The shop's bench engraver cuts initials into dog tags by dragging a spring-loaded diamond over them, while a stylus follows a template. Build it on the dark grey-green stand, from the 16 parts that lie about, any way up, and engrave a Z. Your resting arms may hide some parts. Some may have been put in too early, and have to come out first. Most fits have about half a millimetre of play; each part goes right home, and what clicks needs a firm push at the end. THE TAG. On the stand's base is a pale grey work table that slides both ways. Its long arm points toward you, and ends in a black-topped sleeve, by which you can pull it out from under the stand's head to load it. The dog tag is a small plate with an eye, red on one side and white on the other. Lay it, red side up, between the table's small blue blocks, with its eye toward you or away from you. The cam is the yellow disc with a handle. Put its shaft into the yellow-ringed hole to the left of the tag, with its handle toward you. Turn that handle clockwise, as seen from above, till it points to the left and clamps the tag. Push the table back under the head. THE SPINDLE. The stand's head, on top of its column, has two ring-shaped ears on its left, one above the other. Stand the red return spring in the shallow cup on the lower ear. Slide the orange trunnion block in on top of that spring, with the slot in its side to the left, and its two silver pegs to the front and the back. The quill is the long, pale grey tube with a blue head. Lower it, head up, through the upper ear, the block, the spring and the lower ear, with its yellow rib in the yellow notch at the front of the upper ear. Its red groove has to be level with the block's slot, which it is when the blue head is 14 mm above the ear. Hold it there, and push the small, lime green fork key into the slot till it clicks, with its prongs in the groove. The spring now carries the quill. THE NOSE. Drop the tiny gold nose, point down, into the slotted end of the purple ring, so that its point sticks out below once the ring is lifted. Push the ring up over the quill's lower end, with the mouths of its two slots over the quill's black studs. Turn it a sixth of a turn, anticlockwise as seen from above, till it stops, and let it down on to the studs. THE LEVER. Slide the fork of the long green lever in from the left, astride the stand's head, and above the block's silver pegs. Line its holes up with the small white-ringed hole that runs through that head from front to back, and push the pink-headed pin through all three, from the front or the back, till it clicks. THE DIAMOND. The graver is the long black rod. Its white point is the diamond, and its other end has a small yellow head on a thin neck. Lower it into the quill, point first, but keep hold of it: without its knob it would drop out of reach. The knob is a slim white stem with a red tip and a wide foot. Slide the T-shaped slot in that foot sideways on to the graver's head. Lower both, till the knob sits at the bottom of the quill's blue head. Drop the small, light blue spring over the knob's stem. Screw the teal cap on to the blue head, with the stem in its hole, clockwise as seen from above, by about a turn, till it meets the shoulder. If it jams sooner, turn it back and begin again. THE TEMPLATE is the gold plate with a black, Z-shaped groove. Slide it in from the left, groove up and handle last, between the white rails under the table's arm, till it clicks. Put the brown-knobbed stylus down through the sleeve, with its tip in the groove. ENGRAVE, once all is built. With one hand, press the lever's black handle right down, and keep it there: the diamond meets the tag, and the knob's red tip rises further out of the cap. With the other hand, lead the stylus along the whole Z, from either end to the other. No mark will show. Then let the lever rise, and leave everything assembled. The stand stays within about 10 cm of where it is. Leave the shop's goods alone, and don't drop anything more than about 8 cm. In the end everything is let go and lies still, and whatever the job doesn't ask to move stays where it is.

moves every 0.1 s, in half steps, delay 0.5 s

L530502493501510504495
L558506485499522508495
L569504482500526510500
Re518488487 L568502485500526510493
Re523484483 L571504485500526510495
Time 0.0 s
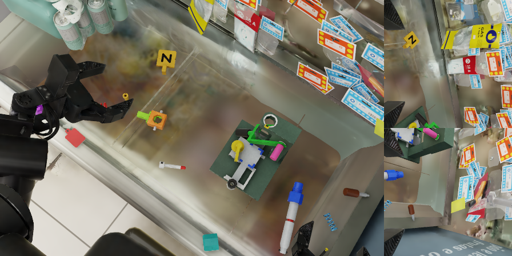C572 R579714262537557573590498456103e533699143 L465714343564556553563502422104e405707239

R503504498 L569502486500526510500
L568502485500526510494
L571502485502526509495
L571502485502526509500
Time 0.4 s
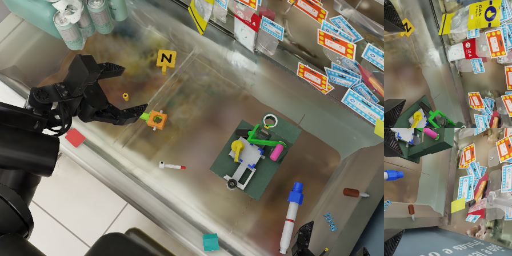C572 R579714262537557573590498456103e533698143 L475715340567560543551504414099e402706247

Re519486486 L568502485500526510493
Re521484485 L571500485501526512494
L568500488502524509500
L569500486502526509494
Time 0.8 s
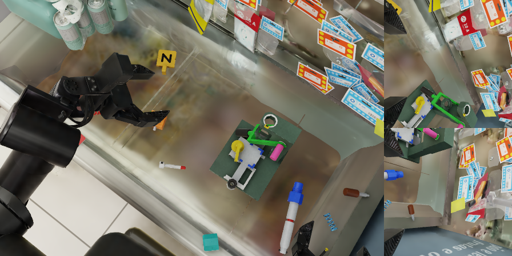C572 R579714262537557573590498456103e536697141 L489716336569565530535506406093e401704262

L572502487500526510495
L569498489502524509500
Re516488488 L567496490502524509494
Re519486489 L571498488502526509495
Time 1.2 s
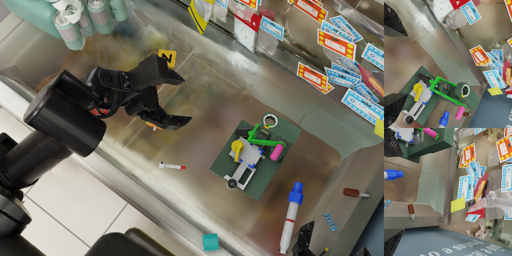C572 R579714262538557573590498455103e538695140 L503718332569571517517507402086e404701278

L569498489502524509500
R484506522498502501486 L569498486502524509493
R468512544497504502486 L574498486502526509494
R458508558501502504488 L572498487502526509500
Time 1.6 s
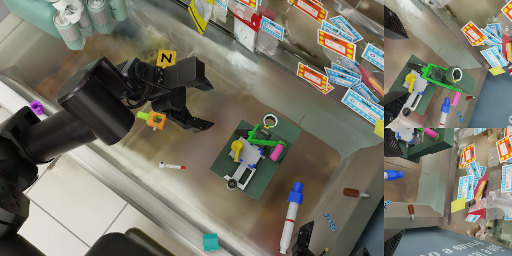C572 R579714262537557573590498455103e538695140 L517719328566575504498507400081e413697291

R459506560501502504480e510532565 L571498488502524509494
R460510557500502503485e510528565 L572500487500524510495
R461512556498502501489 L571498485499524508500
R460514554497504502481 L571498485500526507494
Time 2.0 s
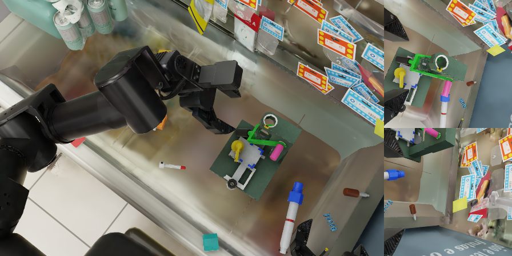C572 R577716264539559571589497454098e540696142 L531721325560580492479506402075e424691301

R460512557498502504484e504518564 L573500484502526509494
R461510556500502503489e513510552 L570500484500524510500
R463514554497504502482 L541496492501512504500
R460516554498504504485 L514494499
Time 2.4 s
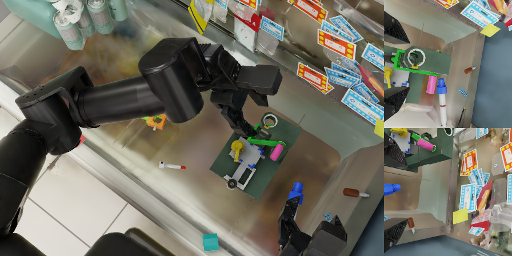C572 R569719275539560569588499452077e540704156 L545722322552584482462503408068e438683307

R464512549498502504489e507504547
R480508527e525498524
R488508521500502500484
R487510519498504501485
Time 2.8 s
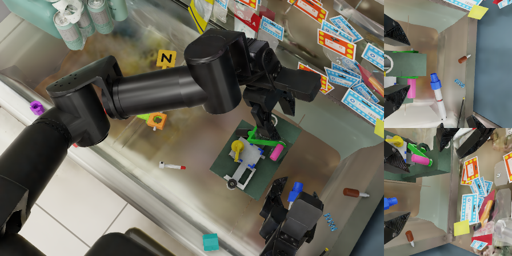C572 R562721286540563567586499449060e539708169 L557722318543586473447500416063e453677309

R483510520497504502489
R490508517e520496517
R491508512e529494509
R498508507
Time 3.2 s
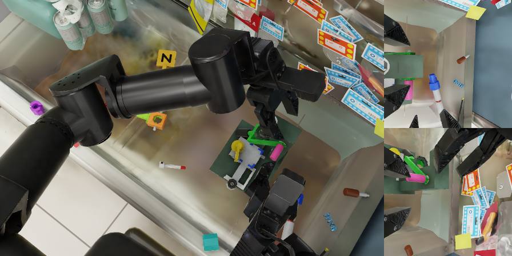C572 R555723294540564566586500448046e538709179 L558722318543586473446500416063e454676309

R496508505
R499508506
R499506506498504501500
R496506505e520494510
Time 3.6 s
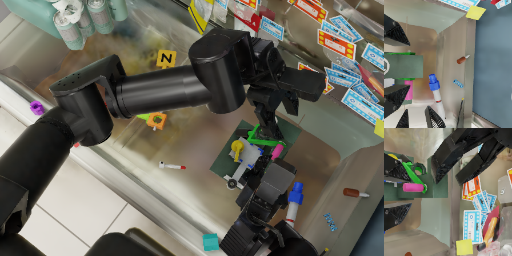C572 R552724299540565565585501447033e538710183 L558722318543586473446500416063e454676309

R500506503e528494504 Le500490507
R506506498 Le500490507
R506506495 L498498507
R507506492
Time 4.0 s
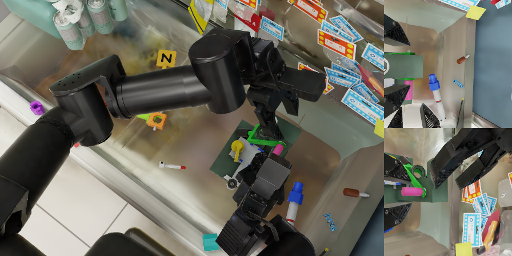C572 R550725301540565565585500447033e539709185 L558722318543586473446500416063e454676309

R507506492
R505506494
R504504495
R502504496
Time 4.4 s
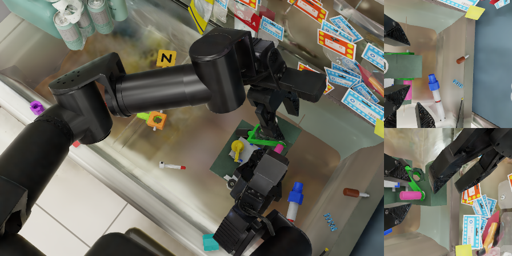C572 R549725302540565565585501447033e541709186 L559722318543586473446501416063e454675310

hold
hold
hold
R506510508498500501495 L505512494500500500492
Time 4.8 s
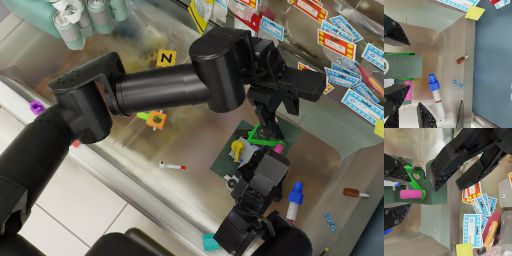C572 R550725302541565564584500446033e542709186 L559722318543586473446501416063e454675310

R511516515498500501495 L508522491500502500492
R510514517 L509524486498502501494
R511510515 L509518488
R505508511e522494503 L507514490
R507506510e525492504 L507512492
R507506510 L505512494
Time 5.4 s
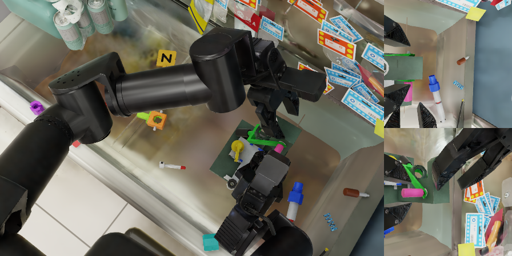C572 R551727302540566563584500446031e542709186 L559723318543586474446501416059e454675310

R504506509 L505512494
R504506509 L506512491
R506504508 L504510492
R504502505502500499471e514494502 L504506495500500500460e502494503
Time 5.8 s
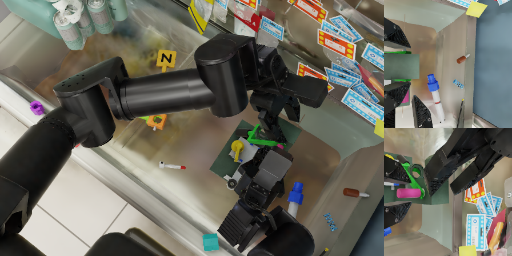C572 R552730305540566563584501446029e544708187 L561726317542586473446500416055e455676308

R501500502502500499471e513496501 L503502498500500500460e501492504
R500500500499498498482 L500498503501500502460
R500498500500500500485 L498500501500500500460
R500500500500500500485 L498500501500500500460
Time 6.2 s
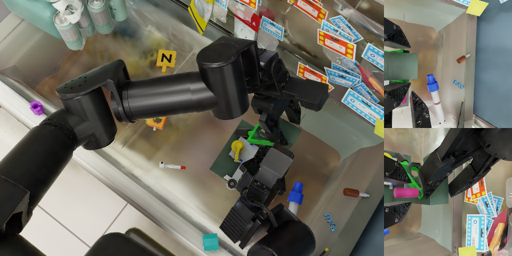C572 R553732306540566563584500446029e546707188 L561728316542586473446500416055e456677308

R500500500500500500485 L498500501500500500460
hold
hold
hold
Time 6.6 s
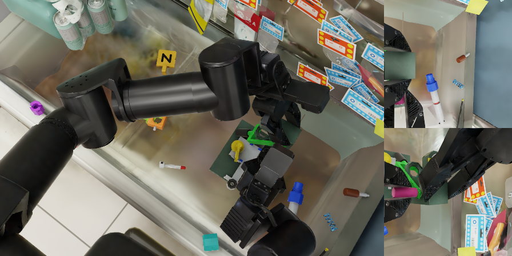C572 R553732306541566564584500446016e548707188 L562729315542587473446500416043e456676308

hold
R497502500 L501498504
R496504498 L502498509502498499490
R495504496498498501490 L502496513
R492506496 L505496516504496499490
R491508494 L505494521506496498490
R488510494 L506494525508496497490
R488510494e510496497 L506494525506496498490
R488508494e512496499 L506494525506496498490
R489508495 L506494525506494498490
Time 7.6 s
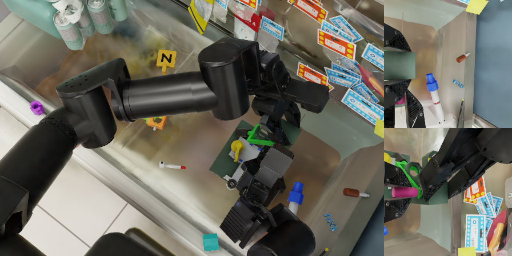C572 R553732306540566564584501446016e548707188 L562729315542586473446500416043e456676308

R489508495 L506494525506494498490
R489508495 L506494525506496498490
R488510494 L506494525508496497490
R488510494 L506494525508496497490
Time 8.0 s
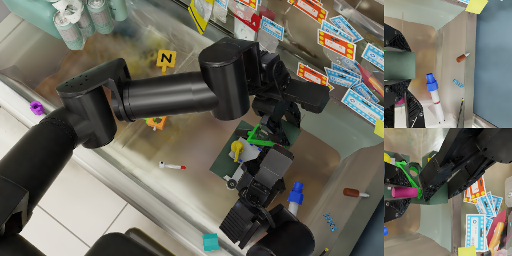C572 R553732306541565564584501446016e548707187 L562729315542587473446500416043e456676308

R488510494 L506494525506496498490
R486510495497496502490 L506492528508494497490
R485512493494496502490 L506492532508494497490
R484512492494496502490 L508492534509494496490
R482514493 L509490536509494496490
R482514493 L508490538509494496490
R482514493 L508490538509494496490
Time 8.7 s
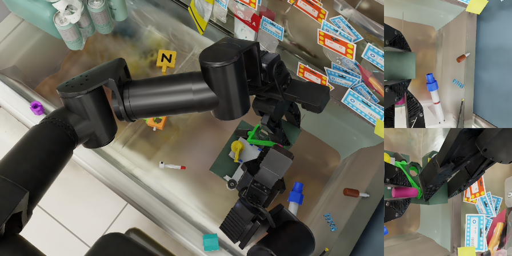C572 R553732306541565564584501446016e549706187 L562729315542587473446500416043e456676308

R482514493 L510490537509494496490
R484514495 L509490536509494496490
R484514495 L509490536509494496490
R485514493 L509490536509494496490
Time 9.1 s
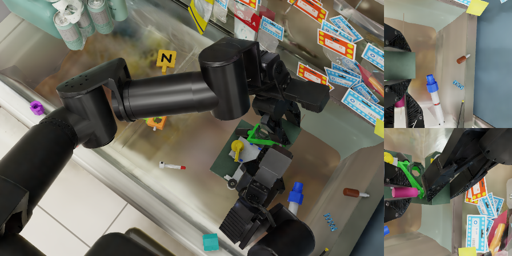C572 R553732306540566563584500446016e549706188 L562729316542587473446500416043e456676308

R485514493 L509490536509494496490
R484514495 L509490536509494496490
R484514495 L509490536509494496490
R484514495 L509490536509494496490
R486510491 L506492528508494497490
R488506487500496503490 L504494522506496498490
R489506488 L504494522506498498490
R489506488 L502496513503500498490
R487504485 L501498504502500499490
R488504487 L502498506
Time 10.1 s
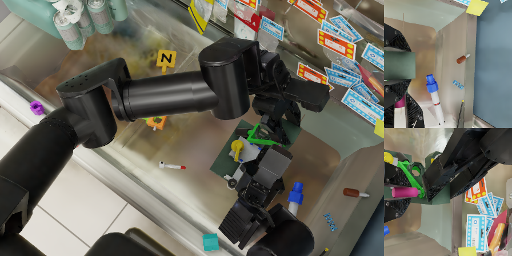C572 R553732306541566563584500446016e549706187 L562729316542587473446500416043e456676308

R488504487 L502498506
R488504487 L500498507
R487504485 L500498507
R487504485 L502498509e500490507
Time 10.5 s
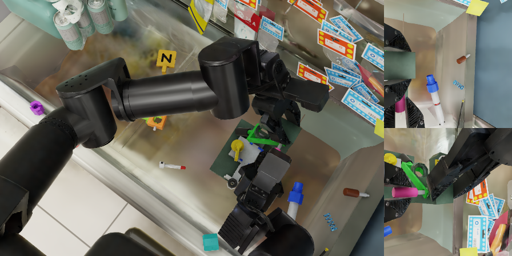C572 R551732304539566564585500447016e549706185 L562729316542586473446500416043e456676308

R487504485 L503498510e500488507
R485504486 L503498515
R486506488 L503498518
R486506491 L503498520504496499490
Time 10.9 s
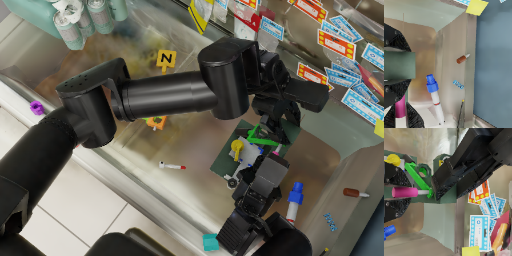C572 R550732302539566564585501447016e549706183 L562729316542586473446500416043e456676308

R488506494 L503498520504496499490
R490506497 L503498520504496499490
R490506497 L503498518504496499490
R492506499 L503498518
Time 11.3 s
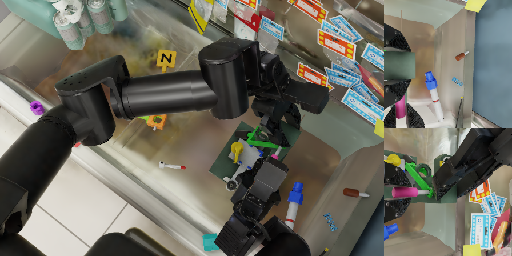C572 R550732300540566564585501447016e549707182 L562729314542586471445499416043e456675309

R493504498 L502500516
R494504499 L503500515
R494504499 L503500515
R497502500 L503500510
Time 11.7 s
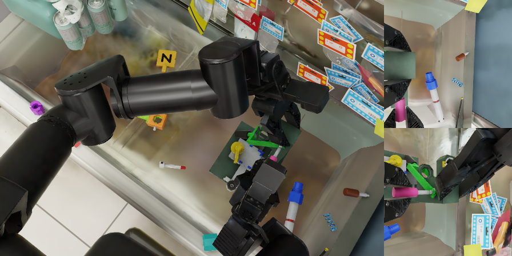C572 R549732299540566564585500447016e548707181 L562729315542586472445499416043e456675309

L501500504502500499490
R500500500 L498500501500500500490
L498500501
L500500503500500500520
L500500503500500500520
L502500503500500500518
L503498500500500500508
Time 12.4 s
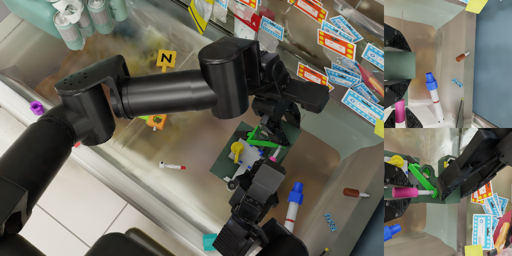C572 R549732299539566564585501447016e549707181 L562729315542586472446499416043e456675309

L503498498
L503498498
L503498498
hold
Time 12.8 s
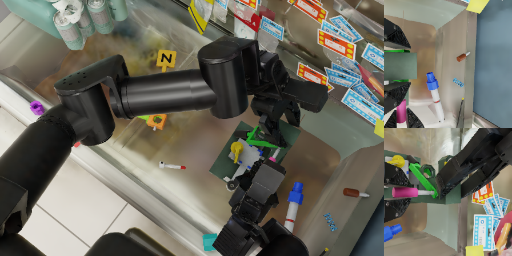C572 R549732298539567564585501448016e549707181 L561729315542586472446499416057e456675309

hold
hold
hold
hold
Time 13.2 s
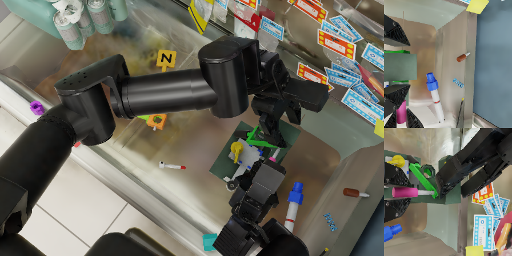C572 R549732298539567564585500448016e549707181 L561729315542586472446499416062e456675309

L488480507
L476460515
L469490525495498489500
L464532529489498478500
L464546519490496490500
L466550515488496491506
L473552515489500481506
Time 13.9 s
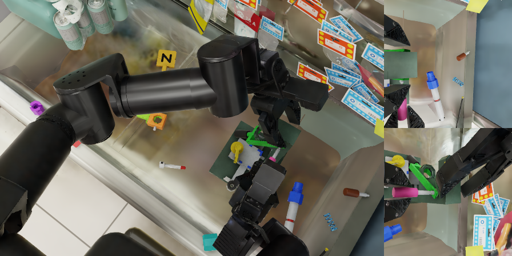C572 R549732298539567564585501448016e549707181 L560726316541586471445498416062e454675310

L459566522488496487505
L459566518485496486505
L465558520487496482500
L464562522488496487500
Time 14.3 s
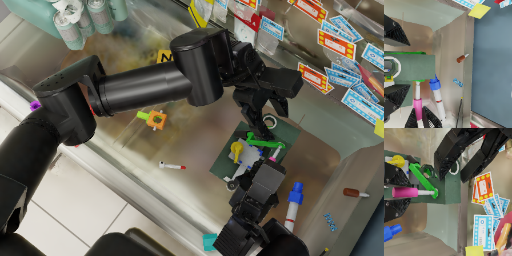C572 R549732299539567564585501448016e549707181 L555729320551580467445500416063e444679310

L477538509492498493500
L483530507494496495500
L486524508493498490500
L482530509492498493500
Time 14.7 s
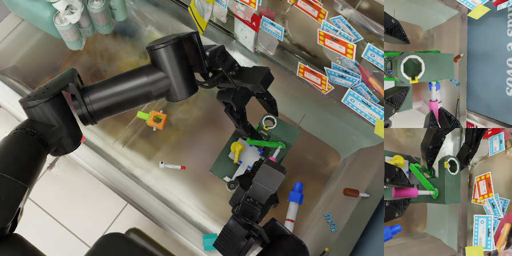C572 R549732299539567564585501448016e549706181 L550739323561569461445501416069e437685306

L488524507494498495500
L492518506496498495500
L492514503496500495500
L494512502
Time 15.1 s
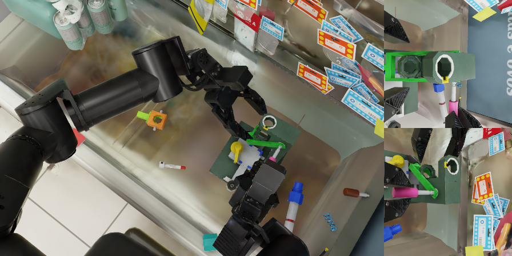C572 R549732299539567564585501448016e549706181 L546746326566562458446501416070e434688304

L495512504496498498500
L495508504496498495500
L495508504
L496508501
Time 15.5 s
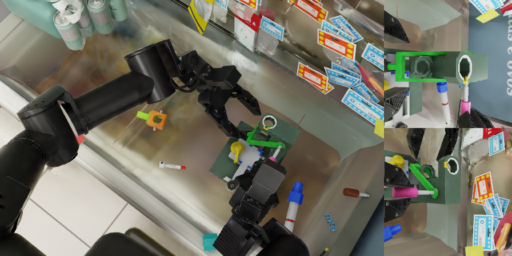C572 R549732299539567564585501448016e549706181 L543751327569558457447501415070e434690303

hold
hold
hold
hold
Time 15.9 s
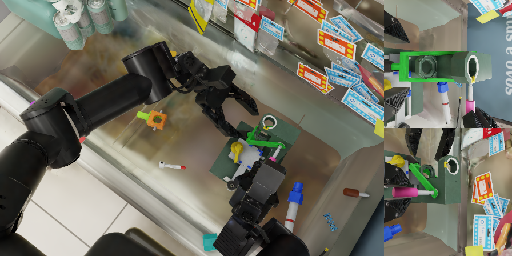C572 R549732299539567564585501448016e549706181 L542753328571556456447501415070e436690302

L510508493499500498500
L518516487
L521516485
L513508491
L510506493
L509510496
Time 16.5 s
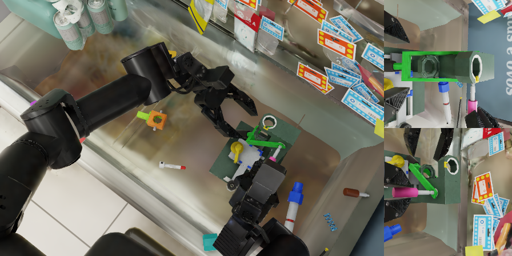C572 R549732299539567564585501448016e549706181 L542754328571555456447500415070e436690302

L510510493
L510508493
L508504497
L506504498
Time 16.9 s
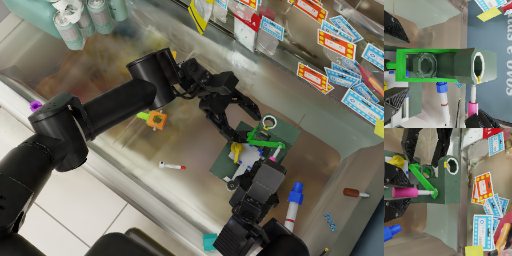C572 R549732299539567564585501448016e549706181 L545756325571554456447500415070e439691300

L506506495500500500500
L508508494
L505506496500500500460
L503502500500500500460
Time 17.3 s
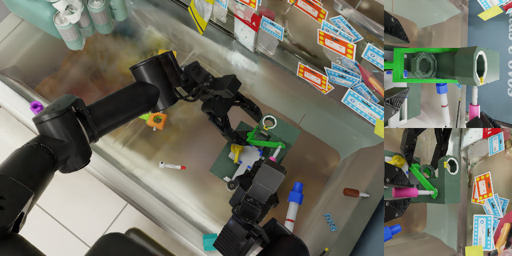C572 R549732299539567564585501448016e549706181 L547758324571554456447500415070e441691300

L501502502500500500460
L500500500500500500460
L500500500500500500460
L500500500500500500460
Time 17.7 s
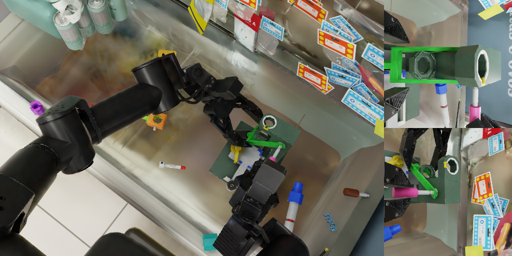C572 R549732299539567564585501448016e549706181 L548759323571554456447500415066e443691299

hold
hold
hold
hold
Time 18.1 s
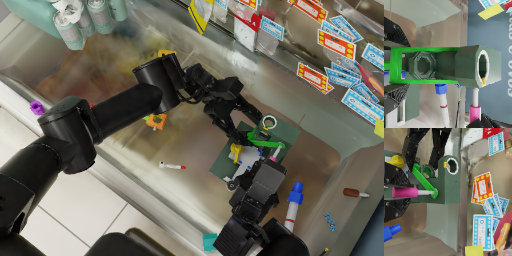C572 R549732299539567564585501448016e549707181 L548759323571554455447500415057e443691299

R496502495
R493502490
R489502485
R488504484
R491504487
R491504487
R491504487
R489504485e483504487
R492504489e481506491
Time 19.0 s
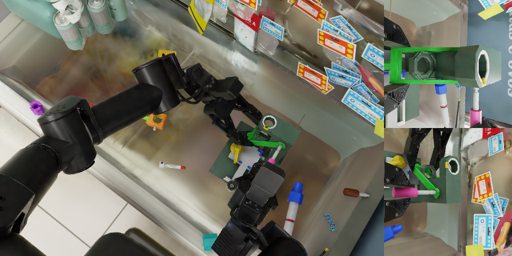C572 R548732297539566564585501447016e548707180 L548759323572554455447500415057e443691299

R492504489
R491504487
R491504484
R491504484
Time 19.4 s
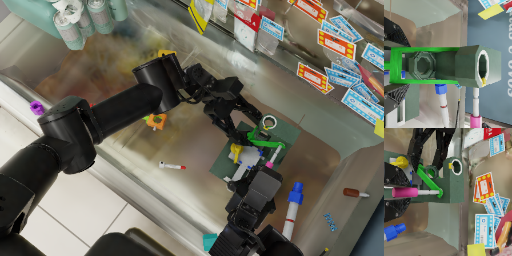C572 R547732295539566564585501447016e548707178 L548759323572554455447500415057e443691299

R493504483
R493504483
R496506488e485504489
R500506493e485504493
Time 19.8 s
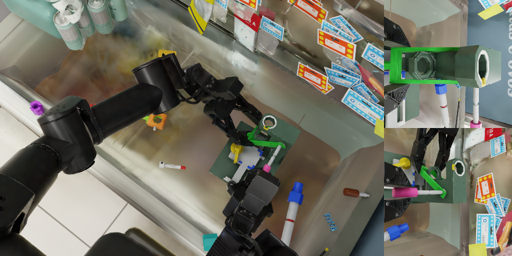C572 R545732293539566564585501448016e545707176 L548759323572554455447500415057e443691299

R501506494
R502504496
R502504496
R503504498
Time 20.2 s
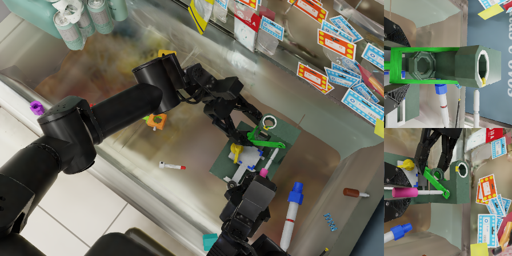C572 R543731291538566564585501448015e545707174 L548759323572554455447500415057e443691299

R503502498
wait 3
R512506472503492498490 L495498504
R523510446509486496490 L490496507
R528514433510484493490 L489494508
R519520431508484494490 L481492511
R520524429506484495490 L475492516
R513524436505486496490 L475496516
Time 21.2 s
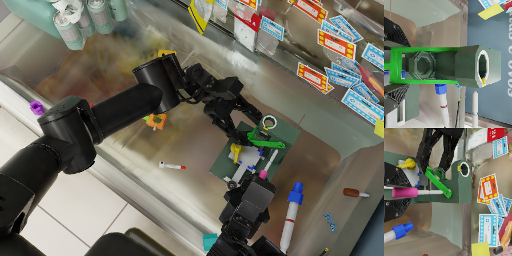C572 R543732290538566565586501449015e544706170 L548759323572554455447500415057e443691300

R503536440499488498490 L470496520
R493550443496490501490 L465496523
R496540458497494500490e502470469 L470498520
R484546467492496503490 L473498517
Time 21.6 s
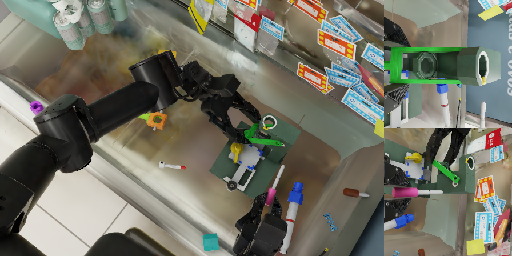C572 R549734278532559574591501459015e555695151 L545758325571554455447500415057e441691300

R476556471491498504490 L471496518
R473554473491498504490 L473496520
R467556475489498505490 L471496521
R465560479488498507490 L471494521
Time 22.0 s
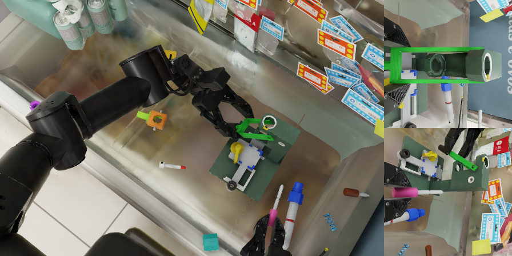C572 R550741267527557577594500466015e560684139 L540757329571554455447500415057e438690301

R463562480488500507490 L471496521
R467560485489500505490 L471496521
R468564484488500504490 L468494524
R472552486491500504490 L472494523
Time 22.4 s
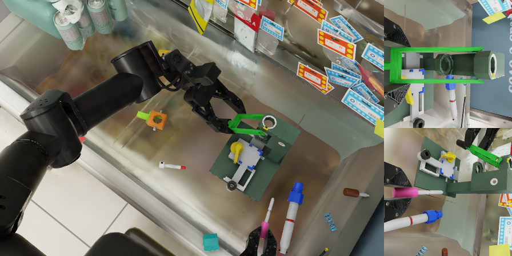C572 R546751262525563574595500468015e558684137 L534756332571554455447500415057e435690302

R482550493 L472506526508498514490
R492558499 L468516531516496528490
R494538499 L467516529521496532490
R493512500 L466518528521498532490
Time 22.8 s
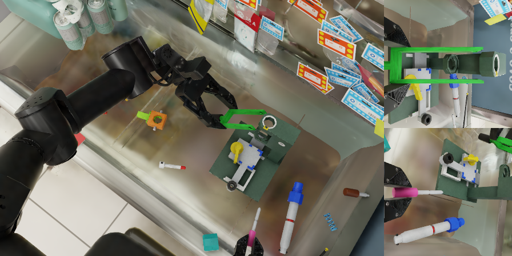C572 R540764257523570568595500468015e553687138 L529756335571554455447500415057e433689303

R496498505 L465518526521498532490
R495498504 L467514529521498532490e492494506
R495498504 L468514528519498533490e504494505
R497498502 L475514526517496530490
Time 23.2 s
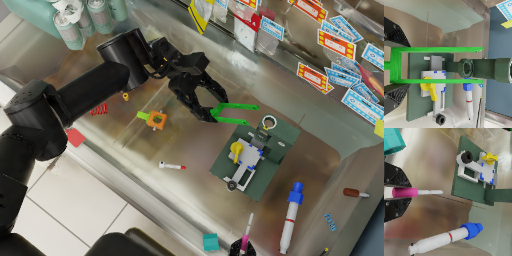C572 R538774256522572566595500468015e550691139 L522759341564566461449498414057e428687305

L476514525520498530490
Re490502497 L475514526518498531490
Re490502497 L475514523518498531490
L475514526519498533490
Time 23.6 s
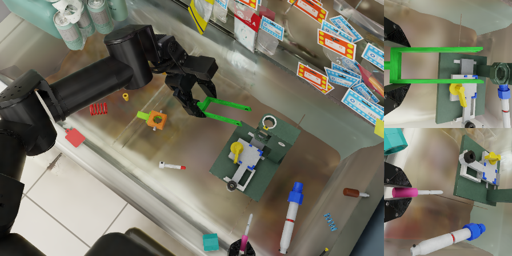C572 R537775256522572566595500468015e549691140 L514764347545585474452498412057e425684307

L478518521516498528490
L484520519514498522490
L487516512509500516490
L498516504503500508490
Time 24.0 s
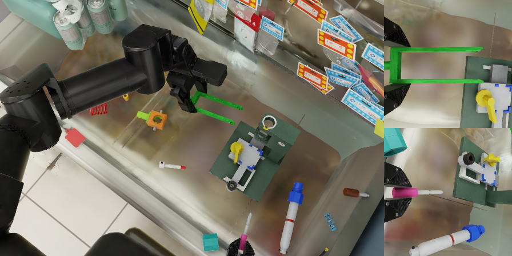C572 R537775256521572566595501468015e548691140 L506768353523596487455499410057e428683309

L500516503
L501516502
L500516500
L500516497501500502490
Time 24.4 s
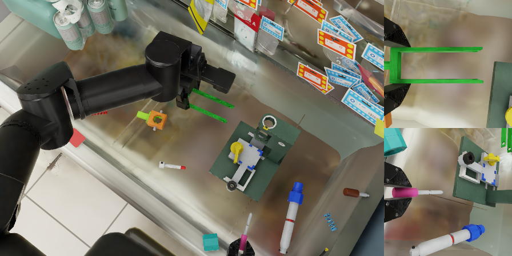C572 R537775256522572566595501468015e548691139 L501772358505600499457501410057e435682309

L500514497
L500514497
L497514500
L499510498
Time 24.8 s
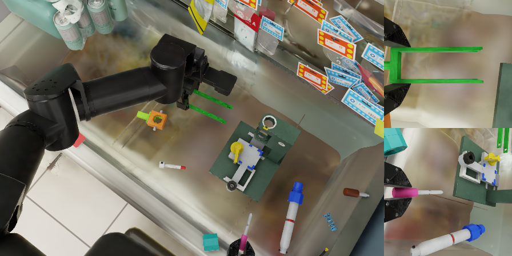C572 R537775256522572566595501468015e548691139 L501775359502600500457501409057e437682309

L500504497
hold
hold
hold
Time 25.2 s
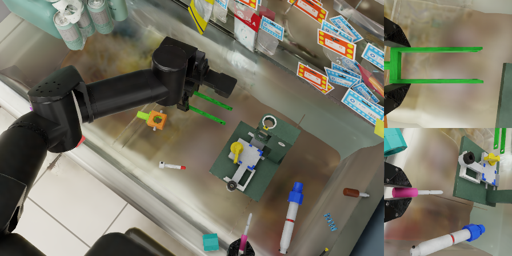C572 R537775256522572566595501468015e548691139 L501778359502600500458501409057e439683308

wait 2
R500504500 L502504499
R500506500 L502506499500502497490
R500508500 L502508499502502496490
R500506500 L498508501502500496490
R498506501 L497506502502500496490
R500500500 L500500500500500500490
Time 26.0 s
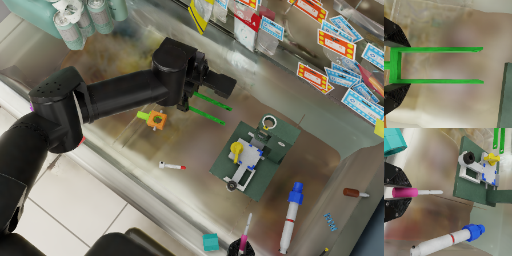C572 R537775256522572566595501468015e548691139 L501778358502600500458501409057e439683308

R500500500 L500500500500500500490
hold
hold
hold
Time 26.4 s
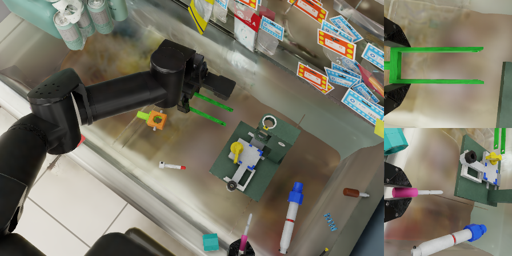C572 R537776256522572566595501468015e547692139 L502779358504600501457503410057e438684307

hold
R500502500500500500514 L498500501500500500514
R500502500500500500514 L498500501500500500514
R499500498500500500511 L498500501500500500512
R498500501500500500505 L500498503500500500506
R500500500
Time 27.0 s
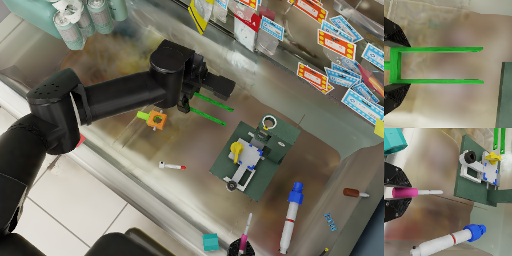C572 R537776256522572566595501468015e547692140 L502779358505600502457503410057e437684307

hold
hold
hold
R494480482 L500472500
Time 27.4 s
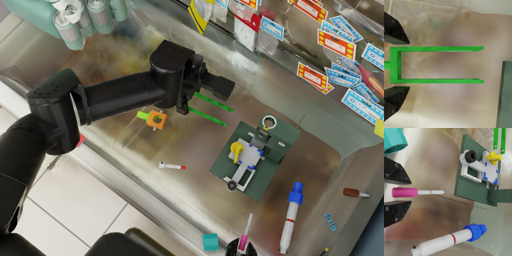C572 R537776256522572566595501468027e548692139 L502780358505600501457503410068e437684307

R488460464 L499446498
R485452456 L501432504
R487452455 L498430504
R492472472 L499456506
R497492490 L502484506
hold
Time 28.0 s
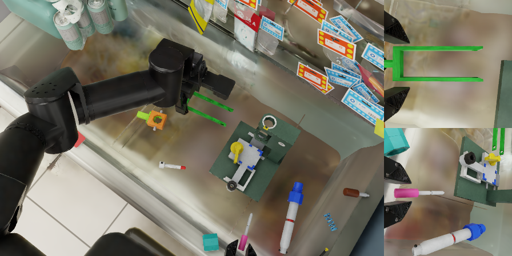C572 R536773254522572566595501468027e548690138 L501776358504600500457502410070e436683308

R504498502
R504498499
R504498499
hold
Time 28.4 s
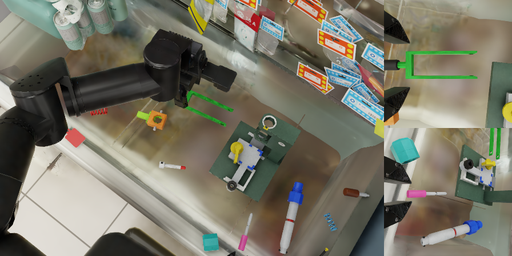C572 R534766247521572566595501468028e551683133 L501766358505600501457503410070e432680310

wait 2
R514482519 L473502490501502502500
R526462538500498500500 L447502482502504503500
R536446553 L429506478501506504500
R527462537 L452504485
R527462537503498498500 L451504484500502503500
R528458542 L443502477501504502500
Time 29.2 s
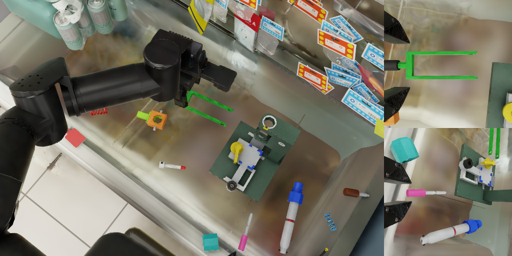C572 R534766247521573565595501468028e552683133 L501765358505600502456503410070e430680310

R537446554505498496500 L431504476501506504500
R526464538505498496500 L454504484
R520472540503498498496 L454504484500504503500
R514476549 L441502477501504502500
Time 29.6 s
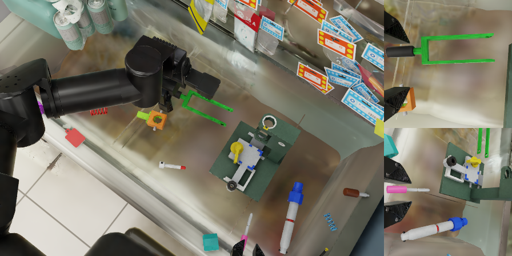C572 R539758254520573566595501469028e555685136 L490766354503600503453503412070e420680310

R521466562503498498500 L428504476501504504500
R510480565 L427506474502506506500
R502492568503498498500 L428504473501506504500
R491500566 L427504472501506504500
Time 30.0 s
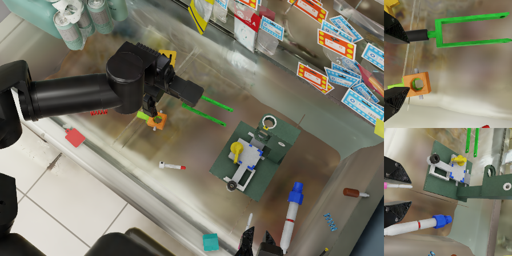C572 R544751261520571567595501470028e558686140 L480766351501600503451503413070e411679309

R484508566503496500500e475540561 L428504476501506504495
R475518568 L429504475501506504495
R468524565 L429502478501504504500
R478514544 L453502483
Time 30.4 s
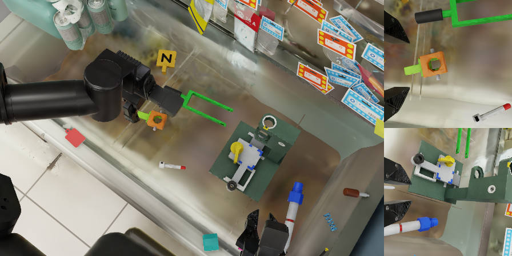C572 R546747273520571567596500472025e558693150 L467766346498600505447503415070e398674306

R479514545500496500500 L453502483501504504500e472480486
R477522557 L446502477502506503500e465470483
R468522565503496500500 L431506474501506504500
R478514544 L450504479
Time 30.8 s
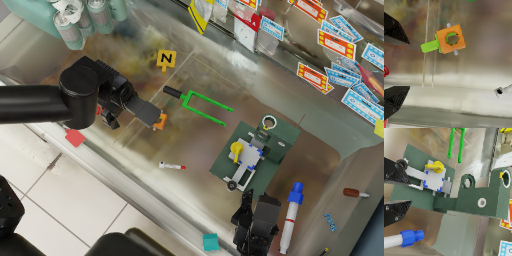C572 R543750286519571568596500473025e554701162 L453766341496600506443503418066e387667303

R478516544 L451502484501502504500
R475522558500498500500 L445502479501504504500
R469520562 L435502476499506506500
R479512545502496499500 L450502479
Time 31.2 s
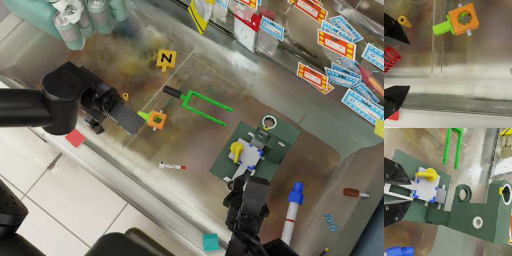C572 R540753295518571568597500474025e551705171 L445766339495600508441503419065e381662300

R488504521 L457502485
R496502505 L462502486500502503500
R497500502 L462502486
L472504486500504503500
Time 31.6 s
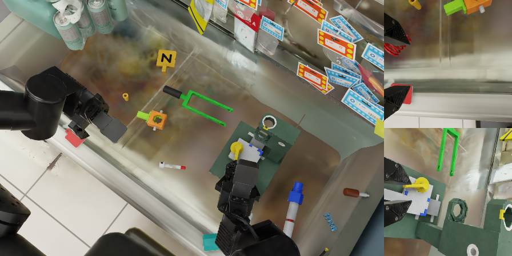C572 R535758306517570569597500476025e547707181 L433767335493599509438502421065e376653299

L476502488
Re514496505 L483502490
Re515494504 L484502492
L487502492
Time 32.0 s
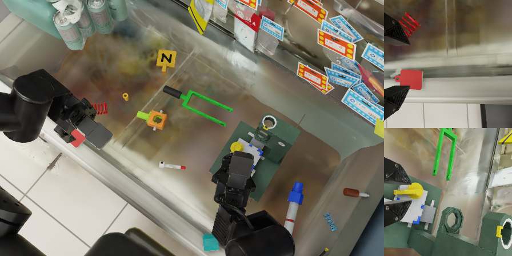C572 R533759310517570570597500477025e546707186 L425767332491599509437501422065e374646298

L487502492
L487502492500502500500
L487502492
L492502493
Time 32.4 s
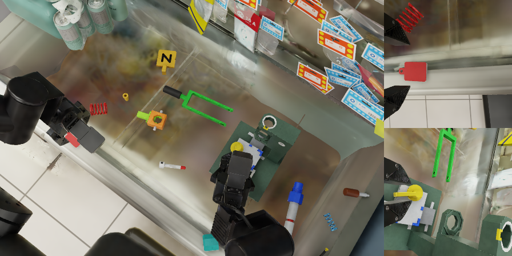C572 R532759311516570570597500477025e547707186 L421767331490599509436501424065e373643297

L496502495
L499502496
hold
hold
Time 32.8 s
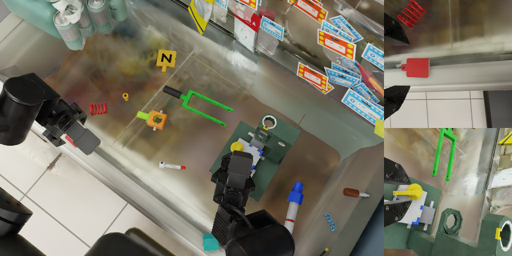C572 R533759310516570570597500477025e548707186 L418767330490599510435501424065e372641297

hold
hold
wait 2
R503514515498500501495 L498520501
R506524525498500501495 L497534502500500503500
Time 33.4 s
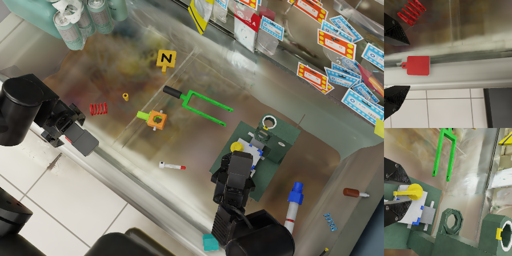C572 R533759310516570570597500477025e548707187 L418767329490599510435501424065e372641297

R505518526 L497532502
R501512519 L500528500
R501510514 L498526501
R501508512e511494512 L498524501
R500506510e513494511 L500518503
R503504508 L500512503
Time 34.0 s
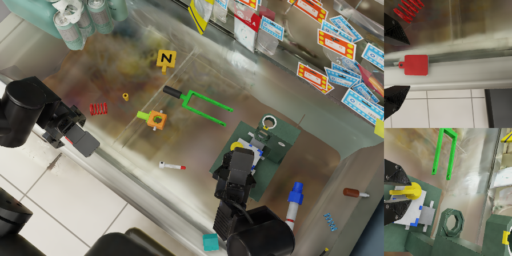C572 R534762313516570569597500477021e548707189 L417771329489599509435500424065e373644297

L500512500
L498512501
R497498502 L498514501
R496498501 L500514503500502500500
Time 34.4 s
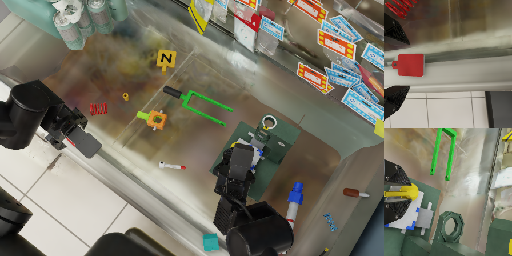C572 R534765316516570569597501477021e548706192 L417776330489599509435500424065e373648297

Re512494503 L501508502
R498498501500498500480e512494503 L498504501500500500460
R507500500500498497480 L498502501500500500460
R503502498500500500488 L498502501501500502460
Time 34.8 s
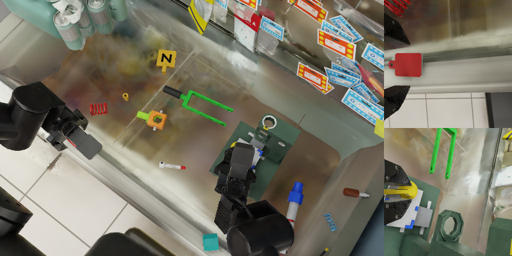C572 R535765316516570569597500477021e549706193 L417778330489599509435500424065e374650297

R500502497500500500493 L504500505504500499462
R502502499500500500493 L504498502502500499462
R500500500500500500493 L502500503502500499462
hold
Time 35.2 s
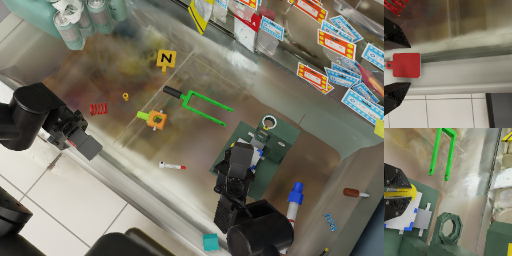C572 R534765317516570570598500478010e550705193 L416779329489599509434499425048e374651297

hold
hold
hold
R496500495
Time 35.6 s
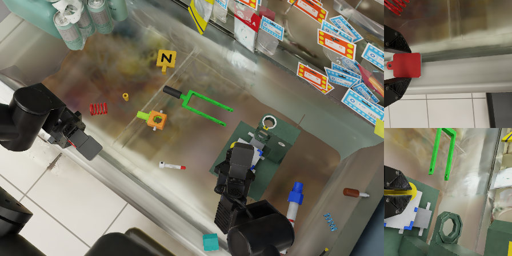C572 R534765317515570570598500478008e550705193 L417779330489599509434500425040e374651297

R495500489
R493502490
R490502490
R489502488
R490500490
R494494495
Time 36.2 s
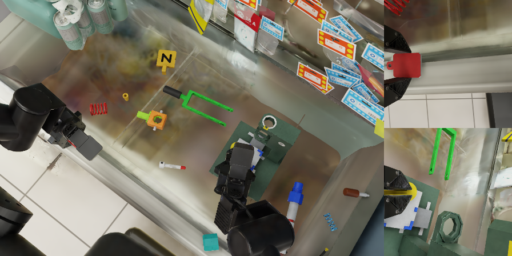C572 R534765316516570570598500478008e550705192 L417779330489599510434500424040e374651297

R495490496
R497490500
R498488501e511494505
R498486501e514494505
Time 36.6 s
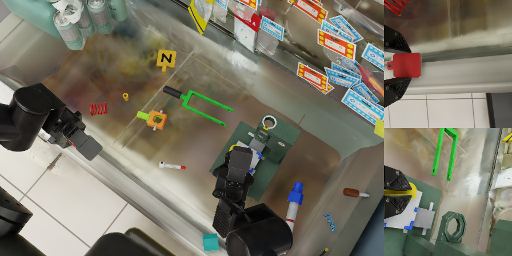C572 R533765314516570570597500478008e550706191 L417779330489599510434500424040e374651297

R497484502
R497482502
R497482502
R500482503
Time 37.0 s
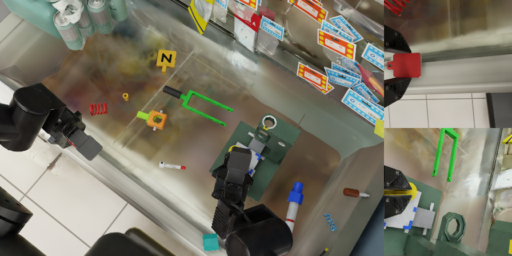C572 R533763314516570569597500478008e551705190 L417779330489599510434500424040e374651297

R502482503
R502486503
R502492503
R502496503
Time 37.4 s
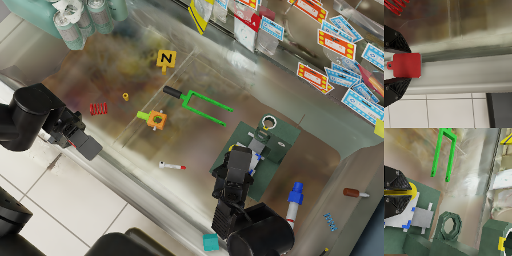C572 R532761313516570569598500478008e552705191 L417779330489599510434500424040e374651297

R502496503
R501496502
hold
hold
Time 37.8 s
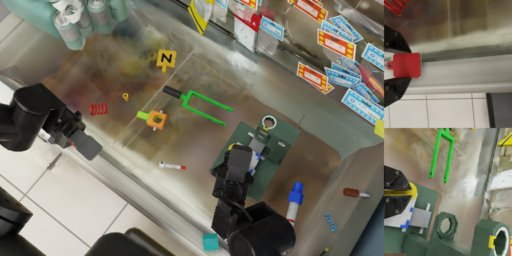C572 R532759314515570569598500478008e553705191 L417779330489599510434500424040e374651297

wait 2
R515478477500502500494 L501466502500502500490
R530456453500506500494 L501434502
R545460447499508498494 L516432505502514499490
R545474447 L535448504503524500490
R540482456500504500494 L536464498500522500490
R542488459 L552480494500520500490
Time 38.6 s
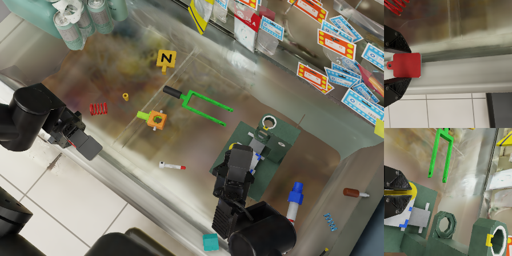C572 R533758313516570570598500478008e553704190 L417778329489599509434500425040e374650297

R544492455500504500494 L564490496503522500490
R553494451e517482445 L584496486499522496490
R529498469 L553496491499514496490
R532498469499504498494 L554498495500514497490
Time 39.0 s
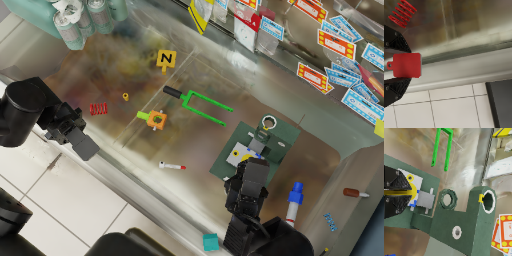C572 R541750303518570569597500474007e558702181 L421767328490599510426499432040e373643297

R539494462500504500494 L562498494502518499490
R549494455 L581500488500520497490
R532498466500504500494 L555498494500514497490
R512500486 L558498495500514497490
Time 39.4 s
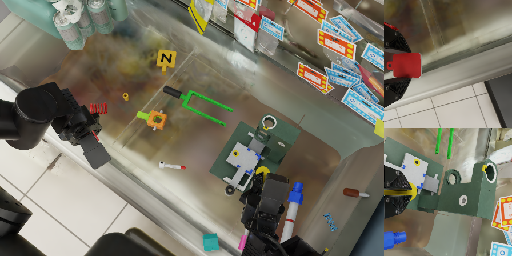C572 R549748295520570568596500472007e562699171 L432765326491599511417499444040e374648298

L564498493500520500490
L579500486499522498490
L554500495500514497490
L555498494500514497490
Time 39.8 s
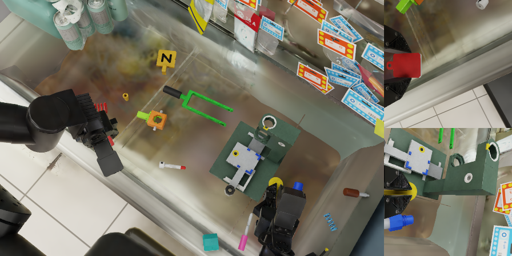C572 R557747287521570568595500470007e565695164 L443765324493599512411499455040e377657298

L564498493502518499490e536552498
L581498488500520497490e544558500
L554500493499512498490
L555498494502514499490
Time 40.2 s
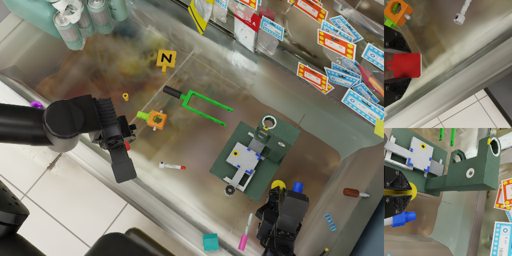C572 R558748286522570568595500469007e566694163 L455765322495599513405499467040e382666299

L564498493503520500490
L579498486499522498490
L555496497500514497490
L555496497502514499490
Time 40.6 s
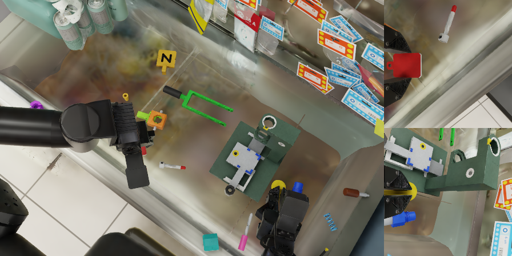C572 R558747286522570568595500469007e566694163 L467765319497599513402500479040e388674299

L564500493500518500490
L579498489500522497490
L554496495502514499490
L554496495502514499490
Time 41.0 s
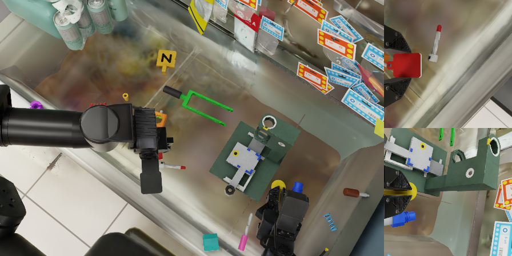C572 R558747286522570568595500469007e566694163 L479765317499599513400500493039e397680300

L564496493500520500490
L577496490500522500490
L554494495502514499490
L555494494502514499490
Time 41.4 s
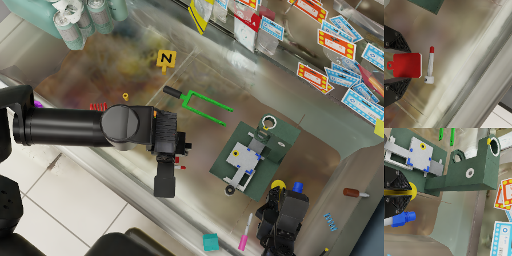C572 R558747286522570568595500469007e566694163 L491765315501599513400500505039e406685302

L564498493503518500490
L579496489502522499490
L552496494502514499490
L554494495502514499490
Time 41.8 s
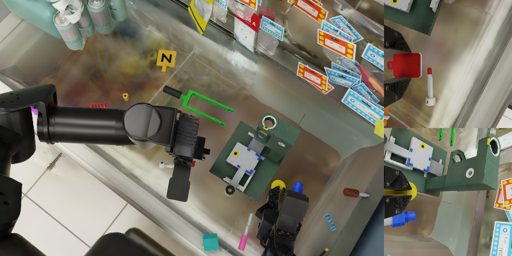C572 R558747286522570568595500469007e566694163 L502765312502599513402500519039e417687304

L565498490500520500490
L579494489499522498490
L555494494502514499490
L553494498502512499490
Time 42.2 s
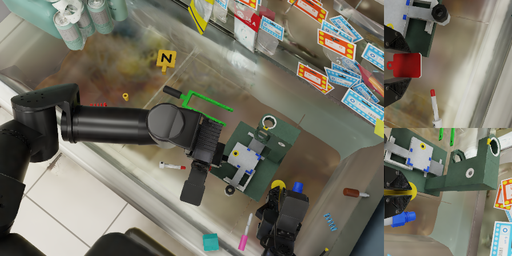C572 R558747286522570568595500469007e566694163 L514765310504599513405500531039e429688304

L556500496500516500490
L559496496502514499490
L549496499502512499490
L528496502500508500490
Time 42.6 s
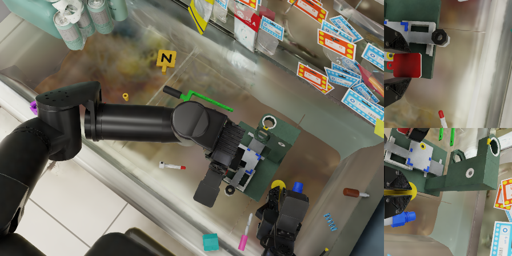C572 R558747286522570568595500469008e566694163 L526765308506599511410500543039e440686305

L517500513
L514506519
L513506521
L512502516
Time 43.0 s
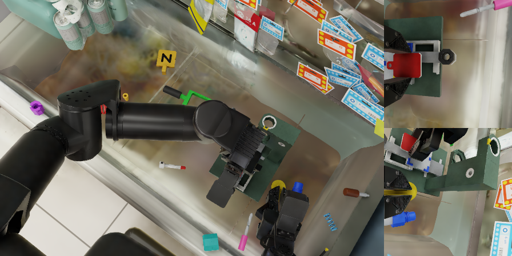C572 R558747286522570568595500469008e566694163 L536766306507599511415501552039e450684304

L509502513
L509502513
L508502514
L508502511
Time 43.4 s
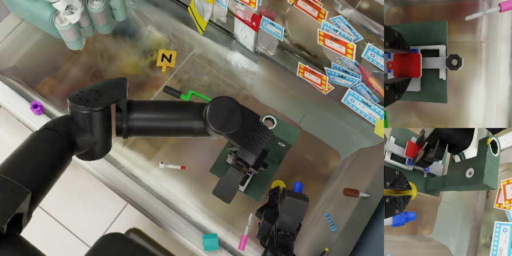C572 R558747286522570568595500469008e566694163 L539767308507599510416501554039e455682304

L508502511
L506500508e509486506
L504498505e505488506
L500498507
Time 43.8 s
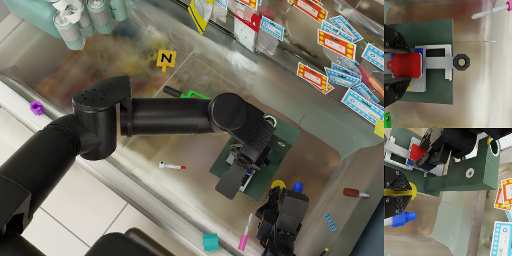C572 R558747286522570568595500469008e566694163 L541768311507599510416501554039e458681304

L501498504
hold
hold
L502502503506500498490
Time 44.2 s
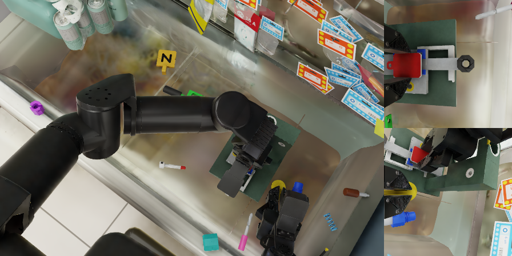C572 R558747286522570568595500469008e566694163 L542768312507599510416501554039e460680304

L504508505510498493490
L500510497506500495490
L496512495
L499510496
L499508496
L498506494
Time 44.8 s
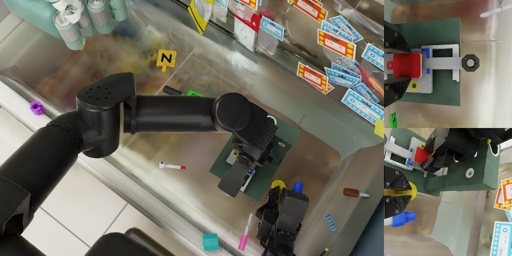C572 R558747286522570568595500469008e566694163 L543768313509599514416500554039e459679304

L497506492
L497506492
L495506494495500504490
L495506496490500507490
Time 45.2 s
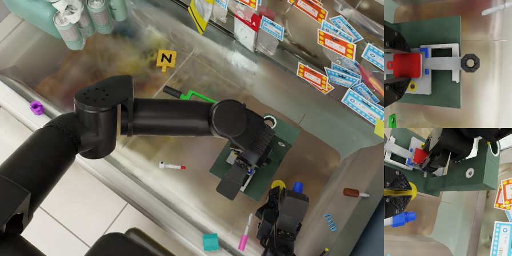C572 R558747286522570568595500469008e566694163 L543770313510598515416500554039e458681304

L499504498494500505490
hold
L499502496
L499502496
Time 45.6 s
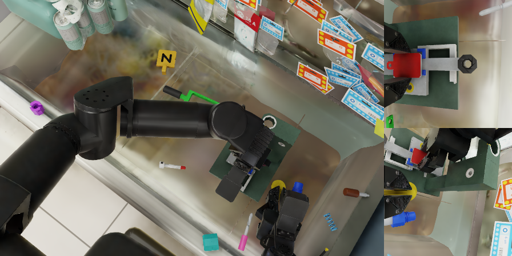C572 R558747286522570568595500469008e566694163 L542770312510598515416501554039e458681304

L499502496
hold
hold
hold
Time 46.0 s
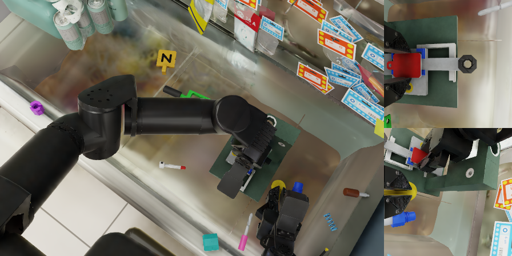C572 R558747286522570568595500469008e566694163 L542771312508599512415500553039e460680303

hold
L499502498500502500514
L499502498500502500507
L499502498500500500505
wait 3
L499472498
L496446495
L500430497
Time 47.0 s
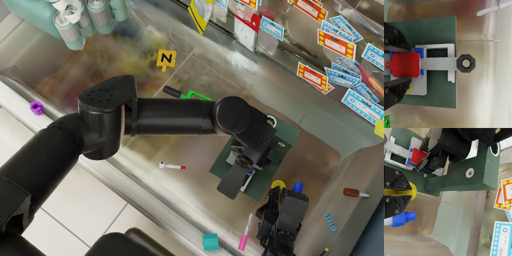C572 R558747286522570568595500469008e566694163 L542771312508599512416500554046e460680303

L500428500
L502454503
L505482506
L502494506
L502494506
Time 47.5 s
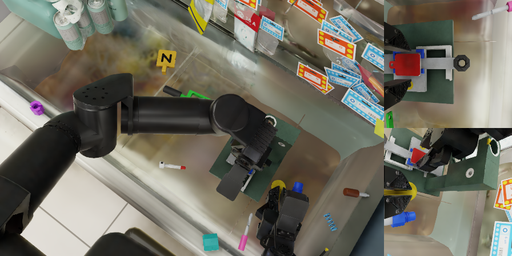C572 R558747286522570568595500469008e566694163 L541765310507599511416499554046e458680305

L502496506
L504494505
L504496505
L502498503
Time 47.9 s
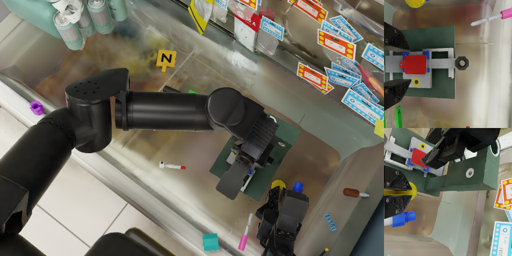C572 R558747286522570568595500469008e566694163 L541758310507599511416500554046e455679306

hold
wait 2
L493496500492486493500
L485492503486474488500
L474496505484468485500
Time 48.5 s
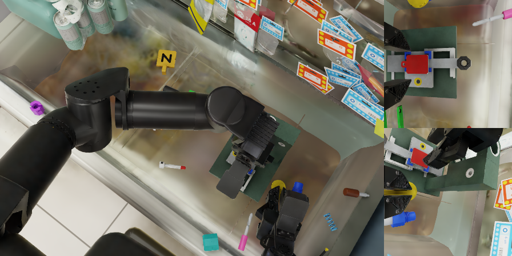C572 R558747286522570568595500469008e566694163 L541757310508599512416500554046e454679307

L474498502484468485500
L471498501483468487500
L474498502483468487500
L474498502484468485495
L473498500484468485495
L472498498483468487495
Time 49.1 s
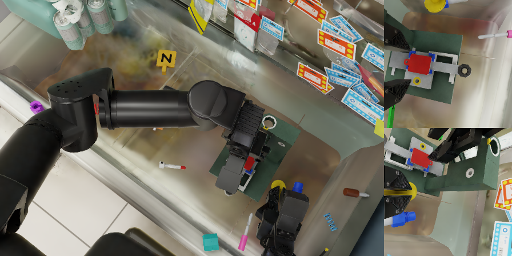C572 R558747286522570568595500469008e566694163 L539755311516599505408513536046e446682307

L473498500483468487500
L474498499484468485500
L473498500484468485500
L472498498483468487500
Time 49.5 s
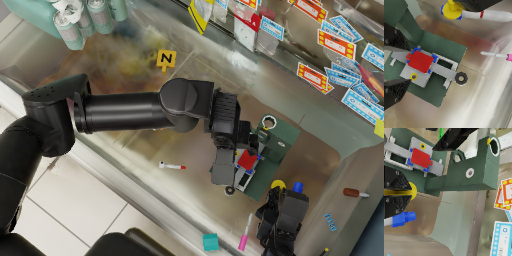C572 R558747286522570568595500469008e566694163 L535753313527596499404527511044e433686306

L473498500483468487500
L474498499484470485500
L472498498483470487500
L472500498483468487495
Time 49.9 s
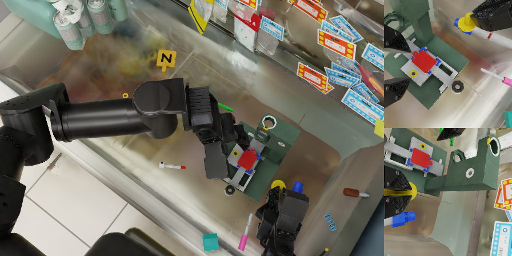C572 R558747286522570568595500469008e566694163 L531751314538592496409537484040e422689302

L476498498484468485495e457518455
L473500497482468486495
L475498496482468486500
L476496495483468487500
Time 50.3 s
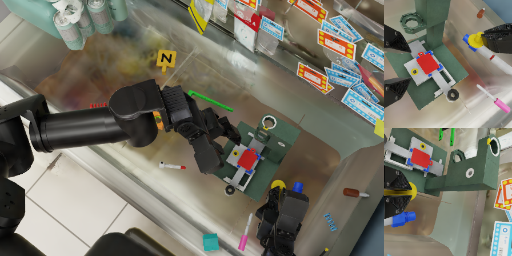C572 R558747286522570568595500469008e566694163 L527750315550587496420544459040e411692297

L475498496483468487500
L476496495482470486500
L476498495482470486500
L478496497484468485500
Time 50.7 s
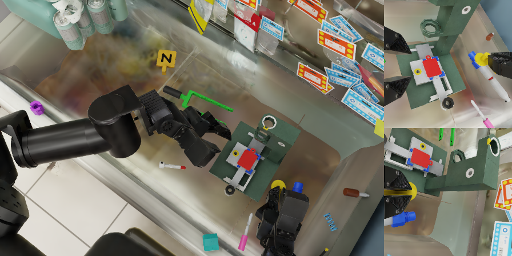C572 R558747286522570568595500469008e566694163 L523748317560580499438546436036e403694289

L478496497484468485500
L476498495482468486495
L478496497482468486495
L479496495482468486495
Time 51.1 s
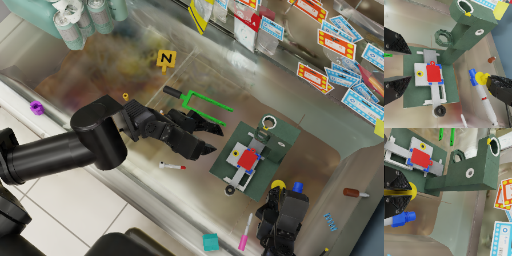C572 R558747286522570568595500469008e566694163 L519746318568574506460543419035e397697280

L479496498482468486500
L479496498482468486500
L479494498484466485500
L479494498484466485500
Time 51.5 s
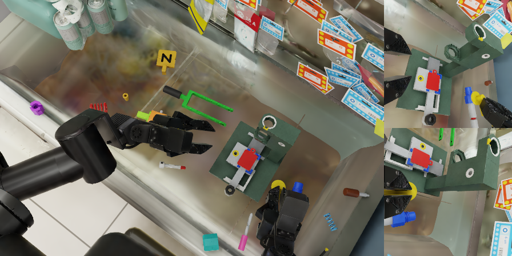C572 R558747286522570568595500469008e566694163 L514744319573567515485537408033e394700267

L478498497482468486500
L479496498483468487500
L477496499483466487500
L479496498482468489495
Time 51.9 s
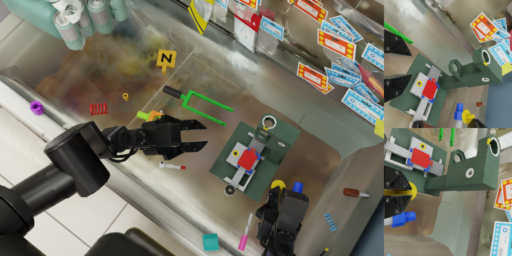C572 R558747286522570568595500469008e566694163 L510743320575561526511526404029e394703253

L478500497483468490495e517498455
L478500497484468495500e515498469
L474510492482470503500
L485514496482470509500
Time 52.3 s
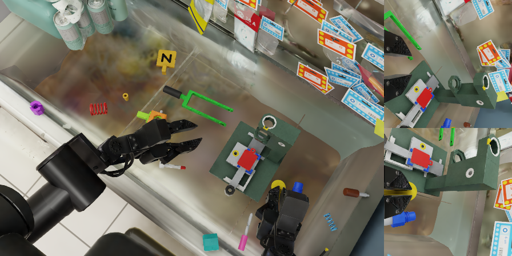C572 R558747286522570568595500469008e566694163 L506742321573557537536513408029e398704239

L496520498482470513500
L509518508482472513500e572526527
L515522511482474513500e575526542
R481504521500502500493 L515518521487476512500
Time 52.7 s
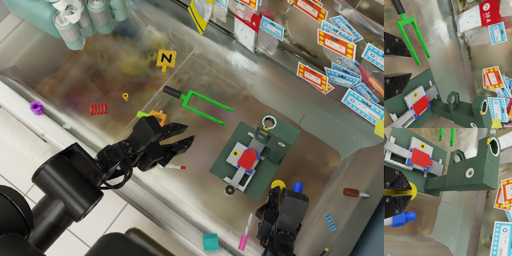C572 R558747286522570568595500469008e566694163 L500743321565560546558500418025e404705230

R462510543500506500493 L520518517487478509500
R454510546500506500493 L509516523490482510500
R454510546500506500493 L505520524488482511500
R452512550500506500493 L507524522487480512500
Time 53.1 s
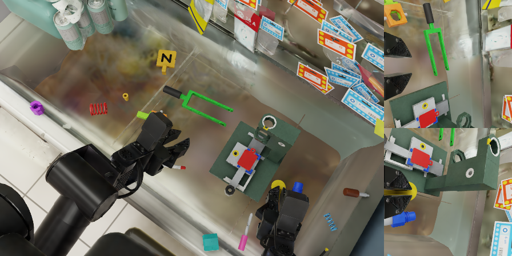C572 R558747286522570568595500469008e565695164 L497749321546574549575498434025e416708231

R453510544500504500493 L505522524488482511500
R454510546500506500493 L505510514495490504500
R452512550500508500493 L505500506
R454510546 Le477500519
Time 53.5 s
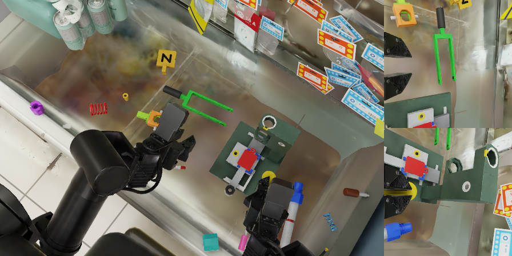C572 R551749294525570566594500465008e559700171 L499754323532582547584498446025e426712241

R463510537500504500493 Le469500525
R472510533500506500493 L494504502
R470510530
R479508523500504500493
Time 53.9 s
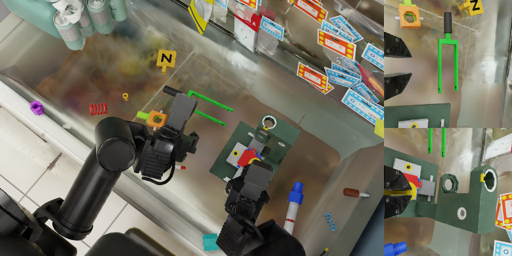C572 R542751303529570565592499460008e550706182 L500757326523586545589500455025e431712248

R488504514 Le467496529
R490510507e514494512 Le460496537
R501514504e523492511 L492506503
R504516502
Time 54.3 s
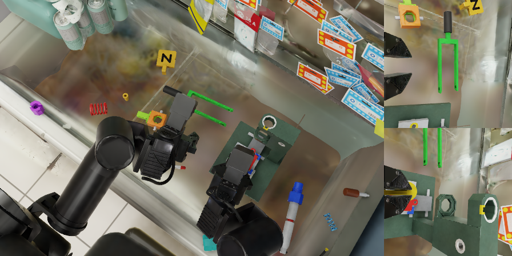C572 R535754311530570564590500457008e543708190 L500758326523586545589500455025e427712251

R501514502 Le468494531
R498514501 Le461492538
R498512501 L491504502
R498512501e515494507
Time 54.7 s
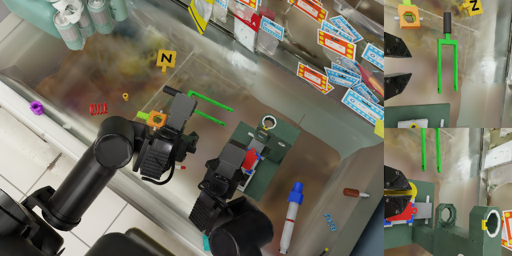C572 R532755313531570564589501455008e542708193 L500757326523586545589500455025e423712254

R498508501e518494507
R504504499 Le481494521
Le484494519
hold
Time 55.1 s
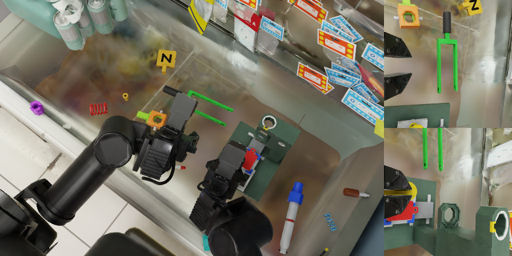C572 R532758313532570564589500455008e543708194 L500757326523586545589500455025e420711258

hold
hold
R503504500
R503506500500502497493
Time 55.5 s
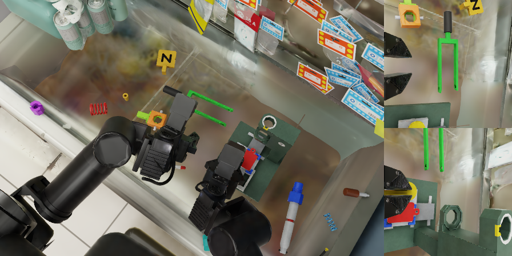C572 R532759314531570564589500455008e545707195 L500757326523586545589500455025e418710259

R501504502
hold
hold
hold
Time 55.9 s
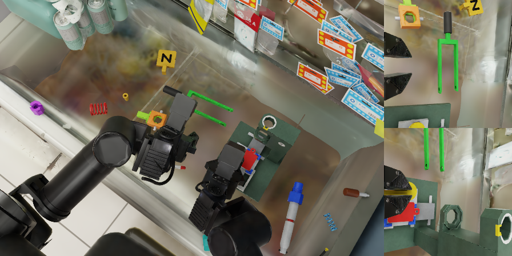C572 R532759314532570564589500455008e545707195 L500757326523586545589500455025e418710260

R498502501
R498506501
R497506500
R497506500
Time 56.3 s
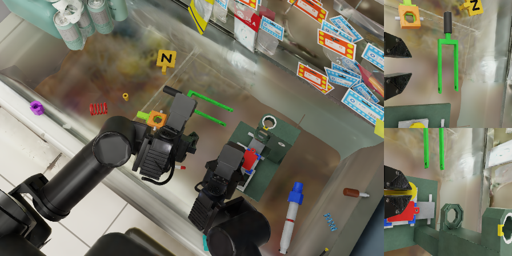C572 R533760314533570564589499455008e545707195 L500757326523586545589500455025e417710260

R497508500e515494504
R497508500e518494507
R503512500
R503514500
R502512499
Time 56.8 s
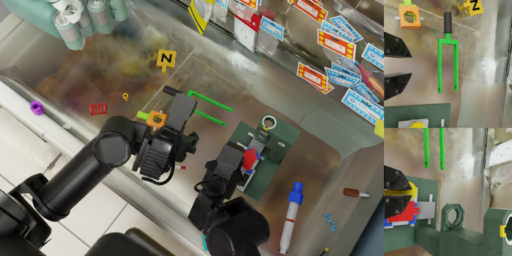C572 R533761314533570563589499454008e545707195 L500757326523586545589500455025e417710260

R502510499
R502514499
R502512499
R500506500e511496505
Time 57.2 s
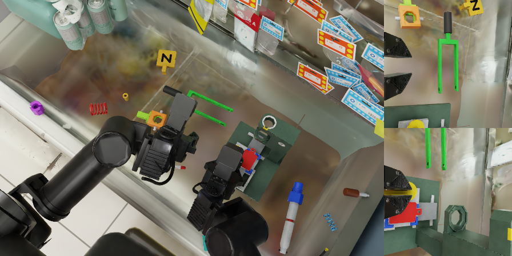C572 R532763314533570564589499455008e546706196 L500757326523586545589500455025e417710260

R500504500e512494506
R502504499
R503504498
R502504496
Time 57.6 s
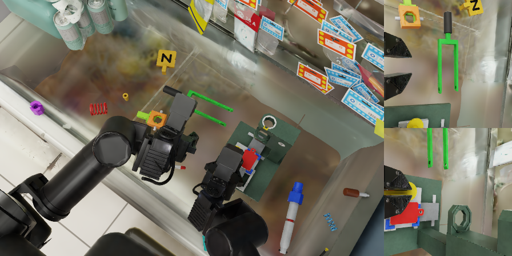C572 R532765314533570564589499455008e546706196 L500757326523586545589500455025e417710260

R502504496
R502504499
R502504499
R500504497
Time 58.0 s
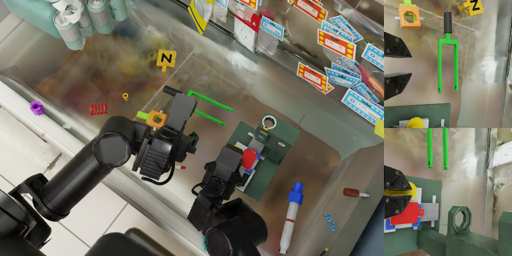C572 R532765314533569564589500455008e547706196 L500757326523586545589500455025e417710260

R500504497500500500514
R500504497500500500512
R500502497500498500509
R498496504
R498496504
R497496502
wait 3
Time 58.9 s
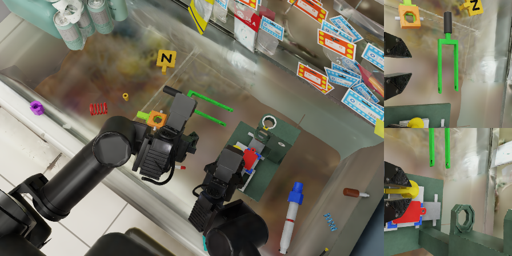C572 R533766313533570564589499455017e548706196 L500757326523586545589500455025e417710260

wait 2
R493480483
R484460465
R500456453498500501507
R519456451498500501507 Le489496515
R527466465499502498505 Le487494517
R530468466499502498510
R536464458500500500509
R542462459502502499507
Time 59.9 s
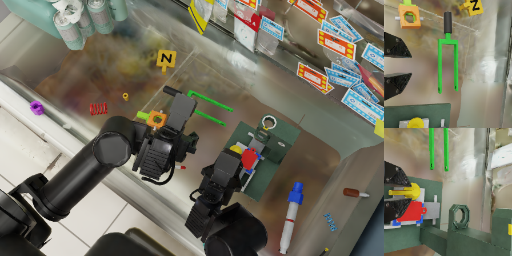C572 R530760309532570564590500456018e549706193 L500757326523586545589500455025e417710260

R542468456499502498510
R543470451499500498509
R544474455500502497506 Le489494515
R540484456e519482449 L525504484e509500508
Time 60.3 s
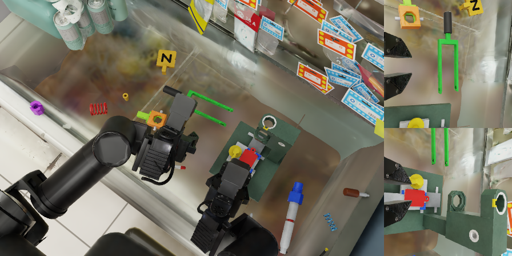C572 R534752302532570564590500456027e555704186 L500758326523586545589500455025e416710262

R541492455e519478444 L549508469
R545496450 L568506458
R530498466 L544502472
R530500466 L544502472
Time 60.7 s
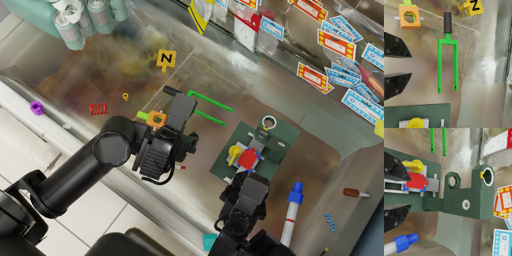C572 R542745293532570564590499455038e562700177 L500757326523586545589500455025e416710262

R538502457 L554506468
R548504450 L565506457e537502503
R531504465 L544504472e519498513
R513504483 L533504478
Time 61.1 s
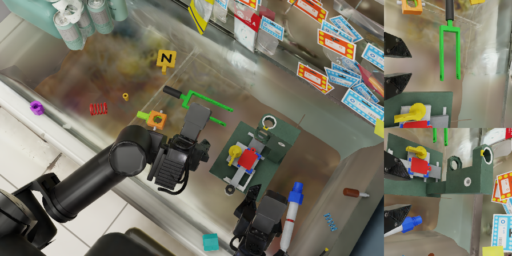C572 R550743284533569564589499455039e567694167 L509759320522586545589500455025e421711261

R504500495 L529504482
L532502479500502500500
R504500499 L527502483e513498515
L522502486e507496520
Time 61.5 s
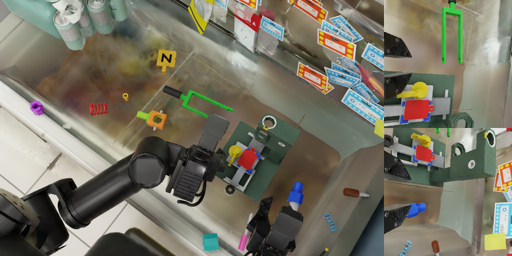C572 R556743277533569564589499455039e571688159 L518760314522586545589500455025e428711260

L514502492
L512500493
L511500492
L511502492e502496516
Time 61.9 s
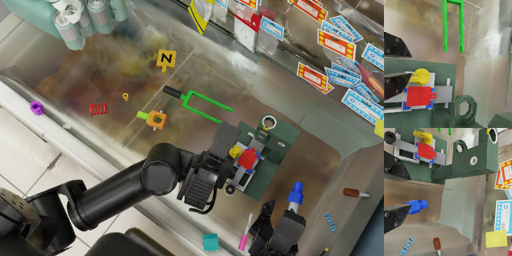C572 R557743276533570564589499455039e572687157 L524761311523586545589500455025e431711260

L511502492e500496520
L508502497
L505502496
hold
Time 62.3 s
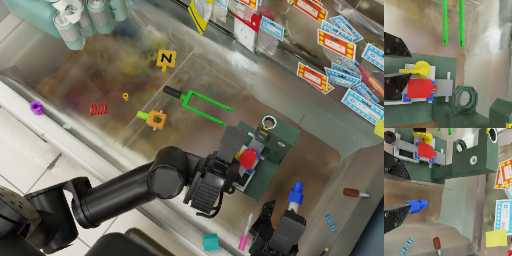C572 R557743275533570564589499455039e572687157 L527761309523586545589501454025e433711263

hold
hold
hold
hold
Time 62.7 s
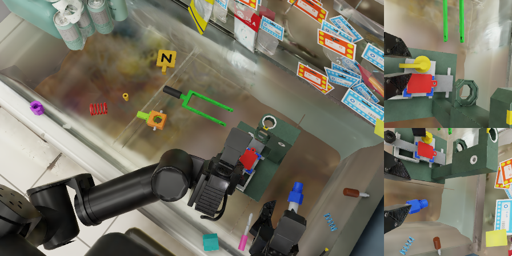C572 R558743275533570564589499455039e572687157 L529761308523586545589501454025e433710264

hold
hold
L502512506
L504522512
L502520513
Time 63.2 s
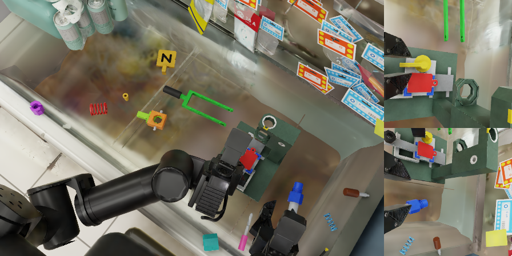C572 R558743275533570564589499455039e572687157 L529761307523586545589500454025e433710264

L503516510
L504514509500498500500e501494522
L503512508e499494526
L502510509
L502506506
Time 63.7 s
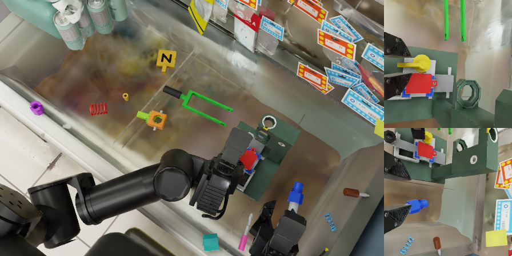C572 R558743275533570564589499455039e572687157 L530764309523586545589500454025e434710265

L501506504
L502508506
L502510506
L502506503500500500476e499496518
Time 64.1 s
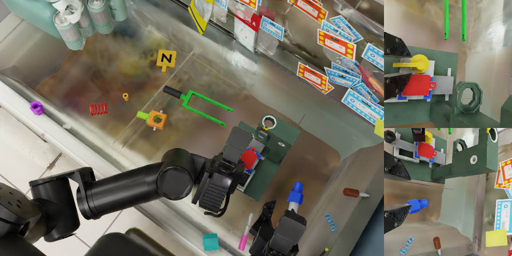C572 R558743275533570564589499455039e572687157 L531767310522587545589500455025e434710268

L501502502500500500476e497496517
L499500506501502502485
L500500503500500500493
L500500503500500500493
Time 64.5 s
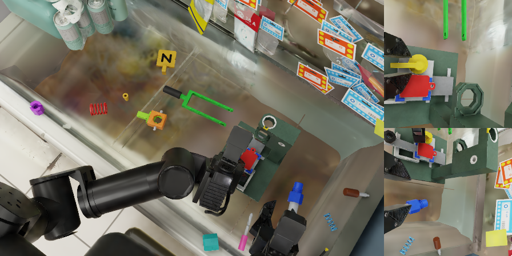C572 R558743275533570564589499455039e572687157 L531769311522587545589500455025e434709269

L500500503500500500493
hold
hold
hold
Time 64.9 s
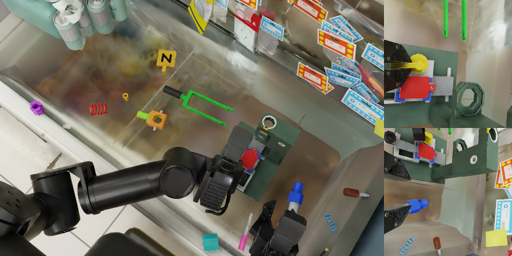C572 R558743275533570564589499455039e572687157 L531769311522587545589500455008e434709272

hold
L497500502500516500493
L495502504500532500493
L490502507501536502493
L489502505501538502493
L489502505501538502493
L488502504501538502493
L491502504501538502493
L490502507501538502493
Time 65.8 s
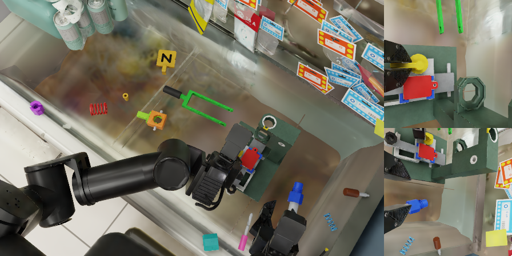C572 R558743275533570564589499455039e572687157 L531769312529587540582499442008e430707276

L490502507501538502493
L490502507501538502493
L492502509502538503493
L493502508502538503493
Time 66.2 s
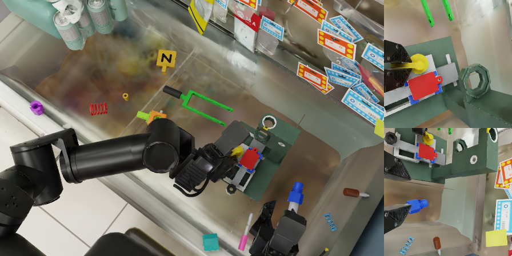C572 R558743275533570564589499455039e572687157 L530769313539587531563499422008e425702287

L493502508501538502493e493468535
L493502508501538502493e494468532
L493502508501538502493
L494502509501538502493
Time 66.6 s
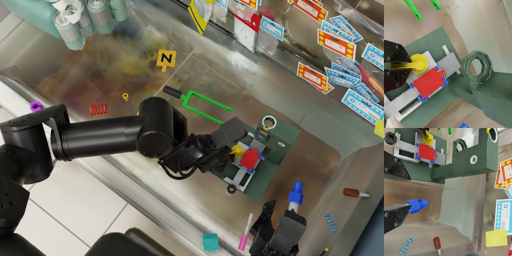C572 R558743275533570564589499455039e572687157 L529769314547586519539499408008e421695296

L494502509501538502493
L497502510503538500493
L497502510503536500493
L497502510501536502493
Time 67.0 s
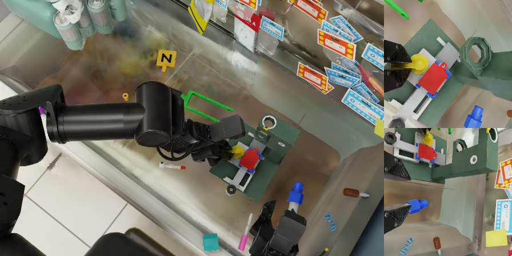C572 R558743275533570564589499455039e572687157 L529769315550586505511499401008e421688304

L498502511501538502493
L500502510501538502493
L503502508501536502493
L503502508501536502493
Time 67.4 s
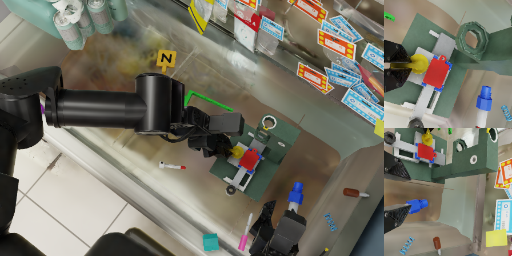C572 R558743275533570564589499455039e572687157 L529769317550586491483500401008e421681310

L504502505501522502493
Le506508495
Le498510494
L501502494
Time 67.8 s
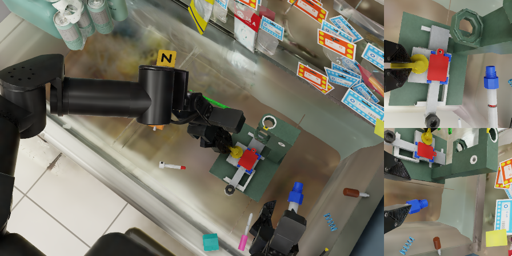C572 R558743275533570564589499455039e572687157 L528769318545586478457500410008e425676313

L501502494
L501502494
L501502494
L501502494
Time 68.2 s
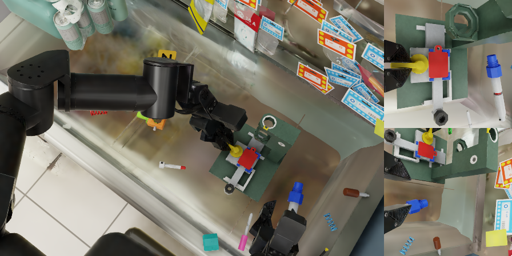C572 R558743275533570564589499455039e572687157 L529769320542587473445500416008e428675314

L499502496
L499502496
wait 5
L507502512
L513502525
L514502537
L514500542
L508500531
L507502530
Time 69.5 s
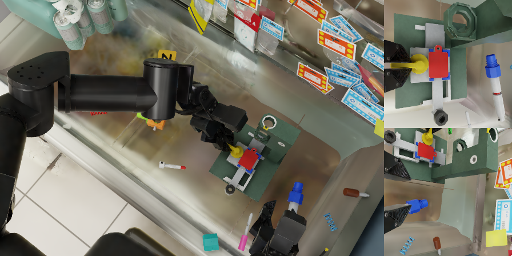C572 R558743275533570564589499455039e572687157 L529769319542587472445500416008e429676313

L508502531
L508502531
L502502523
L500500520
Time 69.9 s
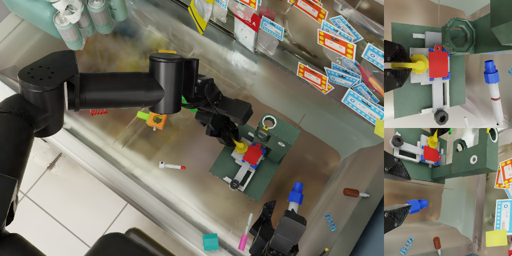C572 R558743275533570564589499455039e572687157 L532769323542586471444499417008e433676313

L501500522
L502502523
L502502523
L502502523
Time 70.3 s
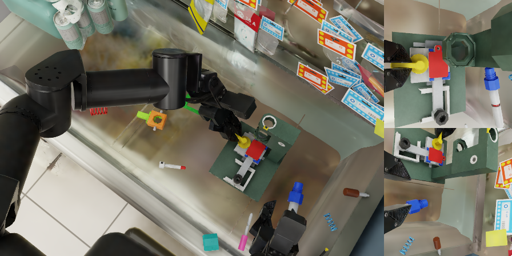C572 R558743275533570564589499455039e572687157 L534769327542586472445499417008e437676313

L501500522
L499500516
L498502514
L497502512
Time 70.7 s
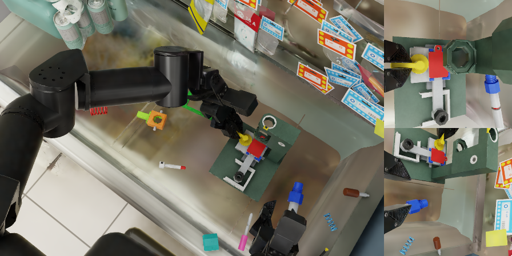C572 R558743275533570564589499455039e572687157 L535769328542586471445499417008e438676313

L495502511
L495500511
L495500511
L495502511
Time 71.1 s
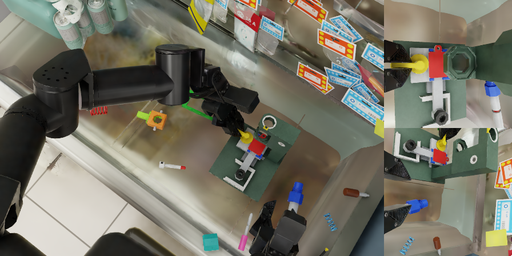C572 R558743275533570564589499455039e572687157 L536769330542586472445499417008e440676313

L496502508
L496500508
L498500504
L500498500500500500493
L498498501500500500514
L498500501500500500508
L500498500500500500506
hold
L501496502
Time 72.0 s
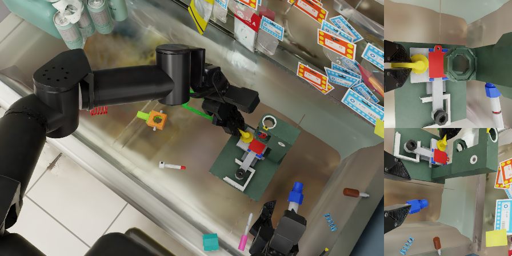C572 R558743275533570564589499455039e572687157 L536769330542587472445500417008e440676313

L502496503
L490472510
L479450518
L475438526
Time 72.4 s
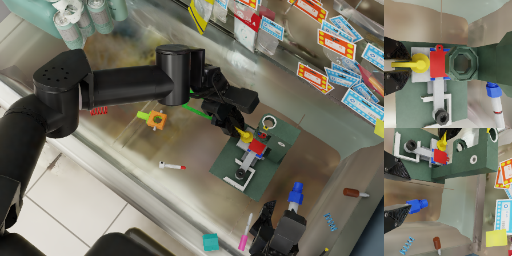C572 R558743275533570564589499455039e572687157 L536770330541587472445499416015e440676313

L476436525
L487458517
L499482508
L502496499
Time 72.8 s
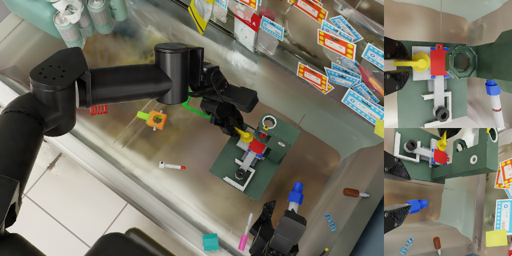C572 R558743275533570564589499455039e572687157 L534767331541587472445499417015e438675314

hold
hold
hold
L472500506501494504505
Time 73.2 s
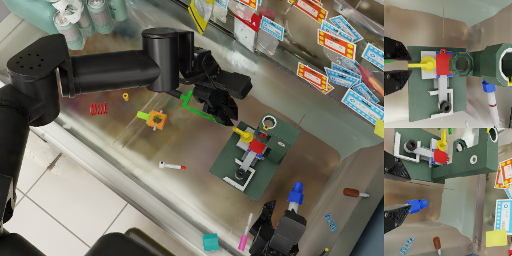C572 R558743275533570564589499455039e572687157 L530758334541587472445500417015e432670317

L441502511502488509505
L426506514503486510500
L450504509502490506500
L452504508502490506507
L438504511502488509506
L425506513503486510505
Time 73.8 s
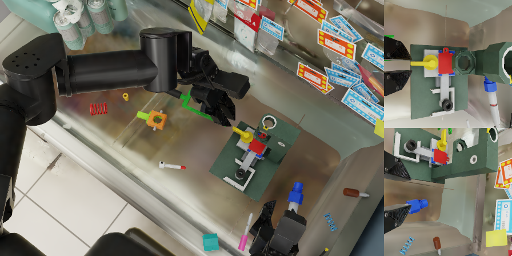C572 R558743275533570564589499455039e572687157 L527758335540588474447499415017e429669317

L450504509503490508500
L452504508502492509506
L440504509502488509506e463500490
L428506513503486510500e453500487
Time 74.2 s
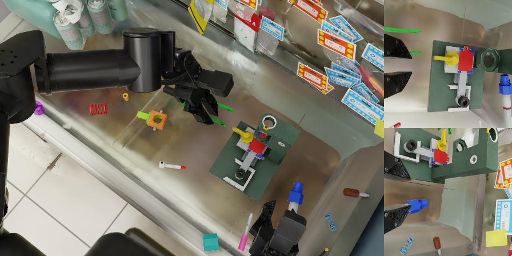C572 R558743275533570564589499455039e572687157 L515759337537590478455497411022e420667317

L449506505502490506500
L450506507503490508506
L437506509503488510506
L428506513503486510500
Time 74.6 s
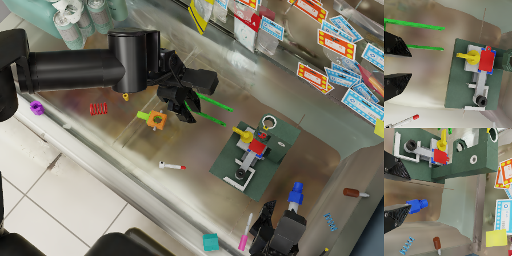C572 R558743275533570564589499455039e572687157 L503759339532593483463496407028e413665317

L450504509502490506500
L449504508502490509506
L437504509503488510505
L429504512503486510500
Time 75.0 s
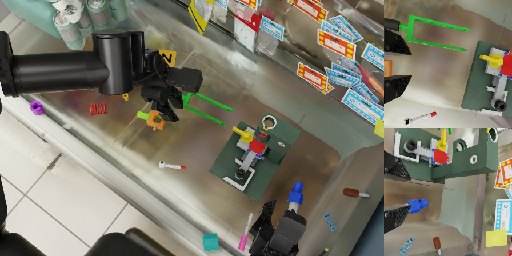C572 R558743275533570564589499455039e572687157 L491760341527595487471495404033e406665315

L452504508502490506500
L452504508503492508506
L437504509503488510506
L427506512503486510505
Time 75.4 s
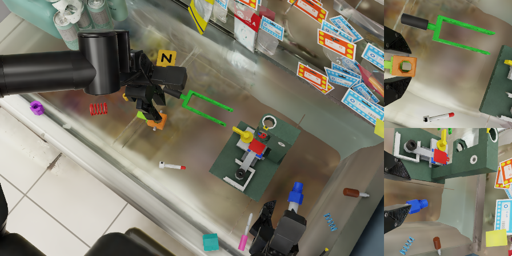C572 R558743275533570564589499455039e572687157 L479761343522597491479495402038e400662313

L450504509500490507500
L449504508502490509506e482500489
L438504511503488510506e478498487
L429508508503486510500
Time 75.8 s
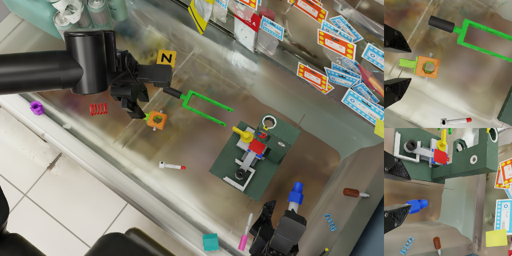C572 R558743275533570564589499455039e572687157 L467762345517598494488496401043e395660311

L449508505500490507500
L458504506502492506506
L460504507502492506506
L462502506502494506500
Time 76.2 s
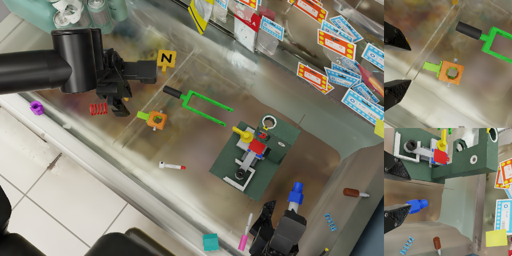C572 R558743275533570564589499455039e572687157 L455762348510599497496497400048e391658310

L469502505501494504500
L476502505501494504500
L479502505
L485502503
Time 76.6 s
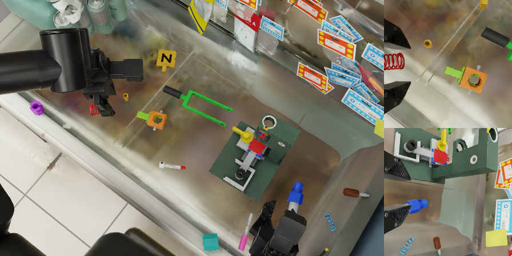C572 R558743275533570564589499455039e572687157 L445764349505600499504499400054e387657308

L485502503500496503500
L484502502
L490502503501498502500
L487502502
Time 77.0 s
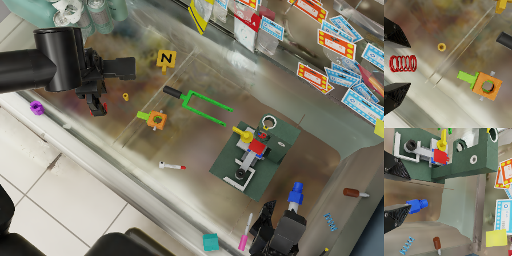C572 R558743275533570564589499455039e572687157 L439764350502600500507499400057e386656307

L491502502
L496502501
hold
hold
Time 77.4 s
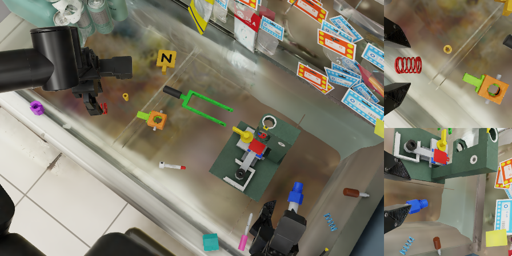C572 R558743275533570564589499455039e572687157 L436764351501600500509500400057e385655307

hold
L500520500
L499536498500498500500
L500538493
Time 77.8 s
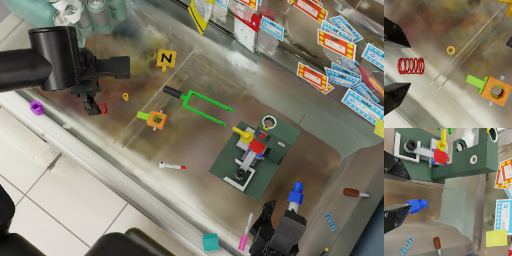C572 R558743275533570564589499455039e572687157 L435764351500600500510500400057e385655306

L500532493
L502528496
L502524496
L502520496
L500514497
L500514497
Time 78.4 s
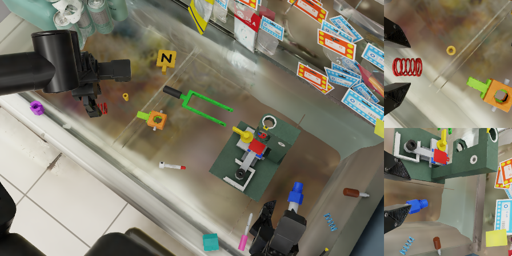C572 R558743275533570564589499455039e572687157 L435770351501600501511500401057e386657307

L500514500
L500514497
L500514497
L500510497500500500460
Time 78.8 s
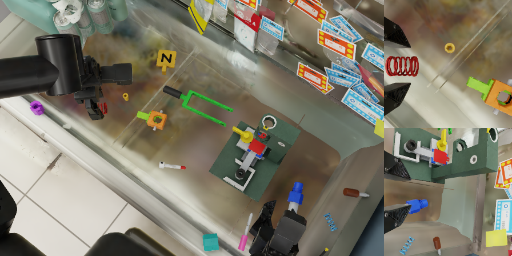C572 R558743275533570564589499455039e572687157 L435774351501600500511500401057e388660307

L500504497500500500460
L502502499500500500460
L502502499500500500468
L502502499500500500468
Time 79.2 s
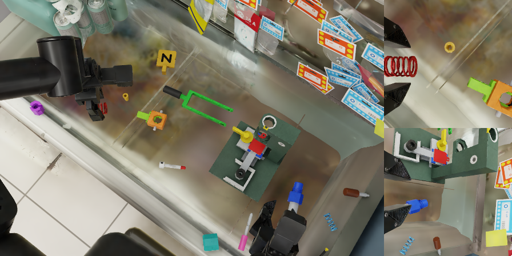C572 R558743275533570564589499455039e572687157 L435776351501600500511500401057e388661307

L502500499500500500468
hold
hold
hold
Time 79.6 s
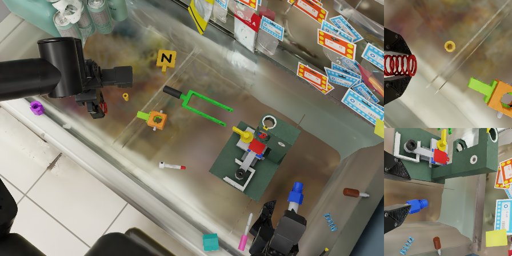C572 R558743275533570564589499455039e572687157 L435777350500600500511500401033e388661307

hold
L504472499
L508442497499502498490
L536442501501504484490
L558458497500504473490
L542476494497504480490
L540482493499504481490
L558480487498504474490
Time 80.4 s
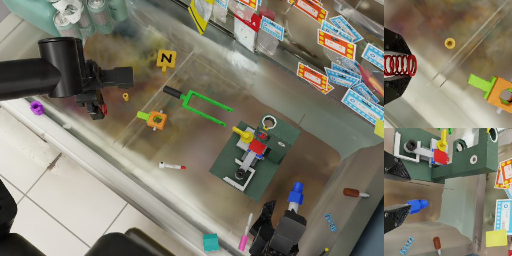C572 R558743275533570564589499455039e572687157 L435774349500600499510499401033e388660307

L550480491498504477490
L547482490498504477490
L558480487498506474490
L544484492499504478490
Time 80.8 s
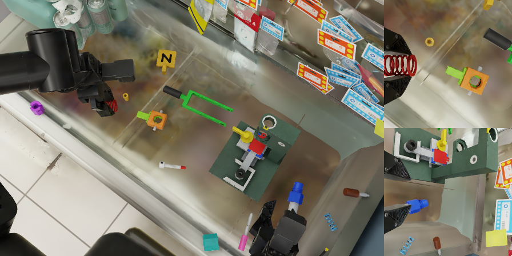C572 R558743275533570564589499455039e572687157 L446767348516599498507497400033e384656306

L547484493498504477490
L556482491498504474490
L549484489498504477490
L551484488498504477490
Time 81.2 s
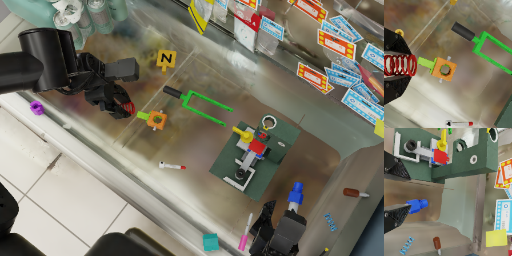C572 R558743275533570564589499455039e572687157 L459763344534594495502494400033e382654304

L558482487498504474490
L553486488498504477490e505528494
L553486488496506478490e508534494
L559486482495506474490
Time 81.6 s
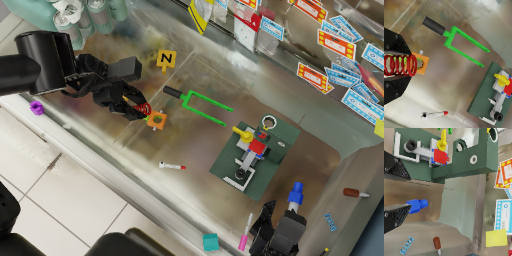C572 R558743275533570564589499455039e572687157 L471759342551586493497493400033e382655304

L551490485498504477490
L552488487498504477490
L562480487497506472490
L555484487495506476490
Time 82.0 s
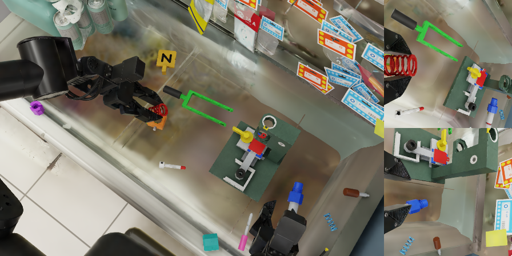C572 R558743275533570564589499455039e572687157 L483755340565575489492493401033e383659303

L555486487497504475490
L563480488497504472490
L554486485496506478490
L556484489498506477490
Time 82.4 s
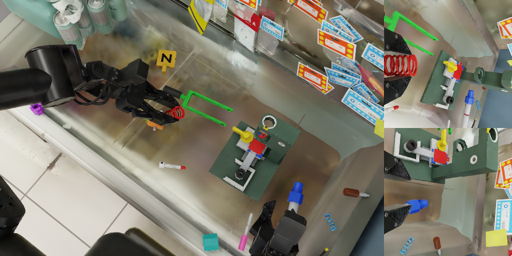C572 R558743275533570564589499455039e572687157 L495751336578561485487493401033e386666303

L563480488499504471490
L558484487497504475490e547554483
L557486486498506477490e555556480
L565478490499504471490
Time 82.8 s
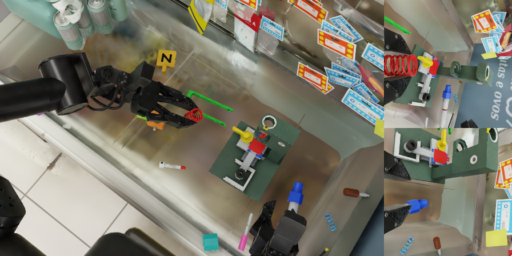C572 R558743275533570564589499455039e572687157 L507748333587546481482493402033e392675302

L558484487497504475490
L558484487497504475490
L566476492497504472490
L562480489498504477490
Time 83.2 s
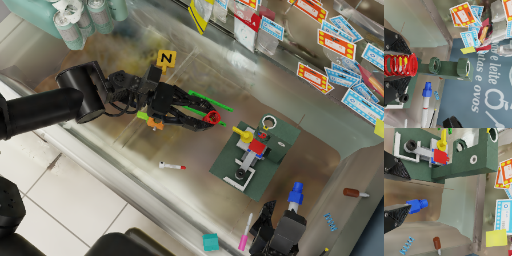C572 R558743275533570564589499455039e572687157 L519744331593529477477496403033e401685299

L558486492499502486490
L552490494500500493490
L547490490
L528494494500502497490
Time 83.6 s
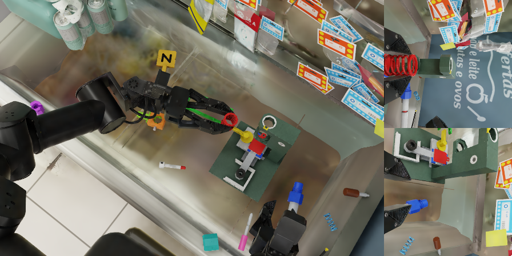C572 R558743275533570564589499455039e572687157 L530741327596510473473499404033e415694296

L521498495e525504494
L522498496
L522494496
L516500498
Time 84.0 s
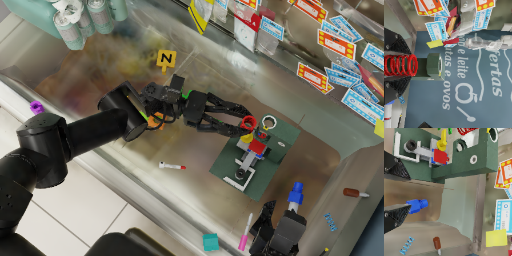C572 R558743275533570564589499455039e572687157 L541738325596501471471500404033e429698293

L514498499
L513498498
L510498497
L510500497
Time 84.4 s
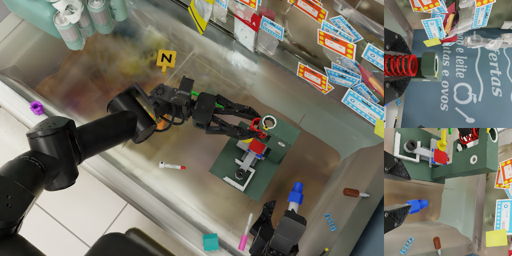C572 R558743275533570564589499455039e572687157 L546738323596500471471500404033e434698292

L510500497
L509500498
L503500500
hold
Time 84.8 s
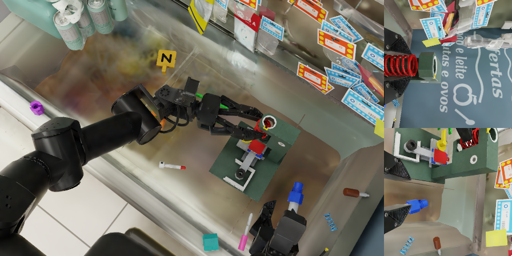C572 R558743275533570564589499455039e572687157 L549738323596500471471500404033e437698292

hold
hold
L500504500
L500508497501500502490
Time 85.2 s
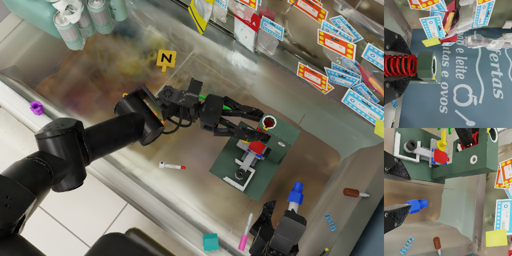C572 R558743275533570564589499455039e572687157 L551738322596500471471500404033e438698292

L502506499
hold
hold
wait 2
L500502500
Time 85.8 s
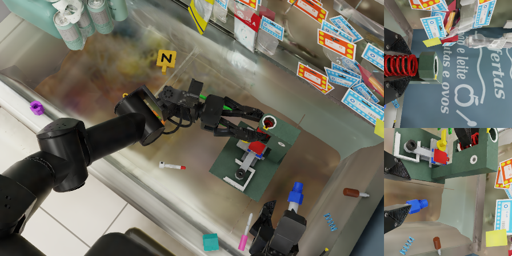C572 R558743275533570564589499455039e572687157 L551739322596501471471500404033e439698292

L500504500
L502504499
L500504500
L500504500
L501504502
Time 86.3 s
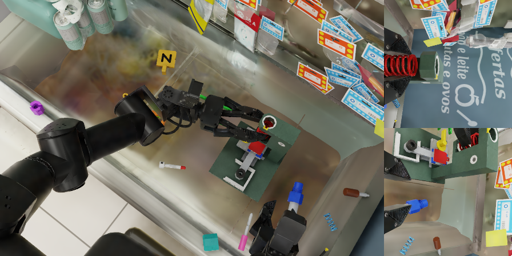C572 R558743275533570564589499455039e572687157 L551739322596501471471500404033e439698292

L500504503
L500506503
L500506503
hold
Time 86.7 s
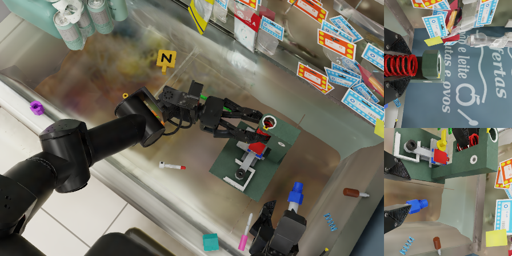C572 R558743275533570564589499455039e572687157 L551740322596501471471500404033e440698291

hold
hold
hold
L501502502498498501514
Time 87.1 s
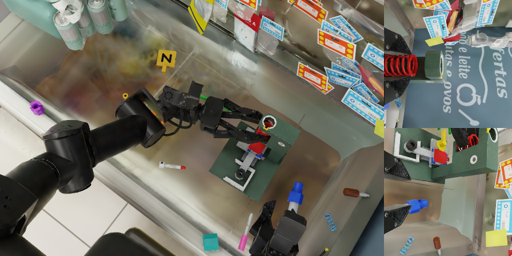C572 R558743275533570564589499455039e572687157 L551741322596501471471500404033e442698291

L500502500498500501508
L498502501500500500506
L498500501
L502496499
hold
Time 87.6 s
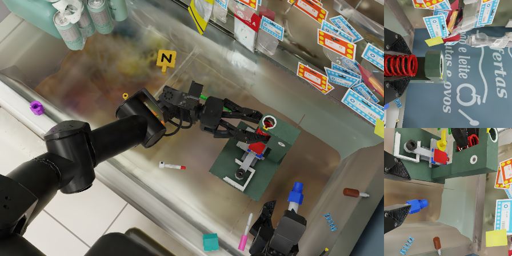C572 R558743275533570564589499455039e572687157 L551741322596501471471500404034e443698291

L478502507
L459502512
L470502510
L474502509
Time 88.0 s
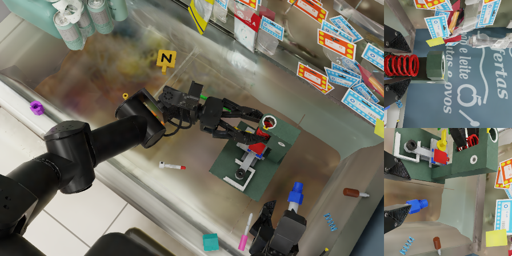C572 R558744275533570564589499455039e572687157 L551741322596501471471500404040e442698291

L473498507
L468500511
L482500506
L486500505
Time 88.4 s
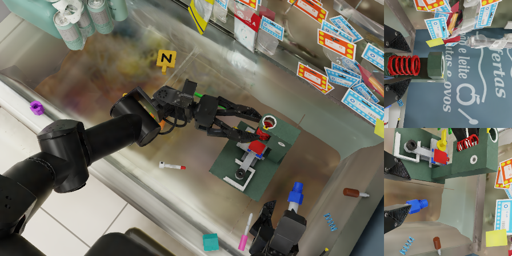C572 R558744275533570564589499455039e572687157 L547741323596501471471500404040e439699291

L485498503
L484500505
L485500503
L488498504
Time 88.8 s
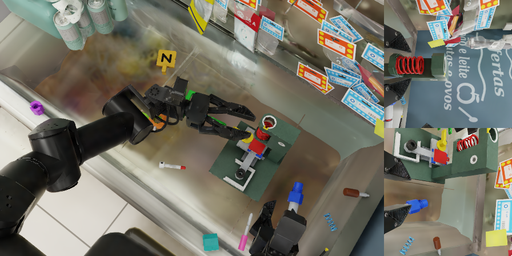C572 R558744275533570564589499455039e572687157 L542741325596501471471500404040e435699292

L486498505
L488498504
L492500503
L496498501
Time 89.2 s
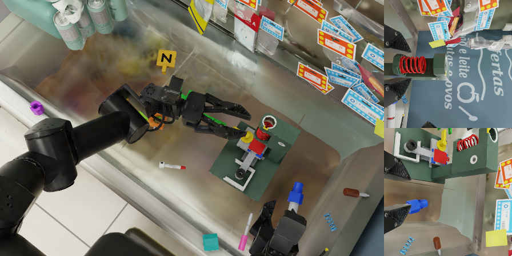C572 R558744275533570564589499455039e572687157 L539742326596501471471500404040e433699292

hold
hold
hold
hold
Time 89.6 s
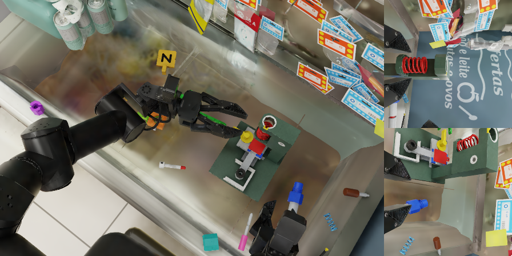C572 R558744275533570564589499455039e572687157 L537742326596501471471500404040e431699292

L473508510503500510500
L445518516507500520500
L432522515509502523500
L432524512508502524500
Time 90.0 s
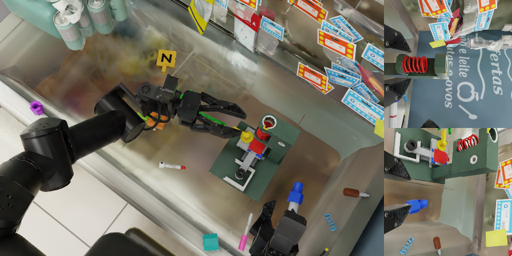C572 R558744275533570564589499455039e572687157 L537741326596501471471500404040e429698292

L431524514508502524500
L434522511508502524500
L435522513508502524500
L431522514508504524500e449470505
L436522514508502521500e455474503
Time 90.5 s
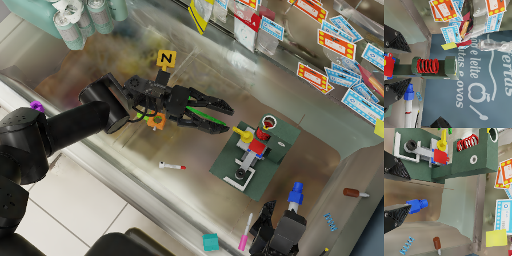C572 R558744275533570564589499455039e572687157 L527744330595514472472500404040e418695295

L437518516508500521500
L432522515508502524500
L435520516507502522500
L436520514507502522500
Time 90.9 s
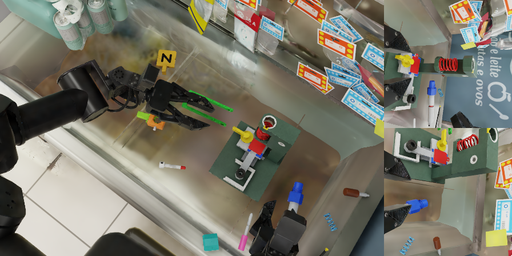C572 R558744275533570564589499455039e572687157 L514749333591532472470500404040e405688298

L433522514508502524500
L436520514509502523500
L436520514509502523496
L433520517508502524500
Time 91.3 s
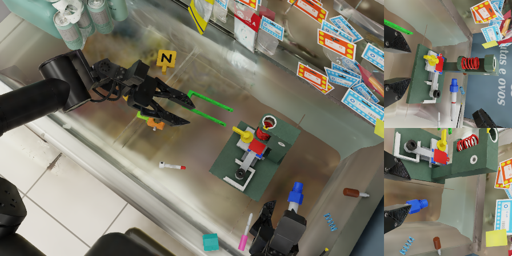C572 R558744275533570564589499455039e572687157 L501753337584547474470500405040e396681299

L437518516507502522500
L437516516508502521500e480482497
L436518514507502522500e482482496
L441518514505500521500
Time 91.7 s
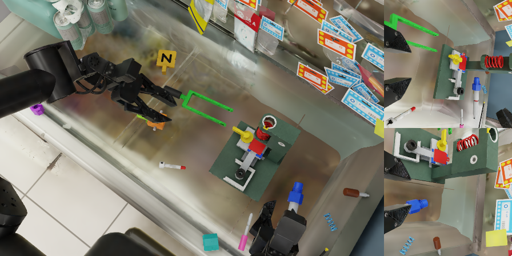C572 R558744275533570564589499455039e572687157 L488757340575562476469500405040e390674301

L464510509504500512500
L472508506504502509500
L469510505504502512500
L470510507504500512500
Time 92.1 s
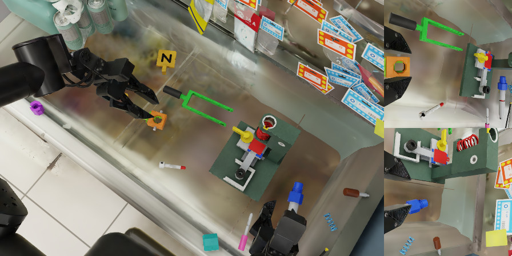C572 R558744275533570564589499455039e572687157 L475761344563575479468500405037e386669301

L478506507503502508500
L482506503502502506500
L484506505502500506500
L485504503
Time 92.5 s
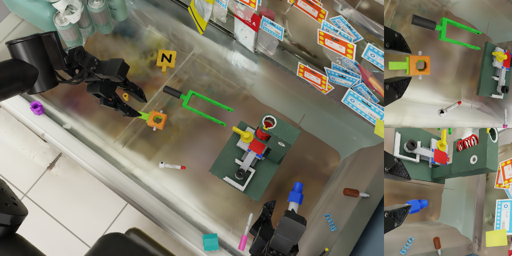C572 R558744275533570564589499455039e572687157 L467764346556581481468500405037e384666301

L488504501501500504500
L487506502502500506500
L488504501
L491502502502502503500
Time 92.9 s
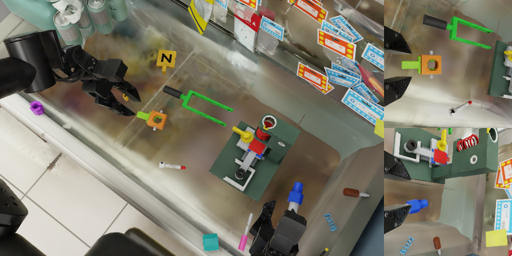C572 R558744275533570564589499455039e572687157 L462765347551584483468500405037e384665301

L494504499
hold
hold
hold
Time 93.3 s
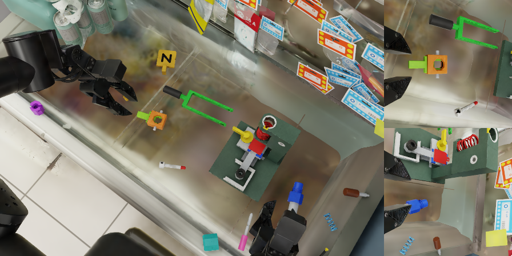C572 R558744275533570564589499455039e572687157 L460766348548586484468500405037e383664301

L509518496500500500495
L516532495500498500495
L517530493
L515524494
L513522498
L512520496500498500500
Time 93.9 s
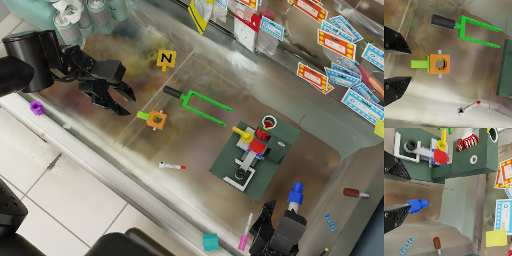C572 R558744275533570564589499455039e572687157 L459766348547587484468501405037e383664301

L510516497
L506512495
L505510496
L506510498
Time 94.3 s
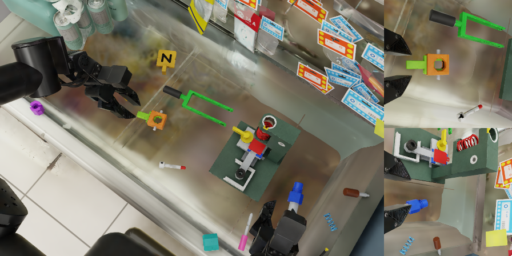C572 R558744275533570564589499455039e572687157 L462772347547587485468500405033e386668301

L506512498
L506512498
L504510499
L504504499500500500468
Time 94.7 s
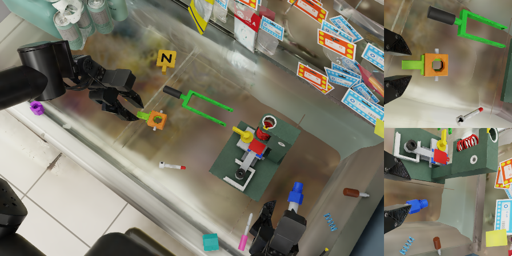C572 R558744275533570564589499455039e572687157 L464775346547587485469501405033e387670301

L502502499500498500468
L502500499500500500478
L500500497500500500486
L499500498500500500486
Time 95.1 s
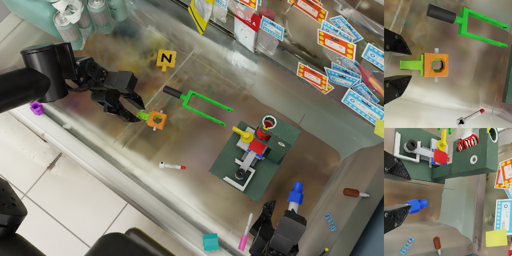C572 R558744275533570564589499455039e572687157 L464777346547587485469501405033e388672301

L500500500500500500486
hold
hold
hold
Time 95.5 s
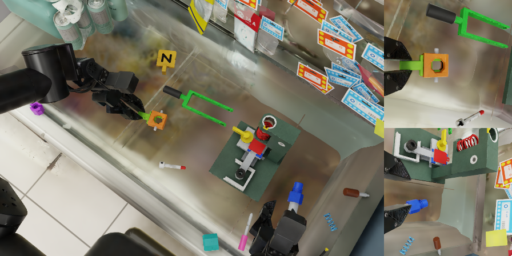C572 R558744275533570564589499455039e572687157 L465777346547587486470501405016e388672301

hold
L502472496
L504444495
L519454476500510500490
L533480454500518500490
L538492447499518498490
L538496447499516498490
L540498443500518500490
L544498435500520500490
L530496460500512497490
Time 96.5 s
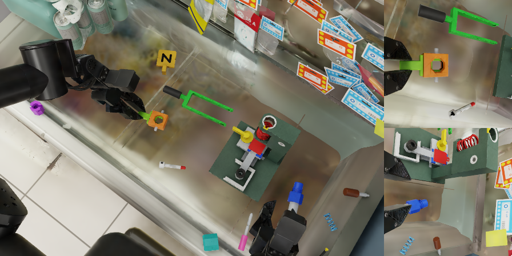C572 R558744275533570564589499455039e572687157 L467770342546587483466500406016e386668301

L530498460500512497490
L535500450500516500490
L546498434499520498490e515530494
L532496462499512498490e510522493
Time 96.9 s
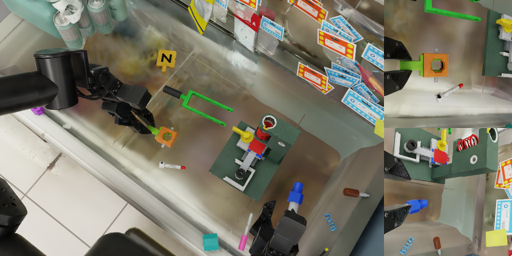C572 R558744275533570564589499455039e572687157 L474769331543587477454500411016e387669301

R484508499498490501500 L531498458499510498490
R470516500498480501500 L535500450500516500490
R466520498500476500500 L548496433499522498490
R482514496500486500500 L532496462499512498490
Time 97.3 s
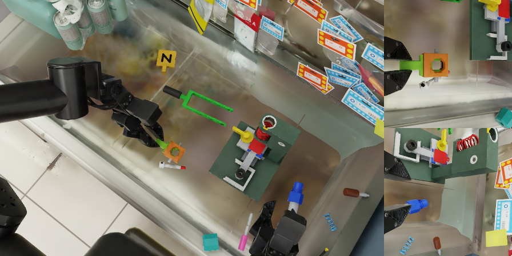C572 R558744275533570564589499455039e572687157 L480769322541587473445500417016e388671301

R481516494499486498506 L532496462499512498490
R470518497499480498506 L536500451500516500490
R465522496497478500505 L547496436500520497490
R482512499498486501500 L530496460500512497490
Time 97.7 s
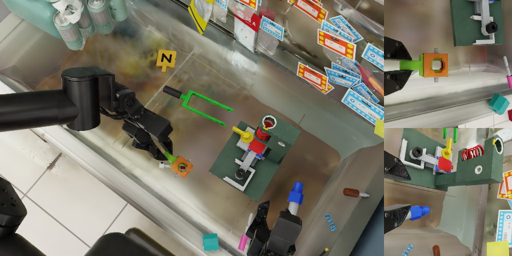C572 R553745276526570567593500463039e573686157 L487769312538587469436500423016e391675301

R480514497500486500500 L530496460499512498490
R473518497500480500500 L536498451500516500490
R465524493497478500500 L547496436499520498490e537534490
R483514497499488498500 L530496460499512498490e523524491
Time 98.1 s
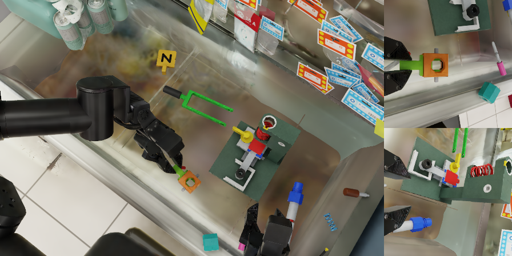C572 R548748275518570569597499476044e574684156 L493770303534587465428500430016e396679301

R472518498500482500506 L529506462498508497490
R456526498500470500506 L529518459499512498490
R451532494497466500507 L522532466499510498490
R451532494497466500505 L512542489
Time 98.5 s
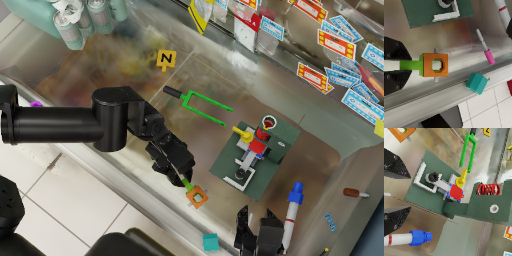C572 R542752275508570571599500489045e575683156 L499770294530587461421500438016e401683301

R450530497500466500506 L503530500
R448532496500466500500 L500510497
R453528497498468501506
R460522500498474501500
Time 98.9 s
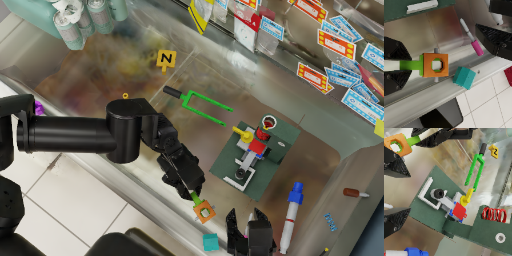C572 R535756274496570571600500506049e576683157 L505772285528586458417500445016e406688299

R471518501500480500500e494514512
R480510500500488500500e492510506
R486510498500492500500
R484510499500490500500
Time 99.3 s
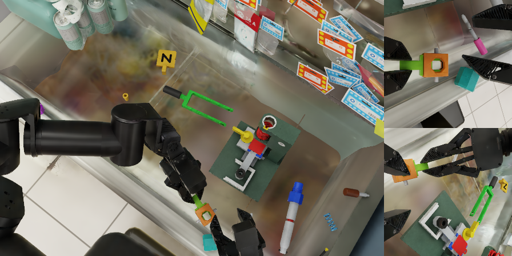C572 R524762273478571567595500531056e576684160 L505777285528586458416500445016e408690298

R483510500500490500500
R485506503500490500500
R486506501500492500500
R488506501500492500500
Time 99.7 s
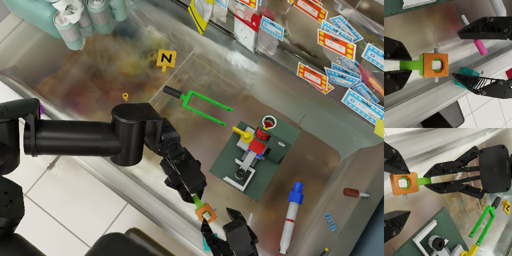C572 R519765273469571564590500543059e576685163 L505777285528586458416500445016e408690298

R487506499500492500500
R490504503500494500500
R490502500
R496500501
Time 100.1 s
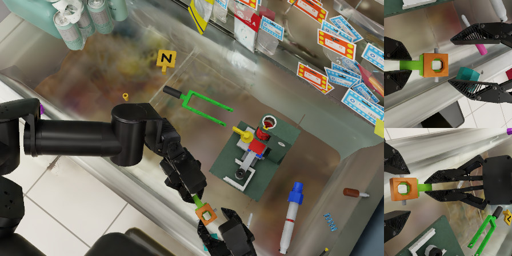C572 R516767273465571561587500549059e576686165 L505777285528586458416500445016e408690298

hold
hold
hold
R491514512
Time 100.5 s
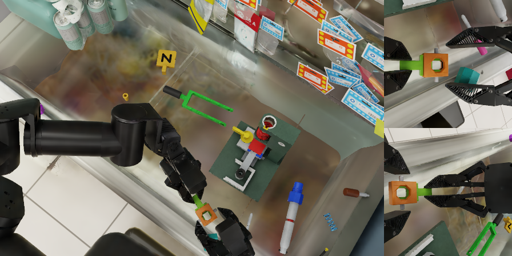C572 R514768273462571559585500553059e575687166 L505777285528586458416500445016e408690298

R487522519
R487520517
R492516516
R491514514
R492510513
R493510510
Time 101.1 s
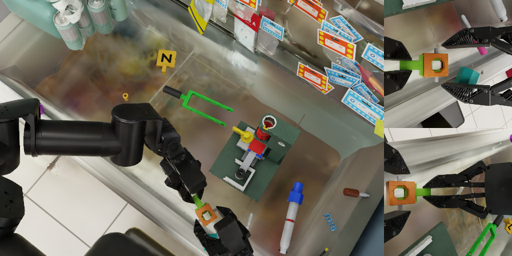C572 R513770274462571559584500554059e575688167 L505777285528586458416500445016e408690298

R496506508
R495506506
R494508509
R493508510
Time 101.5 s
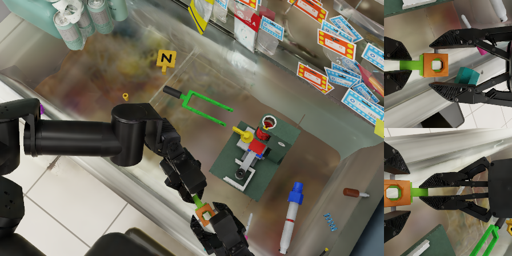C572 R511773277462571559584500554059e572691171 L505777285528586458416500445016e408690298

R495504506
R500500503502498499460
R500500500502498499460
R500500500500500500460
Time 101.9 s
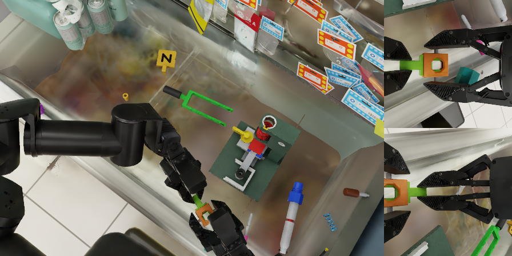C572 R510775279462571559584500554059e571692172 L505777285528586458416500445016e408690298

R500500500500500500460
R500500500500500500460
R500500500500500500460
hold
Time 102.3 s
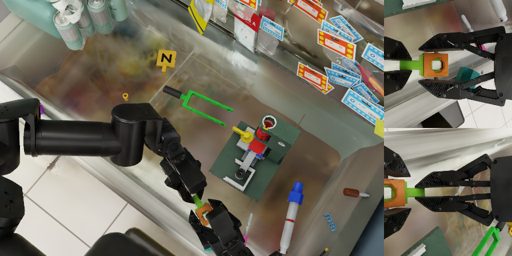C572 R509776280462571559584500554046e570693173 L505777285528586458416500445016e408690298

hold
hold
hold
R502504496 L498500504
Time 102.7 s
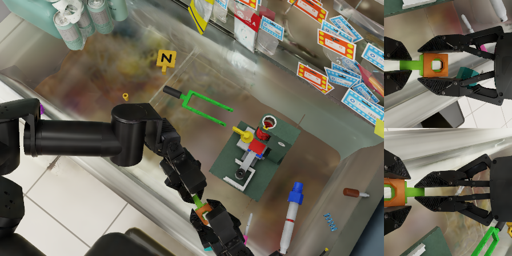C572 R510776280462571559584500554042e570693173 L505777285528586458416500445016e408690298

R505506494 L496502508501498502490
R504506495 L496502508
R505508494497502500490 L494502512
R507510490 L492504516504498502490
R507510490 L493504518
R509514488495500496490 L493504520
R509514488 L493504520
R509514488 L493504518
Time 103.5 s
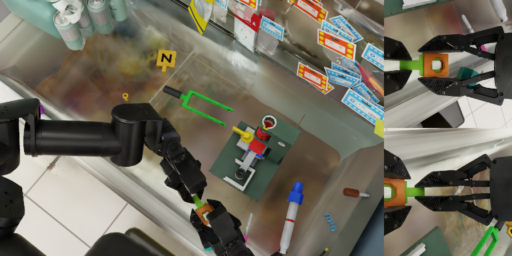C572 R510776280462570560584500554042e571693173 L505777285528586458416500445016e408690298

R508514487 L493504515
R508514487 L495504514
R508514487 L495504514
R508514487 L495504514
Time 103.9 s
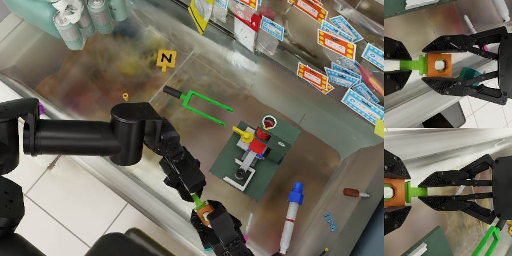C572 R510776279462571559584500554042e571693173 L505777286528587459416500445016e408689298

R506514488 L495502511
R506514488 L495502511
R506514488 L497502510
R506514488 L497502510
R506514488 L497502510
R506514488 L498502507
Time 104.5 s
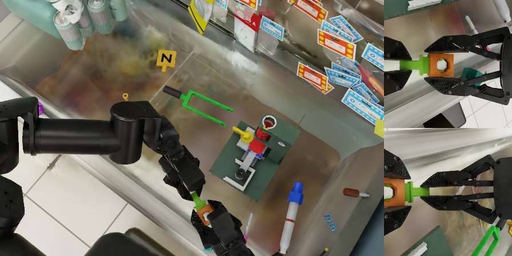C572 R510776279462571559584500554042e571693173 L504777287528587459416500445016e408689298

R506514488 L498502507
R507512490 L495502511
R506510491 L492500513500500500490
R504510492 L491500514
R504508492497500500490 L491500514497500500490
R504506495 L492500513
R502506496500500500490 L491500514
R502506496 L496498508
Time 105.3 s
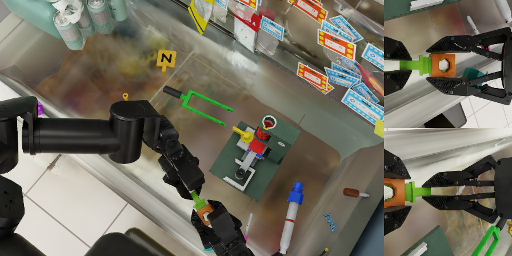C572 R510776279462571559584500554042e571693173 L504777288527587459416500445016e408689299

R504506495 L496498505
R502506493 L496498505
R502506493 L495498506
R502506496 L494498502
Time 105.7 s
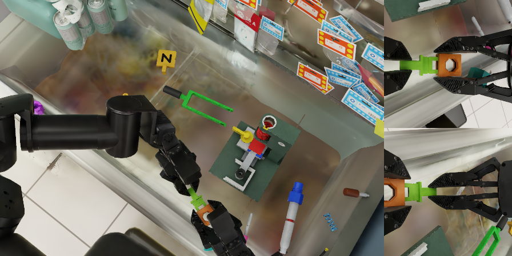C572 R510776279462571559584500554042e571693173 L502777291528587458416500445016e407688299

R502506496 L494498502
R502506496 L495498504
R502506496 L492498506
R502506496 L495498504
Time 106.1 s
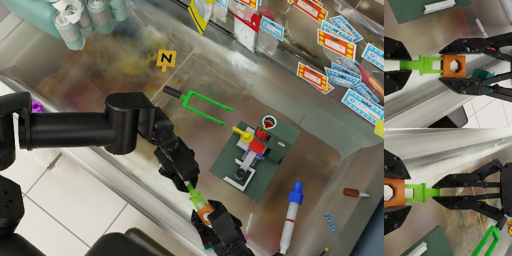C572 R510776279462571560584500554042e571693173 L501777293528587459417500445016e406687299

R502506496 L495498504
R502506496 L495498504
R502506496 L494500505
R502506496 L496502501
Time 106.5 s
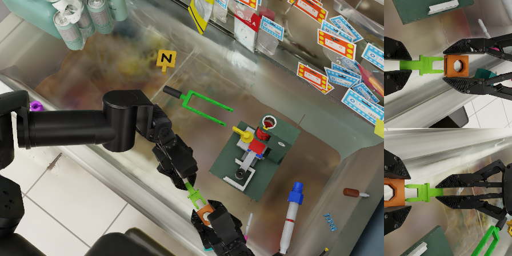C572 R510776279462571560584500554042e571693173 L500777294528587459417500445016e406687300

R502506496 L497504500
R502506496
R502506496
R502506496 L499502496
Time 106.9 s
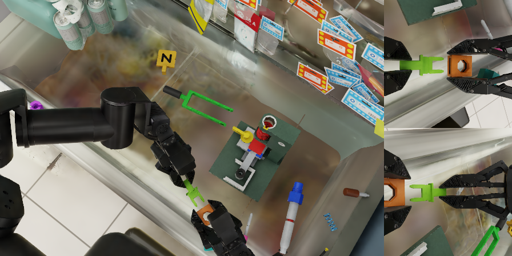C572 R510776279462571560584500554042e571693173 L499777296528587459417500445016e405686300

R502506496 L499502496
R502506496 L499502496
R502506496 L499502496
R502506496 L499502496
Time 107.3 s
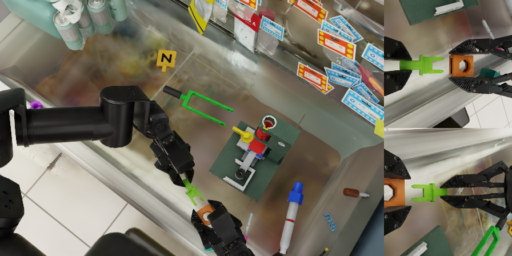C572 R510776279462571560584500554042e571693173 L499777296528586458416500445016e405686300

R502506496 L499502496
R502506496497500500514 L499502496500502500514
R502506496497500500512 L499502496500502500514
R502504496500500500510 L499502496498500501512
L499502496498500501505
L499500496
L499500496
L499500496
L499500496
hold
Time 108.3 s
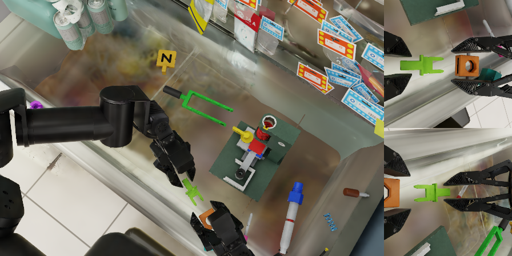C572 R511777278462571559584500554052e571693172 L499778297528587458416500445028e405686300

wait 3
R509478486 L500480497
R519456471 L502462496498500497500
R532450469497506500500 L513462491487502489509
R536452471496512498500 L518474484479502485509
R547454476493522498500 L523486481475500483515
R553458478492530499500 L525490477473500483511
R535474490494518499500 L515496489483500490507
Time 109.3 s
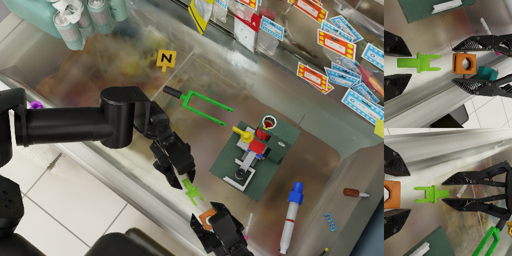C572 R511774277462571559584500554053e572691170 L499775295527586457416499445028e405686300

R529478489494516499500 L516496491486500491511
R538474487494522499500 L519490486482500486510
R539474489494520499500 L518494487482498489507
R521486492497510500500 L511498495491498494500
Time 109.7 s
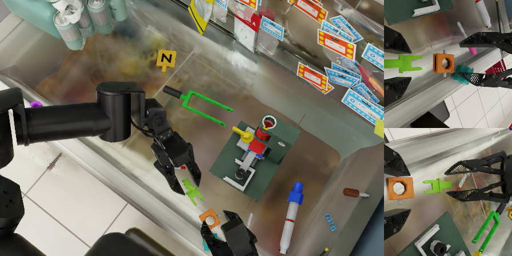C572 R520764271470574560590501543053e577684163 L502770290535574443415500447041e406687300

R518488494497508500505 L510496497494500495509
R520488493496512498505 L512492496492500493509
R522486496498512497500e496500491 L512494496492498493507
R514490495497508500500 L509494498494498495500
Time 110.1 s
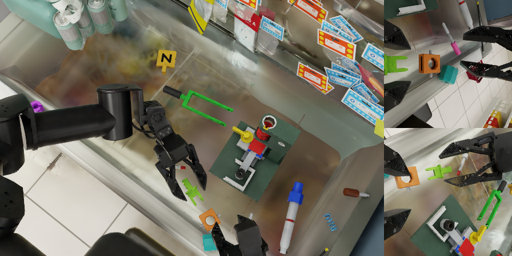C572 R527759268479576561595503530053e578681160 L505769286540563434414500448052e410690298

R512492496498506501500 L506498498495500496500
R510492497498506501500 L507496500495500496500
R512492496497506500500 L508496501495498496500
R510494497497506500500 L508496501496498495500
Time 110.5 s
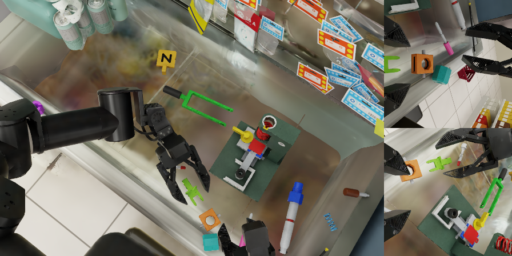C572 R531756267484578561597502522056e579679158 L507768283542557430414500449060e413692297

R512494496499506498500 L507496500496500495500
R508496497 L504496502
L505496506
L505496506
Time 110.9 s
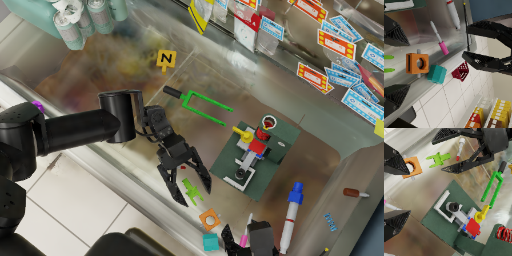C572 R533755266487579560598503517057e579679157 L508768282543553427414499449062e415694296

L505496506
L503496508
L502498506
L501500504
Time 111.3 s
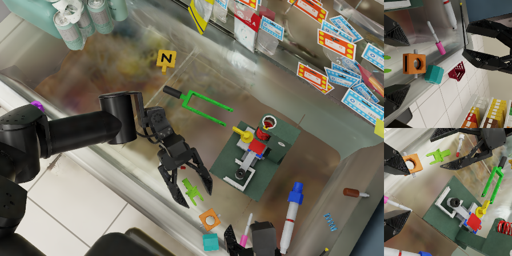C572 R535754265489579560599502515057e579678156 L508768281544550425414500449062e416695295

hold
hold
hold
hold
L508512487
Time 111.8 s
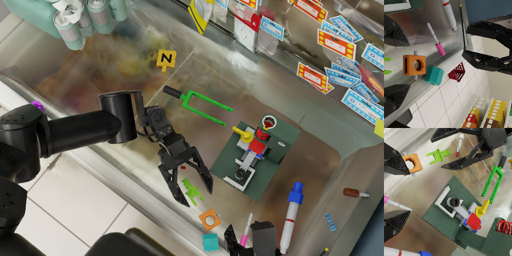C572 R535754266489579560599502514057e579678156 L509767282544550426414500449062e416695295

L514524475
L512526472
L507522475
L506518481
L504516482
L503516483
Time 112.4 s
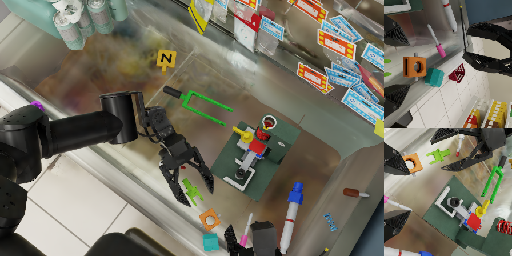C572 R535754265489579560599502514057e579678156 L510768281545550426414501448062e417695295

L502512486
L501510487
L502512489
L501512487
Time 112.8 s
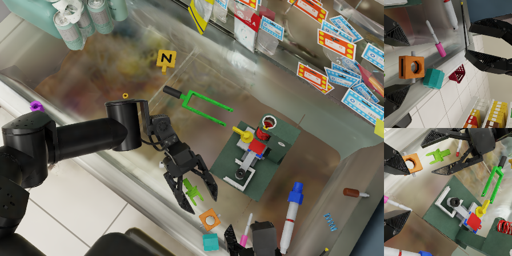C572 R535754265489579560599502514057e579678156 L512772277545550426414501448062e420697293

L501512487
L498508491500500503460
L498506494500500503460
L496502495500500500460
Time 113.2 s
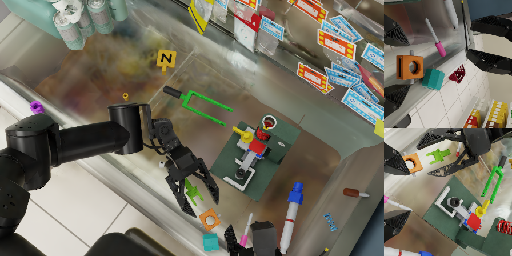C572 R535754265489579560599502514057e579678156 L513774275545550426414501448062e421698292

L498504497500500500460
L496504498500502500460
L496504498501502502460
L496504498
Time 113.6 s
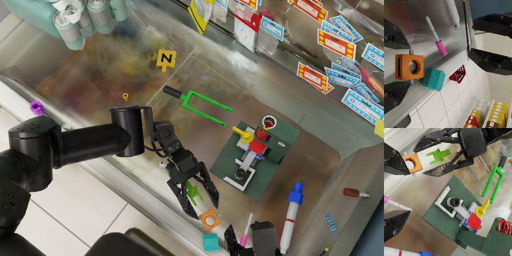C572 R535754265489579560599502514057e579678156 L514775274545550426414500448048e422698291

L496502498
L497502500
L497502500
hold
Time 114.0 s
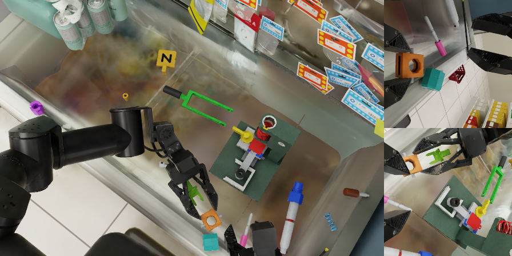C572 R535754265489579560599502514057e579678156 L514775274545550426414500448043e422699291

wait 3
L497502500500500500514
L499502498500500500508
L500502500498500501506
L506494501
L508494501
L506494501
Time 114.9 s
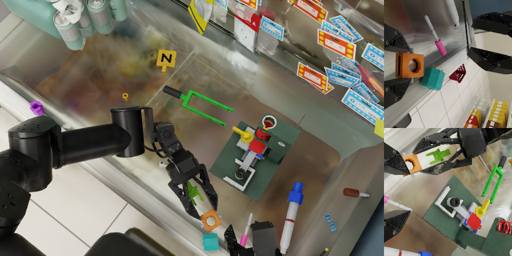C572 R535754265489579560599502514057e579678156 L514775274544551426414500449043e422698292

L506498498
L506500495
L505500496500498500460
L502502499500500500460
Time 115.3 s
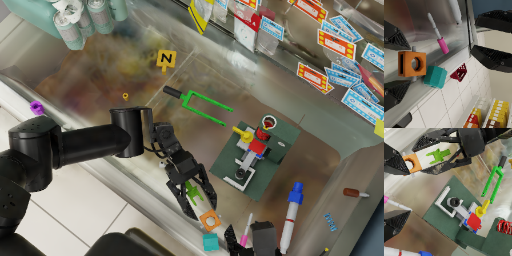C572 R535754265489579560599502514057e579678156 L513776274544551426414499449049e422698291

L497502500500500500460
L498502501500500500460
L500502500500500500460
hold
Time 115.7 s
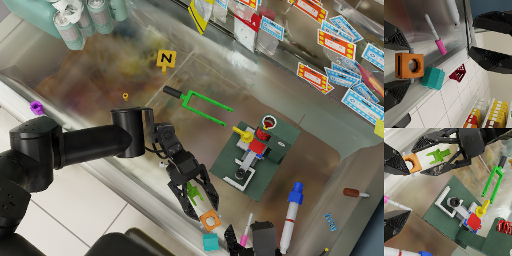C572 R535754265489579560599502514057e579678156 L514776273544550426414500449046e422699291

hold
hold
hold
L500472503
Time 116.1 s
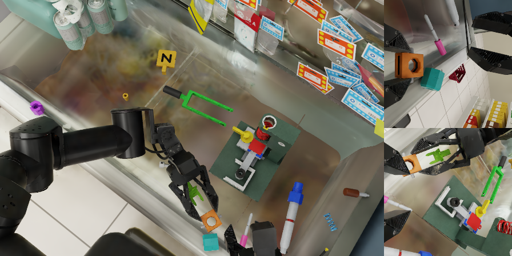C572 R535754265489579560599502514057e579678156 L514775273545550426414500448043e422699291

L499442506
L511430539500492497490
L520438567500484497490
L522448573500484497490
L521454566500486497490
L521458562499488498490
L522458563500488497490
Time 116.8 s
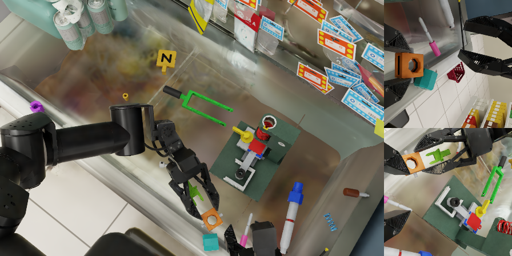C572 R535754265489579560599502514057e579678156 L515769274545550426415499447043e418697293

L521458566500486497490e502494506
L520460565499486498490e501496504
L521458559499486496490
L523458558499486496490
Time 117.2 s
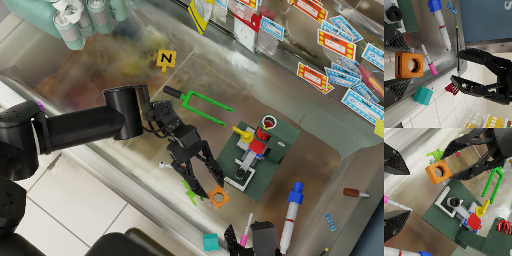C572 R535754265489579560599502514057e579678156 L518760288553550431421499438043e415693297

L522458563499486498490
L521458566499486498490
L521458566500486497490
L522458563500486497490
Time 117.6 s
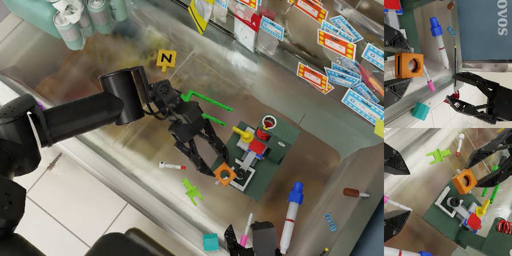C572 R535754265489579560599502514057e579678156 L522752301560549437428499431043e416692299

L521458559500488497490
L519462553500488497490
L518468544500490497490
L513472535500492497490
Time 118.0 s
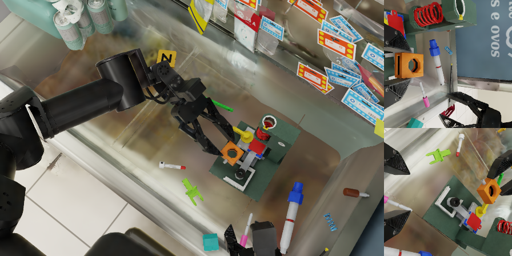C572 R535754265489579560599502514057e579678156 L526745313566548442435499424043e417689301

L513476528499494498490
L516482518e514504499
L518484511500498497490e515506497
L519484506499496496490
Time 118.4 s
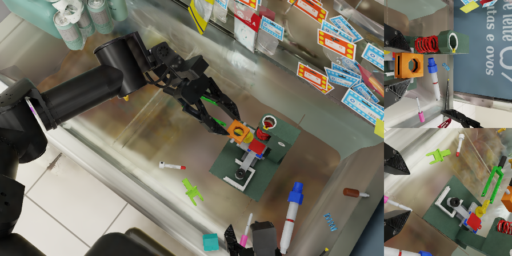C572 R535754265489579560599502514057e579678156 L529738324571548449442499419043e419687304

L514490505
L512490503
L514490502499498498490
L512490503
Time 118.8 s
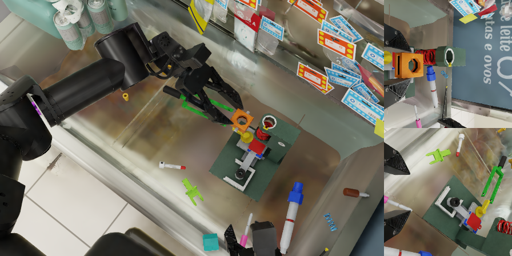C572 R535754265489579560599502514057e579678156 L531735330573548451445499417043e421686305

L512488503
L508490501
L504494499
L502496499
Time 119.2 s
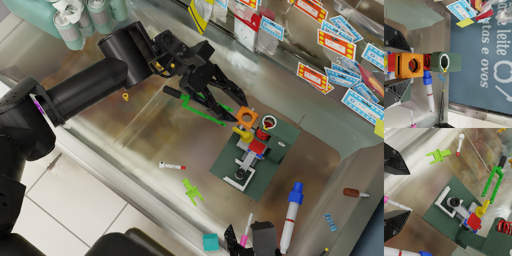C572 R535754265489579560599502514057e579678156 L534734331574547452447499415043e423687305

L502496499
L502496499
L502496499
L502496499
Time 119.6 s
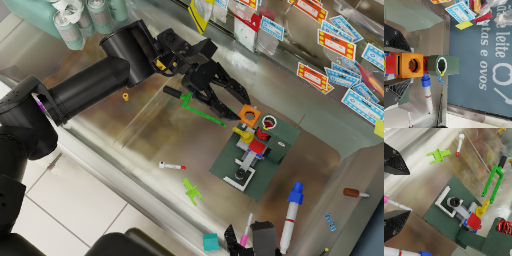C572 R535754265489579560599502514057e579678156 L535733331575547453447499415043e424686305

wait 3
L505498496505498504490
L508498497509498508490
L502500496505502506490
hold
L498504501
L500504500
L500504500
hold
hold
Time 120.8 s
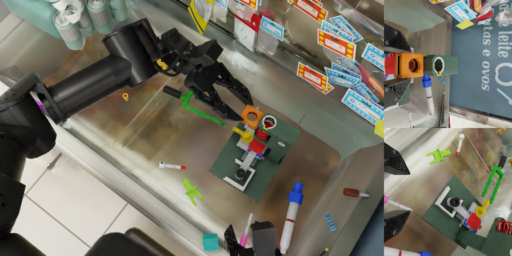C572 R535754265489579560599502514057e579678156 L537732331573550454447500415043e423686306

hold
L500502500
L502504499
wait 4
L502500499
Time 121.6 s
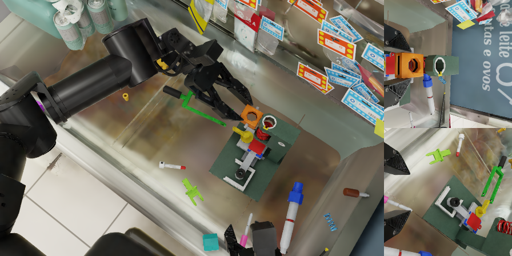C572 R535754265489579560599502514057e579678156 L537732331573551454447500415043e424686306

L503500498
L506500495
L506500495
L506498495
L506498495
L508498494
L508498494
L508500494
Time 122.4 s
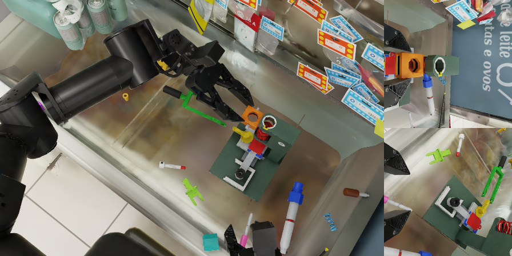C572 R535754265489579560599502514057e579678156 L537733330573551454447500415043e424686306

L510502490
L500500500
L500500500
hold
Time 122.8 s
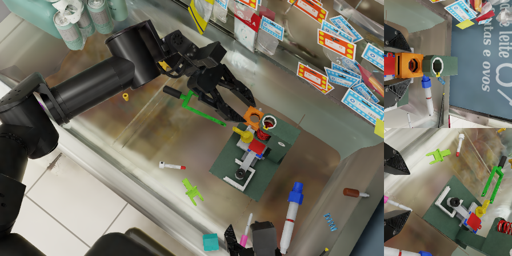C572 R535754265489579560599502514057e579678156 L538732330573550455447500415043e425686306

hold
hold
hold
L494498502
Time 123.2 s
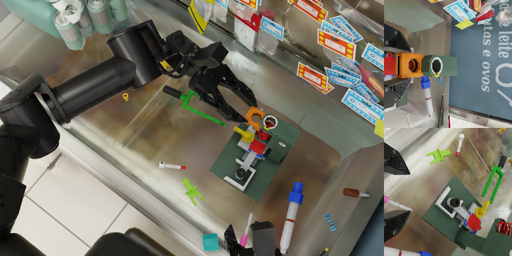C572 R535754265489579560599502514057e579678156 L539732330573551455447500415043e425686306

L490498503
L488498507
L488498507
L488496507
L486498505
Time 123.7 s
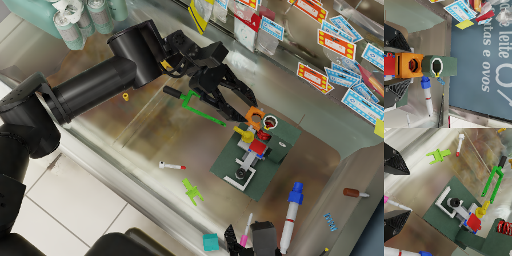C572 R535754265489579560599502514057e579678156 L539732330573551454447500415043e425686306

L491496504
L497498502
hold
hold
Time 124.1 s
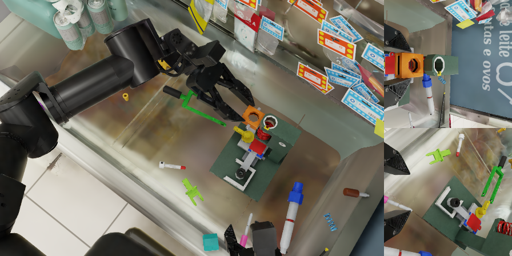C572 R535754265489579560599502514057e579678156 L537732330573551454447500415043e424686306

hold
hold
L503498500
L509498498
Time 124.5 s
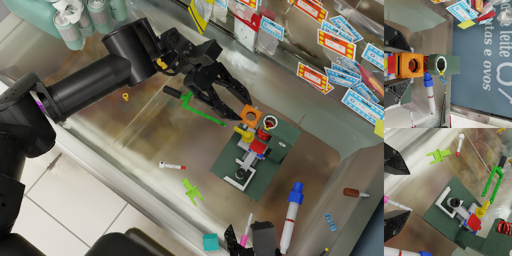C572 R535754265489579560599502514057e579678156 L536732331573551454447500415043e423686306

L509498498499502498490
L506498501
hold
hold
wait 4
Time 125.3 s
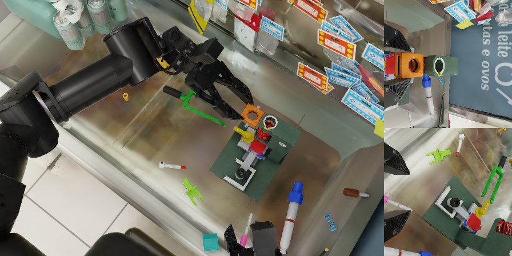C572 R535754265489579560599502514057e579678156 L537732331573550454447500415043e425686306

hold
L502502499
L502504499
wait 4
L503500498
L505500496
L506500495
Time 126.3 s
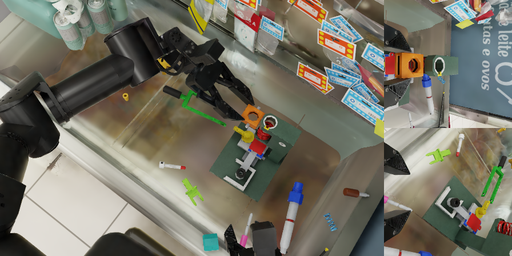C572 R535754265489579560599502514057e579678156 L537732331573550453446500416043e425686306

L506500495
L506498495
L506498495
L506498495
L506498495
L509498496
L511498495
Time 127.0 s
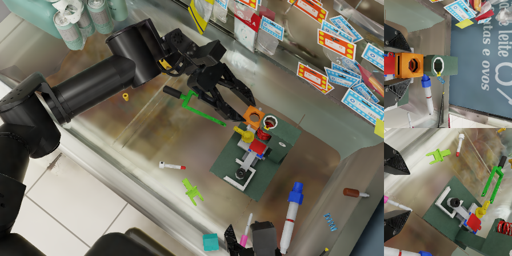C572 R535754265489579560599502514057e579678156 L538732330573550453446500416043e425686306

L512498493
L511500492
L508498494
L508498494
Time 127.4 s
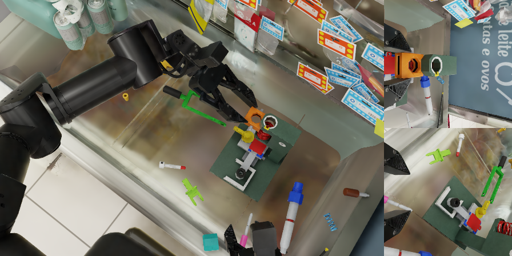C572 R535754265489579560599502514057e579678156 L539732329573550453446500416043e426686306

L510498493
L508498494
L509498496
L511500495
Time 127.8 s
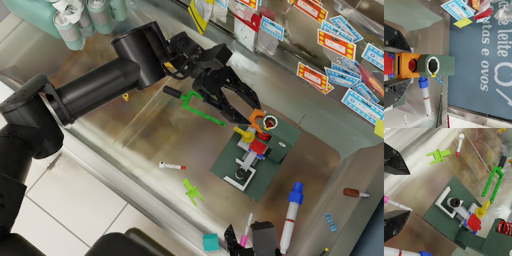C572 R535754265489579560599502514057e579678156 L541732328573550453446500416043e427686306

L506500495
L506500495
L509498496
L508498494
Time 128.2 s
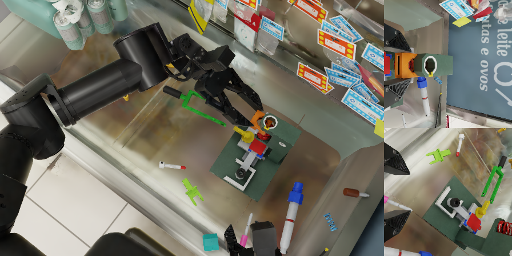C572 R535754265489579560599502514057e579678156 L543732327573550453446500416043e428687305

L508498494
L510498493
L508498494
L506498498
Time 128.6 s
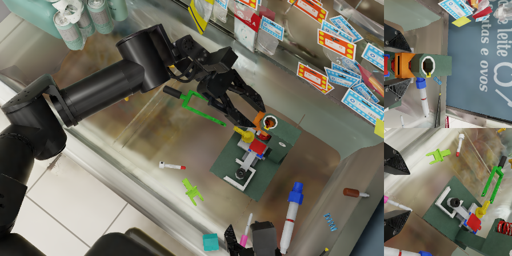C572 R535754265489579560599502514057e579678156 L544732326573550453446500416043e429687305

hold
hold
hold
hold
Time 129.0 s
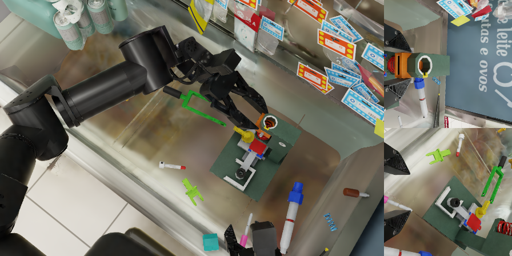C572 R535754265489579560599502514057e579678156 L546732325573550453446500416043e429687305

L500500500500500500514
L500500500500500500508
L500500500500500500506
hold
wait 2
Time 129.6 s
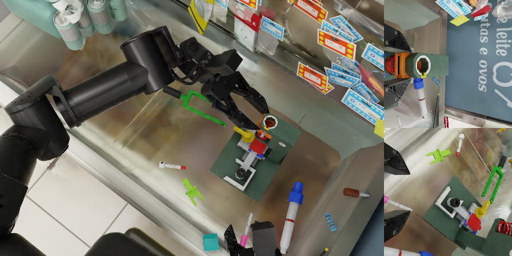C572 R535754265489579560599502514057e579678156 L546732325573550453446500416043e430687305

L483496510
L467492522
L474494519
L476496515
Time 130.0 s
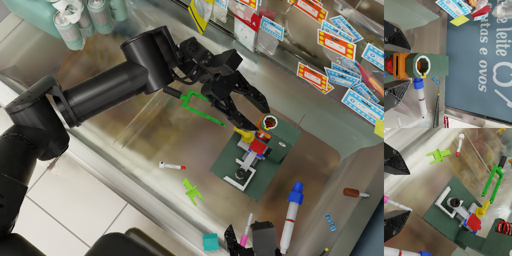C572 R535754265489579560599502514057e579678156 L546732325573550453446500416049e429687305

L473496515
L471494518
L482496513
L484498509
L484498509
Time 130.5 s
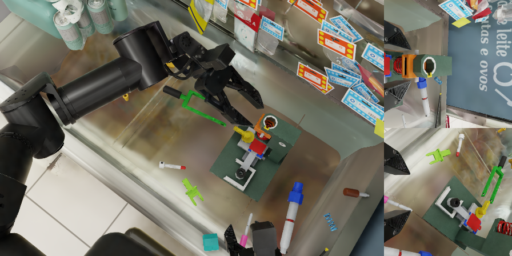C572 R535754265489579560599502514057e579678156 L542731328573550453446500416049e427686306

L485498511
L487498509
L486496508
L486496508
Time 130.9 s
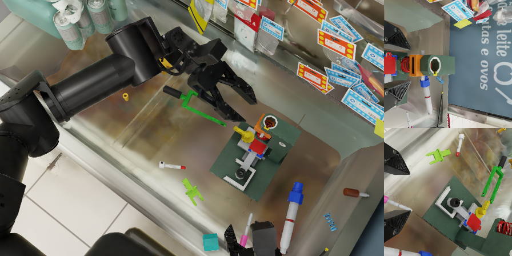C572 R535754265489579560599502514057e579678156 L538730330573550453446500416049e425685306

L486496508
L491498504
L495498504
hold
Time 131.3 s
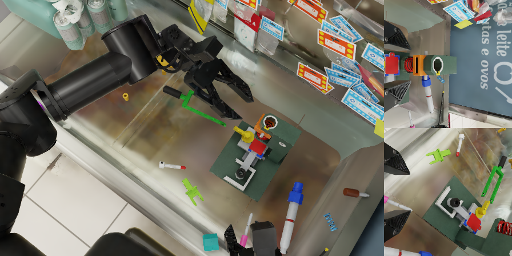C572 R535754265489579560599502514057e579678156 L536730332573550453446500416049e424685307

hold
hold
Re480518490
Re457538479
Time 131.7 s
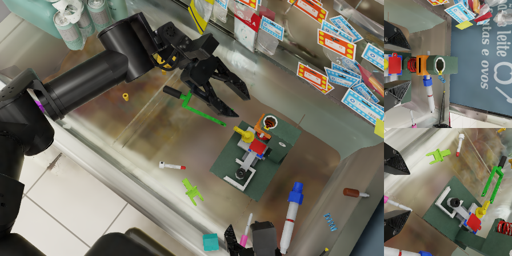C572 R535754265489579560599502514057e578679156 L534730333573550453446500416049e423685307

Re445544476
Re441546477
R502502496e433548477
R505504494e423550477
R508506491e416548477
R512506489496504501500e413548479
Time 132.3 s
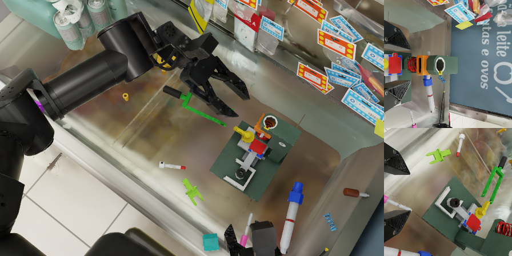C572 R535753266489579560599502515057e574682154 L534729333573550453446500416049e422684307

R513506488496506501500e408544483
R513506491497506500500e406542487
R509506488496504501500e403538489
R512504489496506501500
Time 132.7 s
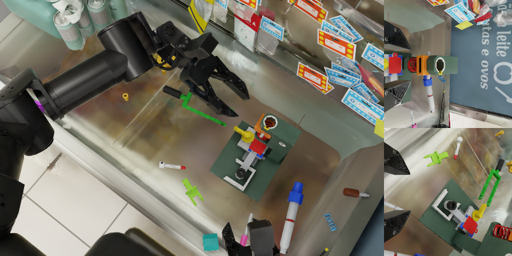C572 R533753267488579561599502516057e564690152 L534729333573550453446500416049e422684307

R514502492497506500500
R512502493e460514497
R506502495e466512498
R506502498
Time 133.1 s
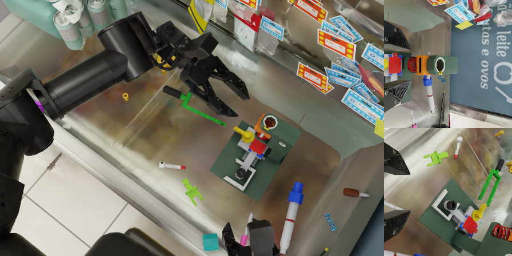C572 R533753267488579561599502517057e553696149 L534729333573550453446500416049e422684307

R509502498
R504500499
hold
hold
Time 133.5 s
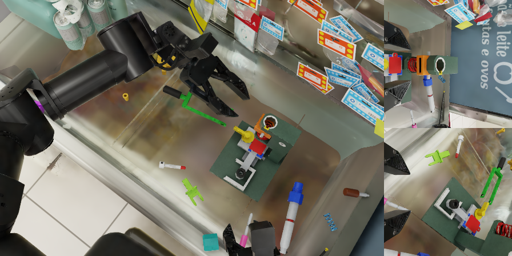C572 R534753266489579560599503515057e547698149 L534729333573550453446500416049e422684307

hold
hold
R527510510497508500500
R554518523496516501500
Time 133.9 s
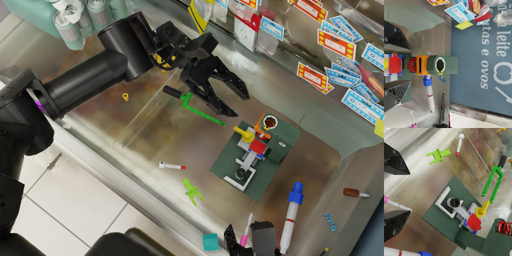C572 R535754266490579560599502514057e545699149 L534729333573550453446500416049e422684307

R564518530494520499500
R564518530494520499500
R565518532494520499500
R564518530496520498500
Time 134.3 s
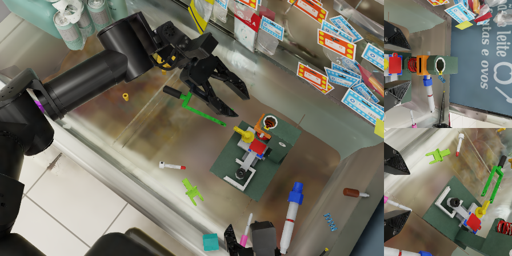C572 R536754266490580559599503513057e544700150 L534729333573550453446500416049e422684307

R562516531496520498500
R565518527494520499500
R561516529496518498500
R540508520499512498500
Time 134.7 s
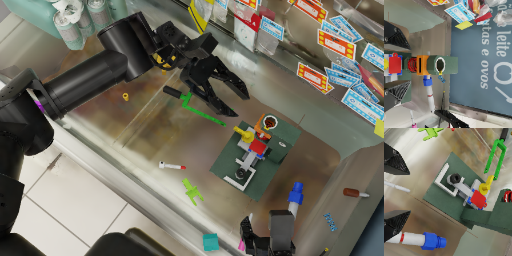C572 R548758270498583556600503500057e542704158 L534729333573550453446500416049e422684307

R531506515497510500500
R534510512497510500500e517500523
R532508516499510498500e520498520
R533506511498508497500
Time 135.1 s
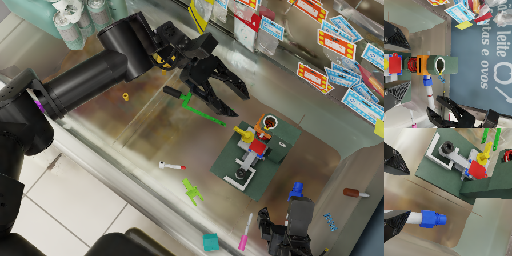C572 R560763276506585553599502486057e541707167 L534729333573550453446500416049e422684307

R523502511499506498500
R518502507
R516504505498504501500
R518504507498506501500
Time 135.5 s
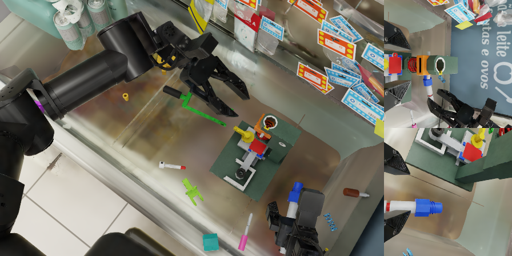C572 R566765279510586551598502478057e542708173 L534729333573550453446500416049e422684307

R514502509
R515504507499504498500e518496504
R511502505e517496500
R510500500
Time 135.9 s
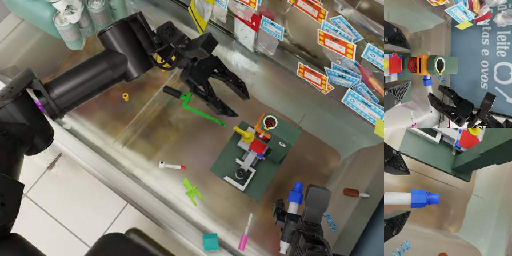C572 R570766280512586549597501475057e543708175 L534729333573550453446500416049e422684307

hold
hold
R502514513
R505526521
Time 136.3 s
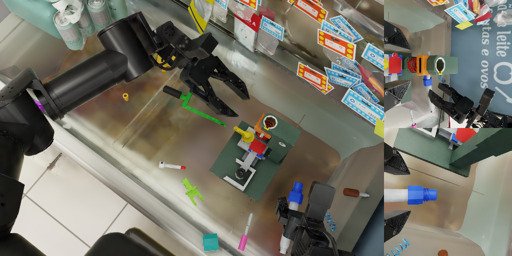C572 R572767281513587548596501472057e544708177 L534729333573550453446500416049e422684307

R505526516
R503522515
R502518513
R501516512e520494500
R501512512503500500500e522492499
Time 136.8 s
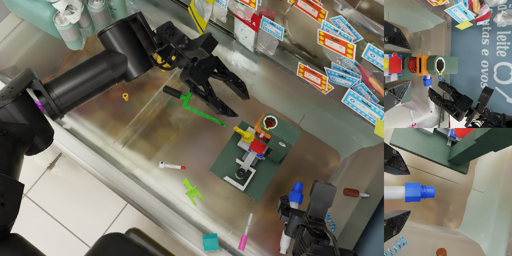C572 R573768283514587548596500471057e546707178 L534729333573550453446500416049e422684307

R508508504
R502510503
R500512507
R502512509
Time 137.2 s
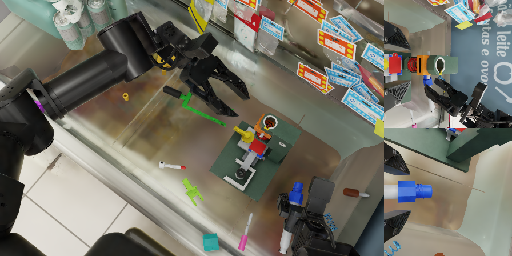C572 R574773285514587548596501471057e547707180 L534729333573550453446500416049e422684307

R500506507500500500460
R498502504500500500460
R500500503500500500460e508496501
R501500502500500500466e510496500
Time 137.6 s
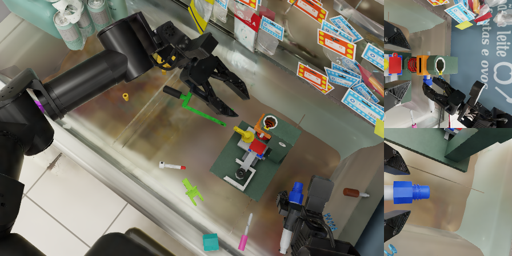C572 R574775287514586549596501471057e549706180 L534729333573550453446500416049e422684307

R503500500499498498465
R500500500500498500465
hold
hold
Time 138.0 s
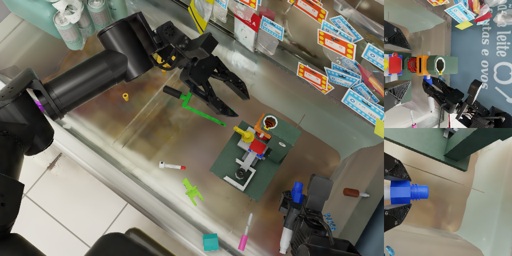C572 R574776288514586549596501471036e549706181 L534729333573550453446500416049e422684307

hold
hold
hold
R500468503
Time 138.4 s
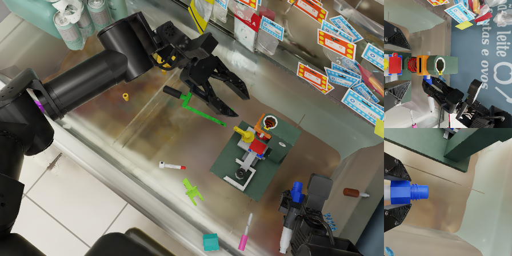C572 R575776288514586549596501471036e550706180 L534729333573550453446500416049e422684307

R500436503
R498402521516500498490
R491392532526498498490
R481396529528496497490
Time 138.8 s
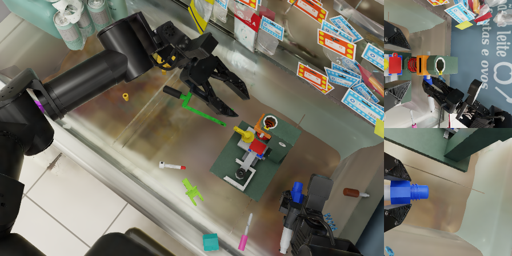C572 R575776288513586549596501472036e551706180 L534729333573550453446500416049e422684307

R484394529529494496490e512492469
R481392529530494498490e516490471
R489394525528496497490
R482394530528496497490
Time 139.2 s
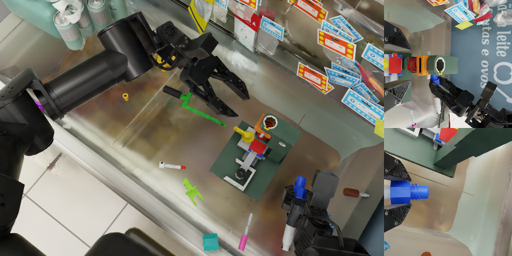C572 R573762290513583554596502473036e551706180 L534729333573550453446500416049e422684307

R484390532529494496490
R478392531530492498490
R481394529530494498490
R483412527530492500490
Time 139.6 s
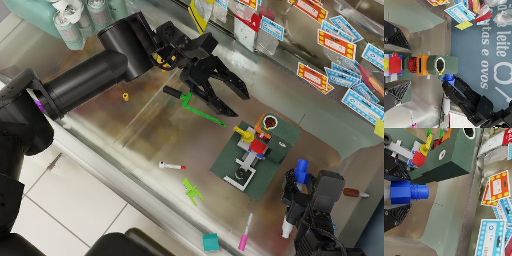C572 R569740296512570571597506478036e552705174 L534729333573550453446500416049e422684307

R483426527530490500490
R487444522530490500490
R479452523531486502490
R480468520531486502490
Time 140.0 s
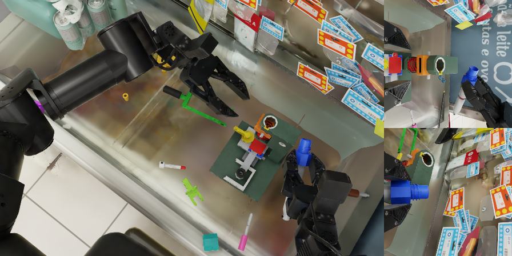C572 R565718303510553584598508484036e552704172 L534729333573550453446500416049e422684307

R481472521531484502490
R478478521530484503490
R484476522531486502490
R481478524532484504490
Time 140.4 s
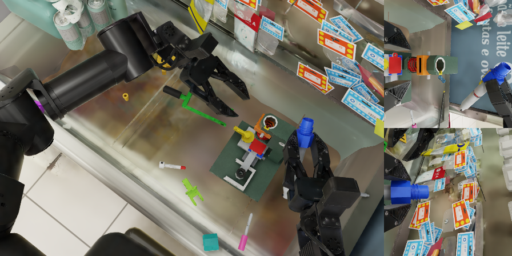C572 R561701310503531595599512494036e552704169 L534729333573550453446500416049e422684307

R483480525532484504490
R485478523531484502490
R483478525531484502490
R485476526532484504490
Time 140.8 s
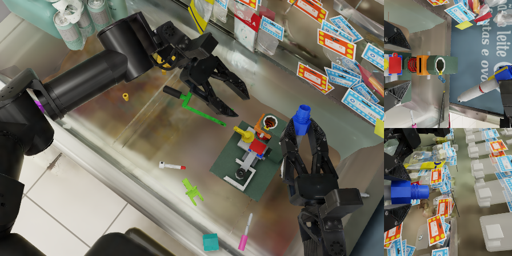C572 R557693314491507599599512508036e550704167 L534729333573550453446500416049e422684307

R486474528532482504490
R486474528534484502490e505498581
R486472528534484502490e511492589
R487492522521488502490
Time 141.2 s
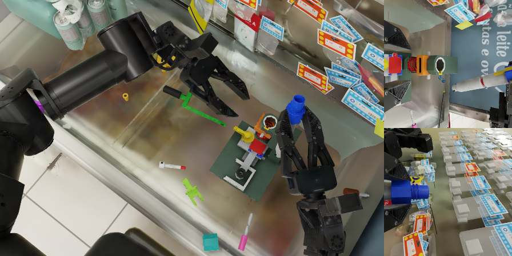C572 R554688319479482596597510523036e547706174 L534729333573550453446500416049e422684307

R495504516511494502490
R494510509508496501490e512490533
R496508508508496501490e518488531
R493508508503496498490
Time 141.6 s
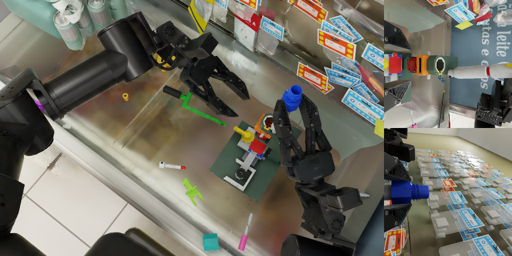C572 R551683322470461587594505535036e545708186 L534729333573550453446500416049e422684307

R495502504
R497496500
R497496500
hold
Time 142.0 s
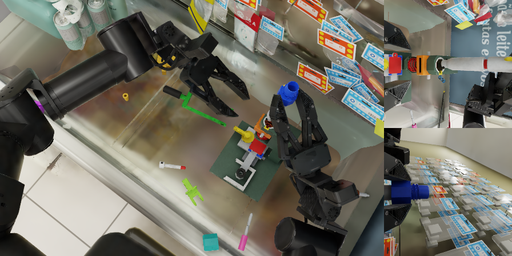C572 R549683325465450579591502542036e546706197 L534729333573550453446500416049e422684307

hold
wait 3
R499504496495500496490
R500506493490500493490
R502504493492500496490
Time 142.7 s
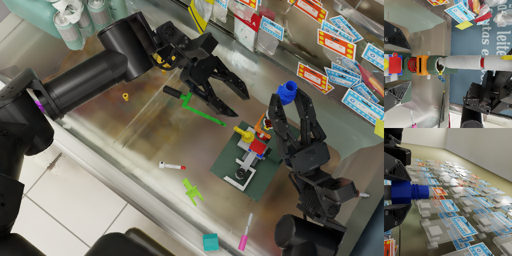C572 R549684326464449578590501543036e547705199 L534729333573550453446500416049e422684307

R500502497e516496491
Re512496499
hold
hold
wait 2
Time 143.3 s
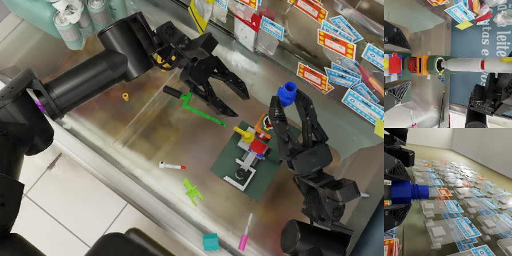C572 R549684325462454580590500543036e550705195 L534729333573550453446500416049e422684307

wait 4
R502506499
R502512499
R497512500
R497510500
R497512500e514494505
R498510501e516492505
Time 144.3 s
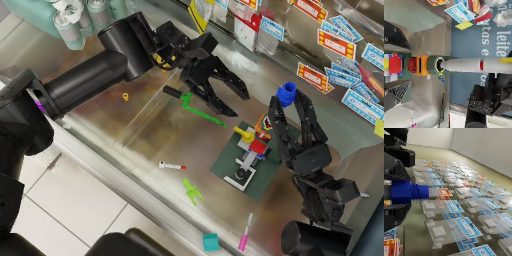C572 R549684325462454581590500543036e551705195 L534729333573550453446500416049e422684307

R494514502
R498518501
R500512500
R498512501
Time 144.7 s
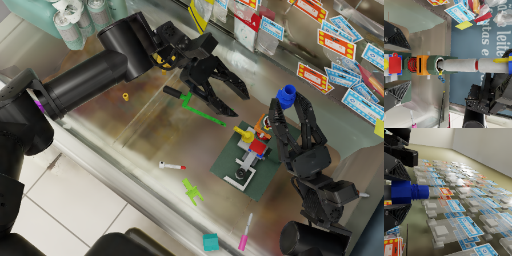C572 R549687325463454581591501542036e551705196 L534729333573550453446500416049e422684307

R498512501
R498512501e512494506
R497510500e514492505
R493516500
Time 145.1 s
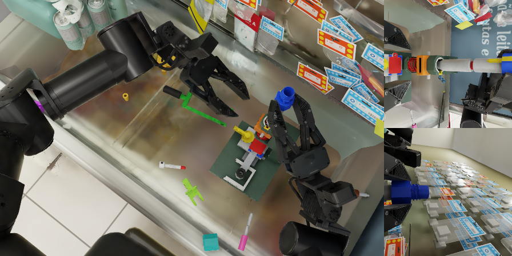C572 R549689325462454581591500543036e552704197 L534729333573550453446500416049e422684307

R496516501
R498516501
R497514502
R497512502
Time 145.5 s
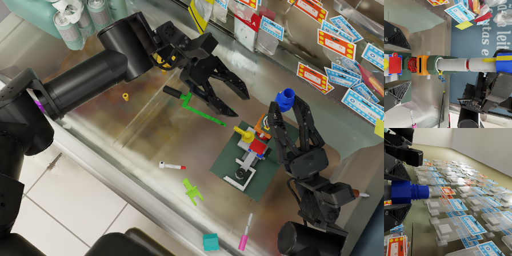C572 R549691325463454581591501542036e552704198 L534729333573550453446500416049e422684307

R497512500e508496507
R497512500e508494507
R494516502
R496514501
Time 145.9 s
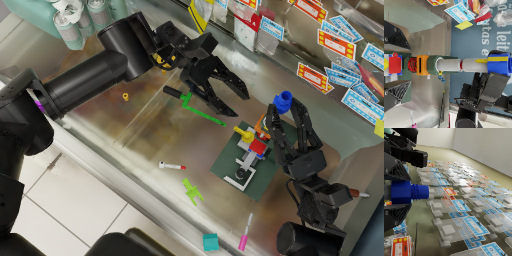C572 R549694325462455581591500542036e552703199 L534729333573550453446500416049e422684307

R498514501
R498512501
R498512501
R497512500
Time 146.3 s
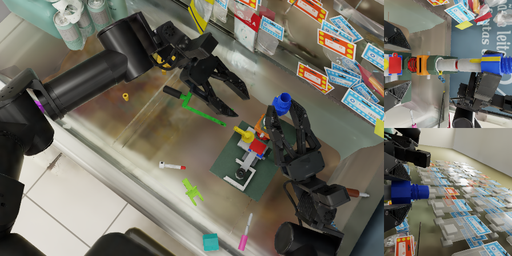C572 R549697325462454581591500542036e553703201 L534729333573550453446500416049e422684307

R498512501e504496509
R498512501e505494511
R494516502
R497514500
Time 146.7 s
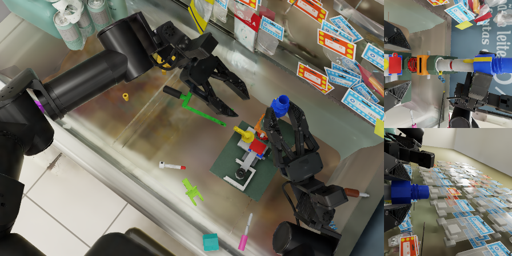C572 R549700325462455581590500543036e551703203 L534729333573550453446500416049e422684307

R498514501
R498514501
R498514501
R498512501
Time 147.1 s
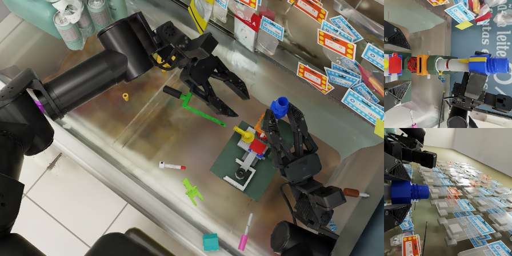C572 R549702325462454581591500542036e551702205 L534729333573550453446500416049e422684307

R498512501e501494514
R498512501e502494513
R494510502
R497504502
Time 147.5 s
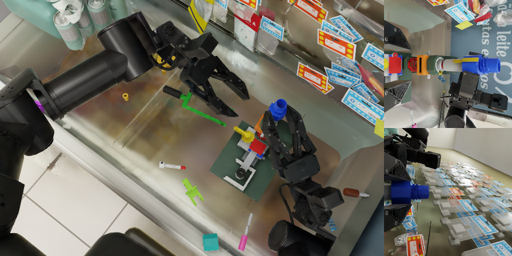C572 R549705325462455581590500543036e550702208 L534729333573550453446500416049e422684307

hold
hold
L512466493500510500500
L526430488500522500500
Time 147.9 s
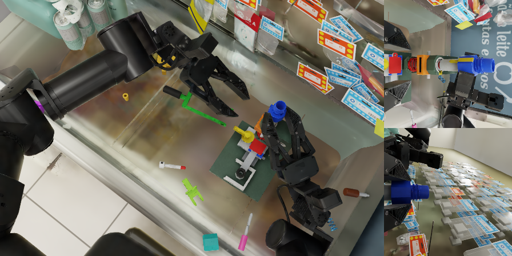C572 R549707325462454581591500542036e549701211 L534729333573550453446500416049e422684307

L540408490503528498496
L541406492503528498500
L541406492503528498494
L543406491503528498500
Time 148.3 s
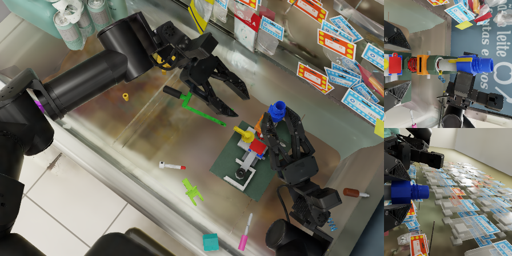C572 R549707325462454581591500542036e549701211 L534729332572550452445499416049e424684307

L542406489502526499495
L542406489502526499500
L528442494503516498500
L516476498
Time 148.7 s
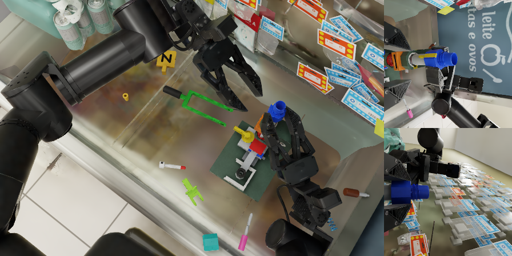C572 R549707325462454581591500542036e549701211 L539713329561550439430499429046e435677312

hold
hold
hold
L507510490
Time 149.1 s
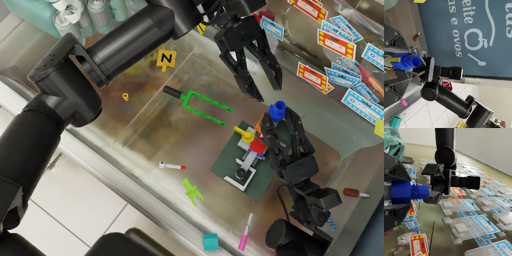C572 R549707325462454581591500542036e549701211 L546696327549550429418500443042e449667315

L514514482
L515514479
L511512482499502498495
L511512485499500498495
L509510486e494494505
L506508488e495488506
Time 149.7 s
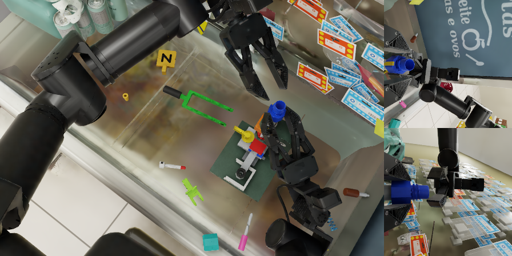C572 R549707325462454581591500542036e549701211 L547695326549550429417500444041e451666315

L499506498
L503502498
L507502492
L507504490
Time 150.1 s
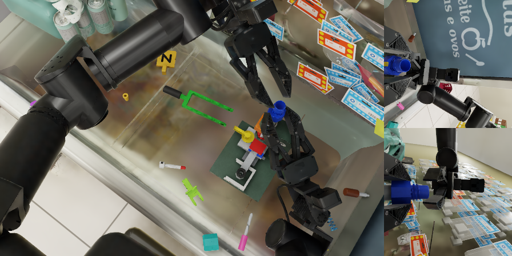C572 R549707325462454581591500542036e549701211 L550697323549549428417501444038e452667315

L506504491500502500464
L502502496498502501464e502492503
L502500499500500500474
L502500499501500502477
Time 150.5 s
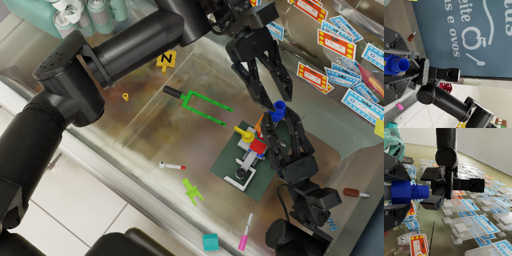C572 R549707325462454581591500542036e549701211 L550699322549550429417500444037e451666315

L502500499500500500477
L502500499500500500477
hold
hold
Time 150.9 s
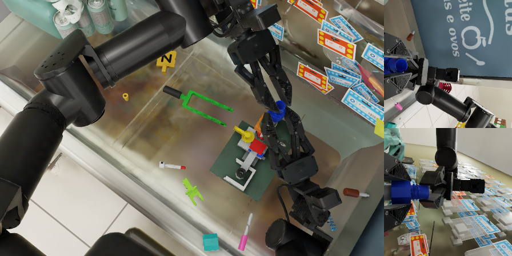C572 R549707325462454581591500543036e549701211 L551699321549550428417500444024e451666315

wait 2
R499500498499498498521
R499500498499498498521
R500500497500500500518
R509502498500502500508
R509502498
R507500500
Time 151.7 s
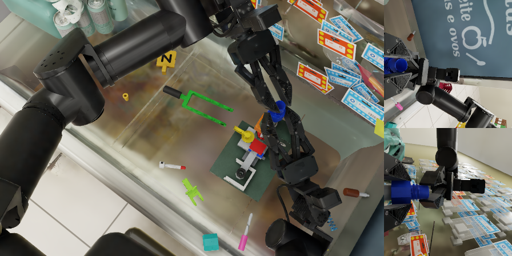C572 R549707325462455581590501543036e549701211 L551699321549550428417500444024e451666316

R504498499
hold
hold
hold
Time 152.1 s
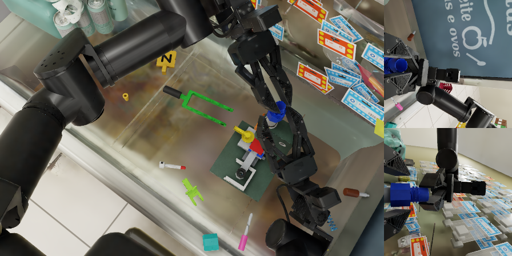C572 R548707325461455580590500544055e549701211 L551700321549550428417500444024e451666316

hold
hold
R501504502493510500500 L500500500500486500490
R502506503486520501500 L501502502500474500490
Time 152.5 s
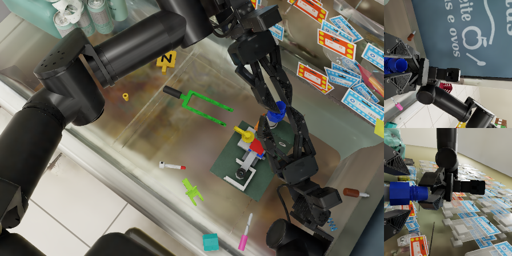C572 R548707325461455580590500543055e550701210 L551700321549550428417500444024e450666316

R491510494482516499500 L495504504502470499490
R487508492482516499500 L494506505502468499490
R488506494482516499500 L494508505500470500490
R486506495483516500500 L495510504500470500490
R489504495483518500500 L497510502500468500490
R489506495482518499500 L494512502501468502490
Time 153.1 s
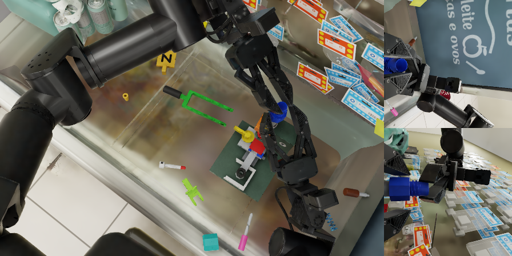C572 R550708326471461587594503533055e554702202 L552699321557550435425500434024e443668316

R489506495482516499500 L492512503501470502490
R490504497483516500500 L494514505501470502490
R490504497483518500500 L496516508501468502490e471532477
R489506498482518499500 L495516506500468503490e478536474
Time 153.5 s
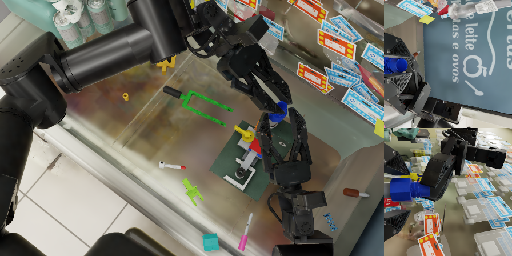C572 R551709326484473595598506518055e561701190 L553700321571549449442500419024e431672316

R488504497482518499500 L495516506498468501490
R490502497483518497500 L495514506500468500490
R489504498484518499500 L495514506501468502490
R490504500483518500500 L496516505500468503490
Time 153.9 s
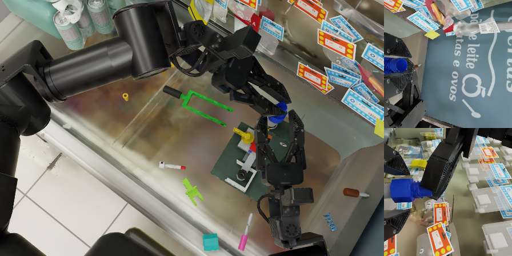C572 R551710326499486599600506502055e564699183 L553700321580549466461501408024e423676313

R487502499483518500500 L496516505498468501490
R488498501484518499500 L495518504498468501490
R490500503488512501500 L495518504500468503490
R490498503493506500500 L495516504500468503490
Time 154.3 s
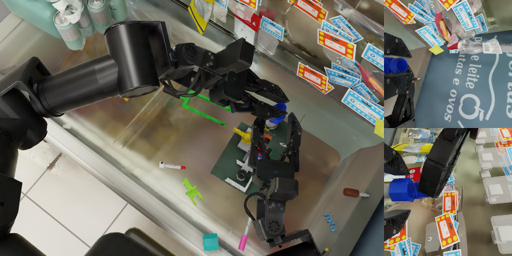C572 R551711326515499599599504485055e565698181 L553701322586549485483501401024e419682308

R494502502 L495516504497468502490
R494500502 L495516504497468502490
R496504501 L496518501498468501490
R496506501 L496518501498468501490
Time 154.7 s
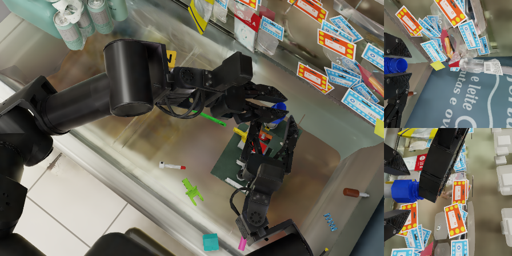C572 R551713325529512595596501471055e564699183 L553701323587549506506501400024e421690301

R496506501 L496518501497468502490
R494506502 L497516502497468502490
R493506500 L496516501498470501490e530520453
R493506500 L496518501498470501490e522514462
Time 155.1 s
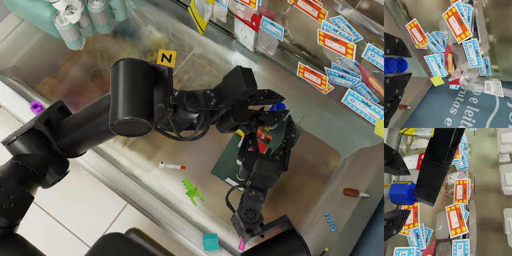C572 R551713326531514594595500469055e563699185 L553702323583549525529501404024e428699292

R493506500 L497516500498482504490
R493504500 L497516500498494504490
R493502500 L497512502
R493502500 L497508502
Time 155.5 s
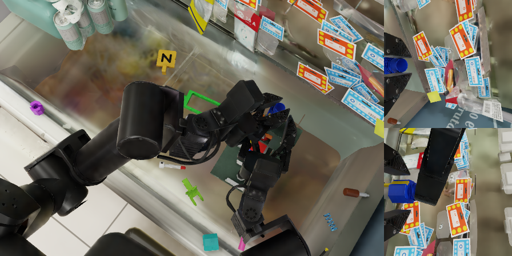C572 R551713326531514594595500468055e563700185 L552703324576549544550500413024e437705280

R494502499 L497508502
R496500501 L497508502
R497500500 L498506501
L498504501
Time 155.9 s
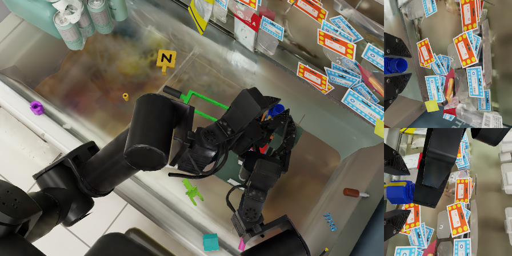C572 R551714326531514594595500469055e563700185 L552704324570549551559500419024e440707276

hold
hold
R504500499
R506500498
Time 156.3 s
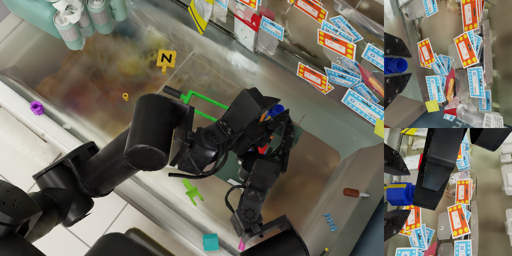C572 R550714326531514594595500469055e563700185 L552705324570550551559500419024e440707275

R506500498500500500460
R504500499500500500460
R504498499500500500460
R503498500501500502465
R503498500501500502465
R503498500500500500465
hold
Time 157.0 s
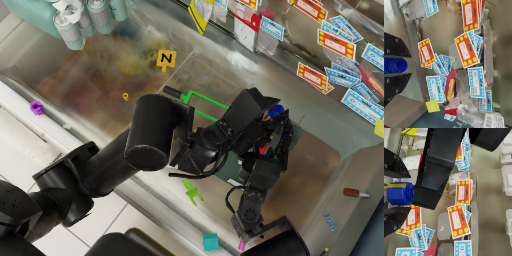C572 R550714325530514594595500469041e563700184 L552705324570550551559500419024e440707275

hold
hold
hold
L500500500500500500514
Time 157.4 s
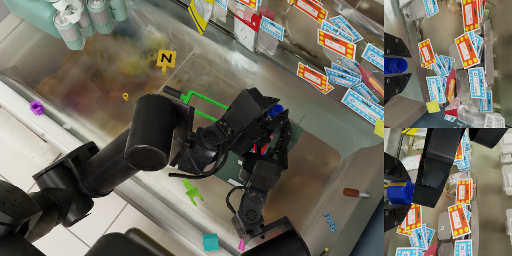C572 R551714325530514594595500470036e563700184 L552705324570550551559500419024e439707275

L500500500500500500513
L500500500500500500511
L502498499500500500505
hold
L502496499
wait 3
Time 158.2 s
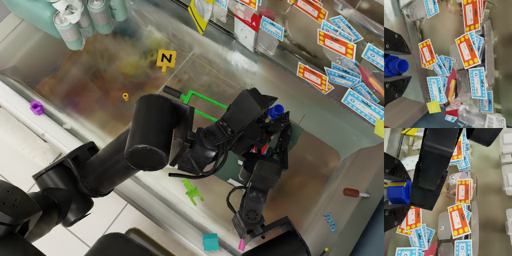C572 R551714325530514594595500470036e563699184 L552706324569550551559500419035e439707275

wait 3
Re476516491
Re449528481
Re435534478
Re430532479
R500504497e423532480
R502504496e414530481
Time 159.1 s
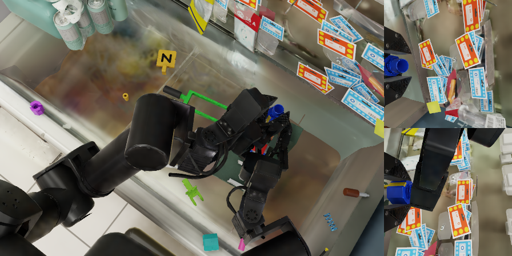C572 R551714326530514594595499470036e562700184 L552705324569550551559500419036e440707275

R502506496e405528483
R504510495
R505512494
R506512495
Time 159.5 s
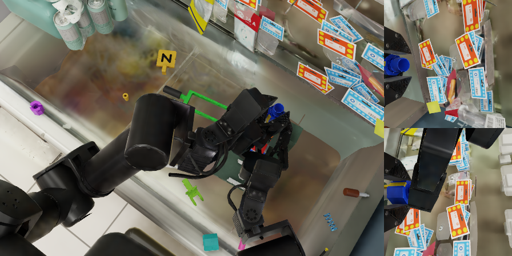C572 R551714326530513594595499470036e553705181 L552705324570550551559500419036e440707275

R509512496
R508510497
R506510495
R503508498
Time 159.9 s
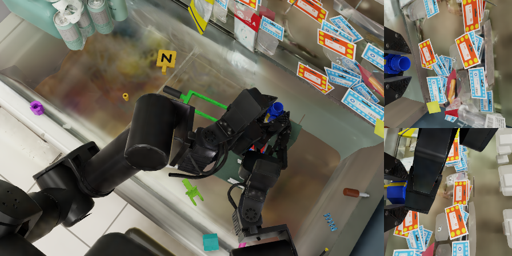C572 R550713326530513595595501470036e543708179 L552705324570550551559500419036e440707275

R502506499
R502506499
R502506499 L479484485
R500506500 L460468470
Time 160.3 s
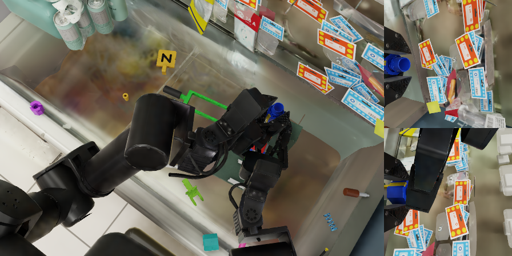C572 R550713326530513595595500470036e540709179 L552705324570550551559500419036e440707275

R500506500 L460452472500514497500e483496515
R500506500e516496501 L467442482499526498500e484484549
R500504500e518496501 L474462512503512500500
L463476507503512498500
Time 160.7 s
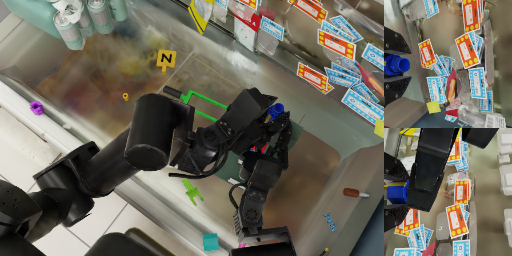C572 R550713326530513594595500470036e540709179 L551705323569550551559501419036e440707276

L443492483500524500500
L435496493502520503500e389470552
R500502500500494500490 L434502494502518503500e371458550
R498502501500488500490e540488493 L426510490504522505500
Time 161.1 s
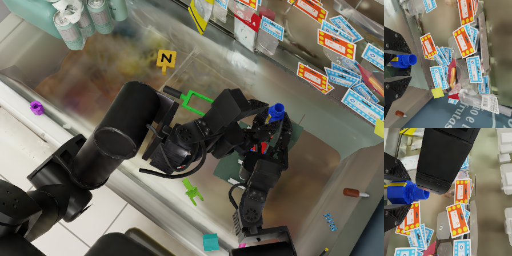C572 R551714326530514594595500469036e541709179 L544696317575551542549499413036e437706278

R500500500500486500490e543486491 L422510488502522503500
R497498500500490500490 L450510497502512503500e402454508
R500498500500490500490 L450514492502512503500e402446502
R498498501500486500490 L436512480501520504500
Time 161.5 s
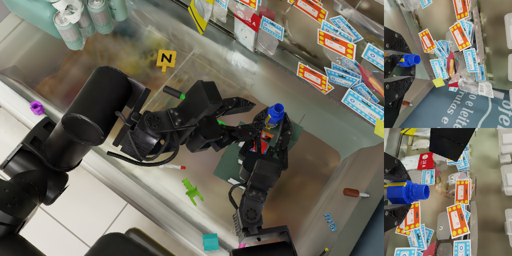C572 R551714326530514595595500470036e542708179 L535692314582549530535498406036e423702286

R498498501500486500490 L423516482502522506500
R500496500502492499490 L451514491501512504500
R500496500502490499490 L449524488499514506500
R497496500501484502490 L439518478498524501500
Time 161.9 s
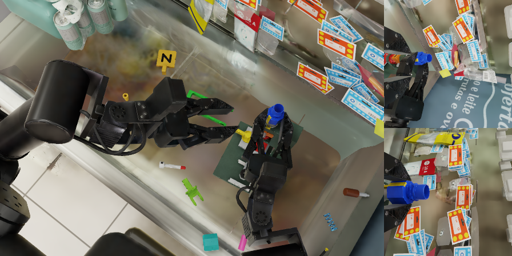C572 R550714326522514597598500478036e548707178 L523692311586548519522499402036e400693289

R498496501501486502490 L435526483498520504500
R498496501502484499490 L443546480496524505500
R498496501502480499490 L447560485498530504500
R500494500500486500490 L460552490496520505500
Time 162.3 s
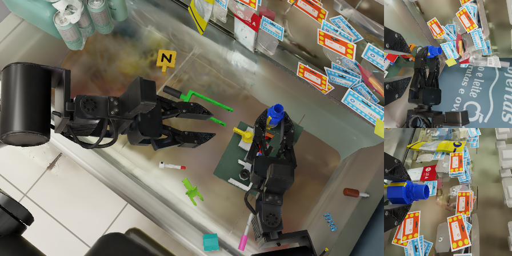C572 R550715326514514598599500486036e552705177 L512692308587549507508501400036e382683284

R500494500500488500490 L478558494496516505500
R498494501502486499490 L489568495500524503500
R501494502502486499490 L488574494498524504500
R501494502501486502490 L492572499500522503500
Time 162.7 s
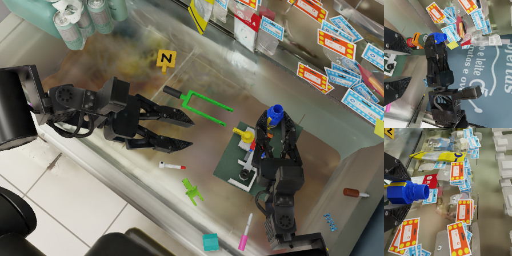C572 R550715326502514599600500498036e556703176 L502696304587548490488502401036e371676275

R501492502501486502490 L497574500498522501500
R500492500502486499490 L497578500498524501500
R498492501502492499490 L500546503501514502500
R501492502502492499490 L499544506501514502500
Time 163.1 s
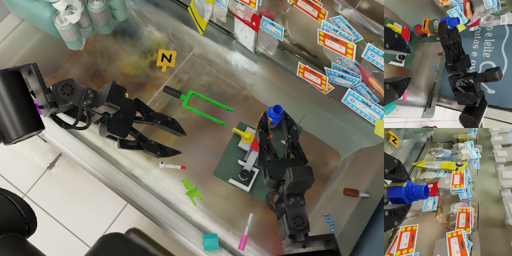C572 R549715326492514599600500508036e560701176 L497707303584549476472501404036e369672276

R498492501503486500490 L498560501500522500500
R498492501501484502490 L501576504498522501500e551556509
R500492503500492500490 L506542505500512500500e535540504
R502492503 L508538504499512498500
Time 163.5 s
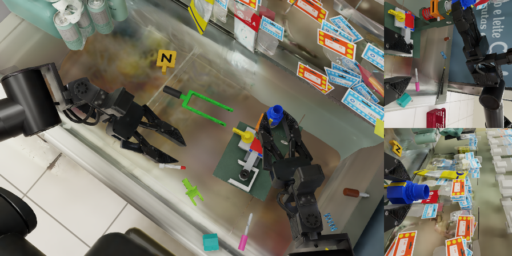C572 R549715326483514597598500518036e563699177 L497721302579549463458500409036e374674281

R501492502 L500560500502522499500
R503492500 L501576502500522500500
R501492502 L505540504500512500500
R501494502 L505540504500514500500
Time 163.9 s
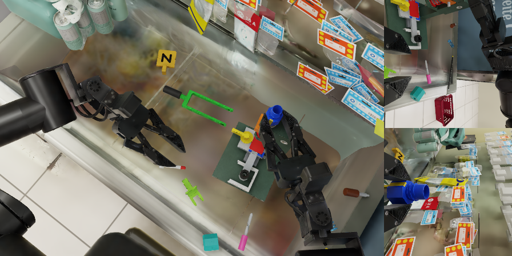C572 R549715325474514596597501526036e565698178 L496733302573550453446500416036e381681284

R501494502 L500562500500522500500
R500494503 L506570501498520501500
R498496501 L507542502500514500500
R500496500 L505532504500510500500
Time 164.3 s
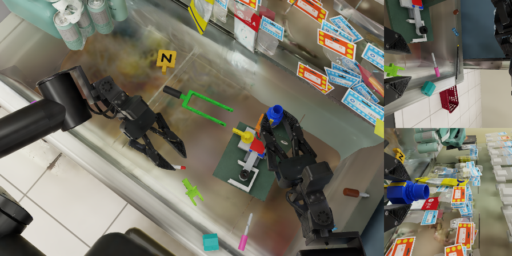C572 R549715325474515595597500526036e565698178 L496744302566550444435500424036e390689286

L501536502500512500500
L502536499498512501500
L503528500501508502500
L503522500501506502500
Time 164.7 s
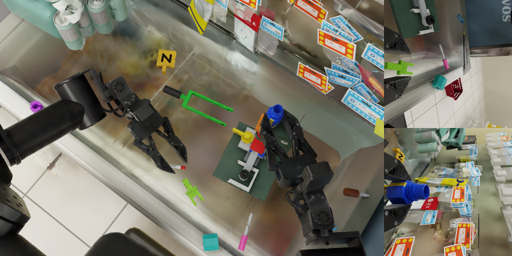C572 R549715326474515595597500526036e565698178 L496755301558550435425500433036e402694288

L499520498498508501500
L499518498500506500500
L500514500500504500500e518494514
L499514498500504503500e517492517
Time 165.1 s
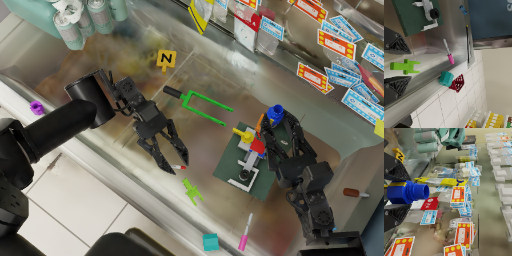C572 R549715326474515595596500526036e565698178 L496761302553550431420500439036e411697290

L494516502502506503500
L497514502
L499510498
L498504497
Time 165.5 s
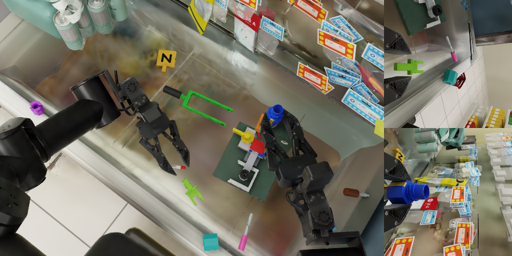C572 R549715326474515595596500526036e565698178 L496765302550549429418501443036e417697292

L496502498
L495504496
L495504496
L495504496
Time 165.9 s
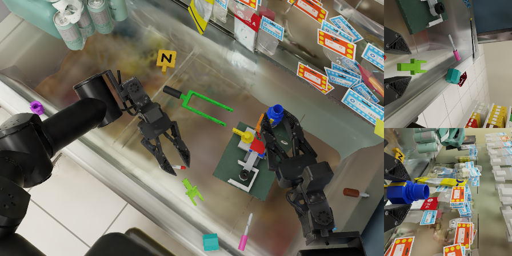C572 R549714326474514595596500526036e565698178 L496767302548550428417501444036e420697294

L496502498
L497502500
hold
hold
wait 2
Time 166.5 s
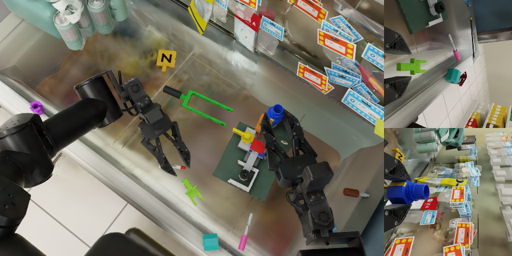C572 R549714326474514595597500526036e565698178 L496767302548550428417501445036e420697294

R500504500
R498506501500498500490
R498510501
R498514501500496500490
R497516500
R497520500
R497522500497496500490
R497524500
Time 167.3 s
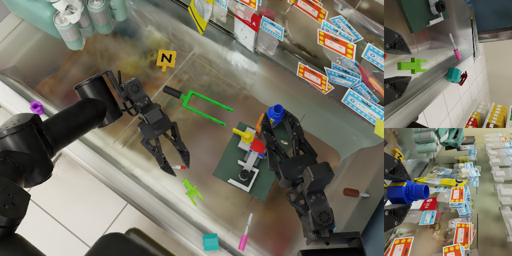C572 R549714326474514595596500527036e565698178 L496767302548550428417500445036e420697294

R499518498
R499516498
R499516498
R499516498
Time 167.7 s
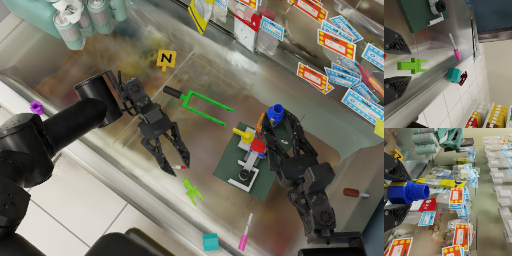C572 R549715326472512595596500529036e565698179 L496767302548550428417500445036e420697294

R499514498
R499514498
R499512498
R499510498
R499510498
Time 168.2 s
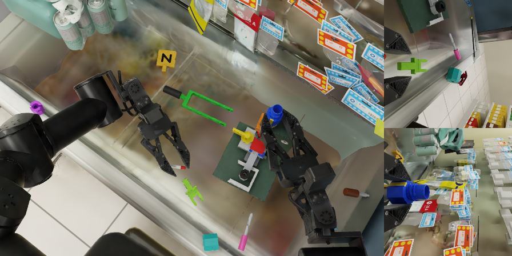C572 R549716326471512595596500530036e565698179 L496767302548550428417500445036e420697294

R499508498
R499508498 L508514487
R499508498 L512524476
R499506498 L514522475
R499506498 L512518479
R499506498 L510516483
R499506498 L509514486
R499506498 L507512490e515498504
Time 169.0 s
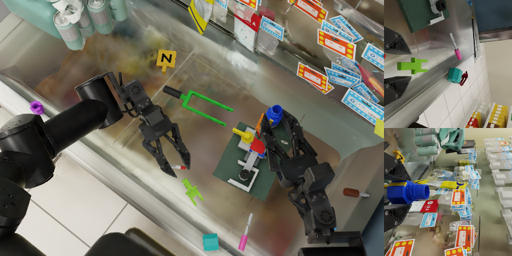C572 R549716326471513595596500530036e565698179 L497769300548551428416501445036e421697293

R499506498 L507508492
R499506498 L502506496
R499506498 L504506495
R499506498 L505508494
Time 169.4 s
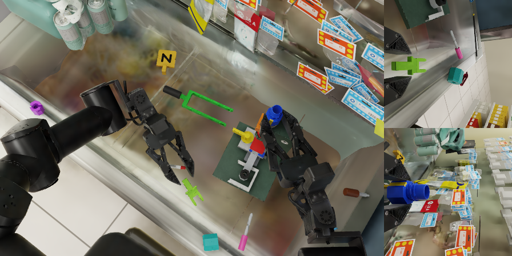C572 R549717326471513595596500530036e565698179 L499773296547550428416500445036e423698292

R499504498 L506508491
R499504498 L504504495498500501464
R499504498 L502502499497500500464
R499504498 L501500502499500498475
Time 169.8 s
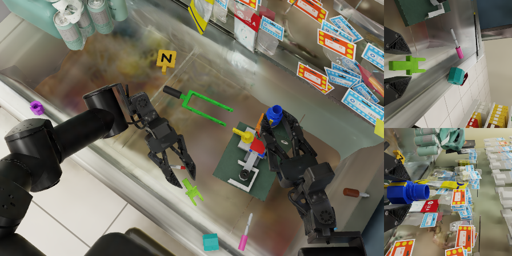C572 R549717326471513595596500530036e565698179 L500774295547550428416500445036e425699292

R499504498 L503500500500500500486
R499504498 L501500502500500500486
R499504498 L501500502500500500486
R499504498
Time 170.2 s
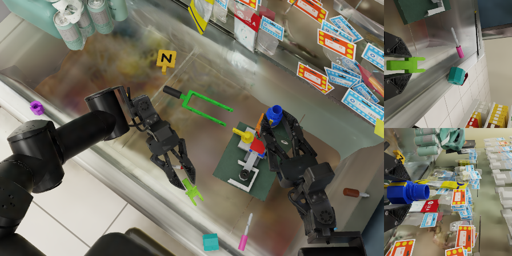C572 R549717326471513595596500530036e565698179 L501776293547550427416500446021e426699291

R499504498
R499504498
R499504498
R499504498
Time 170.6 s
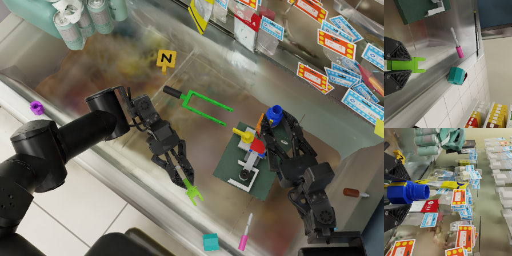C572 R549717326471513595596500530036e565698179 L501776293547550427416500446015e427699292

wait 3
L501470502
L502440503500498500490
L514430529502488499490
L525436551502480499490
L537436567502476499490
L542434574503474500490
L546432576504474499490
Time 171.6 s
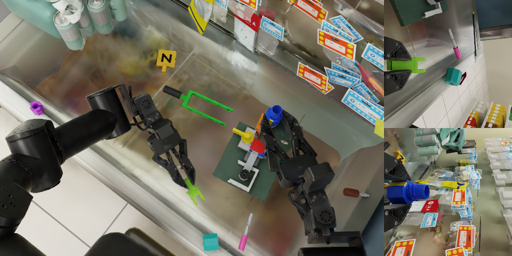C572 R549717326471513595596500530036e565698179 L502772294547549427416499445016e424698292

L547430577503476498490
L547432577502474499490
L550430578503474498490
L548428576503474498490e512496509
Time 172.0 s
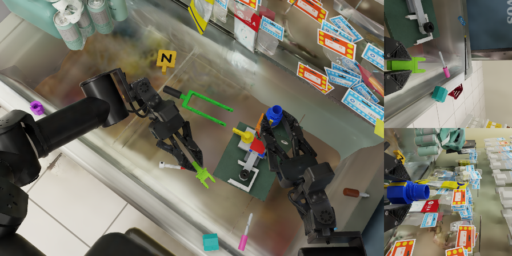C572 R549717326471513595596500530036e565698179 L508759304557550435426498433016e414695294

L547428577503474498490e516498508
L541448546502482496490
L527472520500492497490
L519486506
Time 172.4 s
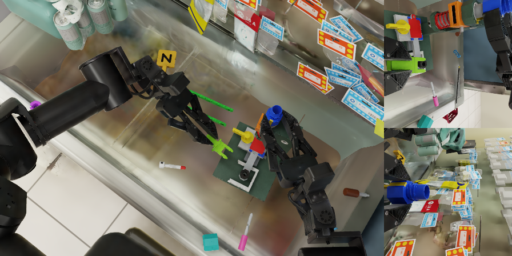C572 R549717326471513595596500530036e565698179 L518746319568550447440499420016e413692297

L515488507502498499490
L512492506
L512494503502496499490
L514492505
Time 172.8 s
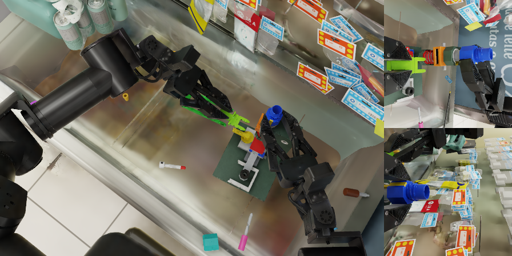C572 R549717326471513595596500530036e565698179 L526735331576550459452500412016e415691299

L511492502
L508492504
L504496502
L501500502
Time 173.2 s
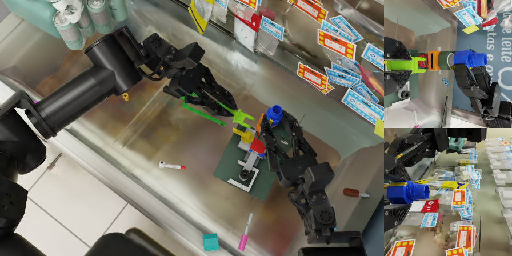C572 R549717326471513595596500530036e565698179 L529734332577550460454500411016e417691299

hold
hold
hold
hold
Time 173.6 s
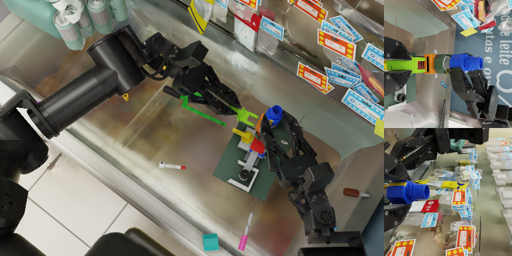C572 R549717326471513595596500530036e565698179 L531732332577550461455500411016e418691299

R499506498
R499510498
R499508498
hold
R498492501
R498492501
R498492501
R498492501
R498494501
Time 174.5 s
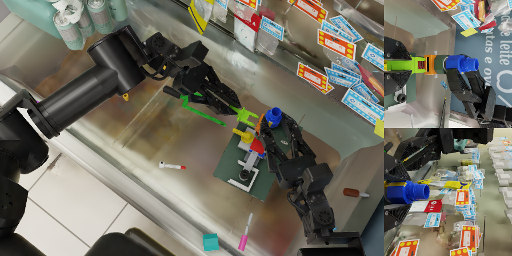C572 R549719326471514595596500530036e565698179 L531732332577550461455501411016e418691299

R500494500
R500494500
R500494500
R501494502 L500498500498496501490
R501496502 L500496500
R501496502 L499496498
R501496502
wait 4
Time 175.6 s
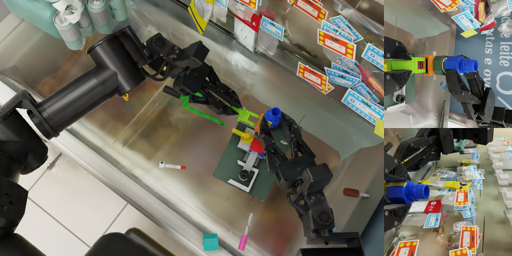C572 R549719325471514595595500530036e564698179 L531732332578550462456500410016e417692299

hold
L502500499
L503500498
L505500496
L506500495500498500490
L508500494
L508500494
L510500493
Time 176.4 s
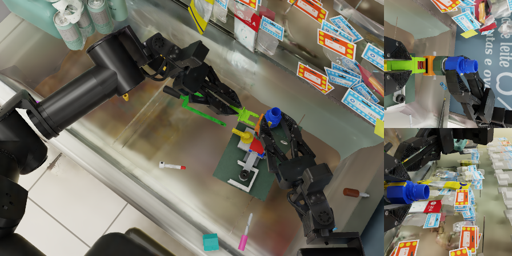C572 R549719326470514595595500530036e565698179 L531732332578550462456500410016e417692299

L511500492
L510500493
L510500493
L512500493
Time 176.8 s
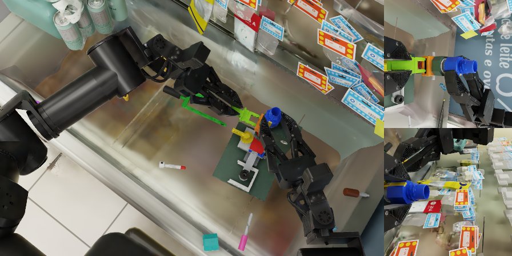C572 R549719326470514595595500530036e565698179 L532732332578550463457500410016e417692299

L511500492
L512500493
L514500492
L514498492
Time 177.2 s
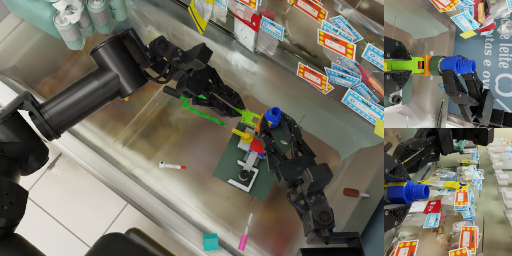C572 R549719326470514595595500530036e565698179 L533732331578550463457500409016e418692298

L508498494
L506500495
L505500496
L505500496
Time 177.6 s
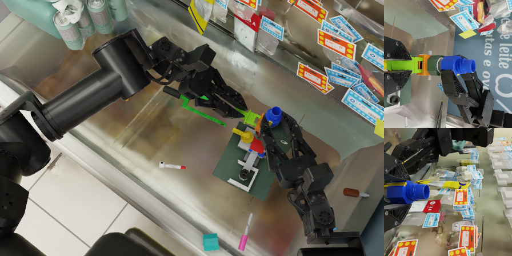C572 R549718326471514595596500530036e565698179 L535732330578550463458500409016e419692298

L505500496
hold
hold
hold
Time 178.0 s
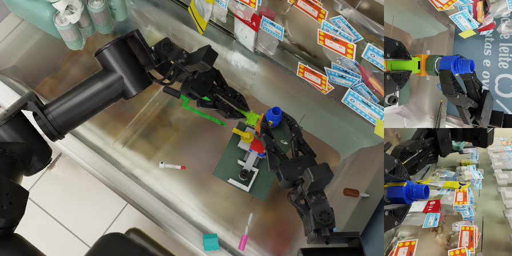C572 R549718326471514595596500530036e565698179 L536732330578550463457500409016e419693298

hold
R497502500 L505498496
R494502499 L510498493500502497490
R492502499 L515498489
R489502498498496501490 L518496487
R487504499 L518496487
R486504498 L515496489
R486506498 L508496491
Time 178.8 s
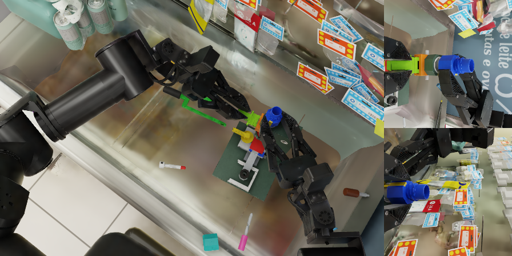C572 R549718326471513595596500529036e565698179 L537732330578550463457500410016e420693298

R486506498 L508494491
R483504497 L510494490
R483504497500496503490 L510494490
R480504497 L512494486
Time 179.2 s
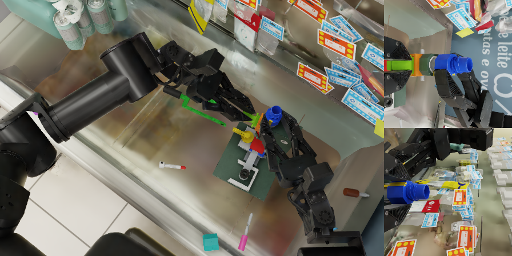C572 R549718326471513595596500530036e565698179 L540732328579550463457500410016e422693298

R479504498 L515494484
R476504498 L517494483498504497490
R476504498500494503490 L515494484
R475504496500494503490 L513494483
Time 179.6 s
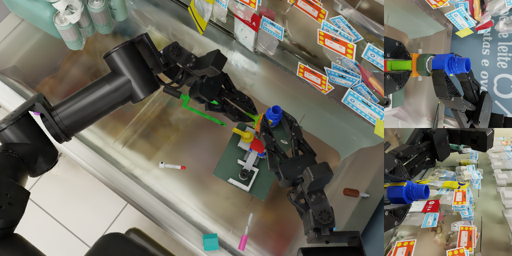C572 R549717326471513595596500529036e565698179 L541732328578550463457500410016e422693298

R473504497498494501490 L513492483
R473504497498494501490 L513492483
R473504497500494503490 L513492483
R473504497500494503490 L513494483
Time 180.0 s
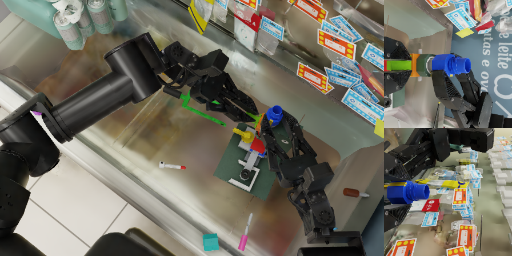C572 R549717326471513595596500529036e565698179 L541732328578550463457500410016e423693298

R473504497500494503490 L511492482
R473504497498494501490 L511492482
R473504497498494501490 L511492482
R486502498500496500490 L506496491499502498490
R500500500500500500490 L500500500500500500490
R499500498500500500514 L502500499500500500514
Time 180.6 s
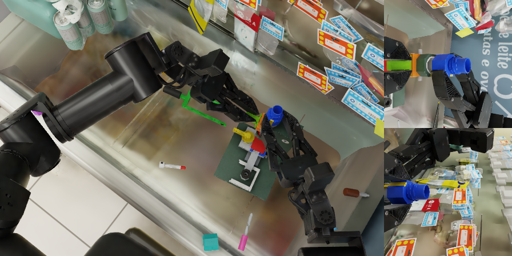C572 R550718326471513595596500529036e565698179 L541732328578550463457500410016e423693298

R497500500500500500508 L502500499500500500508
R497500500500498500506 L500500497500500500505
R500508497
R502508499
R502508499 L497502502
R500508497
R506502478 L480490510
R512500462 L467480516
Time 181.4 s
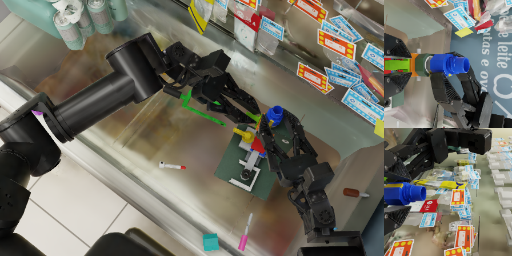C572 R549716326471512595595500530042e565698180 L542732327578550463457500410023e424693298

R515496459 L467480519
R507498475 L481488511
R506498481 L483490507
R505496479 L483488507
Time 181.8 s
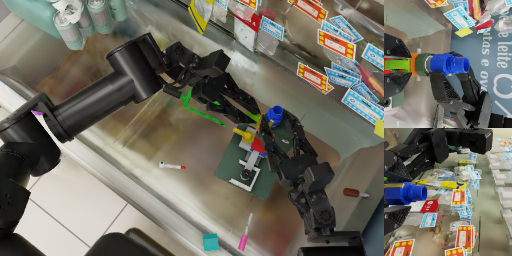C572 R549717326470513595595500530042e565698179 L541731327578550463457500410023e423693299

R507496480 L483490510
R505496484 L486492508
R504496485 L488492507
R503498488 L489492505
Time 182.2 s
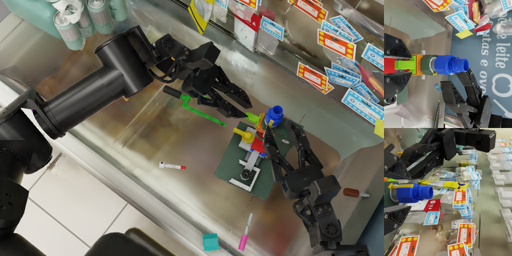C572 R551717319470513595595500530042e566696173 L536728330578550463457500410023e419692299

R503498488 L489492505
R503496488 L489494505
R503496490 L491494504
R501498494 L497496502
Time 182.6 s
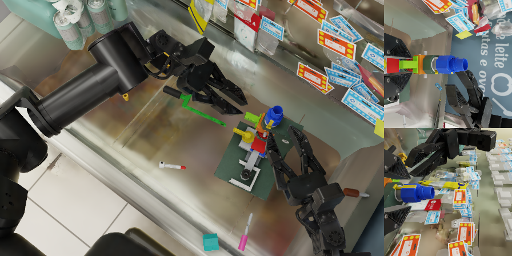C572 R552716316470513595595500530042e567695170 L533726331578550463457500410023e417691300

hold
hold
hold
hold
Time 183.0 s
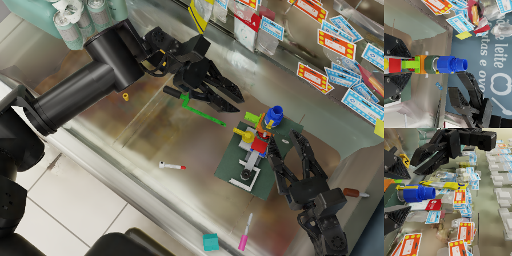C572 R553716314470513595595500530042e568694168 L531725332578550463457500410023e416690300

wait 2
L473512510504500509500
L447526519509500518500
L437532522511500522500
L436532517511502522500
L434534518511502522500
L435532520511500522500
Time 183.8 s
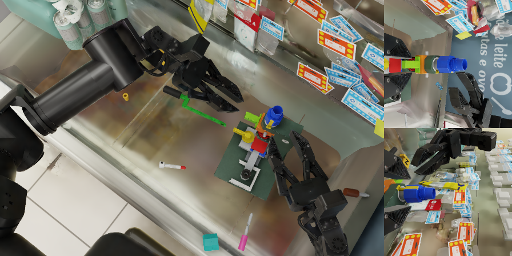C572 R553716313470513595595500530042e568694167 L530725333578551463457500410023e415690300

L434534518511500522506
L434534518511502522506
L436534517509502523505
L437532519509500523500
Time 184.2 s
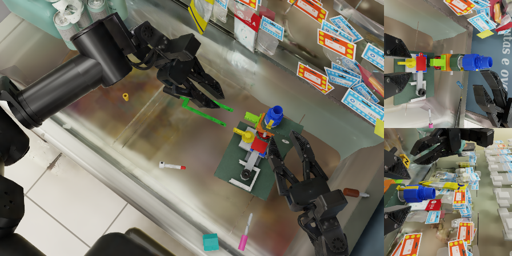C572 R553716313470513595595500530042e568694167 L518731337569564467457500410023e409686302

L435530520512500523500
L437528519511502522500
L436528517511502522500e483492497
L435530520511500522500e485494496
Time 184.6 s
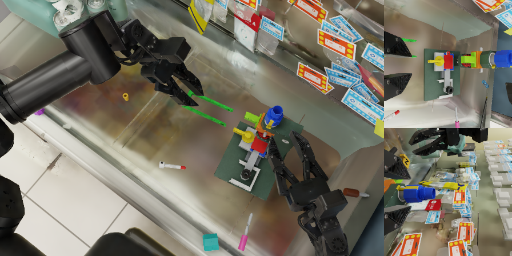C572 R553716313470513595595500530042e568694167 L505737342558577472456501410027e403681303

L440532517508500521500
L436532517509502523506
L435530520511502522506
L435530520511500522500
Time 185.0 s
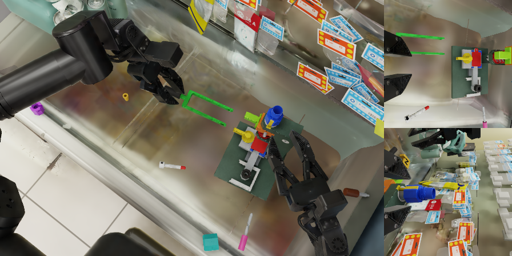C572 R553716313470513595595500530042e568694167 L492743346545587479456501410028e399678304

L436530517509500523500
L436530517508502521500
L441528518509502518500
L461518511507500512500
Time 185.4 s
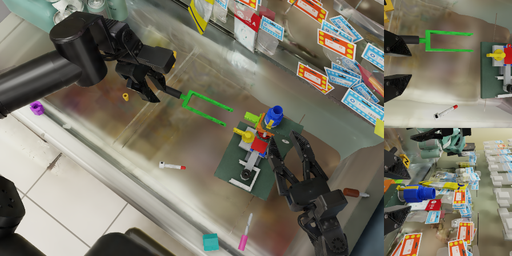C572 R553716313470513595595500530042e568694167 L479749351530594486456501410031e396676304

L469516508505500511500
L467516509505500511500
L469516508503500510500
L473512507504500509500
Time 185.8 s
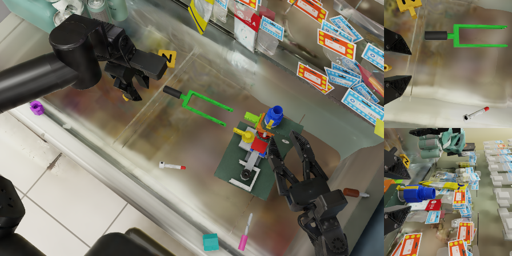C572 R553716313470513595595500530042e568694167 L466755355516598492455500411033e394674304

L479510505503500508500
L485508503502502506500
L485508503
L487508502502500503500
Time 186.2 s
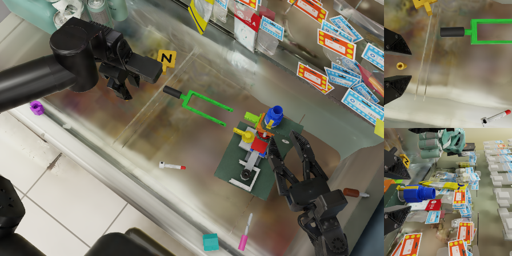C572 R553716313470513595595500530042e568694167 L460758357508600496455500411033e393673304

L485508503504500505500
L487508499
L490506500501500504500
L493504500
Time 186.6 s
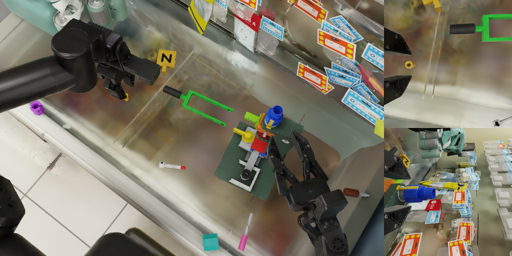C572 R553716313470513595595500530042e568694167 L456760358503600498455500411034e393673304

hold
hold
hold
hold
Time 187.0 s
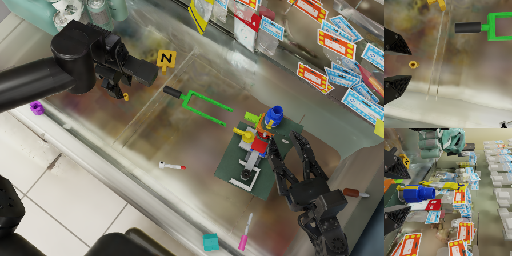C572 R553716313470513595595500530042e568694167 L454761359501600500455500411034e393673304

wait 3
L500520500
L501536502
L500538497
L500530497500502500500
L502526499
L500522500
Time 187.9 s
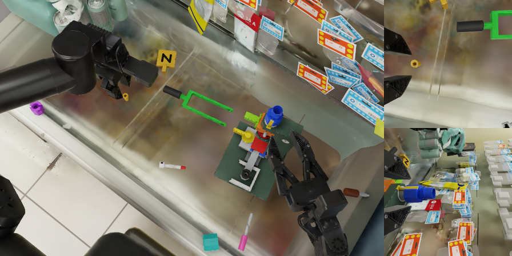C572 R553716313470513595595500530042e568694167 L453762359500600500455500411034e393673304

L499518498
L500514500
L502512499
L502512499
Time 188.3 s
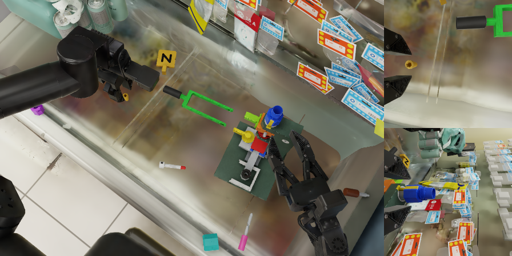C572 R553716313470513595595500530042e568694167 L453768359500600500455500411034e395676303

L500512500
L500512500
L500508500500500500467
L500504500500500500467
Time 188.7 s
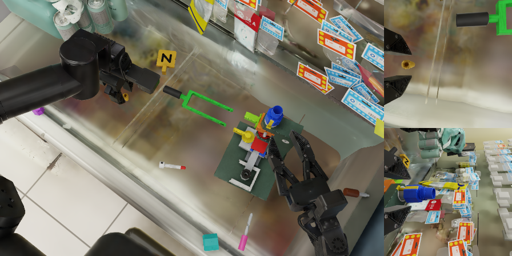C572 R553716313470513595595500530042e568694167 L453772359500600500455500411034e396677303

L500502500500500500477
L500502500500500500485
L500502500500500500486
L500500500500500500486
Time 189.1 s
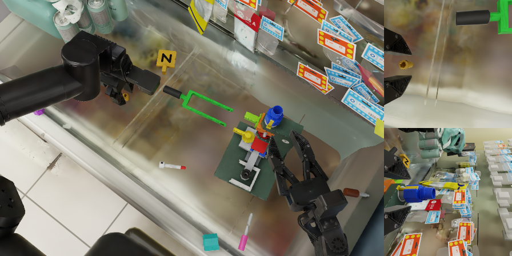C572 R553716313470513595595500530042e568694167 L453774359500600500455500411029e397678303

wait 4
L497474500
L496446498
L467450499500494500490
L440468497500488500490
L438484496501488502490
L438488493500488500490
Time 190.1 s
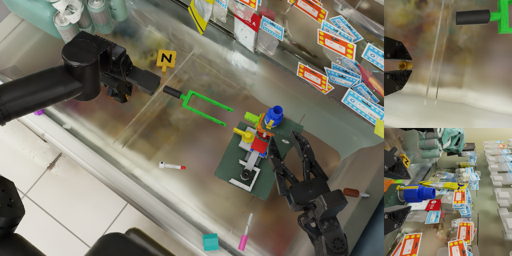C572 R553716313470513595595500530042e568694167 L453773359500600500454500411016e396677303

L431490491498486501490
L422490492500486503490
L426490490500486503490
L421490491500484503490
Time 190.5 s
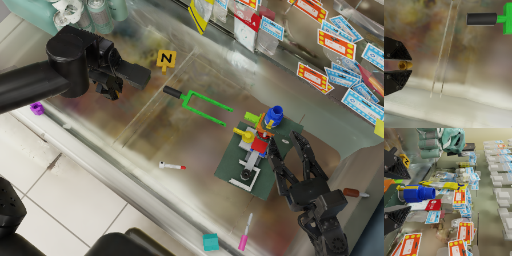C572 R553716313470513595595500530042e568694167 L446766358500600500459500409016e390672302

L424490491500486503490
L421490491500486503490
L423490490500486503490
L422488492500488503490
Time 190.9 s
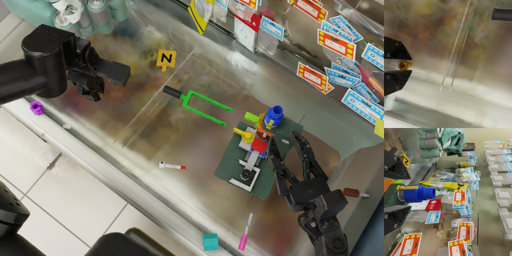C572 R553716313470513595595500530042e568694167 L434764356500600499468499405016e382664300

L424488491500488503490
L418488493499486506490
L419490490499486506490
L425490493500488503490
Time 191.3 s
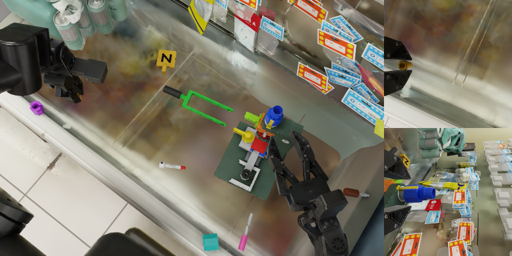C572 R553716313470513595595500530042e568694167 L420763354501600499480499402016e376652298

L431490494498488504490
L442490495500490503490
L459492498501492502490e508468504
L466492500500494503490
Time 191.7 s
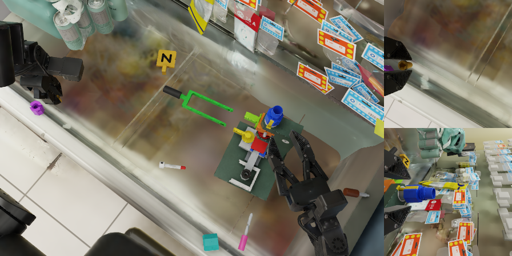C572 R553716313470513595595500530042e568694167 L406761352501600498490499401016e374638299

L474502499
L486510498500498500490
L490514497
L493512498
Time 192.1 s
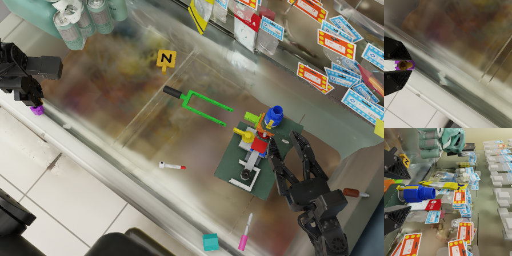C572 R553716313470513595595500530042e568694167 L394760351501600498498498400016e375630300

L494510499500498500490
L496510498
L494510499
L494508499
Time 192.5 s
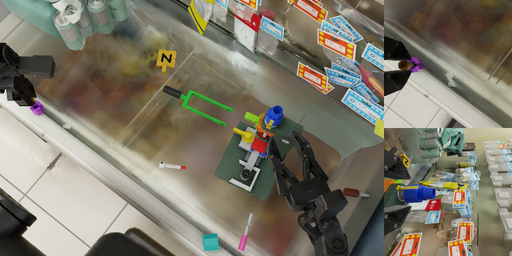C572 R553716313470513595595500530042e568694167 L390761351500600498500498400016e375629300

L497504500
hold
hold
hold
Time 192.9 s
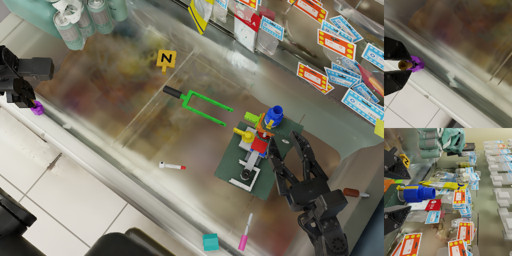C572 R553716313470513595595500530042e568694167 L388763350500600498501498400016e375631300

hold
L503502500500498503490
L506504501
L510504500
L504502499
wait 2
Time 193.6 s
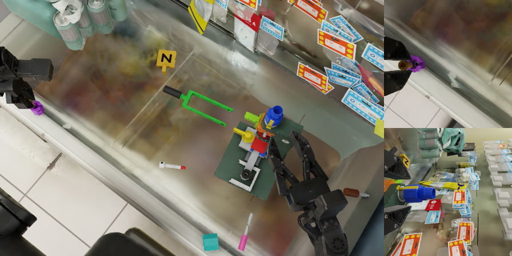C572 R553716313470513595595500530042e568694167 L387764350499600498501498400016e375632300

hold
hold
hold
hold
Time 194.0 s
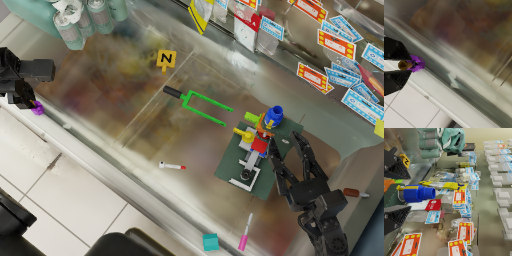C572 R553716313470513595595500530042e568694167 L388765350498600498502498400016e374633300

L501504502
L501508502
L501510502
L501512502
L500512500
L499512498
L499510498
L500510500
L500512500
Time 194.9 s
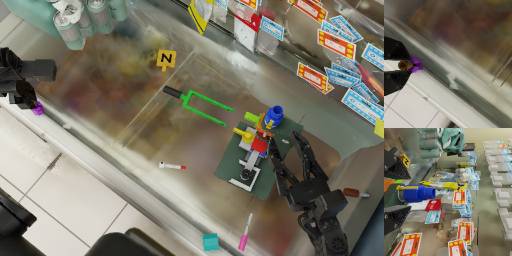C572 R553716313470513595595500530042e568694167 L388766351498600498502498400016e374635300

L499510498
L499504498
hold
hold
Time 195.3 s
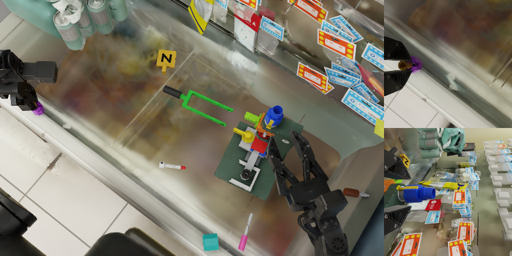C572 R553716313470513595595500530042e568694167 L388768350498600498502498400016e374637299

hold
L500500500501502502514
L500500500501502502509
L502500499500500500507
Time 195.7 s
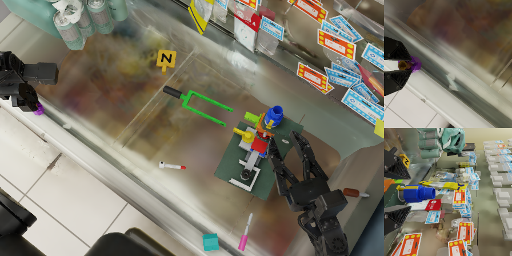C572 R553716313470513595595500530042e568694167 L388770350498600498502498400016e374639299

hold
hold
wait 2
L500478500
L500458500
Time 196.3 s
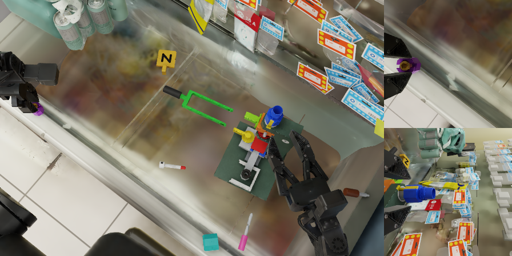C572 R553716313470513595595500530042e568694167 L388770350498600498501498400023e374638299

L497446502
L497446502
L497446502
L498446501
L500466503
L500488503
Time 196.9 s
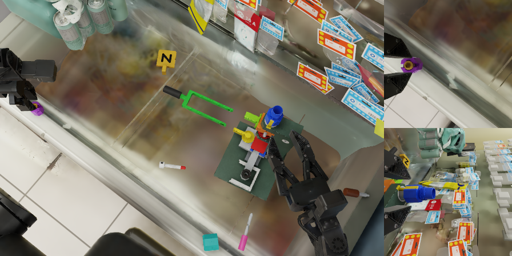C572 R553716313470513595595500530042e568694167 L389764350498600498502498400023e375632300

hold
L500502497
hold
L500522497502512499515
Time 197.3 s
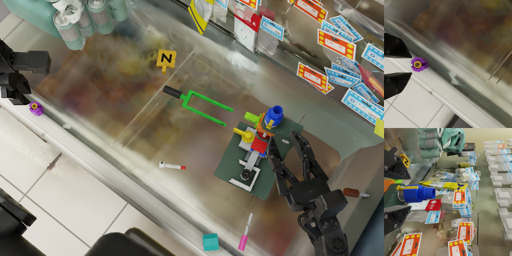C572 R553716313470513595595500530042e568694167 L388754351498600498502498400024e376622300

L500538497500522497516
L497542492499520498512
L498524497500510500500
L502518499502508499517
L501520502502510499516
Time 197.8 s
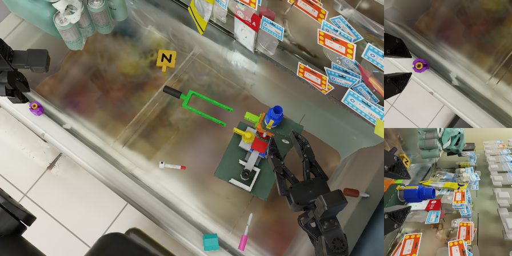C572 R553716313470513595595500530042e568694167 L388754351498600499499499400025e377622300

L499522498500510500511
L500518500499508498500
L500514500500506497500
L498514501502506499500
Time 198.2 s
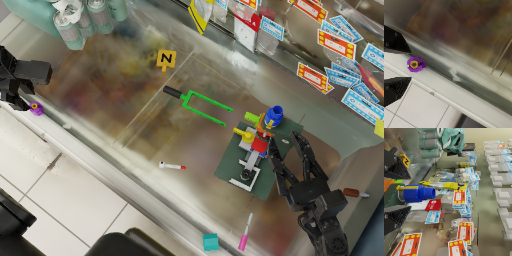C572 R553716313470513595595500530042e568694167 L388760350499600499488499401041e376627300

L497514500500506500500
L500514500500506500500
L501510502
L502504499
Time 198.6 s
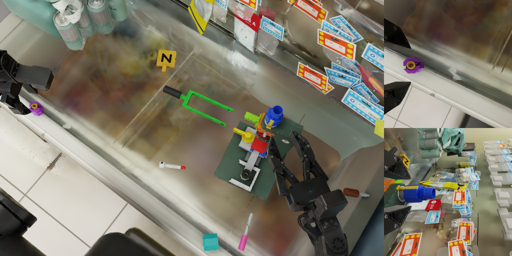C572 R553716313470513595595500530042e568694167 L389763350500600500481500402053e375630300

hold
hold
hold
L500520500500496500500
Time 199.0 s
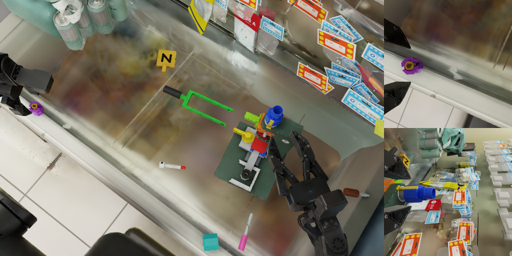C572 R553716313470513595595500530042e568694167 L388766350500600500477500403053e375632300

L499536498500494500500
L499538496499494498500
L500530497500494500500
L500526500
L502522499499496498500
L500518500
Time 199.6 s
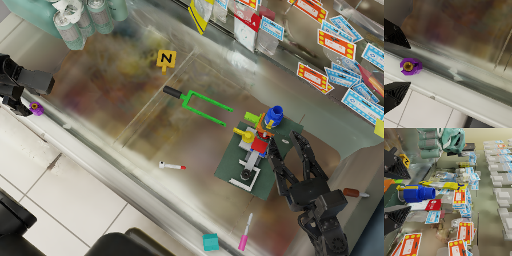C572 R553716313470513595595500530042e568694167 L388768351500600500478500402053e374635299

L501512502
L503510500502498499500
L500510503
L498512501
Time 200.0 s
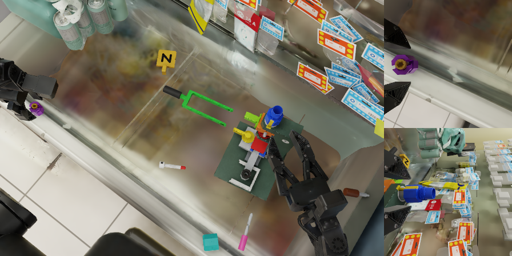C572 R553716313470513595595500530042e568694167 L388774350500600500481500402053e373642298

L501512502
L501508502500500500460
L501502502500498500460
L500500503500498500460
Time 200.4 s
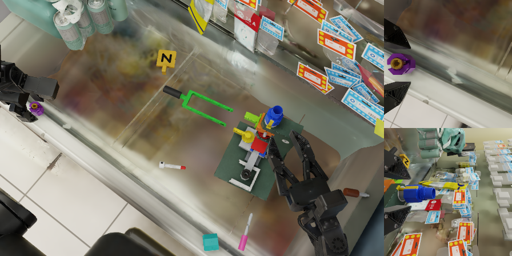C572 R553716313470513595595500530042e568694167 L388777350500600500482500402053e373645297

L502500503500500500469
L502500503500500500469
L501500502500500500469
hold
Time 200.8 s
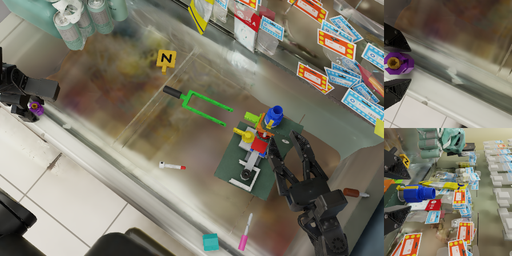C572 R553716313470513595595500530042e568694167 L388779349500600500483500402038e373647297

hold
hold
hold
L503472500
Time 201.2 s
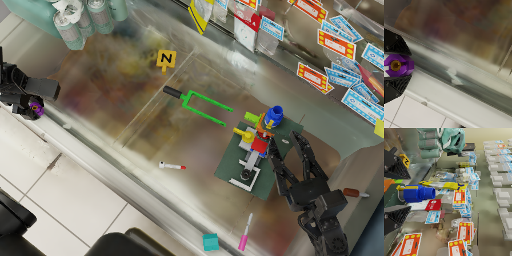C572 R553716313470513595595500530042e568694167 L388779350500600500483500401032e373647297

L504446499
L525454489501494502490
L548478477500486503490
L549492476497490500490
L557494483500490497490
L563498478502484499490
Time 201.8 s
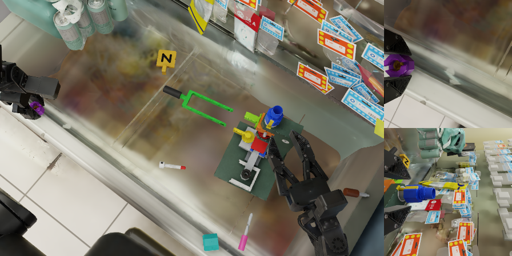C572 R553716313470513595595500530042e568694167 L389775350501600500484500401032e373644298

L574500473500486497490
L575498477500486497490
L577498476500484497490
L577500476499484496490
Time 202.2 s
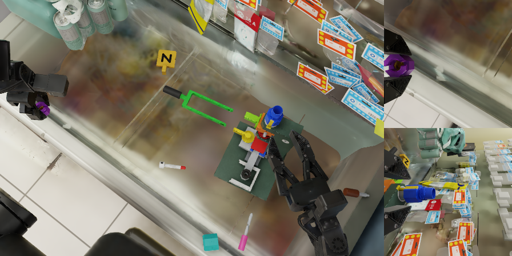C572 R553716313470513595595500530042e568694167 L396771347499600500492500400032e374638299

L577500476499484496490
L579498476500484497490
L581498478499486496490
L576502482501486494490
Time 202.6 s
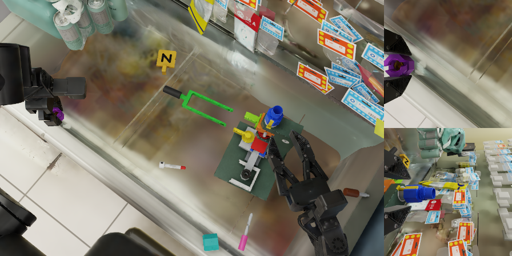C572 R553716313470513595595500530042e568694167 L408771342498600501505501400032e374643298

L561504485502488496490
L553506484499492496490
L542504489499494496490
L525510494
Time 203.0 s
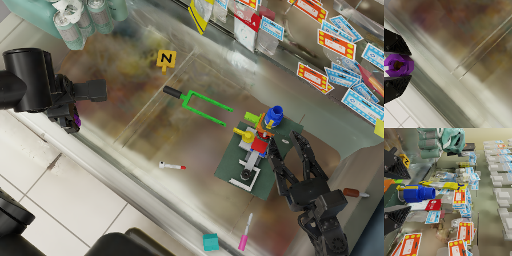C572 R553716313470513595595500530042e568694167 L421771337498600500517500401032e375655297

L512516499
L502518499
L502516496
L502514496
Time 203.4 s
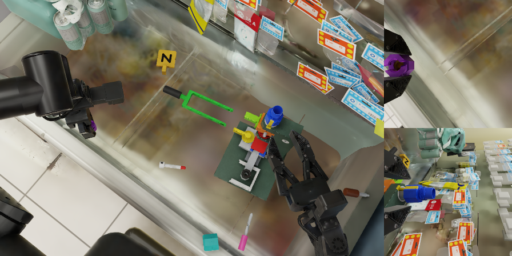C572 R553716313470513595595500530042e568694167 L431772334499600500525500403032e379665296

L502514496
L502514499500498500490
L502512499
L502508499
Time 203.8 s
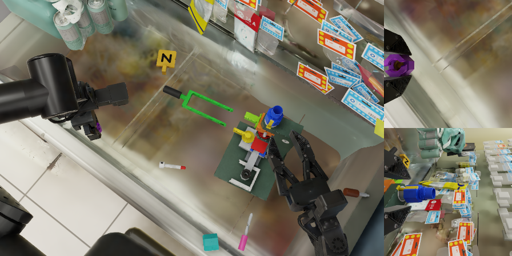C572 R553716313470513595595500530042e568694167 L433774333500600500526500403032e380668296

hold
hold
hold
L499504498
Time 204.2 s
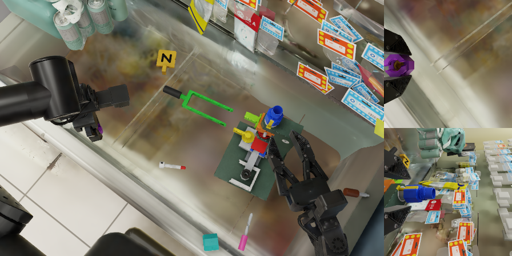C572 R553716313470513595595500530042e568694167 L434777333500600500527500404032e381670295

L499504498
L499506498
L499508498
L500506497
L502506499
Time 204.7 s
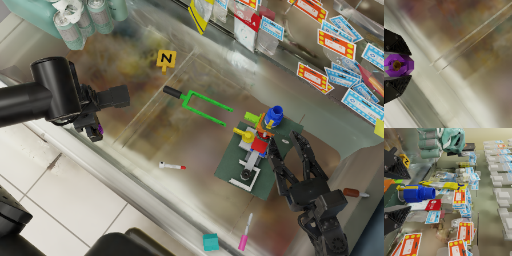C572 R553716313470513595595500530042e568694167 L434778333500600500527500404032e381671295

L500506500
L500500500
L500500500
L500498500
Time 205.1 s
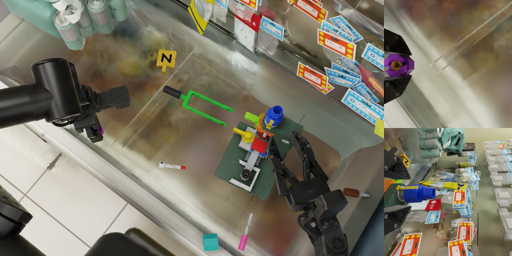C572 R553716313470513595595500530042e568694167 L434779333500600500527500404032e382671295

hold
L499498498500500500514
L499498498500500500514
L500498500500500500512
L500498500500500500505
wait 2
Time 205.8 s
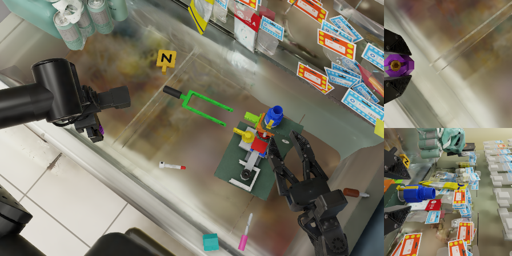C572 R553716313470513595595500530042e568694167 L434779333500600500527500404032e382671295

hold
hold
L500474500
L500446500
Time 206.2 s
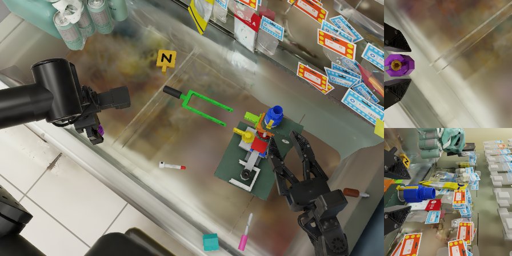C572 R553716313470513595595500530042e568694167 L434779333500600500527500404044e381671295

L500432507
L499432506
L498462504
L499488506
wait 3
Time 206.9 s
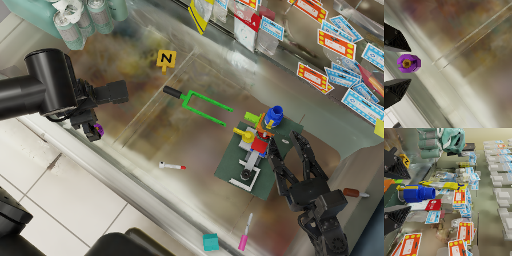C572 R553716313470513595595500530042e568694167 L434768333500600500527500404044e380666296

L495504496504500485500
L485506496507500475500
L461510491505500489500
L470518480500502490500
L474512485500500490500
L465516479501498482500e448548399
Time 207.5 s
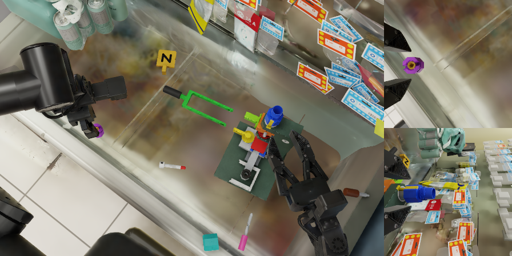C572 R553716313470513595595500530042e568694167 L436765334504600501527500404044e378662296

L467520475504496472506e445550377
L469518475505494466506
L467514482506496468506
L464516484506496471500
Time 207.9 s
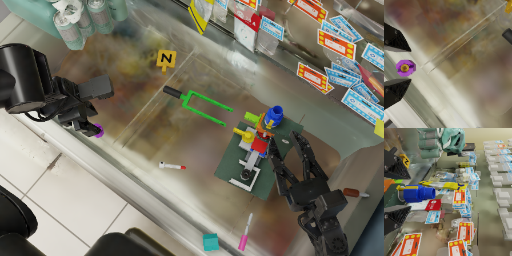C572 R553716313470513595595500530042e568694167 L435764335518598507526502403044e371650292

L473512490503496483500
L477512492502496486500
L489504495505498479500
L478512494503496480500
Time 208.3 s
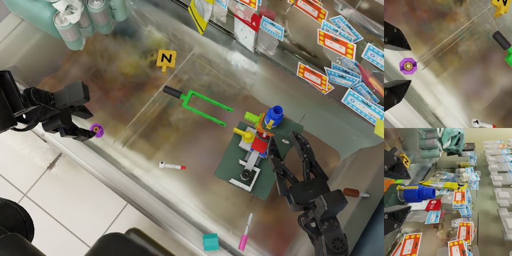C572 R553716313470513595595500530042e568694167 L432765333540591511525501403049e362658273

L482510496506498481500
L483508497506498481500
L485508496505498479500
L489508498503498488500
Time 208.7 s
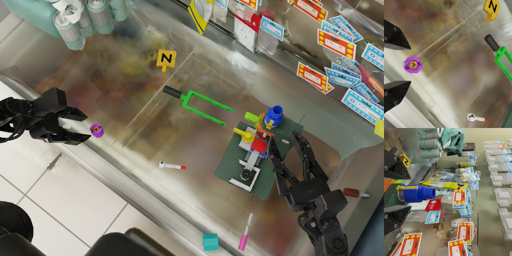C572 R553716313470513595595500530042e568694167 L429766332554583515526501403051e360661263

L493508500
hold
hold
hold
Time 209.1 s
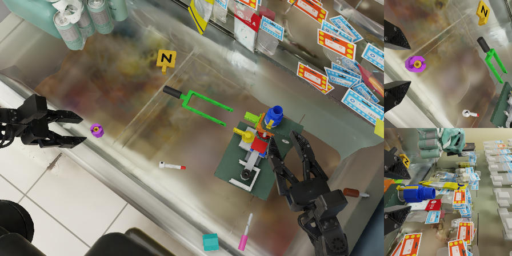C572 R553716313470513595595500530042e568694167 L427767331566573518526501403051e361665257

hold
hold
hold
L512514503
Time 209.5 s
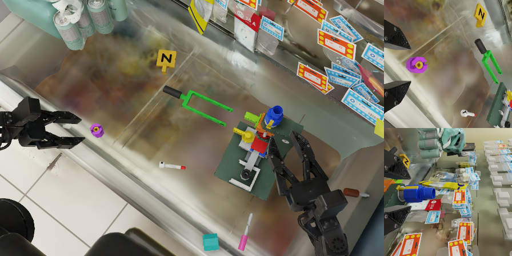C572 R553716313470513595595500530042e568694167 L426768331568571520527501404051e362668256

L522526506
L524524509
L521518512
L517514510
L513512508
L512510506500498500500
L509508506
L508506504
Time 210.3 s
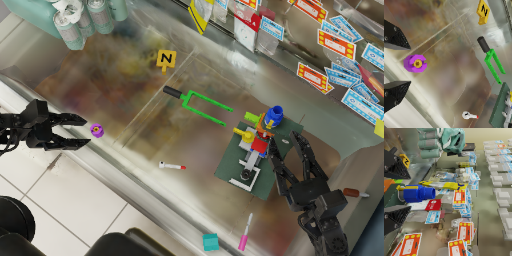C572 R553716313470513595595500530042e568694167 L429772331568571519527500404051e364671257

L506508505
L506510505
L508508504
L504504502500500500460
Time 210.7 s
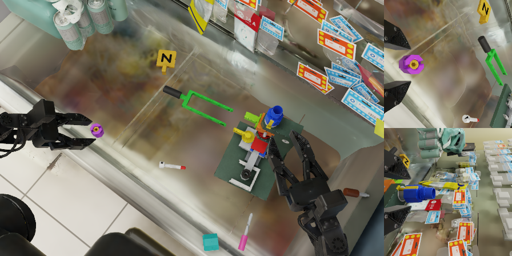C572 R553716313470513595595500530042e568694167 L432775332568571519527500404051e365673259

L501502502500500500460
L498502501501500502460
L500500500501500502470
L500500500500500500469
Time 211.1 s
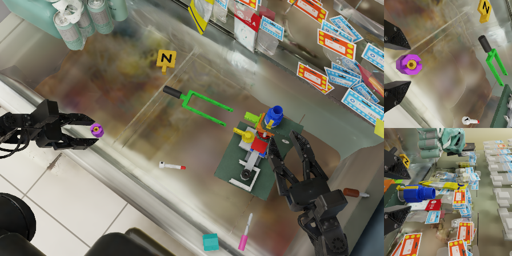C572 R553716313470513595595500530042e568694167 L433776333568571519527500404051e366675259

L498500501498500501470
hold
hold
hold
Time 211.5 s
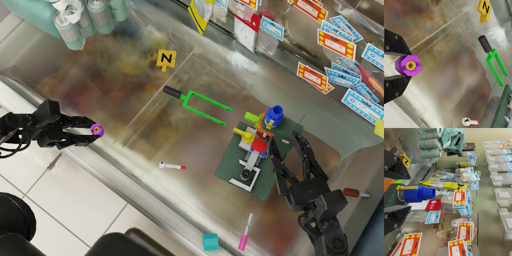C572 R553716313470513595595500530042e568694167 L434777333568571520527501404032e366675260

hold
L503472500
L506442498
L538450492502510499490
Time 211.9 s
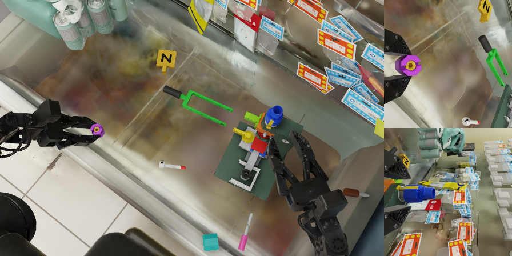C572 R553716313470513595595500530042e568694167 L434777333568571519527500404032e366675260

L563480484500518500490
L572488487500520497490
L577486490500520497490
L579490489502520499490
L582488490502522499490e521524529
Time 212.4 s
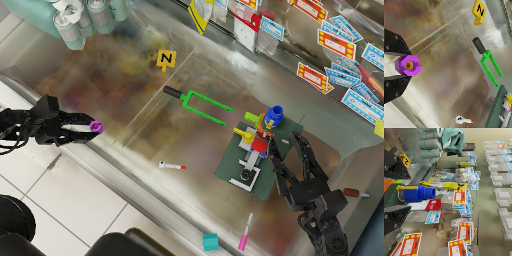C572 R553716313470513595595500530042e568694167 L435770333568571519527500404032e364671260

L556490496500514497490e517522517
L562486499501512494490
L569492489500518497490
L580488491502520499490
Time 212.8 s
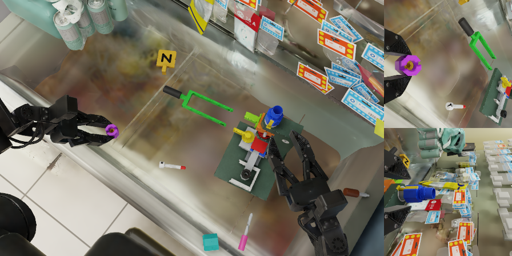C572 R553716313470513595595500530042e568694167 L448769330569572510514500401032e365671265

L558488497503514498490
L559486496502514496490
L567492490499518498490
L581488493500520497490
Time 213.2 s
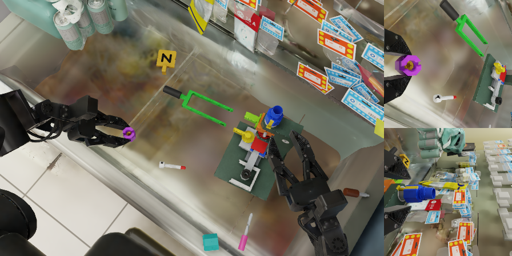C572 R553716313470513595595500530042e568694167 L460769327570571501503499400032e369675270

L558486502502512496490
L559486499502512496490
L567494490502516499490
L583488489500520497490
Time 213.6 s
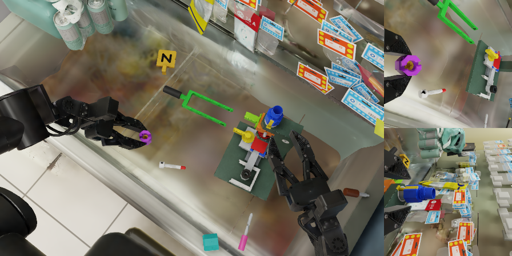C572 R553716313470513595595500530042e568694167 L471768325569572493491499400032e374679276

L559486496500512497490
L559486499500512497490e544528512
L567492490500518497490e556532516
L586486489499518496490
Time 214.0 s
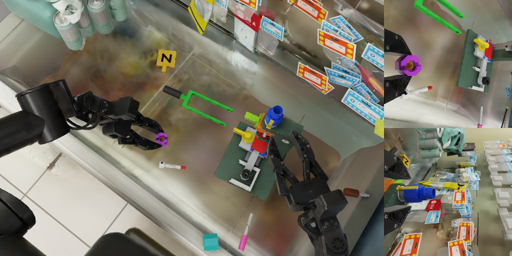C572 R553716313470513595595500530042e568694167 L483767323568572486481500402032e380684280

L559488496500512497490
L559486496502514496490
L567492490500518497490
L583488489500520497490
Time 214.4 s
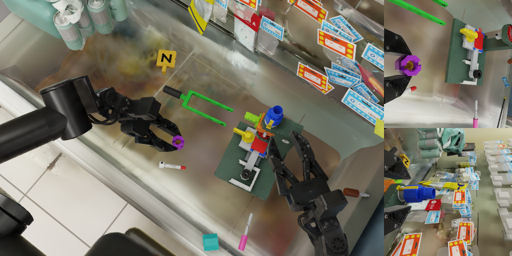C572 R553716313470513595595500530042e568694167 L494767321566572478470499405032e389689284

L561486495500512497490
L560486493500512497490
L566492489499518498490
L582486487500520497490
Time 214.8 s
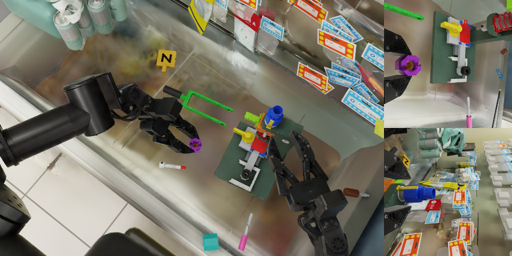C572 R553716313470513595595500530042e568694167 L506766319564571471460499409032e399693288

L559486496502512496490
L560486493500514497490
L565494490500518500490
L583486489500520497490
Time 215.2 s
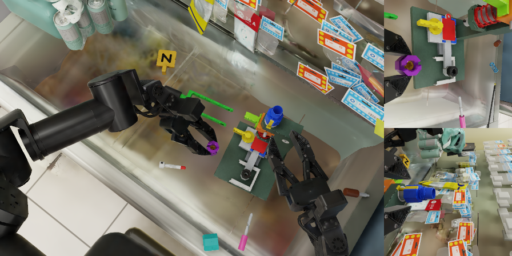C572 R553716313470513595595500530042e568694167 L518766317560571464450499413032e411696292

L555486494500512497490
L545488514
L539496526
L542492526500504500490
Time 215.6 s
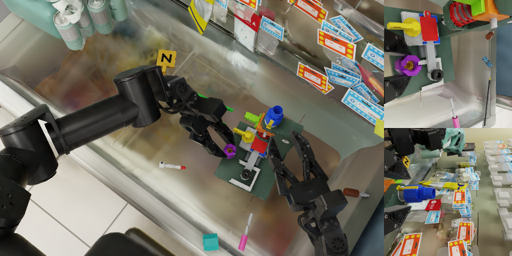C572 R553716313470513595595500530042e568694167 L530765315556571458441499419032e424696295

L528492514
L523492515
L521496515
L521494515
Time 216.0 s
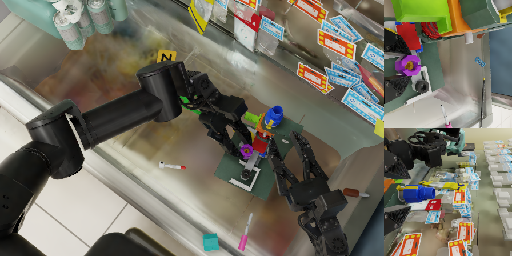C572 R553716313470513595595500530042e568694167 L540764316554571454436500423032e438694298

L518492511
L514494509
L513494508
L513494508
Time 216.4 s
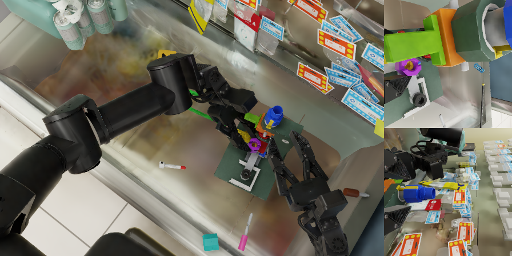C572 R553716313470513595595500530042e568694167 L545764320553571453435499424032e447690299

L513494508
L513496508
L510496503
L507494500
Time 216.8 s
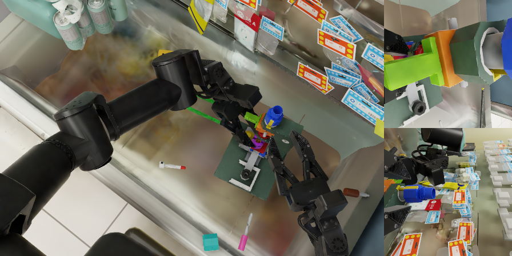C572 R553716313470513595595500530042e568694167 L547764322553571453435499424032e453687300

L504494499
L503496498
L503496498
L502496499
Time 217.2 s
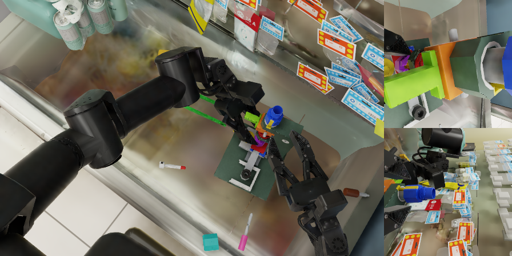C572 R553716313470513595595500530042e568694167 L549764324553571453435499424032e458684301

hold
hold
hold
L500496500
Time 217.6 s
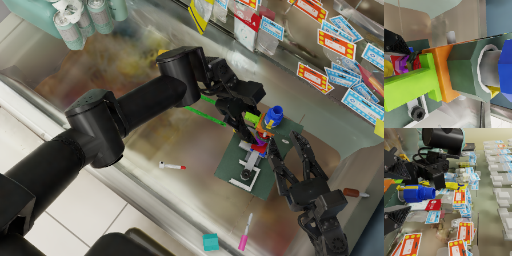C572 R553716313470513595595500530042e568694167 L550764324553571453435499424032e458684301

L500494500
L500494500
L500494500
L500494500
L500492500
L500492500
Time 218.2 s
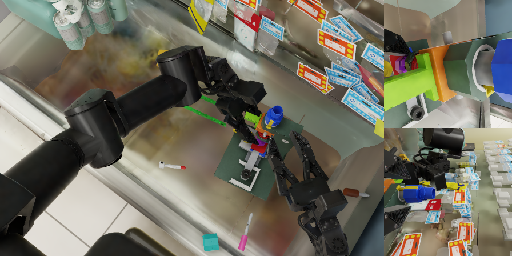C572 R553716313470513595595500530042e568694167 L550763324553571453434500425032e458684301

L501492502
L501492502
L501490502
L500488500e483498510
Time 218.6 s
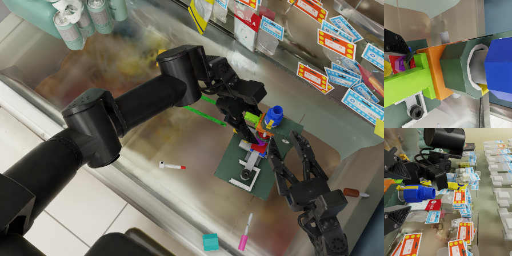C572 R553716313470513595595500530042e568694167 L550762324553571453434500425032e457685301

L500488500e481498511
L498488501
L500486500
L500492500
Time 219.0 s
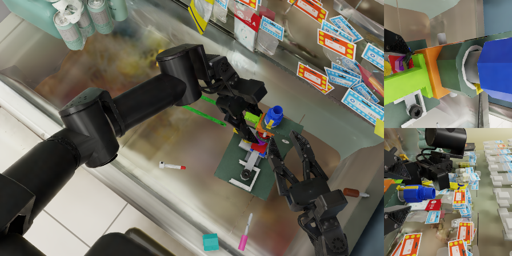C572 R553716313470513595595500530042e568694167 L550761324553571453434500425032e455685301

hold
hold
hold
L502500499500488500490
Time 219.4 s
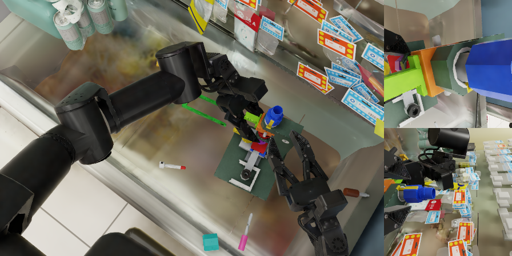C572 R553716313470513595595500530042e568694167 L550758324553571453434500425032e453685303

L502500499500476500490
L499500498500484497490
hold
hold
hold
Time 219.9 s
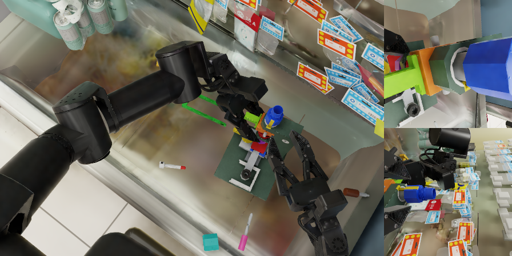C572 R553716313470513595595500530042e568694167 L550758324554571454436499424032e451685303

hold
L500500500500486500490
L500500500500470500490
L499500498500466500490
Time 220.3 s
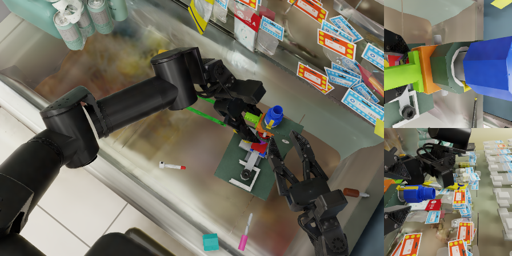C572 R553716313470513595595500530042e568694167 L550758324558571459442500418032e444689302

L498498497500466500490
L499500496502464499490
L500500497502464499490
L499500496499466498490
L500498497499466498490
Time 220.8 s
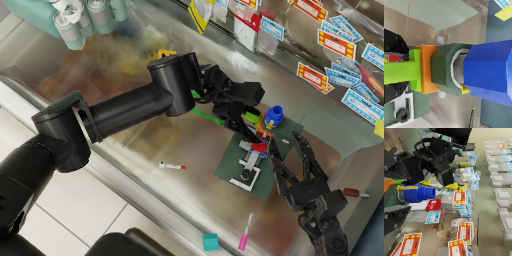C572 R553716313470513595595500530042e568694167 L550758324562571467454499411032e439692299

L500500497500466500490
L502500496500464500490
L502498496499464498490
L502498496499464498490
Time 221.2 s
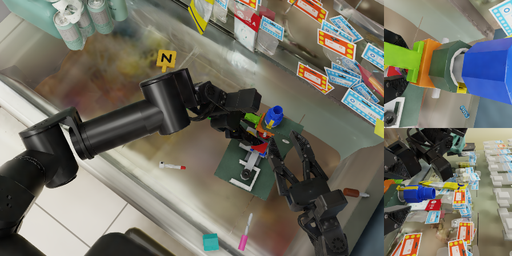C572 R553716313470513595595500530042e568694167 L550758324569571485479500402032e433698292

L502500496500464500490
L503498498502466499490
L503498498500466497490
L503498498499464498490
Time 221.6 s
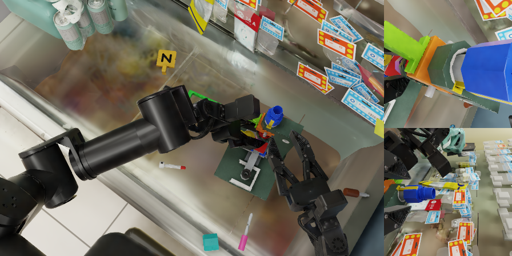C572 R553716313470513595595500530042e568694167 L550758324570571503505499400032e432704283

L503498498499478498490e514504472
L503498498499494498490e498500504
L500500500
hold
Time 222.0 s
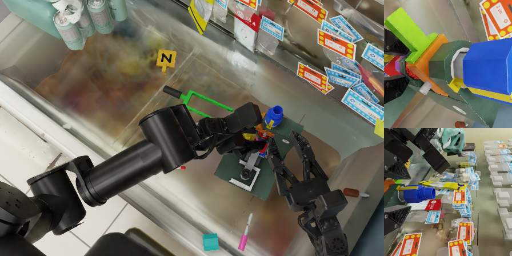C572 R553716313470513595595500530042e568694167 L550758323567571521530500405032e436709271

hold
hold
hold
L501502502
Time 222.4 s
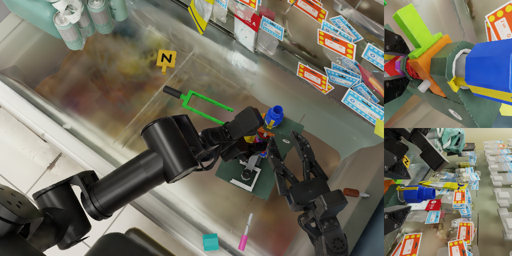C572 R553716313470513595595500530042e568694167 L550759323564571529542499409032e439710265

hold
Le492498509
Le492498509
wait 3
L500502500502500499514
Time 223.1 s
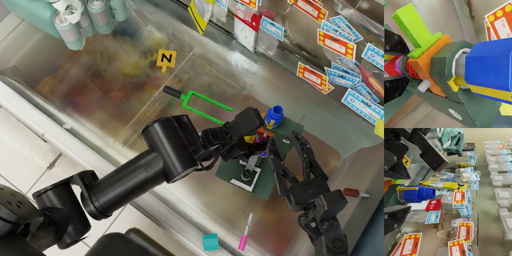C572 R553716313470513595595500530042e568694167 L550759323564571529542499409032e438710265

L500502500502500499508
L500502500500498500506
L497504500
hold
hold
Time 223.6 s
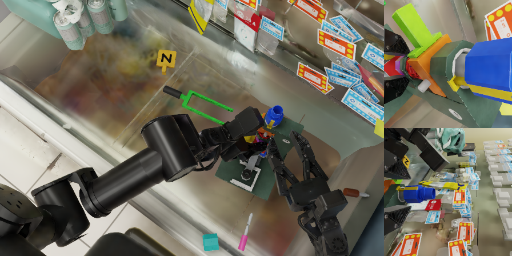C572 R553716313470513595595500530042e568694167 L550759323565571529542499409032e438710266

L482482493
L468464486
L461454484
L460458482e462500506
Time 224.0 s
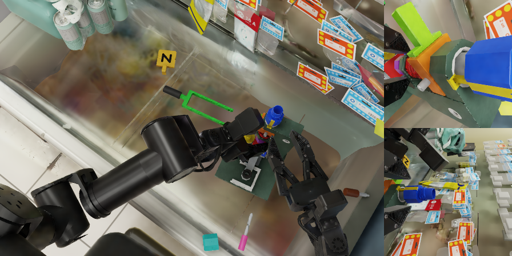C572 R553716313470513595595500530042e568694167 L550759323565570529542499409039e437710265

L476474491e473498510
L490492503
hold
hold
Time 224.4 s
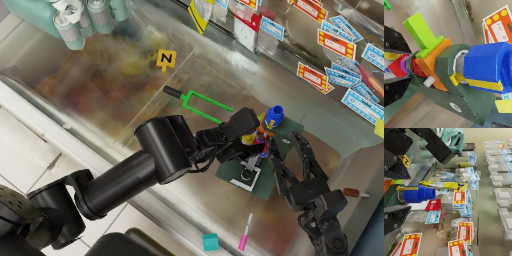C572 R553716313470513595595500530042e568694167 L546754321564571529542499409039e435710265

hold
L480508520501514504506
L458516538500526507506
L456514552504518509500
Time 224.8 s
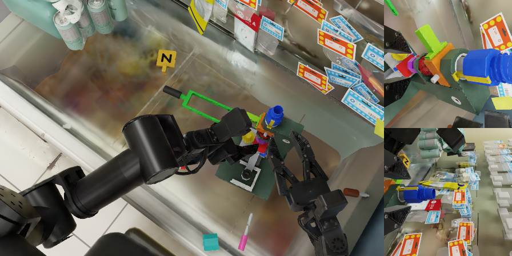C572 R553716313470513595595500530042e568694167 L542750319565570530542499409039e430710266

L457514549504518509508
L458516544500526507506
L457516546503520508505
L455514548504520509508
L453518544502526509507
L457514549502518509505
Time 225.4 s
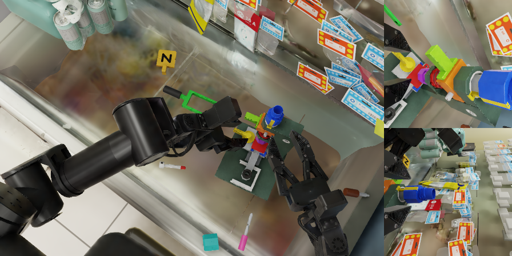C572 R553716313470513595595500530042e568694167 L536753325565573520529500404044e423706277

L457516549503518510507
L455516548502526509506
L457514546503518508505
L457514549503518508508
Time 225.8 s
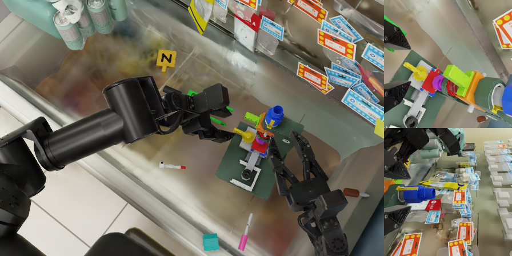C572 R553716313470513595595500530042e568694167 L528756332565576508511501401053e415699289

L454518546502526509507
L457516546503518508505
L461512546503518508507
L461514541502522509506
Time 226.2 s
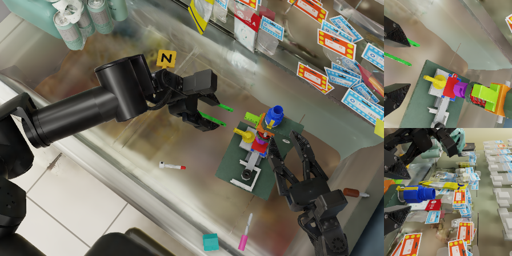C572 R553716313470513595595500530042e568694167 L519759340561579498495501400060e411691298

L461512546502518509505
L480504527501510504500
L487504519501508502507
L485506516500510503506
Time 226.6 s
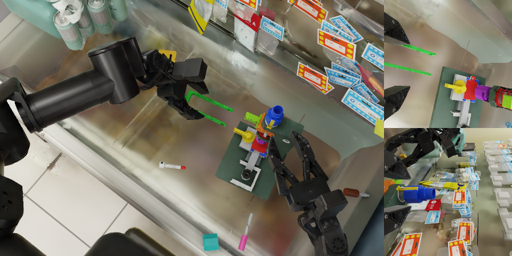C572 R553716313470513595595500530042e568694167 L511762348556582489479502402067e411686303

L481508521501508504505
L490504517501508502500
L491504512500506503500
L492504509500506503500
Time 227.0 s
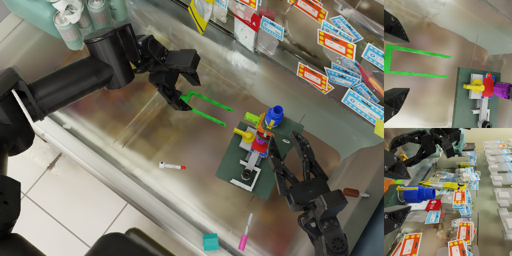C572 R553716313470513595595500530042e568694167 L504765354551585484468501405073e414683306

L494502509
L494502509500504500500
L493502508500506503500
L495502506
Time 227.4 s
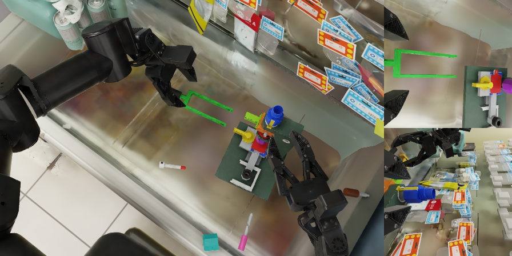C572 R553716313470513595595500530042e568694167 L501766357548586481462501408078e417682308

L501500504
hold
hold
hold
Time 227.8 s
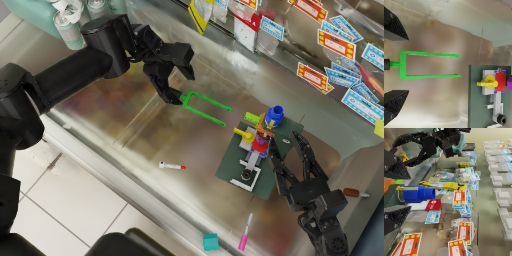C572 R553716313470513595595500530042e568694167 L499767359546586479459500409078e419681309

L511518495
L517532490
L518530487
L516524491500502500500
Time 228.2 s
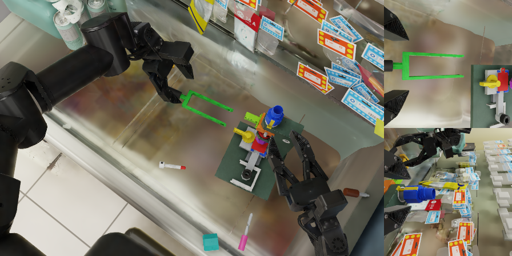C572 R553716313470513595595500530042e568694167 L499767360546586478458500409078e421681309

L512522493
L511518495
L508514497
L506510498
L506508498
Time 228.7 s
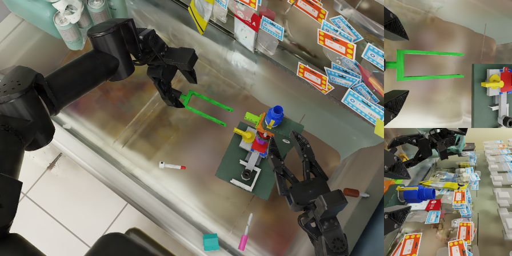C572 R553716313470513595595500530042e568694167 L501772358545586478457500410078e424682309

L508510497
L508510497
L508510497
L504506499502500499460
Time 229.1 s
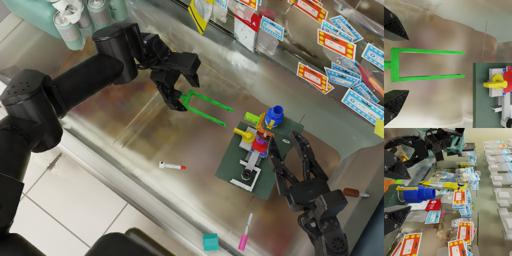C572 R553716313470513595595500530042e568694167 L503775357545586478457499410078e428683308

L503502500502500499460
L500500500500500500460
L498500501500500500460
L498500501500500500460
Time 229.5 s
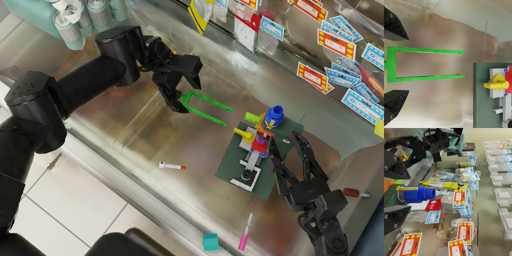C572 R553716313470513595595500530042e568694167 L504777357545586478457499410078e430684308

L498500501500500500460
hold
hold
hold
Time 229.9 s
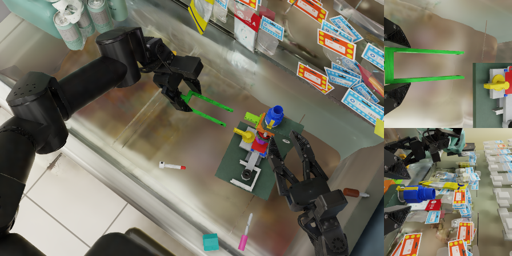C572 R553716313470513595595500530042e568694167 L505778356546586478457500410056e430684308

hold
R495520476491514502500
R490538455483526500500
R482532461486514501500
R482528461487514502500
R490538453483526500500
R482530461487516502500
R480530463487516502500
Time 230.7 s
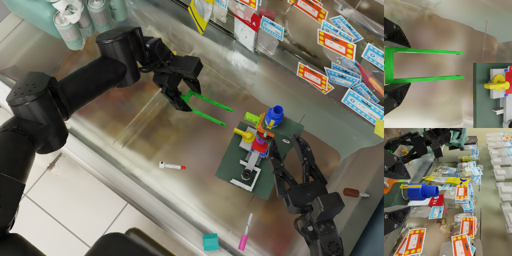C572 R554718311478517596598501522042e567693164 L504778357546586478457500410056e430684308

R487540452481526501500
R480530463487516502500
R477530462487514502500
R485540452483524500500
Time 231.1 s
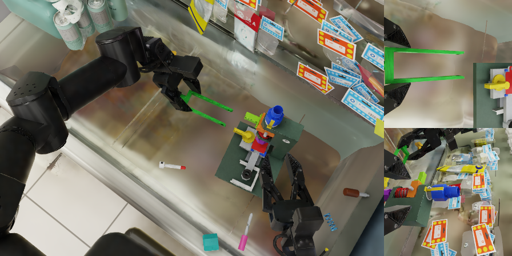C572 R551725302492527596600503508042e565692156 L504778357546586478457500410056e430684308

R478528464487514502500
R477530465490512503496
R486538453488518501500
R476536458490512503500
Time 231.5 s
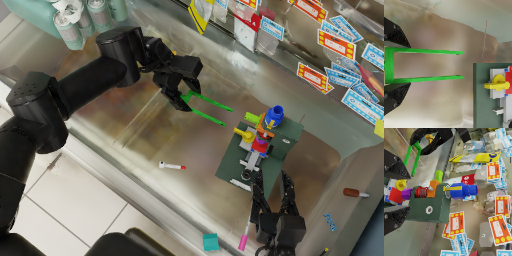C572 R549731294506537593600503493042e561692151 L504778357546586478457500410056e430684308

R479534458494510502500
R482540451496512501500
R478546449494510502500
R478544449496506501500
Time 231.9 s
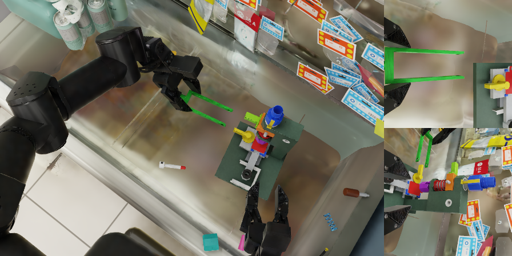C572 R548738286518545587598501479041e557693148 L504778357546586478457500410056e430684308

R481546447500504500500
R479552441
R477554438500500500500
R478552439504500499500
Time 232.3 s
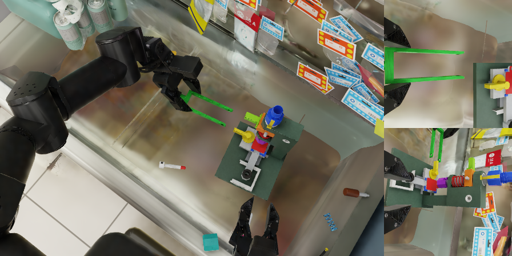C572 R545745277526549583596500471040e551692143 L504778357546586478457500410056e430684308

R476552441
R482538459
R486528471500500500500
R490524473
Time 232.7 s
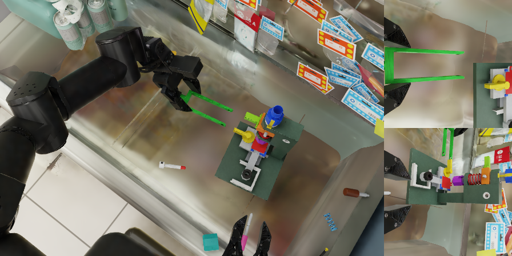C572 R542753267528548583595500468040e548690137 L504778357546586478457500410056e430684308

R486526471500500500500
R489518478
R490516483503500500500
R492512486
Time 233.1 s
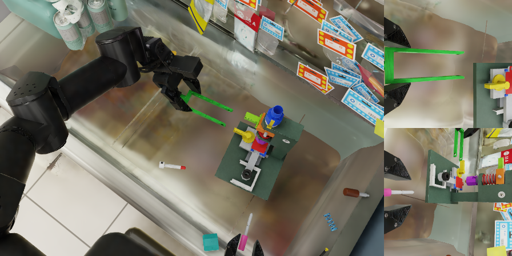C572 R539761258529546584595500468040e545688134 L504778357546586478457500410056e430684308

R492514486
R493510488
R492510489
R492510489
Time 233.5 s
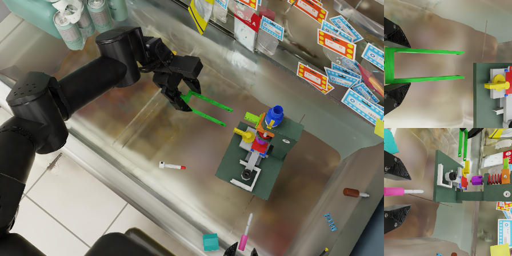C572 R537765253529545585594500467040e543688133 L504778357546586478457500410056e430684308

R494506492
R495504496
R494502499
R496500501
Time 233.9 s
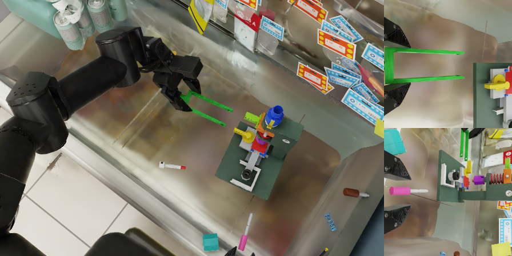C572 R537767251530544585594500467040e542688132 L504778357546586478457500410056e430684308

hold
hold
hold
hold
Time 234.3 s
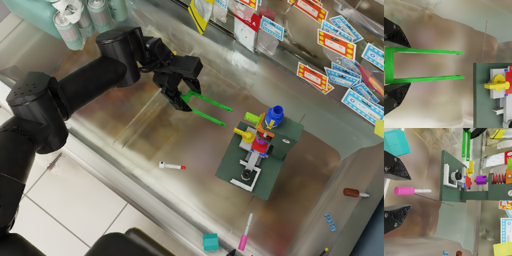C572 R536768249530544585594500467040e541688132 L504778357546586478457500410056e430684308

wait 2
R503512515
R507522527
R512522526
R511518522
R509518518
R507516517
R507512512500500500500
R506510508
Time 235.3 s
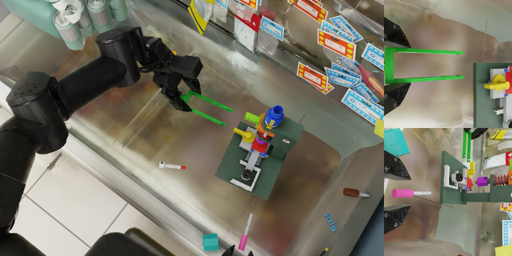C572 R536770253529544585595500468040e540690134 L504778357546586478457500410056e430684308

R506510508
R505508511
R507508512
R506508508
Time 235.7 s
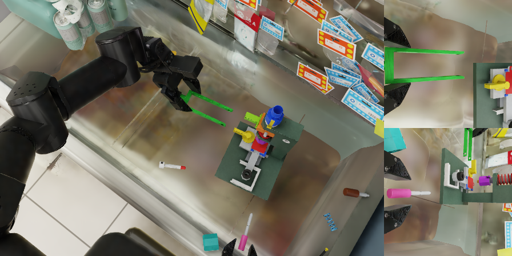C572 R537773256529544585595500468040e539693137 L504778357546586478457500410056e430684308

R504506502500500500461
R502504499500500500461
R502502499500500500472
R502502499500500500486
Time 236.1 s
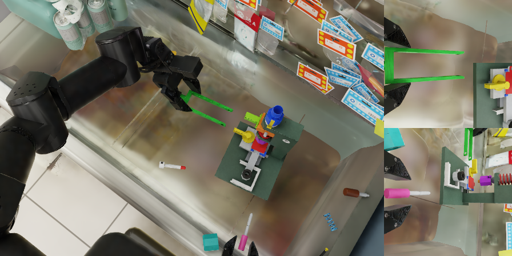C572 R538775258529544585595500468040e538695139 L504778357546586478457500410056e430684308

R503502500500500500486
R503500500500500500486
R502500499
hold
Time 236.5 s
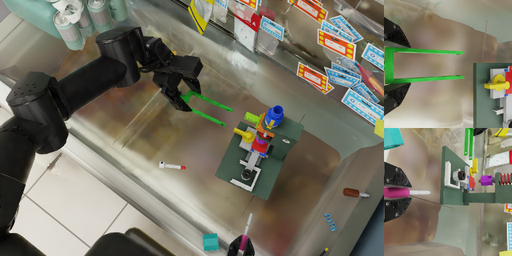C572 R538775259529544585595500468015e538695140 L504778357546586478457500410056e430684308

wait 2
L502468499
L503434498
L511404487504500502490
L514396475505500506490
L521390465505504506490
L522390466505504506490
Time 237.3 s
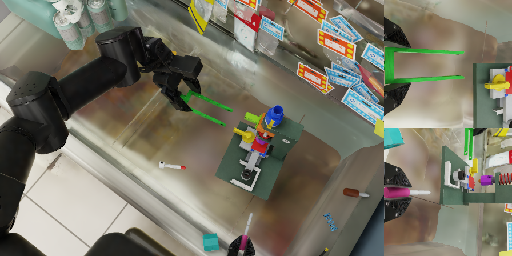C572 R538775259529543585595500468015e538695140 L504777356545586478457500410056e429684308

L525386469508502507490
L525384469508502507490
L525384467506504505490e512478516
L525384469506502505490e523476518
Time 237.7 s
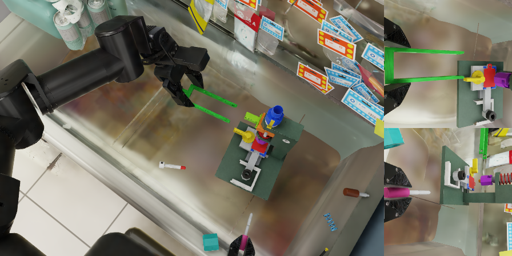C572 R538775259529543585595500468015e538695140 L506759353542589480458499409056e419680310

L531428475
L529470486503502500490
L518496487
L516496491
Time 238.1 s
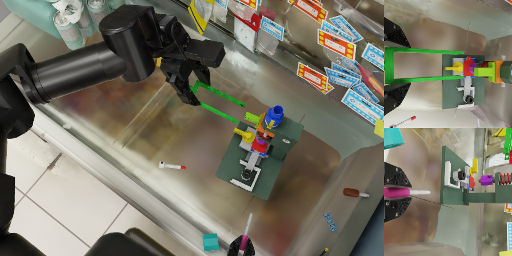C572 R538775259529543585595501468015e538695140 L509740346536591481457499410056e416675312

L513496491
L513496491
L513496491
L513496491
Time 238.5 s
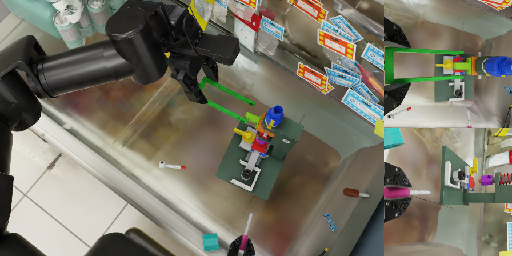C572 R538775259529543585595501468015e538695140 L514725341533593484457499410056e420672315

L508498494
L505498496
hold
hold
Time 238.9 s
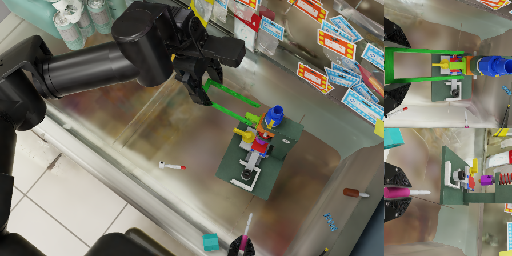C572 R538775259529543585595501468015e538695140 L516725340533593484457499410056e422672315

hold
hold
hold
L505500496501502502490
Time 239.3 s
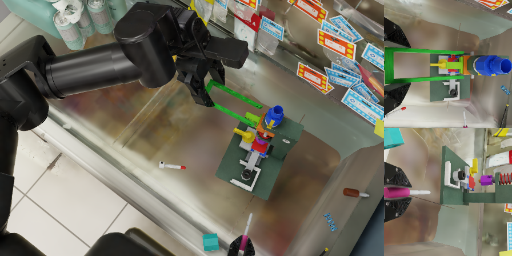C572 R538775259529543585595501468015e538695140 L517724339533593484457499410056e423672315

L509500496
L511500495
L510502497
L512502496503498500490
L512502496
L512500493
L512500496
L509500498
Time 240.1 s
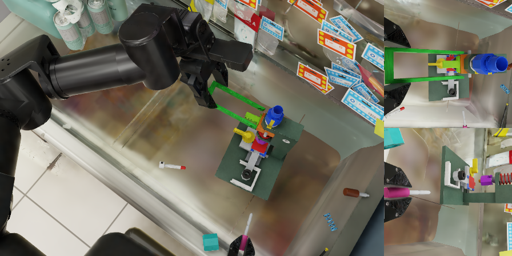C572 R538775259529543585595501468015e538695140 L519724338532593484456500410056e425672315

L506502498
L509504498
L510504497
L508502497
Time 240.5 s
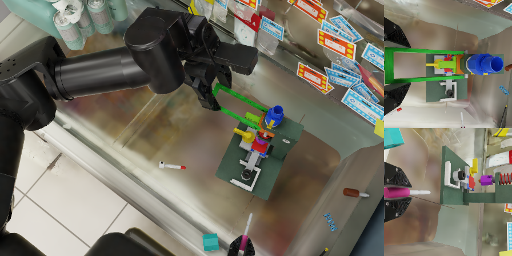C572 R538775259529543585595501468015e538695140 L521724337532594485457500410056e427672315

L507502500
L509502498
L510502497
L508502497
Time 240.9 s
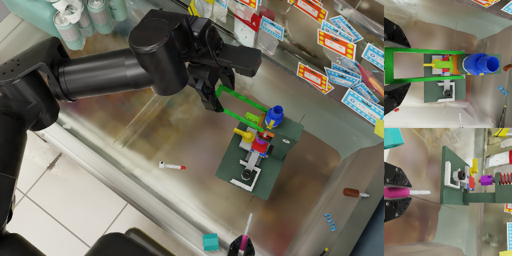C572 R538775259529543585595501468015e538695140 L523725336532594485456500410056e429673315

L508502497
L509504498
L510504497
L508504497
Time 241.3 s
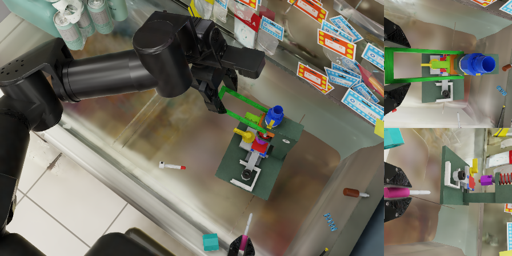C572 R538775259529543585595501468015e538695140 L525725336532594485456500410056e430673315

L508502497
L509502496
L512504496
L508502497
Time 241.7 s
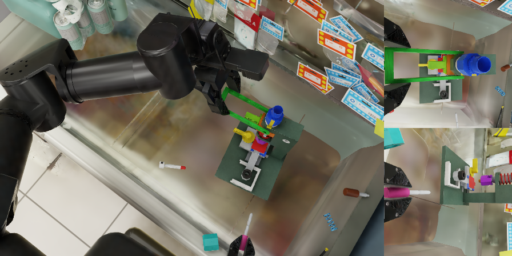C572 R538775259529543585595501468015e538695140 L527725335532594485457501410056e432673315

L506502498
L508502497
L512504496
L508504497
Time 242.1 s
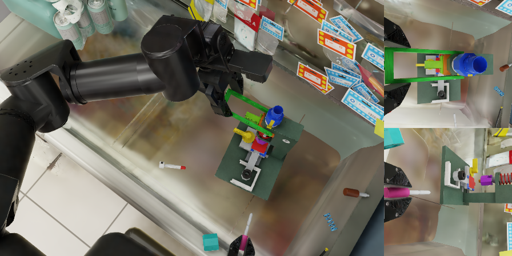C572 R538775259529543585595501468015e538695140 L528726334532594485457501410056e433673315

L506502498
L508502497
L512504496
L508504497
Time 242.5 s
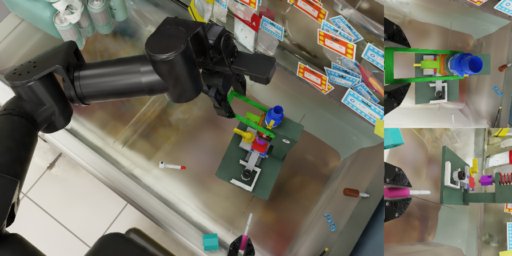C572 R538775259529543585595501468015e538695140 L530726333532594485457501410056e435674315

L508502497
L509502496
L511504495
L508504497
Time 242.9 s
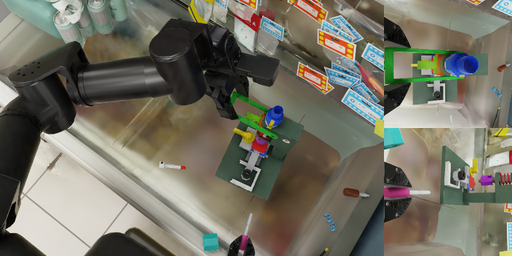C572 R538775259529543585595501468015e538695140 L532726332532594485457501410056e436674314

L508502497
L509502496
L511504495
L506504498
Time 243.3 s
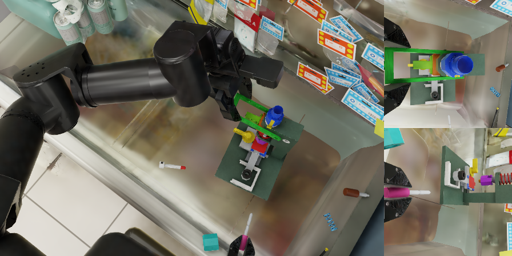C572 R538775259529543585595501468015e538695140 L534727331532594485457501410056e438674314

L506502498
L509502496
L511504495
L508504497
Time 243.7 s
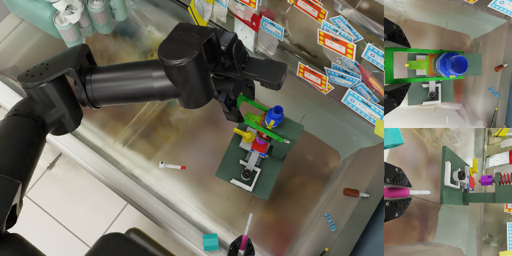C572 R538775259529543585595501468015e538695140 L535727331532594485457501410056e440674314

L508502497
L509502496
L511504495
L508504497
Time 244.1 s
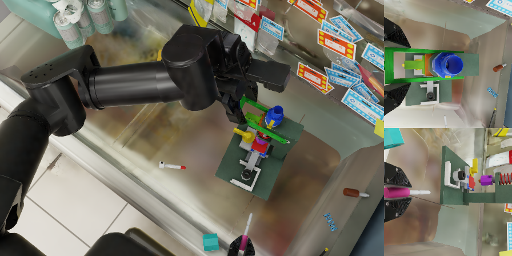C572 R538775259529543585595501468015e538695140 L537728330532594485457501410056e441674313

hold
hold
hold
hold
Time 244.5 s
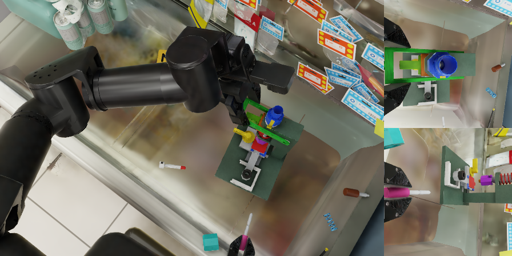C572 R538775259529543585595501468015e538695140 L539728329532594485457501410056e443675313

R500470503
R501440504
R510422530507502512490
R518420551509506523490
R526414565513506525490
R526412573515506527490
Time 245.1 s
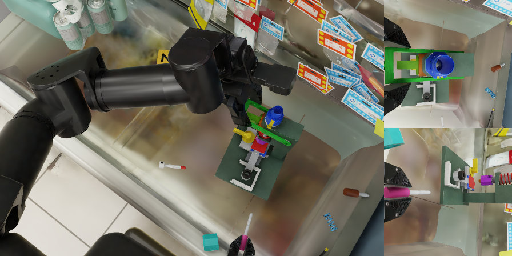C572 R538775259529544585595500468015e539695139 L540728329532594485457501410056e444675313

R529412573515508527490
R528410576517508527490
R528410576517506527490
R528410576515506527490
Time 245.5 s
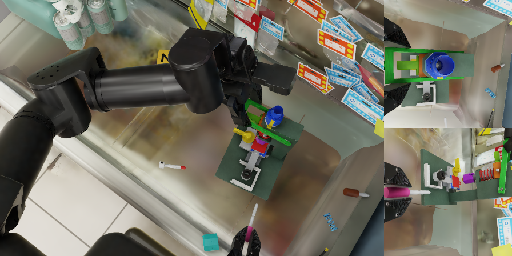C572 R541761265526544586593513465015e543692137 L540728329532594485457501410056e444675313

R523436558512504516490
R517462537506502505490
R509486523502502503490
R510484520
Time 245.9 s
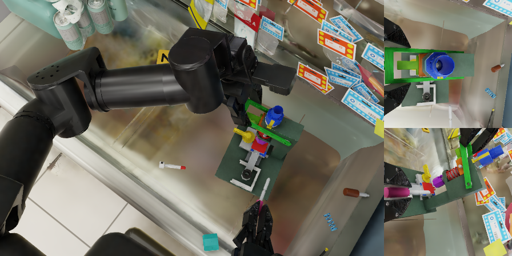C572 R546744279521541589586536463015e546693141 L540728329532594485457501410056e444675313

R506490515502502503490
R508492514
R508492514500500503490
R508492514502500503490
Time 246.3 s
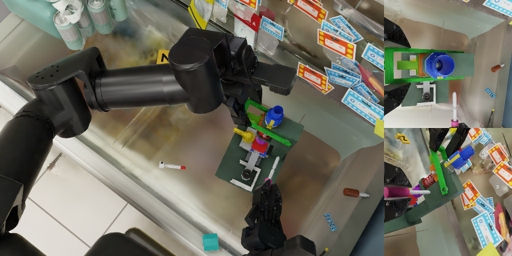C572 R549734289519538590580547463015e548696146 L540728329532594485457501410056e444675313

R507490512
R503496508
R502496503
hold
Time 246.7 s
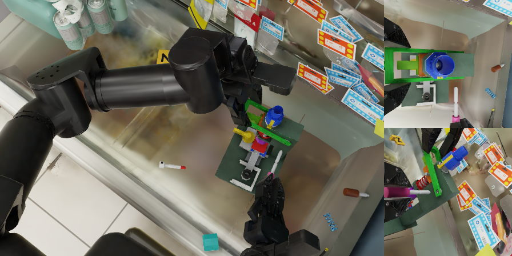C572 R550733292519538591579549463015e548698148 L540728329532594485457501410056e444675313

hold
hold
R502498506 L498500501
R504496509498500501490
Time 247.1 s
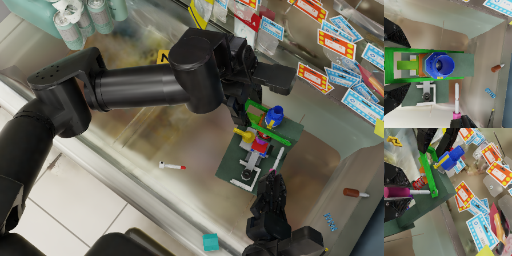C572 R551731294519537591578550464015e548698150 L540728329532594485457501410056e444675313

R506496508
R505494504
hold
hold
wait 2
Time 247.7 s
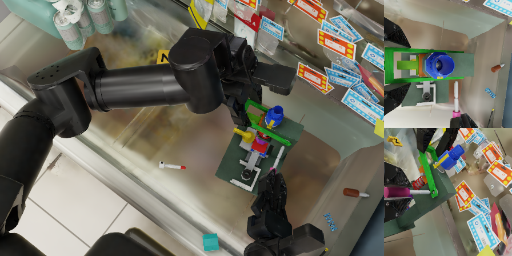C572 R552731294519537591578550463015e549698150 L540728329532594485457501410056e444675313

R501500504
R502500506
R503500508
R503500508
R503500508
R503500508
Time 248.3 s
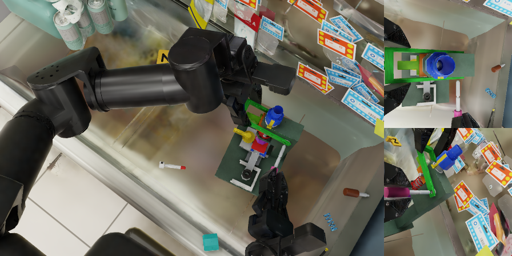C572 R552731295519537591578550463015e549698151 L539728329532594485457501410056e444675313

R505500506 L499498498
R506498508 L500496497
R506498508 L501500494498502501490
R506498508 L502502493
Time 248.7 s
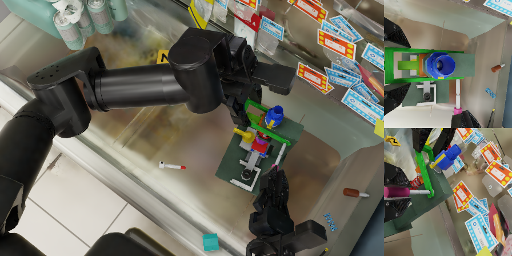C572 R552731296519537591578550463015e549699152 L539728329532594485457501410056e444675313

R506498508 L501504494
R507496510 L500506493
R507496510 L498504494
R507496510 L496502495
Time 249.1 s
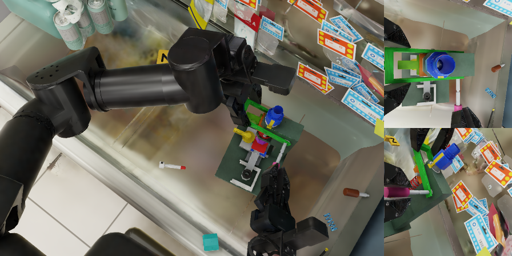C572 R553730298519537591578550463015e549699153 L539728329532594485457501410056e444675313

R506496508 L498500494
R506494508 L500498493
R507494510 L501500492
R509496508 L503502490
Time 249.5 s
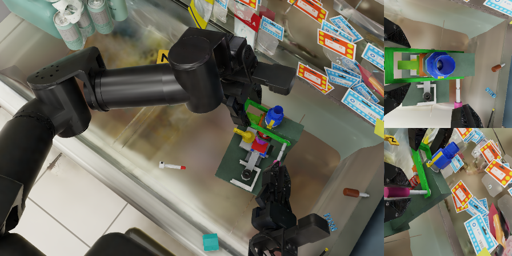C572 R554731299518538591578550463015e550700154 L539728329532594485457500410056e444675313

R509496508 L501504492
R507496510 L500506493
R507496510 L498504494
R506494508 L496502495
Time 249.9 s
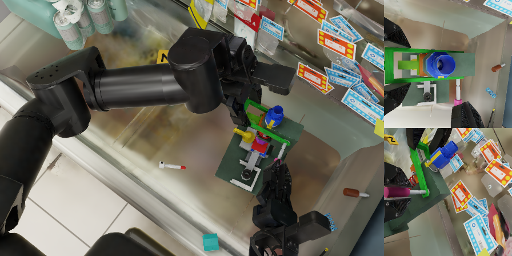C572 R554731300518538591578550463015e550700156 L539728329532594485457501410056e443675313

R506494508 L498500494
R507496510 L500498493
R506496505 L500500493
R505496504 L500502493
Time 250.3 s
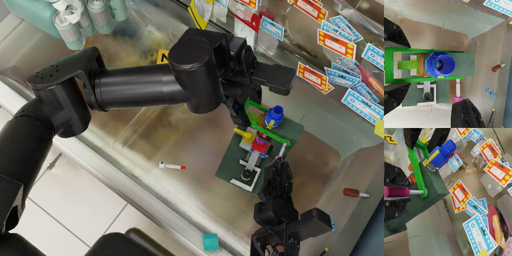C572 R555731301518538591578550463015e550701157 L539728329532594485457501410056e444675313

R505496504 L500502490
R505496504 L500502490
R505496504 L498502491
R504496502 L498502491
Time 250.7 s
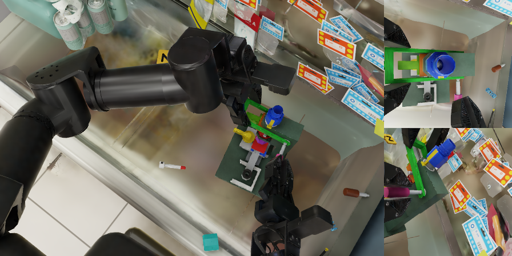C572 R555731302518538591578550463015e550701158 L539728329532594485457501410056e443675313

R504496502 L500502490
R505496504 L500502490
R505496504 L498502491
R504496502 L498502491
R506494505 L500502490
R506494508 L500500490
R507494510 L500502490
R508494511 L503504488
R510494510 L501506487
R508494511 L498506487
R508492511 L495504486496504501490
R508492511 L494504485494504502490
R510492510 L497502482494504502490
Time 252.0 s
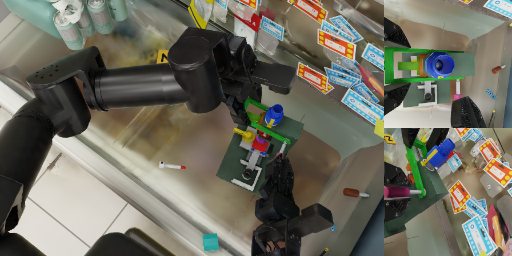C572 R556731303518538591578550463015e550701159 L539728330532594486457502410056e443674313

R511494512 L499502481494504502490
R513494511 L501504477494504502490
R500500500500500500490 L500500500500500500490
R500500500
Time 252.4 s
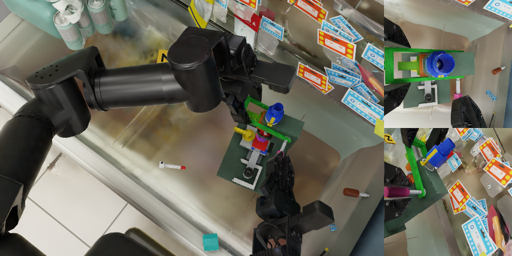C572 R556731305518538591578550463015e550702160 L539728330533594487457502410056e443674313

hold
hold
hold
hold
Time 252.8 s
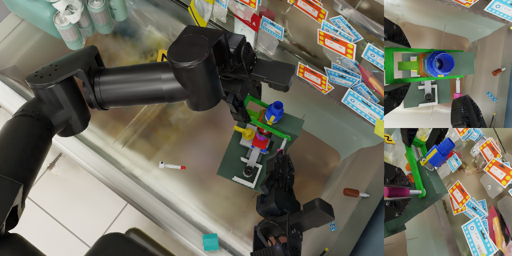C572 R556731306518538591578551463015e551702161 L539728331533594487458503409056e443674313

R502498503 L500502490498502501490
R504496505502502499490 L499502481496502501490
R506494505503502498490 L498504474494504502490
R506494505 L500504473492504503490
R506494505 L503506473492504503490
R508494507 L503508473494506502490
R508494507 L501510474494506502490
R509494508 L499512476494506502490
R509494508 L497510475494506502490
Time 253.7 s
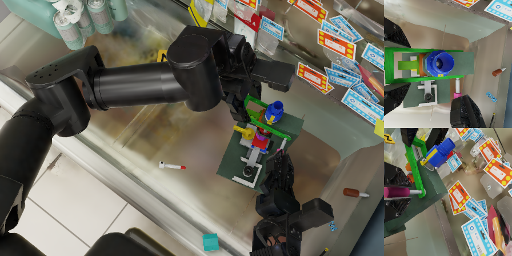C572 R556731306518538591578550463015e550702161 L539728331533594487458502409056e443674313

R509494508 L495508474494506502490
R509494508 L497506472494504502490
R510494510 L500504470491504502490
R512494509 L502506469491506502490
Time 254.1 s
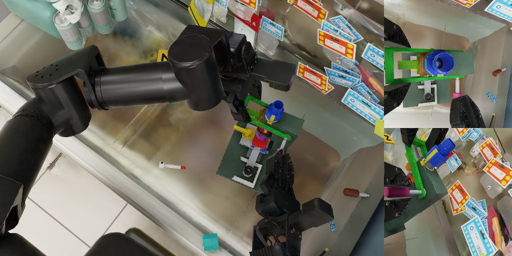C572 R556731306518538591578550463015e550702161 L539728331532594487458502409056e444674313

R512494509 L504508468492506503490
R512494509 L502510469492506503490
R512494509 L501512467493506500490
R500500500500500500490 L500500500500500500490
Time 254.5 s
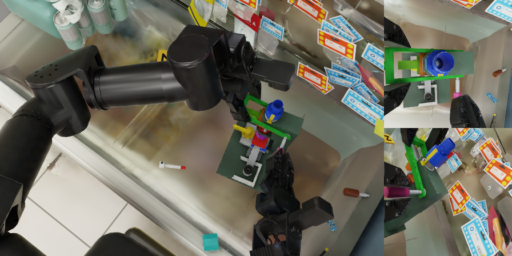C572 R556731307518538591578550464015e550703162 L539728332533594488458503409056e443674313

hold
hold
hold
hold
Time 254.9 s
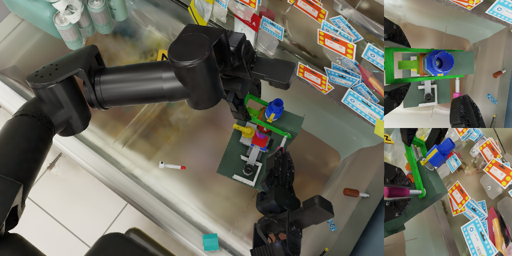C572 R556731307518538591578550464015e550703162 L539728332533594488459503409056e444674313

R504498502 L502502489497502500490
R505496504 L501504482496504501490
R506496505502502499490 L501504474494506502490
R509494506 L501506467493506500490
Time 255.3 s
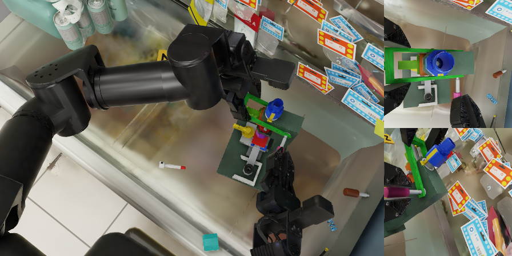C572 R556731307518538591578550464015e550703162 L539728332533594488459503409056e444674313

R509494506 L501506464493508500490
R509494506 L503508463493508500490
R509494508 L506510464491508502490
R509494508 L501512464491508502490
R500500500500500500490 L500500500500500500490
L500500500
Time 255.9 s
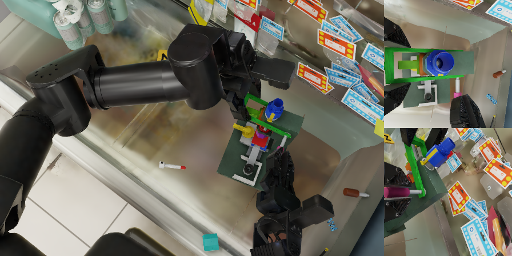C572 R556731307518538591578550464015e550703162 L539728332533594488459503409056e444674313

hold
hold
hold
L500500497
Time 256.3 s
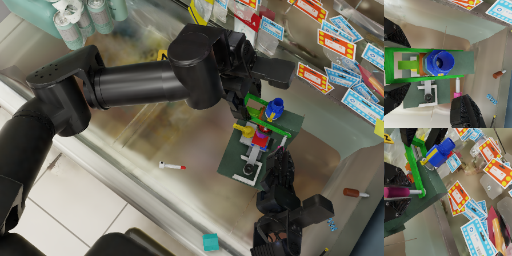C572 R556731308518538591578550464015e550703163 L539728333533594488459503409056e444674313

L500500500
R500502500 L498500501
L500500503
hold
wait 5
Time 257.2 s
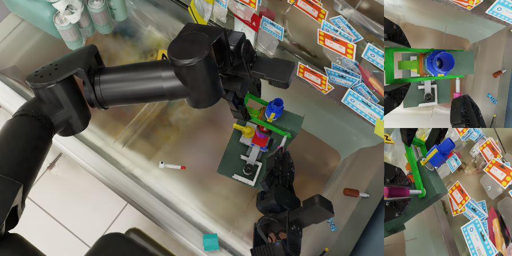C572 R556731307518538591578550464015e550703163 L539728333533594487458502409056e444674313

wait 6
R499502498500498500490 L500502503
R499502498500496500490 L500502503497498500490
R499500498500494500490 L500504503494498499490
R499500498500494500490 L500504503496498498490
L500502503
hold
hold
hold
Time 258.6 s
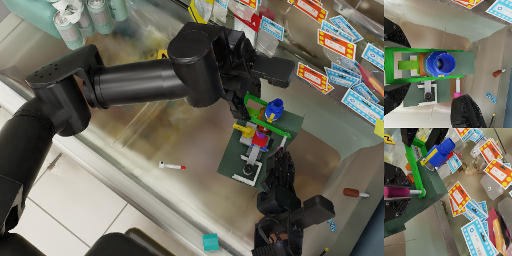C572 R556731307516538591579550465015e551702162 L539728333533593486458501409056e444674313

hold
hold
hold
hold
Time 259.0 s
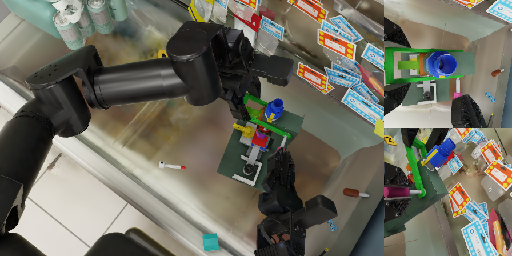C572 R557731307515538591580550466015e552702162 L539728333533593485459500409056e443674313

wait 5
R500500503 L500498497
R501498504 L502500496498500501490
R504498505 L504502495
R504496505503500500490 L502504493
R504496505 L500506493497502500490
R504496505 L497504492
R504494505 L495500494
R505496506 L498498491
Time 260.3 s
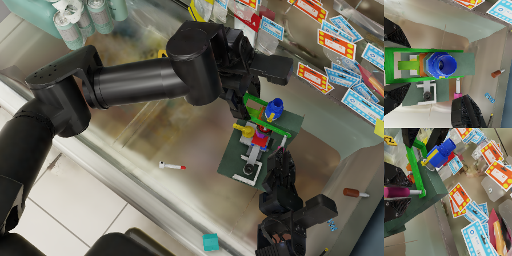C572 R557731307514538591580550467015e552702162 L539728333533593485460500409056e443674313

R505496506 L502498489
R506496505 L503500488
R506496505 L505502486
R506496505 L503504488
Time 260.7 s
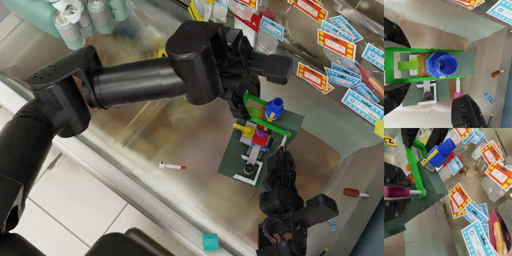C572 R557731308514537592580551467015e552702162 L539729333534593485459500409056e443675313

R500500500500500500490 L500500500500500500490
hold
hold
hold
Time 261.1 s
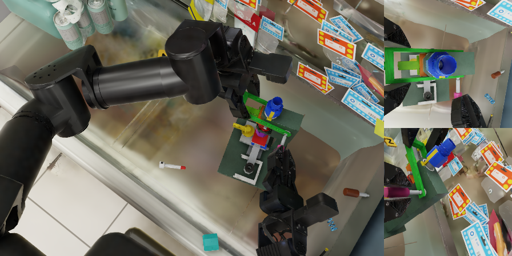C572 R557731308514537592580551468015e552702163 L539728334534593485460500408056e443675313

R502496503 L500500490498502501490
R506492505502498499490 L501500482496504501490
R509490508 L502498476496506501490
R509490508 L505502476496506501490
R509492508 L507506475496506501490
R509492508 L504508475494506502490
R509490508 L501510474494506502490
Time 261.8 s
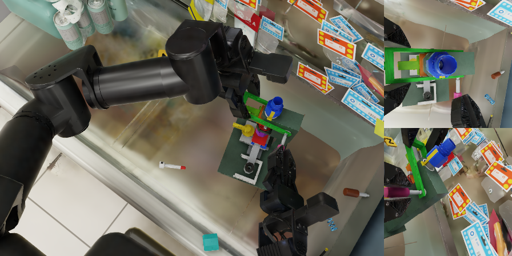C572 R557731308513538592580551468015e553702163 L539728334534593485460500408056e443674313

R509490508 L499506476494506502490
R509490508 L497504475494506502490
R510490510 L498502474494506502490
R510490510 L503500473494506502490
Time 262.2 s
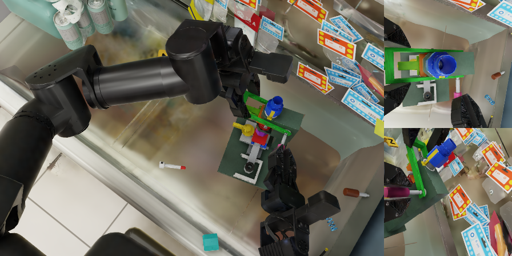C572 R557731309512538592580550469015e554702164 L539728334534593485460500408056e443674313

R512490509 L506502471494506502490
R512490509 L508506470494506502490
R513490511 L505510469493506500490
R513490511 L500512470493506500490
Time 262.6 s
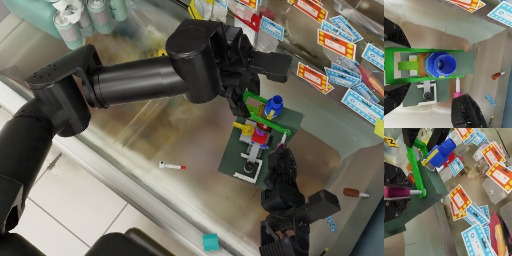C572 R557731309512538592580551469015e554702164 L539728334534593486460500408056e443674313

R500500500500500500490 L500500500500500500490
R500500500 L500500500
hold
hold
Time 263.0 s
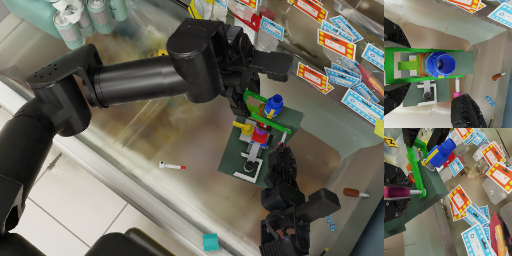C572 R557731310512538592580551469015e554702165 L539728335534593486461500408056e444674313

hold
hold
hold
R503500500
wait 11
L500500497
R503500500
hold
hold
hold
hold
hold
hold
hold
hold
R503500500 L500502497
R503500498 L500502497499498498490
L502502496
R502500496502500499490 L502502496
hold
hold
hold
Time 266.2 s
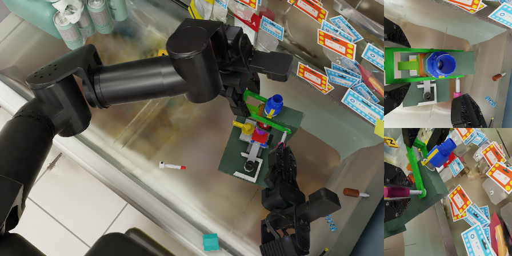C572 R557731310511538592581551469015e554702165 L539728335534593486461500408056e444674313

hold
hold
hold
hold
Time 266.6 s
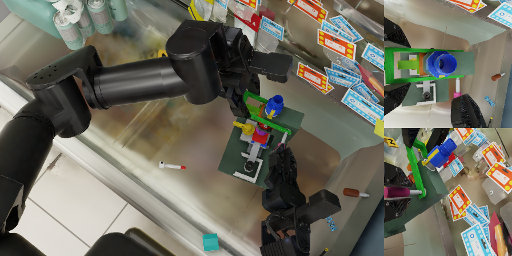C572 R557731310511537592581550469015e554702164 L539729334534593486461500408056e443675313

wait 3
R502500503 L499498498
R502498503 L500496497497498500490
R504498505 L502498496
R505496506 L502502493
R506496508 L501504494
R500500500 L500500500
R500500500
hold
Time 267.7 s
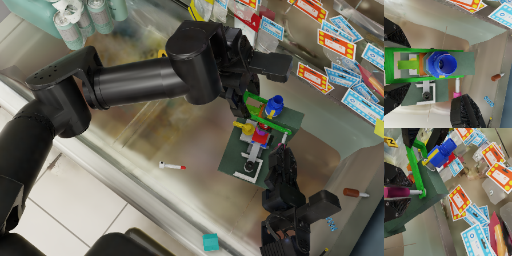C572 R557731310511537592581550470015e554702164 L539729334534593486462500407056e443675313

hold
hold
hold
hold
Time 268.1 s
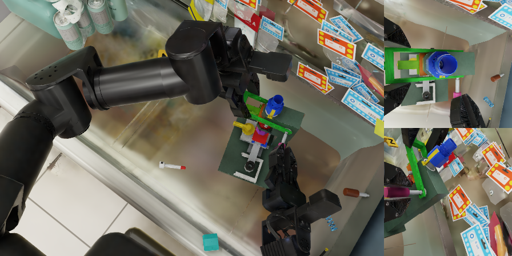C572 R557731310511537592581550470015e554702164 L539729334535593486463500407056e444675313

R506494505 L498498497
R512490509502500499490 L496496495
R512490509 L496496495
R510490507 L501500492
R510490507 L504502492
R512490509 L501506492
R512490509 L498508494
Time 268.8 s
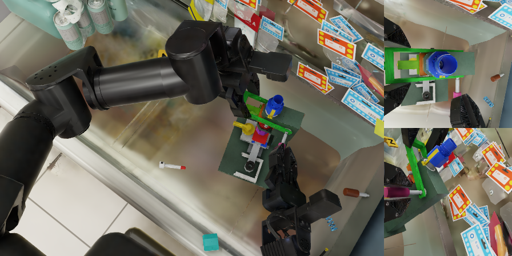C572 R557731310511538592581550470015e554702164 L539729334535593486463500407056e443675313

R512490509 L495504494
R512490509 L492500493
R513490511 L496498491
R514492509 L499496488
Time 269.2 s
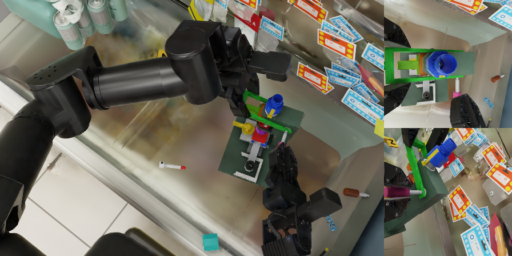C572 R557731310510538592581550470015e554702165 L539729335535593486463500407056e443675313

R514492509 L502500486
R514492509 L507504485
R514490509 L502508486
R514492509 L499510486
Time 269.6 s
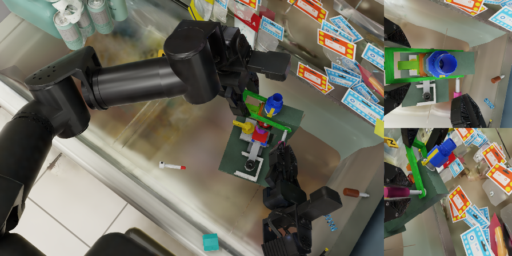C572 R557731311510538592581550470015e554702165 L539729335535593487463501407056e443675313

R514492509 L497506485497504502490
R514492509 L492502486495504504490
R514492509 L495500484494504502490
R514490509 L499498481494504502490
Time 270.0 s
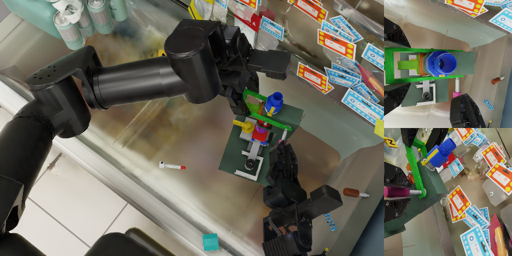C572 R558731312510538592581550470015e554702166 L539728336535593487464501407056e443675313

R514490509 L502502479494504502490
R514492509 L503506478494504502490
R516492508 L501506477494504502490
R515492507 L498506477496504501490
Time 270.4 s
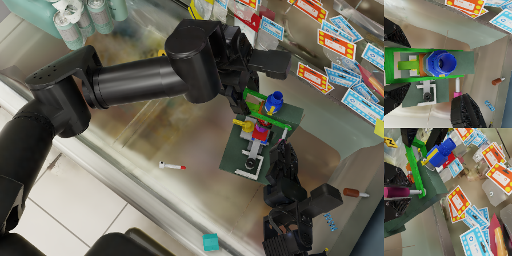C572 R558731312510538592581550471015e554702167 L539728336535593488464502407056e443675313

R515492507 L498506477496504501490
R515492507 L499506478494506502490
R515492507 L499506478494506502490
R515492507 L498506477494504502490
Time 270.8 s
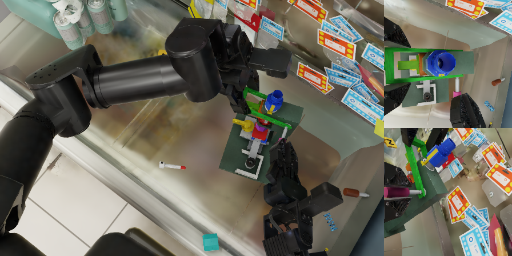C572 R558731313510538592581551471015e554702167 L539728337535593488464501407056e444674313

R514492505 L498506477494504502490
R514492505 L498506477494504502490
R514492505 L498506477494504502490
R514492505 L498506477494504502490
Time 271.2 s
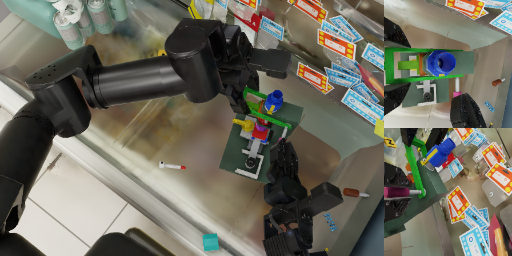C572 R558731313510538592581550471015e554702167 L539728337535593489464502407056e443675313

R512494503 L500504483
R511494505 L499504488496502501490
R508496504500502500490 L498502491498502501490
R507498502 L499502496500500500490
R506498501 L498500501
R504500502500500500490 L499500506502498499490
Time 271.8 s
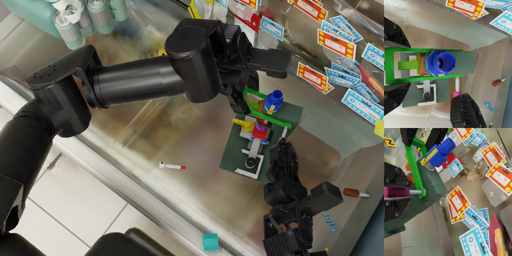C572 R558731313510538592581551471015e554702167 L539728337535593488464502407056e443674313

L499500506
R504500502 L498500504
R504500502 L498498504
R504500502 L498498504
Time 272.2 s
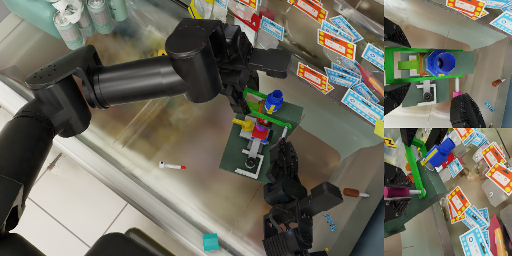C572 R558731313510538592581551471015e554702168 L539728337535593489465502406056e443674313

R504500502 L498498504
R504500502 L498498504
R504500502 L498498504
R504500502 L499498506
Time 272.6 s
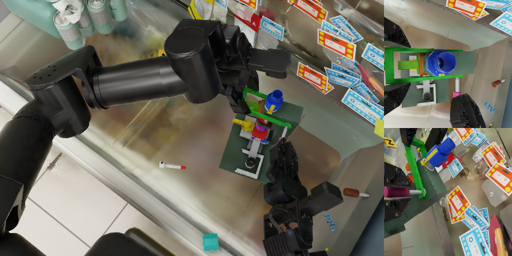C572 R558731313510538592581551471015e554702168 L539728337535593489465502406056e443675313

R504500502 L499498506
L499498506
L499500506
R503500500 L499500506
L499498506503498500490
L499498506
L499500506
L499500506
L499500506
L499500506
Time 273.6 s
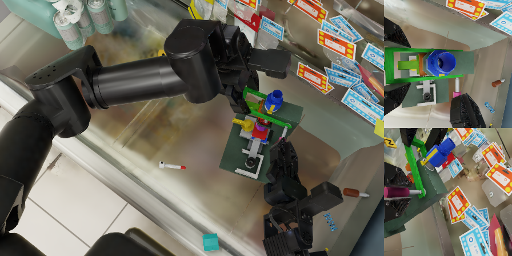C572 R558731313510537592581551471015e554702168 L539728337535593489465502406056e443675313

L498500504
hold
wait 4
R502500499500498500490 L501502504497498500490
L499502506
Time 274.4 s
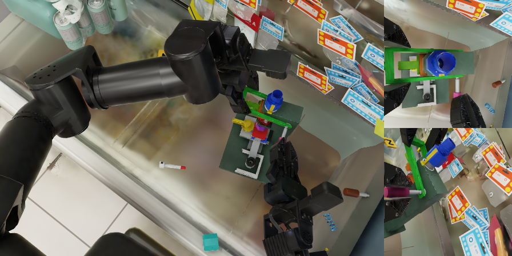C572 R558731313510537592581551471015e554702168 L539728337535593490465503406056e443675313

R500500497499496498490 L501502504494498499490
L499502506
L499500506
L501498504
L501498504
L500498503
hold
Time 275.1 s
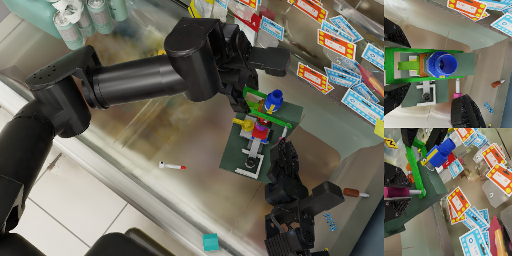C572 R558731313509538592582550472015e555702168 L539728337536593488466501406056e443675313

L501498504
L501498504
L500498503
hold
L501498504
L501498504
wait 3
R501500502 L500496503
L500496500
R502498503 L502498499497500500490
R504498505 L503500498
R505496506 L502502496
R505496506 L500504493
R504496505 L498502494
R504496505 L495500494
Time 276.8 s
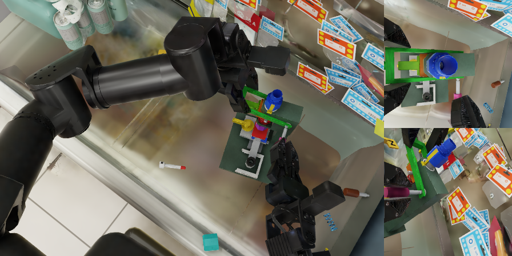C572 R558731313508538592582550472015e556702168 L539729338536593487466500406056e443675313

R503496508 L497498492
R505498506 L500498493
R506498505 L503500490
R505498504 L503502488
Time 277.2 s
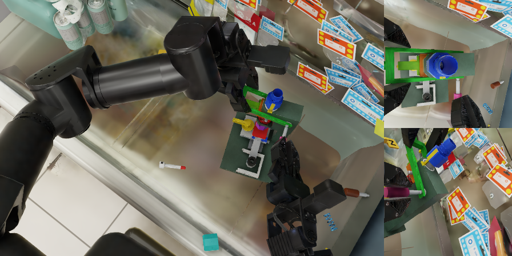C572 R558731314508538592582550472015e556702168 L539729338536592488467500406056e444675313

R505498504 L502504489
R506498505 L499506488
R500500500 L500500500500500500490
R500500500
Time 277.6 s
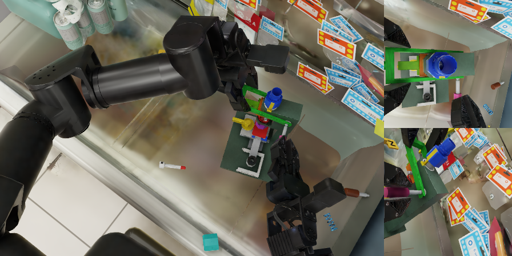C572 R558731314507538592582550473015e556702169 L539728339536592488467501406056e443675313

hold
hold
hold
hold
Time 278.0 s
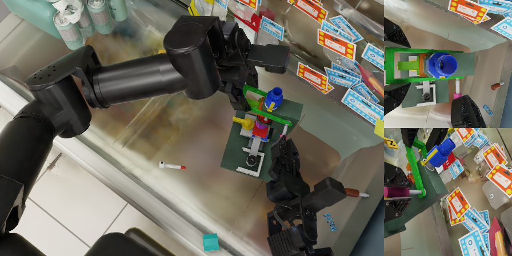C572 R558731315507538592582550473015e556702169 L539728339536592489467501406056e443675313

hold
L500504497498500497490
L501508494495498494490
L500510493495498494490
L501508492495498494490
L501506492496500495514
L501504492498500497510
L502502493499500498508
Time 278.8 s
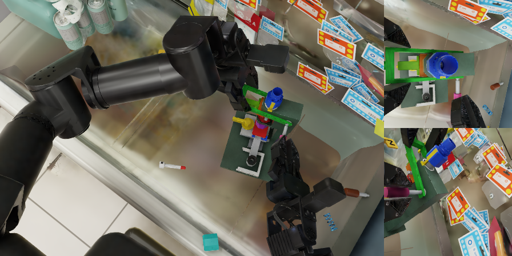C572 R558731315508538592582550472015e556702169 L539729339538592488468501405056e443676312

L503500490
L503500490
L503500490
L502502493
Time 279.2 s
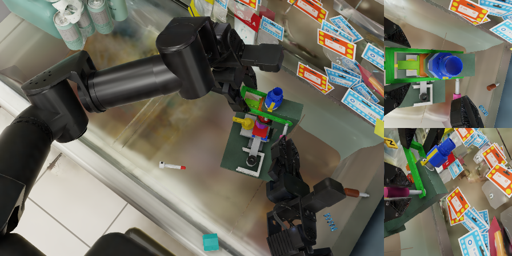C572 R559731315508538592582550472015e556702169 L539730339541590487470500405059e441678311

L492480499
L482460503
L478446511
L479446513
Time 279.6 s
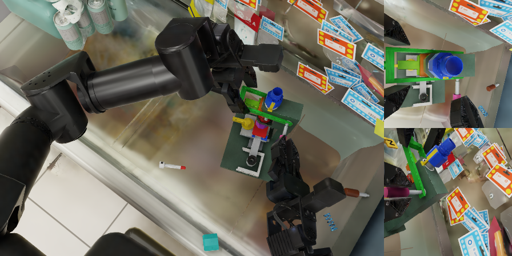C572 R559731315508538592582550472015e556702169 L539730338541590487470500405064e441678311

L487468509
L496488505
hold
hold
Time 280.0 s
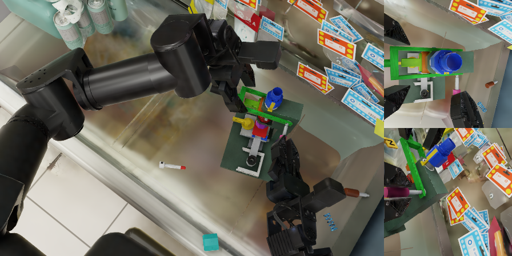C572 R559731315508538592582550472015e556702169 L536725338541590486469499405064e439677312

hold
L527500490500500503500
L556504481502500506500
L567502476502502506500
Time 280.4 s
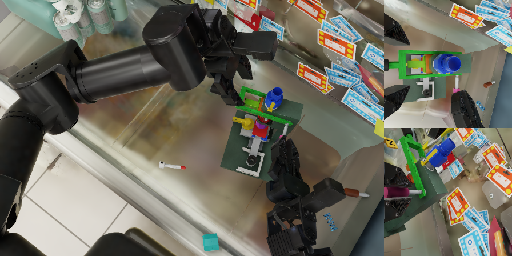C572 R559731315508538592582550472015e556702169 L534720339541590487469500405064e438674314

L568502478504502505500
L567502480504500505500
L563502478
L541500488502500503500
L533502491
L533502491502500503500
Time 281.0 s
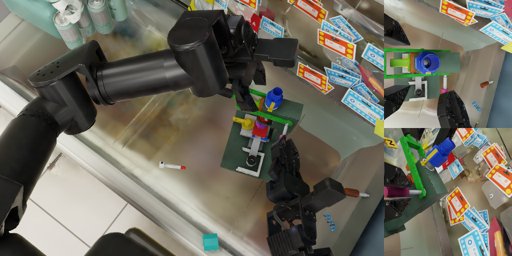C572 R559731315508538592582550472015e556702169 L544721336538592487470499405064e448672313

L532502489
L527500493
L519500496501500502500
L516500495
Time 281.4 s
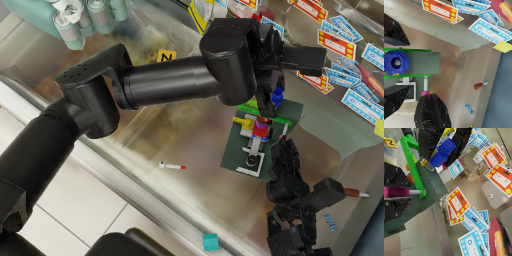C572 R559731315508538592582550472015e556702169 L554722333536593488470499405064e459670311

L515500497
L513502498501500502500
L513502498
L515500497
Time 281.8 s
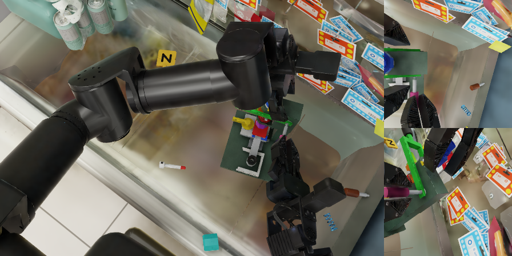C572 R559731315508538592582550472015e556702169 L559722331534593488470499405064e465668308

L510500497501500502500e511484502
L504502499e505486504
L499498506
L498500504
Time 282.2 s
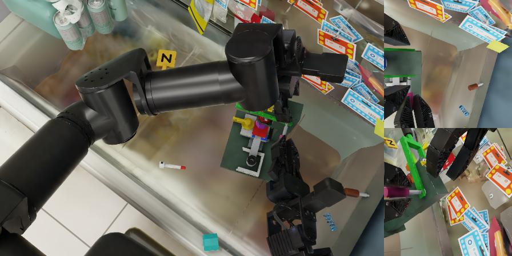C572 R559731315508538592582550472015e556702169 L562722330534593488470499405064e468666307

hold
hold
hold
L502512503
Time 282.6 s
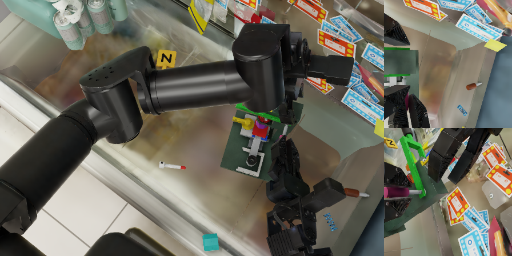C572 R559731315508538592582550472015e556702169 L564722329533594489470499405064e470665307

L504520502
L506522495
L506512495
L505508496
L506510498
L506512495
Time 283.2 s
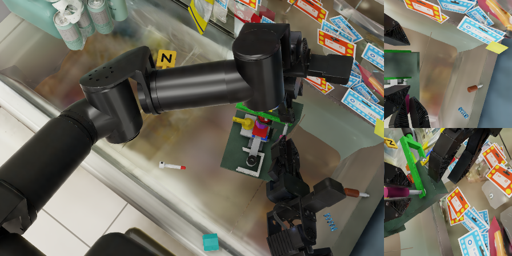C572 R559731315508538592582550472015e556702169 L564724330533594490470500405064e470665307

L506512495e504492502
L505512496e502490503
L500506507
L501502504501500502460
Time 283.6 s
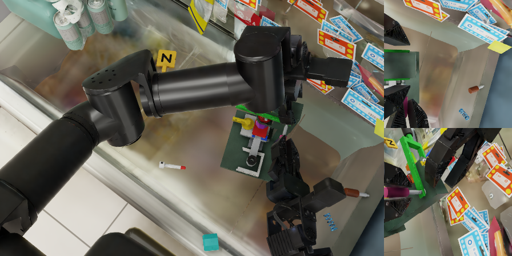C572 R559731315508538592582550472015e556702169 L565726330533594489470500405064e471665306

L502500499500500500460
L504498495500502500460
L503500498502502499460
L503500498502500499460
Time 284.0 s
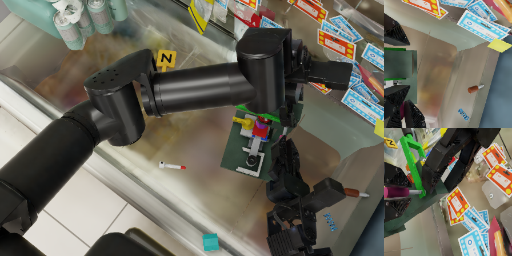C572 R559731315508538592582550472015e556702169 L566729330533594489470499405064e471665306

L502498499500500500460
L502498499
hold
hold
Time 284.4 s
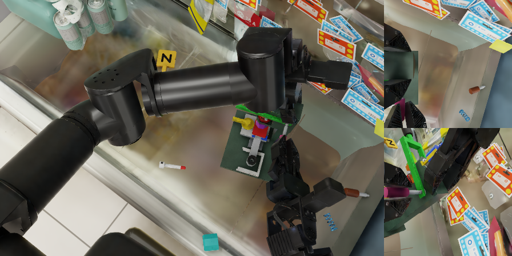C572 R559731315508538592582550472015e556702169 L565729330532594489470499405043e472665306

hold
R501498502 L501500492
R502494503 L501502484497502500490
R504492505 L503502480494504499490
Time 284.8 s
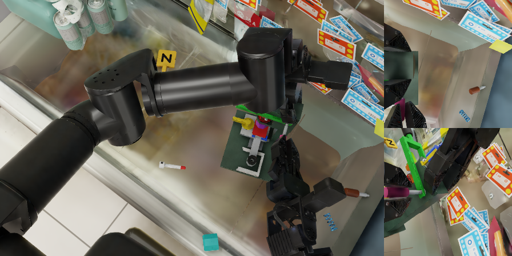C572 R559731315508538592582550472015e556702169 L565729330532594489470499405043e472665306

R506490505 L502504476493504500490
R508490507 L503504473493504500490
R508488507504500499490 L502504469491504502490
R509486508 L503506463491506502490
R509486508 L502506459488506501490
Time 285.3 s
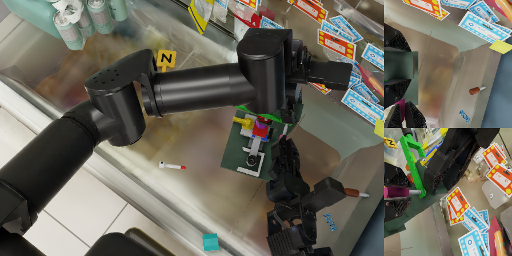C572 R559731315508538592582550472015e556702169 L565729330532594490470500404043e471665306

R509486508 L502506462490506500490e500492503
R508486507 L502506462490506500490e500492503
R506486505 L500506463491506502490
R506486505 L501506464491504502490
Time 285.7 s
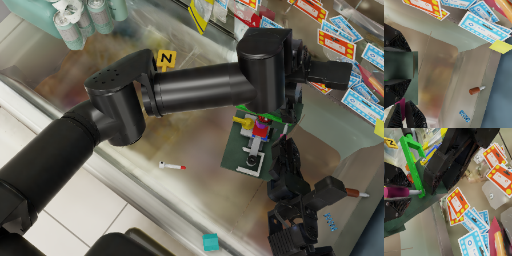C572 R559731315507538592582550473015e556702170 L565729330532594490470500405043e471665306

R505486506 L500506466491504502490
R505486506 L500506466491504502490
R505486506 L501506467491504502490
R505486506 L501506467491504502490
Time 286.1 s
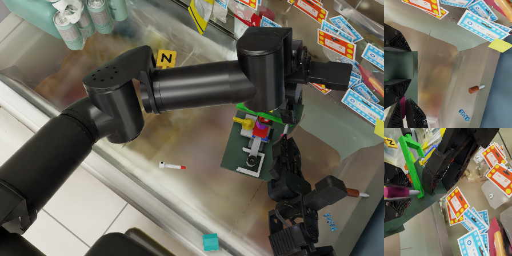C572 R559731315507538592582550473015e556702170 L566729330533594489470499405043e471664307

R505486506 L501506467491504502490
R505486506 L501506467491504502490
R505486506 L501506467491504502490
R507486510 L501506467491504502490
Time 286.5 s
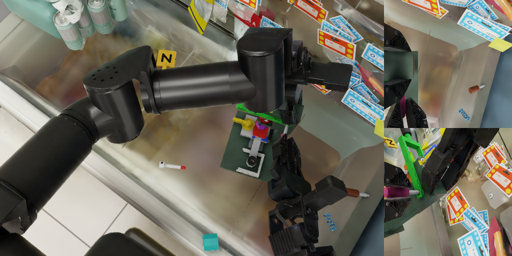C572 R559731315507538592582550473015e556702170 L566729329533594489470499405043e471664307

R508486514 L501506467491504502490
R509486518 L501506467491504502490
R509484518 L501506467491504502490
R510484520 L501506464490506503490
R500500500500500500490 L502506462488506501490
R500500500 L502506456488506501490
L501506457488506501490
L500506460488504501490
L500506460488504501490
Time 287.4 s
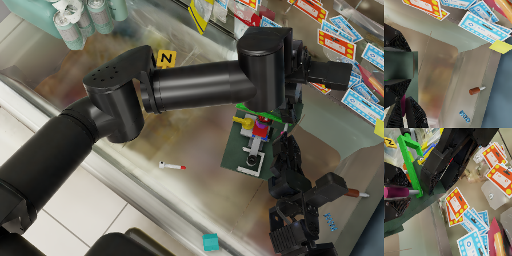C572 R559731317507538592582550473015e556702171 L565729331532594490470500405043e471663307

L502506462488504501490
L502506462490504500490
L502506462490504500490
L502506462490506503490
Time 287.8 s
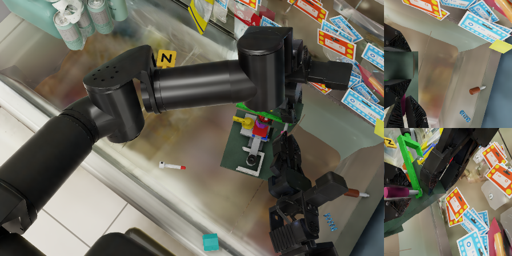C572 R559731317507538592582550473015e556702172 L565729330532594490470500405043e471663307

L502506462490506503490
L502506462490504500490
L502506462490504500490
L502506462488506501490
L503506463488506501490
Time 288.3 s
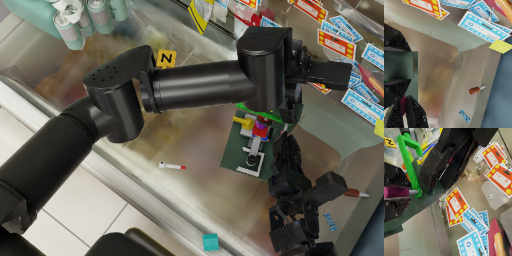C572 R559731317507538592582550473015e556702172 L565729330532594490470500405043e471663307

L501506464491504502490
L501506464491504502490
L501506464491504502490
L503506463491504502490
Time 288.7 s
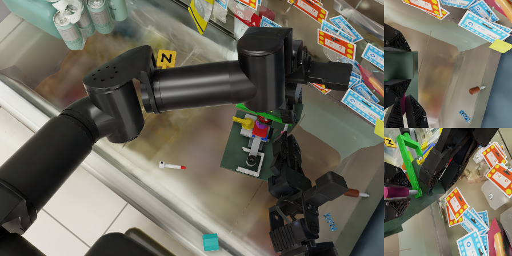C572 R559731317507538592582550473015e556702172 L565729330532594489470500405043e471663307

L503506463491504502490
L501506464490506500490
L501506464490506500490
L501506464491504502490
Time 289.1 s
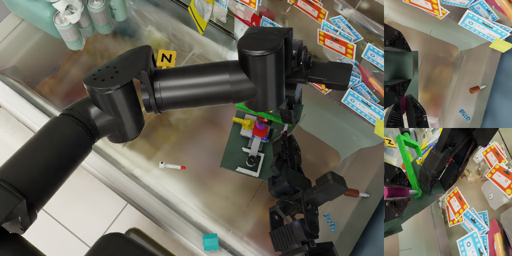C572 R559731317507538592582550473015e556702172 L565729330532594489470499405043e471663307

L502506466491504502490
L502506466491504502490
L502506466491504502490
L502506466490504500490
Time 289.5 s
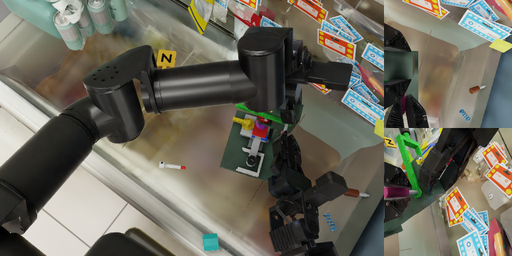C572 R559731317507538592582550473015e556702172 L565729330532594489470499405043e471663307

L502506466490506500490
L502506466491506502490
L502506466491504502490
L502506466491504502490
L502506466490504500490
L502506466490504500490
L502504476494504499490
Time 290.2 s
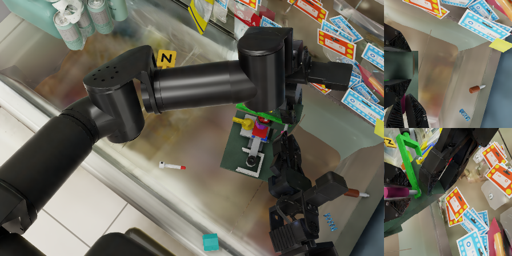C572 R560731317507538592582550473015e556702172 L565729330532594489470499405043e471663307

R497500500 L502502486497502500490
L502500493497500500490
R499500498 L503500500500500500490
R499502498 L501498504
R496502498500500500514
R496502498500500500509
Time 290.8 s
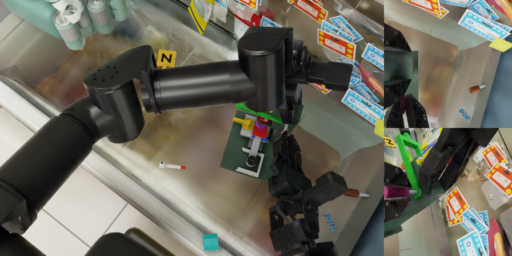C572 R560731317507538592582550473015e556702172 L565729330532594489470499405043e471663307

R496502498500498500506
hold
hold
hold
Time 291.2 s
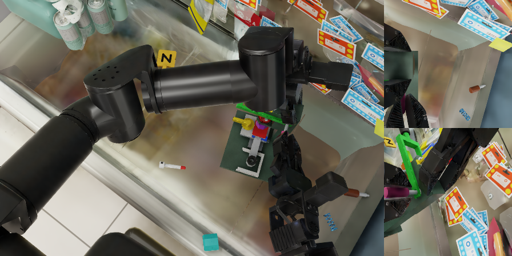C572 R560731317508538592582550473016e556702172 L566729330532594489469499405043e472663307

hold
R499504496
R497506492
R497506490
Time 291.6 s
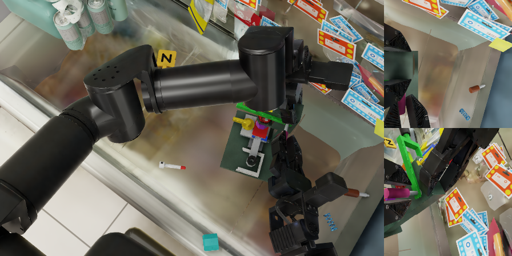C572 R559731317507538592582550473023e556702171 L566729330532594488469499405043e472663307

R495504489
R497502492
R498500497 Le496490508
Le496490508
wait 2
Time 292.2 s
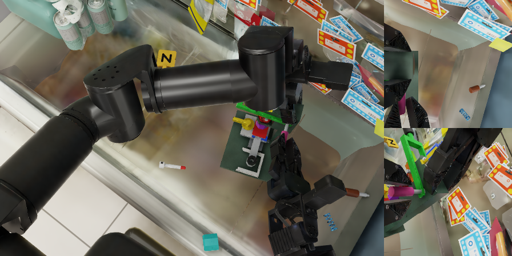C572 R559732316507538592582550473023e556702170 L566729330532594488469499405043e471663307

hold
hold
hold
hold
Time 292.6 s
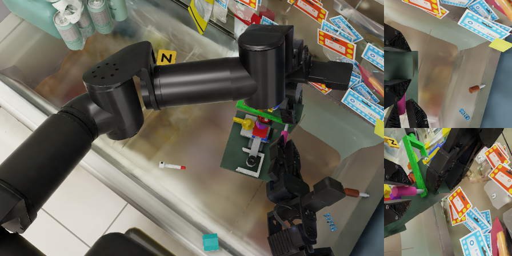C572 R558732315507538592582550473023e556702169 L565729330532594488469499405043e471662307

hold
L500502500
R497500500 L500504500
R497500500500500500477 L500504500
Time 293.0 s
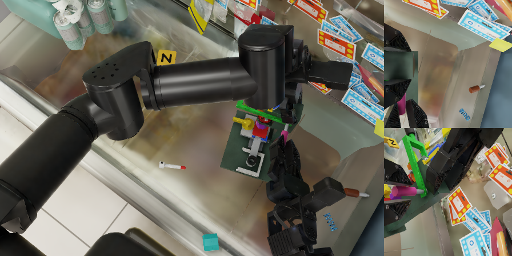C572 R558732315507538592582550473023e556702169 L566729330532594488469499405043e471662307

R500500500498500501477
R500500500498502501486
R500500500500500500486
R500500500500500500486
hold
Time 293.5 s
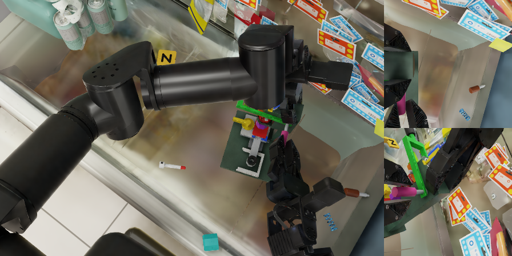C572 R558732315507538592582550473019e556702169 L566729330532594489469499405043e471662307

L500504500
hold
hold
hold
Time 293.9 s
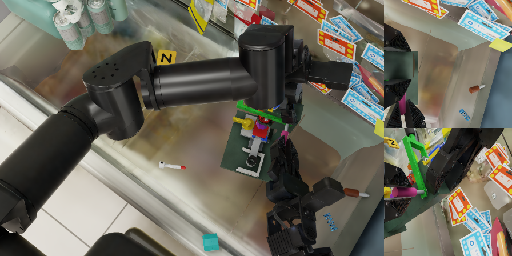C572 R558732315507538592582550473015e556702169 L566729330532594489469499405043e471662307

L500504500
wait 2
R502498503 L501504494
R502496506503500500490 L500506490
R503492508 L501506487497502500490
R503490508 L500506483494502499490
R506488508 L499508478493502500490
R509488508 L500508473491504502490
R506486508 L500508473494504502490
R506486508 L500508473494504502490
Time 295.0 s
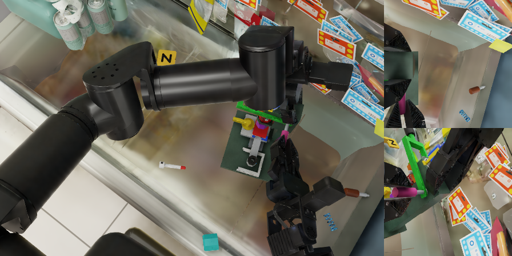C572 R558732315507538592582550473015e556702170 L566729330532594490470500405043e471662307

R506488508 L500508473494504502490
R507488510 L500508473494504502490
R507488510 L500508473493504500490e500492503
R507486510 L500508473493504500490e501492504
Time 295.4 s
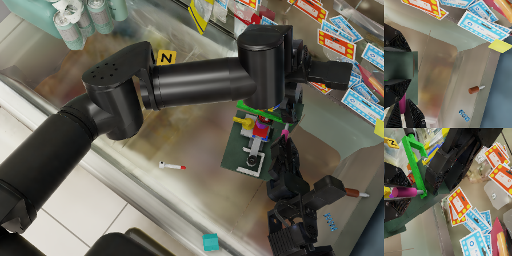C572 R558732316507539592582550473015e556702170 L566729330533594489470499405043e471662308

R506486508 L498508474494504502490
R506486505 L500508473492502503490
R506486505 L500508473492502503490
R506486505 L500508473493504500490
R505488506 L500508473493504500490
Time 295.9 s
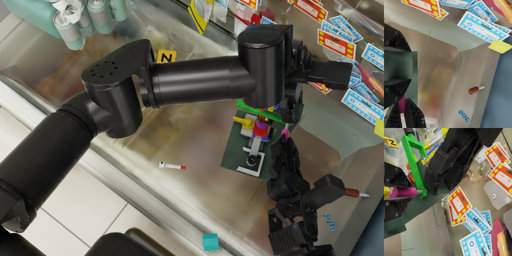C572 R559732316506539592582550473015e556702171 L566729330533594489470500405043e471661308

R505488506 L500508473493504500490
R505488506 L500508473493502500490
R506488505 L500508473494502502490
R505488504 L500508473492504503490
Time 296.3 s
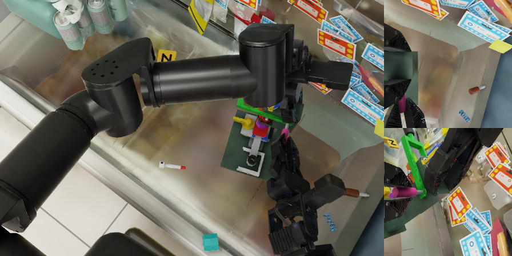C572 R559732316506539592582550473015e556702171 L566729330532594489470500405043e471660308

R505488504 L500508473491504502490
R505488504 L500508473493504500490
R504488505 L500508473493502500490
R504488505 L500508473493502500490
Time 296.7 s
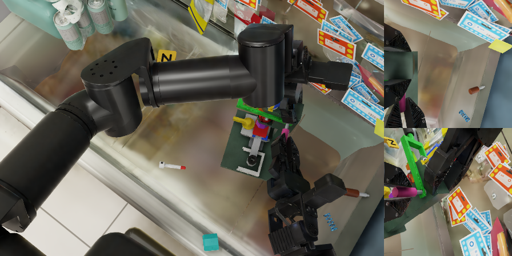C572 R559732316506539592582550473015e556702171 L566729330533594489470500405043e471660308

R504488505 L498508474493504500490
R504488505 L498508474492504503490
R504488505 L498508474492502503490
R504488505 L498508474494502502490
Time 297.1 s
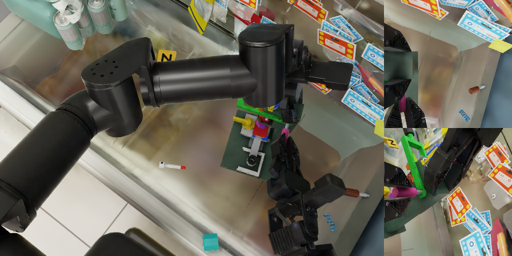C572 R559732316506539592582550473016e556702171 L566729330533594489469500405043e471660308

R504488505 L498508474493502500490
R504488505 L500508473493504500490
R505490504 L498508474493504500490
R505490504 L498508474493504500490
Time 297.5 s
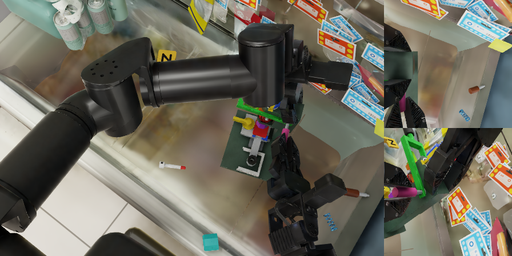C572 R559732316507539592582550473016e556702171 L566729330532594489469500405043e471660308

R504490505 L498510474492502503490
R505490504 L500510473492502503490
R504488505 L498508474494504502490
R502490503 L498508474493504500490
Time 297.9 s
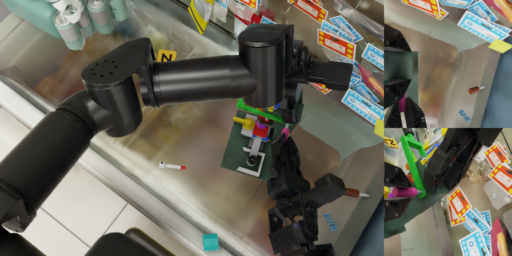C572 R559732316507539592582550473016e556702171 L566729330533594489470500405043e471660308

R502490503 L498508474493502500490
R502490503 L498510474492502503490
R502490503 L498510474492504503490
R502490503 L498508474494504502490
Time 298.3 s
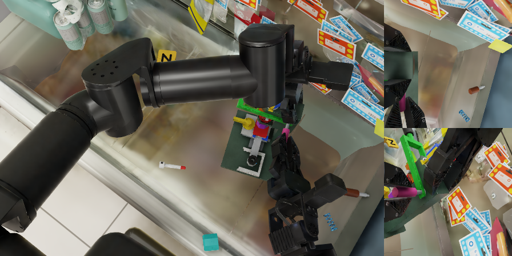C572 R559732316507539592582550473016e556702171 L566729330533594489470500405043e471660308

R502490503 L498508474493502500490
R502490503 L498508474493502500490
R502490503 L498510474493502500490
R502490503 L498510474492504503490
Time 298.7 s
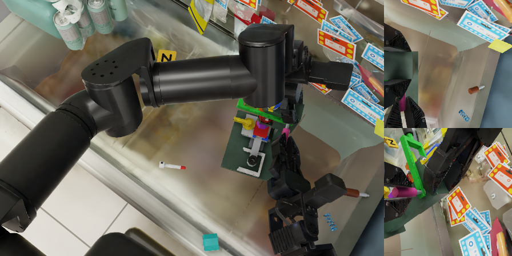C572 R559732316507539592582550473016e556702171 L566729330533594489470500405043e471660308

R502490503 L498510474492504503490
R502490503 L497508475494502502490
R502490503 L497508475494502502490
R502490503 L498510474493502500490
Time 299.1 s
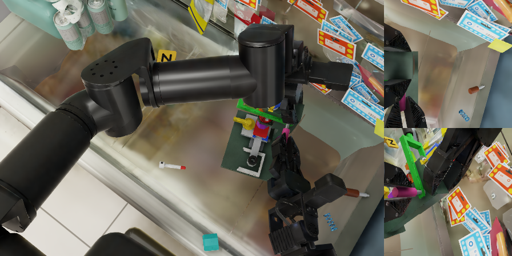C572 R559732316507539592582550473016e556702171 L566729330533594489470500405043e471660308

R502490503 L499510476491502502490
R502490503 L499510476491504502490
R502490503 L497510475494504502490
R501492502 L497510475494502502490
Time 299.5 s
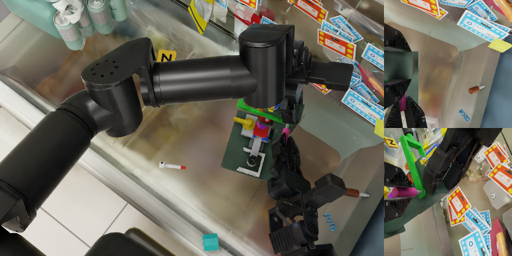C572 R559732316507539592582550473016e556702171 L566729330532594489469500405043e471660308

R501492502 L498508477494502502490
R501492502 L498508477494502502490
R501492502 L498508477494502502490
R502492503 L498510477494502502490
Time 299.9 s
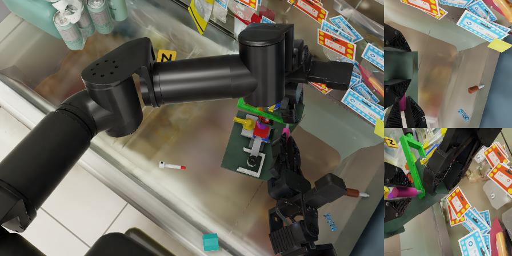C572 R559732316507539592582550473016e556702171 L566729330533594489469499405043e471660308

R502492503 L498510477494502502490
R501492502 L498508477493502500490
R502494506 L499508478493502500490
R503494508 L499510478494504502490
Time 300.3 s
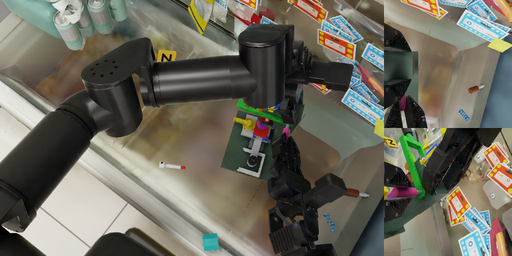C572 R559732316507539592582550473016e556702171 L566729330533594489469500405043e471660308

R502496509 L498510477494504502490
R502496509 L498510477494502502490
R503496510 L498510477494502502490
R504496509 L498510477494502502490
R504496509 L499510476491504502490
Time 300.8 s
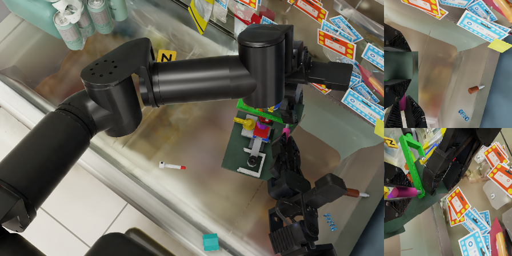C572 R559732317507538592582550473016e556702171 L566729330533594489470500405043e471660308

R503494510 L498510474491504502490
R503496510 L498508474494502502490
R502496509 L498508474494502502490
R503496508 L498510474492504503490
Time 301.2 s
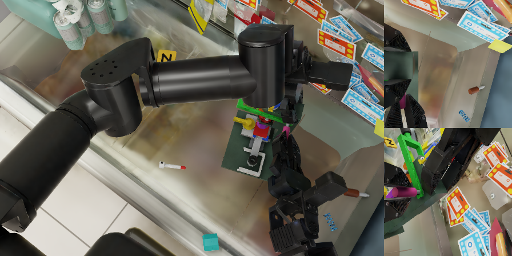C572 R559732318507538592582550473015e556702172 L566729330533594490470500405043e471660308

R504496509 L500510473491504502490
R503496508 L500508473493504500490
R504496505 L498508474494504502490
R502496503 L498510474494502502490
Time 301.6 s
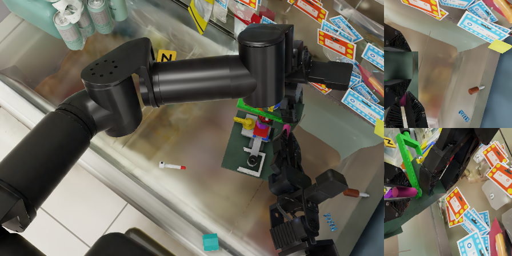C572 R560732319507538592582551473015e556703173 L566729330533594490470500405043e471660308

R501496504 L498510474494502502490
R502496503 L498510474491504502490
R502496503 L498510474491504502490
R502496503 L498508474494504502490
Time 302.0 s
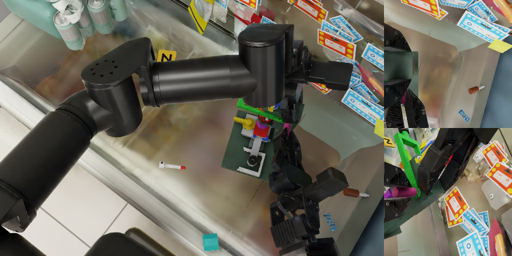C572 R560732320507538592582551473015e556703174 L566729330533594489470500405043e471660308

R501496502 L498508474494502502490
R501496502 L498508474494502502490
R502496503 L498510474491504502490
R502496503 L498510474491504502490
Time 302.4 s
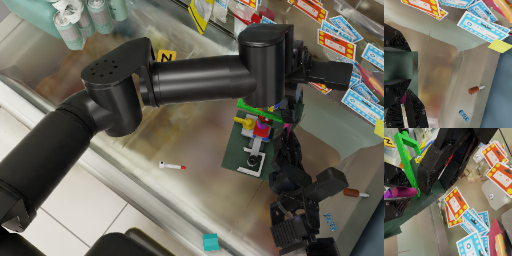C572 R560732320507538592582551473015e556703174 L566729330533594489470500405043e471660308

R502496503 L498510474494504502490
R501496502 L498508474494502502490
R501496502 L498508474492502503490
R502496503 L498510474491504502490
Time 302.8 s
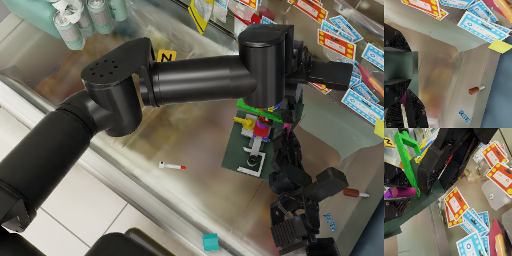C572 R560732320507538592582551473015e556703174 L566729330533594490470500405043e471660308

R502496503 L498508474493504500490
R502496503 L498508474493504500490
R502496503 L498510474492502503490
R502496503 L498510474492502503490
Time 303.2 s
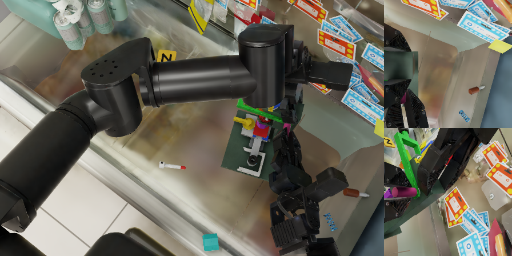C572 R560732320507538592582550473015e556703174 L566729330533594490470500405043e471660308

R501496502 L498510474494504502490
R501496502 L498508474493504500490
R501496502 L498508474493504500490
R501496502 L498510474492504503490
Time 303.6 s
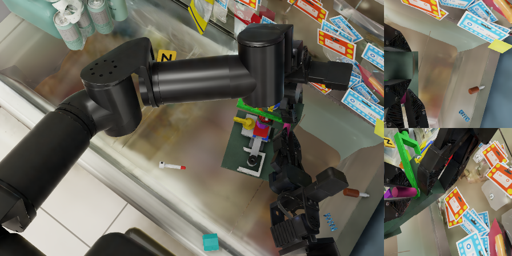C572 R560732320507538592582550473015e556703174 L566729330533594489470500405043e471660308

R501496502 L500510473492504503490
R501496502 L498510474494502502490
R501496502 L498508474493502500490
R501496502 L498508474491504502490
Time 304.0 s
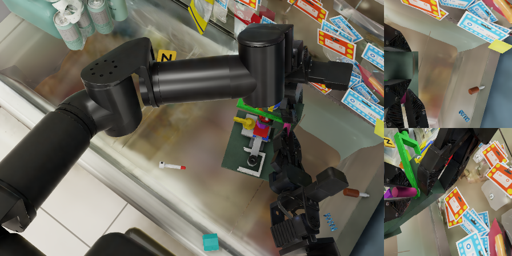C572 R560732320507538592582550473015e556703174 L566729330533594490470500405043e471660308

R501496502 L498510474491504502490
R501496502 L498510474494502502490
R501496502 L498510474494502502490
R501496502 L498510474492504503490
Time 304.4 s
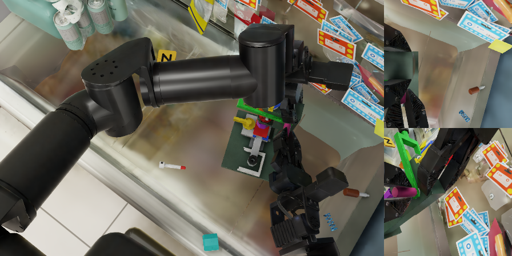C572 R560732320507538592582550473015e556703174 L566729330533594490470500405043e471660308

R501496502 L498510474491504502490
R501496502 L498510474493502500490
R501496502 L498510474494502502490
R501496502 L498510474492504503490
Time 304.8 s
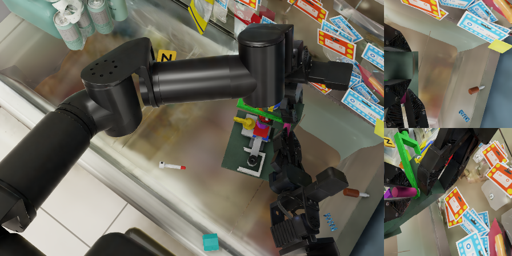C572 R560732320507538592582550473015e556703174 L566729330533594490470500405043e471660308

R501496502 L498510474492504503490
R501496502 L498508474494502502490
R501496502 L498508474493502500490
R501496502 L498510474493504500490
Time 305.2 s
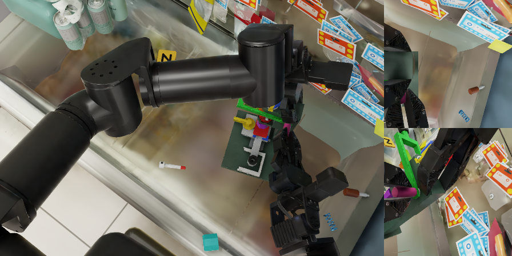C572 R560732320507538592582550473015e556703174 L566729330533594490470500405043e471660308

R501496502 L498510474491504502490
R501496502 L498510474492504503490
R501496502 L498510474492504503490
R501496502 L498510474494502502490
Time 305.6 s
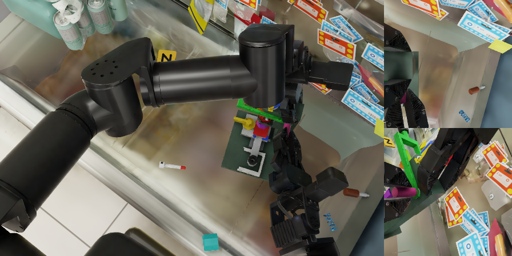C572 R560732320507538592582550473015e556703174 L566729330533594490470500405043e471660308

R501496502 L498508474494502502490
R501496502 L498508474493504500490
R501496502 L498510474491504502490
R501496502 L498510474491504502490
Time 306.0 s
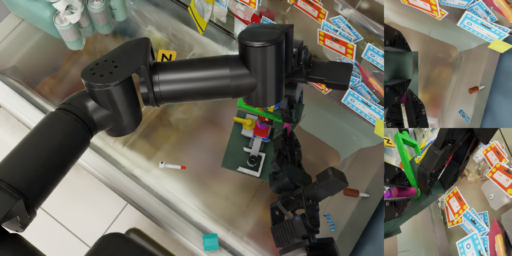C572 R560732320507538592582550473015e556703174 L566729330533594489469500405043e471660308

R501496502 L498510474494502502490
R501496502 L498510474494502502490
R501496502 L498510474492504503490
R501496502 L498510474491504502490
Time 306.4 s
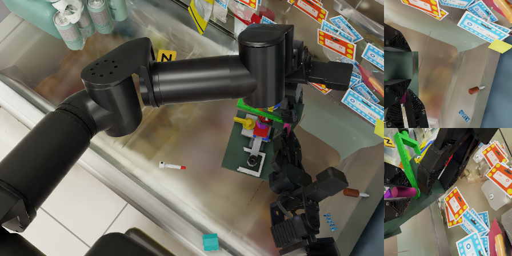C572 R560732320507538592582550473015e556703174 L566729330533594489470500405043e471660308

R501496502 L498508474493502500490
R501496502 L498510474494502502490
R501496502 L498510474492504503490
R501496502 L499510476492504503490
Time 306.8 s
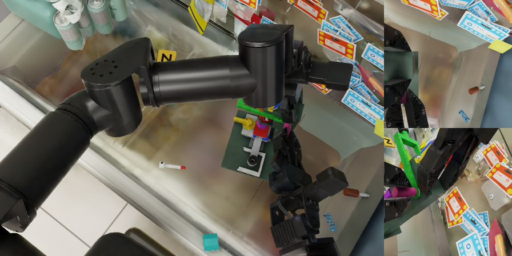C572 R560732320507538592582550473015e556703174 L566729330533594490470500405043e471660308

R501496502 L498508474493502500490
R501496502 L498508474493502500490
R501496502 L498510474493504500490
R501496502 L498510474492504503490
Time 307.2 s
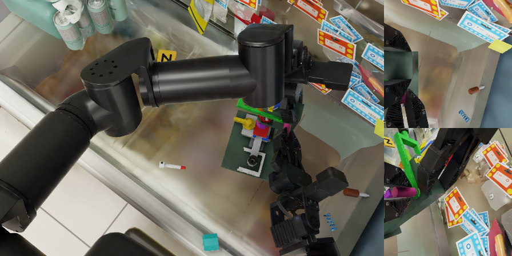C572 R560732320507538592582550473015e556703174 L566729330533594489470500405043e471660308

R501496502 L498510474492504503490
R501496502 L499508476494502502490
R501496502 L498508474493502500490
R501496502 L498510474493504500490
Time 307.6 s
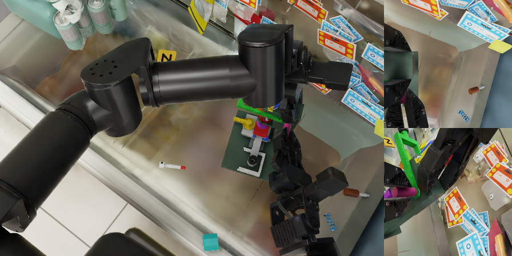C572 R560732320507538592582550473015e556703174 L566729330533594490470500405043e471660308

R501496502 L498510474492504503490
R501496502 L499510476492504503490
R501496502 L499508476494502502490
R501496502 L498508474493502500490
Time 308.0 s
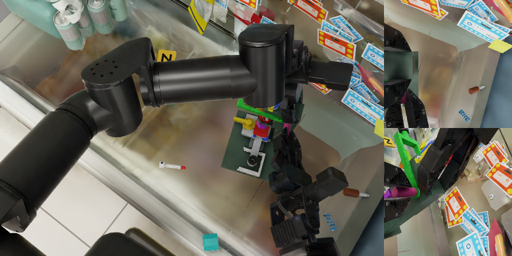C572 R560732320507538592582550473015e556703174 L566729330533594490470500405043e471660308

R501496502 L498508474493502500490
R501496502 L498510474491504502490
R501496502 L498510474492504503490
R501496502 L499510476494504502490
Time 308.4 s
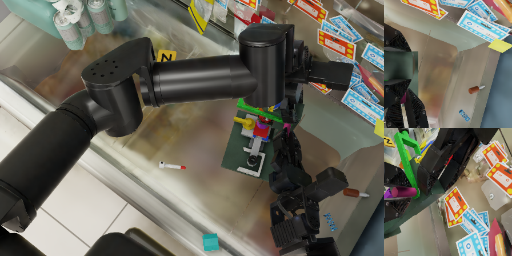C572 R560732320507538592582550473016e556703174 L566729330532594489469500405043e471660308

R501496502 L498508474494502502490
R501496502 L498508474494502502490
R501496502 L499510476493504500490
R501496502 L499510476493504500490
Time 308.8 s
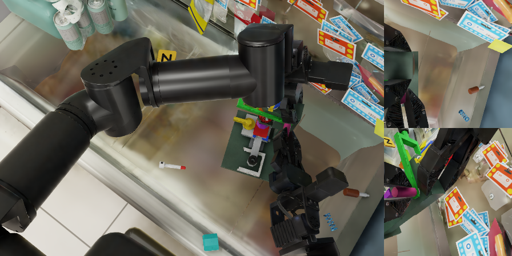C572 R560732320507538592582550473015e556703174 L566729330533594489470500405043e471660308

R501496502 L498510474491504502490
R501496502 L498508474492502503490
R501496502 L499508476494502502490
R501496502 L498508474494502502490
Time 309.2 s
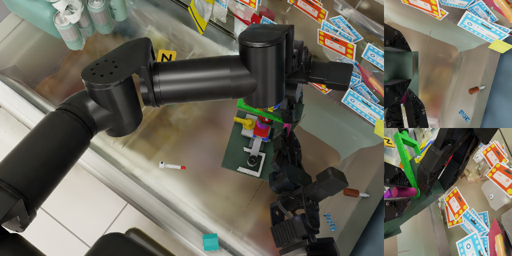C572 R560732320507538592582550473015e556703174 L566729330533594490470500405043e471660308

R501496502 L498510474494504502490
R501496502 L499510476493504500490
R501496502 L499510476493504500490
R501496502 L498510474493504500490
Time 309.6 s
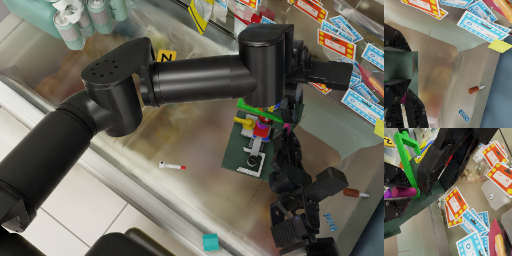C572 R560732320507538592582550473016e556703174 L566729330533594489470500405043e471660308

R501496502 L498510474494504502490
R501496502 L499510476492504503490
R501496502 L499510476492502503490
R501496502 L497508475494502502490
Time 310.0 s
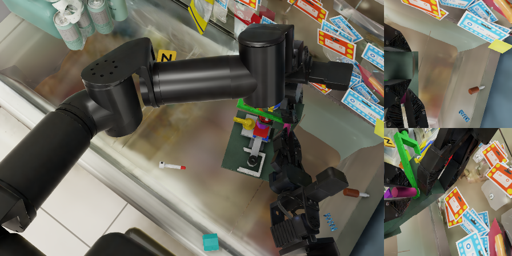C572 R560732320507538592582550473015e556703174 L566729330533594489470500405043e471660308

R500496503 L497508475494502502490
R500498500 L499508481496502501490
R499500498 L499506486
R499502498 L500504493498502501490
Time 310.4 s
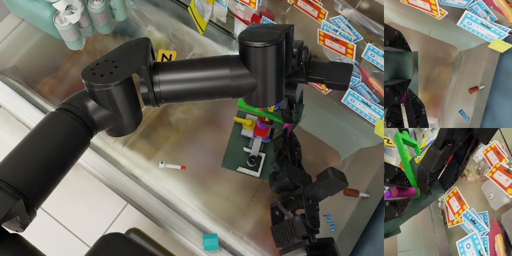C572 R560732320507538592582550473016e556703174 L566729330533594489469500405043e471660308

R498504497 L499502498500500500490
R498504497498500501514 L499502498500500500520
R496504498498500501511 L499504498498500501520
R496504498498500501509 L499504498498500501518
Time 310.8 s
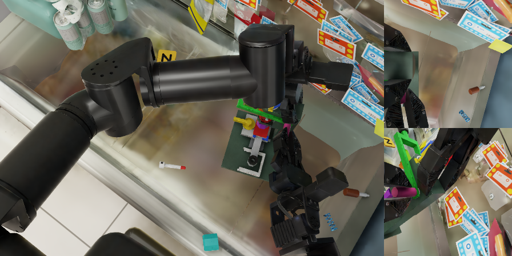C572 R560732320507538592582550473015e556703174 L566729330533594490470500405043e471660308

R491514494 L498504501500500500508
R492516493 L498506497
R491518494 L496506495
R494516495 L496506495
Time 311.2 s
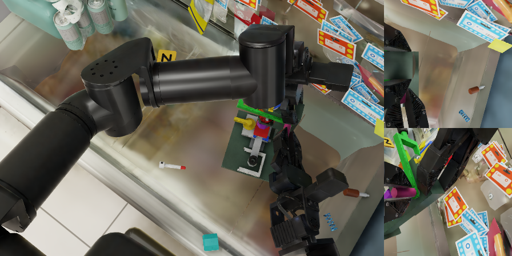C572 R561731320507537593582551473020e556703174 L566729329533594490469500405049e471660308

R495512496 L498504497
R496502481 L493484500
R495494469 L490470503
R497492465 L489464513
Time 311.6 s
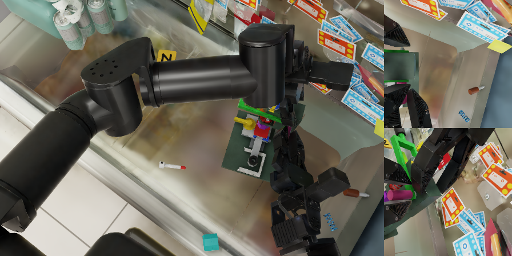C572 R561730320508537593582551473025e556703174 L566729330533594490470500405061e471660308

R499498478 L493478515
R500500483 L495480514
R503498480 L494480512
R503498480 L494480512
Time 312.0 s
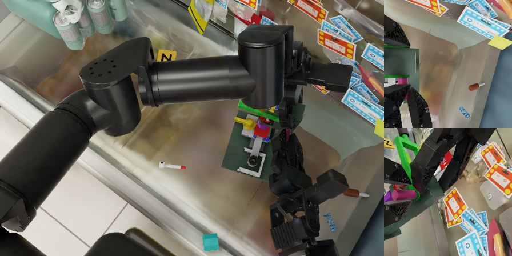C572 R560730318507537592582551473025e556702172 L565728328532594488469499405062e470660309

R503500483 L494484512
R504500485 L495484511e494480509
R504500485 L495484511e494478509
R505500486 L494482519
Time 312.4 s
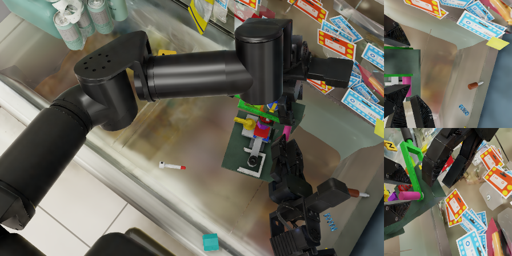C572 R559729314506537593582551474025e557701168 L564724329532594488469499405062e469658311

R503502488 L493486515
R504504492 L495492511
R504504495 L499496508
R505504496 L499498508
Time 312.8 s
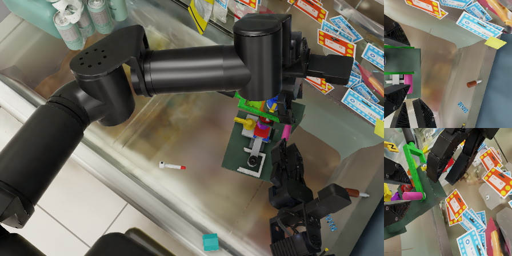C572 R559727311506537593582551474025e557700165 L563721328532594487469498405062e468656312

R505504496 L499498508
R505504496 L499498508
R505504496 L499498508
R503504498 L498500507
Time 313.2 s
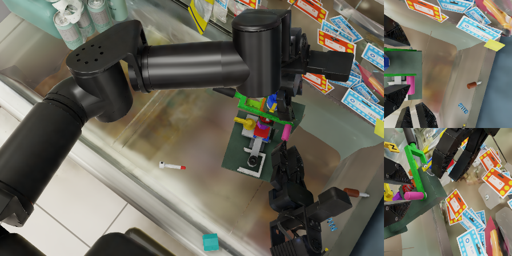C572 R558727310506537593582551474025e557700164 L562719329533594488469499405062e467654313

L499500506
L499500506
hold
hold
hold
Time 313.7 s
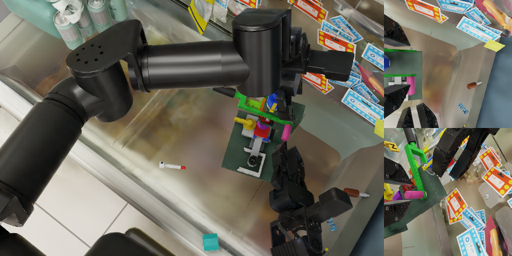C572 R559727309507538592582551473025e557700164 L562719330533594489469499405062e467654313

R508514477490502497500 L500470500501492494487
R515528452482506496500 L501440502502484489487
R515530442482506496500 L505424496500484483490
R506518464489502498500 L504454495499492488500
R506522461489504498500 L497464492500490490484
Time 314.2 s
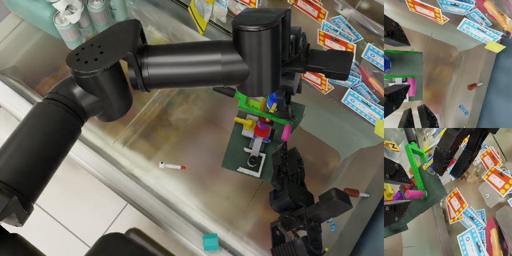C572 R559727309507538592582551473025e558699163 L562719330533594489469500405062e467654313

R512528449485506496500 L490456490501484487485
R513536436480506497500 L491442487498486484489
R508522460487504499500 L493466490497492490500e477480517
R508522460489504498500 L480468503503488490500
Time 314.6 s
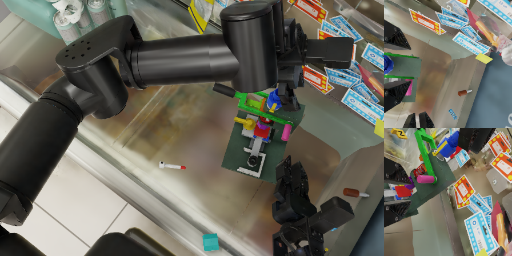C572 R562732301511547588582546465025e559697158 L562708331540591494479503402050e464654314

R513530446483506497500 L467470492503484488500
R513536436480506497500 L454464491503482483500
R508522460489502498500 L466476495500488490500e451504514
R508522460487504499500 L459494491498488491500
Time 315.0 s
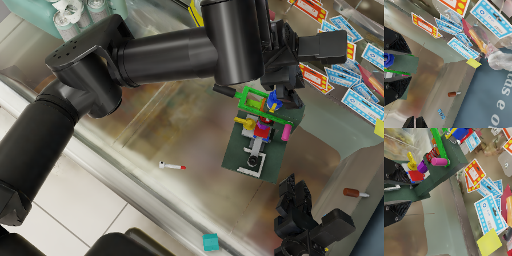C572 R565738291516556581581540457025e560693153 L561700329548588498488505401036e459656316

R513530446483506497500 L447496485501484487500
R512534439482506496500 L436504477499484486500
R506524458487504499500 L455508483498490491500e432518502
R506522458487504499500 L454508481498490491500e418500506
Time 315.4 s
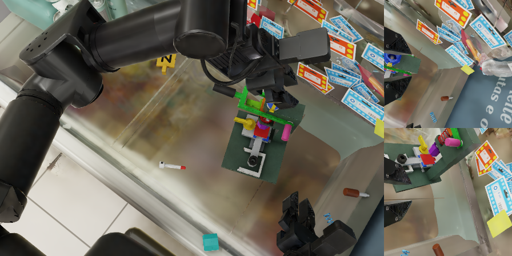C572 R568743281521564574579533449025e561690148 L555694327555583505498507400035e450655319

R513528446483506497500 L438504483503484490500
R511536437480506497500 L427510479502482489500
R508522460489502498500 L451510484500490493500
R508522460489502498500 L450510482500490493500e426502487
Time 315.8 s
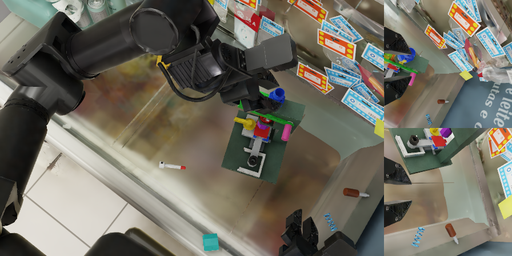C572 R571749271525571566577526442025e562687144 L546692325561578512510508401035e439663319

R513530446483506497500 L442502478502486489500e407502479
R514536438480508497500 L427508474503486490500
R508524460487504499500 L451508481498490494500
R509524459487504499500 L450510482500490493500
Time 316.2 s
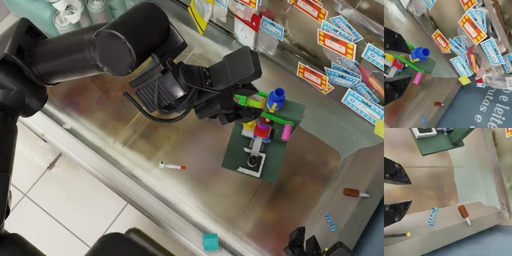C572 R574755260529577557575518437025e562684141 L535692321566573520521508402035e421665318

R516528444483506497500 L442504478502486489500
R514536435480506497500 L426512470500484490500
R508524460489504498500 L449514478499490496500
R501510484 L445524476499492498500
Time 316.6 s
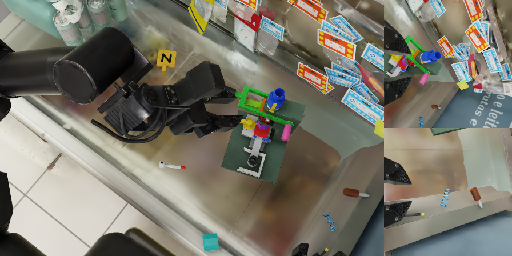C572 R576760250533582547573510432025e563681139 L525692318569567527530507405035e404665313

L439518478500488493500
L440532472498492501500e440390472
L447552472497498512500e475406489
L452558475495502514500
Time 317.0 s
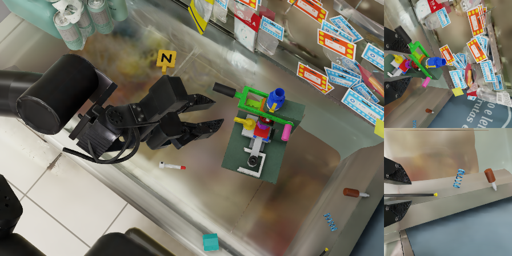C572 R579766240536586536570501429025e563679137 L514691314572560535540504409035e388660306

L463568483494508519500
L472578488493510528500
L492570496493512525500
L509560498494516522500
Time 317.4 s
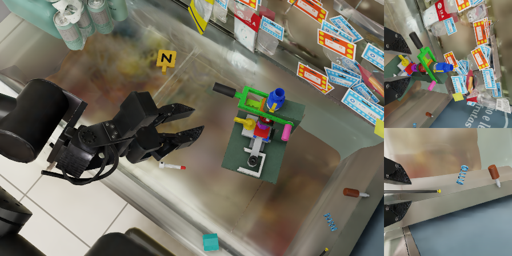C572 R580766239536586535570500428025e563679136 L505694311572557540547503412035e376645300

L514534502494510512500e537608500
L518532504494510512500e546588506
L507558500494514522500
L514540499495510514500
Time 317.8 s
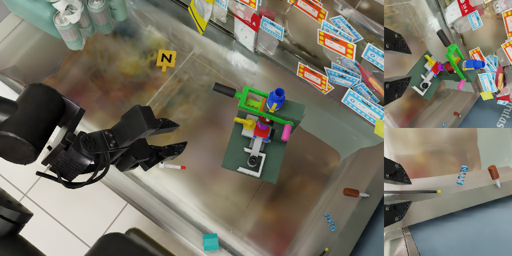C572 R579766239536586536570501428025e563679136 L496709308563571533540508409035e376644300

L514538499495510514500
L504558499495516524500
L509542498495512516500
L512540499495510516500
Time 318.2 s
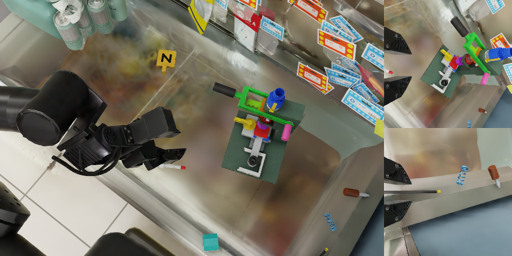C572 R579766239536586536570501428025e563679136 L496721308553581525530509405035e383664301

L503560498495516524500
L509544496495512516500e546494526
L510544497495510516500e547488527
L499558506496516525500
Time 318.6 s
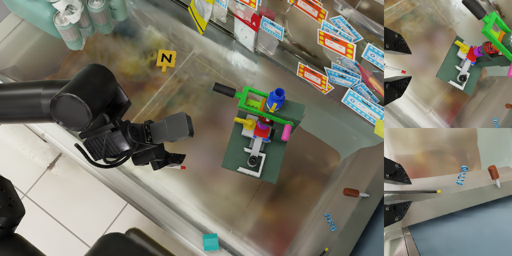C572 R579766239536586536570501428025e563679136 L496732308543589518520510402035e395673305

L506544501496512518500
L509540496495510516500
L503550498494512519500e554490520
L506546495495512516500e553482521
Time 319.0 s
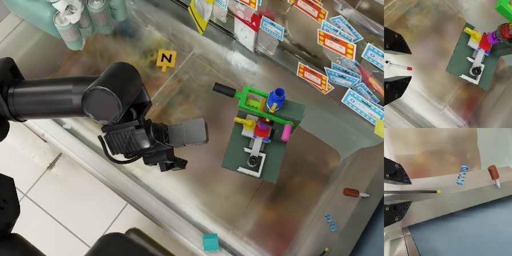C572 R579766239536586536570501428025e563679136 L496743307531595511510508401035e406676308

L504520505500508510500
L506516501499506508500
L503524498497506510500
L504524495497506510500e531478515
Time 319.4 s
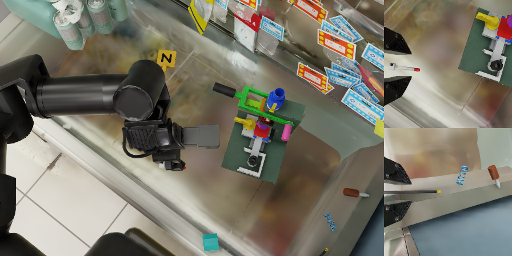C572 R579766239536586536570501428025e563679136 L496754308517598505501505400035e416677311

L502518496498506507500e527470520
L501512504500506507500
L502510503501504504500
L503510498498504504500
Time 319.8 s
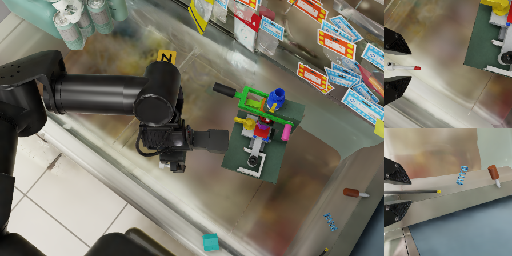C572 R579766239536586536570501428025e563679136 L496760308508600503495503400035e424675314

L502512499498504504500e522474513
L503510498499504506500e523468515
L499504506
L504500502
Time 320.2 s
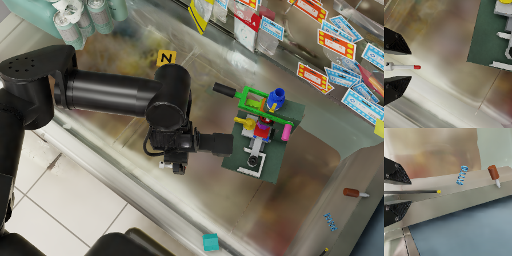C572 R579766239536586536570501428025e563679136 L496764308503600502491502400035e429672316

hold
hold
hold
hold
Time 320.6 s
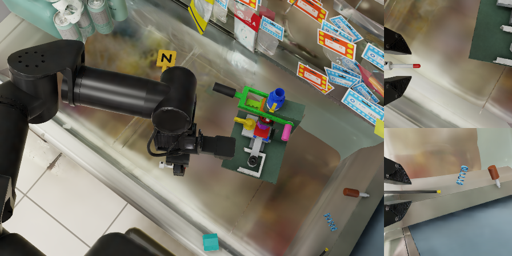C572 R580766239536586536570501428025e563679137 L496767308500600501489500401035e432669317

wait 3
R507514510
R513526515
R510528517
R503516510
R502512509498500501492
R503514508498498501492
R503514510500500500494
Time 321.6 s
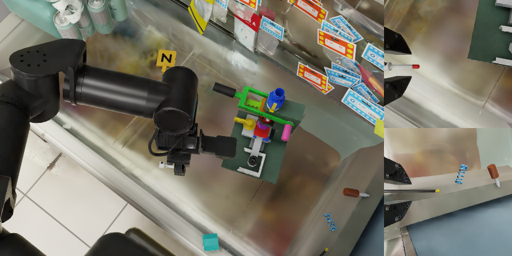C572 R581768240536586536570500428025e563680137 L496767308500600501488500401035e433668318

R502514509
R500514507
R503512508
R502512509
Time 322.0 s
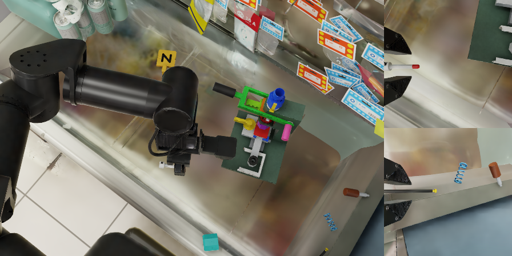C572 R583772242536586535570500428022e562683140 L496767308500600501488500401035e433668318

R498508507
R497504502
R496502501
R496502501
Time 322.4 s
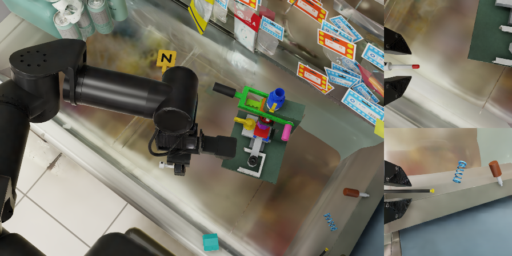C572 R584774243537586535569500428019e562685142 L496767308500600501488500401035e433668318

R496502501
R496502501
R496500501
hold
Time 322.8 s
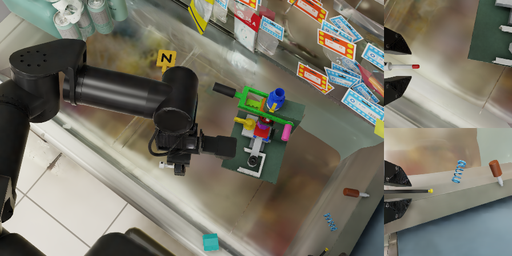C572 R585775244537586535569500428019e561686143 L496767308500600501488500401035e433668318

hold
R498502501
R500504500
R500506500
R500508500
R500508500
R502506499
R500500500
R500500500
hold
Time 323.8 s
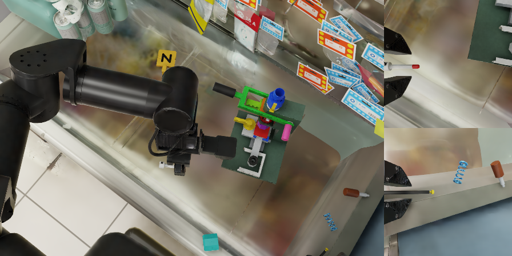C572 R584776244536586535570500428019e561686143 L496767308500600501488500401035e433668318

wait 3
R500500500500500500481
R500500500500500500481
R500500500500500500489
hold
hold
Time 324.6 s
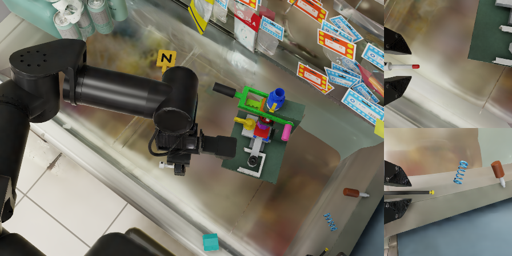C572 R584777244536586535570500428019e561687143 L496767308500600501488500401035e433668318

hold
hold
hold
hold
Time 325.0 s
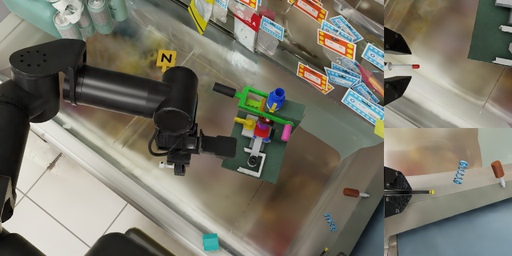C572 R584777244536586535570500428006e561687143 L496767308500600501488500401035e433668317

hold
L502520499
L502536499
L495536494
L496530495e510492503
L498526497e512488506
L498518504
L500514503
L500512500
L499512498
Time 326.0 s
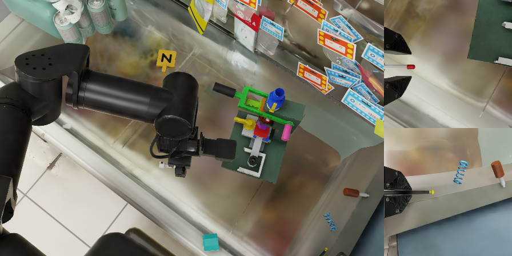C572 R584777244536586535570500428006e561687143 L497772307500600500489500401035e434670317

L499512498
L498514497e508492504
L498514497e510492503
L498504507501500502465
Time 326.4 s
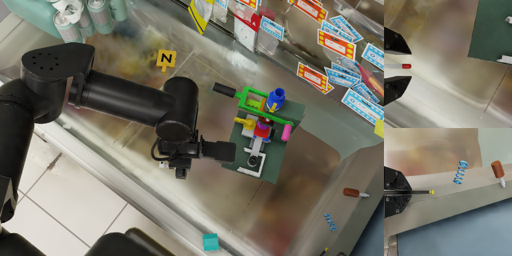C572 R584777244536586535570500428006e561687143 L497776307500600501488501401035e435669317

L501500504500500500465
L500500500500500500476
L498502497500500500493
L498502497500500500493
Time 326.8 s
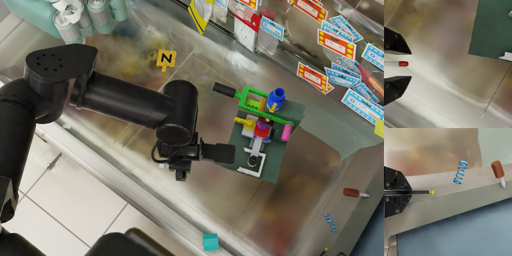C572 R584777244536586535570500428006e561687143 L496779306500600500489500401035e436669317

L498502497500500500493
hold
hold
hold
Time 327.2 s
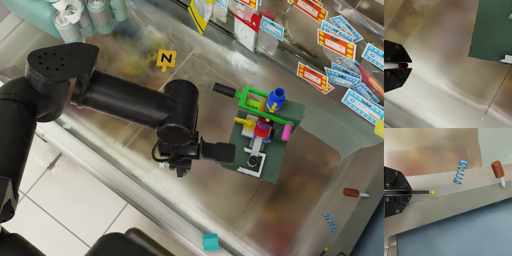C572 R584777244536586535570500428006e561687143 L497779307500600501489500401008e437668317

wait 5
R492478499 L492478503
R484456499 L486456508
R484442502 L489442518
R486442501 L490442520
R491464502 L495464514
R501488502 L502486509
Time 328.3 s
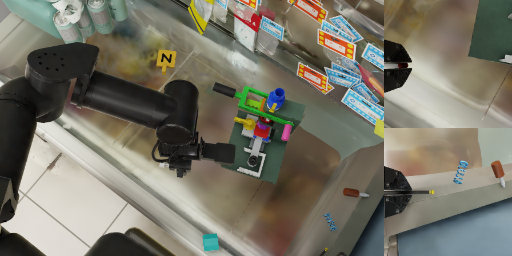C572 R584776244536586535569500428006e561686143 L496778307499600500488500401009e436667318

L501496502
R503498500
R503498500 L502498503
R503498500
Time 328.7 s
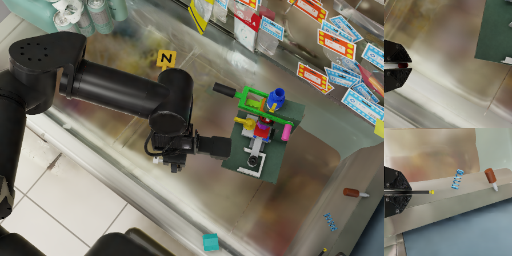C572 R580766244536586535569500428006e563683141 L493769308499600500488500401009e432663320

R503498500
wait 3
R492458526506492495495
R486418552514484492495
R484400566517482490495
R483400565517482490495
R481400566517482490495
R486400565517482490495
R484398566517482490495
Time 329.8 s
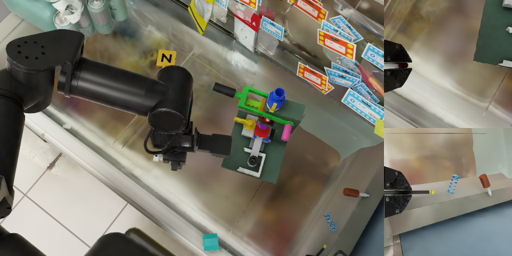C572 R579761247536585539572501431006e564682141 L494768309500600500488500401009e432663320

R484396566519482489495
R484396566519482489495
R483398565517482490495
R484396566517482490495
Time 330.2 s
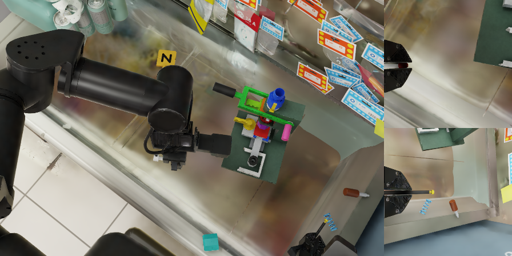C572 R575741260536577553581503441006e568680143 L494768309500600501489500401009e432663320

R482396567519482489495
R482404567522484489495
R478414565525484489495
R477428564527486490495
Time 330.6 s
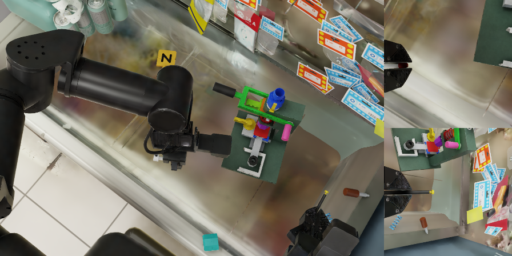C572 R571721272533567566588503453006e573680149 L494768309500600501489500401009e432663320

R478438561530488493495
R475450561532488496495
R475458558534488495495
R475470553534490495495
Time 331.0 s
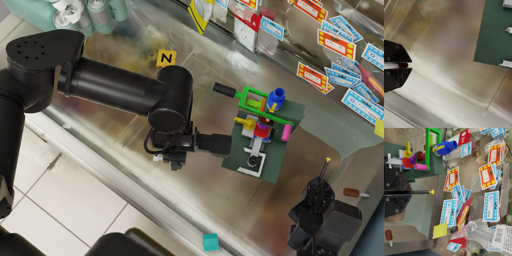C572 R568701285529555578593501464006e577681158 L494768309500600501489500401009e432663320

R475476553534490495495
R473480555535490497495
R474478556535490497495
R474478556533490498495
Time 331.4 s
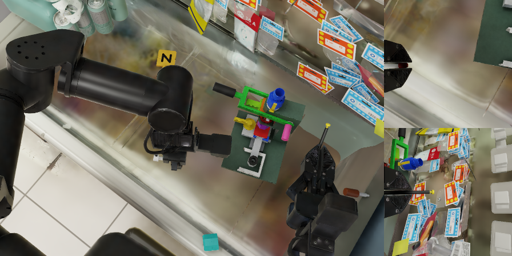C572 R565688298525533591596502473006e575685162 L494768309500600501489500401009e432663320

R477474557535490497495
R478472558536490496495
R480476554534492495495
R487486537520496497495
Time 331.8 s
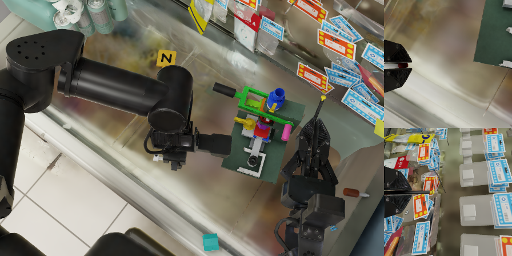C572 R561680310519505598598502481006e569692165 L494768309500600501489500401009e432663320

R488488531516496498495
R487480529519494496495
R487484529518496497495
R491486524513496498495
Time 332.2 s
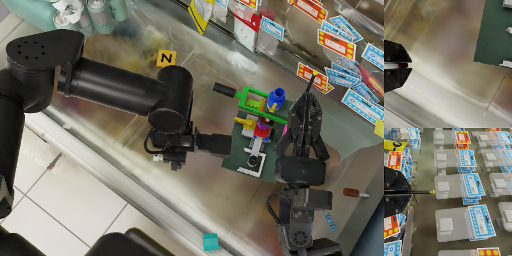C572 R556673321512479597599502488006e562699174 L494768309500600501489500401009e432663320

R490490517510496500495
R493494515509498498495
R489500515509498498495
R491502514509496498495
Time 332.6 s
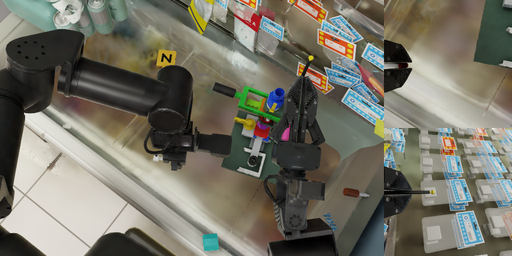C572 R555670327508465593600501492006e557703183 L494768309500600501489500401009e432663320

R491502514509496498495
R492502516509498498495
R491500512506498498495
R494498505e510494510
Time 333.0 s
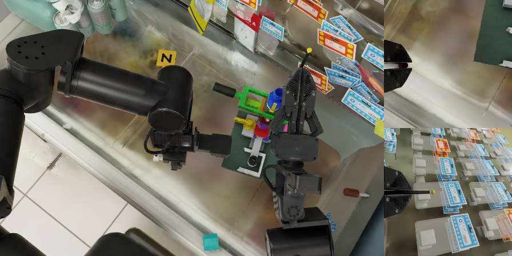C572 R554669331507458591600501493006e554704189 L494768309500600501489500401009e432663320

R496496501e514494505
R496498501
R496498501
hold
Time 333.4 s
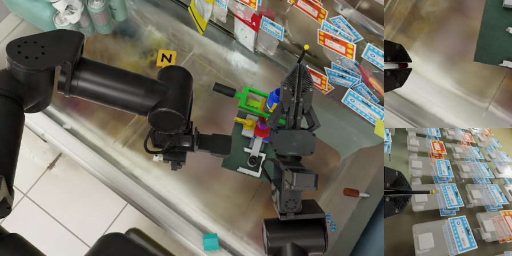C572 R553670333505453588600500495006e552704194 L494768309500600501489500401009e432663320

hold
R496500501506500501495
R496504501508500501495
R494508502
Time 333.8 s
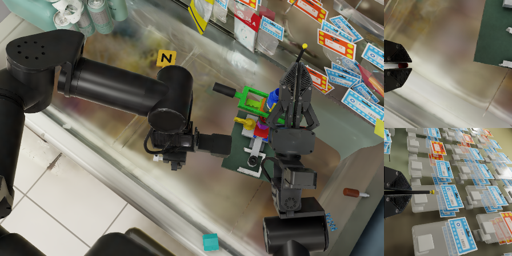C572 R552669334504453588600499495006e553704195 L494768309500600501489500401009e432663320

R497504502
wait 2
R497506500
R497512500
R498514501
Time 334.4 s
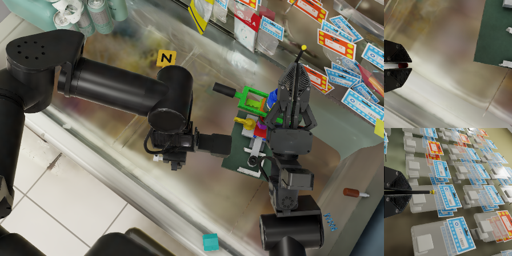C572 R552670334505450586600501495006e551704197 L494768309500600501489500401009e432663320

R498514501e512494503
R497516500e515492504
R498514501
R500514500
R501514502
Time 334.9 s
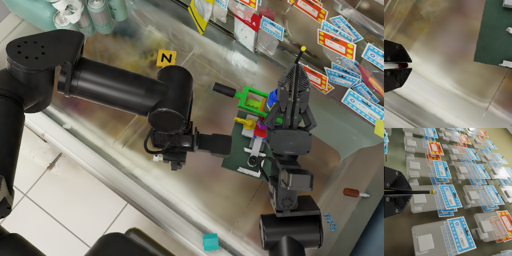C572 R552671334504449586600500495006e551704197 L494768309500600501489500401009e432663320

R498514501
R498514501
R498514501e512494506
R497514500e515492507
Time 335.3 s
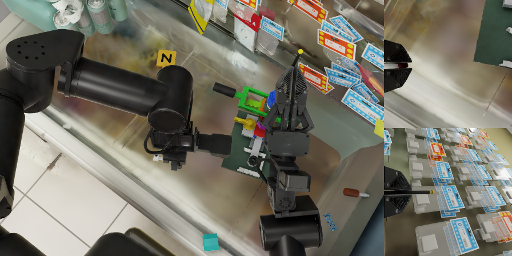C572 R552674333504449586600500495006e553703198 L494768309500600501489500401009e432663320

R498514501
R500516500
R501514502
R498514501
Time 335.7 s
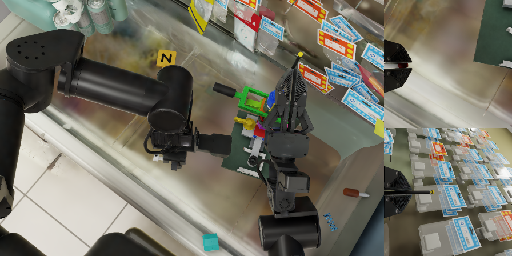C572 R552676334505449586600501495006e552704199 L494768309500600501489500401009e432663320

R498514501
R498512501e509494506
R498514501e510494507
R498516501
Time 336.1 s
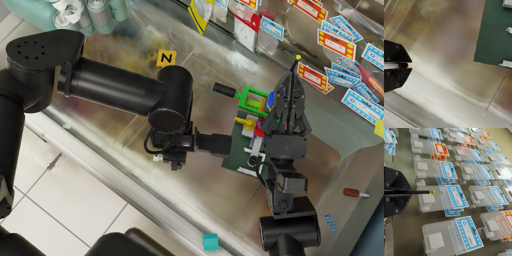C572 R552679333504449586600500495006e553703200 L494768309500600501489500401009e432663320

R500514500
R500512500
R500514500
R498514501
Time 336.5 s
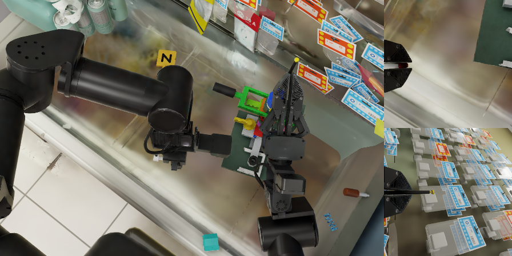C572 R552681334504449586600500495006e553703201 L494768309500600501489500401009e432663320

R498514501e507494510
R498516501e508494511
R500514503
R501514502
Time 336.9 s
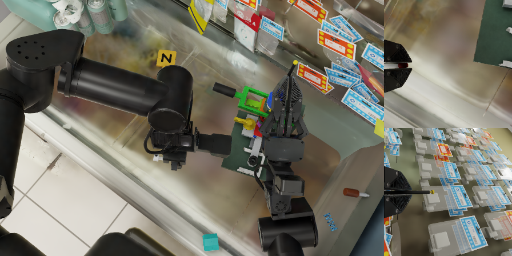C572 R552684333504449586600500495006e553702202 L494768309500600501489500401009e432663320

R500514500
R500514500
R498514501
R498514501
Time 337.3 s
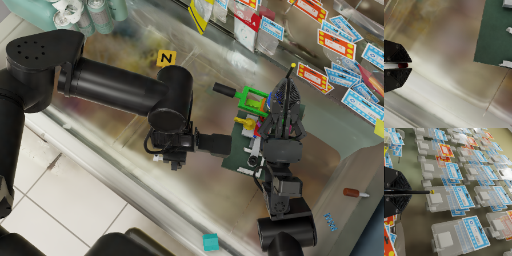C572 R552687333504449586600500495006e553702204 L494768309500600501489500401009e432663320

R501512502e505494511
R501512502e507492512
R497514502
R498516501
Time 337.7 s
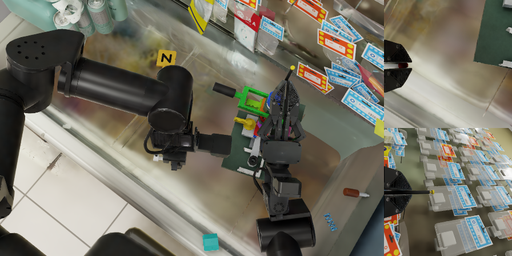C572 R552689333504449586600500495006e552702205 L494768309500600501489500401009e432663320

R498514501
R500514500
R500512500
R501514502
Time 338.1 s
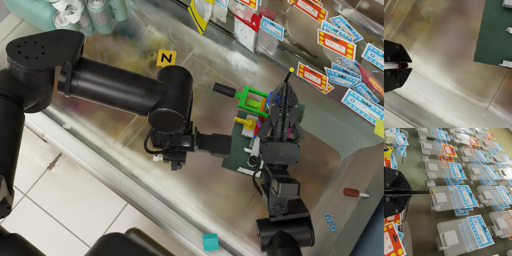C572 R552692334504449586600500495006e552701207 L494768309500600501489500401009e432663320

R500514503
R500512503e501494514
R500512500e502492516
R496514501
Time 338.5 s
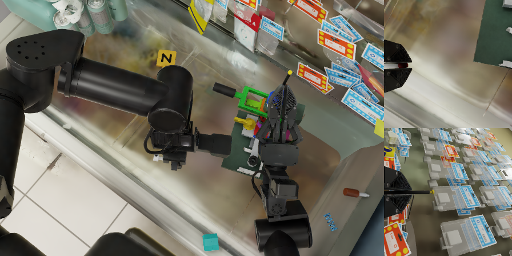C572 R552695333504449586600500495006e550701209 L494768309500600501489500401009e432663320

R498514501
R498506501
hold
hold
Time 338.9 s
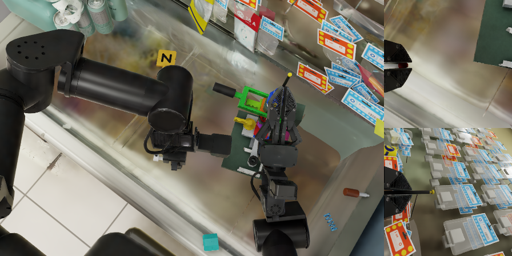C572 R552697333505449586600501495006e548701212 L494768309500600501489500401009e432663320

hold
L500452500498500484493
L502404499496500468493
L498384511497498462493
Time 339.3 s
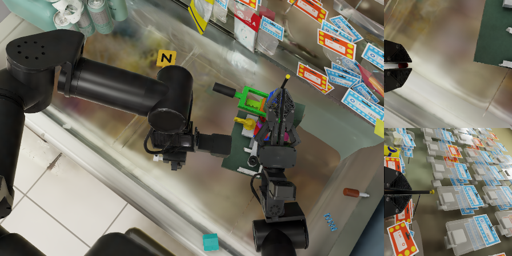C572 R552699333504449586600500495006e547700214 L494768309500600501489500401009e431662320

L495386516500498463493
L483394527500496463493
L473402537497496462493
L462414553497496462493
L456420562498496464493
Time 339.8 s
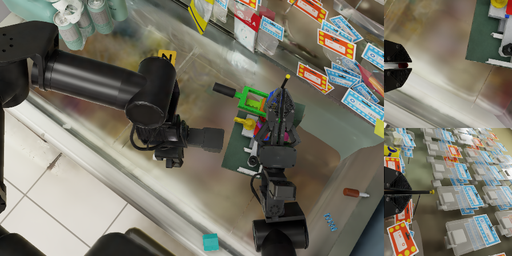C572 R552699334504449586600500495006e547700214 L494756308514599498488500401009e418657320

L476428555498496464493
L503432545498494464493
L536438528495496466493
L560438521495496466493
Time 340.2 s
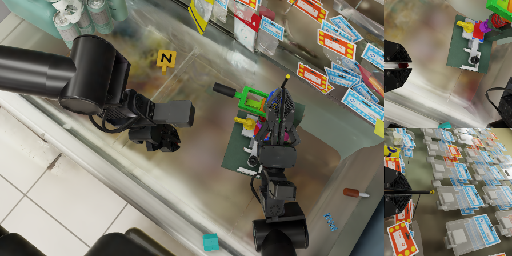C572 R552699334504449586600500495006e547700214 L492735313542591496489500401009e392646313

L580436511497498465492
L586436506497498465492
L590438504495500466492
L588438505495500466492
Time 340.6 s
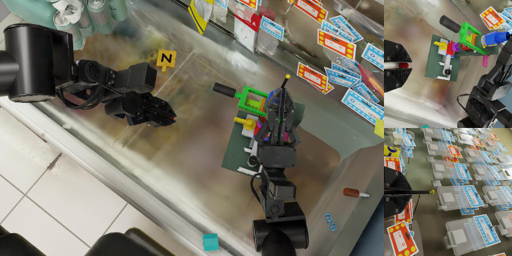C572 R552699334504449586600500495006e547700214 L493718323565575495490502400009e376640301

L591438505496500464492
L590440504496500464492
L590442501495500466492e548548529
L590440501495500466493e555556527
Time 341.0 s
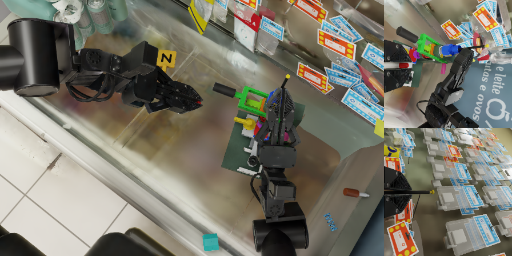C572 R552699334504449586600500495006e547700214 L509703326583556495493502400009e378642303

L590440501493500463493
L591444503494500465493
L594436503496500464493
L594434500496500464493
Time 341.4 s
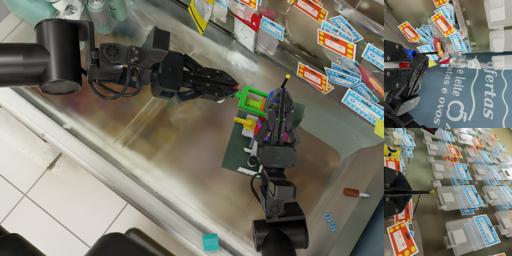C572 R552699334504449586600500495006e547700214 L528688328595531495494502400009e387647309

L557470500496500478493
L520504497497500492493
L502516503
L503514500499500498493
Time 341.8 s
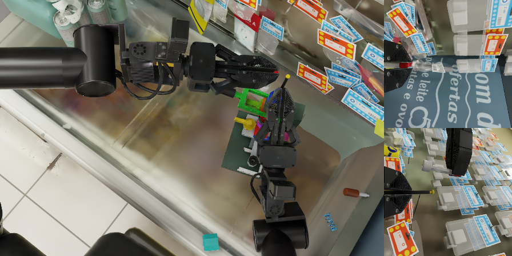C572 R552699334504449586600500495006e547700214 L547674330600505495495501400009e399657314

L503514500
L502516499500500497493
L502510499e504516495
L502510496
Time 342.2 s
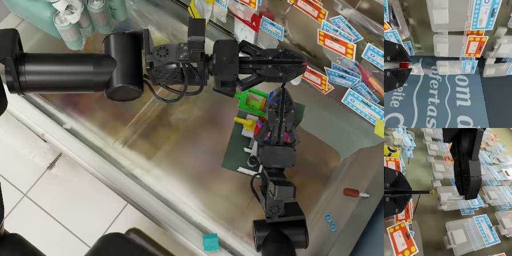C572 R552699334504449586600500495006e547700214 L556669331599491495495500400009e409664316

hold
hold
hold
hold
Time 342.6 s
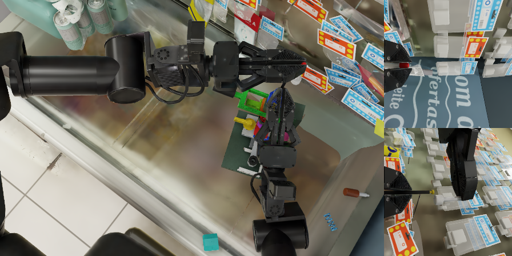C572 R552699334504449586600500495006e547700214 L556670331599489495495500400009e410665316

L498502501500502503493
L495504504500502507493
L495500506
L497494502
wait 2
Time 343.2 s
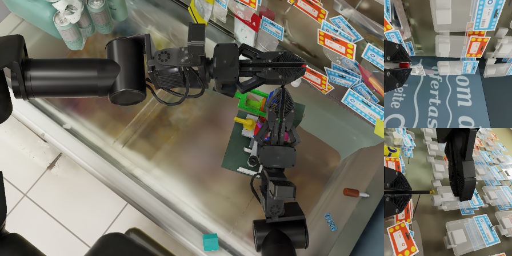C572 R552699334504449586600500495006e547700214 L557672331599490495495500400009e410667315

hold
hold
hold
L497500502
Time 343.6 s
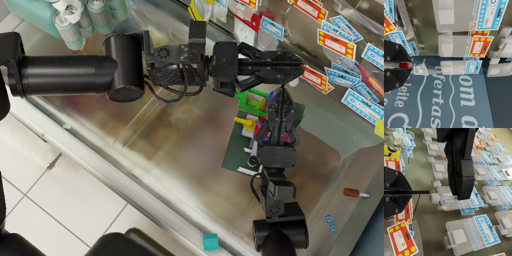C572 R552699334504449586600500495006e547700214 L556672331600492494494500400009e410665316

L492498506
L493498508
L496498508
L496500508
L494500509
L494500509
L496500508
L496500508
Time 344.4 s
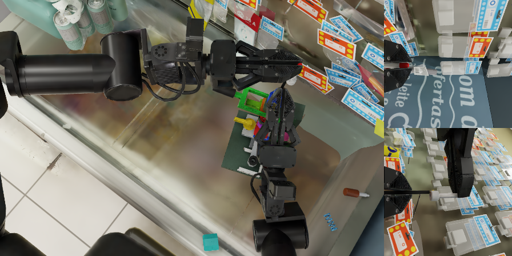C572 R552699334504449586600500495006e547700214 L555672332600493494494500400009e409665316

L496500508
L494500509
L494500509
L496500508
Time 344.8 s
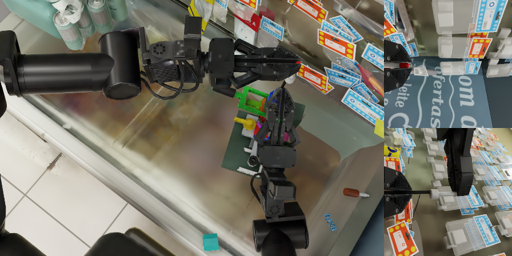C572 R552699334504449586600500495006e547700214 L554672333600492494494500400009e408665316

L498500504
L498500504
L498500504
L499500506
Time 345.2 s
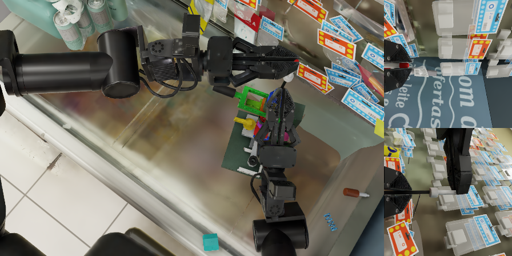C572 R552699334504449586600500495006e547700214 L553672334600493494494500400009e408664315

L500500503
hold
hold
hold
R501500502500500500514
R501500502500500500512
R500500500500500500509
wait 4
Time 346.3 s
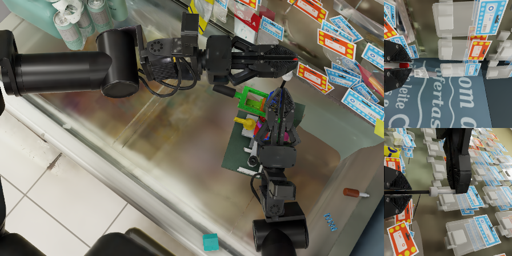C572 R551699334504450586600500495010e547700214 L553672335600492495495500400009e408664315

R501502477
R500502453
R498506464
R495504469
R495500466
R498504464
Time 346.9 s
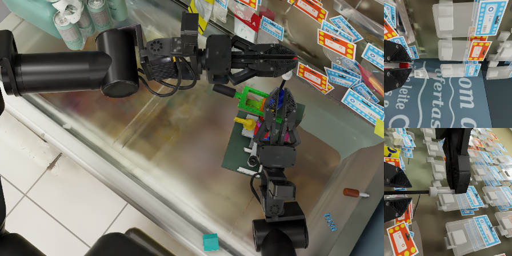C572 R551698333504449586600500495015e548700213 L553672335600493495495500400009e408664315

R497504480
R497502485
R497502482
R499504481
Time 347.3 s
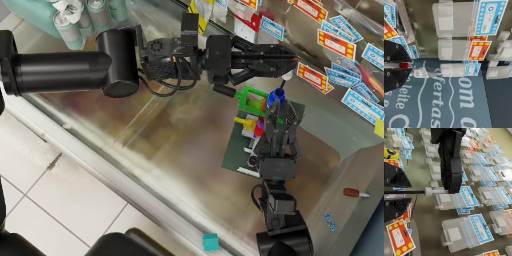C572 R551698326504449586600500495015e552702205 L553672335600492495495500400009e408664315

R498504484
R499502486
R499502486e512496489
R499502486
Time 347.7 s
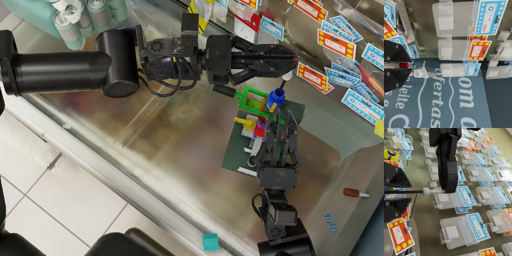C572 R551698321504449586600500495015e555702200 L553672335600492495494500400009e408664315

R496498491
R498498497
hold
hold
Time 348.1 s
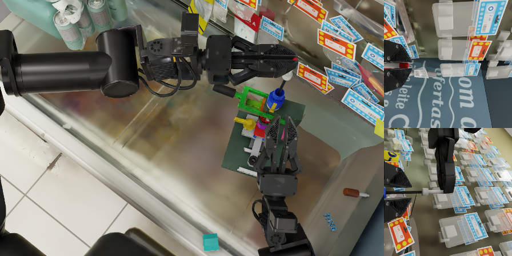C572 R551699318504450586600500495015e556702197 L553672335600492495494500400009e408664315

hold
L501518502
L501536502
L501550502
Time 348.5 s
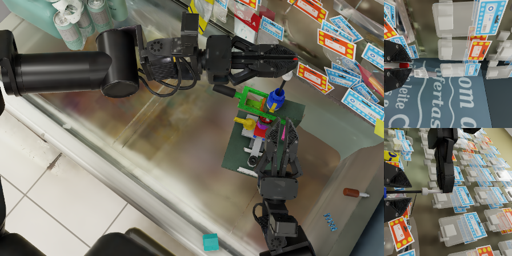C572 R551699316504450586600500495015e557702195 L553672335600492495494500400009e408665315

L500550500
L500530500
L501528502
L500526503
L500532503
L501520502
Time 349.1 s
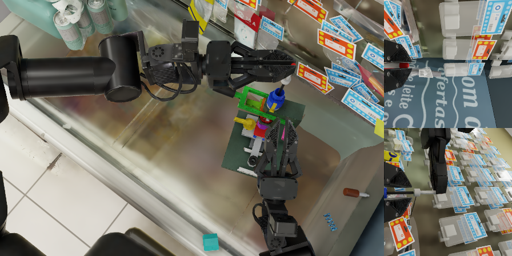C572 R551699316504450586600500495015e557702195 L553677334599492494494500400009e409667315

L501516502
L500516503502500499492
L500518503e504516492
L501518502
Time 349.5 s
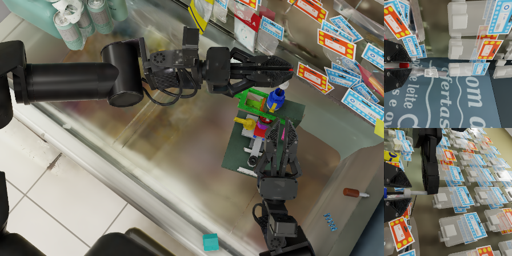C572 R551699316504450586600500495015e557702195 L553683334600492494494500400009e410669314

L500514503
L500514503
L500510503
L500506503
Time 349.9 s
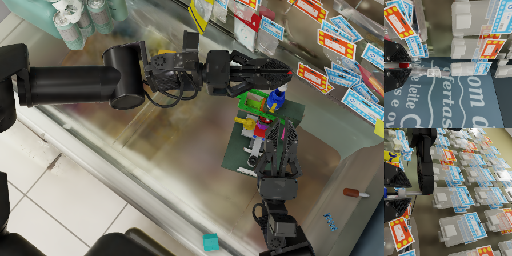C572 R551699316504450586600500495015e557702195 L553686334599492494494501400009e411671313

L498504504
L500502503
hold
hold
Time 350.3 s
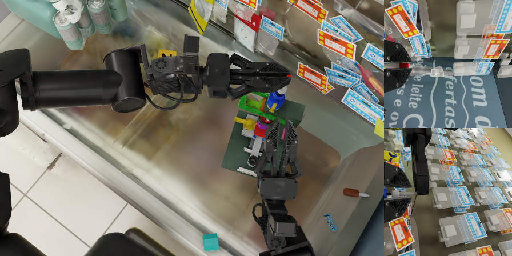C572 R551699316504450586600500495015e557702195 L554688334599492494494501400009e412673312

L500502503
hold
L498504501
L498508501
L500506500
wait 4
L499506498
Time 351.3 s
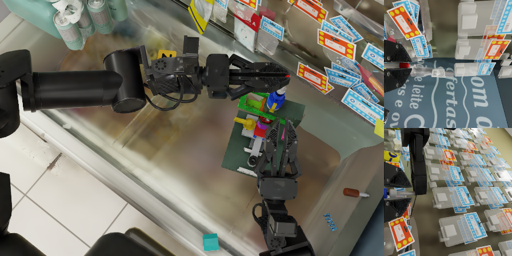C572 R551699316504450586600500495015e557702195 L553689334599492494494501400009e412674312

L497510500
L499512498
L500510500
L500512500
L500512500
L500514500
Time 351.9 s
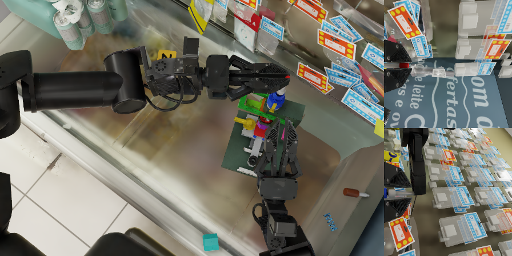C572 R551699316504450586600500495015e557702195 L553690334599492494494501400009e413674312

L500512500
L500514500
L500510500
L500510500
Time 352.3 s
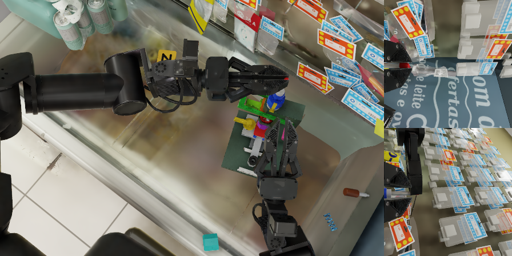C572 R551699316504450586600500495015e557702195 L553692334599492494494501400009e413675312

L500510500
L500514500
L500510500
L500510500
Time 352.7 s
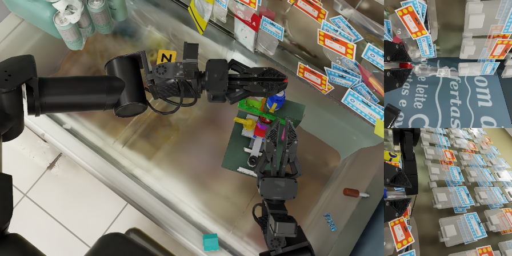C572 R551699316504450586600500495015e557702195 L553695334599492494494501400009e414676311

L500510500
L500514500
L500508500
L500508500
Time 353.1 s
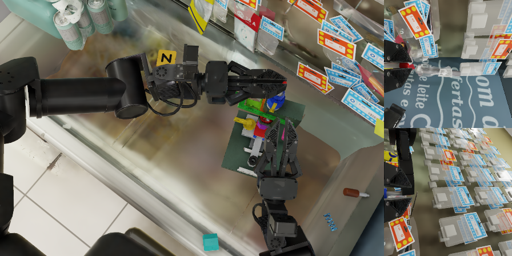C572 R551699316504450586600500495015e557702195 L553697334599492494494501400009e415677311

L500510500
L500514500
L500510500
L500510500
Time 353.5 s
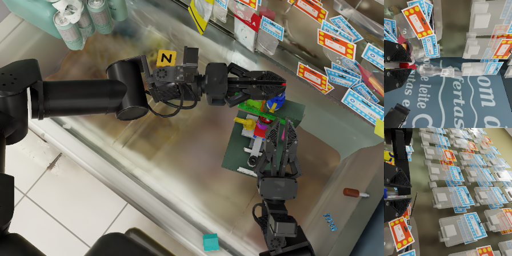C572 R551699316504450586600500495015e557702195 L553699334599492494494501400009e415678310

L500510500
L501514502
L500508500
L500504500
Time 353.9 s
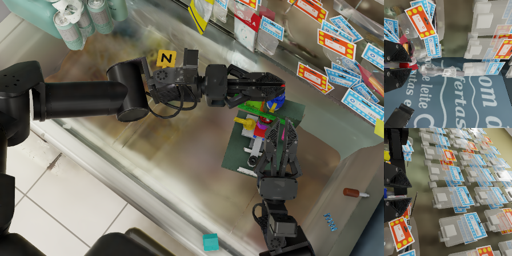C572 R551699316504450586600500495015e557702195 L553701334599492494494501400009e416679310

hold
hold
hold
L500502500500500500514
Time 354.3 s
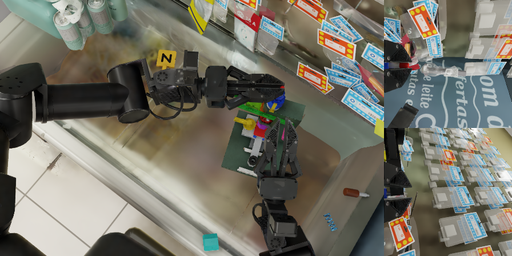C572 R551699316504450586600500495015e557702195 L553702334599492494494501400009e417680309

L500500500500502500508
L500500500500502500505
hold
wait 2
L480498503
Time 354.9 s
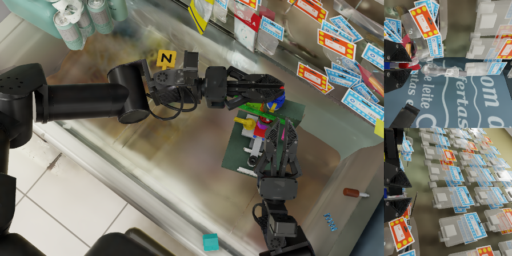C572 R551699316504450586600500495015e557702195 L553703334599492494494501400013e417680309

L465496503
L459500505
L476500501
L481500501
L480498500
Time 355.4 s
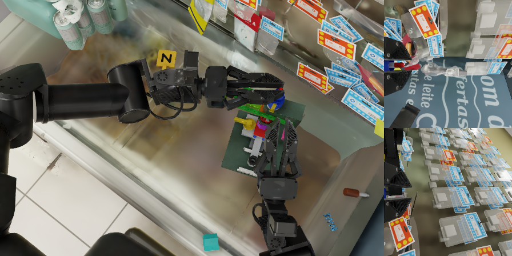C572 R551699316504450586600500495015e557702195 L553703334599492493493501400016e416680309

L478500501
L481500501
L484500502
L486498501
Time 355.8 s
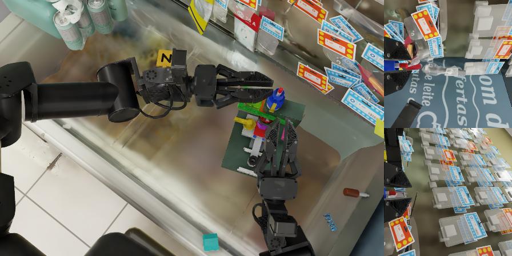C572 R551699316504450586600500495015e557702195 L547702335599492493493501400016e412678309

L486498501
L486498501
L490500500
L496500501
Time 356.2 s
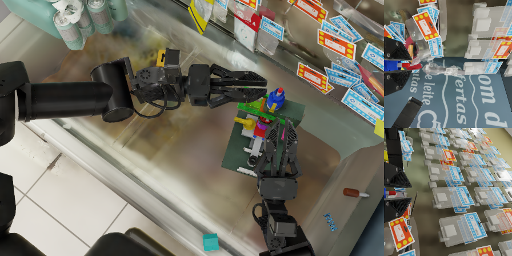C572 R551699316504450586600500495015e557702195 L544702335599492493493501400016e409677309

hold
hold
hold
R501514492492506486500
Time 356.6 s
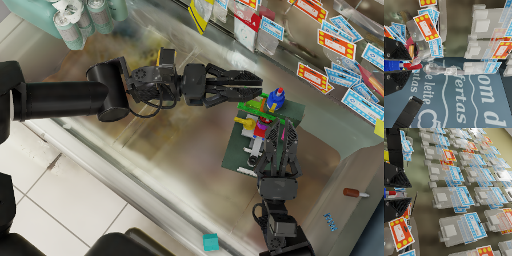C572 R551699316504450586600500495015e557702195 L541702335599492493493501400016e407677309

R503530483484514475500
R516536478482518471505
R511532477482516471505
R511532477480516470506
R508532477480516470500
R508532477482518471500
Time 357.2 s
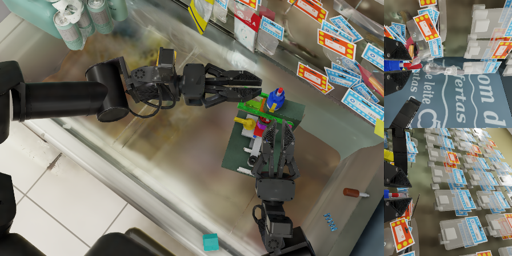C572 R550701315503453588599493493015e559701192 L541702335599492493493501400016e407677309

R508532477482518471500
R509532478482516471505
R509532478482516471500
R510532480481516474505
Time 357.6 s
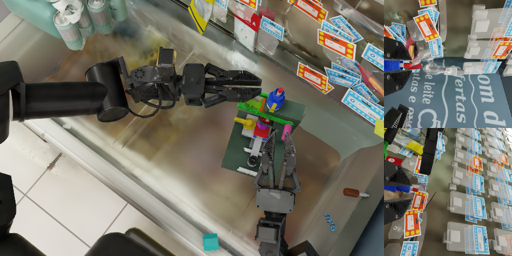C572 R551709311505465594594469483021e565698181 L541702335599492493493501400016e407677309

R510530480478516477500
R511528482477518479500
R511526485479518481500
R514526485478518484505
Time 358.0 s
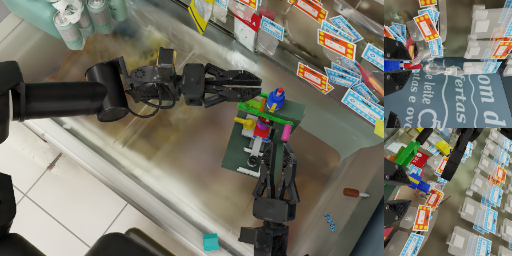C572 R553716307511477597582447478024e568695173 L541702335599492493493501400016e407677309

R517526485476518488505
R519524489476520491500
R521520492477522492500
R525516497476522495500
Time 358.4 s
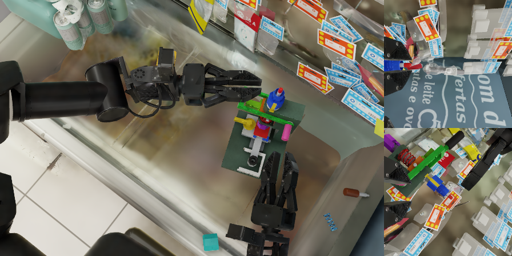C572 R556723304521490597568430478027e569693168 L541702335599492493493501400016e407677309

R529514499476524498500
R533510501476526501500
R535506504475526503500
R538504504476526505500
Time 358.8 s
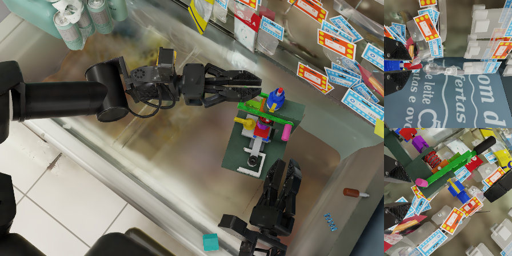C572 R560729301535504594558420482031e567694167 L541702335599492493493501400016e407677309

R538504504478526507500
R537508503476524508500
R537508500474522509500
R538510497473520510500
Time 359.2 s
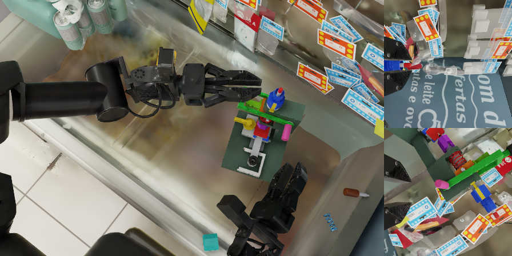C572 R566733299551521583554416488031e562699172 L541702335599492493493501400016e407677309

R538514497478516511500
R523502501486510505500
R523510491478512507500e399536524
R513530481465514516500e388534543
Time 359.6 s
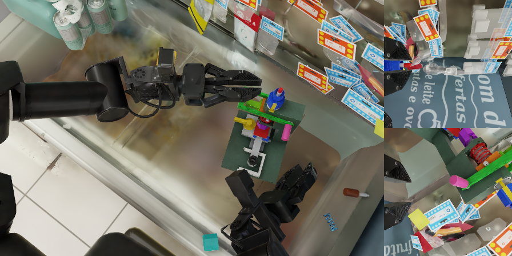C572 R573737299563539567556418495031e557703183 L541702335599492493493501400016e407677309

R515542469457516522500e408522557
R516544461450516527500e437508566
R517548455447514529500e474494569
R519548451445512533500e500484567
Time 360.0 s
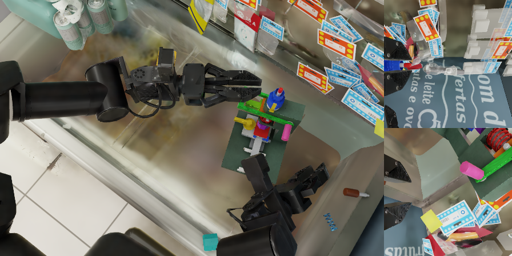C572 R581738299567549556560420499031e554704192 L541702335599492493493501400016e407677309

R521548450446510535500e514480559
R525548449447508536500e521478549
R529546452450508534500e524478542
R534538458460506527500
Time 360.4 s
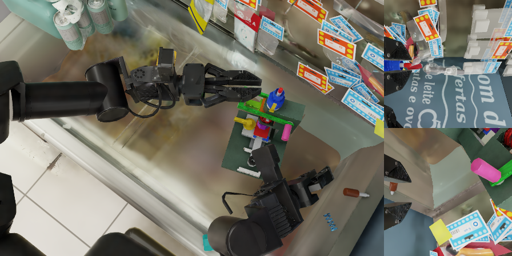C572 R584743297564563544567426508031e545706197 L541702335599492493493501400016e407677309

R530530470469504522500
R526530471469504522500
R523514483482504513500
R519510489485502511500
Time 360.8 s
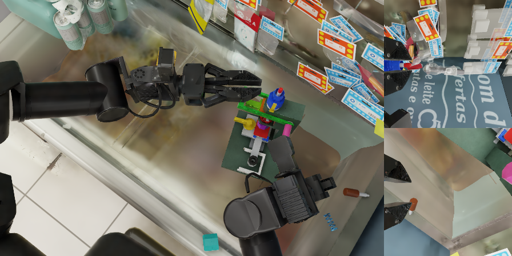C572 R586753289549585519581447527031e546704205 L541702335599492493493501400016e407677309

R513520483482500516500
R517518483482502513500
R511506492490502507500
R508504494492502506500
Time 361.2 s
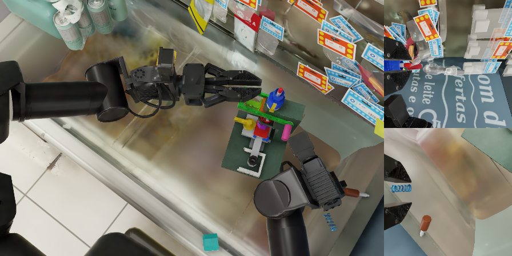C572 R590760282534594496589469535031e551700212 L541702335599492493493501400016e407677309

R506508491492502509500
R507510490492502509500e523478518
R507508492490502507500e526476518
R518502491490500503500
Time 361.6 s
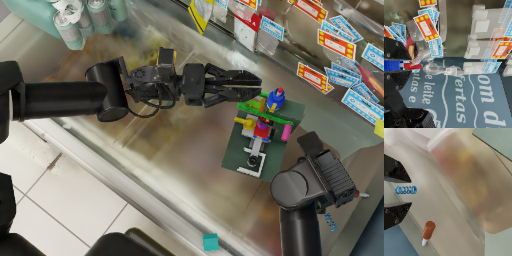C572 R593763279526595485591481538031e553697215 L541702335599492493493501400016e407677309

R512504493491500504500
R506504495494500505500
hold
Re511490505
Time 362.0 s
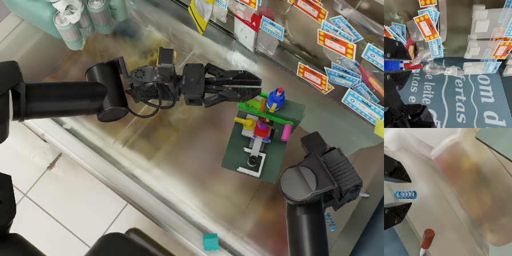C572 R593766277519596479592490538031e555694218 L541702335599492493493501400016e407677309

Re510492503
R510496500
hold
hold
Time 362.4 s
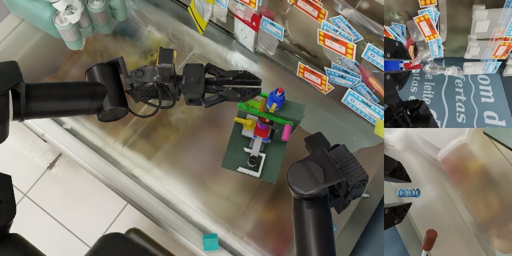C572 R594767276517595473592495539031e557692221 L541702335599492493493501400016e407677309

hold
hold
hold
hold
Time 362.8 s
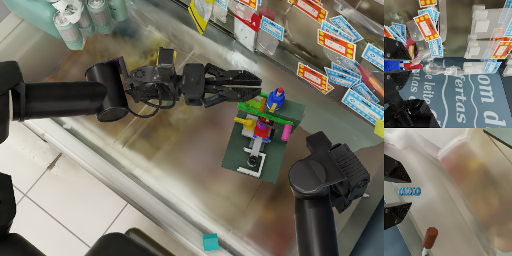C572 R595767276517595474592494539031e558691221 L541702335599492493493501400016e407677309

hold
hold
R504516495
R506530491
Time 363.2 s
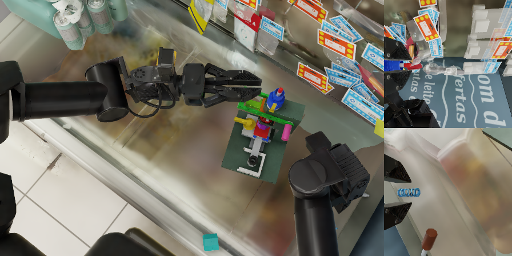C572 R595767276516595474592495538031e558691221 L541702335599492493493501400016e407677309

R500530490
R497526492
R498522494e507494502
R496518495e510492503
R510508497
R502506499
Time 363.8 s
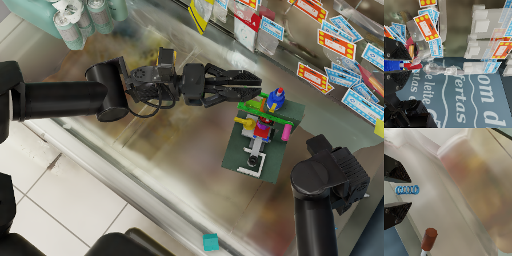C572 R596770275517595474592494538031e558691221 L541702335599492493493501400016e407677309

R498508497
R499512498
R498514497e505494506
R494510499500502500468e506492505
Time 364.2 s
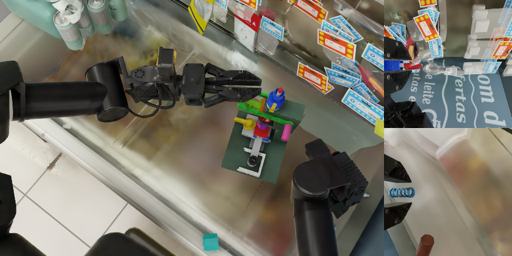C572 R596775274516595474592495538031e558691221 L541702335599492493493501400016e407677309

R506498501500500497468
R501498502500500500479
R500500500500500500484
R498500501500500500484
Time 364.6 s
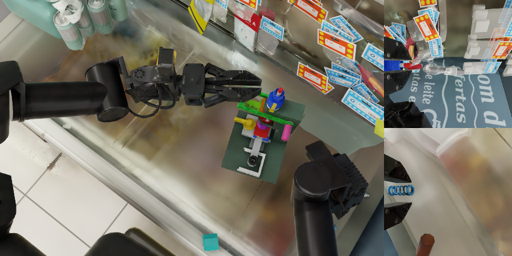C572 R597777273516595474592495538031e558691221 L541702335599492493493501400016e407677309

R497500502500498500484
hold
hold
hold
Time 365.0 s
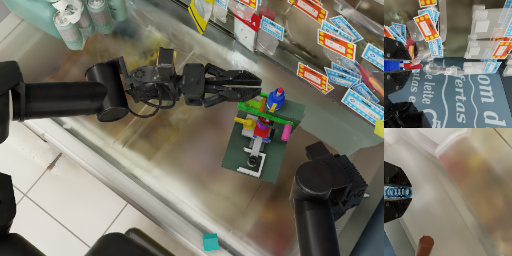C572 R597777273516595474593494537017e559690222 L541702335599492493493501400016e407677309

hold
R497470502500502500490
R496440505
R492438536509514496490
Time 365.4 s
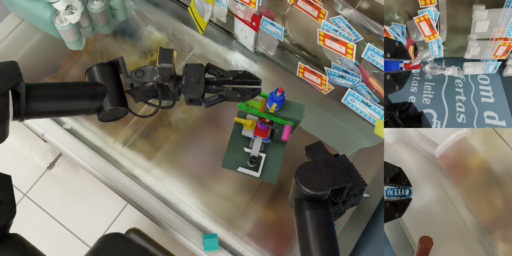C572 R597777273517595474592494538017e559690222 L541702335599492493493501400016e407677309

R479450560517524493490
R468456565524520495490
R473456555529516496490e512494496
R480458540535510497490e519510469
R488456534536504496490
R481464524537504500490
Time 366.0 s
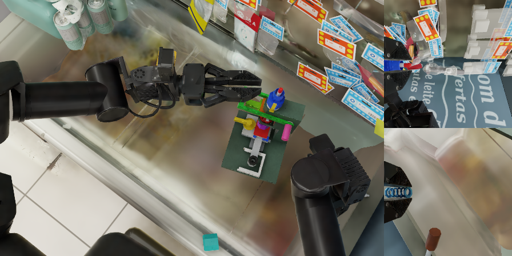C572 R594768277516596476595492530017e561688222 L541702335599492493493501400016e407677309

R478468521537502500490
R481462521537502500490
R478456521538502502490
R476450525538502502490
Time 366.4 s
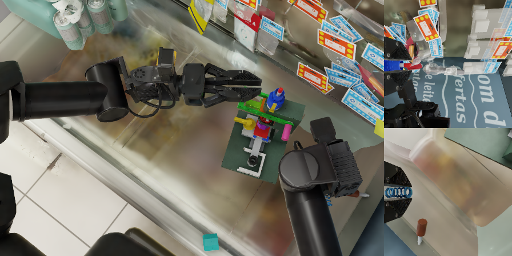C572 R590758288519598496597482519017e561688221 L541702335599492493493501400016e407677309

R471448528538502504490
R463440534539502506490e429538475
R460434537539502509490e424532484
R455430540538504512490
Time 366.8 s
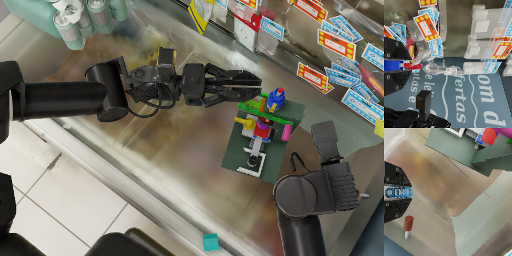C572 R586749294520595523596477512017e557697211 L541702335599492493493501400016e407677309

R455420543537504510490
R450416547538504512490
R453418547538504512490
R456416545537502510490
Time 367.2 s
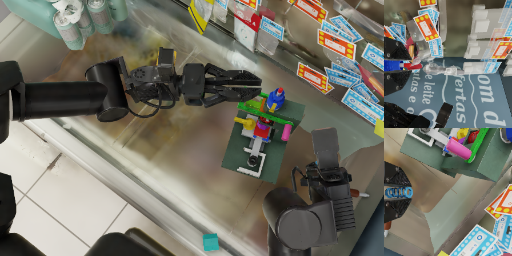C572 R579737301519585548597476505017e546704204 L541702335599492493493501400016e407677309

R458414544537502510490
R458414544537504510490
R461414541537506510490
R462414543539504509490
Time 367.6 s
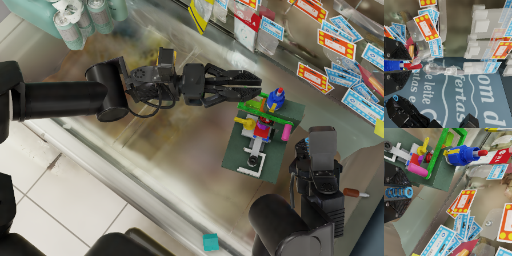C572 R569720311514570570598483497017e534707204 L541702335599492493493501400016e407677309

R465418543536504508490
R483460535519502506490
R502496523506502501490
R505506521
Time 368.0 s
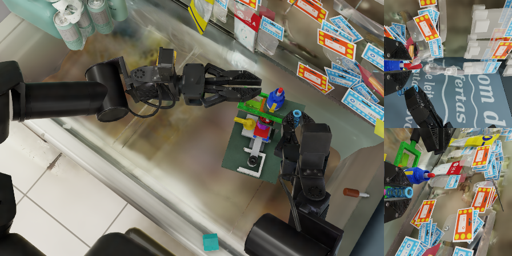C572 R558703322510549586599492493017e533708203 L541702335599492493493501400016e407677309

R500504517503500500490e528496497
R499502516e534496495
R508506511
R501502514
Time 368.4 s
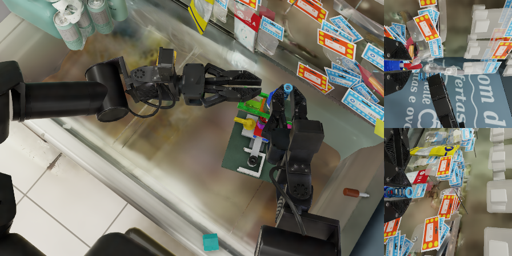C572 R552690330510532594600498490017e533708201 L541702335599492493493501400016e407677309

R499502516503500500490
R500500510e531494495
R501504502e532494494
R510502500
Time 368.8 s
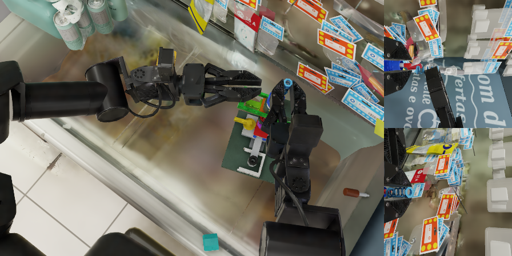C572 R552691333510530595599499490017e536708201 L541702335599492493493501400016e407677309

hold
hold
hold
hold
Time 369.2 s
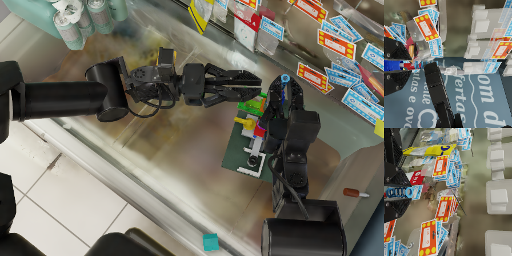C572 R551692335509529595600500490017e539707201 L541702335599492493493501400016e407677309

hold
R498504501
R496510501498500501490
R497512500
R497508500e522494496
Re522494496
R506500501
hold
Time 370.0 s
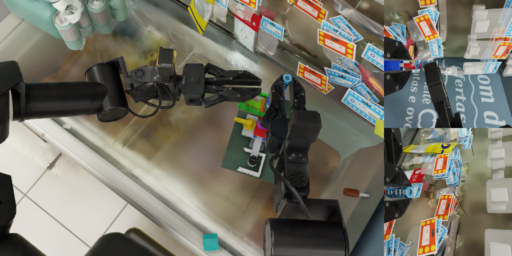C572 R552692335510529595599499490017e541707201 L541702335599492493493501400016e407677309

hold
hold
hold
R500504500
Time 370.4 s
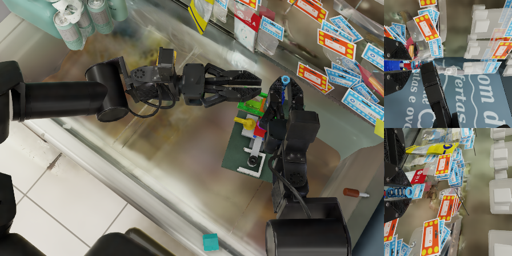C572 R552693335510530595599500490017e543706200 L541702335599492493493501400016e407677309

R502508499
R500512497
R500516497e531494488
R500516500e537492486
R507516500
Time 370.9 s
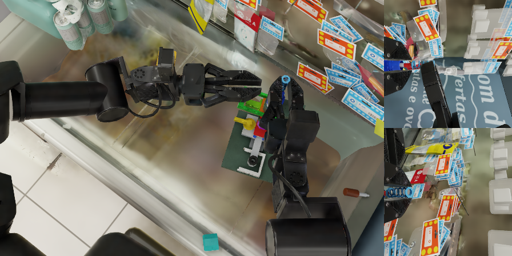C572 R552693336510530595599500490017e543706200 L541702335599492493493501400016e407677309

R500512500
R499514498
R499518498e523494491
R500518500e527492490
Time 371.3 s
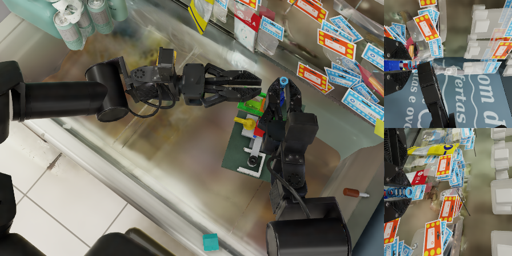C572 R551695335510530595599501490017e545706198 L541702335599492493493501400016e407677309

R504516499
R500512500
R502514499
R499518498e517494493
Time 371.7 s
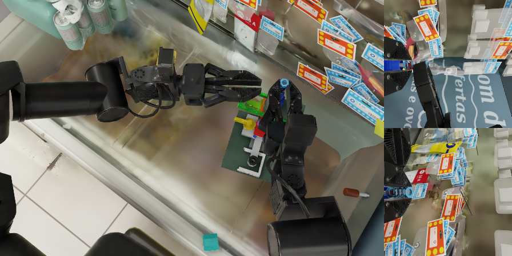C572 R551698335510530595599500490017e548706197 L541702335599492493493501400016e407677309

R499524498e520492490
R499524498
R499520498
R499506498
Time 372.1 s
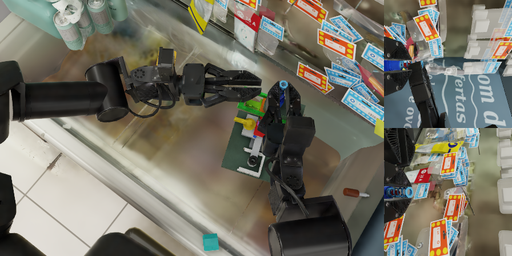C572 R552700336510529595599500490017e551705195 L541702335599492493493501400016e407677309

hold
hold
hold
hold
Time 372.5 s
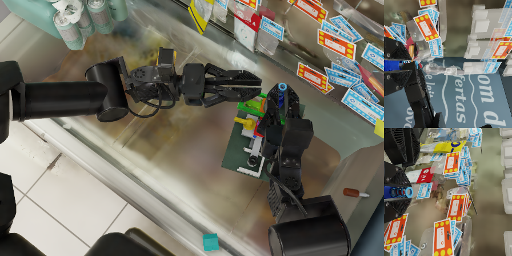C572 R552703336510530595599500490017e553704194 L541702335599492493493501400016e407677309

hold
R500500500500500500514
R500500500500500500508
R500500500500500500506
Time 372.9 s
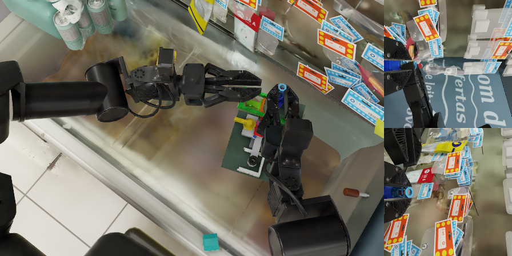C572 R552703335510530595599500490017e553704193 L541702335599492493493501400016e407677309

hold
hold
hold
hold
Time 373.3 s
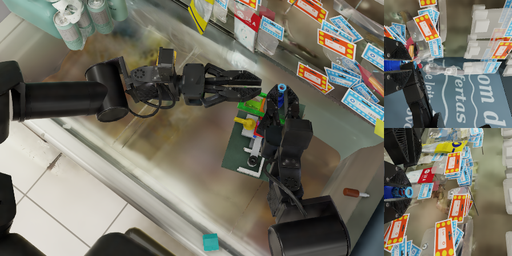C572 R552703335510530595599500490020e553704193 L541702335599492493493501400016e407677309

R499490481
R497482465
R501480464
R503490480
R504492485
R503492480
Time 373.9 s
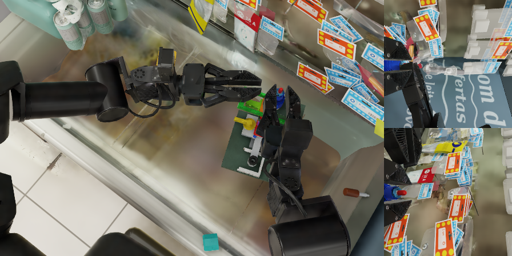C572 R551703335509530595600500490024e553704193 L541702335599492493493501400016e407677309

R504490482e513494488
R504492485e513494491
R505492486
R501492487
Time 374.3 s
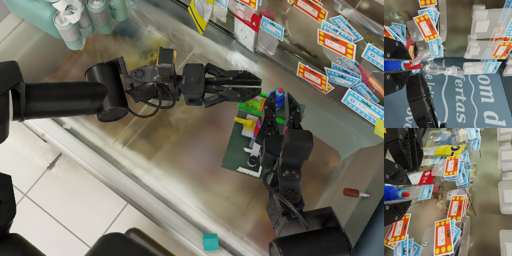C572 R550700329509530595600500490024e554704189 L541702335599492493493501400016e407677309

R505494486
R503494488
R505498494
R504500499
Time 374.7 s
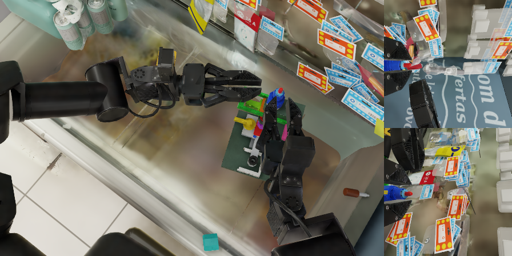C572 R550698326509530595600500490024e555704187 L541702335599492493493501400016e407677309

R504500499
R504500499
R504500499
hold
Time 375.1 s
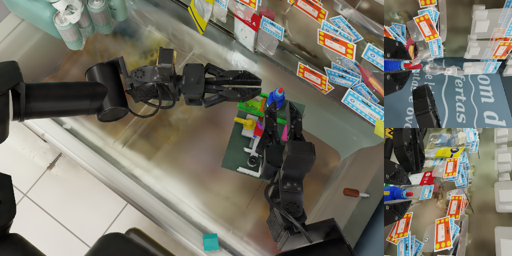C572 R550697324509530595600500490024e555704185 L541702335599492493493501400016e407677309

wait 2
R492518479497498500500
R482538459496496501500
R475550449496496501500
R482534466
R477536465496496501508
R475540456496496501508
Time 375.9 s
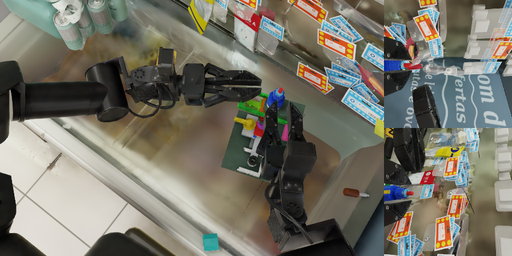C572 R550697323510530595600500490024e555704184 L541702335599492493493501400016e407677309

R468552446494494502506
R477534465
R478536464497496500505
R475540456497496500505
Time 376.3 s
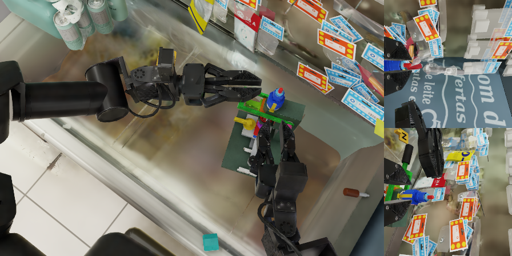C572 R547705315508533594600499492025e555703174 L541702335599492493493501400016e407677309

R468554446493494500500
R477534465496496501500
R477534465496496501505
R475540456496494501505
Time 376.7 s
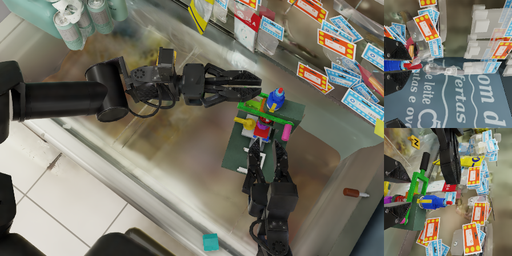C572 R544712307506535594600499494031e554701164 L541702335599492493493501400016e407677309

R470554445494494502500
R478536464
R476538463496496501505
R475540456497496500505
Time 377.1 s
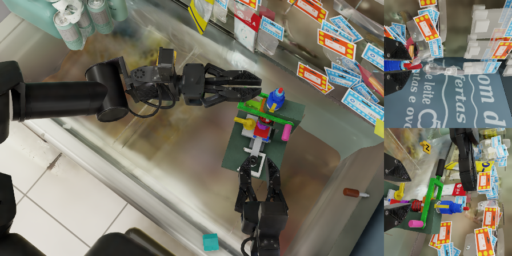C572 R540719299504537593600499496036e554698155 L541702335599492493493501400016e407677309

R469558444494494502500
R477538462494496502500
R479538461494496502505
R477540455496496501505
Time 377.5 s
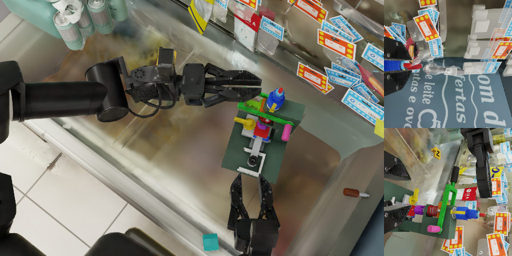C572 R536726290502539592600499498040e554694147 L541702335599492493493501400016e407677309

R471556444493494500500
R478536464496496501500
R477536462496496501505
R474540455496496501505
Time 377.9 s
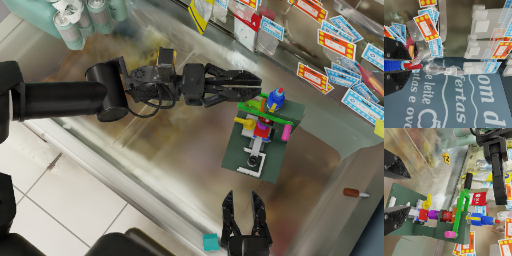C572 R532734282500541591600499501044e554690141 L541702335599492493493501400016e407677309

R470554442494494502500
R478534464
R479536461496496501505
R474540455496496501505
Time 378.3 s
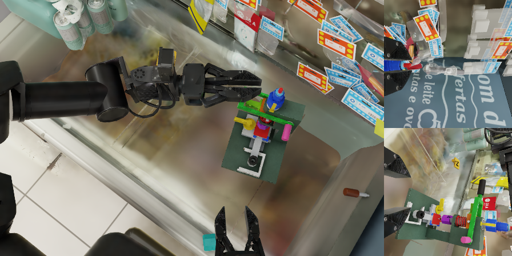C572 R528741274498544590600499503048e553687137 L541702335599492493493501400016e407677309

R471552447493496500500
R478534464
R483526470497496502505
R484524472
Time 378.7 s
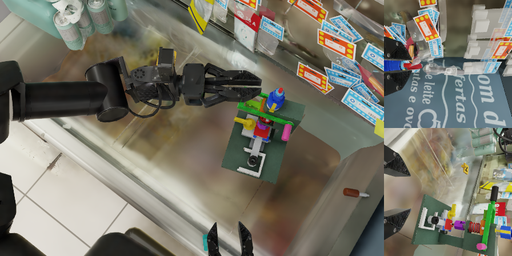C572 R525749266495545589600499506052e553684134 L541702335599492493493501400016e407677309

R484526472
R485522476497498500500
R487516482
R489510485
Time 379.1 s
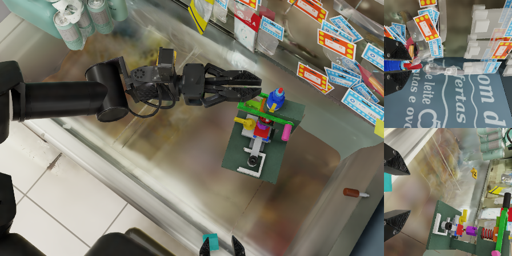C572 R521756258493548588600500508056e552682132 L541702335599492493493501400016e407677309

R491510487498498501500
R491510487
R489510488
R488512487
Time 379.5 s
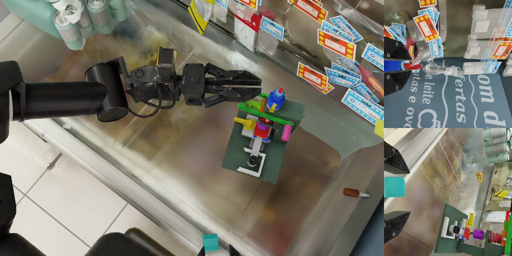C572 R519761253492549587600500509060e551682131 L541702335599492493493501400016e407677309

R491506492
R494502495
R494500499
R494500499
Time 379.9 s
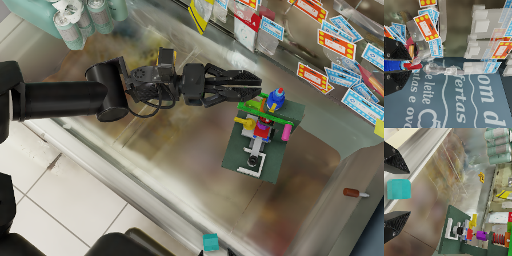C572 R518762251492550586600500509060e551682130 L541702335599492493493501400016e407677309

R497500500
hold
hold
hold
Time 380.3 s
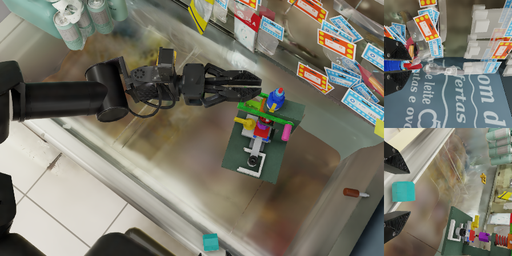C572 R517764250492550586600500510060e550682130 L541702335599492493493501400016e407677309

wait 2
R496512515500498500500
R496522528
R498520528
R499518523
R499516518499498498500
R500514517
R499510516
R500508510
R499508508
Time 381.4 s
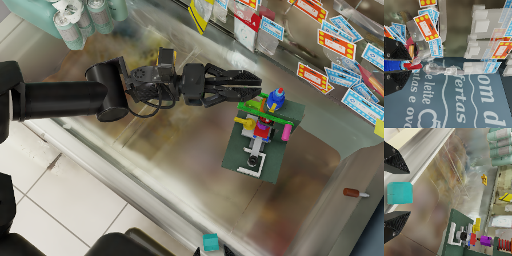C572 R516767254491550586599500511060e548686133 L541702335599492493493501400016e407677309

R500510510
R498510511
R499508508
R500504503498500501460
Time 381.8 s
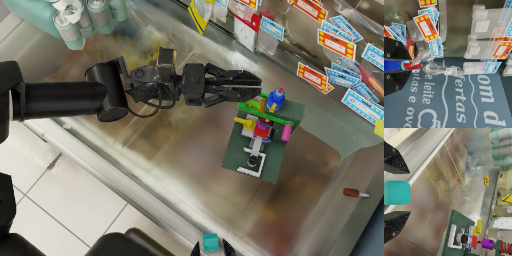C572 R516769257490550586599500512060e546688135 L541702335599492493493501400016e407677309

R500502500498500501460
R501500502500500500460
R503500500500500500463
R502500499500500500463
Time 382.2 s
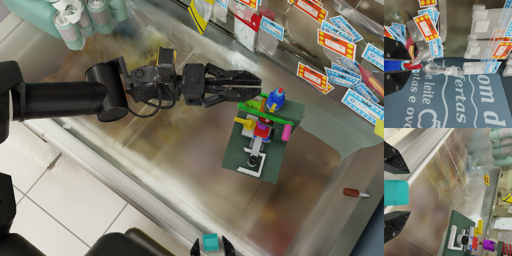C572 R515771259490550586599500512060e545690137 L541702335599492493493501400016e407677309

R502500499500500500463
hold
hold
hold
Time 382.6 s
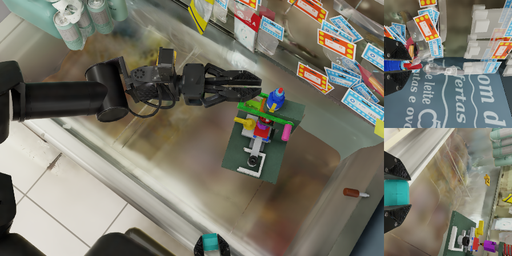C572 R515771260490550586599500512038e545691137 L541702335599492493493501400016e407677309

hold
R501474502
R501446504500502503490
R503446515498506514490
R507460522495508524490
R511470529495508526490
R513472535497510530490
R516472538495512531490
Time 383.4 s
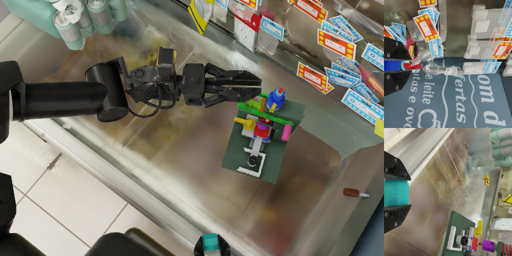C572 R515768260490550586599501512038e546690136 L541702335599492493493501400016e407677309

R513472538494512532490
R514470539495510531490
R514472539495510531490
R517472540494512529490
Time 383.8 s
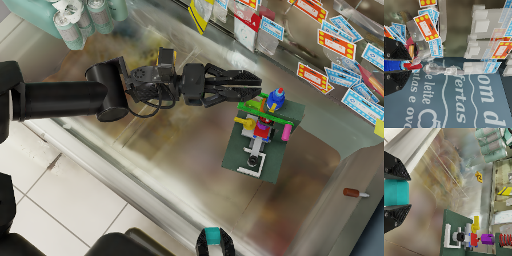C572 R516761264485552584598520505038e548688136 L541702335599492493493501400016e407677309

R514472539495512531490
R514472539495512531490
R516476538494510529490
R517476537494510529490
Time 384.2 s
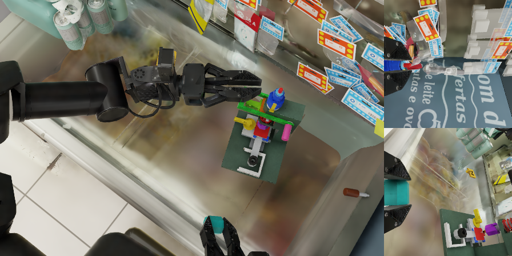C572 R518756270479552583590543496038e548691138 L541702335599492493493501400016e407677309

R520476537494512529490
R516480533496510525490 L482500476500500500520
R513484528497508520490 L463500453500500500520
R509486523496508518490 L452504438498500501515
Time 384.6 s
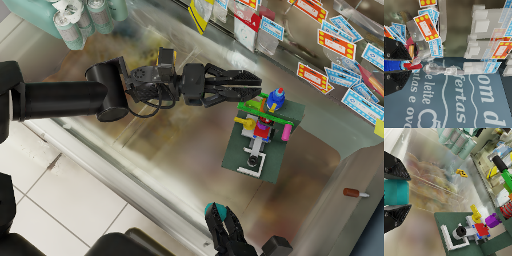C572 R519751277473550582576564486038e547694143 L541702335599492493493501400016e407677309

R507490517497506512490 L466506458498500501506
R507490517498504514490 L468512459497502500523
R505486521495506521490 L462516451497502500521
R511486525494508519490 L457522442497502502515
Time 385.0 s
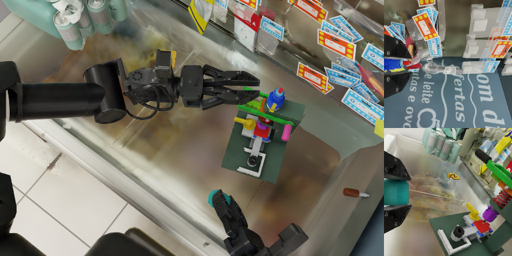C572 R522746284469547582560577478038e546698148 L539701332599491494494501400025e405676308

R509484526497508520490 L463534446494506502507
R509484526497508522490 L466548450491508502500e485522473
R509486523495506521490 L471554457490508503500e491528474
R508492514497504510490 L478558459488508501500
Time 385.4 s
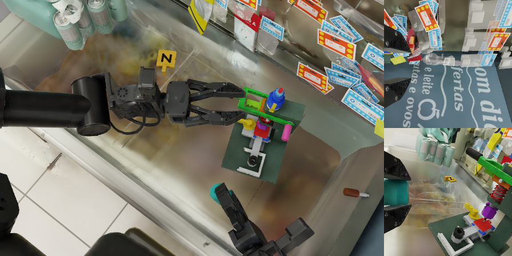C572 R523744287466545582548584474038e546700151 L531702323599491493493501400046e397674306

R505498506 L481562464487508499500
L483566463487508499500
L488548474491506502500
L490546473491506502500
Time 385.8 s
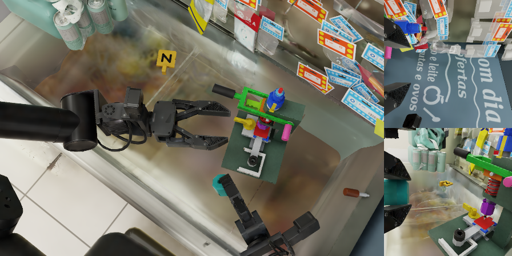C572 R524741292463542583532589468038e544702155 L524709312599491489489497401057e393675302

L485554469490508500500
L484564462488510501500
L490546473493506500500
L492536479493504500500
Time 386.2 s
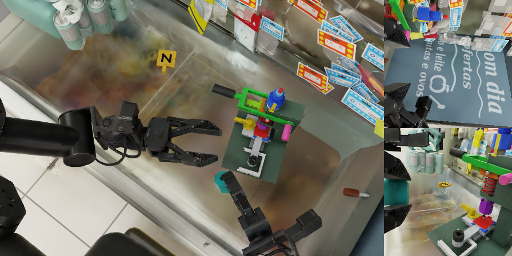C572 R525740293463542583530590467038e544703156 L520720305598490484483489402057e395682298

L491534482493506500500
L493534480496506501500
L495526484496504501500e506522478
L497522485e505518479
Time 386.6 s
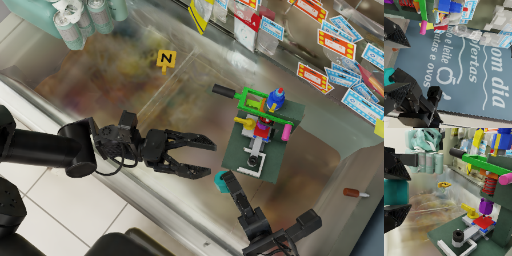C572 R525740293464542583530590467038e544703156 L517730300597489479477483404057e398687295

L496516491497500500500
L497512492497502500500
L498512494
L498512494497502500500
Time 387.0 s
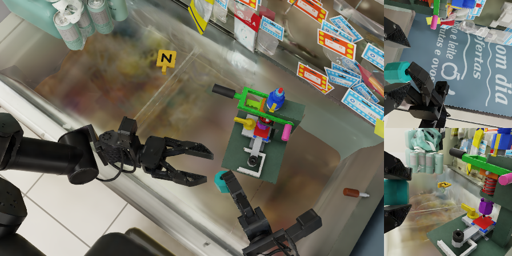C572 R525740293464542583530590467038e544703156 L515736296596488475473480406057e400691292

L500510493
L500510493
L498506494
L500502497
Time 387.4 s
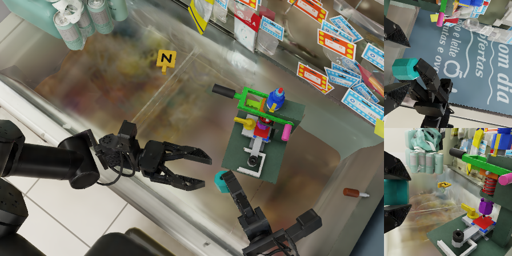C572 R525740293464542583530590467038e544703156 L514739295596488474472478406057e401693289

hold
hold
hold
L520498493496502498500
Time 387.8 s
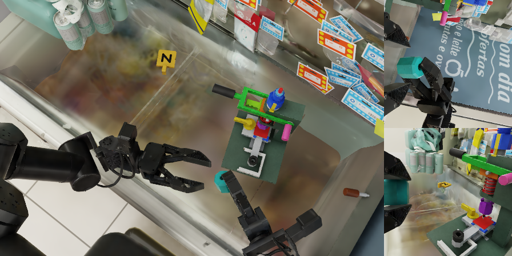C572 R525740293464542583530590467038e544703156 L514741293596488474471477407057e402694288

L533496488
L535494487
L526494488
L525494489499500498500
L520496490
L516498491
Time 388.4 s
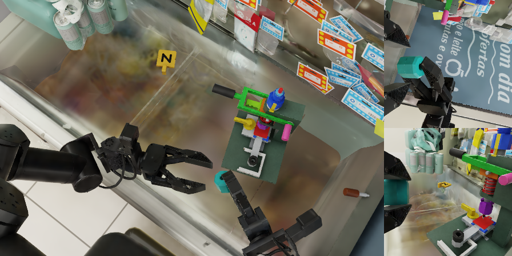C572 R525740293464542583530590467038e544703156 L516741293596487473471476407057e403695288

L511498495
L512498496
L512498493
L512498493
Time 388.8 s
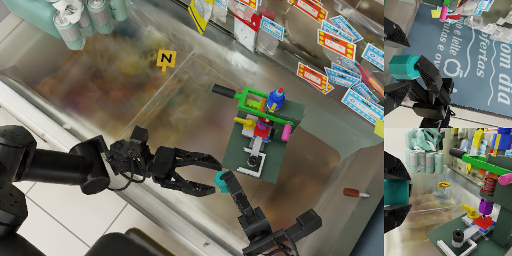C572 R525740293464542583530590467038e544703156 L521741291595486474471475408057e406696288

L511498495
L508498497500500497460
L505498496500500497460e504506492
L502500499500500500460
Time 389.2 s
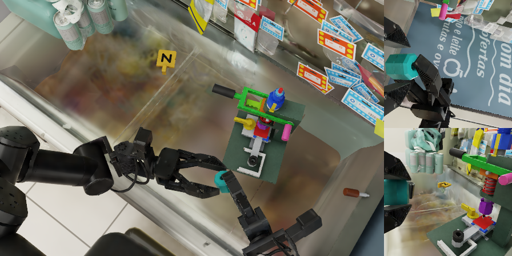C572 R525740293464542583530590467038e544703156 L523740290595486474471475408057e407697288

L500500500500500500460
L500500500500500500460
L500500500500500500460
hold
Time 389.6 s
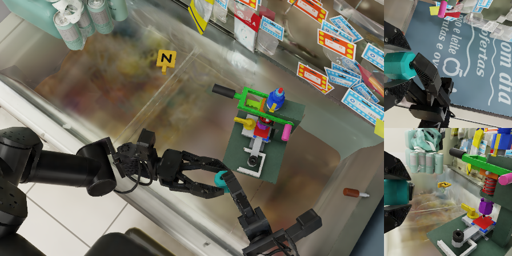C572 R525740293464542583530590467038e544703156 L525740289595485474471476408046e408698287

L500500500
L500500500
hold
R497500500500500500514
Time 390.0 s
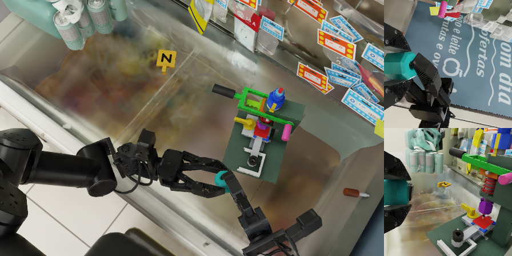C572 R525740293464542583530590467038e544703156 L525740289595485474471476408044e408698287

R497500500500500500514
R500500500500500500512
R500500500500500500505
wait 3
R509490478
R516482464
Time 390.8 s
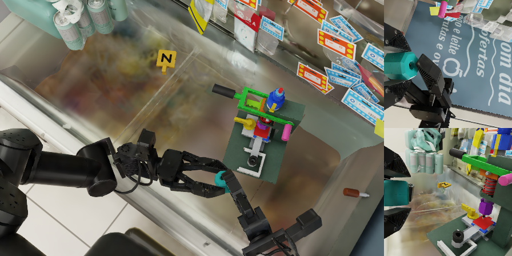C572 R525740293464542583530590467050e544703156 L525740289595485474471476408044e408698287

R522484462
R511490477
R509492481
R510490480
R510492480
R508492484
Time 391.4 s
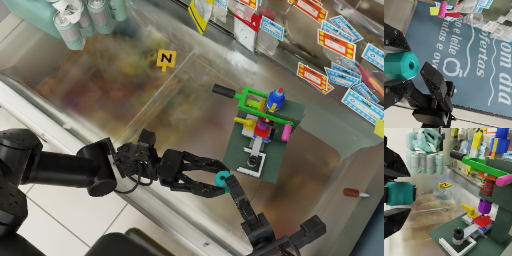C572 R527738289464542583529590467050e545701153 L525740289595485474471476408044e408698287

R507492485
R508492487
R508494487
R508492487
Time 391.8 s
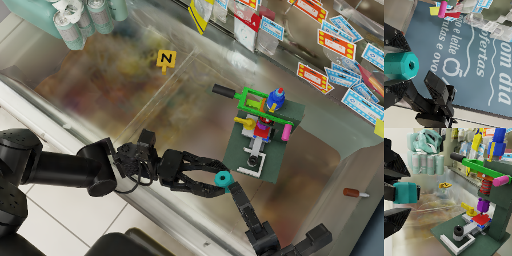C572 R528736285464542583530590467050e546698148 L525740289595485474471476408044e408698287

R506494491
R502498496
hold
hold
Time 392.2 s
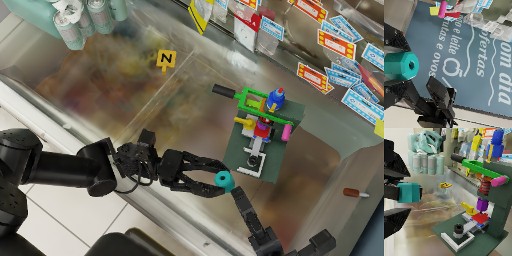C572 R530735282464542583530590467050e547696146 L525740289595485474471476408044e408698287

hold
L511470519500486507490
L524440539502470513490
L523422545505468514490
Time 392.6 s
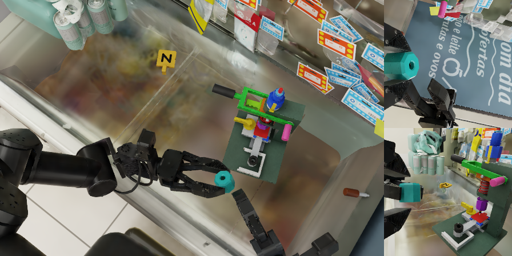C572 R530734281464542583530590467050e547695145 L525740289595485474471476408044e407697288

L522424543505468514490
L523420545504468512490
L525418544504468512490
L528418544505468514490e479472513
L528416544505468514490e491482512
L526416545504466512490
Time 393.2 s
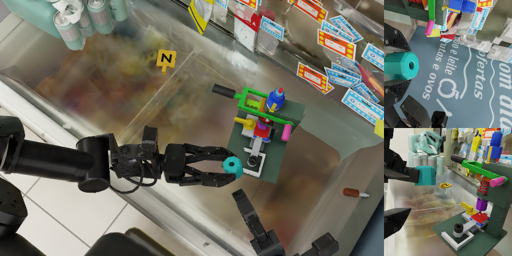C572 R530734281464542583530590467050e547695144 L530730297600496495494475403044e399690292

L528418542504466512490
L534414542505468511490
L535414541505470511490
L539422546505468511490
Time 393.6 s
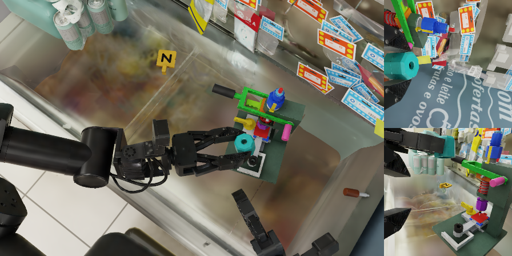C572 R530734281464542583530590467050e547695144 L536716308598507521522479405044e395683297

L541430546506468508490e594532513
L545454541505472506490e596534502
L540480538502476506490
L534494532500482507490
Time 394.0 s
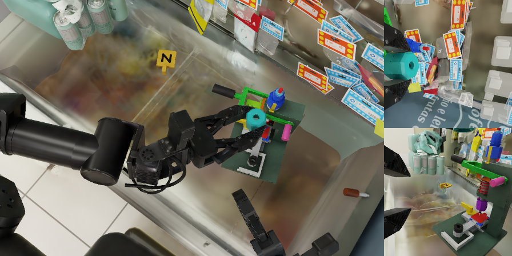C572 R530734281464542583530590467050e547695144 L540702318587518546549487414044e400682301

L525494521501488504490
L518502514501492502490
L514510512501494502490
L510516510501494504490
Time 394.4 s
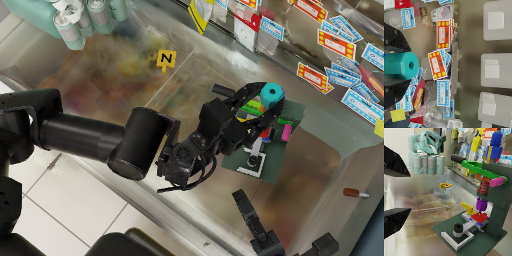C572 R530734281464542583530590467050e547695144 L547693328572523566568495427044e416687303

L509512508500494503490
L509510506
L509510506501496502490
L508510507e516512488
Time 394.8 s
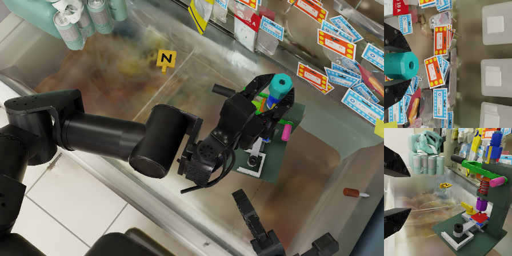C572 R530734281464542583530590467050e547695144 L551693333565524572575498433044e426689303

L508510504500496503490e515514487
L504510505
L504504502
L501502502
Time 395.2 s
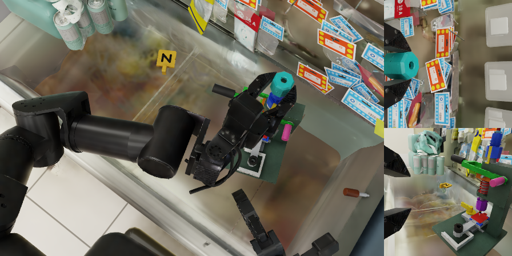C572 R530734281464542583530590467050e547695144 L552695335562525575577499436044e429690302

hold
hold
hold
hold
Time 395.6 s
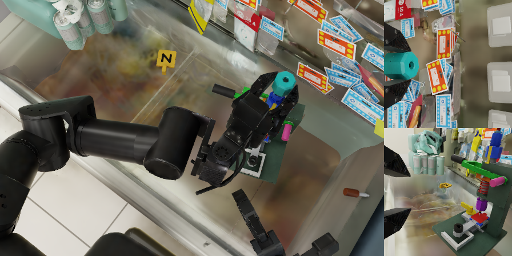C572 R530734281464542583530590467050e547695144 L553696336560526576579500438044e431692301

hold
L502506499
L502512499
L500512497
L500514497
L500514497
L499514498
L499514498
L499514498
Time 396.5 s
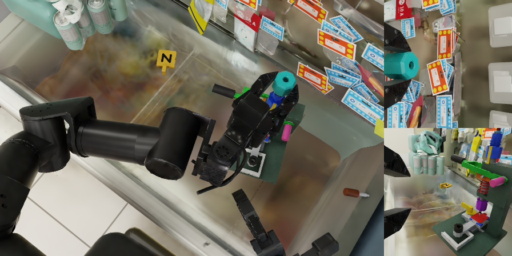C572 R530734281464542583530590467050e547695144 L554697336560526576579500438044e431692300

L499514498
L499514498
L500514497e499510488
L500514497e499510488
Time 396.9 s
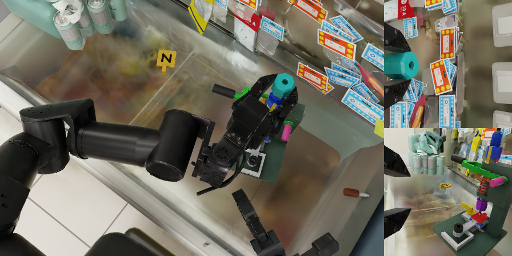C572 R530734281464542583530590467050e547695144 L554699336560526576579500438044e431693300

L499514498
L498512501
L500512500
L500512497
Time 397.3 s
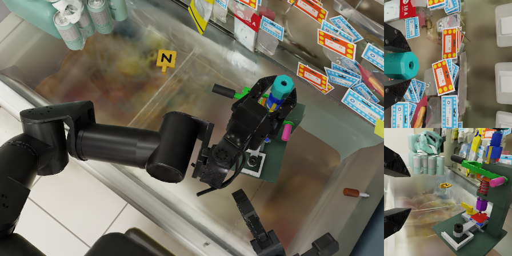C572 R530734281464542583530590467050e547695144 L554702336560526576579500438044e430693299

L500514497
L500510497
L499510498
L500510497
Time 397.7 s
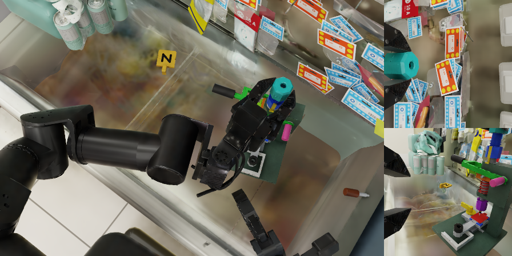C572 R530734281464542583530590467050e547695144 L554704336560526576579500438044e430695297

L499512498
L499512498
L499512498
L499514498
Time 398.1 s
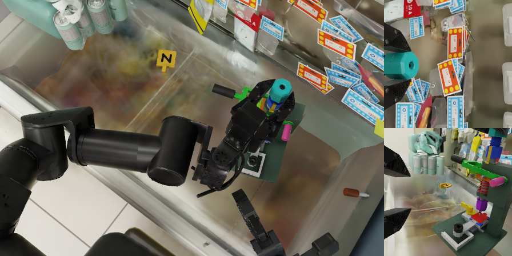C572 R530734281464542583530590467050e547695144 L554706336560526576579500438044e430695297

L499510498
L500506497
L500504497
hold
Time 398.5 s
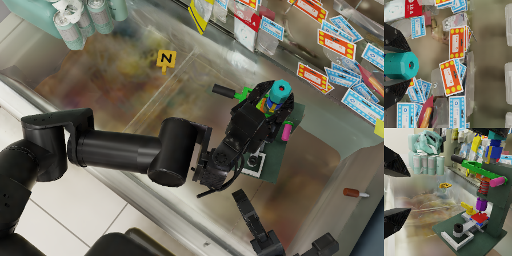C572 R530734281464542583530590467050e547695144 L554707336560526576579500438044e430696296

hold
hold
hold
hold
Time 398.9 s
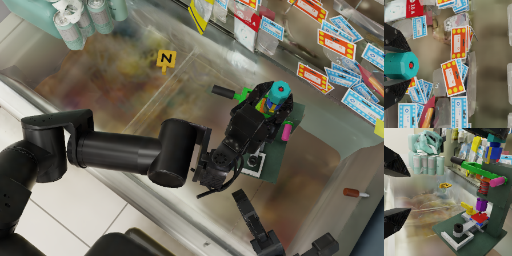C572 R530734281464542583530590467050e547695144 L554709336560526576579500438044e430696296

hold
hold
hold
R513514508497496485495
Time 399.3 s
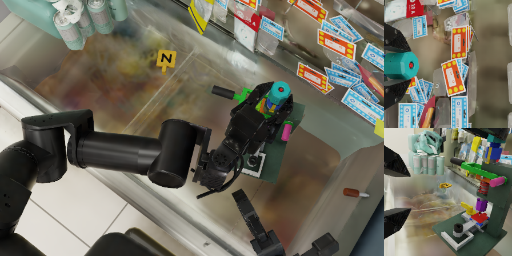C572 R530734281464542583530590467050e548695145 L554709336560526576579500438044e430696296

R526528518495494469495
R531530525494494465491
R527528523494494468493
R528528524495494466490
R528530524494494465492
R527530523492494466489
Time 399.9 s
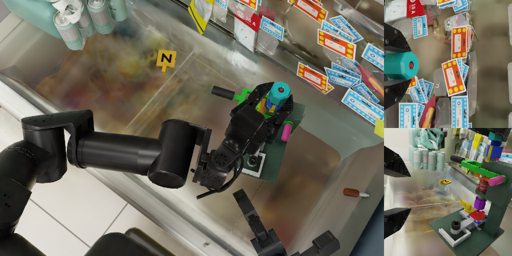C572 R532736282466547582537586466049e549696146 L554709336560526576579500438044e430696296

R525528524495494466492
R526530525495494466490
R525532524492494466493
R526528525492494466490
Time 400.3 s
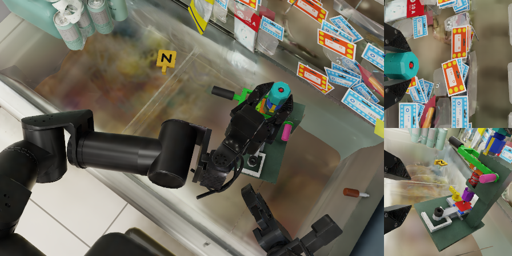C572 R539743286477558578560572464039e553697152 L554709336560526576579500438044e430696296

R523528525494492468492
R523530525495492466489
R525530524494494465492
R522530523492494466491
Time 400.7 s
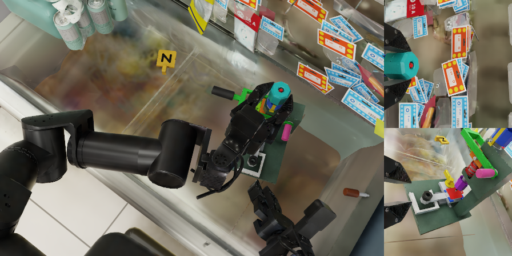C572 R546750290490566574578552464028e555699159 L554709336560526576579500438044e430696296

R523530525492494466494
R519534523494494472495
R513534521496496481500
R506526515498498487500
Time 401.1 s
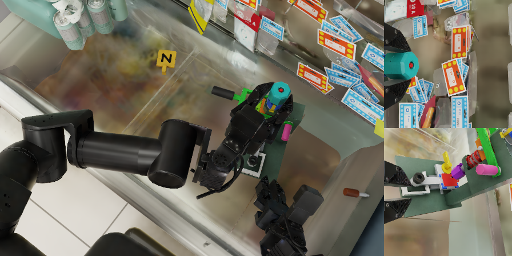C572 R553756295506570571590527466016e557700166 L554709336560526576579500438044e430696296

R502522513
R500522510
R499520508
R498514507
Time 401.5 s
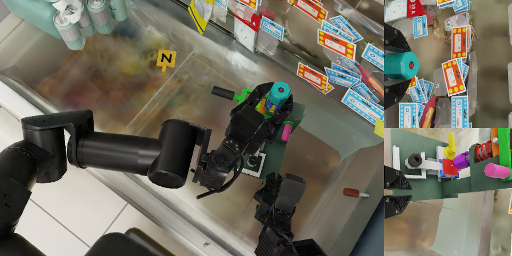C572 R559763299519571568595504468007e558702173 L554709336560526576579500438044e430696296

R498514507
R498514507
R498514507
R498512507
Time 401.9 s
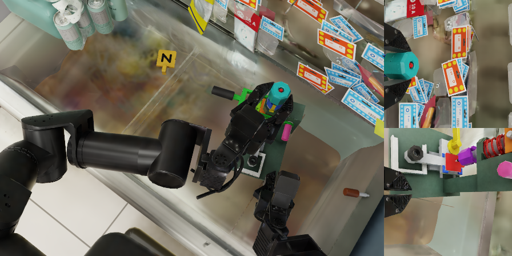C572 R560768301522571567595500469005e557702176 L554709336560526576579500438044e430696296

R498506504
R495500504
R495498504
R497498502
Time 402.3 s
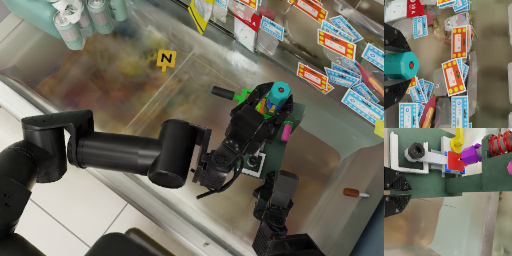C572 R560771301522571567595500469005e556703177 L554709336560526576579500438044e430696296

R497500502
R497500502
hold
hold
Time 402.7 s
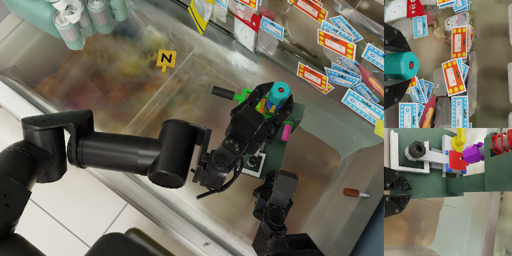C572 R560772302522571567595500469005e556703177 L554709336560526576579500438044e430696296

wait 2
R500502500
R500504500
R500506500
R500508500
R500508500
R499510498
R500500500
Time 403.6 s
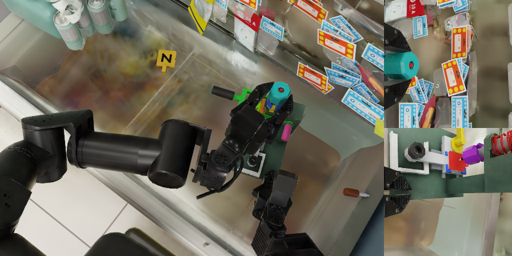C572 R560772302522570567595500469005e556703178 L554709336560526576579500438044e430696296

R500500500500500500500
hold
hold
hold
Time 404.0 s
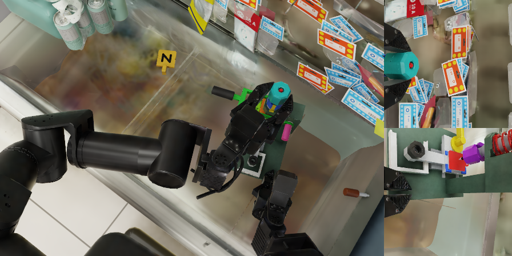C572 R560773303522570568595500469005e556703178 L554709336560526576579500438044e430696296

hold
R498508494
R498512491497500500500
R496516488
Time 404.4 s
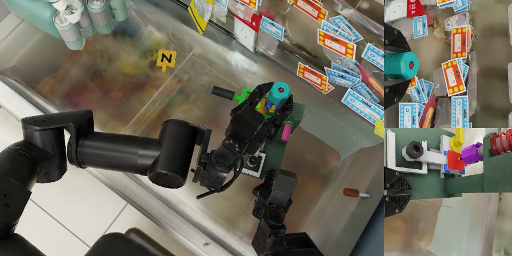C572 R560773303522570568595500469005e555703178 L554709336560526576579500438044e430696296

R497520485494500502500
R494524482494500502500
R495528479491498502500
R493528478491498502500
R495526479493500500500
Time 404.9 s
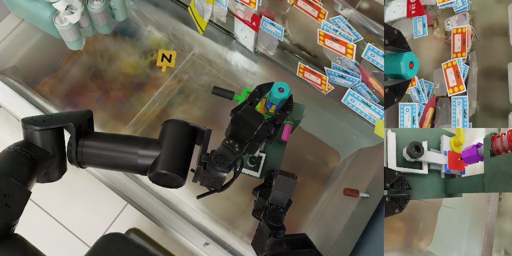C572 R560773303522569568595500469005e555704178 L554709336560526576579500438044e430696296

R495526479493500500500
R493528478493500500500
R493528478493498500500
R495526479491498502500
R495526479491500502500
R495526479493500500500
R493528478493498500500
R493528478494498502500
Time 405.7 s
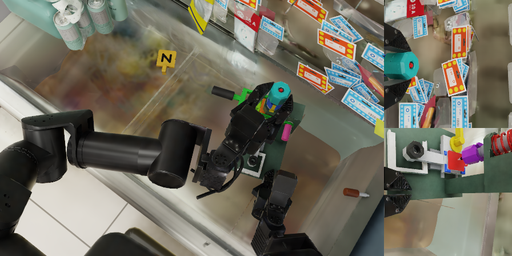C572 R560773303522569568595500469005e555704178 L554709336560526576579500438044e430696296

R495526479494500502500
R495528479491500502500
R494532475491500502500
R492536472490498503500
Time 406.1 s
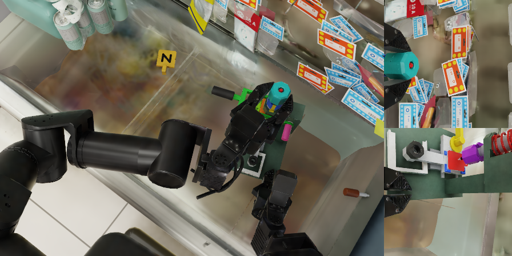C572 R560773303523570568595500469005e555704178 L554709336560526576579500438044e430696296

R492536472491498502500
R492536472491498502500
R492536472488500501500
R493534473488500501500
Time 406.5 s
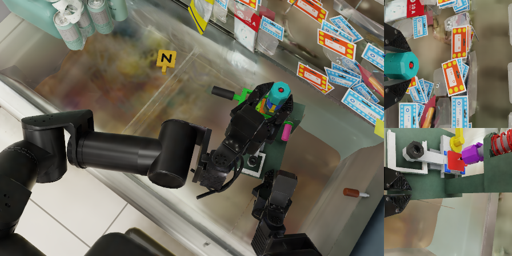C572 R560773303522569569595500468005e555704178 L554709336560526576579500438044e430696296

R493534473490498503500
R492536472491498502500
R492536472491498502500
R492536472491498502500
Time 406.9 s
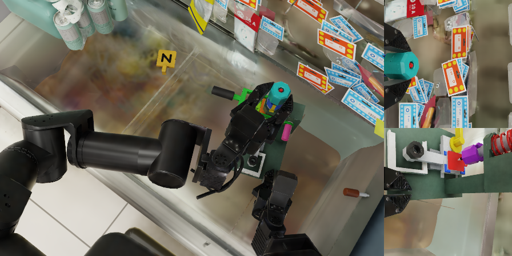C572 R560773303522569569595501469005e555704178 L554709336560526576579500438044e430696296

R493534473488498501500
R492536472488498501500
R492534472490500500500
R492534472491500502500
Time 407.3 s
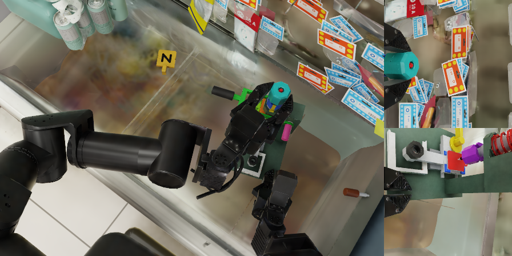C572 R560773303522569569595501468005e555704178 L554709336560526576579500438044e430696296

R492536472491498502500
R492536472491498502500
R492536472490498503500
R492536472488498501500
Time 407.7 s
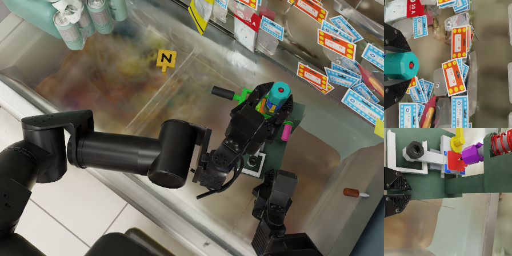C572 R560773303522569568595501469005e555704178 L554709336560526576579500438044e430696296

R493534473488498501500
R493534473491500502500
R492536472491500502500
R492536472491500502500
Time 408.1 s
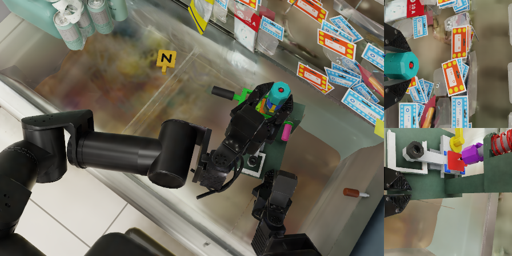C572 R560773303522569569595501469005e555704178 L554709336560526576579500438044e430696296

R492534472488498501500
R492534472488498501500
R493534473491498502500
R492536472491500502500
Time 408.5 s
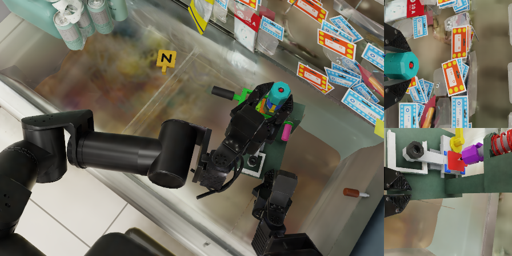C572 R560773303522569569595501469005e555704178 L554709336560526576579500438044e430696296

R492536472491500502500
R492536472488498501500
R492534472488498501500
R493534473488498501500
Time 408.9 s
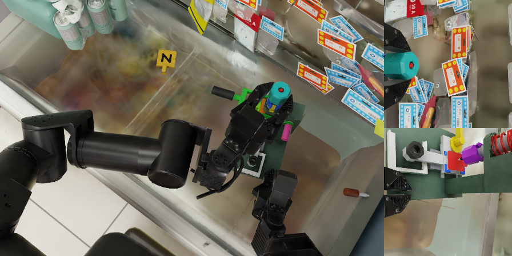C572 R560773303522569569595501469005e555704178 L554709336560526576579500438044e430696296

R492536472491500502500
R492534472491500502500
R492536472491498502500
R492536472488498501500
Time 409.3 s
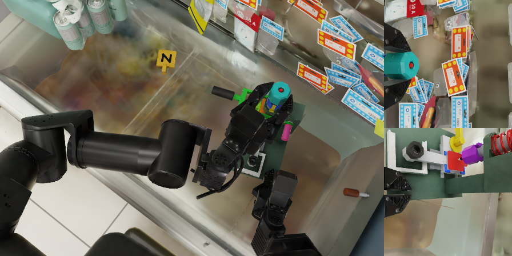C572 R560773303522569569595501469005e555704178 L554709336560526576579500438044e430696296

R492534472488500501500
R492534472490500503500 L502502499500516500490
R492536472491498502500 L503504498500534500490
R492536472491498502500 L499504498498538501490
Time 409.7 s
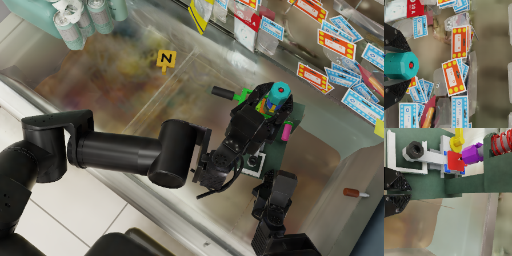C572 R560773303522569569595501469005e555704178 L554709336560526576579500438044e429696296

R492536472491498502500 L496504501500538503490
R492536472488498501500 L497504500501538502490
R492536472488498501500 L497506500501538502490e455470516
R492534472488498501500 L497506500498538501490
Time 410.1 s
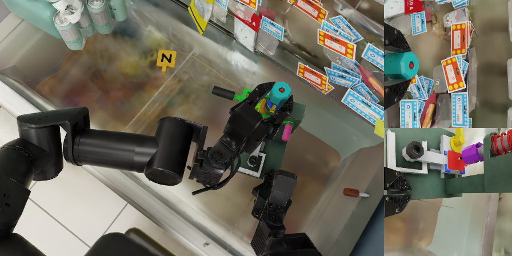C572 R560773303523569568595500468005e555704178 L554709335566525571573500432044e426694297

R492536472491498502500 L496506501498538501490
R492536472491500502500 L497506500500538503490
R492536472491500502500 L497506500500536503490
R492536472488498501500 L497504500501536502490
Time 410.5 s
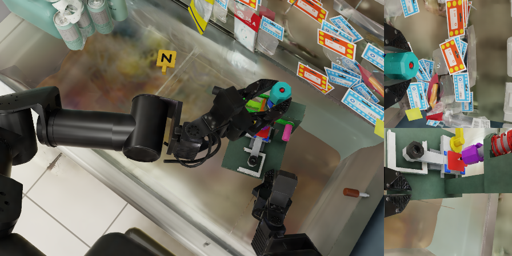C572 R560773303522569569595501469005e555704178 L555709335583525549551500414044e415687303

R492536472488498501500 L499504498501538502490
R492534472488498501500 L500504500500538500490
R492534472491500502500 L502504499500538500490e526500508
R492536472491500502500 L502504499501536502490
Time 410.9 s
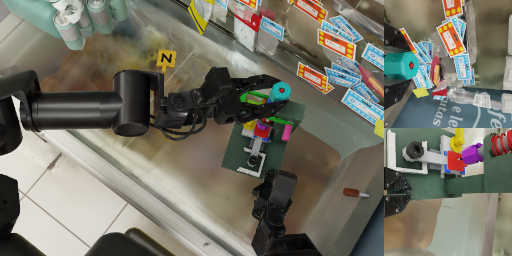C572 R560773303522569569595501469005e555704178 L555709334594525523524500403044e410681307

R492536472491498502500 L502502499498536501490
R493534473488498501500 L502502499498538501490
R493536473488498501500 L502502499501538502490
R492536472490500500500 L503504500501538502490
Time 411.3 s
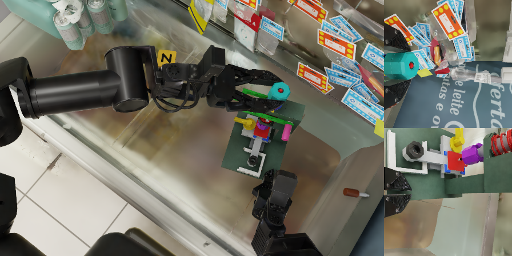C572 R560773303522569569595501469005e555704178 L554709334597525496495500400044e412678310

R492534472491500502500 L504504499501538502490
R492536472491498502500 L504504499501538502490
R492536472490498503500 L503502498501536502490
R493536470490498503500 L504502499501520502490
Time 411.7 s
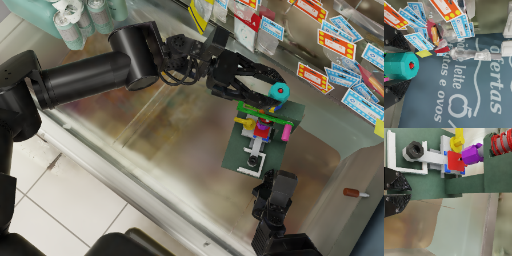C572 R560773303522569569595501469005e555704178 L554709333592525469468500405044e421677312

R493536470488500501500 L506502501
R493534470488500501500
R492534472490498500500
R492536472491498502500
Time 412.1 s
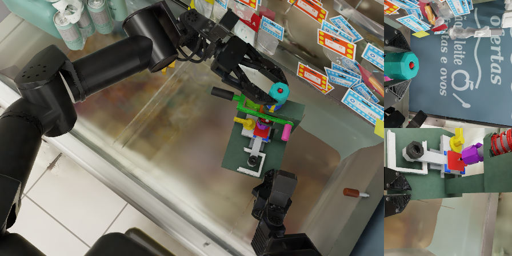C572 R560773303522569569595501469005e555704178 L554709333579525445443500418044e438675313

R493536470491498502500
R493536470490498503500
R492536472488498501500
R492534472488500501500
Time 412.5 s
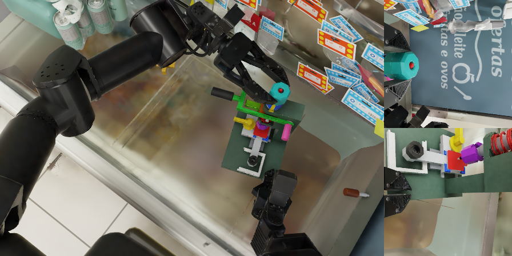C572 R560773303523569568595500468005e555704178 L554710333576526441438500421044e446674313

R493534470490500500500
R492536472491498502500
R492536472491498502500
R493534470490498503500
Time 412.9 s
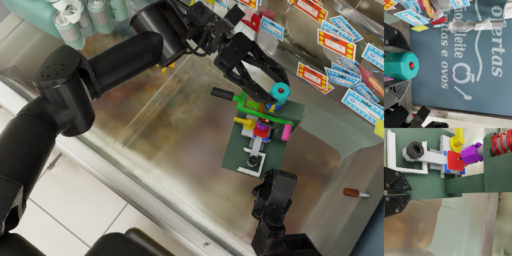C572 R560773303522569569595501469005e555704178 L554710333576526440438500421044e446673313

R493536470488498501500
R494536472488498501500
R493534473490500500500
R493534470491500502500
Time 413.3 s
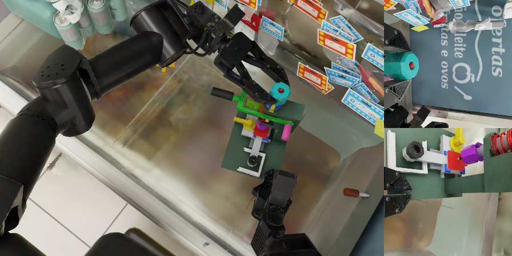C572 R560773303522569569595500469005e555704178 L554710333576526440438500421044e446673313

R492536472491498502500
R492536472490498503500
R494534472488498501500
R494534472488498501500
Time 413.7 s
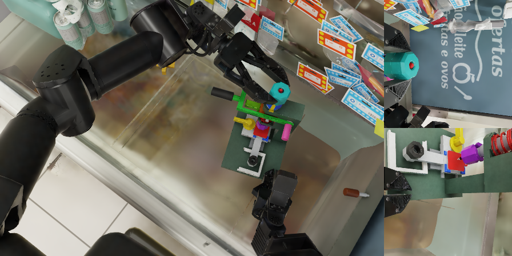C572 R560773303522569569595501469005e555704178 L554710333576526440438500421044e446673313

R493534473491500502500
R492536472491500502500
R493536470491500502500
R494534472488498501500
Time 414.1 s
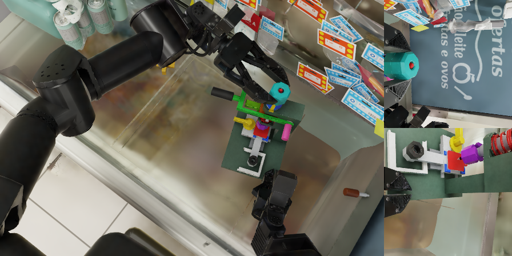C572 R560773303522569569595501469005e555704178 L554710333576526440438500421044e446673313

R493536473488498501500
R493534473491500502500
R493534470491500502500
R493536470491500502500
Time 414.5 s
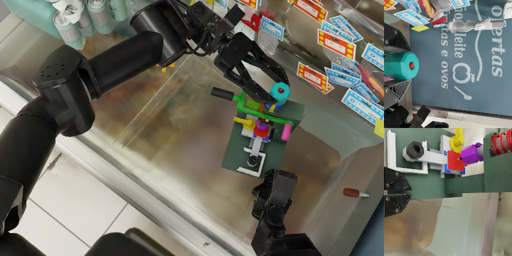C572 R560773303522569569595501469005e555704178 L554710333576526440438500421044e446673313

R493536473488498501500
R493536473488498501500
R494534472491498502500
R493534470491500502500
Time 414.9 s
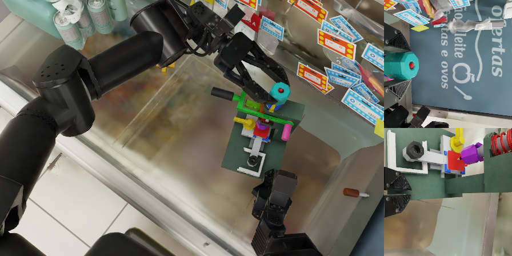C572 R560773303522569569595501469005e555704178 L554710333576526440438500421044e446673313

R493536470490500500500
R493536470488500501500
R492534472488498501500
R492534472490498503500
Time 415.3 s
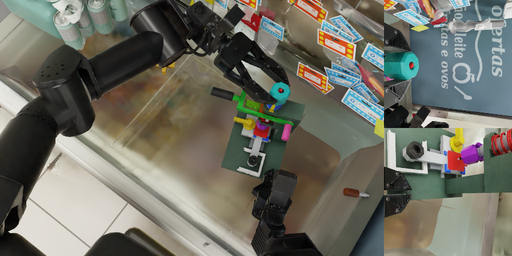C572 R560773303522569569595501469005e555704178 L554710333576526440438500421044e446673313

R493536470491498502500
R493536470491500502500
R493536470490500500500
R492534472488500501500
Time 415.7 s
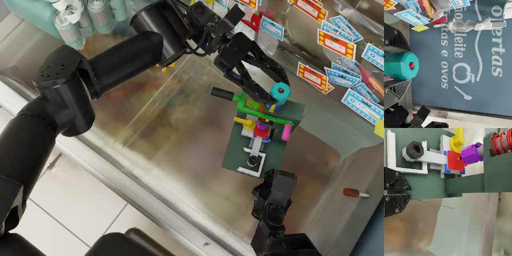C572 R560773303522569569595500469005e555704178 L554710333576526440438500421044e446673313

R492534472488498501500
R493536470490498503500
R494536472491498502500
R493534470491498502500
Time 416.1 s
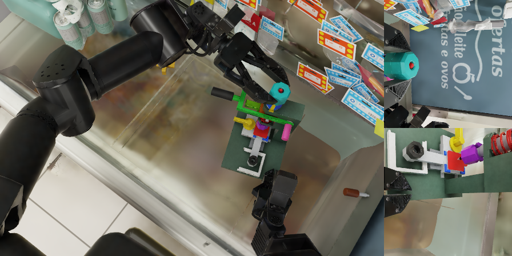C572 R560773303522569569595501469005e555704178 L554710333576526440438500421044e446673313

R493534470490500500500
R494536472488500501500
R492536472488498501500
R492534472491498502500
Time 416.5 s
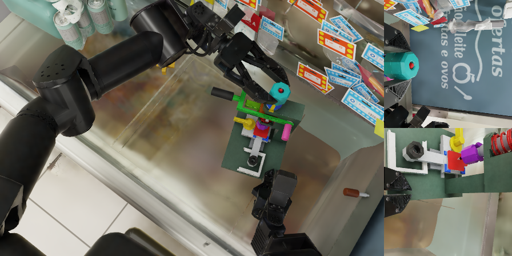C572 R560773303522569569595501469005e555704178 L554710333576526440438500421044e446673313

R493534470491498502500
R493536470491498502500
R493536473488500501500
R494536472488500501500
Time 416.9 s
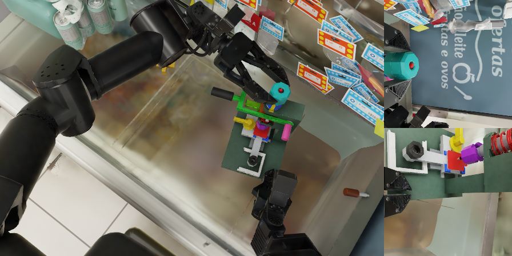C572 R560773303522569569595501468005e555704178 L554710333576526440438500421044e446673313

R492534472490498503500
R493534470491498502500
R493536470490498500500
R493536470490500500500
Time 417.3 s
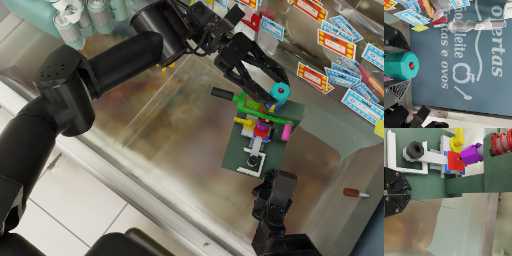C572 R560773303522569569595501469005e555704178 L554710333576526440438500421044e446673313

R492534472488500501500
R492534472490498503500
R494536472491498502500
R494536472491498502500
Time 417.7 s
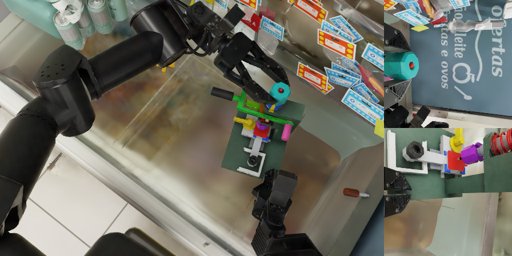C572 R560773303522569569595501469005e555704178 L554710333576526440438500421044e446673313

R493536470490500500500
R493534470488500501500
R493534473488498501500
R493536473490498500500
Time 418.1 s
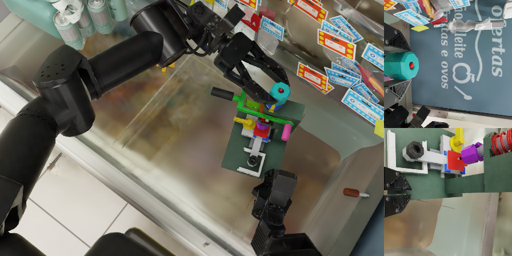C572 R560773303522569569595501469005e555704178 L554710333576526440438500421044e446673313

R494534472491498502500
R493534470491500502500
R494536472491500502500
R493536473490500503500
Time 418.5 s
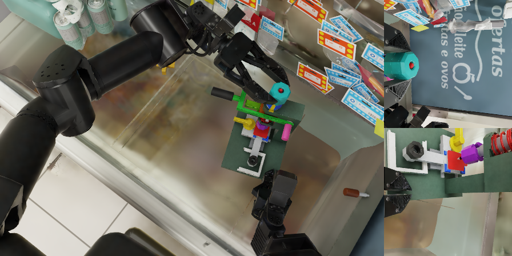C572 R560773303522569568595501468005e555704178 L554710333576526440438500421044e446673313

R493534473488498501500
R494534472488498501500 L502500499500500500519
R494536472491498502500 L502500499500500500519
R494536472491500502500 L502500499500500500517
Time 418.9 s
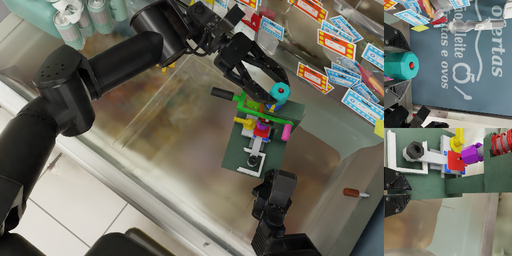C572 R560773303522569569595501469005e555704178 L554710333576526440438500421044e446673313

R493536470490500500500 L498498501500500500507
R492534472490500500500
R492534472491498502500
R493536470490498503500
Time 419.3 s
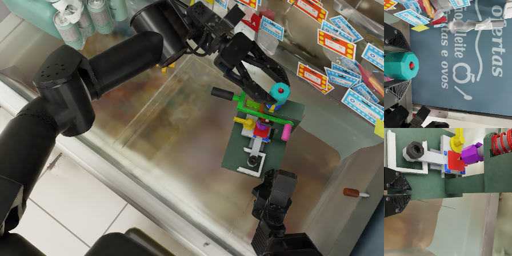C572 R560773303522569568595501469005e555704178 L554710333576526440438500421050e446673313

R494536472488498501500
R494534472488500501500 L500500503503486508500
R493534470490500500500 L501500504508474514500
R492536472491498502500 L490502497509474516500
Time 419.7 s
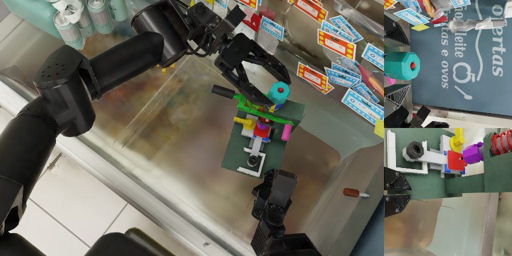C572 R560773303522569569595501469005e555704178 L554710332576526440438500421061e446673313

R492536472491498502500 L489504495507472517500
R494534472491500502500 L491502494509472518500
R494534472488500501500 L494500495507474520500
R492536472488498501500 L496498495506474518500
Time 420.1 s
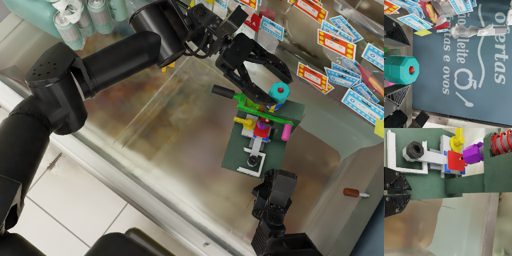C572 R560773303522569568595501469005e555704178 L556710334579530447445499417061e440673314

R492534472491498502500 L498494497505472516500
R494534472491498502500 L499492498505472516500
R494536472491500502500 L500490497503472518500e507504500
R494536472488500501500 L503490498503472518500e520510497
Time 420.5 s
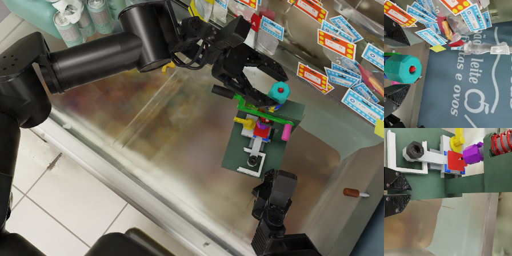C572 R560773303522569569595501469005e555704178 L555711334584544468465498406061e425670316

R494536472488498501500 L508490491499472516500
R492534472491498502500 L506492491497472517500
R493534470491498502500 L508490494499472516500
R493536470490500500500 L510490493497472517500
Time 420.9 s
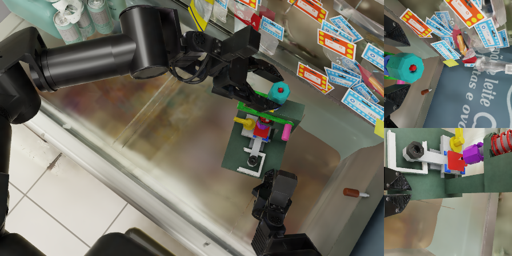C572 R560773303522569569595501469005e555704178 L554712335581557488488498401061e422668317

R494536472488500501500 L508494494495472516500
R493534473488498501500 L511494495493472515500
R493534473490498503500 L509496496492472516500
R493534470491498502500 L510498493491472514500
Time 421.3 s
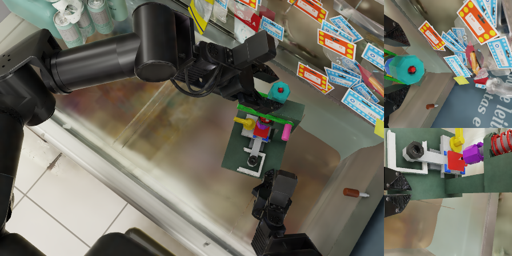C572 R560773303522569569595501469005e555704178 L553712335572569507511498401061e428670316

R493536470491500502500 L508496494491470514500e551486495
R494536472490500500500 L507498492489470515500e541476502
R493536473488500501500 L502500503491470519500
R493534473488498501500 L504500499490472517500
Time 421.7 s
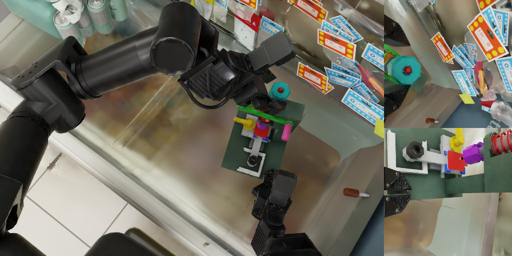C572 R560773303522569568595500469005e555704178 L552712336559578520533499406061e441673314

R493534470491498502500 L505500496489472515500
R493536470491498502500 L505500496486470515500e529466506
R493536470491498502500 L505500496485470513500e524456509
R494534472488500501500 L499496508491470514500
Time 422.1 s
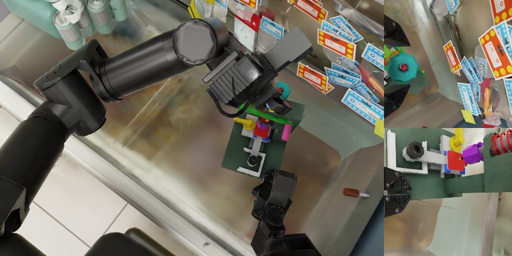C572 R560773303522569569595501468005e555704178 L553712335544586526554498416061e451672313

R494536472488500501500 L500496503489470515500
R493534473491498502500 L501496502488470514500e522432513
R494534472491498502500 L500492510489470513500
R494536472491500502500 L498492511496484508500
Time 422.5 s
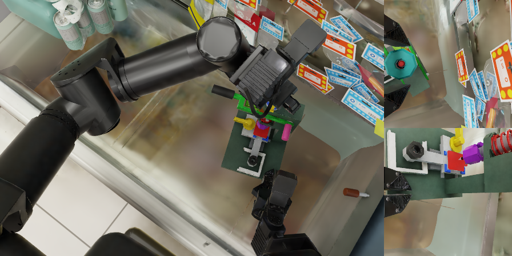C572 R560773303522569569595501469005e555704178 L553713334528593524571497430061e459667312

R494536472490500500500 L501494504
R493536470488498501500
R493534470488498501500
R494534472488498501500
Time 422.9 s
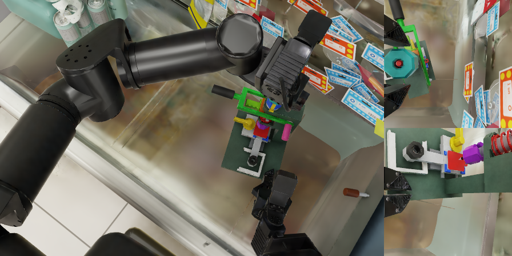C572 R560773303522569569595501469005e555704178 L553713334513597519586499448061e463657314

R494536472491500502500
R494534472491500502500
R493536470491500502500
R493536470488498501500
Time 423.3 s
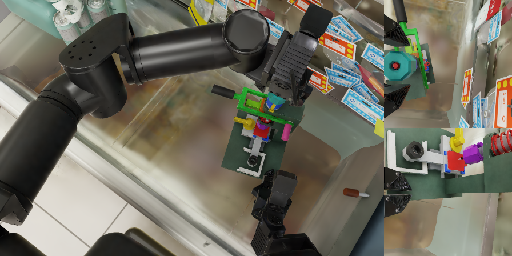C572 R560773303522569569595501469005e555704178 L552712335510598518588500452061e464654314

R494536472488498501500
R494534472488498501500 L500500500500500500460
R493534470491500502500 L500500500500500500460
R494534472491500502500 L500500500500500500460
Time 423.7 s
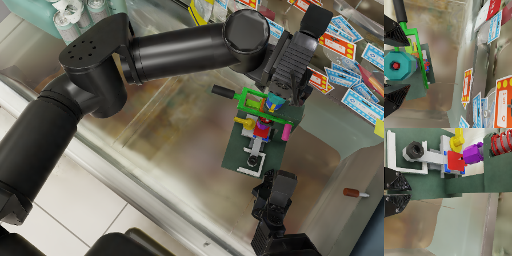C572 R560773303522569569595501469005e555704178 L552712335510598518588500452061e464654314

R494536472491500502500 L500500500500500500460
R494536472488498501500 L500500500500500500460
R494534472488498501500 L500500500500500500460
R494534472490498500500
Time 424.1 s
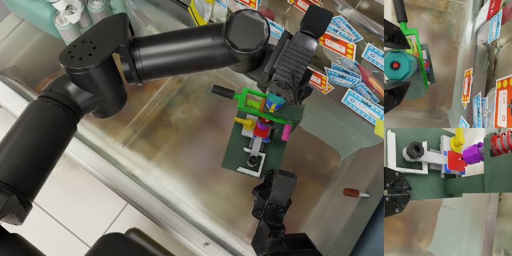C572 R560773303522569569595500469005e555704178 L552712335510598518588500452048e464654314

R494536472491500502500
R494536472491500502500
R494534472491500502500
R494534472488498501500
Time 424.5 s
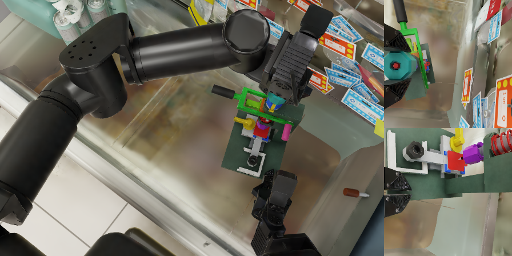C572 R560773303522569569595501469005e555704178 L552712335510598518588500452042e464654314

R494536472488498501500
R494534472491500502500
R494534472491500502500
R493536470491500502500
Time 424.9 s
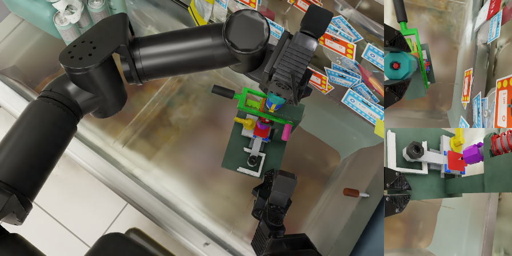C572 R560773303522569569595501469005e555704178 L552712335510598518588500452043e464654314

R494536472488498501500
R494536472488498501500
R494534472488498501500
R494534472491500502500
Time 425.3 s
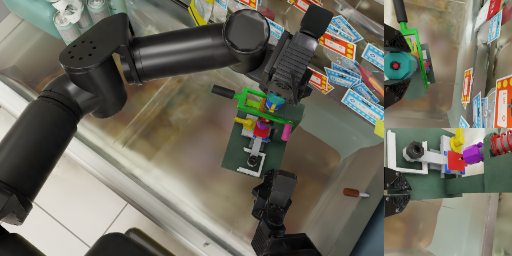C572 R560773303522569569595501469005e555704178 L552712335510598518588500452043e464654314

R494534472491500502500
R493536470491500502500 L500500500500508500490
R494536472490500500500 L502502499500516500490
R494536472488498501500 L503500500500518500490
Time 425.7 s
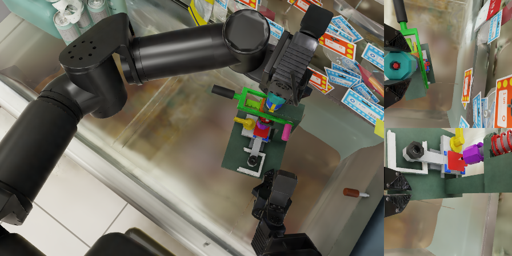C572 R560773303522569569595500469005e555704178 L552712335510598518588500452043e464654314

R494534472490498503500 L502500499500520500490e502462506
R494534472490498503500 L502500499500528500490e503452508
R493536470490500500500 L500498503500536500490
R493536470490500500500 L503498500500538500490
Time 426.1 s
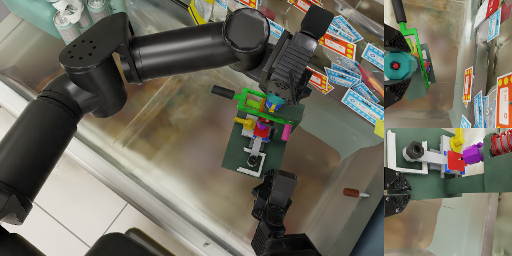C572 R560773303522569569595501469005e555704178 L552712335510598518586500448043e465653314

R493534470491500502500 L503498500500538500490
R494534472490498503500 L502498499500536500490
R494536472488498501500 L503498498502536499490
R494536472490498500500 L503498498502538499490
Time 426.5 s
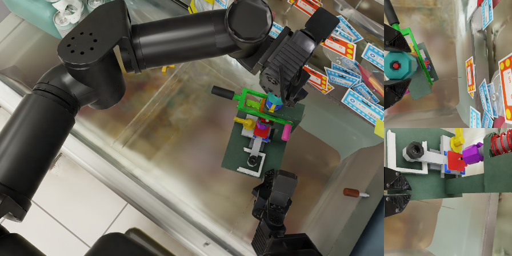C572 R560773303522569569595501469005e555704178 L553713334514598515574500433042e466646315

R494534472490500500500 L503498498500538500490e519456489
R493534470490500500500 L503496498500538500490e513454491
R493536470491498502500 L500496497504540502490
R494536472491498502500 L500500500500500500490
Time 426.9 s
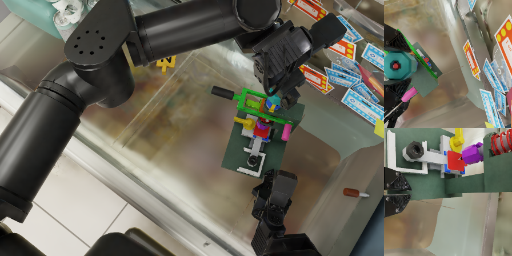C572 R560773303522569569595501469005e555704178 L553713334518598511553500415042e470641313

R494536472488500501500 L500500500500500500490
R493534470488500501500 L500504500497508500490
R493534470490498503500
R494536472491498502500
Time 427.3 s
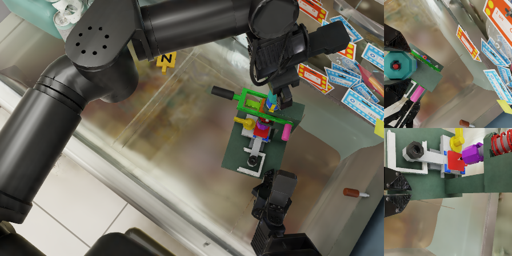C572 R560773303522569569595501469005e554704178 L553713334520598505527499404042e472634312

R494536472490500500500
R493536470490500500500
R493534470488498501500
R494534472488498501500
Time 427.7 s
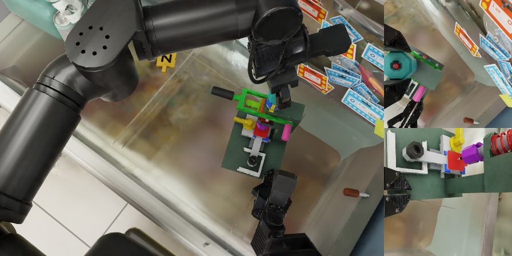C572 R560773303522569569595501469005e554704178 L553713334520598504524499403042e473633312

R494536472491498502500
R493536470491500502500
R493536470490500500500
R493534470488500501500
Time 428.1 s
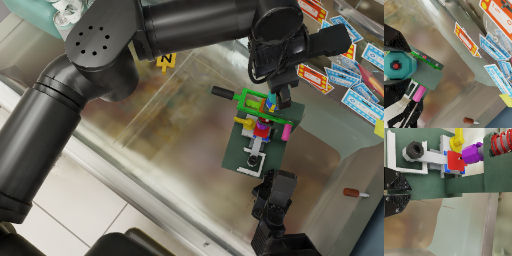C572 R560773303522569569595501468005e554704178 L553713334520598504524499403042e473633311

R494534472488498501500
R494534472491498502500
R494536472491498502500
R494536472490500500500
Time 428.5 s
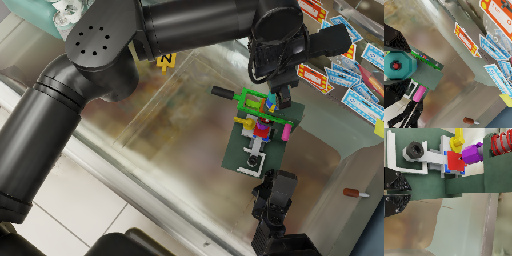C572 R560773303522569569595501469005e555704178 L553713334520598504524500403042e473633311

R494534472490500500500
R494534472488498501500
R494536472490498503500
R494534472491498502500
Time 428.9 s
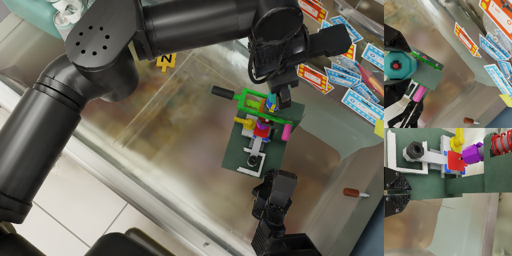C572 R560773303522569569595501469005e555704178 L553713334520598505524500403042e473633311

R494534472491500502500
R494536472490500500500
R494536472490500500500
R494534472490500500500
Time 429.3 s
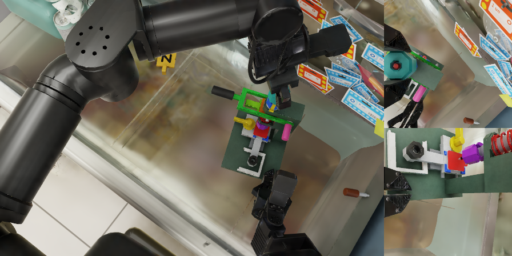C572 R560773303522569569595501469005e554704178 L553713334520598505524500403042e473633311

R494534472491500502500
R494536472490498503500
R494536472488498501500
R494534472490498500500
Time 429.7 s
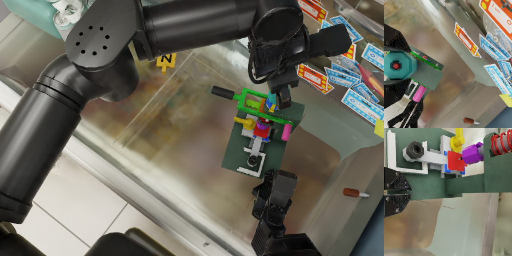C572 R560773303522569569595501469005e555704178 L553713334520598505524500403042e473633311

R494534472490500500500
R493536470491500502500
R493536470491500502500
R494536472488498501500
R494534472488498501500
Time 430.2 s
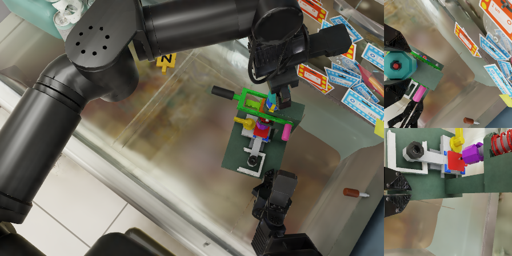C572 R560773303522569569595501469005e555704178 L553713334520598505524500403042e473633311

R494534472490498503500
R493536470491500502500
R494536472490500500500
R493536470490500500500
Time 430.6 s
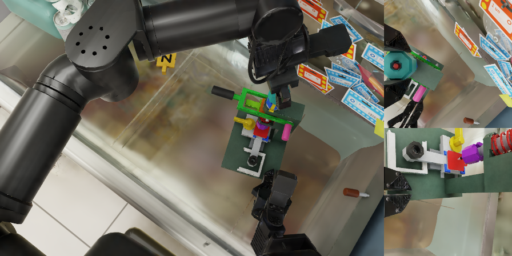C572 R560773303522569569595501468005e554704178 L553713334520598505524500403042e473633311

R493534470488498501500
R494534472490498503500
R494536472491498502500 L499502498500500503490
R494536472490500500500
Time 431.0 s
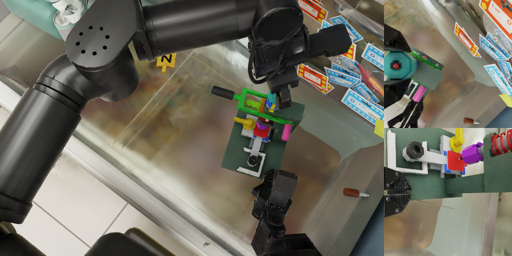C572 R560773303522569569595501469005e554704178 L553713334520598505524500403042e473633311

R493536470490500500500 L499502498500510503490
R493534470488498501500 L499502498500520503490e502472496
R494534472490498503500 L499500498501524502490e499468498
R494536472491498502500 L498498501504524502490
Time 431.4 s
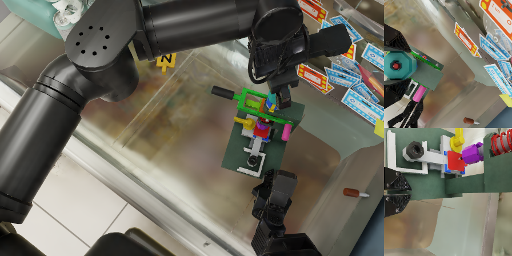C572 R560773303522569569595501469005e554704178 L553713334520598504524500403042e473633311

R494536472490500500500 L500498500501524502490
R494534472490500500500 L499498498500524500490
R493534470488498501500 L499498498500524500490
R493536470490498503500 L499498498500524500490
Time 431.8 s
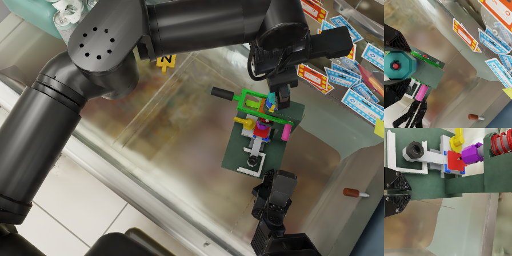C572 R560773303522569569595501469005e554704178 L553713334519598502515499401042e474630311

R494536472491498502500 L500498500501524502490
R494534472491500502500 L500498500501522502490
R493534470490500500500 L500500500500528500490
R493536470490500500500 L499500498500536500490
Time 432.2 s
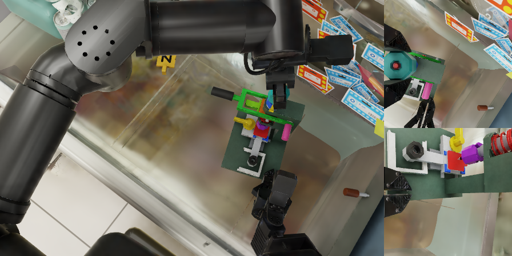C572 R560773303522569569595501468005e554704178 L553713334519598500499500400042e472627311

R494536472488500501500 L497500500500538500490
R494534472488498501500 L497498500500538503490e490508507
R494534472491498502500 L499498498500536503490e492512509
R493536470491498502500 L500504497497534500490
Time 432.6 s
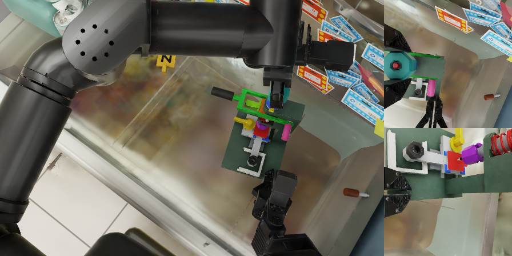C572 R560773303522569569595501469005e554704178 L553713334519598496479500402042e471624312

R493536470490500500500 L499504498500536500490
R494534472488500501500 L497504500500536500490
R494536472488498501500 L497504500498536501490
R494536472491498502500 L497504500500536503490
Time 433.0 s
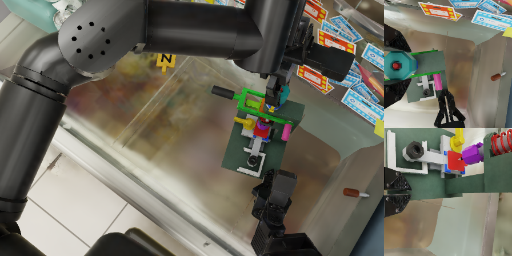C572 R560773303522569568595501469005e554704178 L553713334516598492452500412042e469624313

R493534470491498502500 L499504498501536502490
R493536470490500500500 L499504498500536500490e504532502
R494536472488500501500 L499504498498536501490e507538500
R493534470488500501500 L500504497496534501490
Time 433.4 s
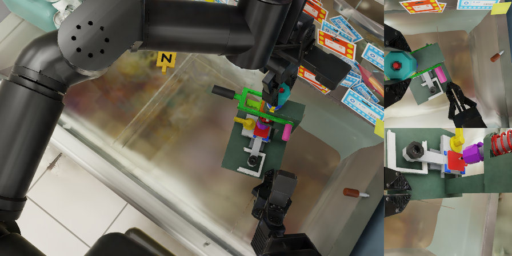C572 R560773303522569568595501469005e554704178 L553713334514598487430501428042e467625314

R493534470491498502500 L500504500498536501490
R494536472491498502500 L500504500501536502490
R494536472490498500500 L502504499501536502490
R494534472488500501500 L502504499501536502490
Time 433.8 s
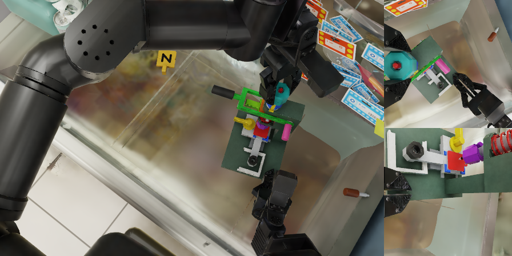C572 R560773303522569569595501469005e554704178 L552713334509598485413501451042e468629314

R494534472488500501500 L502504499500520503490
R494534472490498500500 L502504499
R493536470491498502500 Le497508502
R493536470491498502500 Le492504506
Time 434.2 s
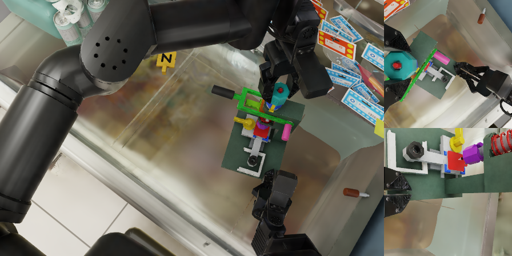C572 R560773303522569569595501469005e554704178 L552713334505598482403500477042e472634312

R494534472490500500500 L499502496e492500506
R494534472488500501500 Le494498505
R493536470488500501500
R494536472491498502500
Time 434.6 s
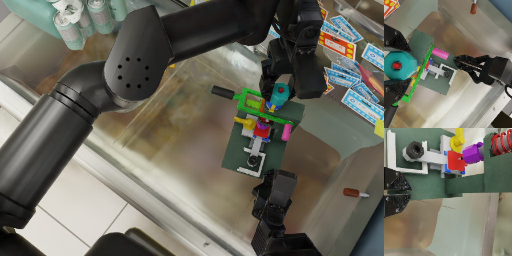C572 R560773303522569569595501469005e554704178 L552713334501598482401500490042e478639307

R494534472491498502500
R493536470490500500500
R493536470488500501500
R493534470488498501500
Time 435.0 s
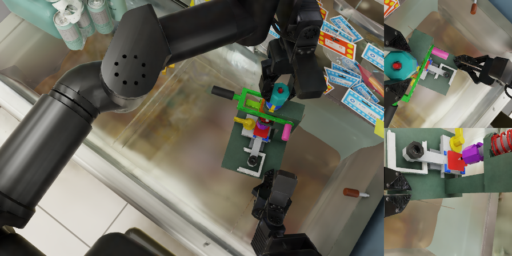C572 R560773303522569569595501468005e554704178 L552713334502598481401500489042e478640308

R494534472490498503500
R494536472491498502500
R493536470490500500500
R493534470490500500500
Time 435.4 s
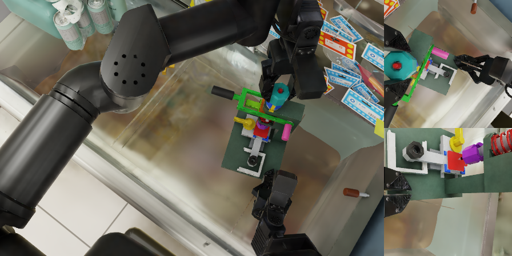C572 R560773303522569569595501469005e554704178 L552713334501598482401499489042e478640308

R493534470490500500500
R494536472490498503500
R494536472490498503500
R494534472490498500500 L500500500500500500519
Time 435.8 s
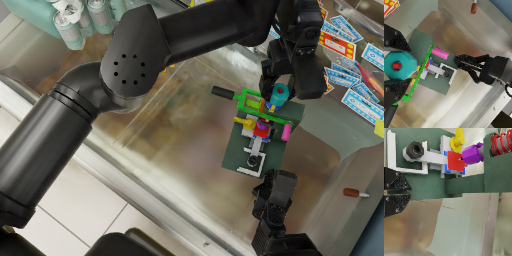C572 R560773303522569569595501469005e554704178 L552713334501598482401499489042e478640308

R494534472490500500500 L500500500500500500519
R493536470490500500500 L500500500500500500517
R492536472490498500500 L501498504502500499507
R494534472490498503500 L501498504
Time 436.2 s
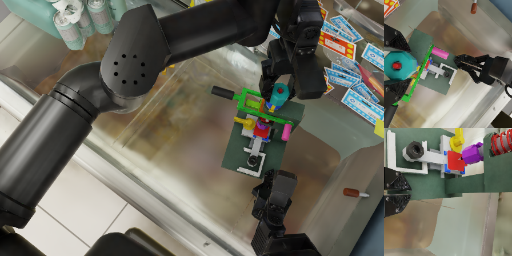C572 R560773303522569569595501469005e554704178 L552713334501598482401499489042e478640308

R494534472490498503500 L499498506
R494536472490500500500 L498498504
R494536472490500500500
R492534472490498500500 L500500503497484500500
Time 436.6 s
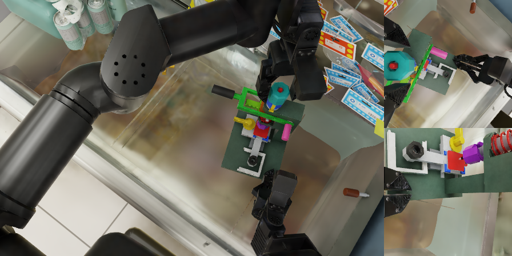C572 R560773303522569569595501469005e554704178 L552714333501598481401499490059e478640308

R493534470490498503500 L501500502494468499500
R494536472490498503500 L497498500494464499500
R494536472490500500500 L497496500494464499500
R494534472490500500500 L499496498496466498500
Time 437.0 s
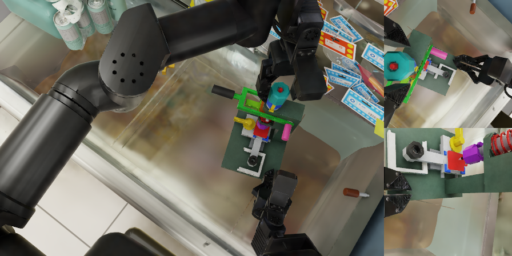C572 R560773303522569569595501469005e554704178 L552713333502598482401500490059e477639309

R492534472490498500500 L499496498495466496500
R493536470491498502500 L499494496495464496500e464504519
R494536472490498503500 L499496498495464496500e467508516
R494536472488500501500 L503500490492466493500
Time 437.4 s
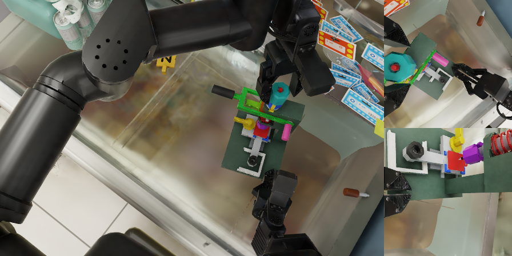C572 R560773303522569569595501469005e554704178 L553714334506598480405500470059e472637312

R494534472488500501500 L498500494494464495500
R493534470490498500500 L499498496495464496500
R493536470491498502500 L501498494495466496500
R493536470491498502500 L502498493495466494500
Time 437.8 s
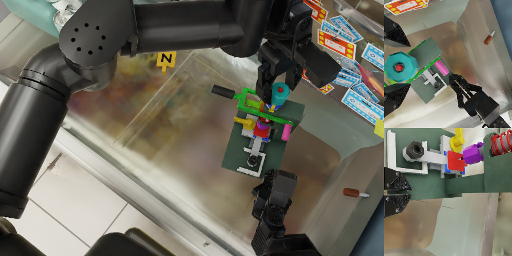C572 R560773303522569569595501469005e554704178 L553713334514597480418500443059e465635316

R493536470488500501500 L501498494495464494500
R494534472488500501500 L498498494496464495500
R493534473488498501500 L500498493496466495500
R493536470491498502500 L500498493495466494500e490540503
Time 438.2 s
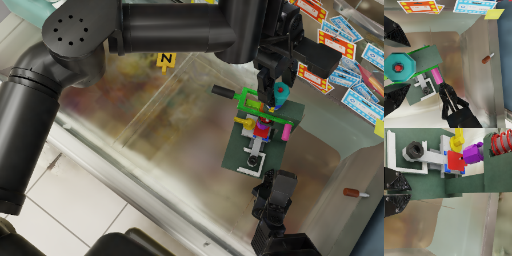C572 R560773303522569569595501469005e554704178 L553713334523595481437500422059e460636318

R493534470491498502500 L501500494495464494500e490548500
R493536470490500500500 L502504489495464494500
R494536472488500501500 L502502489497466492500
R493534473488498501500 L503500488497466492500
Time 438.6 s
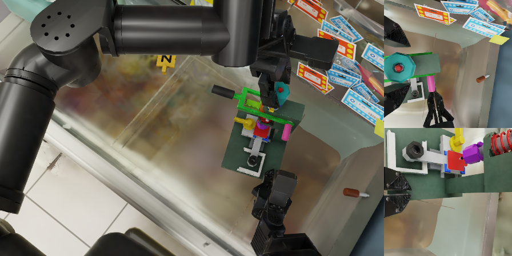C572 R560773303522569568595501468005e554704178 L553713335531594487461501408059e457638320

R493534470491498502500 L502502486495466494500
R493536470491498502500 L507504485497466492500e507548485
R493536470490500500500 L507504485496464491500e502538489
R494534472488500501500 L499502498498460494500
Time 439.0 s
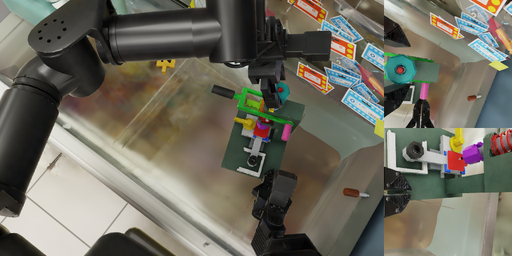C572 R560773303522569569595501468005e554704178 L553712336538593497488502401059e456646319

R493534473488498501500 L497500500498458494500
R493534473491498502500 L498504491497458492500
R494536472491498502500 L498506491497458492500
R494536472491500502500 L496510491498460494500e469534495
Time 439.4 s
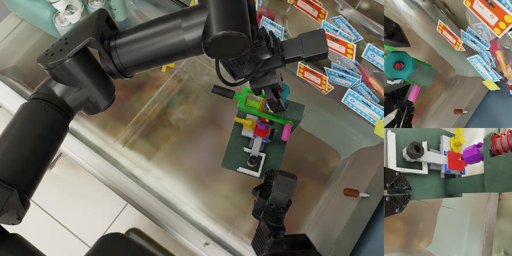C572 R560773303522569569595501469005e554704178 L554712335542591507513502401059e458657316

R494534472490500500500 L499508488501464494500e465520503
R493536470488500501500 L490506503506466498500
R493536473488498501500 L495504496505468496500
R493534473490498503500 L497504492502466496500
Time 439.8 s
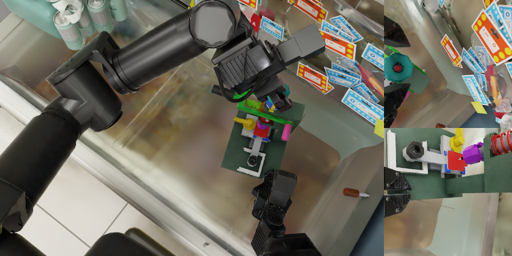C572 R560773303522569569595501469005e554704178 L554711336542588521540502408059e458666313

R493534470491498502500 L502502489504466495500e497514492
R493536470491498502500 L503502490502482496500e492500503
R494536472490500500500 L498500497
R494534472490500500500 L498496501
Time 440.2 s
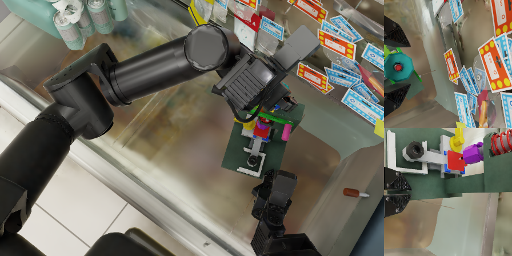C572 R560773303522569569595501468005e554704178 L553712337538586534565501424059e454673311

R492534472488500501500 L500496497
R493536470490498503500 L500496497
R494536472491498502500
R494534472491498502500
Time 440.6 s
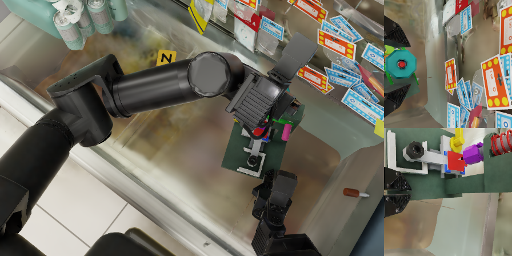C572 R560773303522569569595501469005e554704178 L553712336533585542578500438059e453676309

R493534470490500500500
R494536472488500501500
R493536473488500501500
R494534472490498500500 L498500501
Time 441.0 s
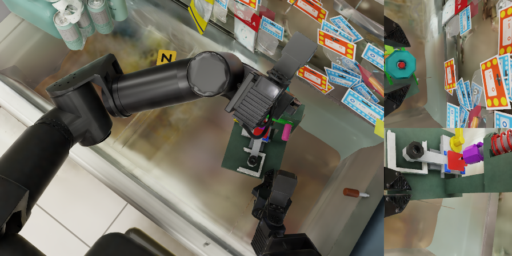C572 R560773303522569569595501469005e554704178 L553712336533585542578500437059e453676309

R493534470491498502500 L498500501500500500460e494486512
R493536470491498502500 L498500501500500500460e494486512
R494536472490500500500 L499498506501500502460
R494534472488500501500 L501500502500500500460
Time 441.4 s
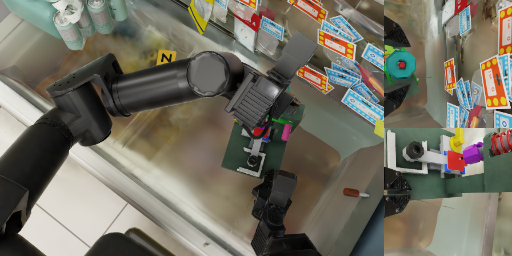C572 R560773303522569569595501468005e554704178 L553712336533585542578500437059e453676309

R493534473488498501500 L501500502500498500460
R493536473491498502500 L500500500500498500460
R494536472491498502500
R493536470491500502500
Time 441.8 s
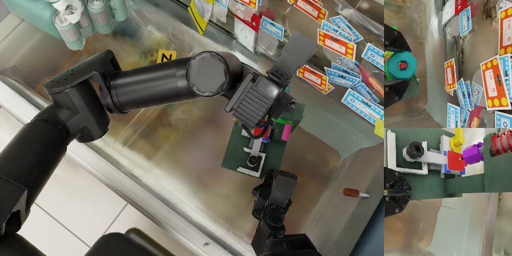C572 R560773303522569569595501469005e554704178 L553712336533585542578500437042e452675310

R493534470488500501500
R493536470488498501500
R494534472488498501500
R494534472491498502500
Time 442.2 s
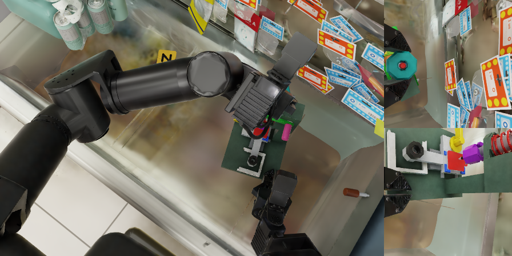C572 R560773303522569569595501469005e554704178 L553712336533585542578501437042e453675310

R493534470491498502500
R493536470491500502500
R494536472490500500500
R494536472488500501500
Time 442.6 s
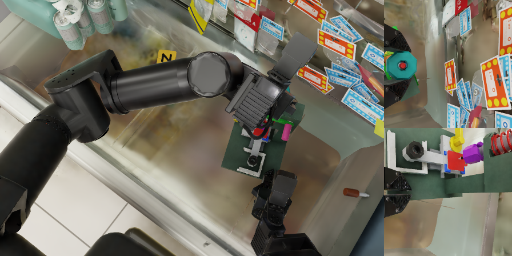C572 R560773303522569568595501469005e554704178 L553712336533585542578501438042e453674310

R494534472488498501500
R494534472488498501500
R494534472491498502500
R493534470491500502500
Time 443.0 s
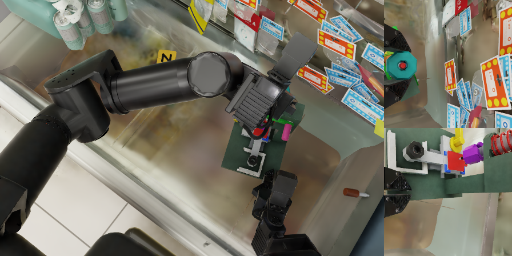C572 R560773303522569569595501469005e554704178 L553712336533585542578501438042e453674310

R493536470491500502500
R494536472490500500500 L500500500500518500490
R494536472488498501500 L502500499500534500490
R493534473488498501500 L500500500500536500490
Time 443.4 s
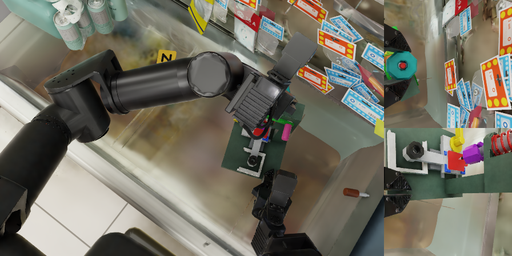C572 R560773303522569568595500469005e554704178 L553712336533585542578501438042e452674311

R494534472491500502500 L500500500500536500490
R493536470491500502500 L500500500500538500490e483458525
R493536470491500502500 L498500501501538502490e488458521
R494536472488498501500 L496500501501538502490
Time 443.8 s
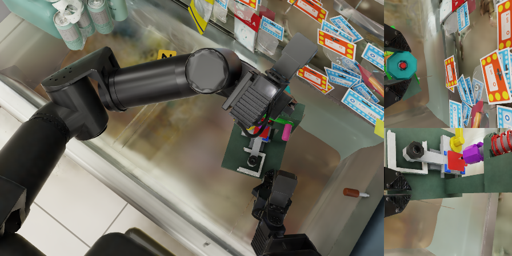C572 R560773303522569569595501469005e554704178 L553712335537585539572501431042e451673312

R494536472488498501500 L500500500498536501490
R494534472488498501500 L498500501498528501490
R494534472491500502500 L498498501501520502490
R494536472491500502500 L500498500501518502490
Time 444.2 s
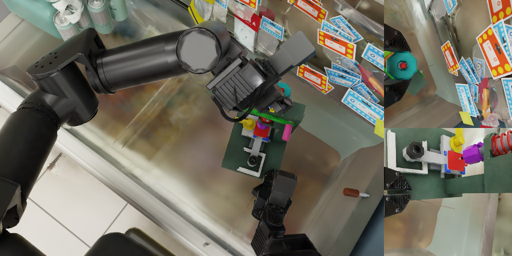C572 R560773303522569569595501468005e554704178 L554712335547584527550501413042e448666316

R493536470491500502500 L502498499500518500490e489466513
R494534472488498501500 L500498500502518499490e487464512
R494536472488498501500 L497500502503520500490
R494534472490498500500 L500498500500520500490
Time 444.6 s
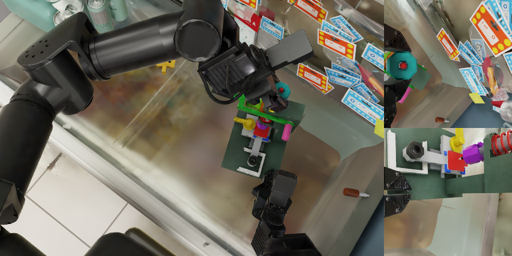C572 R560773303522569569595501469005e554704178 L554712335551585515527500404042e446660319

R494534472491500502500 L500498500500518500490
R494536472491500502500 L500498500502518499490
R493536470491500502500 L500498500502520499490
R494534472488498501500 L500498500500520500490
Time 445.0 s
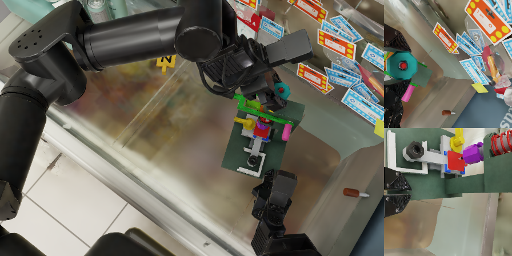C572 R560773303522569569595501469005e554704178 L554712334553585508514501401042e445655321

R494536472488498501500 L500498500501518502490
R494534472488500501500 L502498499500526500490
R494534472491500502500 L500500497500536500490
R493536470491498502500 L497500500501538502490
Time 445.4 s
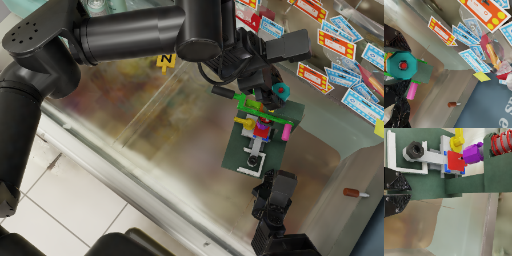C572 R560773303522569569595501469005e554704178 L554713334553585500499500400042e444650322

R493536470491498502500 L497500500500538500490
R494534472488500501500 L500500497500538500490
R494536472488500501500 L499500498500536500490
R494536472491498502500 L499500498500536500490
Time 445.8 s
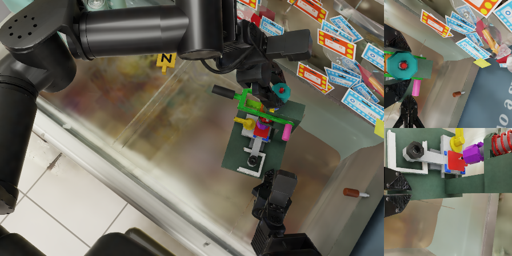C572 R560773303522569568595500469005e554704178 L554712334552585490481500402042e443646323

R494534472491498502500 L500500497500538500490
R493536470490500500500 L500502497501538502490
R494536472488500501500 L500502497500538500490
R494534472488500501500 L500500497498534501490e545520484
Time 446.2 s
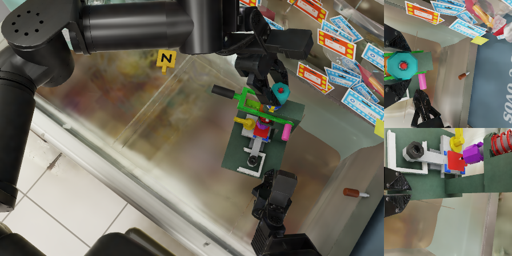C572 R560773303522569569595501469005e554704178 L553712333547585476454501411042e445643323

R493534470491498502500 L500502497498530501490e549522482
R493536470491498502500 L503502498497516500490
R493536470490500500500
R494534472488500501500
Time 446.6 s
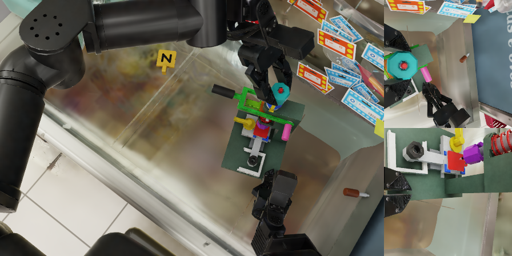C572 R560773303522569569595501469005e554704178 L553712333539585464430501428042e451643321

R493534473488498501500
R494536472490498503500
R494534472491498502500
R494534472491500502500
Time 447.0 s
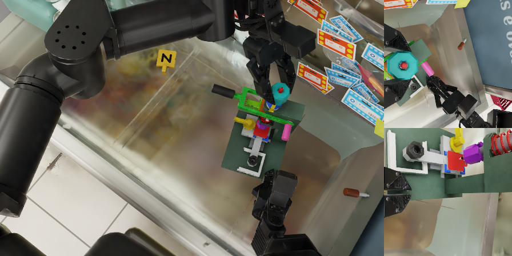C572 R560773303522569569595501469005e554704177 L553712333532585458419501441042e458646319

R494536472490500500500
R494536472490500500500
R494534472490498500500
R493534470491498502500
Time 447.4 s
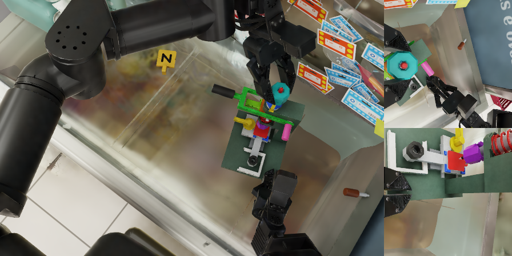C572 R560773303522569569595501469004e554704178 L553713333532585458419501441042e458646319

R494536472491498502500
R494536472488500501500
R494534472488500501500
R493534473490498500500
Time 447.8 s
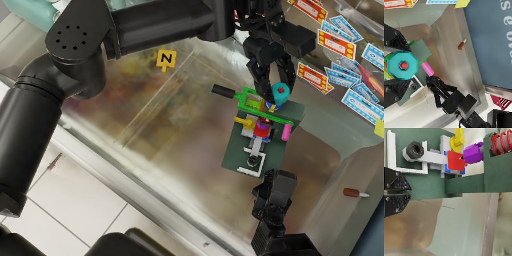C572 R560773303522569569595501469005e554704178 L553713333532585458419501441042e458646319

R494536472491498502500
R493536470491498502500
R493534470490500500500
R494536472488500501500
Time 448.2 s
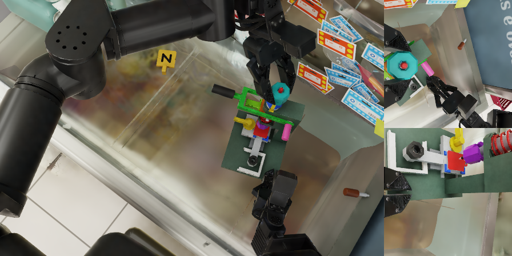C572 R560773303522569569595501469005e554704178 L553713333532585458419501441042e458646319

R494536472488500501500
R493534470490498503500
R493534470491498502500
R494536472490498500500
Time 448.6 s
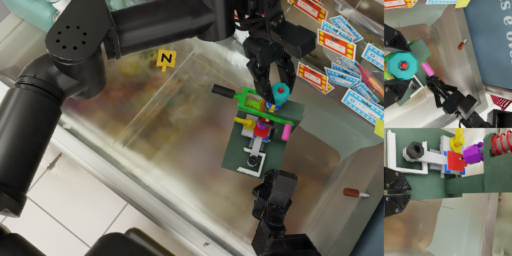C572 R560773303522569569595501469005e554704177 L553713333532585458419501441042e458646319

R494536472490500500500
R493534470488500501500
R493534470488500501500
R493534473491498502500
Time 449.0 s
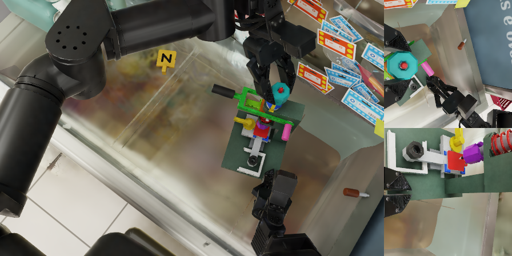C572 R560773303522569569595501469005e554704178 L553713333532585458419501441042e458646319

R493536473491498502500
R494536472491498502500
R494534472490500500500
R494534472488500501500
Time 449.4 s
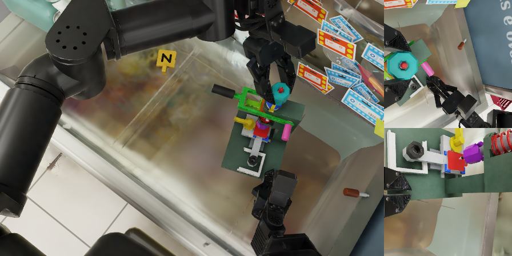C572 R560773303522569568595501468005e554704178 L553713333532585457419501441042e458646319

R493536473488498501500
R494534472491498502500
R494534472491498502500
R494536472491500502500
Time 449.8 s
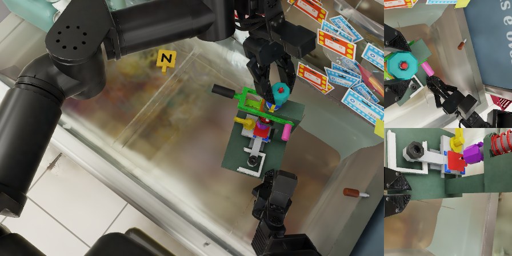C572 R560773303522569569595501469005e554704177 L553713333532585457419501441042e458646319

R494536472490500500500
R494536472490500500500
R494534472488498501500
R494534472488498501500
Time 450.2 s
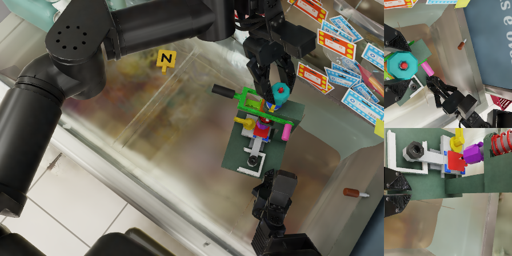C572 R560773303522569569595501469005e554704178 L553713333532585457419501441042e458646319

R494534472491500502500
R493536470491500502500
R493536470491500502500
R494534472488498501500
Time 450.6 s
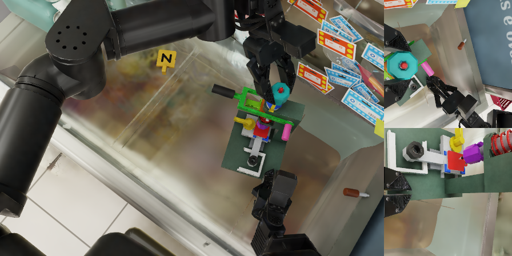C572 R560773303522569569595501469004e554704178 L553713333532585457419501441042e458646319

R494536472488498501500
R494534472488498501500
R494534472491500502500
R494534472491500502500
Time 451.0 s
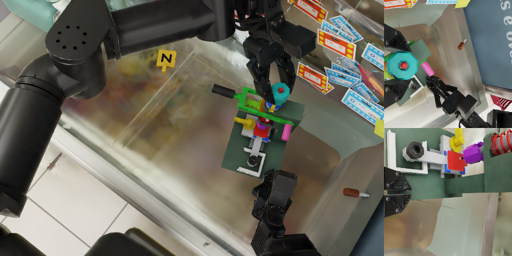C572 R560773303522569569595501469004e554704178 L553713333532585457419501441042e458646319

R493536470491500502500 L500500497500500500519
R494536472491498502500 L500500497500500500519
R494536472488498501500 L499500498500500500517
R494536472488500501500 L497500502500500500507
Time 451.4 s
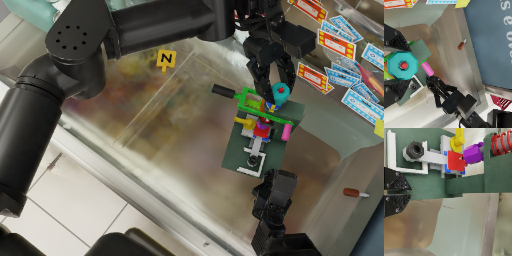C572 R560773303522569568595500469004e554704178 L553713333532585457419501441042e458646319

R494534472488500501500
R493534470491498502500
R493536470491498502500
R494536472490500500500
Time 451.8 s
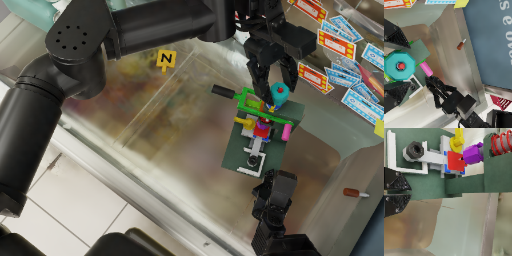C572 R560773303522569569595501469004e554704177 L554713333532585457419501441055e458646319

R494534472488500501500 L498500501502484503500
R493536470488500501500 L500500503504468505500
R494536472491498502500 L500494500505466504500
R494534472491498502500 L500494500505466504500
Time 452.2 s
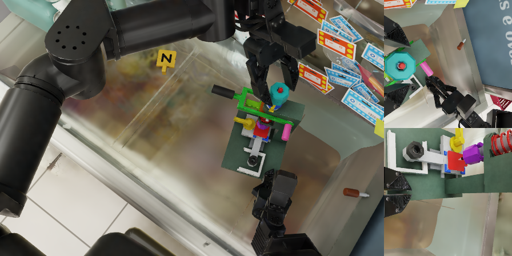C572 R560773303522569569595501469004e554704178 L553712333532585457419501441059e458646319

R493536470490500500500 L502492499504466502500
R493536470488500501500 L502492499504466502500
R493534470488498501500 L502492499502464503500
R494534472490498503500 L502492496502464503500
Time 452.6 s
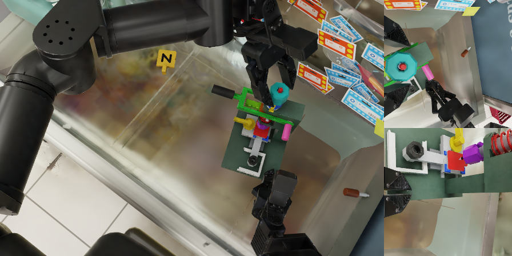C572 R560773303522569569595501469004e554704178 L553713334536586464430500429059e453645320

R494536472491498502500 L502494496502466503500e506522495
R493536470490500500500 L504496495501466504500e514530492
R493534470490500500500 L508500491500466503500
R494534472490500500500 L509498488500466503500
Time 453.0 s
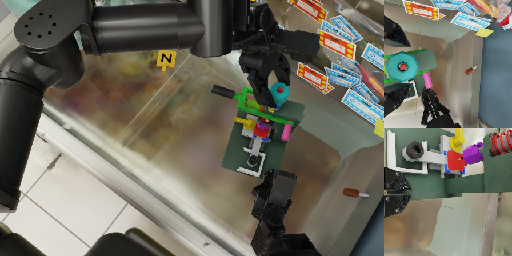C572 R560773303522569569595501468004e554704178 L553713334541588478452500412059e449643322

R494536472490498503500 L506498491498466504500
R493536470490498503500 L507498490497466502500
R494534472490498500500 L508500491497464502500
R494534472490500500500 L509502486495464504500e531502488
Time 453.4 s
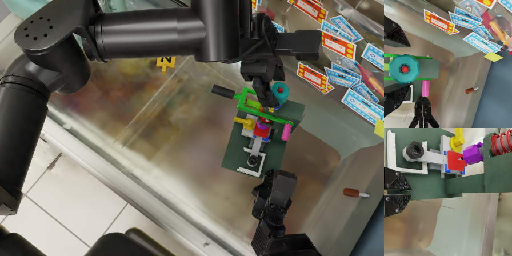C572 R560773303522569569595501469004e554704178 L552713336542590492478501402059e451647321

R493536470490500500500 L503498498496462505500
R493536470490498500500 L504494505498460504500
R494534472490498503500 L503498498496458505500
R494534472490498503500 L501506492494458505500
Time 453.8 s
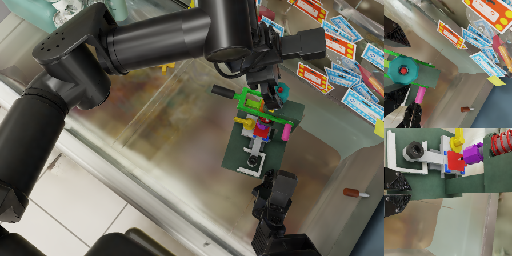C572 R560773303522569569595501469004e554704178 L552712336540592504505502400059e457653318

R494536472490500500500 L501506494494458505500e499506498
R494536472490500500500 L499508496495460506500e490496507
R492534472490498500500 L490504510502462509500
R493534470490498503500 L495500504499464506500
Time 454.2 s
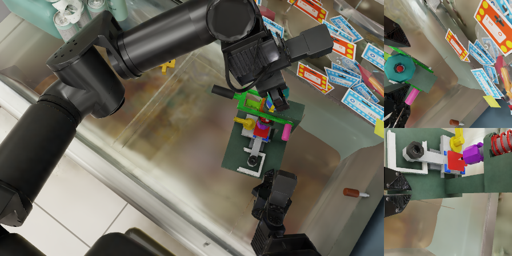C572 R560773303522569569595501469004e554704178 L553712336535593513529502404059e462655315

R494536472490498503500 L498504497495466504500
R494536472490500500500 L502504493495466504500e497496502
R494534472490500500500 L502502493495464504500e496482508
R493534470490498500500 L496496505499466506500
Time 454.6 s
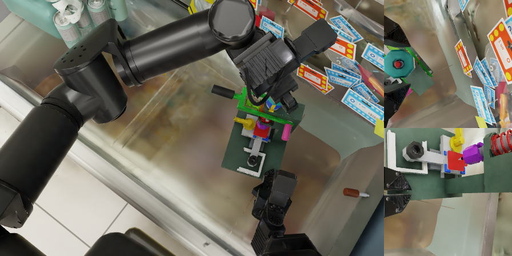C572 R560773303522569569595501469004e554704178 L553712335527594519557500418059e463658314

R493536470490498503500 L496496505498464504500
R494536472490498503500 L498496504497464502500
R494534472490500500500 L498496504498466504500
R494534472490500500500 L499494506500464503500
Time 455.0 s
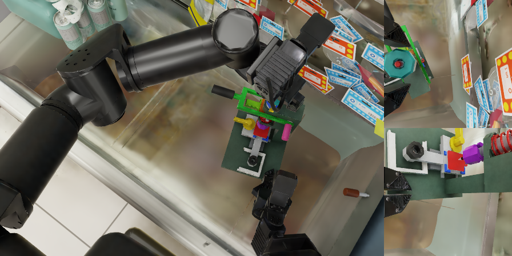C572 R560773303522569569595501469004e554704178 L553713334518596521577499437059e462659313

R494536472490500500500 L500494503500464503500
R493536470491498502500 L500494500497466502500
R493534470490498503500 L501494502498482501500
R494536472488500501500 L502494503
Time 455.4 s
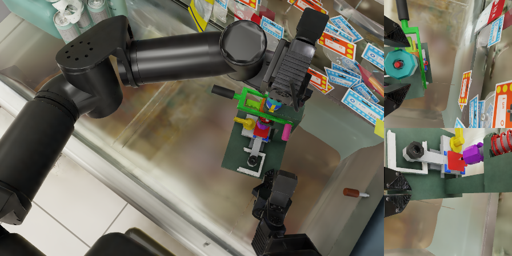C572 R560773303522569569595501469004e554704177 L553713334510597521592499460059e463654315

R494536472488500501500
R492534472490498500500
R493534470490498500500
R494536472490498500500
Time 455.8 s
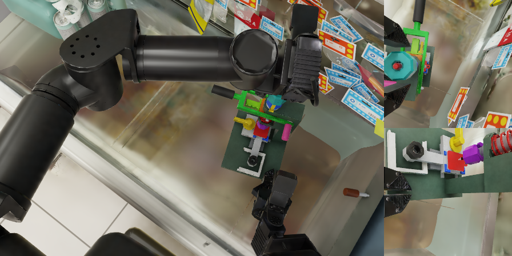C572 R560773303522569569595501469004e554704177 L552713335503598520599500484059e464649315

R494536472491498502500
R493534470490498503500
R493536470488500501500
R494536472488500501500
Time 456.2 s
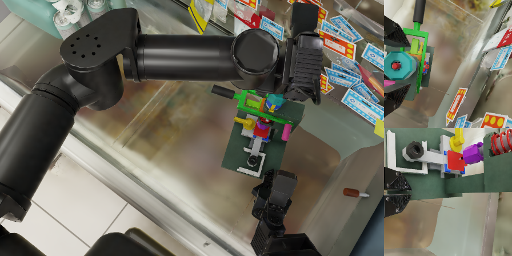C572 R560773303522569569595501468004e554704178 L552712335503598520599500485059e465649315

R494534472490498500500
R493534470491498502500
R493536470491498502500
R494536472490500500500
R494536472488500501500
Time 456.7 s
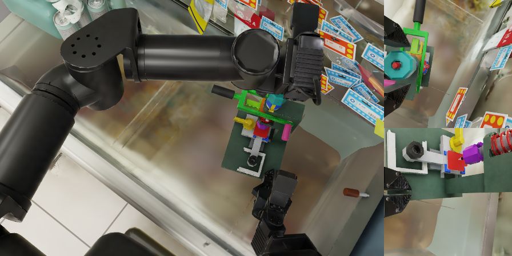C572 R560773303522569569595501468004e554704178 L552712335503598520599500485059e465648315

R492534472488498501500
R494534472488498501500
R494536472491498502500
R493536470491500502500
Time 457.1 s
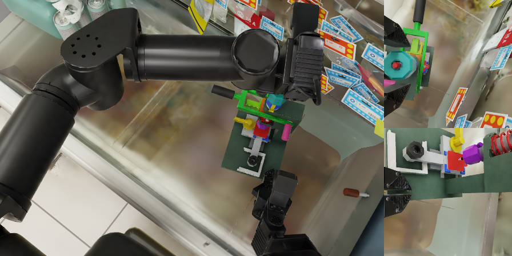C572 R560773303522569569595501469004e554704177 L552712335503598520599500485059e465648315

R493536470491500502500
R493534470488500501500
R494536472488498501500
R493534473488498501500
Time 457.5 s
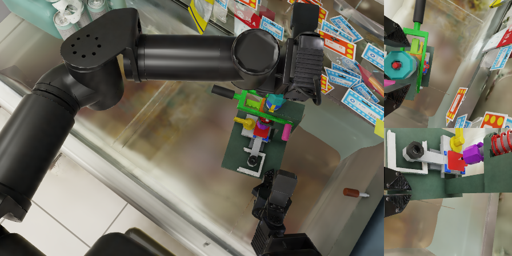C572 R560773303522569569595500469004e554704178 L552712335503598520599500485059e465648315

R494534472491498502500
R494534472491500502500
R494536472491500502500
R493536473490500500500
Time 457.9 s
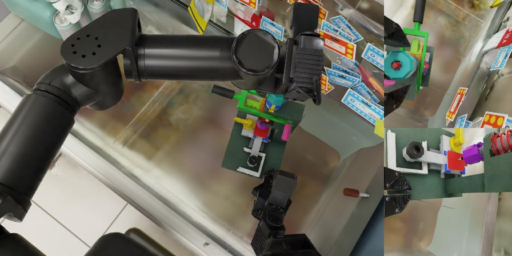C572 R560773303522569569595501468004e554704177 L552712335503598520599500485059e465648315

R494534472490498500500
R494534472490498503500
R494536472490498503500
R494536472490500500500
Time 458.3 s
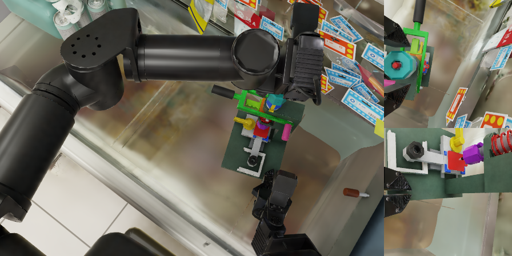C572 R560773303522569569595501469004e554704178 L552712335503598520599500485059e465648315

R494534472490500500500
R492534472490498500500 L500500500500500500460
R493536470490498503500 L500500500500500500460
R494536472490498503500 L500500500500500500460
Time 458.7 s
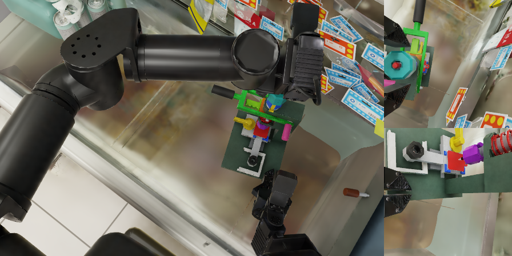C572 R560773303522569569595501469004e554704177 L552712335503598520599500485059e465648315

R494534472490500500500 L500500500500500500460
R494534472490500500500 L500500500500500500460
R492536472490498500500 L500500500500500500460
R493536470490498503500
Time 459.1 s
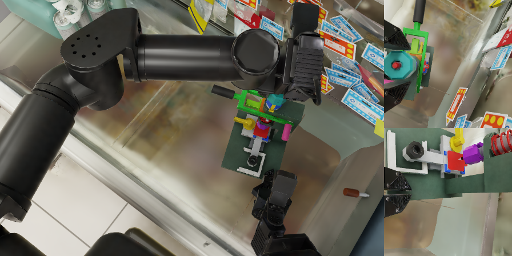C572 R560773303522569569595501469004e554704178 L552712335503598520599500485046e465648315

R494534472490498503500
R494534472490500503500
R494536472490500500500
R494536472490500500500
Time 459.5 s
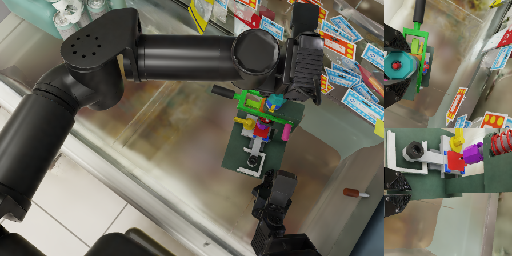C572 R560773303522569569595501469004e554704178 L552712335503598520599500485042e465648315

R493534470490498500500
R493534470490498500500
R494536472490498500500
R494536472490498503500 L502500499500516500490
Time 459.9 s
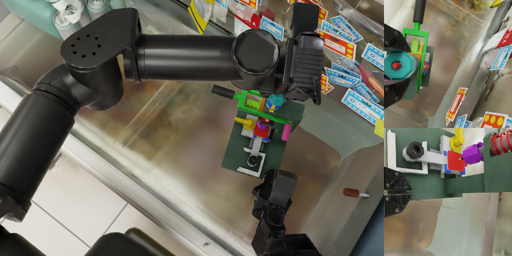C572 R560773303522569569595501469004e554704178 L552712335503598520599500485042e465648315

R493534470490500503500 L502500499500534500490
R494534472490500500500 L501500502500538500490
R494536472490500500500 L501500502500536500490e495464506
R492536472490498500500 L501500502499536498490e499460506
R492534472491498502500 L501496502500538500490
R494534472490498503500 L500498500500538500490
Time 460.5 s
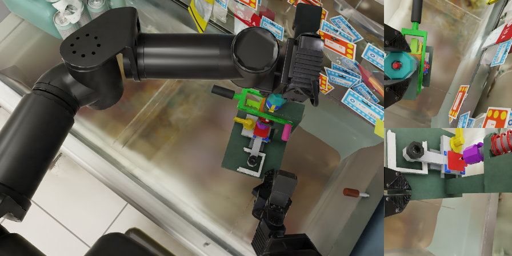C572 R560773303522569569595501469004e554704178 L552712335504598520597501476042e465647315

R494536472490500503500 L503498500502538499490
R494536472490500500500 L503498500500536500490
R494534472490500500500 L503498500500536500490
R493534470490498500500 L503498500500538500490
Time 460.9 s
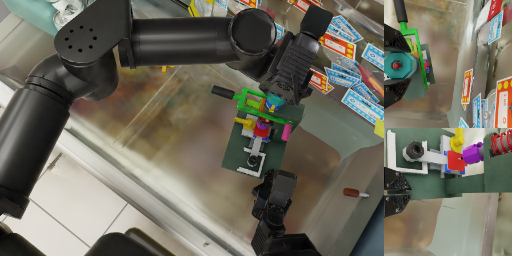C572 R560773303522569569595500469004e554704178 L552713335510598518587501450042e464642316

R493536470491498502500 L502498499500538500490
R494536472490498503500 L503498500500536500490
R494536472488500501500 L504496499500536500490
R494534472488500501500 L503496498500528500490
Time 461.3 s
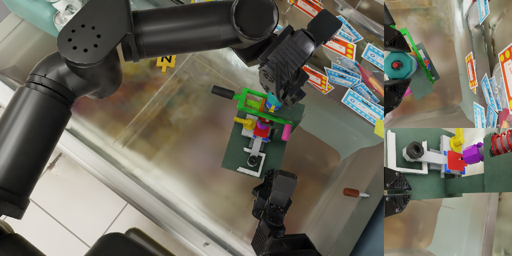C572 R560773303522569569595501469004e554704178 L553713334514598514569501427042e467639315

R492534472490498500500 L503494498502522499490
R493536470491498502500 L503496498502520499490
R493536470491498502500 L503496498500520500490
R493536470488500501500 L502498499500518500490e502472496
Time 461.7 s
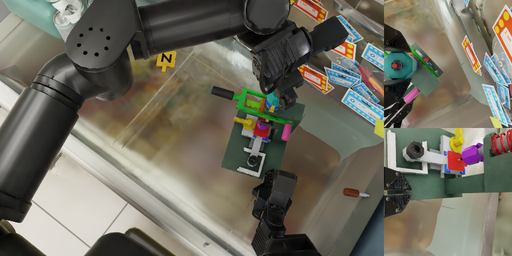C572 R560773303522569569595501469004e554704177 L553713335518598509545500411042e471635313

R494536472488500501500 L502498499500520500490e499472498
R493534473488498501500 L500496500503520500490
R493534470491498502500 L502498499503520500490
R493534470491498502500 L500498497500528500490
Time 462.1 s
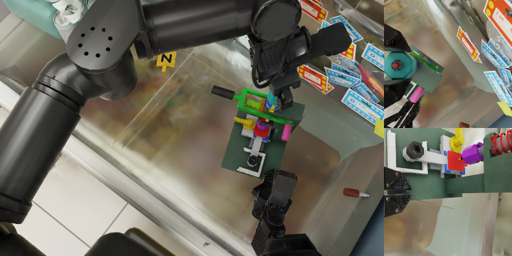C572 R560773303522569569595501469004e554704178 L553713334519598506530500405042e473632311

R493536470491500502500 L500498497500536500490
R494536472488500501500 L500498497500538500490
R494536472488500501500 L500498497500538500490
R493534473488498501500 L500498497500540500490
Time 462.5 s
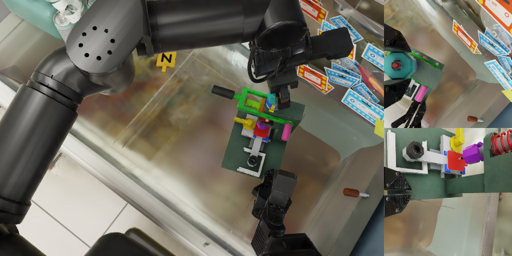C572 R560773303522569569595501469004e554704178 L553713334520598504516501401042e473628311

R494534472491498502500 L500498497500540500490
R494534472491498502500 L500498497502538499490
R493536470491500502500 L500498497500538497490e484506512
R494536472490500500500 L500498497499538498490e484512512
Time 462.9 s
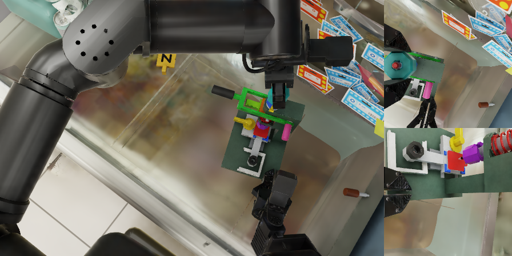C572 R560773303522569569595501468004e554704177 L553713334520598499491500400042e471624311

R494536472488500501500 L502500496497538500490
R493534473488498501500 L499502496498538501490
R492534472490498503500 L498502497500538500490
R493536470491498502500 L500500500500500500490
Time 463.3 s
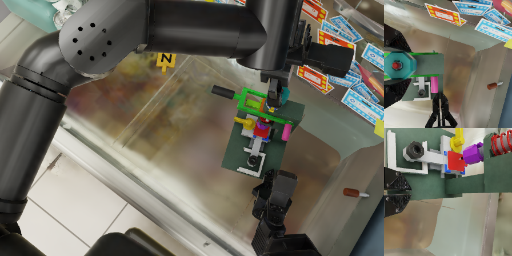C572 R560773303522569569595501469004e554704178 L553713334519598494463501407042e469622312

R493536470491498502500 L500500500500500500490
R493536470490500500500 L501498494500512500490
R493534470488500501500
R492534472488500501500
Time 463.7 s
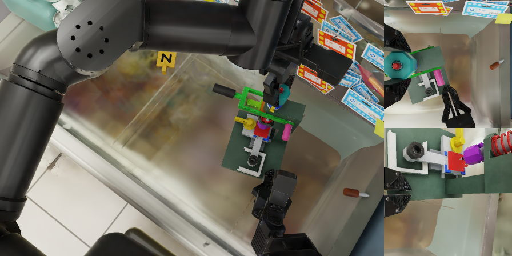C572 R560773303522569568595500469004e554704178 L553713334516598488438501421043e467624314

R493536473491498502500
R493536473491498502500
R493536470490498503500
R493536470488500501500
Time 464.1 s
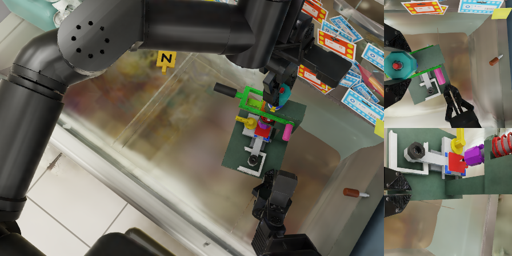C572 R560773303522569569595501469004e554704177 L553713334516598488436501423043e467624314

R493534470488500501500
R493534470490498500500
R493536470491498502500
R494536472491498502500
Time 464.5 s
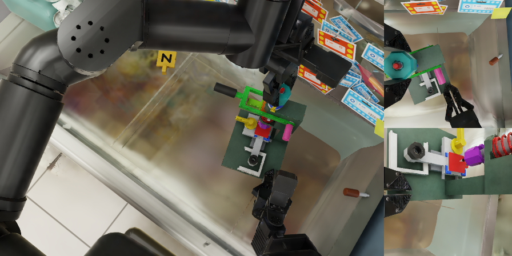C572 R560773303522569569595501469004e553704177 L553713334516598488436501423043e467624314

R494536472488500501500
R494536472488500501500
R493534473488498501500
R493534470491498502500
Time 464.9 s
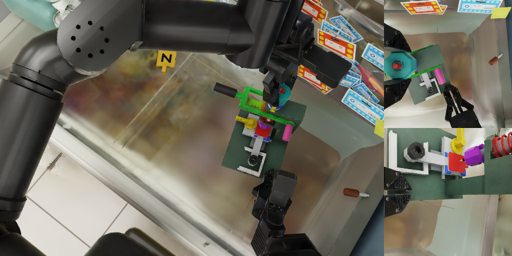C572 R560773303522569569595501469004e553704178 L553713334516598488435501424043e467624314

R493536470491498502500
R493536470491500502500
R494534472488500501500
R493536473488498501500
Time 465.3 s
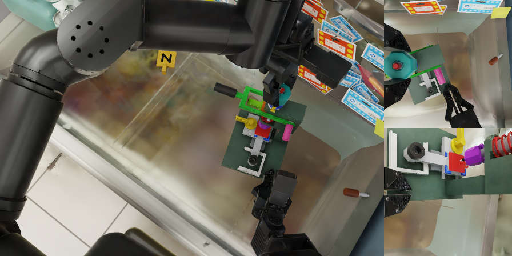C572 R560773303522569568595501468004e553704178 L553713334516598488435501424043e467624314

R493536473490498500500
R494534472491498502500
R493536470491500502500
R493536470490500503500
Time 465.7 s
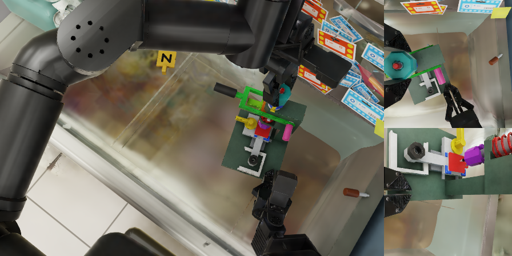C572 R560773303522569569595501469004e554704177 L553713334516598488435501424043e467624314

R493536470488500501500
R494536472488498501500
R493536473488498501500
R493534470491498502500
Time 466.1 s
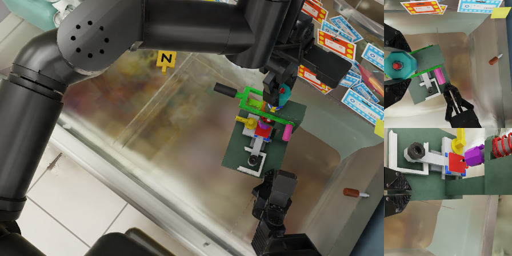C572 R560773303522569569595501469004e554704178 L553713334516598488435501424043e467624314

R493534470491500502500
R493536470490500500500
R493536473488500501500
R493536473488498501500
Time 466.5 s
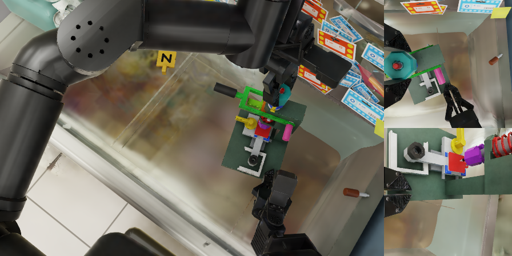C572 R560773303522569569595501469004e553704178 L553713334516598488435501424043e467624314

R493534470491498502500
R493534470491498502500
R493536470491498502500
R494536472488498501500
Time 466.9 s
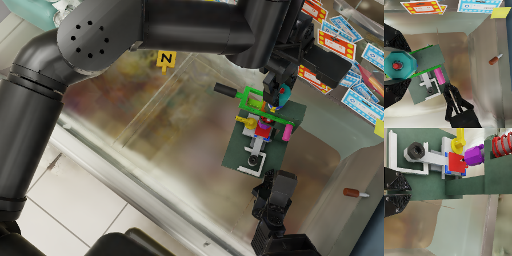C572 R560773303522569569595501468004e553704177 L553713334516598488435501424043e467624314

R494536472488500501500
R494534472490500500500
R493534470491500502500
R493536470491498502500
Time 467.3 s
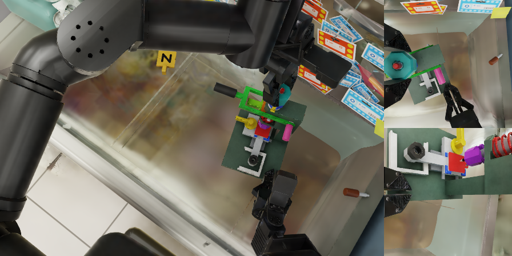C572 R560773303522569569595501469004e553704177 L553713334516598488435501424043e467624314

R494536472488498501500
R494536472488500501500
R494534472490500500500
R494534472491498502500
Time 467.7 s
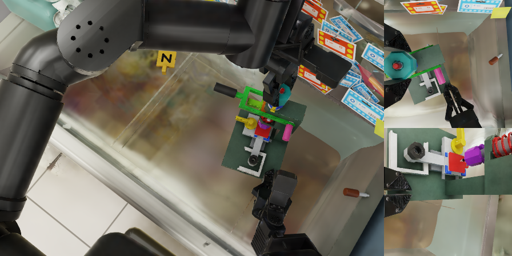C572 R560773303522569569595501469004e553704178 L553713334516598488435501424043e467624314

R494536472491498502500
R494536472490500500500
R494536472488500501500
R494536472490500503500
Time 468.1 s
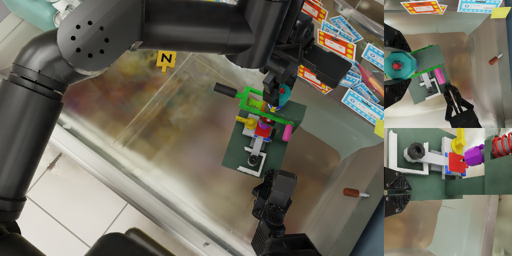C572 R560773303522569569595501469004e553704178 L553713334516598488435501424043e467624314

R494534472491498502500
R494534472490498500500
R493536470490500500500
R493536470490500500500
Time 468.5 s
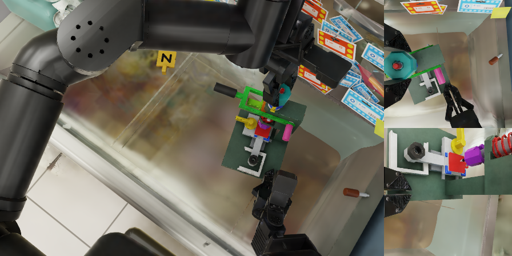C572 R560773303522569569595501469004e553704177 L553713334516598488435501424043e467624314

R494536472488500501500
R494536472490498503500
R493534470490498503500
R493534470490498500500
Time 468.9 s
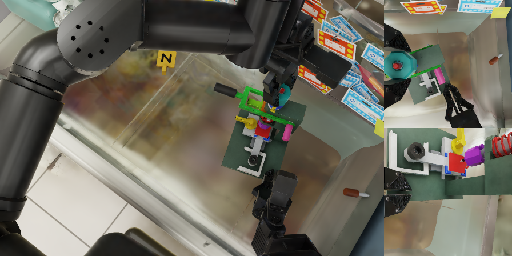C572 R560773303522569569595501469004e553704177 L553713334516598488435501424043e467624314

R494536472490500500500
R494536472490500500500
R493536470491500502500
R493536470491498502500
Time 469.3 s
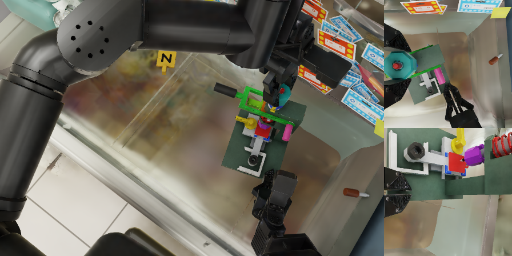C572 R560773303522569569595501469004e553704178 L553713334516598488435501424043e467624314

R493536470488498501500
R494536472488500501500
R494534472488500501500
R493534470488498501500
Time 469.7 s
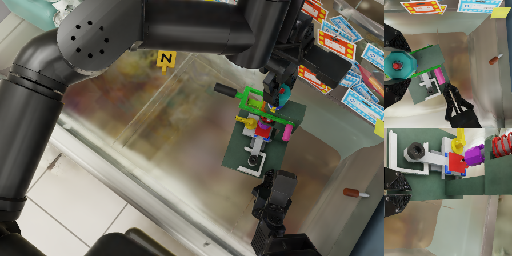C572 R560773303522569569595501469004e553704178 L553713334516598488435501424043e467624314

R493536470491498502500 L501500502500498500490
R494536472491498502500 L500500503500496500490
R494536472490500500500 L500500503500496500516
R494536472488500501500 L501500502500498500516
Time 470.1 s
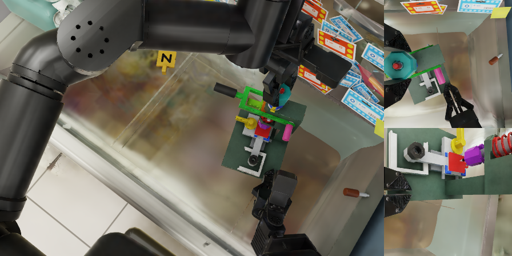C572 R560773303522569569595501468004e553704177 L553713334516598488435501424043e467624314

R493536470488498501500 L501500502500498500514
R493534470490498503500 L504500505502500499506
R493534470491498502500 L504500505
R494536472490500500500 L501500504
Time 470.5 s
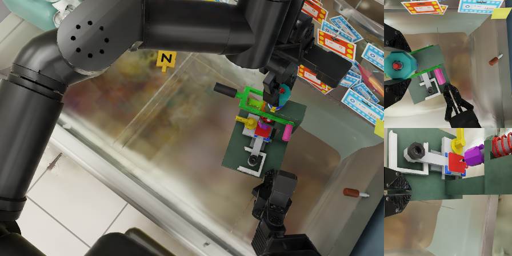C572 R560773303522569569595501469004e553704177 L553713334516598488436501423043e467624314

R494536472490500500500
R493534470488498501500
R493534470488498501500 L496474505
R494536472491498502500 L492448506
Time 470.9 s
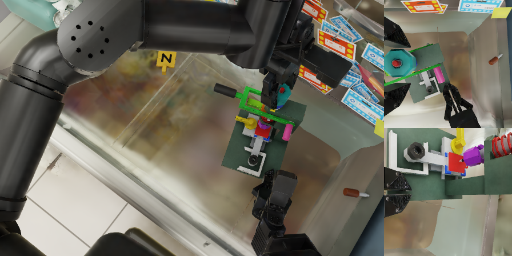C572 R560773303522569569595501469004e553704178 L553713333516598487436501423057e467624314

R494536472491500502500 L492432509
R493536470490500500500 L493430508e479478505
R493534470488500501500 L496456505e485492506
R494534472488498501500 L502486499
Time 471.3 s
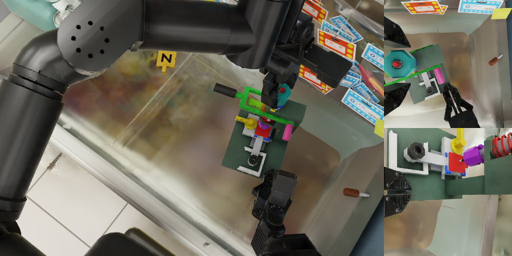C572 R560773303522569569595501469004e553704178 L553712334516598488436501423057e467623314

R493534473490498503500
R494536472491498502500
R494536472491500502500
R494534472490500500500
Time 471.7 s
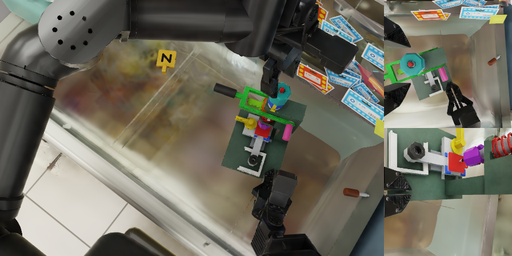C572 R560773303522569569595501468004e553704177 L551701335516598489437501423057e465619314

R494534472490500500500
R494536472488498501500
R493536473488498501500
R494534472491498502500
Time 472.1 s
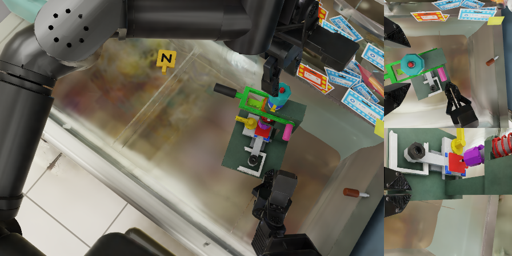C572 R560773303522569569595501469004e553704177 L552700335516598488437501423057e464619314

R494534472491500502500
R493536470490500500500
R493536470490500500500
R494534472491498502500
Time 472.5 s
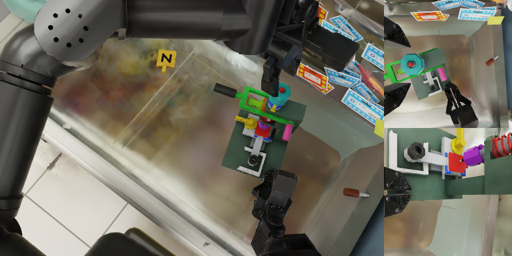C572 R560773303522569569595501469004e553704178 L551700335516598488436501423057e464619314

R494534472490498503500
R494536472488500501500
R494536472490500500500
R494534472490498500500
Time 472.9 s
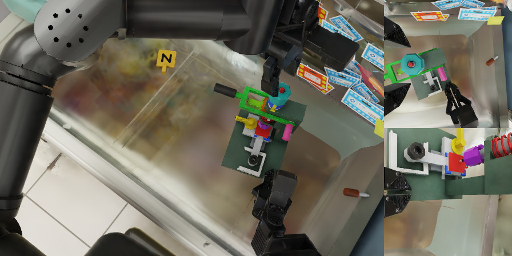C572 R560773303522569569595501469004e553704178 L551700335516598488436501423057e464619314

R493534470491498502500
R493536470491498502500
R494536472488500501500
R494534472488500501500
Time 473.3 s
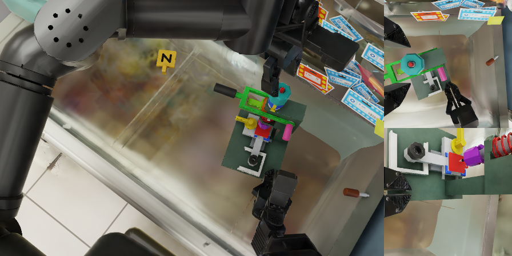C572 R560773303522569569595501469004e553704177 L551700335516598488436501423057e464619314

R493534473490498500500
R494536472491498502500
R494536472491498502500
R493536470490500503500
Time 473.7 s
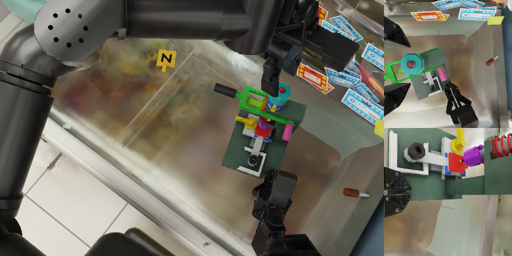C572 R560773303522569569595501469004e553704177 L551700335516598488436501423057e464619314

R493534470488500501500
R494534472488500501500
R494536472490498500500
R493534473491498502500
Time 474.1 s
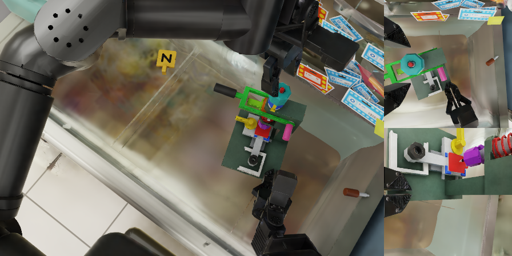C572 R560773303522569569595501469004e553704177 L551700335516598488436501423057e464619314

R494534472491500502500
R494536472491500502500
R494536472490500503500
R494534472488498501500
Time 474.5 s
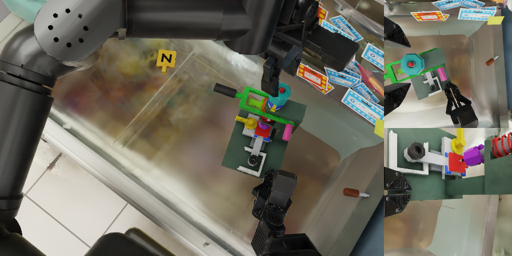C572 R560773303522569568595501469004e553704178 L551700335516598488436501423057e464619314

R494534472490498500500
R494534472490500500500
R493536470491500502500
R492536472491498502500 Le493526510
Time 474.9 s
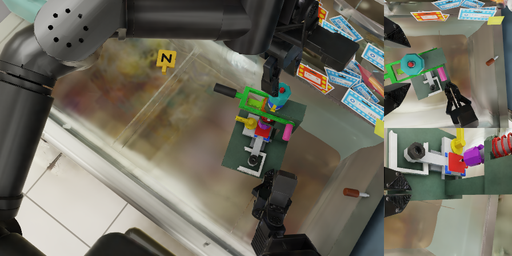C572 R560773303522569569595501469004e553704177 L551700335516598488436501423057e464619314

R494536472488498501500 Le489556518
R494536472488500501500 L503506490e489572518
R494534472490500500500 L501506492e492578513
R493534470491498502500 L496506491494496499500e494584509
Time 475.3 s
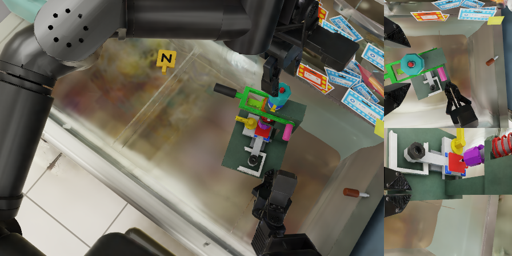C572 R560773303522569569595501469004e553704178 L551700335516598488436501423057e464620315

R493536470491498502500 L490510490493494500500e496594505
R494536472488500501500 L492506489490494500500e500598497
R494534472488500501500 L494502495492494499500e504582495
R493534473491498502500 L494496505497494500500
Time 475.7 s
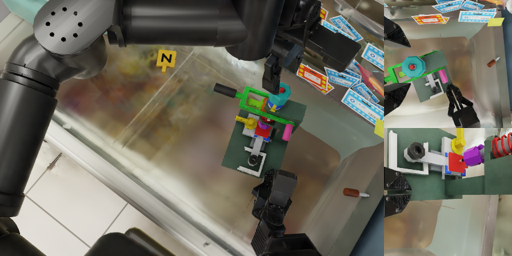C572 R560773303522569568595500469004e553704178 L552699336516598491435504424057e463627317

R493536470491498502500 L495498504
R493536470491500502500 L496496505e504548495
R494534472488500501500 L498496507e504542495
R494536472488498501500 L502506496
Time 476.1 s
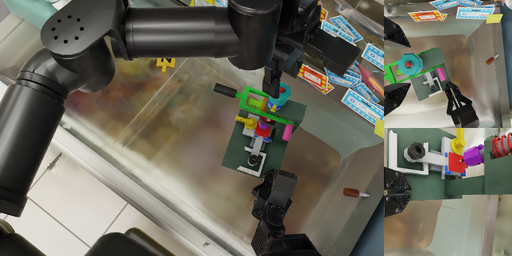C572 R560773303522569569595501468004e553704177 L552700335516598489435502424057e463637317

R493534473488498501500 L498498507
R494534472491498502500 L498496507
R494534472491500502500 L498498504
R493536470491500502500
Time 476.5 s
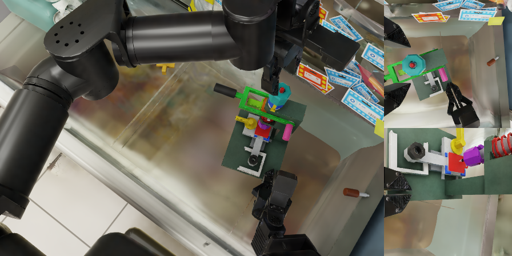C572 R560773303522569569595501469004e553704177 L552699335516598488436501423057e463643317

R493536470490500500500
R494536472488498501500
R493534473488498501500
R494534472490498500500
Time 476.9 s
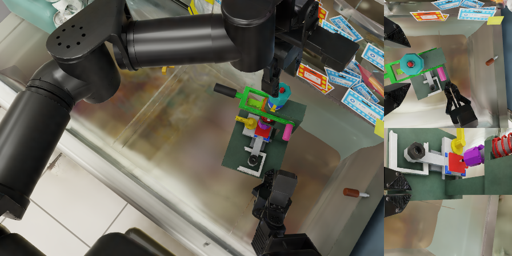C572 R560773303522569569595501469004e553704178 L552700335516598488437501423057e463645317

R493536470491500502500
R493536470491500502500
R494534472490500503500
R494534472488498501500
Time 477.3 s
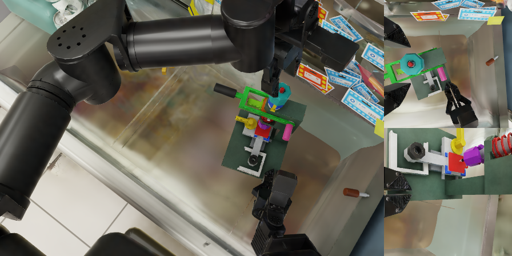C572 R560773303522569569595501469004e553704177 L551700335516598488437501423057e463645317

R494536472490498500500
R494536472490498500500
R493534470491500502500
R493534470491500502500 L475508513501484494500
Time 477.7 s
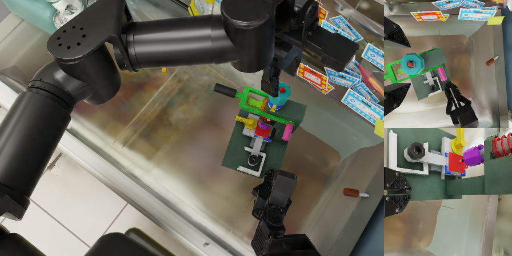C572 R560773303522569569595501469004e553704177 L551700335516598488437501423057e463645317

R494536472488500501500 L451516528503468490500
R494536472488498501500 L436522537505464489492
R493534473490498503500 L438524533505464489492
R494534472491498502500 L436524532503464488490
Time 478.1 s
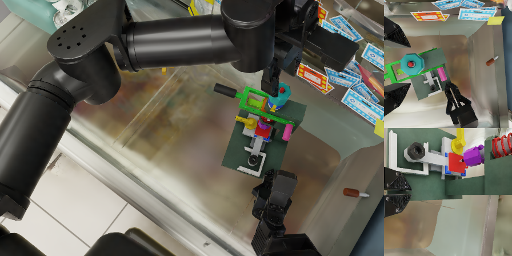C572 R560773303522569569595501469004e553704178 L551700335516598488437501423057e462646317

R494536472491498502500 L436524532503464488493
R494536472490500500500 L435526533502464489492
R494534472490500500500 L437526529502466489494
R493534470490500500500 L437530529505464489492
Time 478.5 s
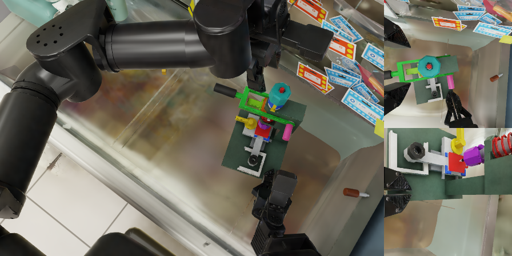C572 R560773303522569569595501469004e553705178 L543702341525597496456508411054e452651320

R494536472488498501500 L440534527505464489494
R494536472490498503500 L445548516500464490493
R494534472491498502500 L442558515499458488500e506630416
R493534470490500500500 L435574516498452487500e505626405
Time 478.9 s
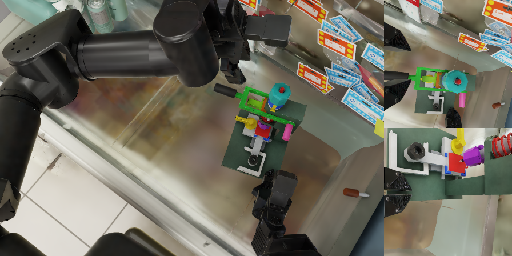C572 R560773303522569569595501469004e553704177 L530706348534594507482513403044e440660320

R493536470490500500500 L435582513498452487500e504614400
R494536472490500500500 L448588503496460488500
R494534472490498503500 L459576508498464487500
R493534470490498503500 L462568508498464487500
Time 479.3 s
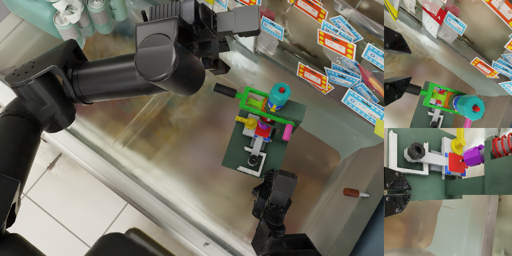C572 R560773303522569569595501469004e553704178 L521708355538590520505519402036e436676313

R494536472490500500500 L465568506499464488500
R494536472490500500500 L468568506501464487500e546548390
R492534472490498500500 L469568505499464486500e550538389
R493534470490498503500 L467572502498464484500
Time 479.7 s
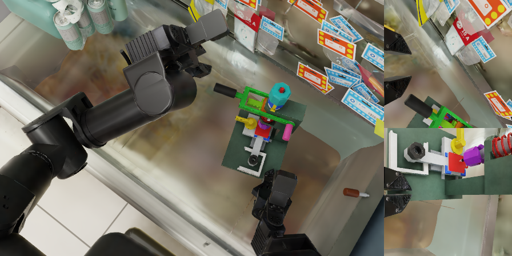C572 R560773303522569569595501469004e553705177 L510721361538586535537520409035e438695295

R494536472490498503500 L466566508499464486500
R494536472490500500500 L461562511501464487500
R494534472490500500500 L457556516503464488500
R492534472490498500500 L454558519505462489500
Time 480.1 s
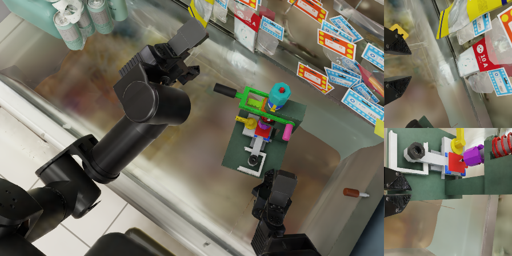C572 R560773303522569569595501468004e553705178 L501733365534581547562519424035e443705278

R493536470490498503500 L451562518505462489500
R494536472490498503500 L466542508501478494500
R494534472490500500500 L470540502499482496500
R493534470490500500500 L479534513502478493500e481504491
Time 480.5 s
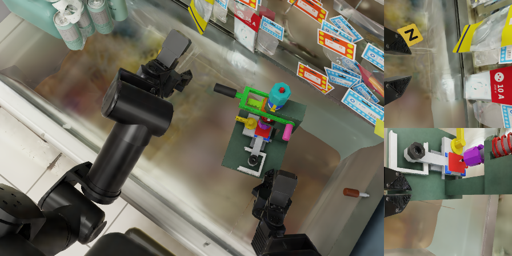C572 R560773303522569569595501469004e553705177 L495746368529577557581511443035e444709266

R492536472490498500500 L469544508499478496500
R494536472491498502500 L480526507500488497500
R494534472490498503500 L490520503500490497500
R493536470488500501500 L489520505502488496500e483502500
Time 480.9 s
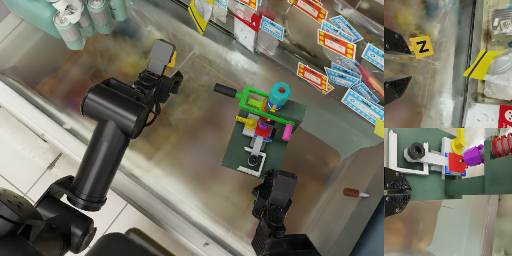C572 R560773303522569569595501469004e553704177 L488755371521574564592507462035e439711261

R494536472488500501500 L488522504500488497500e480502503
R494534472491498502500 L485518503500492500500
R493534470491498502500 L492512503500494497500
R493536470490500500500 L494512502500494497500
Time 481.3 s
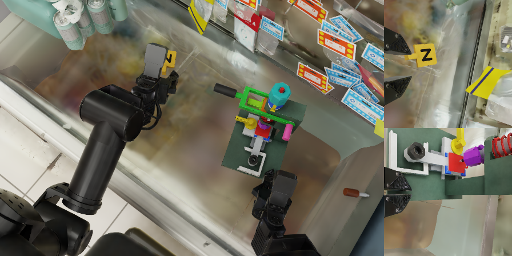C572 R560773303522569569595501469004e553705177 L484761373515572567596504474035e437711259

R494536472488500501500 L494512502500494497500e479500508
R493534473488498501500 L494512502500494497500e471500514
R493534470491498502500 L488512504501496502500
R493534470491500502500 L496508501
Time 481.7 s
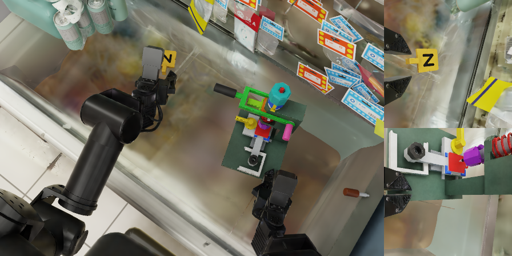C572 R560773303522569569595501469004e553705177 L482764374512571569598502481035e434711259

R494536472490500500500
R493536473488500501500
R493534473488498501500
R494534472490498503500
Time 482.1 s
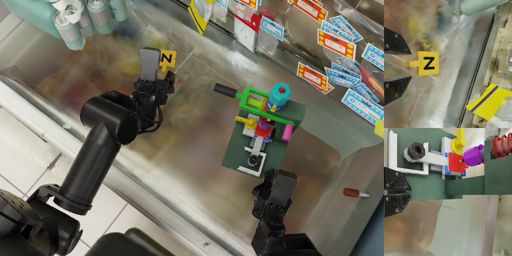C572 R560773303522569569595501469004e553705178 L481766375510571570599500486035e432711260

R494534472491498502500
R493536470491498502500
R493536470491500502500
R494534472490500500500
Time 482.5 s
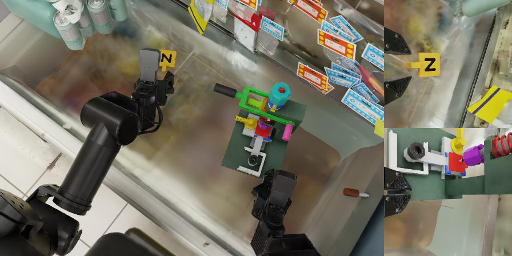C572 R560773303523569568595500468004e553705177 L480767375510571570599500486035e431711260

R494536472488500501500
R493536473488498501500
R493534473490498500500
R493534470491498502500
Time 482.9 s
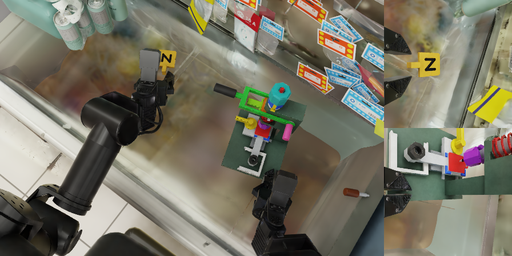C572 R560773303522569569595501469004e553704177 L480767375510571570599500486035e431711260

R493536470491498502500
R493536470490500500500
R494534472488500501500
R493534473488500501500 L503514515
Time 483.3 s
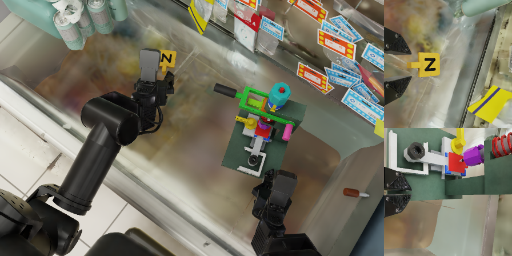C572 R560773303522569569595501469004e553705178 L480767375510571570599500486035e431711260

R494536472490498503500 L505526526500498500500
R493536470491498502500 L503524525
R493534470491498502500 L505518521e484492536
R494534472490500500500 L504514519e476492538
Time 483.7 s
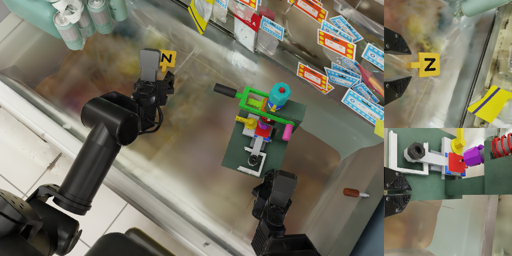C572 R560773303522569569595501469004e553705177 L480767375510571570599500486035e432711260

R494536472490500500500 L494514519500500503500
R492536472490500500500 L499510513
R493534470488498501500 L503506510
R494534472490498503500 L502506509e481492524
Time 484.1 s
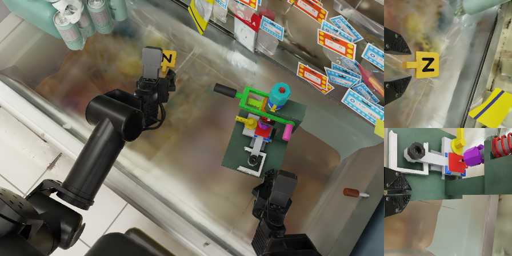C572 R560773303522569569595501469004e553705177 L482772379509571570599499487035e433711264

R494534472491498502500 L502508509e476492528
R494536472491500502500 L495510511
R494536472490500500500 L500508510
R494534472488500501500 L502504506500500500466
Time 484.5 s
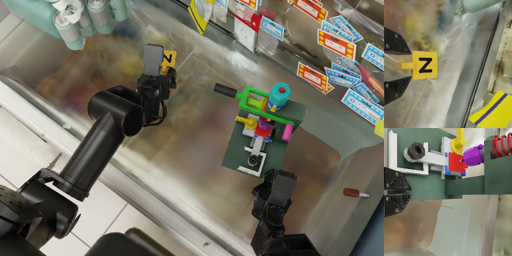C572 R560773303522569569595500468004e553705177 L481774382509571570599500488035e430709269

R493534473488498501500 L502500503501500502466e493496508
R493536473491498502500 L501498502501500502476e492498506
R493536470491498502500 L498500501500500500489
R493536470490500500500 L500500500500500500489
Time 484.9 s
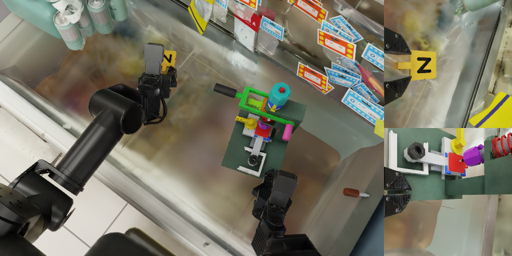C572 R560773303522569569595501469004e553705177 L482776384509571570599500488035e428708273

R493534470488500501500 L500500500500500500489
R493534470488498501500
R493534470491498502500
R494536472491498502500
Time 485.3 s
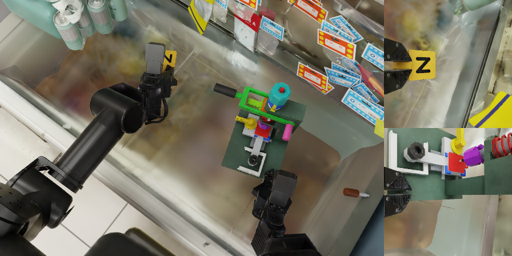C572 R560773303522569569595501469004e553705178 L482776384508571570599500488012e427708274

R494536472490500500500
R494534472488500501500
R493534473488498501500
R493534473491498502500
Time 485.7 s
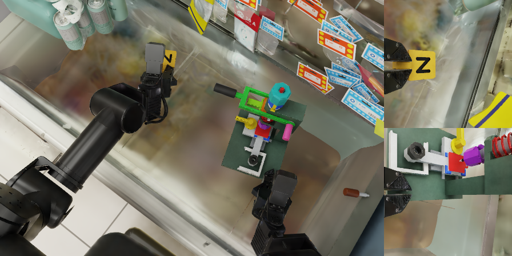C572 R560773303522569569595501469004e553705178 L482776384508571570599500488012e427708274

R494534472491500502500
R494536472491500502500
R494536472490498500500
R494534472488498501500
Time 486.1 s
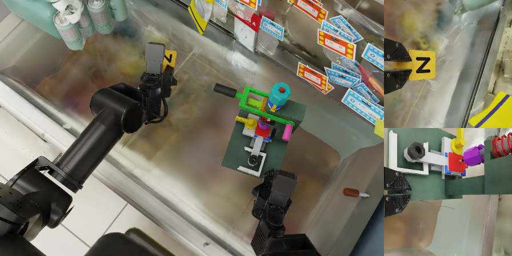C572 R560773303522569568595501469004e553705177 L482776384508571570599500488012e427708274

R494534472488500501500 L500472497
R494534472491500502500 L504444495500504500490
R494536472491498502500 L512450486503518498490
R494536472491498502500 L514476472503528500490
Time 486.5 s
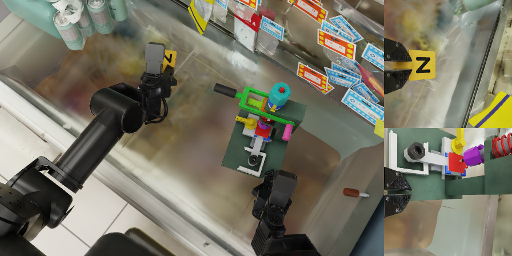C572 R560773303522569569595501469004e553705177 L482776384508571570599500488012e427708274

R494534472488500501500 L516500454500536503490e432488502
R494534472488500501500 L522502452501538502490e430484506
R494534472491498502500 L516502454502538503490
R494536472491498502500 L521504450501540502490
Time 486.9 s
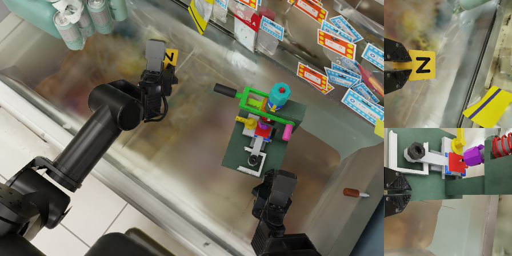C572 R560773303522569568595500469004e553705178 L483771383509572569599500486012e426708274

R494536472490500500500 L521502450501540502490
R494534472490500500500 L519502451501538502490
R494534472490500500500 L520502453501538502490
R494536472490498503500 L520504453502538503490
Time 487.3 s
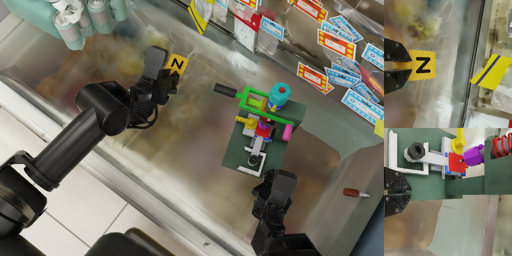C572 R560773303522569568595501469004e553705178 L489768374529571565592499460012e413706274

R494536472490498503500 L521502455502540503490
R494534472490500500500 L523502453501540502490
R494534472490500500500 L522498456503538500490
R494536472490498500500 L523498453503538500490
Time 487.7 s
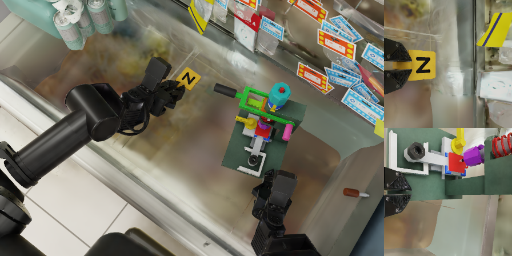C572 R560773303522569569595501469004e553705177 L495768364547570553576498436012e403701277

R494536472491498502500 L523500453501538502490
R494534472490498503500 L524500455501538502490
R493534470488500501500 L524500458503540500490
R494536472488500501500 L524500458503540500490
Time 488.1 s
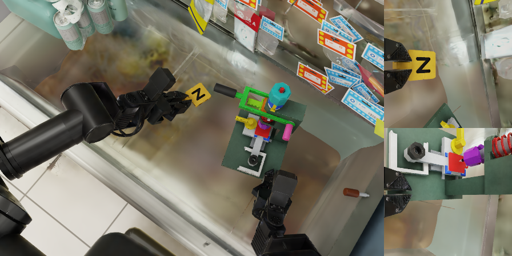C572 R560773303522569569595501469004e553705177 L500769353560570538555499416012e398696281

R494536472490500500500 L522502459501538502490
R493534473491498502500 L525500459503538500490
R493534473491498502500 L525500459503538500490
R494536472491498502500 L524500458500538500490
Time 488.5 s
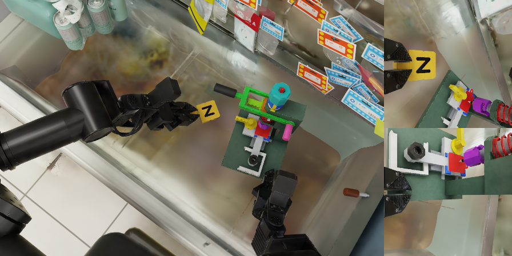C572 R560773303522569569595501469004e553705177 L506769342569570520529499404012e396693286

R494536472490500500500 L523498463502534499490
R494534472488500501500 L522498469503528500490
R492534472488500501500 L520500473501522502490
R494534472491498502500 L513498488502512499490
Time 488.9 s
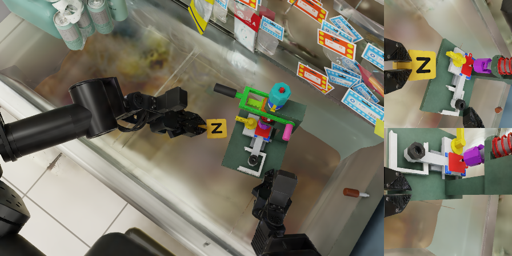C572 R560773303522569569595501469004e553705177 L512769332572570499500499400012e398690291

R494536472491498502500 L510504493502508499490
R493536470491500502500 L508510491500506500490
R494534472490500500500 L512508489500506500490
R493536473488500501500 L511508492
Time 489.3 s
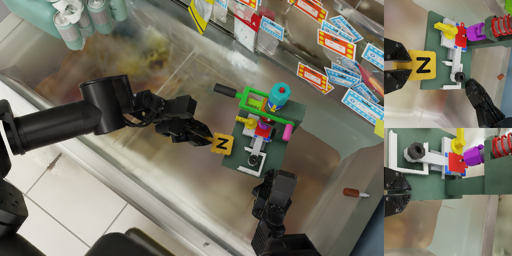C572 R560773303522569568595500468004e553705177 L516769324569570483477499403012e402690294

R493536473488498501500 L510508493500504500490
R494534472490498503500 L508506491500506500490
R493534470491498502500 L507506492
R493536470491498502500 L508506494500504500490
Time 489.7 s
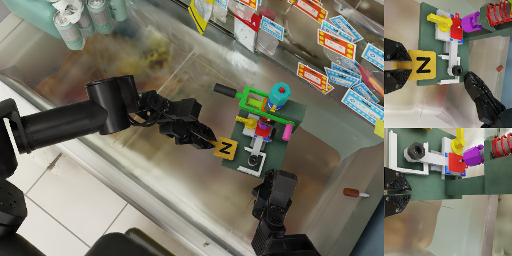C572 R560773303522569569595501469004e553705177 L518770322568570479471500404012e405691295

R493536470490500500500 L505504496
R494536472488500501500
R493534473488498501500
R493534470490498500500
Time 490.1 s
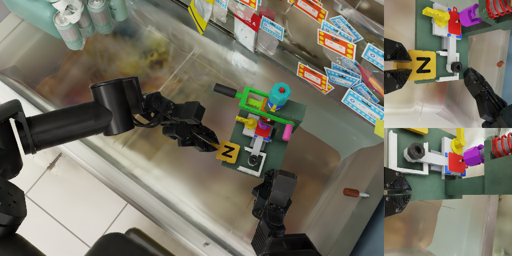C572 R560773303522569569595501469004e553705178 L520771320568570477468500405012e407692295

R493534470491500502500
R493536470491500502500
R494536472490498503500
R494536472488498501500
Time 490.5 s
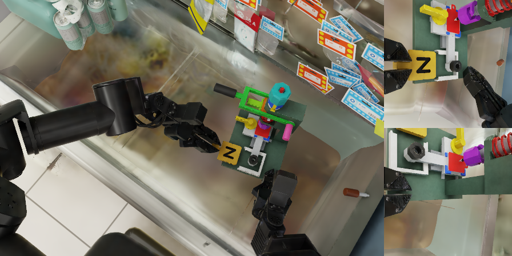C572 R560773303522569569595501469004e553705177 L520772320567570476467500406012e409692295

R494534472488498501500
R494534472490500500500
R494534472491500502500
R493536470491500502500
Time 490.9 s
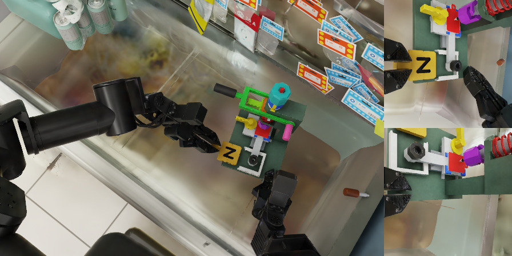C572 R560773303522569569595501469004e553705177 L520772320567570476467500406012e409692295

R494536472491498502500
R494536472488498501500
R494534472488500501500
R494534472490500500500
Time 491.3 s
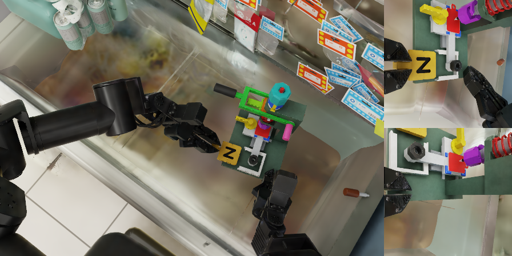C572 R560773303522569569595501469004e553705178 L520772320567570476466500406012e409692295

R493536470491498502500
R493536470491498502500
R494534472488500501500
R494534472488500501500
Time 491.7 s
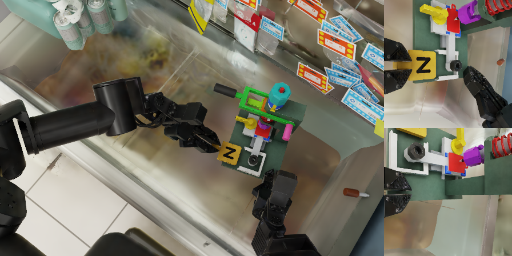C572 R560773303522569569595501469004e553705177 L520772320567570476466500406012e409692295

R494534472490498500500
R494536472491498502500
R494536472491498502500
R494534472490500500500
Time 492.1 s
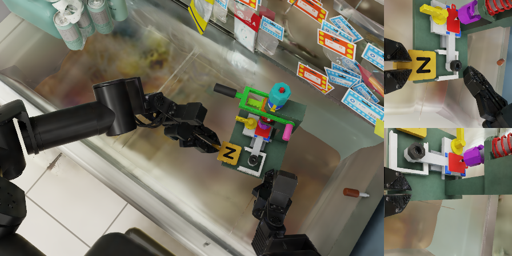C572 R560773303522569569595501469004e553705177 L520772320567570476466500406012e409692295

R494534472490500500500
R493536470488500501500
R493536470490498503500
R494534472491498502500
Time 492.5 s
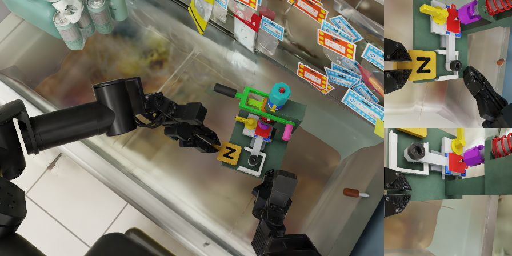C572 R560773303522569569595501469004e553705177 L520772320567570476466500406012e409692295

R494534472490500500500
R494536472490500500500
R492536472488498501500
R494534472490498503500
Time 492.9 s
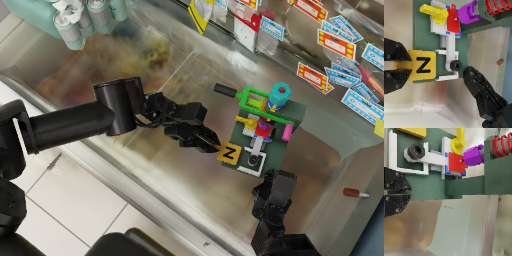C572 R560773303522569569595501469004e553705177 L520772320567570476466500406012e409692295

R494534472491498502500
R494536472491500502500
R494536472490500500500
R493534470488500501500
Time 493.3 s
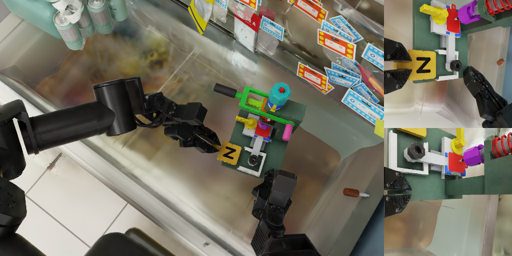C572 R560773303522569569595501469004e553705177 L520772320567570476466500406012e409692295

R493534470488498501500
R494536472490498500500
R494536472491498502500
R493534473491500502500
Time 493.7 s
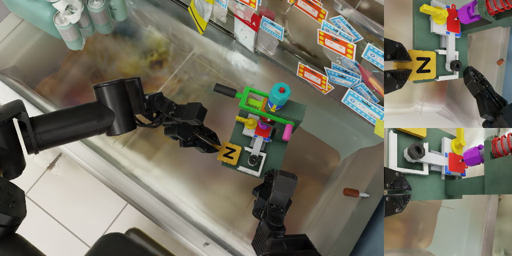C572 R560773303522569569595501469004e553705177 L520772320567570476466500406012e409692295

R494534472488500501500
R494536472488500501500
R493534473491498502500
R493534473491498502500
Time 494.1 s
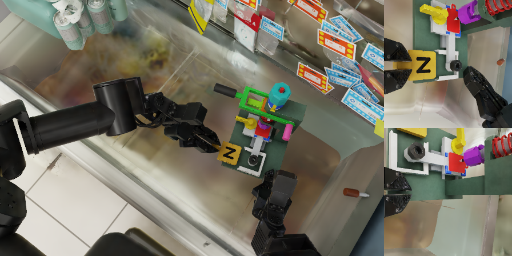C572 R560773303522569569595501469004e553705177 L520772320567570476466500406012e409692295

R494536472491500502500
R494536472491500502500
R494534472488498501500
R494534472488498501500
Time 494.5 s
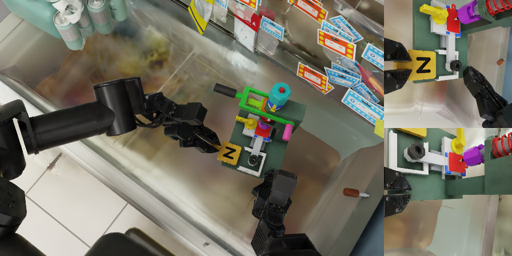C572 R560773303522569568595500469004e553705178 L520772320567570476466500406012e409692295

R494534472491500502500
R494536472491500502500
R494536472491500502500 L502504499
R494534472488498501500 L506506498
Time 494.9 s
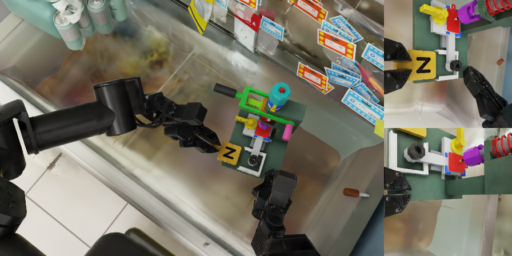C572 R560773303522569569595501469004e553705177 L520772320567570476466500406012e409692295

R494534472488498501500 L508508497
R494534472490500500500 L506504498
R494536472491500502500
R494536472491500502500
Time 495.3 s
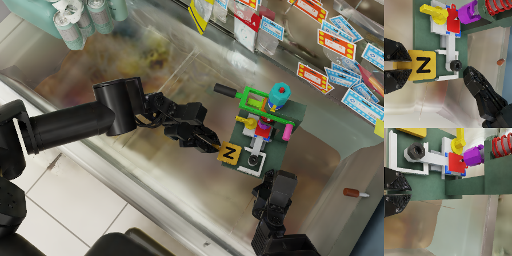C572 R560773303522569569595501469004e553705177 L520772320567570476466500406012e409692295

R494534472491498502500
R494534472488498501500
R494536472488500501500
R494534472490500500500
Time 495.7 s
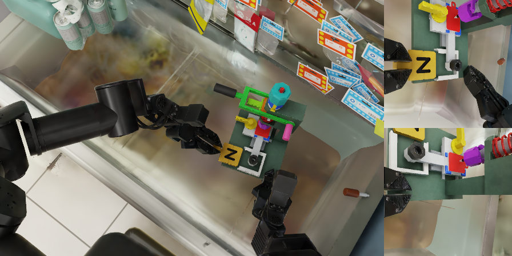C572 R560773303522569569595500469004e553705178 L521773319567570476466500406012e410693295

R494534472491498502500
R494536472491498502500
R494536472491500502500
R494534472490500500500
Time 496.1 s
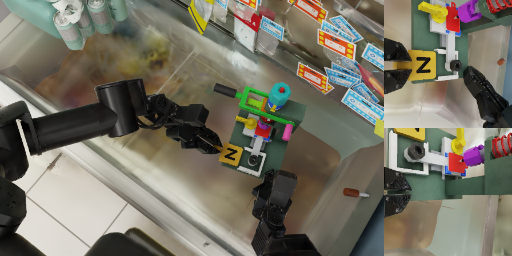C572 R560773303522569569595501469004e553705177 L522773319567570476466500406012e410693295

R494536472488500501500 L504500499
R494536472488500501500 L506500498
R494534472490498503500 L509500496
R493534470491498502500 L509502496501500502490
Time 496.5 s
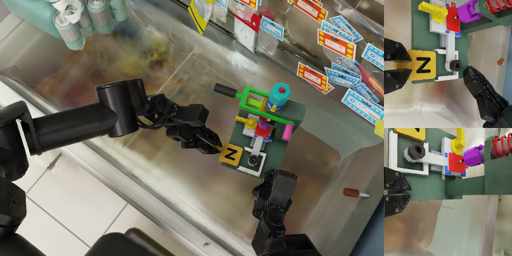C572 R560773303522569569595501469004e553705177 L522773319567570476466500406012e410693295

R494536472490498500500 L509500496
R494536472490500500500 L511498495
R493534470488500501500 L509498496
R493534470488500501500 L511498495
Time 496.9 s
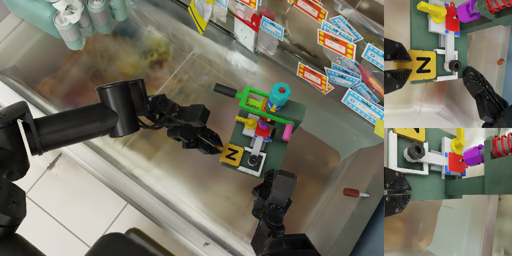C572 R560773303522569569595501468004e553705177 L522773319567570476466500406012e410693295

R493534473491498502500 L511498495
R493536473491498502500 L511498495
R494536472491498502500 L511498495
R494534472490500500500 L514498495
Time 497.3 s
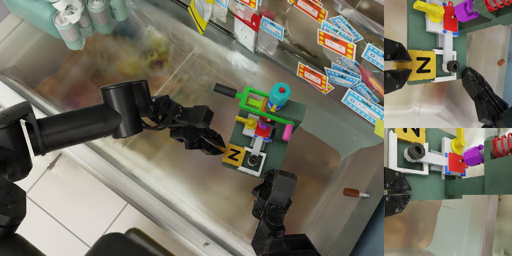C572 R560773303522569569595501469004e553705177 L524773318567571476467500406012e412693295

R494534472488500501500 L512498496
R493536473490498503500 L510498497
R494534472491498502500 L512498496
R494534472490498500500 L512498496
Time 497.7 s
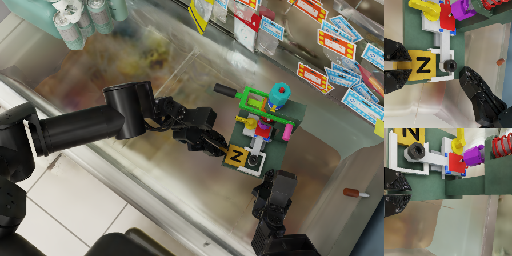C572 R560773303522569569595501469004e553705177 L526773318567571476467500406012e413694295

R494536472490500500500 L506498498
R494536472490500500500
R493534473491500502500
R493534473490498503500
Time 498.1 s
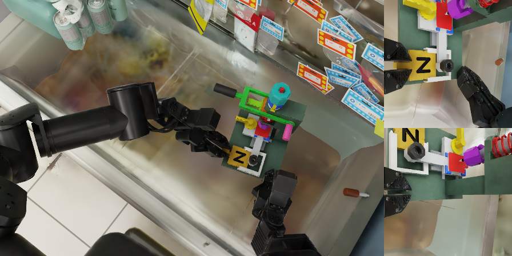C572 R560773303522569569595501469004e553705177 L528773317567571476467500406012e414694295

R494536472488498501500
R494536472490498500500
R494534472491500502500
R493534470491500502500
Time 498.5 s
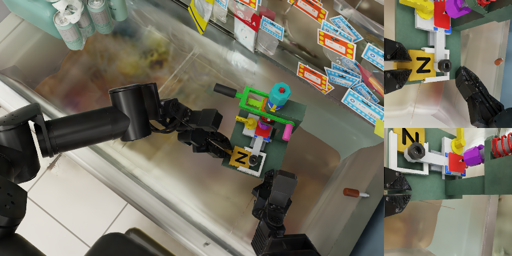C572 R560773303522569569595501469004e553705177 L529773316567571476466500406012e415694295

R493536470490500503500
R494536472488498501500
R494534472490498500500
R494534472490500500500
R494536472491500502500
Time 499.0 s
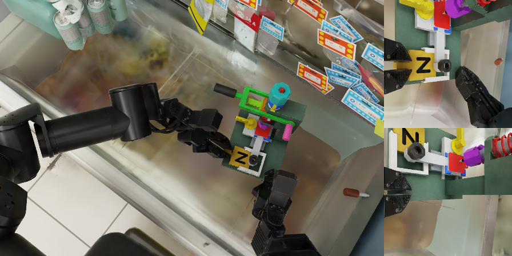C572 R560773303522569569595501469004e553705177 L529773316567571476466500406012e415694295

R489538468490498503500
R485542466488498504500
R481546464488496504500 L506496495499500498490
R477548462486496505500 L512494493
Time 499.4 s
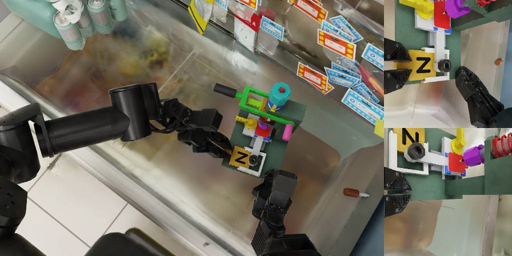C572 R560773303522569569595501469004e553705177 L529773316567571476466500406012e415694295

R478548464486496505500 L517492490499502496490
R478548464486498505500 L521488487
R478548464485498503500 L524486485
R478548464485496503500 L527484483498504494490
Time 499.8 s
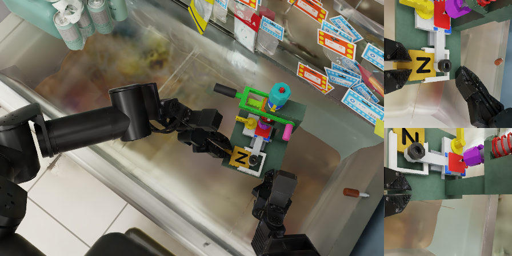C572 R560773303522569569595501469004e553705177 L529773316567571476466500406012e415695295

R478548464488496504500 L533486481498504494490
R478548464488496504500 L537486480
R478548464486496505500 L536488481
R478548464486496505500 L530490483
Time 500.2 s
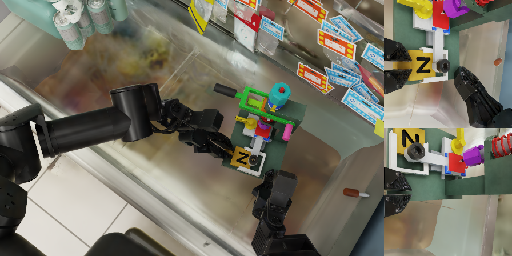C572 R560773303522569569595501469004e553705177 L530773316567571476467500406012e416695295

R478548464486496505500 L527490485
R478548464486498505500 L527492485
R478548464488498504500 L528492484500500497490
R478548464488496504500 L527492485
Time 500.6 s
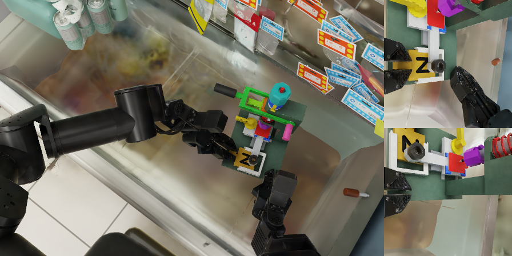C572 R560773303522569569595501469004e553705177 L533773315567570476466500406012e418695295

R478548464486496505500 L518492487
R478548464486496505500 L516492488
R478548464485498503500 L516492488
R478548464485498503500 L518492487
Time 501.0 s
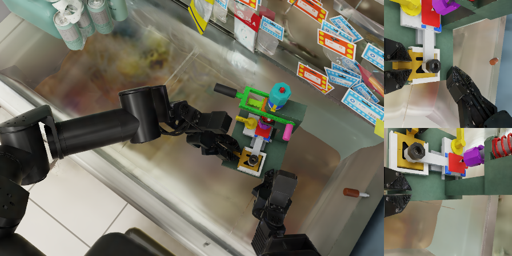C572 R560773303522569569595501469004e553705177 L535773314567570476466500406012e420696295

R478548464486496505500 L518492487
R477548462486496505500 L516492488
R477548462488496504500 L516492488
R478548464488496504500 L518492487
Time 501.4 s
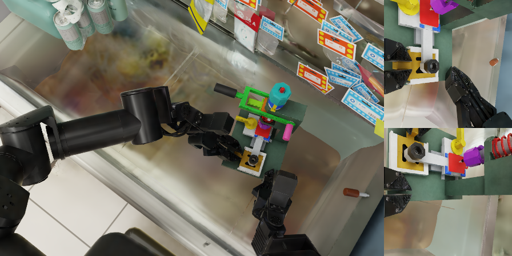C572 R560773303522569569595501469004e553705177 L536773314567570476467500406012e420696295

R478548464486496505500 L518492487
R477548462486496505500 L516492488
R477548462486496505500 L516492488
R478548464486496505500 L508496494499502498490
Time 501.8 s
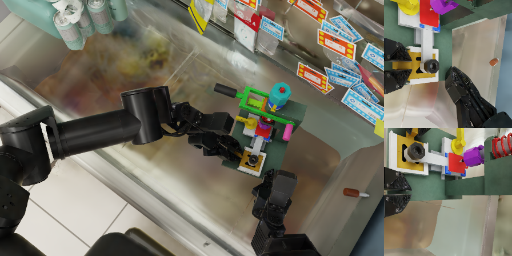C572 R560773303522569569595501469004e552705177 L536773314567570476467500406012e420696295

R478548464486498505500 L500500500500500500490
R478548464486498505500 L500498500500500500514
R477548462485496503500 L502498499500500500508
R479548461488496504500 L502500499500500500505
R478548464488496504500 L497504500
R478548464485498503500 L497504500
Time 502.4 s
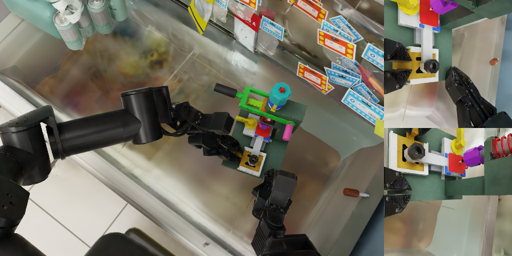C572 R560773303522569569595501469004e553705177 L536773314567570476466500406012e421696295

R478548464485498503500 L497504500
R478548464486496505500 L478490507
R479548461486496505500 L456476515
R480548463488496504500 L445470523
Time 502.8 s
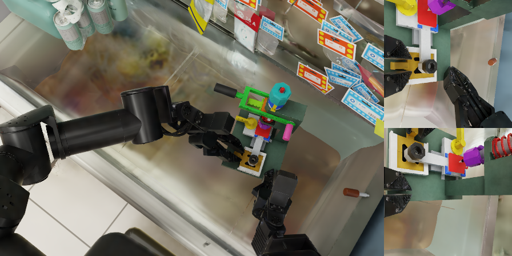C572 R560773303522569569595501469004e553705177 L536772314567570476466500406019e420696295

R478548464488496504500 L444470521
R477548462486496505500 L467484512
R479548461485498503500 L486496505
R480548463485498503500 L498500497
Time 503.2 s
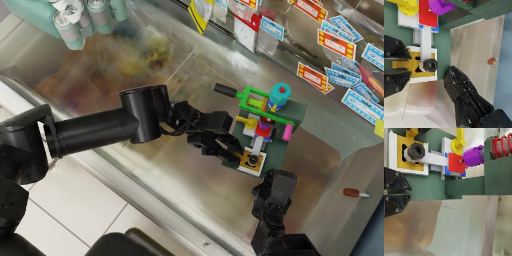C572 R560773303522569569595501469004e552705177 L534771315567570476466500406019e418695295

R478548464486496505500
R478548464488496504500
R480548463488496504500
R479548461486496505500
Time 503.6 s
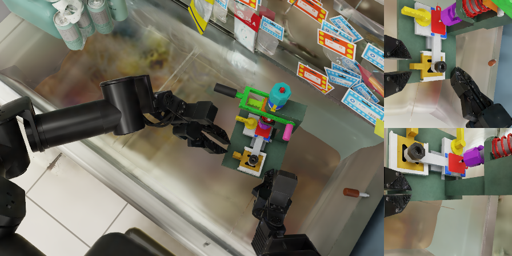C572 R560773303522569569595501469004e553705177 L526766318567570476466500406019e410692297

R480548463485498503500
R478548464485498503500
R478548464486496505500
R480548463488496504500
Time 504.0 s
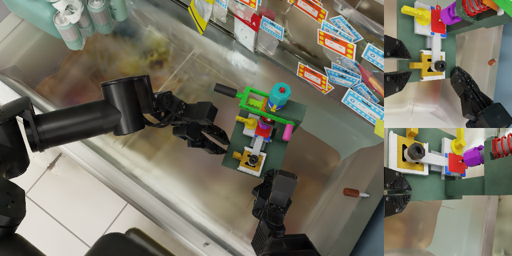C572 R560773303522569569595501469004e552705177 L526766318567570476466500406019e410692297

R480548463488496504500
R479548461486496505500
R480548463485498503500
R480548463485498503500
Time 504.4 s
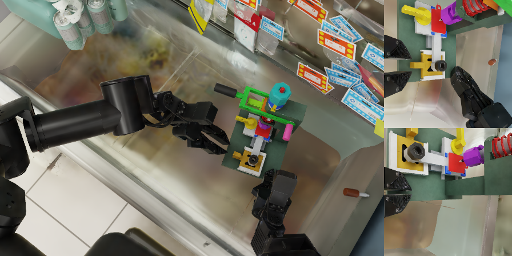C572 R560773303522569569595501468004e552705177 L526766318567570476466500406019e410692297

R478548464486496505500
R480548463488496504500
R480548463488496504500
R479548461485496503500
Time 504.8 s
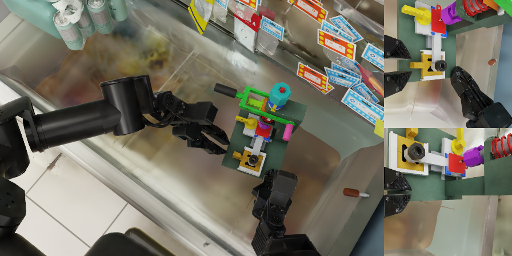C572 R560773303522569569595501469004e553705177 L526766318567570476466500406019e410692297

R480548463485498503500
R480548463485498503500
R480548463488496504500
R480548463488496504500
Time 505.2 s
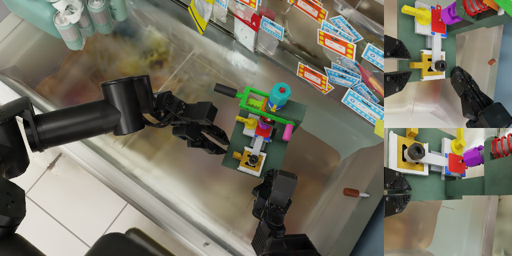C572 R560773303522569569595501469004e552705177 L526766318567570476466500406019e410692297

R480548463487498502500
R480548463485498503500
R477548462486496505500
R480548463486496505500
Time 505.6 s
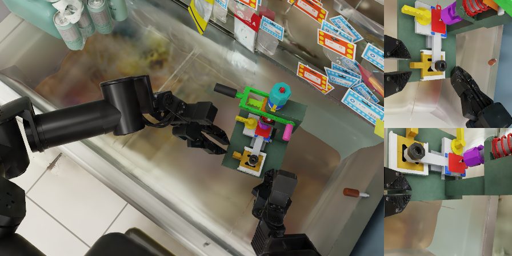C572 R560773303522569569595501469004e552705177 L526766318567570476466500406019e410692297

R480548463486496505500
R480548463487496502500
R480548463487498502500
R480548463485498503500 L504486512499492486500
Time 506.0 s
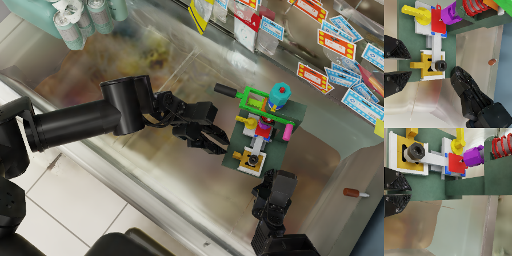C572 R560773303522569569595501469004e552705177 L526766318567570476466500406019e410692297

R479548461486496505500 L508472524497484472500
R480548463486496505500 L498476531496480471500
R480548463488496504500 L497478530498480470500
R480548463487498502500 L498478528496480468493
R480548463485498503500 L502478526495480469493
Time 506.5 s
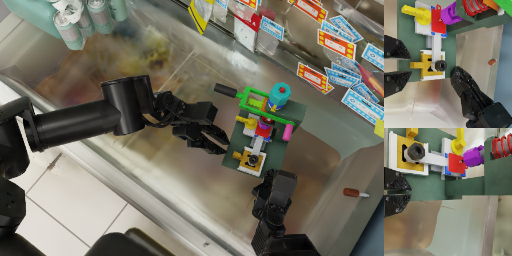C572 R560773303522569569595501469004e552705177 L527765318569568476467501406019e410692296

R480548463485496503500 L505476526495478469493
R480548463486496505500 L505474526496480468500
R480548463488496504500 L505476526495480469500
R480548463488498504500 L506476528495480469500
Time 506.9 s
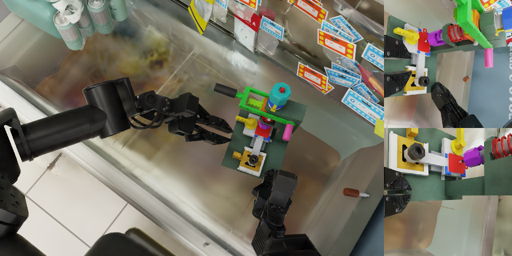C572 R560773303522569569595501469004e553705177 L528757325586549486480506402018e405694291

R480548463488498504500 L507472527495480466500
R480548463485498503500 L508474528495480466500
R480548463485496503500 L512474526496480471500
R480548463485496503500 L516472525497482472500
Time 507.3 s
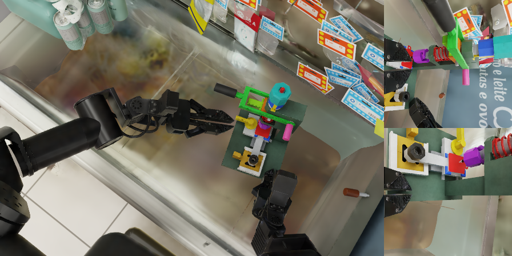C572 R560773303522569569595501469004e552705177 L530750331596527498496506400011e406699284

R480548463488496504500 L520476517497490482500
R480548463488496504500 L522490509496496495500
R480548463486498505500 L518488507
R480548463485498503500 L515490504
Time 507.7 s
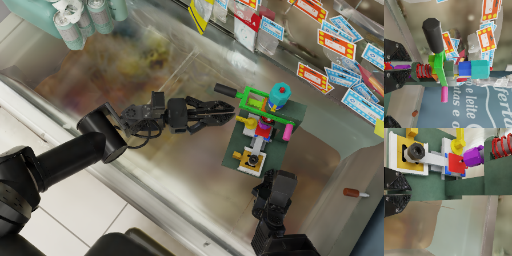C572 R560773303522569569595501469004e552705177 L531743337599503511511503401011e414704278

R480548463485498503500 L516490501
R480548463488496504500 L514492499
R480548463488496504500 L516492498
R480548463485498503500 L513494498
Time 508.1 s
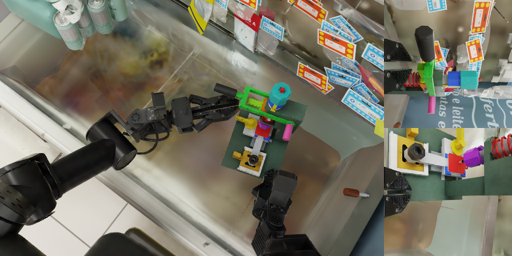C572 R560773303522569569595501469004e552705177 L534740340598494518518500402011e420706276

R480548463485498503500 L510494497
R480548463486496505500 L506498498
R480548463488496504500 L505500496
R480548463487496502500 L505500496
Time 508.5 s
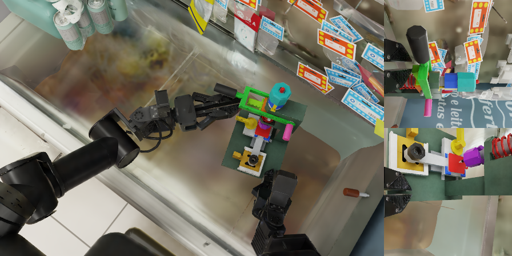C572 R560773303522569569595501469004e552705177 L536738341598494518518500402011e421706277

R480548463487498502500 L503500498
R480548463485498503500
R479548461486496505500
R480548463486496505500
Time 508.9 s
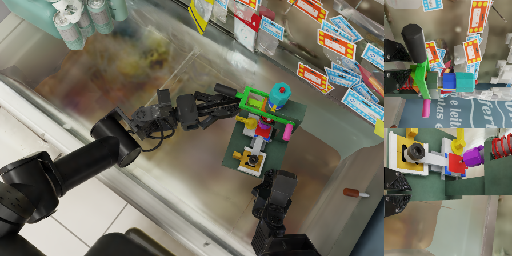C572 R560773303522569569595501469004e552705177 L537738341598494518518500402011e422706277

R480548463488496504500
R480548463487498502500
R480548463485498503500
R480548463485498503500
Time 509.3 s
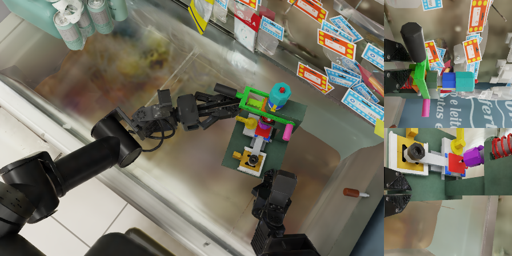C572 R560773303522569569595501469004e552705177 L537737341598494518518500402011e422706277

R480548463486496505500
R480548463488496504500
R480548463488496504500
R480548463485498503500
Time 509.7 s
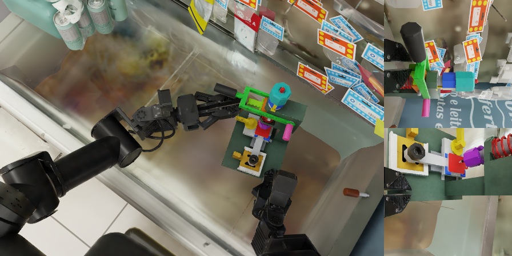C572 R560773303522569569595501469004e552705177 L537737341598494518518500402011e422706277

R480548463485498503500
R480548463488496504500
R480548463488496504500
R480548463485498503500
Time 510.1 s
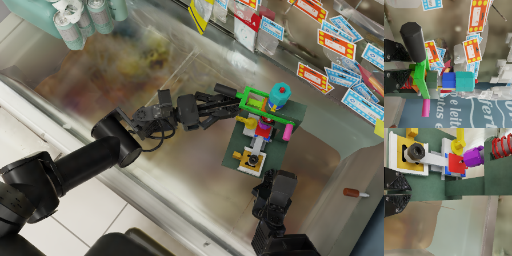C572 R560773303522569569595501469004e552705177 L537737341598494518518500402011e422706277

R480548463485498503500
R480548463486496505500
R480548463488496504500
R480548463488496504500
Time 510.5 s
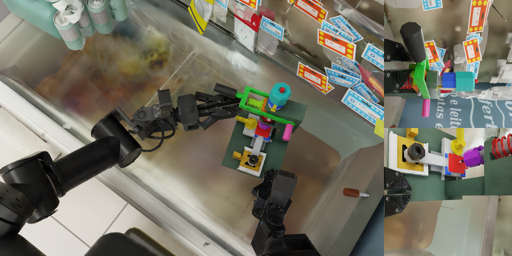C572 R560773303522569569595501469004e552705177 L537737341598494518518500402011e422706277

R480548463485498503500
R480548463485498503500
R480548463487496502500
R480548463488496504500
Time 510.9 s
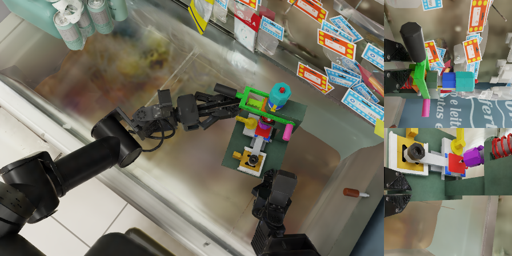C572 R560773303522569569595501469004e552705177 L537737341598494518518500402011e422706277

R480548463486496505500
R480548463485498503500
R480548463485498503500
R480548463488496504500
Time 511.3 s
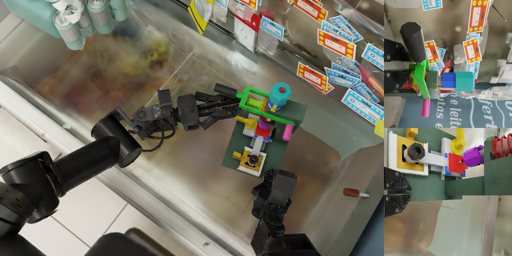C572 R560773303522569569595501468004e552705178 L537737341598494518518500402011e422706277

R479548461488496504500
R479548461486496505500
R480548463485498503500
R480548463485498503500
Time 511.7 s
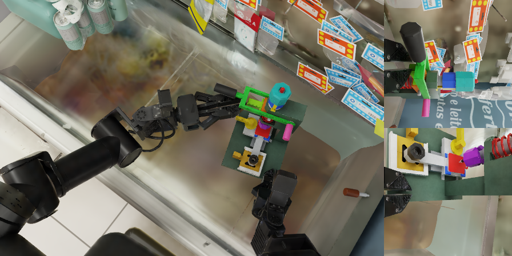C572 R560773303522569569595501469004e552705177 L537737341598494518518500402011e422706277

R480548463485496503500
R480548463488496504500
R480548463488496504500
R480548463486498505500
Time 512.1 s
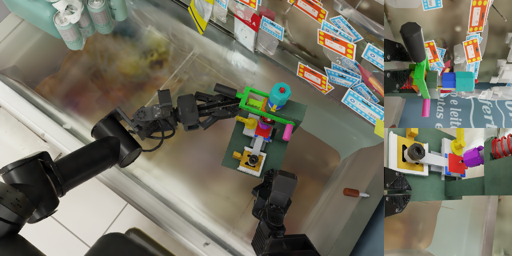C572 R560773303522569569595501469004e552705177 L537737341598494518518500402011e422706277

R480548463485498503500
R480548463485496503500
R480548463487496502500
R480548463488496504500
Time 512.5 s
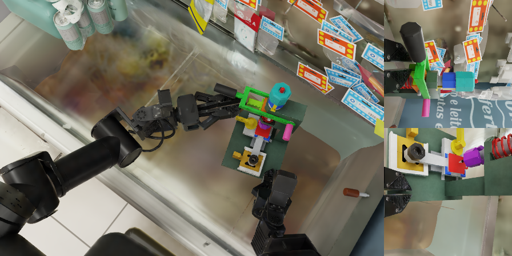C572 R560773303522569569595501469004e552705177 L537737341598494518518500402011e422706277

R480548463488496504500
R480548463485498503500
R480548463485498503500
R480548463488496504500
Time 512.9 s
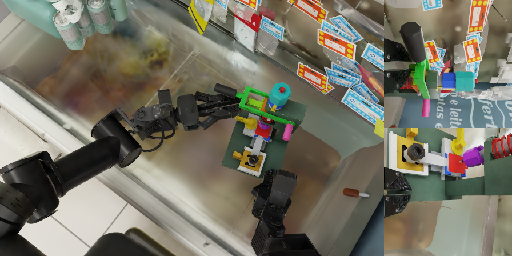C572 R560773303522569569595501469004e552705178 L537737341598494518518500402011e422706277

R480548463488496504500
R480548463485498503500
R480548463485498503500
R480548463486496505500
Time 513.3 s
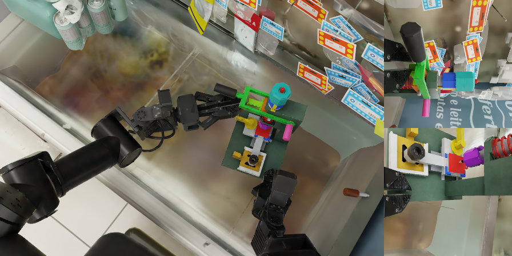C572 R560773303522569569595501469004e552705177 L537737341598494518518500402011e422706277

R479548461488496504500
R480548463488496504500
R480548463485498503500
R480548463485498503500
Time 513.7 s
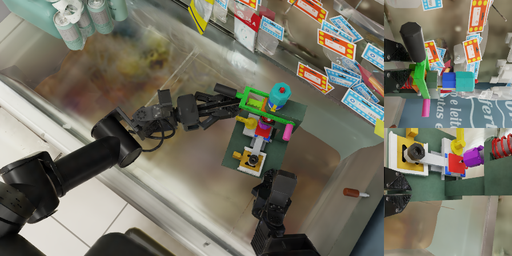C572 R560773303522569569595501469004e552705177 L537737341598494518518500402011e422706277

R480548463485496503500
R480548463488496504500
R480548463488496504500
R480548463487498502500
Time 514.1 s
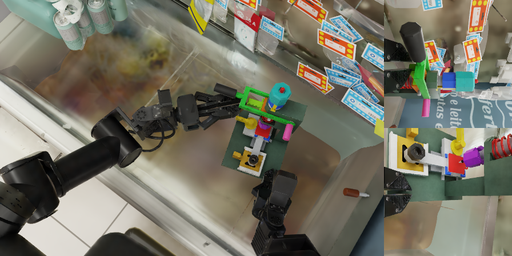C572 R560773303522569569595501469004e552705177 L537737341598494518518500402011e422706277

R480548463485498503500
R480548463486496505500
R480548463486496505500
R480548463485496503500
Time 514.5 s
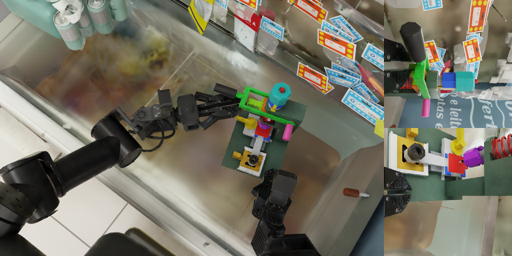C572 R560773303522569569595501469004e552705177 L537737341598494518518500402011e422706277

R480548463487498502500
R480548463488498504500
R480548463488496504500
R480548463485496503500
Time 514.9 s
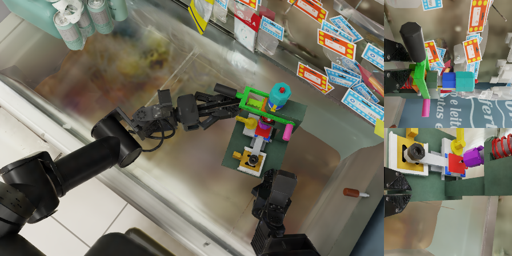C572 R560773303522569569595501469004e552705177 L537737341598494518518500402011e422706277

R480548463485498503500
R480548463485498503500
R480548463488496504500
R480548463488496504500
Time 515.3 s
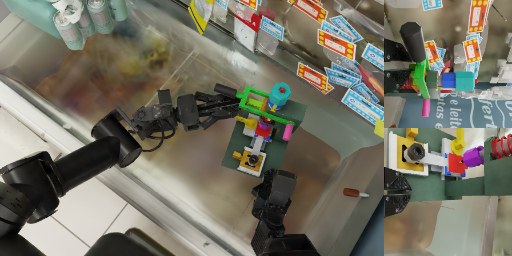C572 R560773303522569569595501469004e552705177 L537737341598494518518500402011e422706277

R482548461486498505500
R480548463485498503500
R480548463487498502500
R480548463487496502500
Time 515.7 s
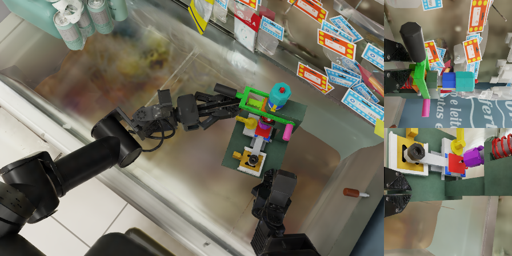C572 R560773303522569569595501469004e552705178 L537737341598494518518500402011e422706277

R480548463487496502500
R484540467490498503500 L476510495
R488530474491498502500 L453520490
R492524479491498502500 L436506490500496503500
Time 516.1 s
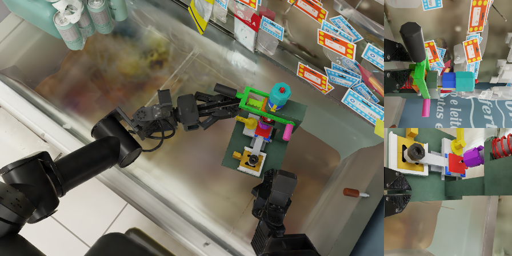C572 R560773303522569569595501469004e552705177 L537737341598494518518500402011e422706277

R494520482494498502500 L431482491498492504500
R498516487 L438470486500494503500
R500510490496500501500 L438472483499496506500
R504504495497500500500 L437466484498494507500
R504500499499502498500 L439466485499494506500
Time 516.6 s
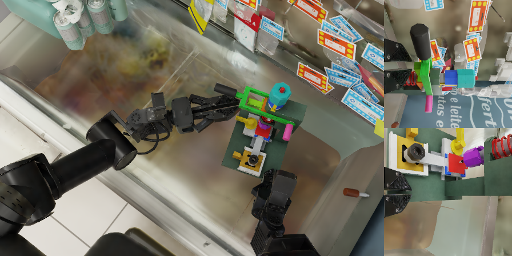C572 R560773303522569569595501469004e552705177 L532739339598493518518500402011e418706276

R501472492 L452462488499494506500
R498444484 L462454498499492508500
R512444486503508500500 L495446514499492508500
R525462487502516503500 L525448524499492508500
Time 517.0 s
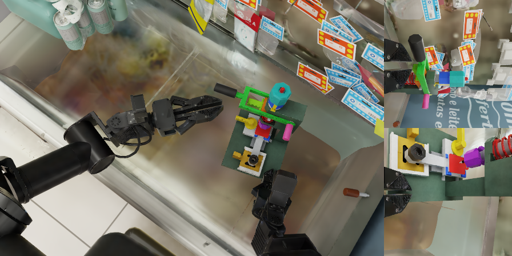C572 R560773303522570569595501469004e552705177 L520732337597496523523500403011e401702272

R517484490501512504500 L525460517
R519492496502516503505 L531462522501498502500
R527500493502522506505 L544470532498494504500
R528502492503524508500 L555452534501494502500
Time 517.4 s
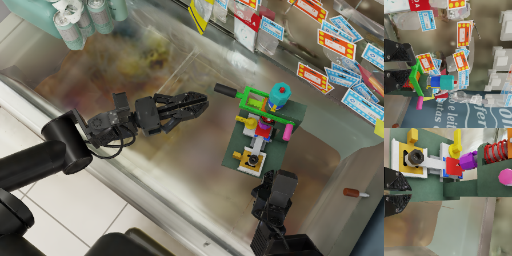C572 R559767301523570568595500468004e553704176 L513724337596502529529499404011e388695272

R540502490502530506506 L535466517
R542502489502534509506 L514480505
R545502490503536510508
R548502487503536510506
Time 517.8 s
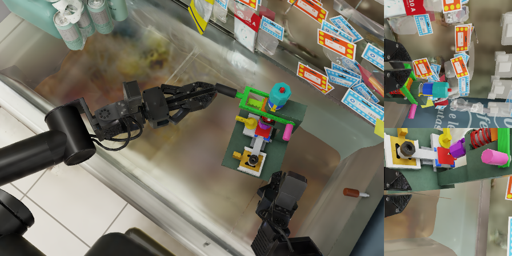C572 R563763299528570566590503457006e550705174 L518718341594507533533500406011e387693275

R545502487503536510507
R545502487504536509505e489504515
R543504488504536509508e499502516
R546502489502534509506
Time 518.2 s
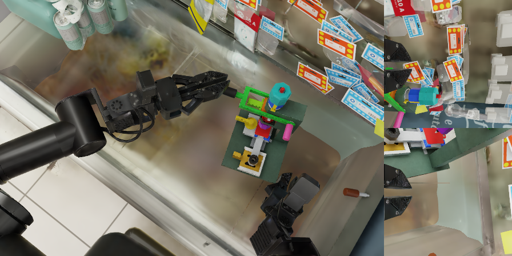C572 R571763297538571559579509439012e544708175 L524713344593507535535500406011e391694279

R543500491503536510508
R548498492504538509505
R546500491504536509507e512498526
R545500490503536508505e525494527
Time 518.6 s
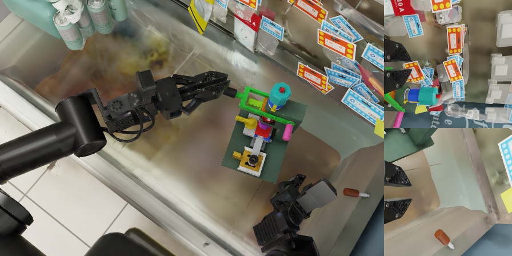C572 R580764295548573550559516421019e539709179 L524713344593507535535500406011e391694279

R547500490502534506508
R541500495503534510506
R541498492502532509508
R538496494502528506505e526492525
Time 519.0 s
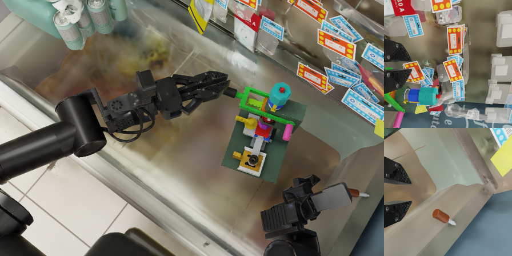C572 R589765292554575538535521409027e536710184 L524713344593507535535500406011e391694279

R531498495504522505500e536490516
R522496499500510500500
R513498498501508502505
R513500498502512503505
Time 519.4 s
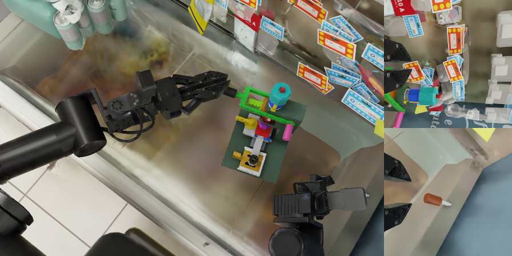C572 R597765290557578525510523403035e538709190 L524713344593507535535500406011e391694279

R515500497501512504500e527492510
R515498497500510503500e535490507
R520494497499508498500
R513498498501510502500
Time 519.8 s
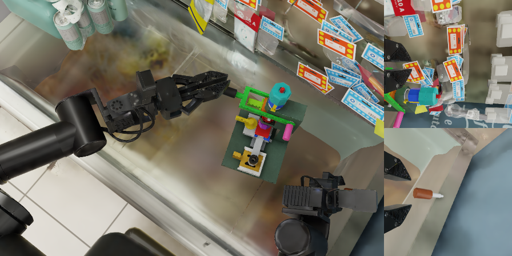C572 R602765289557580518497525403039e541708194 L524713344593507535535500406011e391694279

R510500497501510502500
R508498497e517494503
R504498499e517494500
R506496501
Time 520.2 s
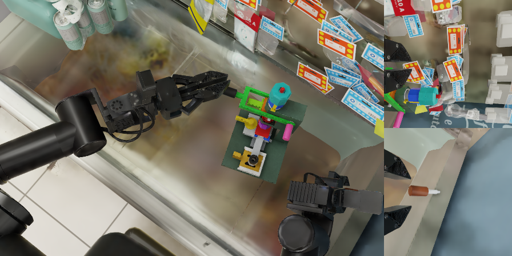C572 R605766288557581514488525404042e545707196 L524713344593507535535500406011e391694279

hold
hold
hold
R511512502487496502500
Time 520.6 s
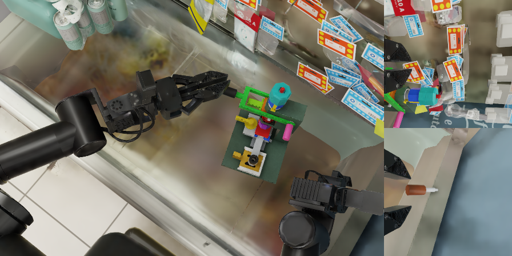C572 R606766288557582512483526405042e546706198 L524713344593507535535500406011e391694279

R521526505475494503500
R523524511475494503500
R517518513480494503500
R514512509486496501500e528476534
R510510507490496500500e526478525
R515508504490496497500
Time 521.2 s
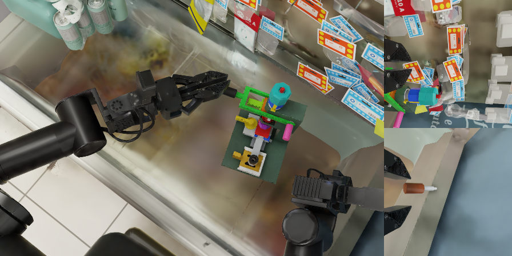C572 R608768287556583507485519403042e548705200 L524713344593507535535500406011e391694279

R512510503493498500500
R508508507494498502500
R508506507
R506508508
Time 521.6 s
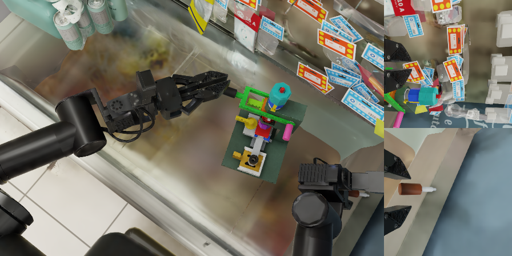C572 R610772289554584498488505401042e552700209 L524713344593507535535500406011e391694279

R504510505
R501506502500500500460e512492503
R500502503500500500460e513492501
R507496500498498497468
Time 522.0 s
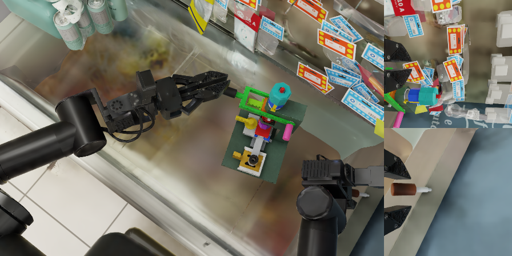C572 R613774289554584494489500401042e554698213 L524713344593507535535500406011e391694279

R503498500500500500480
R502500499500500500480
R502500499500500500480
hold
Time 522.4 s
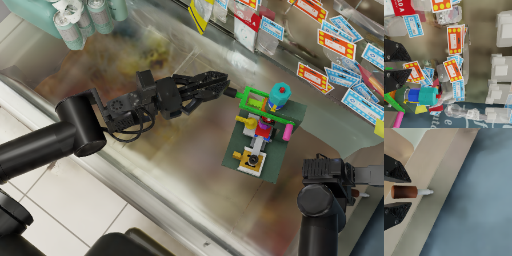C572 R613776290553584494489500401026e555696215 L524713344593507535535500406011e391694279

hold
hold
hold
R497472502
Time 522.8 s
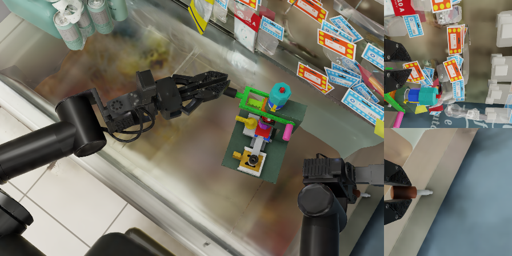C572 R614775290554584494490500401021e556696214 L524713344593507535535500406011e391694279

R494442502504502502490
R477450509513510511490
R463472510517518517490
R449484512520522520490
R446486515522522523490e494508492
R446488515522522526490e497506490
R452484513521522522490
R446486515521524522490
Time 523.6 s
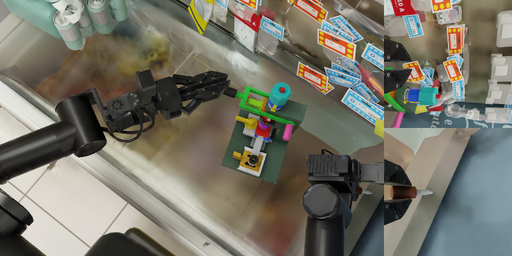C572 R611766291550587496485504401021e557697211 L524713344593507535535500406011e391694279

R443488514521524525490
R445488516522522523490e493508488
R446488515522524523490e500506483
R449486512521522522490
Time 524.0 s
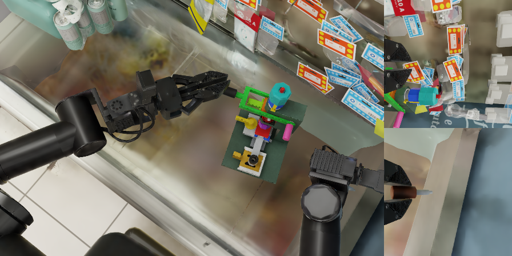C572 R600763294534594503467515407021e555698210 L524713344593507535535500406011e391694279

R446486515521522522490
R445486516522522523490
R445488516523522525490e488510484
R448488513522524523490e494508482
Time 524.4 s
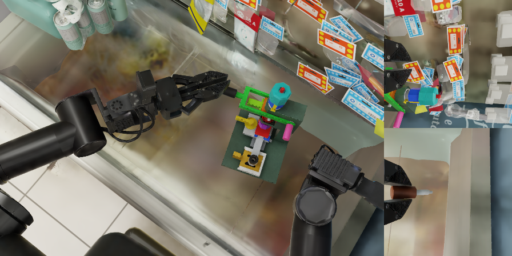C572 R589760298519597514448522417021e551701208 L524713344593507535535500406011e391694279

R452486513520522520490
R443486514522522523490
R445486513521524525490
R445488513521524525490e473512483
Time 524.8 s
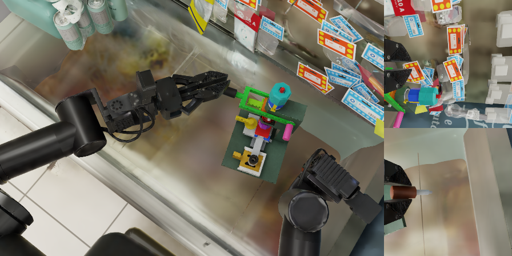C572 R577757301506596528432524431021e547704206 L524713344593507535535500406011e391694279

R446486515523522525490e475510479
R451486511521520522490
R450488509519522523490
R466494505511514515490
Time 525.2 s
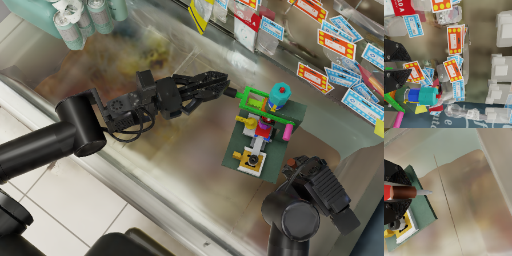C572 R567753305496590543418522447021e542706202 L524713344593507535535500406011e391694279

R472496503509512513490e492504486
R476492508512514513490e497504482
R475494503508512511490
R480496503507510510490
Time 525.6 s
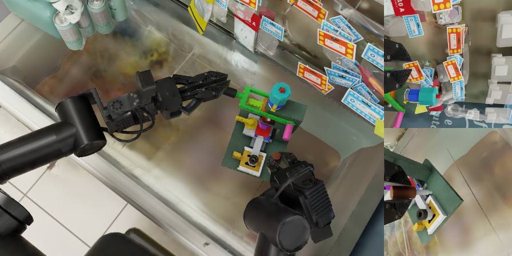C572 R556750308490581558408514464021e534709199 L524713344593507535535500406011e391694279

R484502502506508508490
R492510499504506505490
R493512500504506505490e507502485
R494512502504504505490e508502484
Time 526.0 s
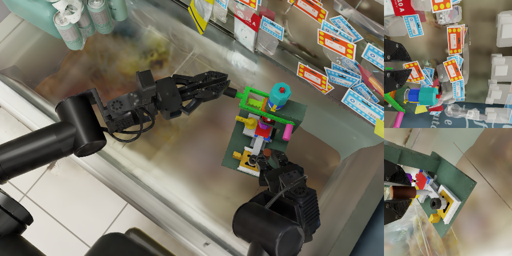C572 R550748310488575565404507474021e530710196 L524713344593507535535500406011e391694279

R496512498502504503490
R494510499
R496508498e508500491
Re514500492
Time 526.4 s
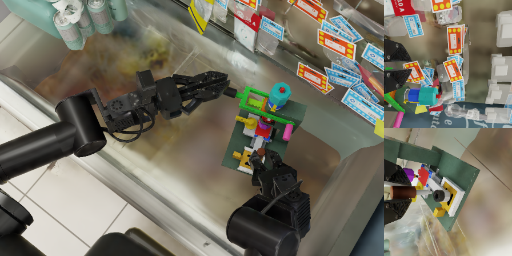C572 R546749311487571569402503479021e527710194 L524713344593507535535500406011e391694279

R506500498
hold
hold
hold
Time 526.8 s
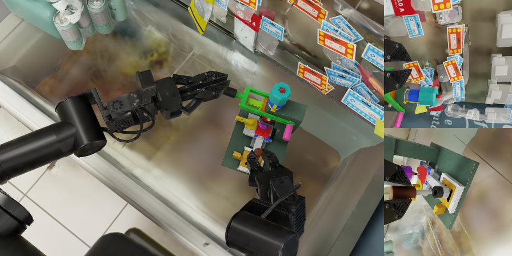C572 R545751311487569571402501481021e527711192 L524713344593507535535500406011e391694279

R500504503
R500508503
R500506503
Re515498497
Re515498497
R504500499
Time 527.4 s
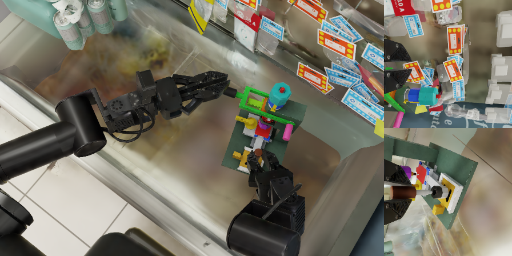C572 R545751311487570571402501481021e529710192 L524713344593507535535500406011e391694279

hold
hold
hold
hold
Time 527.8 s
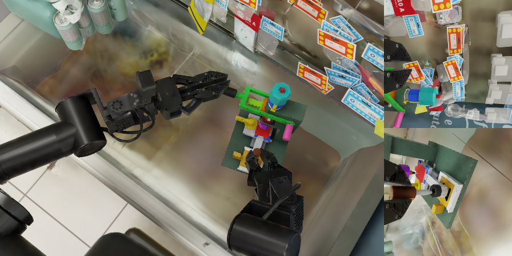C572 R545752311487569571402501481021e530710192 L524713344593507535535500406011e391694279

R500504500
R500510500
R500514500
R502514499e526498491
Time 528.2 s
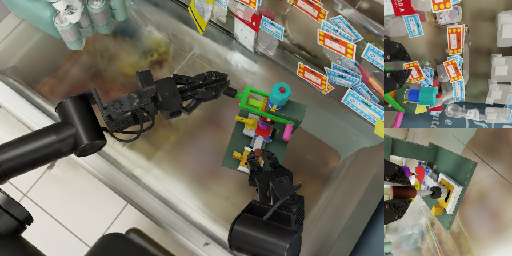C572 R545752311488570571402501481021e530710191 L524713344593507535535500406011e391694279

R503514498e532496489
R506514495
R502510499
R500514497
R502516496
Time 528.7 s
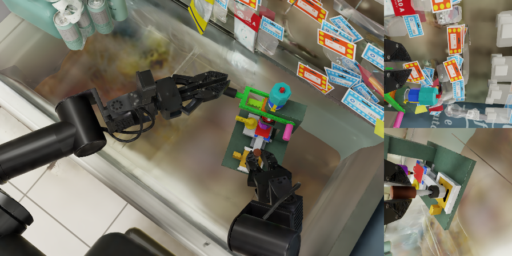C572 R545754312487569571402501481021e531710191 L524713344593507535535500406011e391694279

R502516496
R502516496
R503518498e508498497
R503516498e509498498
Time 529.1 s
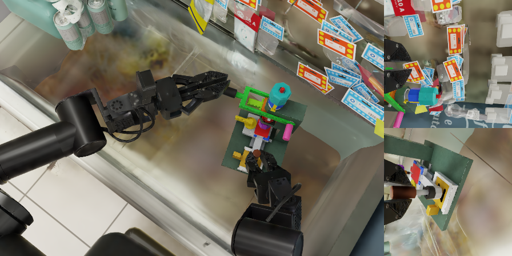C572 R545756311487569571402501481021e534710190 L524713344593507535535500406011e391694279

R503508498
R503504498
R503504498
R503504498
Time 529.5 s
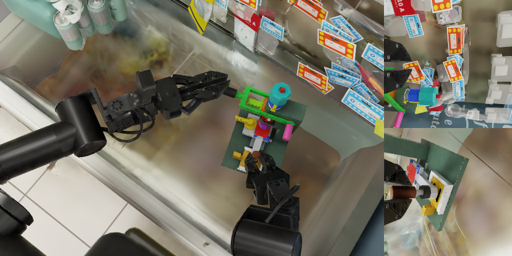C572 R545758311487569571402501481021e534710189 L524713344593507535535500406011e391694279

R502502499
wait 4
R499502506
R494502512
R494498512
R492496513
R491494514
R491494514
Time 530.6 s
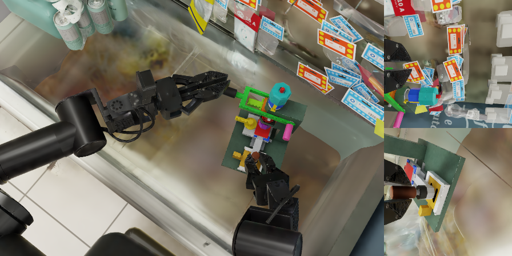C572 R545760311487570571402501481021e534710189 L524713344593507535535500406011e391694279

R490494517
R487494519
R487494519
R489494513
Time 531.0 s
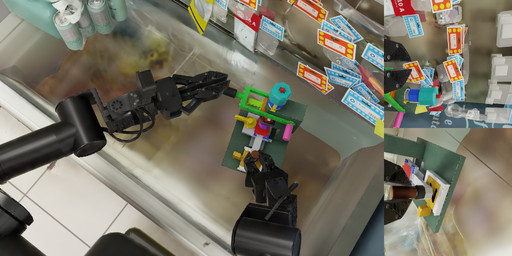C572 R545761312488570570402501482021e534710190 L524713344593507535535500406011e391694279

R492494509
R490494507
R490494507
R490494507
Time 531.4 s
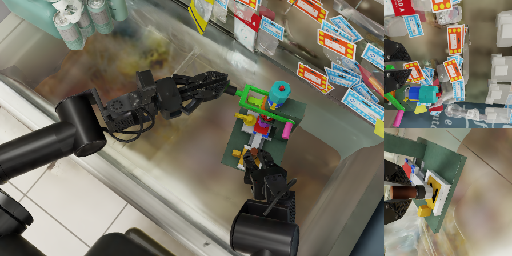C572 R544761314488570570402501482021e534710192 L524713344593507535535500406011e391694279

R490494507
R490494507
R490494507
R488494511
R487492517
R486494518
R484494519
R484492519
R484492519
R488494514
R490494510
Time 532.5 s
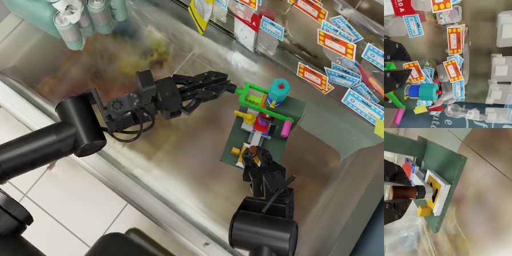C572 R543761316488570570402501482021e533710194 L524713344593507535535500406011e391694279

R490492507
R490492507
R490494507
R490494507
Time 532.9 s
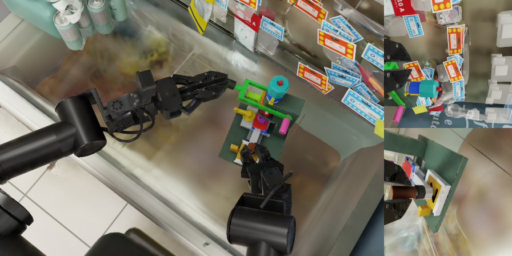C572 R542761318488570570402501482021e533709196 L524713344593507535535500406011e391694279

R490492507
R490492507
R492494506
R494494505
R495492504
R496492501
R497492502
R497494502
R498494504
R498492504
R498494504
R498494504
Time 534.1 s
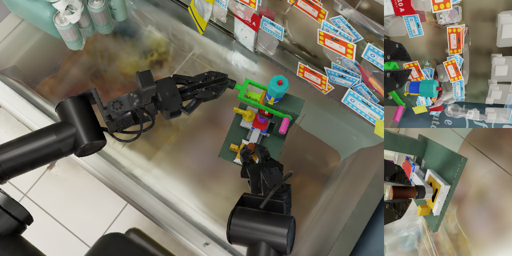C572 R542761318488570570402501482021e533710195 L524713344593507535535500406011e391694279

R498494504
R498496504
R500496503
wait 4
R498500504
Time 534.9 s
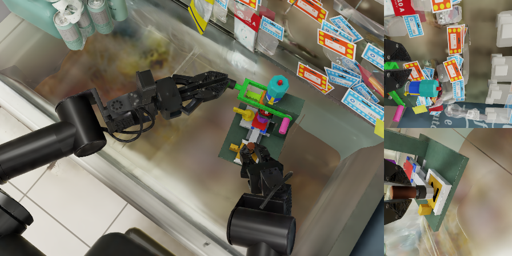C572 R542760318488570571402501481021e533710195 L524713344593507535535500406011e391694279

R496500508
R495500511
R497502512
R495502511
R495502511
R495502506
R497502502
hold
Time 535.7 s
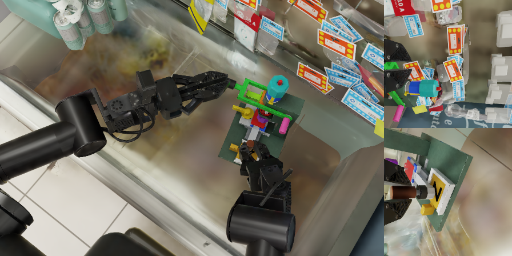C572 R542760320487570571402501482021e533709197 L524713344593507535535500406011e391694279

hold
hold
hold
hold
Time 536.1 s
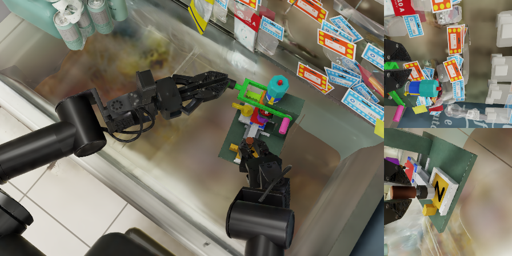C572 R541760321487569571402501482021e533709198 L524713344593507535535500406011e391694279

hold
R499504498
R499506498
R499508498
R499508498
R500510497
R500510497
R500508497
R500500500
hold
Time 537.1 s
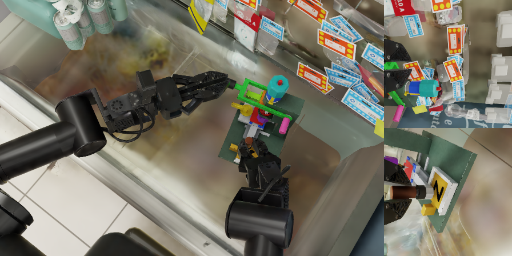C572 R541760321488569571402501481021e533709198 L524713344593507535535500406011e391694279

hold
hold
hold
R504498495
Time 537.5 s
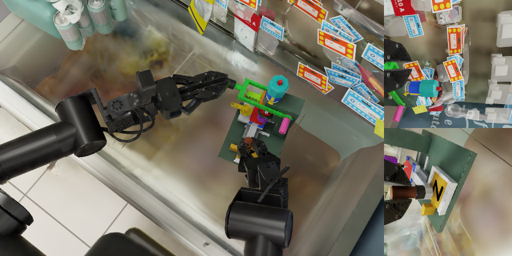C572 R541761322487569571402501481021e532709198 L524713344593507535535500406011e391694279

R507494492
R506494495
R506496498
R504498499
R504498499
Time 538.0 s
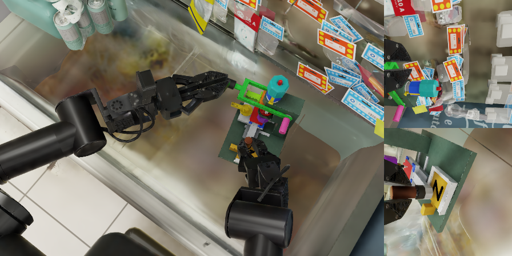C572 R541761322487570571402501481021e532709199 L524713344593507535535500406011e391694279

R504498499
R504498499
R504500499
R504500499
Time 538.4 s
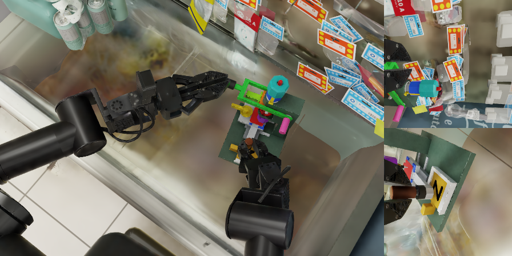C572 R541760321487570571402501481021e533709198 L524713344593507535535500406011e391694279

hold
hold
hold
hold
R498500501
R497500502
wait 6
R502502499
R503502498
R505504496
R505506496
R505508496
R504510495
R504510495
R504510495
R504510495
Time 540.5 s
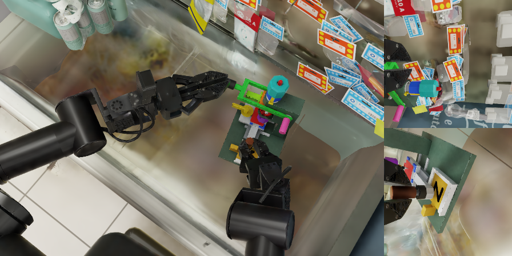C572 R541760321487569571402501481021e533709198 L524713344593507535535500406011e391694279

R500500500
R500500500500500500490
hold
hold
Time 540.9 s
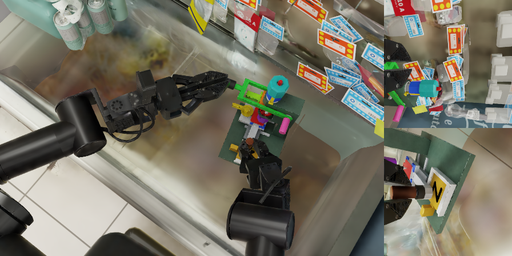C572 R541761321487569571402501481021e533709198 L524713344593507535535500406011e391694279

hold
hold
R502502496
R504502495
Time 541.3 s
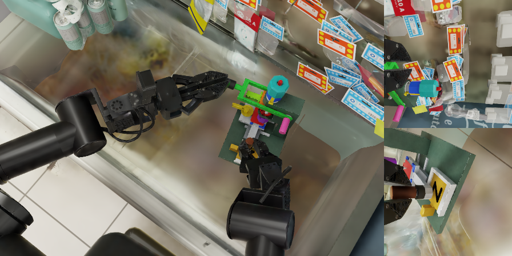C572 R541761321487569571402501481021e533709198 L524713344593507535535500406011e391694279

R502504493
R502506493498500501490
R502508493
R502510493
R502508493
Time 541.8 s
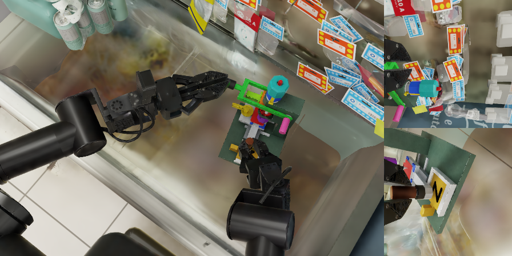C572 R541761321487569571402501481021e533709198 L524713344593507535535500406011e391694279

R502508493
R502508493
R502506493
R502506493
R502506496
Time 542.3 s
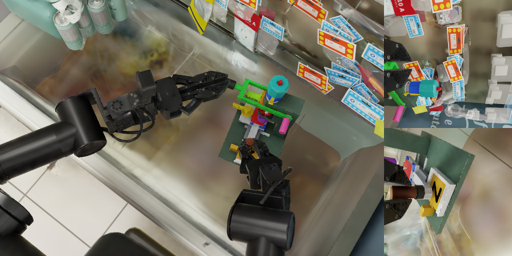C572 R542761321487569571402501481021e533709197 L524713344593507535535500406011e391694279

R502504496
R500504497
R500504497
R497504500
R493502500
R490500503
R486500505501498502490
R488500504
R490500503
R491500502
R491500502
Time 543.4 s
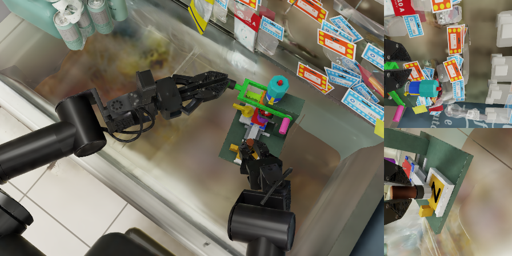C572 R542761321487569571402501481021e533709197 L524713344593507535535500406011e391694279

R493500500
R493500500
R496500501
hold
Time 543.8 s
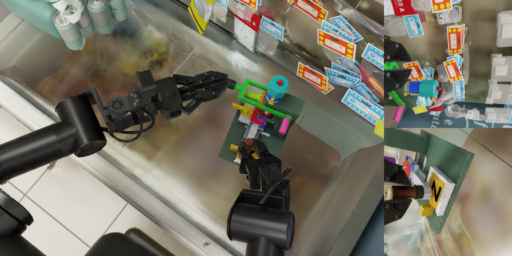C572 R541761321486569572402501481021e533709197 L524713344593507535535500406011e391694279

hold
L501502519500490500500
L503502535500480500500
L505502531500482500500
L513504518499492498500
L515508511
L516508508
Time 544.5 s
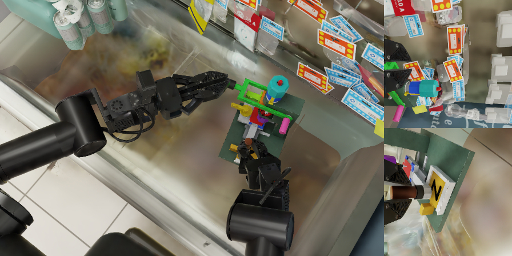C572 R541761321486568572402501480021e533709197 L524713345593507536536500407011e391694279

L513506508
L512506506
L511506505
L511504505500498500500
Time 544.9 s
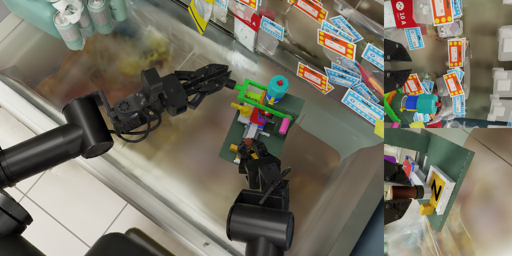C572 R541761321486568572402501480021e533709197 L525714351589507545545500411011e395697278

L511504505
L508504501
L504504502
L503502500
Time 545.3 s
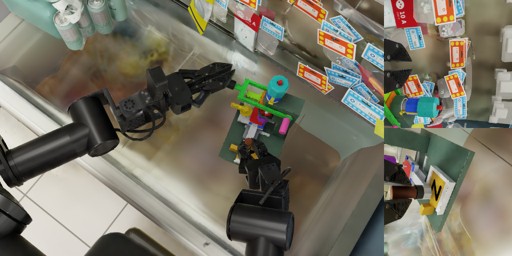C572 R541761321486568572402501480021e533709197 L527716353589507545545500411011e398698278

hold
hold
hold
hold
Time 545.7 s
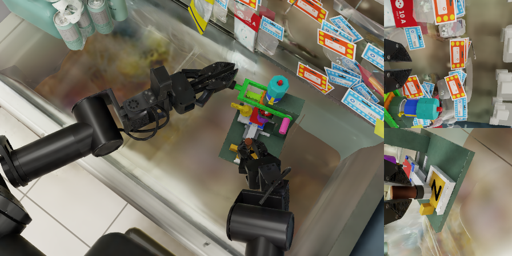C572 R541761321486568572402501480021e533709197 L529716353588507546546500411011e400699279

hold
L499514498
L497528500
L494536499
L494536499
L494538499500500503500
L496538501
L496536501
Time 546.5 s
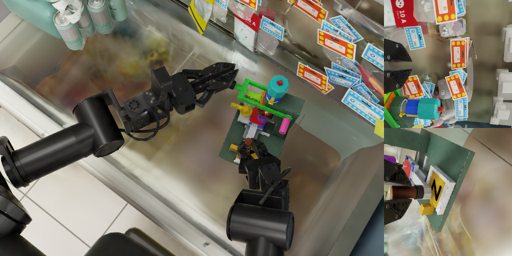C572 R541761321486568572402501480021e533709197 L529718353589507546546500411011e400699278

L497534500497500502500
L497522500
L497522500
L497528500
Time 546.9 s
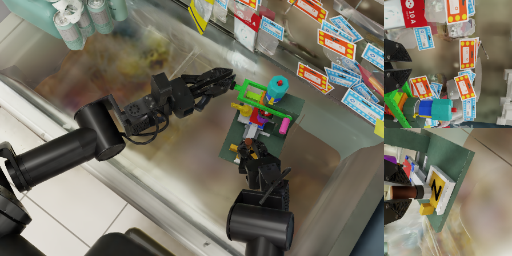C572 R541761321486568572402501480021e533709197 L528725353589507546546501411011e402701277

L496530498
L496520498
L494520499
L496522501
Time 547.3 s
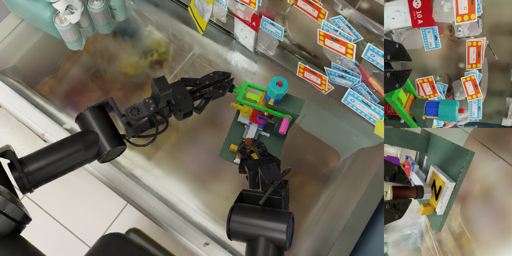C572 R541761321486568572402501480021e533709197 L528729353589508546546500411011e404702276

L497526500
L496528498
L495532496
L495532496496500505500
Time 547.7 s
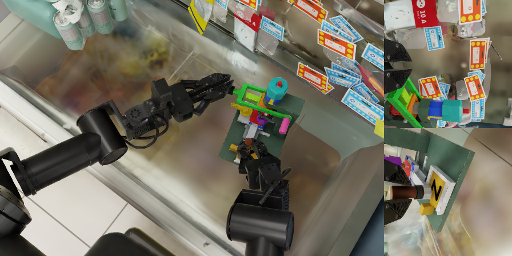C572 R541761321486568572402501480021e533709197 L528732353589508546546500411011e405703276

L495532496495500506500
L494530495495500506500
L494530495495500506500
L494530495498500507500
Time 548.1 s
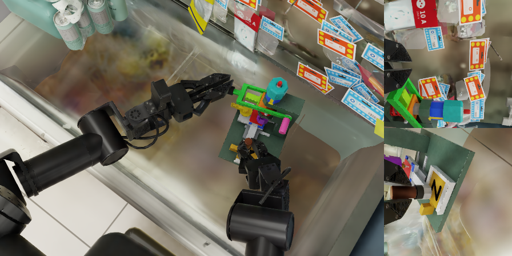C572 R541761321486568572402501480021e533709197 L528732354589506546546500411011e406703275

L492530496498500507500
L492530496496500505500
L494530495496500505500
L492532496495500506500
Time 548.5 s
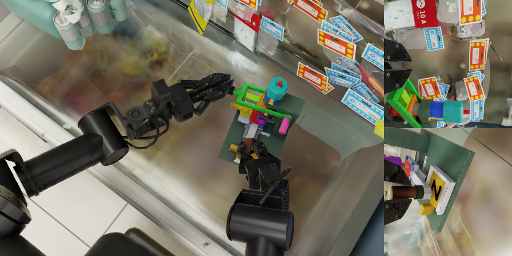C572 R541761321486568572402501480021e533709197 L528733354589506546546500411011e406703275

L492530496495500506500
L494530495495500506500
L494530495498500507500
L492530496498500507500
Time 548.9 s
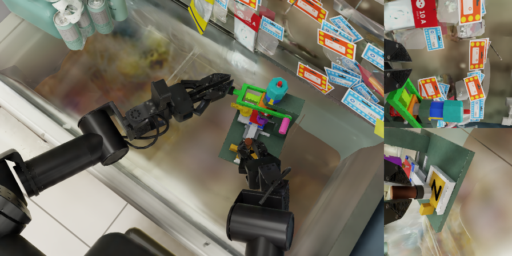C572 R541761321486568572402501480021e533709197 L528733354589506546546500411011e406703275

R508502497499502498490 L492530496496500505500
R520506493499502496490 L494530495496500505500
R526506491 L492530496495500506500
R532506489496504495490 L492530496495500506500
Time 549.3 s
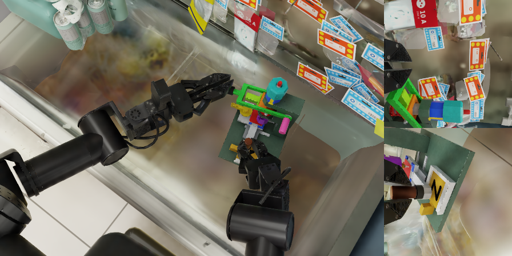C572 R541761321486568572402501480021e533709197 L528733354589506546546500411011e406703275

R532506489498504497490 L494530495496500505500
R532506489 L494530495496500505500
R533506488 L492530496498500507500
R533506488 L492530496496500508500
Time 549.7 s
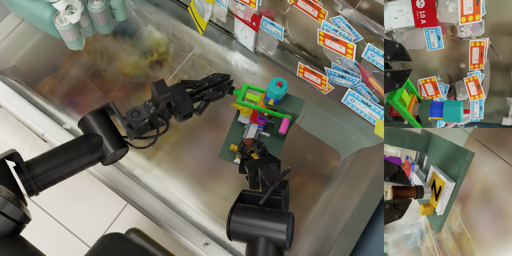C572 R541761321486568572402501480021e533709197 L528733354589506546546500411011e406703275

R532506489 L494530495495500506500
R532506489 L494530495496498505500
R532506489498504497490 L492530496496498505500
R533506488498504497490 L492530496496500505500
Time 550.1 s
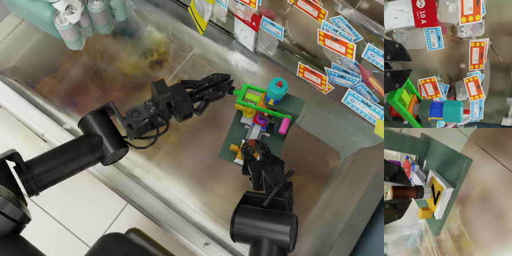C572 R543761320486568572402502480021e534709196 L528733354589506546546500411011e406703275

R533506488 L494530495496500505500
R533506488 L492530496495500506500
R530506490498504497490 L492530496495500506500
R530506490498506497490 L494530495498500507500
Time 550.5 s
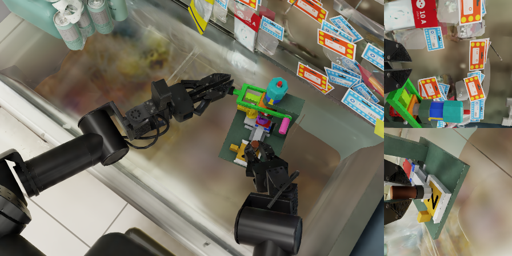C572 R545761319486568572402501480021e535709196 L528733354589506546546500411011e406703275

R528506492496506495490 L494530495498500507500
R528506492496506495490 L492530496496500505500
R528506492498504494490 L492530496495500506500
R530506493498504494490 L492530496495500506500
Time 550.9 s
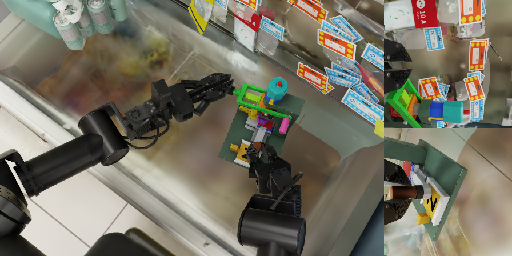C572 R547761319486568572402501479021e536709195 L528733354589506546546500411011e406703275

R530506493498504494490 L494530495496500505500
R530506493498506494490 L494530495496500505500
R530506493496506495490 L492530496496500505500
R530506493496504495490 L492530496496500508500
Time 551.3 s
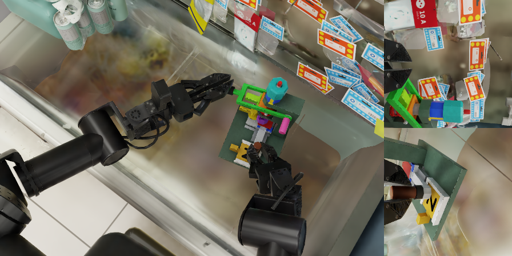C572 R547761319486568571402501480021e536709195 L528733354589506546546500411011e406703275

R530506493498504494490 L494530495496500508500
R528506492498506494490 L494530495496500505500
R528506492499506496490 L492530496496500505500
R530506493499506496490 L492530496496500505500
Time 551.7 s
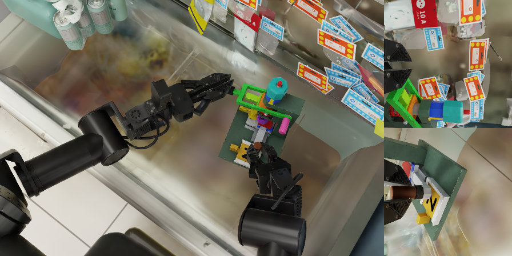C572 R547761319486568572402501480021e536709195 L528733354589506546546500411011e406703275

R530506493496504495490 L494530495496500505500
R530506493496504495490 L492530496496500505500
R530506493498506494490 L492530496496500508500
R528506492498506494490 L494530495496500508500
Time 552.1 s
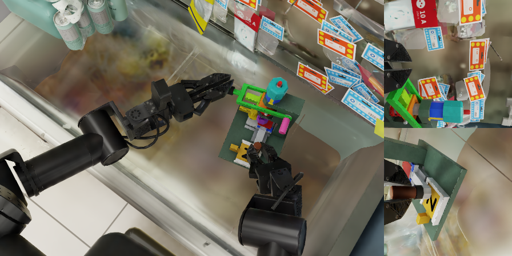C572 R547761318485568571402501479021e536709195 L528733354589506546546500411011e406703275

R528506492498506494490 L494530495496500505500
R530506493498504494490 L492530496496500505500
R530506493496504495490 L492530496496500505500
R530506493496506495490 L494530495496500508500
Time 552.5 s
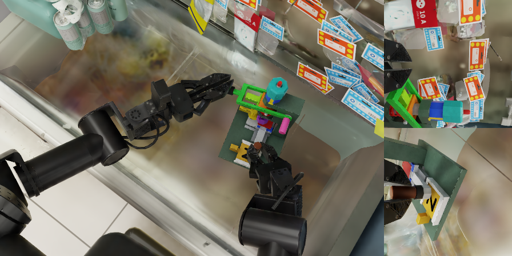C572 R547761318485568571402501479021e536709195 L528733354589506546546500411011e407703275

R528506494498506494490 L492530496496500508500
R528506494499506496490 L492530496496500505500
R530506493499504496490 L492530496496500505500
R528506492498504494490 L492532496496500505500
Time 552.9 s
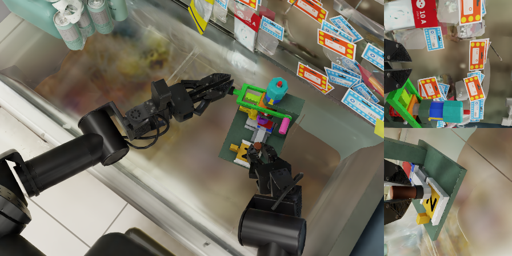C572 R547761318485568571402501479021e536709195 L528733354589506546546500411011e407703275

R528506492496506495490 L492530496496500505500
R528506494496506495490 L492530496495500506500
R528506494498506494490 L494530495496500508500
R528506494498504494490 L494530495498500507500
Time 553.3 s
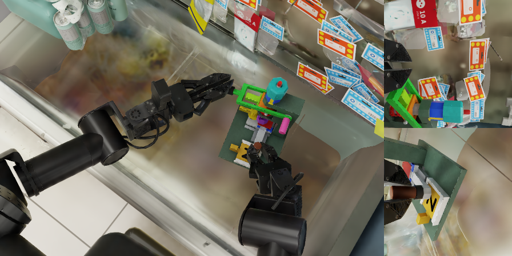C572 R547761318485568572402501479021e536709195 L528733354589506546546500411011e406703275

R528506494498504494490 L492530496496500505500
R528506494498504494490 L492530496496500505500
R528506494498504494490 L492530496495500506500
R528506494498506494490 L492530496495500506500
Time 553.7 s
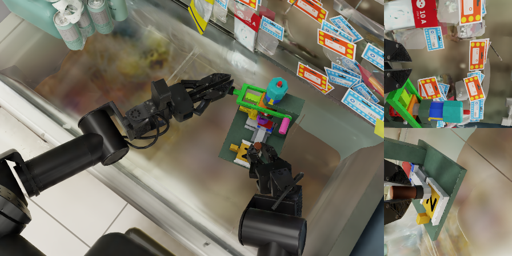C572 R547761318485568571402500480021e536709195 L528733354589506546546500411011e407703275

R518506494498504497490 L494530495496500505500
R505506494499502498490 L491530494498500507500
R496506495497500500490 L492530496498500507500
R485508496497498502490 L494530495496500505500
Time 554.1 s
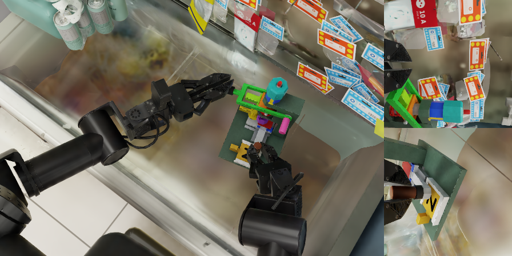C572 R547761318485568571402501479021e536709195 L528733354589506546546500411011e407703275

R482508496 L492530496495498506500
R484508492 L492530496495500506500
R486506491 L492530493496500505500
R482508489 L491530494498500507500
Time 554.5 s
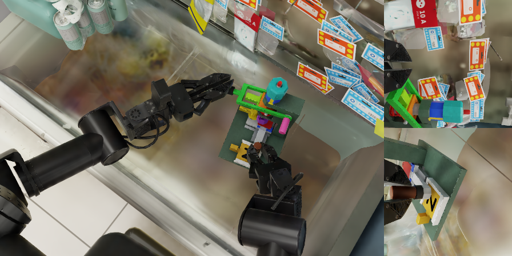C572 R547761318486568571402501480021e536709195 L528733354589506546546500411011e407703275

R480508490 L492530496498500507500
R477508489 L492530496496500505500
R477508489 L492530496495500506500
R477508489 L494532495495500506500
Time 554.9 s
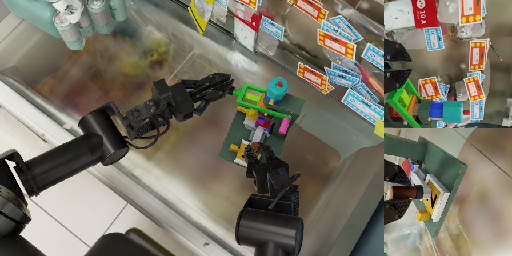C572 R545761318485569571402501479021e535709195 L528733354589506546546500411011e407703275

R478508491 L494530495496500505500
R478508491 L492530496496500505500
R477506489 L492530496498500507500
R477506489 L494530495498500507500
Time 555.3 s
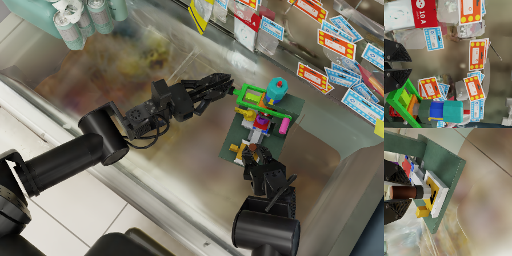C572 R543761317485569571402501479021e534710194 L528733354589506546546500411011e407703275

R480508490 L494530495496500508500
R481508491 L492530496495500506500
R480508490 L491530494496500505500
R477508489 L491530494496500505500
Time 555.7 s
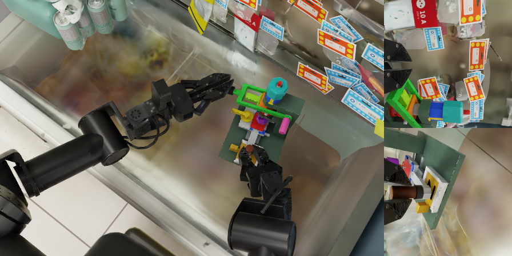C572 R541761316485569571402501479021e533710193 L528733354589506546546500411011e407703275

R481508491 L494530495496500505500
R482508493 L494530495496500505500
R484508492 L494530495495500506500
R484508492 L494530495495500506500
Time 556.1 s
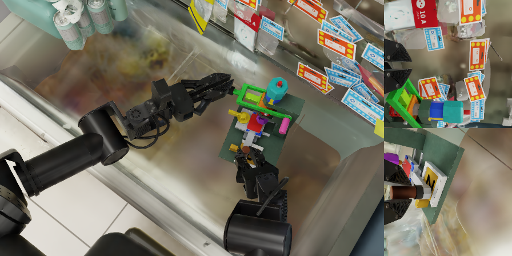C572 R539761316486569571402501479021e532710192 L528733354589506546546500411011e406703275

R482508493 L494530495498500507500
R482508493 L492530493498500507500
R484508492 L491530494496500505500
R484508492 L494530495496500505500
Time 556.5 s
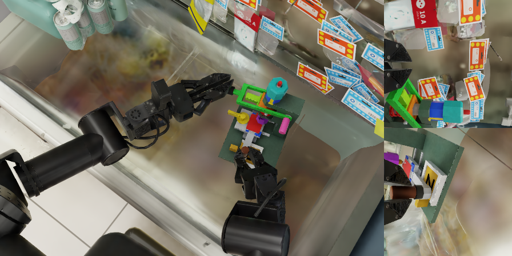C572 R538761315486569571402501480021e531710191 L528733354589506546546500411011e407703275

R495506494498500501490 L494530495495500506500
R506506495 L494530495495500506500
R516506495499502498490 L492530493496500505500
R526506495 L492530493496500505500
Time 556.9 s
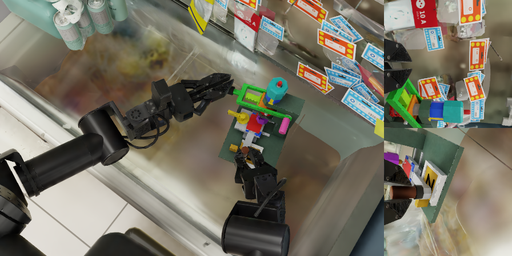C572 R538761315486569571402501480021e531710191 L528733354589506546546500411011e407703275

R529506496498504497490 L492530496496500505500
R534506492498504494490 L492530496495500506500
R533506491499504496490 L494530495495500506500
R535506490498504497490 L492530493498500507500
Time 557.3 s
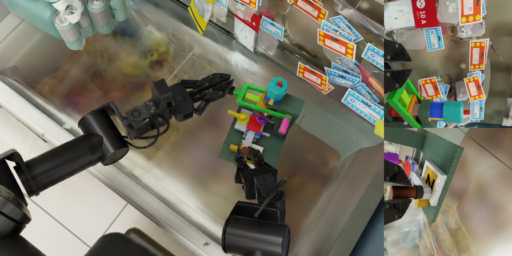C572 R538761315486569571402501480021e531710191 L528733354589506546546500411011e407703275

R533506488 L492530493498500507500
R536506488498504497490 L494530495496500505500
R539506489496504495490 L494530495496500505500
R537506490496504495490 L491530494495500506500
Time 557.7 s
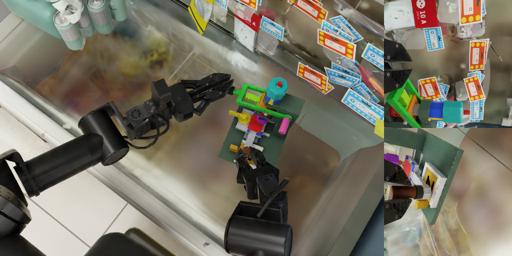C572 R540761315486568572402501479021e532710191 L528733354589506546546500411011e407703275

R536506488499506496490 L492530496495500506500
R536506488499506496490 L494530495496500505500
R539506489498504497490 L492530493496500505500
R537506490498504497490 L492530493498500507500
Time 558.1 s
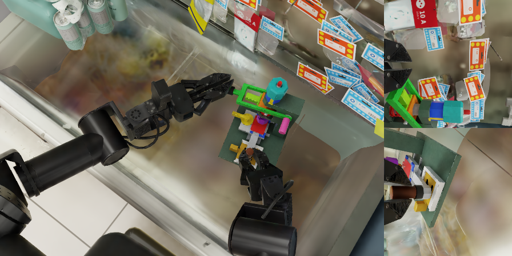C572 R541761314485568571402501479021e533710190 L528733354589506546546500411011e407703275

R531506492498504497490 L494530495498500507500
R528506492498504494490 L494530495495500506500
R528506492498506494490 L494530495495500506500
R528506492498506494490 L492530493496500505500
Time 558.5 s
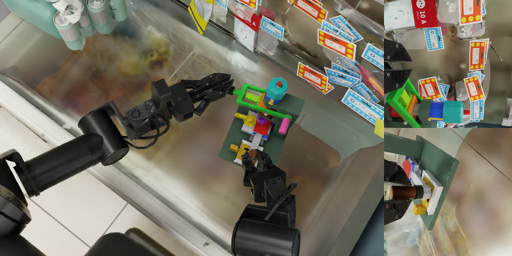C572 R544761313486568572402501479021e534710190 L528733354589506546546500411011e407703275

R530506493498504494490 L492530493496500505500
R528506494498504497490 L491530494496500505500
R528506494498504497490 L492530496495500506500
R528506494498506494490 L494530495495500506500
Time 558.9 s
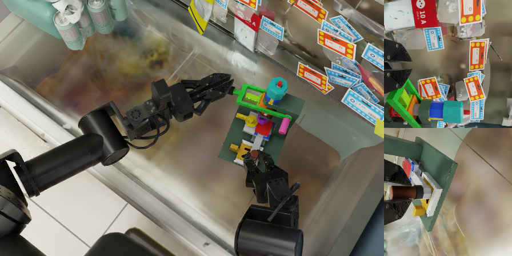C572 R544761313485568571402501479021e535710189 L528733354589506546546500411011e407703275

R528506494498506494490 L492530493498500507500
R527506493498506494490 L492530493498500507500
R527506493498506494490 L492530493496500505500
R528506494496504495490 L492530493496500505500
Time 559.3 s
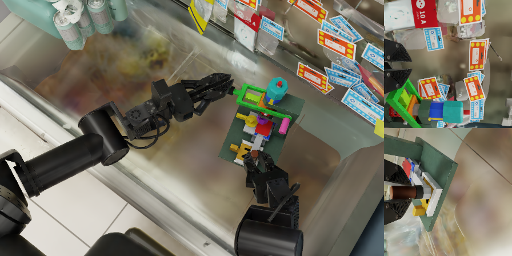C572 R544761313485568571402501479021e535710189 L528733354589506546546500411011e407703275

R528506494496504495490 L492530496495500506500
R528506494498504494490 L492530496495500506500
R527506493498506494490 L492530493496500505500
R527506493498506494490 L492530493496500505500
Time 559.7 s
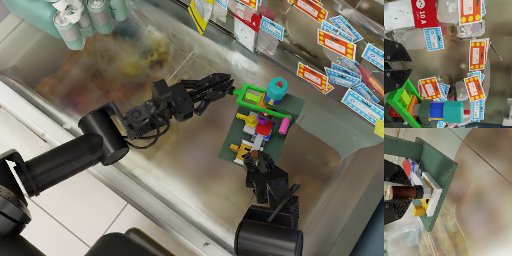C572 R544761313485568572402501479021e535710189 L528733354589506546546500411011e407703275

R527506493499504496490 L494530495496500505500
R528506494499504496490 L494530495496500505500
R530506493496506495490 L492530493495500506500
R528506494496506495490 L492530493496500508500
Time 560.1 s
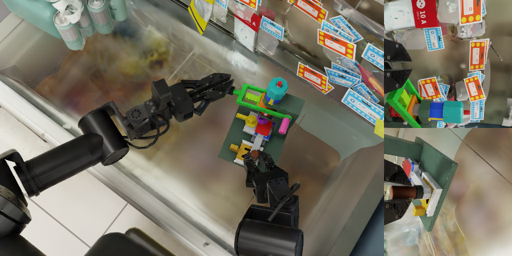C572 R544761313485568571402501479021e535710189 L528733354589506546546500411011e407703275

R528506494498504494490 L494530495498500507500
R528506494498504494490 L492530493496500505500
R528506494498504494490 L491530494496500505500
R528506494498504494490 L492530496496500505500
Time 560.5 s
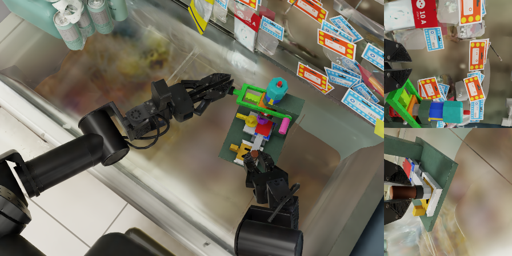C572 R544761313485568572402501479021e535710189 L528733354589506546546500411011e407703275

R528506494499506496490 L494530495496500505500
R528506494499506496490 L494530495495500506500
R527506493496504495490 L494530495495500506500
R528506494496504495490 L494530495496500505500
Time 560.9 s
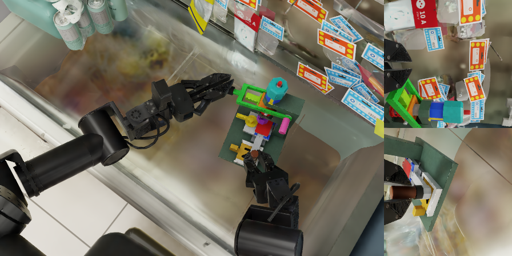C572 R544761313485568571402501479021e535710189 L528733354588506546546500411011e407703275

R528506494496504495490 L492530493496500505500
R527506493498506494490 L494530495496500505500
R527506493498506494490 L494530495496500508500
R527506493499504496490 L494530495496500508500
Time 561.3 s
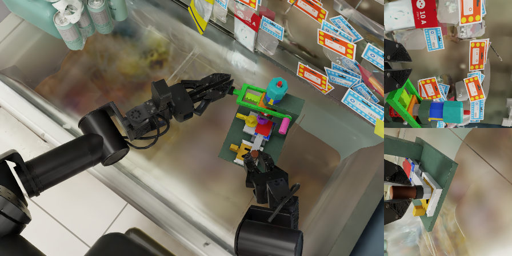C572 R544761313485568572402501479021e535710189 L528733354588506546546500411011e407703275

R528506494499504496490 L492530493496500505500
R528506494496506495490 L492530493496500505500
R528506494496506495490 L492530493496500505500
R528506494498504494490 L492530493496502505500
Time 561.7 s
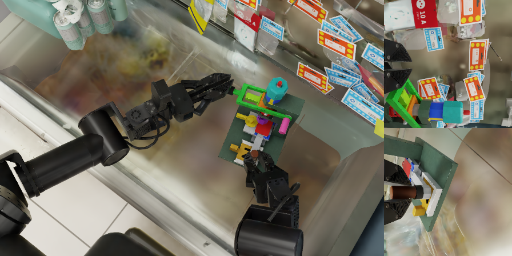C572 R544761313485568571402501479021e535710189 L528733354588506546546500411011e407703275

R528506494498504494490 L491530494496502505500
R528506494498504494490 L492530496495500506500
R528506494499504496490 L492530496496500508500
R528506494499504496490 L494530495498500507500
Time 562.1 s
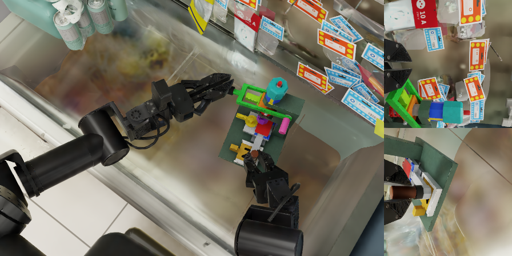C572 R544761313485568571402501479021e535710189 L528733354588506546547500411011e407703275

R528506494496506495490 L492530496496500505500
R528506494496506495490 L492530496496500505500
R528506494498506494490 L492530496495500506500
R527506493498504494490 L492530496495500506500
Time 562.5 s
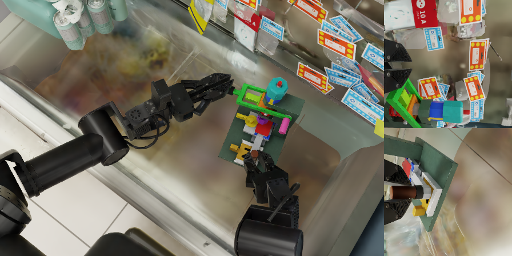C572 R544761313485568571402501479021e535710189 L528733354589506546546500411010e407703275

R527506493498504494490 L492530496496500505500
R527506493498504494490 L492530496496500505500
R528506494498504494490 L492530496498500507500
R528506494498506494490 L494530495498500507500
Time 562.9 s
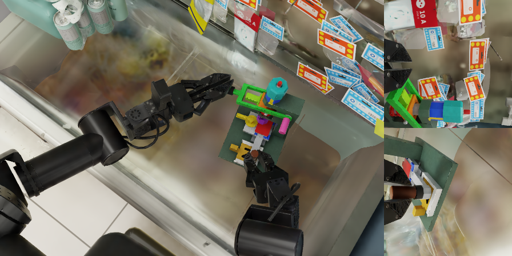C572 R544761313485568571402500479021e535710189 L528733354589506546546500411010e407703275

R527506493498506494490 L494530495495500506500
R524504495499504496490 L494516495496500505500
R519504496 L495500496
R516502498498502497490 L495486496
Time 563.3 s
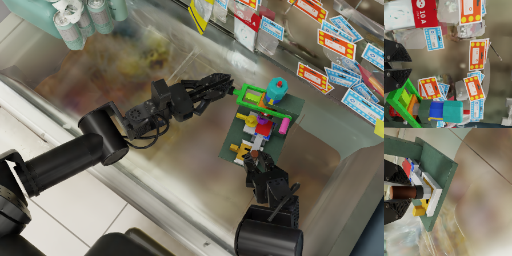C572 R544761313485568571402501479021e535710189 L528733354589506546546500411010e407703275

R512502499 L497472500
R508500501499500498490 L498466501502500499500
R504500502 L498466501
R506500501502500499520 L498466501
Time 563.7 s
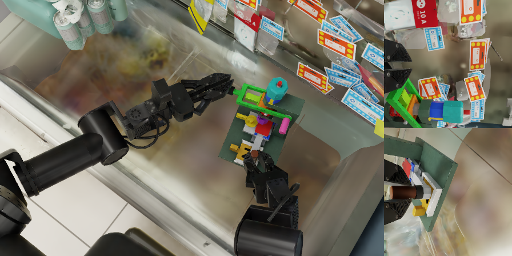C572 R544761313485568572402501479021e535710189 L528732354589507546546500411010e406703275

R506500501502500499520 L500462503502498499500
R511480482499502498517 L494456502
R516452468502502499507 L489456498
R520446466 L466464488
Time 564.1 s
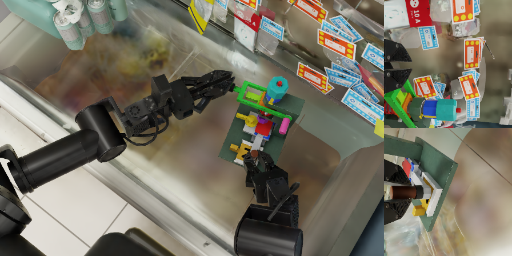C572 R544761313485569571402501479021e535710190 L528727353589508545545500411010e403701276

R520456470 L453478480
R518462477 L452492478
R516474491 L472498488
R517478493 L476498491
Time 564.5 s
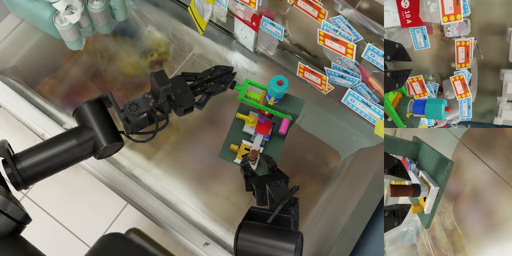C572 R544760310484570570402500478038e535710188 L528719353588507546546500411010e400700277

R516476491 L476494491
R517476490 L476494491
R514478492 L478496491
R515482494 L481496494
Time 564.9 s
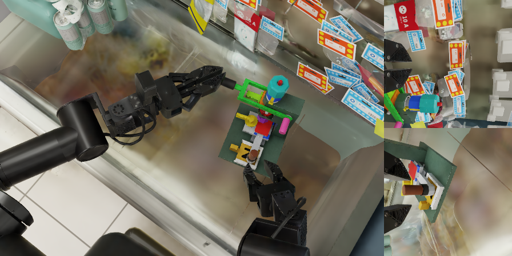C572 R545754304484569570402500478039e537710182 L521715350589507546546500411010e392696276

R515482497 L485498496
R515484497 L486498495
R514482499e494502499 L486496495
R513484498e494502499 L486496498
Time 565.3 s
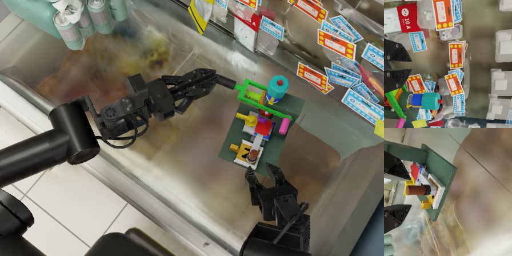C572 R546751301484569570402500478039e538710181 L517714347589507546546500411010e388693274

R510484500 L489496498
R511488502 L493498500
R512490503 L496498501
R512490503 L497498502
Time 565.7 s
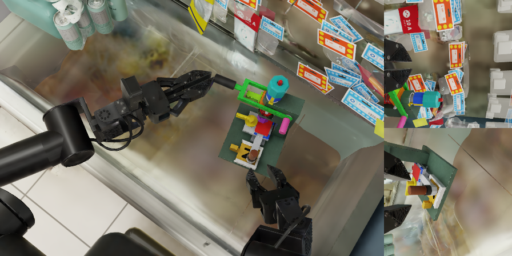C572 R546749300484569570402500478039e538710179 L514713346589507546546500411010e385692273

R512490503
R511490505 L498498501
R508492504 L498498501
R507494502
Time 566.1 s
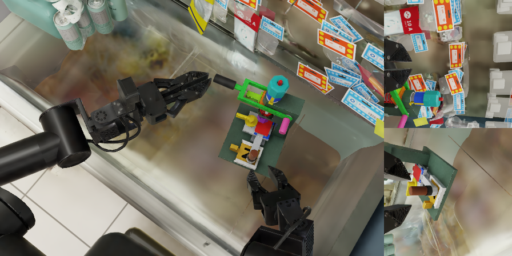C572 R546748299484569570402500478039e537710179 L513713345589507546546500411010e384691273

R504498502
hold
hold
hold
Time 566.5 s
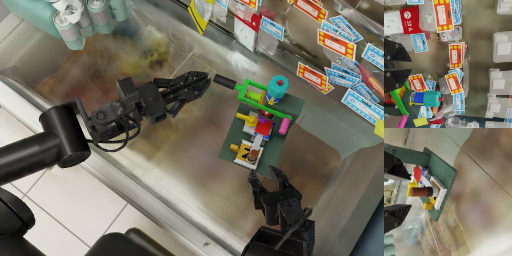C572 R547748299485569571402500479039e537710179 L513713345588507546546500411010e384691273

L500498500500500500540
L500500500500500500540
L500500500500500500530
L500502500500500500512
hold
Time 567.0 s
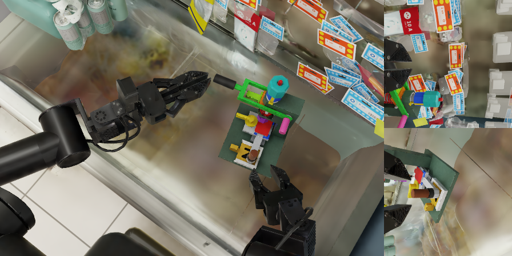C572 R548747299485569571402501479039e537710179 L513713345588507546546500411010e383691273

hold
hold
hold
hold
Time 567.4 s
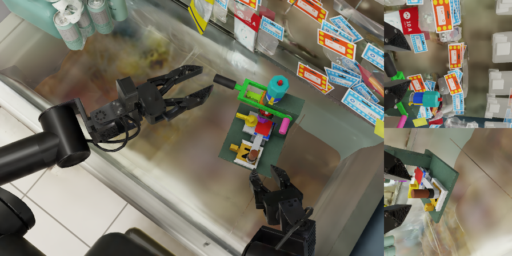C572 R548747299486569571402501479039e537710179 L513712346588507546546500411048e383691273

hold
hold
hold
hold
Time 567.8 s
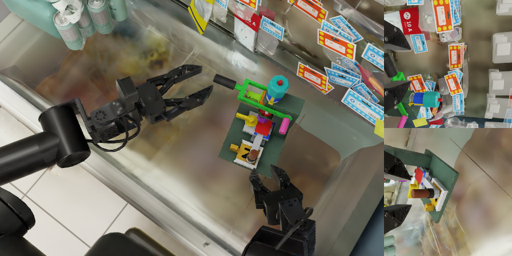C572 R548747299485569571402501479039e537710179 L513713346588507546546500411050e383691273

hold
hold
hold
hold
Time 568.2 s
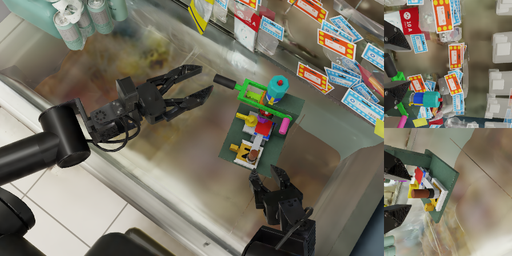C572 R548747299485569571402501479039e537710179 L513713346588507546546500411050e383691273

hold
hold
hold
hold
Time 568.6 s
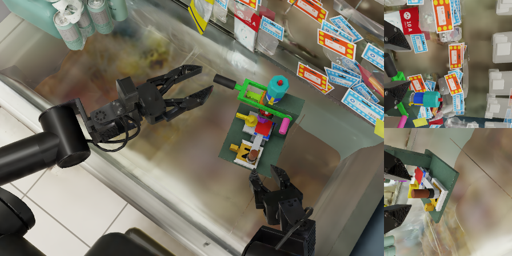C572 R548747299485569571402501479039e537710179 L513713346588507546546500411050e383691273

done
